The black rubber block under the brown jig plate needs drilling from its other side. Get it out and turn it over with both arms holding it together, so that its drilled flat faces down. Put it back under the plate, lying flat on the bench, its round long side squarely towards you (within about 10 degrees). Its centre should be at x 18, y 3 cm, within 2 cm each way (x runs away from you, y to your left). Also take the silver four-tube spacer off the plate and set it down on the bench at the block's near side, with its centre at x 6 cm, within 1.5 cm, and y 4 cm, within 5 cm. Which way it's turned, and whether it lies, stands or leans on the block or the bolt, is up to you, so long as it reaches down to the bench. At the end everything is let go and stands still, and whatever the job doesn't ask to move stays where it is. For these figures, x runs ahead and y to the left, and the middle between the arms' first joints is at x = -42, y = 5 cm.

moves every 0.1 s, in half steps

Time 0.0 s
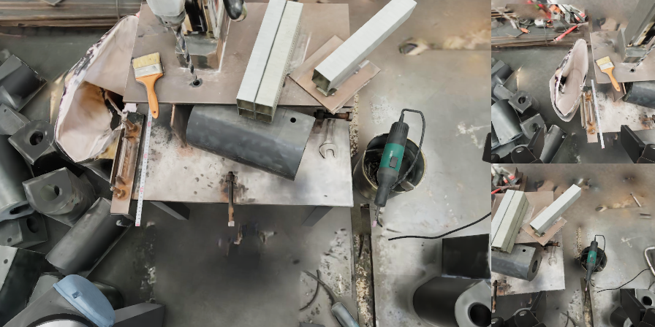C572 R572588284507587549599498489087 L385586302503587549600501492088

R498510503502496501460 L509508501503500499460
R494518506503494502460 L519514503503502499460
R492528509507490504460 L528522504506502499460
R492532509508488506490 L536526504506504499490
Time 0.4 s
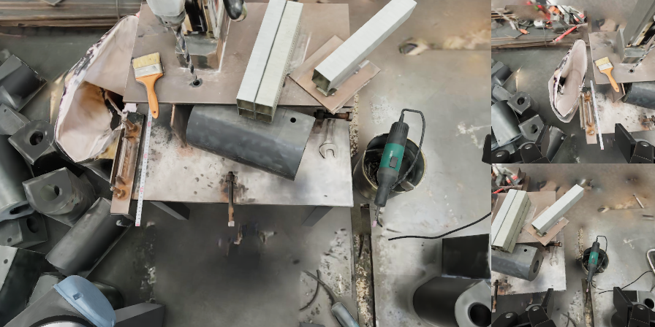C572 R572590285505587550600499491064 L387587302503587550600501492070

R491536511509488504460 L537528506506504499460
R491536511509486504460 L538530504506504499460
R491536511509486504468 L540530505506504499460
R492532509508488503468 L534526503506502499460
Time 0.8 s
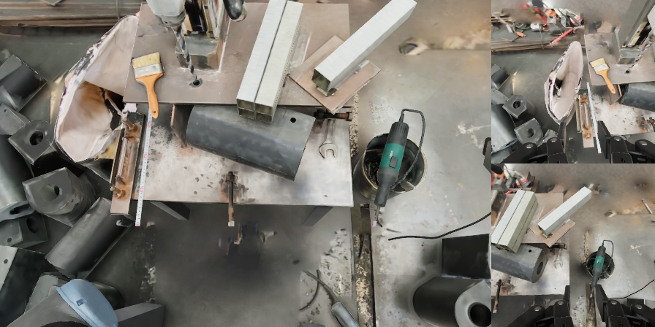C572 R571594286501585553600501497026 L391591303504586551599501490034

R492532509507488504482 L534526503506502499460
R493532510508488506500 L534526503506502499473
R493534510508488506500 L536528504506504499488
R492536512508488506500 L537528506506504499493
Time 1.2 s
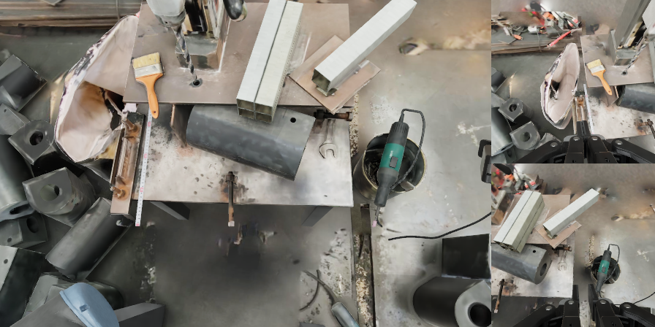C572 R570598287496583556600503502015 L395594303505584553599501489002

R491538511509488504500 L539530507507504497500
R489538512509488504500 L540530505507504497500
R489538512509486504500 L540530505507504497500
R492532509507488504500 L534526503506504499500
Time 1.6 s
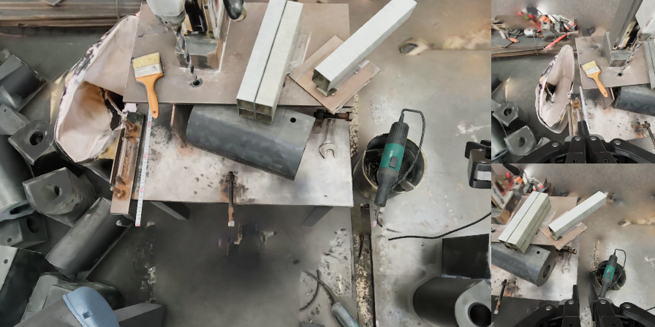C572 R568603289492581558600505507015 L400597304507583555599500487001

R492532509507488504500 L534526503506504499500
R492532509507488504500 L536526504506502499500
R491534511508488506500 L536528504506502499500
R491536511509488504500 L537528506506502499500
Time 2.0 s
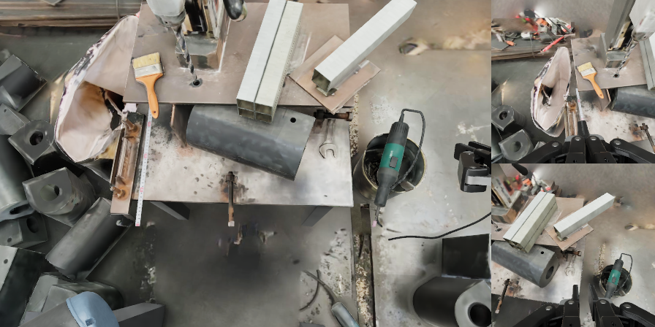C572 R567607290487579560599507512015 L404601304508582557599500486001

R491538511509486504500 L538530504506504499500
R491538511509486504500 L540530505506504499500
R491540511509486504500 L540530505506504499500
R493534510507488504500 L534526503506504499500
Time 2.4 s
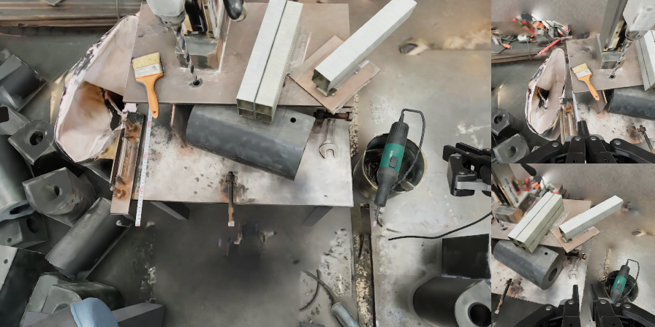C572 R566611291482576562598508518015 L409604305510580559599500485001

R493532510507488504500 L534526503506502499500
R493532510507488504500 L534526503506502499500
R491534511508488506500 L536528504506502499500
R491536511509488504500 L537530506506504499500
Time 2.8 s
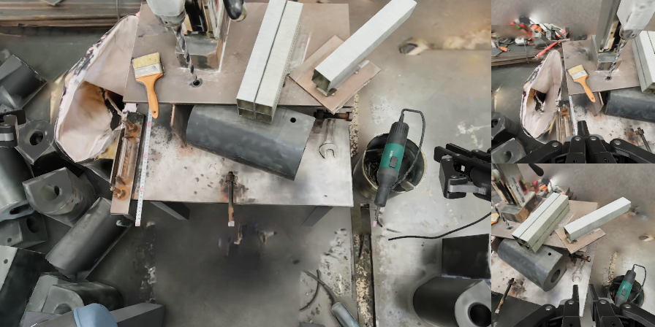C572 R565615292478574564597509524015 L413607305510579561599500484001

R491538511509488504500 L537530506506504499500
R491538511509488504500 L537532506507504497500
R491538511509486504500 L540532505507504497500
R492532509507488504500 L534528503506502499500
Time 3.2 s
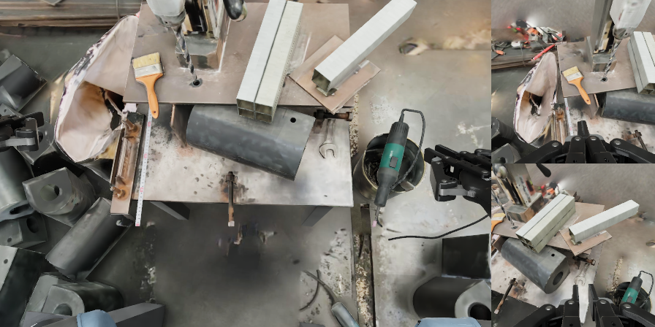C572 R564620294473571565595510529015 L417611306512577563598499482001

R492532509507488504500 L534528503506502499500
R492534509507488504500 L534528503506502499500
R491536511508488506500 L536528504506504499500
R491536511508488506500 L537530506506504499500
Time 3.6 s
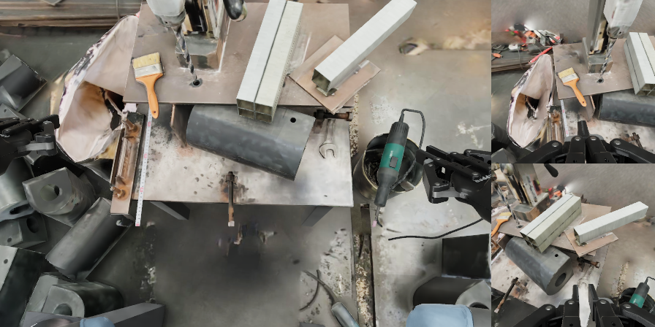C572 R562624295468569566593511534015 L422614306513575564598499481001

R491538511509486504500 L537530506506504499500
R491538511509486504500 L540532505506504499500
R491538511509486504500 L540532505506504499500
R492532509508488503500 L534528503
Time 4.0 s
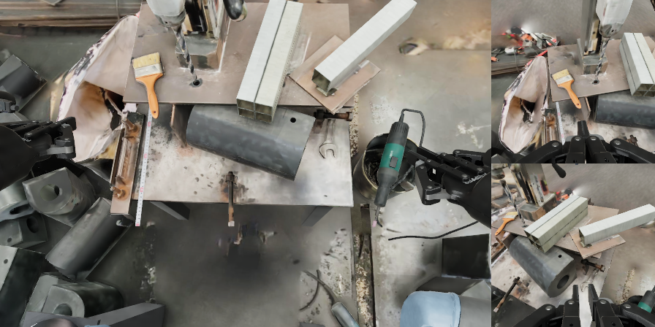C572 R561629296463565566591511540015 L426617307515574566598499479001

R492532509508488506500 L534528503504502498500
R492532509508488506500 L534528503504502498500
R492534509508488506500 L536530504504504498500
R492536509508488506500 L537530506506504499500
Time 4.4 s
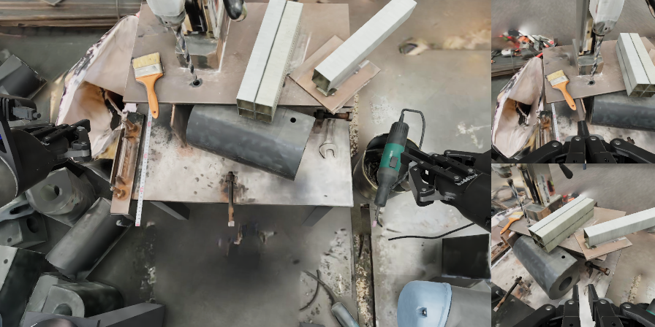C572 R560632297458562566589511545015 L430620308516572567598499478001

R492538509509488504500 L538532504506504499500
R491538511509488504500 L540532505506504499500
R491538511509486504500 L540532505507504497500
R492532509507488504500 L534528503506502499500
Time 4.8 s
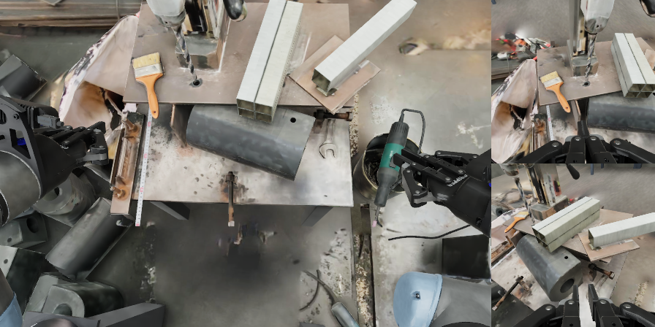C572 R559637298454559566586511550015 L435624308518570569597499476001

R492532509507488504500 L534526503506502499500
R492532509507488504500 L534528503506502499500
R492534509509488504500 L536528504506502499500
R492536509509488504500 L537530506506504499500
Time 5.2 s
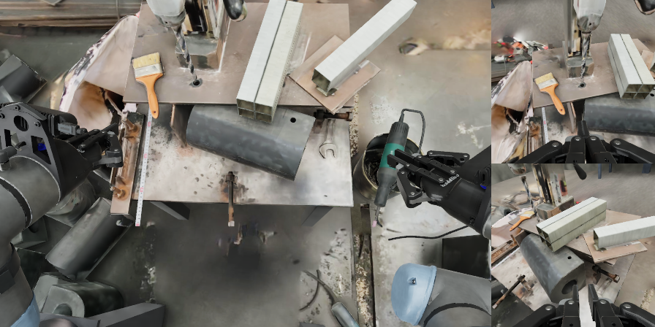C572 R558641300449556565583511555015 L439627309519569570597499475001

R492538509509486504500 L538532504506504499500
R491538511509486504500 L538532504506504499500
R491538511508486506500 L538532504506504499500
R492532509507488504500 L534528503
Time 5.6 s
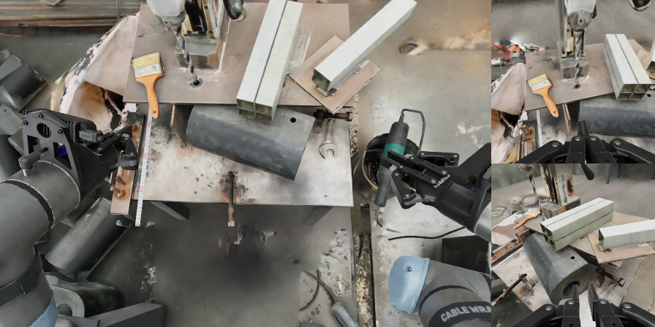C572 R557645301445553564580511559015 L443630309520567571597499474001

R493532510507488504500 L534526503504502498500
R493532510508488506500 L534528503506502499500
R493534510509488504500 L536528504506504499500
R492536512509488504500 L538530504507504497500
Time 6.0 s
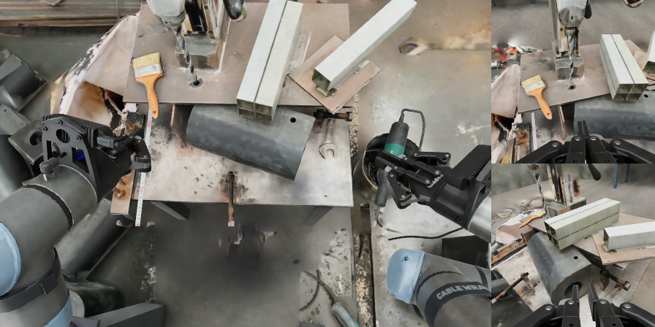C572 R556650302440550563576510564015 L448634310521565573596499473001

R491536511509488504500 L538530504507504497500
R491536511509488504500 L538532504507504497500
R491536511509486504500 L538532504506504499500
R492532509508488506500 L534528503
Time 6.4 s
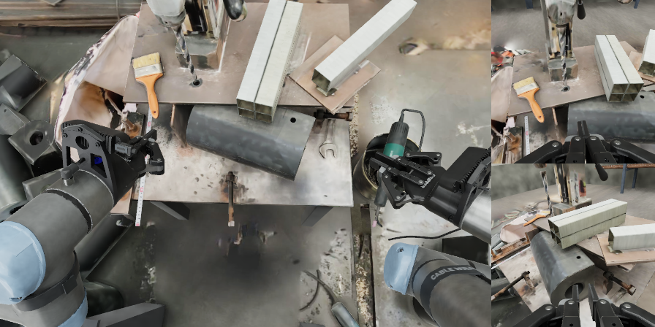C572 R554654303436547561573509568015 L452637310523563574596499471001

R493532510508488506500 L534528503506502499500
R493532510508488506500 L534528503
R493534510509488504500 L537528503506502499500
R491536511509488504500 L538530504506504499500
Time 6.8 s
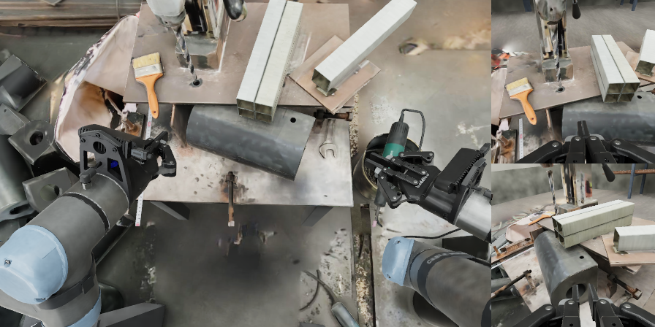C572 R553658304433543560569509572015 L456640311524562575595499470001

R491536511509488504500 L538530504506504499500
R491538511509486504500 L538532504506504499500
R491538511508486506500 L538532504506504499500
R493532510507488504500 L534526503
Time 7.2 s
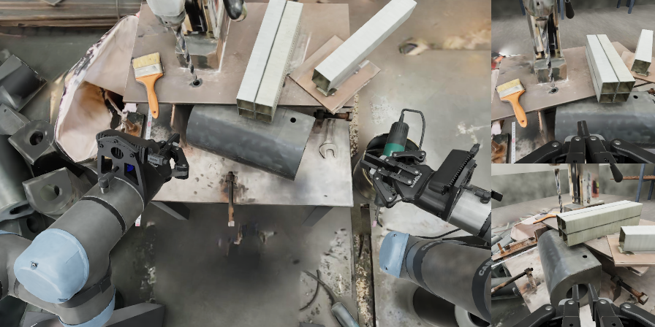C572 R552663305428540557564507576015 L461644311526559576595500468001

R493532510507488504500 L533526505506502499500
R493532510508490503500 L534526506
R491534511508490503500 L535526509506502499500
R491536511509488504500 L538528508506502499500
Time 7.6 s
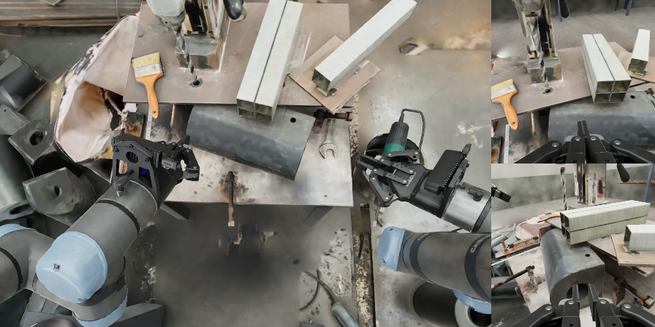C572 R551667307425537555561506579015 L465647312527558577595500468001

R489538512509488504500 L538528508506504499500
R488538511508488506500 L539530509506504499500
R488538511508488506500 L539530509506504499500
R492532509507490504500 L532524509
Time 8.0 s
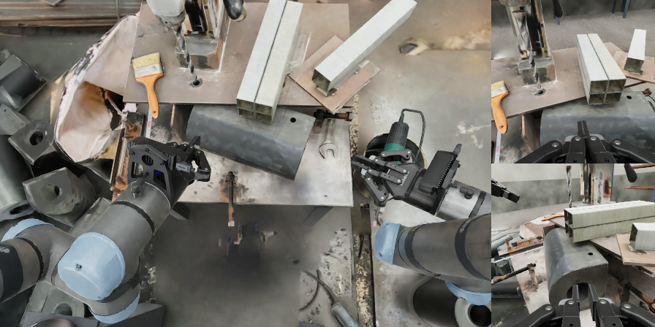C572 R550671308422534552557504582015 L470651313528556578594500466001

R489532509505490503500 L531524511
R488532511506492502500 L530526513
R485534512506492502500 L532528514504502498500
R484536513506492502500 L535528516
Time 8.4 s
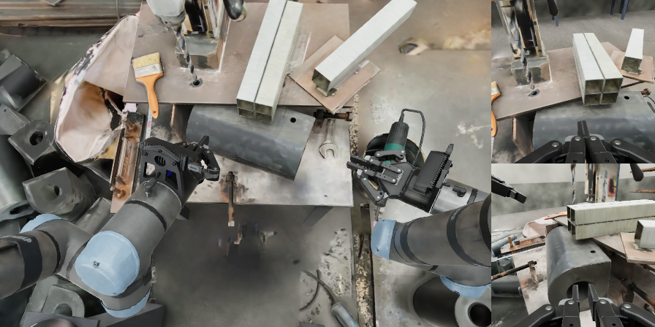C572 R548675309419531550554503584015 L473654314529555578594500465001

R481538514505492503500 L535530516
R481538514505492503500 L535530519
R481540514505492503500 L535530519
R485532512503494502500 L529524514
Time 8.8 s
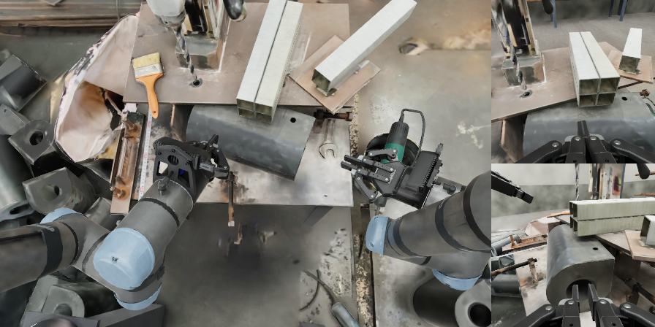C572 R546680311417529548551502586015 L477657317530554579594500465001

R482532512503494502500 L528524516
R482532512 L528524519
R478534514 L529526522
R477536513 L532528524
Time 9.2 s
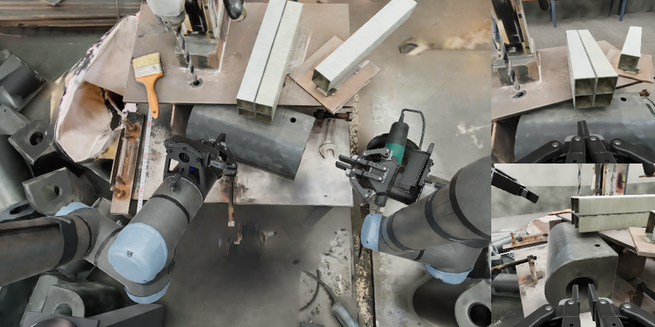C572 R544683312416528547549501587015 L481660319530554579594500465001

R476536515 L532528524503500499500
R476538515502498501500 L532530524
R477536516 L532528524
R480532516 L527526521
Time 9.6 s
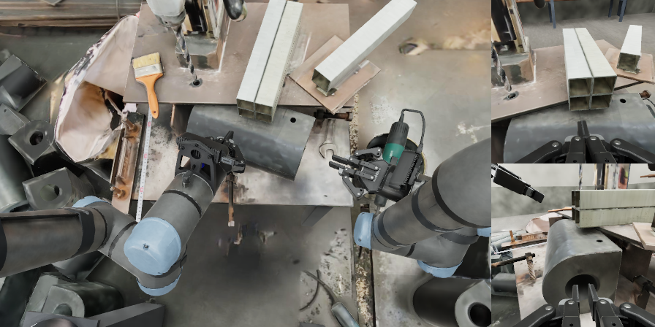C572 R541688314416528546548501587015 L485664322530553579594500465001

R481530514 L526524519
R482528512 L524522518
R482526512 L522520517
R483524511 L521518516
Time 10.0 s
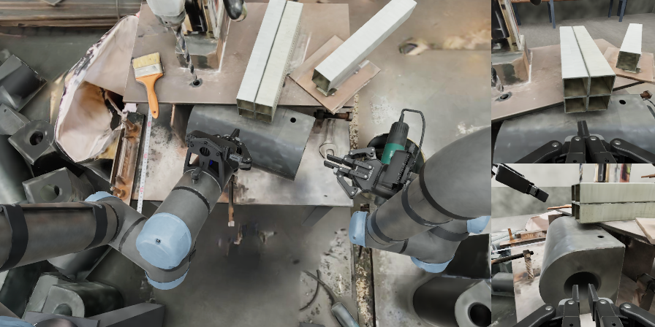C572 R539691315416527546548501588015 L487666324530553579594500465001

R483522511 L519516515
R486522510 L517516514
R487520508 L516514513
R488518507 L514514512
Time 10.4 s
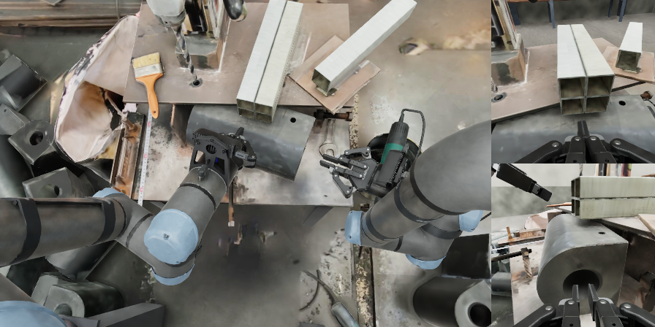C572 R537694316416527546548501588015 L490668325530553579594500465001

R490516508 L512512511
R491514506 L511512509
R491512506 L512510508
R491512506 L510508507
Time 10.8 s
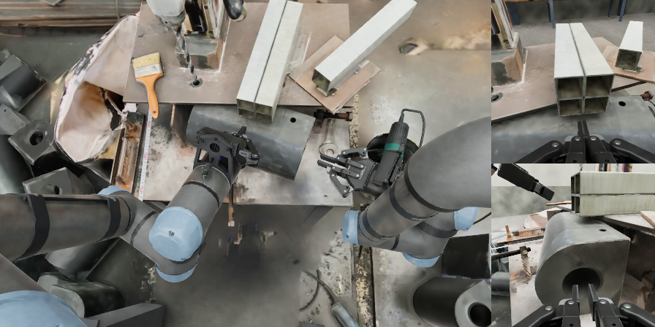C572 R536695317416527546548501588015 L491670327530553579594500465001

R492510504 L510508507
R494510506 L508508506
R495508504 L508508506
R495508504 L507508504
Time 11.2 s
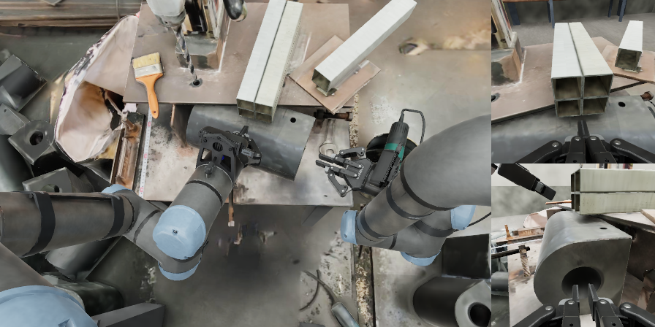C572 R535696318416527546548501588015 L492670327530553579594500465001

R495508504 L506506506
R495508504 L506506506
R495508504 L506506506
R495508504 L507506504
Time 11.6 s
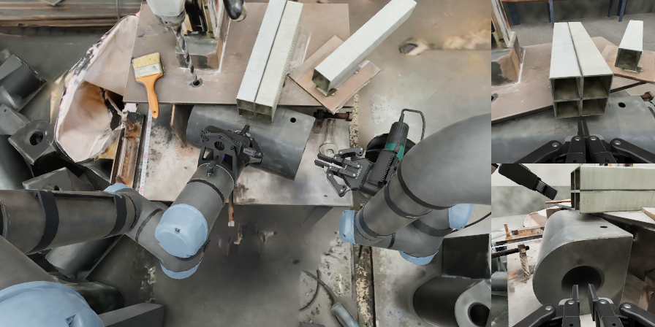C572 R535697318416527546548501588015 L492671328530553579594500465001

R495508504 L507506504
R495508504 L505506503
R495508504 L505506503
R495508504 L505508503
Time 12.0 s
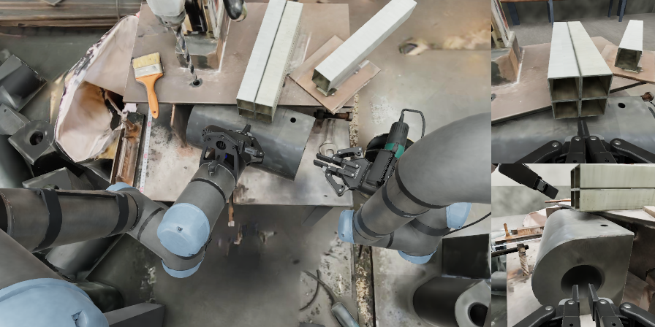C572 R534698318416527546548501588015 L493671328530553580594500465001

R496506502 L505506503
R499504502 L503506502
L503504502
hold
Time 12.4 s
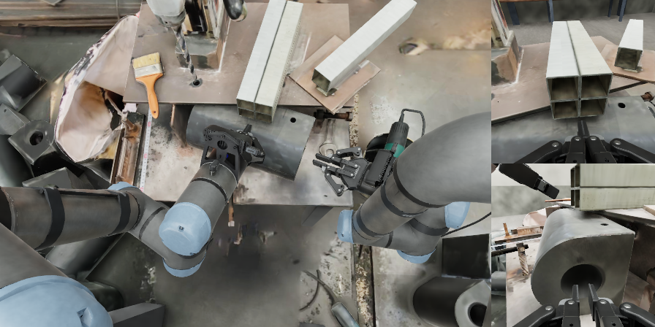C572 R534698318416527546548501588015 L494672329530553579594500465001

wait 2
R488504507 L503502509
R479506513 L505500518
R473508516 L508500524
R466510518 L509500530
R462512521 L508500534498502499500
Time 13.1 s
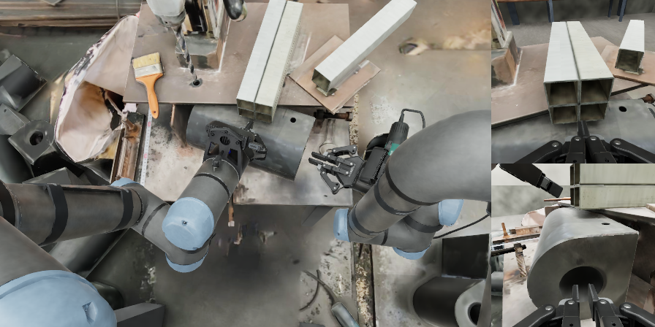C572 R531699320416528546548501588015 L495672331530553579594500465001

R462512521501498498500 L508500534
R460512521 L508500534
R460512521 L509500533
R462512521 L508500532
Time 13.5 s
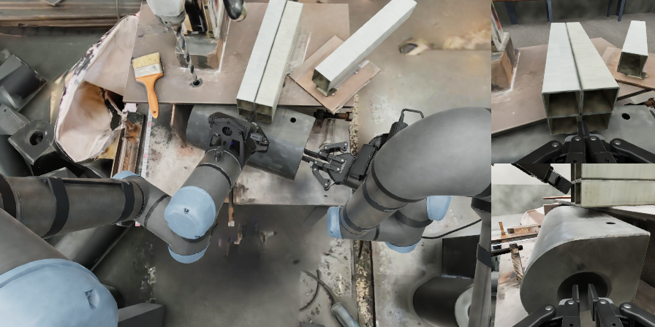C572 R526701323416528546548500588015 L496672335531553579593499464001

R462512521 L506500531
R461512522 L506500531
R462512521 L506500531
R470508516 L507500533
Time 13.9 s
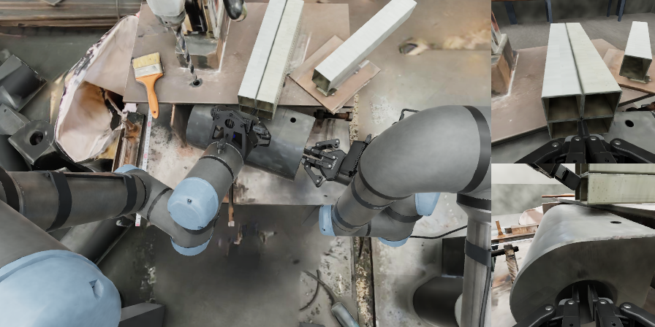C572 R522703325415528546547500588015 L497672339531553579593499464001

R479506510 L507500536
R488502507 L509500540
R493502503 L510500543
L510500543
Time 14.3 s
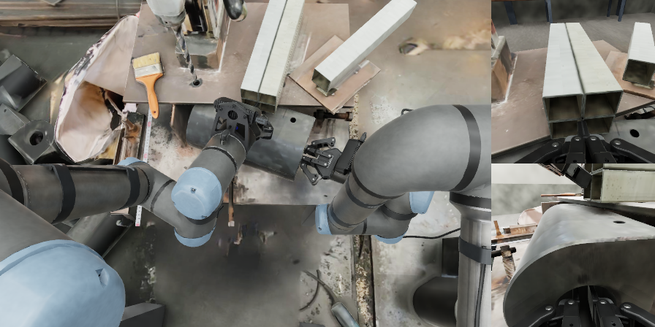C572 R520703326415528546547500588015 L498672343531553579593499464001

L510500543
R500500500500500500540 L509500544
R500500500500500500540 L509500544
R500500500500500500540 L503494524502502501500
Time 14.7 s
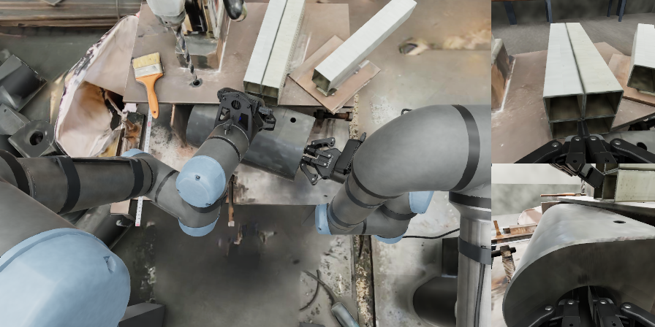C572 R520703327416528546548500588018 L500672348531553579593499464001

R500500500500500500540 L497488505
R498498499500500500540 L490484486501504503500
R498498499500500500540 L486480474
R498498499500500500540 L482476466504510505500
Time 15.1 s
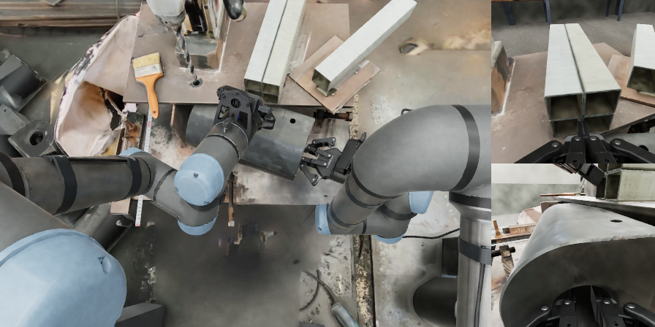C572 R520703327416528546548500588021 L499671347531553578593500463001

R498498499500500500540 L477478463506516506500
R498498499500500500540 L477478466506518506500
R498498499500500500540 L475482469509528508500
R498498499500500500540 L473484472512536511500
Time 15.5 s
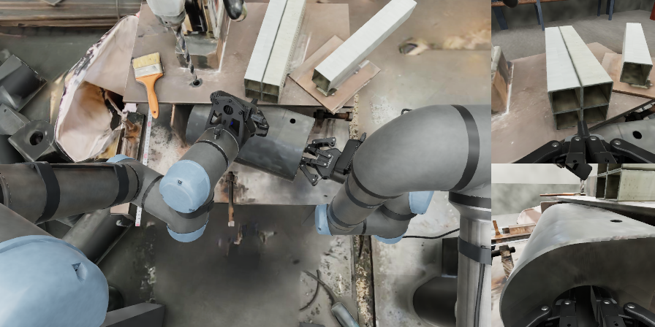C572 R520703327416528546548500588021 L497669343536553577589504455001

R498498499500500500540 L471488476514546514500
R498498499500500500540 L469490477516552516500
R498498499500500500540 L469490477518554517500
R498498499500498500540 L468490479518556517500
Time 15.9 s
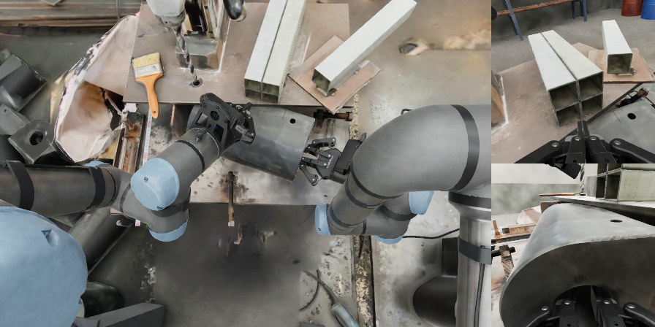C572 R520703327416528546548500588021 L493668340548551571578512439001

R498498499500498500540 L468490479519556518500
R498498499500498500540 L468490479519558518500
R498498499500498500540 L467492478519558518500
R498498499500500500540 L468494476519558518500
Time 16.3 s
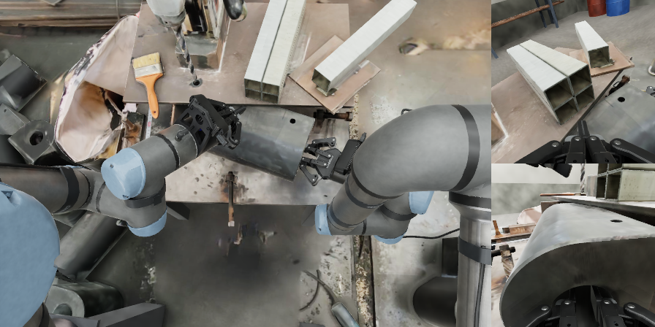C572 R520703326416528546548500588022 L490668338560550562560523423001

R498498499500500500540 L466496475520558513500
R498498499500500500540 L465498474521558512500
R498498499500500500540 L463498473522558510500
R498498499500500500540 L460500473523556508500
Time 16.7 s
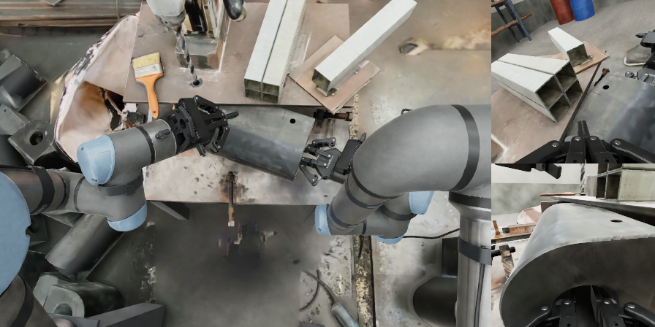C572 R520703326416528546548500588022 L486668335571550550538533413001

R498498499500500500540 L468498479518542505500
R498498499500500500540 L470498480518540505500
R498498499500498500540 L472500481517538504500
R498498499500498500540 L473500482515536503500
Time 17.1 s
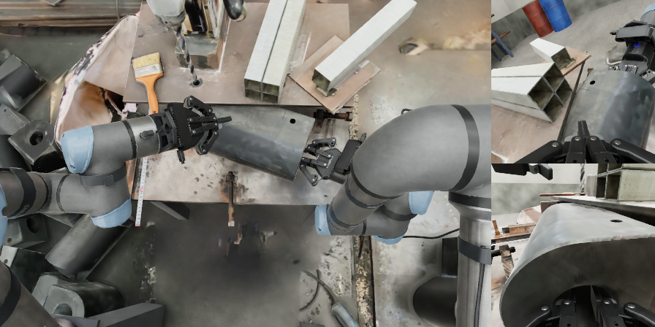C572 R520703326416528546548500588022 L482669332578548540521540411001

R498498499500498500540 L474500481515536503500
R498498499500498500540 L476500482515534503500
R498498499500500500540 L478500483515532503500
R500498500500500500540 L478500486513528502500
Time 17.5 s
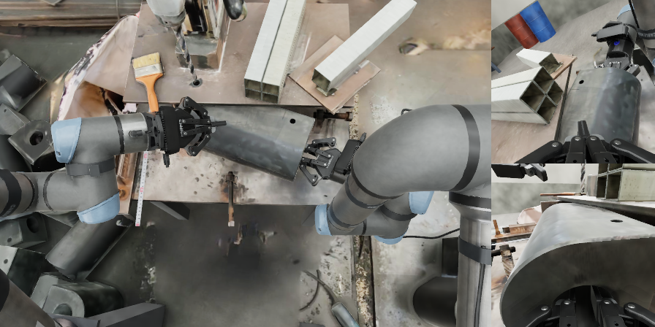C572 R520703326416528546548499588022 L479669330583547531507546411001

R500498500500500500540 L480500487511526502500
R500498500500500500540 L482498488511524502500
R500498500500500500540 L483498489511522502500
R500498500500500500540 L484498492509520501500
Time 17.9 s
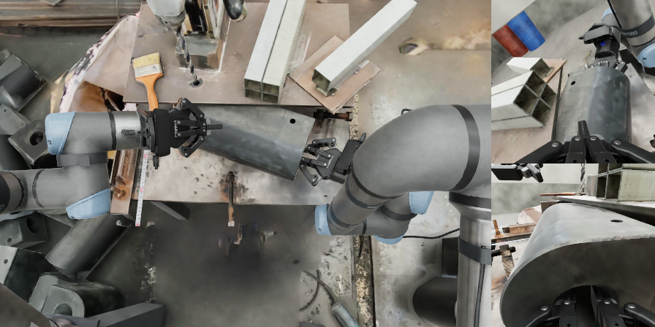C572 R520703326416528546548499588022 L477669328585547524497549413001

R498498499500500500540 L486498493509518501500
R498498499500500500540 L486498493508516503500
R500498500500500500540 L489498495506514502500
R498498499500500500540 L489498495506512502500
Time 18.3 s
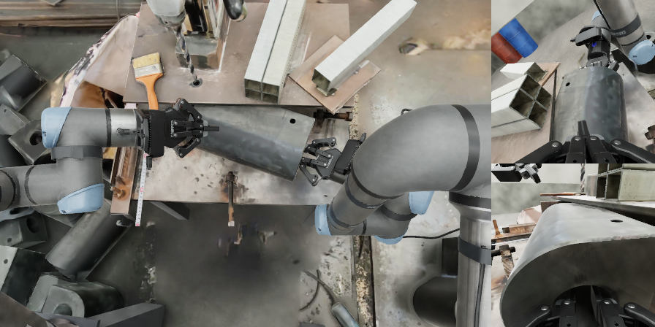C572 R520703326416528546548499588022 L476670327586547519491552415001

R498498499500500500540 L491498496506512502500
R498498499500500500540 L491496496504510501500
R498498499500500500540 L491496496504510501500
R498498499500498500540 L491496496504510501500
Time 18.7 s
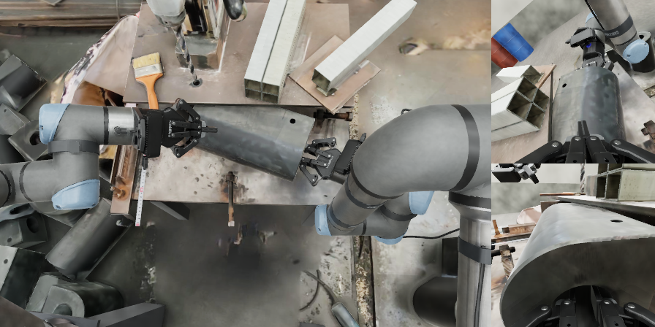C572 R520703326416528546548499588022 L475670327587547516486553416001

R498498499500498500540 L491496496504510501500
R498498499502498501540 L492498497504510501500
R498498499499498502540 L493498496506510502500
R500498500499500502540 L493498496506510502500
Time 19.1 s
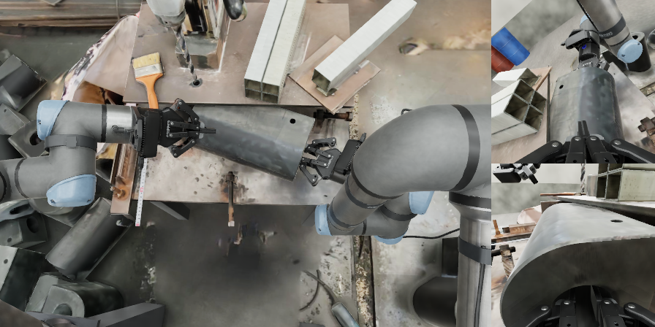C572 R520703326416528546548499588022 L474670326587547513482554418001

R498498499499500502540 L492498497506510502500
R498498499500500500540 L491498496504508501500
R498498499500500500540 L492498497504508501500
R498498499502500501540 L494498498503506499500
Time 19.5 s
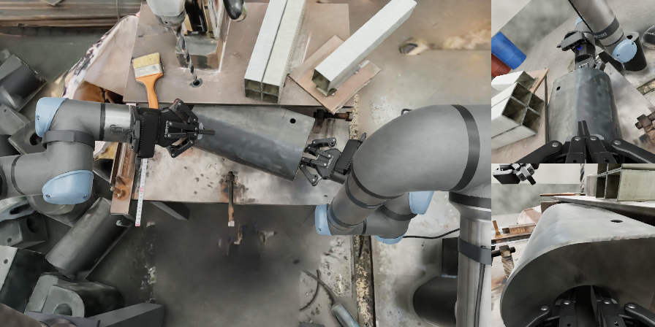C572 R520703326416528546548500588022 L473670326587548510479556420001

R498498499502500501540 L496496499
R498498499502498501540 L497496501
R498498499500498500540 L497496501
R500498500500498500540 L497496501
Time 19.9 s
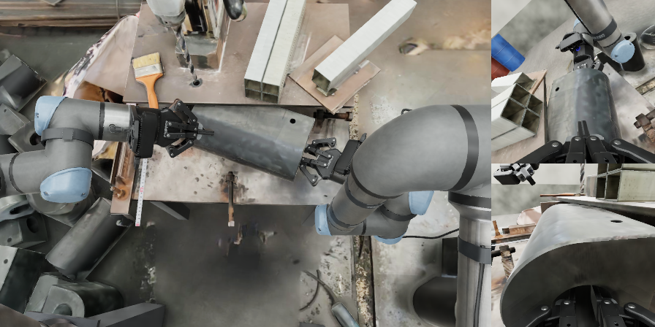C572 R520703326416528546548500588022 L473670325588547509478556420001

R500500500500498500540 L497496501
R500500500500500500540 L500500500
R500500500500500500540 L500500500
R503498499500500500540
R503498499500500500540
R503498499500500500540
R503498499500500500540
R503498499500500500540
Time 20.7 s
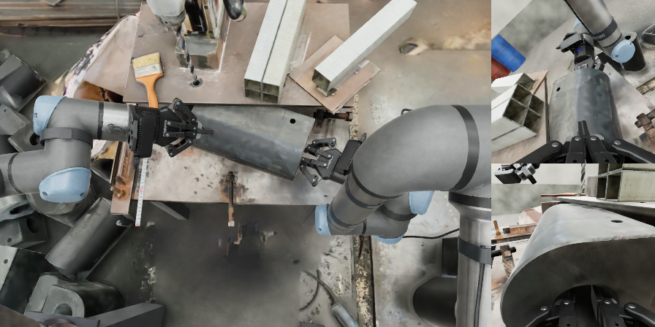C572 R520703326416528546548500588023 L473670326588547509478557421001

R503498499500500500540
R503498499500500500540
R503498499500500500540
R503494499500500500540
R500492500500500500540
R499490502500500500540
R496488502500500500540
R494486501500500500540
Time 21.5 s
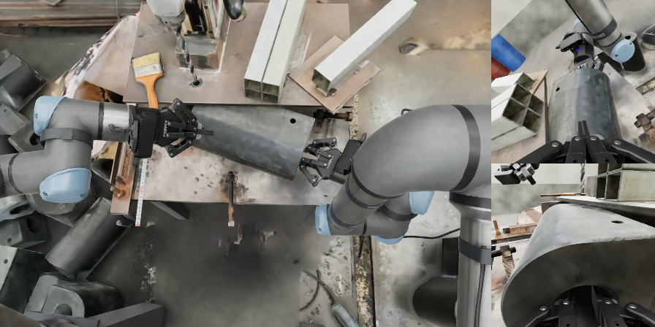C572 R520703326416528546548500588024 L473670325588547509478556420001

R494484501502500501540
R492484494502500501540
R492484490502502501540
R492484490503502499540
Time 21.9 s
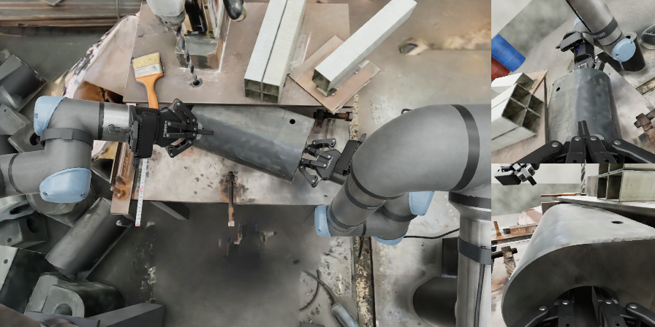C572 R519703325416528546548501588025 L473670325588547509478556420001

R493484488503502499540
R493484488503502499540
R492486487503502499540
R491488489503502499540
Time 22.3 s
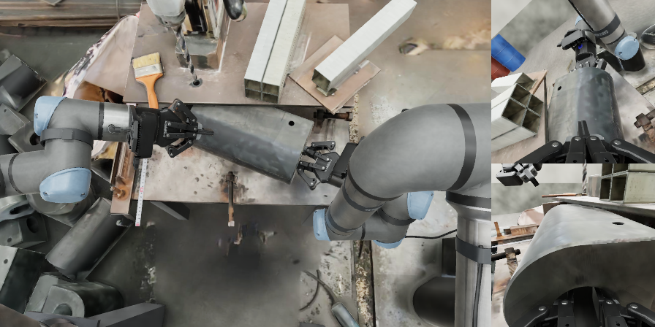C572 R519702324417529547549501587026 L473670325588547509478556420001

R491490492504500501540
R491490492503500502540
R491490492503500502540
R492492490502500501540
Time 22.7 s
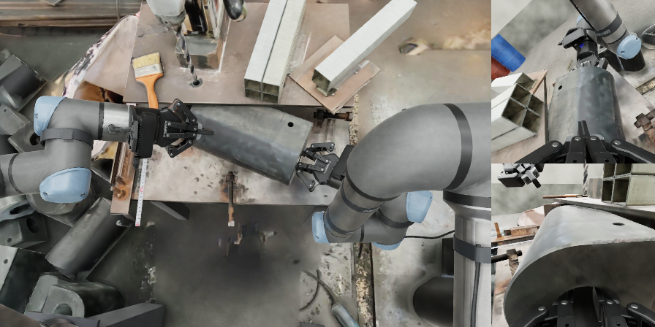C572 R518702323417528548550500587027 L473670325588547509478556420001

R493492488502500501540
R495492489503500499540
R495492489503500499540
R497492491503500499540
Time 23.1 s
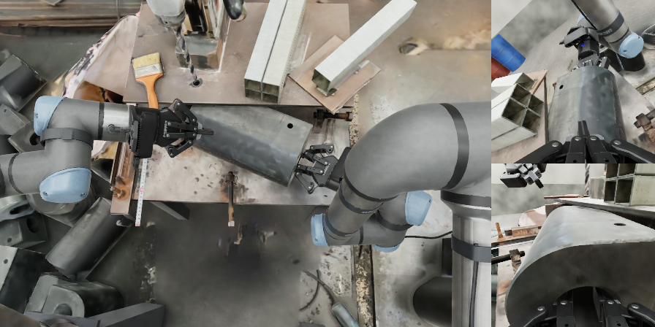C572 R517701322417528548550500587028 L473670325588547509478556420001

R497492491502500501540
R498492492502500501540
R496494492502500501540
R494494494502500501540
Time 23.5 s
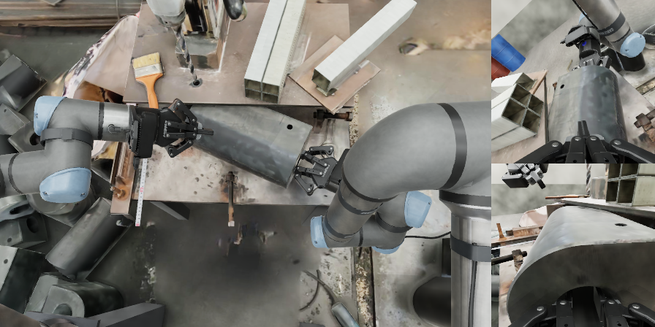C572 R517701321417528548550500586029 L473670325588547509478556420001

R493494496503500499540
R492494494503500499540
R492494494503500499540
R493494493502500501540
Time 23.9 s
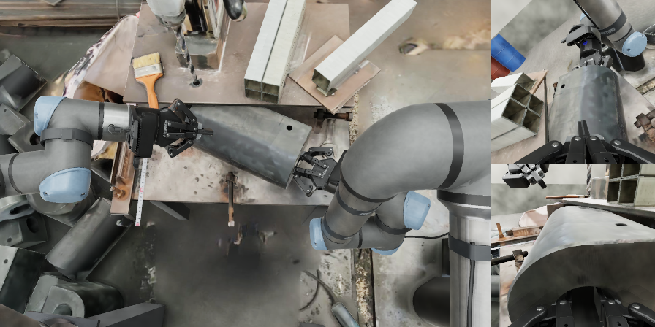C572 R517701320417528549551500586029 L473670325588547509478556420001

R493494496502500501540
R496494495502500501540
R498492496502500501540
R498492496502500501540
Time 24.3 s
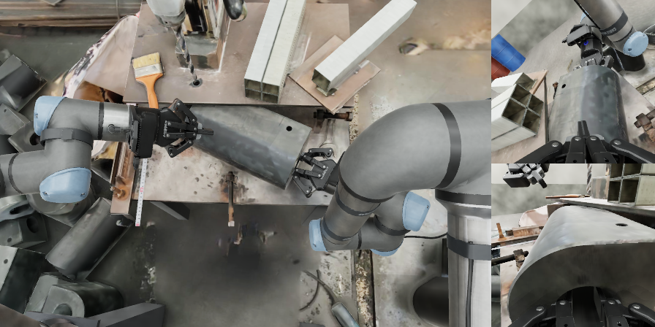C572 R516701320418528549551500586029 L473670325588547509478556420001

R500500500500500500540
R500500500500500500540
R500502500500500500540
R503502499500500500540
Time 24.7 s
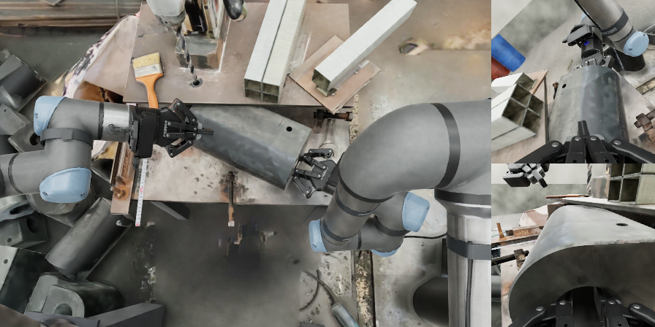C572 R516702319418528549551501586030 L473670325588547509478556420001

R503502499500500500540
R504502498500500500540
R504502498502500501540
R504502498502500501540
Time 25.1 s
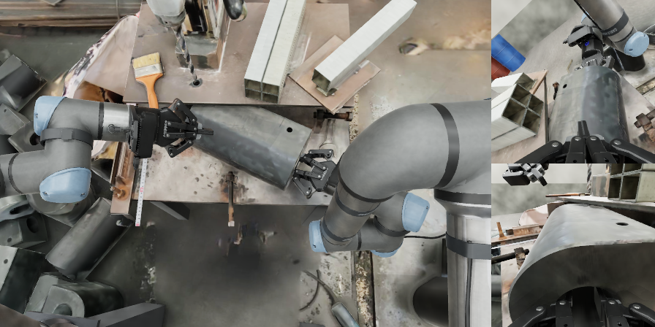C572 R516702319418528549551501586030 L473670325588547509478556420001

R505502496502500501540
R507502497500500500540
R506502499500500500540
R504500498500500500540
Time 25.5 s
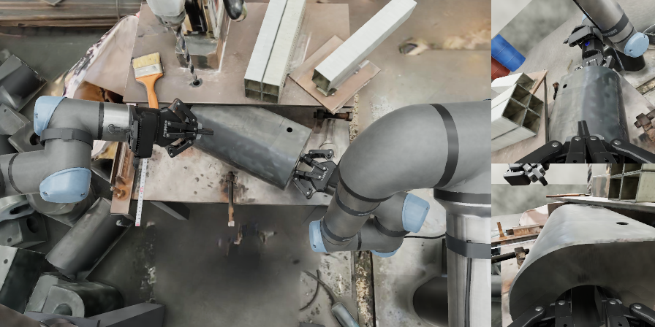C572 R517703319417528549551500586031 L473670325588547509478556420001

R504500498500500500540
R504500498500500500540
R504500498500500500540
R504500498500500500540
R503500499500500500540
R503500499500500500540
R503496499500500500540
R500492500500500500540
R499488502500500500540
R496484502500500500540
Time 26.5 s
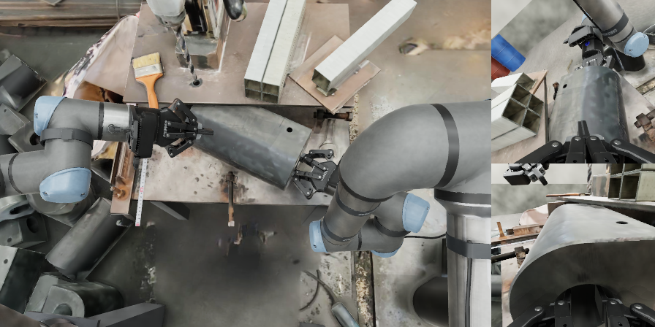C572 R517703319418528549551501586032 L473670325588547509478556420001

R495482504500500500540
R495480504502500501540
R499484502502500501540
R504486498503500499540
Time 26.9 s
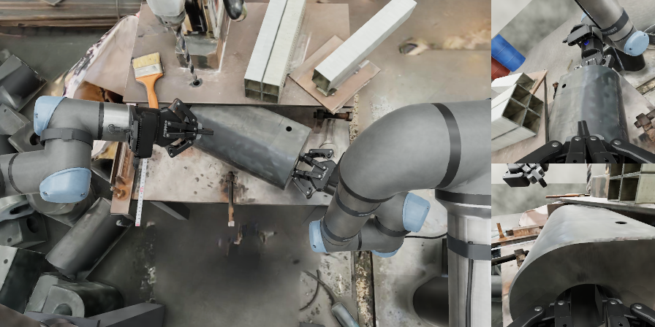C572 R516702319418529549551501586032 L473670325588547509478556420001

R513488494503500499540
R520488492503500499540
R525488488503500499540
R529486488502500501540
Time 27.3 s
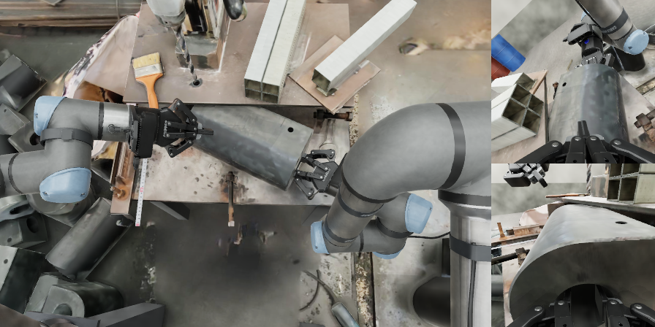C572 R518702318418529549552501586032 L473670325588547509478556420001

R531486487502498501540
R536486483502498501540
R536484483504500501540
R538482482504500501540
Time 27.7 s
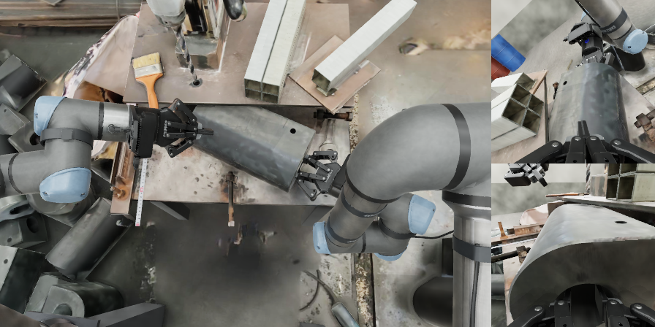C572 R520702317418529549551502586032 L473670325588547509478556420001

R545480479504500501540
R541480482504498501540
R500500500500500500540
R500500500500500500540
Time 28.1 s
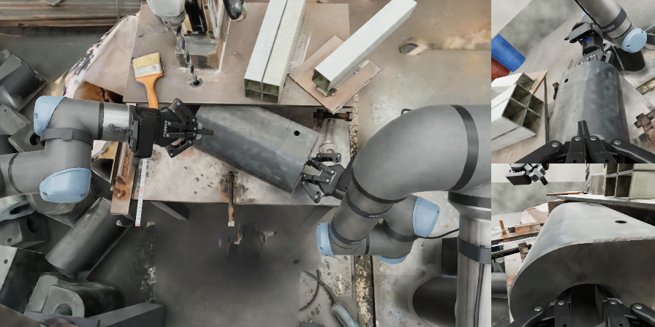C572 R521703317418530549551502586032 L473670325588547509478556420001

R491506506500500500540
R494516506500500500540
R503518499500500500540
R510520492500500500540
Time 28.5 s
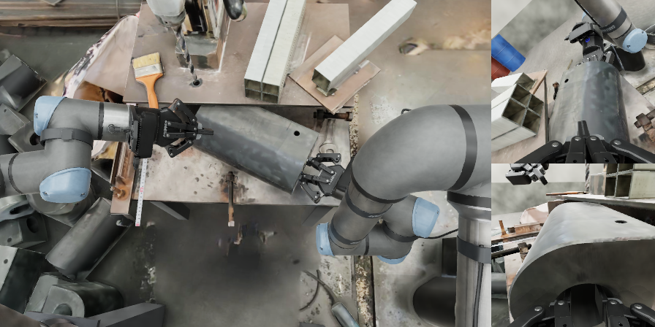C572 R521703316418529549552501586032 L473670325588547509478556420001

R512518493500500500540
R513506492498500499540
R511496495497502501540
R515486496497502501540
R515484496497502501540
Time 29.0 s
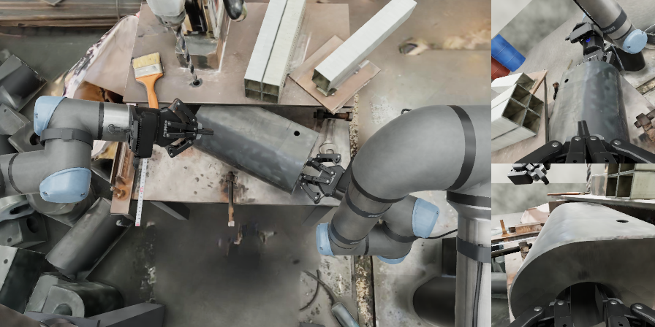C572 R521703316418529549551501586033 L473670325588547509478556420001

R506488502498502499540
R497498508500500500540
R491504511500500500540
R491504511500500500540
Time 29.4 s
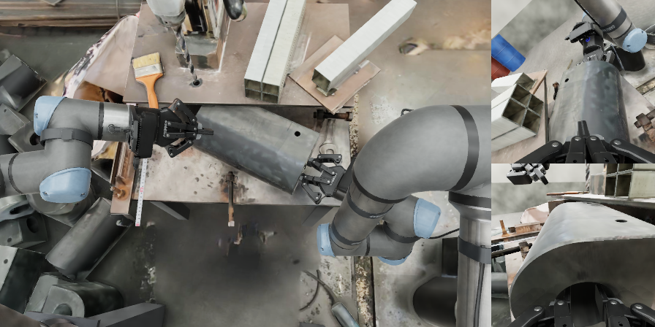C572 R522703316418529549552502586033 L473670325588547509478556420001

R491504511500500500540
R493504507500500500540
R493504507500500500540
R493504507500500500540
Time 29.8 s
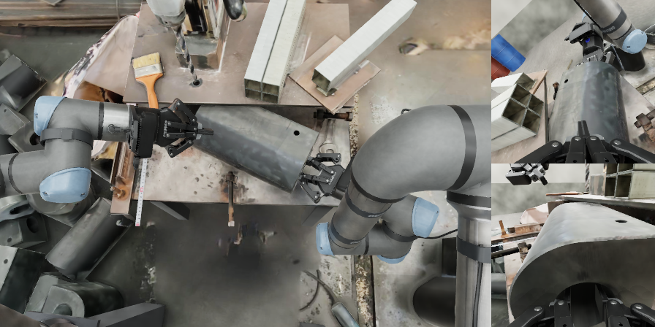C572 R521703317418529549552502586032 L473670325588547509478556420001

R495504504500500500540
R495504504500500500540
R495504504500500500540
R495504504498500499540
R497504505498500499540
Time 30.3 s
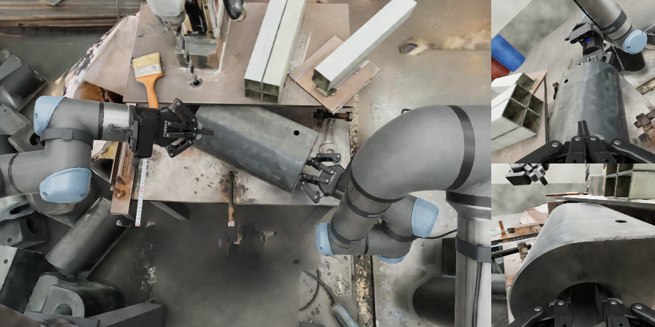C572 R521703317418529549552501586032 L473670325588547509478556420001

R495504504498500499540
R495500504498500499540
R499496502498500499540
R499490502498500499540
R499484502498500499540
R499482502498500499540
R499480502500500500540
R502482501502500501540
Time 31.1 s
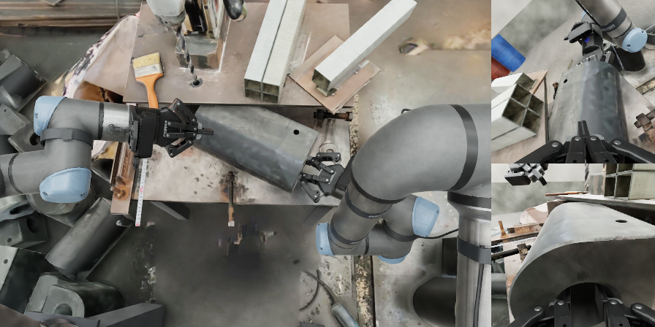C572 R521702317418530549552502585032 L473670325588547509478556420001

R503486499502500501540
R507488497502500501540
R509488494502500501540
R512488493502500501540
R514490493502500501540
R518488491502500501540
R518488491502500501540
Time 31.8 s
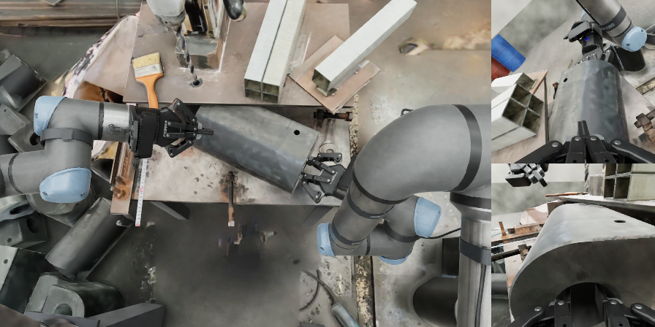C572 R522702316418530549552502585032 L473670325588547509478556420001

R519488489503500499540
R522486488503500499540
R522484488503500499540
R525482488503500499540
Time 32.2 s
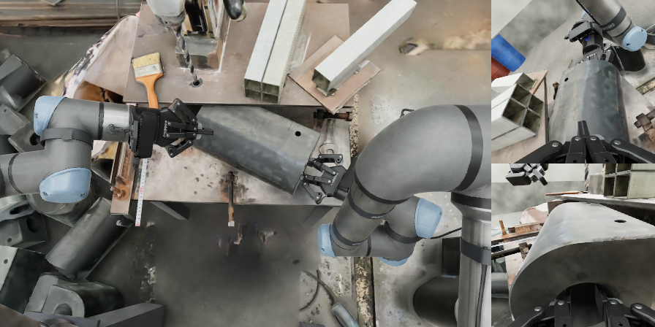C572 R522702316418530549552503585032 L473670325588547509478556420001

R528482487503500499540
R525480488504500501540
R522482488504500501540
R525480488504500501540
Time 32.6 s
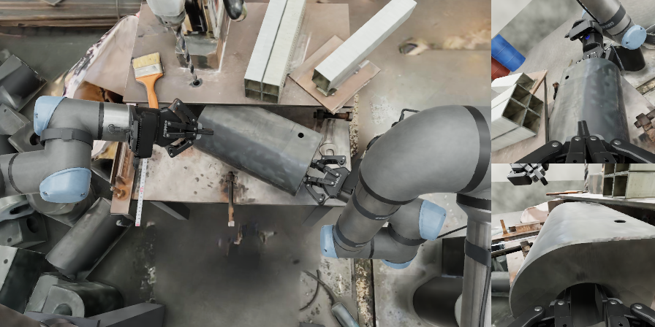C572 R524702315418531549552503585032 L473670325588547509478556420001

R525480488503500502540
R528480487503500502540
R532476485503500502540
R532476485504500501540
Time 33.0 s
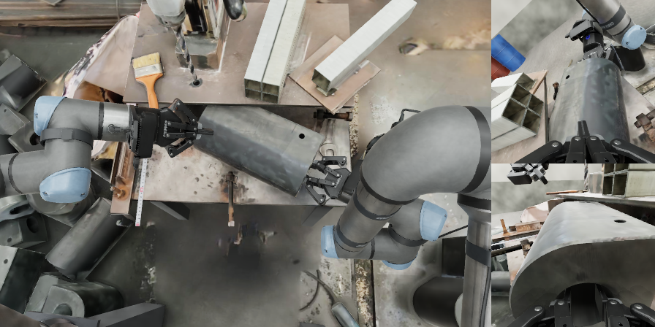C572 R525703314418531549552503585032 L473670325588547509478556420001

R536474483504500501540
R532474485504502501540
R534474484504502501540
R539472481504500501540
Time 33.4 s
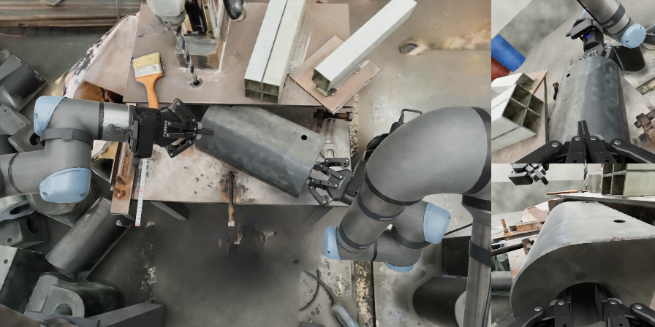C572 R526703313418531549552503585032 L473670325588547509478556420001

R536474483504500501540
R500500500500500500540
R500500500500500500540
R492508504500500500540
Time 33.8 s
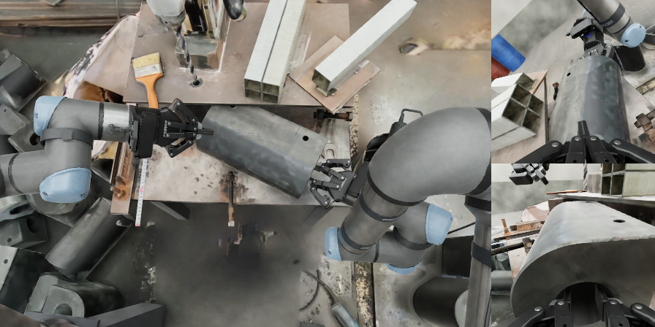C572 R527703313418531549552503585032 L473670325588547509478556420001

R494510506500500500540
R502508501500500500540
R511504495500500500540
R519502489500500500540
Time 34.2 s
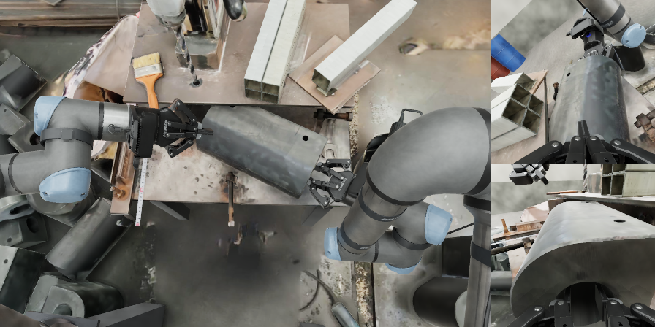C572 R527703313418530549552503585033 L473670325588547509478556420001

R519500489500500500540
R518500491498500499540
R513498494498502499540
R513498494498502499540
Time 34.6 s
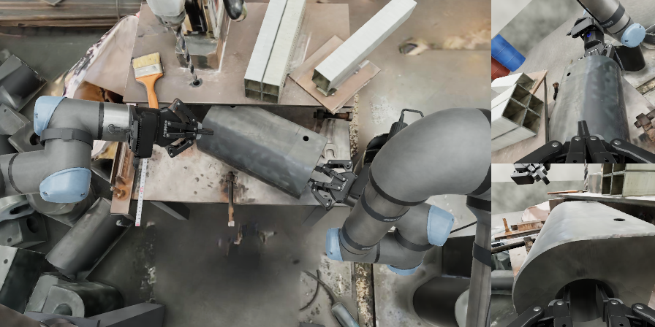C572 R528703312418530549552503585034 L473670325588547509478556420001

R513498494498502499540
R512498496498502499540
R509498497499500502540
R508498498499500502540
R508498498499500502540
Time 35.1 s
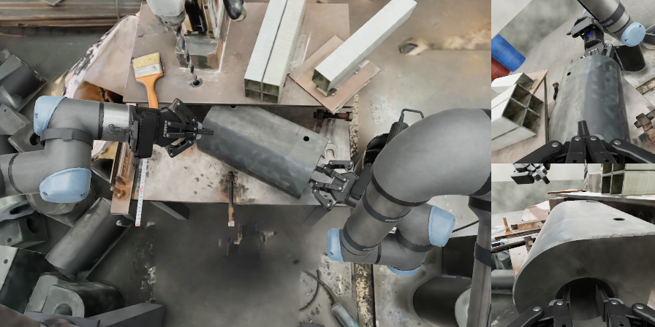C572 R528703312418531549552503585034 L473670325588547509478556420001

R508498498500502500540
R508498498500502500540
R508498498500502500540
R508498498500502500481
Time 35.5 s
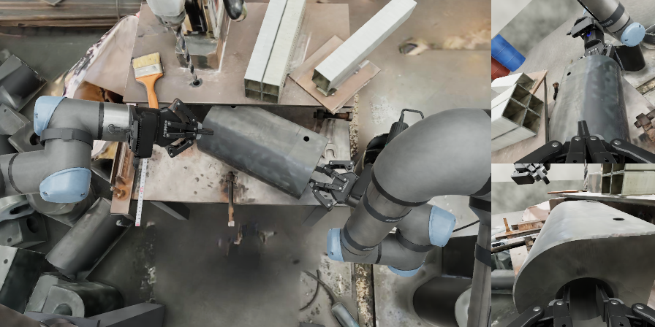C572 R528703312418531549552503585034 L473670325588547509478556420001

R507498500500502500481
R500500500500500500481
hold
R491500503
R488500504
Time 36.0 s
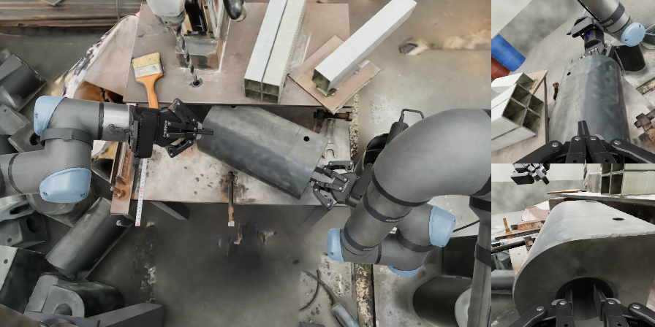C572 R528703312418531549552503585022 L473670325588547509478556420001

R489500502500500500487
R492500502
hold
hold
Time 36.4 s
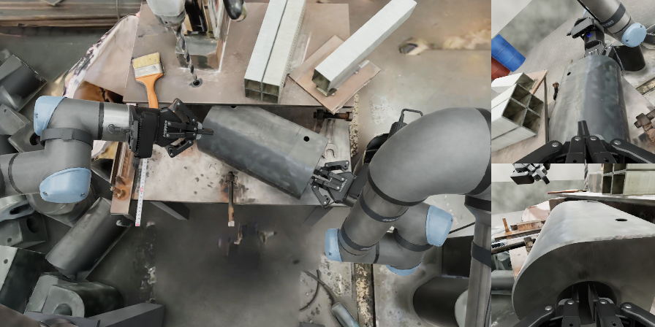C572 R527703312418531549552503585016 L473670325588547509478556420001

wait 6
R501500503491502506500
R499500504484504513500
R499500504480506516500
R499498504475508519500
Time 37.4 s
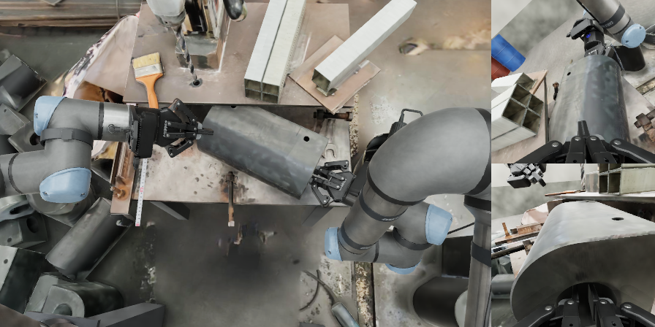C572 R527703312418530548553509584016 L473670325588547509478556420001

R498498506473508523500
R499498504474508521500
R499498504482506517500
R501500503488504511500
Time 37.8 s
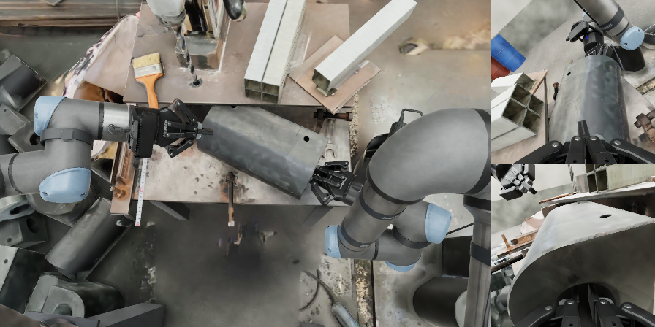C572 R527703313417528548554522581016 L473670325588547509478556420001

R501500503494502506500
hold
hold
hold
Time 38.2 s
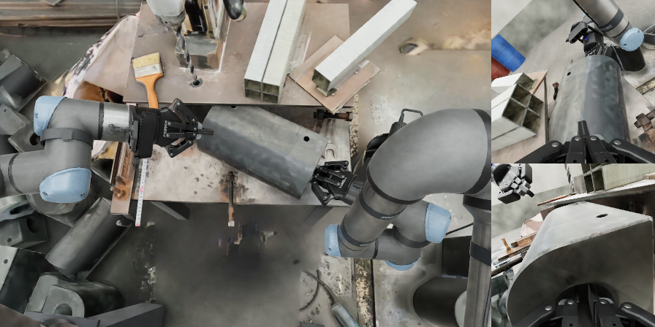C572 R527703313417528548555525580016 L473670325588547509478556420001

hold
hold
R501500498500500500540
R501500498500500500540
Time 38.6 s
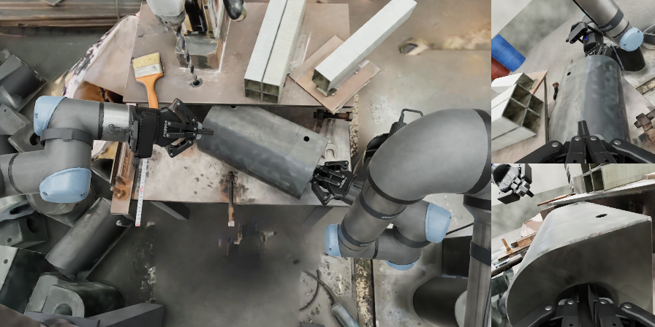C572 R527703313417528548555525580016 L473670325588547509478556420001

R500500500500500500540
R500500500500500500540
R502502501501500498540
R502502501501500498540
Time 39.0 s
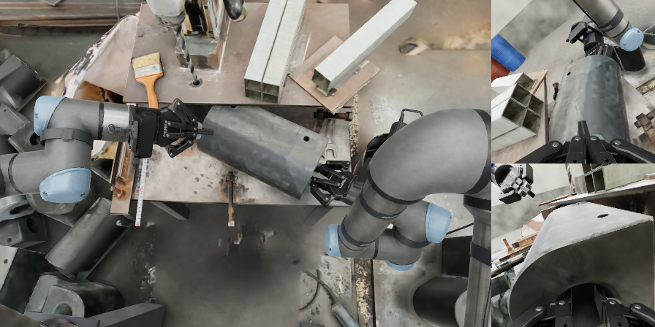C572 R527703313416527548554525580031 L473670325588547509478556420001

R502502501501500498540
R501500503500500500540
R501500503500502500540
R501500503500502500540
R501500503500502500540
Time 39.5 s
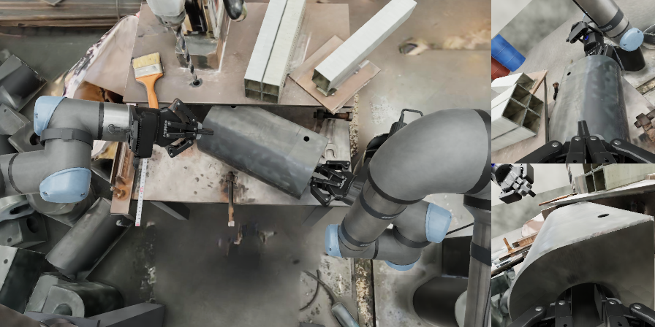C572 R527703313416527548554525580031 L473670325588547509478556420001

R501500503500502500540
R501500503500500500540
R501500503500500500540
R501500503500500500540
R501498503500500500540
R501494503500500500540
R501492503500500500540
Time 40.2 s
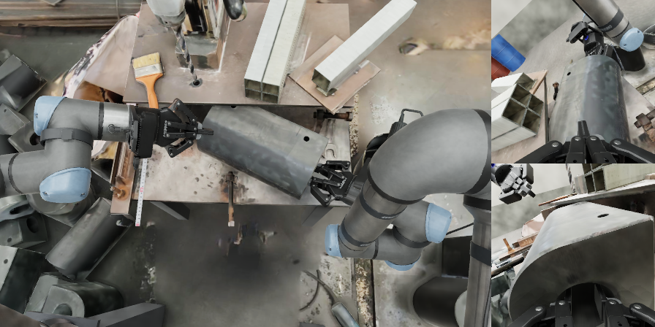C572 R527703313416527548554525580031 L473670325588547509478556420001

R501488503500500500540
R501484503500500500540
R501482503501500498540
R501482503501500498540
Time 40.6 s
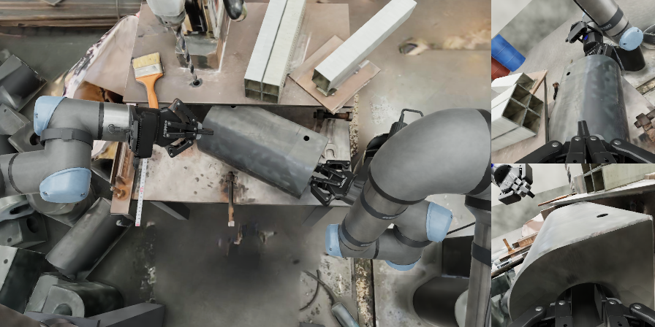C572 R527702313416528547554526580031 L473670325588547509478556420001

R502482501503500499540
R502484501503500499540
R499486502503500499540
R500500500500500500540
R500500500500500500540
R497510501500500500540
R497518501500500500540
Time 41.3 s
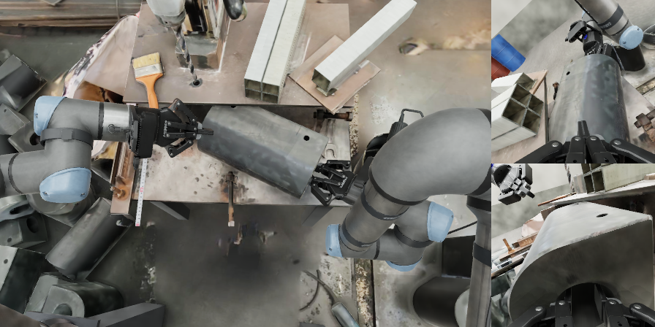C572 R527702313417529547554526580031 L473670325588547509478556420001

R499526497500500500540
R504526493502500501540
R507524493502500501540
R508514491498500499540
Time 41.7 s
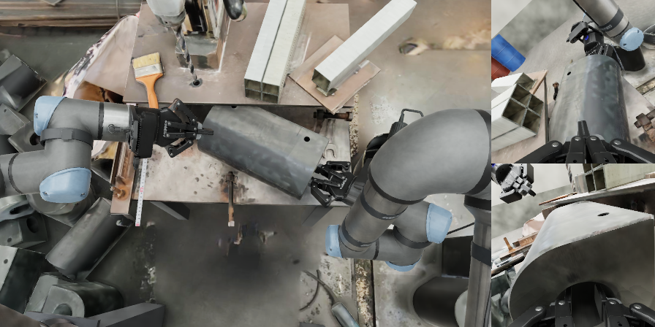C572 R527703312416527547554525580031 L473670325588547509478556420001

R508502491498500499540
R505494496498502499540
R499488504497502501540
R496478509497502501540
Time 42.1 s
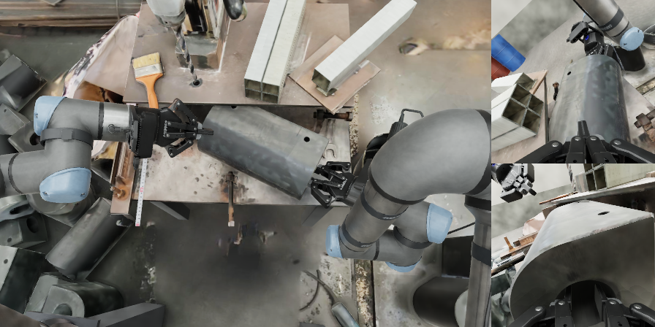C572 R527703312416528547554526580031 L473670325588547509478556420001

R498478511497502501540
R496478509500502500540
R496480509501500498540
R496480509501500498540
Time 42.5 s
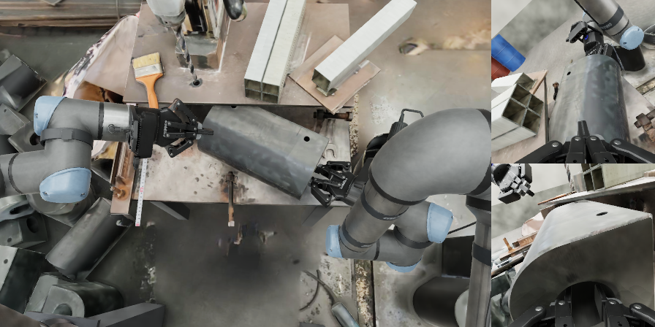C572 R527702313417529547554527580031 L473670325588547509478556420001

R497482508503500499540
R497486505503500499540
R497490505503500499540
R498490503503500499540
R498490503503500499540
R498490503502500501540
R498492503502500501540
R498494503502498501540 L488502497507496504500
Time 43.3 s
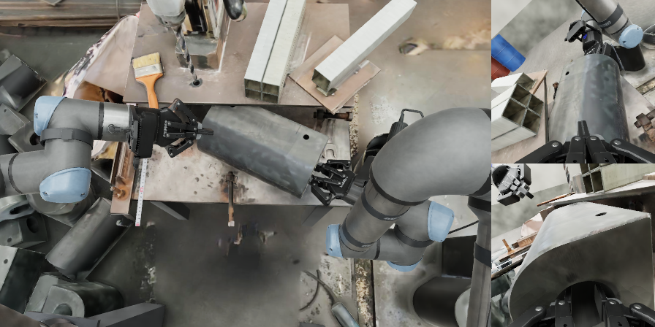C572 R527701313417529547555527579031 L473670325588547509478557420001

R496496502503498499540 L477504494516492508500
R496498502503498499540 L465508491523490513500
R496498502503498499540 L467506492523490513500
R496498502503500499540 L463508490524488514500
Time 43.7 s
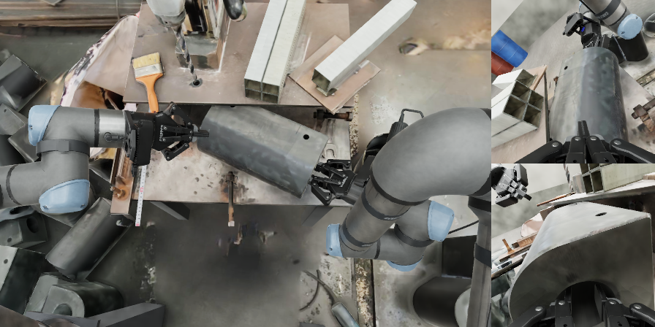C572 R527702313417529547554527579031 L470671325585550516478562424001

R496500502502500501540 L462508489526488515500
R496500502502500501540 L457508488531486516500
R496500502502500501540 L463506490526488512500
R496500502503500499540 L462508492527486513500
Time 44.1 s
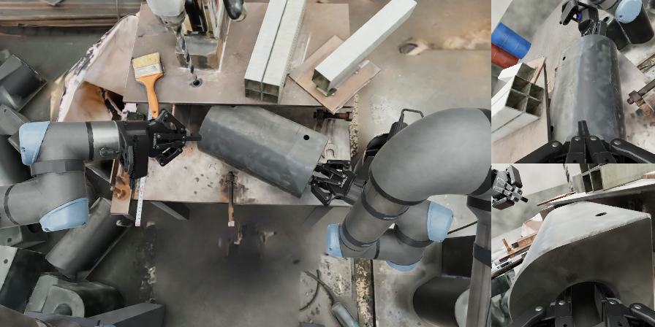C572 R527702313417529547555527579031 L466672323582552525478568430001

R496498502503498499540 L461508491527486513500
R496496502503498499540 L458512491528486516500
R496496502503498499540 L465512491523488513500
R496496502503498499469 L464516496523488513500
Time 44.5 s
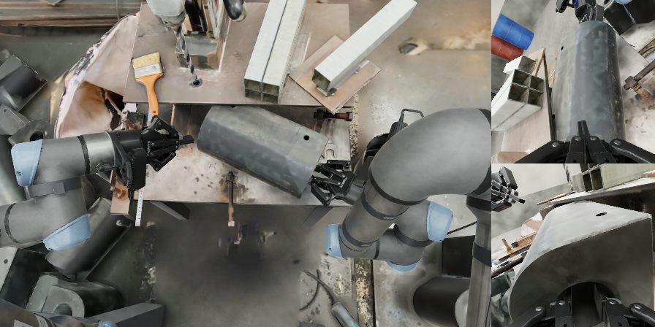C572 R527702313417529547555527579031 L461673322576553536478575437001

R496494502502500501469 L465522498523488513500
R496494502502500501469 L464526500523488513500
R496494502 L468524501518490512500
R496494502 L472530506517490511500
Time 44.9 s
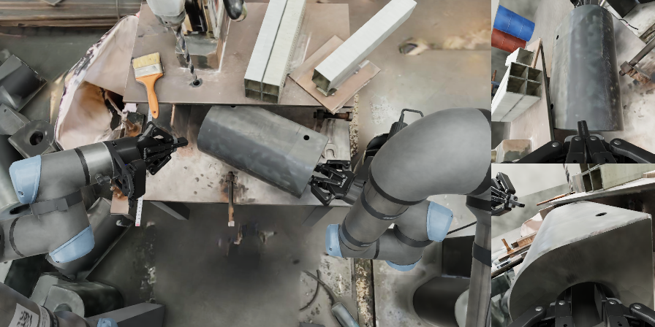C572 R527702313417529547555527579031 L457675322572553544476579443001

R497494501 L477534509513492509500
R497496501503498499474 L478538512512492508500
R499498502500500500489 L478542514512492508500
L481538514510494507500
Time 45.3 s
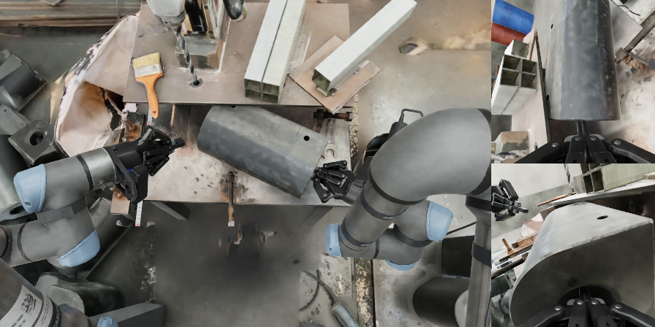C572 R527702313417528547554526580000 L454680324568553550475581447001

R500500500 L500500500500500500500
L500500500500500500500
L503494499
L503496499
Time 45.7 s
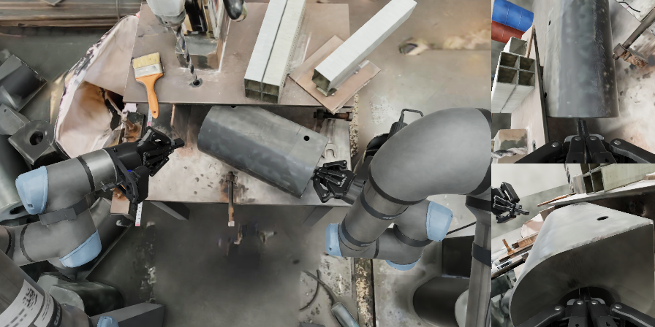C572 R527702313417528547554526580000 L454680324568553551475581447001

hold
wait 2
R501500498 L498510506502498501500
R501498498503498499500 L495520511505498503500
L493530517507496504500
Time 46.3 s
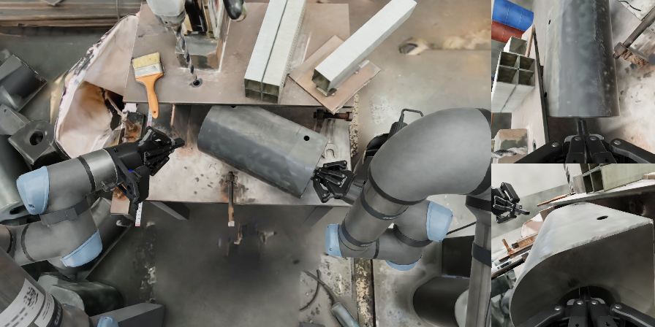C572 R527702313417528547554526580000 L453681324567553551475582448001

R503498499 L492538519507496504500
L493534517507496504500
R503498499504500498500 L495536518505496503500
R503496499 L497536519505496503500
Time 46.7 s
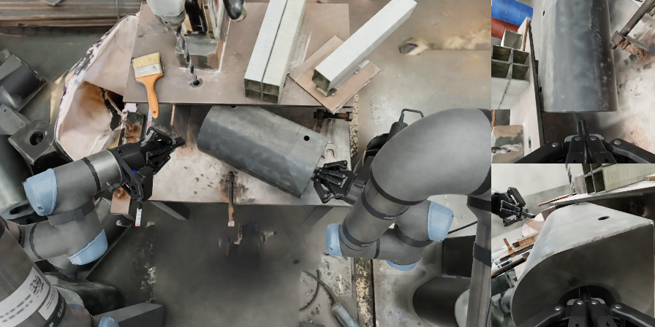C572 R527702313416528547554525580000 L453685327565553554474583450001

R503496499 L498538521505496503500
R503496499504500498500 L501538520505496503500
L502530516
L504528515
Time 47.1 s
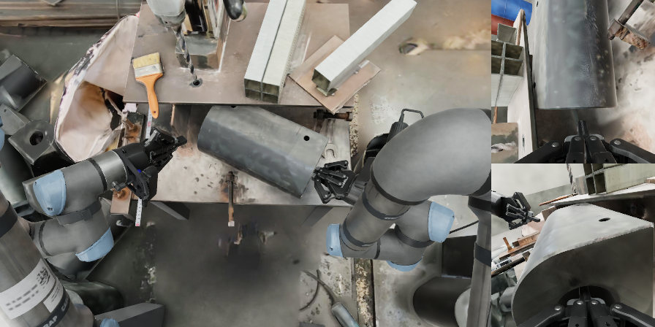C572 R527701313417528548554523581000 L453689329564553556474583452001

R502498501 L507524514
R500498500503498499500 L510522514
R501496498 L510522514501500503500
L511520512
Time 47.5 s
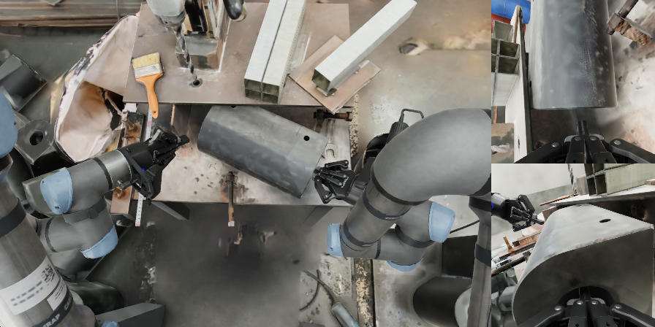C572 R527701313416528547554522581000 L454692331563553557474584452001

L509518511
L508516510
L509514508
R502500501501500498500 L509512508
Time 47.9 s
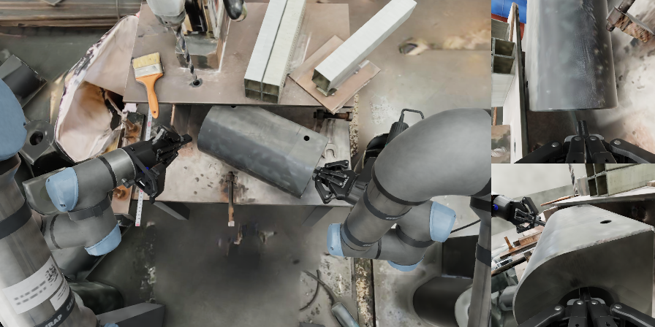C572 R527701313416528547553522582000 L455693332563553557473584452001

L507512507
L507510507
R502500501 L508510506
L507510504
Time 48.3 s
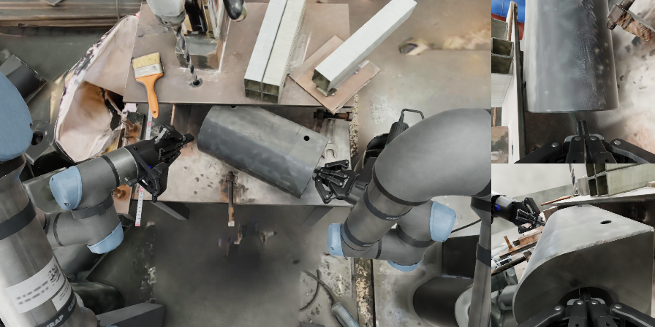C572 R528701313416528547553521582000 L456694333563553557473584452001

R500500500 L507508504
L507508504
R501498498 L505508503
R501498498503500499500 L505508503
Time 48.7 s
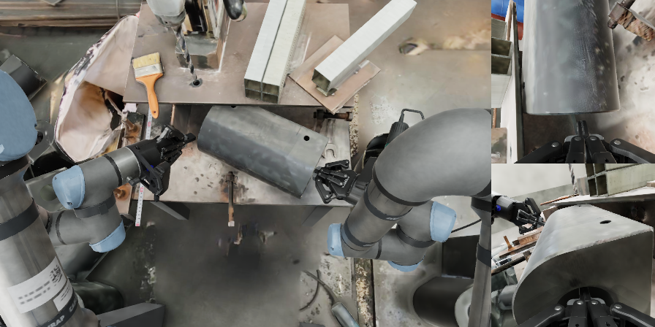C572 R528701313417528547554521582000 L457695334563553557473584452001

L505508503
L505508503
L505506503
L504506505
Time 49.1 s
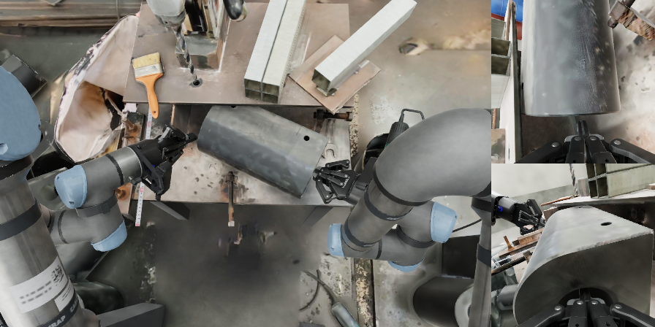C572 R528700313417528548554520582000 L457696334563553557473584452001

L504506505
L504508505
L505506503
L503506502
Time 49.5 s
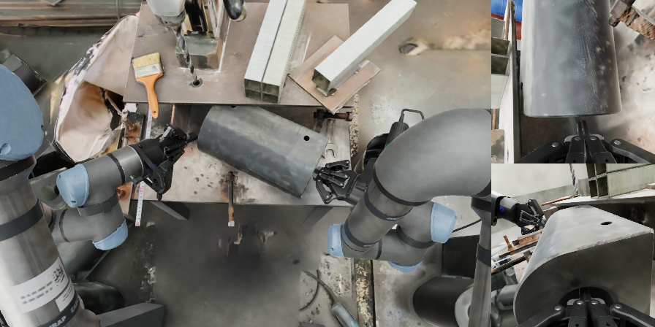C572 R528700313417528548554520582000 L458696335563553557473584452001

L502504501
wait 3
R500494500 L500504500500498500500
R499490502 L503506499
R498484503 L503506499
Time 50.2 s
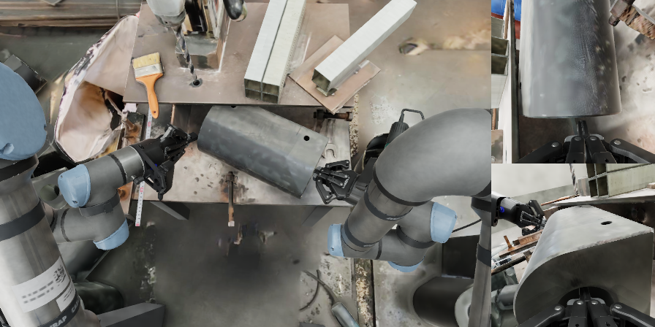C572 R528700313417528548554520582000 L458697335563553557473583452001

R495478504 L503506499
R495476504 L503506499
R492476504 L503506499
R493478503 L503504499
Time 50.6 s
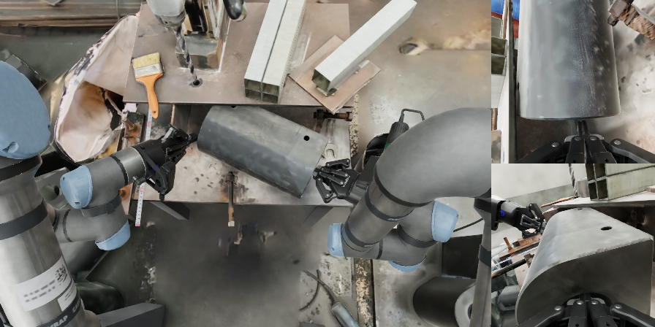C572 R528699313417528548554521582000 L458698335563553557473583452001

R493476503 L506504499
R496480502 L508504498
R500484500 L512502496
R504486498 L516502494
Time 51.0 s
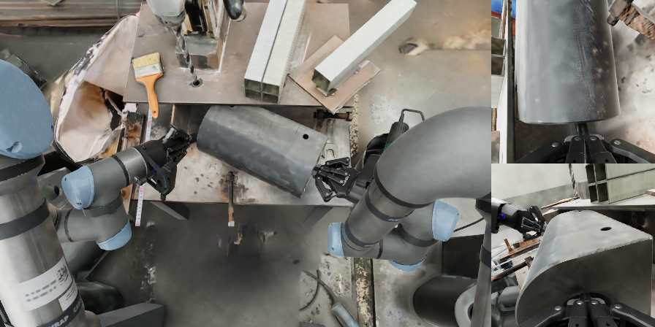C572 R527697313417529548554521582000 L459698335562553558473584452001

R509488494 L520502492
R512488493 L522500488
R513488492 L523500487
R514488490 L524498485
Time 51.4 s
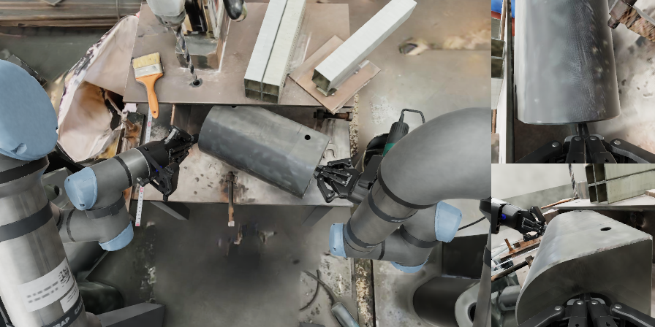C572 R529697313417529548554521581000 L460698334562553558473584452001

R516488491 L527498484498504496500
R516488491 L527498484496506495500
R514488490 L527498484494506494500
R514488490 L527498484494508494500
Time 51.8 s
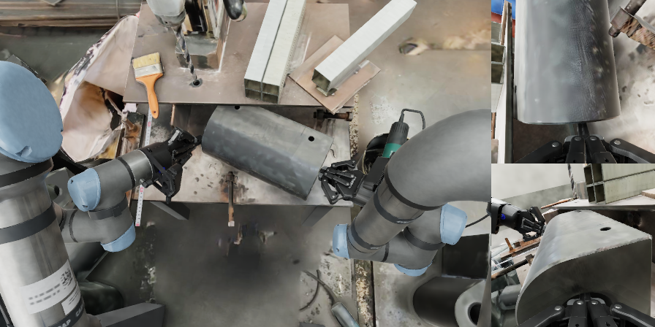C572 R531697312417529548554521581000 L462699333563553557474583451001

R514486490 L527498484493508493500
R514486490 L527498484493508493500
R516488491 L532498485491510492500
R517486489 L533496483491510492500
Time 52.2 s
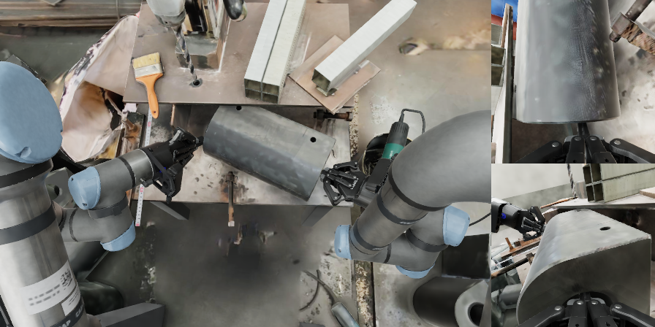C572 R532697311417529548554521581000 L463699333565553555475583450001

R521482487 L534496482491510492500
R521480487 L537496481491510492500
R522480488 L542496480489512491500
R522478486 L542494480489512491500
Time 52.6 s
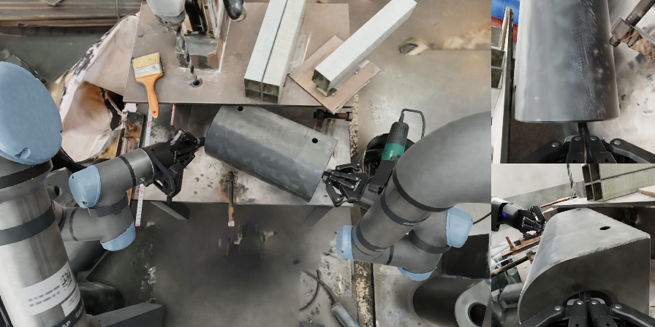C572 R533698310417529548554522581000 L465699332566553553475582449001

R526476483 L544494477489514491500
R526476483 L547494476489514491500
R526480486 L553496475486514488500
R527478484 L553492475488514489500
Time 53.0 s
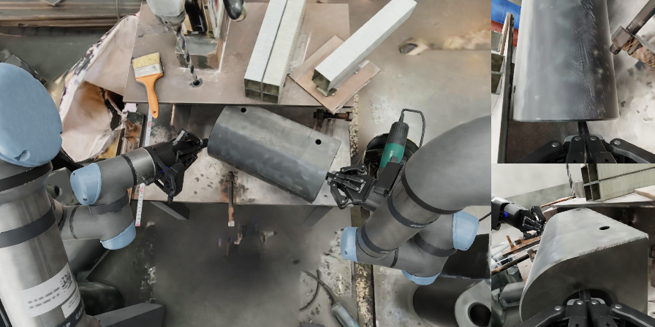C572 R536697309417529548554522581000 L467699331568553550475581447001

R523478484506498502500 L549492477489514491500
R523484487 L550494476488514489500
R524482485 L551492474488514489500
R523482487 L553494475488514489500
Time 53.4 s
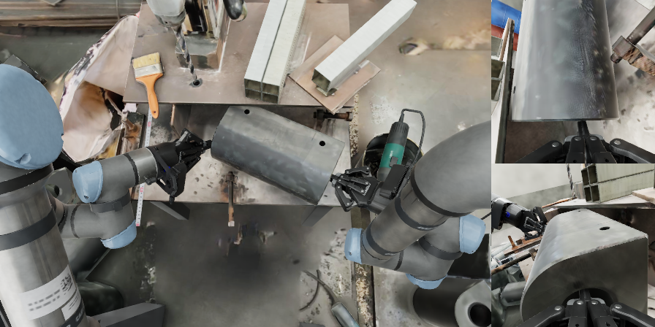C572 R538697308417529548554521581000 L469699330570554547475580446001

R521484487 L549492477488514489500
R522482486 L553492475488514489500
R522482486 L550490476488514489500
R522482486 L553492475487514491500
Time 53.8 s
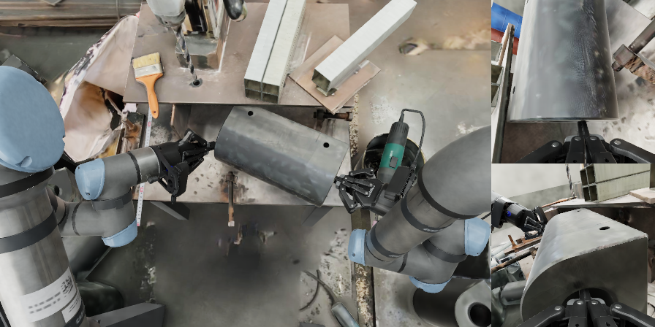C572 R541697307417529548555521581000 L471699329572554544475579444001

R519482486 L548490474487514491500
R518484488 L548490474487514491500
R522482486 L549488473487514491500
R522482486 L551490474487514491500
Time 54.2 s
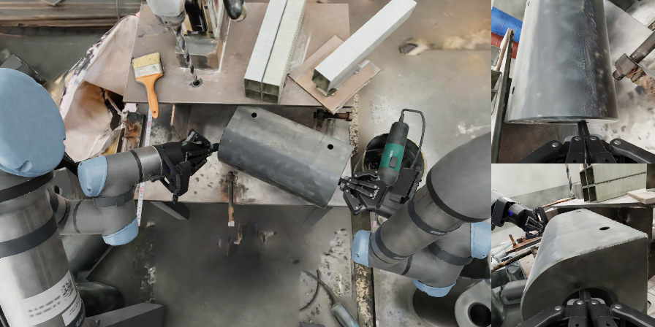C572 R543697305417529548555521581000 L474699328574554540475577442001

R519484486 L547488476487514491500
R517486485 L544488477489512491500
R521484483 L548488474488514489500
R520482484 L545488475489512491500
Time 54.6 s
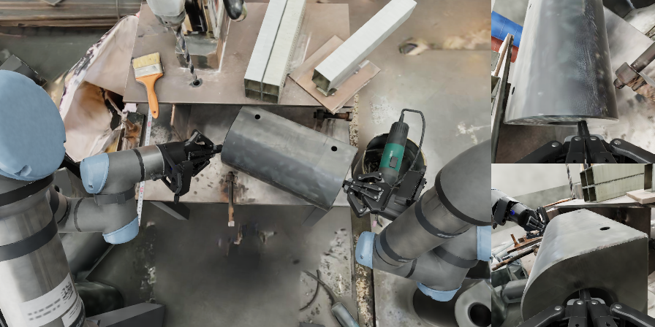C572 R545697304417529548554521581000 L476699327576554537475576440001

R521486487 L547490476487512491500
R524484485 L548488474488514492500
R529480481 L550488471487514491500
R528478483 L555490472487514491500
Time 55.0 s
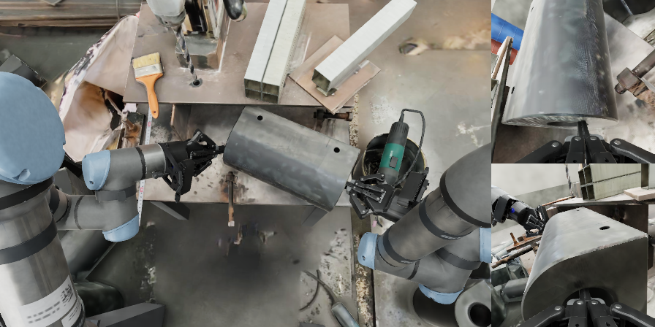C572 R547697303417529548555521581000 L477699326577554534475575438001

R500500500500500500500 L500500500500500500500
R500500500
R508498496
R511498495
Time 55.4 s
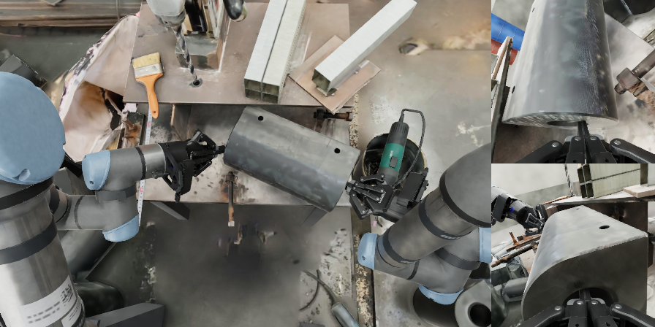C572 R547698303417529548555522581000 L477699326577554534475575438001

R500496500
R489498505
R488498507
R488498507
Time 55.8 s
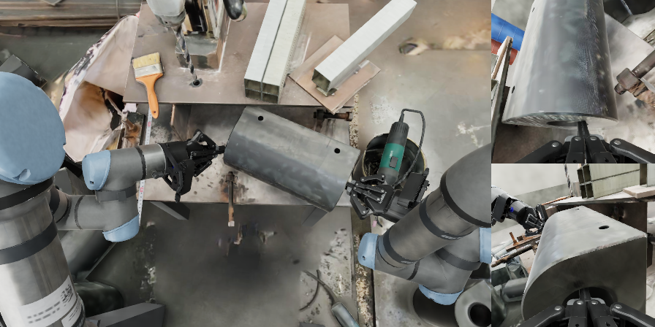C572 R547698303418529548555522581000 L477700326577554534475575438001

R489498505
R493496503
R493496503
R493496503
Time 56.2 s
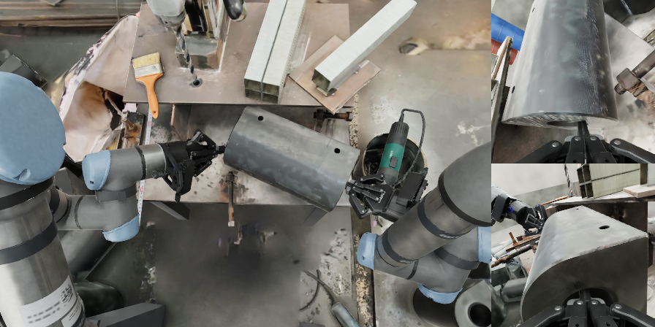C572 R547698304418529548555522581000 L477700326577554534475575438001

R493496503
R494496501
R494496501
R494496501
R497500501 L497494501
R498504499 L496488502
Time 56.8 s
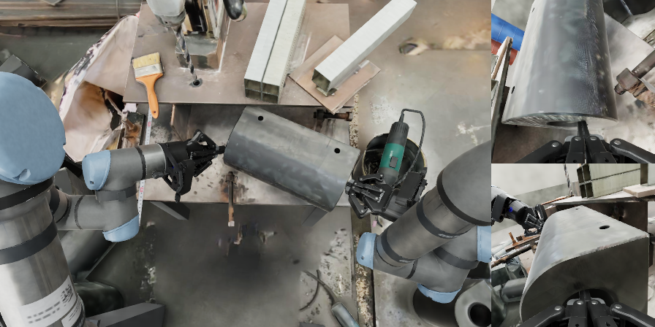C572 R546698304418529548555522581000 L477699326577554534475575438001

R498506503504496501500 L495484504
R496508507506492502500 L495480504
R493508507506492502500 L496478507
R490506508504494501500 L496478507
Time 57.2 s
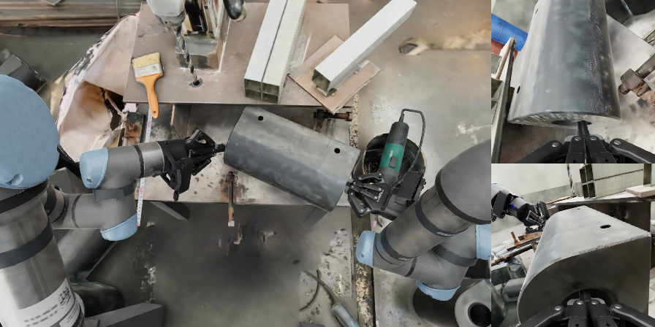C572 R546699304416528547553520582000 L477697327577554534475575438001

R491500506 L499484504
R491496503 L502490501
R491488503 L503496499
R492482504
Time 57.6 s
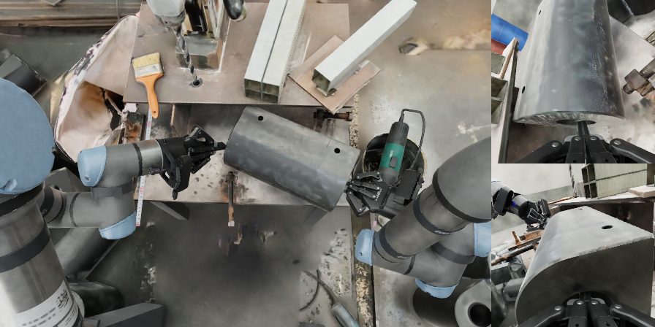C572 R545699305416528546552520583000 L477696327577554534475575438001

R492476504 L504502498
R492474504 L504502498
R492472504 L507504497
R492474504 L508504496
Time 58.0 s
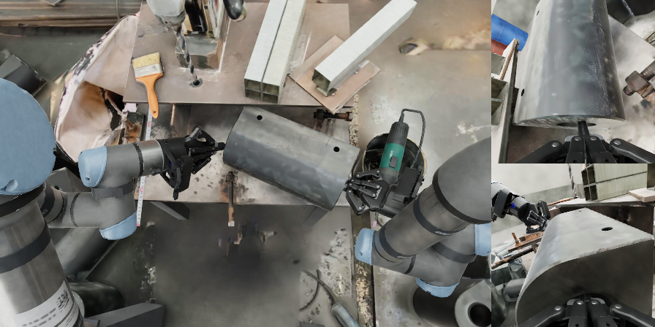C572 R544697305416528546552520583000 L477696327577554534475575439001

R494480501 L509506497
R497484501 L512504493498502499500
R499486497 L516504491497502498500
R503488495 L517502489495504497500
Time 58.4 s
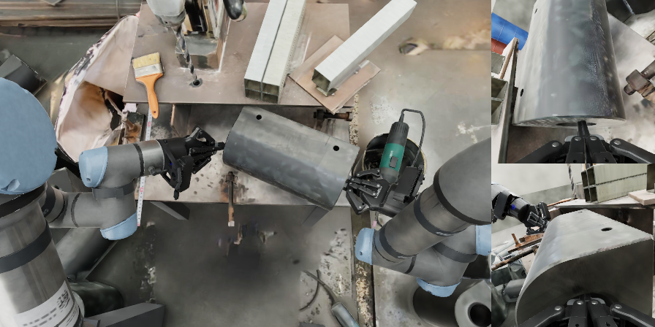C572 R544696305416528546553520583000 L477696327576554535475575438001

R506488492 L521502487493504496500
R508488491 L522500486493504496500
R510490492 L524500485492506494500
R510490492 L522500486492506494500
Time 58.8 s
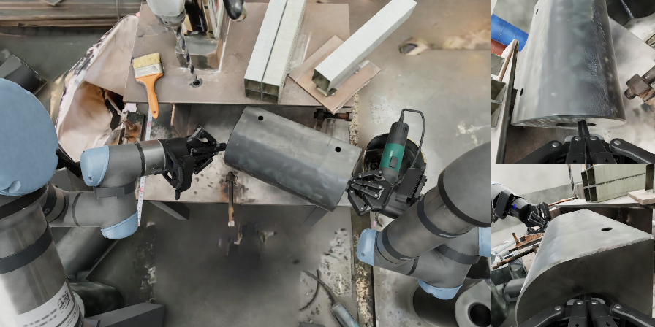C572 R545696305416529546553520583000 L478696327577554533475574437001

R508490491 L522498486492506494500
R510490492 L524498485492506494500
R510490492 L524498485492506494500
R508488491 L523498487493504496500
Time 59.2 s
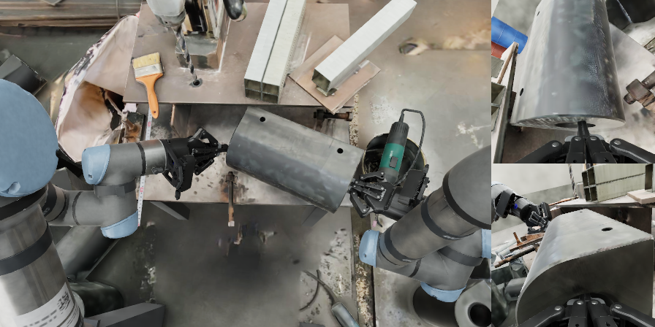C572 R547696304416529546552520583000 L479696326578554531475573436001

R510490492 L526498486492506494500
R510488492 L526498486492506494500
R510490492503500502500 L526498486492506494500
R511490491 L529498486492506494500
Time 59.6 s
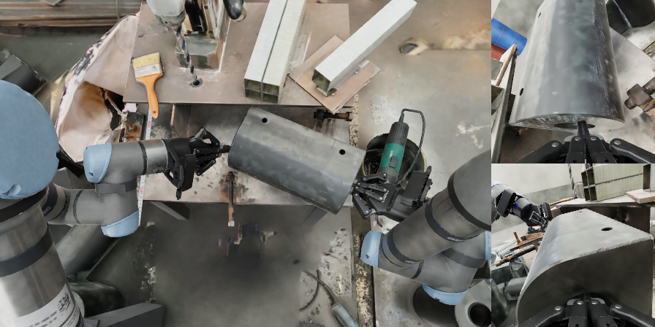C572 R548697303416529546553520583000 L481696325579554529476571434001

R511488491 L529496486493506493500
R512488489 L527496484493506493500
R516484487 L531496482493506493500
R514482486 L528496483492506494500
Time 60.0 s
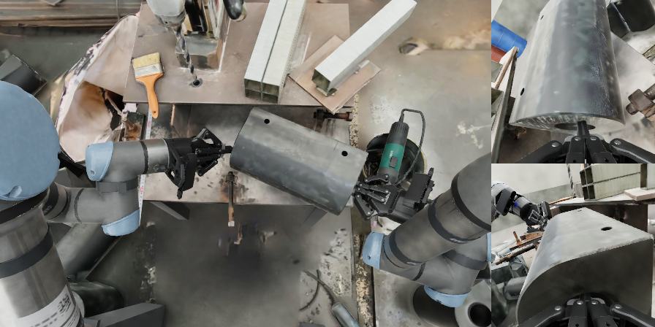C572 R549697302416529547553521582000 L482696325580553527476571433001

R516482487 L528496483492506494500
R518480483504500501500 L532496481490506493500
R517478485 L531496482492506494500
R513482487 L526496483492506494500
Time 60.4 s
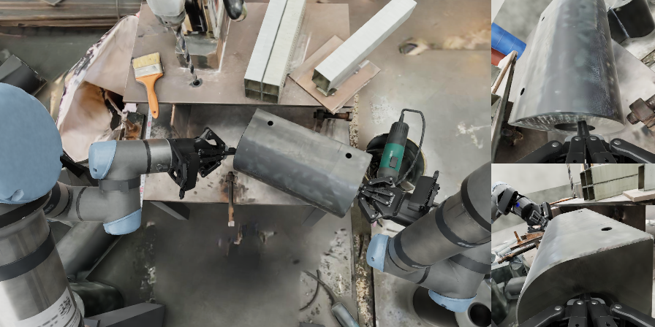C572 R551697301416529547553521582000 L484696323582553524476569432001

R510486492 L522496486493504496500
R509488494 L522496488493504496500
R508492496 L519496489495504497500
R507496497 L521496490
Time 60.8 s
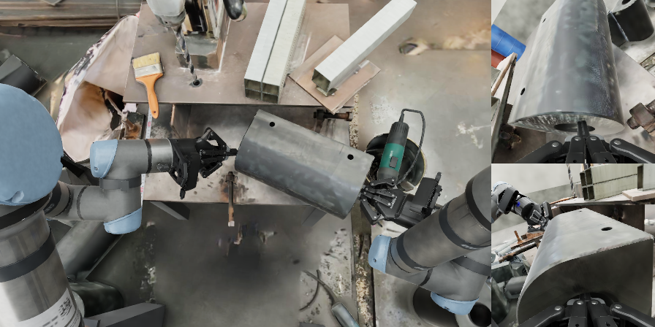C572 R552697300417529547553521582000 L485696323582552523476568431001

R504496498 L518496491
R501498498 L514494493
R498500499 L512494493
R497504501 L511494495
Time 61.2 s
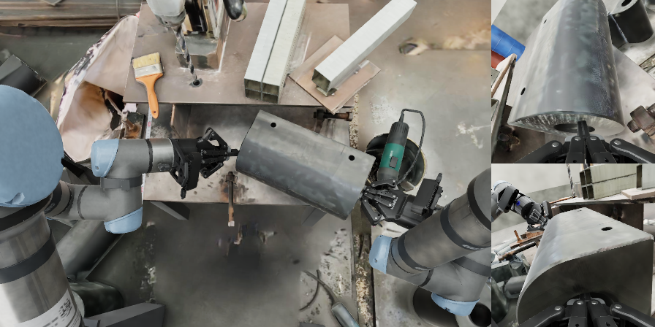C572 R553698300417529547554520582000 L486696322582552522476567430001

R497504501 L508494496
R496504499 L507494497
R498504499 L505494496
L504494498
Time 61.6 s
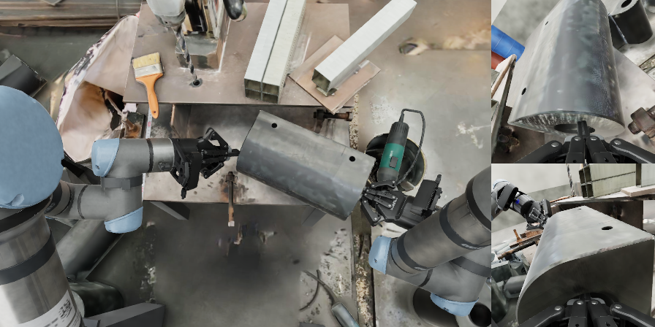C572 R553699299417529547554520582000 L486696322583552521476567430001

R498502499 L501496498
L501496498
R497504501 L500496500
R497506501 L499496502
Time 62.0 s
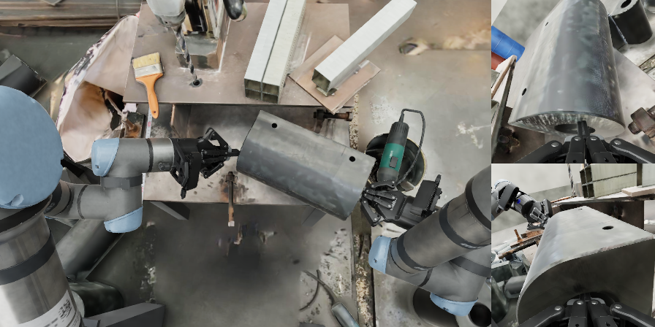C572 R553699299416528547553520582000 L486695322583552521476567430001

R496508502 L499496502
R496510502 L496496502
R496510502 L496498502
R493510503 L495500504
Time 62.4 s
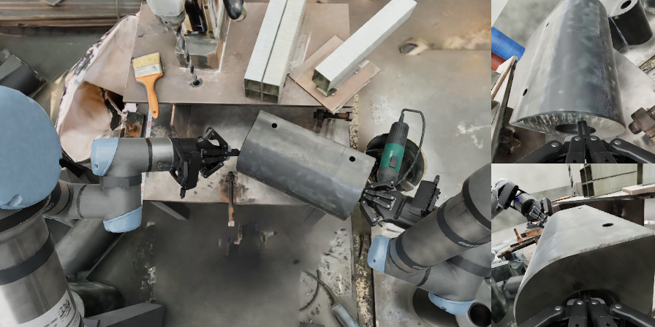C572 R553700300416528547553520582000 L486695322583552521476567430001

R493510503 L497500505
R493508503 L498502503
R496506502 L499500504
R496506502 L501502503
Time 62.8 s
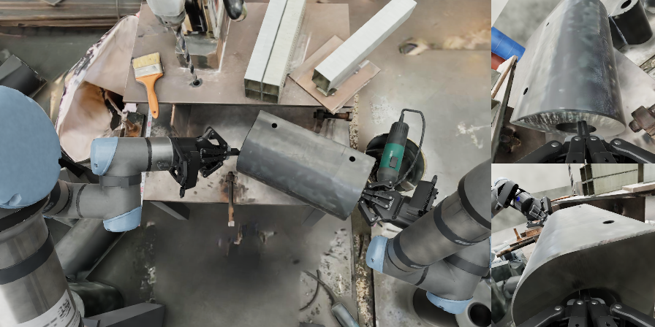C572 R552701300416527547553520582000 L486695323583552521476567430001

R496504502 L502502504
R496504502 L503504502
R500500500 L500500500
hold
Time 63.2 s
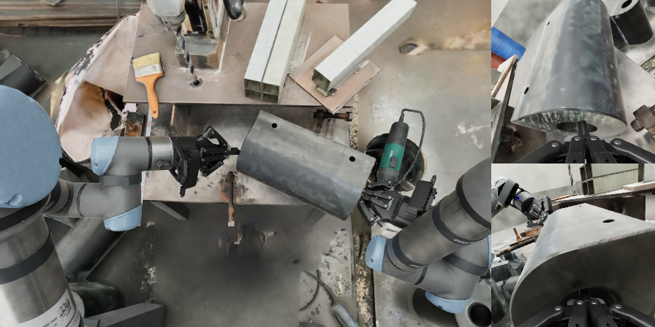C572 R552702300416527547553520582000 L486695323583552521476567430001

hold
hold
hold
hold
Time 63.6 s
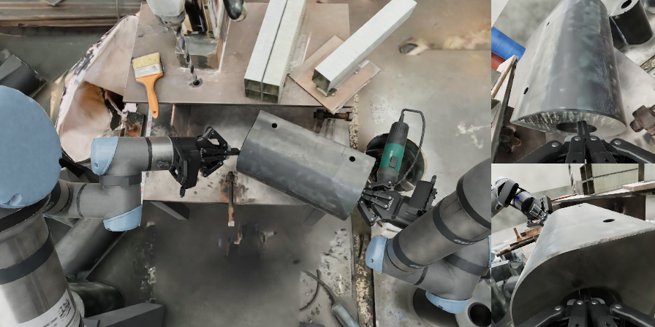C572 R552701300416528547553520583000 L486695323583552521476567430001

hold
hold
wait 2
R500502500486504507514 L501502506
R503504499473508516508 L503504509498502499500
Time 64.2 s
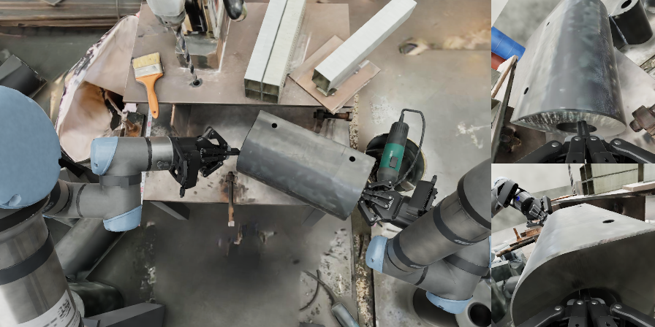C572 R552701300416528547553521582000 L486695323583552521476567430001

R503504499460512521508 L506504513
R504506498451514527507 L509506516497502498500
R504506498447514529495 L510508514495502497500
R505506496446514531500 L510508514495502497500
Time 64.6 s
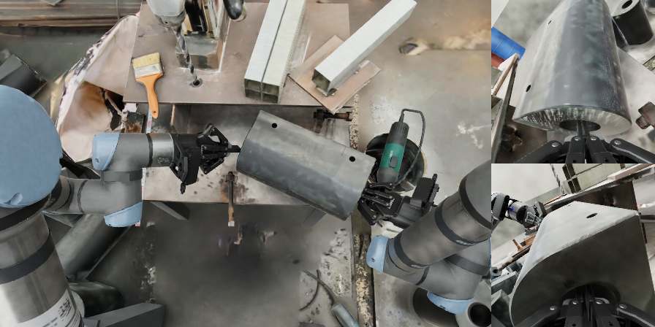C572 R552702300416528546554541573008 L486695325583551520476567430001

R505504496446514531500 L511508512495504497500
R505504496444516530500 L511508512495504497500
R504504498444516530500 L511510512494504498500
R504504498443514532500 L513510513494504498500
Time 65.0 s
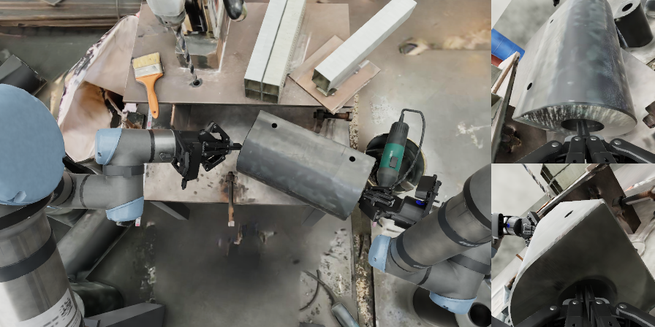C572 R553703299415528545552563558008 L487696327584551518476566429001

R504504498444510530500 L513510513494502498500
R502502497444506530500 L513508513495502497500
R502502497449500526500 L511508512
R501500498457498522500 L511508512495502497500
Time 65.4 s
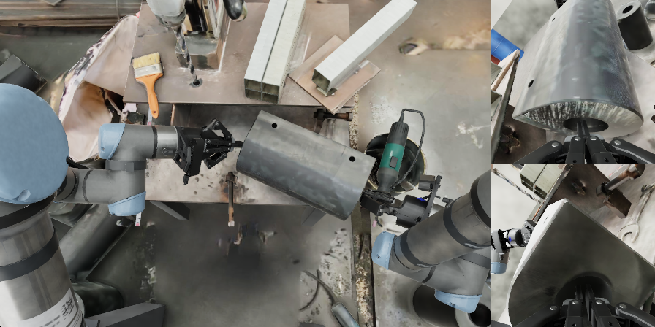C572 R553703299413528541545580539008 L488697328585550516476564428001

R499500497463494519500 L512508511
R499498497467494517500 L513510509
R499498497470492516500 L513510506497502498500
R498498499470492516500 L515510503
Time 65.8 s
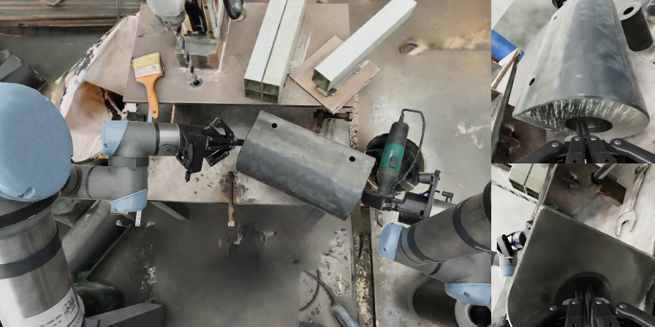C572 R553703299410527535538588528008 L490698330585550515476564427001

R498498499473492516500 L516510501
R498496499473492516500 L516510501497502498500
R498496499473492516500 L516510501
R498496499474490517500 L514510500
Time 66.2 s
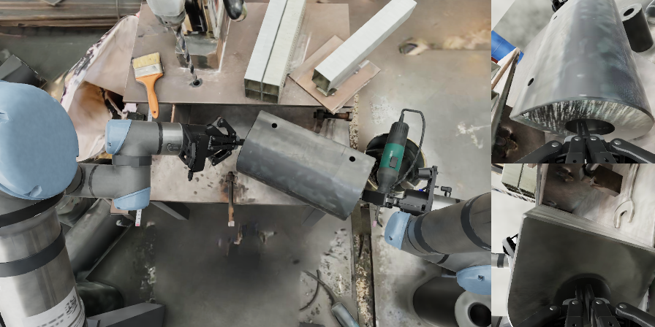C572 R553703298408525529531593518008 L491699330586549514476563426001

R499496497473490518500 L514510500497502498500
R499496497476490518500 L516510498
R500496500481492514500 L513508499
R500496500483494515500 L513506499
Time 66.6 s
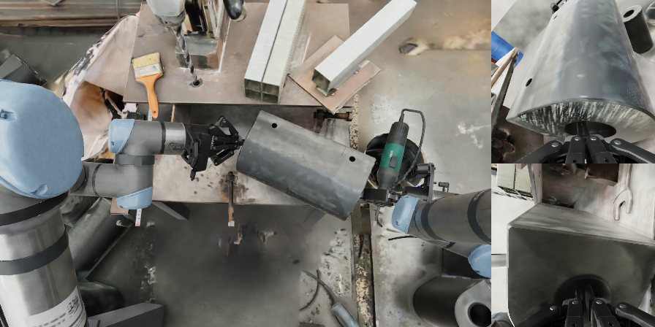C572 R553703298405521522524597510008 L493699330586549513476563426001

R500496500486494514500 L513506499
R500496500488494514500 L510506499498500499500
R499496502488494514500 L510506499
R499496502488494514500 L510506499
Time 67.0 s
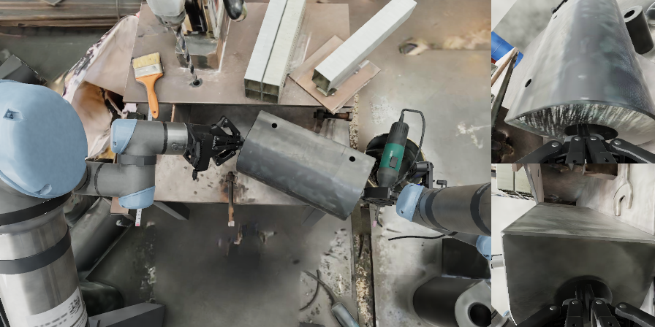C572 R553703298403517519518598505008 L494700330586549513476562426001

R499498502488494514500 L510506499497502501500
R497500501489496512500 L510506499
R497500501494496513500 L508508498
R494500501496496514500 L508506498498500499500
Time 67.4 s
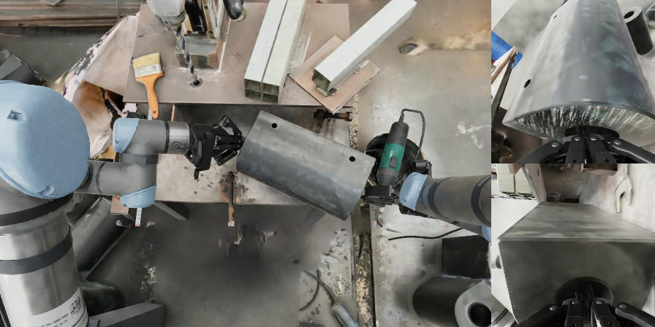C572 R553702298402513516513599501008 L495700330586549512476562425001

R494500501497496515500 L508506498
R494500501498496513500 L508506498
R493500503497496515500 L510506499498500499500
R493498503497496515500 L510506499
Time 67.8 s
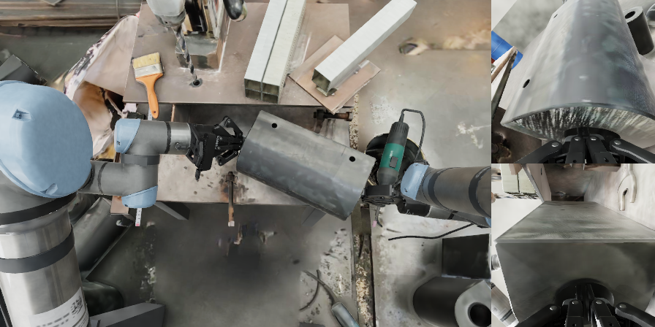C572 R553702298401507514507600501008 L495701331586549513476562425001

R493498503497496515500 L510506499
R493498503498496513500 L510506499498502499500
R496500502499498512500 L507506500
R496500502500498507500 L506504499
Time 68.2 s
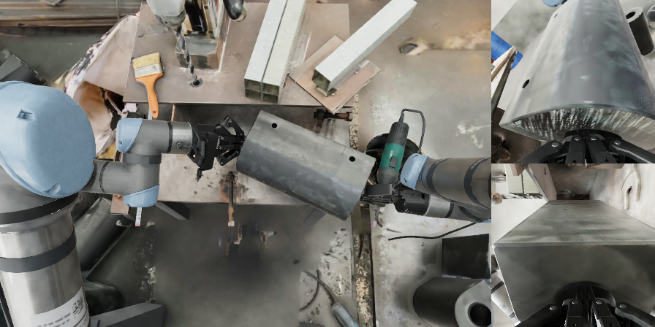C572 R552702298401501513501600500008 L496701331586549512476561425001

L504504498
L504504498
L502504497
L502502497
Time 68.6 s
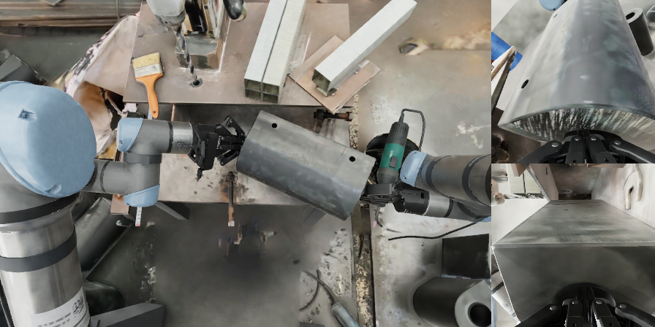C572 R552702299401500513500600500008 L496701331587549512476561425001

hold
hold
hold
hold
R501500498500500500540
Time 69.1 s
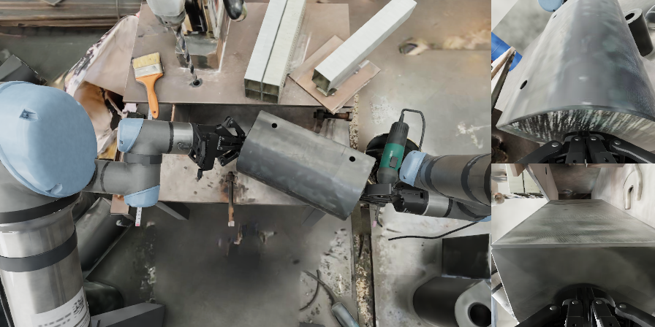C572 R552702299401500512500600500008 L497702330587548511476561425001

R501500498500500500540
R501500498500500500540
R501500498500502500540
R500500500500502500540
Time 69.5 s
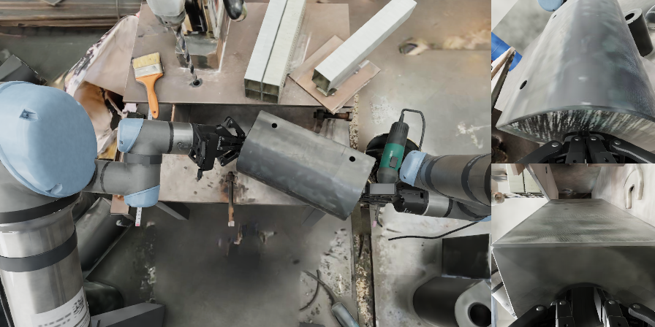C572 R552702298401500512500600500030 L497702330587548511476561425001

R500500500500500500540
R500500500500500500540
R503490499500500500540
R502480501500500500540
R502478501500500500540
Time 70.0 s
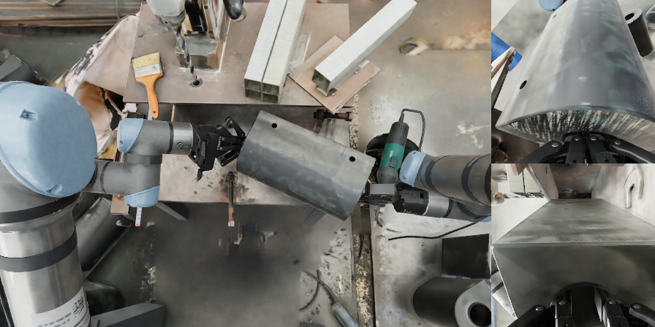C572 R552702298401500512500600500031 L497702330587549511476561425001

R502482501500500500540
R502492504500500500540
R506502502500500500540
R504512505500500500540
R508522503500500500540
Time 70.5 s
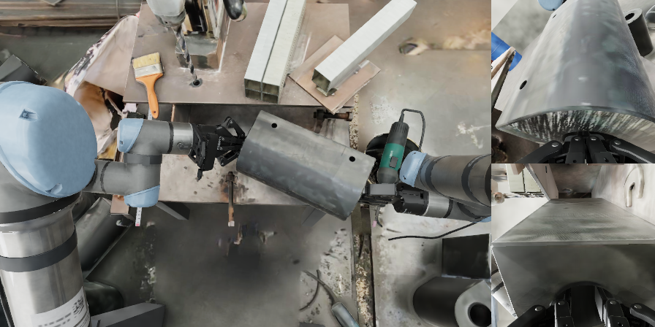C572 R551702298401500512500600499032 L497702330587549511476561425001

R513528502500500500540
R510518499503500499540
R506508499503500499540
R503498499503502499540
R503500499503502499540
R503500499500502500540
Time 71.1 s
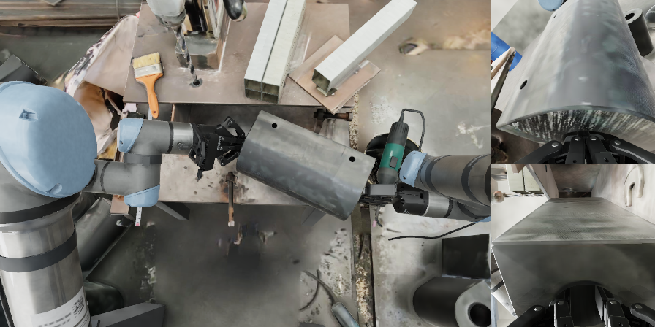C572 R552702298401500512500600500033 L497701330587549511476561425001

R503500499500502500540
R502500501500500500540
R502500501500500500540
R502500501500500500540
R502500501500500500540
R502500501500500500540
R502498501500500500540 L500496500
R499496502500500500540 L503492499
R498490503500500500540 L503488499
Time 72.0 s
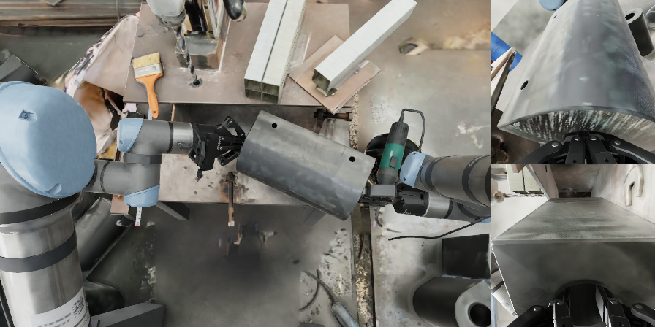C572 R552702298401500512500600500034 L497701330587548512476561425001

R496486502500500500540 L506484499
R496480502500500500540 L507482497
R496474502500500500540 L507478497
R499472502501500498540 L511474495
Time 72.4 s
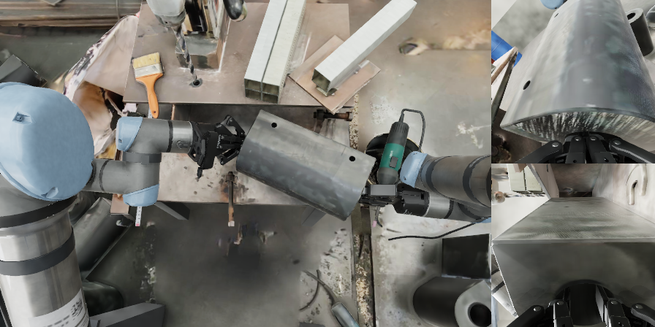C572 R551701297401500512500600499034 L496700331586549512476561424000

R502472501501500498540 L514474493498500499500
R507474500501500498540 L517474489
R513474499501500498540 L519474486497502498500
R518478495500498500540 L521474483495502497500
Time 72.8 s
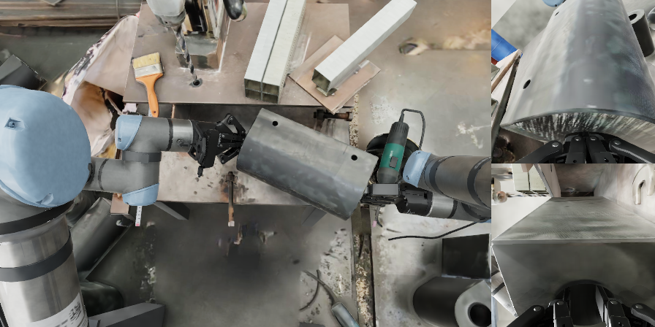C572 R552698297401500512500600499034 L497698331586549512476560424000

R522480496502498501540 L522476481495502497500
R525484495502498501540 L522478481493502496500
R528486497502498501540 L525480481493502496500
R530488498503498499540 L528484480492502497500
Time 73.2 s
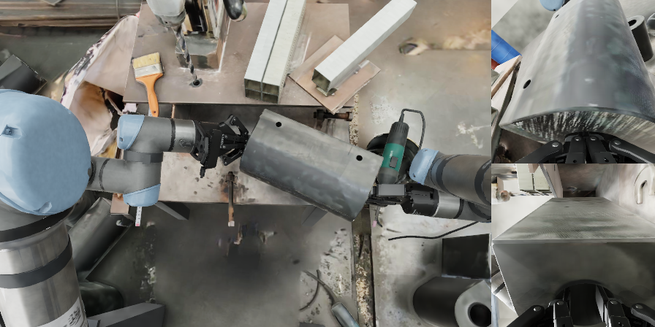C572 R555696296401500511500600499034 L499696329587549510477558422000

R533490498500498500540 L529486481491502496500
R537492498500498500540 L533488479489502498500
R539494499500496500540 L535490480488502497500
R540494501500496500540 L538490479487502498500
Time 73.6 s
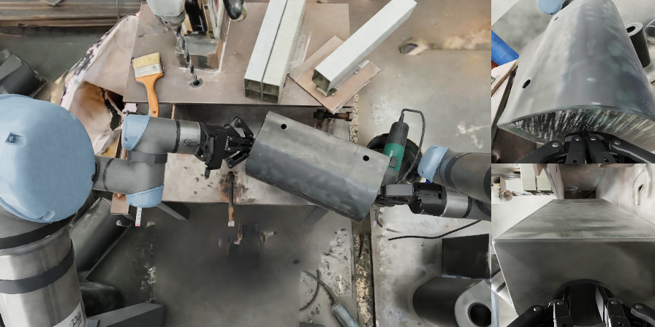C572 R559695296400500510500600500033 L502696326587549508477554419000

R542496502500496500540 L540490479485502497500
R545496501500496500540 L542490477485502497500
R545496501500496500540 L543490476485502497500
R547496502500496500540 L543490476485502497500
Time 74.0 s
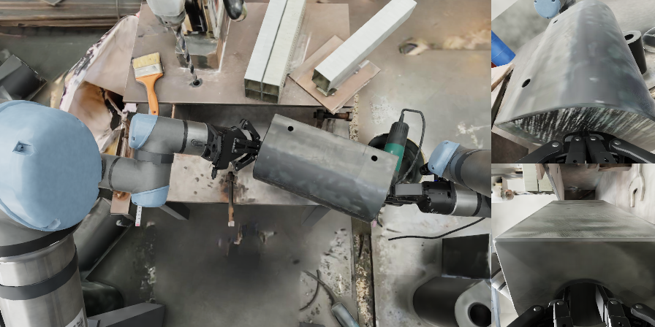C572 R564695296400500508500600500034 L507696324587549504477548416000

R545496501500498500540 L543490476485502497500
R544496503500498500540 L541490474485502497500
R542496502500498500540 L541492474485502497500
R541496503500498500540 L540492476485500497500
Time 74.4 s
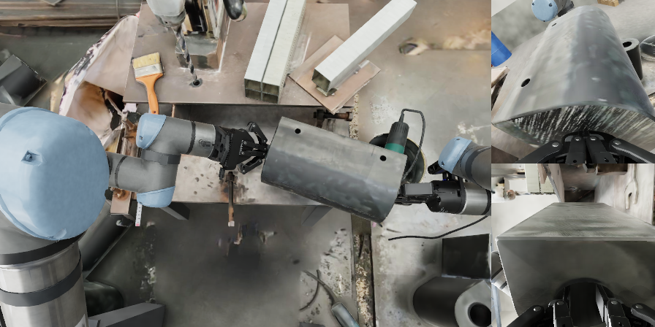C572 R569695296400500507500600500034 L511695321587549501477543413000

R539496502500498500540 L538492475485500497500
R539496502500498500540 L539494473484498499500
R539498502500498500540 L539496473484498499500
R541498503500498500540 L540498472482498498500
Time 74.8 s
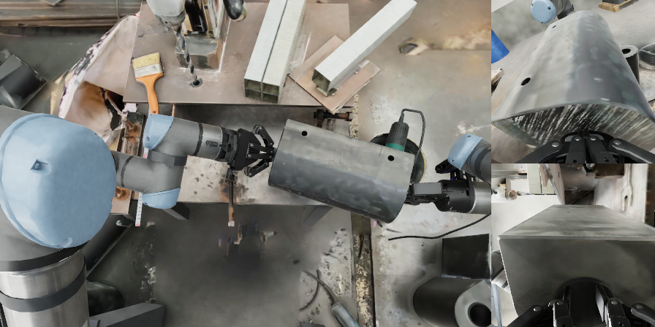C572 R574695296400500506500600500034 L515695319587549498478537410000

R541500503500500500540 L540498472482498498500
R541500503500500500540 L539500471484498499500
R539500502500500500540 L539500471484498499500
R538500504500500500540 L538500472484498499500
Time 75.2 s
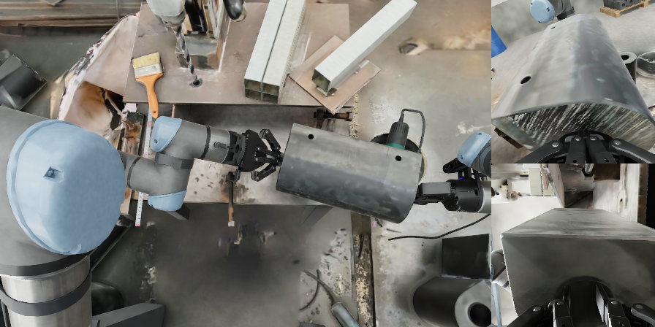C572 R579696296400501506501600500034 L519696316587549496479530407000

R537500503500500500540 L538500472484498499500
R534502503499500502540 L534500474487498498500
R532502502499500502540 L533500476488498499500
R529502503499500502540 L530500477491498499500
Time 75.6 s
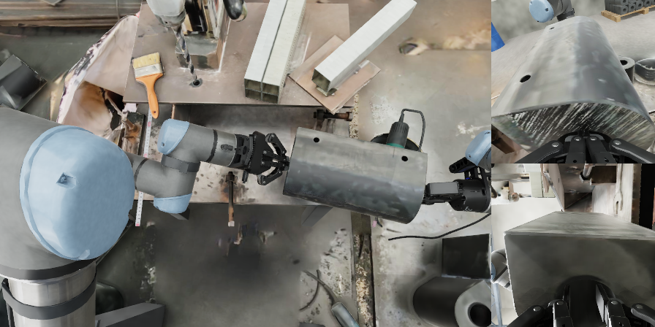C572 R583696296400500505500600500034 L522697313587549494480523405000

R527502503500500500540 L528500480491500499500
R522504503500500500540 L526502483494500498500
R521504502500500500540 L523504484
R518508502500500500540 L522506486497500498500
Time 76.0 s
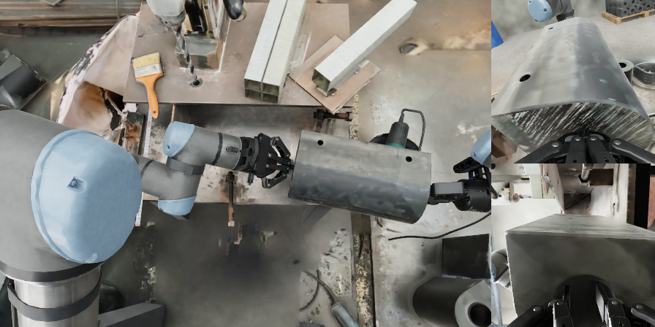C572 R586697296400501505501600500034 L525697311587549493481520404000

R516510501500500500540 L521508487
R513510502499500502540 L519510489
R511510502499500502540 L516510491
R508510503499500502540 L514510493
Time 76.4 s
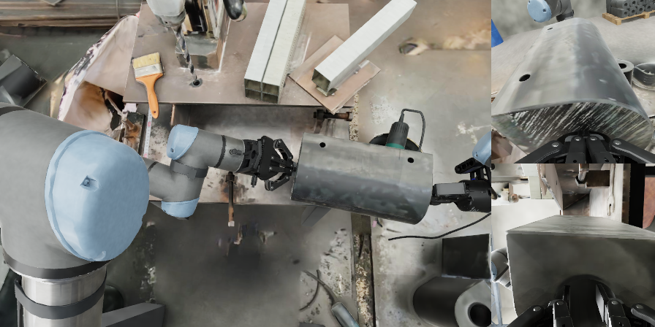C572 R587699296400501505501600500034 L526699310587549493482519404000

R504510501501500503540 L512510493
R504506501502500501540 L509506494
R503506499500500500540 L506508494
R502506501500500500540 L505508496
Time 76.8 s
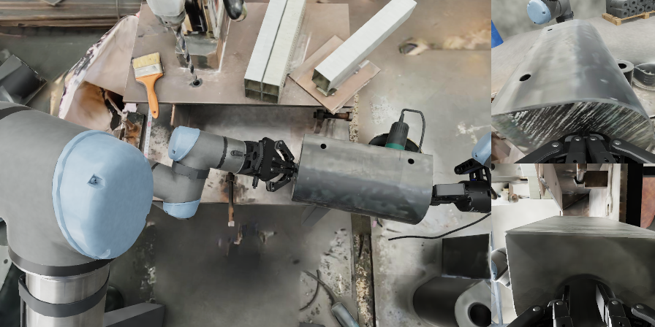C572 R588700296400500505500600500035 L527700310587549493482520404001

R503506502500500500540 L505510496
R503506502500500500540 L507512497
R503504502499500502540 L505512496
R503502502499502502540 L505510496
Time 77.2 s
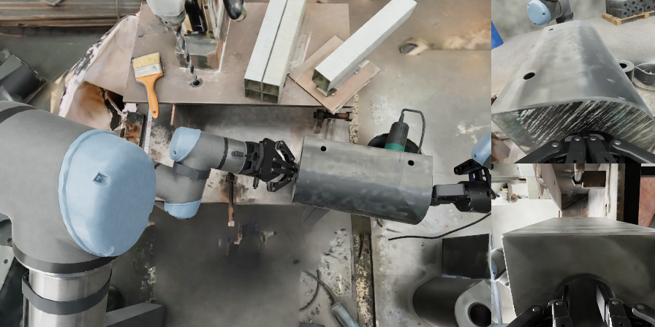C572 R588701296400500505500600500036 L528701310587548493481520404001

R503500502499502502540 L502512497
R502498501500502500540 L502512497
R502496501500500500540 L505512496
R502496501500500500540 L505512496
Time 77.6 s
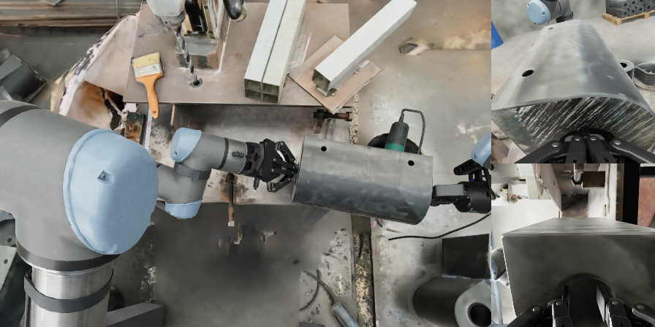C572 R588702296400500505500600500036 L528702310587548493481520404001

R502496501500500500540 L505512496
R499496502500500500540 L505514496
R499496502500500500540 L505514496
R496496502500500500540 L505516496
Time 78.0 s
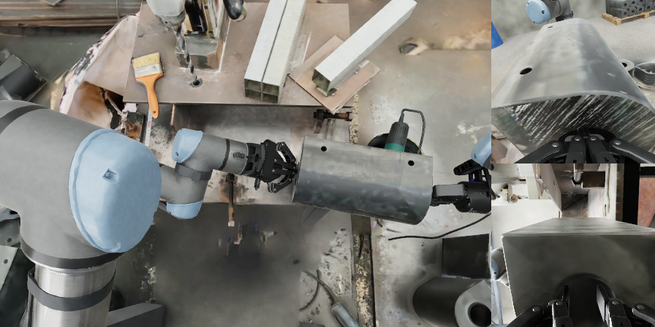C572 R588702296400500505500600500036 L528703310587548493481520404001

R496496502500500500540 L507516497
R496496502500500500540 L508514496
R496496502500500500540 L505512496
R498496503500500500540 L505510496
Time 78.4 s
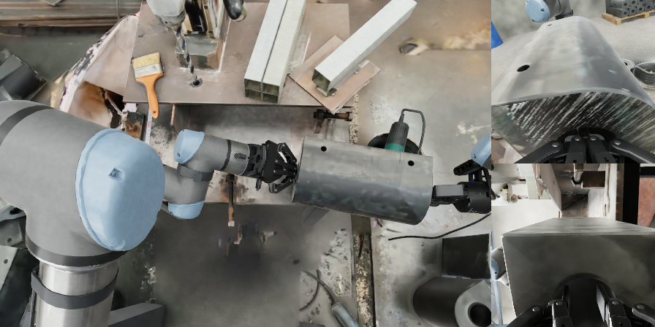C572 R588702296400500505500600500036 L529704310587548493481520404001

R499496502500500500540 L505508496
R501496503500500500540 L505508496
R500500500500500500540 L500500500
R500500500500500500540
R500502500500500500540
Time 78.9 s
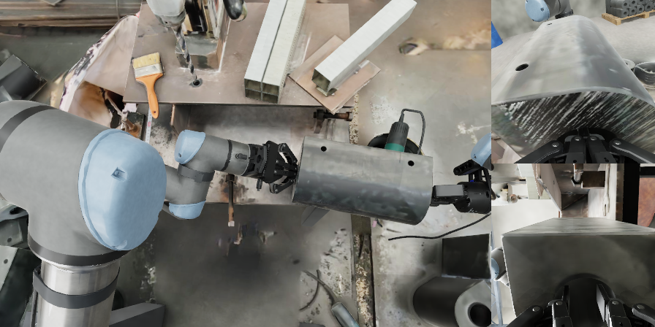C572 R588702296400500506500600500036 L529704310587548493481520404001

R500504500500500500540
R503506499500500500540
R503506499500500500540
R503506499500500500540
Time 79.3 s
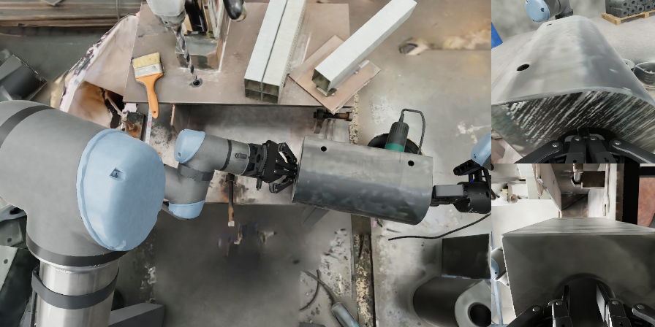C572 R588702296400500506500600500035 L529704310587548493481520404001

R503506499500500500540
R501506498500500500540
R501504498500500500540
R501504498500500500540
R501504498500500500540
R501504498500500500540
R501504498500500500540
R501504498500500500540
R501504498500500500540 L499502497
R501504498500500500540 L498500496496500499500
R501504498500500500540 L498500496493500500500
R501504498500500500540 L496500495491500499500
R501504498500500500540 L494500494490500501500
R501504498500500500540 L493498496490500501500
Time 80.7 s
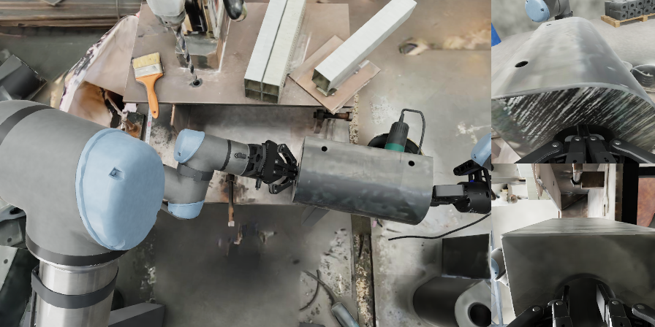C572 R588702296400500506500600500035 L529704309587548491481517403001

R501504498500500500540 L495498497493500500500
R501504498500500500540 L496496499
R501504498500500500540 L497498501
R501504498500500500540
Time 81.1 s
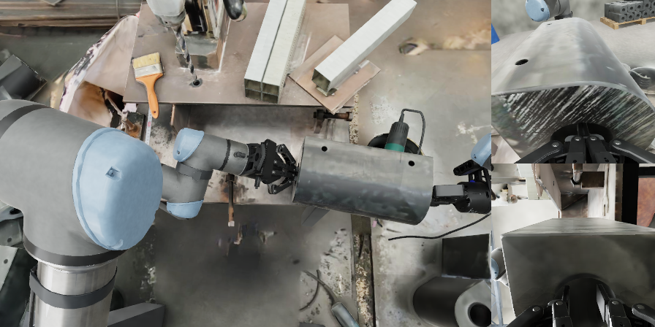C572 R588702296400500506500600500035 L528704309587548490481514403001

R501504498500500500540
R501504498500500500540
R501504498500500500540
R501504498500500500540
R501504498500500500540 L500498500500500500540
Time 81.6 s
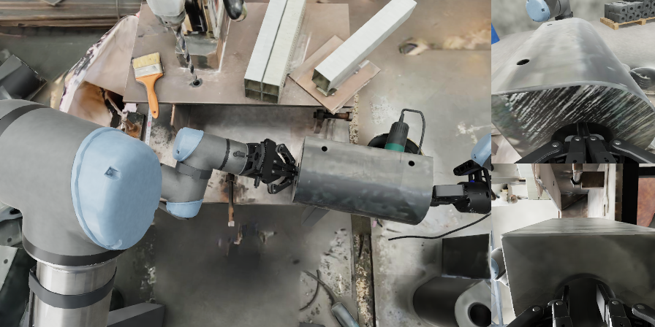C572 R588702296400500506500600500035 L528704309587548490481514403001

R501504498500500500540 L500500500500500500540
R501504498500500500540 L500500500500500500540
R501504498500500500540 L500500500500500500540
R501504498500500500540 L500500500500500500540
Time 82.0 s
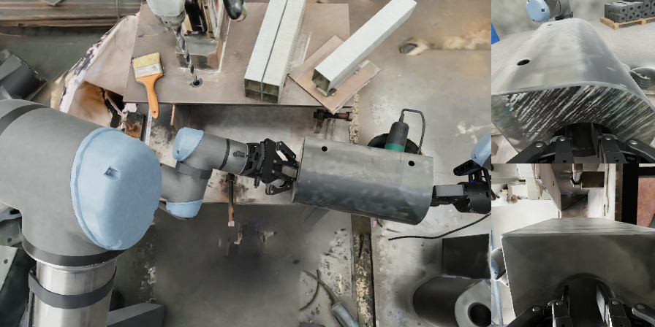C572 R588702296400500506500600500035 L528704309587548490481514403029

R501504498500500500540 L500500500500500500540
R501504498500500500540 L501500498500500500540
R501504498500500500540 L501500498500500500540
R501504498500500500540 L501500498500500500540
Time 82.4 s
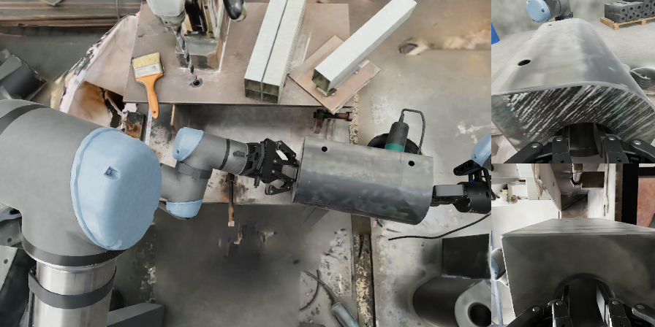C572 R588702296400500506500600500035 L528704309587548490481514403032

R501504498500500500540 L501500498500500500540
R501504498500500500540 L501500498500500500540
R501504498500500500540 L500500500500500500540
R501504498500500500540 L500500500500500500540
R501504498500500500540 L500500500500500500540
R501504498500500500540 L500502500500500500540
R501504498500500500540 L501500498500500500540
R501504498500500500540 L501500498500500500540
R501504498500500500540 L501500498500500500540
R501504498500500500540 L500500500500500500540
R501504498500500500540 L500502500500500500540
R501504498500500500540 L500502500500500500540
R501500498500500500540 L500498500500500500540
R498496499500500500540 L503496499500500500540
R497490498500500500540 L503492499500500500540
R496484499500500500540 L503488499500500500540
R496478499500500500540 L503480499500500500540
R497474501499498502540 L504472498499500497540
R499468502499498504540 L506460499498502496540
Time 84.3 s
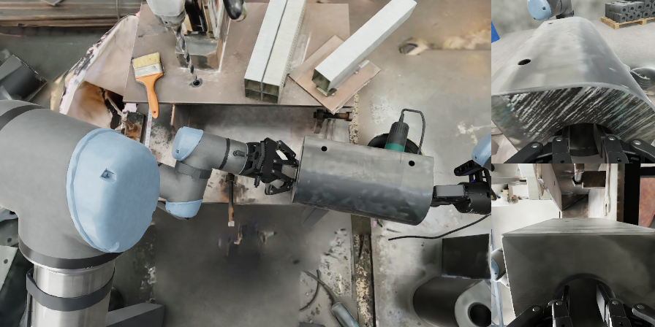C572 R588701296400500506500600499036 L528703309587548490482513403032

R499466502498498506540 L506454499497502493540
R499466502497498508540 L506448499496502492540
R499466502496500509540 L506444499494502491540
R499470502491500511540 L506444499487502491540
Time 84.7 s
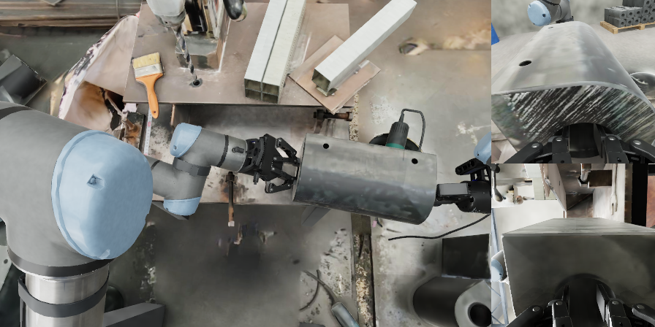C572 R588697296400497506497600498036 L528698309588546488481511402032

R499472502484500513540 L506446499482502491540
R496478502474500517540 L506448499471500490540
R496482502465500520540 L506450499462498492540
R496484502457500522540 L504450501453496491540
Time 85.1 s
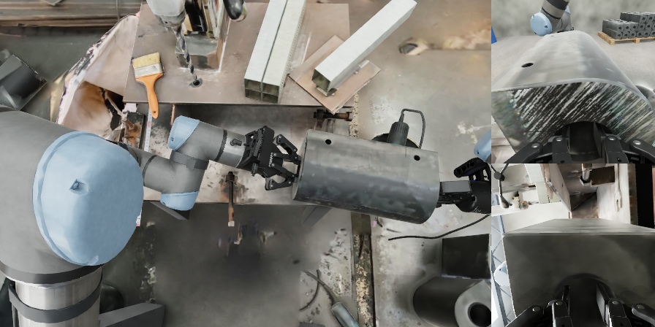C572 R588695296401491507490599489035 L528693308589542484482500402032

R496486502450500522540 L504452501448494492540
R496490502447498522540 L504456501447492493540
R495492504445498521540 L506458502446490495540
R495496504443498520540 L506460502443486498540
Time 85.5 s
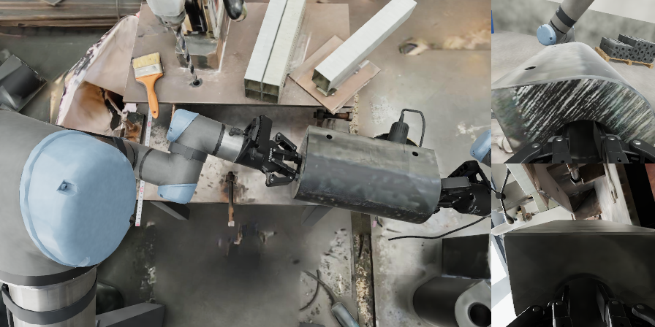C572 R588694296402484509482593468035 L529689308591536478485478404032

R495498504441498521540 L506462502441484499540
R495500504439496519540 L506466502440482501540
R495500504436496520540 L506468502438480502540
R496500502437494518540 L504472501438480502540
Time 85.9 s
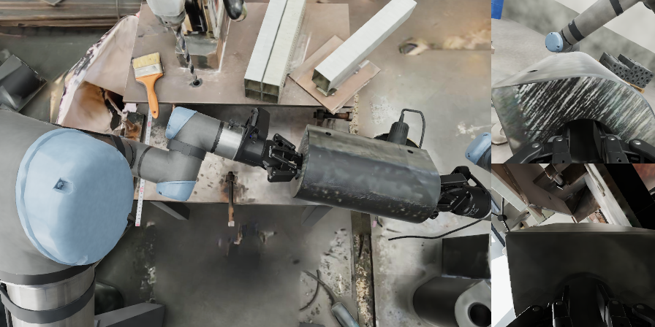C572 R587695296403479513475580446035 L529686308592531477493454411032

R496500502436492517540 L503476502438480502540
R497500501435492514540 L502480501437480504540
R499500502435490514540 L500484500437480504540
R499498502435490514540 L500486500438480507540
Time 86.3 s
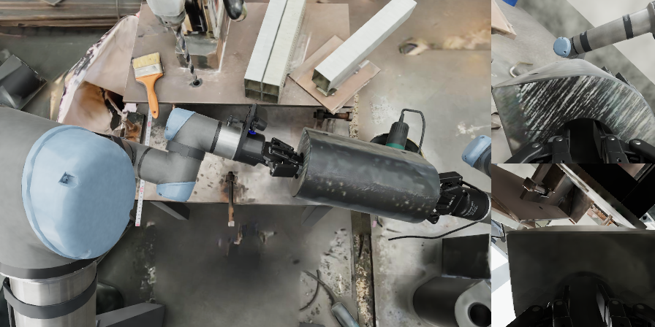C572 R586695297404477516473561426035 L529684308594527477501433426032

R499498502435488512540 L503488499438480507540
R499498502435488512540 L503490499438480507540
R499498502435488512540 L503492499438480507540
R499498502435486512540 L504492498440480508540
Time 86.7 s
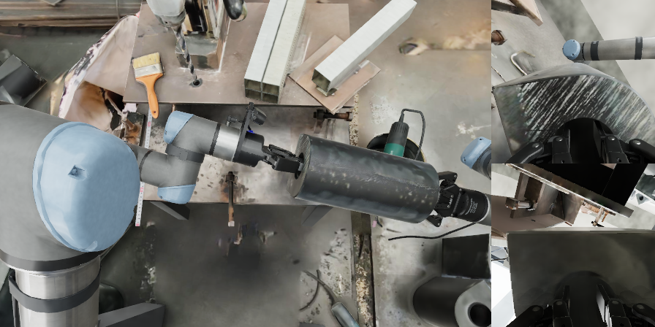C572 R586695297404476517475537411035 L529683308595525479510416447032

R499496502436486510540 L506492499438480509540
R499496502436486510540 L506492499438480509540
R499494502436486510540 L506492499438480509540
R500494500437486511540 L504494498440482508540
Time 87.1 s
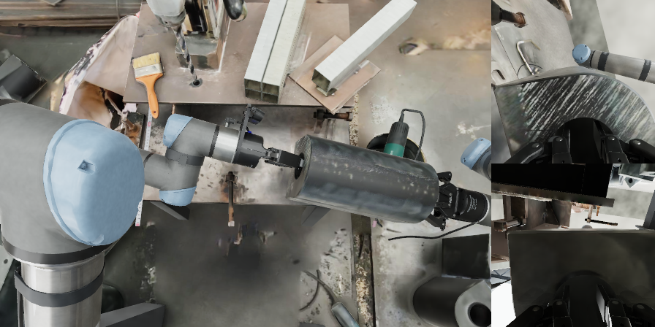C572 R586696297404477518479511403035 L529683309595524481518406472032

R502494501438486509540 L504494498440482508540
R501494503438486509540 L503496499440482508540
R501494503437484508540 L501494498440482508540
R502492504437484508540 L500494500440482508540
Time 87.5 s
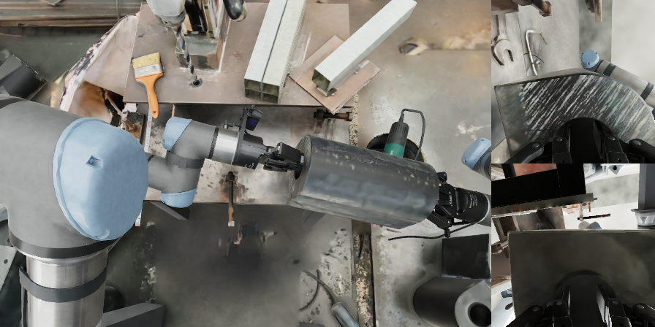C572 R586696297404478518485484402035 L529683309596523483523403499032

R502492504437484508540 L501494503441484509540
R501492506438484507540 L501496503441484509540
R498492506438486507540 L502496504441484509540
R496492507438486507540 L503498507441482509540
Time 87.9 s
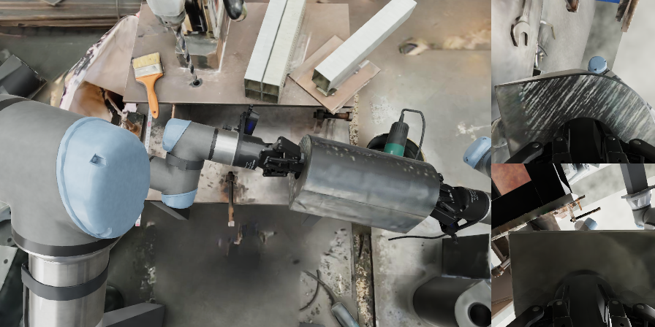C572 R586695297404480518492459409035 L529683309596523484527407525032

R494490508438486507540 L503498507442482512540
R494490508439484505540 L504500508442480512540
R494490508437484504540 L502500508442480512540
R496490509437484504540 L501502510443478513540
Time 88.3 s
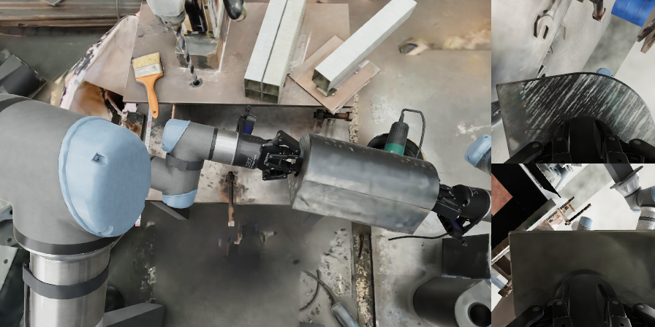C572 R586695298403482517498437423035 L529684310596524486528418550032

R497490512437484501540 L499506512443478513540
R498490513437484501540 L497510515445478514540
R500490514438484499540 L496512517445478514540
R502490516439484498540 L497516519440476518540
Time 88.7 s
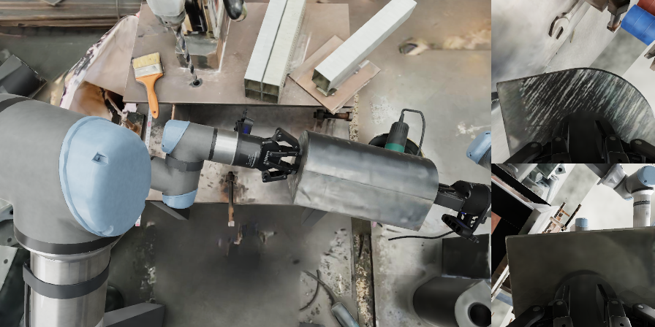C572 R586695299402485516503420441035 L529685311596526488528427562033

R501492517439486498540 L496520524428472522540
R499490519432484498540 L496526528417468527540
R499490519430484497540 L498524528422470527540
R499494516435486497540 L498526525433476528540
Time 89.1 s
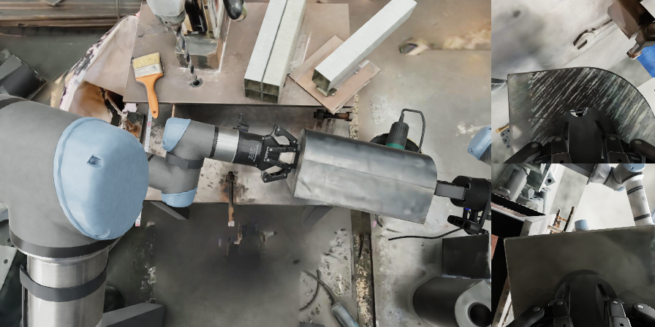C572 R586694302401490513505407464035 L528689314594533490525453584033

R497496515439486498540 L500528522442480526540
R496500514446490498540 L501530520450486524540
R496502514453492498540 L501530517458488523540
R498502511465494498540 L504522512470494516540
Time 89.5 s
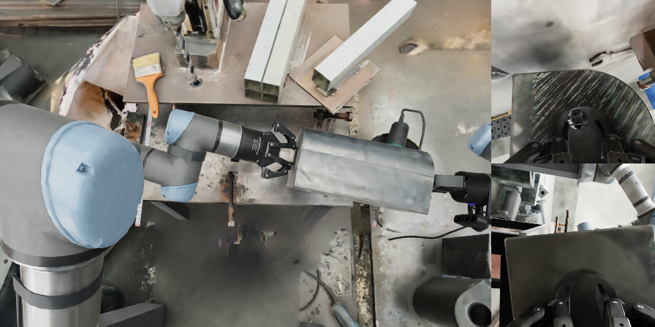C572 R586695303401493511505401485034 L527693316591540489523474594033

R499504509475496498540 L503520509479496513540
R498504506481496497540 L503518507487498508540
R498506506485498497540 L504518505491498506540
R498506506488498497540 L504518505492500504540
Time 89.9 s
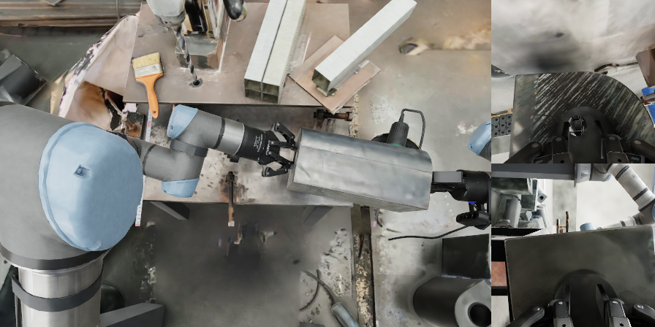C572 R586696304401496510504400496034 L527696318589544487522484596032

R498506506491498496540 L505518503495500504540
R499508504492500497540 L507520504495500504540
R499506504492500497540 L508518503496500502540
R499504504494500498540 L509514501496500502540
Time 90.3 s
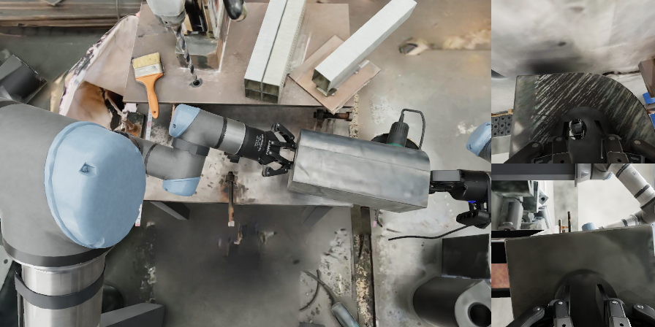C572 R586698304401497510503400500034 L527699318588546487522487597032

R501504503495500497540 L509512501497500501540
R501504503497500498540 L507510500499500502540
R501504503497500498540 L507510500499502502540
R502504501498498499540 L506508499500502500540
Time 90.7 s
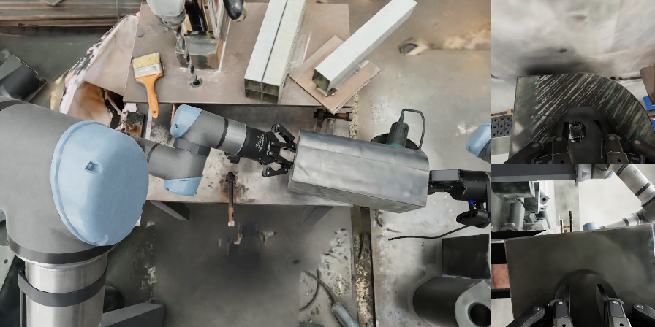C572 R586699305401499511502400502034 L527701319587547486521489597032

R503504502498498499540 L506506499500502500540
R503504502498498499540 L504504498500502500540
R502504501498500499540 L504506498500500500540
R502504501498500499540 L506506499501500498540
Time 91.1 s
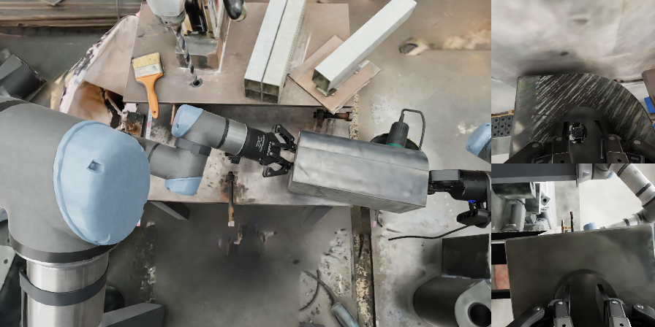C572 R586700305400499510501400502034 L527702318587547486522489597032

R499504502500500500540 L506506499501500498540
R499504502500500500540 L507504500501500498540
R497504501500500500540 L507504500501500498540
R499504502500500500540 L509504501501502498540
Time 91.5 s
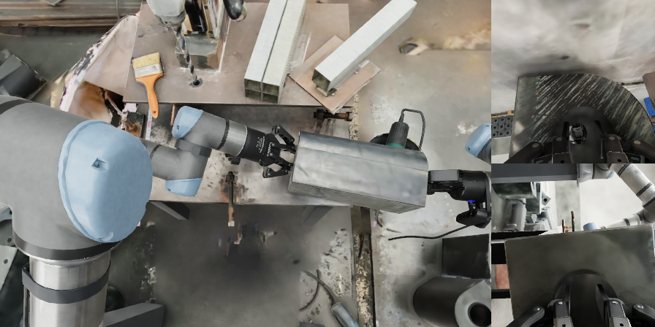C572 R586700305401499510501400502034 L527703318587547486521490597032

R499504502500500500540 L507504500501502498540
R500504500500500500540 L506504499501502498540
R500506500500500500540 L504506498503502499540
R502508501500500500540 L502506497503502499540
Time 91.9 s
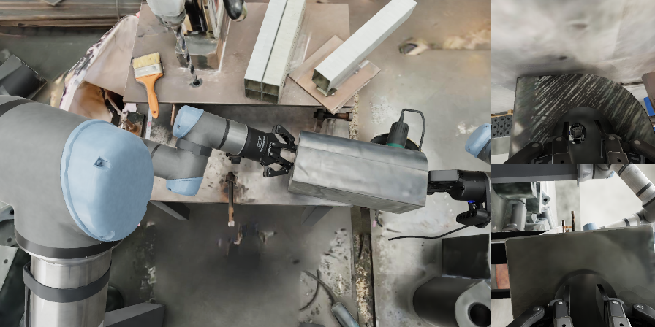C572 R586701305401499510501400503034 L527703319587547486521489597032

R502508501500500500540 L502506497503502499540
R503508499500500500540 L501508496500500500540
R501508498500500500540 L501508496500500500540
R499508497500500500540 L501508496500500500540
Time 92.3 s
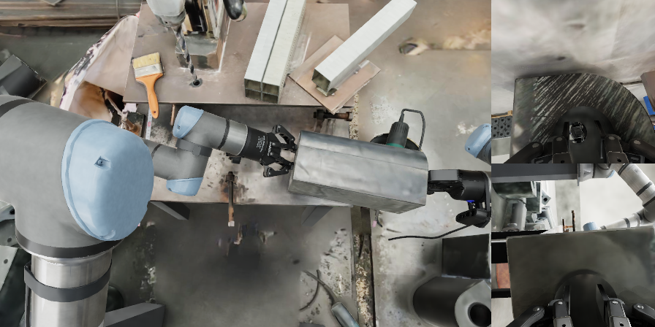C572 R586701305401499511501400503035 L527703319587547486521488597032

R499506497500498500540 L501508496499500502540
R497506498500498500540 L501508496499500502540
R495506497500498500540 L501506496499500502540
R500500500500500500540 L500500500500500500540
R500500500500500500540 L500500500500500500540
R502498501500500500540 L502500501500500500540
R501498503500500500540 L503500502500500500540
R499498504500500500540 L505500503500500500540
R498498506500500500540 L506502506500500500540
R498500506500500500540 L507504504500500500540
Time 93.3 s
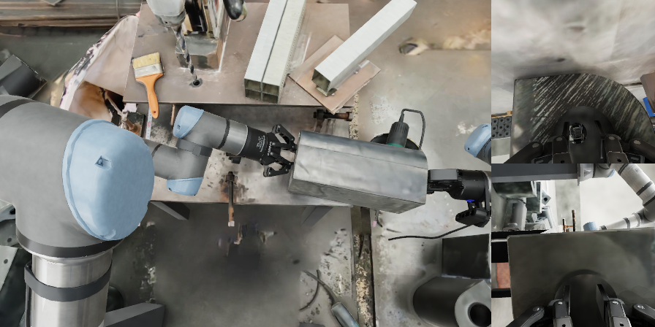C572 R586701306401499511501400503035 L527704319587547487521489597032

R497502505500500500540 L505504503501500498540
R497504505500500500540 L503504502501500498540
R498504503500500500540 L500504500501502498540
R501506503500500500540 L498502499501502498540
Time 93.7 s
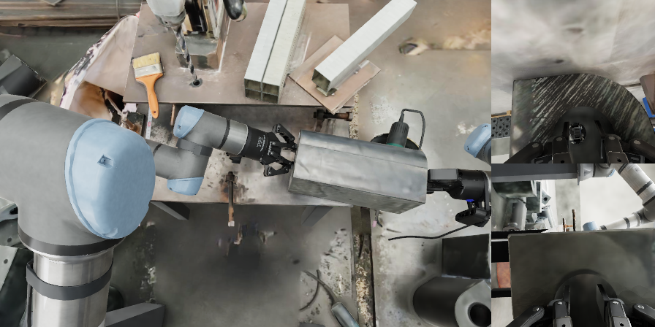C572 R586702306401499511501400503035 L527704320587547487521489597032

R502506501500500500540 L497502498501502498540
R503506499500500500540 L497504501500500500540
R503504499500500500540 L499504502500500500540
R503502499500500500540 L499506502500500500540
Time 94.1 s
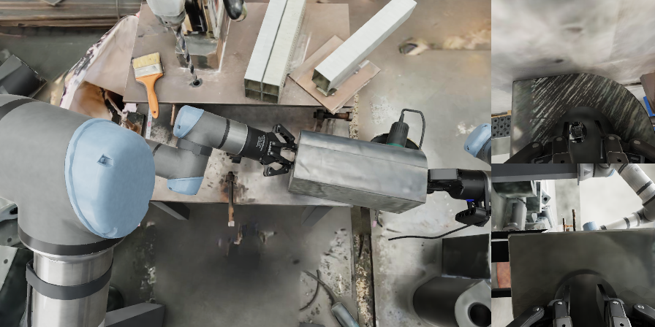C572 R587702306401499511501400503035 L527704320587546486521488597032

R501502498500500500540 L499506502500500500540
R501502498500500500540 L499506502500500500540
R501502498500500500540 L499506502500500500540
R501502498500500500540 L499506502502500501540
R501502498500500500540 L499506502502500501540
R501502498500500500540 L499506502501500503540
R501502498500500500540 L499506502501500503540
R501502498500500500476 L499506502501500503540
R501502498500500500476 L499506502499500502540
R501502498500500500476 L499506502500500500540
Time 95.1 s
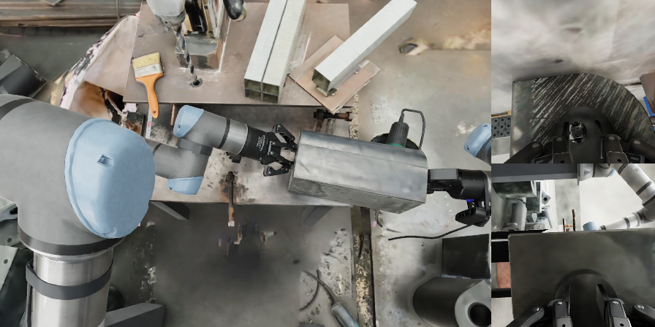C572 R587702306401499511501400503035 L527704320587547486522488597032

L499506502500500500540
L499506502500500500540
L499506502500500500540
R501502498500500500482 L500504500500500500540
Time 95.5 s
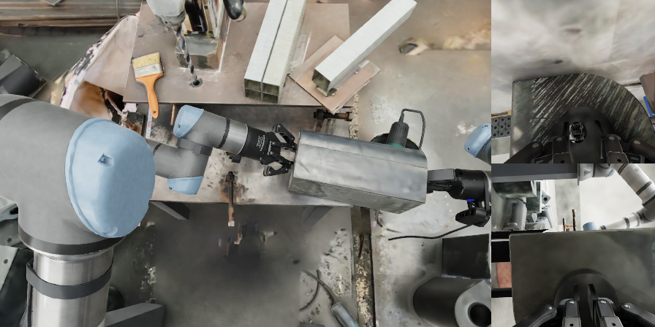C572 R587702306401499511501400503013 L527704320587546486522488597032

L500504500500498500540
L500504500499498502540
R500500500 L500504500499498502540
L498504499501500503540
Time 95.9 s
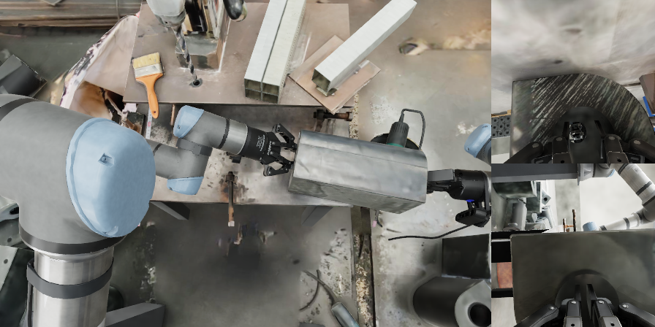C572 R587702306401499511501400503011 L527704320588546486521488597032

L498504499502500501540
L498504499502500501540
R500500500515500496500 L498504499502500501540
R500500500529500493500 L498504499499500502540
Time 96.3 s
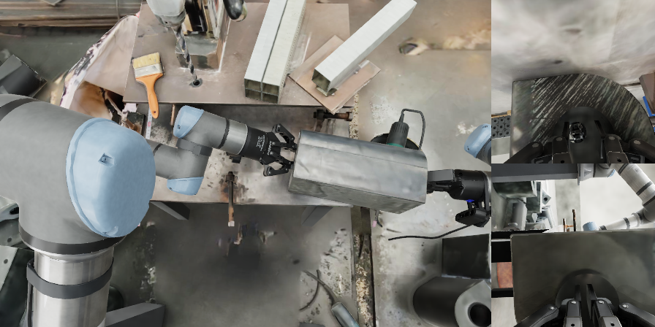C572 R587702306401500511501400502011 L527704320588546487521488597032

R500500500544498488500 L498504499499500502540
R502498501553498485500 L498504499499500502540
R501498503559498484500 L498504499499500502540
R501498503560498485500 L498504499499500502540
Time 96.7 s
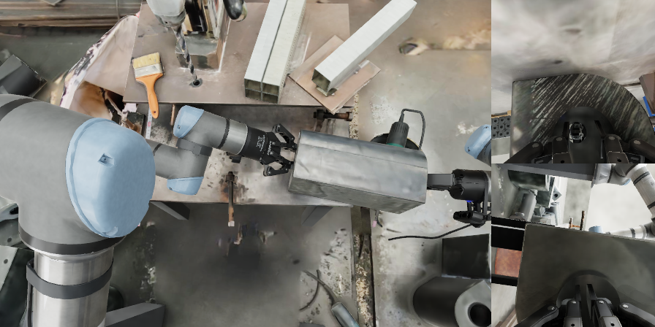C572 R587702305401503511495402482011 L527704320587547486521488597032

R501498503563498484500 L500504500499500502540
R501498503563498484500 L500504500499500502540
R501498503563498484500 L500504500500500500540
R501498503562498483500 L498504499500500500540
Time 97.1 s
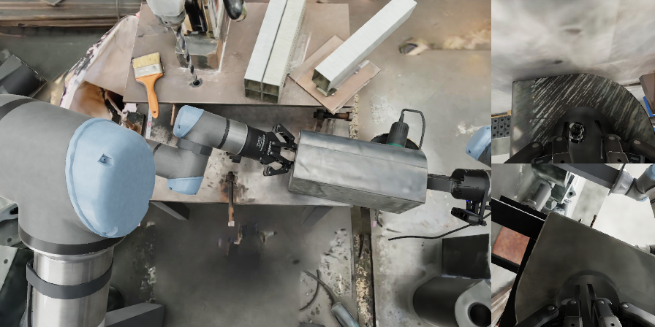C572 R587703306401506511490410457011 L527704320587547486521488597032

R501498503562498483500 L498504499500500500540
R501498503562498483500 L498504499500500500540
R501498503562498483500 L498504499500500500540
R502498504563498484500 L500504500500500500540
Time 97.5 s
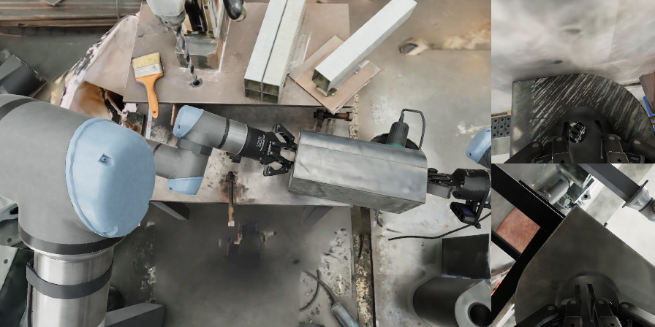C572 R587703306401510512485425436011 L527704320587546486522488597032

R502498504563500484500 L500504500499500502540
R502498504563500484500 L500504500499500502540
R502498504563500484500 L498504499499500502540
R502498504563498484500 L498504499499500502540
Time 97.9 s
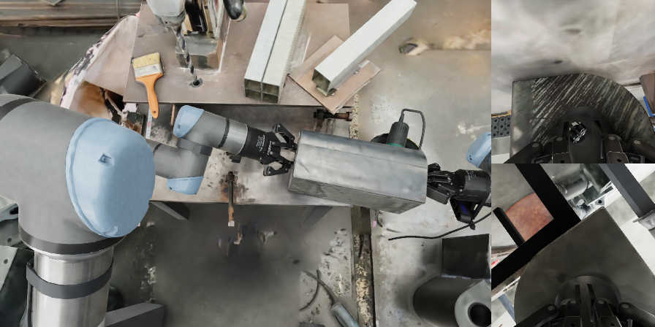C572 R587703306402513515481445419011 L527704320587546486522488597032

R502496504562498483500 L498504499499500502540
R501496503562498483500 L498504499500500500540
R501496503562498483500 L498504499500500500540
R501498503563500484500 L498504499500500500540
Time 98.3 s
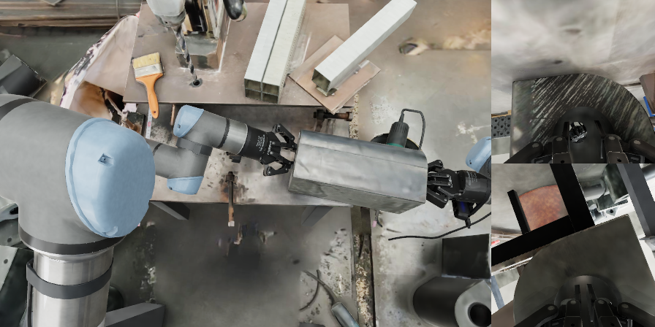C572 R587703306403515517479469407011 L527704320587546486522488597032

R502498504563500484500 L498504499500500500540
R502498504563500484500 L498504499500500500540
R502498504562498483500 L500504500499500502540
R502496504562498483500 L500504500499498502540
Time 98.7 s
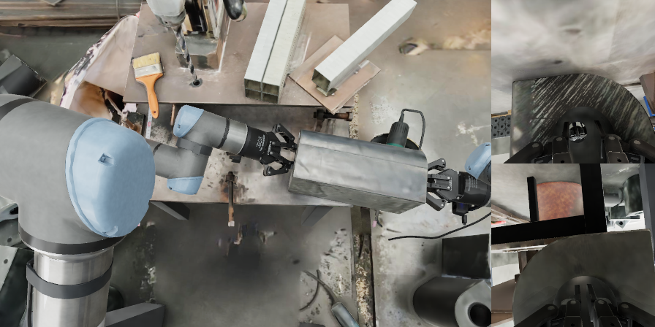C572 R587703306404516521478496403011 L527704320588546486522488597032

R501496503548498486500 L500504500499498502540
R501496503533500491500 L498504499499498502540
R502496501521500494500 L498504499502500501540
R502496501511500498500 L498504499502500501540
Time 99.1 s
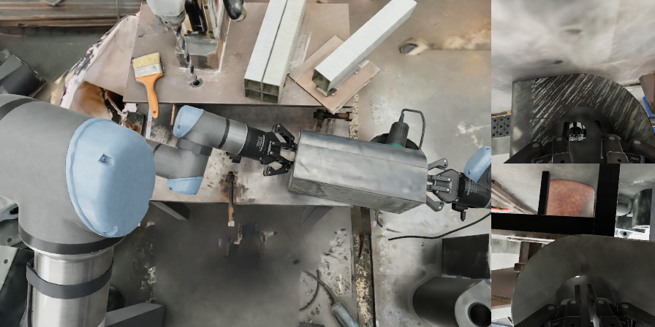C572 R587703306404517523479512403011 L527704320587547487521488597032

R502496501 L498504499502500501540
R502496501 L500504500502500501540
R501496503 L500504500500500500540
R501498503 L500504500500500500540
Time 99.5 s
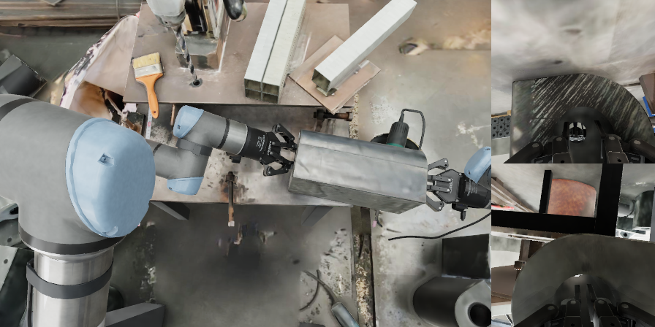C572 R587703306404517524479514403011 L527704320587547487521488597032

L500504500500500500540
L500504500500500500540
L500504500499500502540
L498504499499500502540
L498504499499500502540
R500500500498500499540 L498504499499500502540
R500500500498500499540 L498504499499500502540
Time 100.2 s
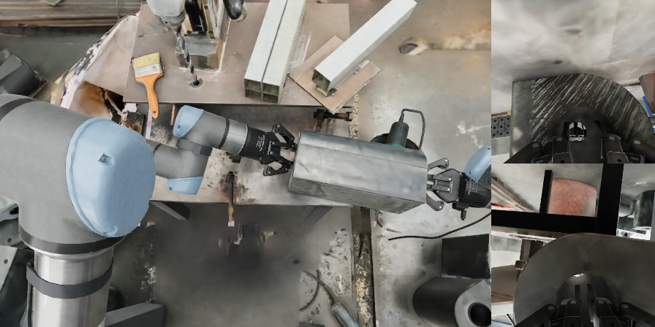C572 R587703307404517524478514403012 L527704320588546486521488597032

R500500500500500500540 L498504499499500502540
R498500499500500500540 L500504500500500500540
R499500497500500500540 L500504500500500500540
R500500500500500500540 L500504500500500500540
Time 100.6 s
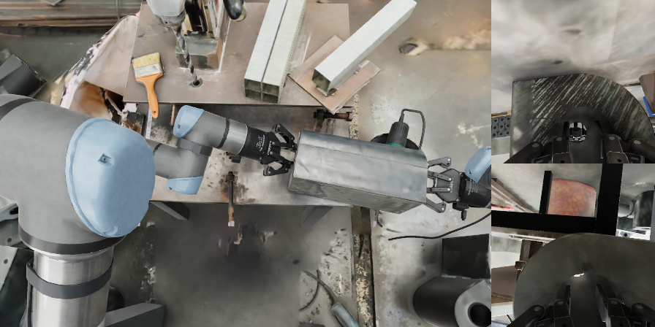C572 R587703306404517524479514403033 L527704320587546486521488597032

R500500500500500500540 L500504500500500500540
R500500500500500500540 L500504500500500500540
R500500500500500500540 L500504500501500503540
R500500500500500500540 L500504500501500503540
R500500500500500500540 L500504500501500503540
R500500500500500500540 L498504499501500503540
R500500500500500500540 L498504499500500500540
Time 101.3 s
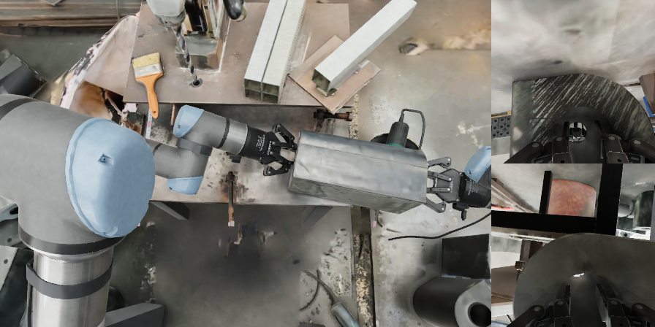C572 R587703306404517524479514403033 L527704320587547486521488597032

R500500500500500500540 L498504499500500500540
R500500500500500500540 L500504500500500500540
R500500500500500500540 L500504500500500500540
R500500500500500500540 L500504500500500500540
R500500500500500500540 L500504500500500500540
R500500500500500500540 L500504500499500502540
R500500500500500500540 L500504500499500502540
R500500500500500500540 L500504500499500502493
R500500500500500500540 L498504499499500502493
R500500500500500500540 L498504499500500500493
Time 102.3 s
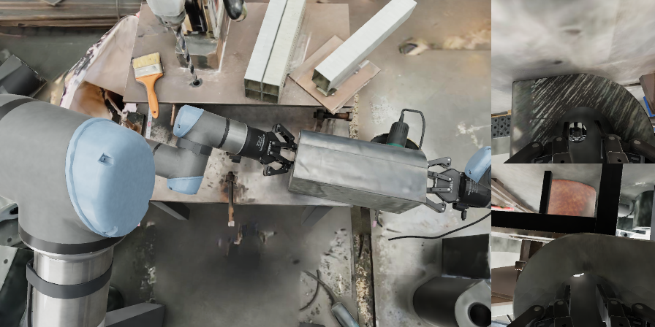C572 R587703306404517524479514403033 L527704320587546486522488597032

R500500500500500500540 L498504499
R500500500500500500540
R500500500500500500540
R500500500500500500540
R500500500500500500540
R500500500500500500540
R500500500500500500540 L500500500
R500500500500500500540
R500500500500500500540
R500500500500500500540
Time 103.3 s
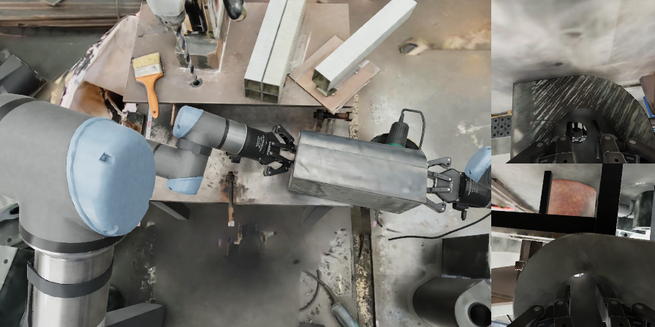C572 R587703306404517524479514403033 L527705320587546486522488597025

R500500500500500500540 L499490502500500500475
R500500500500500500540 L496482502500500500475
R500502500500500500540 L495474504500500500475
R500502500500500500540 L492466504
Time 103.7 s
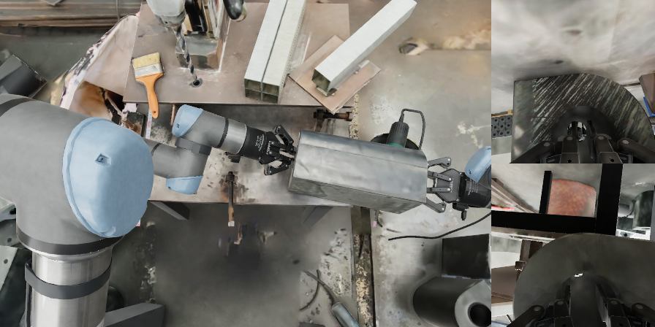C572 R587703306404517524479514403033 L527704320587546486522489597007

R500498500500500500540 L495466504500500500486
R500494500500500500540 L495468504
R503488499500500500540 L496470502
R504484498500500500540 L499472502
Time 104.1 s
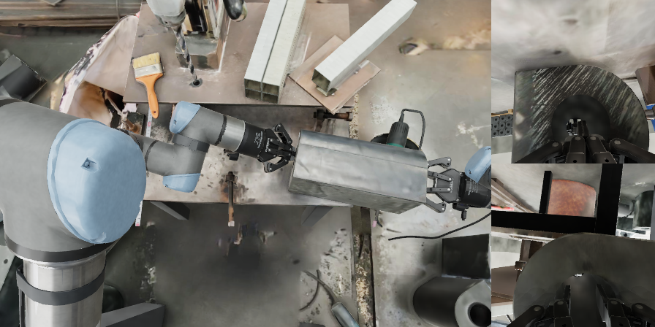C572 R587703306404517523479513403034 L526700320587547486522489597000

R506478499500500500540 L504474501
R509474501499500502540 L507472500
R512474501497502501540 L513470502498500499500
R513474502497502501540 L516468501
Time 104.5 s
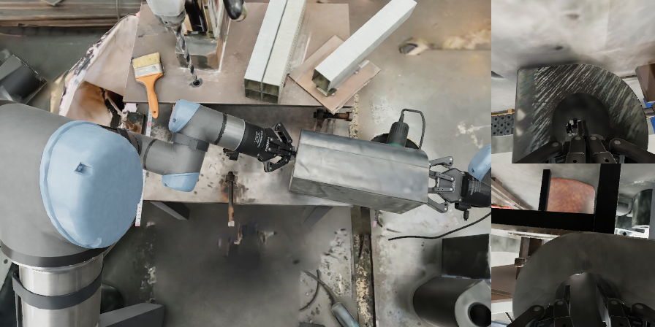C572 R588700306404517523479513403034 L526699320587547486521490597001

R516478501497502501540 L522472500
R519482501496502499540 L524474499
R522486496496502499540 L529478493498500499500
R527488492496500499540 L534480489
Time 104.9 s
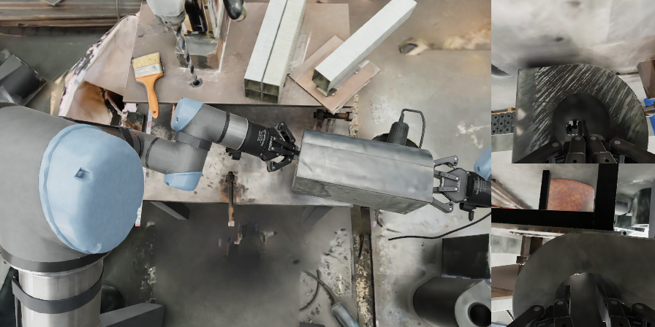C572 R589699305404518523479511403033 L528698320587547485521492597001

R532488485494500501540 L538480482497502501500
R535488480493500500540 L540482479
R537488477493500500540 L543484476497502501500
R538490475493500500540 L545484472496502502500
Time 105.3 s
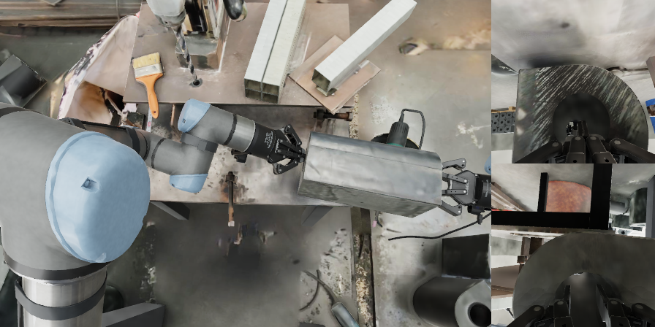C572 R593698303404518522479509403033 L532697317586548484521494598001

R531490479494502501540 L538486479
R531490479494502501540 L537486477
R532492478494502501540 L534486477498500499500
R534492474493500500540 L535486473497500498500
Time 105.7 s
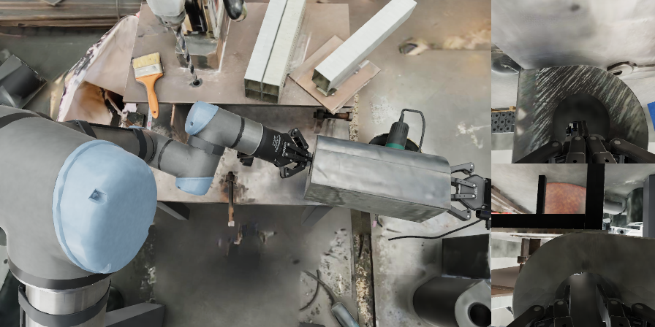C572 R597697300404519522479507403033 L536697314586549483521496598001

R536492471493500500540 L536488468496500499500
R536494468493500500540 L537490467494502498500
R534496467493502500540 L535494466
R528498473493502500540 L531494472
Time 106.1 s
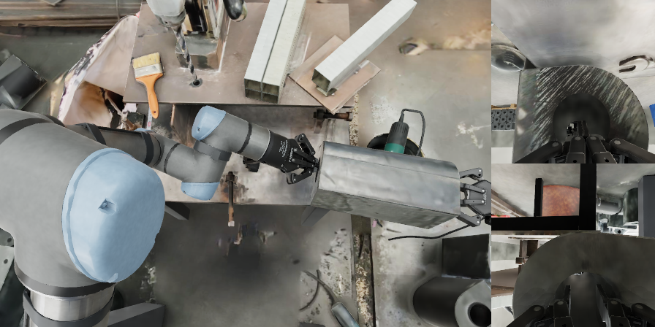C572 R601697297404519521479504402033 L539697311586548482521499598001

R525500473493502500540 L532496471497500498500
R523500472493502500540 L530498469496500499500
R521502473494500501540 L529500471
R518502473496500499540 L526500472
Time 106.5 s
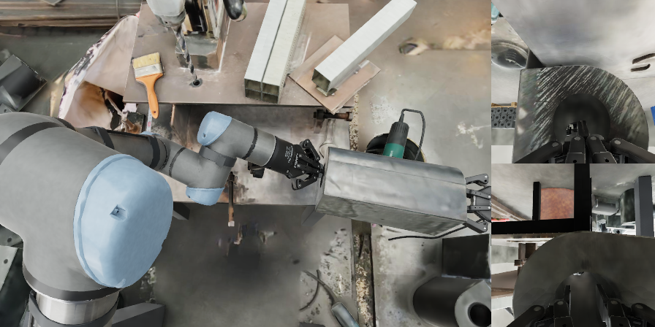C572 R604697293404520521479502402033 L542698307585548481521502598001

R513504480496500499540 L523502477
R511506483498500499540 L519502482
R508508488498500499540 L513504487
R506510492498500499540 L511504491
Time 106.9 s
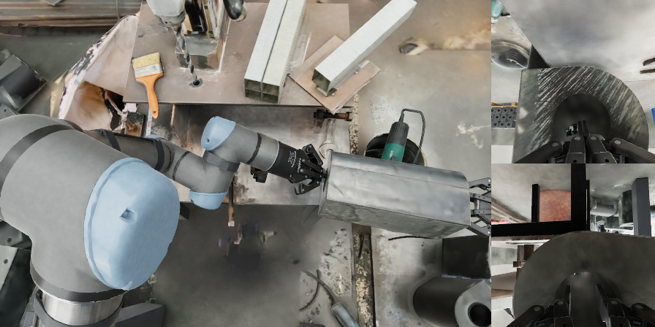C572 R605698291405521521479501402033 L544699305585549481521503598001

R504508493498502499540 L509502494
R503508495498502499540 L508502496
R504506498498502499540 L508504498
R501506498498500499540 L507510497
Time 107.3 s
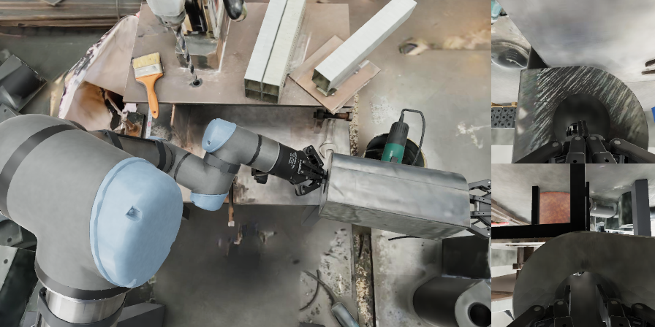C572 R606699290405522521479501402033 L544700304585548481521502598000

R500504500498500499540 L496504499
R500502500498500499540 L482498502
R497502501500500500540 L478494504
R497500501499500502540 L468486508
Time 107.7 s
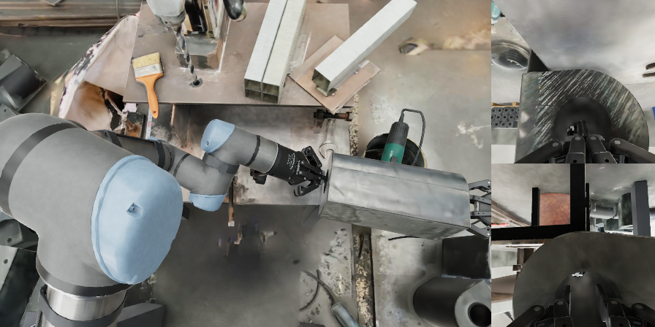C572 R606700290405523521479501402033 L543701304586548480521502598000

R497500501499500502540 L467478509
R497498501499500502540 L464476510
R497498501499500502540 L467476509
R498498499499500502540 L471470507
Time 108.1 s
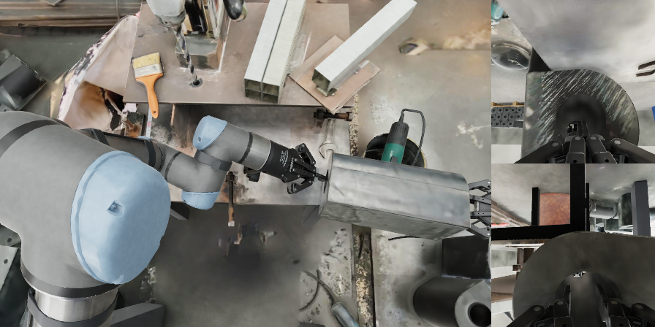C572 R606700290405523521479501402033 L539698305586548480521502598000

R500498500499500502540 L476464503
R500498500499500502540 L478460500
R500500500499500502540 L481456499
R500500500500500500540 L482454498
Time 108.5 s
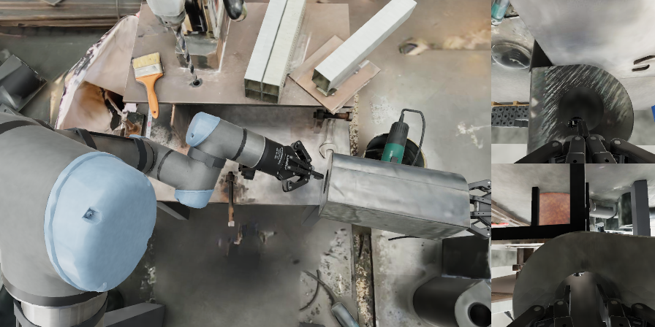C572 R606700290405522521479501402033 L536694305586548480521502598000

R497500501500502500540 L484454499
R497500501500502500540 L487458498
R494500501500502500540 L488458499
R496498502499500502540 L489456498
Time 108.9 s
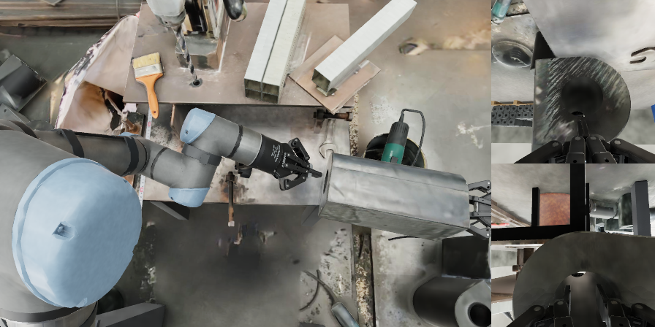C572 R606700290405523521478501402033 L534689305586548480521502598000

R499496502499500502540 L489454498
R501496503499500502540 L489452498
R501496503499500502540 L488450497
R499496502499500502540 L489450498
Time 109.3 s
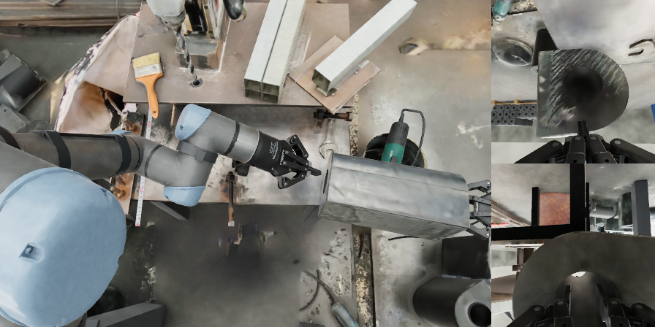C572 R606700290405522521478501402033 L533684305586548480521502598000

R499498502500500500540 L488450497
R497498501500500500540 L492458497
R496498502498500499540 L489458498
R493496503498500499540 L489460498
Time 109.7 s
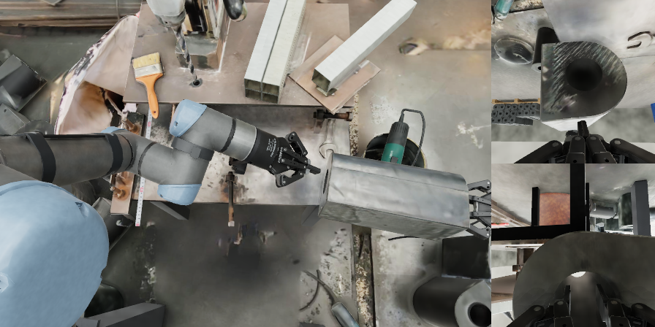C572 R606700290405522521478501402033 L532679305586548480521502598000

R494494501498500499540 L486458496
R496492502498500499540 L483454496
R496492502498500499540 L483454496
R499492502498500499540 L483454496
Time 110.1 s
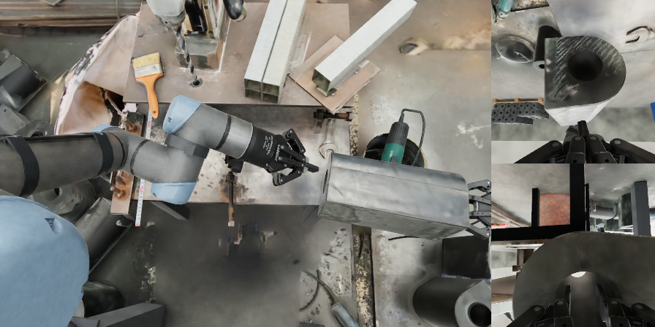C572 R605699290405523521478500402033 L530674304586548480521502598000

R499492502498500499540 L483454496
R499492502498500499540 L488462497
R499490502499500497540 L486462496
R497490501499500497540 L484462494
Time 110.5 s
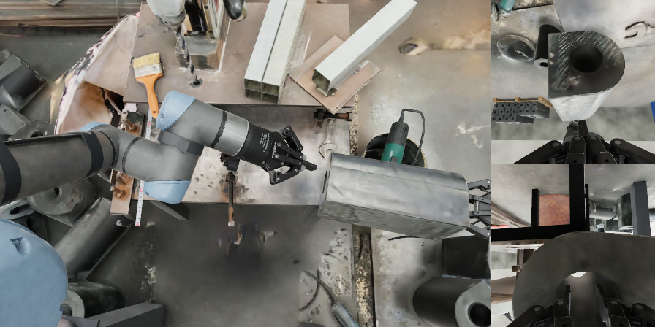C572 R605699290405524521478500402033 L528670304586548480521502598000

R494488501499500497540 L482460495
R493488503501500496540 L482458495
R492486502499500494540 L482458495
R493486503499500494540 L479456496
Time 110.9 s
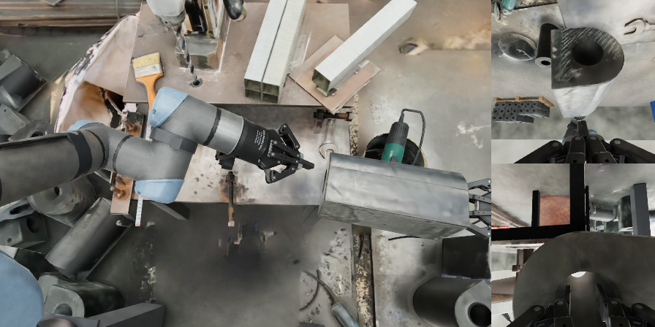C572 R605698290406526521478500402033 L526665303586548480521502598000

R493486503498500496540 L477456494
R493488503499500497540 L481462497
R493486503498500496540 L481464497
R494484501498500496540 L479464496
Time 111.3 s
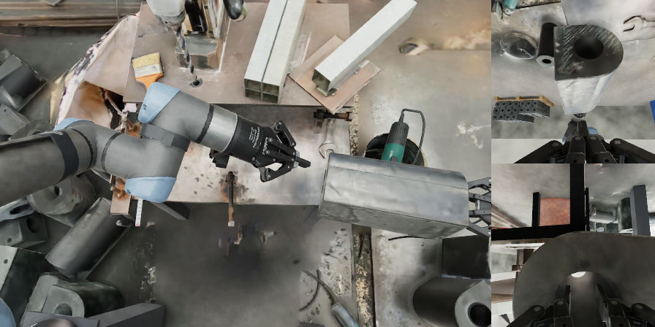C572 R604696290406528521478500402033 L524661303586548480521502598000

R494482501499500494540 L476462496
R494482501497500493540 L474460495
R494480501497500493540 L474458495
R492480502498502492540 L474458495
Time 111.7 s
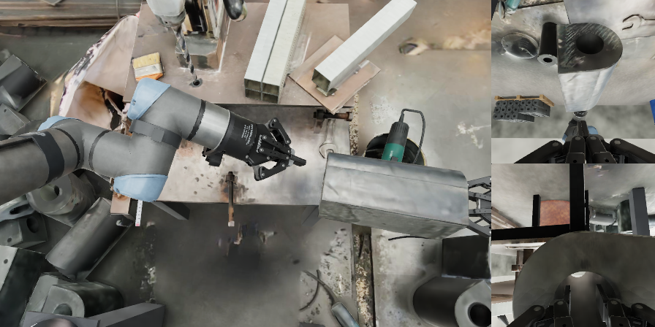C572 R604695290407530521478500402033 L521657302586548480521502598000

R492480502498502492540 L476458493
R491484503499502494540 L482468495
R482466502497502486540 L460446492
R472450503494504477540 L437424489
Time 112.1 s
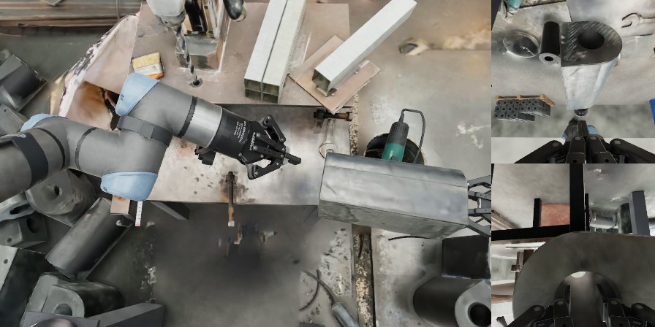C572 R603692290408534521478500403033 L517651301586548480521502598000

R460430502491504467540 L408412487
R451416501491506460540 L386406484
R454426501490506464540 L396424486
R462440499493506471540 L412442487
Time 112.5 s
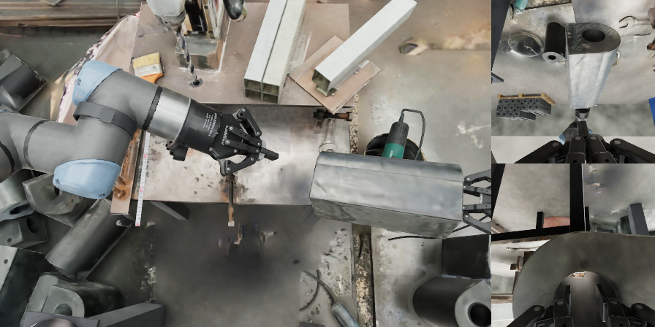C572 R598684290415548521476500403033 L506641300586548480521502598000

R469454499494504477540 L430460489
R474466499495504482540 L442472493
R476470501496504485540 L448476494
R477474502497504486540 L451480494
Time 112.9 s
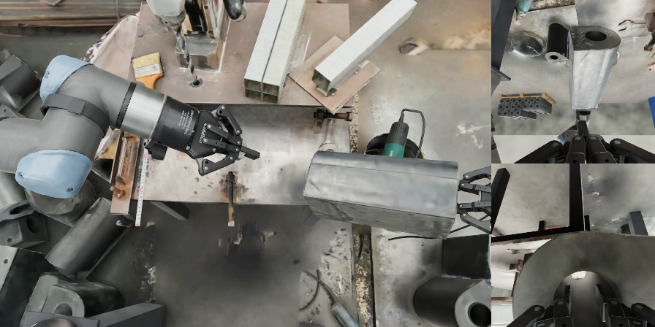C572 R595679290420556521474500403033 L498637299586548480521502598000

R476476503496502488540 L454482493
R479480503498502489540 L464486496
R479480503497502491540 L466486494
R480480501497502491540 L464486496
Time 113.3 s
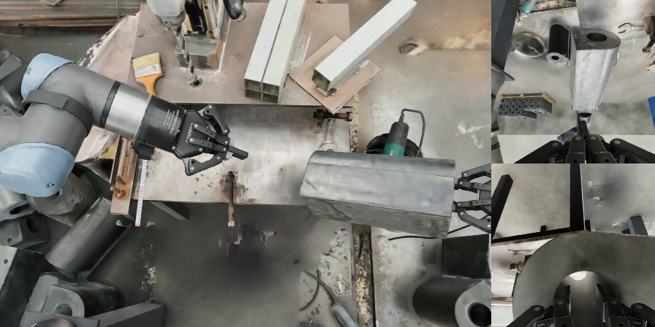C572 R593677290423560521473500404033 L493635299586548480521502598000

R480480501497502491540 L460484495
R481478499498504489540 L457484496
R479478498496504488540 L456482497
R479476498496504488540 L456482497
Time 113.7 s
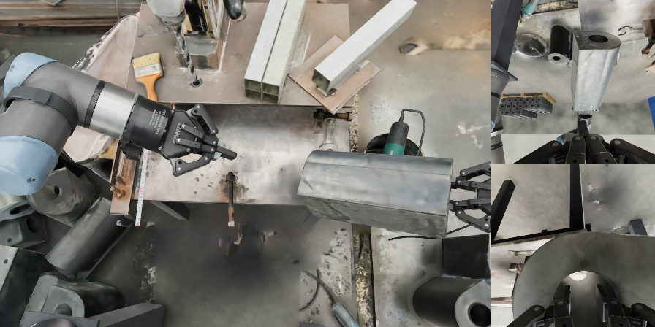C572 R591674290426564522472500404033 L488634298586548480521502598000

R479476498496504488540 L456482497
R481480499497502491540 L463484497
R480482501497504491540 L462484496
R477482502498504489540 L462484496
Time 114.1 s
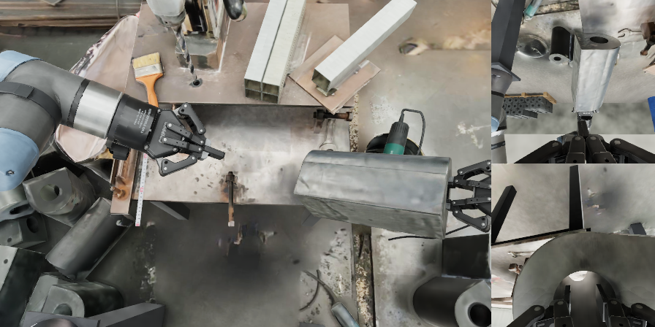C572 R588672290430568521471500404033 L483632298586548480521502598001

R474482502496504488540 L459484497
R474482502496504488540 L456482497
R473482501494504487540 L456482497
R474480499494504487540 L456482497
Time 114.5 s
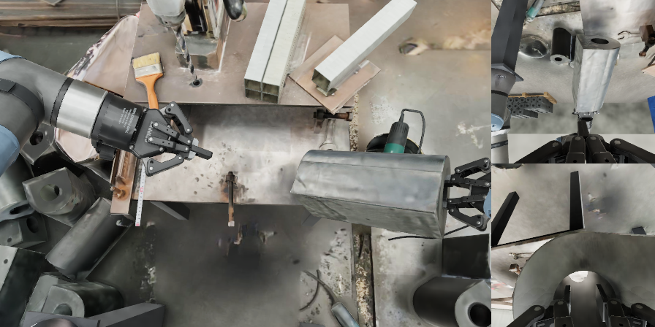C572 R586670290434572522469500405033 L478630297586548480521502598000

R474480499494506487540 L455482496
R478482497495504489540 L462484496
R479482498495504489540 L463484497
R479482498497504491540 L463484497
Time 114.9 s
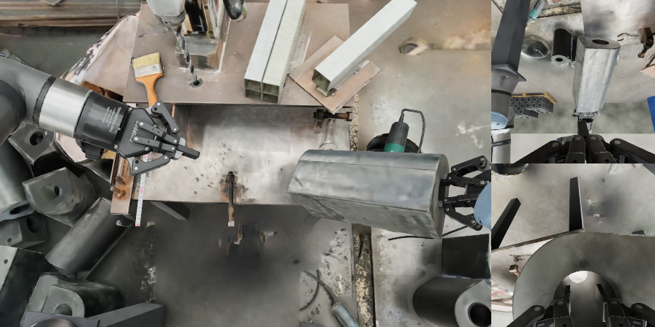C572 R583668290438576521467500406033 L473629297586548480521502598000

R478482500496506488540 L462484496
R476482501496506488540 L459484497
R476482501496506488540 L457482496
R474484502496506488540 L457482496
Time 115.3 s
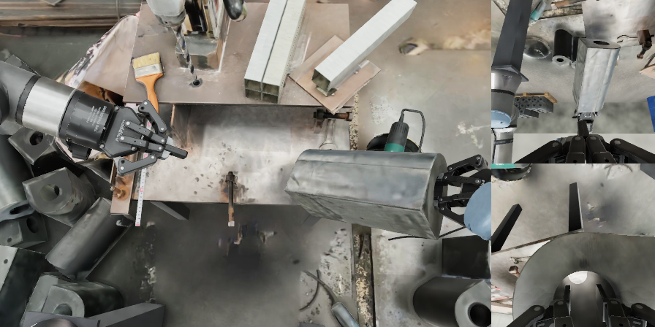C572 R581666290443579521465500406033 L469627296586548480521502598000

R474484502496506488540 L455482496
R477486502497506491540 L462484496
R480486501497504491540 L462484496
R481488499497504491540 L461484498
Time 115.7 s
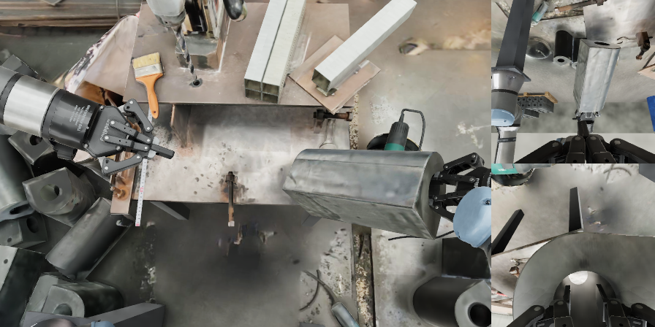C572 R578664290447582521463500407033 L464625296586547480521502598000

R481488499496504492540 L459484497
R481486499496506492540 L459484497
R480488501496506492540 L457482496
R480488501496506492540 L455482496
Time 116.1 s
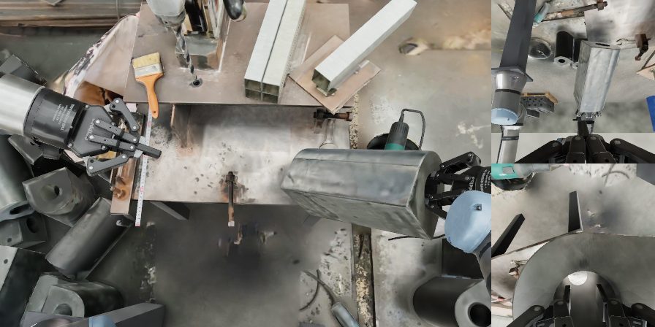C572 R576663290451585520461499408033 L459624295586547480521502598000

R479490503497506491540 L455482496
R482492502498504492540 L462484496
R483494501497504493540 L462486496
R484494502499504494540 L463486497
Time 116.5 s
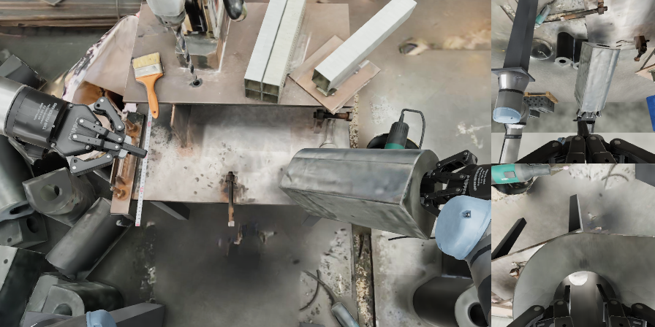C572 R574661290454587521459500409033 L454622295586547480521502598000

R486494500498504496540 L462484496
R486492500498504496540 L462484496
R487492498498504496540 L463484497
R488492499498504496540 L466486497
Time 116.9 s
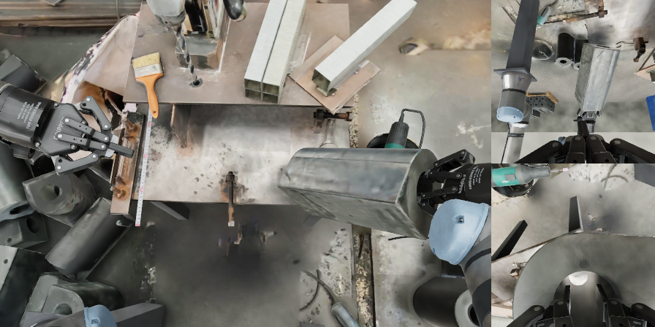C572 R573661290456588521457500410033 L449620295586547480521502598000

R488492499498504496540 L471488497
R490494501498504496540 L473490497
R490496501498504496540 L476490496
R490498501498504496540 L478492497
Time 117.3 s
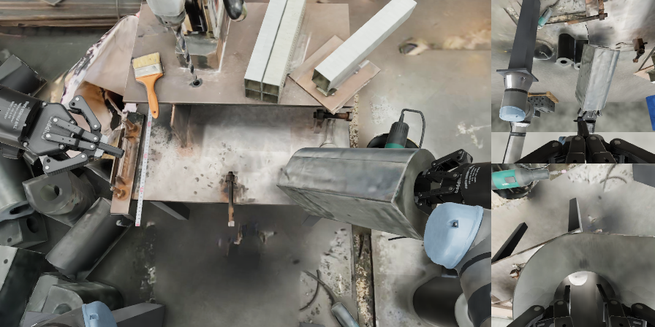C572 R572660290458589520456500410033 L446619294586547480521502598000

R492500502499502497540 L482492498
R492502502499502497540 L488496497
R492500502499502497540 L492496497
R488498499498504496540 L496498499
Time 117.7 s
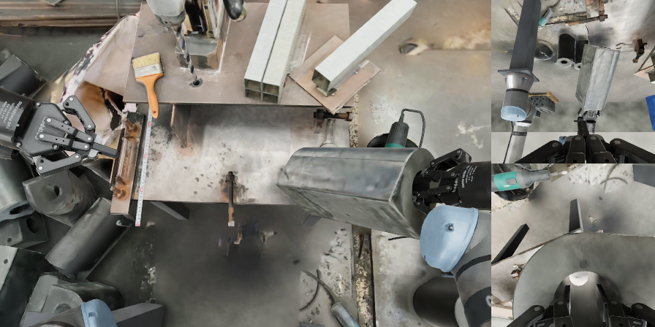C572 R571660290460589521455500411034 L444619294586547480521502598000

R488496499498504496540 L498498499
R488494497496504495540 L500500500
R488494497496504495540
R489494498497504498540
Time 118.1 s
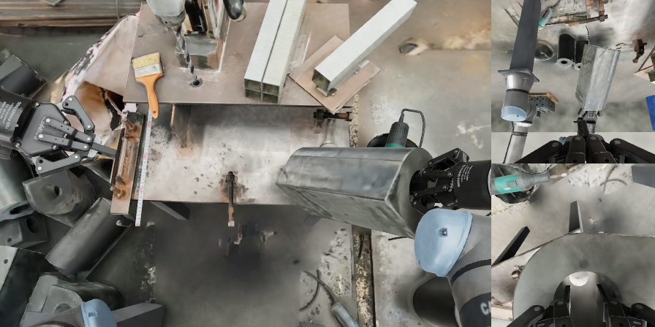C572 R570659290462590520453500412034 L444619294586548480521502598001

R489496498497504498540
R491498499497504498540 L503500499
R491498499498504499540
R491500499498504499540 L506502499
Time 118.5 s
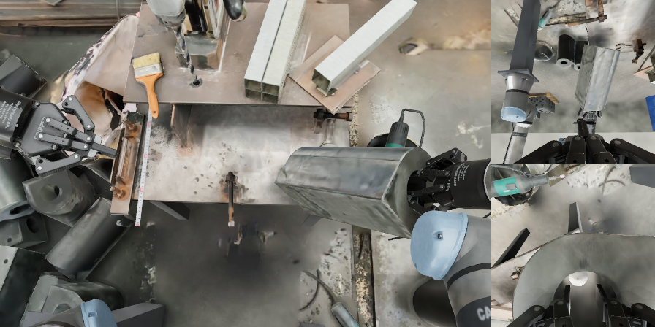C572 R569658290463591520452500412033 L444618294586548481521501598000

R491502499499504497540 L506502499
R490502501499504497540 L506502499
R490502501498504496540 L504502498
R491500499497504498540 L503502499
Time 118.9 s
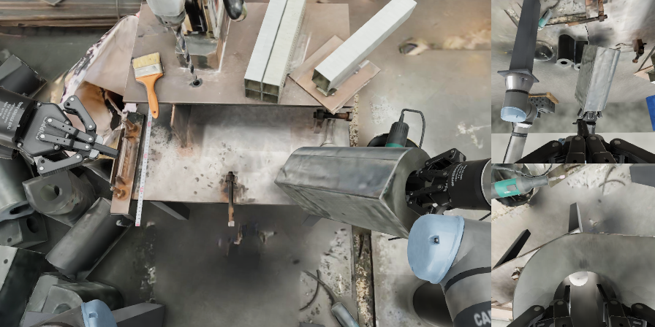C572 R568658290464591521451500413034 L445619294586548481521501598000

R489500498497506498540
R489498498497506498540
R491498496497506498540
R491498496498504499540
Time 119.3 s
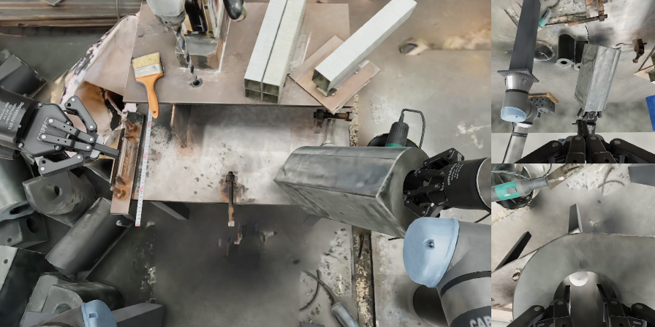C572 R567658290466592520449500414034 L445619294586548481521501598000

R493498496498502499540
R495500497498502499540
R497502498500500500540
R496504499500500500540 L501502498
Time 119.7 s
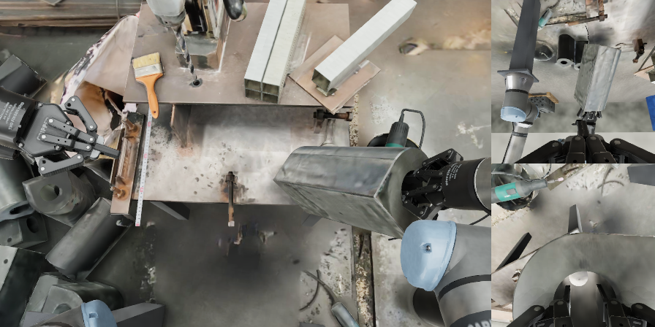C572 R566658289467592521448500415034 L445619294586548481521501598000

R500500500500500500540 L500500500
R500500500500500500540
R501498498500500500540
R503498499500500500540
R503498499500500500540
R501498498500500500540
R501498498500500500540
R501498498500500500540
R502498501500500500540
R502498501500500500540
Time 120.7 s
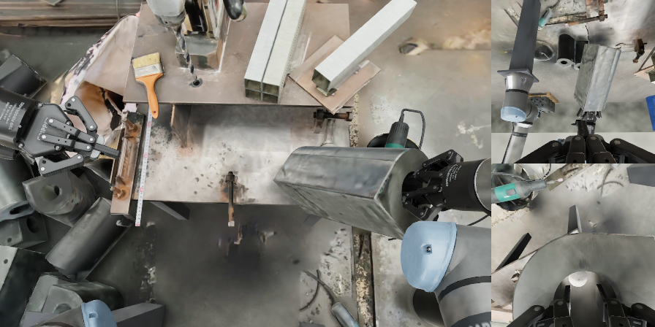C572 R566658289467592520448500414033 L445619294586548481521501598000

R502498501500500500540
R501498503500500500540
R493496500498508499540 L497500501490494501500
R487498498498514499540 L494498501480488501500
R479500496497524498540 L486498503470482502500
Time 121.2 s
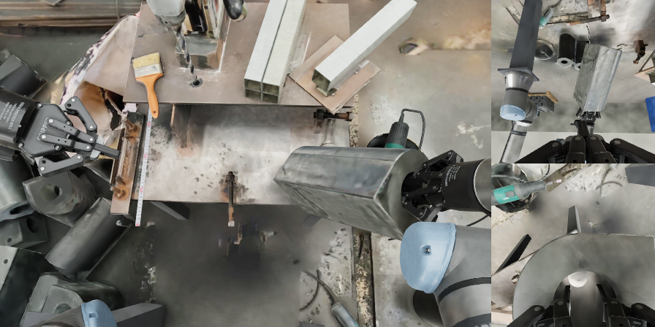C572 R566658289467592520446499416033 L445619294586547480520505598000

R474502492497530498540 L478496504464476503500
R470504487495534497540 L468496505462476503500
R469504482494538498540 L461496505462476503500
R472504481494534498540 L463496504469480503500
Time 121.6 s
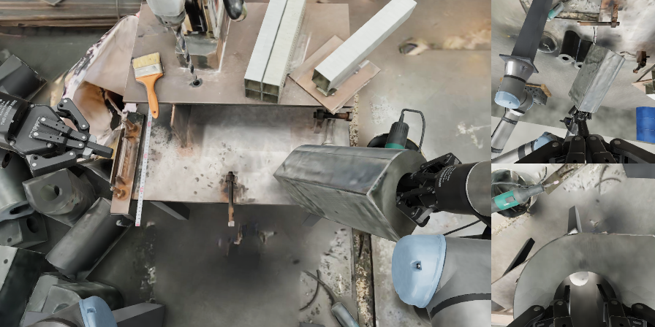C572 R564657288470593523438499421034 L442618294587545482510520597001

R465506477494542498540 L461496505472482503500
R465506477496542499540 L461496505473482501500
R468506476496542499540 L458496506473482501500
R468506479496540499540 L466496504480486501500
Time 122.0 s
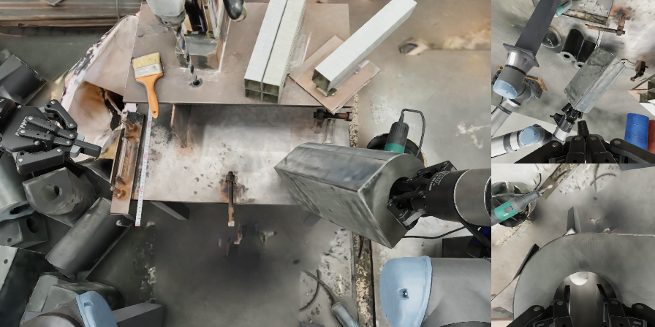C572 R561656286474593525427499431034 L437618295588544483502531595000

R468506479496540499540 L463496504480488501500
R470506480494536501540 L462496503480488501500
R471506478494536501540 L458496506479488503500
R468506479494536501540 L461498505480488501500
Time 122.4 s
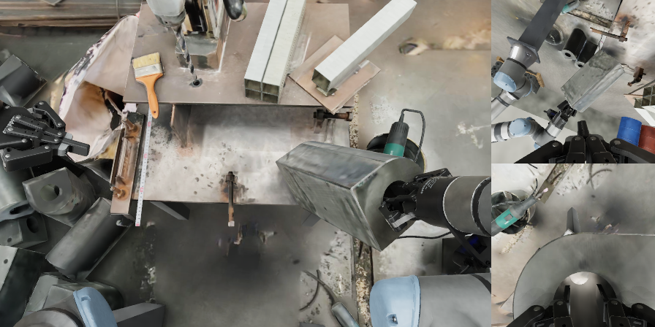C572 R559656285477593527420498440034 L433617295589543484497539592001

R462506477496544502540 L458496506480488501500
R461508479497542501540 L456496504480488501500
R465508481497538501540 L453496505480488501500
R467508481497536501540 L451496506480488501500
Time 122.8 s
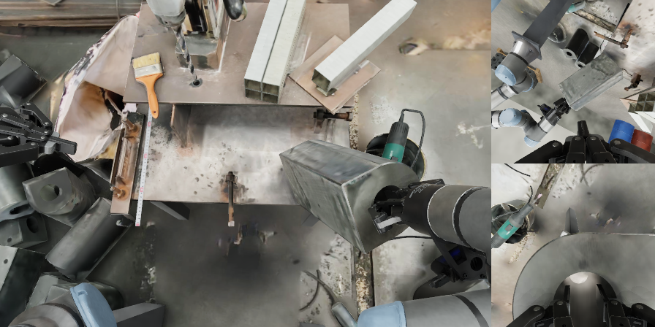C572 R555656283481594530412497453034 L428617296589543485493547588001

R469508482497532501540 L461496505484490502500
R469508484497532501540 L461496505484490502500
R468506483497534501540 L461496505484490502500
R461506483497542501540 L456496504484488502500
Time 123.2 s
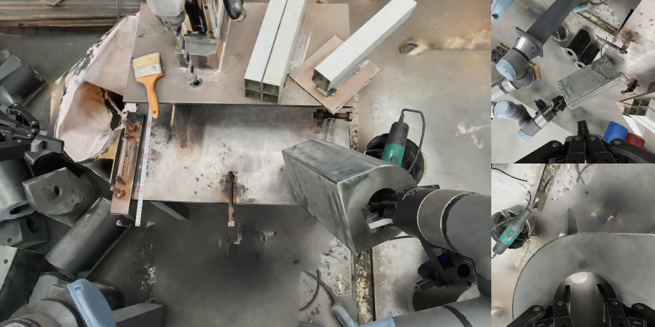C572 R553656282484594531408497462034 L423616296590542486489552584001

R461506483499540502540 L456496504482488502500
R467506485500534500540 L459498504484490502500
R472506488498530499540 L459498504483490501500
R469506489498530499540 L458498506483490501500
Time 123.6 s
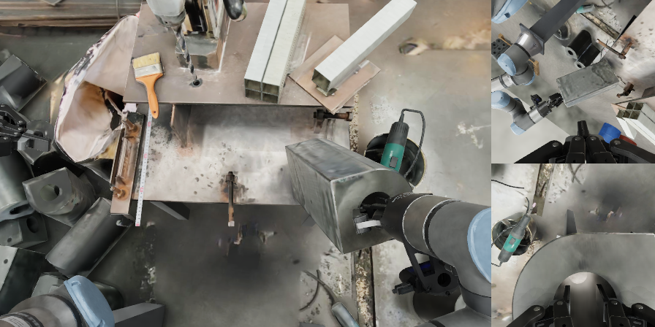C572 R550656280488594532404497473034 L418616297590542487485558580001

R463506490500536500540 L455498506483490501500
R465508491500534500540 L453496505483490501500
R469508492500530500540 L453496505484490502500
R474508492498528499540 L453496505484490502500
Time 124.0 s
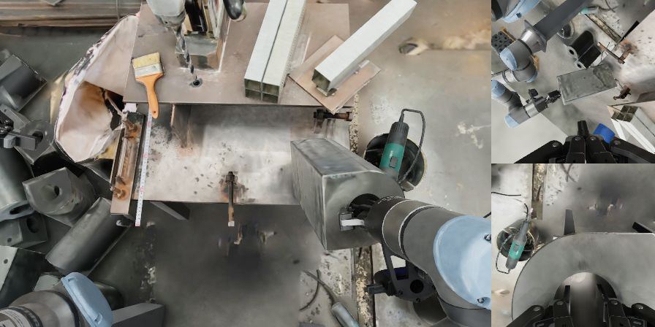C572 R545655280493594534401497487034 L412616298590541488481563575001

R477506492498526499540 L453496505483488503500
R477504492498526499540 L453496505482488502500
R478504493498524499540 L452496504482488502500
R478502493498524499540 L452496504483490501500
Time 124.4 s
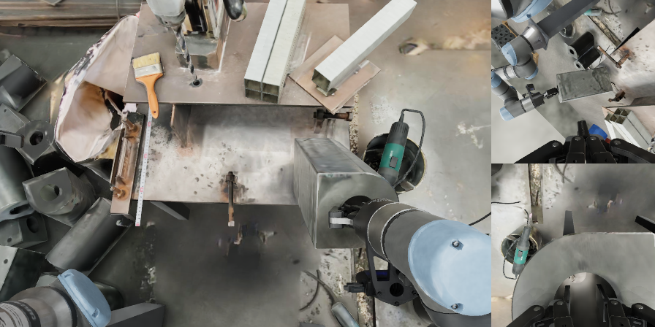C572 R542656279497594535400497498034 L407615298590541489477568569001

R477502494500524500540 L453496505483490501500
R477504499500524500540 L453498505483490501500
R476504501500526500540 L453498505483490501500
R474504502500526500540 L453498505483488501500
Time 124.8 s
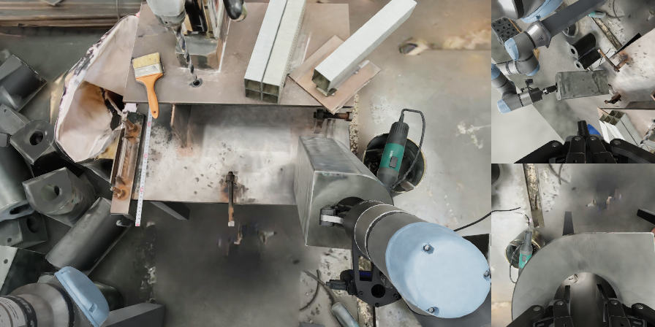C572 R540656278500594535400497507034 L402615299591541490475572564001

R476504501500524500540 L453496505483490501500
R472504503500528500540 L453496505483488501500
R471504504500528500540 L452496507482488502500
R471504504500530500540 L451496506482488502500
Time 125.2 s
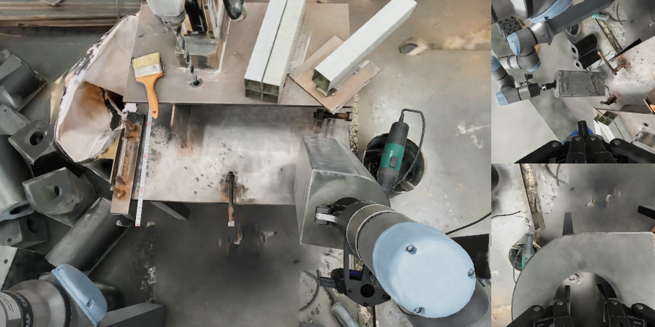C572 R538656278502594534401497514034 L396614300591541491471577557001

R464504507500536500540 L451496506482488502500
R467504507500532500540 L456496504484490502500
R472504506500530500540 L458496506484490502500
R471504507500532500540 L459498504483490501500
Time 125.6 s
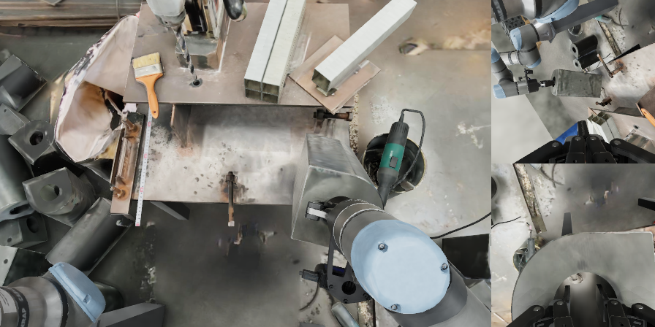C572 R535656279505594534403497524034 L390614300591541493468581550001

R463506512500538500540 L456498504482488502500
R463504512500536500540 L453498505480488501500
R473504508498528499540 L462498503484490502500
R476504508498526499540 L462498503483490501500
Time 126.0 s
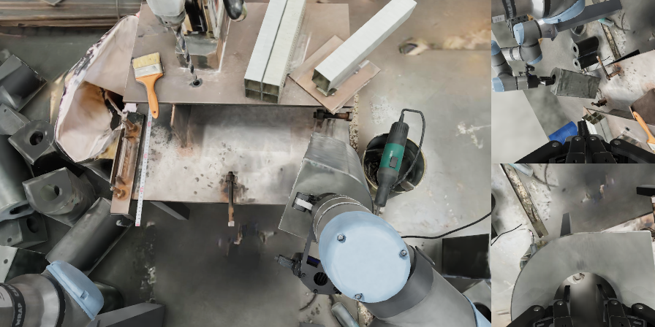C572 R531656280510594533408496539034 L385614301591541494465584542001

R476502508498526499540 L462496503483488501500
R474502509499530497540 L459496504480488501500
R477500509501528498540 L461498505480488501500
R473500511501532498540 L459498504477486502500
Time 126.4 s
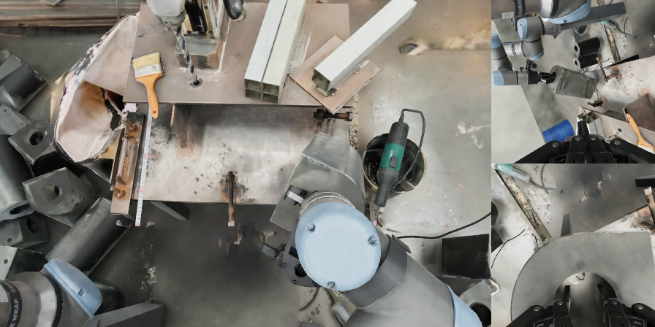C572 R529656281514594531412497548034 L381613301591541495463586535001

R473502516500534500540 L458498506477486502500
R471504519500536500540 L458498506474484502500
R467504524500540500540 L456498504472482503500
R466504526500544500540 L456498504469480503500
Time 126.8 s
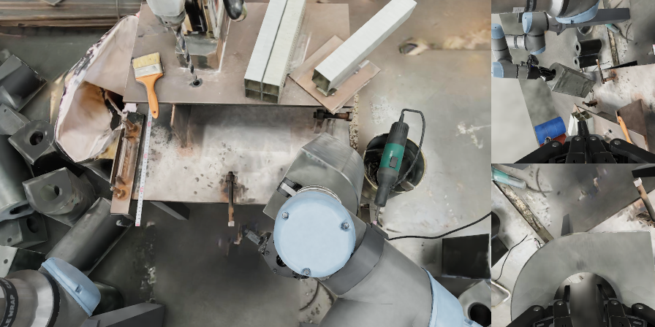C572 R526656283517594529419497558034 L376613302591541497460589522001

R466504526500544500540 L463498504472482503500
R459508533501554498540 L466498504472482503500
R458510534501554498540 L471498504470482502500
R460512531501550496540 L474498502473484501500
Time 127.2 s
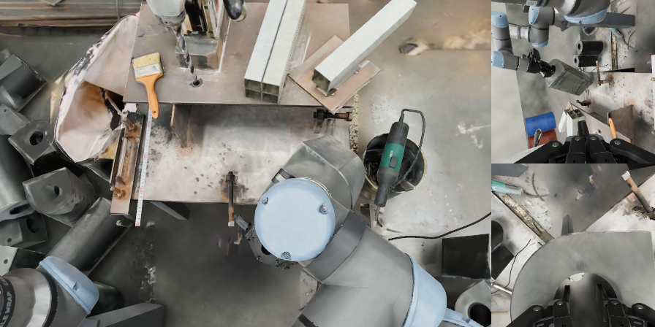C572 R523655284520594527427496568034 L372613303591542498458591508001

R453512538502558494540 L480498501473482501500
R447514539503564492540 L484500502473482501500
R440516547504570493540 L490500501473482501500
R435520550506574492540 L494502501472482503500
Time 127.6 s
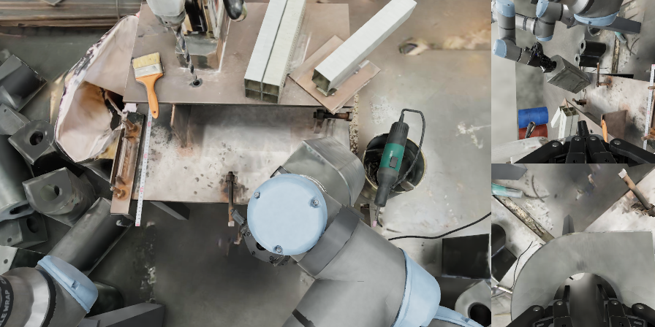C572 R522655285522594526431497572034 L370613303591542500458590494001

R424524560507586490540 L497502501472482503500
R425526558508582488540 L500502500472482503500
R500500500500500500540 L500500500500500500500
R500500500500500500540 L500500500500500500500
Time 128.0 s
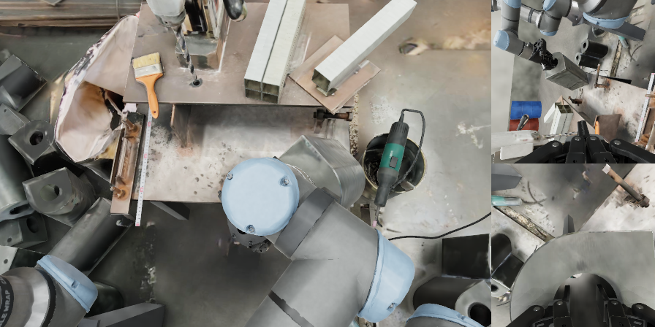C572 R520654287525594523440497580034 L370613303590543501458589483001

R507494490500492500540
R509494487500490500540
R508496488500488500540
R507498490502490501540
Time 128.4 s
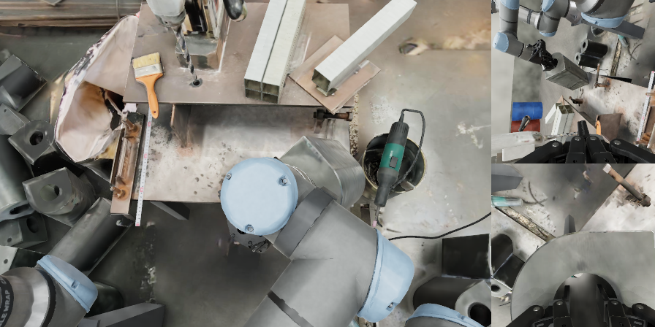C572 R520654286526594523440497580035 L370613303590543501458589485001

R508498488502490501540
R506500492502492501540
R502502497500496500540
R501512503500498500540
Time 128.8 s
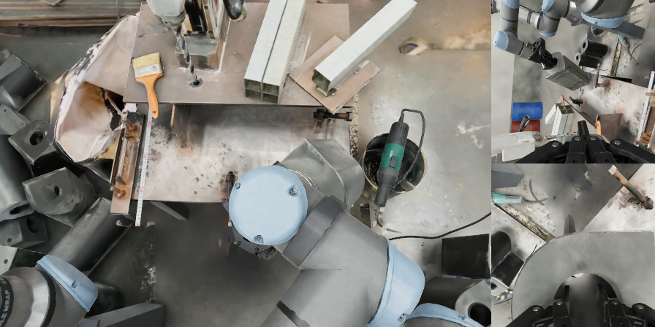C572 R521654285525594524437497578035 L370613303590543501458589485001

R499514504500498500540
R499514504500500500540
R502512501500500500540
R503502495498500499540
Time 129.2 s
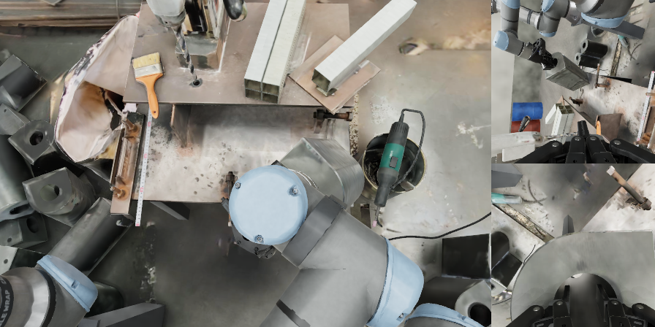C572 R521654286524594524437496577035 L370613303590543501458589485001

R503502495498500499540
R503502495498500499540
R502502497498500499540
R502502497500500500540
R501502498500500500540
R501502498500500500540
R501502496502504501540
R502504494503508502540
R503508492503512502540
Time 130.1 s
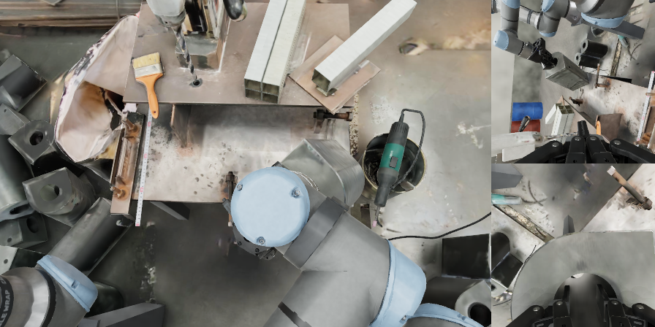C572 R521654285524594524438496578035 L370613303590543501458589485001

R504508493503512502540
R504510493503512502540
R504510493503510502540
R504510491503510502540
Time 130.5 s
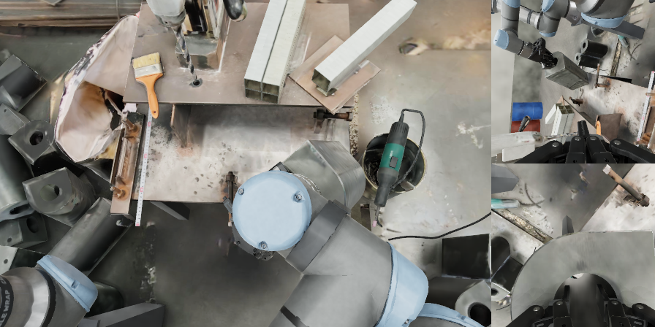C572 R521654285524594525441493581035 L370613303590543501458589485001

R504510491503510502540
R504510491503512502540
R504510491503512502540
R504510491503510502540
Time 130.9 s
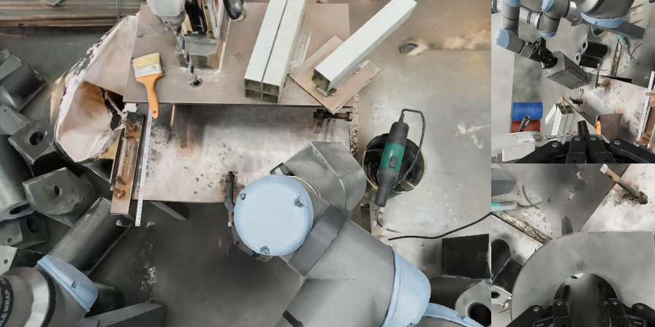C572 R521654284523594526444491583035 L370613303590543501458589485001

R503508488503512502540
R503508488503510499540
R501506488503508499540
R501506488503506499540
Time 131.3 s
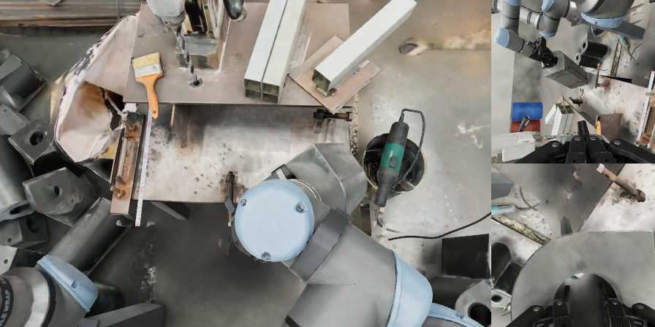C572 R521655283523594526447490584035 L370613303590543501458589485001

R501508488503506499540
R501508491501504498540
R502508494500502500540
R503510495498502499540
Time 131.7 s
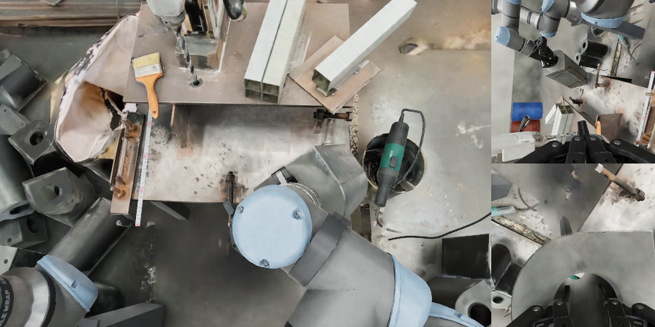C572 R521655282524593527449488585035 L370613303590543501458589485001

R503508495498502499540
R500500500500500500540
R500500500500500500540
R500498500500500500540
R500498500500500500540
R500498500500500500540
R500498500500500500540
R500500500500500500540
R499500502500500500540
R496500502500504500540
R493502503500510500540
R489504505502516501540
R488506507502520501540
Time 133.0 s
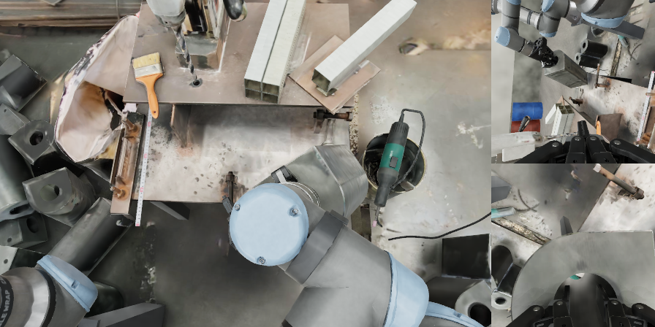C572 R521655283524593526452488587034 L370613303590543501458589485001

R487508506502522501540
R486510507502522501540
R484508506500522500540
R484508506500524500540
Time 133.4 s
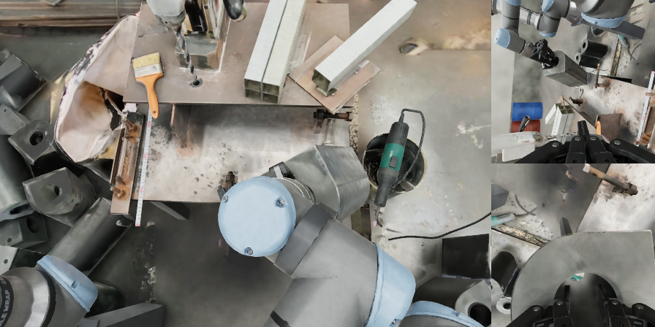C572 R519655284526593525460487591034 L370613303590543501458589485001

R481508507501524498540
R479508506501526498540
R478508507501526498540
R477510509499528497540
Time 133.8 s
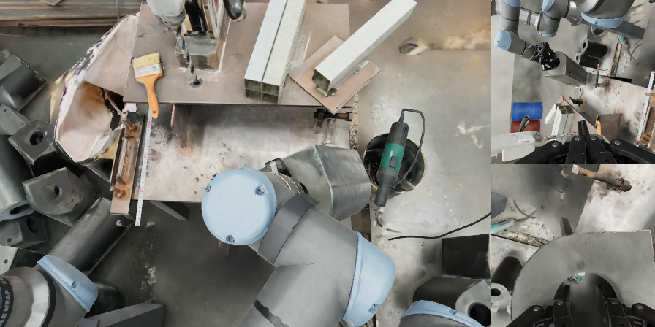C572 R517656285529593523470486594034 L370613303590543501458589485001

R476510511499528497540
R473512511499530497540
R474514514501530496540
R473516516502530497540
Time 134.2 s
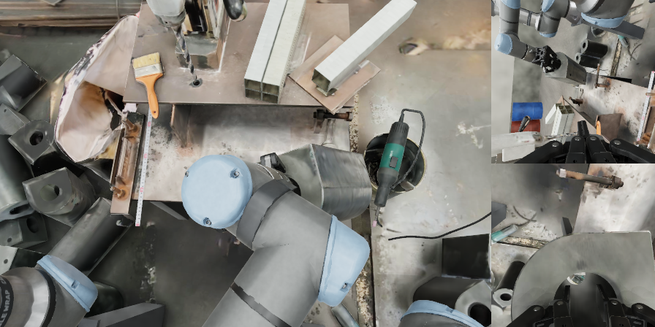C572 R514657287532593519481486597034 L370613303590543501458589485001

R472516517502530494540
R472516517502528494540
R473516518502528494540
R473516518503528492540
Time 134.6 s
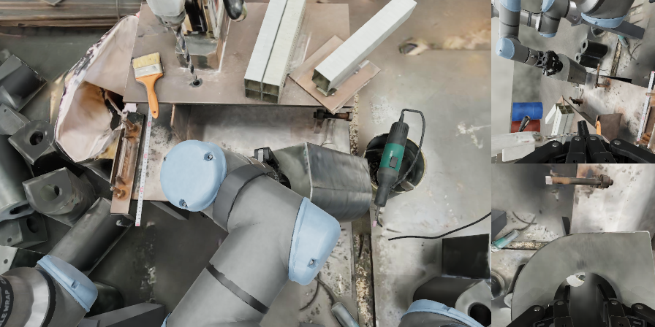C572 R510658289536592516493485599034 L370613303590543501458589485001

R472516520501528491540
R472516520501528491540
R471516522499526490540
R470518523499526490540
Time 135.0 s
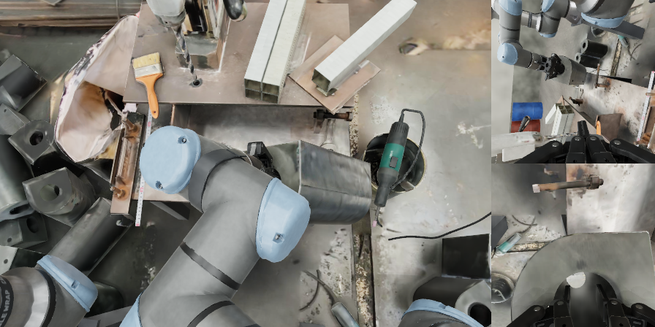C572 R506659292541590513504484599034 L370613303590543501458589485001

R472520524501526488540
R471522526501526488540
R472524524502524487540
R472526524500522486540
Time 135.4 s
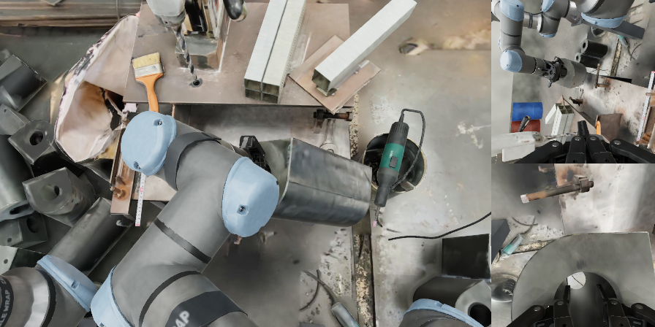C572 R503661295546588509513484598033 L370613303590543501458589485001

R472528524500520486540
R472528524498518484540
R472528524497516483540
R472528524495514482540
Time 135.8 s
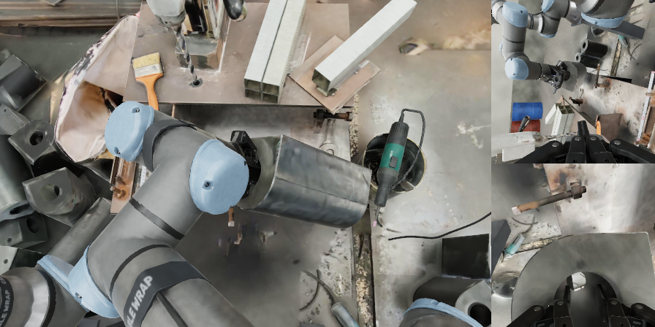C572 R499664298552585505519483597033 L370613303590543501458589485001

R478522519496512485540
R479522517496510485540
R477524516494508484540
R474528517492504483540
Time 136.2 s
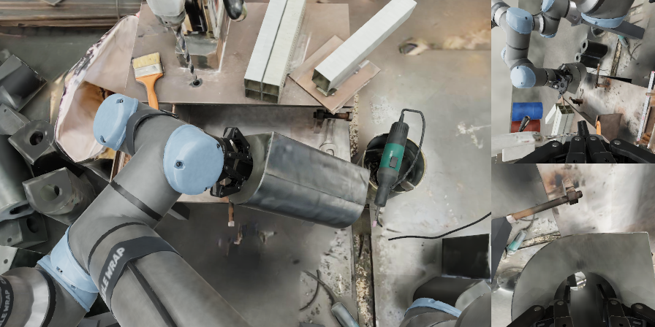C572 R496667301557582501523483596033 L370613303590543501458589485001

R474532517491502482540
R473532516488498482540
R473534516486496481540
R481528511490496486540
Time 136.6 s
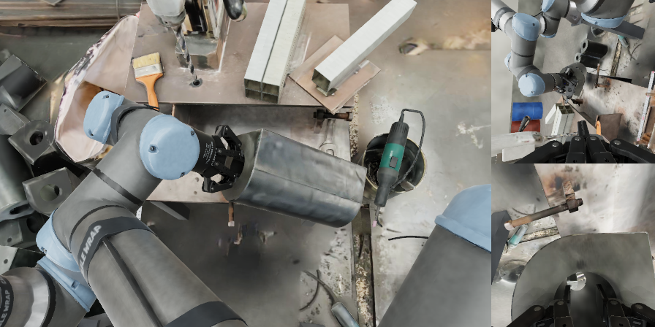C572 R492670303562578497521486597033 L370613303590543501458589485001

R482528509487496487540
R483526511489496488540
R488522507491496489540
R488522507491496489540
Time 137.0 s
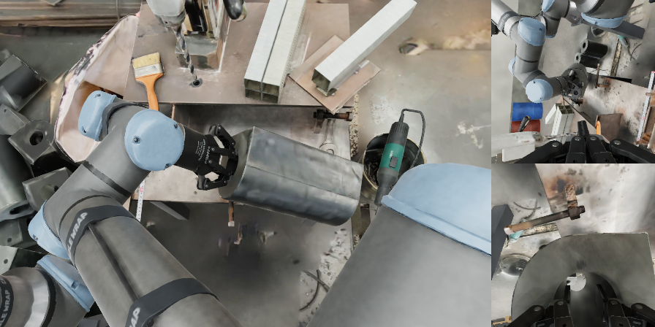C572 R489673304566575495519489598033 L370613303590543501458589485001

R487522506491496489540
R489520505491496489540
R489520505491496489540
R489520505491496489540
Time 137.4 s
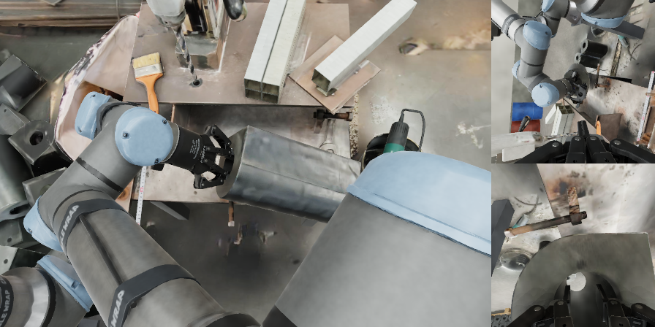C572 R488675305569572494517492598033 L370613303590543501458589485001

R491518503492498490540
R492516502494498491540
R494514501496498492540
R494514501496498492540
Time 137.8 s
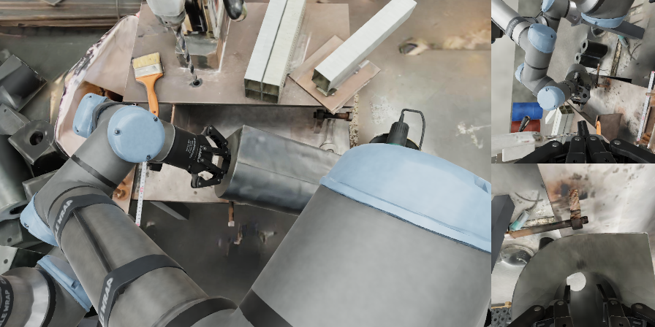C572 R486677306571570493516494598033 L370613303590543501458589485001

R494514501496498492540
R497512501496498492540
R497512501496498492540
R497512501497498493540
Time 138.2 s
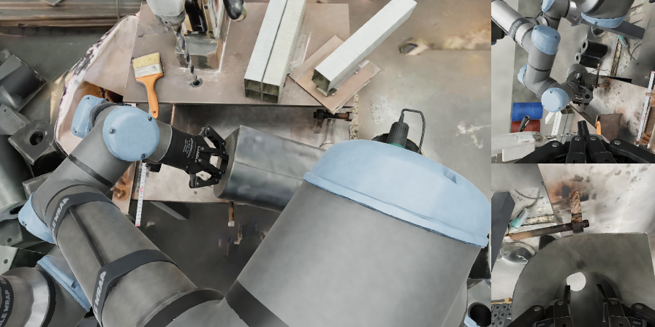C572 R485678306573568492516495599033 L370613303590543501458589485001

R497510501497498493540
R497510501497498493540
R497510501497500493540
R499508502496500495540
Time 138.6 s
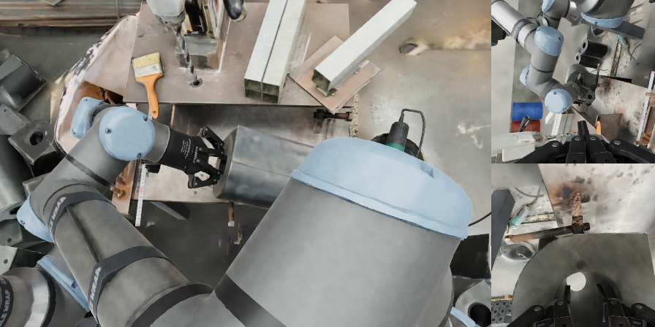C572 R484679306574567492515496599033 L370613303590543501458589485001

R500508500496500495540
R500508500498500496540
R501508498498500496540
R503510499498500496540
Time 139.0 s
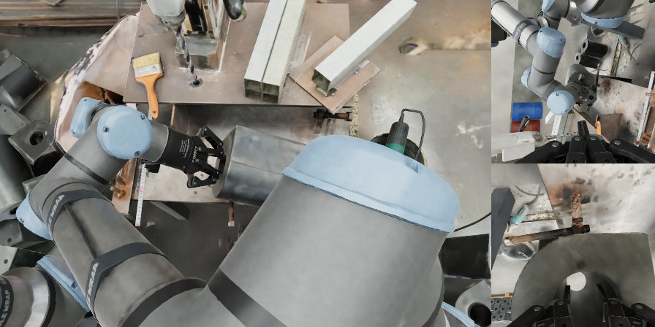C572 R484680306575566491515496599033 L370613303590543501458589485001

R501510498498500496540
R501510498499498494540
R501510498499498494540
R501510498499498494540
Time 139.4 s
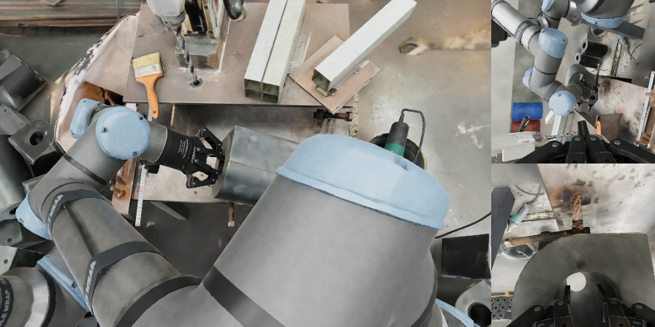C572 R483680306575565491514497599033 L370613303590543501458589485001

R500508500497500493540
R502506501499500494540
R503504499498500496540
R503502499498500496540
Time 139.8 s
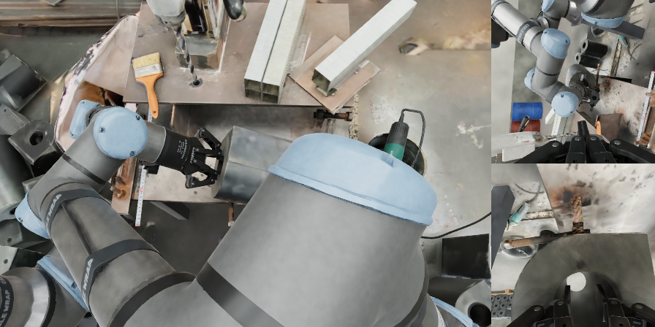C572 R483681307576564491514497599033 L370613303590543501458589485001

R504502498499500497540
R506502499499500497540
R500500500500500500540
R500500500500500500540
R500502500500500500540
R499504502500500500540
R499506502500500500540
R499508502500500500540
R499508502500500500540
R499510502500500500540
R499510502500500500540
R499510502500500500540
R499510502500500500540
R499510502500500500540
R499508502500500500540
R500508500500500500540
R500508500500500500540
R500508500500500500540
R500508500500500500540
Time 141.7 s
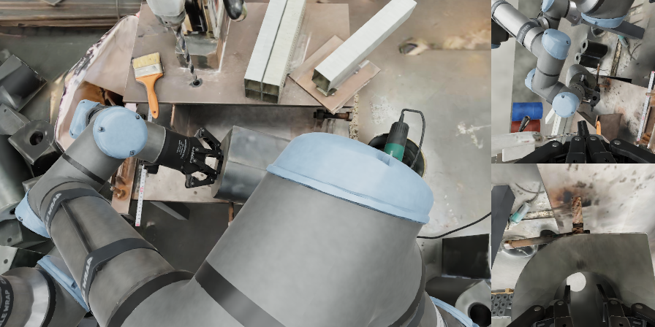C572 R483681307576564491514497599033 L370613303590543501458589485001

R500508500500500500476
R499508502500500500476
R500508500500500500476
R500510500
R500508500
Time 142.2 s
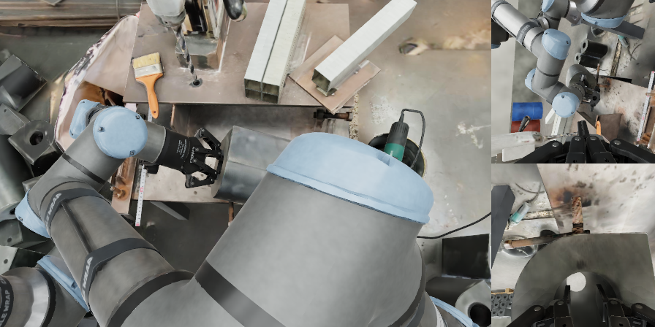C572 R483681307576564491514497599033 L370613303590543501458589485001

R500508500
R501506498501500498481
R501504498
R501504498
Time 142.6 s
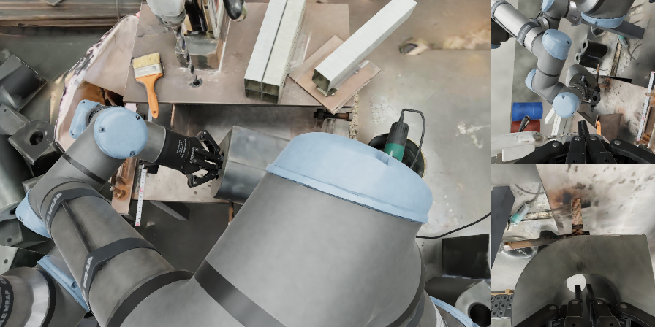C572 R483682307576564491514497599009 L370613303590543501458589485001

R500500500
hold
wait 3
R490492501
R482484502
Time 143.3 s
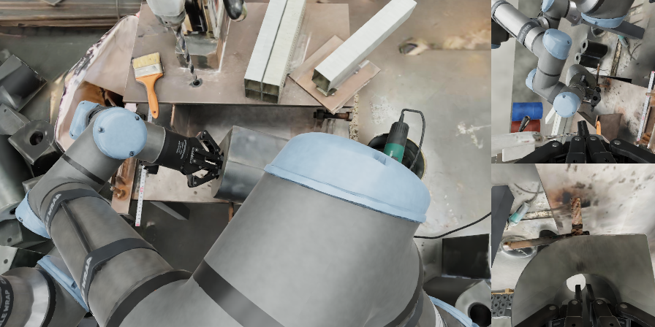C572 R482682307577564491514497599009 L370613303590543501458589485001

R474476502
R472476503
R473472501498496503500
R473468501498494503500
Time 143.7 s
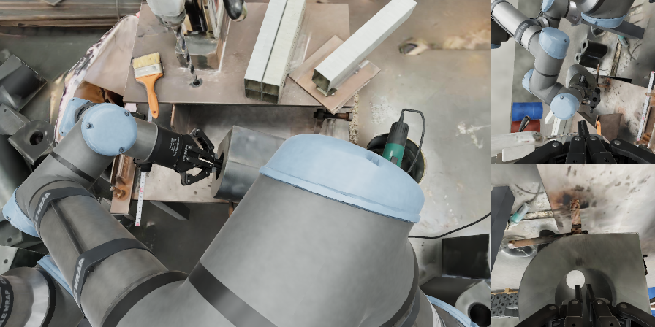C572 R479679307577564492514497599009 L370613303590543501458589485001

R473464501499492504500
R476466501499492504500
R481462499498488506500
R486460500497484508500
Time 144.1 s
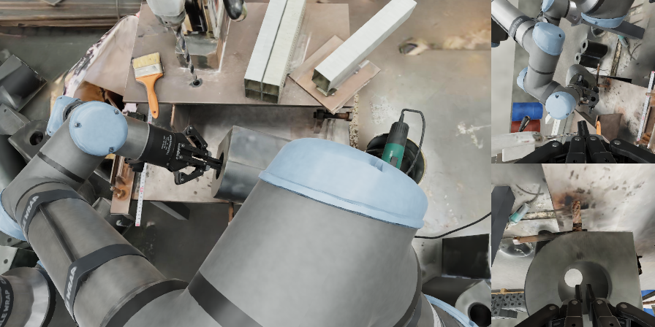C572 R476675307576565494510498599009 L370613303590543501458589485001

R488456499497480508500
R492460497497480508500
R495458497499476509500
R496456495498474511500
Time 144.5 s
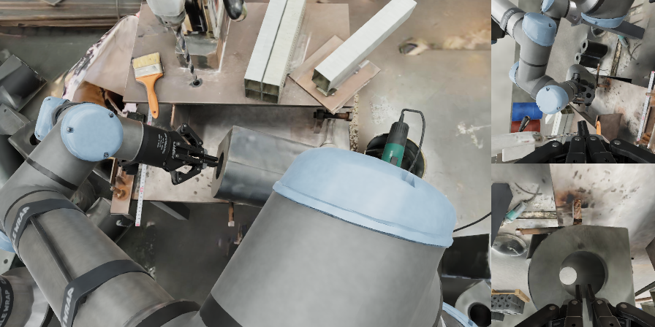C572 R475670307574567500502499600009 L370613303590543501458589485001

R499454494498472511500
R499454494497472512500
R501452496497470512500
R501452496497470512500
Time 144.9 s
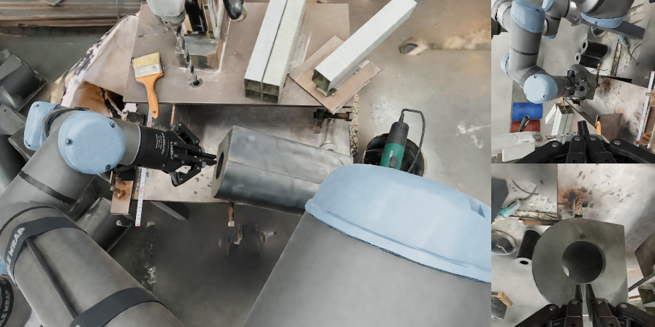C572 R475665307570571507490500599009 L370613303590543501458589485001

R503452495497468512500
R503454495497470512500
R504454493497468512500
R507454493497466512500
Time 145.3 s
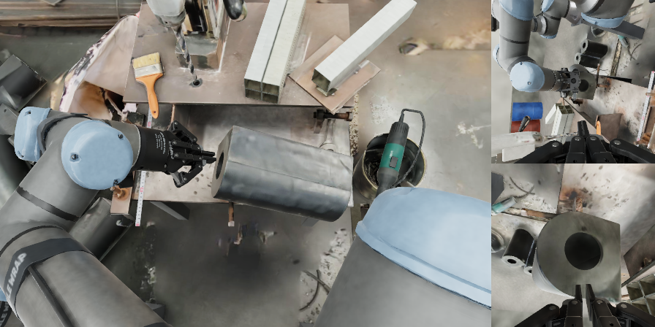C572 R475659306565574515477501597009 L370613303590543501458589485001

R507452493497464512500
R509460494496470509500
R514464493496466509500
R523470491496464509500
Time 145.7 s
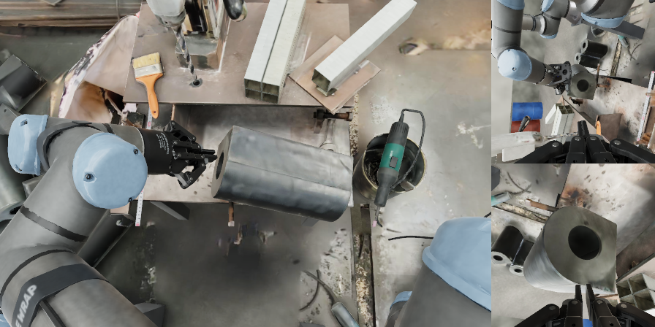C572 R477654305559577522464501593009 L370613303590543501458589485001

R526474491497462508500
R534482489496460507500
R538488489497460505500
R542492487497460505500
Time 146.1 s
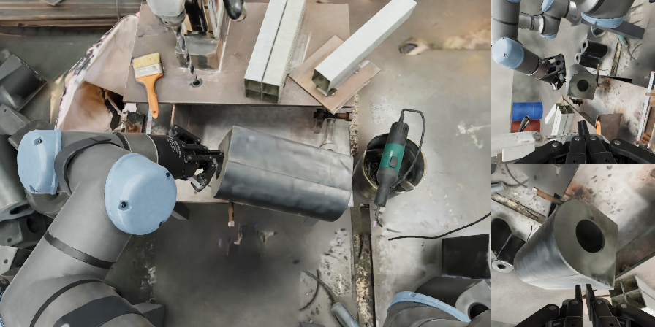C572 R480652304553579530449501586009 L370613303590543501458589485001

R538496489498468503500
R538498489498468503500
R541500489498468503500
R542502487498466503500
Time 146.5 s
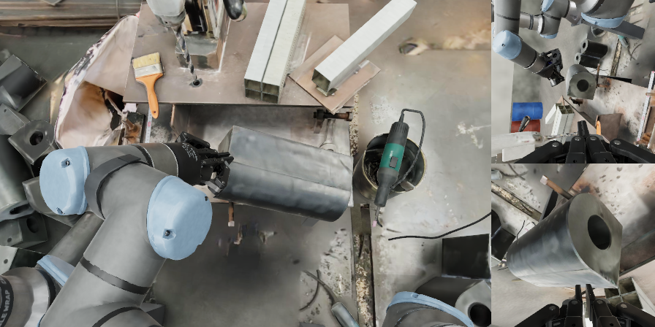C572 R485651303547580536437502578009 L370613303590543501458589485001

R541502489498468503500
R541502489496468502500
R543502490496466502500
R544504488496466502500
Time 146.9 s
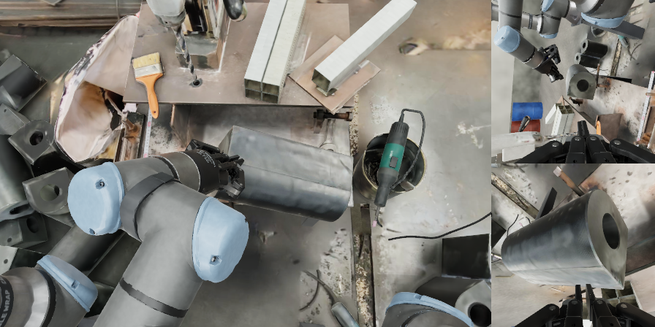C572 R490652301541581541427502568009 L370613303590543501458589485001

R543504490498468503500
R544504488498468503500
R544504488498468503500
R545502489498466503500
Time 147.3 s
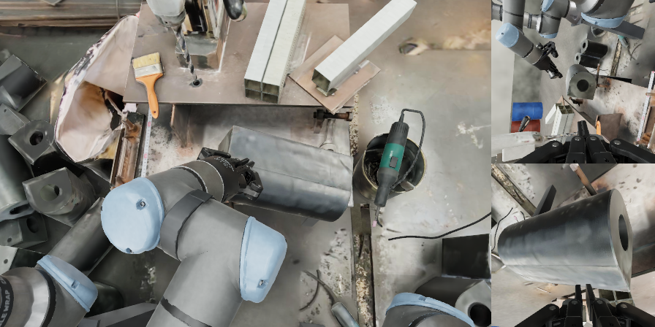C572 R495652300534582545418502558009 L370613303590543501458589485001

R543502490498468503500
R545502489498468503500
R545504489496468502500
R547504488496466502500
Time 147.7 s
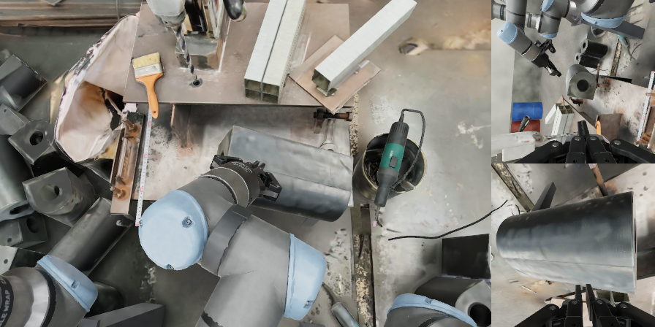C572 R500653299526583549411502546009 L370613303590543501458589485001

R544504488496468502500
R544506488498468503500
R544506488498468503500
R545506489499466502500
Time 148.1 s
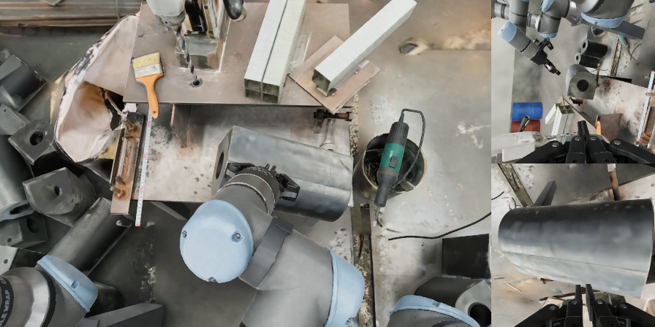C572 R505653297519584551406501533009 L370613303590543501458589485001

R543506490499468502500
R544508491501468503500
R544508491501468503500
R546510492502468504500
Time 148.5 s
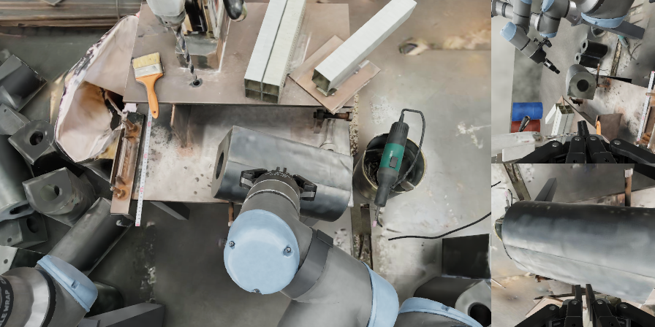C572 R510654296511584553402501520009 L370613303590543501458589485001

R545510494503468502500
R545512494505468503500
R545512497505468503500
R545514497506468502500
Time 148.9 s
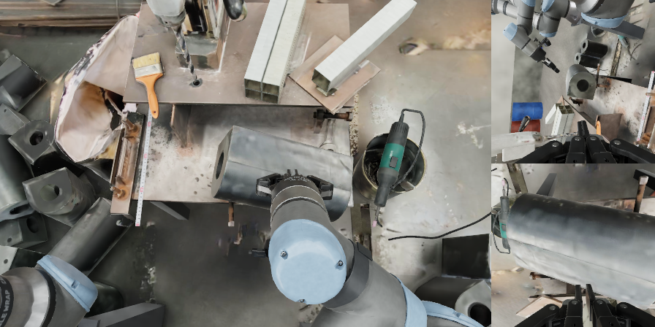C572 R515655296504584555400499508009 L370613303590543501458589485001

R545514497506468502500
R537512496506474502500
R537512496506474502500
R538512497505474503500
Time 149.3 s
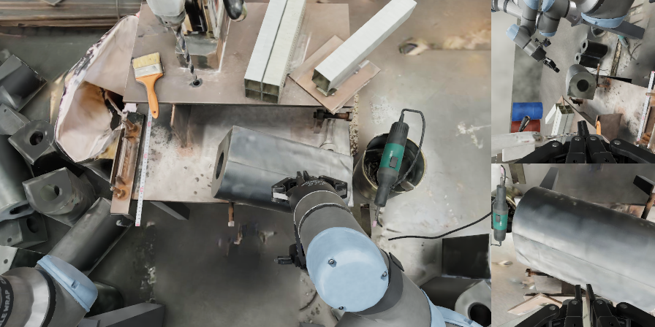C572 R520657295496582557400499494009 L370613303590543501458589485001

R540512498505472503500
R544514498505472503500
R536512497506476502500
R531510497504480501500 L512504501497498501500
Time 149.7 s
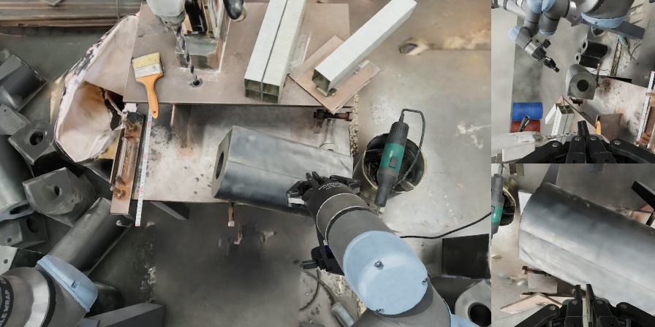C572 R525658295488581557401498483009 L370613303590543501458589485001

R527508499504482501500 L522510500494496501500
R526508498504484501500 L533514501492496502500
R526508498503484502500 L540516501492494502500
R526508498503484502500 L545518501492494502500
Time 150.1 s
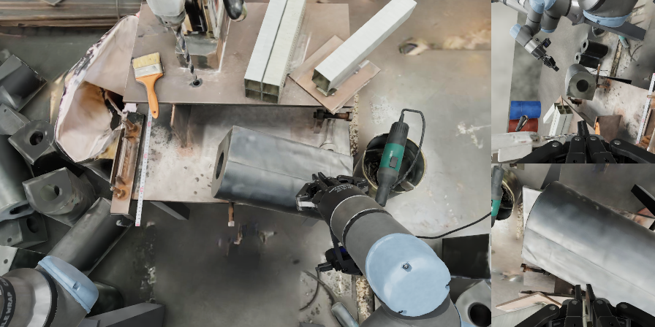C572 R528659295484580558403498476009 L373614303590544501457589482001

R526508498503484502500 L545518501492494502500
R526508498503482502500 L548518501489494502500
R523508498503484502500 L545518501489494502500
R523508498504484501500 L545518501489494502500
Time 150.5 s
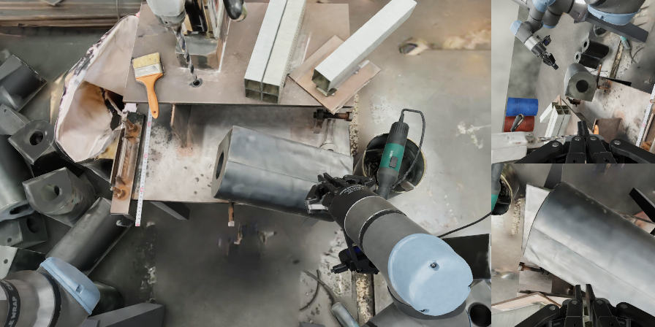C572 R531660295480579557405497470009 L378616303590544502457587478001

R523508498504484501500 L545518501491494503500
R524508497504484501500 L546520499491494503500
R526508498503484502500 L546520499491494503500
R526508498503484502500 L546520499490494501500
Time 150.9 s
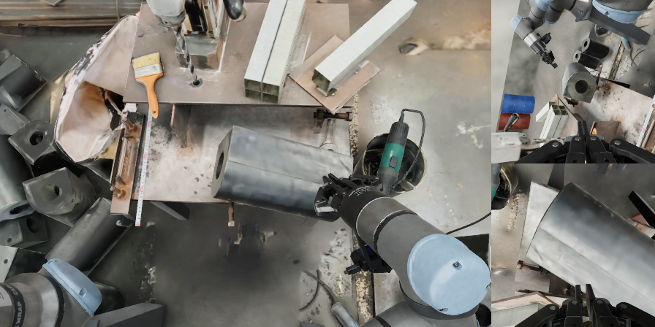C572 R534661295475578557407498463009 L384619303589546502457586473001

R526508498503484502500 L548520501490494501500
R526508498503482502500 L548518501490494501500
R524506497504484501500 L545518501490494501500
R523506498504484501500 L545518501491494503500
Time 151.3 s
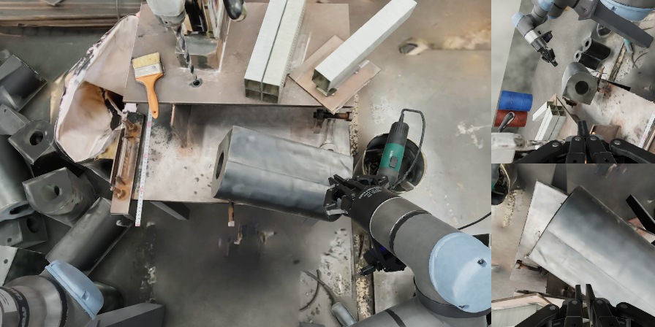C572 R536663294472578556409498458009 L388621303589546503457585469001

R523506498504484501500 L545518501491494503500
R523506498504484501500 L545518501491494503500
R524506499503484502500 L546518499489494502500
R524506499503484502500 L548520501489494502500
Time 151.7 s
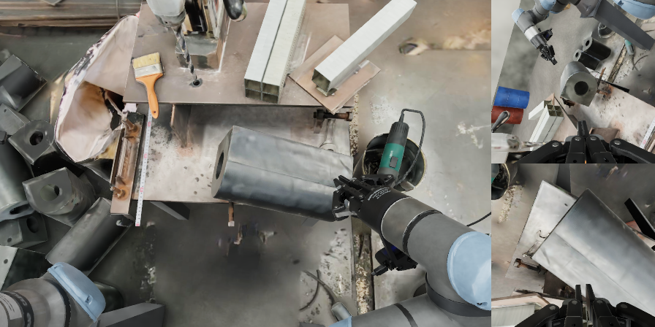C572 R539664294467577555413498451009 L394623303588547503457583464001

R524506499505482503500 L548520501489494502500
R524506499505482503500 L548520501489494502500
R523506498506484502500 L545518501492494502500
R523506498504484501500 L545518501492494502500
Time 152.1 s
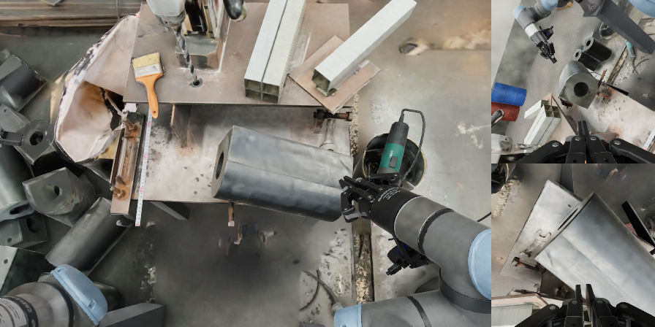C572 R542665294463575554417498445009 L400625303587548503457580459001

R523506498504484501500 L545518501492494502500
R523506498503484502500 L546518499489494502500
R523508498505484503500 L546520499489494502500
R523508498505484503500 L546520499489494502500
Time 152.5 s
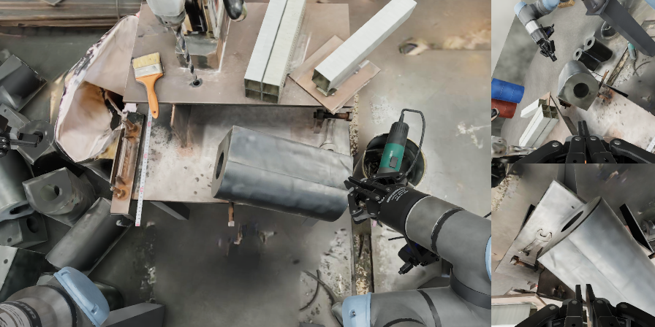C572 R545666294459575552421498439009 L405628303587549503457578455001

R523508498505484503500 L546520499489494502500
R522508500505484503500 L548520501489494502500
R520508499505484503500 L546518499492494502500
R520510499505486503500 L546518499492494502500
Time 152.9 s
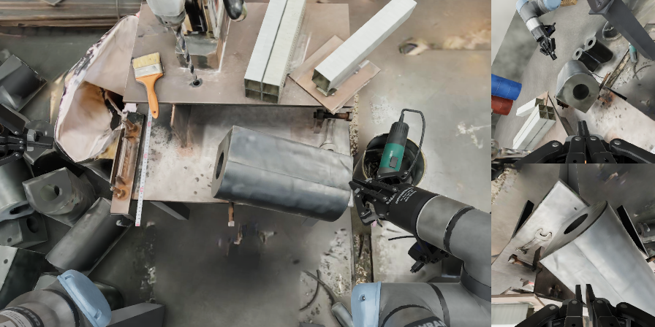C572 R547667294454573551425499434009 L411630303586550503458576450001

R517510499505486503500 L546518499492494502500
R517512499504486505500 L546518499489494502500
R516512501504486505500 L546518499489494502500
R514512500506486506500 L546520499489494502500
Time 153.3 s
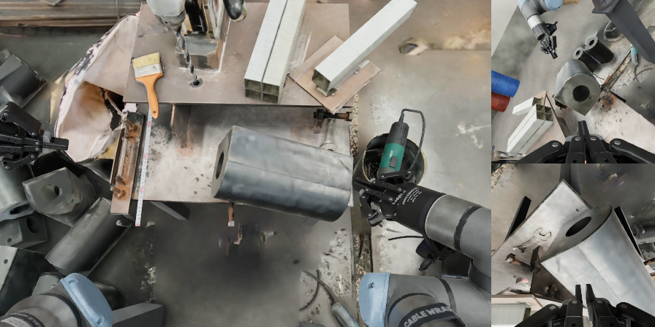C572 R549668294450571549429499430009 L416632303586551504459573446001

R514514500506486506500 L546520499489492502500
R516514498506486506500 L548520501489492502500
R514512500506486506500 L545518501492494502500
R514514500506486506500 L545518501492494502500
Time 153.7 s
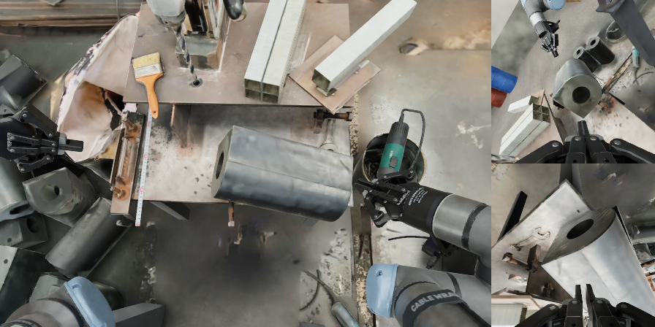C572 R551670294445569547433498426009 L421634303585552504460571442001

R512514501504486508500 L545518501492494502500
R512516501506486509500 L545520501492494502500
R511518502506486509500 L546520499489494502500
R511518502506486509500 L546520499489494502500
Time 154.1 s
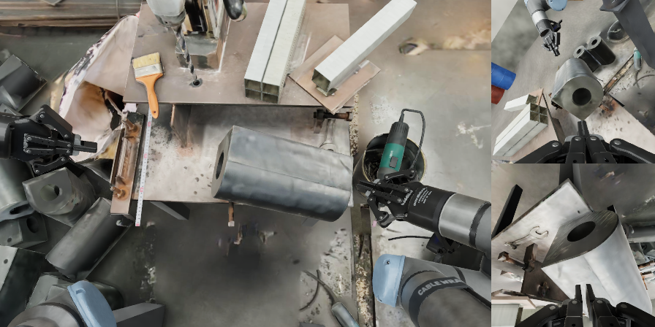C572 R552672294440566545438498422009 L427637304585553504460568438001

R511518502506488509500 L546520499489494502500
R509518501506488509500 L546520499489494502500
R509516501506488509500 L543518500492494502500
R509518501506488509500 L543518500492494502500
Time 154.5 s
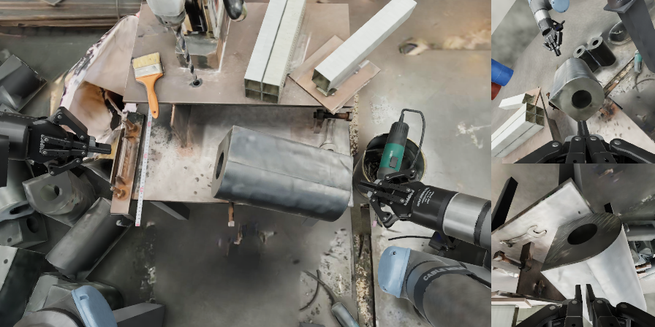C572 R553674294436563544442497418009 L432639304584554504461565434001

R509518501506488509500 L543520500492494502500
R509520501505486511500 L543522500492496502500
R509520501507486512500 L545522501492496502500
R509522501507486512500 L545524501493496500500
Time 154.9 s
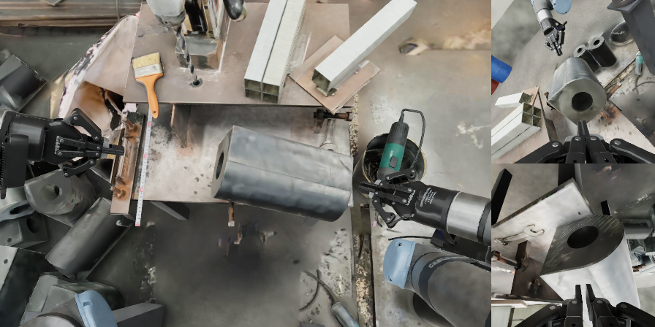C572 R554677295432560541446497416009 L436641304584555504462563432001

R509522501507486512500 L545524501493496500500
R509522501507486512500 L545524501493496500500
R506516502506490509500 L535520502494496501500
R506516502506490509500 L533522501494496501500
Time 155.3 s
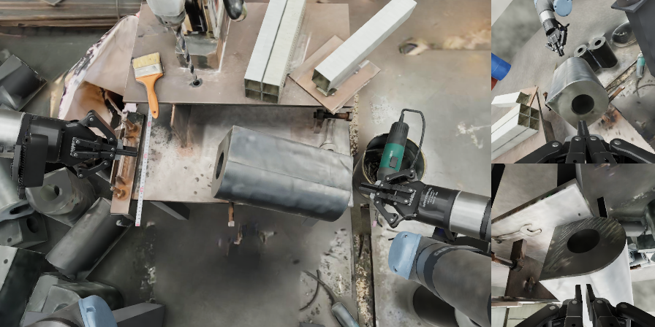C572 R555679295426556539452497413009 L442644304583555504463561429001

R508518503506488509500 L533524501
R509520501507486512500 L535526502
R509522501507486512500 L537528503496498499500
R509524501506486513500 L539530502
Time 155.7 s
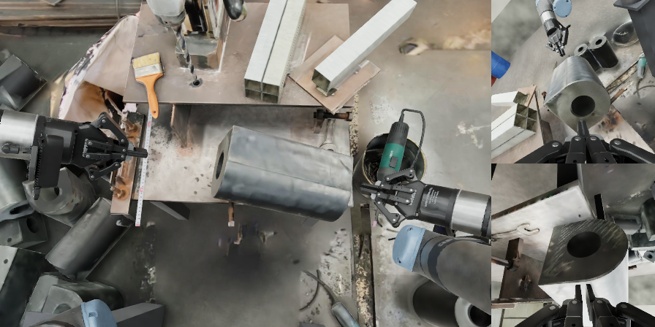C572 R556682295422551536457497410009 L446647304583556504464559428001

R511524502507486514500 L539532502
R508518503505488511500 L532526502
R508520503507488512500 L532526502
R506520502507488512500 L532528502
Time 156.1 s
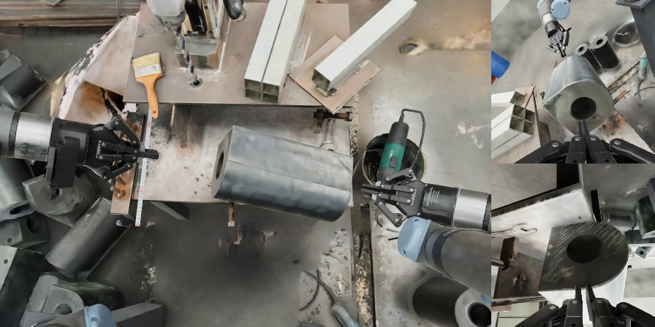C572 R557685295417546532462497407009 L450650305583555504464559427001

R506522502507486512500 L534530503497500501500
R506524502508486513500 L536534504
R505526503507486514500 L536534504
R505526503507486514500 L536534504
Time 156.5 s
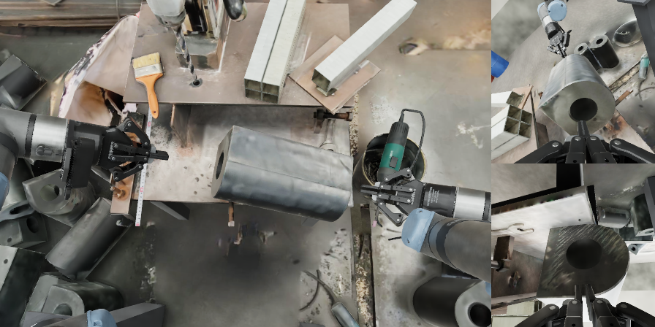C572 R557688296413541528468498405009 L454654305583556503464558427001

R502526504507486514500 L536534504
R498526503507486514500 L537534503
R496526502506488516500 L537534503
R493526503506488516500 L535534502
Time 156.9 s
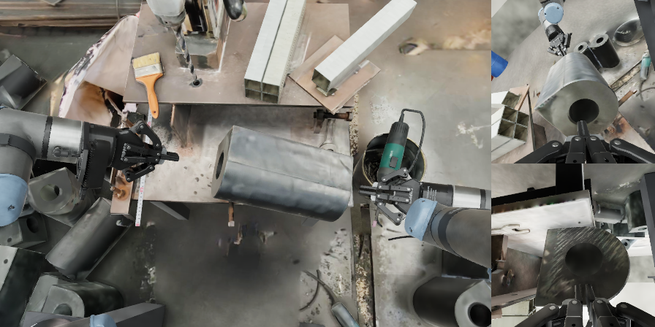C572 R557691296409535524474499403009 L458658306583556503464558427001

R493526503506490516500 L532532502
R495524504506490513500 L529530503
R496522502506492513500 L527528503
R493520503505492511500 L525526502
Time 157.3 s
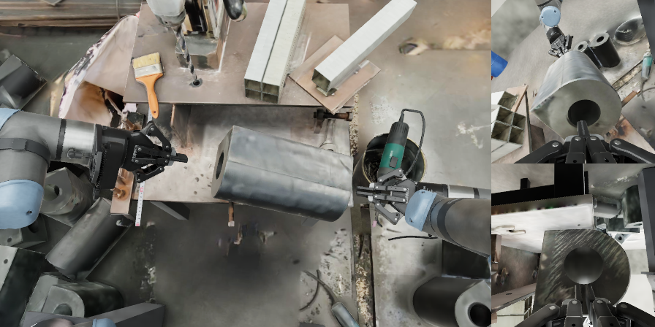C572 R556694296407529520479499402009 L462661307583556503464558427001

R493518503505494511500 L523522501
R492516502503494509500 L521520502
R492514502503496509500 L519518501
R492514502502496508500 L519518501
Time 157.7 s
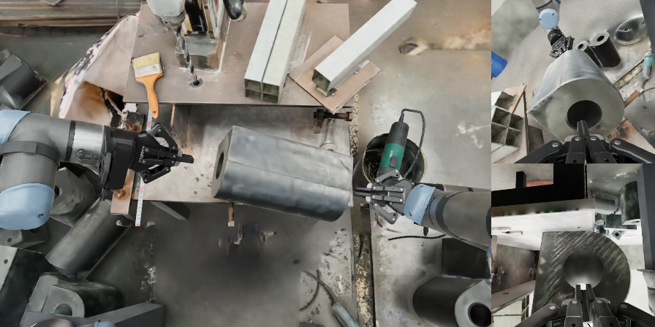C572 R555697296405525518481500402009 L464664307583556503464558427001

R492512502502496508500 L516516501
R492512502502496508500 L514516500
R492510502503498507500 L514514500
R493508503503498507500 L512512501
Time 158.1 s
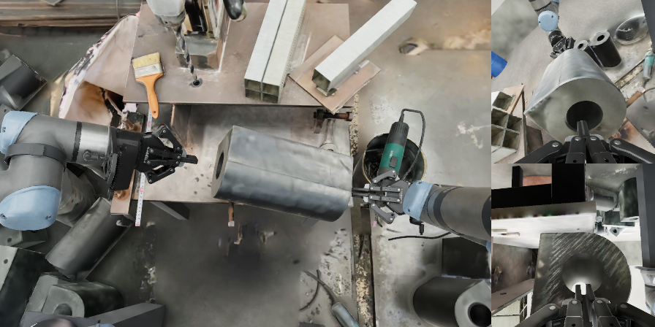C572 R555698297404522517483500402009 L466665307583556503464558427001

R494508501 L512512501
R494506501 L510510499
R494506501502498504500 L510510499
R496506502 L508508498
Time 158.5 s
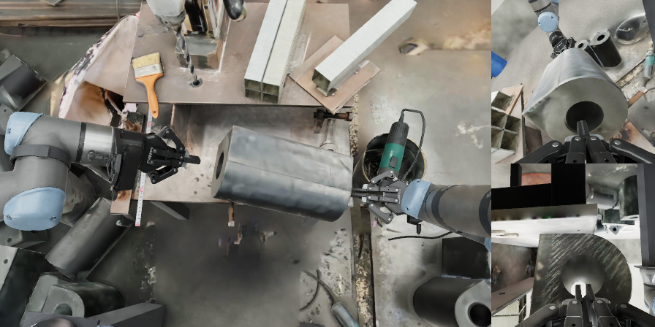C572 R554699297403520516483500401009 L467667307583556503464558427001

R496506502 L508508498
R496504502501498503500 L507508500
R497504501 L507508500
R497504501499498504500 L507508500
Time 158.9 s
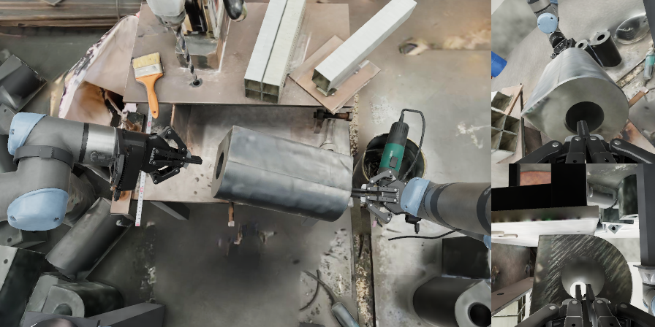C572 R553700297403519515484500401009 L468667308583556503464558427001

R497504501 L507508500
R496504502502498504500 L507506500
R496504502 L507506500
R496504502502498504500 L507506500
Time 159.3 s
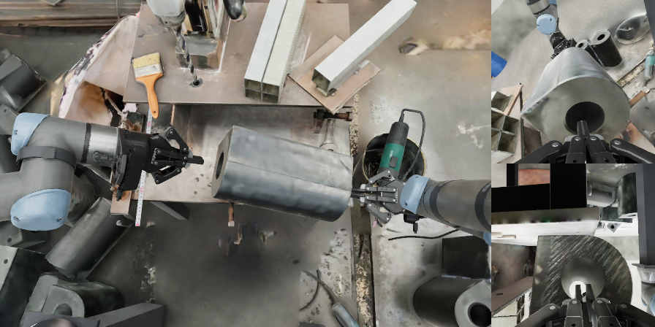C572 R553700297403518515485500401009 L469668308583556503464558427001

R497504501 L506508499
R497504501 L506506499
L504504498
L504504498
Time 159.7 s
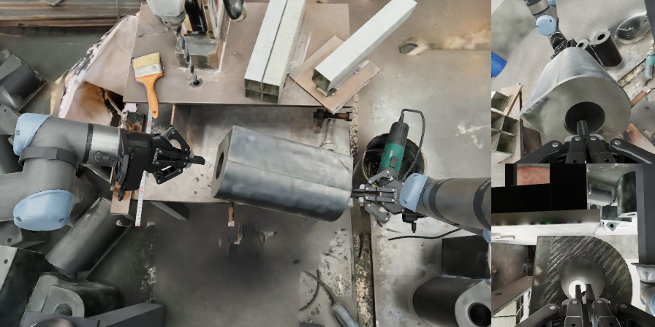C572 R553701297402516514486500401009 L469668308583556503464558427001

hold
hold
hold
hold
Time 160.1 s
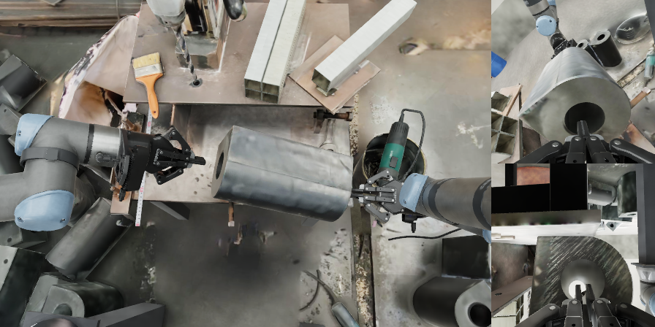C572 R553701297402516514486500401009 L469669308583556503464558427001

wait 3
R490502501 L509506501
R479502503 L518512502
R472504503 L523516501
R467504502 L526520501
R467504502 L529520500
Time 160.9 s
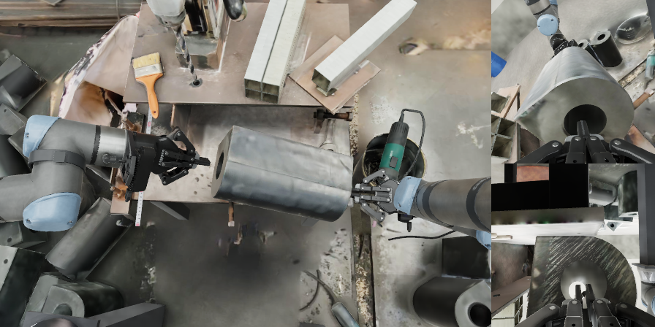C572 R550701297402516514486501401009 L472671308583556503464558427001

R470504502 L526520501
R472502503 L526518501
R474502502 L523516501
R474502502 L522516500
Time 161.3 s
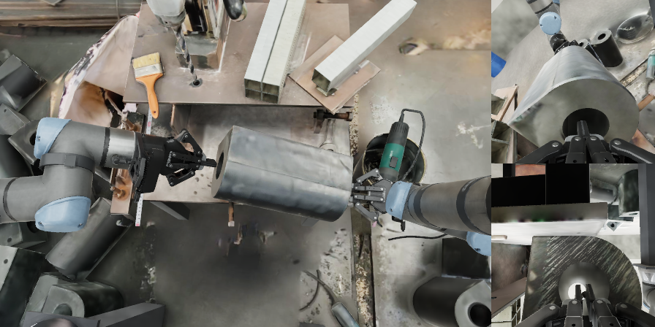C572 R546702298402516514486501401009 L475673308583556503464558427001

R477502502 L519514501
R480502501 L519512501
R480502501 L516512501
R483502501 L516510501
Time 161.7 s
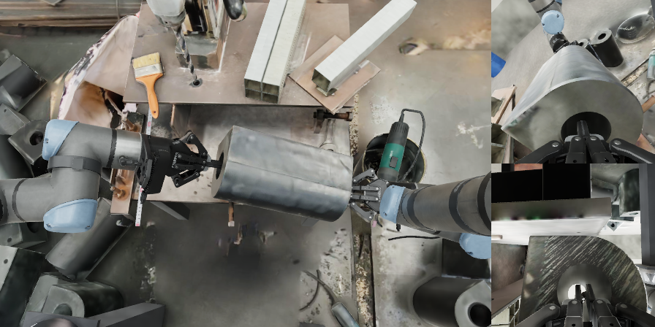C572 R544702298402516514486501401009 L477675307583556503464558427001

R486502500 L513508502
R487502501 L511508502
R490502501 L509506504
R490502501 L508506503
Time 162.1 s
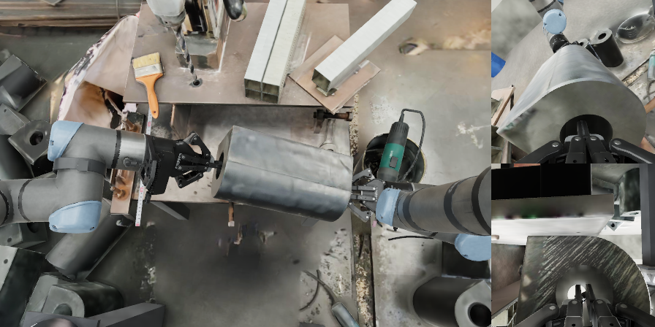C572 R542702298402516514486501401009 L479676307583556503464557427001

R490502501 L508506503
R490502501 L508504503
R490502501 L508504503
R493502500 L508504503
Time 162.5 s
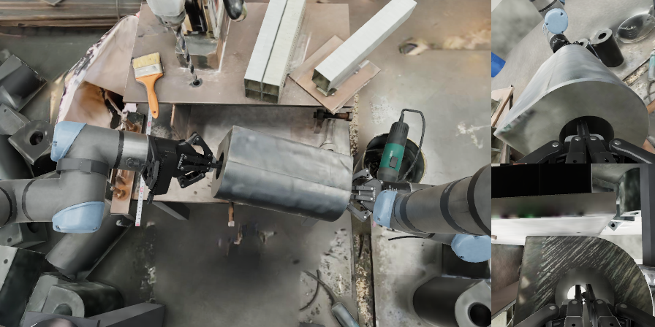C572 R541702298402516514486501401009 L480677307583556503464557427001

R493502500 L506504502
R493502500 L506504502
R493502500 L506504502
R493500500500502500500 L506504502
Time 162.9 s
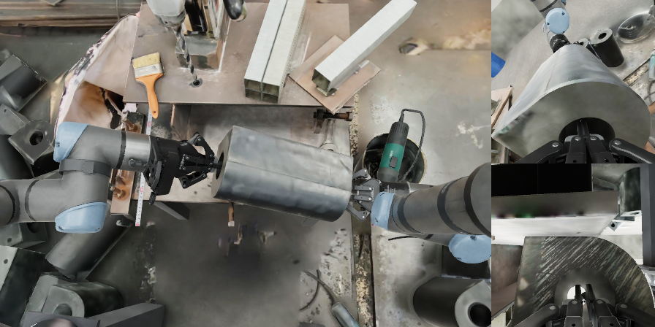C572 R540702298402516514486501401009 L481677307583556503464557427001

R493500500 L508504503
R493500500 L508504503500498500500
R493500500 L507504504
R493502500 L505502503
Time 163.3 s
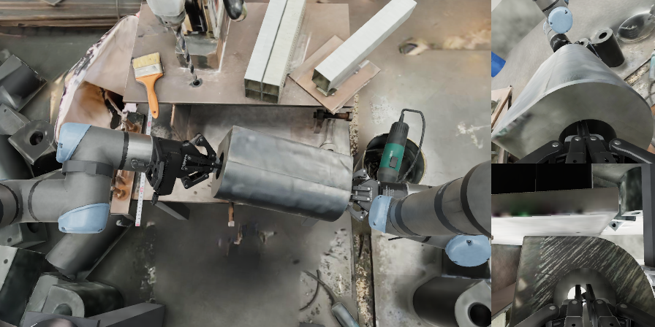C572 R539702298402516515485501401009 L482678308583556503464557426001

R496502499
hold
hold
hold
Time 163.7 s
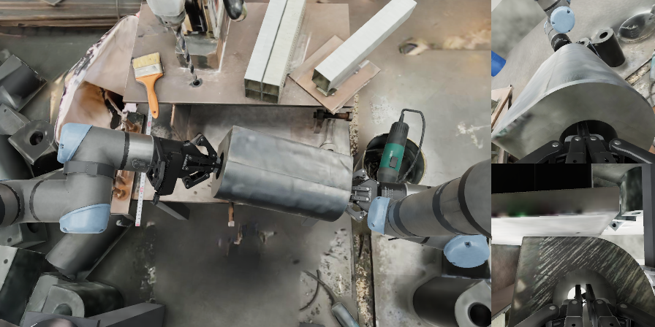C572 R539703298402516515485501401009 L482678308583556504465557426001

hold
R500500500500500500540
R500500500500500500540
R500500500500500500540
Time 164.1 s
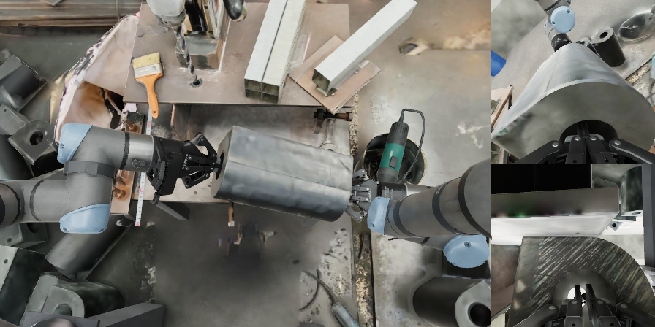C572 R539703298402516515485501401017 L482678308583556504465557426001

R500500500500500500540
R500500500500500500540
R500498500500500500540
R500498500500500500540
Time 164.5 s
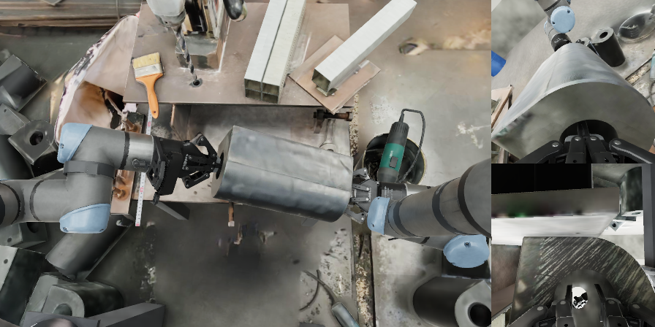C572 R539703298402516515485501401029 L482678308583556504465557426001

R500498500500500500540
R500498500500500500540
R500500500500500500540
R500500500500500500540
R500500500500500500540
R500498500500500500540
R500498500500500500540
R500498500500500500540
R500498500500500500540
R502490501500500500540 L497486501
R503480499499500497540 L499474502
R504470501499500497540 L499468502
R505464503499500497540 L499466502
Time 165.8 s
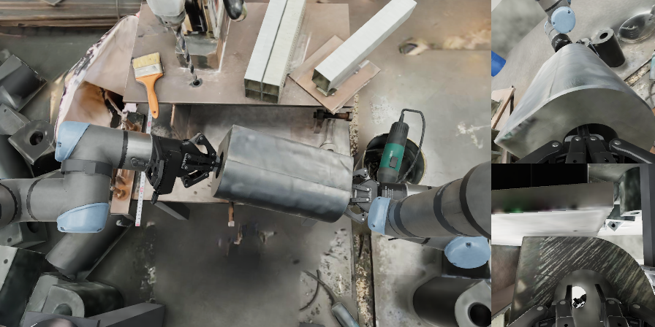C572 R539702298403517515485500401029 L482676308583556503464557426000

R506462506501500496540 L501472503
R507464507501502496540 L503472507
R510468507499502494540 L506480509
R513472506500504493540 L511486509
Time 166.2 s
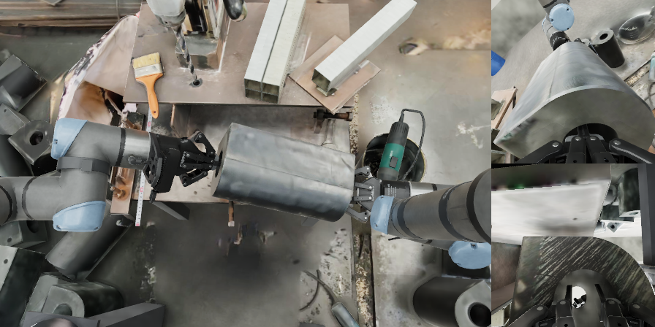C572 R539698298403519514485499401029 L481674308583556503464557426000

R517476507500504493540 L517490514
R522478507502506494540 L523492516503500495500
R527478506502508494540 L530496520503500495500
R532480507502510494540 L535498523504498493500
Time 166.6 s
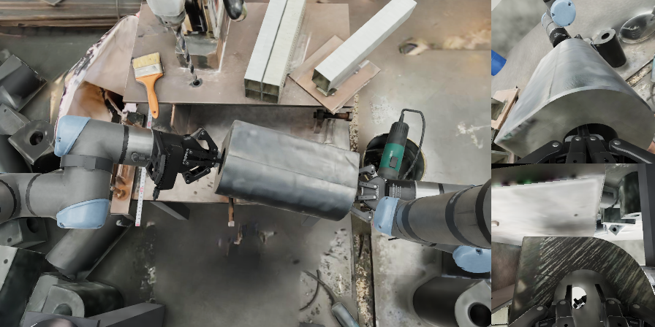C572 R542696298404522516483499401029 L483673310583556504465557426000

R534478506501510491540 L538498526503498492500
R536480507501510491540 L540498527503498492500
R536480507501512491540 L539500528502498494500
R537482506502512494540 L540502529502498494500
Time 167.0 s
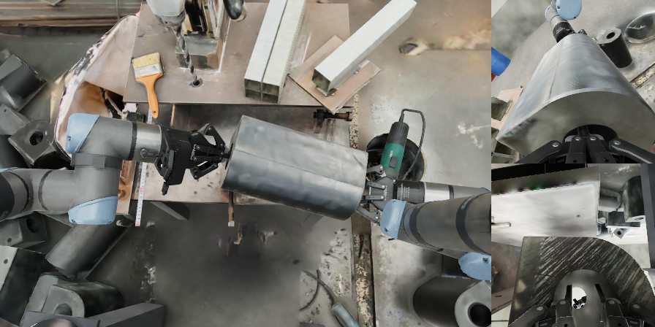C572 R546695298406526520479499402029 L487674313584554505467558426000

R536488504502514494540 L539506531502498494500
R534492506502514497540 L538510533502498494500
R530494506502514497540 L535510531502498494500
R526498505501514498540 L535512531502498494500
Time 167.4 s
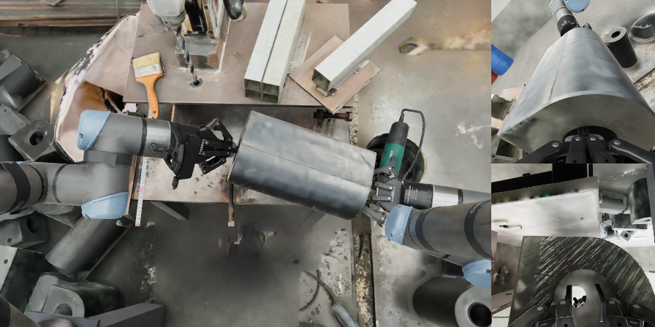C572 R550695298407528525474499404029 L491676317585553506469559425000

R524502504501514498540 L534516532502498494500
R518502505501512498540 L532514528
R517504504501512498540 L532518528
R517506504501514498540 L529520529502498494500
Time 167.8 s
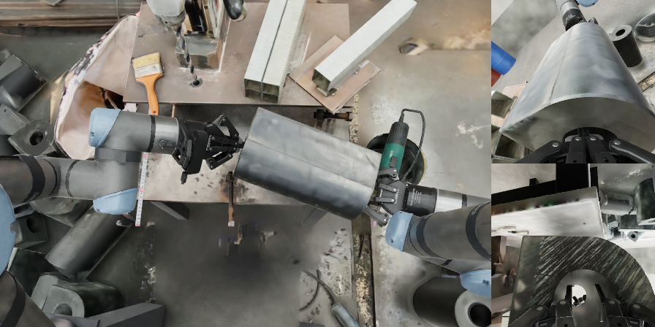C572 R552696299409529530469499405029 L494679320585552508471559425000

R512504503501510498540 L526516522
R512502503501510498540 L524520521
R513502502501510498540 L523522520501498496500
R513504502501510498540 L521526519501498496500
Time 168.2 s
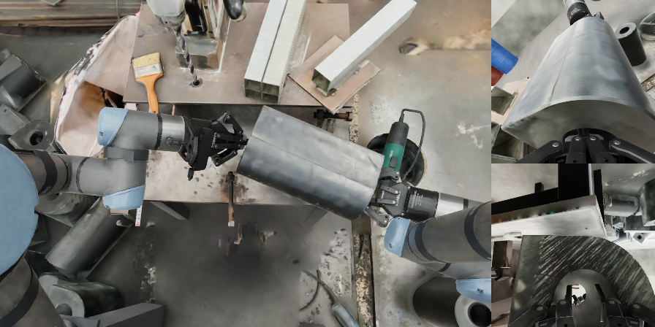C572 R554697299411530534464499407029 L497682323586551509472560425000

R514506500501510498540 L520530521501496496500
R510502499503508499540 L517524514
R510504499501508498540 L516528513
R507504500501508498540 L514530514502498497500
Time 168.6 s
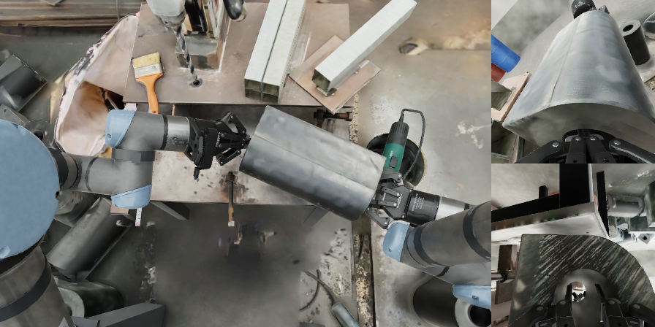C572 R555698298412531537461499408029 L498686325586550510474560424000

R506506499502508497540 L513532513
R504506501502508497540 L513534513
R500506500502508497540 L509536511
R498504499502506497540 L509536508502500497500
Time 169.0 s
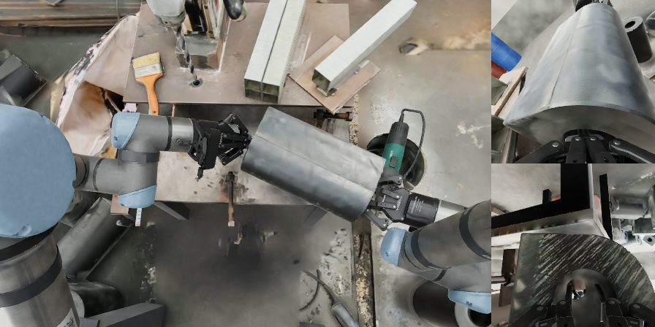C572 R555700298414533540458499409029 L499690327586550511475560424000

R496502499501504498540 L508528506
R493500500501504498540 L508526503
R493498500501504498540 L506522502
R493496500501502498540 L506518502
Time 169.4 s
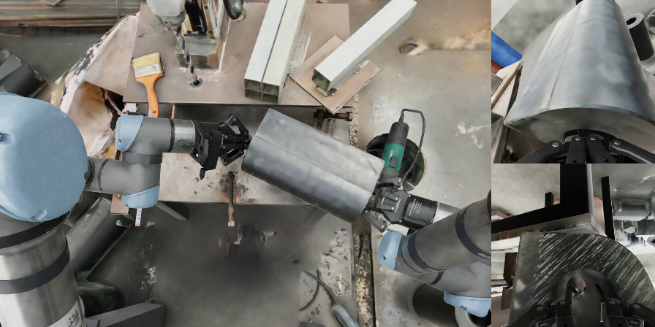C572 R555701297416534541456499410029 L499694328586549512476561424000

R494496501501502498540 L503518499
R494496501501500498540 L501516498
R497494501503500499540 L501514498
R496496502503500499540 L498510499
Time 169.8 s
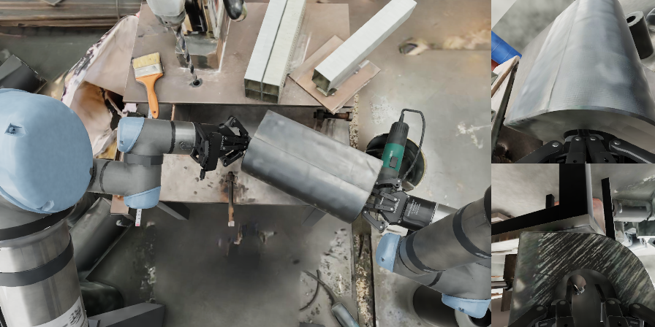C572 R555702297416535542455499411029 L499697329586549512476560424000

R496496502503500499540 L497508501
R495498504501500498540 L496506502
R495500504501500498540 L498506503
R494502506501500498540 L498506503
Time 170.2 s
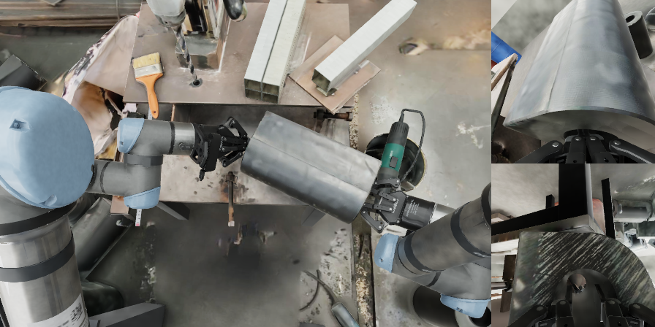C572 R554702297416536542455499411029 L498699329586549511476560424000

R493502507503500499540 L498506503
R493502507503500499540 L499506504
R493502507503500499540 L502504504
R496502507503498499540 L503504502
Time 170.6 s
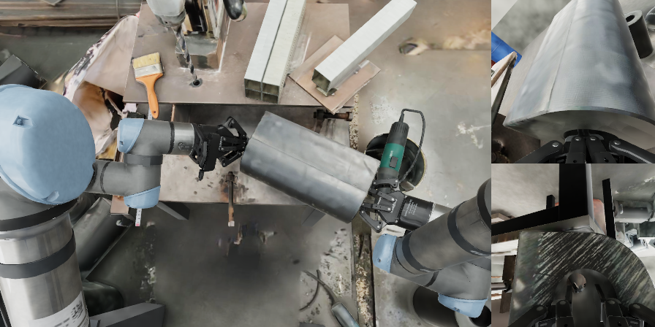C572 R554702297417536542455500411029 L498699329587549511476561424000

R496504507501498498540 L502506501
R494504508500500500540 L499506502
R494504508500500500540 L499508502
R494504508502500501540 L497506501
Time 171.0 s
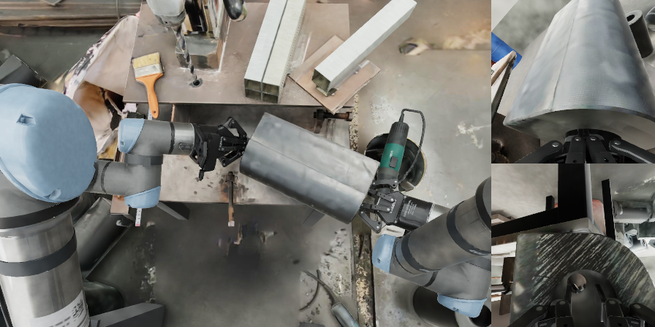C572 R554703297417536542455499411030 L498700329587548511476561425000

R497502508503498499540 L499506502
R498502506503498499540 L497508501
R498504506503498499540 L499510502
R498504506503500499540 L499512502
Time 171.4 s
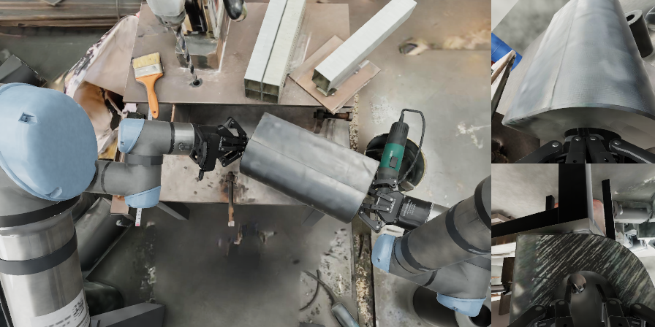C572 R553703298416536542455499411031 L498701330587548511476561425000

R499502504503500499540 L502512501
R499502504500500500540 L502514501
R499504504500500500540 L502512501
R499504504500500500540 L502510501
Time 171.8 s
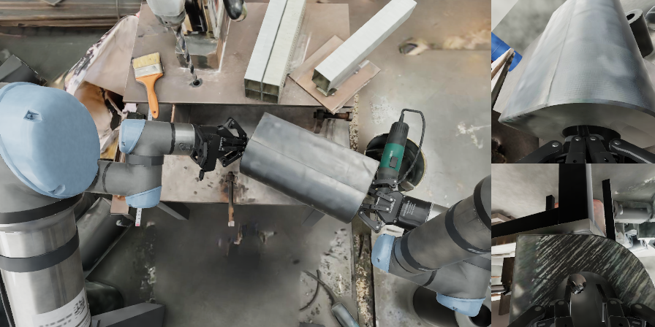C572 R553704298416536542455500411032 L498702330587548511476561425000

R501502506500500500540 L503508499
R502502504501500498540 L504508501
R502500504501500498540 L506506499
R500500500500500500540 L500500500
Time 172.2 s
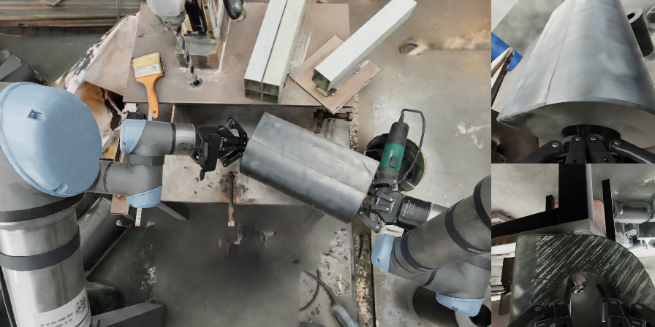C572 R553704298416536542455500411032 L498702330587548511476561425000

R500500500500500500540 L500500500
R501500498500500500540
R502498497500500500540
R502498494500500500540
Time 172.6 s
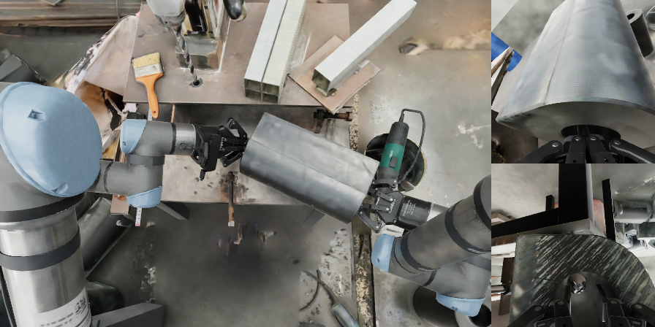C572 R553704298416536542455500411032 L498702330587548511476561425000

R502498494500500500540
R502498497500500500540
R502498497500500500540
R501498498500500500540
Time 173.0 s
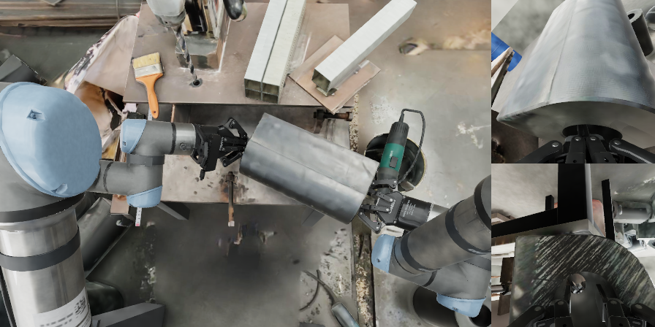C572 R553704297416536542455500410033 L498702330587548511476561425000

R503498499500500500540
R503498499500500500540
R503498499500502500540
R503498499500502500540
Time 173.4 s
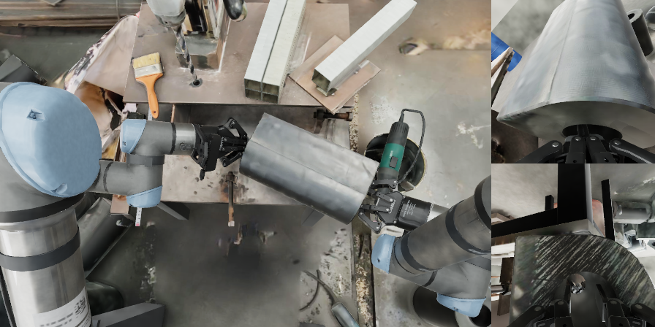C572 R553704297416536541456500410033 L498702330587548511476561425000

R503498499500502500540
R503498499500500500540
R503498499500500500540
R503498499500500500540
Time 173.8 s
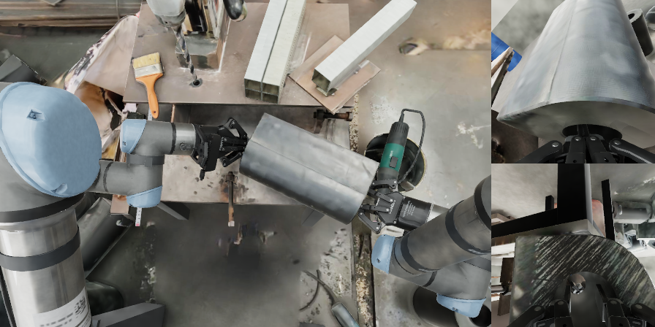C572 R553704297416536542455500411033 L498702330587548511476561425000

R502496501500500500540 L489494498
R500492500500502500540 L479488498
R499490502498502499540 L472484496
R499488502499502497540 L464480496500498500500
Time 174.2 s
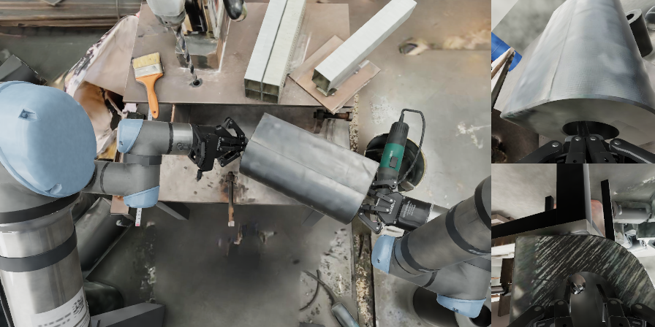C572 R553704297417536542455499411033 L496701330587548511476561425000

R498486503501500498540 L463478494498496499500
R498484503501500498540 L461476493497494501500
R498486506501500498540 L466478494497494501500
R499486504503500499540 L466478494497492501500
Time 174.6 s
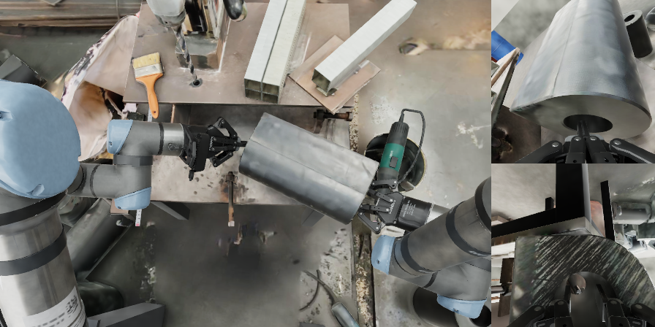C572 R553703297417537542455498411033 L491699329587548513477560424000

R498488503503500499540 L464476493494488501500
R498488503503500499540 L461476493494486501500
R498488503503500499540 L461474493494484501500
R499488504503500499540 L464476493494486501500
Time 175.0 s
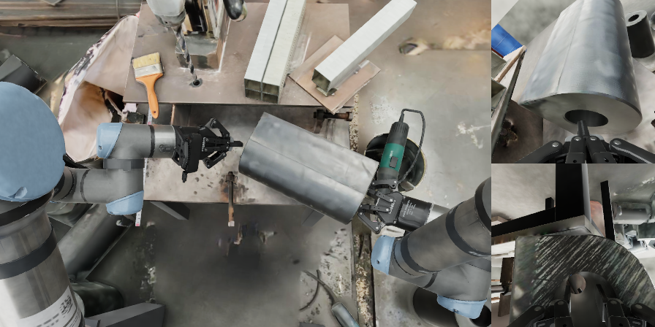C572 R553703297417537542454498411033 L487696328586549516481559421000

R499490504503500499540 L464476493493484503500
R498490503504500501540 L464474493492484502500
R499490502504500501540 L461474493492482502500
R499490502503500502540 L460474492492480502500
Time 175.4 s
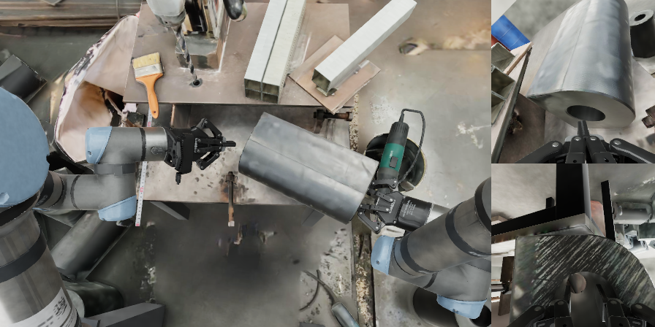C572 R553702297417537542454499411033 L483693327584550520486556418000

R499492502503500502540 L460474492492480502500
R499492502503500502540 L466478494493484503500
R499492502503502502540 L466480494493482500500
R499492502503502502540 L464480493493482500500
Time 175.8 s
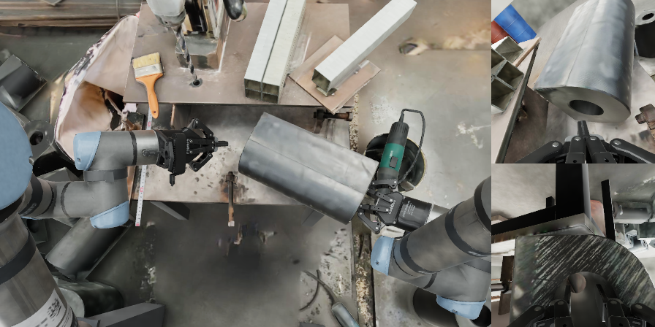C572 R553702297417537542454499411033 L478690326582552525492553416000

R497492501503502502540 L460480492493480500500
R498492499503502502540 L458480491490480501500
R498492499503502502540 L456480490490478501500
R498492499503500502540 L464484493493484500500
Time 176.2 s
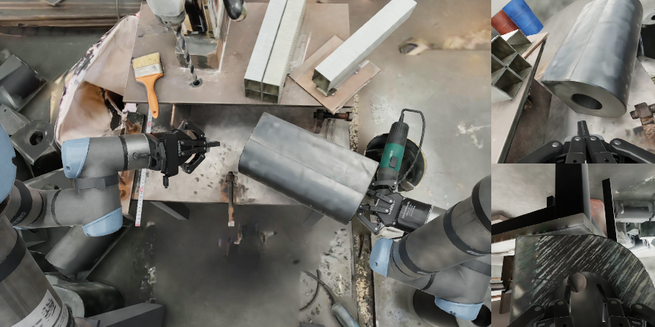C572 R553702297418536543453499412033 L473688325580553530499550413000

R498492499503500502540 L464488493493482500500
R498492499503500502540 L462492492494482498500
R498492499503502502540 L458494491492480497500
R497492498503502502540 L455494492492478497500
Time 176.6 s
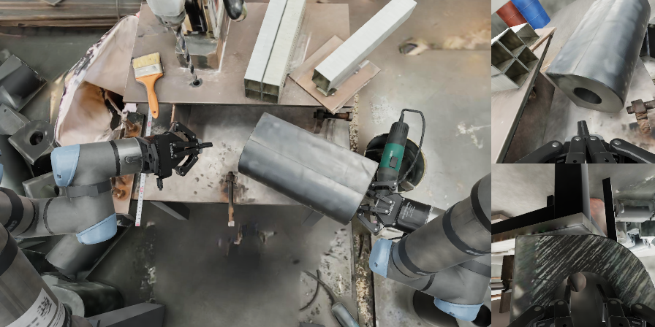C572 R552702296418536544453499412033 L469687324577553534506547412000

R497492498503502502540 L453494491491478496500
R497492498503502502540 L453496491491478496500
R497492498503502502540 L452500489491478496500
R497492498503502502540 L452502489491478496500
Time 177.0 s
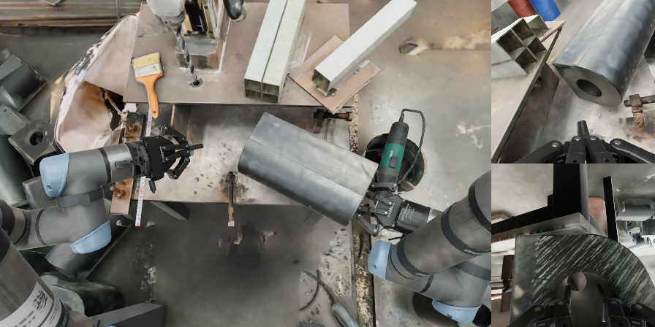C572 R552702296418535545452499412033 L463686323575553539515544411000

R497492498503502502540 L451502491491478496500
R498492496503502502540 L452504489491478496500
R497492498503502502540 L462504492493482496500
R497492498503502502540 L462506492493482496500
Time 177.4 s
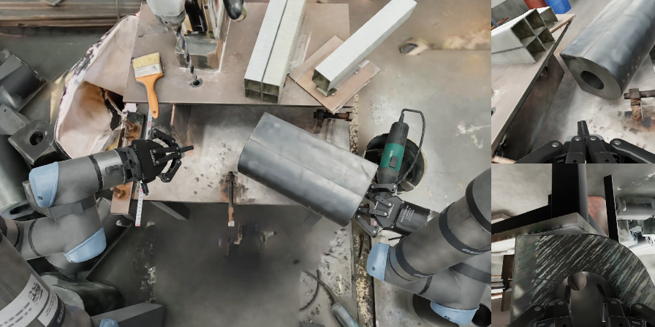C572 R552702295418535546451499413033 L458686322572554544524540412000

R498492496503502502540 L461506491493482496500
R498492496503502502540 L458508491492482494500
R498492496503502502540 L458508491492482494500
R498492496503502502540 L459508489492482494500
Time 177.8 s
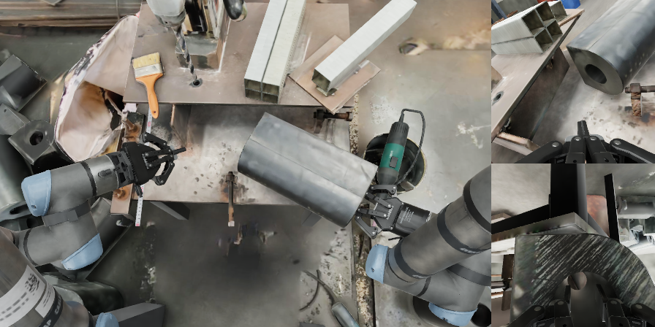C572 R551702295418534547450499413033 L453687321570553548531537413000

R498492496503502502540 L462506492493482496500
R498492496503502502540 L465506491493484496500
R497492498503502502540 L469504492493486496500
R497492498503502502540 L471506493494486498500
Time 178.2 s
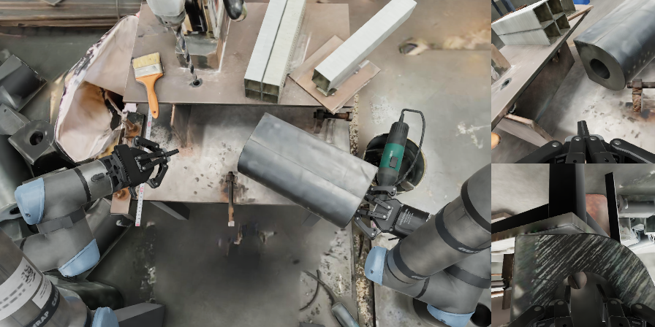C572 R551702294419533548449499414033 L448687320567553551538534414000

R497494498503502502540 L473504494494488498500
R497494498503502502540 L477504494495490497500
R497494498503500502540 L479504496495490497500
R497494498503500502540 L482504495497492498500
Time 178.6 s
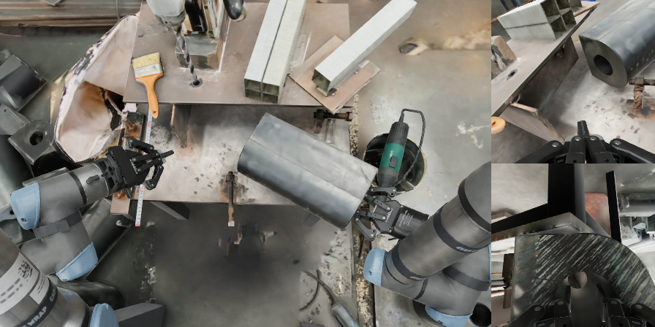C572 R551702294419533549448499414033 L445688320566554553542532415000

R498492499503500502540 L483504496497492498500
R498492499503500502540 L484504494497492498500
R498492499503500502540 L486504496497494498500
R498492499503500502540 L486504496497494498500
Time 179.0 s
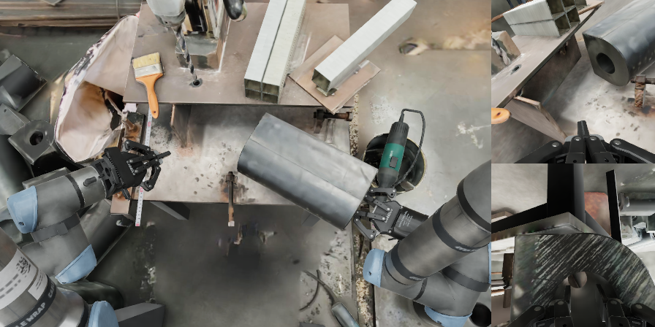C572 R551702294419532549448499415033 L443688319564554554545531416000

R498492499503500502540 L488504497
R498494499502500501540 L489504498
R498494499502500501540 L492502497498496499500
R498494499502500501540 L492502497
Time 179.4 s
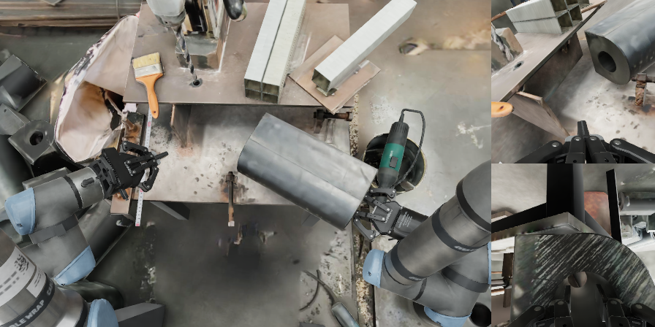C572 R551702294419532549448499415033 L442688319564554555546530417000

R498494499502500501540 L492502497498496499500
R498494499502500501540 L492502497
R497494498503500502540 L494502498
R498494496503502502540 L497502498
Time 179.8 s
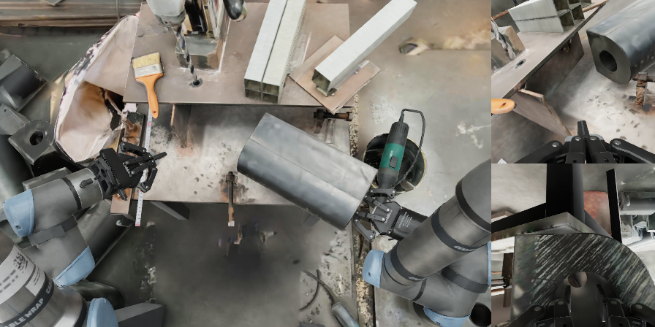C572 R551702293419532549448499415033 L441688319563554556548530417000

R496494495503502502540
R496492495503502502540
R494492494503502502540
R496492495503502502540
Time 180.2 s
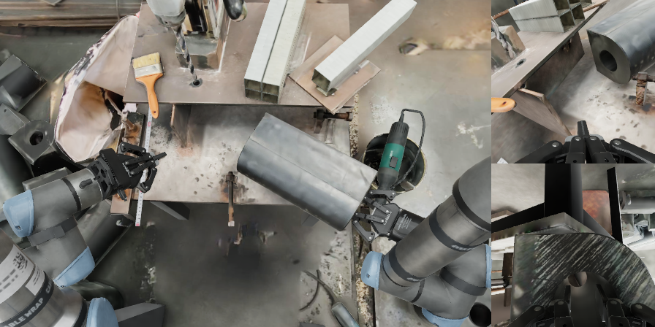C572 R550702293419531551447499415033 L441688319563554556548529417000

R496492495503502502540
R498494496503502502540
R498494499503500502540
R498494499502500501540
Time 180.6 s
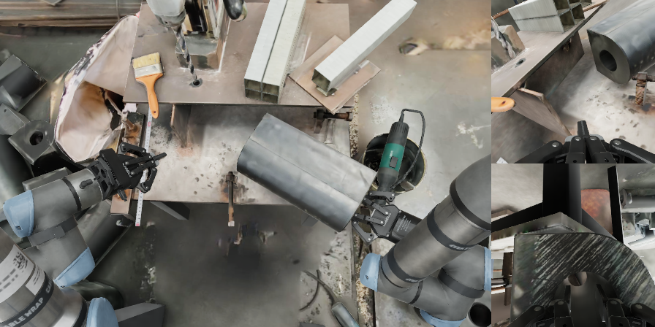C572 R550702292420530551446499416033 L441688318563554556548529417000

R500494500502500501540
R500494500502500501540
R500494500502500501540
R500494500502500501540
R499494502503500499540
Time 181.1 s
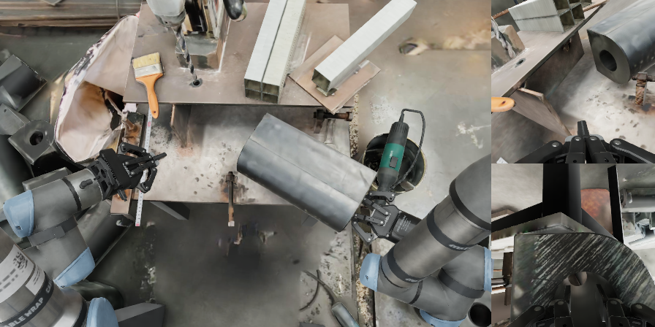C572 R550702292420530551446499416033 L441688318563554556548529417000

R495494504503500499540
R494494506503500499540
R490496508503498499540
R489496509502498501540
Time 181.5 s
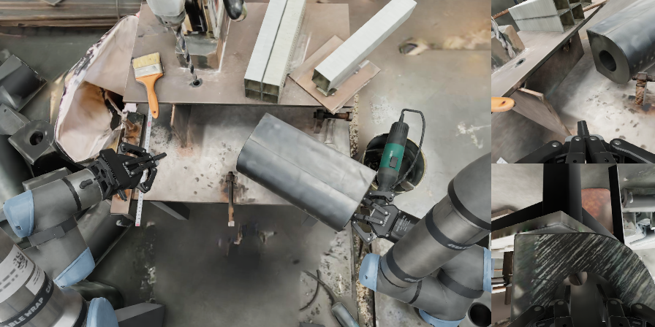C572 R550702292420530552445499416033 L441688318563554556548529417000

R486496510502498501540
R485496512502498501540
R483496511502498501540
R482496512503498499540
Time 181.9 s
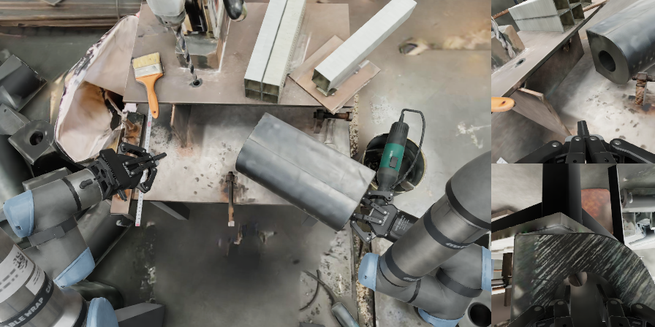C572 R549702293420530552445498416033 L441688318563554556548529417000

R480492516503498499540
R480494516503498499540
R479492517503498499540
R480492516503498499540
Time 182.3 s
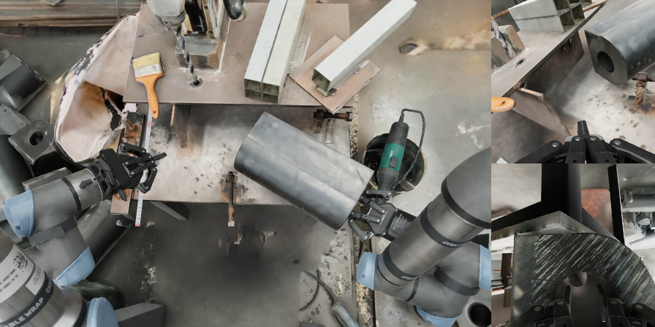C572 R548702293420530552445498416033 L441688318563554556548529417000

R477492516504498501540
R477492516504498501540
R475490519504498501540
R479492517503498499540
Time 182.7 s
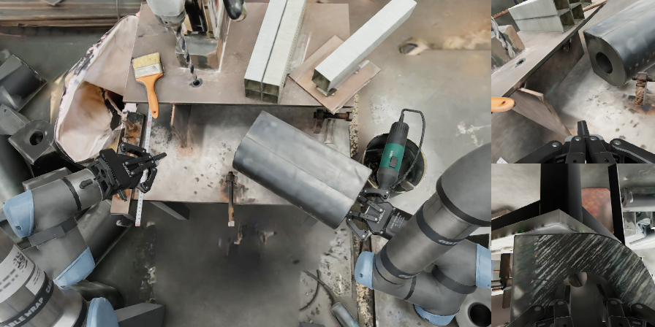C572 R547703294420530552445498416033 L441688318563554556548529417000

R500500500500500500540
R500500500500500500540
R510506492500500500540
R515512488500500500540
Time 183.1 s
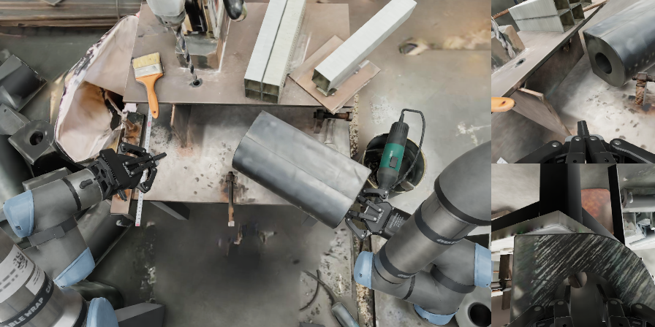C572 R547703294420531551446498416033 L441688318563554556548529417000

R518520488500500500540
R515522496500500500540
R506524506500502500540
R507522507500500500540
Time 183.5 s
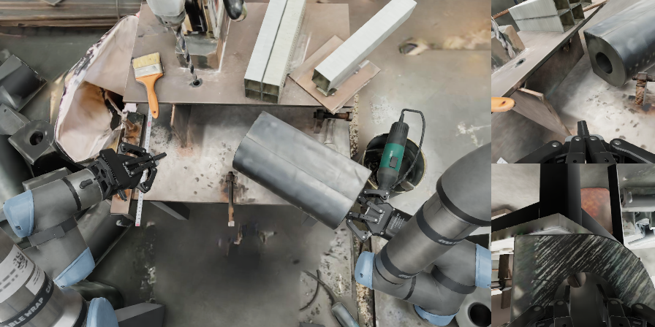C572 R547703294419529551446499416033 L441688318563554556548529417000

R506510509498502499540
R504502508498502499540
R506492509498502499540
R509484504498502499540
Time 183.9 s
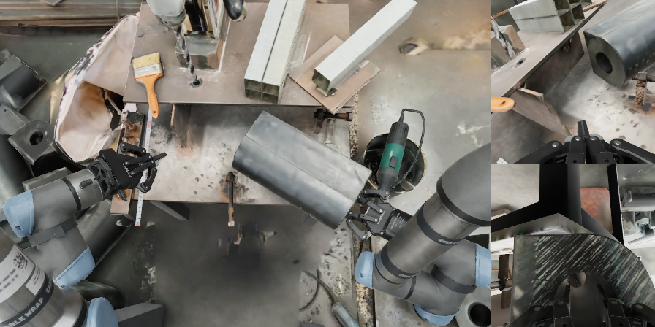C572 R547703294419529551446498416033 L441688318563554556548529417000

R511478495498502499540
R507478493499502497540
R504480491500500500540
R503484492502500501540
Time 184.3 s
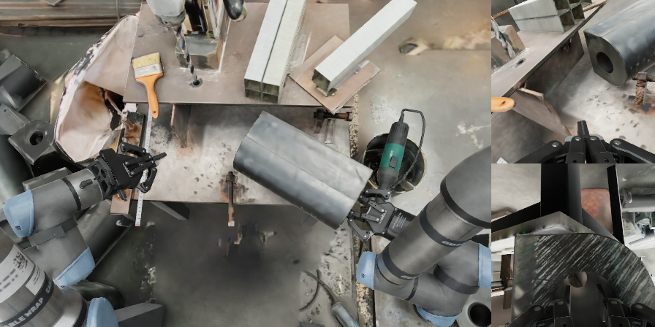C572 R548703294420531551446498416033 L441688318563554556548529417000

R502484494503500499540
R503484495503500499540
R503484495503500499540
R504486498503500499540
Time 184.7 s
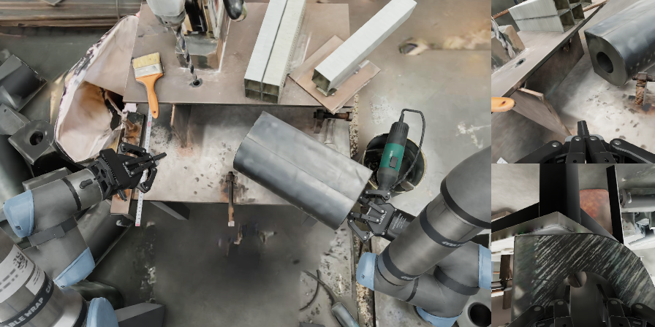C572 R548703293420531551446497416033 L441688318563554556548529417000

R504486498503500499540
R504486498503500499540
R503486499503500499540
R503486499503500499540
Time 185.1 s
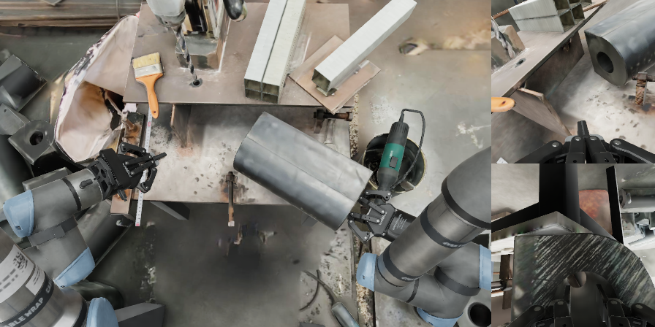C572 R548702293420531551446497416033 L441688318563554556548529417000

R503486499503500499540
R503488502503500499540
R503490502502500501540
R503492502502500501540
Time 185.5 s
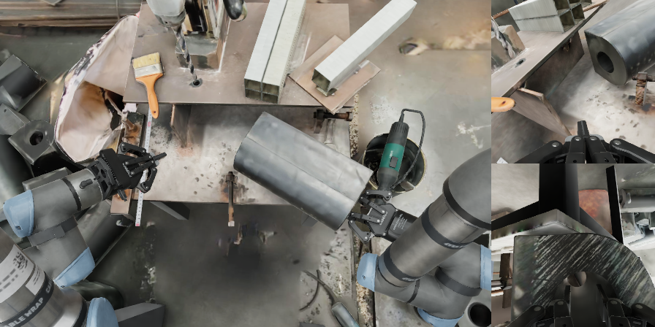C572 R548702293420531551446497416033 L441688318563554556548529417000

R502492501502500501540
R502492501503500502540
R502492501504500501540 L512498501492500494540
R502492501504500501540 L523498501484502492540
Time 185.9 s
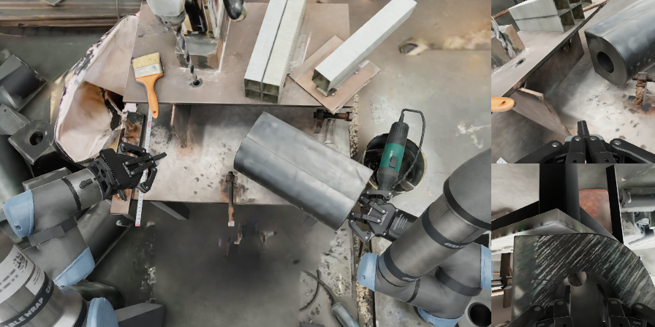C572 R548701293420531551446497416033 L441688319563554555548528417000

R502494501503500499540 L535496502477504487540
R502494501503500499540 L538496501476504486540
R502494501503500499540 L542494502474506485540
R502494501503500499540 L545492501472506484540
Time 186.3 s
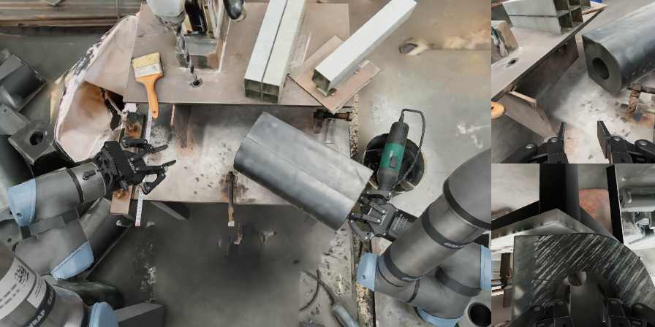C572 R548701293420531551446497416033 L446688319567556549548517414040

R502494501503500499540 L548492501471506483540
R502494501503500499540 L546492499473506482540
R502494501503500499540 L546492499473506482540
R502494501503500499540 L546492499472506481527
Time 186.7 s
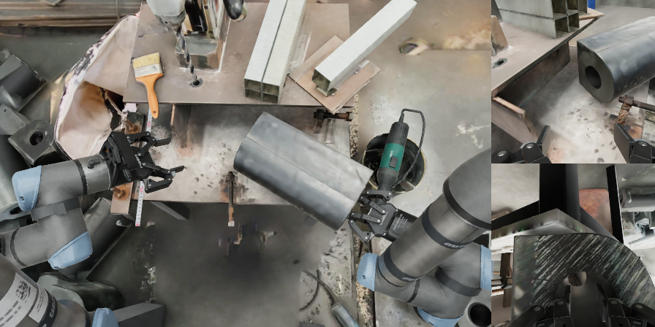C572 R548701293420531551446497416033 L451687319572556540546504412078

R502494501503500499540 L548492501471506483513
R502494501503500499540 L543492500472506484508
R502494501503500499540 L545492501472506484500
R502494501503500499540 L546492499471506483500
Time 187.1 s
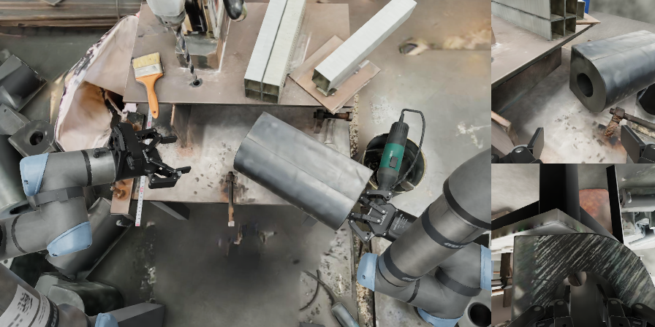C572 R548701293420531551446497416033 L456686319577555532544490411088

R502494501503500499540 L548490501472506481500
R502494501503500499540 L545492501473506482500
R502494501503500499540 L545492501473506482500
R502494501503500499540 L545492501472506484500
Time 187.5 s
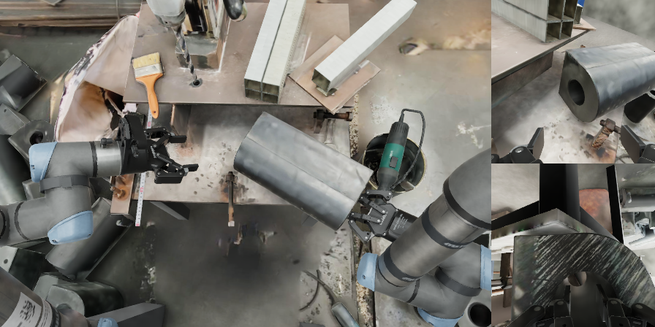C572 R548701293420531551446497416033 L462686319582552524541476412088

R502494501503500499540 L548490501471506483500
R502494501503500499540 L545492501472506484500
R502494501503500499540 L545490501472506484500
R502494501503500499540 L546492499471506483500
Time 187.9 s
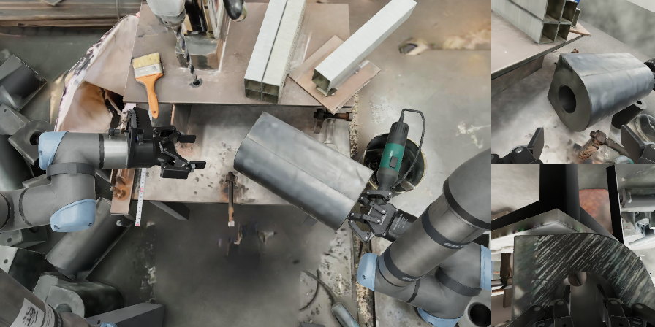C572 R548702293420531551446497416033 L467684319586549516536464414088

R502494501503500499540 L548492501469506482500
R502494501503500499540 L543494500472506484500
R502494501503500499540 L545494501473506482500
R502494501503500499540 L546494499472506481500
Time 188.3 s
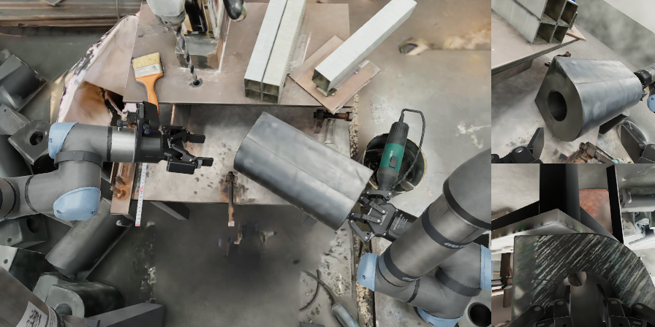C572 R548702293420531551446497416033 L473683319589544508531451418088

R502494501503500499540 L548494501472506481500
R502494501503500499540 L543494500472506484500
R502494501502500501540 L545498501476504486500
R502494501503500499540 L544504503477504487500
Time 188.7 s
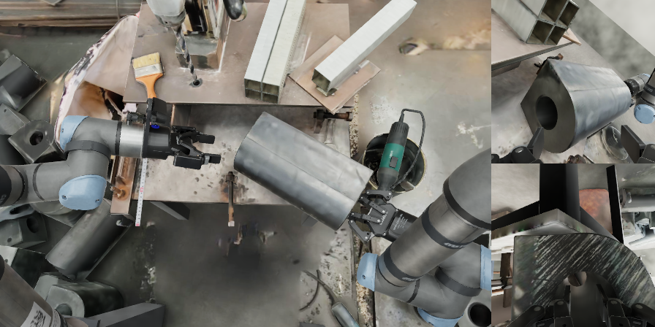C572 R548702293420531551446497416033 L478683320592538501526441424088

R502494501502500501540 L547508502479504488500
R502494501503500499540 L545510504481504489500
R502494501503500499540 L545516504487502491500
R502494501503500499540 L543520504490502493500
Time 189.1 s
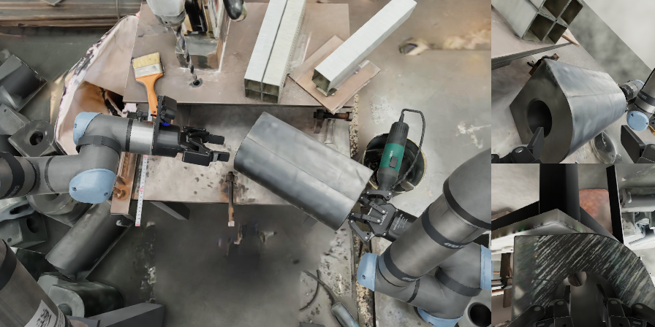C572 R548702293420531551445497416033 L483683320594534498522434428088

R502494501503500499540 L542524506493502496500
R502494501503500499540 L542526506
R502494501503500499540 L536522504
R502494501503500499540 L537522503
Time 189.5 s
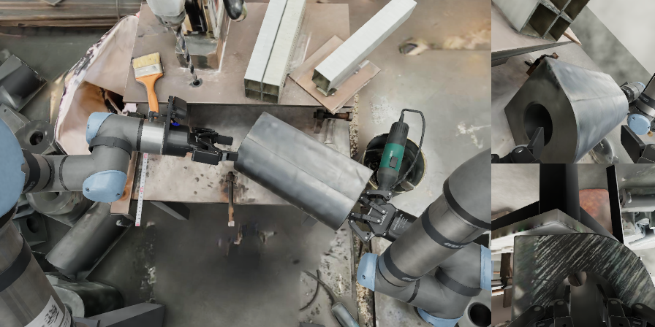C572 R548702293420531551445497416033 L488686321594533496520432429088

R502494501503500499540 L537520503
R502494501503500499540 L538520501
R502494501503500499540 L533518501
R502494501503500499540 L534516499
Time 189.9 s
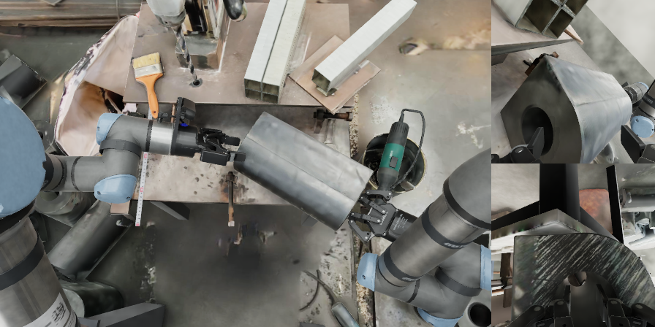C572 R548702293420531551445497416033 L492689321594532496520432430088

R502494501503500499540 L533514498
R502494501503500499540 L533512498
R502494501503500499540 L530512498
R502494501503500499540 L526510498
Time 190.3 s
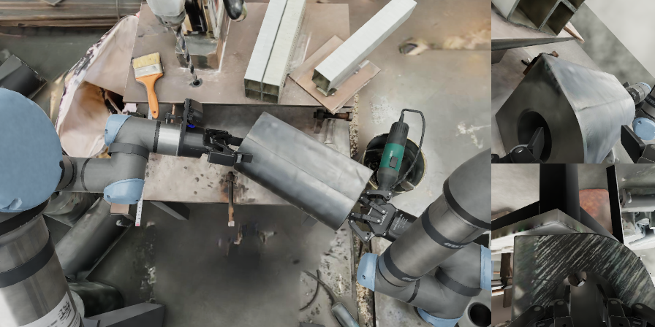C572 R548702293420531551445497416033 L495690321594532496520432430088

R502494501503500499540 L523510498
R502494501503500499540 L521508497
R502494501503500499540 L520508499
R502494501503500499540 L518508498
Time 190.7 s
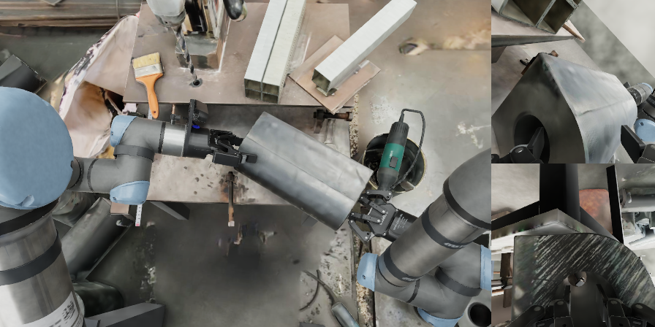C572 R548702293420531551445497416033 L498691321595532496520432430088

R502494501503500499540 L518508498
R502494501503500499540 L516508498
R502494501503500499540 L516508498
R502494501503500499540 L514506497
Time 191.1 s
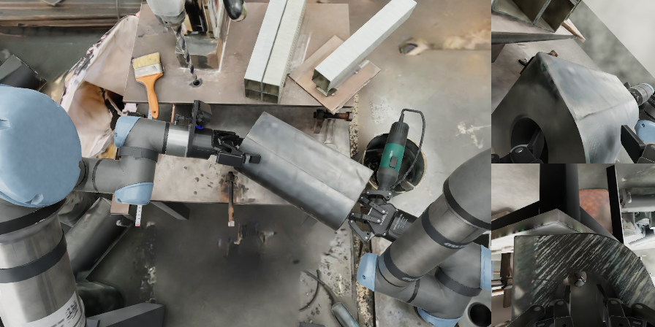C572 R548702293420531551445497416033 L500691321595532496520432430088

R502494501503500499540 L511506498
R502494501503500499540 L508502498
R502494501503500499540 L506498499
R502492501503500499540 L503494499
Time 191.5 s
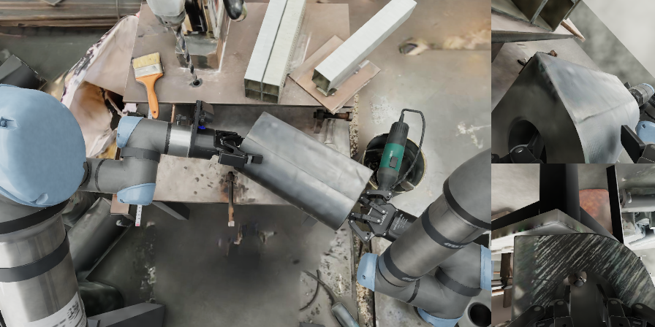C572 R548702293420531551445497416033 L501692321595532496520432430088

R502492501503500499540 L503492499
R502492501503500499540 L501490498
R502492501502500501540 L501488498
R502492501502500501540 L501488498
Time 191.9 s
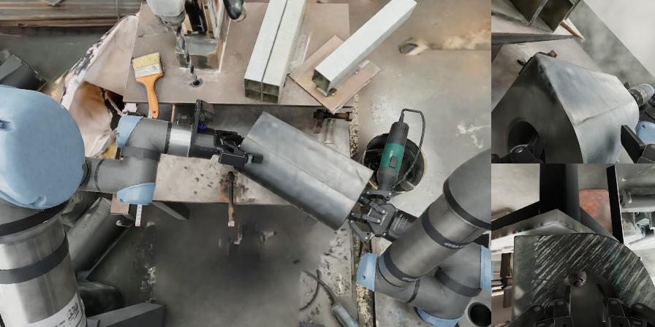C572 R548702293420531551445497416033 L501691321594533496521432430088

R502492501502500501540 L501486498
R502492501502500501540 L503486499
R502494501503500499540 L502486501
R502494501503500499540 L502486501
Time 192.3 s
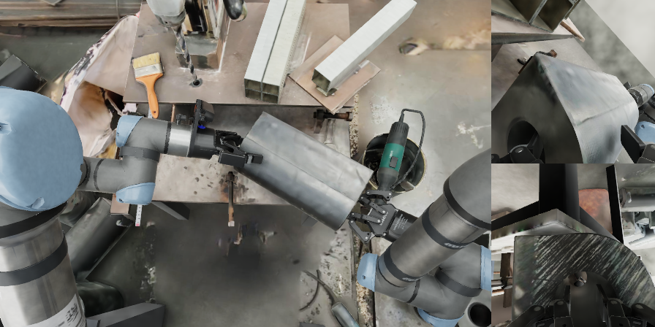C572 R548701293420531551445497416033 L501691321594533496521431430088

R502494501503500499540 L502488501
R502494501503500499540 L502488501
R502494501503500499540 L502490501
R502494501503500499540 L502490501
R502494501503500499540 L502490501
R499494504503498499540 L501490503
R498494506503498499540 L498490503504498498500
R497492508502498501540 L497490505
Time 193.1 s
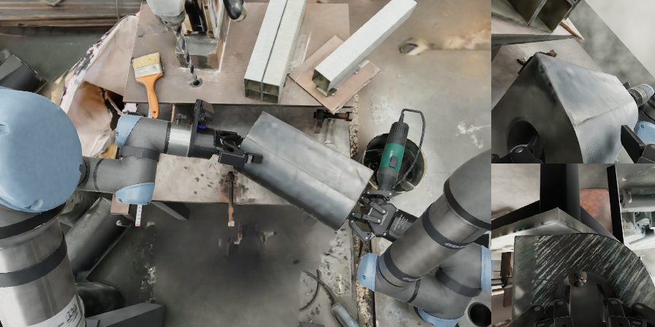C572 R548701293420531551446498416033 L501690321594533496521431430088

R495492511500496500540 L494490506504498498500
R494492513500496500540 L491492506504498498500
R494492516500496500540 L491494506504496498500
R493492517501494498540 L488494507505496496500
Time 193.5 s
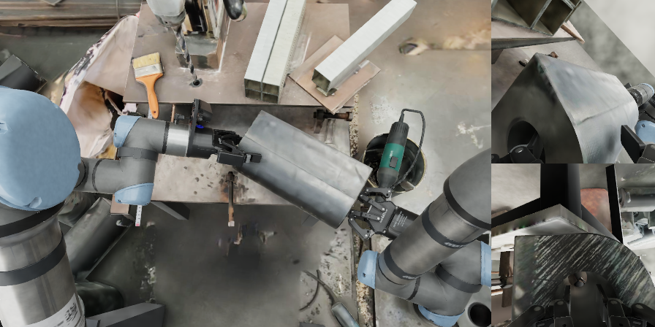C572 R548701294419531550447497415033 L500690321594533497522432430088

R492492519501494498540 L488494507505496496500
R493494522501492498540 L487494508505494496500
R493494522501492498540 L487494508505494496500
R493494524501492498540 L484494509504492498500
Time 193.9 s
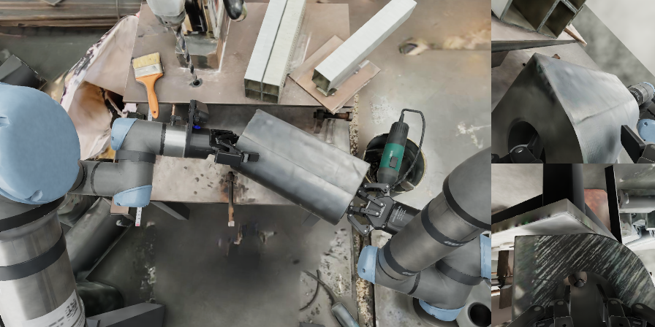C572 R547701296418532548449497414033 L499690322595532500523433429088

R492494526501490498540 L484492509504492498500
R490492529503490499540 L483492511504492498500
R491492532503488499540 L482494512504490498500
R491492535502488501540 L481496511504490498500
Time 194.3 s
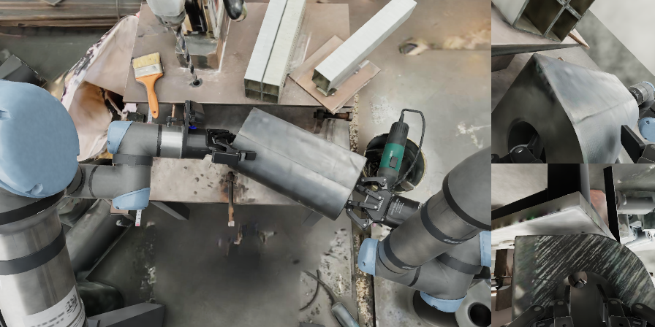C572 R546700300416532544452498412033 L497690323595532504525434430088

R490492537502486501540 L481496511504488498500
R489492538502486501540 L481496511504488498500
R489492538502486501540 L479496510504488498500
R487492537502486501540 L479496510506488499500
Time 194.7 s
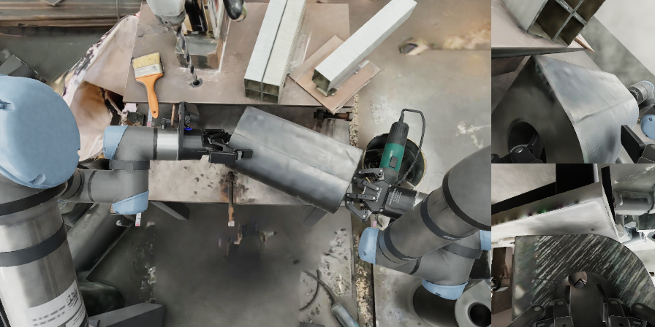C572 R545700304414532540457497410033 L494690325594532509529434430088

R487492537502486501540 L479496510506488499500
R487492537503484499540 L479496510506486499500
R486492539503484499540 L479496510506486499500
R486492539503484499540 L478496507506486499500
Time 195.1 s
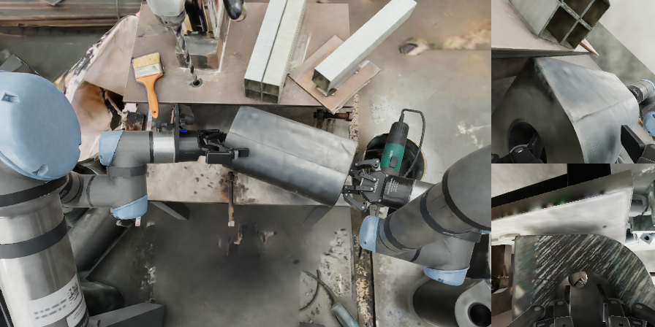C572 R543700308412532535463498407033 L492690326594532515533435431088

R484492538502484501540 L477496509506486499500
R483492537502486501540 L477496509506488499500
R483492537502486501540 L477496509504488501500
R481494535502486501540 L476496508504488501500
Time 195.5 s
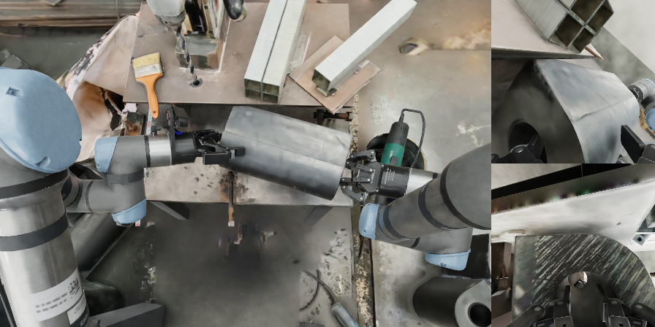C572 R542701312410532529468497405033 L489690327593532520537436432088

R479494534502486501540 L476496508504488501500
R478494533502486501540 L474496507504488501500
R476494532503488502540 L474496507504490501500
R476494532503488502540 L473496504506490502500
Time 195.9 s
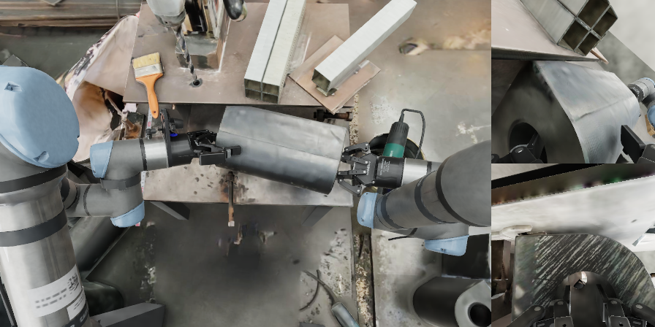C572 R539701316408532524474497404033 L486691328591532525540437434088

R476494529502488504540 L475496505506492502500
R477494528502490504540 L476498503506492502500
R478494526502490504540 L476498503504492501500
R479494524503492502540 L478498504504494501500
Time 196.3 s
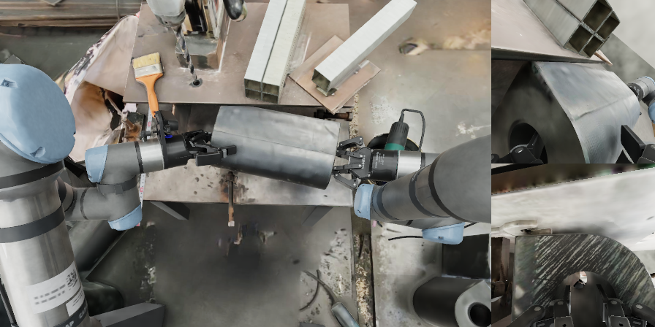C572 R537701319407531520478497403033 L483691328590532529543439434088

R478494522502492501540 L479498503504494501500
R484494516502494501540 L484502502504496501500
R489494512502496501540 L490504501
R493494507502498501540 L496508499
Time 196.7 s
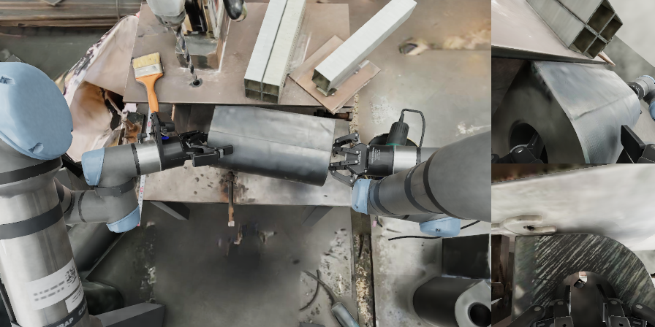C572 R535701321407531518480497402033 L481691328589533531545439434088

R496492507502498501540 L497510501
R497492505502498501540 L489504495
R498492503502500501540 L481496489
R498492503502500501540 L473492487
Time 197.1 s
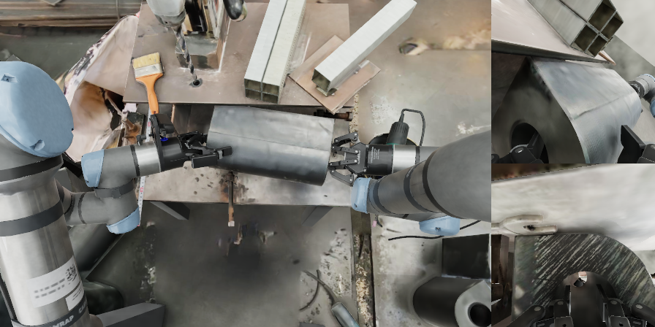C572 R535702321407531517481497402033 L480692328589532532545440434088

R499492504502500501540 L467490481
R499492504502500501540 L464488478502498501500
R499492504502500501540 L466488479
R499492504502500501540 L467490473506496506500
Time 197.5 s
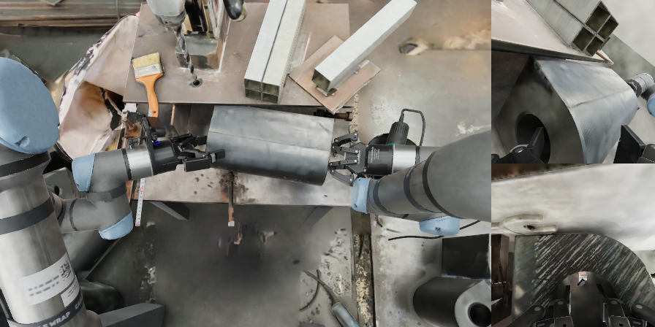C572 R535701321407531518481497402033 L476691326589532532545441434088

R499492504502500501540 L469492470511494509500
R499492504502500501540 L470494466513492513500
R499492504502500501540 L477496473512494511500
R499492504502500501540 L479498469514492514500
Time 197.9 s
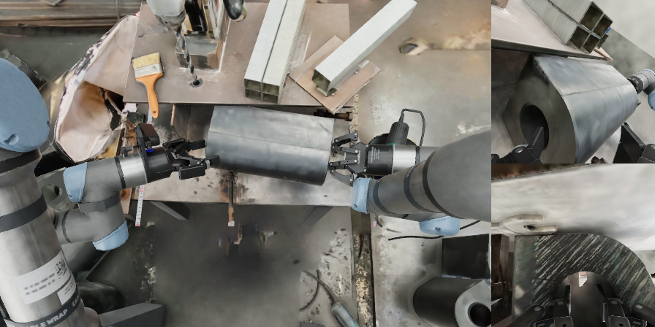C572 R535701321407531518481497402033 L472690322587535536550446432088

R499492504502500501540 L481500468516492516500
R499492504502500501540 L481502463519490518500
R499492504502500501540 L483504464519490518500
R499492504502500501540 L483510464518488519460
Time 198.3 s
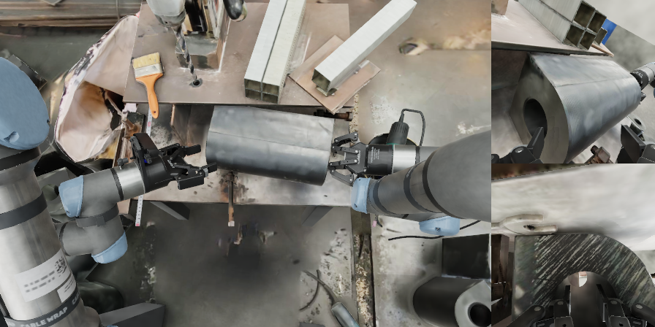C572 R535701321407531518481497402033 L470690318583537542556455430088

R499492504502500501540 L483516464520488521460
R499492504502500501540 L481522463520488521460
R499492504502500501540 L483522464518488519490
R499492504502500501540 L483528467518488519460
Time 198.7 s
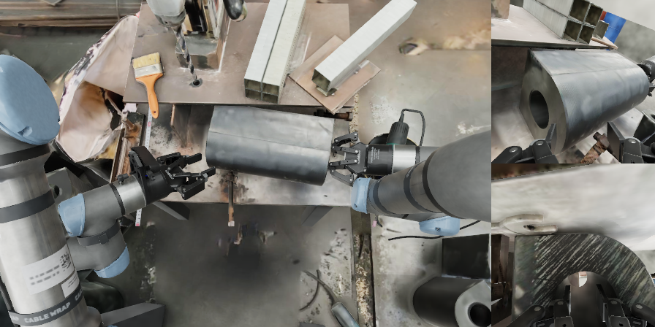C572 R535701321407531518481497402033 L468692315578540548562464430062

R499492504502500501540 L484532470516488520460
R499492504502500501540 L484536473516488520460
R499492504502500501540 L484538473516488520460
R498492503502500501540 L487534477515490517460
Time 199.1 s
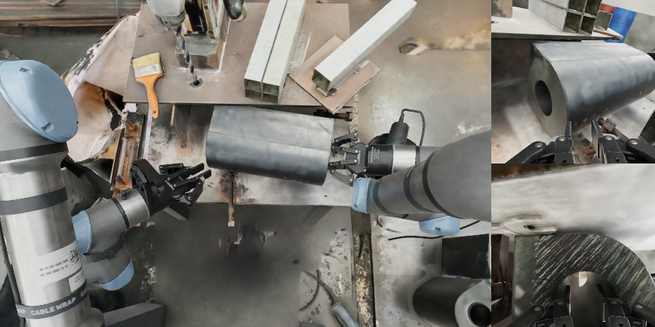C572 R535701321407531518481497402033 L466696311571543556569476431020

R499492504502500501540 L488534478513492516474
R499492504502500501540 L491532482512492515488
R498494503502500501540 L492532483512492515492
R498494503502500501540 L494530484511492512500
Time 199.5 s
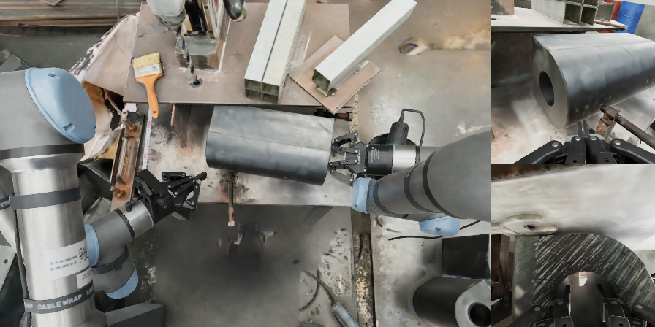C572 R535701321407531518481497402033 L465700309566544561572484433001

R498494503502500501540 L494530487511492512500
R498494503502500501540 L495526489509494511500
R499494502502500501540 L498524492508494510500
R499494502502500501540 L502520497506494509500
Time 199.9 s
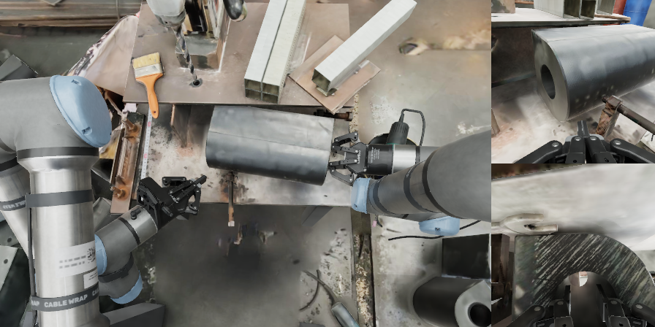C572 R535701321407531518480497402033 L464703308562545565575491434001

R499494502502498501540 L506520499507494507500
R499494502502498501540 L506518502506496506500
R499494502502498501540 L506516502506496506500
R498492503502500501540 L506516502506496506500
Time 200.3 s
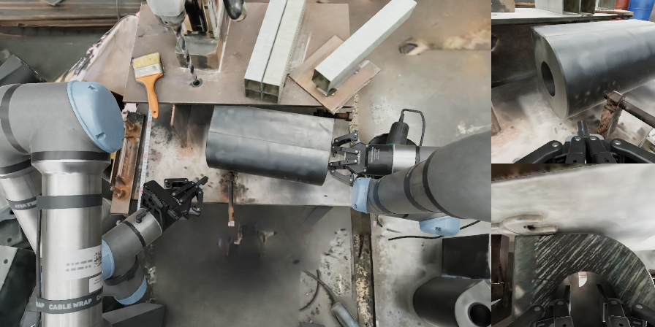C572 R535702321407531517481497402033 L465705308559545567577495436001

R498492503502500501540 L504512501504496505500
R499492504502500501540 L506510502
R499492504502500501540 L505510503
R498492503502500501540 L505508503501498503500
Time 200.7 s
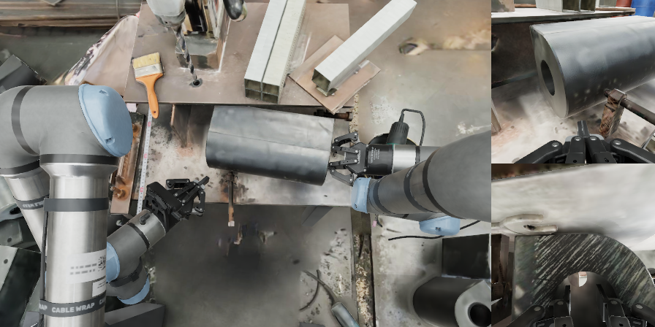C572 R535701321407531517481497402033 L465706308557545569578497437001

R498494503502500501540 L505508503
R498494503502500501540 L505508503501498503500
R498494503502500501540 L505508503
R498494503502500501540 L507506504
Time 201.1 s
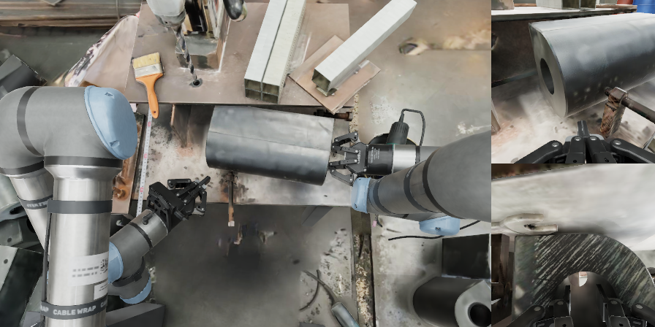C572 R535701321407531518481497402033 L466707309556545569578498437001

R499494502502500501540 L507506504503498502500
R499494502502500501540 L507506504
R499494502502500501540 L505506503
R499494502502500501540 L505506503
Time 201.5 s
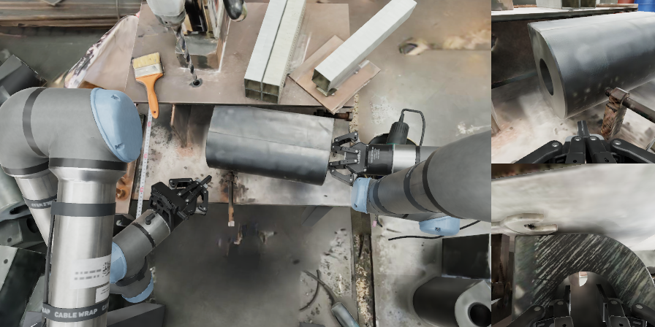C572 R535701321407531518481498402033 L466708309556545570578499438001

R499494502502500501540 L505506503502498501500
R499494502502500501540 L505506503
R499494502502500501540 L504506501
R499494502502500501540 L503504499
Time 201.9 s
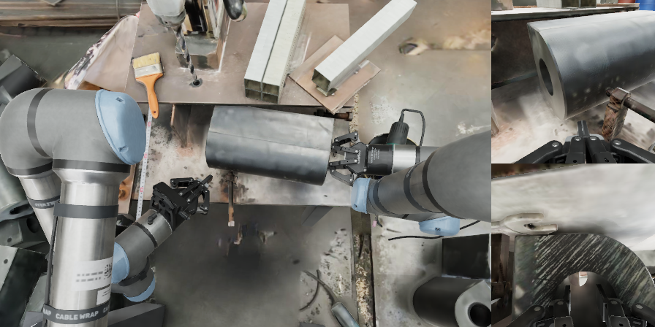C572 R535701321407531518480498402033 L467708310555544571579500439001

R498494503502500501540 L503504499
R498494503502500501540
R499494504502500501540
R499494504502498501540
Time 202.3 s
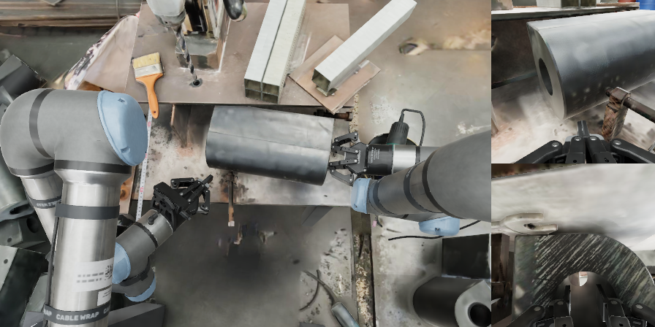C572 R535701321407531518480498402033 L467709310555544571579500439001

R499494502502498501540
R499494502502498501540
R499494502502500501540
R498492503502500501540
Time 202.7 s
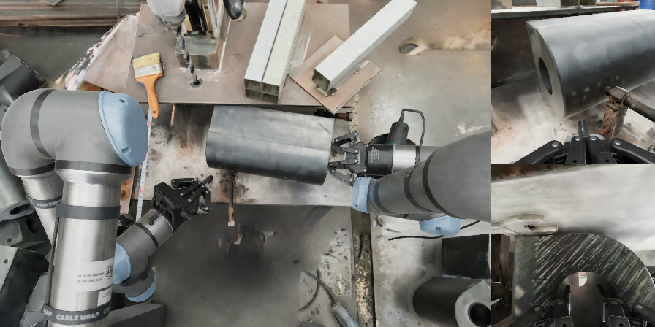C572 R535701321407531517481498402033 L467709310555544571579500439001

R498492503502500501540
R498494503502500501540 L504504505
R498494503502500501540 L509510511499500502500
R499494502502500501540 L515516517
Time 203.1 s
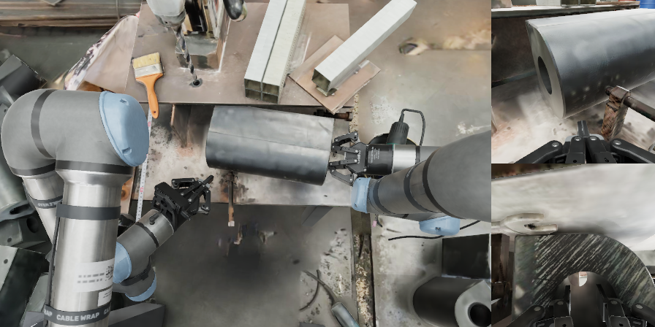C572 R535701321407531518481498402033 L468710310555545571579500439001

R499494502502500501540 L518520519
R499494502502500501540 L521520523
R499494502502500501540 L521520523
R498494503501500503540 L516512520499500502500
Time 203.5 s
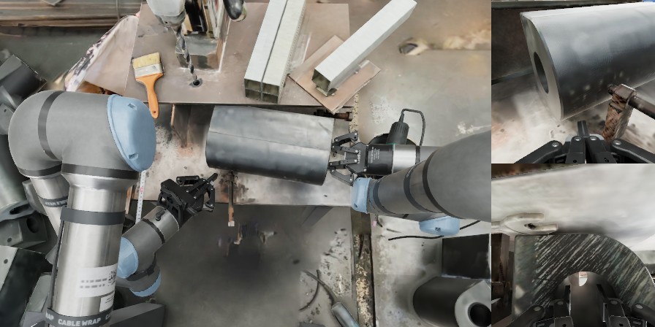C572 R535701321407531518481498402033 L470712312555545570579500439001

R499494504501500503540 L511504517
R499492504499500502540 L506496513
R499492504498500503540 L503492509496500502500
R498492506496500502540 L500490507
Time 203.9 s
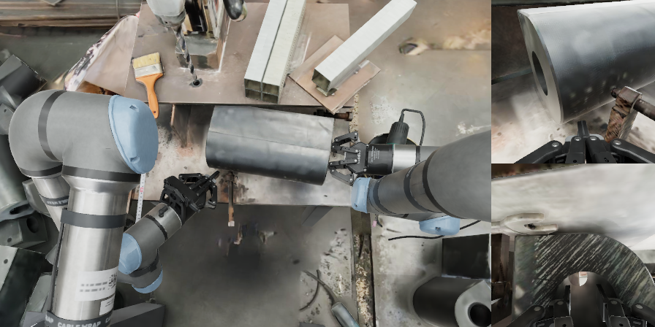C572 R535701321407531518481497402033 L471713314554546570579500439001

R496492507496500502540 L497490508
R493492507497500501540 L494492508
R490492508499502502540 L491494511
R486492510499502502540 L488496514500502500500
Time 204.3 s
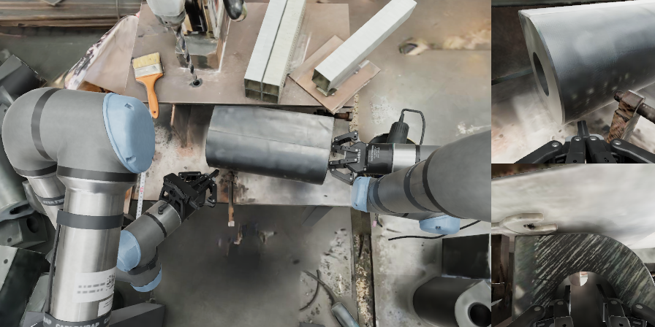C572 R534701321407531517480495402033 L470712315554548569579500439001

R500500500500500500540 L500500500500500500500
R500500500500500500540 L500500500
R509506494500500500540
R516512491500500500540
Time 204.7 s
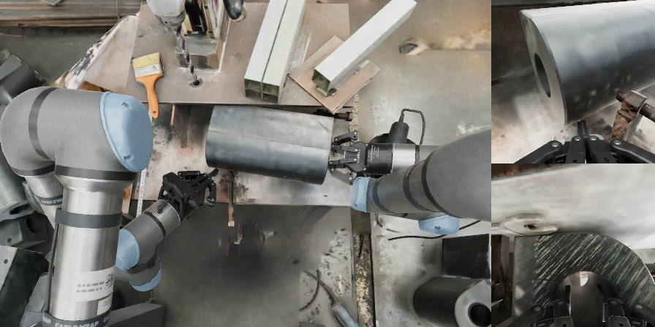C572 R534701321407531518480496402033 L470712315554548569579500438001

R518520491500500500540
R513526494500500500540
R511526495500500500540
R508524496498500499540
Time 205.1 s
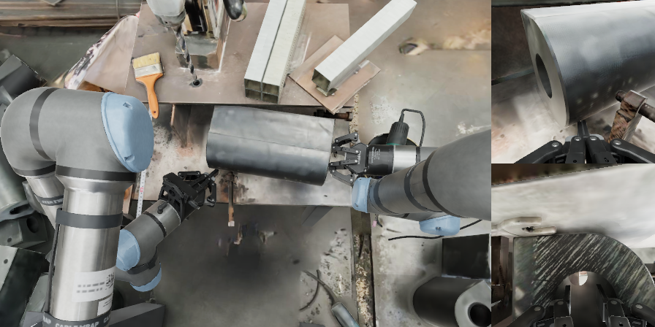C572 R535702321406529517481497402033 L470712315554548569579500439001

R502516494497502498540
R497506491495502497540
R493498488495502497540
R492498490495502497540 L498500499
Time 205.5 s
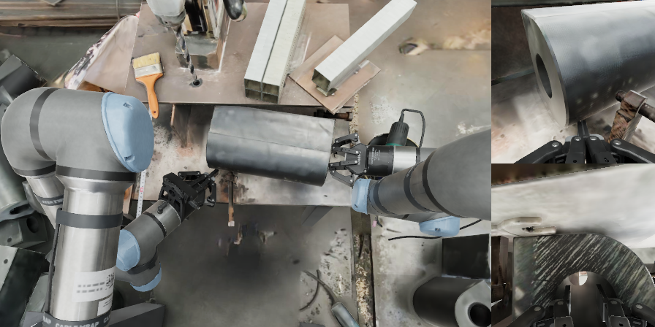C572 R535702320406530518480497402033 L470712315554548569579500439001

R492498494497500498540
R494498498498500499540
R494498501498500499540
R494498501500498500540
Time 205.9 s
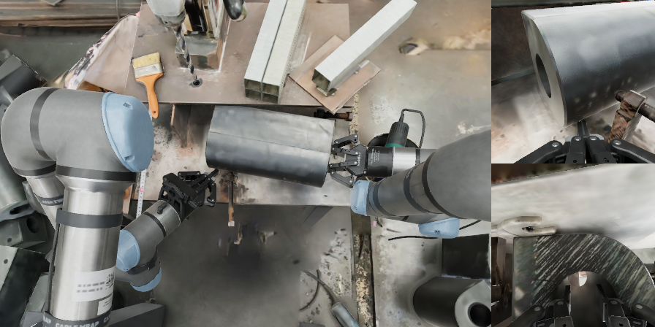C572 R535702320407531518480496402033 L470712315554547569579500439001

R494498501500498500540
R494498501500498500540
R496498502500498500540
R496498502500500500540
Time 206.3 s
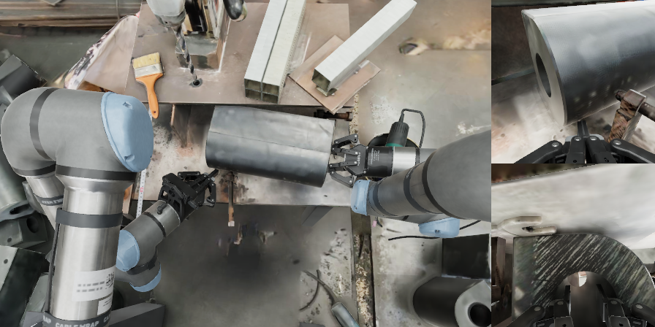C572 R534702320407531518480495402033 L470712315554548569579500439001

R496498502500500500540
R496498502500500500540
R497498501500500500540 L502498501
R496498499500500500540 L502498504
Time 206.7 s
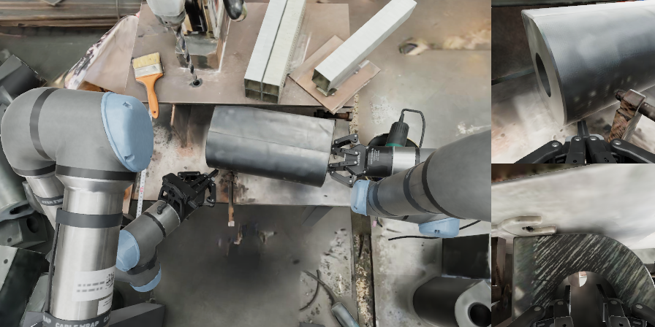C572 R534702320407531518480495402033 L470712315554548569579500439001

R496498499500498500540 L504498505
R497498501500498500540 L503498507
R497498501500498500540 L504498508
R497498501500500500540 L504498508
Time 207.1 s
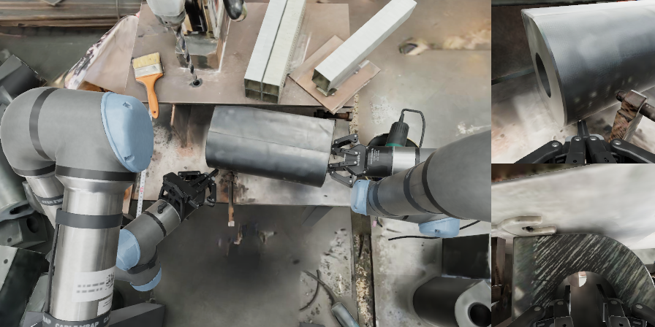C572 R534702320407531518480495402033 L470712315554548569579500439001

R497498501500500500540 L504498508
R497498501500500500540 L504496508
R497498501502500501540 L504496508
R497498501502500501540 L500500500
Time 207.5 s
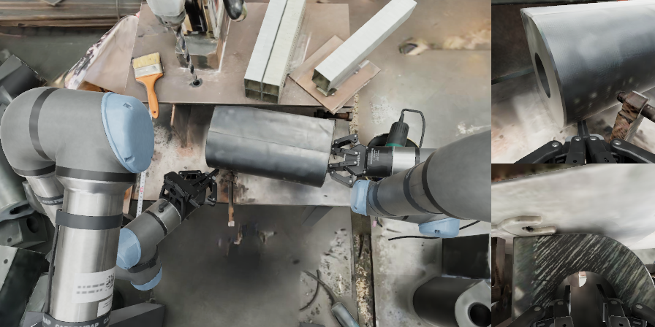C572 R534702320407531518480495402033 L471713315554548569579500439001

R497498501502500501540
R497498501502498501540
R497498501500498500540
R497498501500498500540
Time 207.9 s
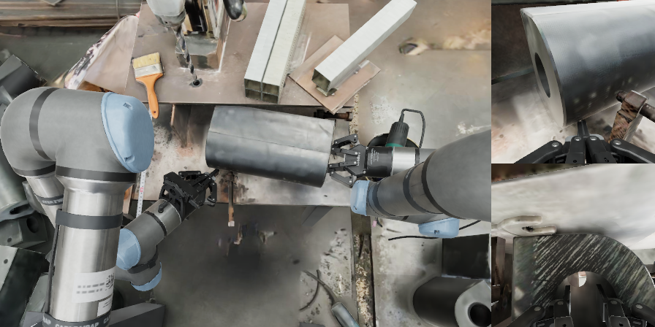C572 R534702320407531518480496402033 L471713315554548569579500439001

R497498501499500502540
R496498502500500500540
R496498502500500500540
R497496501500500500540 L501500506
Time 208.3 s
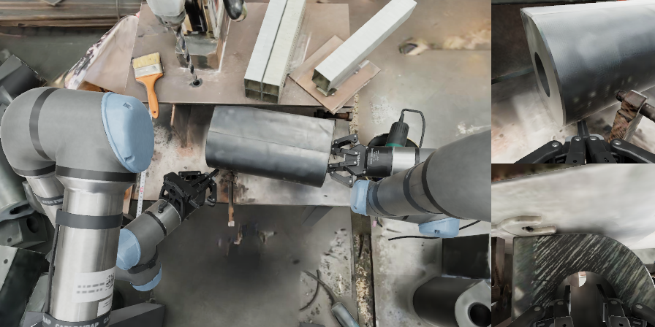C572 R534702320407531518480495402033 L470713315554548569579500439001

R499494502500500500540 L503498507
R499494502500500500540 L502498508
R499494502500500500540 L502496508
R499492502500500500540 L503496507
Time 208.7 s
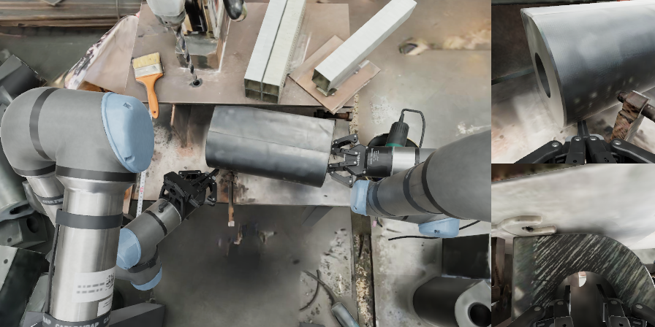C572 R534702320407531518480495402033 L471713316554548569579500439001

R499490502502500501540 L503492507
R499490502502500501540 L502490508
R499490502502500501540 L502488508
R500500500500500500540 L500500500500500500500
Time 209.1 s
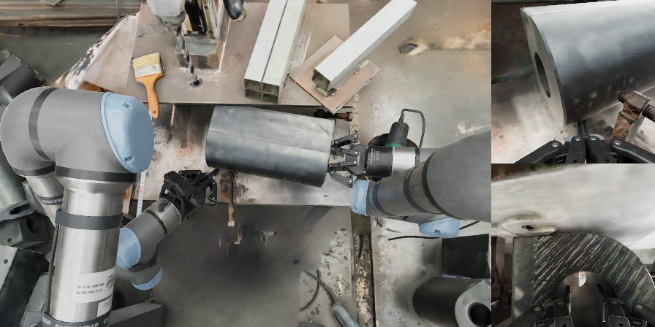C572 R534701320407532518480495402033 L471713316554548569579499439001

R500500500500500500540
R499510502500500500540 L498500499
R499520504500500500540
R502530504500500500540
R508530498500500500540
R518530491500500500540
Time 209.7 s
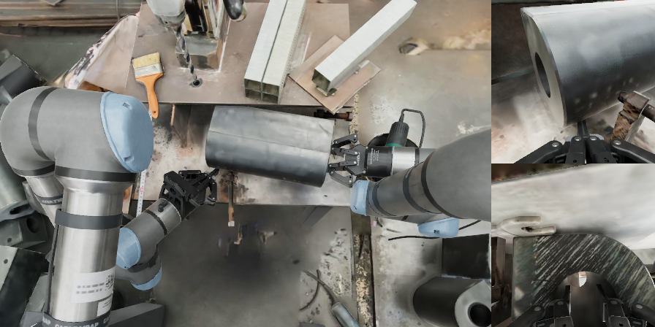C572 R534702320407531518480496402033 L471713316554548569579499439001

R517540489498500499540
R513530487497500498540
R507520486496502495540
R501512484495502497540
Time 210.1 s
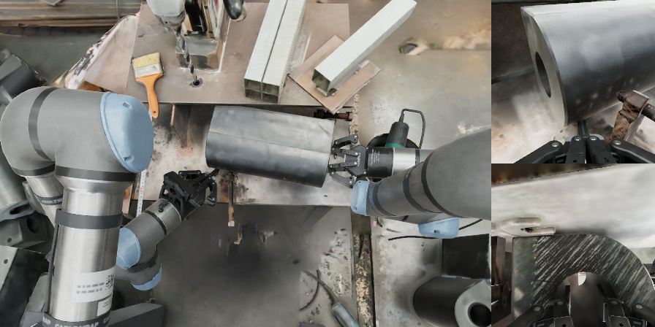C572 R534702320406529518480497402034 L471713315554548569579499439001

R493506488495502497540
R488500497495502497540
R487498501495500497540
R489498502497500498540
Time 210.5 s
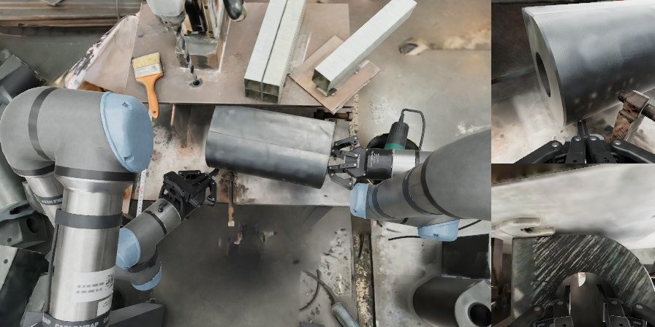C572 R534702319407531519479496402033 L470713315554548569579499439001

R489500502498498499540
R492500502498498499540
R494500501500498500540
R494500501500500500540
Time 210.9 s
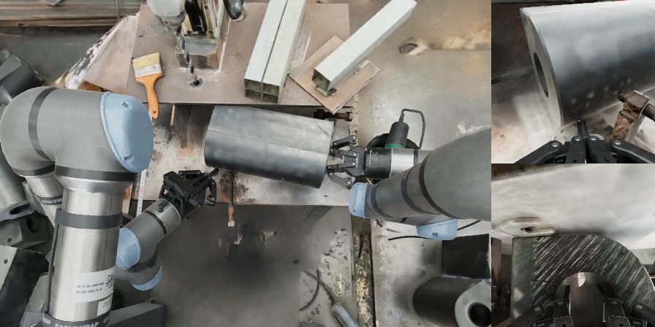C572 R533702319407531518479495402033 L470713316554548569579499439001

R496500499500500500540
R497500501500500500540
R497500501500500500540
R497500501500500500540
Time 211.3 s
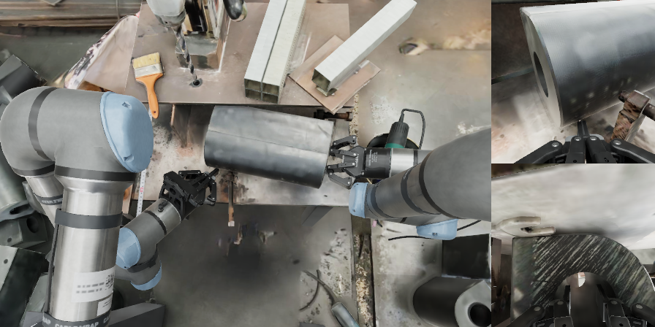C572 R533702319407532518479495402033 L470713316554548569579499439001

R497500501500500500540 L502504501
R497498501500500500540 L503508502
R497498501500498500540 L502510501
R497496501500498500540 L503512502
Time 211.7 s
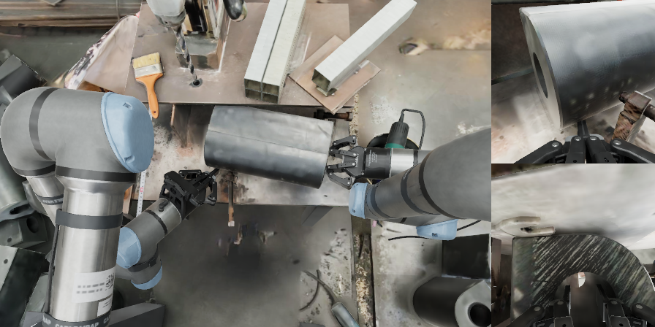C572 R533702319407532518479495402033 L471713316554548569579500439001

R499496502500498500540 L505512503
R499494502500500500540 L506512506
R499494502500500500540 L504510505
R499494502502500501540 L504508505
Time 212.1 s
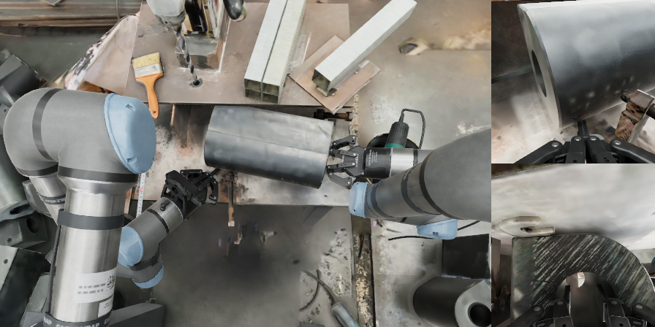C572 R533702319407532518480495402034 L471714317554548569579500439001

R499492502502500501540 L502506504
R501492503502500501540 L502502504
R501490503502500501540 L501498503
R501490503503500499540 L501496503
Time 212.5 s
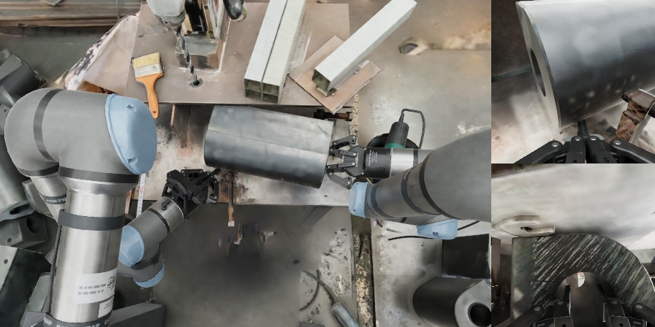C572 R533702319407532518480495402034 L472715317554548569579499439001

R501490503503500499540 L499492502
R501492503504500501540 L499492502
R501494503504500501540 L499490502
R501494503506500499540 L499490502
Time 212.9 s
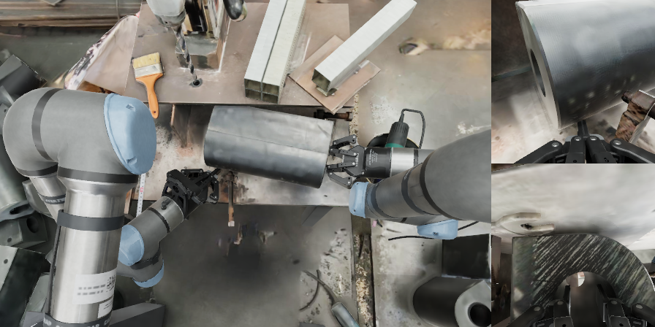C572 R533701319407532518480495402034 L472714317554549569579499439001

R501494503506500499540 L499490502
R501496503506500499540 L499488502
R499496502506500499540 L499488502
R501496503506500499540 L499488502
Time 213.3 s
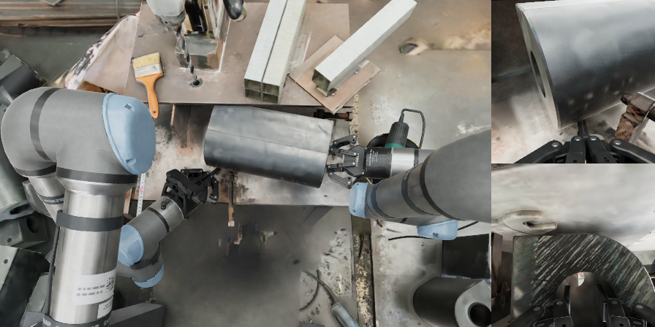C572 R533701319407532519479497402034 L472714317554549569579499439001

R499498502506500499540 L499488502
R500498500507500500540 L499488502
R500498500506500499540 L501488503
R500498500506498499540 L501488503
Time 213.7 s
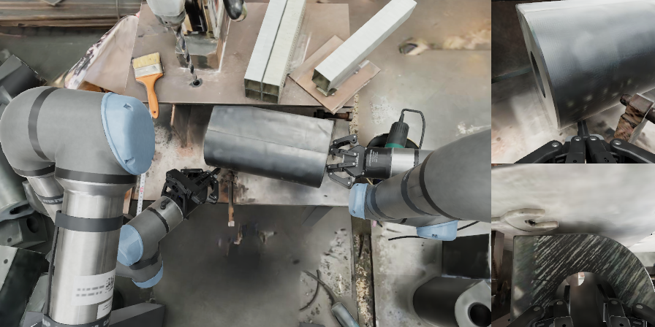C572 R533701319407532519479499402034 L472713317554549568579499439001

R500498500506498499540 L501486503
R500500500504498501540 L499488504
R500500500503500499540 L499488504
R500500500500500500540 L500500500500500500500
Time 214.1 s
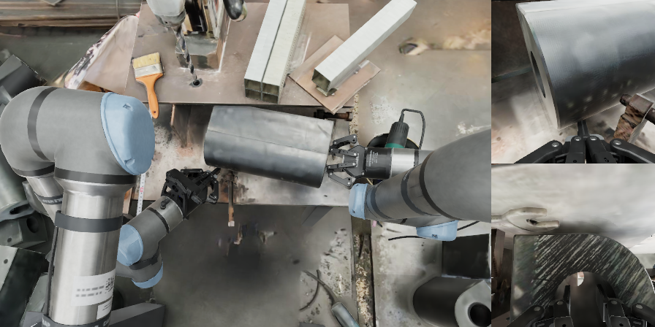C572 R533701319407532519480501402034 L471713317554549568579499439001

R500500500500500500540
R503510499500500500540 L498500499
R504520501500500500540 L498500496
R508528503500500500540 L496500495
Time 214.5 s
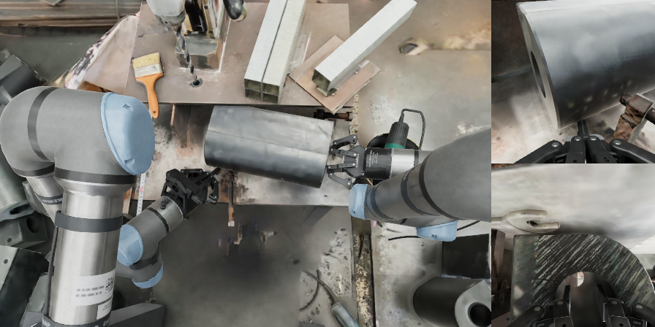C572 R534702319407532519480501402034 L472713316554549568579499439001

R508528503500500500540 L496500495
R511528502500500500540 L498500496
R512526501498500499540 L497500498
R514516493497500498540
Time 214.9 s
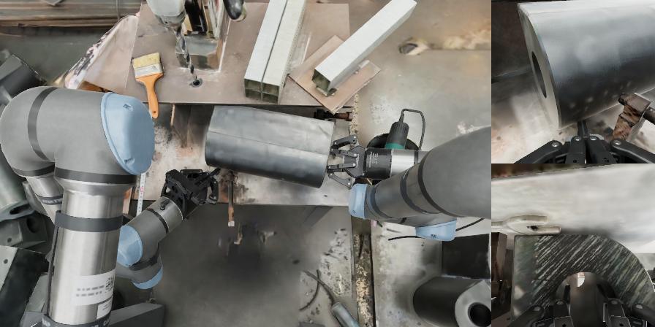C572 R534702319407531519480503402034 L471713316554549568579499439001

R513514492495500497540
R513514492495500497540
R504512501494502498540
R502510501495502497540
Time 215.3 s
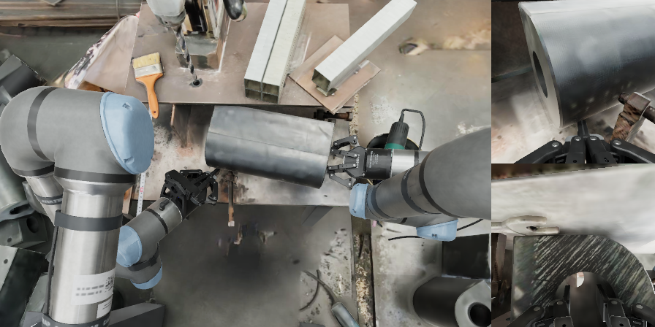C572 R534702319407531519481502402034 L471713316554549568579499439001

R500512500495502497540
R500512500497502498540
R500512500497500498540
R501512498497500498540
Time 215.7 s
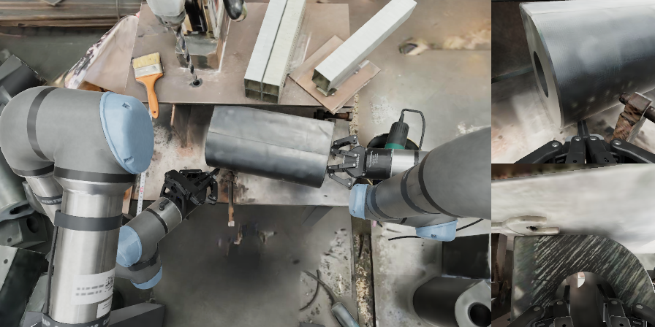C572 R534702319407531520480502402034 L471713316554549568579499439001

R501512498497500498540
R501512498497500498540
R499510497497500498540
R499510497497500498540
R499510497497500498540
R499508497496500499540 L502502501503502499500
R498506499496500499540 L501506503
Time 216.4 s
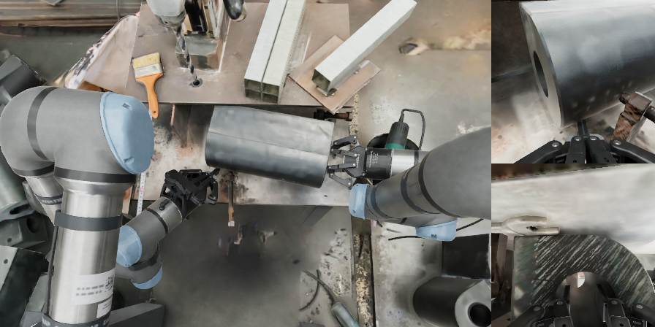C572 R534702319407531520480502402034 L471713316554549568579499439001

R498502499494500501540 L501508503504504498500
R498500499493500500540 L499510504507504497500
R498498499493500500540 L497510505507504497500
R498496499494500501540 L497510505507504497500
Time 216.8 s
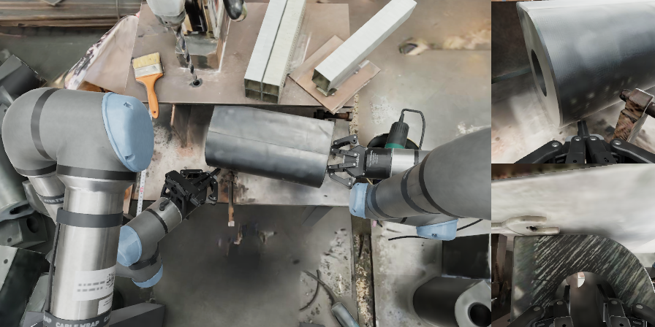C572 R534702320407531519480501402034 L471714316556547568578500437001

R498496499494500501540 L497508505506502499500
R498496499496500502540 L498506506
R498494499496500502540 L498504506
R497494501496500502540 L500502507
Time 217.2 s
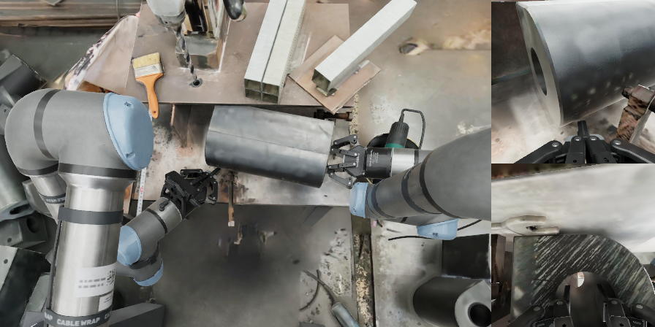C572 R534702319407531519480500402034 L471715317556546569577501436001

R499494502497500501540 L500502507
R499494502497500501540 L499500504
R499494502499500502540 L499498504
R499494502499500502540 L499496502
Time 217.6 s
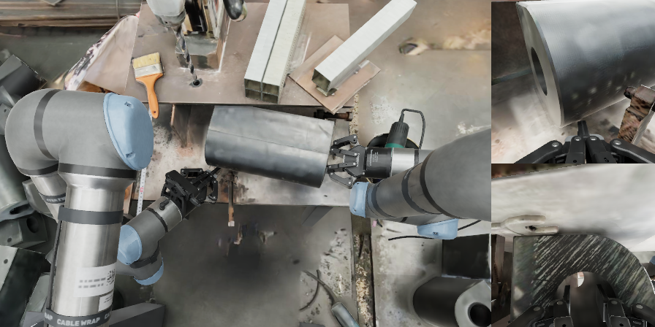C572 R534702319407531518480499402034 L471715318556546569577501436001

R499494502499500502540 L501494503
R499494502499500502540 L501492503
R499494502499500502540 L501492503501500498500
R499494502499500502540 L499492502
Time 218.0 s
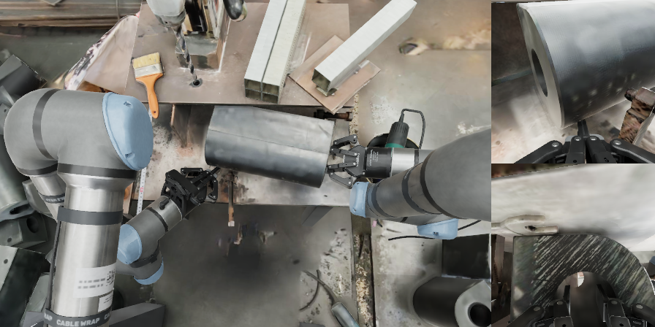C572 R534702319407531518480498402034 L471715318556546569577501436001

R499494502499500502540 L499492502
R499494502499500502540 L499490502503502499500
R499496502499500502540 L501488503
R499496502501500503540 L501490503
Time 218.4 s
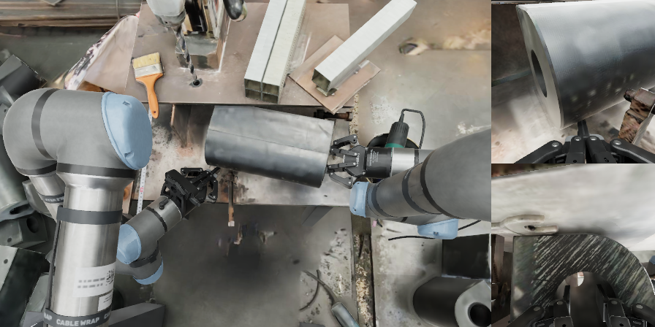C572 R534702319407531518480498402034 L471715318557545569577500436001

R499496502501500503540 L499490504
R499496502501500503540 L499492504
R499496502500500500540 L499492504
R499496502500500500540 L501492503
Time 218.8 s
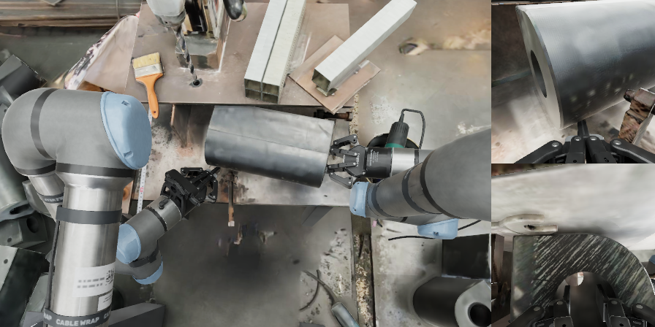C572 R534701319407531518480498402034 L471714318557545568577501436001

R499496502500500500540 L501492503
R499496502500500500540 L501492503
R500496500500500500540 L501492503
R500496500500500500540 L498490503
R500496500500500500540 L498490503
R499498502500500500540 L497488505
R499498502500500500540 L497486505
R499498502500500500540 L496488507
R498498503500500500540 L494488508
R495498504502502501540 L493488510
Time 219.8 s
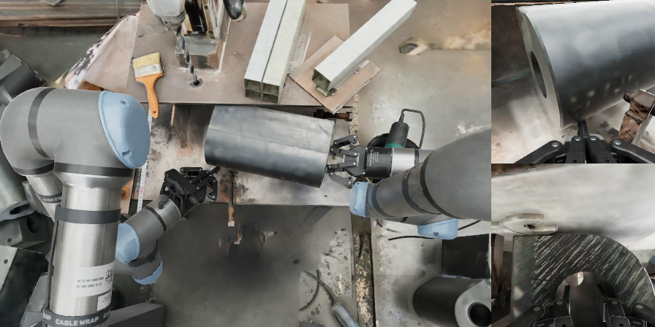C572 R534701319407531518480498402034 L471714318557545568576500435001

R494498506502502501540 L491490513
R490500508502502501540 L487490516
R487500508500502500540 L486492517
R484500509499502502540 L483492518502502501500
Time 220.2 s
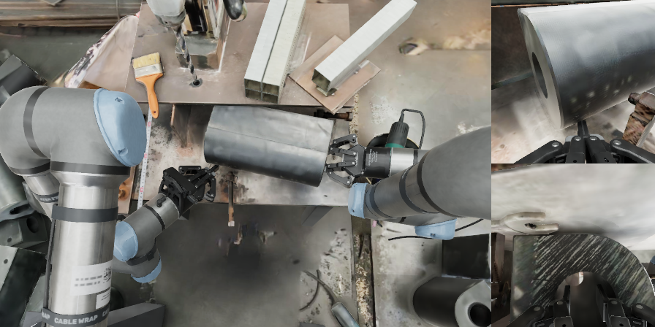C572 R533701320407531519479498402034 L470714319558545568576500435000

R500500500500500500540 L500500500500500500500
R500500500500500500540 L500500500
R507508500500500500540 L503500495
R512518501500500500540 L503500492
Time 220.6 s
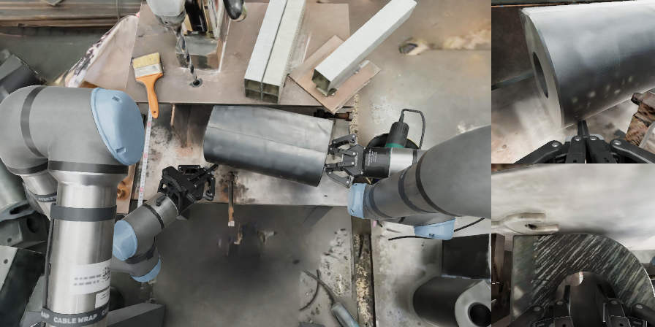C572 R533702320407531519479499402034 L470714319557545568576501435001

R515526503500500500540 L500500493
R512526503500500500540 L500500493
R511524502498500499540 L499500494
R503516495497502498540
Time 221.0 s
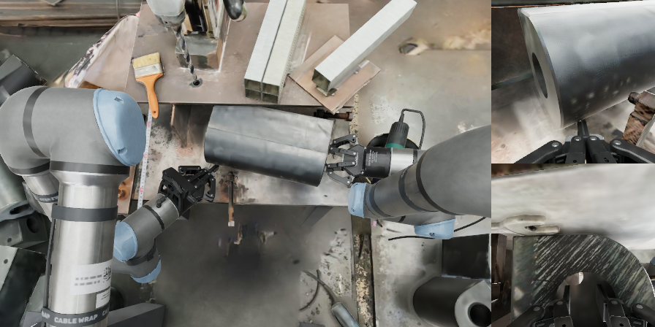C572 R533702320406529519480500402034 L470713319557545568576501435001

R502514494497502498540
R499506490495502497540
R494498487495502497540
R493496488495500497540
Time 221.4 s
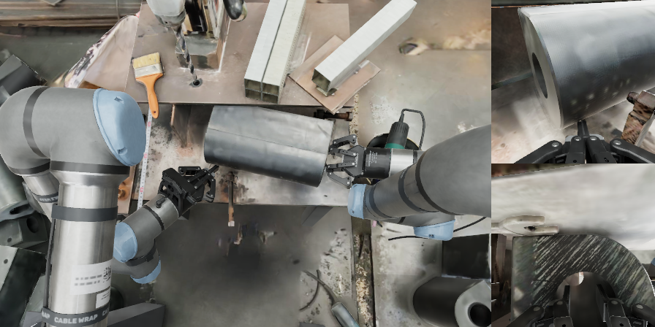C572 R533702320407530520479500402034 L470713318557545568576501435001

R494496491494500498540
R493496496496500499540
R494498498497500501540
R494498501499500502540
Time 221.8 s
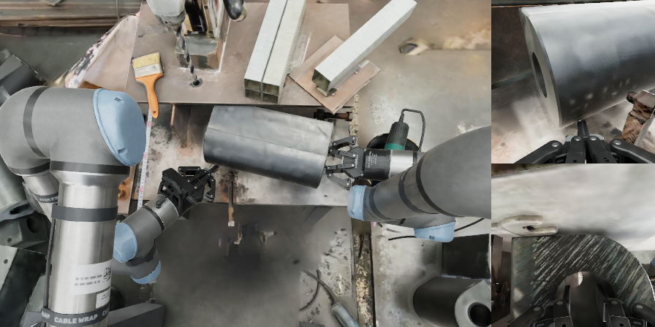C572 R533702319407531520479499402034 L470713318557545568576501435001

R494498501500500500540
R494498501500500500540
R496498499500500500540
R497498501499500502540
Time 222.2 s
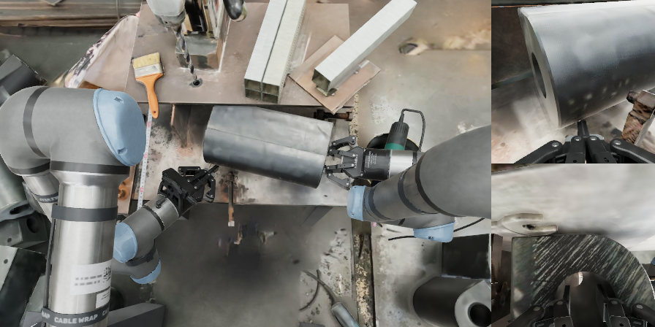C572 R533702319407531520479499402034 L470713318557545568576501435001

R497500501499498502540
R497500501499498502540
R497500501499498502540
R497498501499500502540
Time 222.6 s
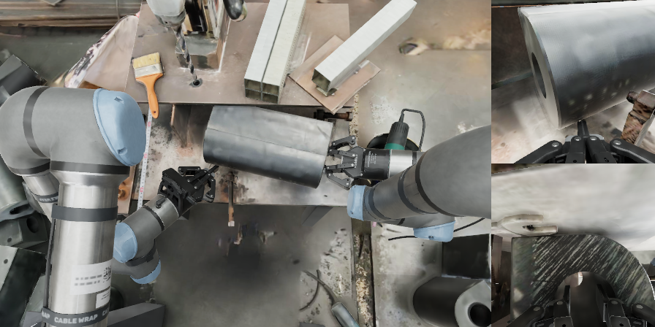C572 R533702319407531520479499402034 L470713318557545568576501435001

R497498501499500502540
R497498501499500502540
R498496499500500500540 L499498502
R500496500500500500540 L498496503
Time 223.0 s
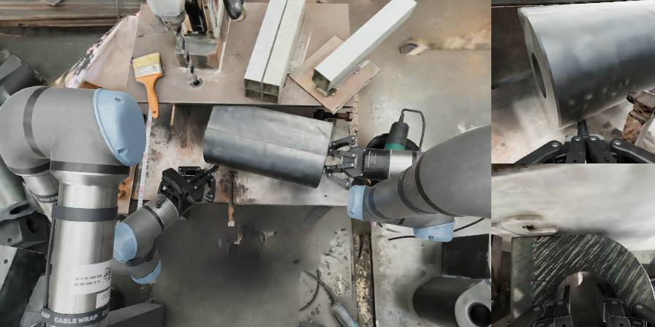C572 R533702319407531520479499402034 L470713318557545568576501435001

R500496500500500500540 L498494503
R501496498500500500540 L497492505
R500496500500500500540 L496490507503500499500
R500496500499500502540 L496490507
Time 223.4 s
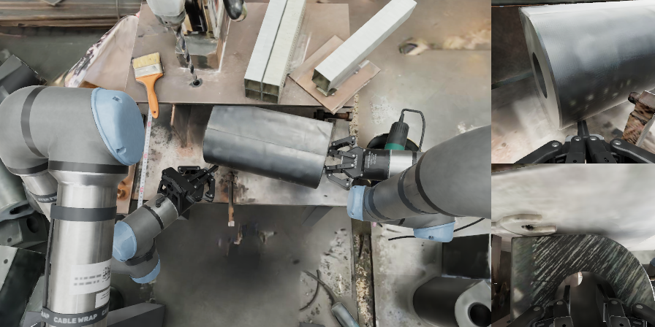C572 R533702319407531520479499402034 L470713318558545568576500435001

R499496502500500500540 L493490507
R498496503500500500540 L492490509
R496496507500500500540 L488490511503498499500
R493496507500500500540 L487492513
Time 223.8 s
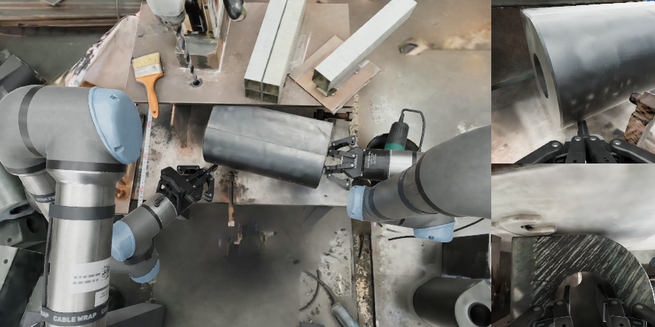C572 R533702319407531520479498402034 L469713319558545568576500435000

R492496509500502500540 L485492512503496499500
R492496509500502500540 L485492512
R492498509500502500540 L485492512502494501500
R493500507500500500540 L486494510
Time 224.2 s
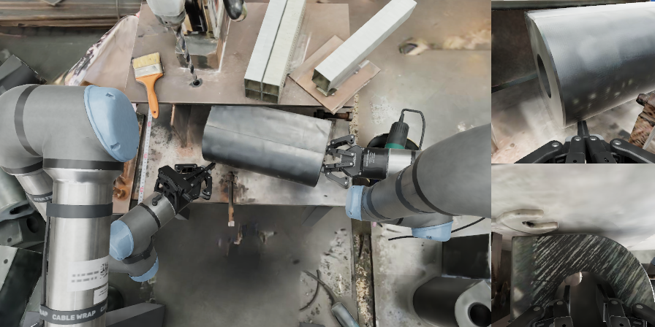C572 R532701320407531520478498402034 L468713320557545569577501436001

R491502506500500500540 L486494510
R491502506499500502540 L486494510502494501500
R491502506499500502540 L486494510
R491502506501500503540 L486494510
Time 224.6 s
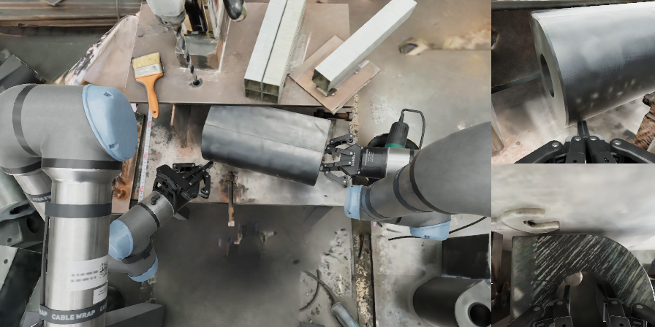C572 R531702321407531521478498402034 L466712321555545570578501438001

R488502507501500503540 L486494510
R488500507501500503540 L486494510502496501500
R487500508501502503540 L485494512
R487500508502502501540 L486494510502494501500
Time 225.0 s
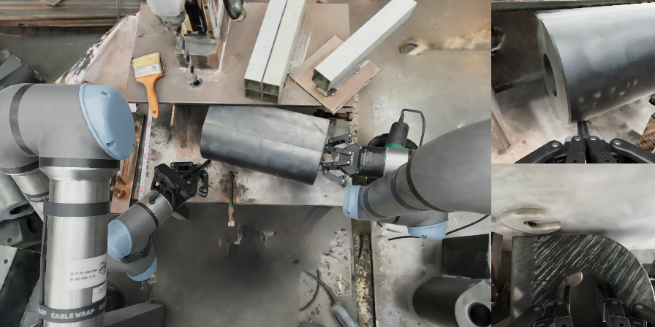C572 R531702321407530521478498403034 L465712322554545571579501439000

R488498507502502501540 L486494510
R487498508500502500540 L483494511
R487498508500500500540 L486494510
R488498507500500500540 L487494508502496501500
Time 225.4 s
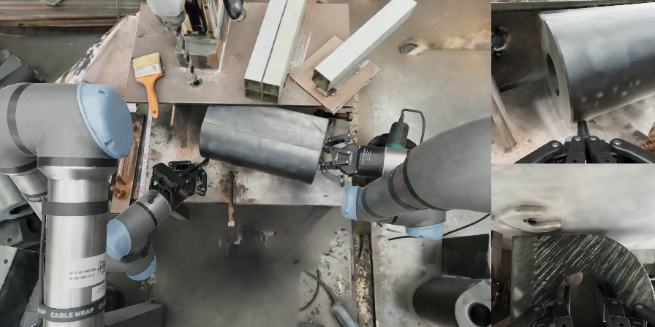C572 R530702322407530522477499403034 L463712323553545572580501440001

R487500508500500500540 L489494509
R488500507500500500540 L490494508
R490500508500500500540 L493494507
R491500506500500500540 L493496507501496498500
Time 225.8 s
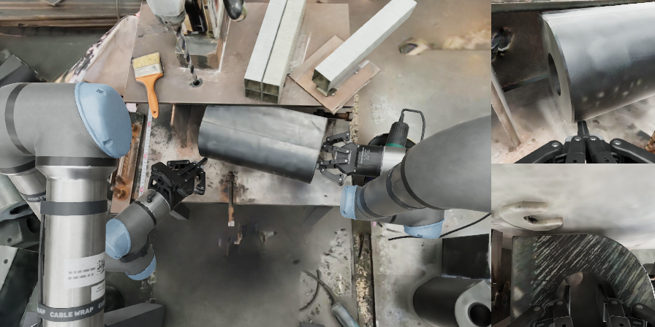C572 R529702322407530522477499403034 L462712323552545572581502441001

R489500505500500500540 L493496507
R489500505500500500540 L493496507
R488500507500500500540 L493496507
R488500507500500500540 L492496509
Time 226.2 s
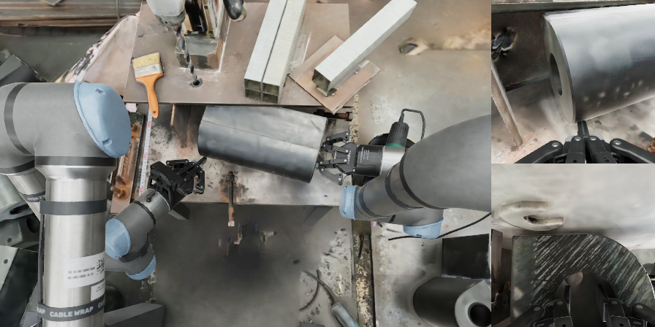C572 R529702323407530522476499403034 L462712324551545573581501442000

R486500507500500500540 L492496509
R488500507500500500540 L494498508
R489502505499500502540 L496498507
R489502505499500502540 L496498507502498501500
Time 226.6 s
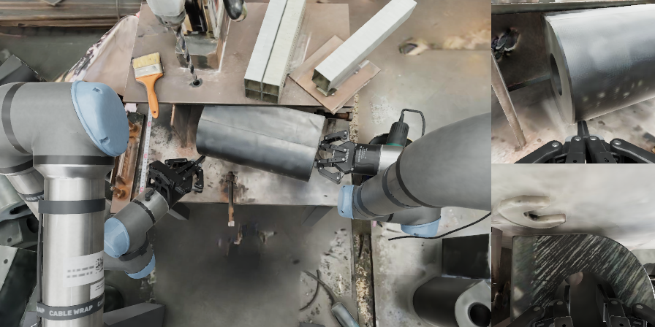C572 R528701323407530522476499403034 L461712324551545573582501442001

R491502503499500502540 L496498507
R489502505499500502540 L493496507
R489500505500500500540 L494496506
R489500505500500500540 L494496506
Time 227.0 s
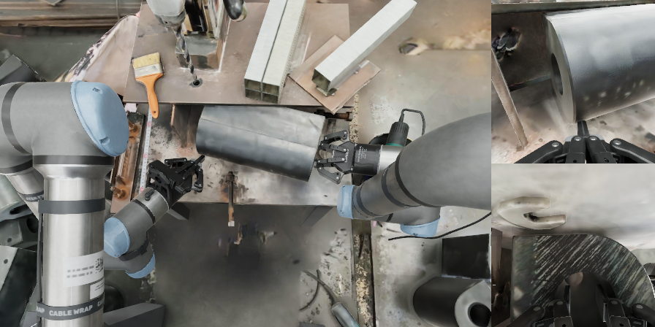C572 R528702323407530523476499403034 L461712325551545574582502443001

R489498505500500500540 L494496506
R489500505500500500540 L497496505
R491500503500500500540 L499496504
R491500503500500500540 L501498506
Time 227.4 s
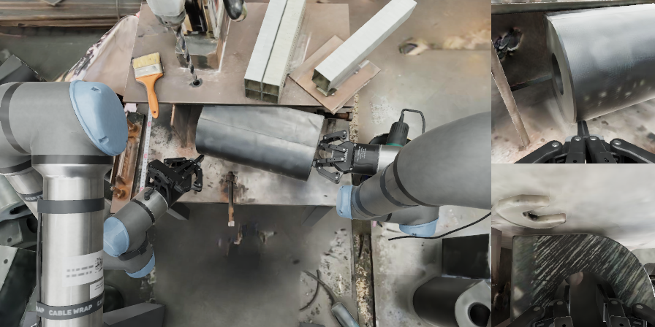C572 R527702324407530523476499403034 L460712325550545574582502443001

R500500500500500500540 L500500500
R500500500500500500540
R500502500500500500540 L499500497
R502502501500500500540 L498500496
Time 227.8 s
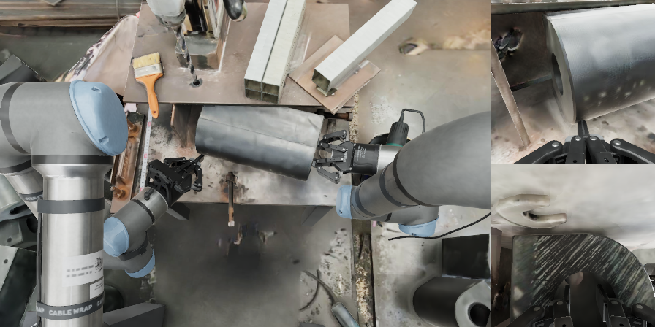C572 R527702324407530523476499403034 L460712325550545574582502443001

R502504501500500500540 L499500494
R502506501500500500540 L499500494
R502508501500500500540 L499500494
R502510501500500500540 L499500494
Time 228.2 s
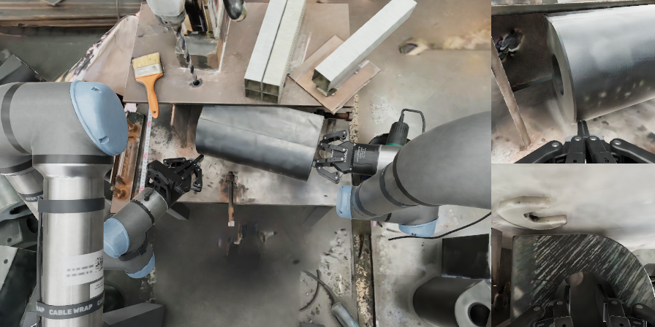C572 R527702324407530523476499403034 L460712325550544574582502443001

R502510501500500500540
R503510499500500500540
R504508501500500500540
R504508501499500502540
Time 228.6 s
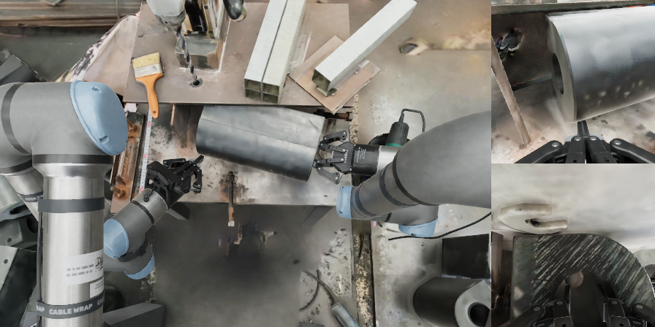C572 R528703324407530523476499403034 L460712325550544574582502443001

R506508499499500502540
R504508501497500501540
R504508501497500501540
R504508501498500499540
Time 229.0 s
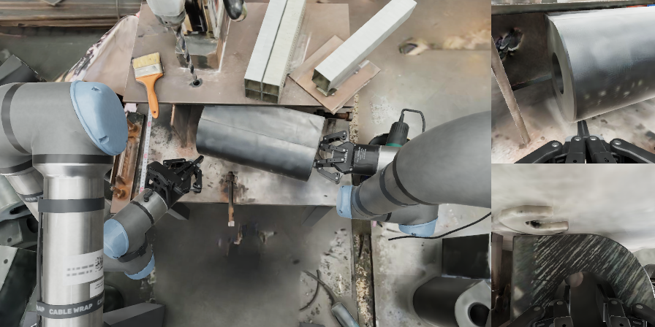C572 R528703324407529523476499403034 L460712324550544574582502443001

R504508501498502499540
R503508499498502499540
R504508501498502499540
R503508499498502499540
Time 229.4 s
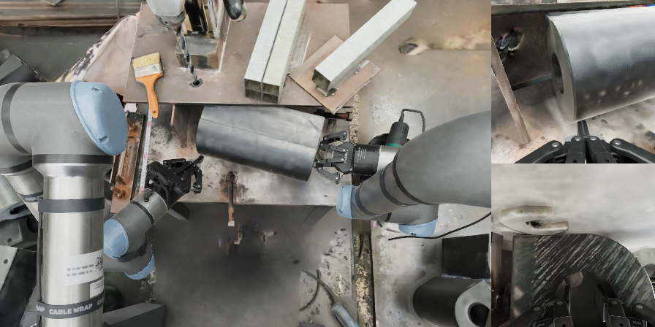C572 R528703324407529523476499403034 L460712324550544574582502443001

R503508499498502499540
R503508499498502499540
R503508499498500499540 L508506503
R503508499498500499540 L514510504501500498500
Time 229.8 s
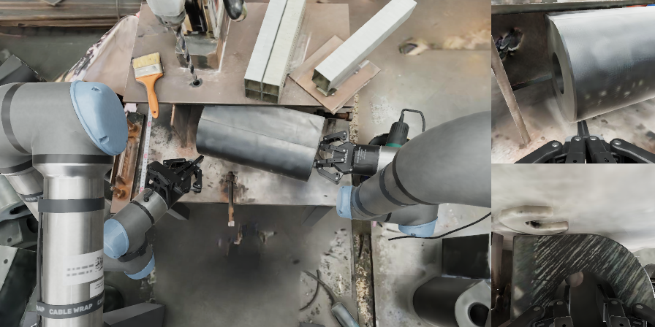C572 R528703324407529523476500403034 L460712325550544574582502443001

R503508499498500499540 L521514504502500497500
R503508499497500498540 L519512503
R504508501497502498540 L521512502
R504508501497502498540 L521512502502500497500
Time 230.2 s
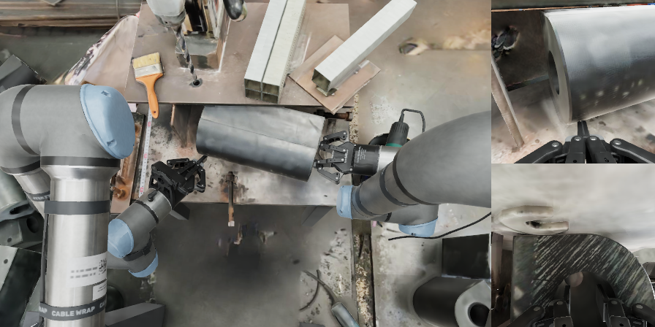C572 R528703324407529523476500403034 L462713325551543575582502443001

R503508499498502499540 L521512502
R503508499498502499540 L521512502503500495500
R503508499498502499540 L518510502
R503508499498500499540 L516510501
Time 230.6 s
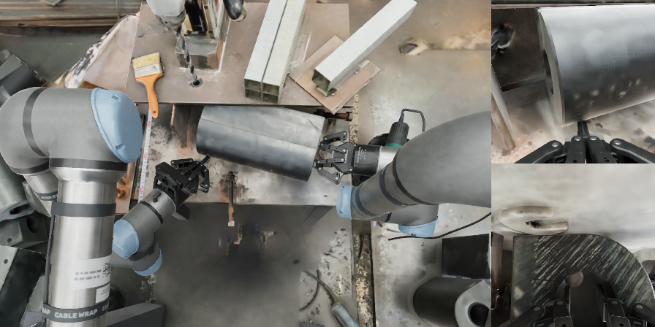C572 R528703324407529523476500403034 L464715326551542575582501443001

R503508499498500499540 L514510500
R503506499498500499540 L514510500
R503506499497500498540 L513508499501500498500
R503506499497502498540 L512508501
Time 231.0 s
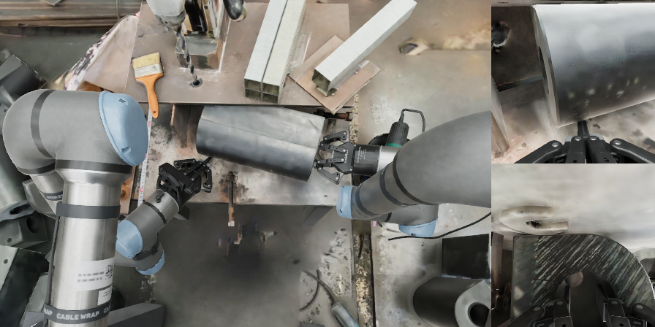C572 R528703324407529523476500403034 L466716326552541575582501443001

R503506499497502498540 L512508501
R503506499498502499540 L510506499502500497500
R503506499498502499540 L510506499
R503504499498500499540 L508506498
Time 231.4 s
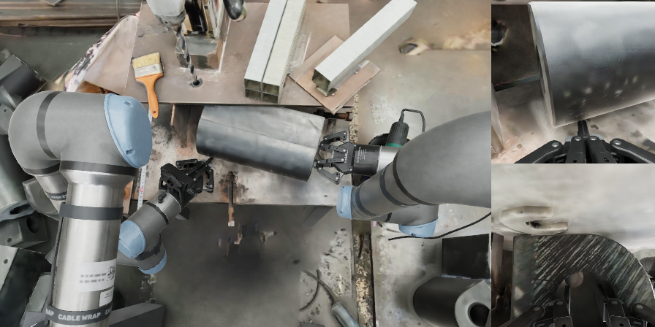C572 R528703324407529523476500403034 L467717326552540576582500443001

R503504499498500499540 L507504500
R503502499498500499540 L506502502
R503500499497500501540 L505498503
R503498499497500501540 L504496505
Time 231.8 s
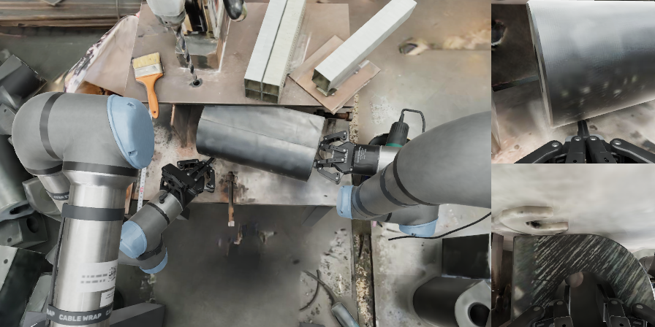C572 R528703324407529523476499403034 L468717326552539576582500443001

R503496499498500499540 L503494507
R503494499498500499540 L503492507
R503492499500502500540 L502490508
R502492501500502500540 L502490508
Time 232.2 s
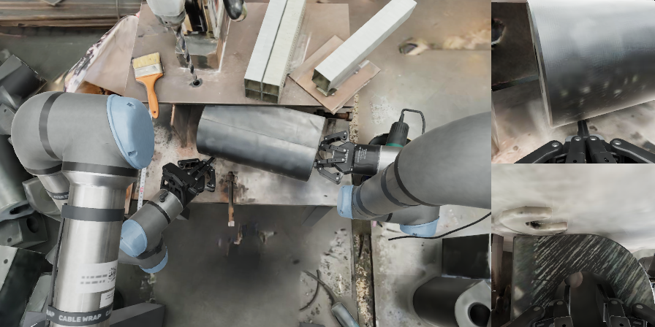C572 R528703324407530523476499403034 L468717327552540575582500443001

R502494501500500500540 L501490506
R500494500502500501540 L501492506
R500494500502500501540 L502492504
R500494500502500501540 L502492504
R500494500500500500540 L501492503
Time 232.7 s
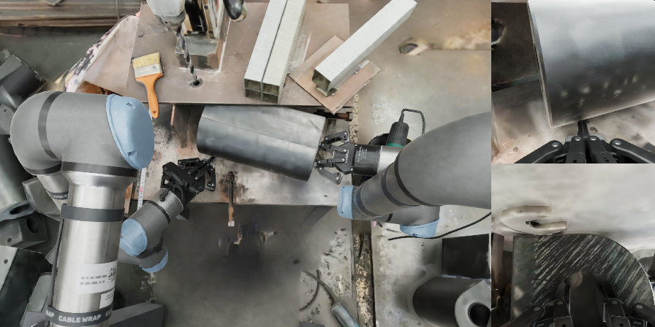C572 R528703324407530523475499403034 L468717327552540575582500443001

R500494500500500500540 L501492503
R500496500500500500540 L501492503
R499494502500500500540 L501490503
R499494502502500501540 L501488503
R501494503502500501540 L501488503
R501492503502500501540 L501486503
R498492503502500501540 L499486504
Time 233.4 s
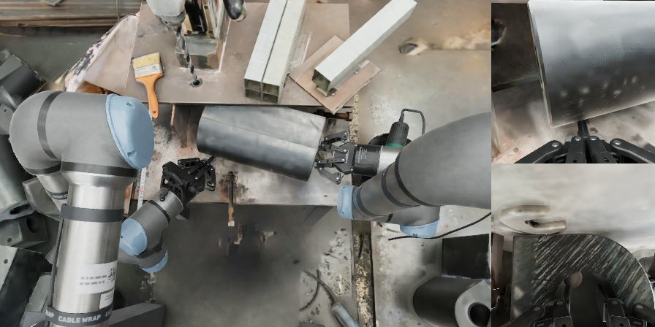C572 R528703324408530523475498403034 L468717327552540575582499443001

R496494502502500501540 L499486504
R495494504502500501540 L498486506
R492494504502500501540 L496488507
R489496505500500500540 L493490507
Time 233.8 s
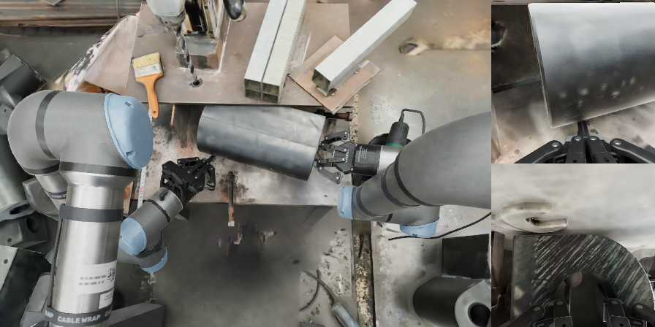C572 R528702324408530524475499403034 L468716327552540575582499443001

R489496505500500500540 L492492509
R487498506500500500540 L492492509
R487498506500498500540 L492492509
R488498504502498501540 L493494507
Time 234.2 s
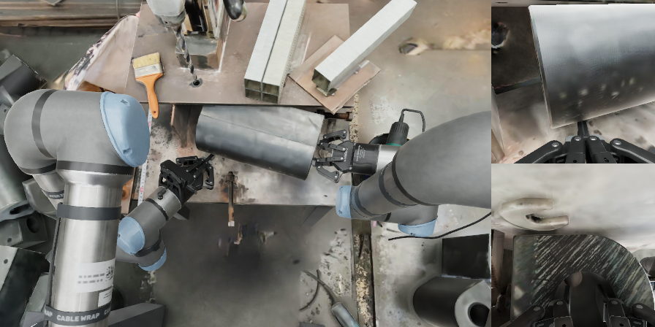C572 R527702324408530524474499403034 L467716328552540575582500443001

R500500500500500500540 L500500500
R500500500500500500540
R507508500500500500540 L501500498
R510516499500500500540 L501500496
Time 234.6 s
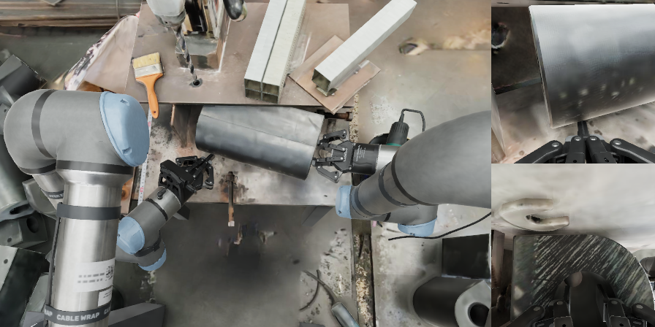C572 R527703324408530524474499403034 L467716328552540575582500443001

R512526501500500500540 L502500494
R508532503500500500540 L502500494
R505530503500500500540 L501500496
R498524503498502499540 L501500496
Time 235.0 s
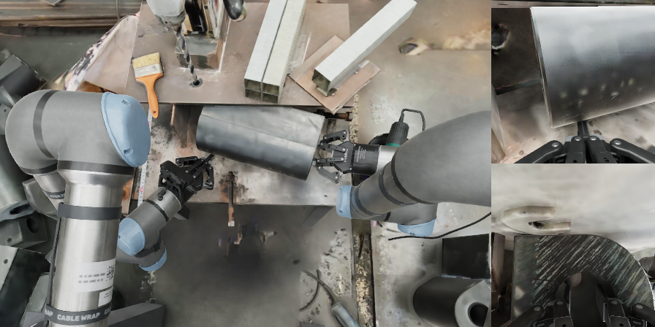C572 R528703325407528524475500403034 L467716328552539576582500443001

R497512498497502498540
R494504494495502497540
R494502494495502497540
R496500495495502497540
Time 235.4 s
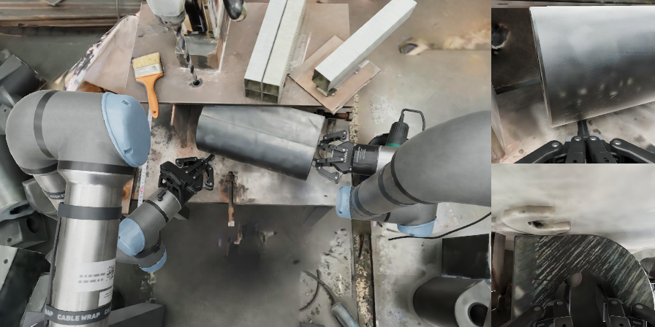C572 R528703324408529524475500403034 L467716327552539576582500443001

R498498496497500498540
R498498499498500499540
R498498499497500501540
R499498502497500501540
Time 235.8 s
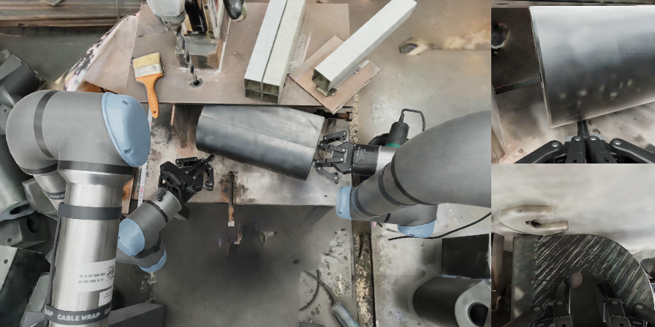C572 R528703324408530524474499403034 L467716327552539576582500443001

R497500501499500502540
R497500501499500502540
R498500499500500500540
R498500499500500500540
R498500499500500500540
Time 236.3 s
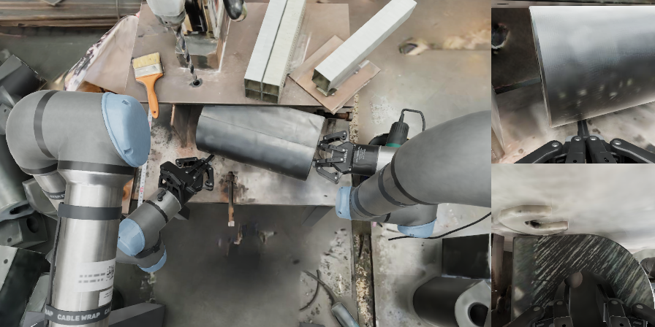C572 R528703324408530524474499403034 L467716327552539576582500443001

R498500499500500500540
R499494502496500499540 L496496495
R498490503493500500540 L492494490
R499486504490500501540 L489490483
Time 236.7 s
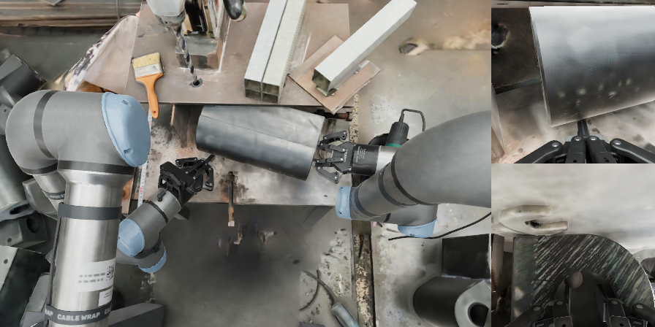C572 R528703324408531524474498403034 L467715327552539576582500443001

R498484506487500501540 L484488480
R496482502490500501540 L484488477
R496486499493502500540 L482488476
R493488496496504499540 L482488476
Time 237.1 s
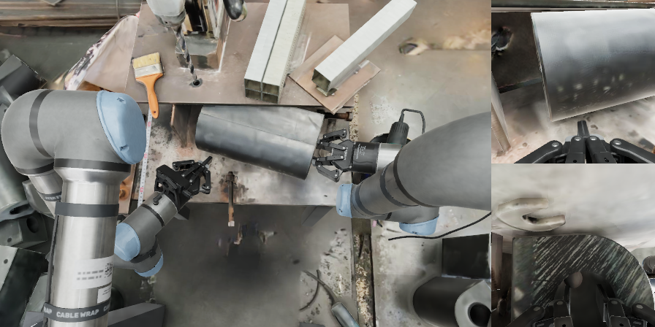C572 R527702324408532523474494404034 L465714324552539576582500443001

R491492489496506499540 L482488476
R488494485497508498540 L486492481
R486494481498510496540 L490494486
R484496477498510496540 L494498491
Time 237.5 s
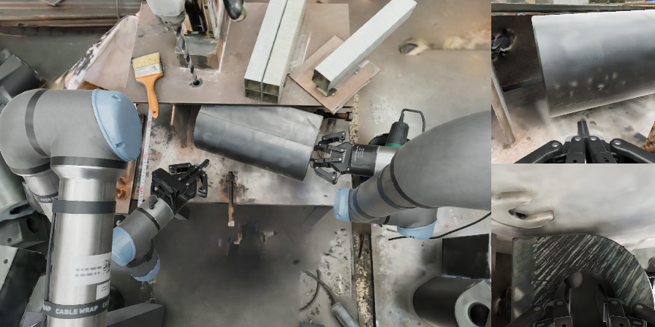C572 R526701323409533526471493405034 L464713322552539576582500443001

R484498477498510496540 L496498495
R486500481498508499540
R488500482498508499540
R488500482498508499540
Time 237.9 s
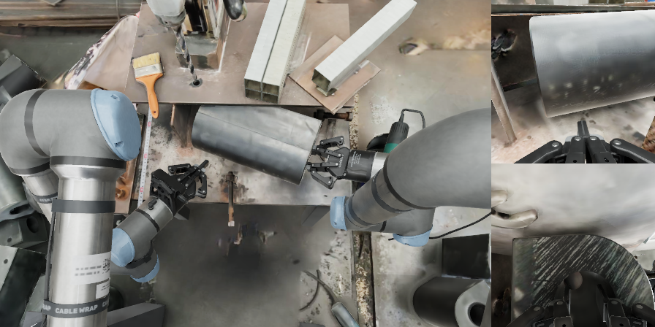C572 R524701321411534529467493406034 L463713322552539576582500443001

R489500483498508499540
R489500483498508499540
R488498485498508499540
R490498486498506499540
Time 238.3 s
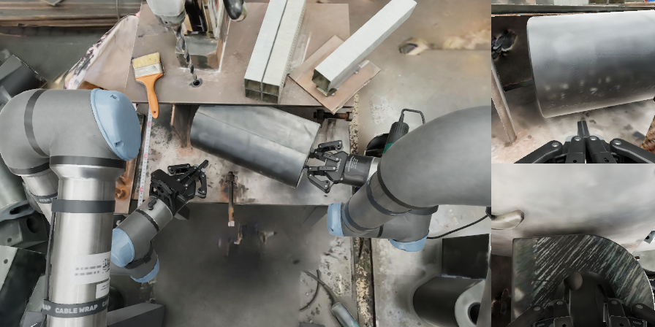C572 R523701319412535532464493407034 L463713322552539576582500443001

R492498487498506499540
R492500487499506497540
R491500489498506499540
R492500490498506499540
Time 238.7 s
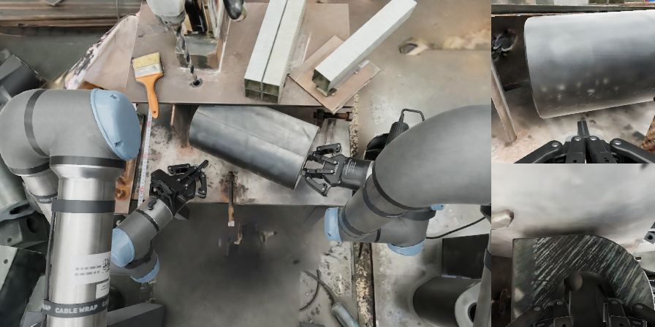C572 R522701317413536534461493408034 L463713322552539576582500443001

R494500491498504499540
R494500491498504499540
R496500492498504499540
R496500495498502499540
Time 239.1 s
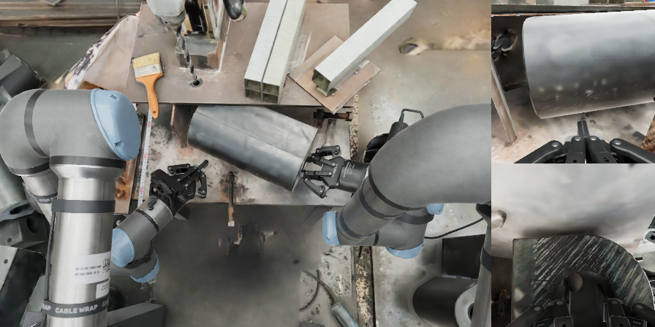C572 R521701316414537535460493409034 L463713322552539576582500443001

R496500495498502499540
R496500495500502500540
R494498494500502500540
R494498494500504500540
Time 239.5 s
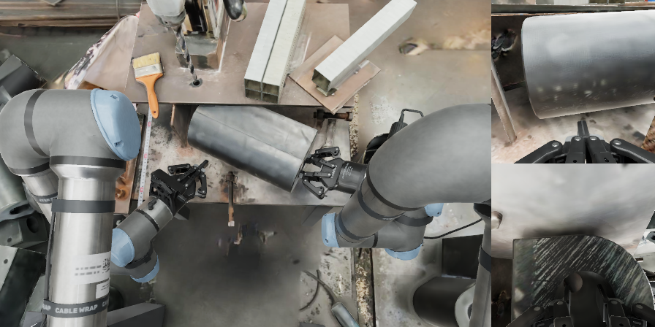C572 R521701316414537536459493409034 L463713322552539576582500443001

R494498494500504500540
R494498494500504500540
R494500494498504499540
R494500494498502499540
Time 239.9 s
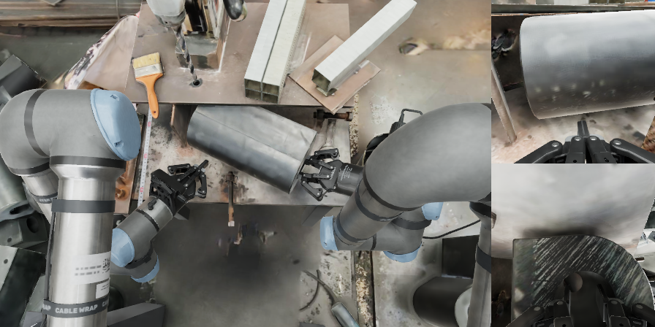C572 R520701315415537537457493410034 L463713322552539576582500443001

R496500495498502499540
R498500496498502499540
R497498498500502500540
R498498499500500500540
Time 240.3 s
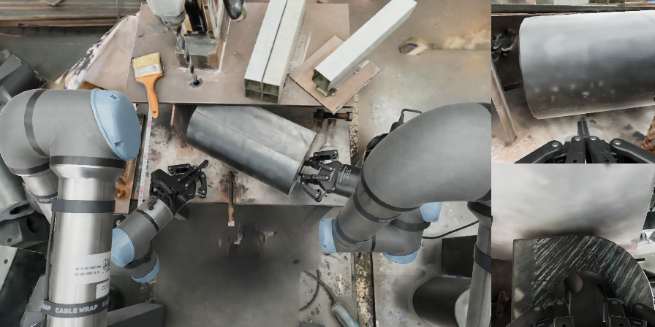C572 R520701314416538538457492410034 L463713322552539576582500443001

R498498499500500500540
R500498500500500500540
R500498500500500500540
R498502499507500497540
R498504496511500495540
R498506496515500496540
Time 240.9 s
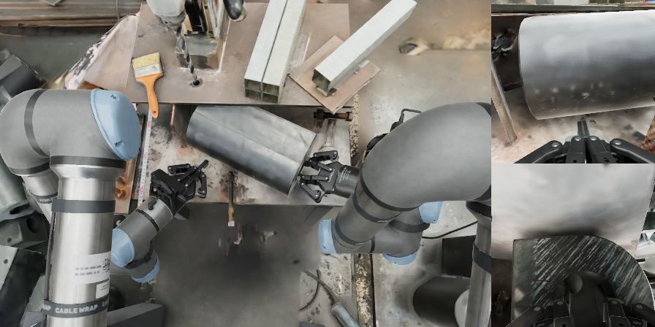C572 R520701314416538538456493410034 L463713322552539576582500443001

R496508495516500494540
R498506499512498496540
R501504503509498497540
R505502511506496499540
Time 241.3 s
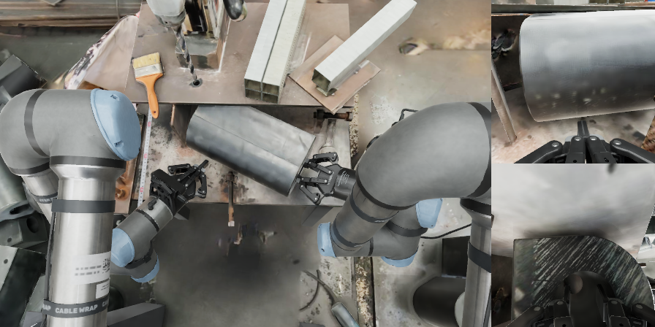C572 R519702313416538540457499410034 L463713322552539576582500443001

R506500516504492501540
R509498523503490502540
R513498528502488504540
R513496531504486505540
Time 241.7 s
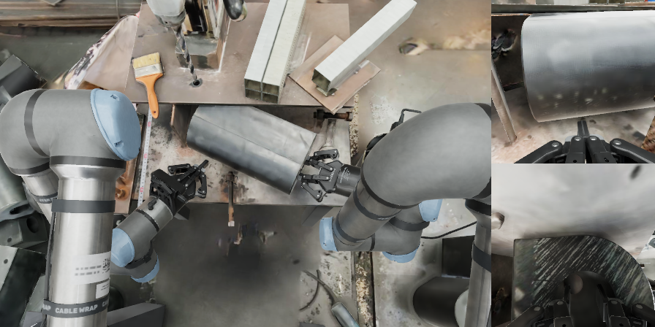C572 R520703316415537537460500408034 L463713322552539576582500443001

R514494533504486505540
R514494533504484505540
R514492533503484507540
R513492535503484507540
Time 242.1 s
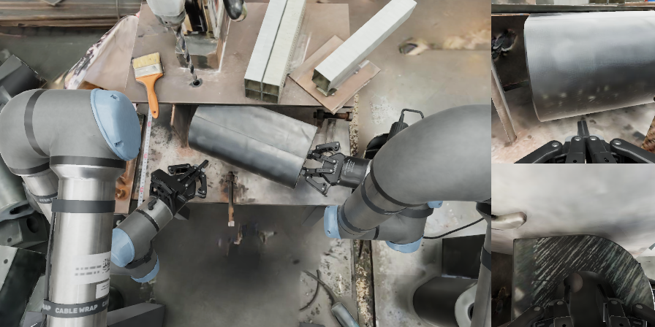C572 R522703319412535532466500406034 L463713322552539576582500443001

R513492535503484507540
R511492534503486507540
R511492534503486507540
R509492533502486504540
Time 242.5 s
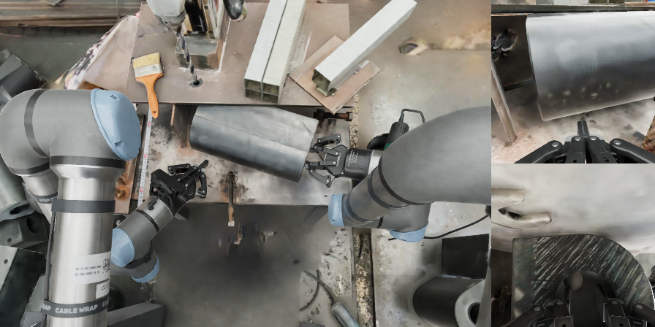C572 R524703323409533527471500404034 L463713322552539576582500443001

R509492533502486504540
R508492527503488502540
R506492523502490501540
R505490518498494503540
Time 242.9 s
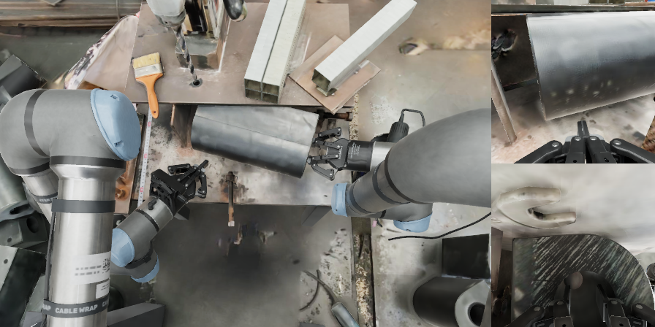C572 R525703326408532523476500403034 L463713322552539576582500443001

R503488514492496504540
R501486513488498504540
R502484511485500504540
R498484506489500502540
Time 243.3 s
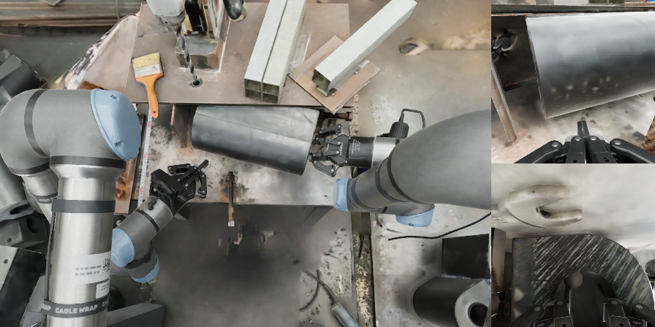C572 R525703328407532520477495403034 L463713322552539576582500443001

R497486501493502503540
R494488494496504502540
R491490489499506502540
R488492482500510500540
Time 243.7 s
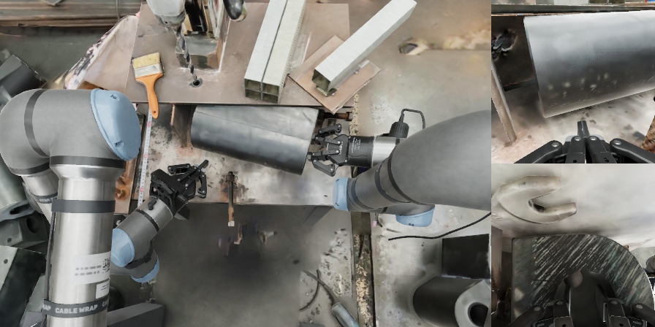C572 R524701327408532521476493403034 L463713322552539576582500443001

R486496478498512499540
R483496474499512497540
R483498472499514497540
R483498472499514497540
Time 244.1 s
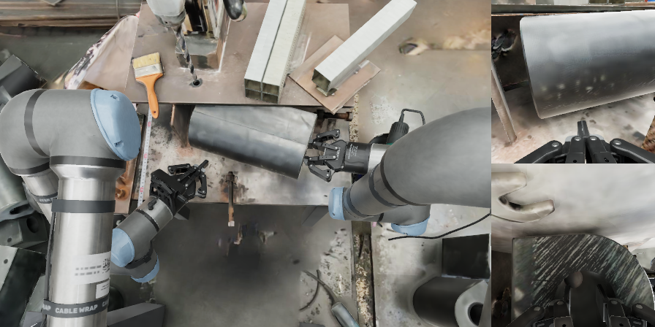C572 R523701324409533526471493405034 L463713322552539576582500443001

R481498471498514496540
R480498472498514496540
R479500474498514496540
R479500474498514496540
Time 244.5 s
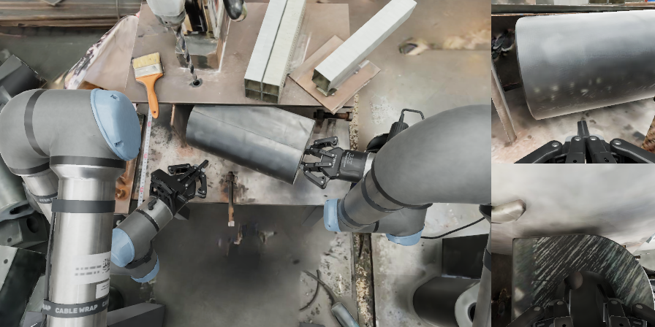C572 R520701321411535531465493407034 L463713322552539576582500443001

R479500474498514496540
R479500474498512496540
R479500477498512496540
R483500482498510496540
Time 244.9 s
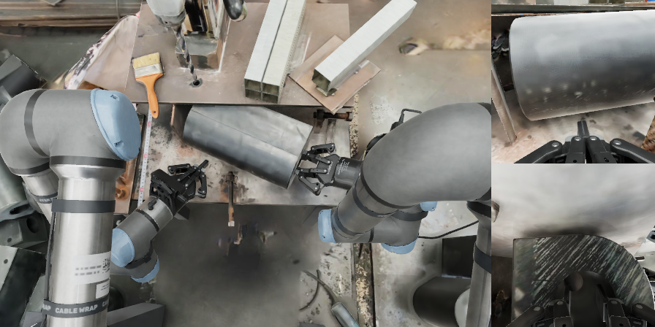C572 R518701318414537535460493409034 L463713322552539576582500443001

R486500486499508497540
R489502488505504496540
R492504490509502494540
R494506491513500494540
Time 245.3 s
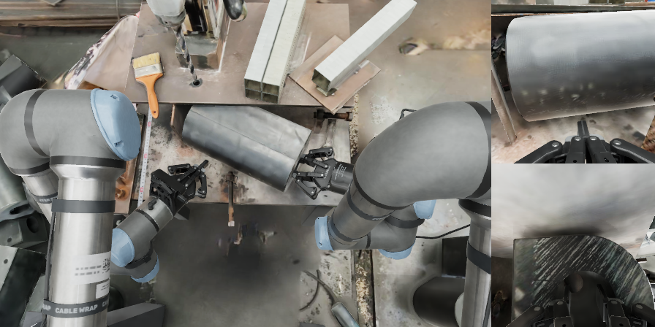C572 R517701316415538538457494410034 L463713322552539576582500443001

R493508493514500493540
R497506498512498496540
R499504502508498498540
R502502508506494499540
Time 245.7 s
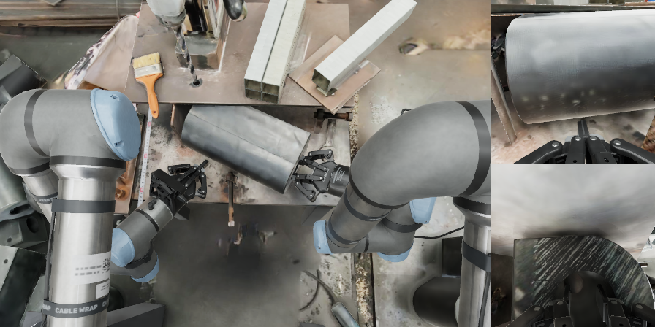C572 R517702315416537539457500410034 L463713322552539576582500443001

R504500515503492502540
R508498520503490502540
R509498526502488504540
R510496528502488504540
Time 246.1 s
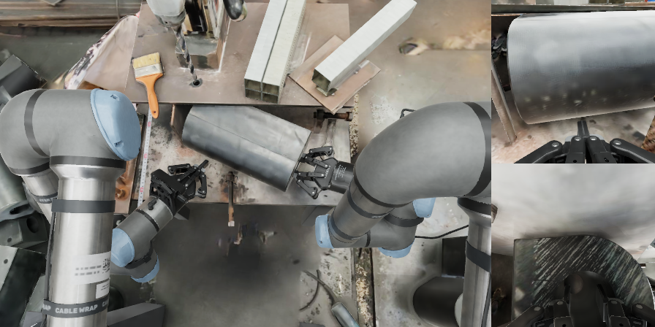C572 R518703317415537537460500408034 L463713322552539576582500443001

R512494529504486505540
R508494524502490504540
R508494524502490504540
R509492523502490504540
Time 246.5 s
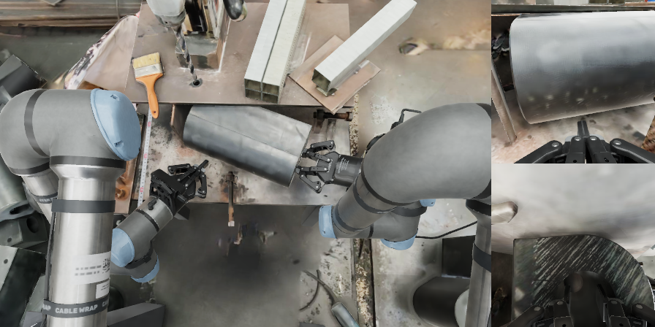C572 R519703320413535533464500407034 L463713322552539576582500443001

R507492522502490504540
R507492522502490504540
R506494521502490504540
R507494519502492504540
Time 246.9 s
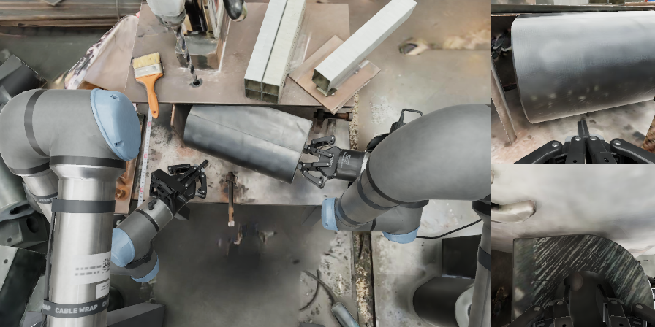C572 R520703323411534530468500405034 L463713322552539576582500443001

R505494518502492504540
R504494515502494504540
R504492515502494504540
R503492514503494502540
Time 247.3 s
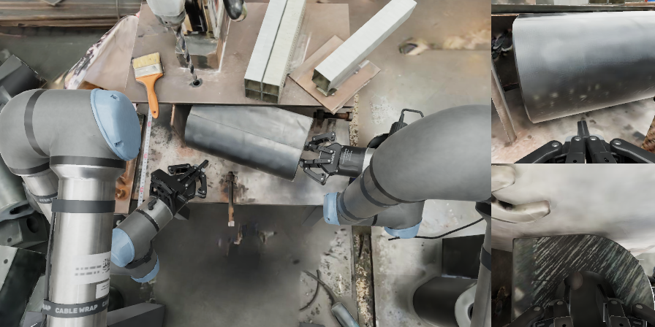C572 R520703324410533528471500404034 L463713322552539576582500443001

R503494514502494501540
R503494514502494501540
R504492512502494501540
R502494511502496501540
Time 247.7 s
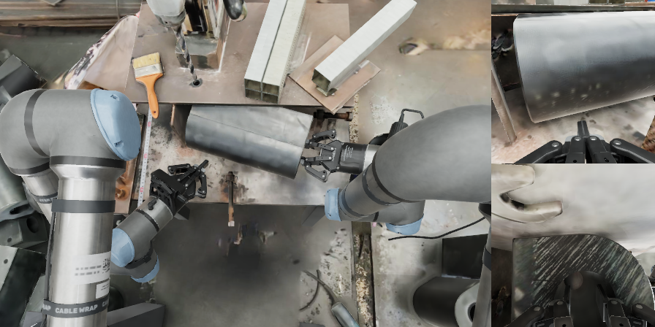C572 R521703326409532526473500404034 L463713322552539576582500443001

R502492508501496503540
R502492508501496503540
R502492508502496501540
R502492508502496501540
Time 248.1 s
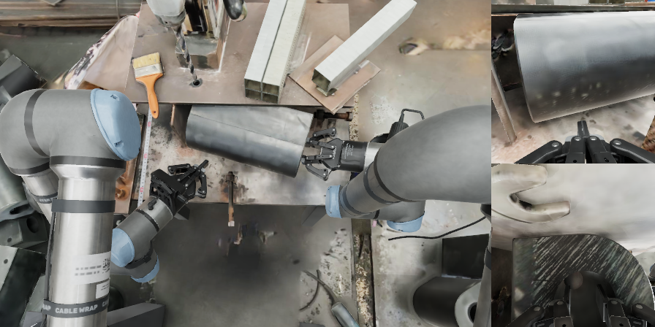C572 R521703326408532524474500403034 L463713322552539576582500443001

R502492508502496501540
R502494508502496501540
R502494508502498501540
R502494508502498501540
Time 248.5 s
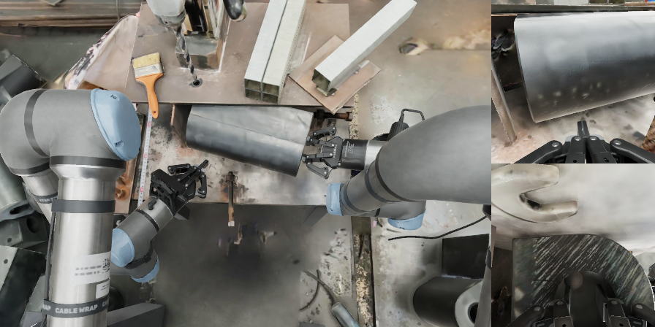C572 R521703327408532523475500403034 L463713322552539576582500443001

R502492508502496501540
R501492510502496501540
R502492508502496501540
R500492507502498501540
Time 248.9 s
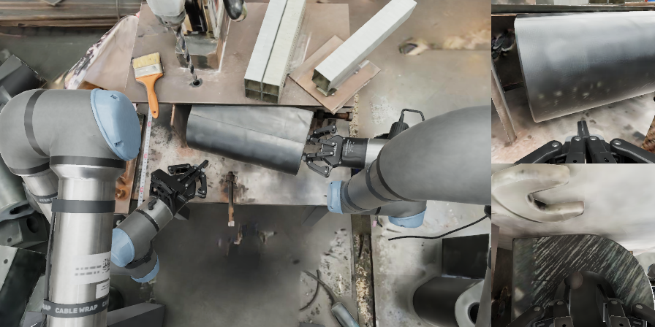C572 R522703328408532522477500403034 L463713322552539576582500443001

R499492504502498501540
R499492504502500501540
R501494503502500501540
R501494503502500501540
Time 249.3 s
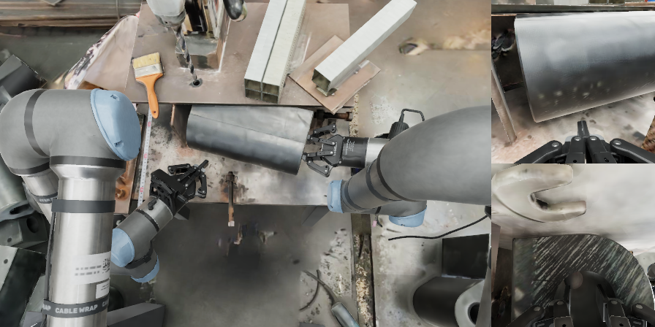C572 R522703328408532522477500403034 L463713322552539576582500443001

R501494503502500501540
R501494503502500501540
R499494502502500501540
R499492504496500502540
R501488506491498503540
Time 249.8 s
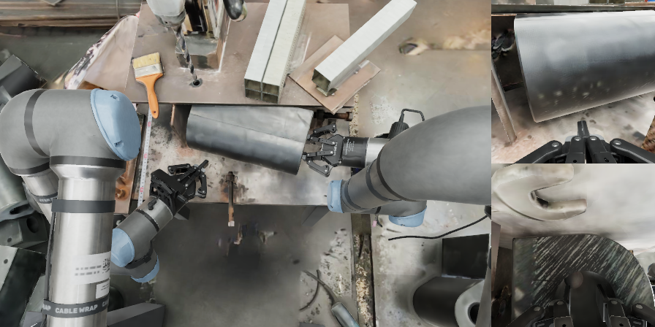C572 R522703328408532522477500403034 L463713322552539576582500443001

R500486507488498504540
R501482510485498504540
R498484503489500505540
R497486501492502504540
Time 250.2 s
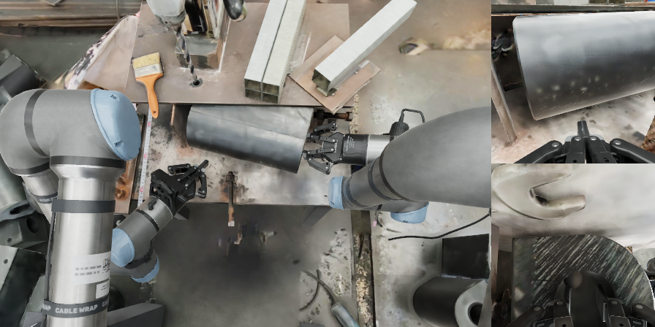C572 R522702329407532520477494403034 L463713322552539576582500443001

R493488493496506502540
R490490486499508502540
R486494478498510499540
R500500500500500500540
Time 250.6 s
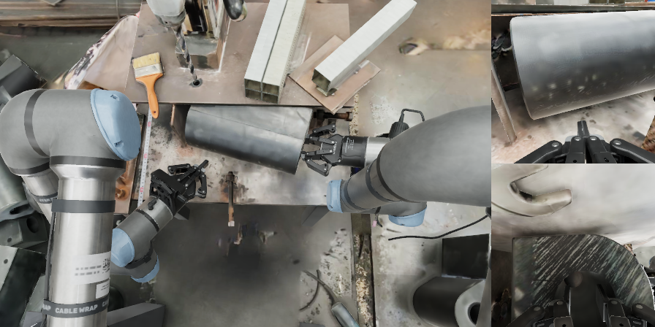C572 R521701328408532522474493404034 L463713322552539576582500443001

R500500500500500500540
R501510506500498500540
R505516503499498502540
R508522498500500500540
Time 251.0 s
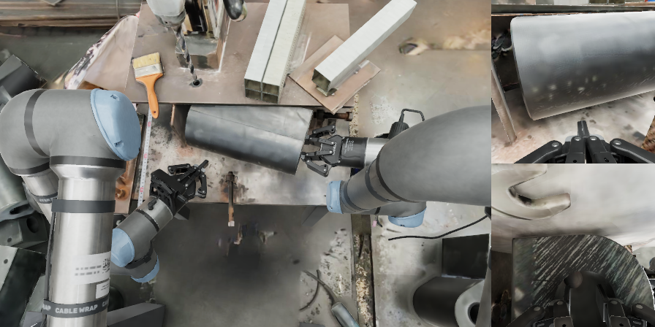C572 R521702328408532522474493404034 L463713322552539576582500443001

R509522497500500500540
R514522493500500500540
R518520502500500500540
R518518502498500499540
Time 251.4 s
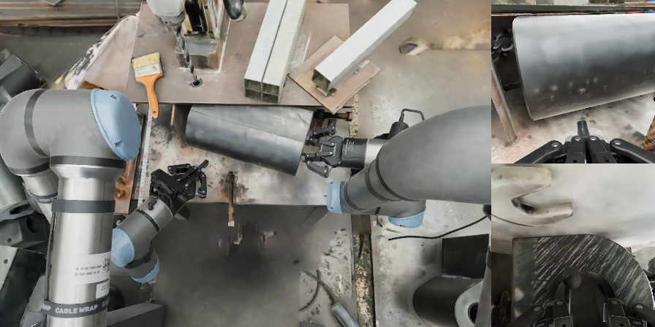C572 R521703327407531522475494403034 L463713322552539576582500443001

R517518504496502499540
R518518502496502499540
R518518502496502499540
R518518502496502499540
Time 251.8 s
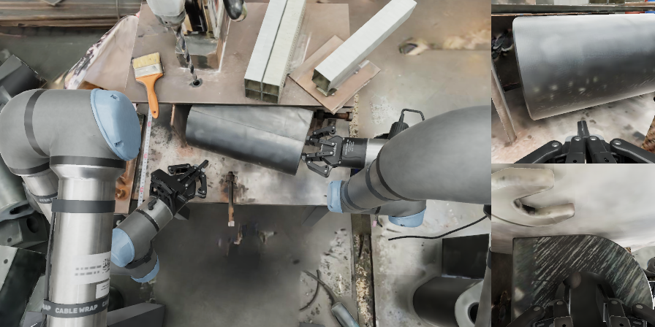C572 R521703327407530521476494403034 L463713322552539576582500443001

R515518503497504498540
R515518503497504498540
R515518503497504498540
R515518503497504498540
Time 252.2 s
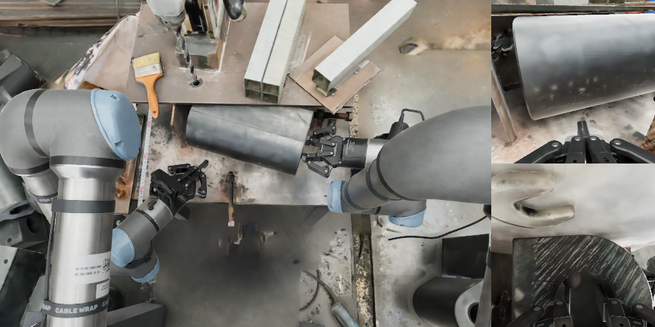C572 R521703327407530521476494403034 L463713322552539576582500443001

R515518503497504498540
R515518503495504497540
R515518503495504497540
R515518503495504497540
R515518503496504495540
R511512502497502498540
R500500500500500500540
R500500500500500500540
R491496499500500500540
R491494499500500500540
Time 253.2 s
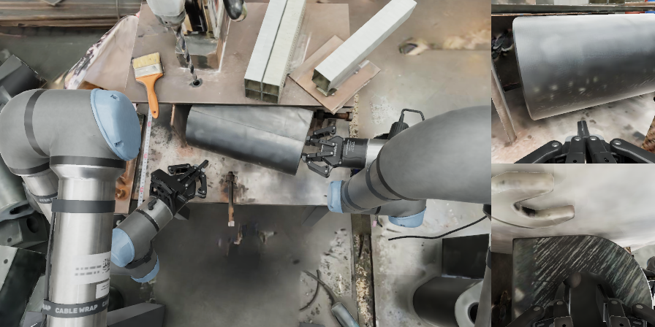C572 R521703327407530521476494403034 L463713322552539576582500443001

R490496501500500500540
R491498499500500500540
R499504497500498500540
R509512494500498500540
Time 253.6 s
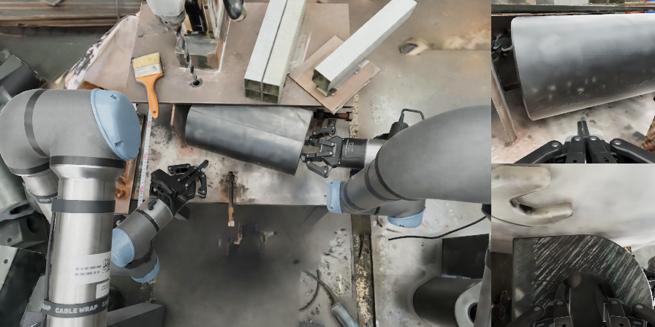C572 R521703327407530522476494403034 L463713322552539576582500443001

R516518491500498500540
R516518494499500502540
R512516503497502501540
R503514509496502499540
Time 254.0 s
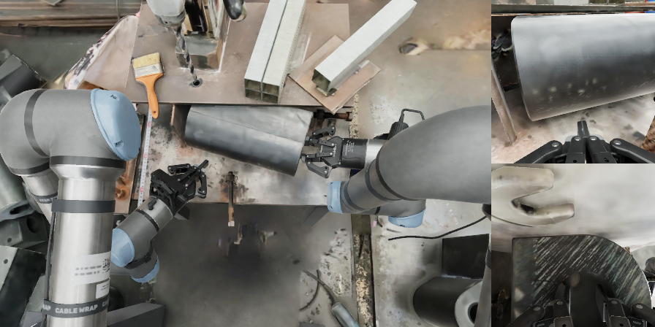C572 R521703327407529521477495403034 L463713322552539576582500443001

R502514511496502499540
R505514511497502501540
R503514509498502499540
R503514509497502498540
R503514509497502498540
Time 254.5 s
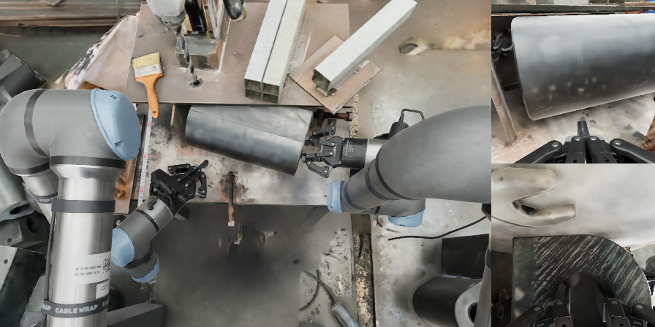C572 R521703327406529521477495403034 L463713322552539576582500443001

R503514509497502498540
R503514507497502498540
R503514507497502498540
R503514507497502498540
R503514507497502498540
R503514507497502498540
R503512507497502498540
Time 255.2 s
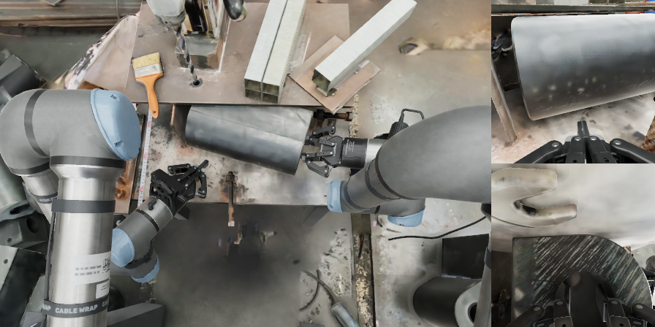C572 R521703328406528521477495403034 L463713322552539576582500443001

R503508507497502498540
R506506506497502498540
R506502506498502496540
R506500506498502496540
R506498506498502496540
R503496507497502498540
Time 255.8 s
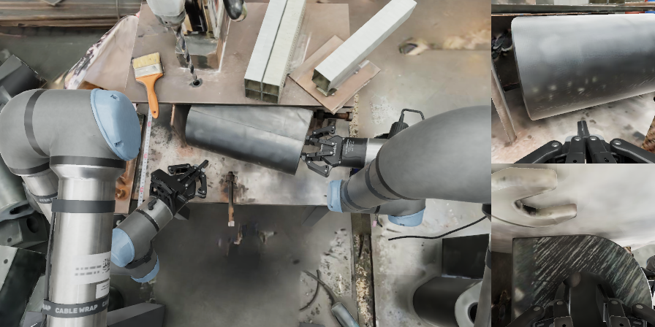C572 R521703328407529521477494403034 L463713322552539576582500443001

R501494506497502498540
R500494507496502499540
R498494506496500499540
R496492507494500501540
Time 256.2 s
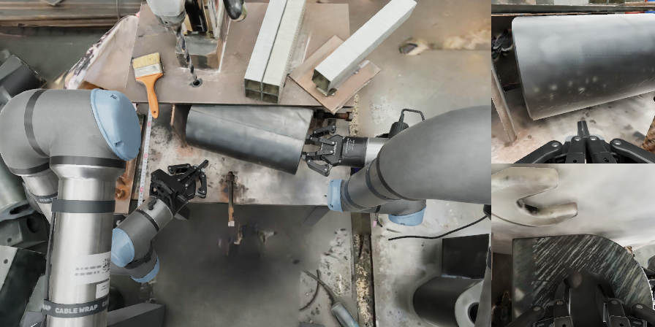C572 R521703328407530521476493403034 L463713322552539576582500443001

R496492507494500501540
R496492507494500501540
R496490507492500502540
R497492505494500501540
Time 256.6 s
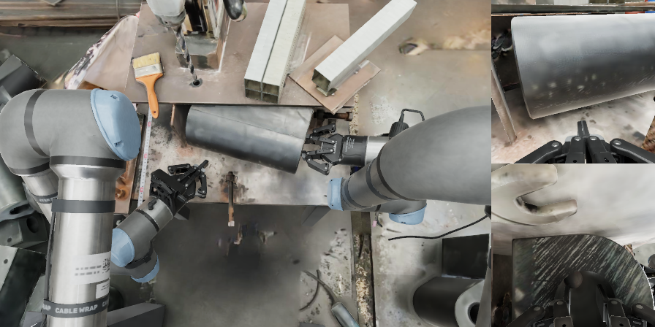C572 R521703329407531520476490404034 L463713322552539576582500443001

R497492505496500502540
R498494503497498501540
R499494504499498502540
R500500500500500500540
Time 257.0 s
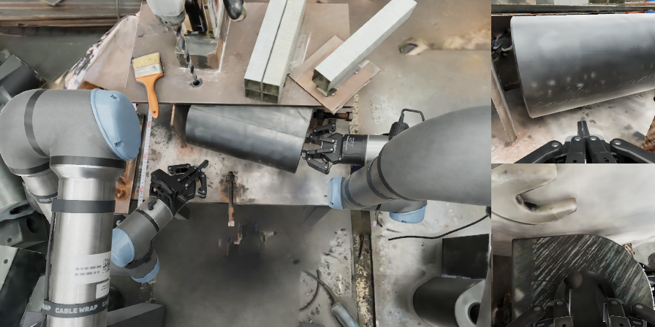C572 R521703329407531520476489404034 L463713322552539576582500443001

R500500500500500500540
R500502500500500500540
R500504500500500500540
R500504500500500500540
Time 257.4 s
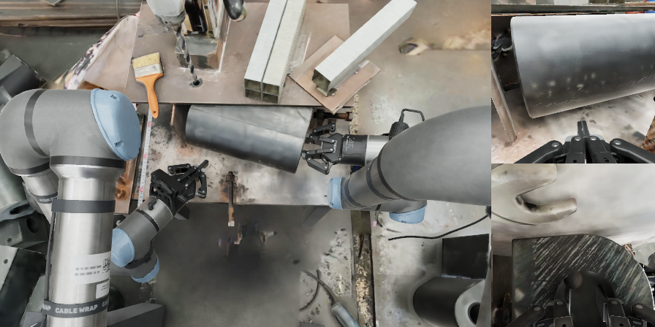C572 R521703329407531520476489404034 L463713322552539576582500443001

R501506498500500500540
R501508498500500500540
R502508497497500501540
R502508497497500501540
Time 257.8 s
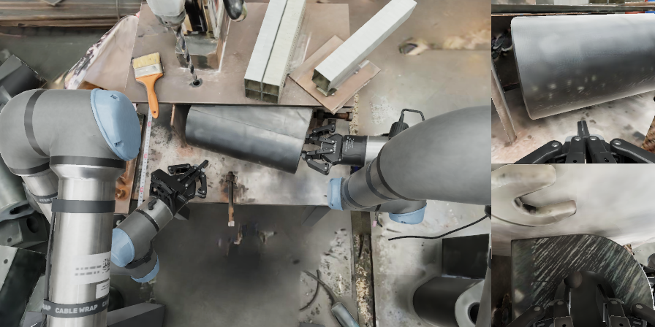C572 R521703328407530520476490403033 L463713322552539576582500443001

R503508495497500501540
R504508493497500501540
R504508493498500499540
R504508493498500499540
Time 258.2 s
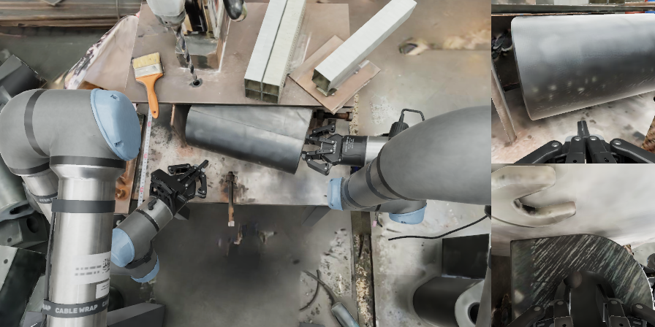C572 R521703328407530520476490403033 L463713322552539576582500443001

R505508496498502499540
R505508496497502501540
R504506498497502501540
R504506498497502501540
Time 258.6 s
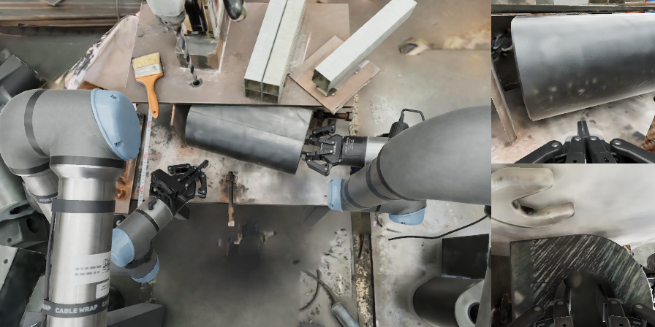C572 R521703328407530520476490403033 L463713322552539576582500443001

R504506498497502501540
R504506498497500501540
R504506498497500501540
R504506498496500499540
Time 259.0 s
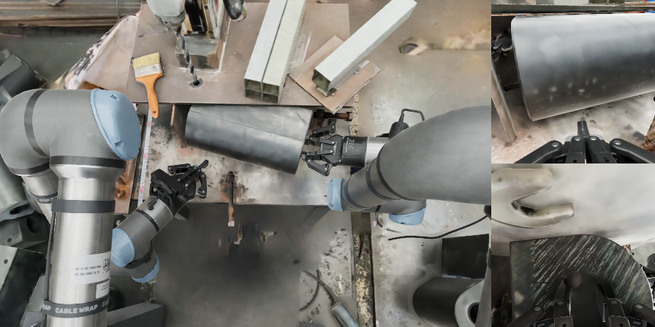C572 R521703328407530520476490403033 L463713322552539576582500443001

R504506498496500499540
R504504498497502498540
R504504498498502499540
R504502498498502499540
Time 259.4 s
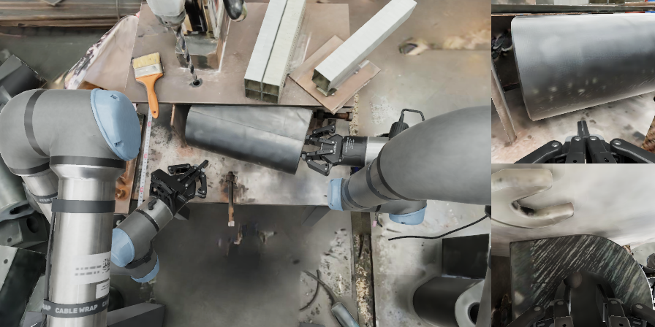C572 R521703328407530520476490403033 L463713322552539576582500443001

R503500499498502499540
R501500498497500501540
R501498498497500501540
R500496500496500499540
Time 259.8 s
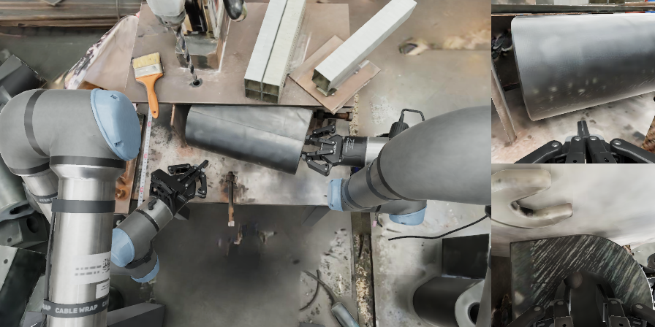C572 R521703328407531520476490404033 L463713322552539576582500443001

R500494500494500501540
R502492501494500501540
R501492503494500501540
R501490503494500501540
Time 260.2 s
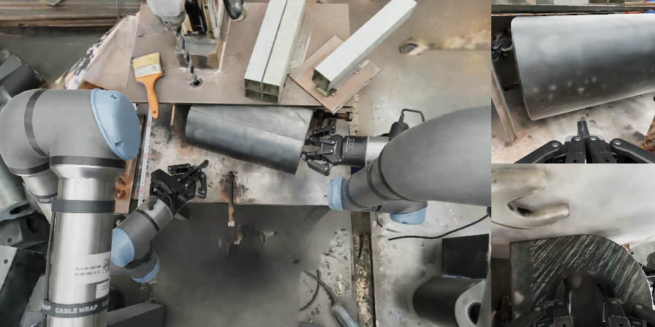C572 R521703328407531519476487404033 L463713322552539576582500443001

R501490503494500501540
R501492503497500501540
R501494503497500501540
R501494503500500500540
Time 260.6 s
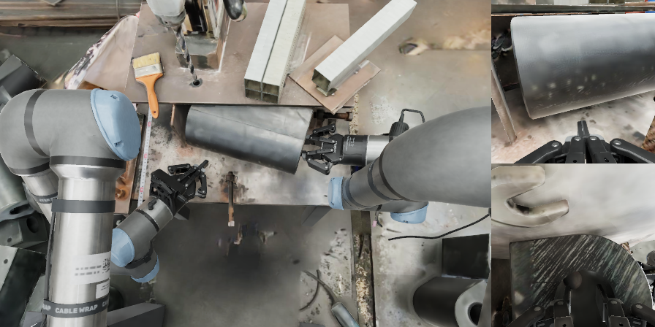C572 R521703328407531519476486404033 L463713322552539576582500443001

R502494501500500500540
R502494501500500500540
R502494501500500500540
R502496501500500500540
R502496501499500502540
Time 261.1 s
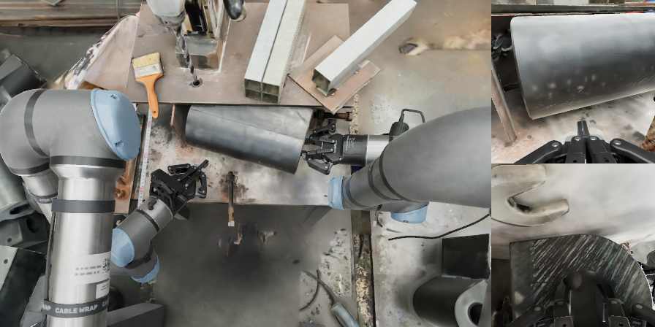C572 R521703328407532519476486404033 L463713322552539576582500443001

R502496501499500502540
R500494500499502502540
R498494499500502500540
R497494498500502500540
R494496494500504500540
R492498490498504499540
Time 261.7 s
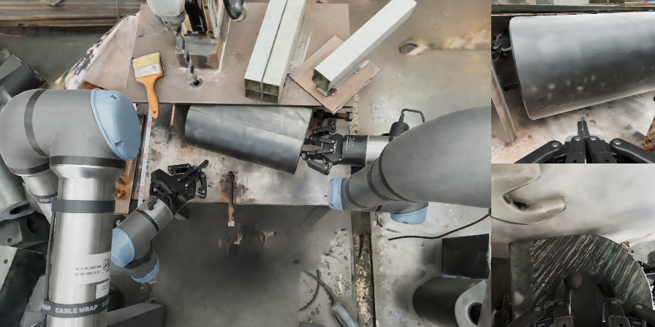C572 R521702328407532520475486404033 L463713322552539576582500443001

R492498487498506499540
R489498483499508497540
R488498482499508497540
R491498484499508497540
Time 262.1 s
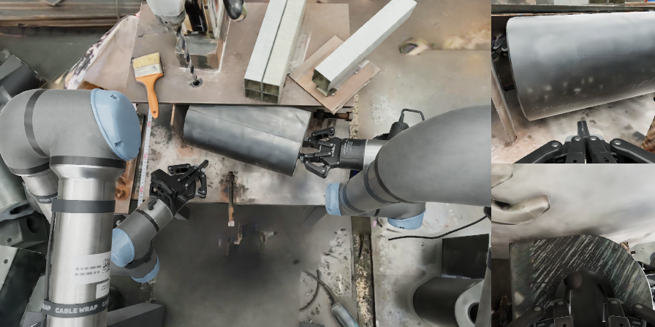C572 R520702326408533522472486405033 L463713322552539576582500443001

R491498484498508499540
R490498486498508499540
R490498486498506499540
R490498486498506499540
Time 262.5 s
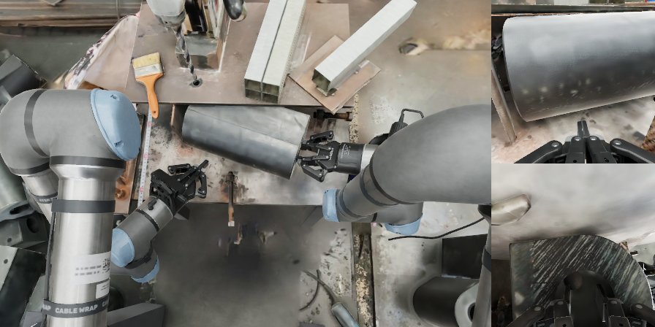C572 R519702324409534525469486406033 L463713322552539576582500443001

R492498487499506497540
R492500487498506499540
R492500490498504499540
R492500490498504499540
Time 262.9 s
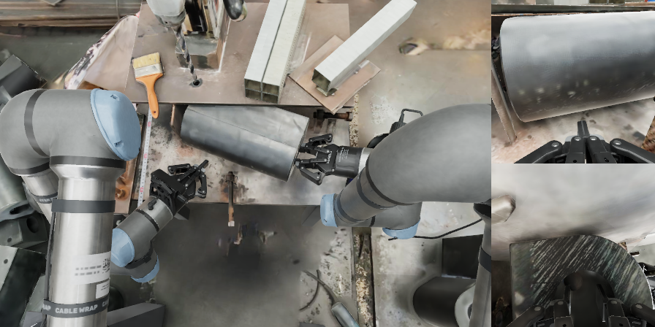C572 R518702323410534527467486407033 L463713322552539576582500443001

R494498491498504499540
R494498491498504499540
R494498491498504499540
R493498493498504499540
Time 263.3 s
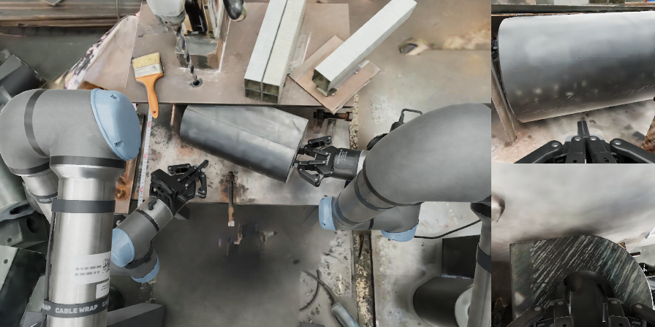C572 R517702322411535528465486407033 L463713322552539576582500443001

R494498494500504500540
R494500494500502500540
R494500494500502500540
R494500494498502499540
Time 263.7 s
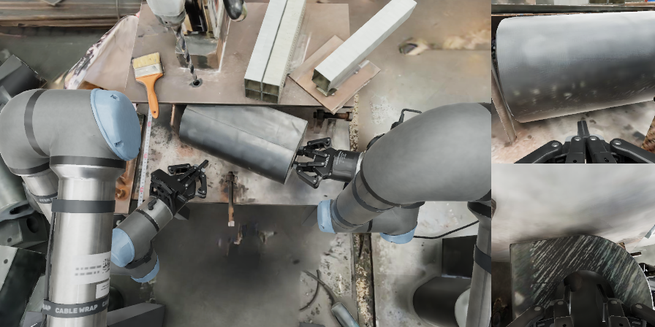C572 R516702321411535529464486408033 L463713322552539576582500443001

R494500494498502499540
R494498494498504499540
R494498494500502500540
R494498494500502500540
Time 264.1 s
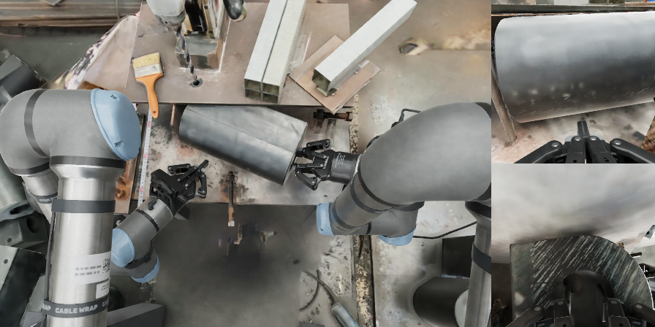C572 R516702320412536530463485408033 L463713322552539576582500443001

R496498495501502498540
R496498495501502498540
R495498497500502500540
R497498498500502500540
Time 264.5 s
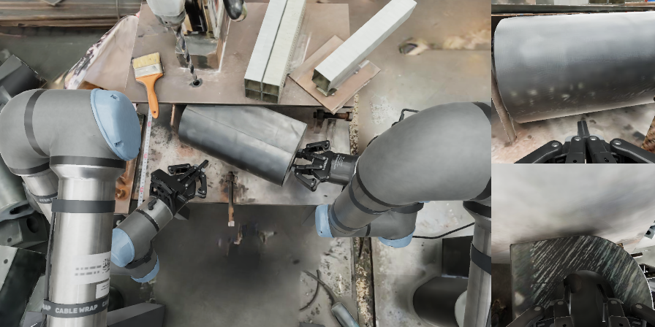C572 R516702320412536531462485409033 L463713322552539576582500443001

R497498501500500500540
R497498501500500500540
R497500501500500500540
R497500501500500500540
R499500502500500500540
R499502502503500499540
R501502503503500499540
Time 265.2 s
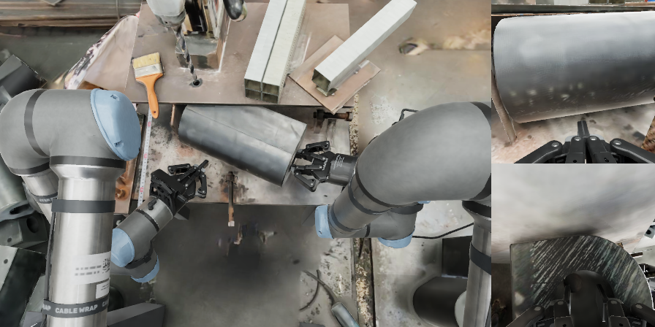C572 R515702319412536532461485409033 L463713322552539576582500443001

R501504503504498501540
R503504507504498501540
R503504509506496502540
R500500500500500500540
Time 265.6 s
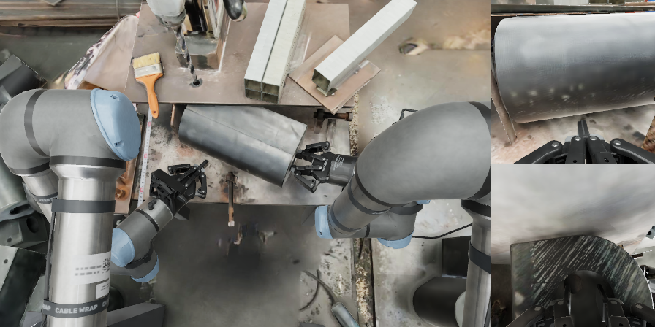C572 R516703319412536532461486409033 L463713322552539576582500443001

R500500500500500500540
R503508495498500499540
R509516494498500499540
R508524496500500500540
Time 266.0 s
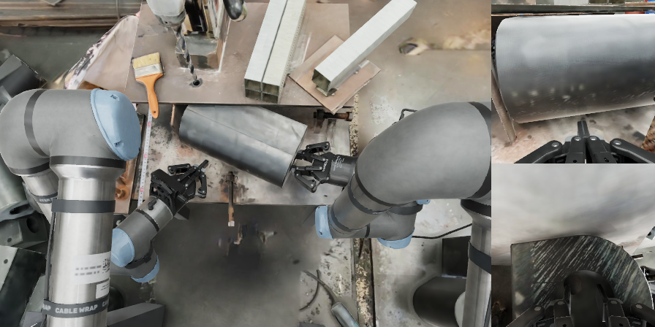C572 R516703319412536531462486409033 L463713322552539576582500443001

R506532499500500500540
R504532501500502500540
R501522506497502498540
R502510504494502498540
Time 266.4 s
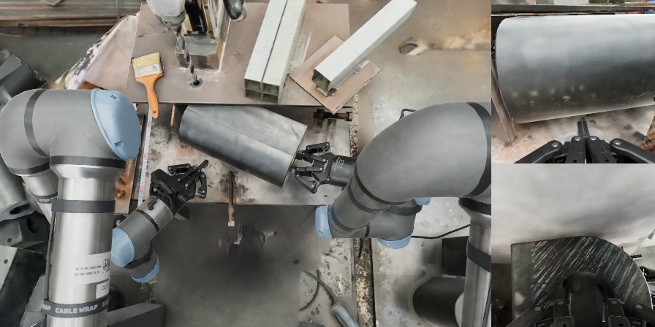C572 R516704319412535531463488408033 L463713322552539576582500443001

R498500506494502498540
R498500506494502498540
R501498506497502498540
R502498504497502498540
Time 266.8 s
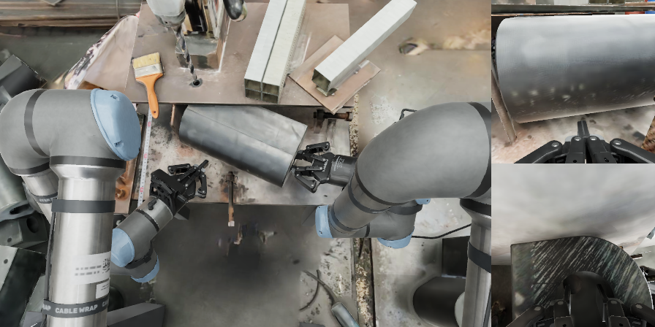C572 R516703319412536531462486408033 L463713322552539576582500443001

R509498497498502499540
R509498497498502499540
R509498497500502500540
R508498496500502500540
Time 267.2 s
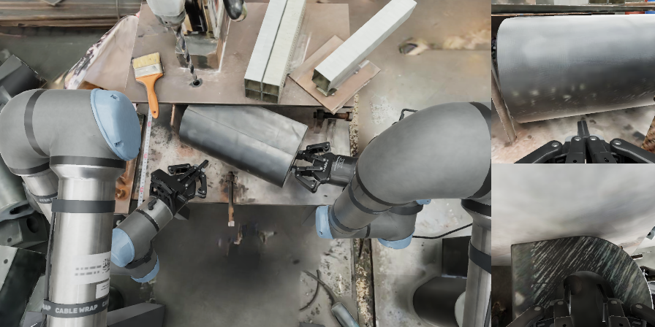C572 R516703319412536531462486409033 L463713322552539576582500443001

R507498497500500500540
R507498497500500500540
R506498499500500500540
R506498499500500500540
R506498499500500500540
R506498499500500500540
R506500499500502500466
R506500499500502500466
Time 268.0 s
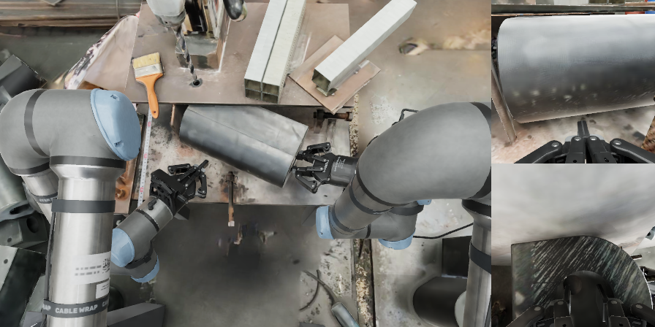C572 R516703319412536531462486409033 L463713322552539576582500443001

R504500501500502500466
R504500501
R504500501
R504500501
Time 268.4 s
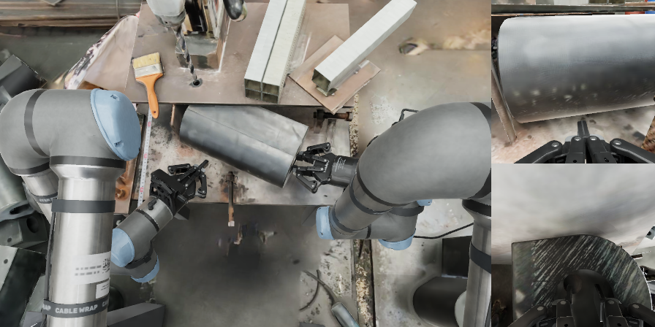C572 R516703319412536532461487409021 L463713322552539576582500443001

R504502501498500499471
R502502501498500499486
hold
R500500500
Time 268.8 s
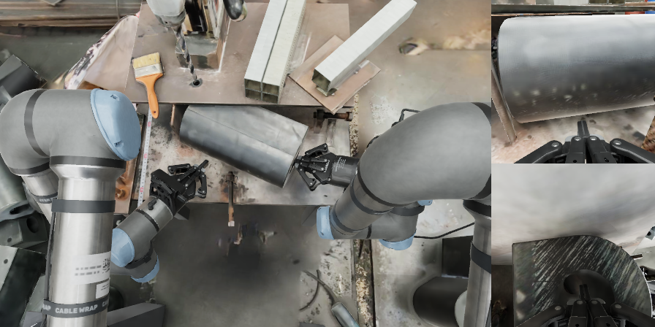C572 R517703319412536532462486409000 L463713322552539576582500443001

hold
hold
hold
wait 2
R497496501509502497500
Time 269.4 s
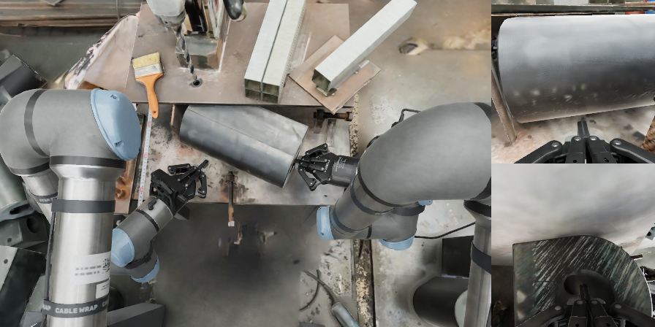C572 R517703319413537532461486409000 L463713322552539576582500443001

R497492501518506495500
R496488502526508493500
R496486502530510491500
R496486502533512491500
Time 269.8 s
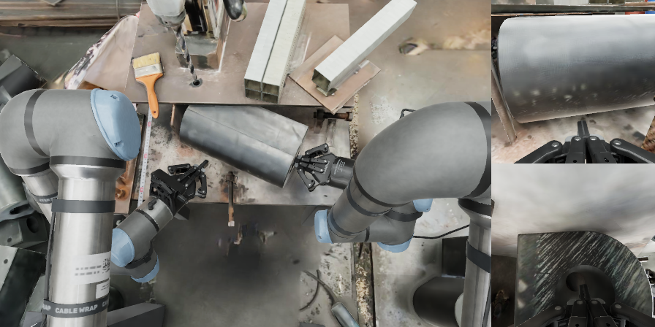C572 R517702319415536538458496409000 L463713322552539576582500443001

R496484502534512489500
R497486501526510491500
R498490499518506495500
R498492499509504497500
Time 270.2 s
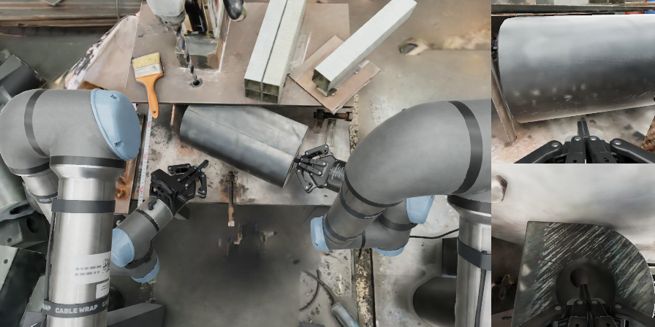C572 R516700320418534545455508411000 L463713322552539576582500443001

R498494499
R498496499
R498496499
R498494499
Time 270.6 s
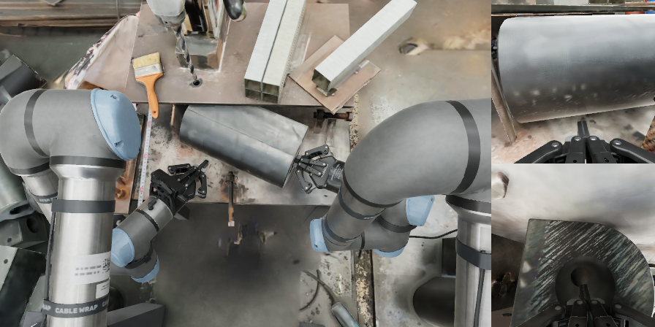C572 R516699319418534546454510412000 L463713322552539576582500443001

R500494500
R500494500
R500492500
R498492499
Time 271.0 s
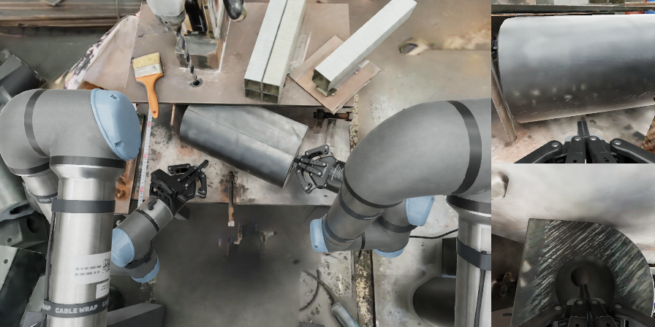C572 R516699319418535546454509412000 L463713322552539576582500443001

R500500500
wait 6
R500498500
R500496500
R500494500
R500494500
R501492503
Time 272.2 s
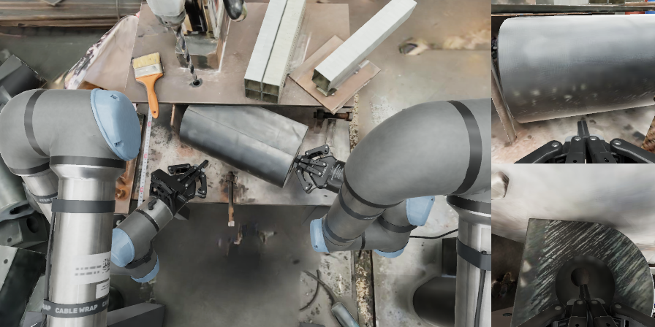C572 R516699319418535546454509412000 L463713322552539576582500443001

R501492506
R503492509
R504492515
R507492522
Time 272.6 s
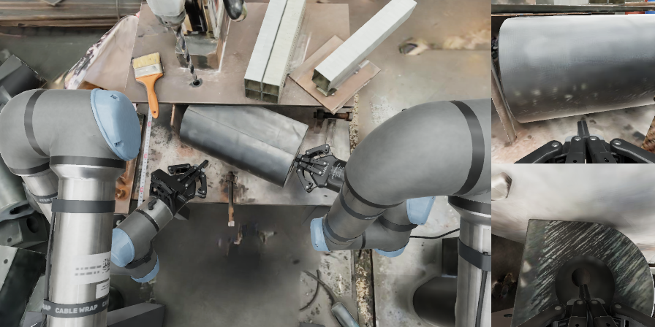C572 R517699320419535546454509412000 L463713322552539576582500443001

R508492527
R509492533
R510492536
R510492536
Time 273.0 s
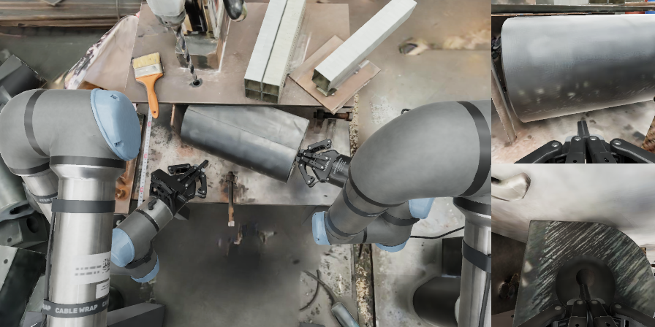C572 R518699324419535547453509412000 L463713322552539576582500443001

R509492537
R507492536
R507492536
R506492538
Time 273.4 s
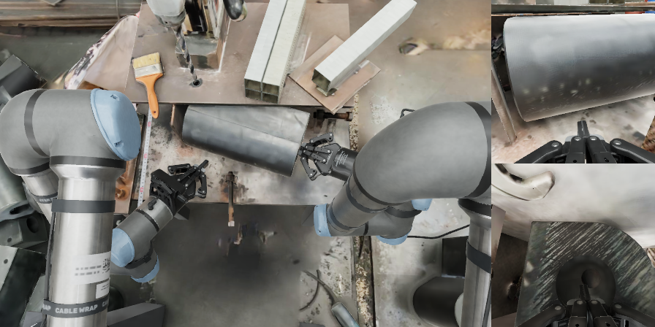C572 R520699328419535547453509412000 L463713322552539576582500443001

R506492538
R500500500500500500500
hold
R500500493
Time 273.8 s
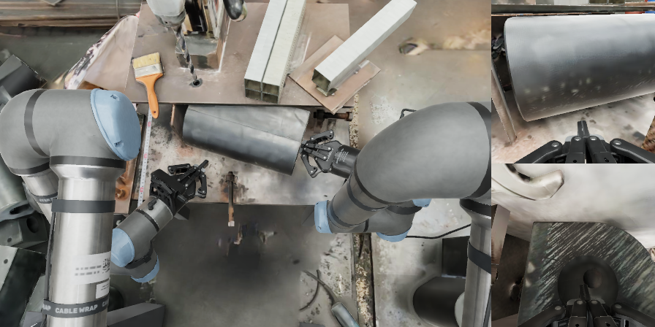C572 R520699329419535547453509412000 L463713322552539576582500443001

R501500491
R500500493
R498500496
hold
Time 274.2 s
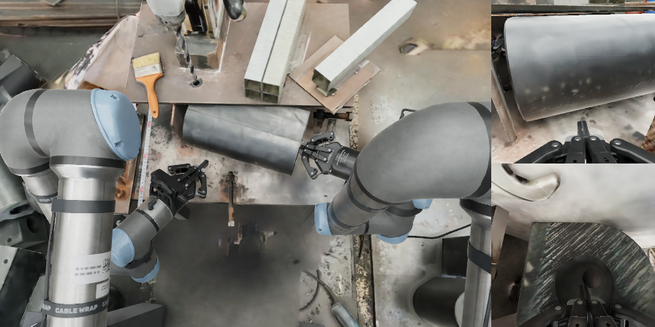C572 R520699328419535547453509412000 L463713322552539576582500443001

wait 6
R498498499
R498496499
R498494499
R498492499
R499490504
R501488506
R502490511
R503490517
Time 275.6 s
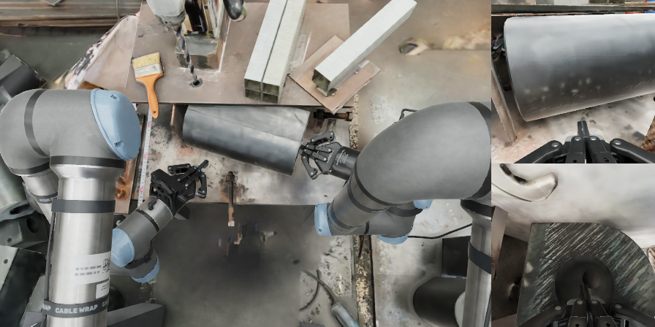C572 R520699328419536547453508412000 L463713322552539576582500443001

R506490523
R506490528
R504492522
R505492525
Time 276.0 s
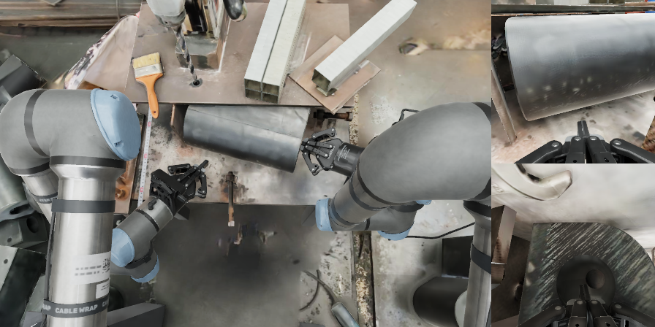C572 R521699331419536547453508412000 L463713322552539576582500443001

R505492525
R504492522
R504492522
R503492521
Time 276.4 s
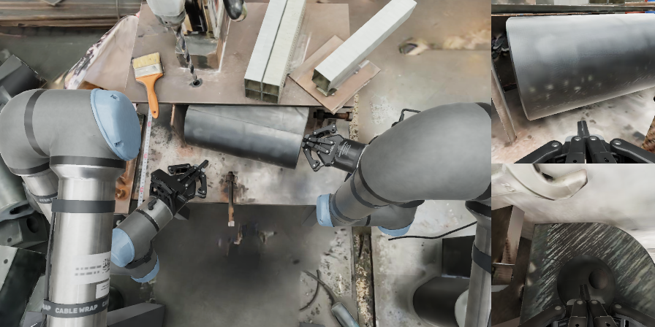C572 R522699333419536547453508412000 L463713322552539576582500443001

R503492521
R502492518
R502492518
R501492517
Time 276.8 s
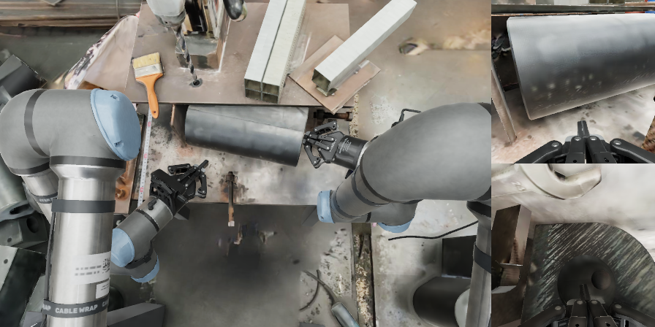C572 R522699335419536547453508412000 L463713322552539576582500443001

R501492517
R500492514
R500492514
R500500500500500500500
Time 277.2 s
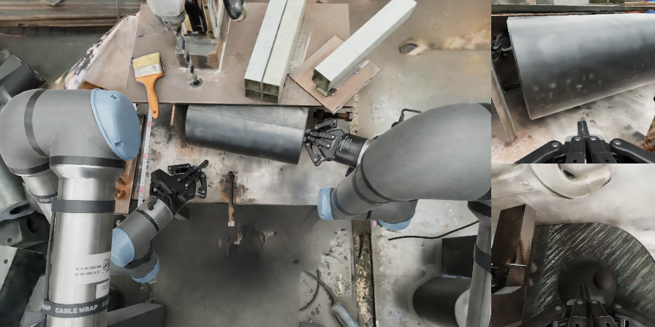C572 R523699336419536547453508412000 L463713322552539576582500443001

hold
R501500498
R499500487
R497500479
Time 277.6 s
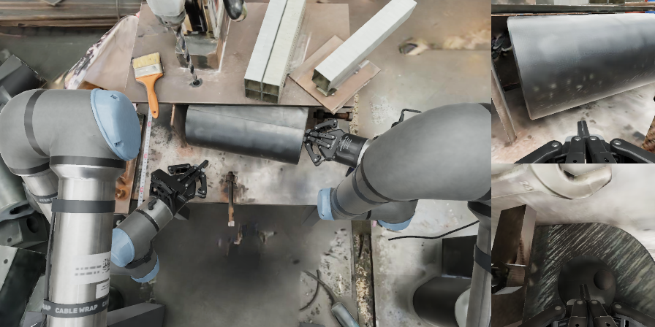C572 R523699336419536547453508412000 L463713322552539576582500443001

R496500481
R497498483
R497498491
R497498493
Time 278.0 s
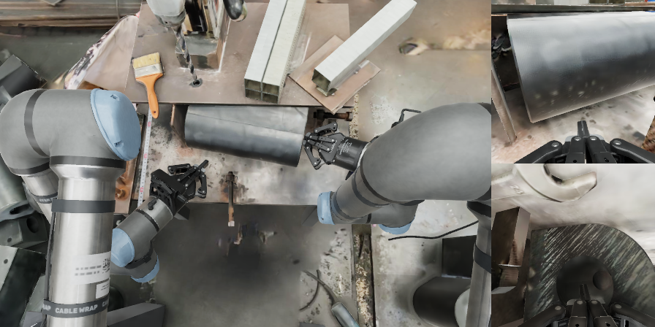C572 R523699334419536547453508412000 L463713322552539576582500443001

R498498496
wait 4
R499500502
R498500503
R499502504
R498504506
R498508506500494500500
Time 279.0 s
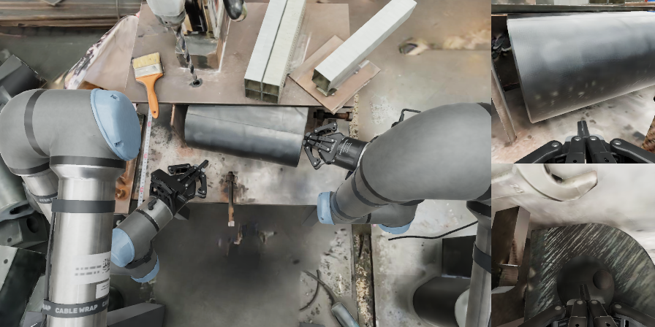C572 R522699334419536547453509412000 L463713322552539576582500443001

R498510503499492502500
R496512502499490502500
R499512502501488503500
R497512501501488503500
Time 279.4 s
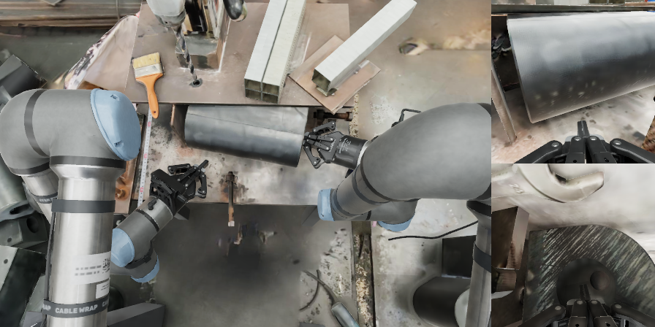C572 R522700335417535544456508410000 L463713322552539576582500443001

R499512502501488503500
R500510500499488502500
R500510500499490502500
R500510500499490502500
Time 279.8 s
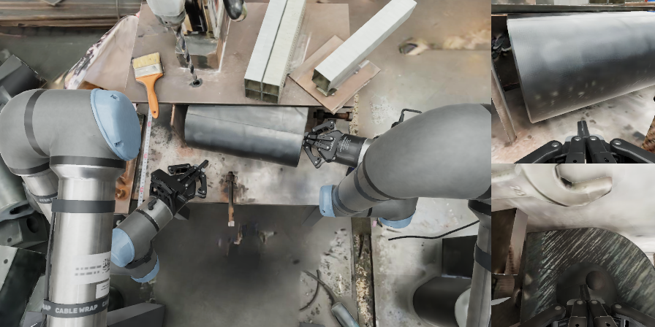C572 R521701335415534540461508408000 L463713322552539576582500443001

R499510502500490500500
R497510501502488501500
R499508502502492501500
R500508500501492503500
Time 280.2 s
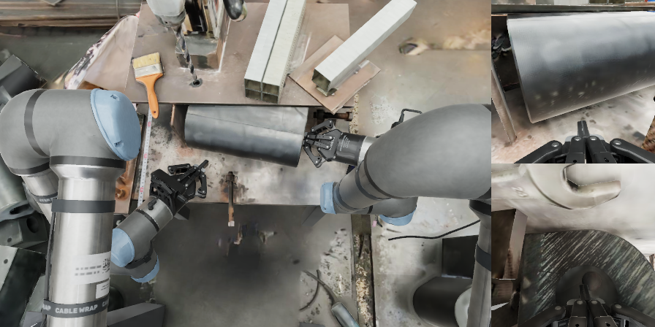C572 R521702335413534536465508407000 L463713322552539576582500443001

R500508500499492502500
R500508500499490502500
R500510500499490502500
R500508500499492502500
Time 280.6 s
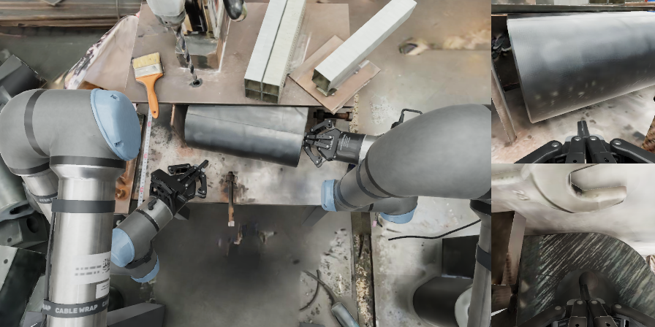C572 R521703335412533533468508406000 L463713322552539576582500443001

R500506500
R500504500
hold
hold
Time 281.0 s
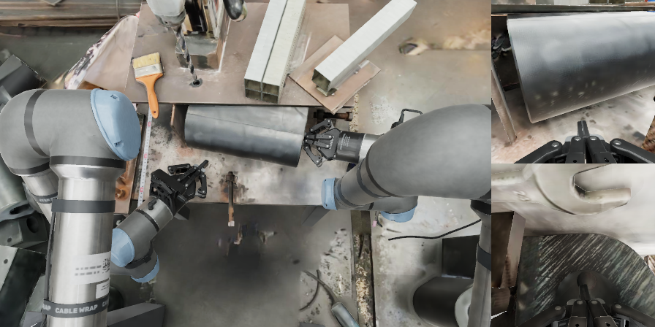C572 R521703335411533531470508405000 L463713322552539576582500443001

hold
hold
hold
hold
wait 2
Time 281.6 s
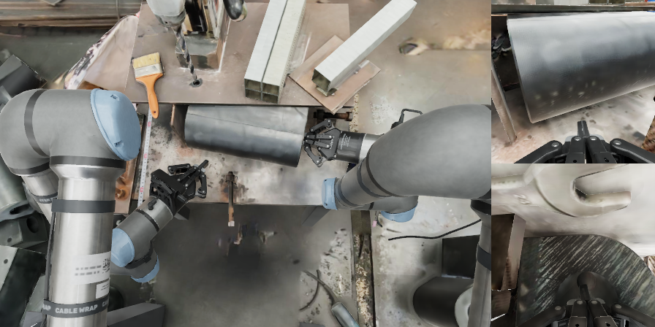C572 R521703335411533531470507405000 L463713322552539576582500443001

R500500500501500498540
R500500500501500498540
R500500500501500498540
R500500500500500500540
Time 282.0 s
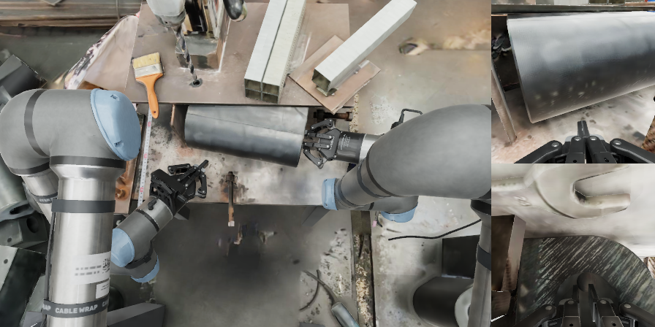C572 R521704335411533531470508405023 L463713322552539576582500443001

R499498502500500500540
R501498503500500500540
R501498503502500501540
R501498503502500501540
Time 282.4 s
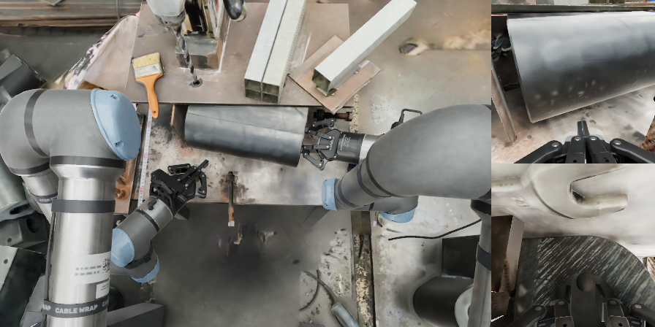C572 R521704334411533531470507405032 L463713322552539576582500443001

R501498503502500501540
R501498503502500501540
R499498502500500500540
R499498502500500500540
R499498502500500500540
R500498500500500500540
R500498500500500500540
R500498500500500500540
R500498500500500500540
R499498502500500500540
R499498502500500500540
R499498502497500501540
R501498503497500501540
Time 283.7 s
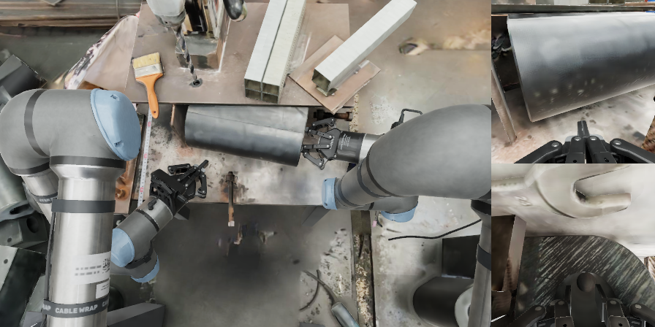C572 R521704335411533531470507405032 L463713322552539576582500443001

R501496503496500502540
R499496502494500501540
R499494502494498501540
R499494502494498501540
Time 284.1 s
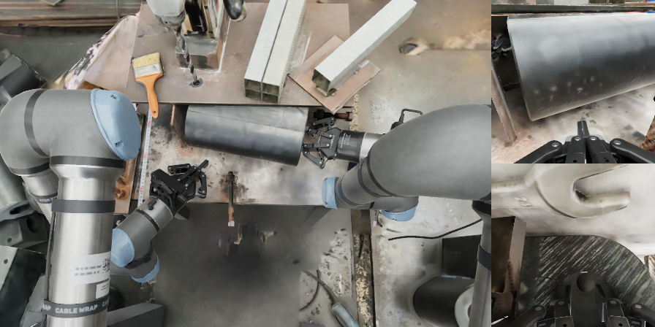C572 R521704335411534530469505405032 L463713322552539576582500443001

R499492502494498501540
R499492502496498502540
R499490502495500504540
R497490501493500503540
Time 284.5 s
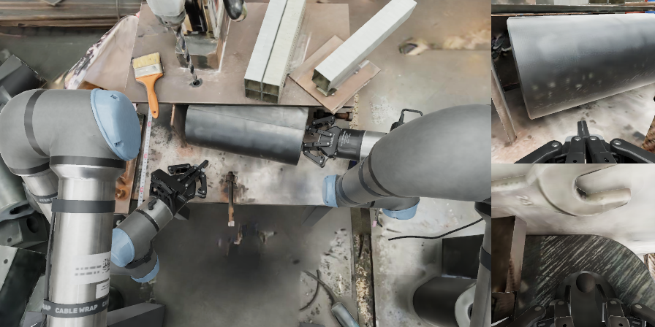C572 R521703336411535529470503405032 L463713322552539576582500443001

R497490501493500503540
R497490501494500501540
R497490501496500502540
R497492498496500502540
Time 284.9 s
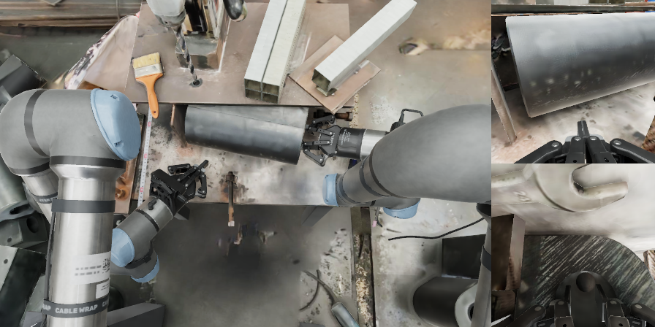C572 R521703336411535529469500405032 L463713322552539576582500443001

R497494498497500501540
R497494498499500502540
R498494499499500502540
R498496499499500502540
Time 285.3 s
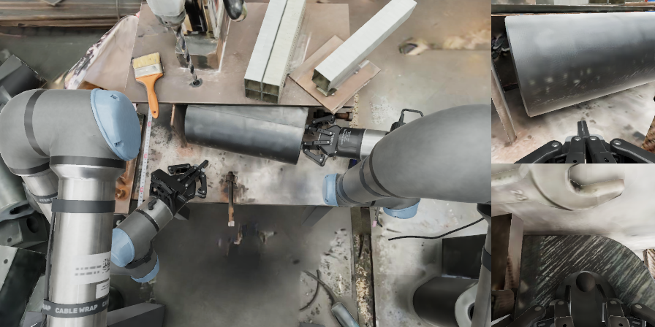C572 R521702336411535529469499405032 L463713322552539576582500443001

R498496499500500500540
R498496499502500501540
R498496499502500501540
R498496499502500501540
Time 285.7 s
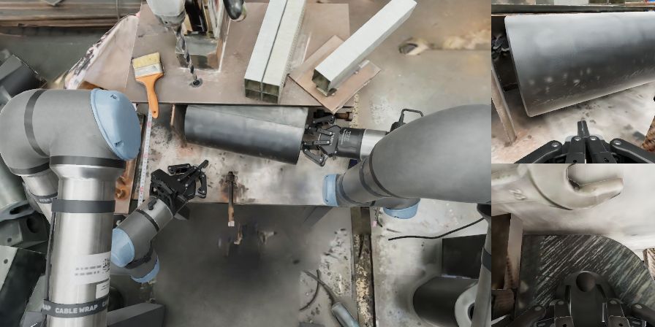C572 R521702336411535529469499405032 L463713322552539576582500443001

R498496499502500501540
R498498499500500500540
R498498499500500500540
R498498499500498500540
R500498500500498500540
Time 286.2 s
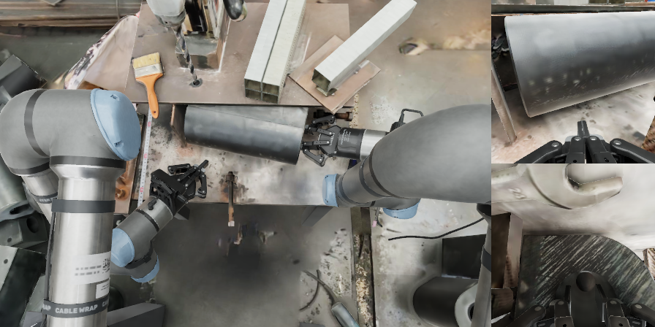C572 R521702336411535529469499405032 L463713322552539576582500443001

R500498500500498500540
R498498499501500503540
R498496499501500503540
R498496499501500503540
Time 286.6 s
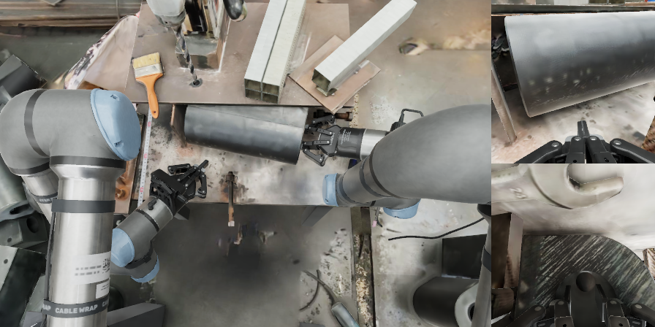C572 R521702336411535529469499405032 L463713322552539576582500443001

R498498499502500501540
R498498499500500500540
R498498499500498500540
R498500499500500500540
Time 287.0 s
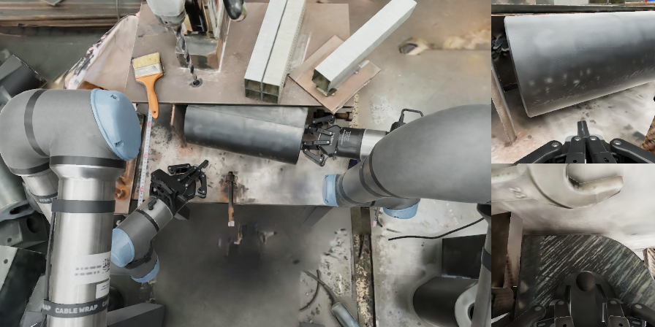C572 R521702336411535529469499405032 L463713322552539576582500443001

R498500499500500500540
R498498496501500503540
R498498496501502503540
R496500492501504503540
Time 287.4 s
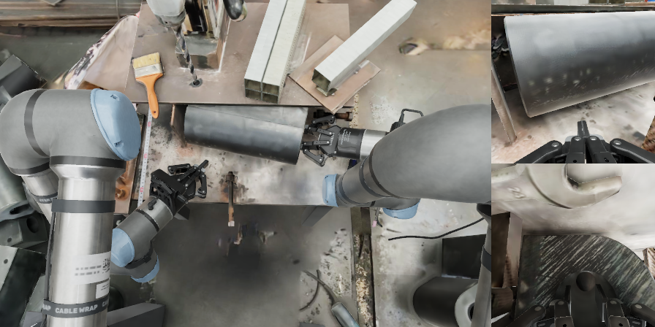C572 R521702335411535529468499405032 L463713322552539576582500443001

R494500487501504503540
R492502483502506501540
R492502480500508500540
R492500483500506500540
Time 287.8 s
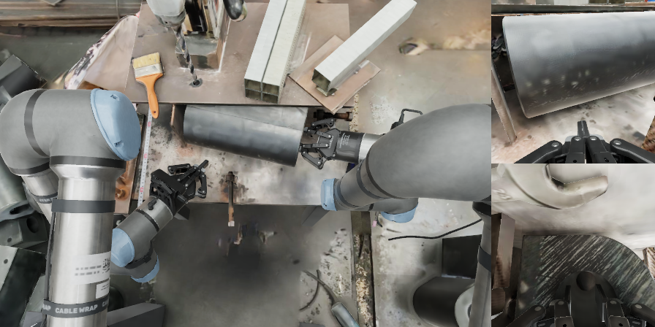C572 R520702334412535532466499406032 L463713322552539576582500443001

R492500483500506500540
R492500483500506500540
R492500483500506500540
R491500484502506501540
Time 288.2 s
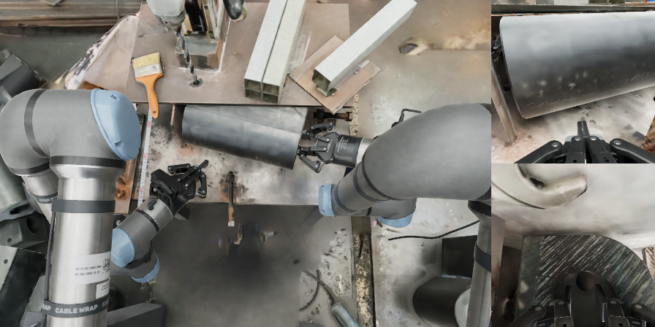C572 R519702332413535534464499407032 L463713322552539576582500443001

R493500486501506503540
R493500486501506503540
R494500487499506502540
R495500489500504500540
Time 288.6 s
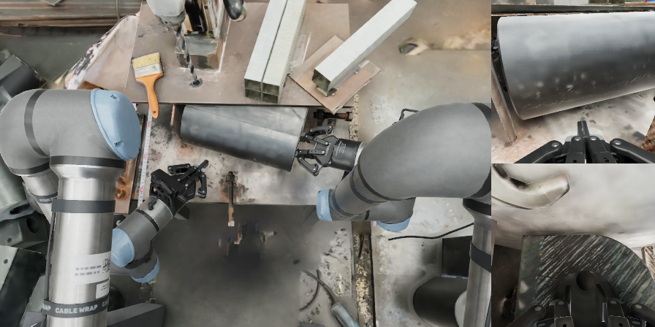C572 R518702331413534536461499408032 L463713322552539576582500443001

R495500489500504500540
R497500491500502500540
R497500491500502500540
R497502491500502500540
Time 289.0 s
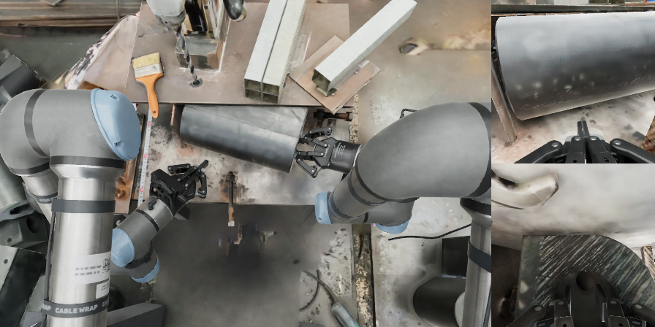C572 R518702330414535537460499408032 L463713322552539576582500443001

R497502491500504500540
R496500492500504500540
R496500492500504500540
R496500492500504500540
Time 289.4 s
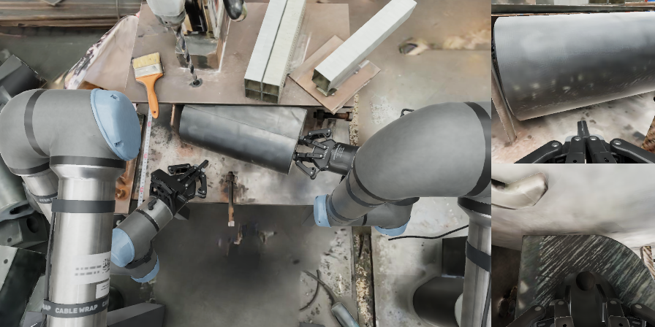C572 R517702329414535538459499409032 L463713322552539576582500443001

R496500492500504500540
R497502493502502501540
R497502493502502501540
R497502493502502501540
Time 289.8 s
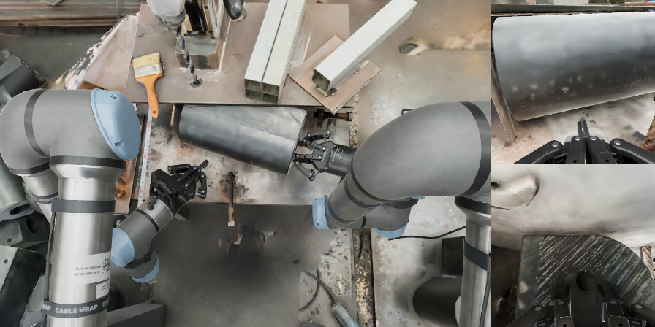C572 R517702328415535540458499409032 L463713322552539576582500443001

R497500493500502500540
R499500494500502500540
R498500496499502502540
R499500497499500502540
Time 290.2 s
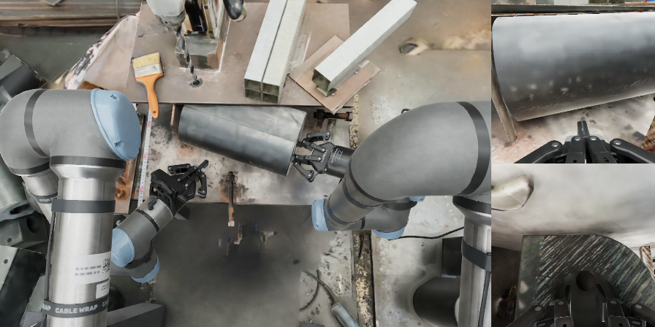C572 R516702328415535540457499410032 L463713322552539576582500443001

R499500497500500500540
R499500497500500500540
R499500497500500500540
R499502497502500501540
R499500497502500501540
R499502497503500499540
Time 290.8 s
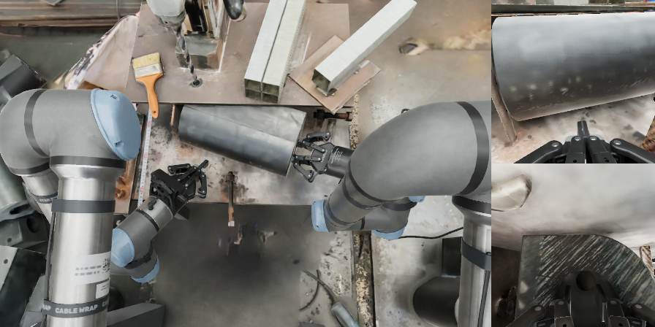C572 R516702328415535540457499410032 L463713322552539576582500443001

R499502497504500501540
R501504496506500499540
R501504496506500499540
R501504496508500498540
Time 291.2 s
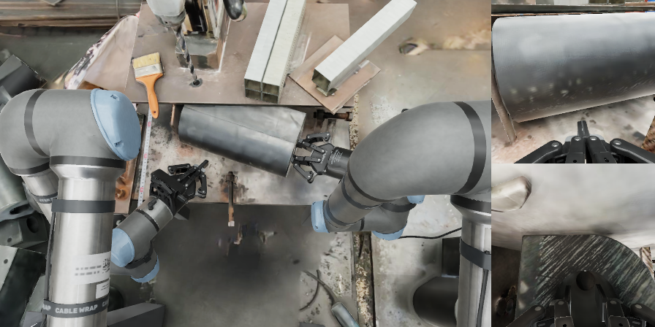C572 R516702327415534541457501410032 L463713322552539576582500443001

R501504496508500498540
R501504498506500499540
R501502498506498499540
R502500501506498499540
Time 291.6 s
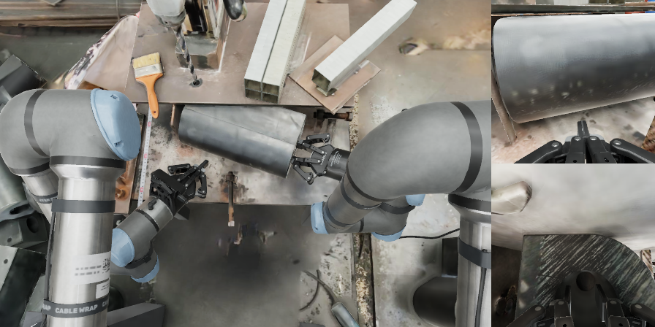C572 R516703327416534542457503410032 L463713322552539576582500443001

R502500504504496501540
R503500509504494501540
R504500512503494499540
R504500515502492501540
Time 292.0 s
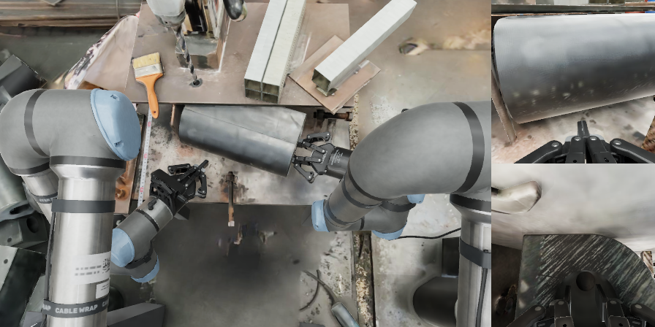C572 R517703328415533541458504409032 L463713322552539576582500443001

R506498516502492501540
R507498519500492500540
R500500500500500500540
R500500500500500500540
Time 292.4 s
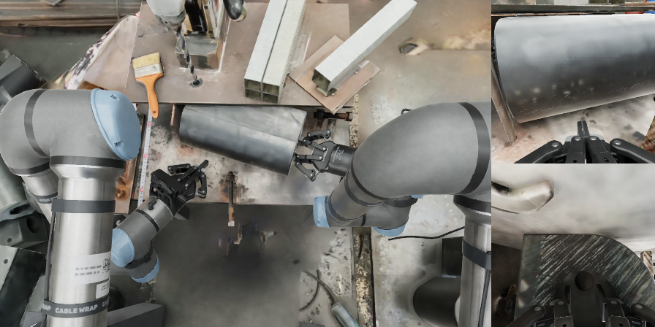C572 R517703329414533539460504408033 L463713322552539576582500443001

R504504491500502500540
R508510484500502500540
R508520481500500500540
R502528487500500500540
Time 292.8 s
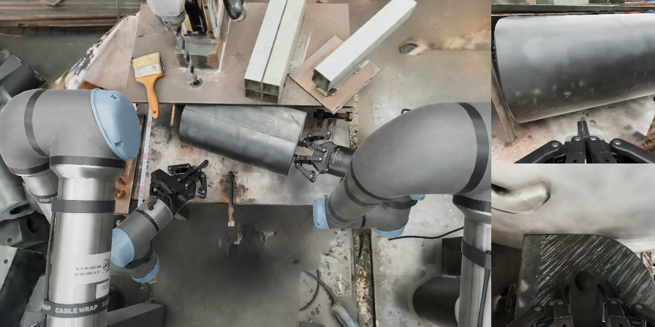C572 R517703328414533539460505409033 L463713322552539576582500443001

R496532495500500500540
R489528505497500501540
R490526508497500501540
R496516507496500499540
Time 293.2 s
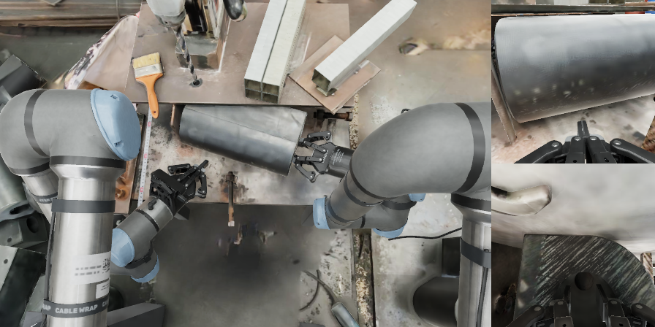C572 R517704328414532540460506409033 L463713322552539576582500443001

R502508501496500499540
R502508501496500499540
R501508503496500499540
R501508503496500499540
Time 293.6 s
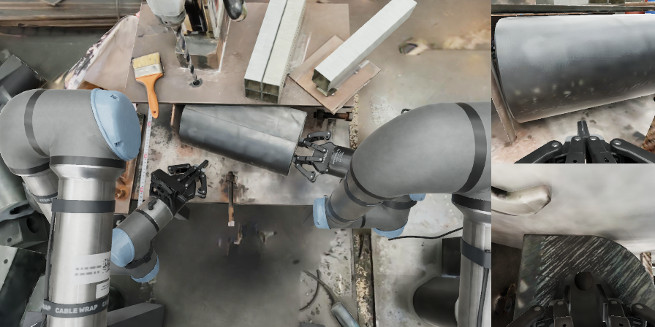C572 R517703328414532539460505408033 L463713322552539576582500443001

R501508503496502499540
R501508503498502499540
R501508503498502499540
R501508503498502499540
R501508503498502499540
R501508503498502499540
R501508503498500499540
R502508501498500499540
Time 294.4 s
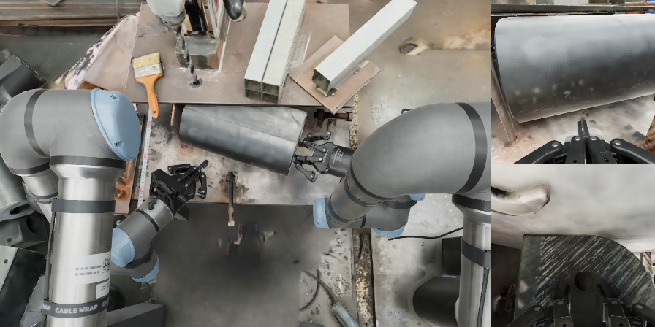C572 R517703328414533539460504408033 L463713322552539576582500443001

R502508501498500499540
R502508501498500499466
R500500500500500500466
R500500500500500500466
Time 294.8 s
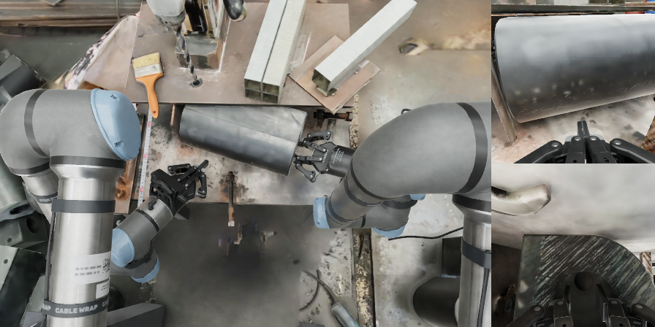C572 R517703328414533539460505408033 L463713322552539576582500443001

R504494493
R508492484
R507492483
R507494483500500500471
R505498489500500500487
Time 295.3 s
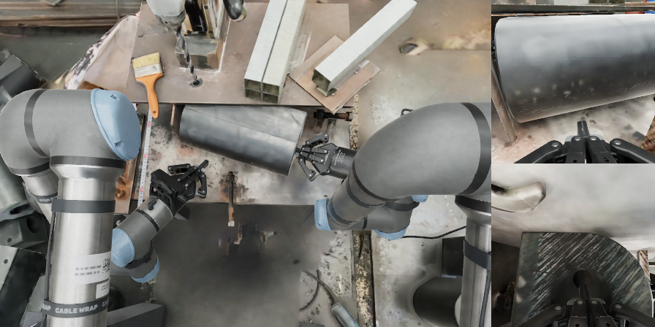C572 R517702327414533539460505408000 L463713322552539576582500443001

R503500492
R502502497
R502502497
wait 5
R501500506505506496500
R501498513511512491500
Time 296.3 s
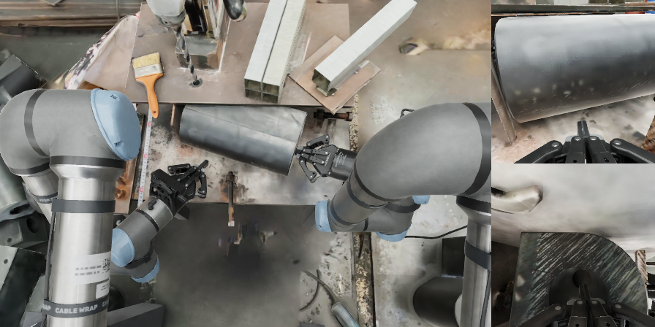C572 R518702326414533540460505409000 L463713322552539576582500443001

R501498513511512491500
R500496514514514490500
R499496516515516488500
R501494517515516488500
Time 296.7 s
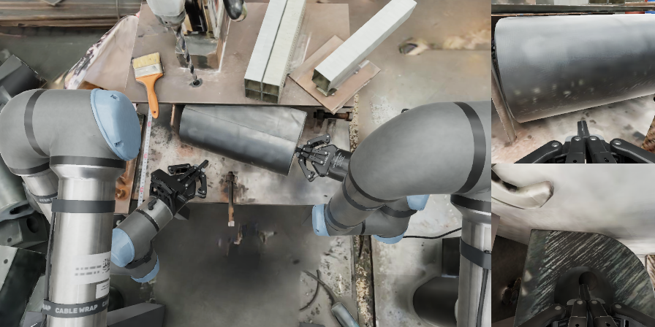C572 R518702328418534547455512412000 L463713322552539576582500443001

R501494517515516488500
R502494516514514490500
R500494514514514490500
R501496513513512492500
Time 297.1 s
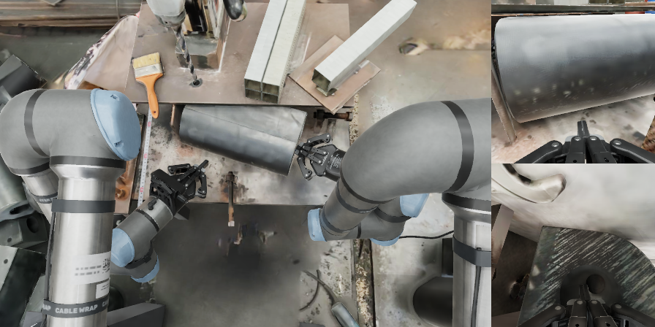C572 R519701330423535554450520416000 L463713322552539576582500443001

R501496510509510494500
R498494506505506496500
R499494504
R499494502
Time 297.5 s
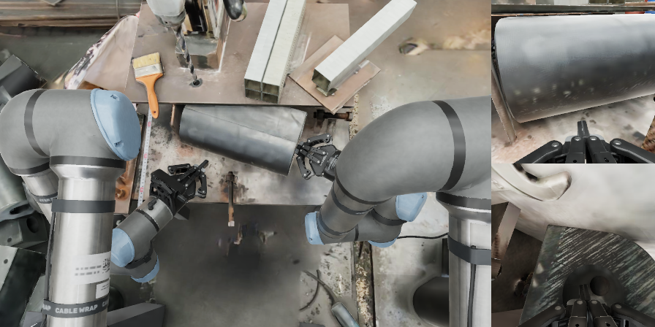C572 R519701330426535557448523418000 L463713322552539576582500443001

R499492502
R498490503
R498490503
R498490503
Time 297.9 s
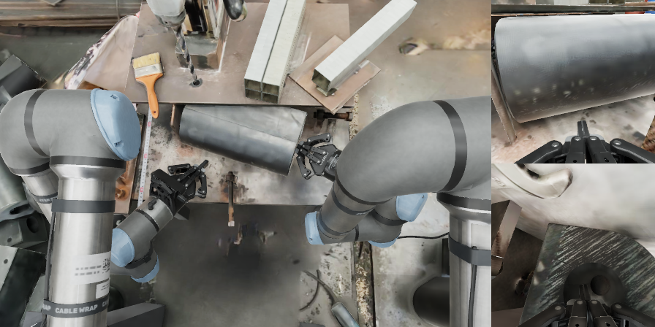C572 R519701330426535557448523418000 L463713322552539576582500443001

R497492501
R497492501
R497492501
R499490502
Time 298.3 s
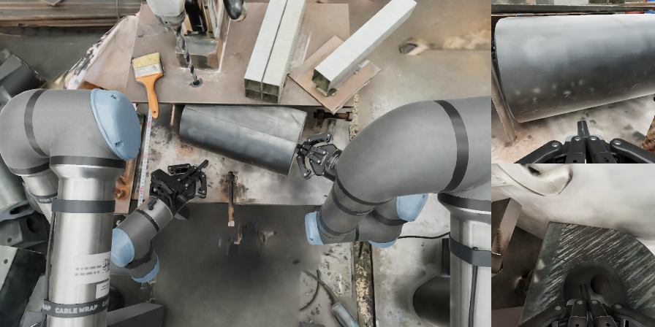C572 R519700330426535557448523418000 L463713322552539576582500443001

R498490503
R498490503
R499490502
R499490502
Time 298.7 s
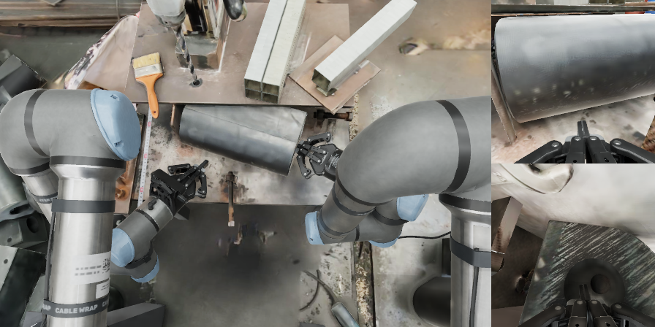C572 R519699330426535557448523418000 L463713322552539576582500443001

R499490502
R498490503
R498492503
R500500500
R500500500500500500500
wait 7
R500498500
R498498499
R497496501
R497494501
R497494501
R497492501
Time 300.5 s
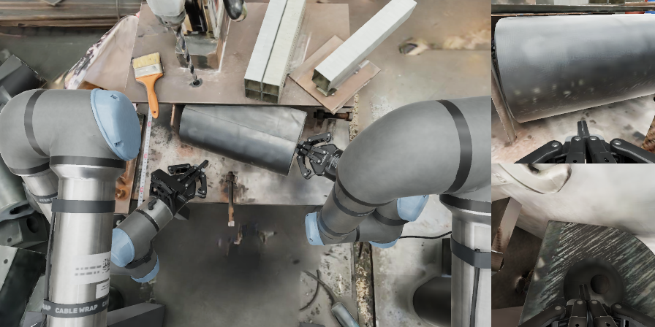C572 R519699330426536557448522418000 L463713322552539576582500443001

R496492502
R498494503501498498500
R498494506
R500496507
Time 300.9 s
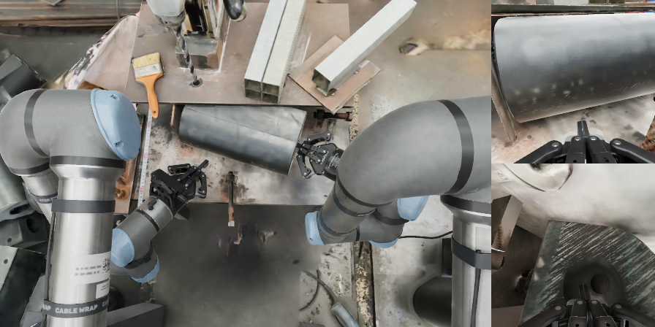C572 R519699330426536557448523418000 L463713322552539576582500443001

R500496507500496500500
R500496507
R499496504
R499496504
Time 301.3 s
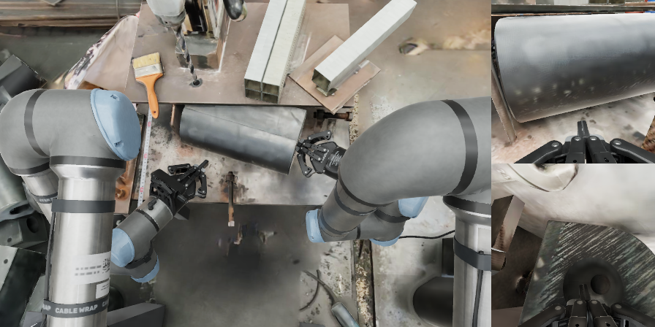C572 R519699331425536556449522417000 L463713322552539576582500443001

R499496502
R499496502
R499496502
R499496502
R497494501
R497494501
R499494502
R498494503
R498494506501498498500
R500494507
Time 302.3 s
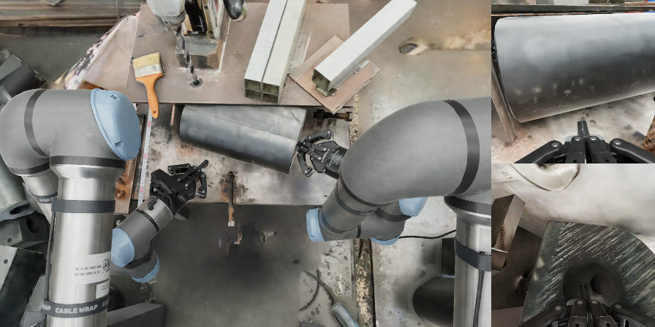C572 R519699331425536556449522417000 L463713322552539576582500443001

R500494507501496498500
R500494507
R500494507
R499494509502494501500
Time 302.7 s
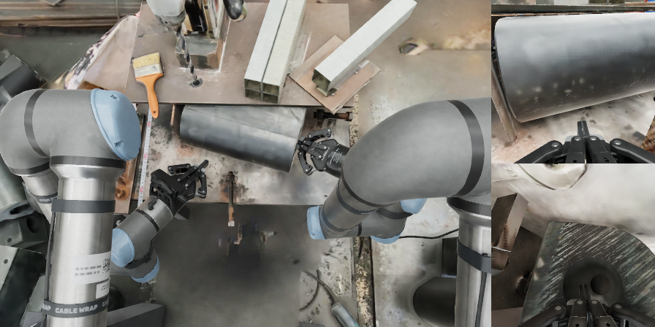C572 R519699332425537555450522416000 L463713322552539576582500443001

R499494509
R499494509
R500494507
R500496507500496500500
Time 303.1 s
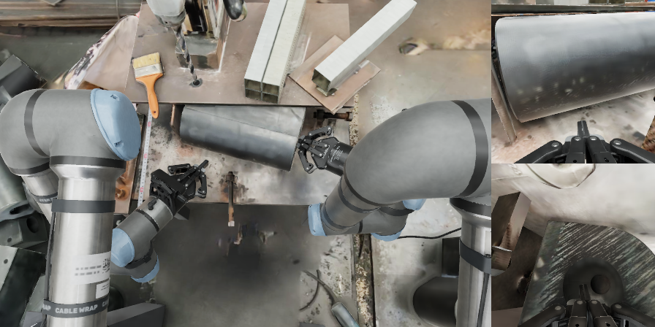C572 R519699333424537554451522416000 L463713322552539576582500443001

R500496507
R501496510500496500500
R499496509
R499496509503496499500
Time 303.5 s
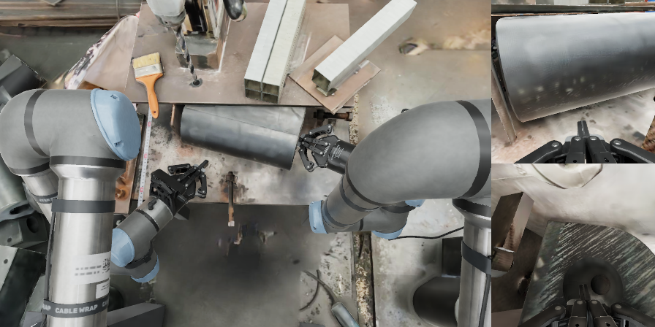C572 R520699334424537553452522415000 L463713322552539576582500443001

R500494507
R500494507502494501500
R500494507
R500496507
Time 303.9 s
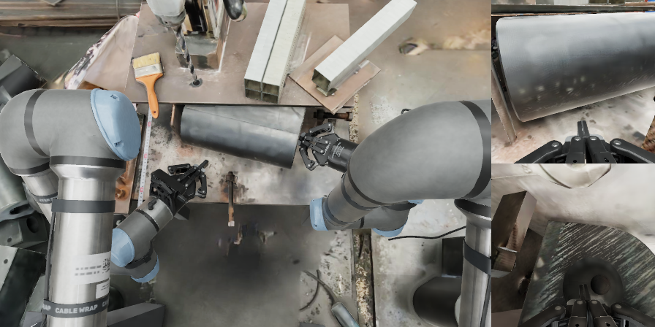C572 R520699335423537552454522414000 L463713322552539576582500443001

R499496509
R499496509502496501500
R501496510
R501496510502494501500
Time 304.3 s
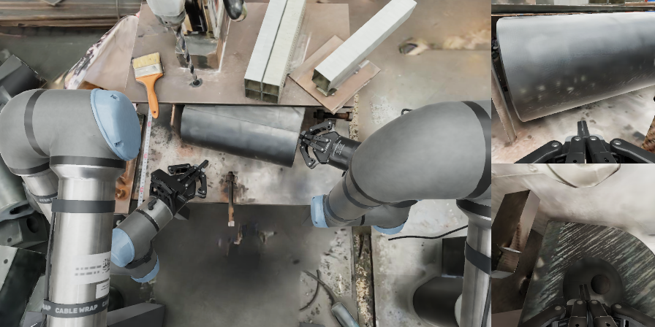C572 R520699336422537551455522414000 L463713322552539576582500443001

R500496507
R500496507
R500496507
R500496507501496498500
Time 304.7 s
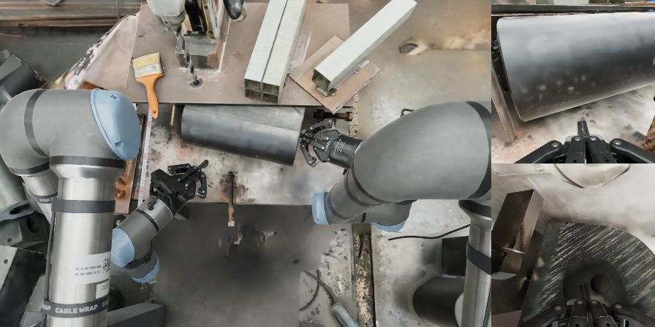C572 R520699337421537550456522413000 L463713322552539576582500443001

R500496507
R500496507
R500494507502496501500
R499494509
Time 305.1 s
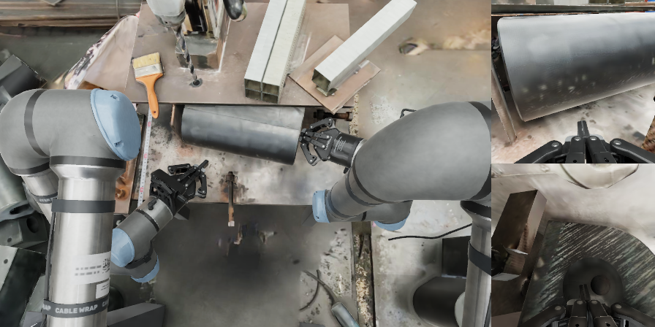C572 R520699337421537549457523413000 L463713322552539576582500443001

R499494509502494501500
R499496509
R500496507
R500496507
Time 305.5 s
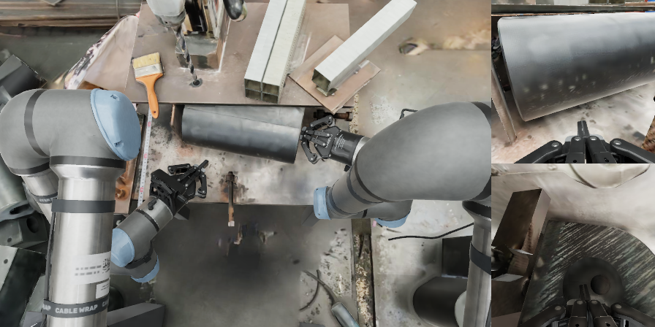C572 R521699338420537548458523412000 L463713322552539576582500443001

R500496507502496501500
R499494509
R499494509502494501500
R500496507
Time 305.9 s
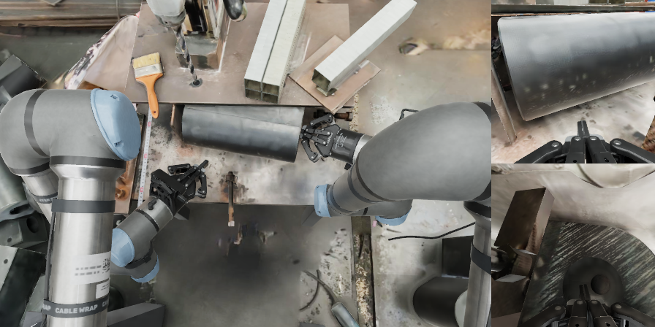C572 R521699339420537547459523412000 L463713322552539576582500443001

R500496507
R500496507
R499494509500496500500
R499494509
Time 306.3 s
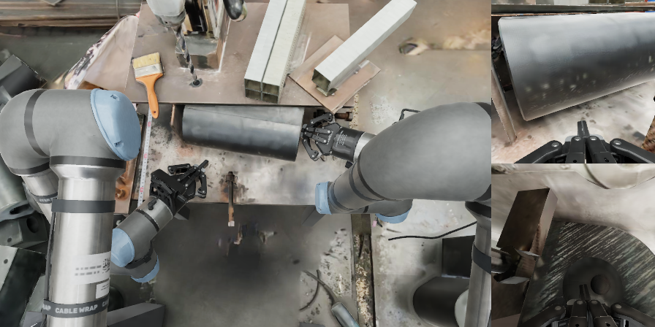C572 R521699340419537546460523411000 L463713322552539576582500443001

R499494509
R499494509502496501500
R499494509
R499494509502494501500
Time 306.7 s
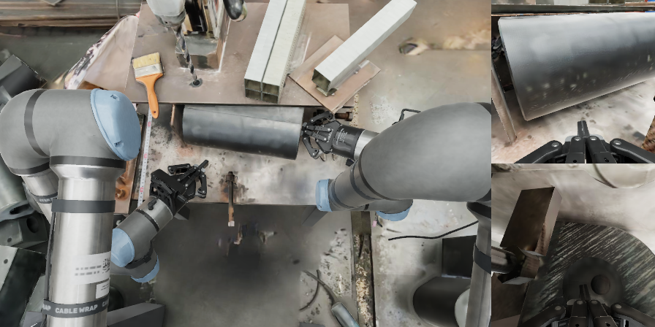C572 R521699341418537545461523411000 L463713322552539576582500443001

R500496507
R500496507
R500496507
R500496507502496501500
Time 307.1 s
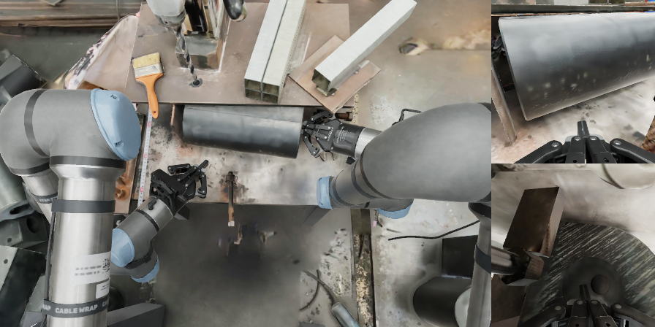C572 R521699342418537543463523410000 L463713322552539576582500443001

R499496509
R499496509502494501500
R500496507
R500496507
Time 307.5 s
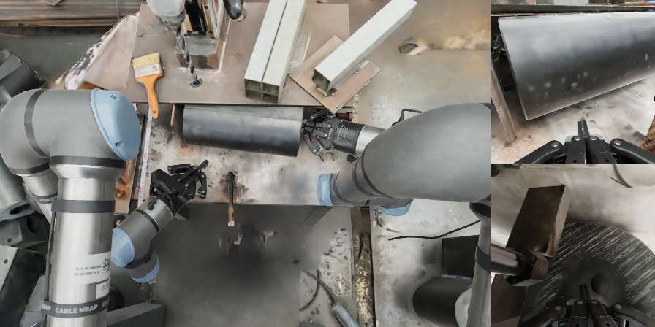C572 R521699343417537542464523410000 L463713322552539576582500443001

R500496507
R500496507500496500500
R500496507
R500496507
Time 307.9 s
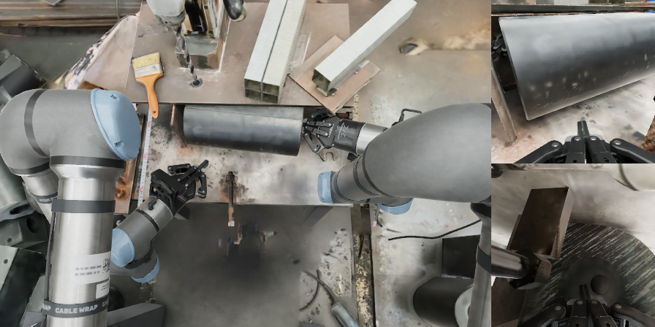C572 R521699344417537541465523409000 L463713322552539576582500443001

R498494506
R498494506
R498494503
R498494503
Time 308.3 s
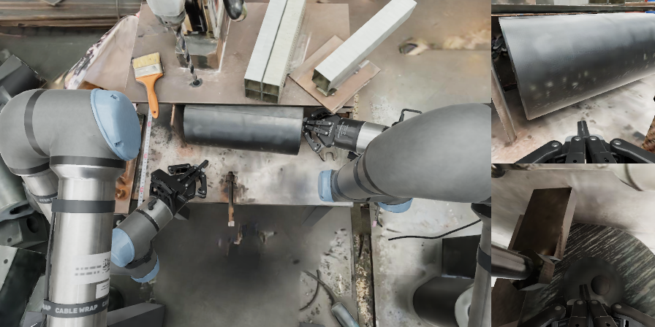C572 R521699344417537541465523409000 L463713322552539576582500443001

R499494502
R499494502
R499494502
R497494501
R497494501
R499496502
R499500502
R500504500
R500508500
R503510495
R505510489
R515508481
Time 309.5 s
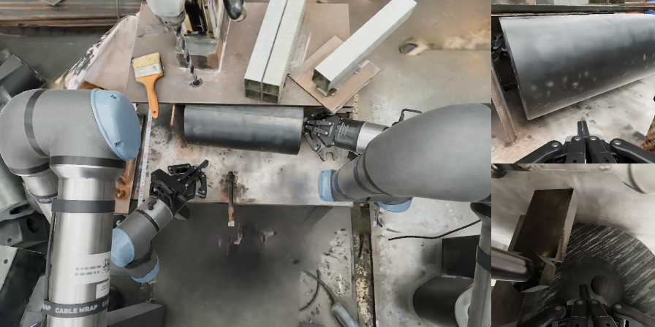C572 R522699344416536541466523409000 L463713322552539576582500443001

R524510475
R532510471
R534508467
R528506473
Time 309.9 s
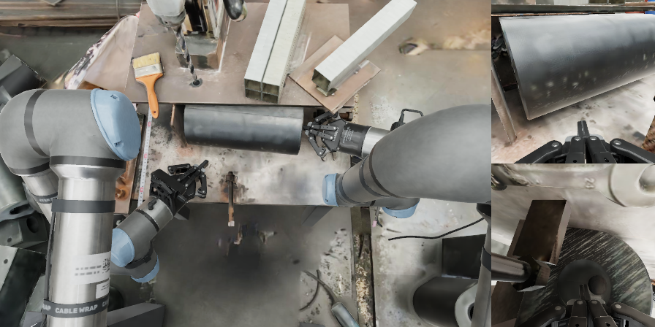C572 R525700341416536541466524409000 L463713322552539576582500443001

R524504471501504498500
R522504467503508495500
R522502464506510494500
R519504460508514491500
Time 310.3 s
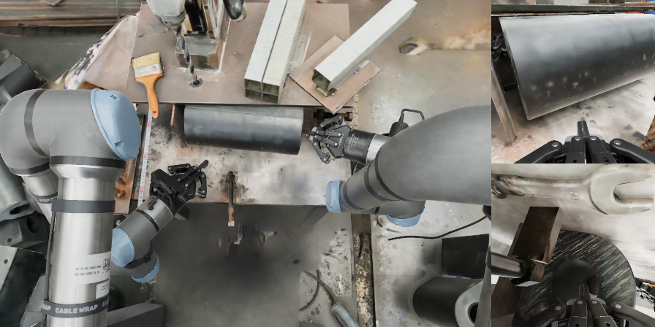C572 R527700337418537543464526410000 L463713322552539576582500443001

R519504457508516491500
R517504456509516489500
R513504463508514491500
R507504461511514488500
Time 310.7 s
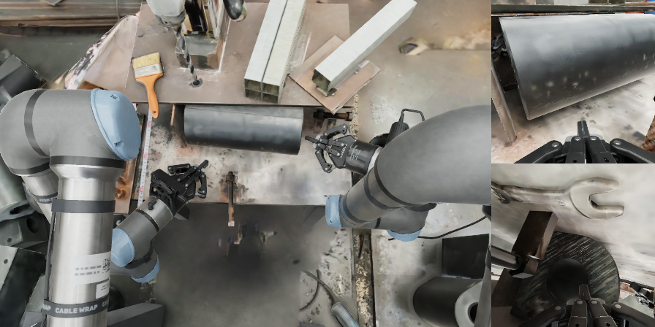C572 R529700333422538549460530413000 L463713322552539576582500443001

R503506459512514486500
R501510455514514483500
R501510460513512484500
R499512458515512481500
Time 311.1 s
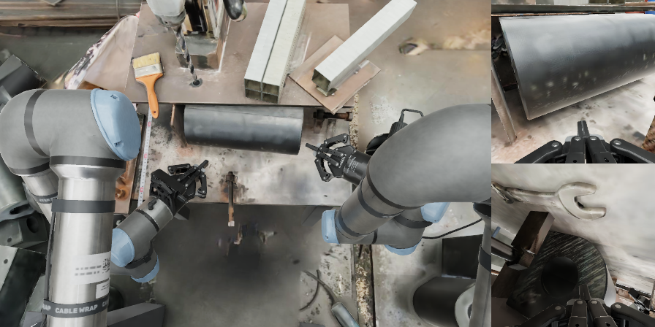C572 R530700328427539556457538418000 L463713322552539576582500443001

R497512457516512479500
R494512455517512478500
R494512458514512478500
R494512458514512478500
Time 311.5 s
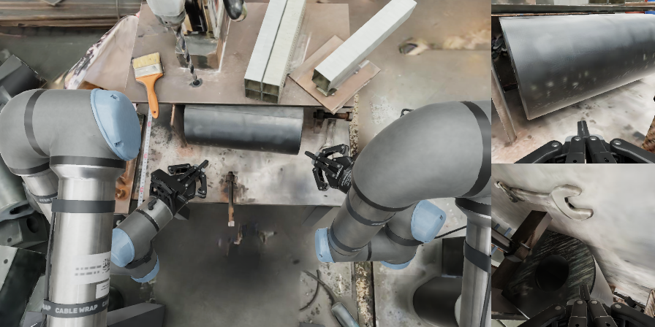C572 R529701323434541563457548424000 L463713322552539576582500443001

R494512458517512478500
R494512455518512476500
R494512458516510479500
R497510469539488452500
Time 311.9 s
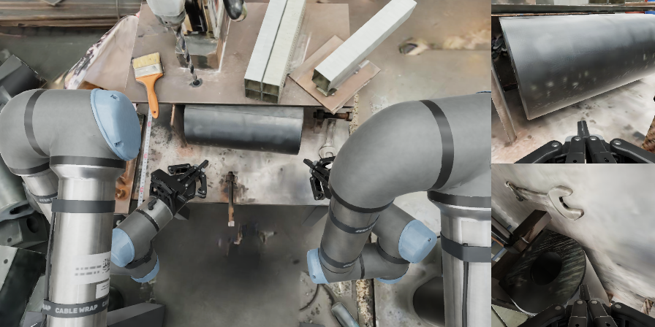C572 R528701318441542569459558430000 L463713322552539576582500443001

R499508480561466423500
R501506488580444395500
R500506493594432377500
R501506496600424367500
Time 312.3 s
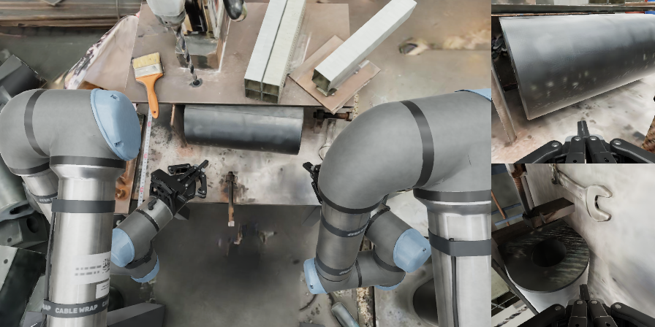C572 R528702316444542571498585448000 L463713322552539576582500443001

R499506497604420362500
R499506497607418357500 L498502506500498500500
R501506498610416352500 L495504511500494500500
R501504498614412347500 L493504517500492500500
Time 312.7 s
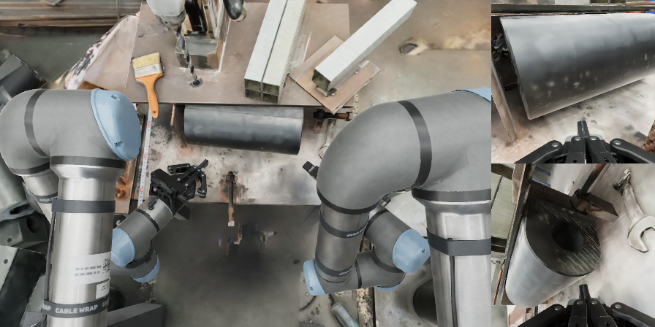C572 R528702316444543571553584491000 L463713322551539576583500444001

R501504498619410344500 L493506522500490500500
R493512503599428369500 L493506522500490500500
R487522506581444393500 L493504522500490500500
R480530508562462418500 L494504520500490500500
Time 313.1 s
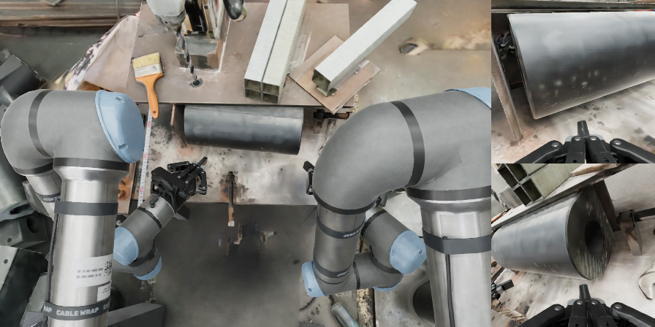C572 R528702316446542573583543537000 L462714324548540578585500447001

R473538511543478442500 L495502518500492500500
R472540513531490461500 L495502518500492500500
R471540512524496471500 L496502517502492501500
R473540511521498476500 L496502517502492501500
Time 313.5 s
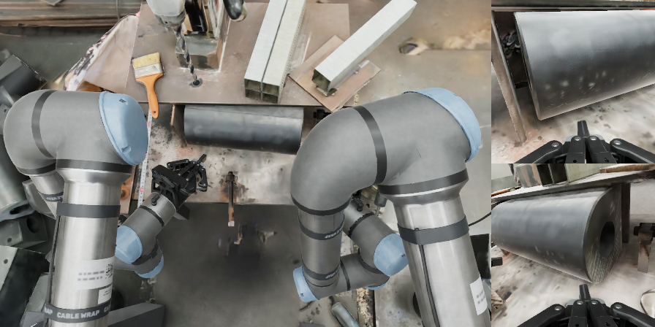C572 R524706318449541576586519547000 L461714326545540580587500451001

R473538511519500479500 L497502515502494501500
R474536509517500482500 L498502513
R477534509513500484500 L498502511501496498500
R480530508512500486500 L498502511
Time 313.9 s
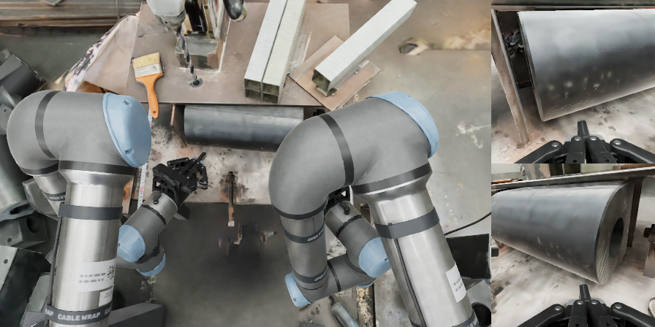C572 R521710319452539579587508548000 L461715328544539581588500452001

R483528508511500488500 L501502510
R484526509509500489500 L501502510
R486524507508500491500 L502504508
R488522507506500492500 L501504506
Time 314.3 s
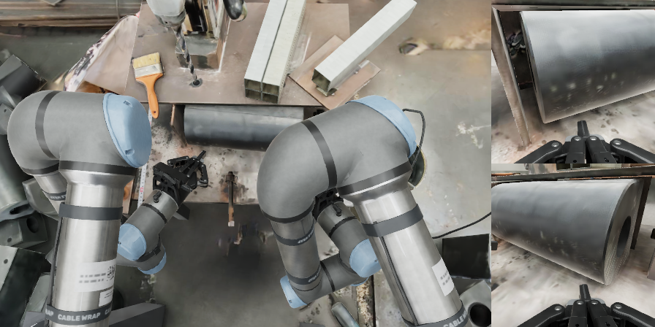C572 R519712321454537581587502549000 L461715329543539581588500453001

R490520508504500493500 L501504506
R492518509 L501502506
R492516509 L503502507
R492514509 L503502507
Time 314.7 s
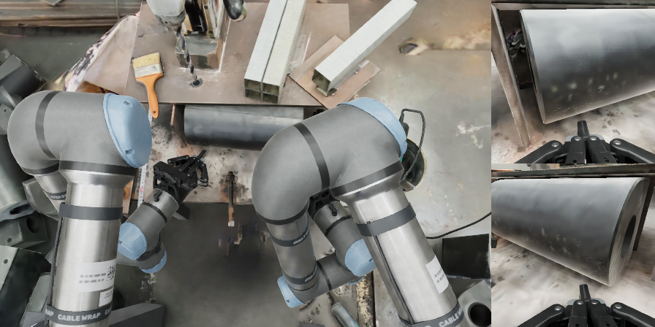C572 R518714322455536581587500549000 L461715330543539581588500453001

R496512507 L503502507
R496512507 L503502507
R497512505 L501500506
R496512507 L501500506
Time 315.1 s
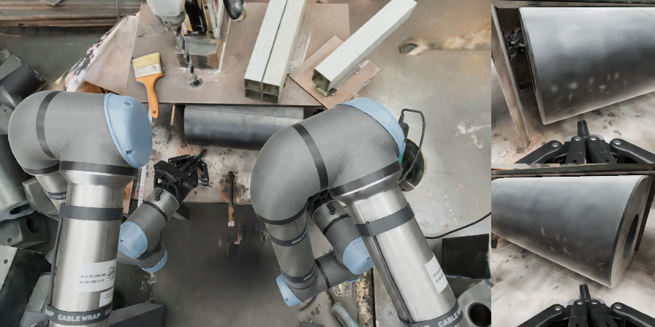C572 R517714323455536581587500549000 L461716330543539581588500453001

R496510507 L501500506
R496510507 L503500507
R497510505 L503500507
R497508505 L501500506
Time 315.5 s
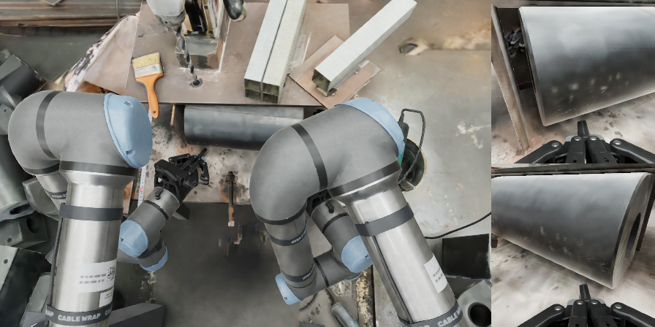C572 R517715324455536581587500549000 L461716331543539581588500453001

R497508505 L502500504
R498508506
R498508506 L501500503
R498508506 L501500503
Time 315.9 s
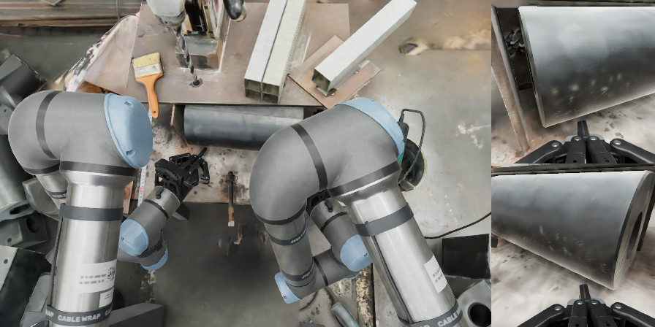C572 R516715324455536581587499549000 L461716332543539581588500453001

R498508506 L501500503
R498508506 L502502504
R497508508 L502502504
R497508505
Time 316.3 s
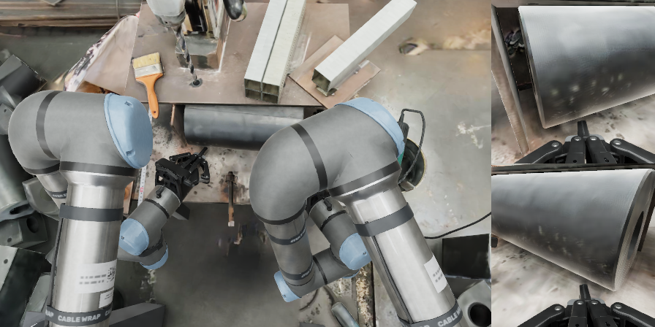C572 R516716325455536581587499549000 L462716332543539581588500453001

R498506503
R499506502
R500506500
R500504500
R500504500
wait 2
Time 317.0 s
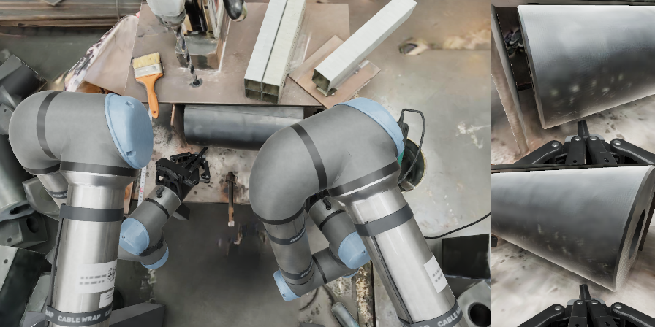C572 R516716325455537581587499549000 L462716332543539581588500453001

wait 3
R502500504 L499500504
R502500508 L500500507
R501500513 L499500509
R502500516 L501500510
R503496514 L499498509
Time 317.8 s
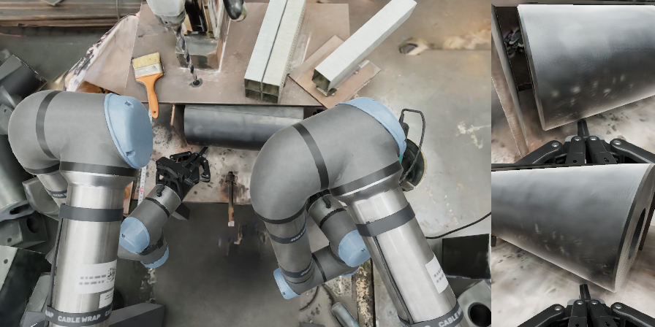C572 R516717326455537581587500549000 L462716333543539581588500453001

R502494511 L499496509
R502492508 L497494508
R503490507 L497494508
R501490506 L496492507
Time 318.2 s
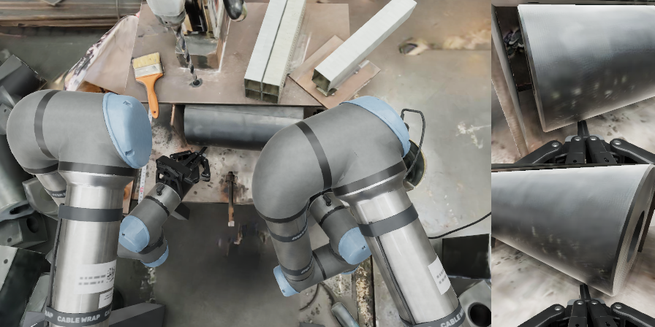C572 R516716327455537581587500549000 L462716333543539581588500453001

R502490504 L496492507
R504490505 L496492507
R504492505 L497492505
R504492508 L498492506
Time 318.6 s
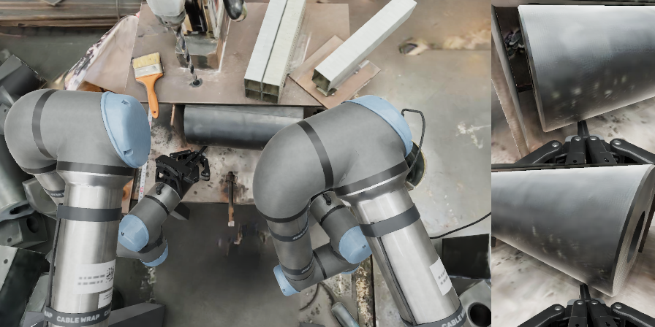C572 R516716328455538581587500549000 L462716334544539581588500453001

R506494509 L498494506
R505494511 L498494506
R507494512 L500494507
R506494513 L500494507
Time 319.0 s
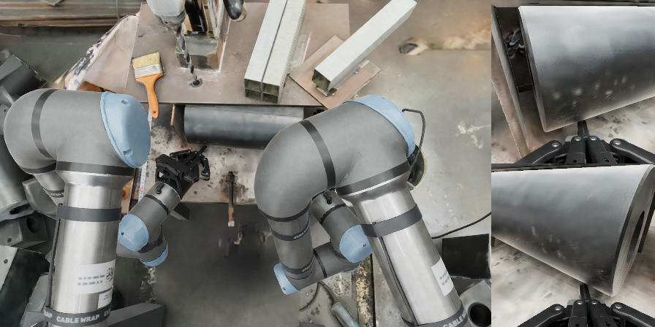C572 R516716328455538581587500549000 L462716334543540581588500453001

R506492513 L500494507
R506492513 L502494508
R506492513 L502494508
R506492513 L502496508
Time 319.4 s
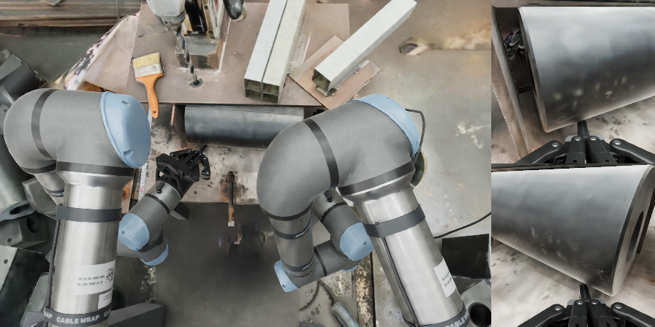C572 R517716329455538581587500549000 L462715335543539581588500453001

R506492513 L502496508
R506492513 L501496506
R504494512 L501496506
R504494512 L501496506
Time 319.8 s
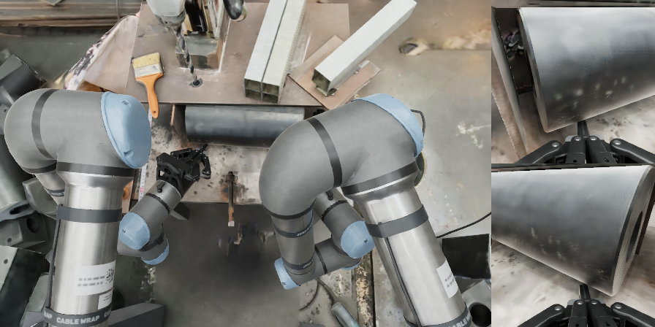C572 R517716330455538581587500549000 L462715335543539581588500453001

R503494514 L501496506
R504494512 L501496506
R504494512 L501496506
R504494512 L501496506
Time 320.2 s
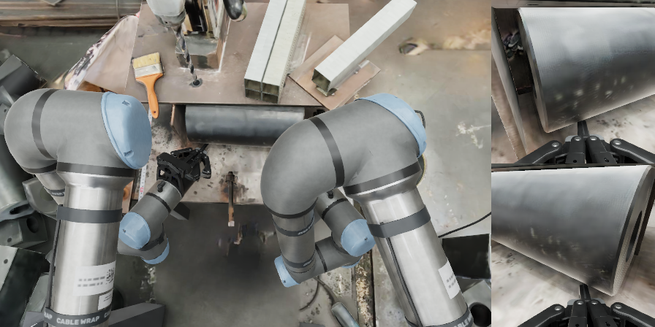C572 R517716331455538581587500549000 L462715335543539581588500453001

R503492509 L501496506
R503492509 L501496506
R503492509 L501496506
R503492509 L501496506
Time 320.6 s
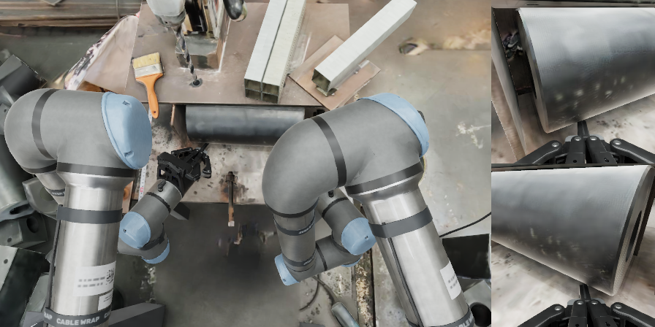C572 R518716332455538581587500549000 L463715335543539581588500453001

R503492509 L501496506
R502494511 L501498506
R502494511 L501498506
R503494509 L501498506
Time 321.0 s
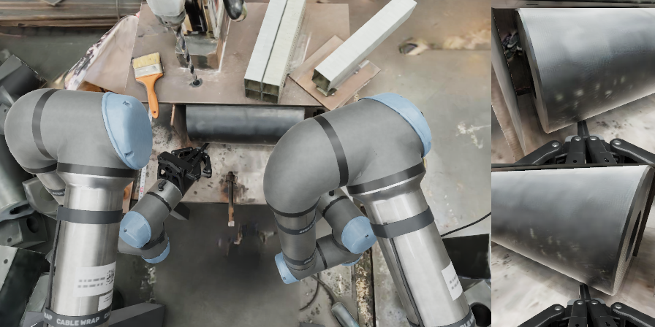C572 R518716333455538581587500549000 L463715336543539581588500453001

R503494509 L501496506
R503494509 L501496506
R503494509 L501496506
R502494508 L499496504
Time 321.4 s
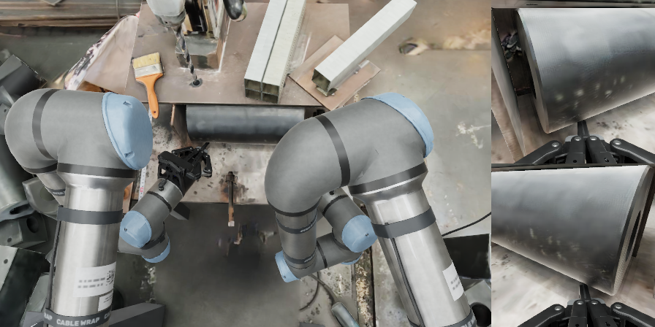C572 R518716334455538581587500549000 L463715336543539581588500453001

R503494507 L501496503
R503494507 L501498503
R503492507 L501498503
R503492507 L501498503
R501492506 L501498503
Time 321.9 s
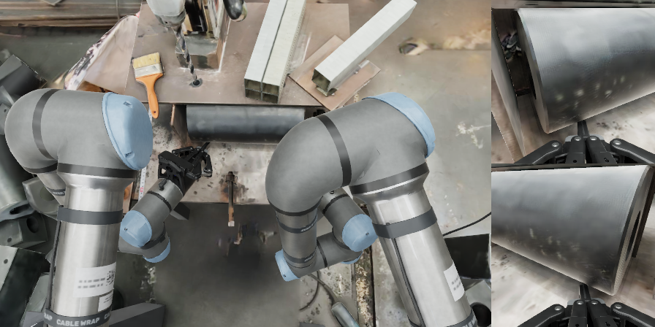C572 R518716334455538581587500549000 L463715336543539581588500453001

R502494504 L501498503
R502494504 L501498503
R502494504 L501498503
R502492504 L501498503
R502492504 L499498502
R504488493 L498494496
R509484482 L498490489
R511480476 L498486484
R513476470499502497500 L496484481
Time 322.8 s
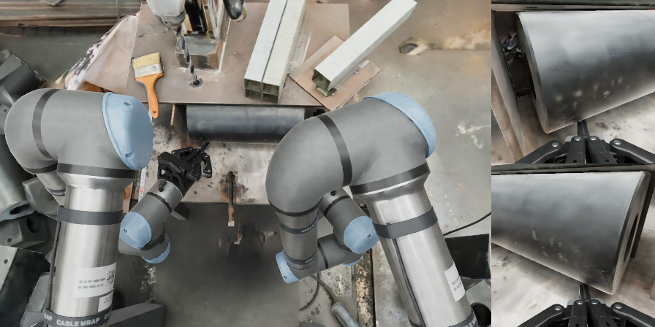C572 R519715333455537581587500549000 L463714335543539581588500453001

R513472470 L496484481
R513466470495502497500 L496484481
R512466472495502497500 L496486481499500502500
R509462475495504497500 L497486483
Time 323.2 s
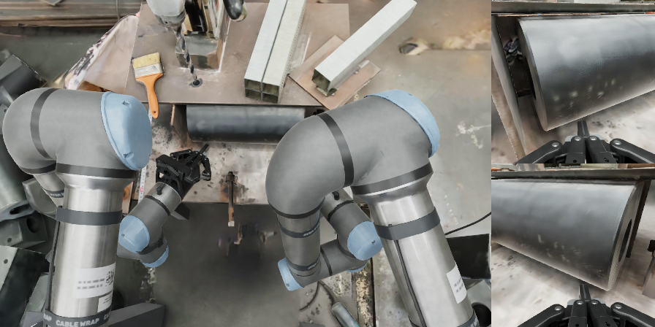C572 R520711329456539581588499548000 L463713333543539581588500453001

R510460478493504496500 L496484485498502503500
R509458479491504496500 L494484487
R508456481491504496500 L494482487496504502500
R508454481491504496500 L494484487
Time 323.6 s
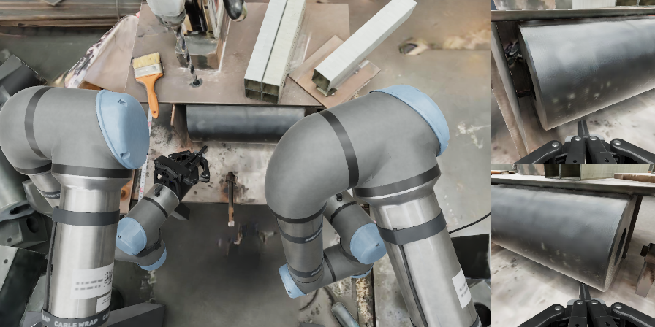C572 R522706326458543580588499547000 L462711331544540581588501452001

R508454481491504496500 L494484487497504501500
R507464486493504496500 L497488491
R506464487493504496500 L496486492499504502500
R506462487492504494500 L496484492498504503500
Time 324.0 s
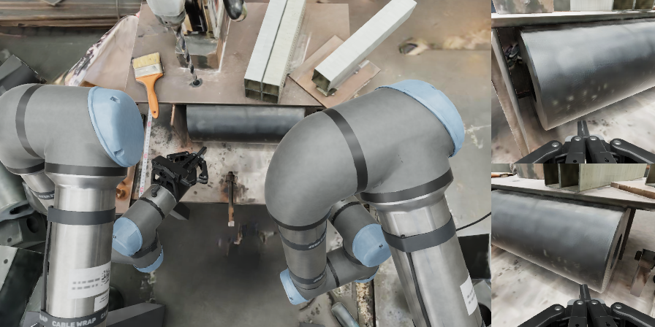C572 R522702325460546579589499545000 L462709330545541579587500451001

R506458487491504496500 L494482491496506502500
R506456487491506496500 L495482489496506502500
R507454486489506495500 L493480488496506502500
R507452486489506495500 L493480488496506502500
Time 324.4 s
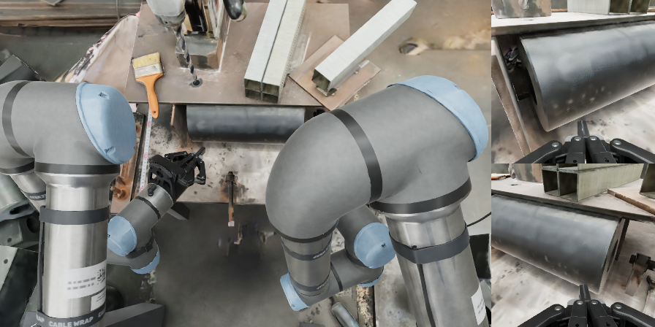C572 R523697323463550578590499543000 L461707329546543578586501449001

R509452487489506495500 L493480488496506502500
R507460490491504496500 L494484491496506502500
R507460490491504496540 L494484491496506502500
R506460492491506496540 L494482491496506502500
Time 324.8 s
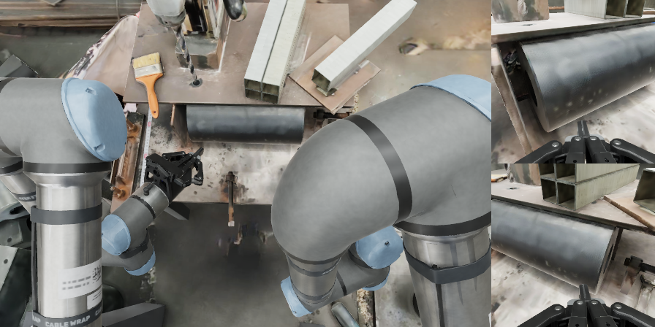C572 R524692322465554577591500541000 L461705327548544576585501447001

R506456494491506496540 L494480491496506502500
R506454494489508495540 L494478491496506502500
R506452494489508495540 L495478489496506502500
R506450494489508495540 L493478488496506502500
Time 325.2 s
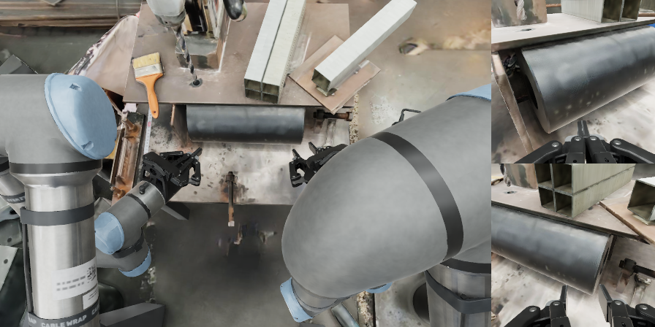C572 R525686321469558575592500539040 L460702326549546574583501444001

R506450494488508497540 L493478488496506502500
R507450497488508497540 L493478488495508504500
R506452502486508496533 L492478490495508504500
R507452504486510496518 L492478490495508504500
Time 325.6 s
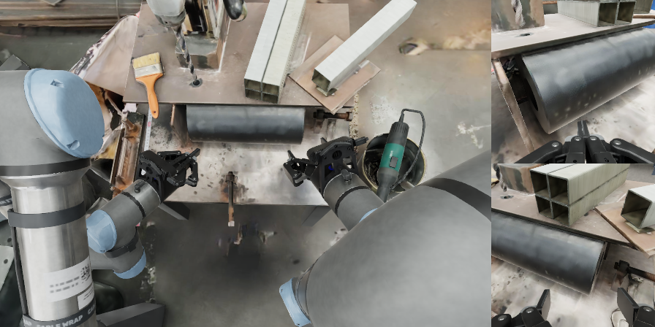C572 R525680321472563573594500535080 L459699325551548572581501442001

R507452507486510496508 L492478490495508504500
R506452509486510496507 L493476488495508504500
R506450509486510496500 L493476488496508502500
R506454509488510497500 L493478488498508503500
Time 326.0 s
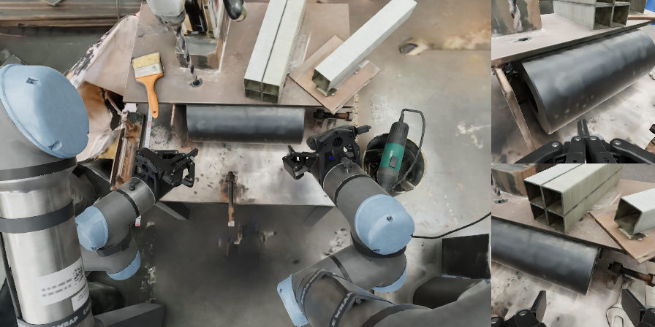C572 R526675322477568570595500531087 L459697324552550569579501439001

R505454511488510497500 L492478490498508503500
R504454512488510497500 L492480490498508503500
R504454515486512496500 L491478492495508504500
R504454515485512497500 L491478492495510504500
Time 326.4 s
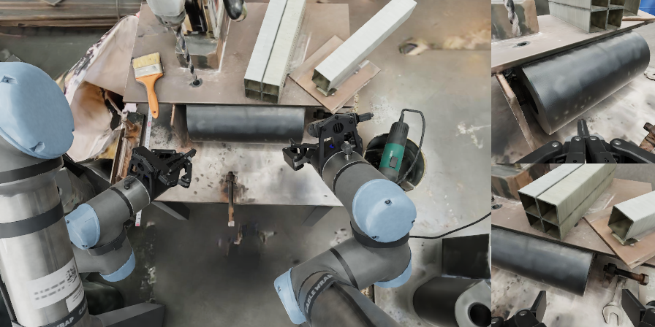C572 R527670323481572567596500527087 L458694322554552567577501436001

R504452515485512497500 L491478492495510504500
R503452517485512497500 L493478493495510504500
R504454515488510497500 L493480493498510503500
R505456518488512497500 L493480493497510505500
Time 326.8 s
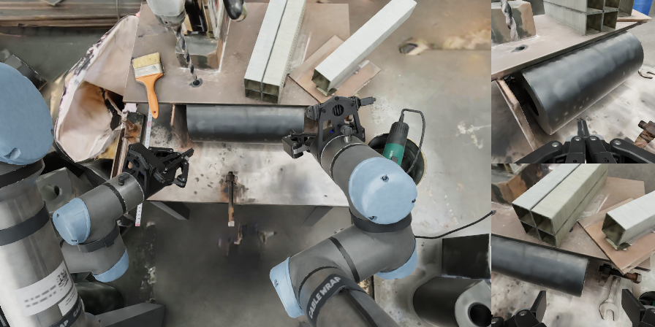C572 R527664325485576563597501522087 L457691322556554563574501433001

R504456519488512497500 L492480494497510505500
R503456521487512498500 L492478494497512505500
R503456524485512497500 L492478494497512505500
R503456524485512497500 L492478494497512505500
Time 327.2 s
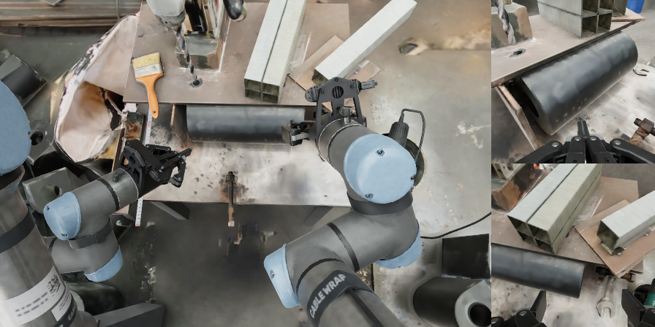C572 R527659328489580559598500518087 L456689321558556560571502430001

R506454523485512497500 L491478496497512505500
R506460521488512497500 L491480496497510505500
R503464524489512498500 L491480496497512505500
R503468528489512498500 L491480496497512505500
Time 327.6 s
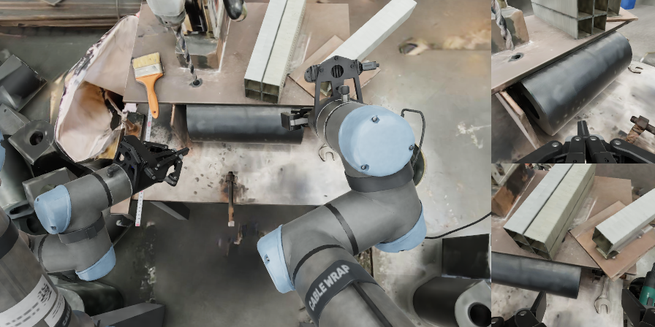C572 R528655331493583555599500513087 L455686320559558556568503426001

R502470533488512499500 L491480496497514505500
R502470537487512498500 L491478496497514505500
R501470539487512498500 L491478496497514505500
R501472539487512498500 L491478496497514505500
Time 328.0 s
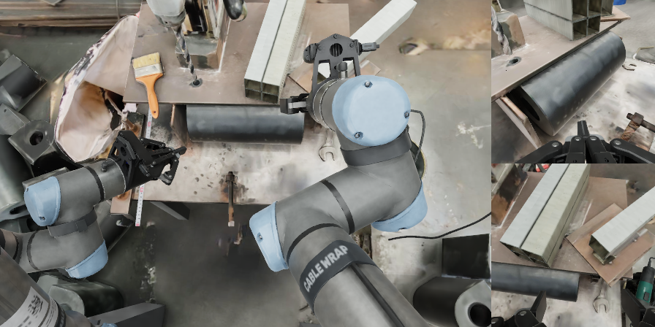C572 R527651335496586551600500508087 L454684320561560552563503422001

R501478532488510499500 L492482497495512504500
R499482533490510501500 L492482497498510503500
R497486537490510501500 L492482497498510503500
R497488541490510501500 L491482499498512503500
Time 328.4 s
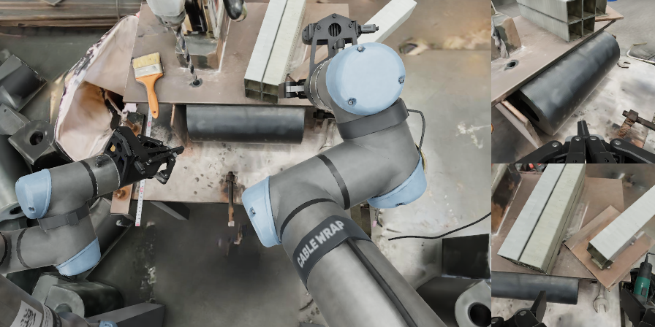C572 R527649339498588547600500504087 L453682319562562548559503419001

R496490545490512501500 L491480499497512505500
R496490545490512501500 L491480499497512505500
R495490547490512501500 L491480499497512505500
R495490547490512501500 L489480498497512505500
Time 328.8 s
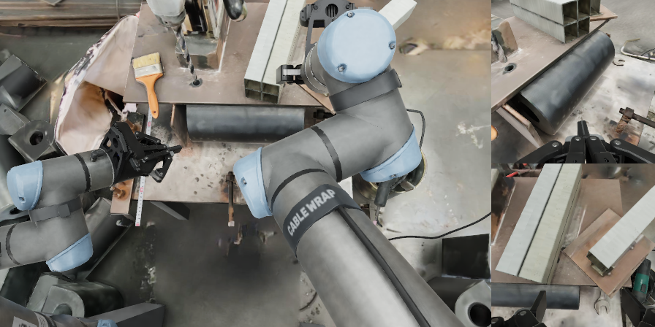C572 R526647344500590543600500499087 L452679319563564544555503416001

R497492537493508500500 L491484499498510503500
R496494538493508500500 L491484499498510503500
R496494538493508500500 L491484499498510503500
R496496543492510502500 L491482499498510503500
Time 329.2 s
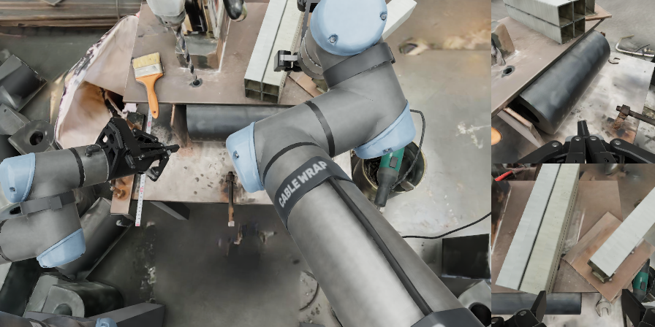C572 R526647349502591541600500495087 L451677319564565540551503414001

R494496544492510502500 L491482499497512505500
R495496547490510501500 L491480499497512505500
R495494547490510501500 L491480499497512505500
R495494547490510501500 L491480499497512505500
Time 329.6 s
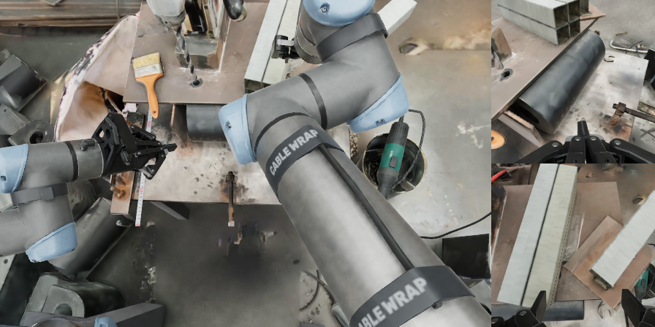C572 R525646355503593537600500491087 L451675319565567536547502412001

R495496540492508502500 L491484499498510503500
R494496542492508502500 L491482499498510503500
R494498542493508500500 L491482499498510503500
R492498545493510500500 L491480499497512505500
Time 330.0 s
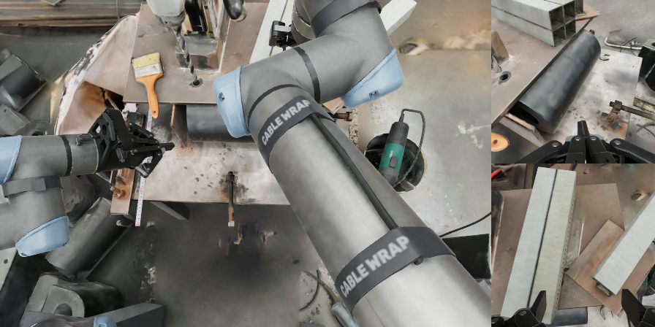C572 R524645360504594534599500488087 L450673318565568532543502410001

R491500547493510500500 L489480498498512506500
R491500547492510502500 L489478498498514506500
R492500548492510502500 L489478498498514506500
R493500543492510502500 L491480499497512505500
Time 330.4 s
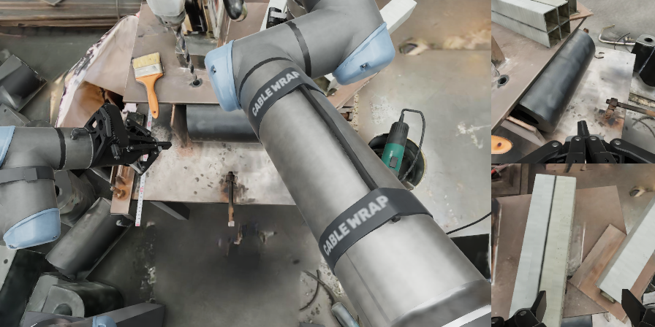C572 R523645365505595530599500484087 L449671318566570528537502407001

R489502541493508500500 L489478498497514505500
R487506542494508501500 L489478498496514507500
R484508542494508501500 L488476497496516507500
R481510543494508501500 L487474498496516507500
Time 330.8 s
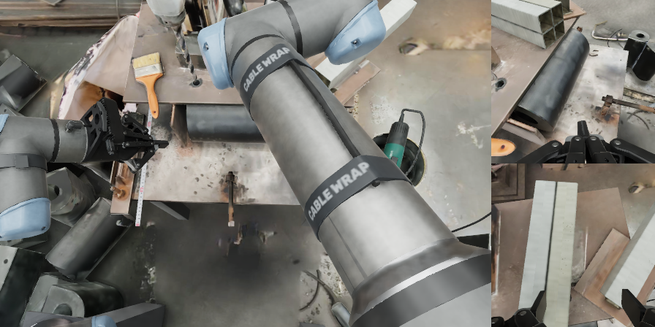C572 R521646370506596528598499481087 L448668317565572523532501405001

R481512543494506501500 L487472498496516507500
R484510535494506501500 L489478498497514505500
R482512534494504501500 L491484499498510503500
R480514530 L496490499
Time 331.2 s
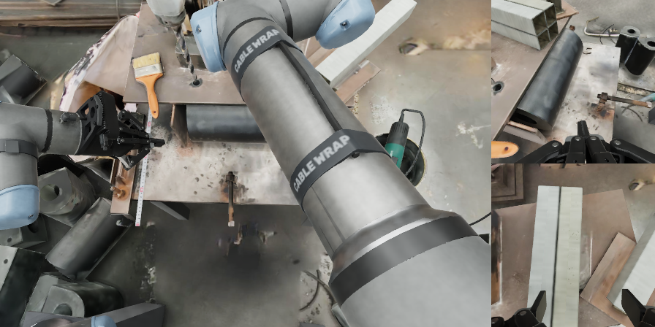C572 R519647375507597525598499478087 L446665317565574518526501403001

R478516529497504501500 L496494499
R478516529 L497496501
R478516526
R479516524497504501500
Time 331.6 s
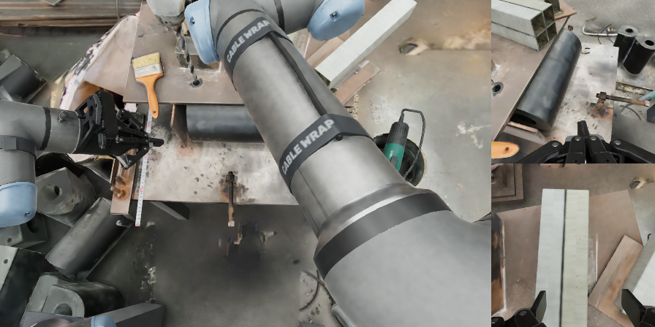C572 R516649378507597524597499477087 L446665317565574517525500403001

R484514521
R485512519
R484512516
R486510514
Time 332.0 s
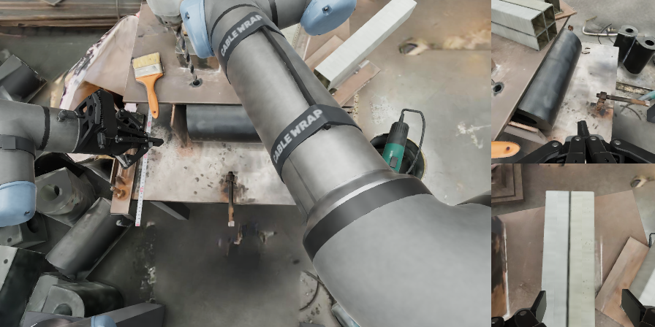C572 R514650381507597523597499476087 L446665317565574517525501403001

R487510513
R487510513
R489510512
R491508511
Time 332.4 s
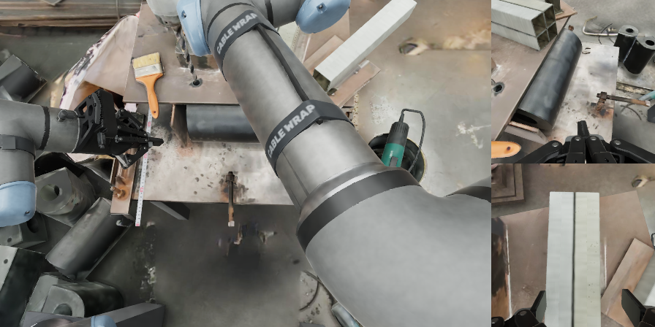C572 R513651382507597523597499476087 L446665317565574517525501403001

R492508509
R492506509499502502500
R493506507
R493506507
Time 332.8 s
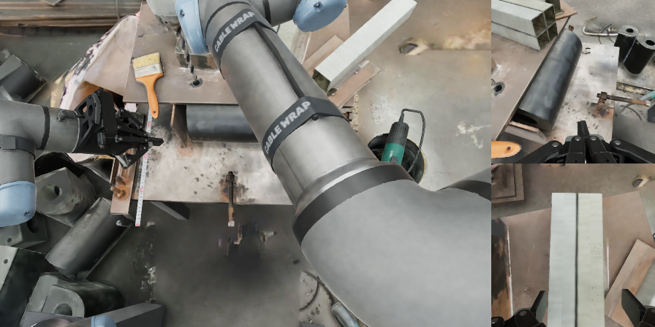C572 R512652383507597523597499475087 L446665317565574517525501403001

R493506507
R494506506
R494506506
R494504506
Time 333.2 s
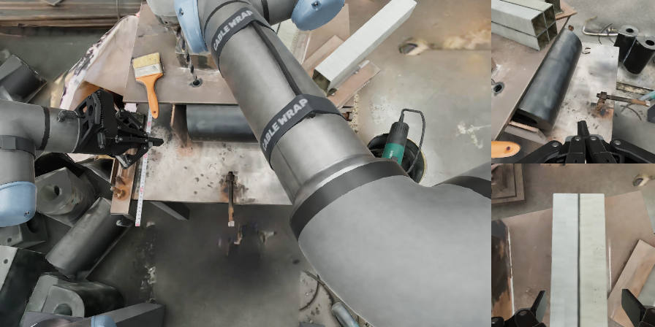C572 R511652384507597523597499475087 L446665317565574517525501403001

R494504506
R494504506
R494506506
R494506506
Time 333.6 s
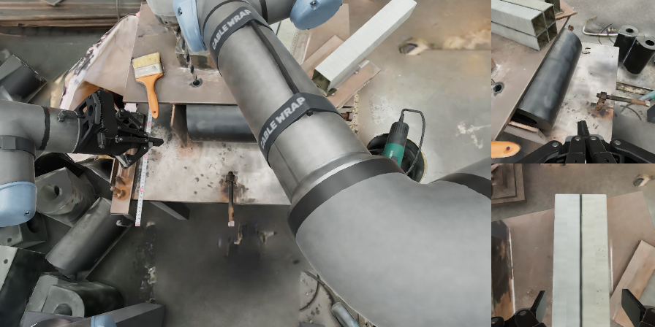C572 R511653384507597523597499475087 L446665317565574517525501403001

R494506506
R495504504
R495502504
R496502502
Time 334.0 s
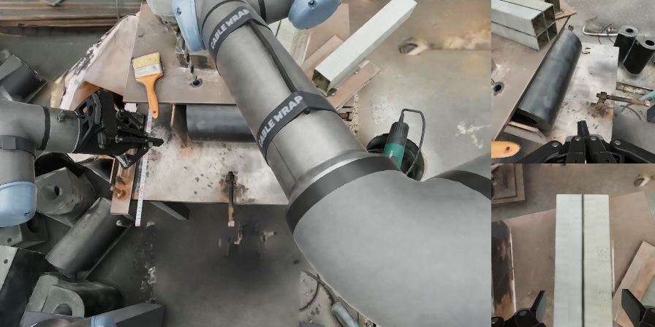C572 R510653385507597523597499475087 L446665317565574517525501403001

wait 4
R500504500
R500504500
R500506500498502499500
R500506500
R500508500
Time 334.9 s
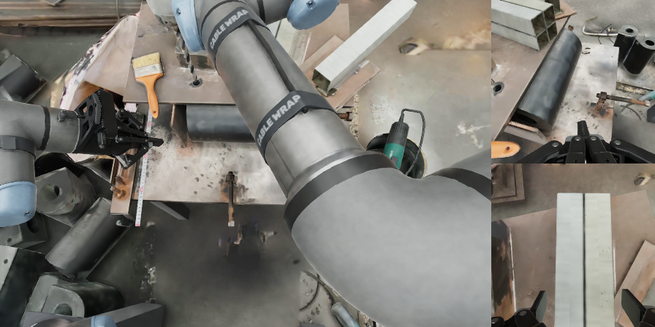C572 R510654385507597522597499474087 L446665317565574517525501403001

R501506498
R503508499
R503508499
R503508499
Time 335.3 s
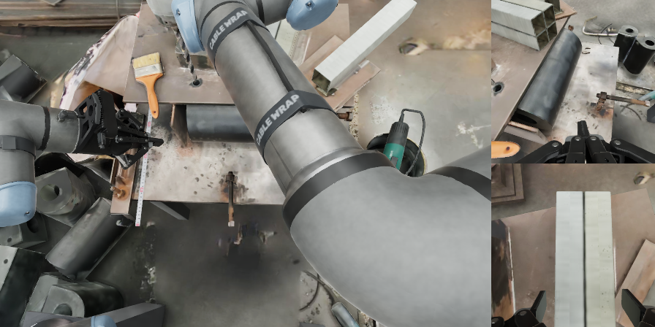C572 R510655385507597522597499474087 L446665317565574517525501403001

R503508499
R503508499
R503508499
R503508499499500502500
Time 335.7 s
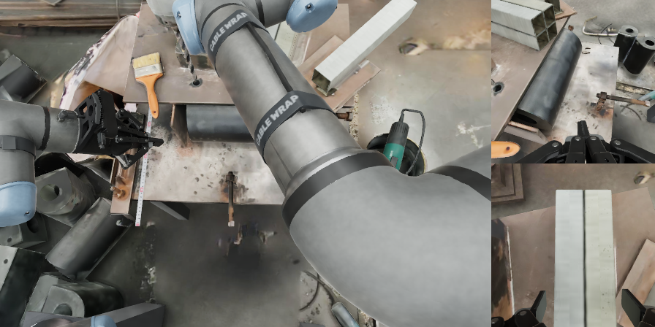C572 R510656385507597522597499474087 L446665317565574517525501403001

R503508499
R503506499
R503506499
R503506499
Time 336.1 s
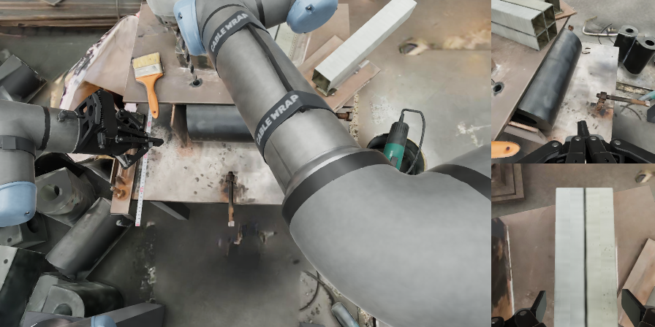C572 R510657385506597521597500474087 L446665317565574517525501403001

R504508501
R504508501
R504508501
R504508501
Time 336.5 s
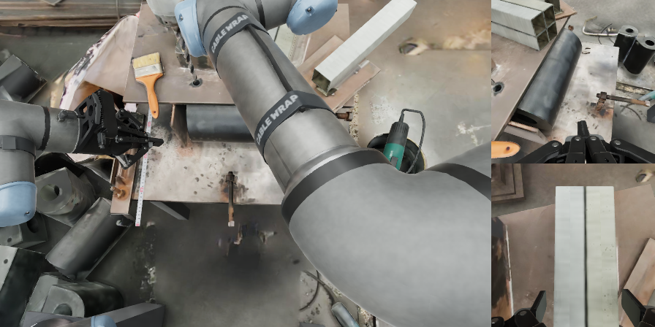C572 R510658385506597521597500474087 L446665317565574517525501403001

R504508501
R503508499
R503508499
R503508499
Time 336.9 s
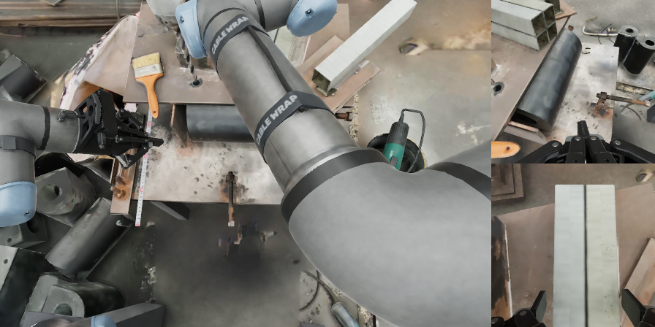C572 R510659385506597521597500474087 L446665317565574517525501403001

R503508499
R503508499
R504506501
R504506501
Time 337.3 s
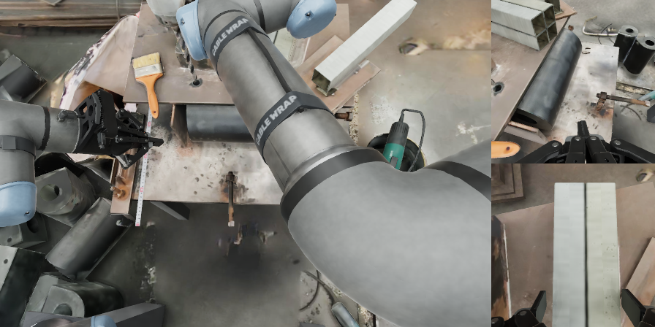C572 R510660385506597521597500474087 L446665317565574517525501403001

R504506501
R503508499
R503508499
R503508499
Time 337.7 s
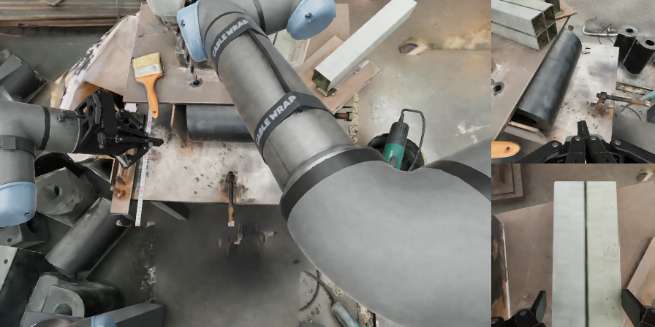C572 R510661385506597521597500474087 L446665317565574517525501403001

R503508499
R503508499
R503508499
R503508499
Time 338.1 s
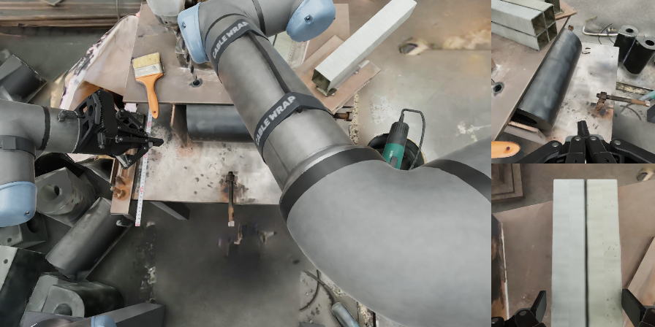C572 R510662385506597521597500474087 L446665317565574517525501403001

R504508501
R504506501
R504506501
R504508498
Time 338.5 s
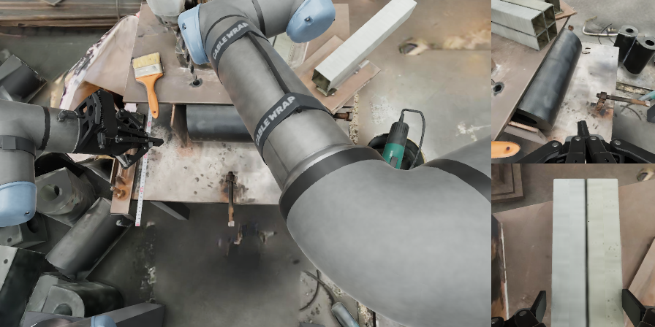C572 R510662385506597522597500474087 L446665317565574517525501403001

R504510498
R500500500
hold
hold
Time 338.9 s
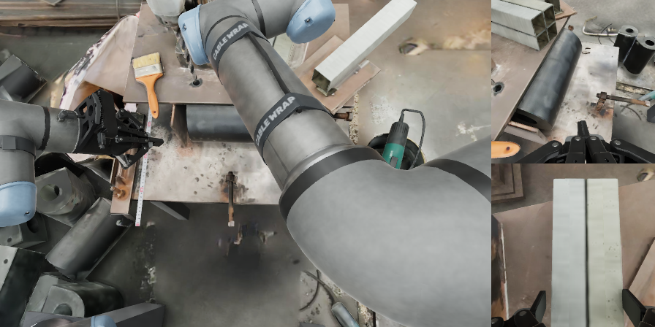C572 R510662385506597522597500474088 L446665317565574517525501403001

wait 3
R503498499
R504496498
R506496499
R507494497
R508494498
R509496497
R509498497
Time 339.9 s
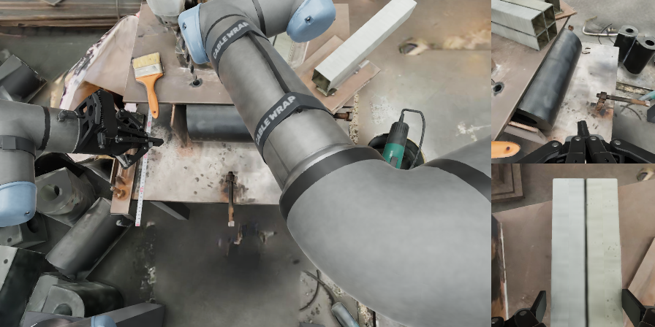C572 R510662385506598521597500474087 L446665317565574517525501403001

R508500498
R506502499
R504502501
R504502501
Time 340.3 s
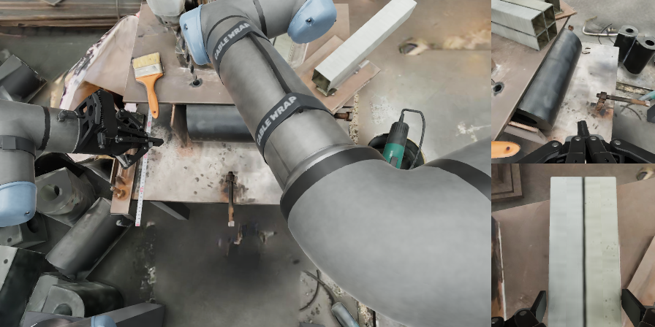C572 R511662385506598521597500474087 L446665317565574517525501403001

R504504501
R504506501
R503504499
R503506499
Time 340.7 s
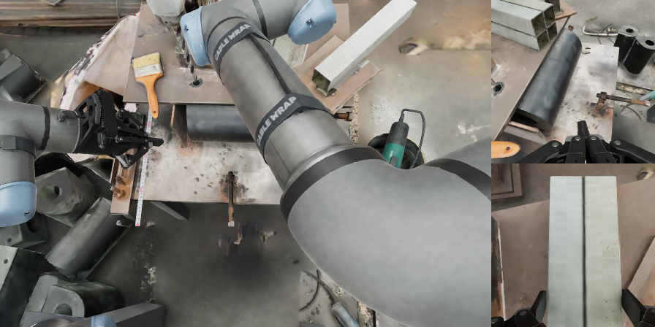C572 R511663385506597521597500474087 L446665317565574517525501403001

R503506499
R503506499
R503508499
R503508499
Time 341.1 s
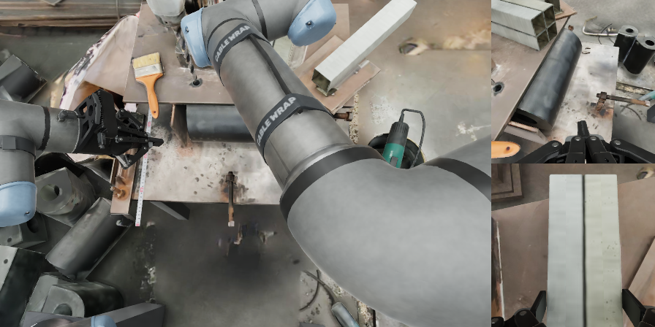C572 R511664385506597521597500474087 L446665317565574517525501403001

R503508499
R503508499
R503506499
R503506499
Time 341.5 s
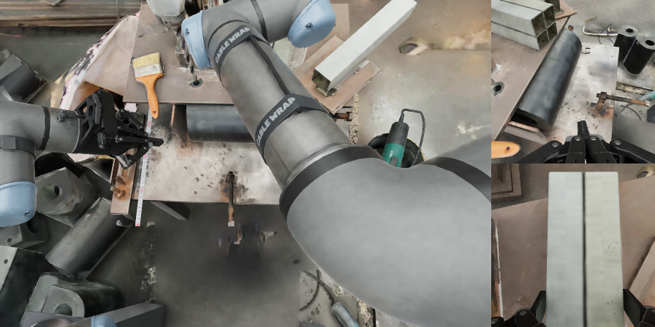C572 R511665384506597521597500474087 L446665317565574517525501403001

R503506499
R503508499
R503508499
R503508499
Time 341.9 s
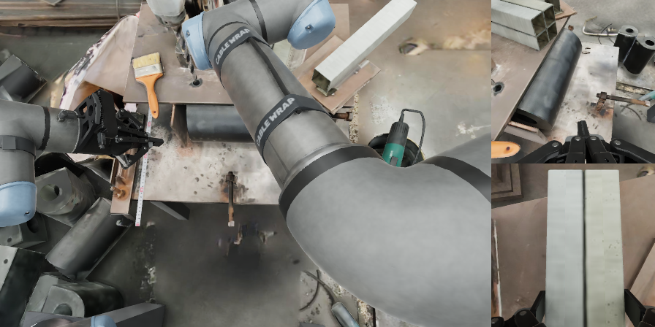C572 R511665384506597521597500474087 L446665317565574517525501403001

R503508499
R503508499
R503508499
R503506499
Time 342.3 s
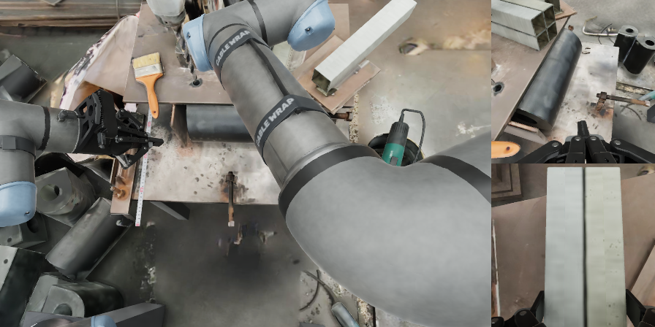C572 R511667384506597521597500474087 L446665317565574517525501403001

R503504499
R503502499
R502500501
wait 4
R502498501500500500460
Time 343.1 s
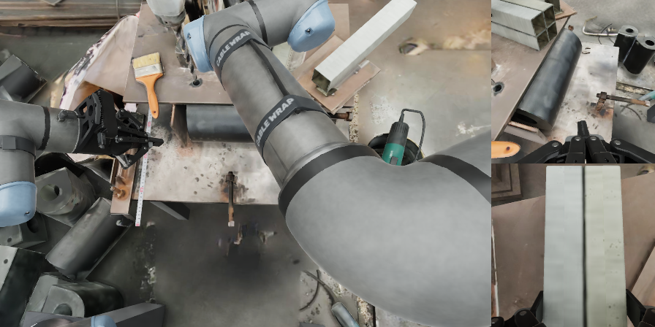C572 R511667384506597521597500474087 L446665317565574517525501403001

R502498501500500500460
R502500501500500500460
R500500500
R501502498500500500460
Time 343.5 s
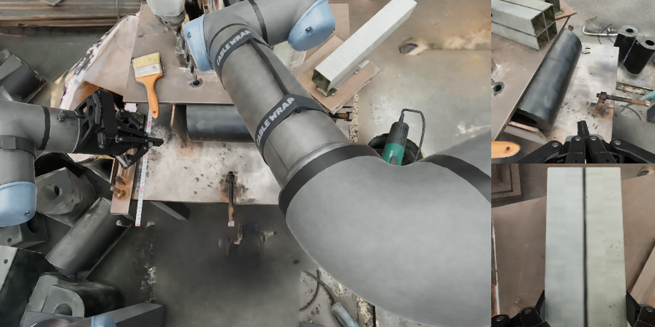C572 R511667385506597522597500474082 L446665317565574517525501403001

R501502498500500500460
R501502498500500500460
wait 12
R502490497
R504478498
R506462494
R509446494
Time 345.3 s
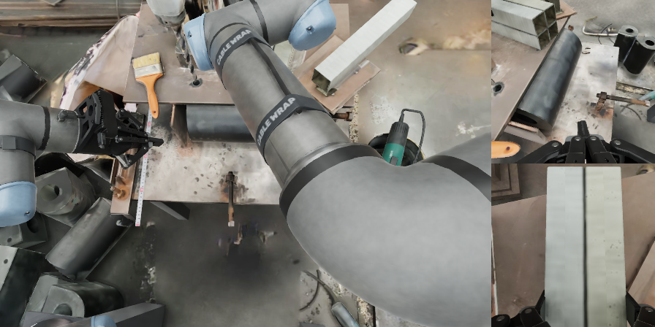C572 R512666384507598520597499474081 L446665317565574517525501403001

R511426495
R512408496
R516400494
R518394491
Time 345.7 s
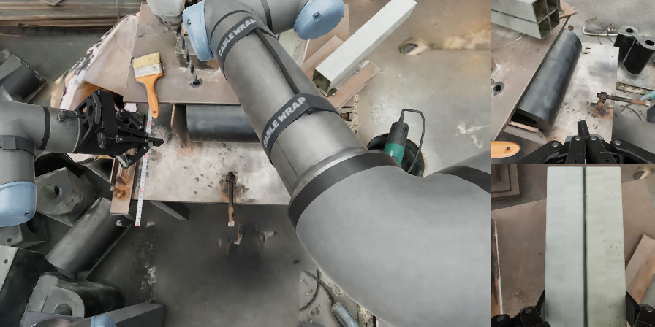C572 R513658383507598520597499474081 L446665317565574517525501403001

R514412493
R509434497
R504454501
R501470503
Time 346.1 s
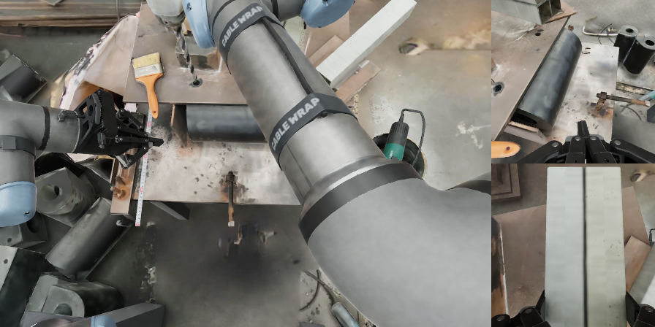C572 R515651382507598520597499474081 L446665317565574517525501403001

R498476503
R498480503
R498482503
R498482503
R498482503
R503480495503496502490
R508476484503492502490
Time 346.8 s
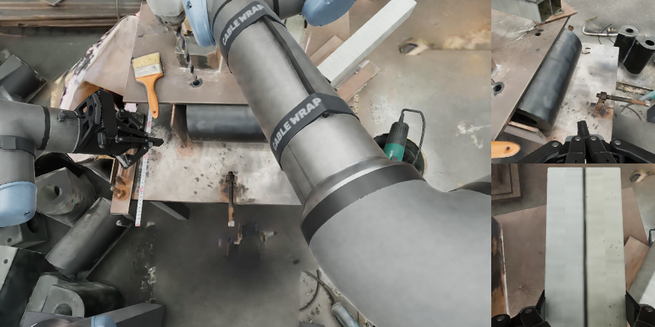C572 R515651381507598520597499474081 L446665317565574517525501403001

R515474474503490502490
R518472469505486503490
R521470466505486503490
R520470463505484503490
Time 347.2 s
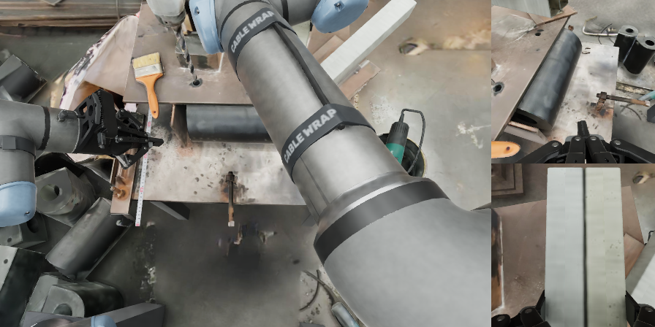C572 R517649378505598520598499479081 L446665317565574517525501403001

R520470463505484503490
R516474469503488502490
R516476469504486501490
R516476469504486501490
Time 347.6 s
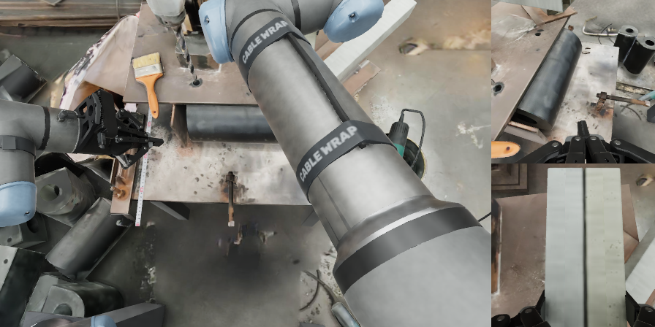C572 R520648373503598521599500485081 L446665317565574517525501403001

R518476466504484501490
R519474465503482502490
R520474463503482502490
R520474463505480503490
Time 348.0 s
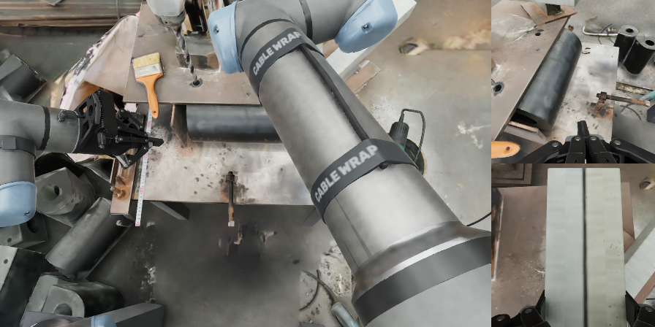C572 R523646368502598521600500492081 L446665317565574517525501403001

R517478471505484503490
R516480469505482503490
R517480468503480502490
R516482465503478502490
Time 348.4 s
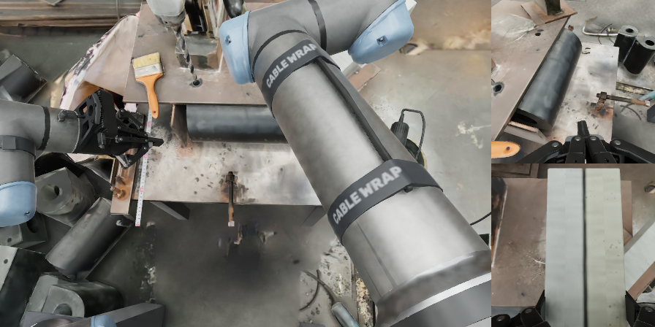C572 R525645364499598522600501500081 L446665317565574517525501403001

R518482462503476502490
R518482462503476502490
R513482470503482502490
R513484470504480501490
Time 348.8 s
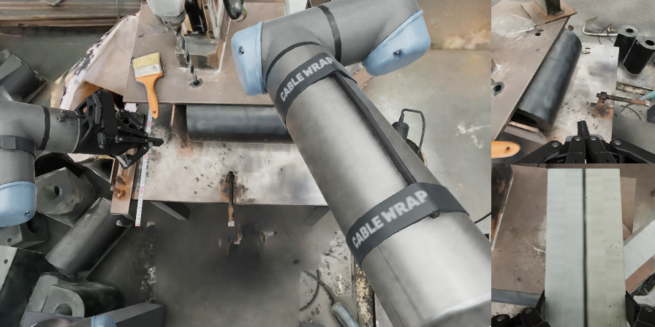C572 R528645359497598522600501509081 L446665317565574517525501403001

R514484468504478501490
R514486464504474501490
R516486462503472502490
R513488466503476502490
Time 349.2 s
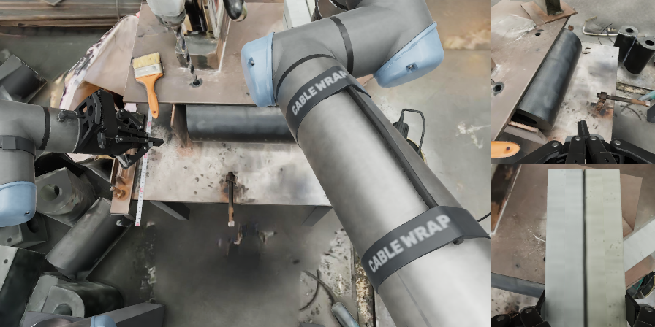C572 R530645355495598521598501519081 L446665317565574517525501403001

R513488466503474502490
R514488464503474502490
R516488462503472502490
R515490460503470502490
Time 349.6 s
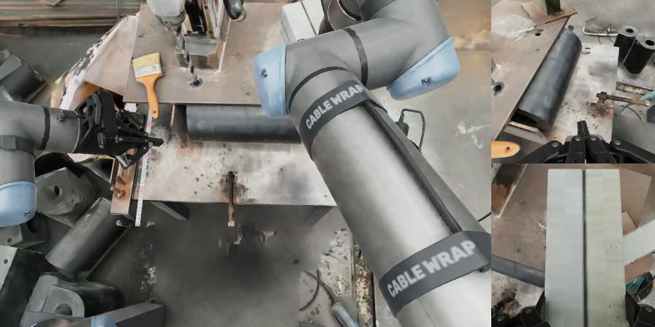C572 R532645350492598521595501530081 L446665317565574517525501403001

R512490467503474502490
R511490466503474502490
R512490465503474502490
R511492462503472502490
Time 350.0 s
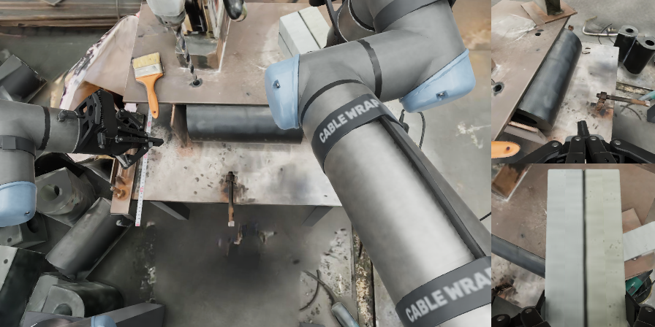C572 R533645345490598519591502540081 L446665317565574517525501403001

R512492460503470502490
R509492468504476501490
R508494467504474501490
R506494466504472501490
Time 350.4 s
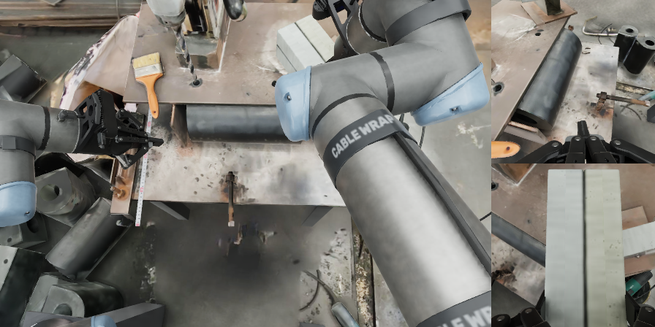C572 R535645340488598518586501550081 L446665317565574517525501403001

R506496463503470502490
R506498463503468502490
R505500460503468502490
R503500459503466502490
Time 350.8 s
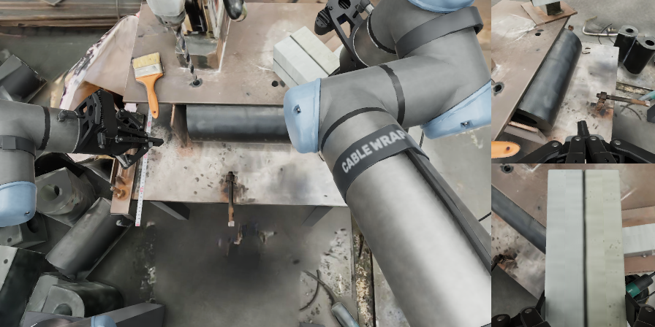C572 R536646336485597517579502561081 L446665317565574517525501403001

R502502458503466502490
R501502460503468502490
R499502458502466501490
R498504460502466501490
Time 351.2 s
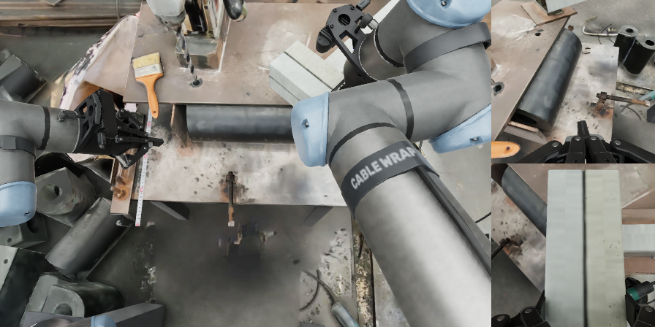C572 R537648330483597514570502572081 L446665317565574517525501403001

R497504457502466501490
R498506460502468501490
R496508459503468502490
R496510459503466502490
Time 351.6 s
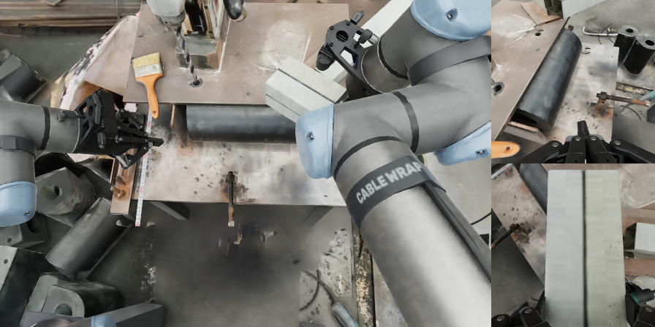C572 R537649325481597512559502581081 L446665317565574517525501403001

R496512459503466502490
R497510462503468502490
R496514466503470502490
R494520469503470502490
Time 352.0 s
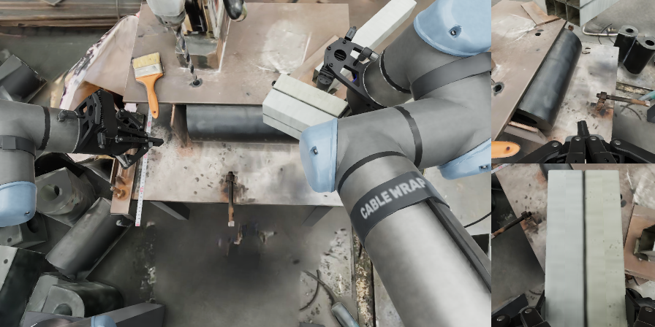C572 R537652320479597509548502588081 L446665317565574517525501403001

R494524472503472502490
R494528472502472501490
R496522478502476501490
R495526482502480501490
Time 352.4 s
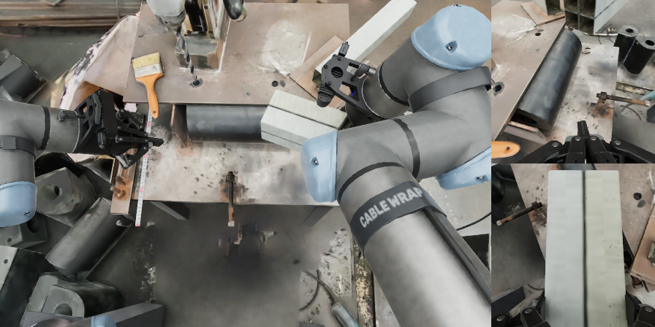C572 R536656316478597506537502593081 L446665317565574517525501403001

R493528486503482502490
R492534487503482502490
R491538489503484502490
R491540489502484501490
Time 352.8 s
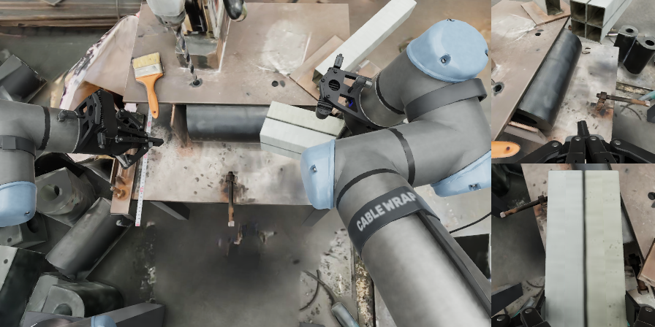C572 R536660314477597505531502595081 L446665317565574517525501403001

R491538492502484501490
R490538493502486501490
R491540496502488501490
R491542496502488501490
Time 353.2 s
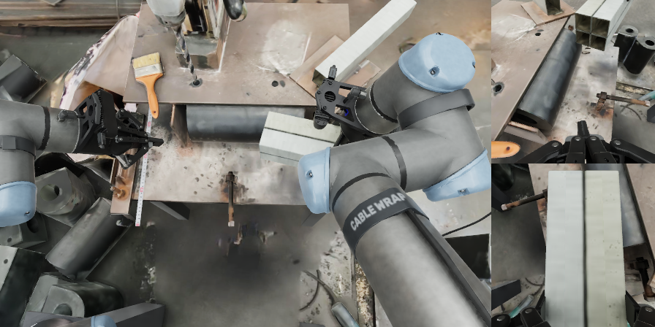C572 R536666313477597504525502597081 L446665317565574517525501403001

R489542498502490501490
R489544498502490501490
R489544498503490502490
R491536499503492502490
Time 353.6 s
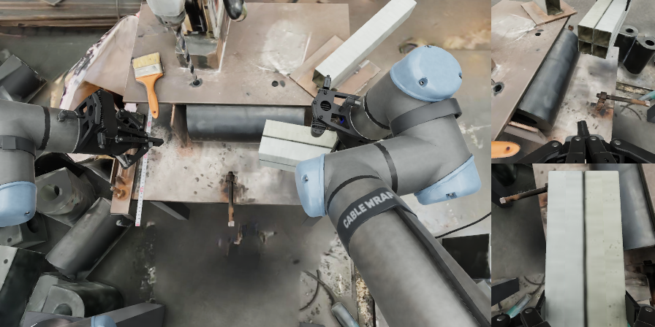C572 R535672312477597503521502598081 L446665317565574517525501403001

R490536501503494502490
R492536502502494501490
R491540503
R491542503
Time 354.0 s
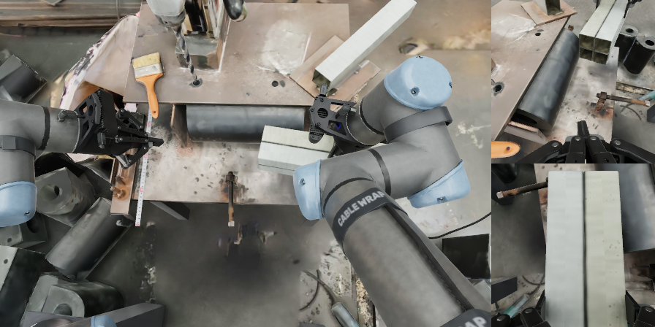C572 R535677312477597502519502598081 L446665317565574517525501403001

R491544503
R491544503502496501490
R491532503
R492532504
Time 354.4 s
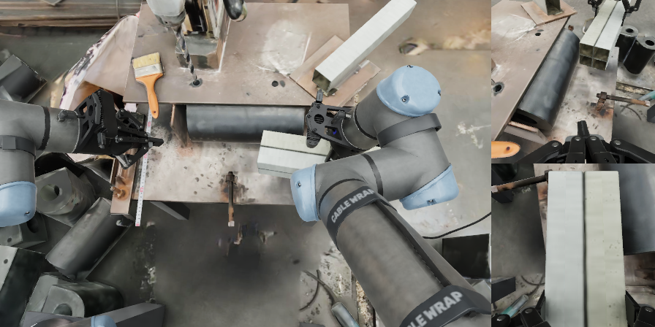C572 R534682312477597502518502598081 L446665317565574517525501403001

R492534504
R492538504
R492538504
R491538506
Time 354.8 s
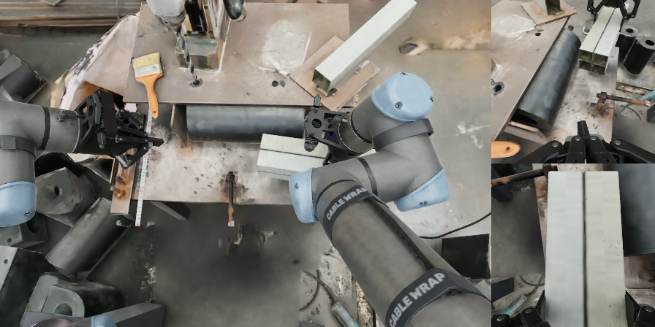C572 R534687312477597502517502598081 L446665317565574517525501403001

R491536506
R492530504
R492528504
R492524504
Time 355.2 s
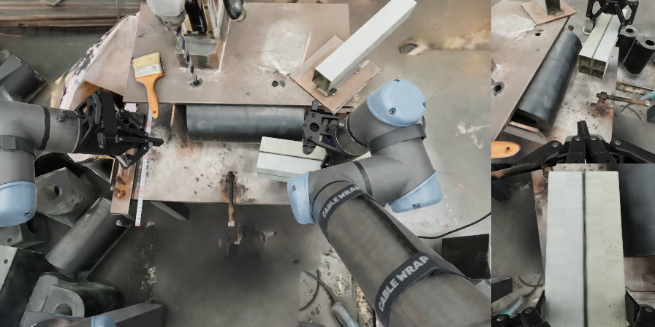C572 R534692312477597502517502598081 L446665317565574517525501403001

R492522504
R494520506
R494518506
R494516506
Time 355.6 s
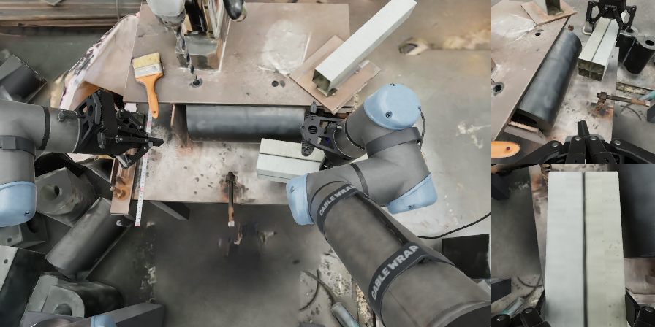C572 R533695313477597502517502598081 L446665317565574517525501403001

R494514506
R493512503
R493510503
R493508503
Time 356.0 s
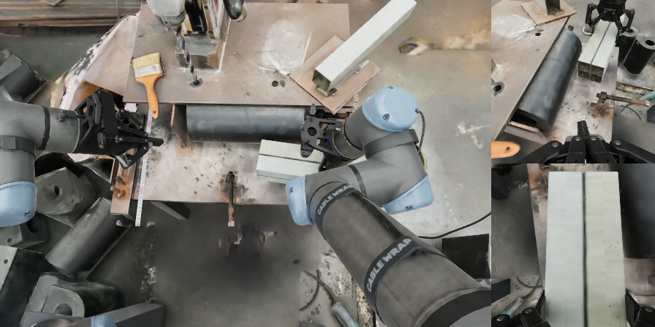C572 R533697313477597502517502598081 L446665317565574517525501403001

R495508504
R494506506
R494506506
R495504504
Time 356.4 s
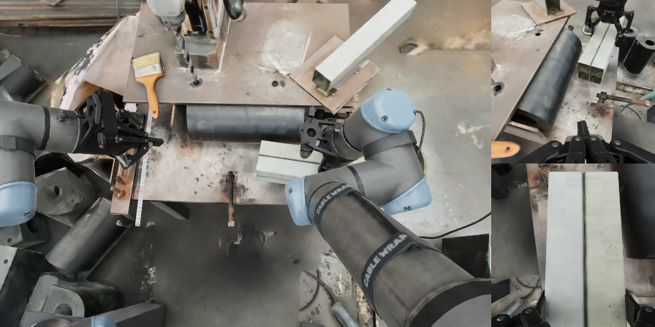C572 R533698313477597502517502598081 L446665317565574517525501403001

R495504504
R495504504
R493504503
R493504503
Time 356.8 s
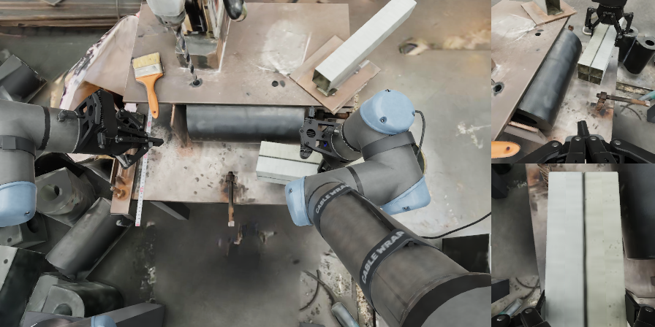C572 R533699313477597502517502598081 L446665317565574517525501403001

R493504503
R495504504
R495502504
R494502506
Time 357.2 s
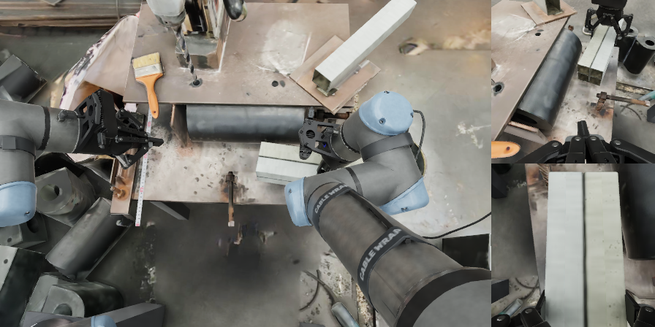C572 R533700313477597502517502598081 L446665317565574517525501403001

R495500504
R495498504
R495498504
R495496504
R495496504
R495496504
R495496504
R495496504
R491502506504498505490
R490508508507498507490
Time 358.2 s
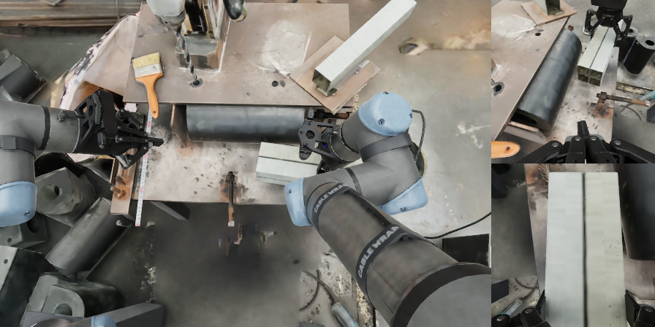C572 R533701313477597502517502598081 L446665317565574517525501403001

R487512508508498510490
R489512509508498510490
R490512508507498507490
R490512508506498506490
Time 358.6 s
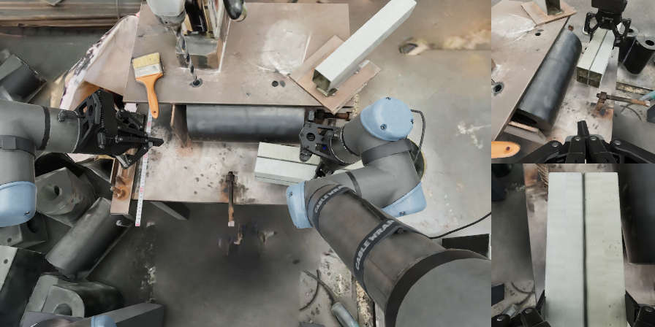C572 R532703314474596504516500599081 L446665317565574517525501403001

R490512508
R491510506
R491510506
R494510506
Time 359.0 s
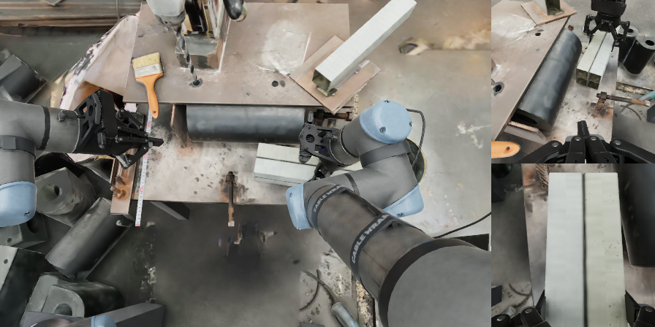C572 R531705314473596505516500599081 L446665317565574517525501403001

R494508506
R494506506
R494504506
R494504506
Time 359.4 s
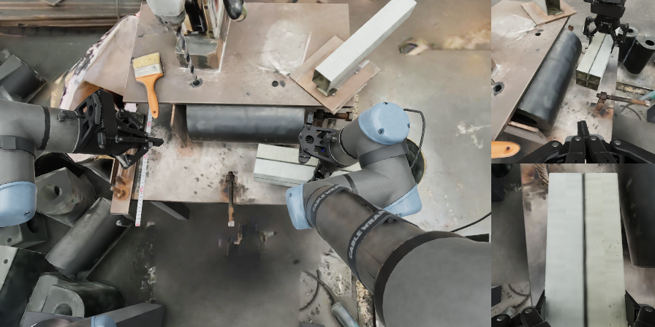C572 R531707314473596505516500599081 L446665317565574517525501403001

R495504504
R495504504
R495502504
R496504502
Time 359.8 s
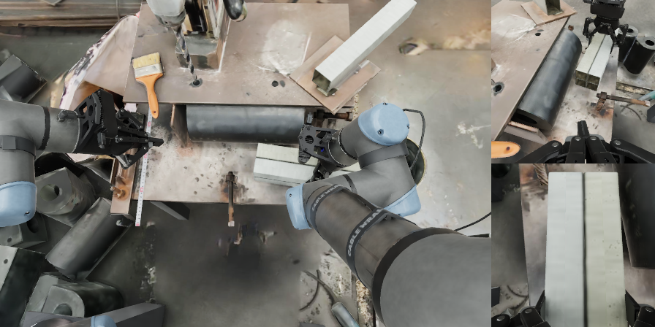C572 R531707315472596505516499599081 L446665317565574517525501403001

R497506501
R500500500
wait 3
R500500500500500500514
R500500500500500500507
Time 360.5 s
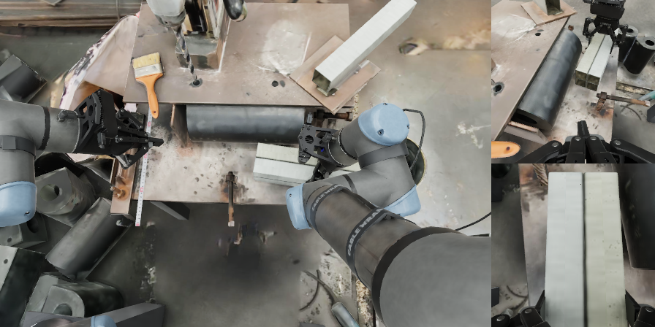C572 R531707315472596505516499599081 L446665317565574517525501403001

R500500500500500500507
R500500500500500500507
hold
hold
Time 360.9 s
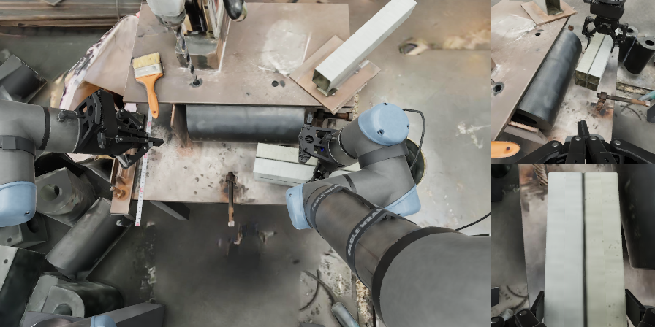C572 R531707315472596505516499599087 L446665317565574517525501403001

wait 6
R506482499
R512464496
R527448496
R539436495501500503500
R547446495
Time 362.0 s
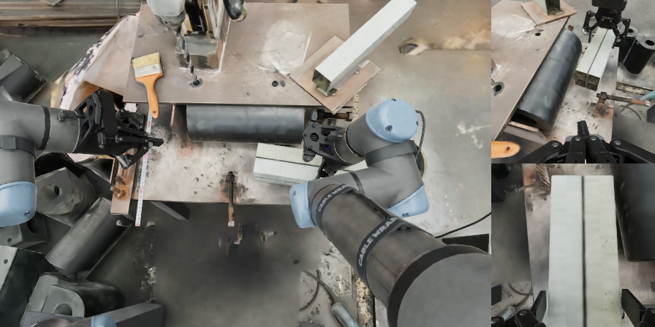C572 R534702314472596505516499599087 L446665317565574517525501403001

R548456496501500506500
R548466496501500506500
R548474496500498507500
R547478495500498507500
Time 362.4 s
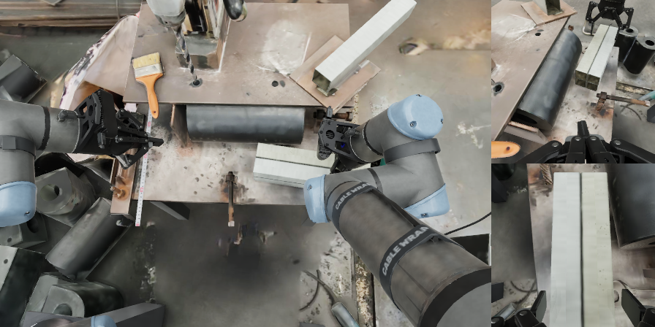C572 R540698313470595505516500599087 L446665317565574517525501403001

R545480497500498507500
R545484497501500506460
R547486495501500503460
R548488496501500503460
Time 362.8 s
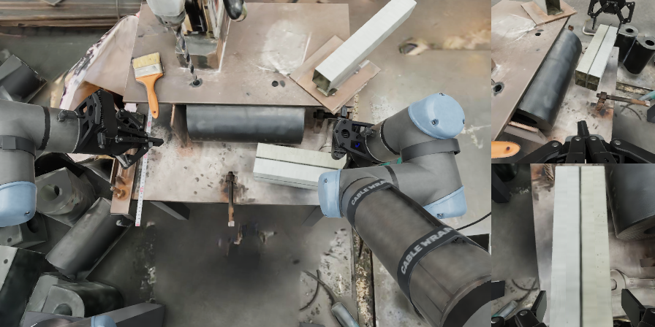C572 R545696313468595505515500599079 L446665317565574517525501403001

R548490496
R548492496501500503460
R548492496501500503469
R548494496501500503479
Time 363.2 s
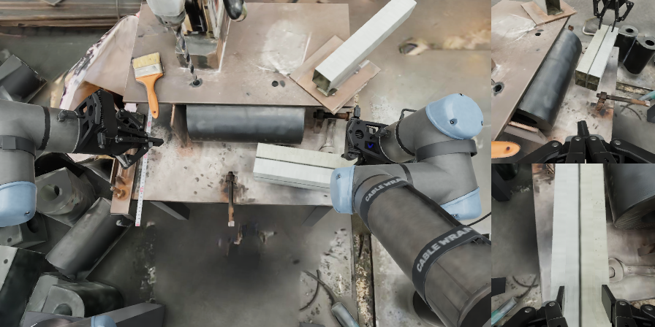C572 R551696312467594505515500599040 L446665317565574517525501403001

R549496494501500503479
R549496494502500501493
R549498494
R548498493
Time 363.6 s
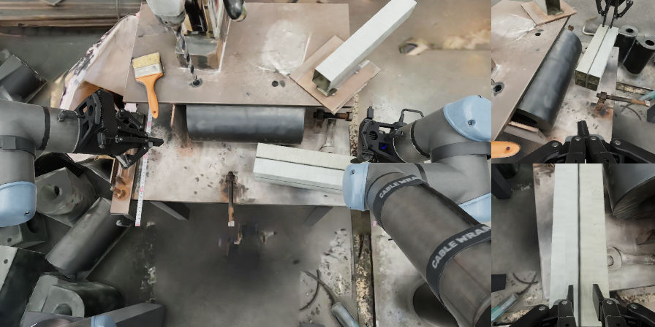C572 R556695311467594505515500599026 L446665317565574517525501403001

R542500494
R542502494
R542504494
R545506494
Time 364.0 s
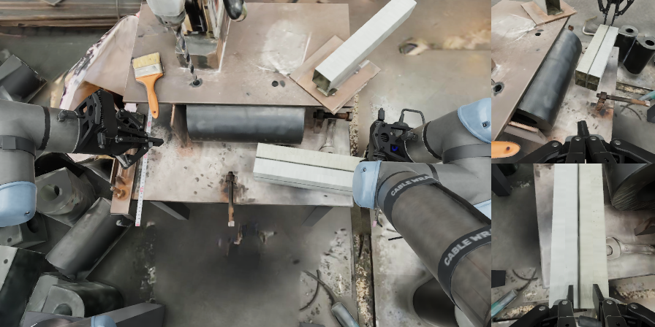C572 R562696310467594505515500599026 L446665317565574517525501403001

R547506495
R545506494
R542512494
R537516496
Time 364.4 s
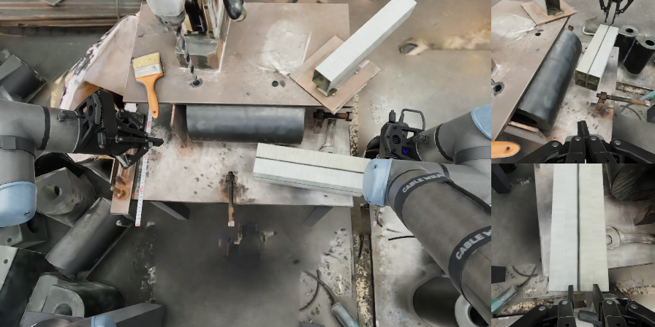C572 R568697310467594505515500599026 L446665317565574517525501403001

R532520495
R528522497
R526522498
R519516501
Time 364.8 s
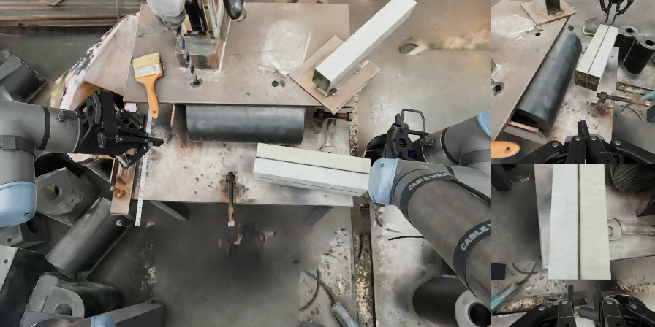C572 R571699309467594505515500599026 L446665317565574517525501403001

R513516502
R509518501
R504518501
R502518501
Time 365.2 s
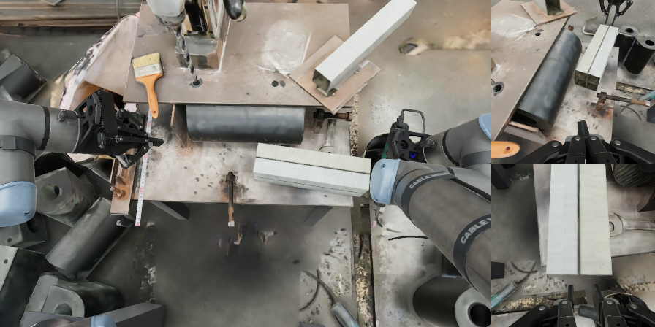C572 R572701309467594505515500599026 L446665317565574517525501403001

R502518501
R500518500
R500516500
R500514500
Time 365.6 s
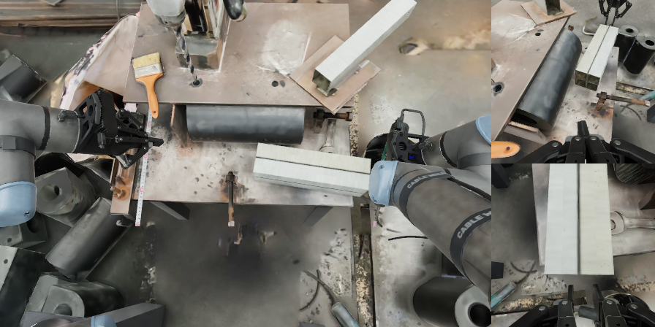C572 R572703309467594505515500599026 L446665317565574517525501403001

R499512502
R497510501
R494508501
R494508501
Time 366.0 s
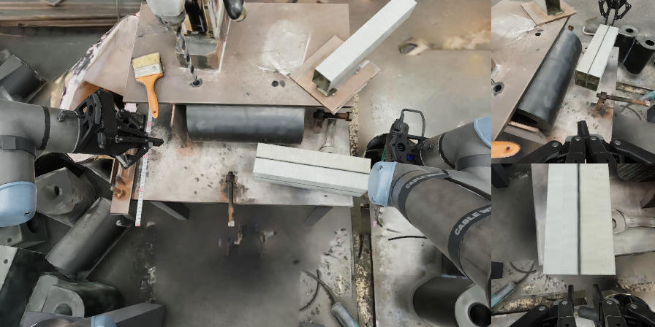C572 R572705309467594505515500599026 L446665317565574517525501403001

R493506503
R492506502
R492506502
R492506502
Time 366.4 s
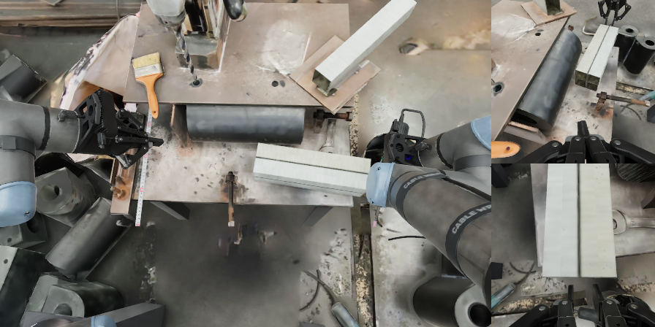C572 R572705309467594505515500599026 L446665317565574517525501403001

R492506502
R492506502
R492506502
R492506502
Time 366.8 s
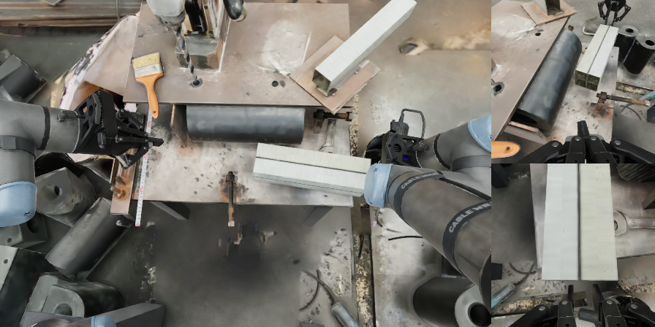C572 R571706309467594505515500599026 L446665317565574517525501403001

R494506501
R494504501
R496504502
R497502501
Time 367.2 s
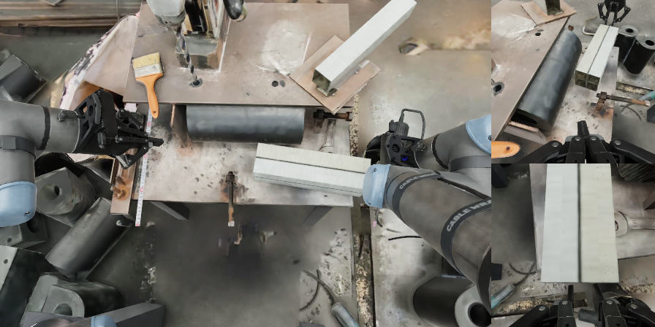C572 R570707309467594505515500599026 L446665317565574517525501403001

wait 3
R492500497
R486500496499502502500
R482500495
R479498498
R480498501
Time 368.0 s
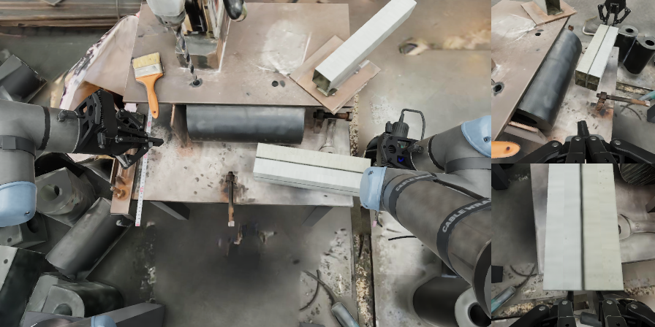C572 R568707309466594505516501599026 L446665317565574517525501403001

R479496503
R478496504
R474496507
R474496507
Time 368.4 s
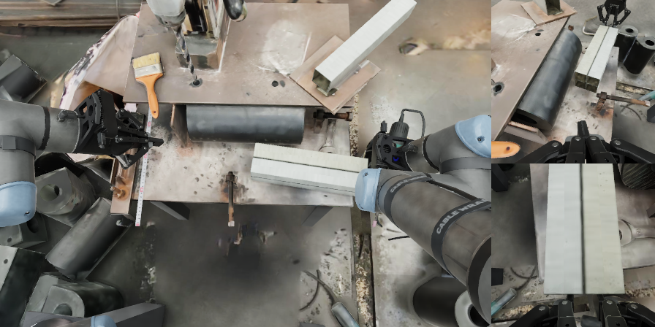C572 R566707309466594505516501599026 L446665317565574517525501403001

R471496507
R471498507
R471498507
R472498506500498500500
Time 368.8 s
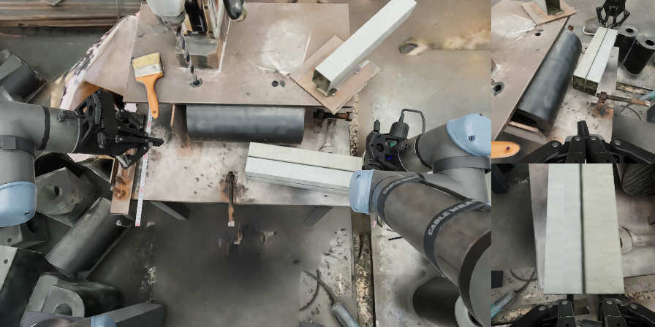C572 R562707310466594505516501599026 L446665317565574517525501403001

R474498507
R475498505
R477498506
R478498504
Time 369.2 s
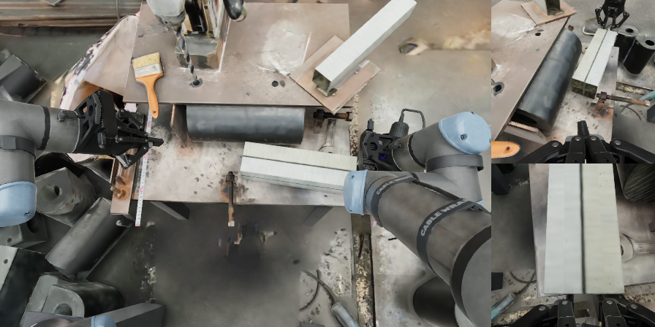C572 R559707310466594505516501599026 L446665317565574517525501403001

R479498506
R481498504
R482498505
R482498505
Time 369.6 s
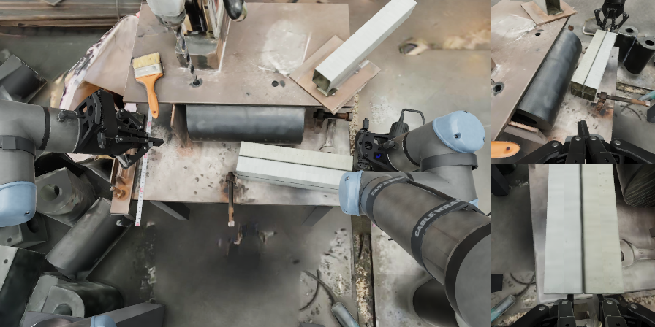C572 R557707311466594504515501599026 L446665317565574517525501403001

R482498505502498501500
R482498505
R482498505
R485498504
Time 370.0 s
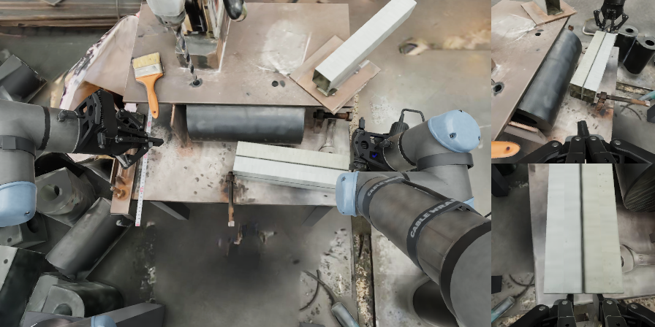C572 R555707311466594505515500599026 L446665317565574517525501403001

R486498503
R486500503
R487500501
R489500502
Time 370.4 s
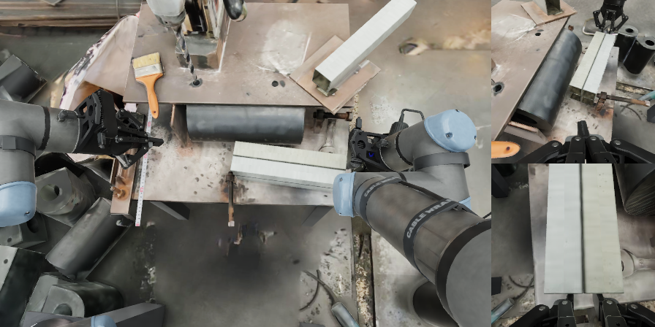C572 R553707311465594505515500599026 L446665317565574517525501403001

R489500502
R492498502
R492498502
R492498502
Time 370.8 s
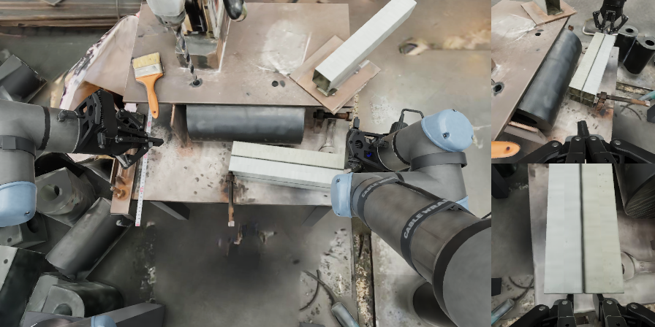C572 R552707312465594505515500599026 L446665317565574517525501403001

R492498502
R493498503
R493498503
R492498504
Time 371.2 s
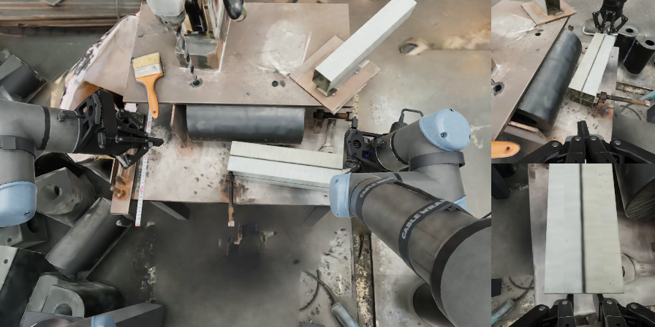C572 R551707312465594505515501599026 L446665317565574517525501403001

R491498503
R491498503
R491500503
R492500502
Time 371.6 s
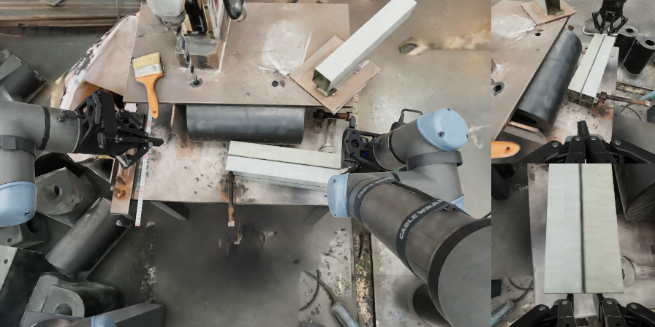C572 R550707312465594505515500599026 L446665317565574517525501403001

R494500501
hold
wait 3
R496498502499498497500
R491498503
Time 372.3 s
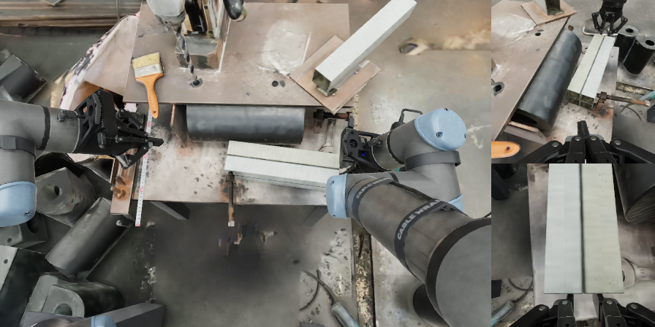C572 R549707312466594505514500599026 L446665317565574517525501403001

R485498504
R482496505
R481496507501498498500
R480496508
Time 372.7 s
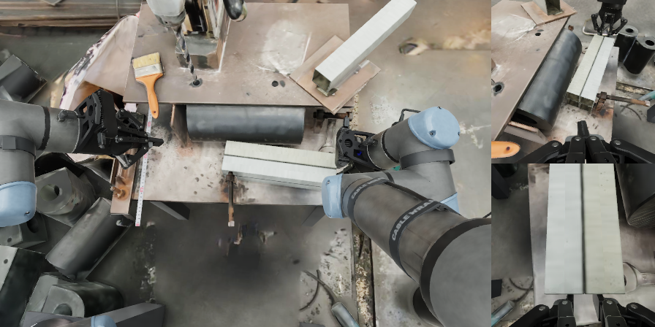C572 R547707312466594504514501599026 L446665317565574517525501403001

R480496508
R480496508
R480496508
R480496508500498500500
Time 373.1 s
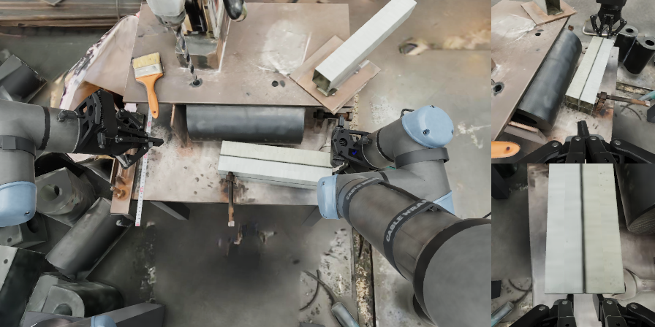C572 R545707313467594504513500599026 L446665317565574517525501403001

R480498508
R480498508
R480498508500496500500
R480500508
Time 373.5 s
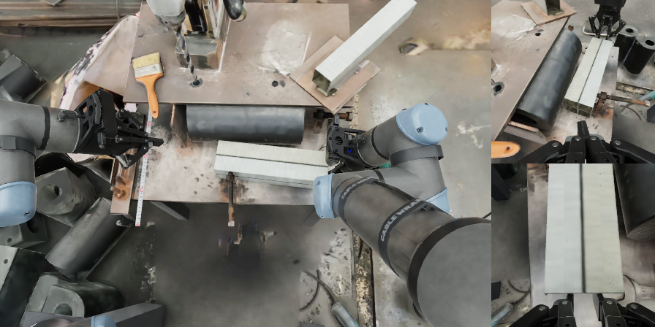C572 R543707314467594504512500599026 L446665317565574517525501403001

R479498510
R479500510
R479498510
R479498510500496500500
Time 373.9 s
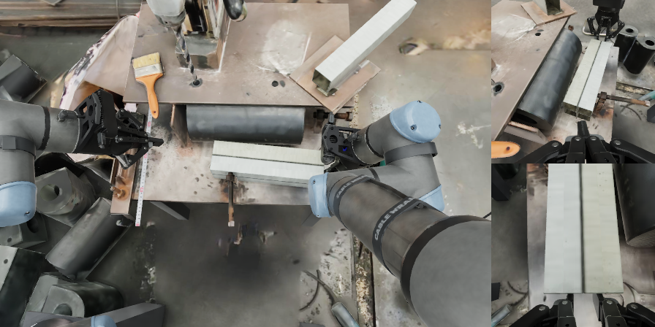C572 R540707315467594503511500599026 L446665317565574517525501403001

R479498510
R479498510
R477500509
R476500508
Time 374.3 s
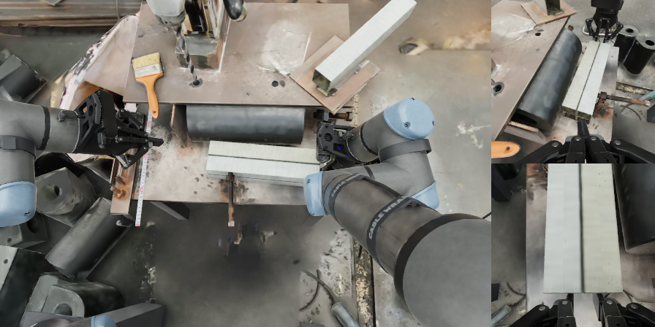C572 R537707316467594503510500600026 L446665317565574517525501403001

R473500508
R473498508500498500500
R471498507
R471498507
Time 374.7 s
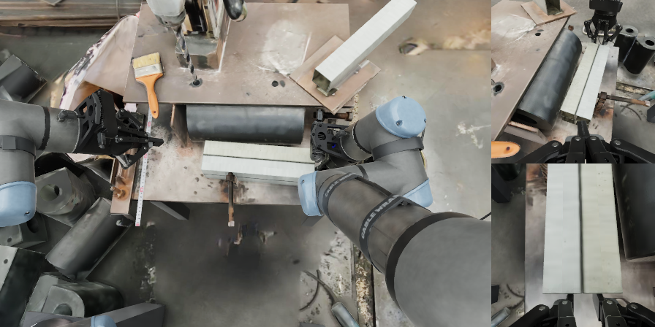C572 R534707316467594502509501600026 L446665317565574517525501403001

R478498507
R478498507502498501500
R481498507
R481498507
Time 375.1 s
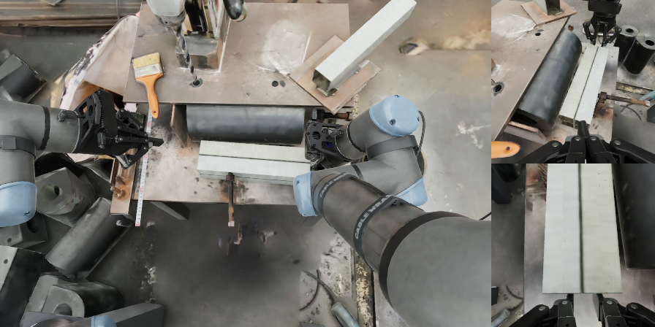C572 R532707317466594502509501600026 L446665317565574517525501403001

R481498507
R482498505
R482498505
R485498504
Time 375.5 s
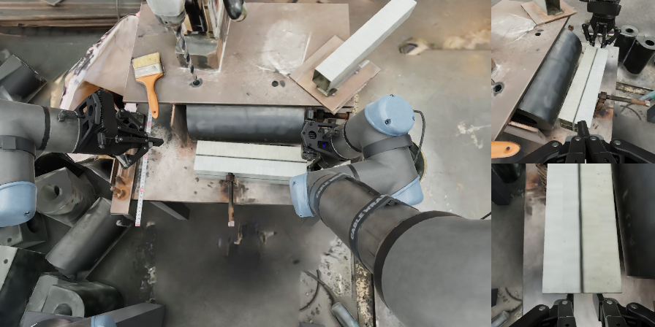C572 R529707317466594503508500600026 L446665317565574517525501403001

R487498506
R488498504500498500500
R488498504
R488498504
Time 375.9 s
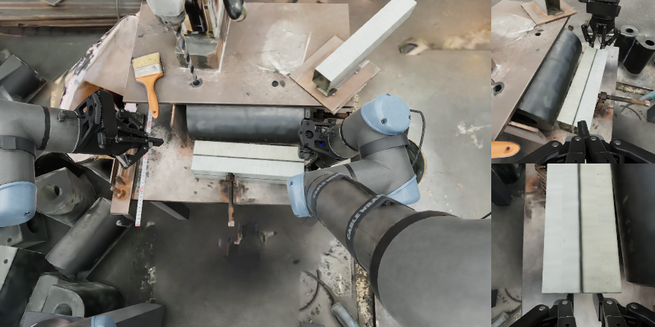C572 R528707317466594502508500600026 L446665317565574517525501403001

R491500503
R491500503
R492500502
R492500502
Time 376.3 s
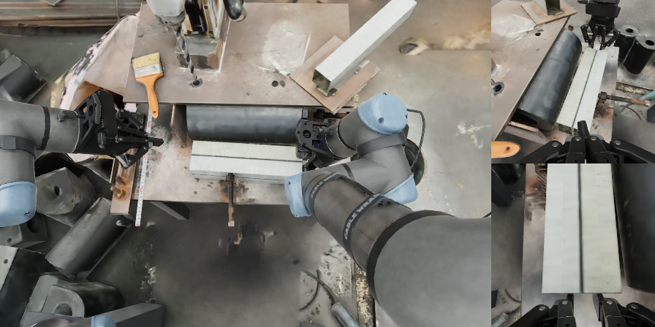C572 R527707318466594502508500600026 L446665317565574517525501403001

R492498502
R491498503
R491498503
R492498504
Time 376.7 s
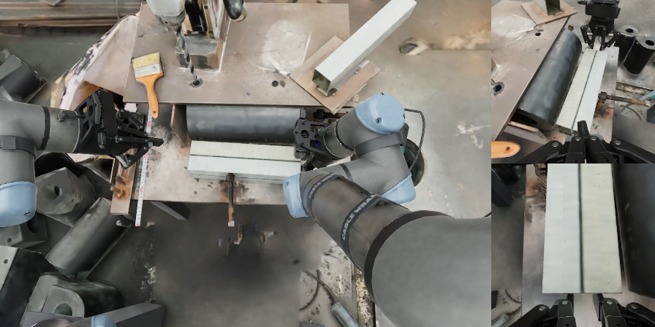C572 R526707318466594502508501600026 L446665317565574517525501403001

R492498504
R492498504
R491498503
R493498503
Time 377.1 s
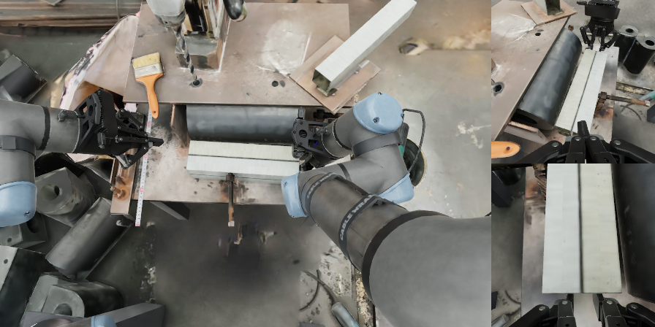C572 R525707318466594502508501600026 L446665317565574517525501403001

R493498503
R496498502
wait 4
R512498501
R524496499
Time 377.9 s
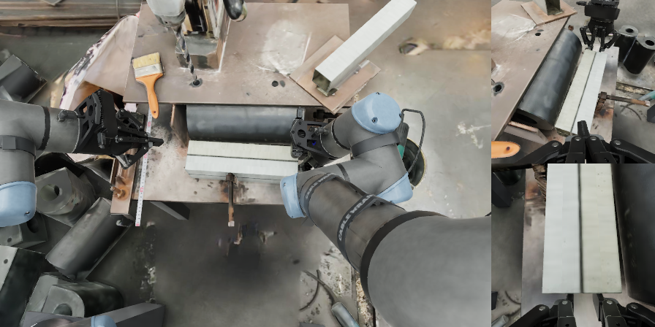C572 R524707318466594502507500600026 L446665317565574517525501403001

R526496501
R533490498
R537484496
R538480494
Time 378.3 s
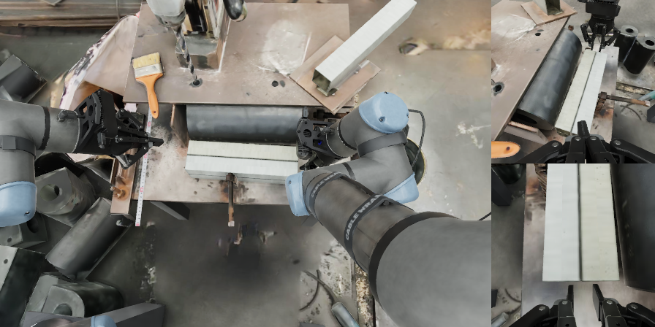C572 R528706318466594502507500600026 L446665317565574517525501403001

R537472491
R537468491
R534462492
R533460491
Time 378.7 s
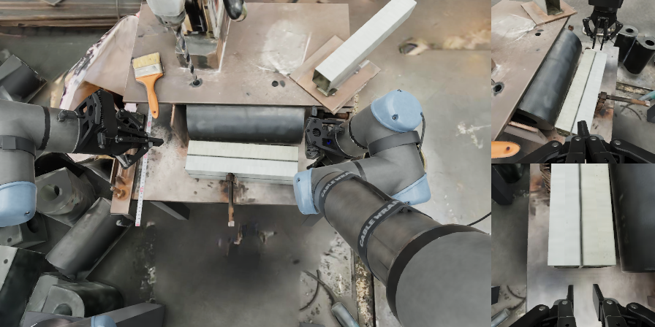C572 R532703317466594502507500600026 L446665317565574517525501403001

R530462491
R528460490502504501540 L500500500500500500540
R526458491501506503540 L500500500500500500540
R524456489502506504540 L500500500500500500540
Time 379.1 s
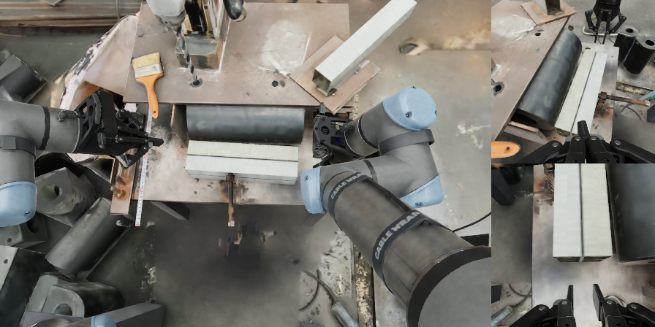C572 R535698316466594503508500600033 L446665317565574517525501403006

R524456489501508506540 L500500500500500500540
R524454489501508506540 L500500500500500500540
R523454491501508506531 L500500500500500500540
R520458492499508504522 L500500500500500500540
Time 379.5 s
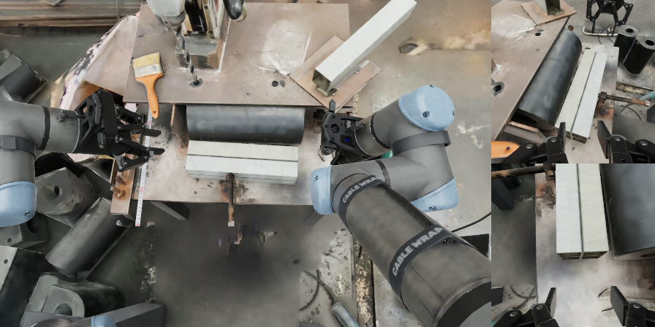C572 R537693315464593504511500599073 L446665317565574517525501403045

R520458492499508504521 L500500500500500500540
R518458491501508506507 L500500500500500500540
R518456491501508506500 L500500500500500500527
R519454489501510506500 L500500500500500500513
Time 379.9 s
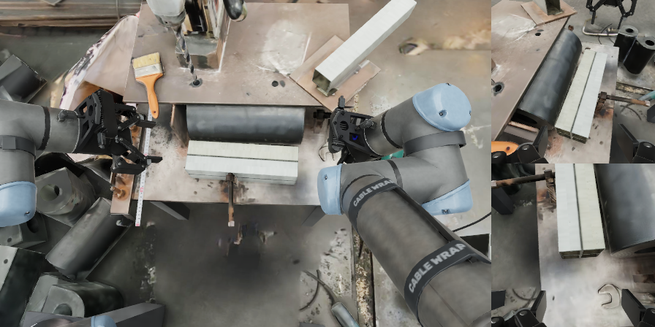C572 R539688314462592506514500599087 L446665317565574517525501403083

R519454489501510506500 L500500500500500500507
R519452489501510506500
R519452489501510506500
R517456489501510506500
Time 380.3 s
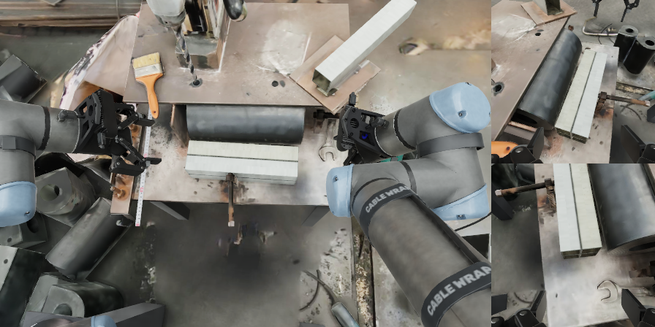C572 R541682313460591508518500598087 L446665317565574517525501403088

R516456491501510506500
R516456491503510507500
R516456491503508507500
R515454488502508508500
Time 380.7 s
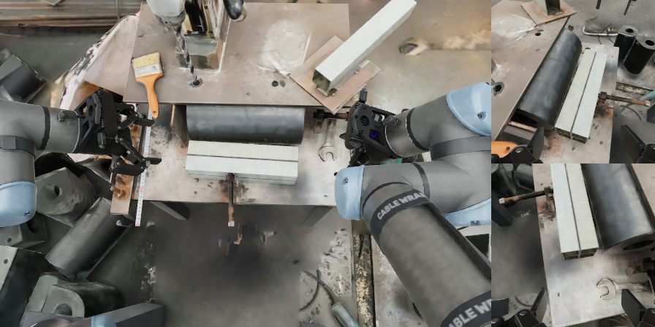C572 R543677312458590510522499598087 L446665317565574517525501403088

R515452488502508508500
R515452488500508507500
R515452488501510506500
R514454490501508506500
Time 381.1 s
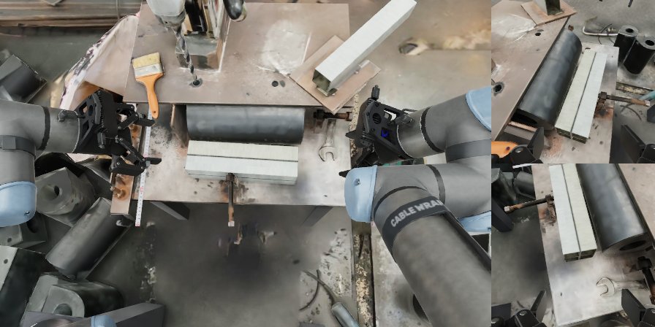C572 R544671310455589512525500597087 L446665317565574517525501403088

R513456492501508506500
R513460492501508506500
R513462492501506506500
R512466493501506506500
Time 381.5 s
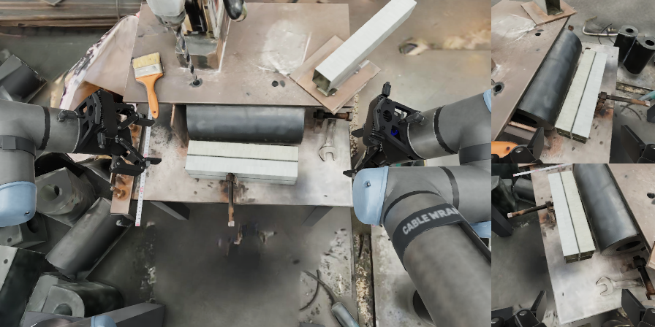C572 R545667309454588514528500596087 L446665317565574517525501403088

R511468495502506504500
R509472494502504504500
R508474496
R508476496501504503500
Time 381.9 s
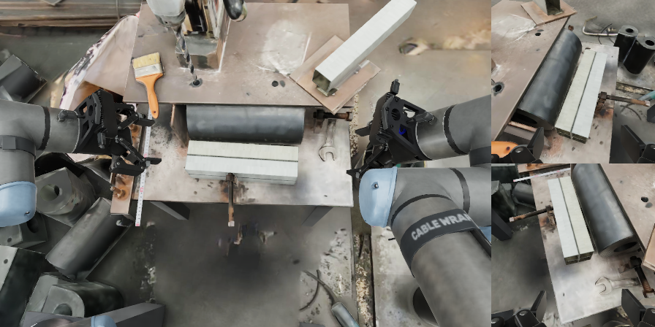C572 R546663309453587515530500595087 L446665317565574517525501403088

R508478496
R507480497
R507482497501504503500
R507484497
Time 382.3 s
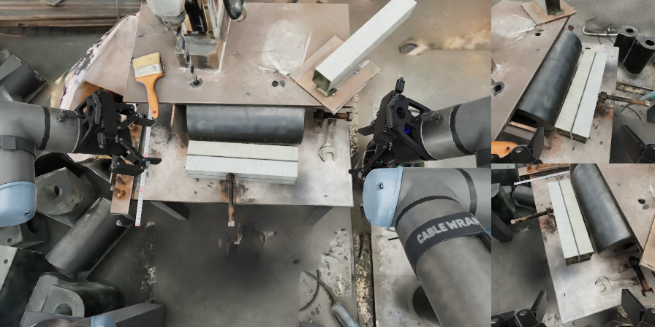C572 R546661308452586516531500595087 L446665317565574517525501403088

R507484497
R505486496
R505486496
R504488498502502501500
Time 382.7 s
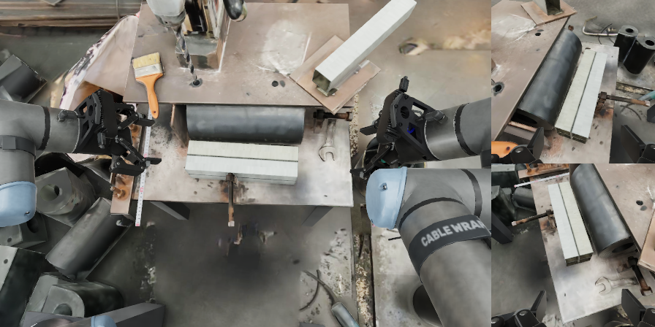C572 R547660308451586516531500595087 L446665317565574517525501403088

R504488498
R506490499
R506490499
R504490498501502503500
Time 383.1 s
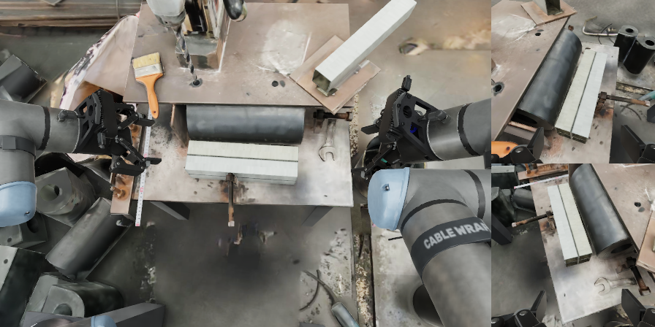C572 R547658308451586517532499595087 L446665317565574517525501403088

R504490498
R504490498
R504490498
R506490499
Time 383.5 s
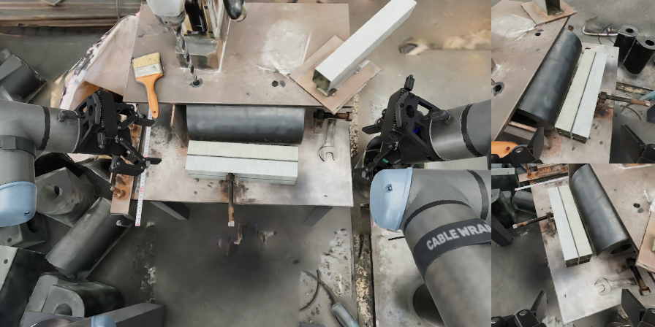C572 R547658308450585517532500595087 L446665317565574517525501403088

R506490499
R506492499
R504494498
R503496499
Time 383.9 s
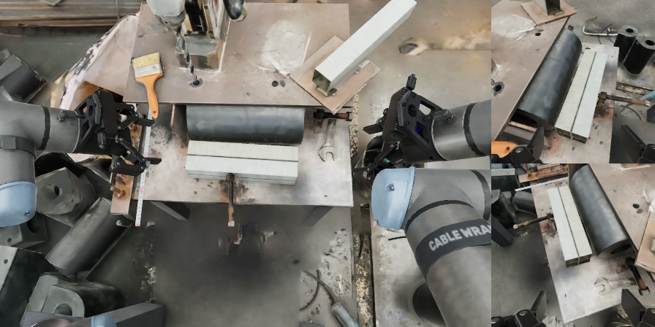C572 R547657308450585517532500595087 L446665317565574517525501403088

R503498499
hold
hold
hold
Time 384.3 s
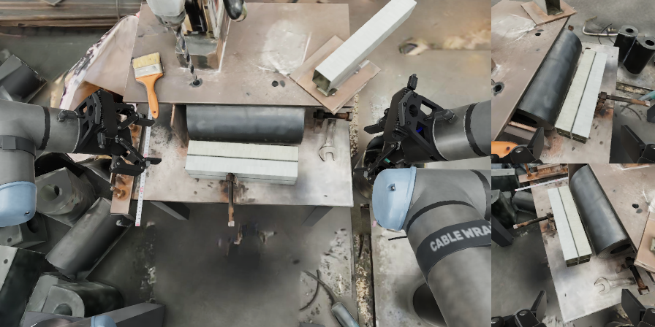C572 R548657307450585517533500595087 L446665317565574517525501403088

hold
hold
hold
hold
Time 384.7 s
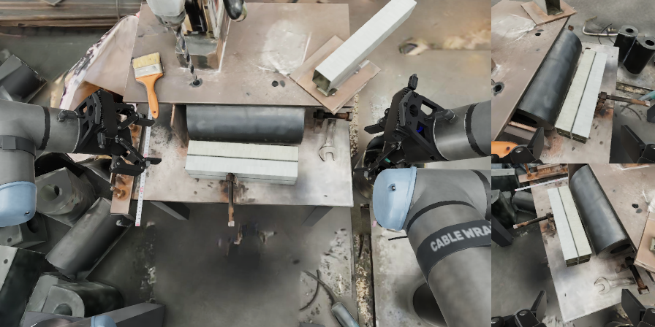C572 R548657307450585517533500595087 L446665317565574517525501403088

hold
hold
hold
hold
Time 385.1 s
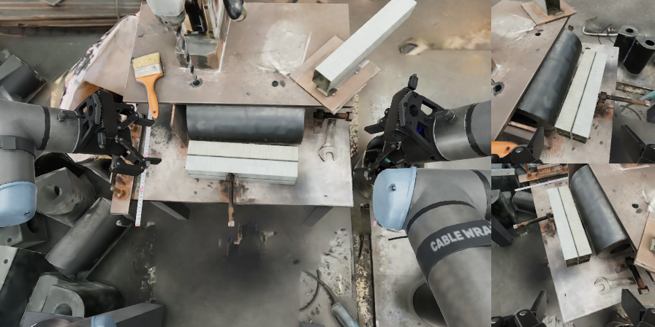C572 R548657307450585517533500595087 L446665317565574517525501403088

done
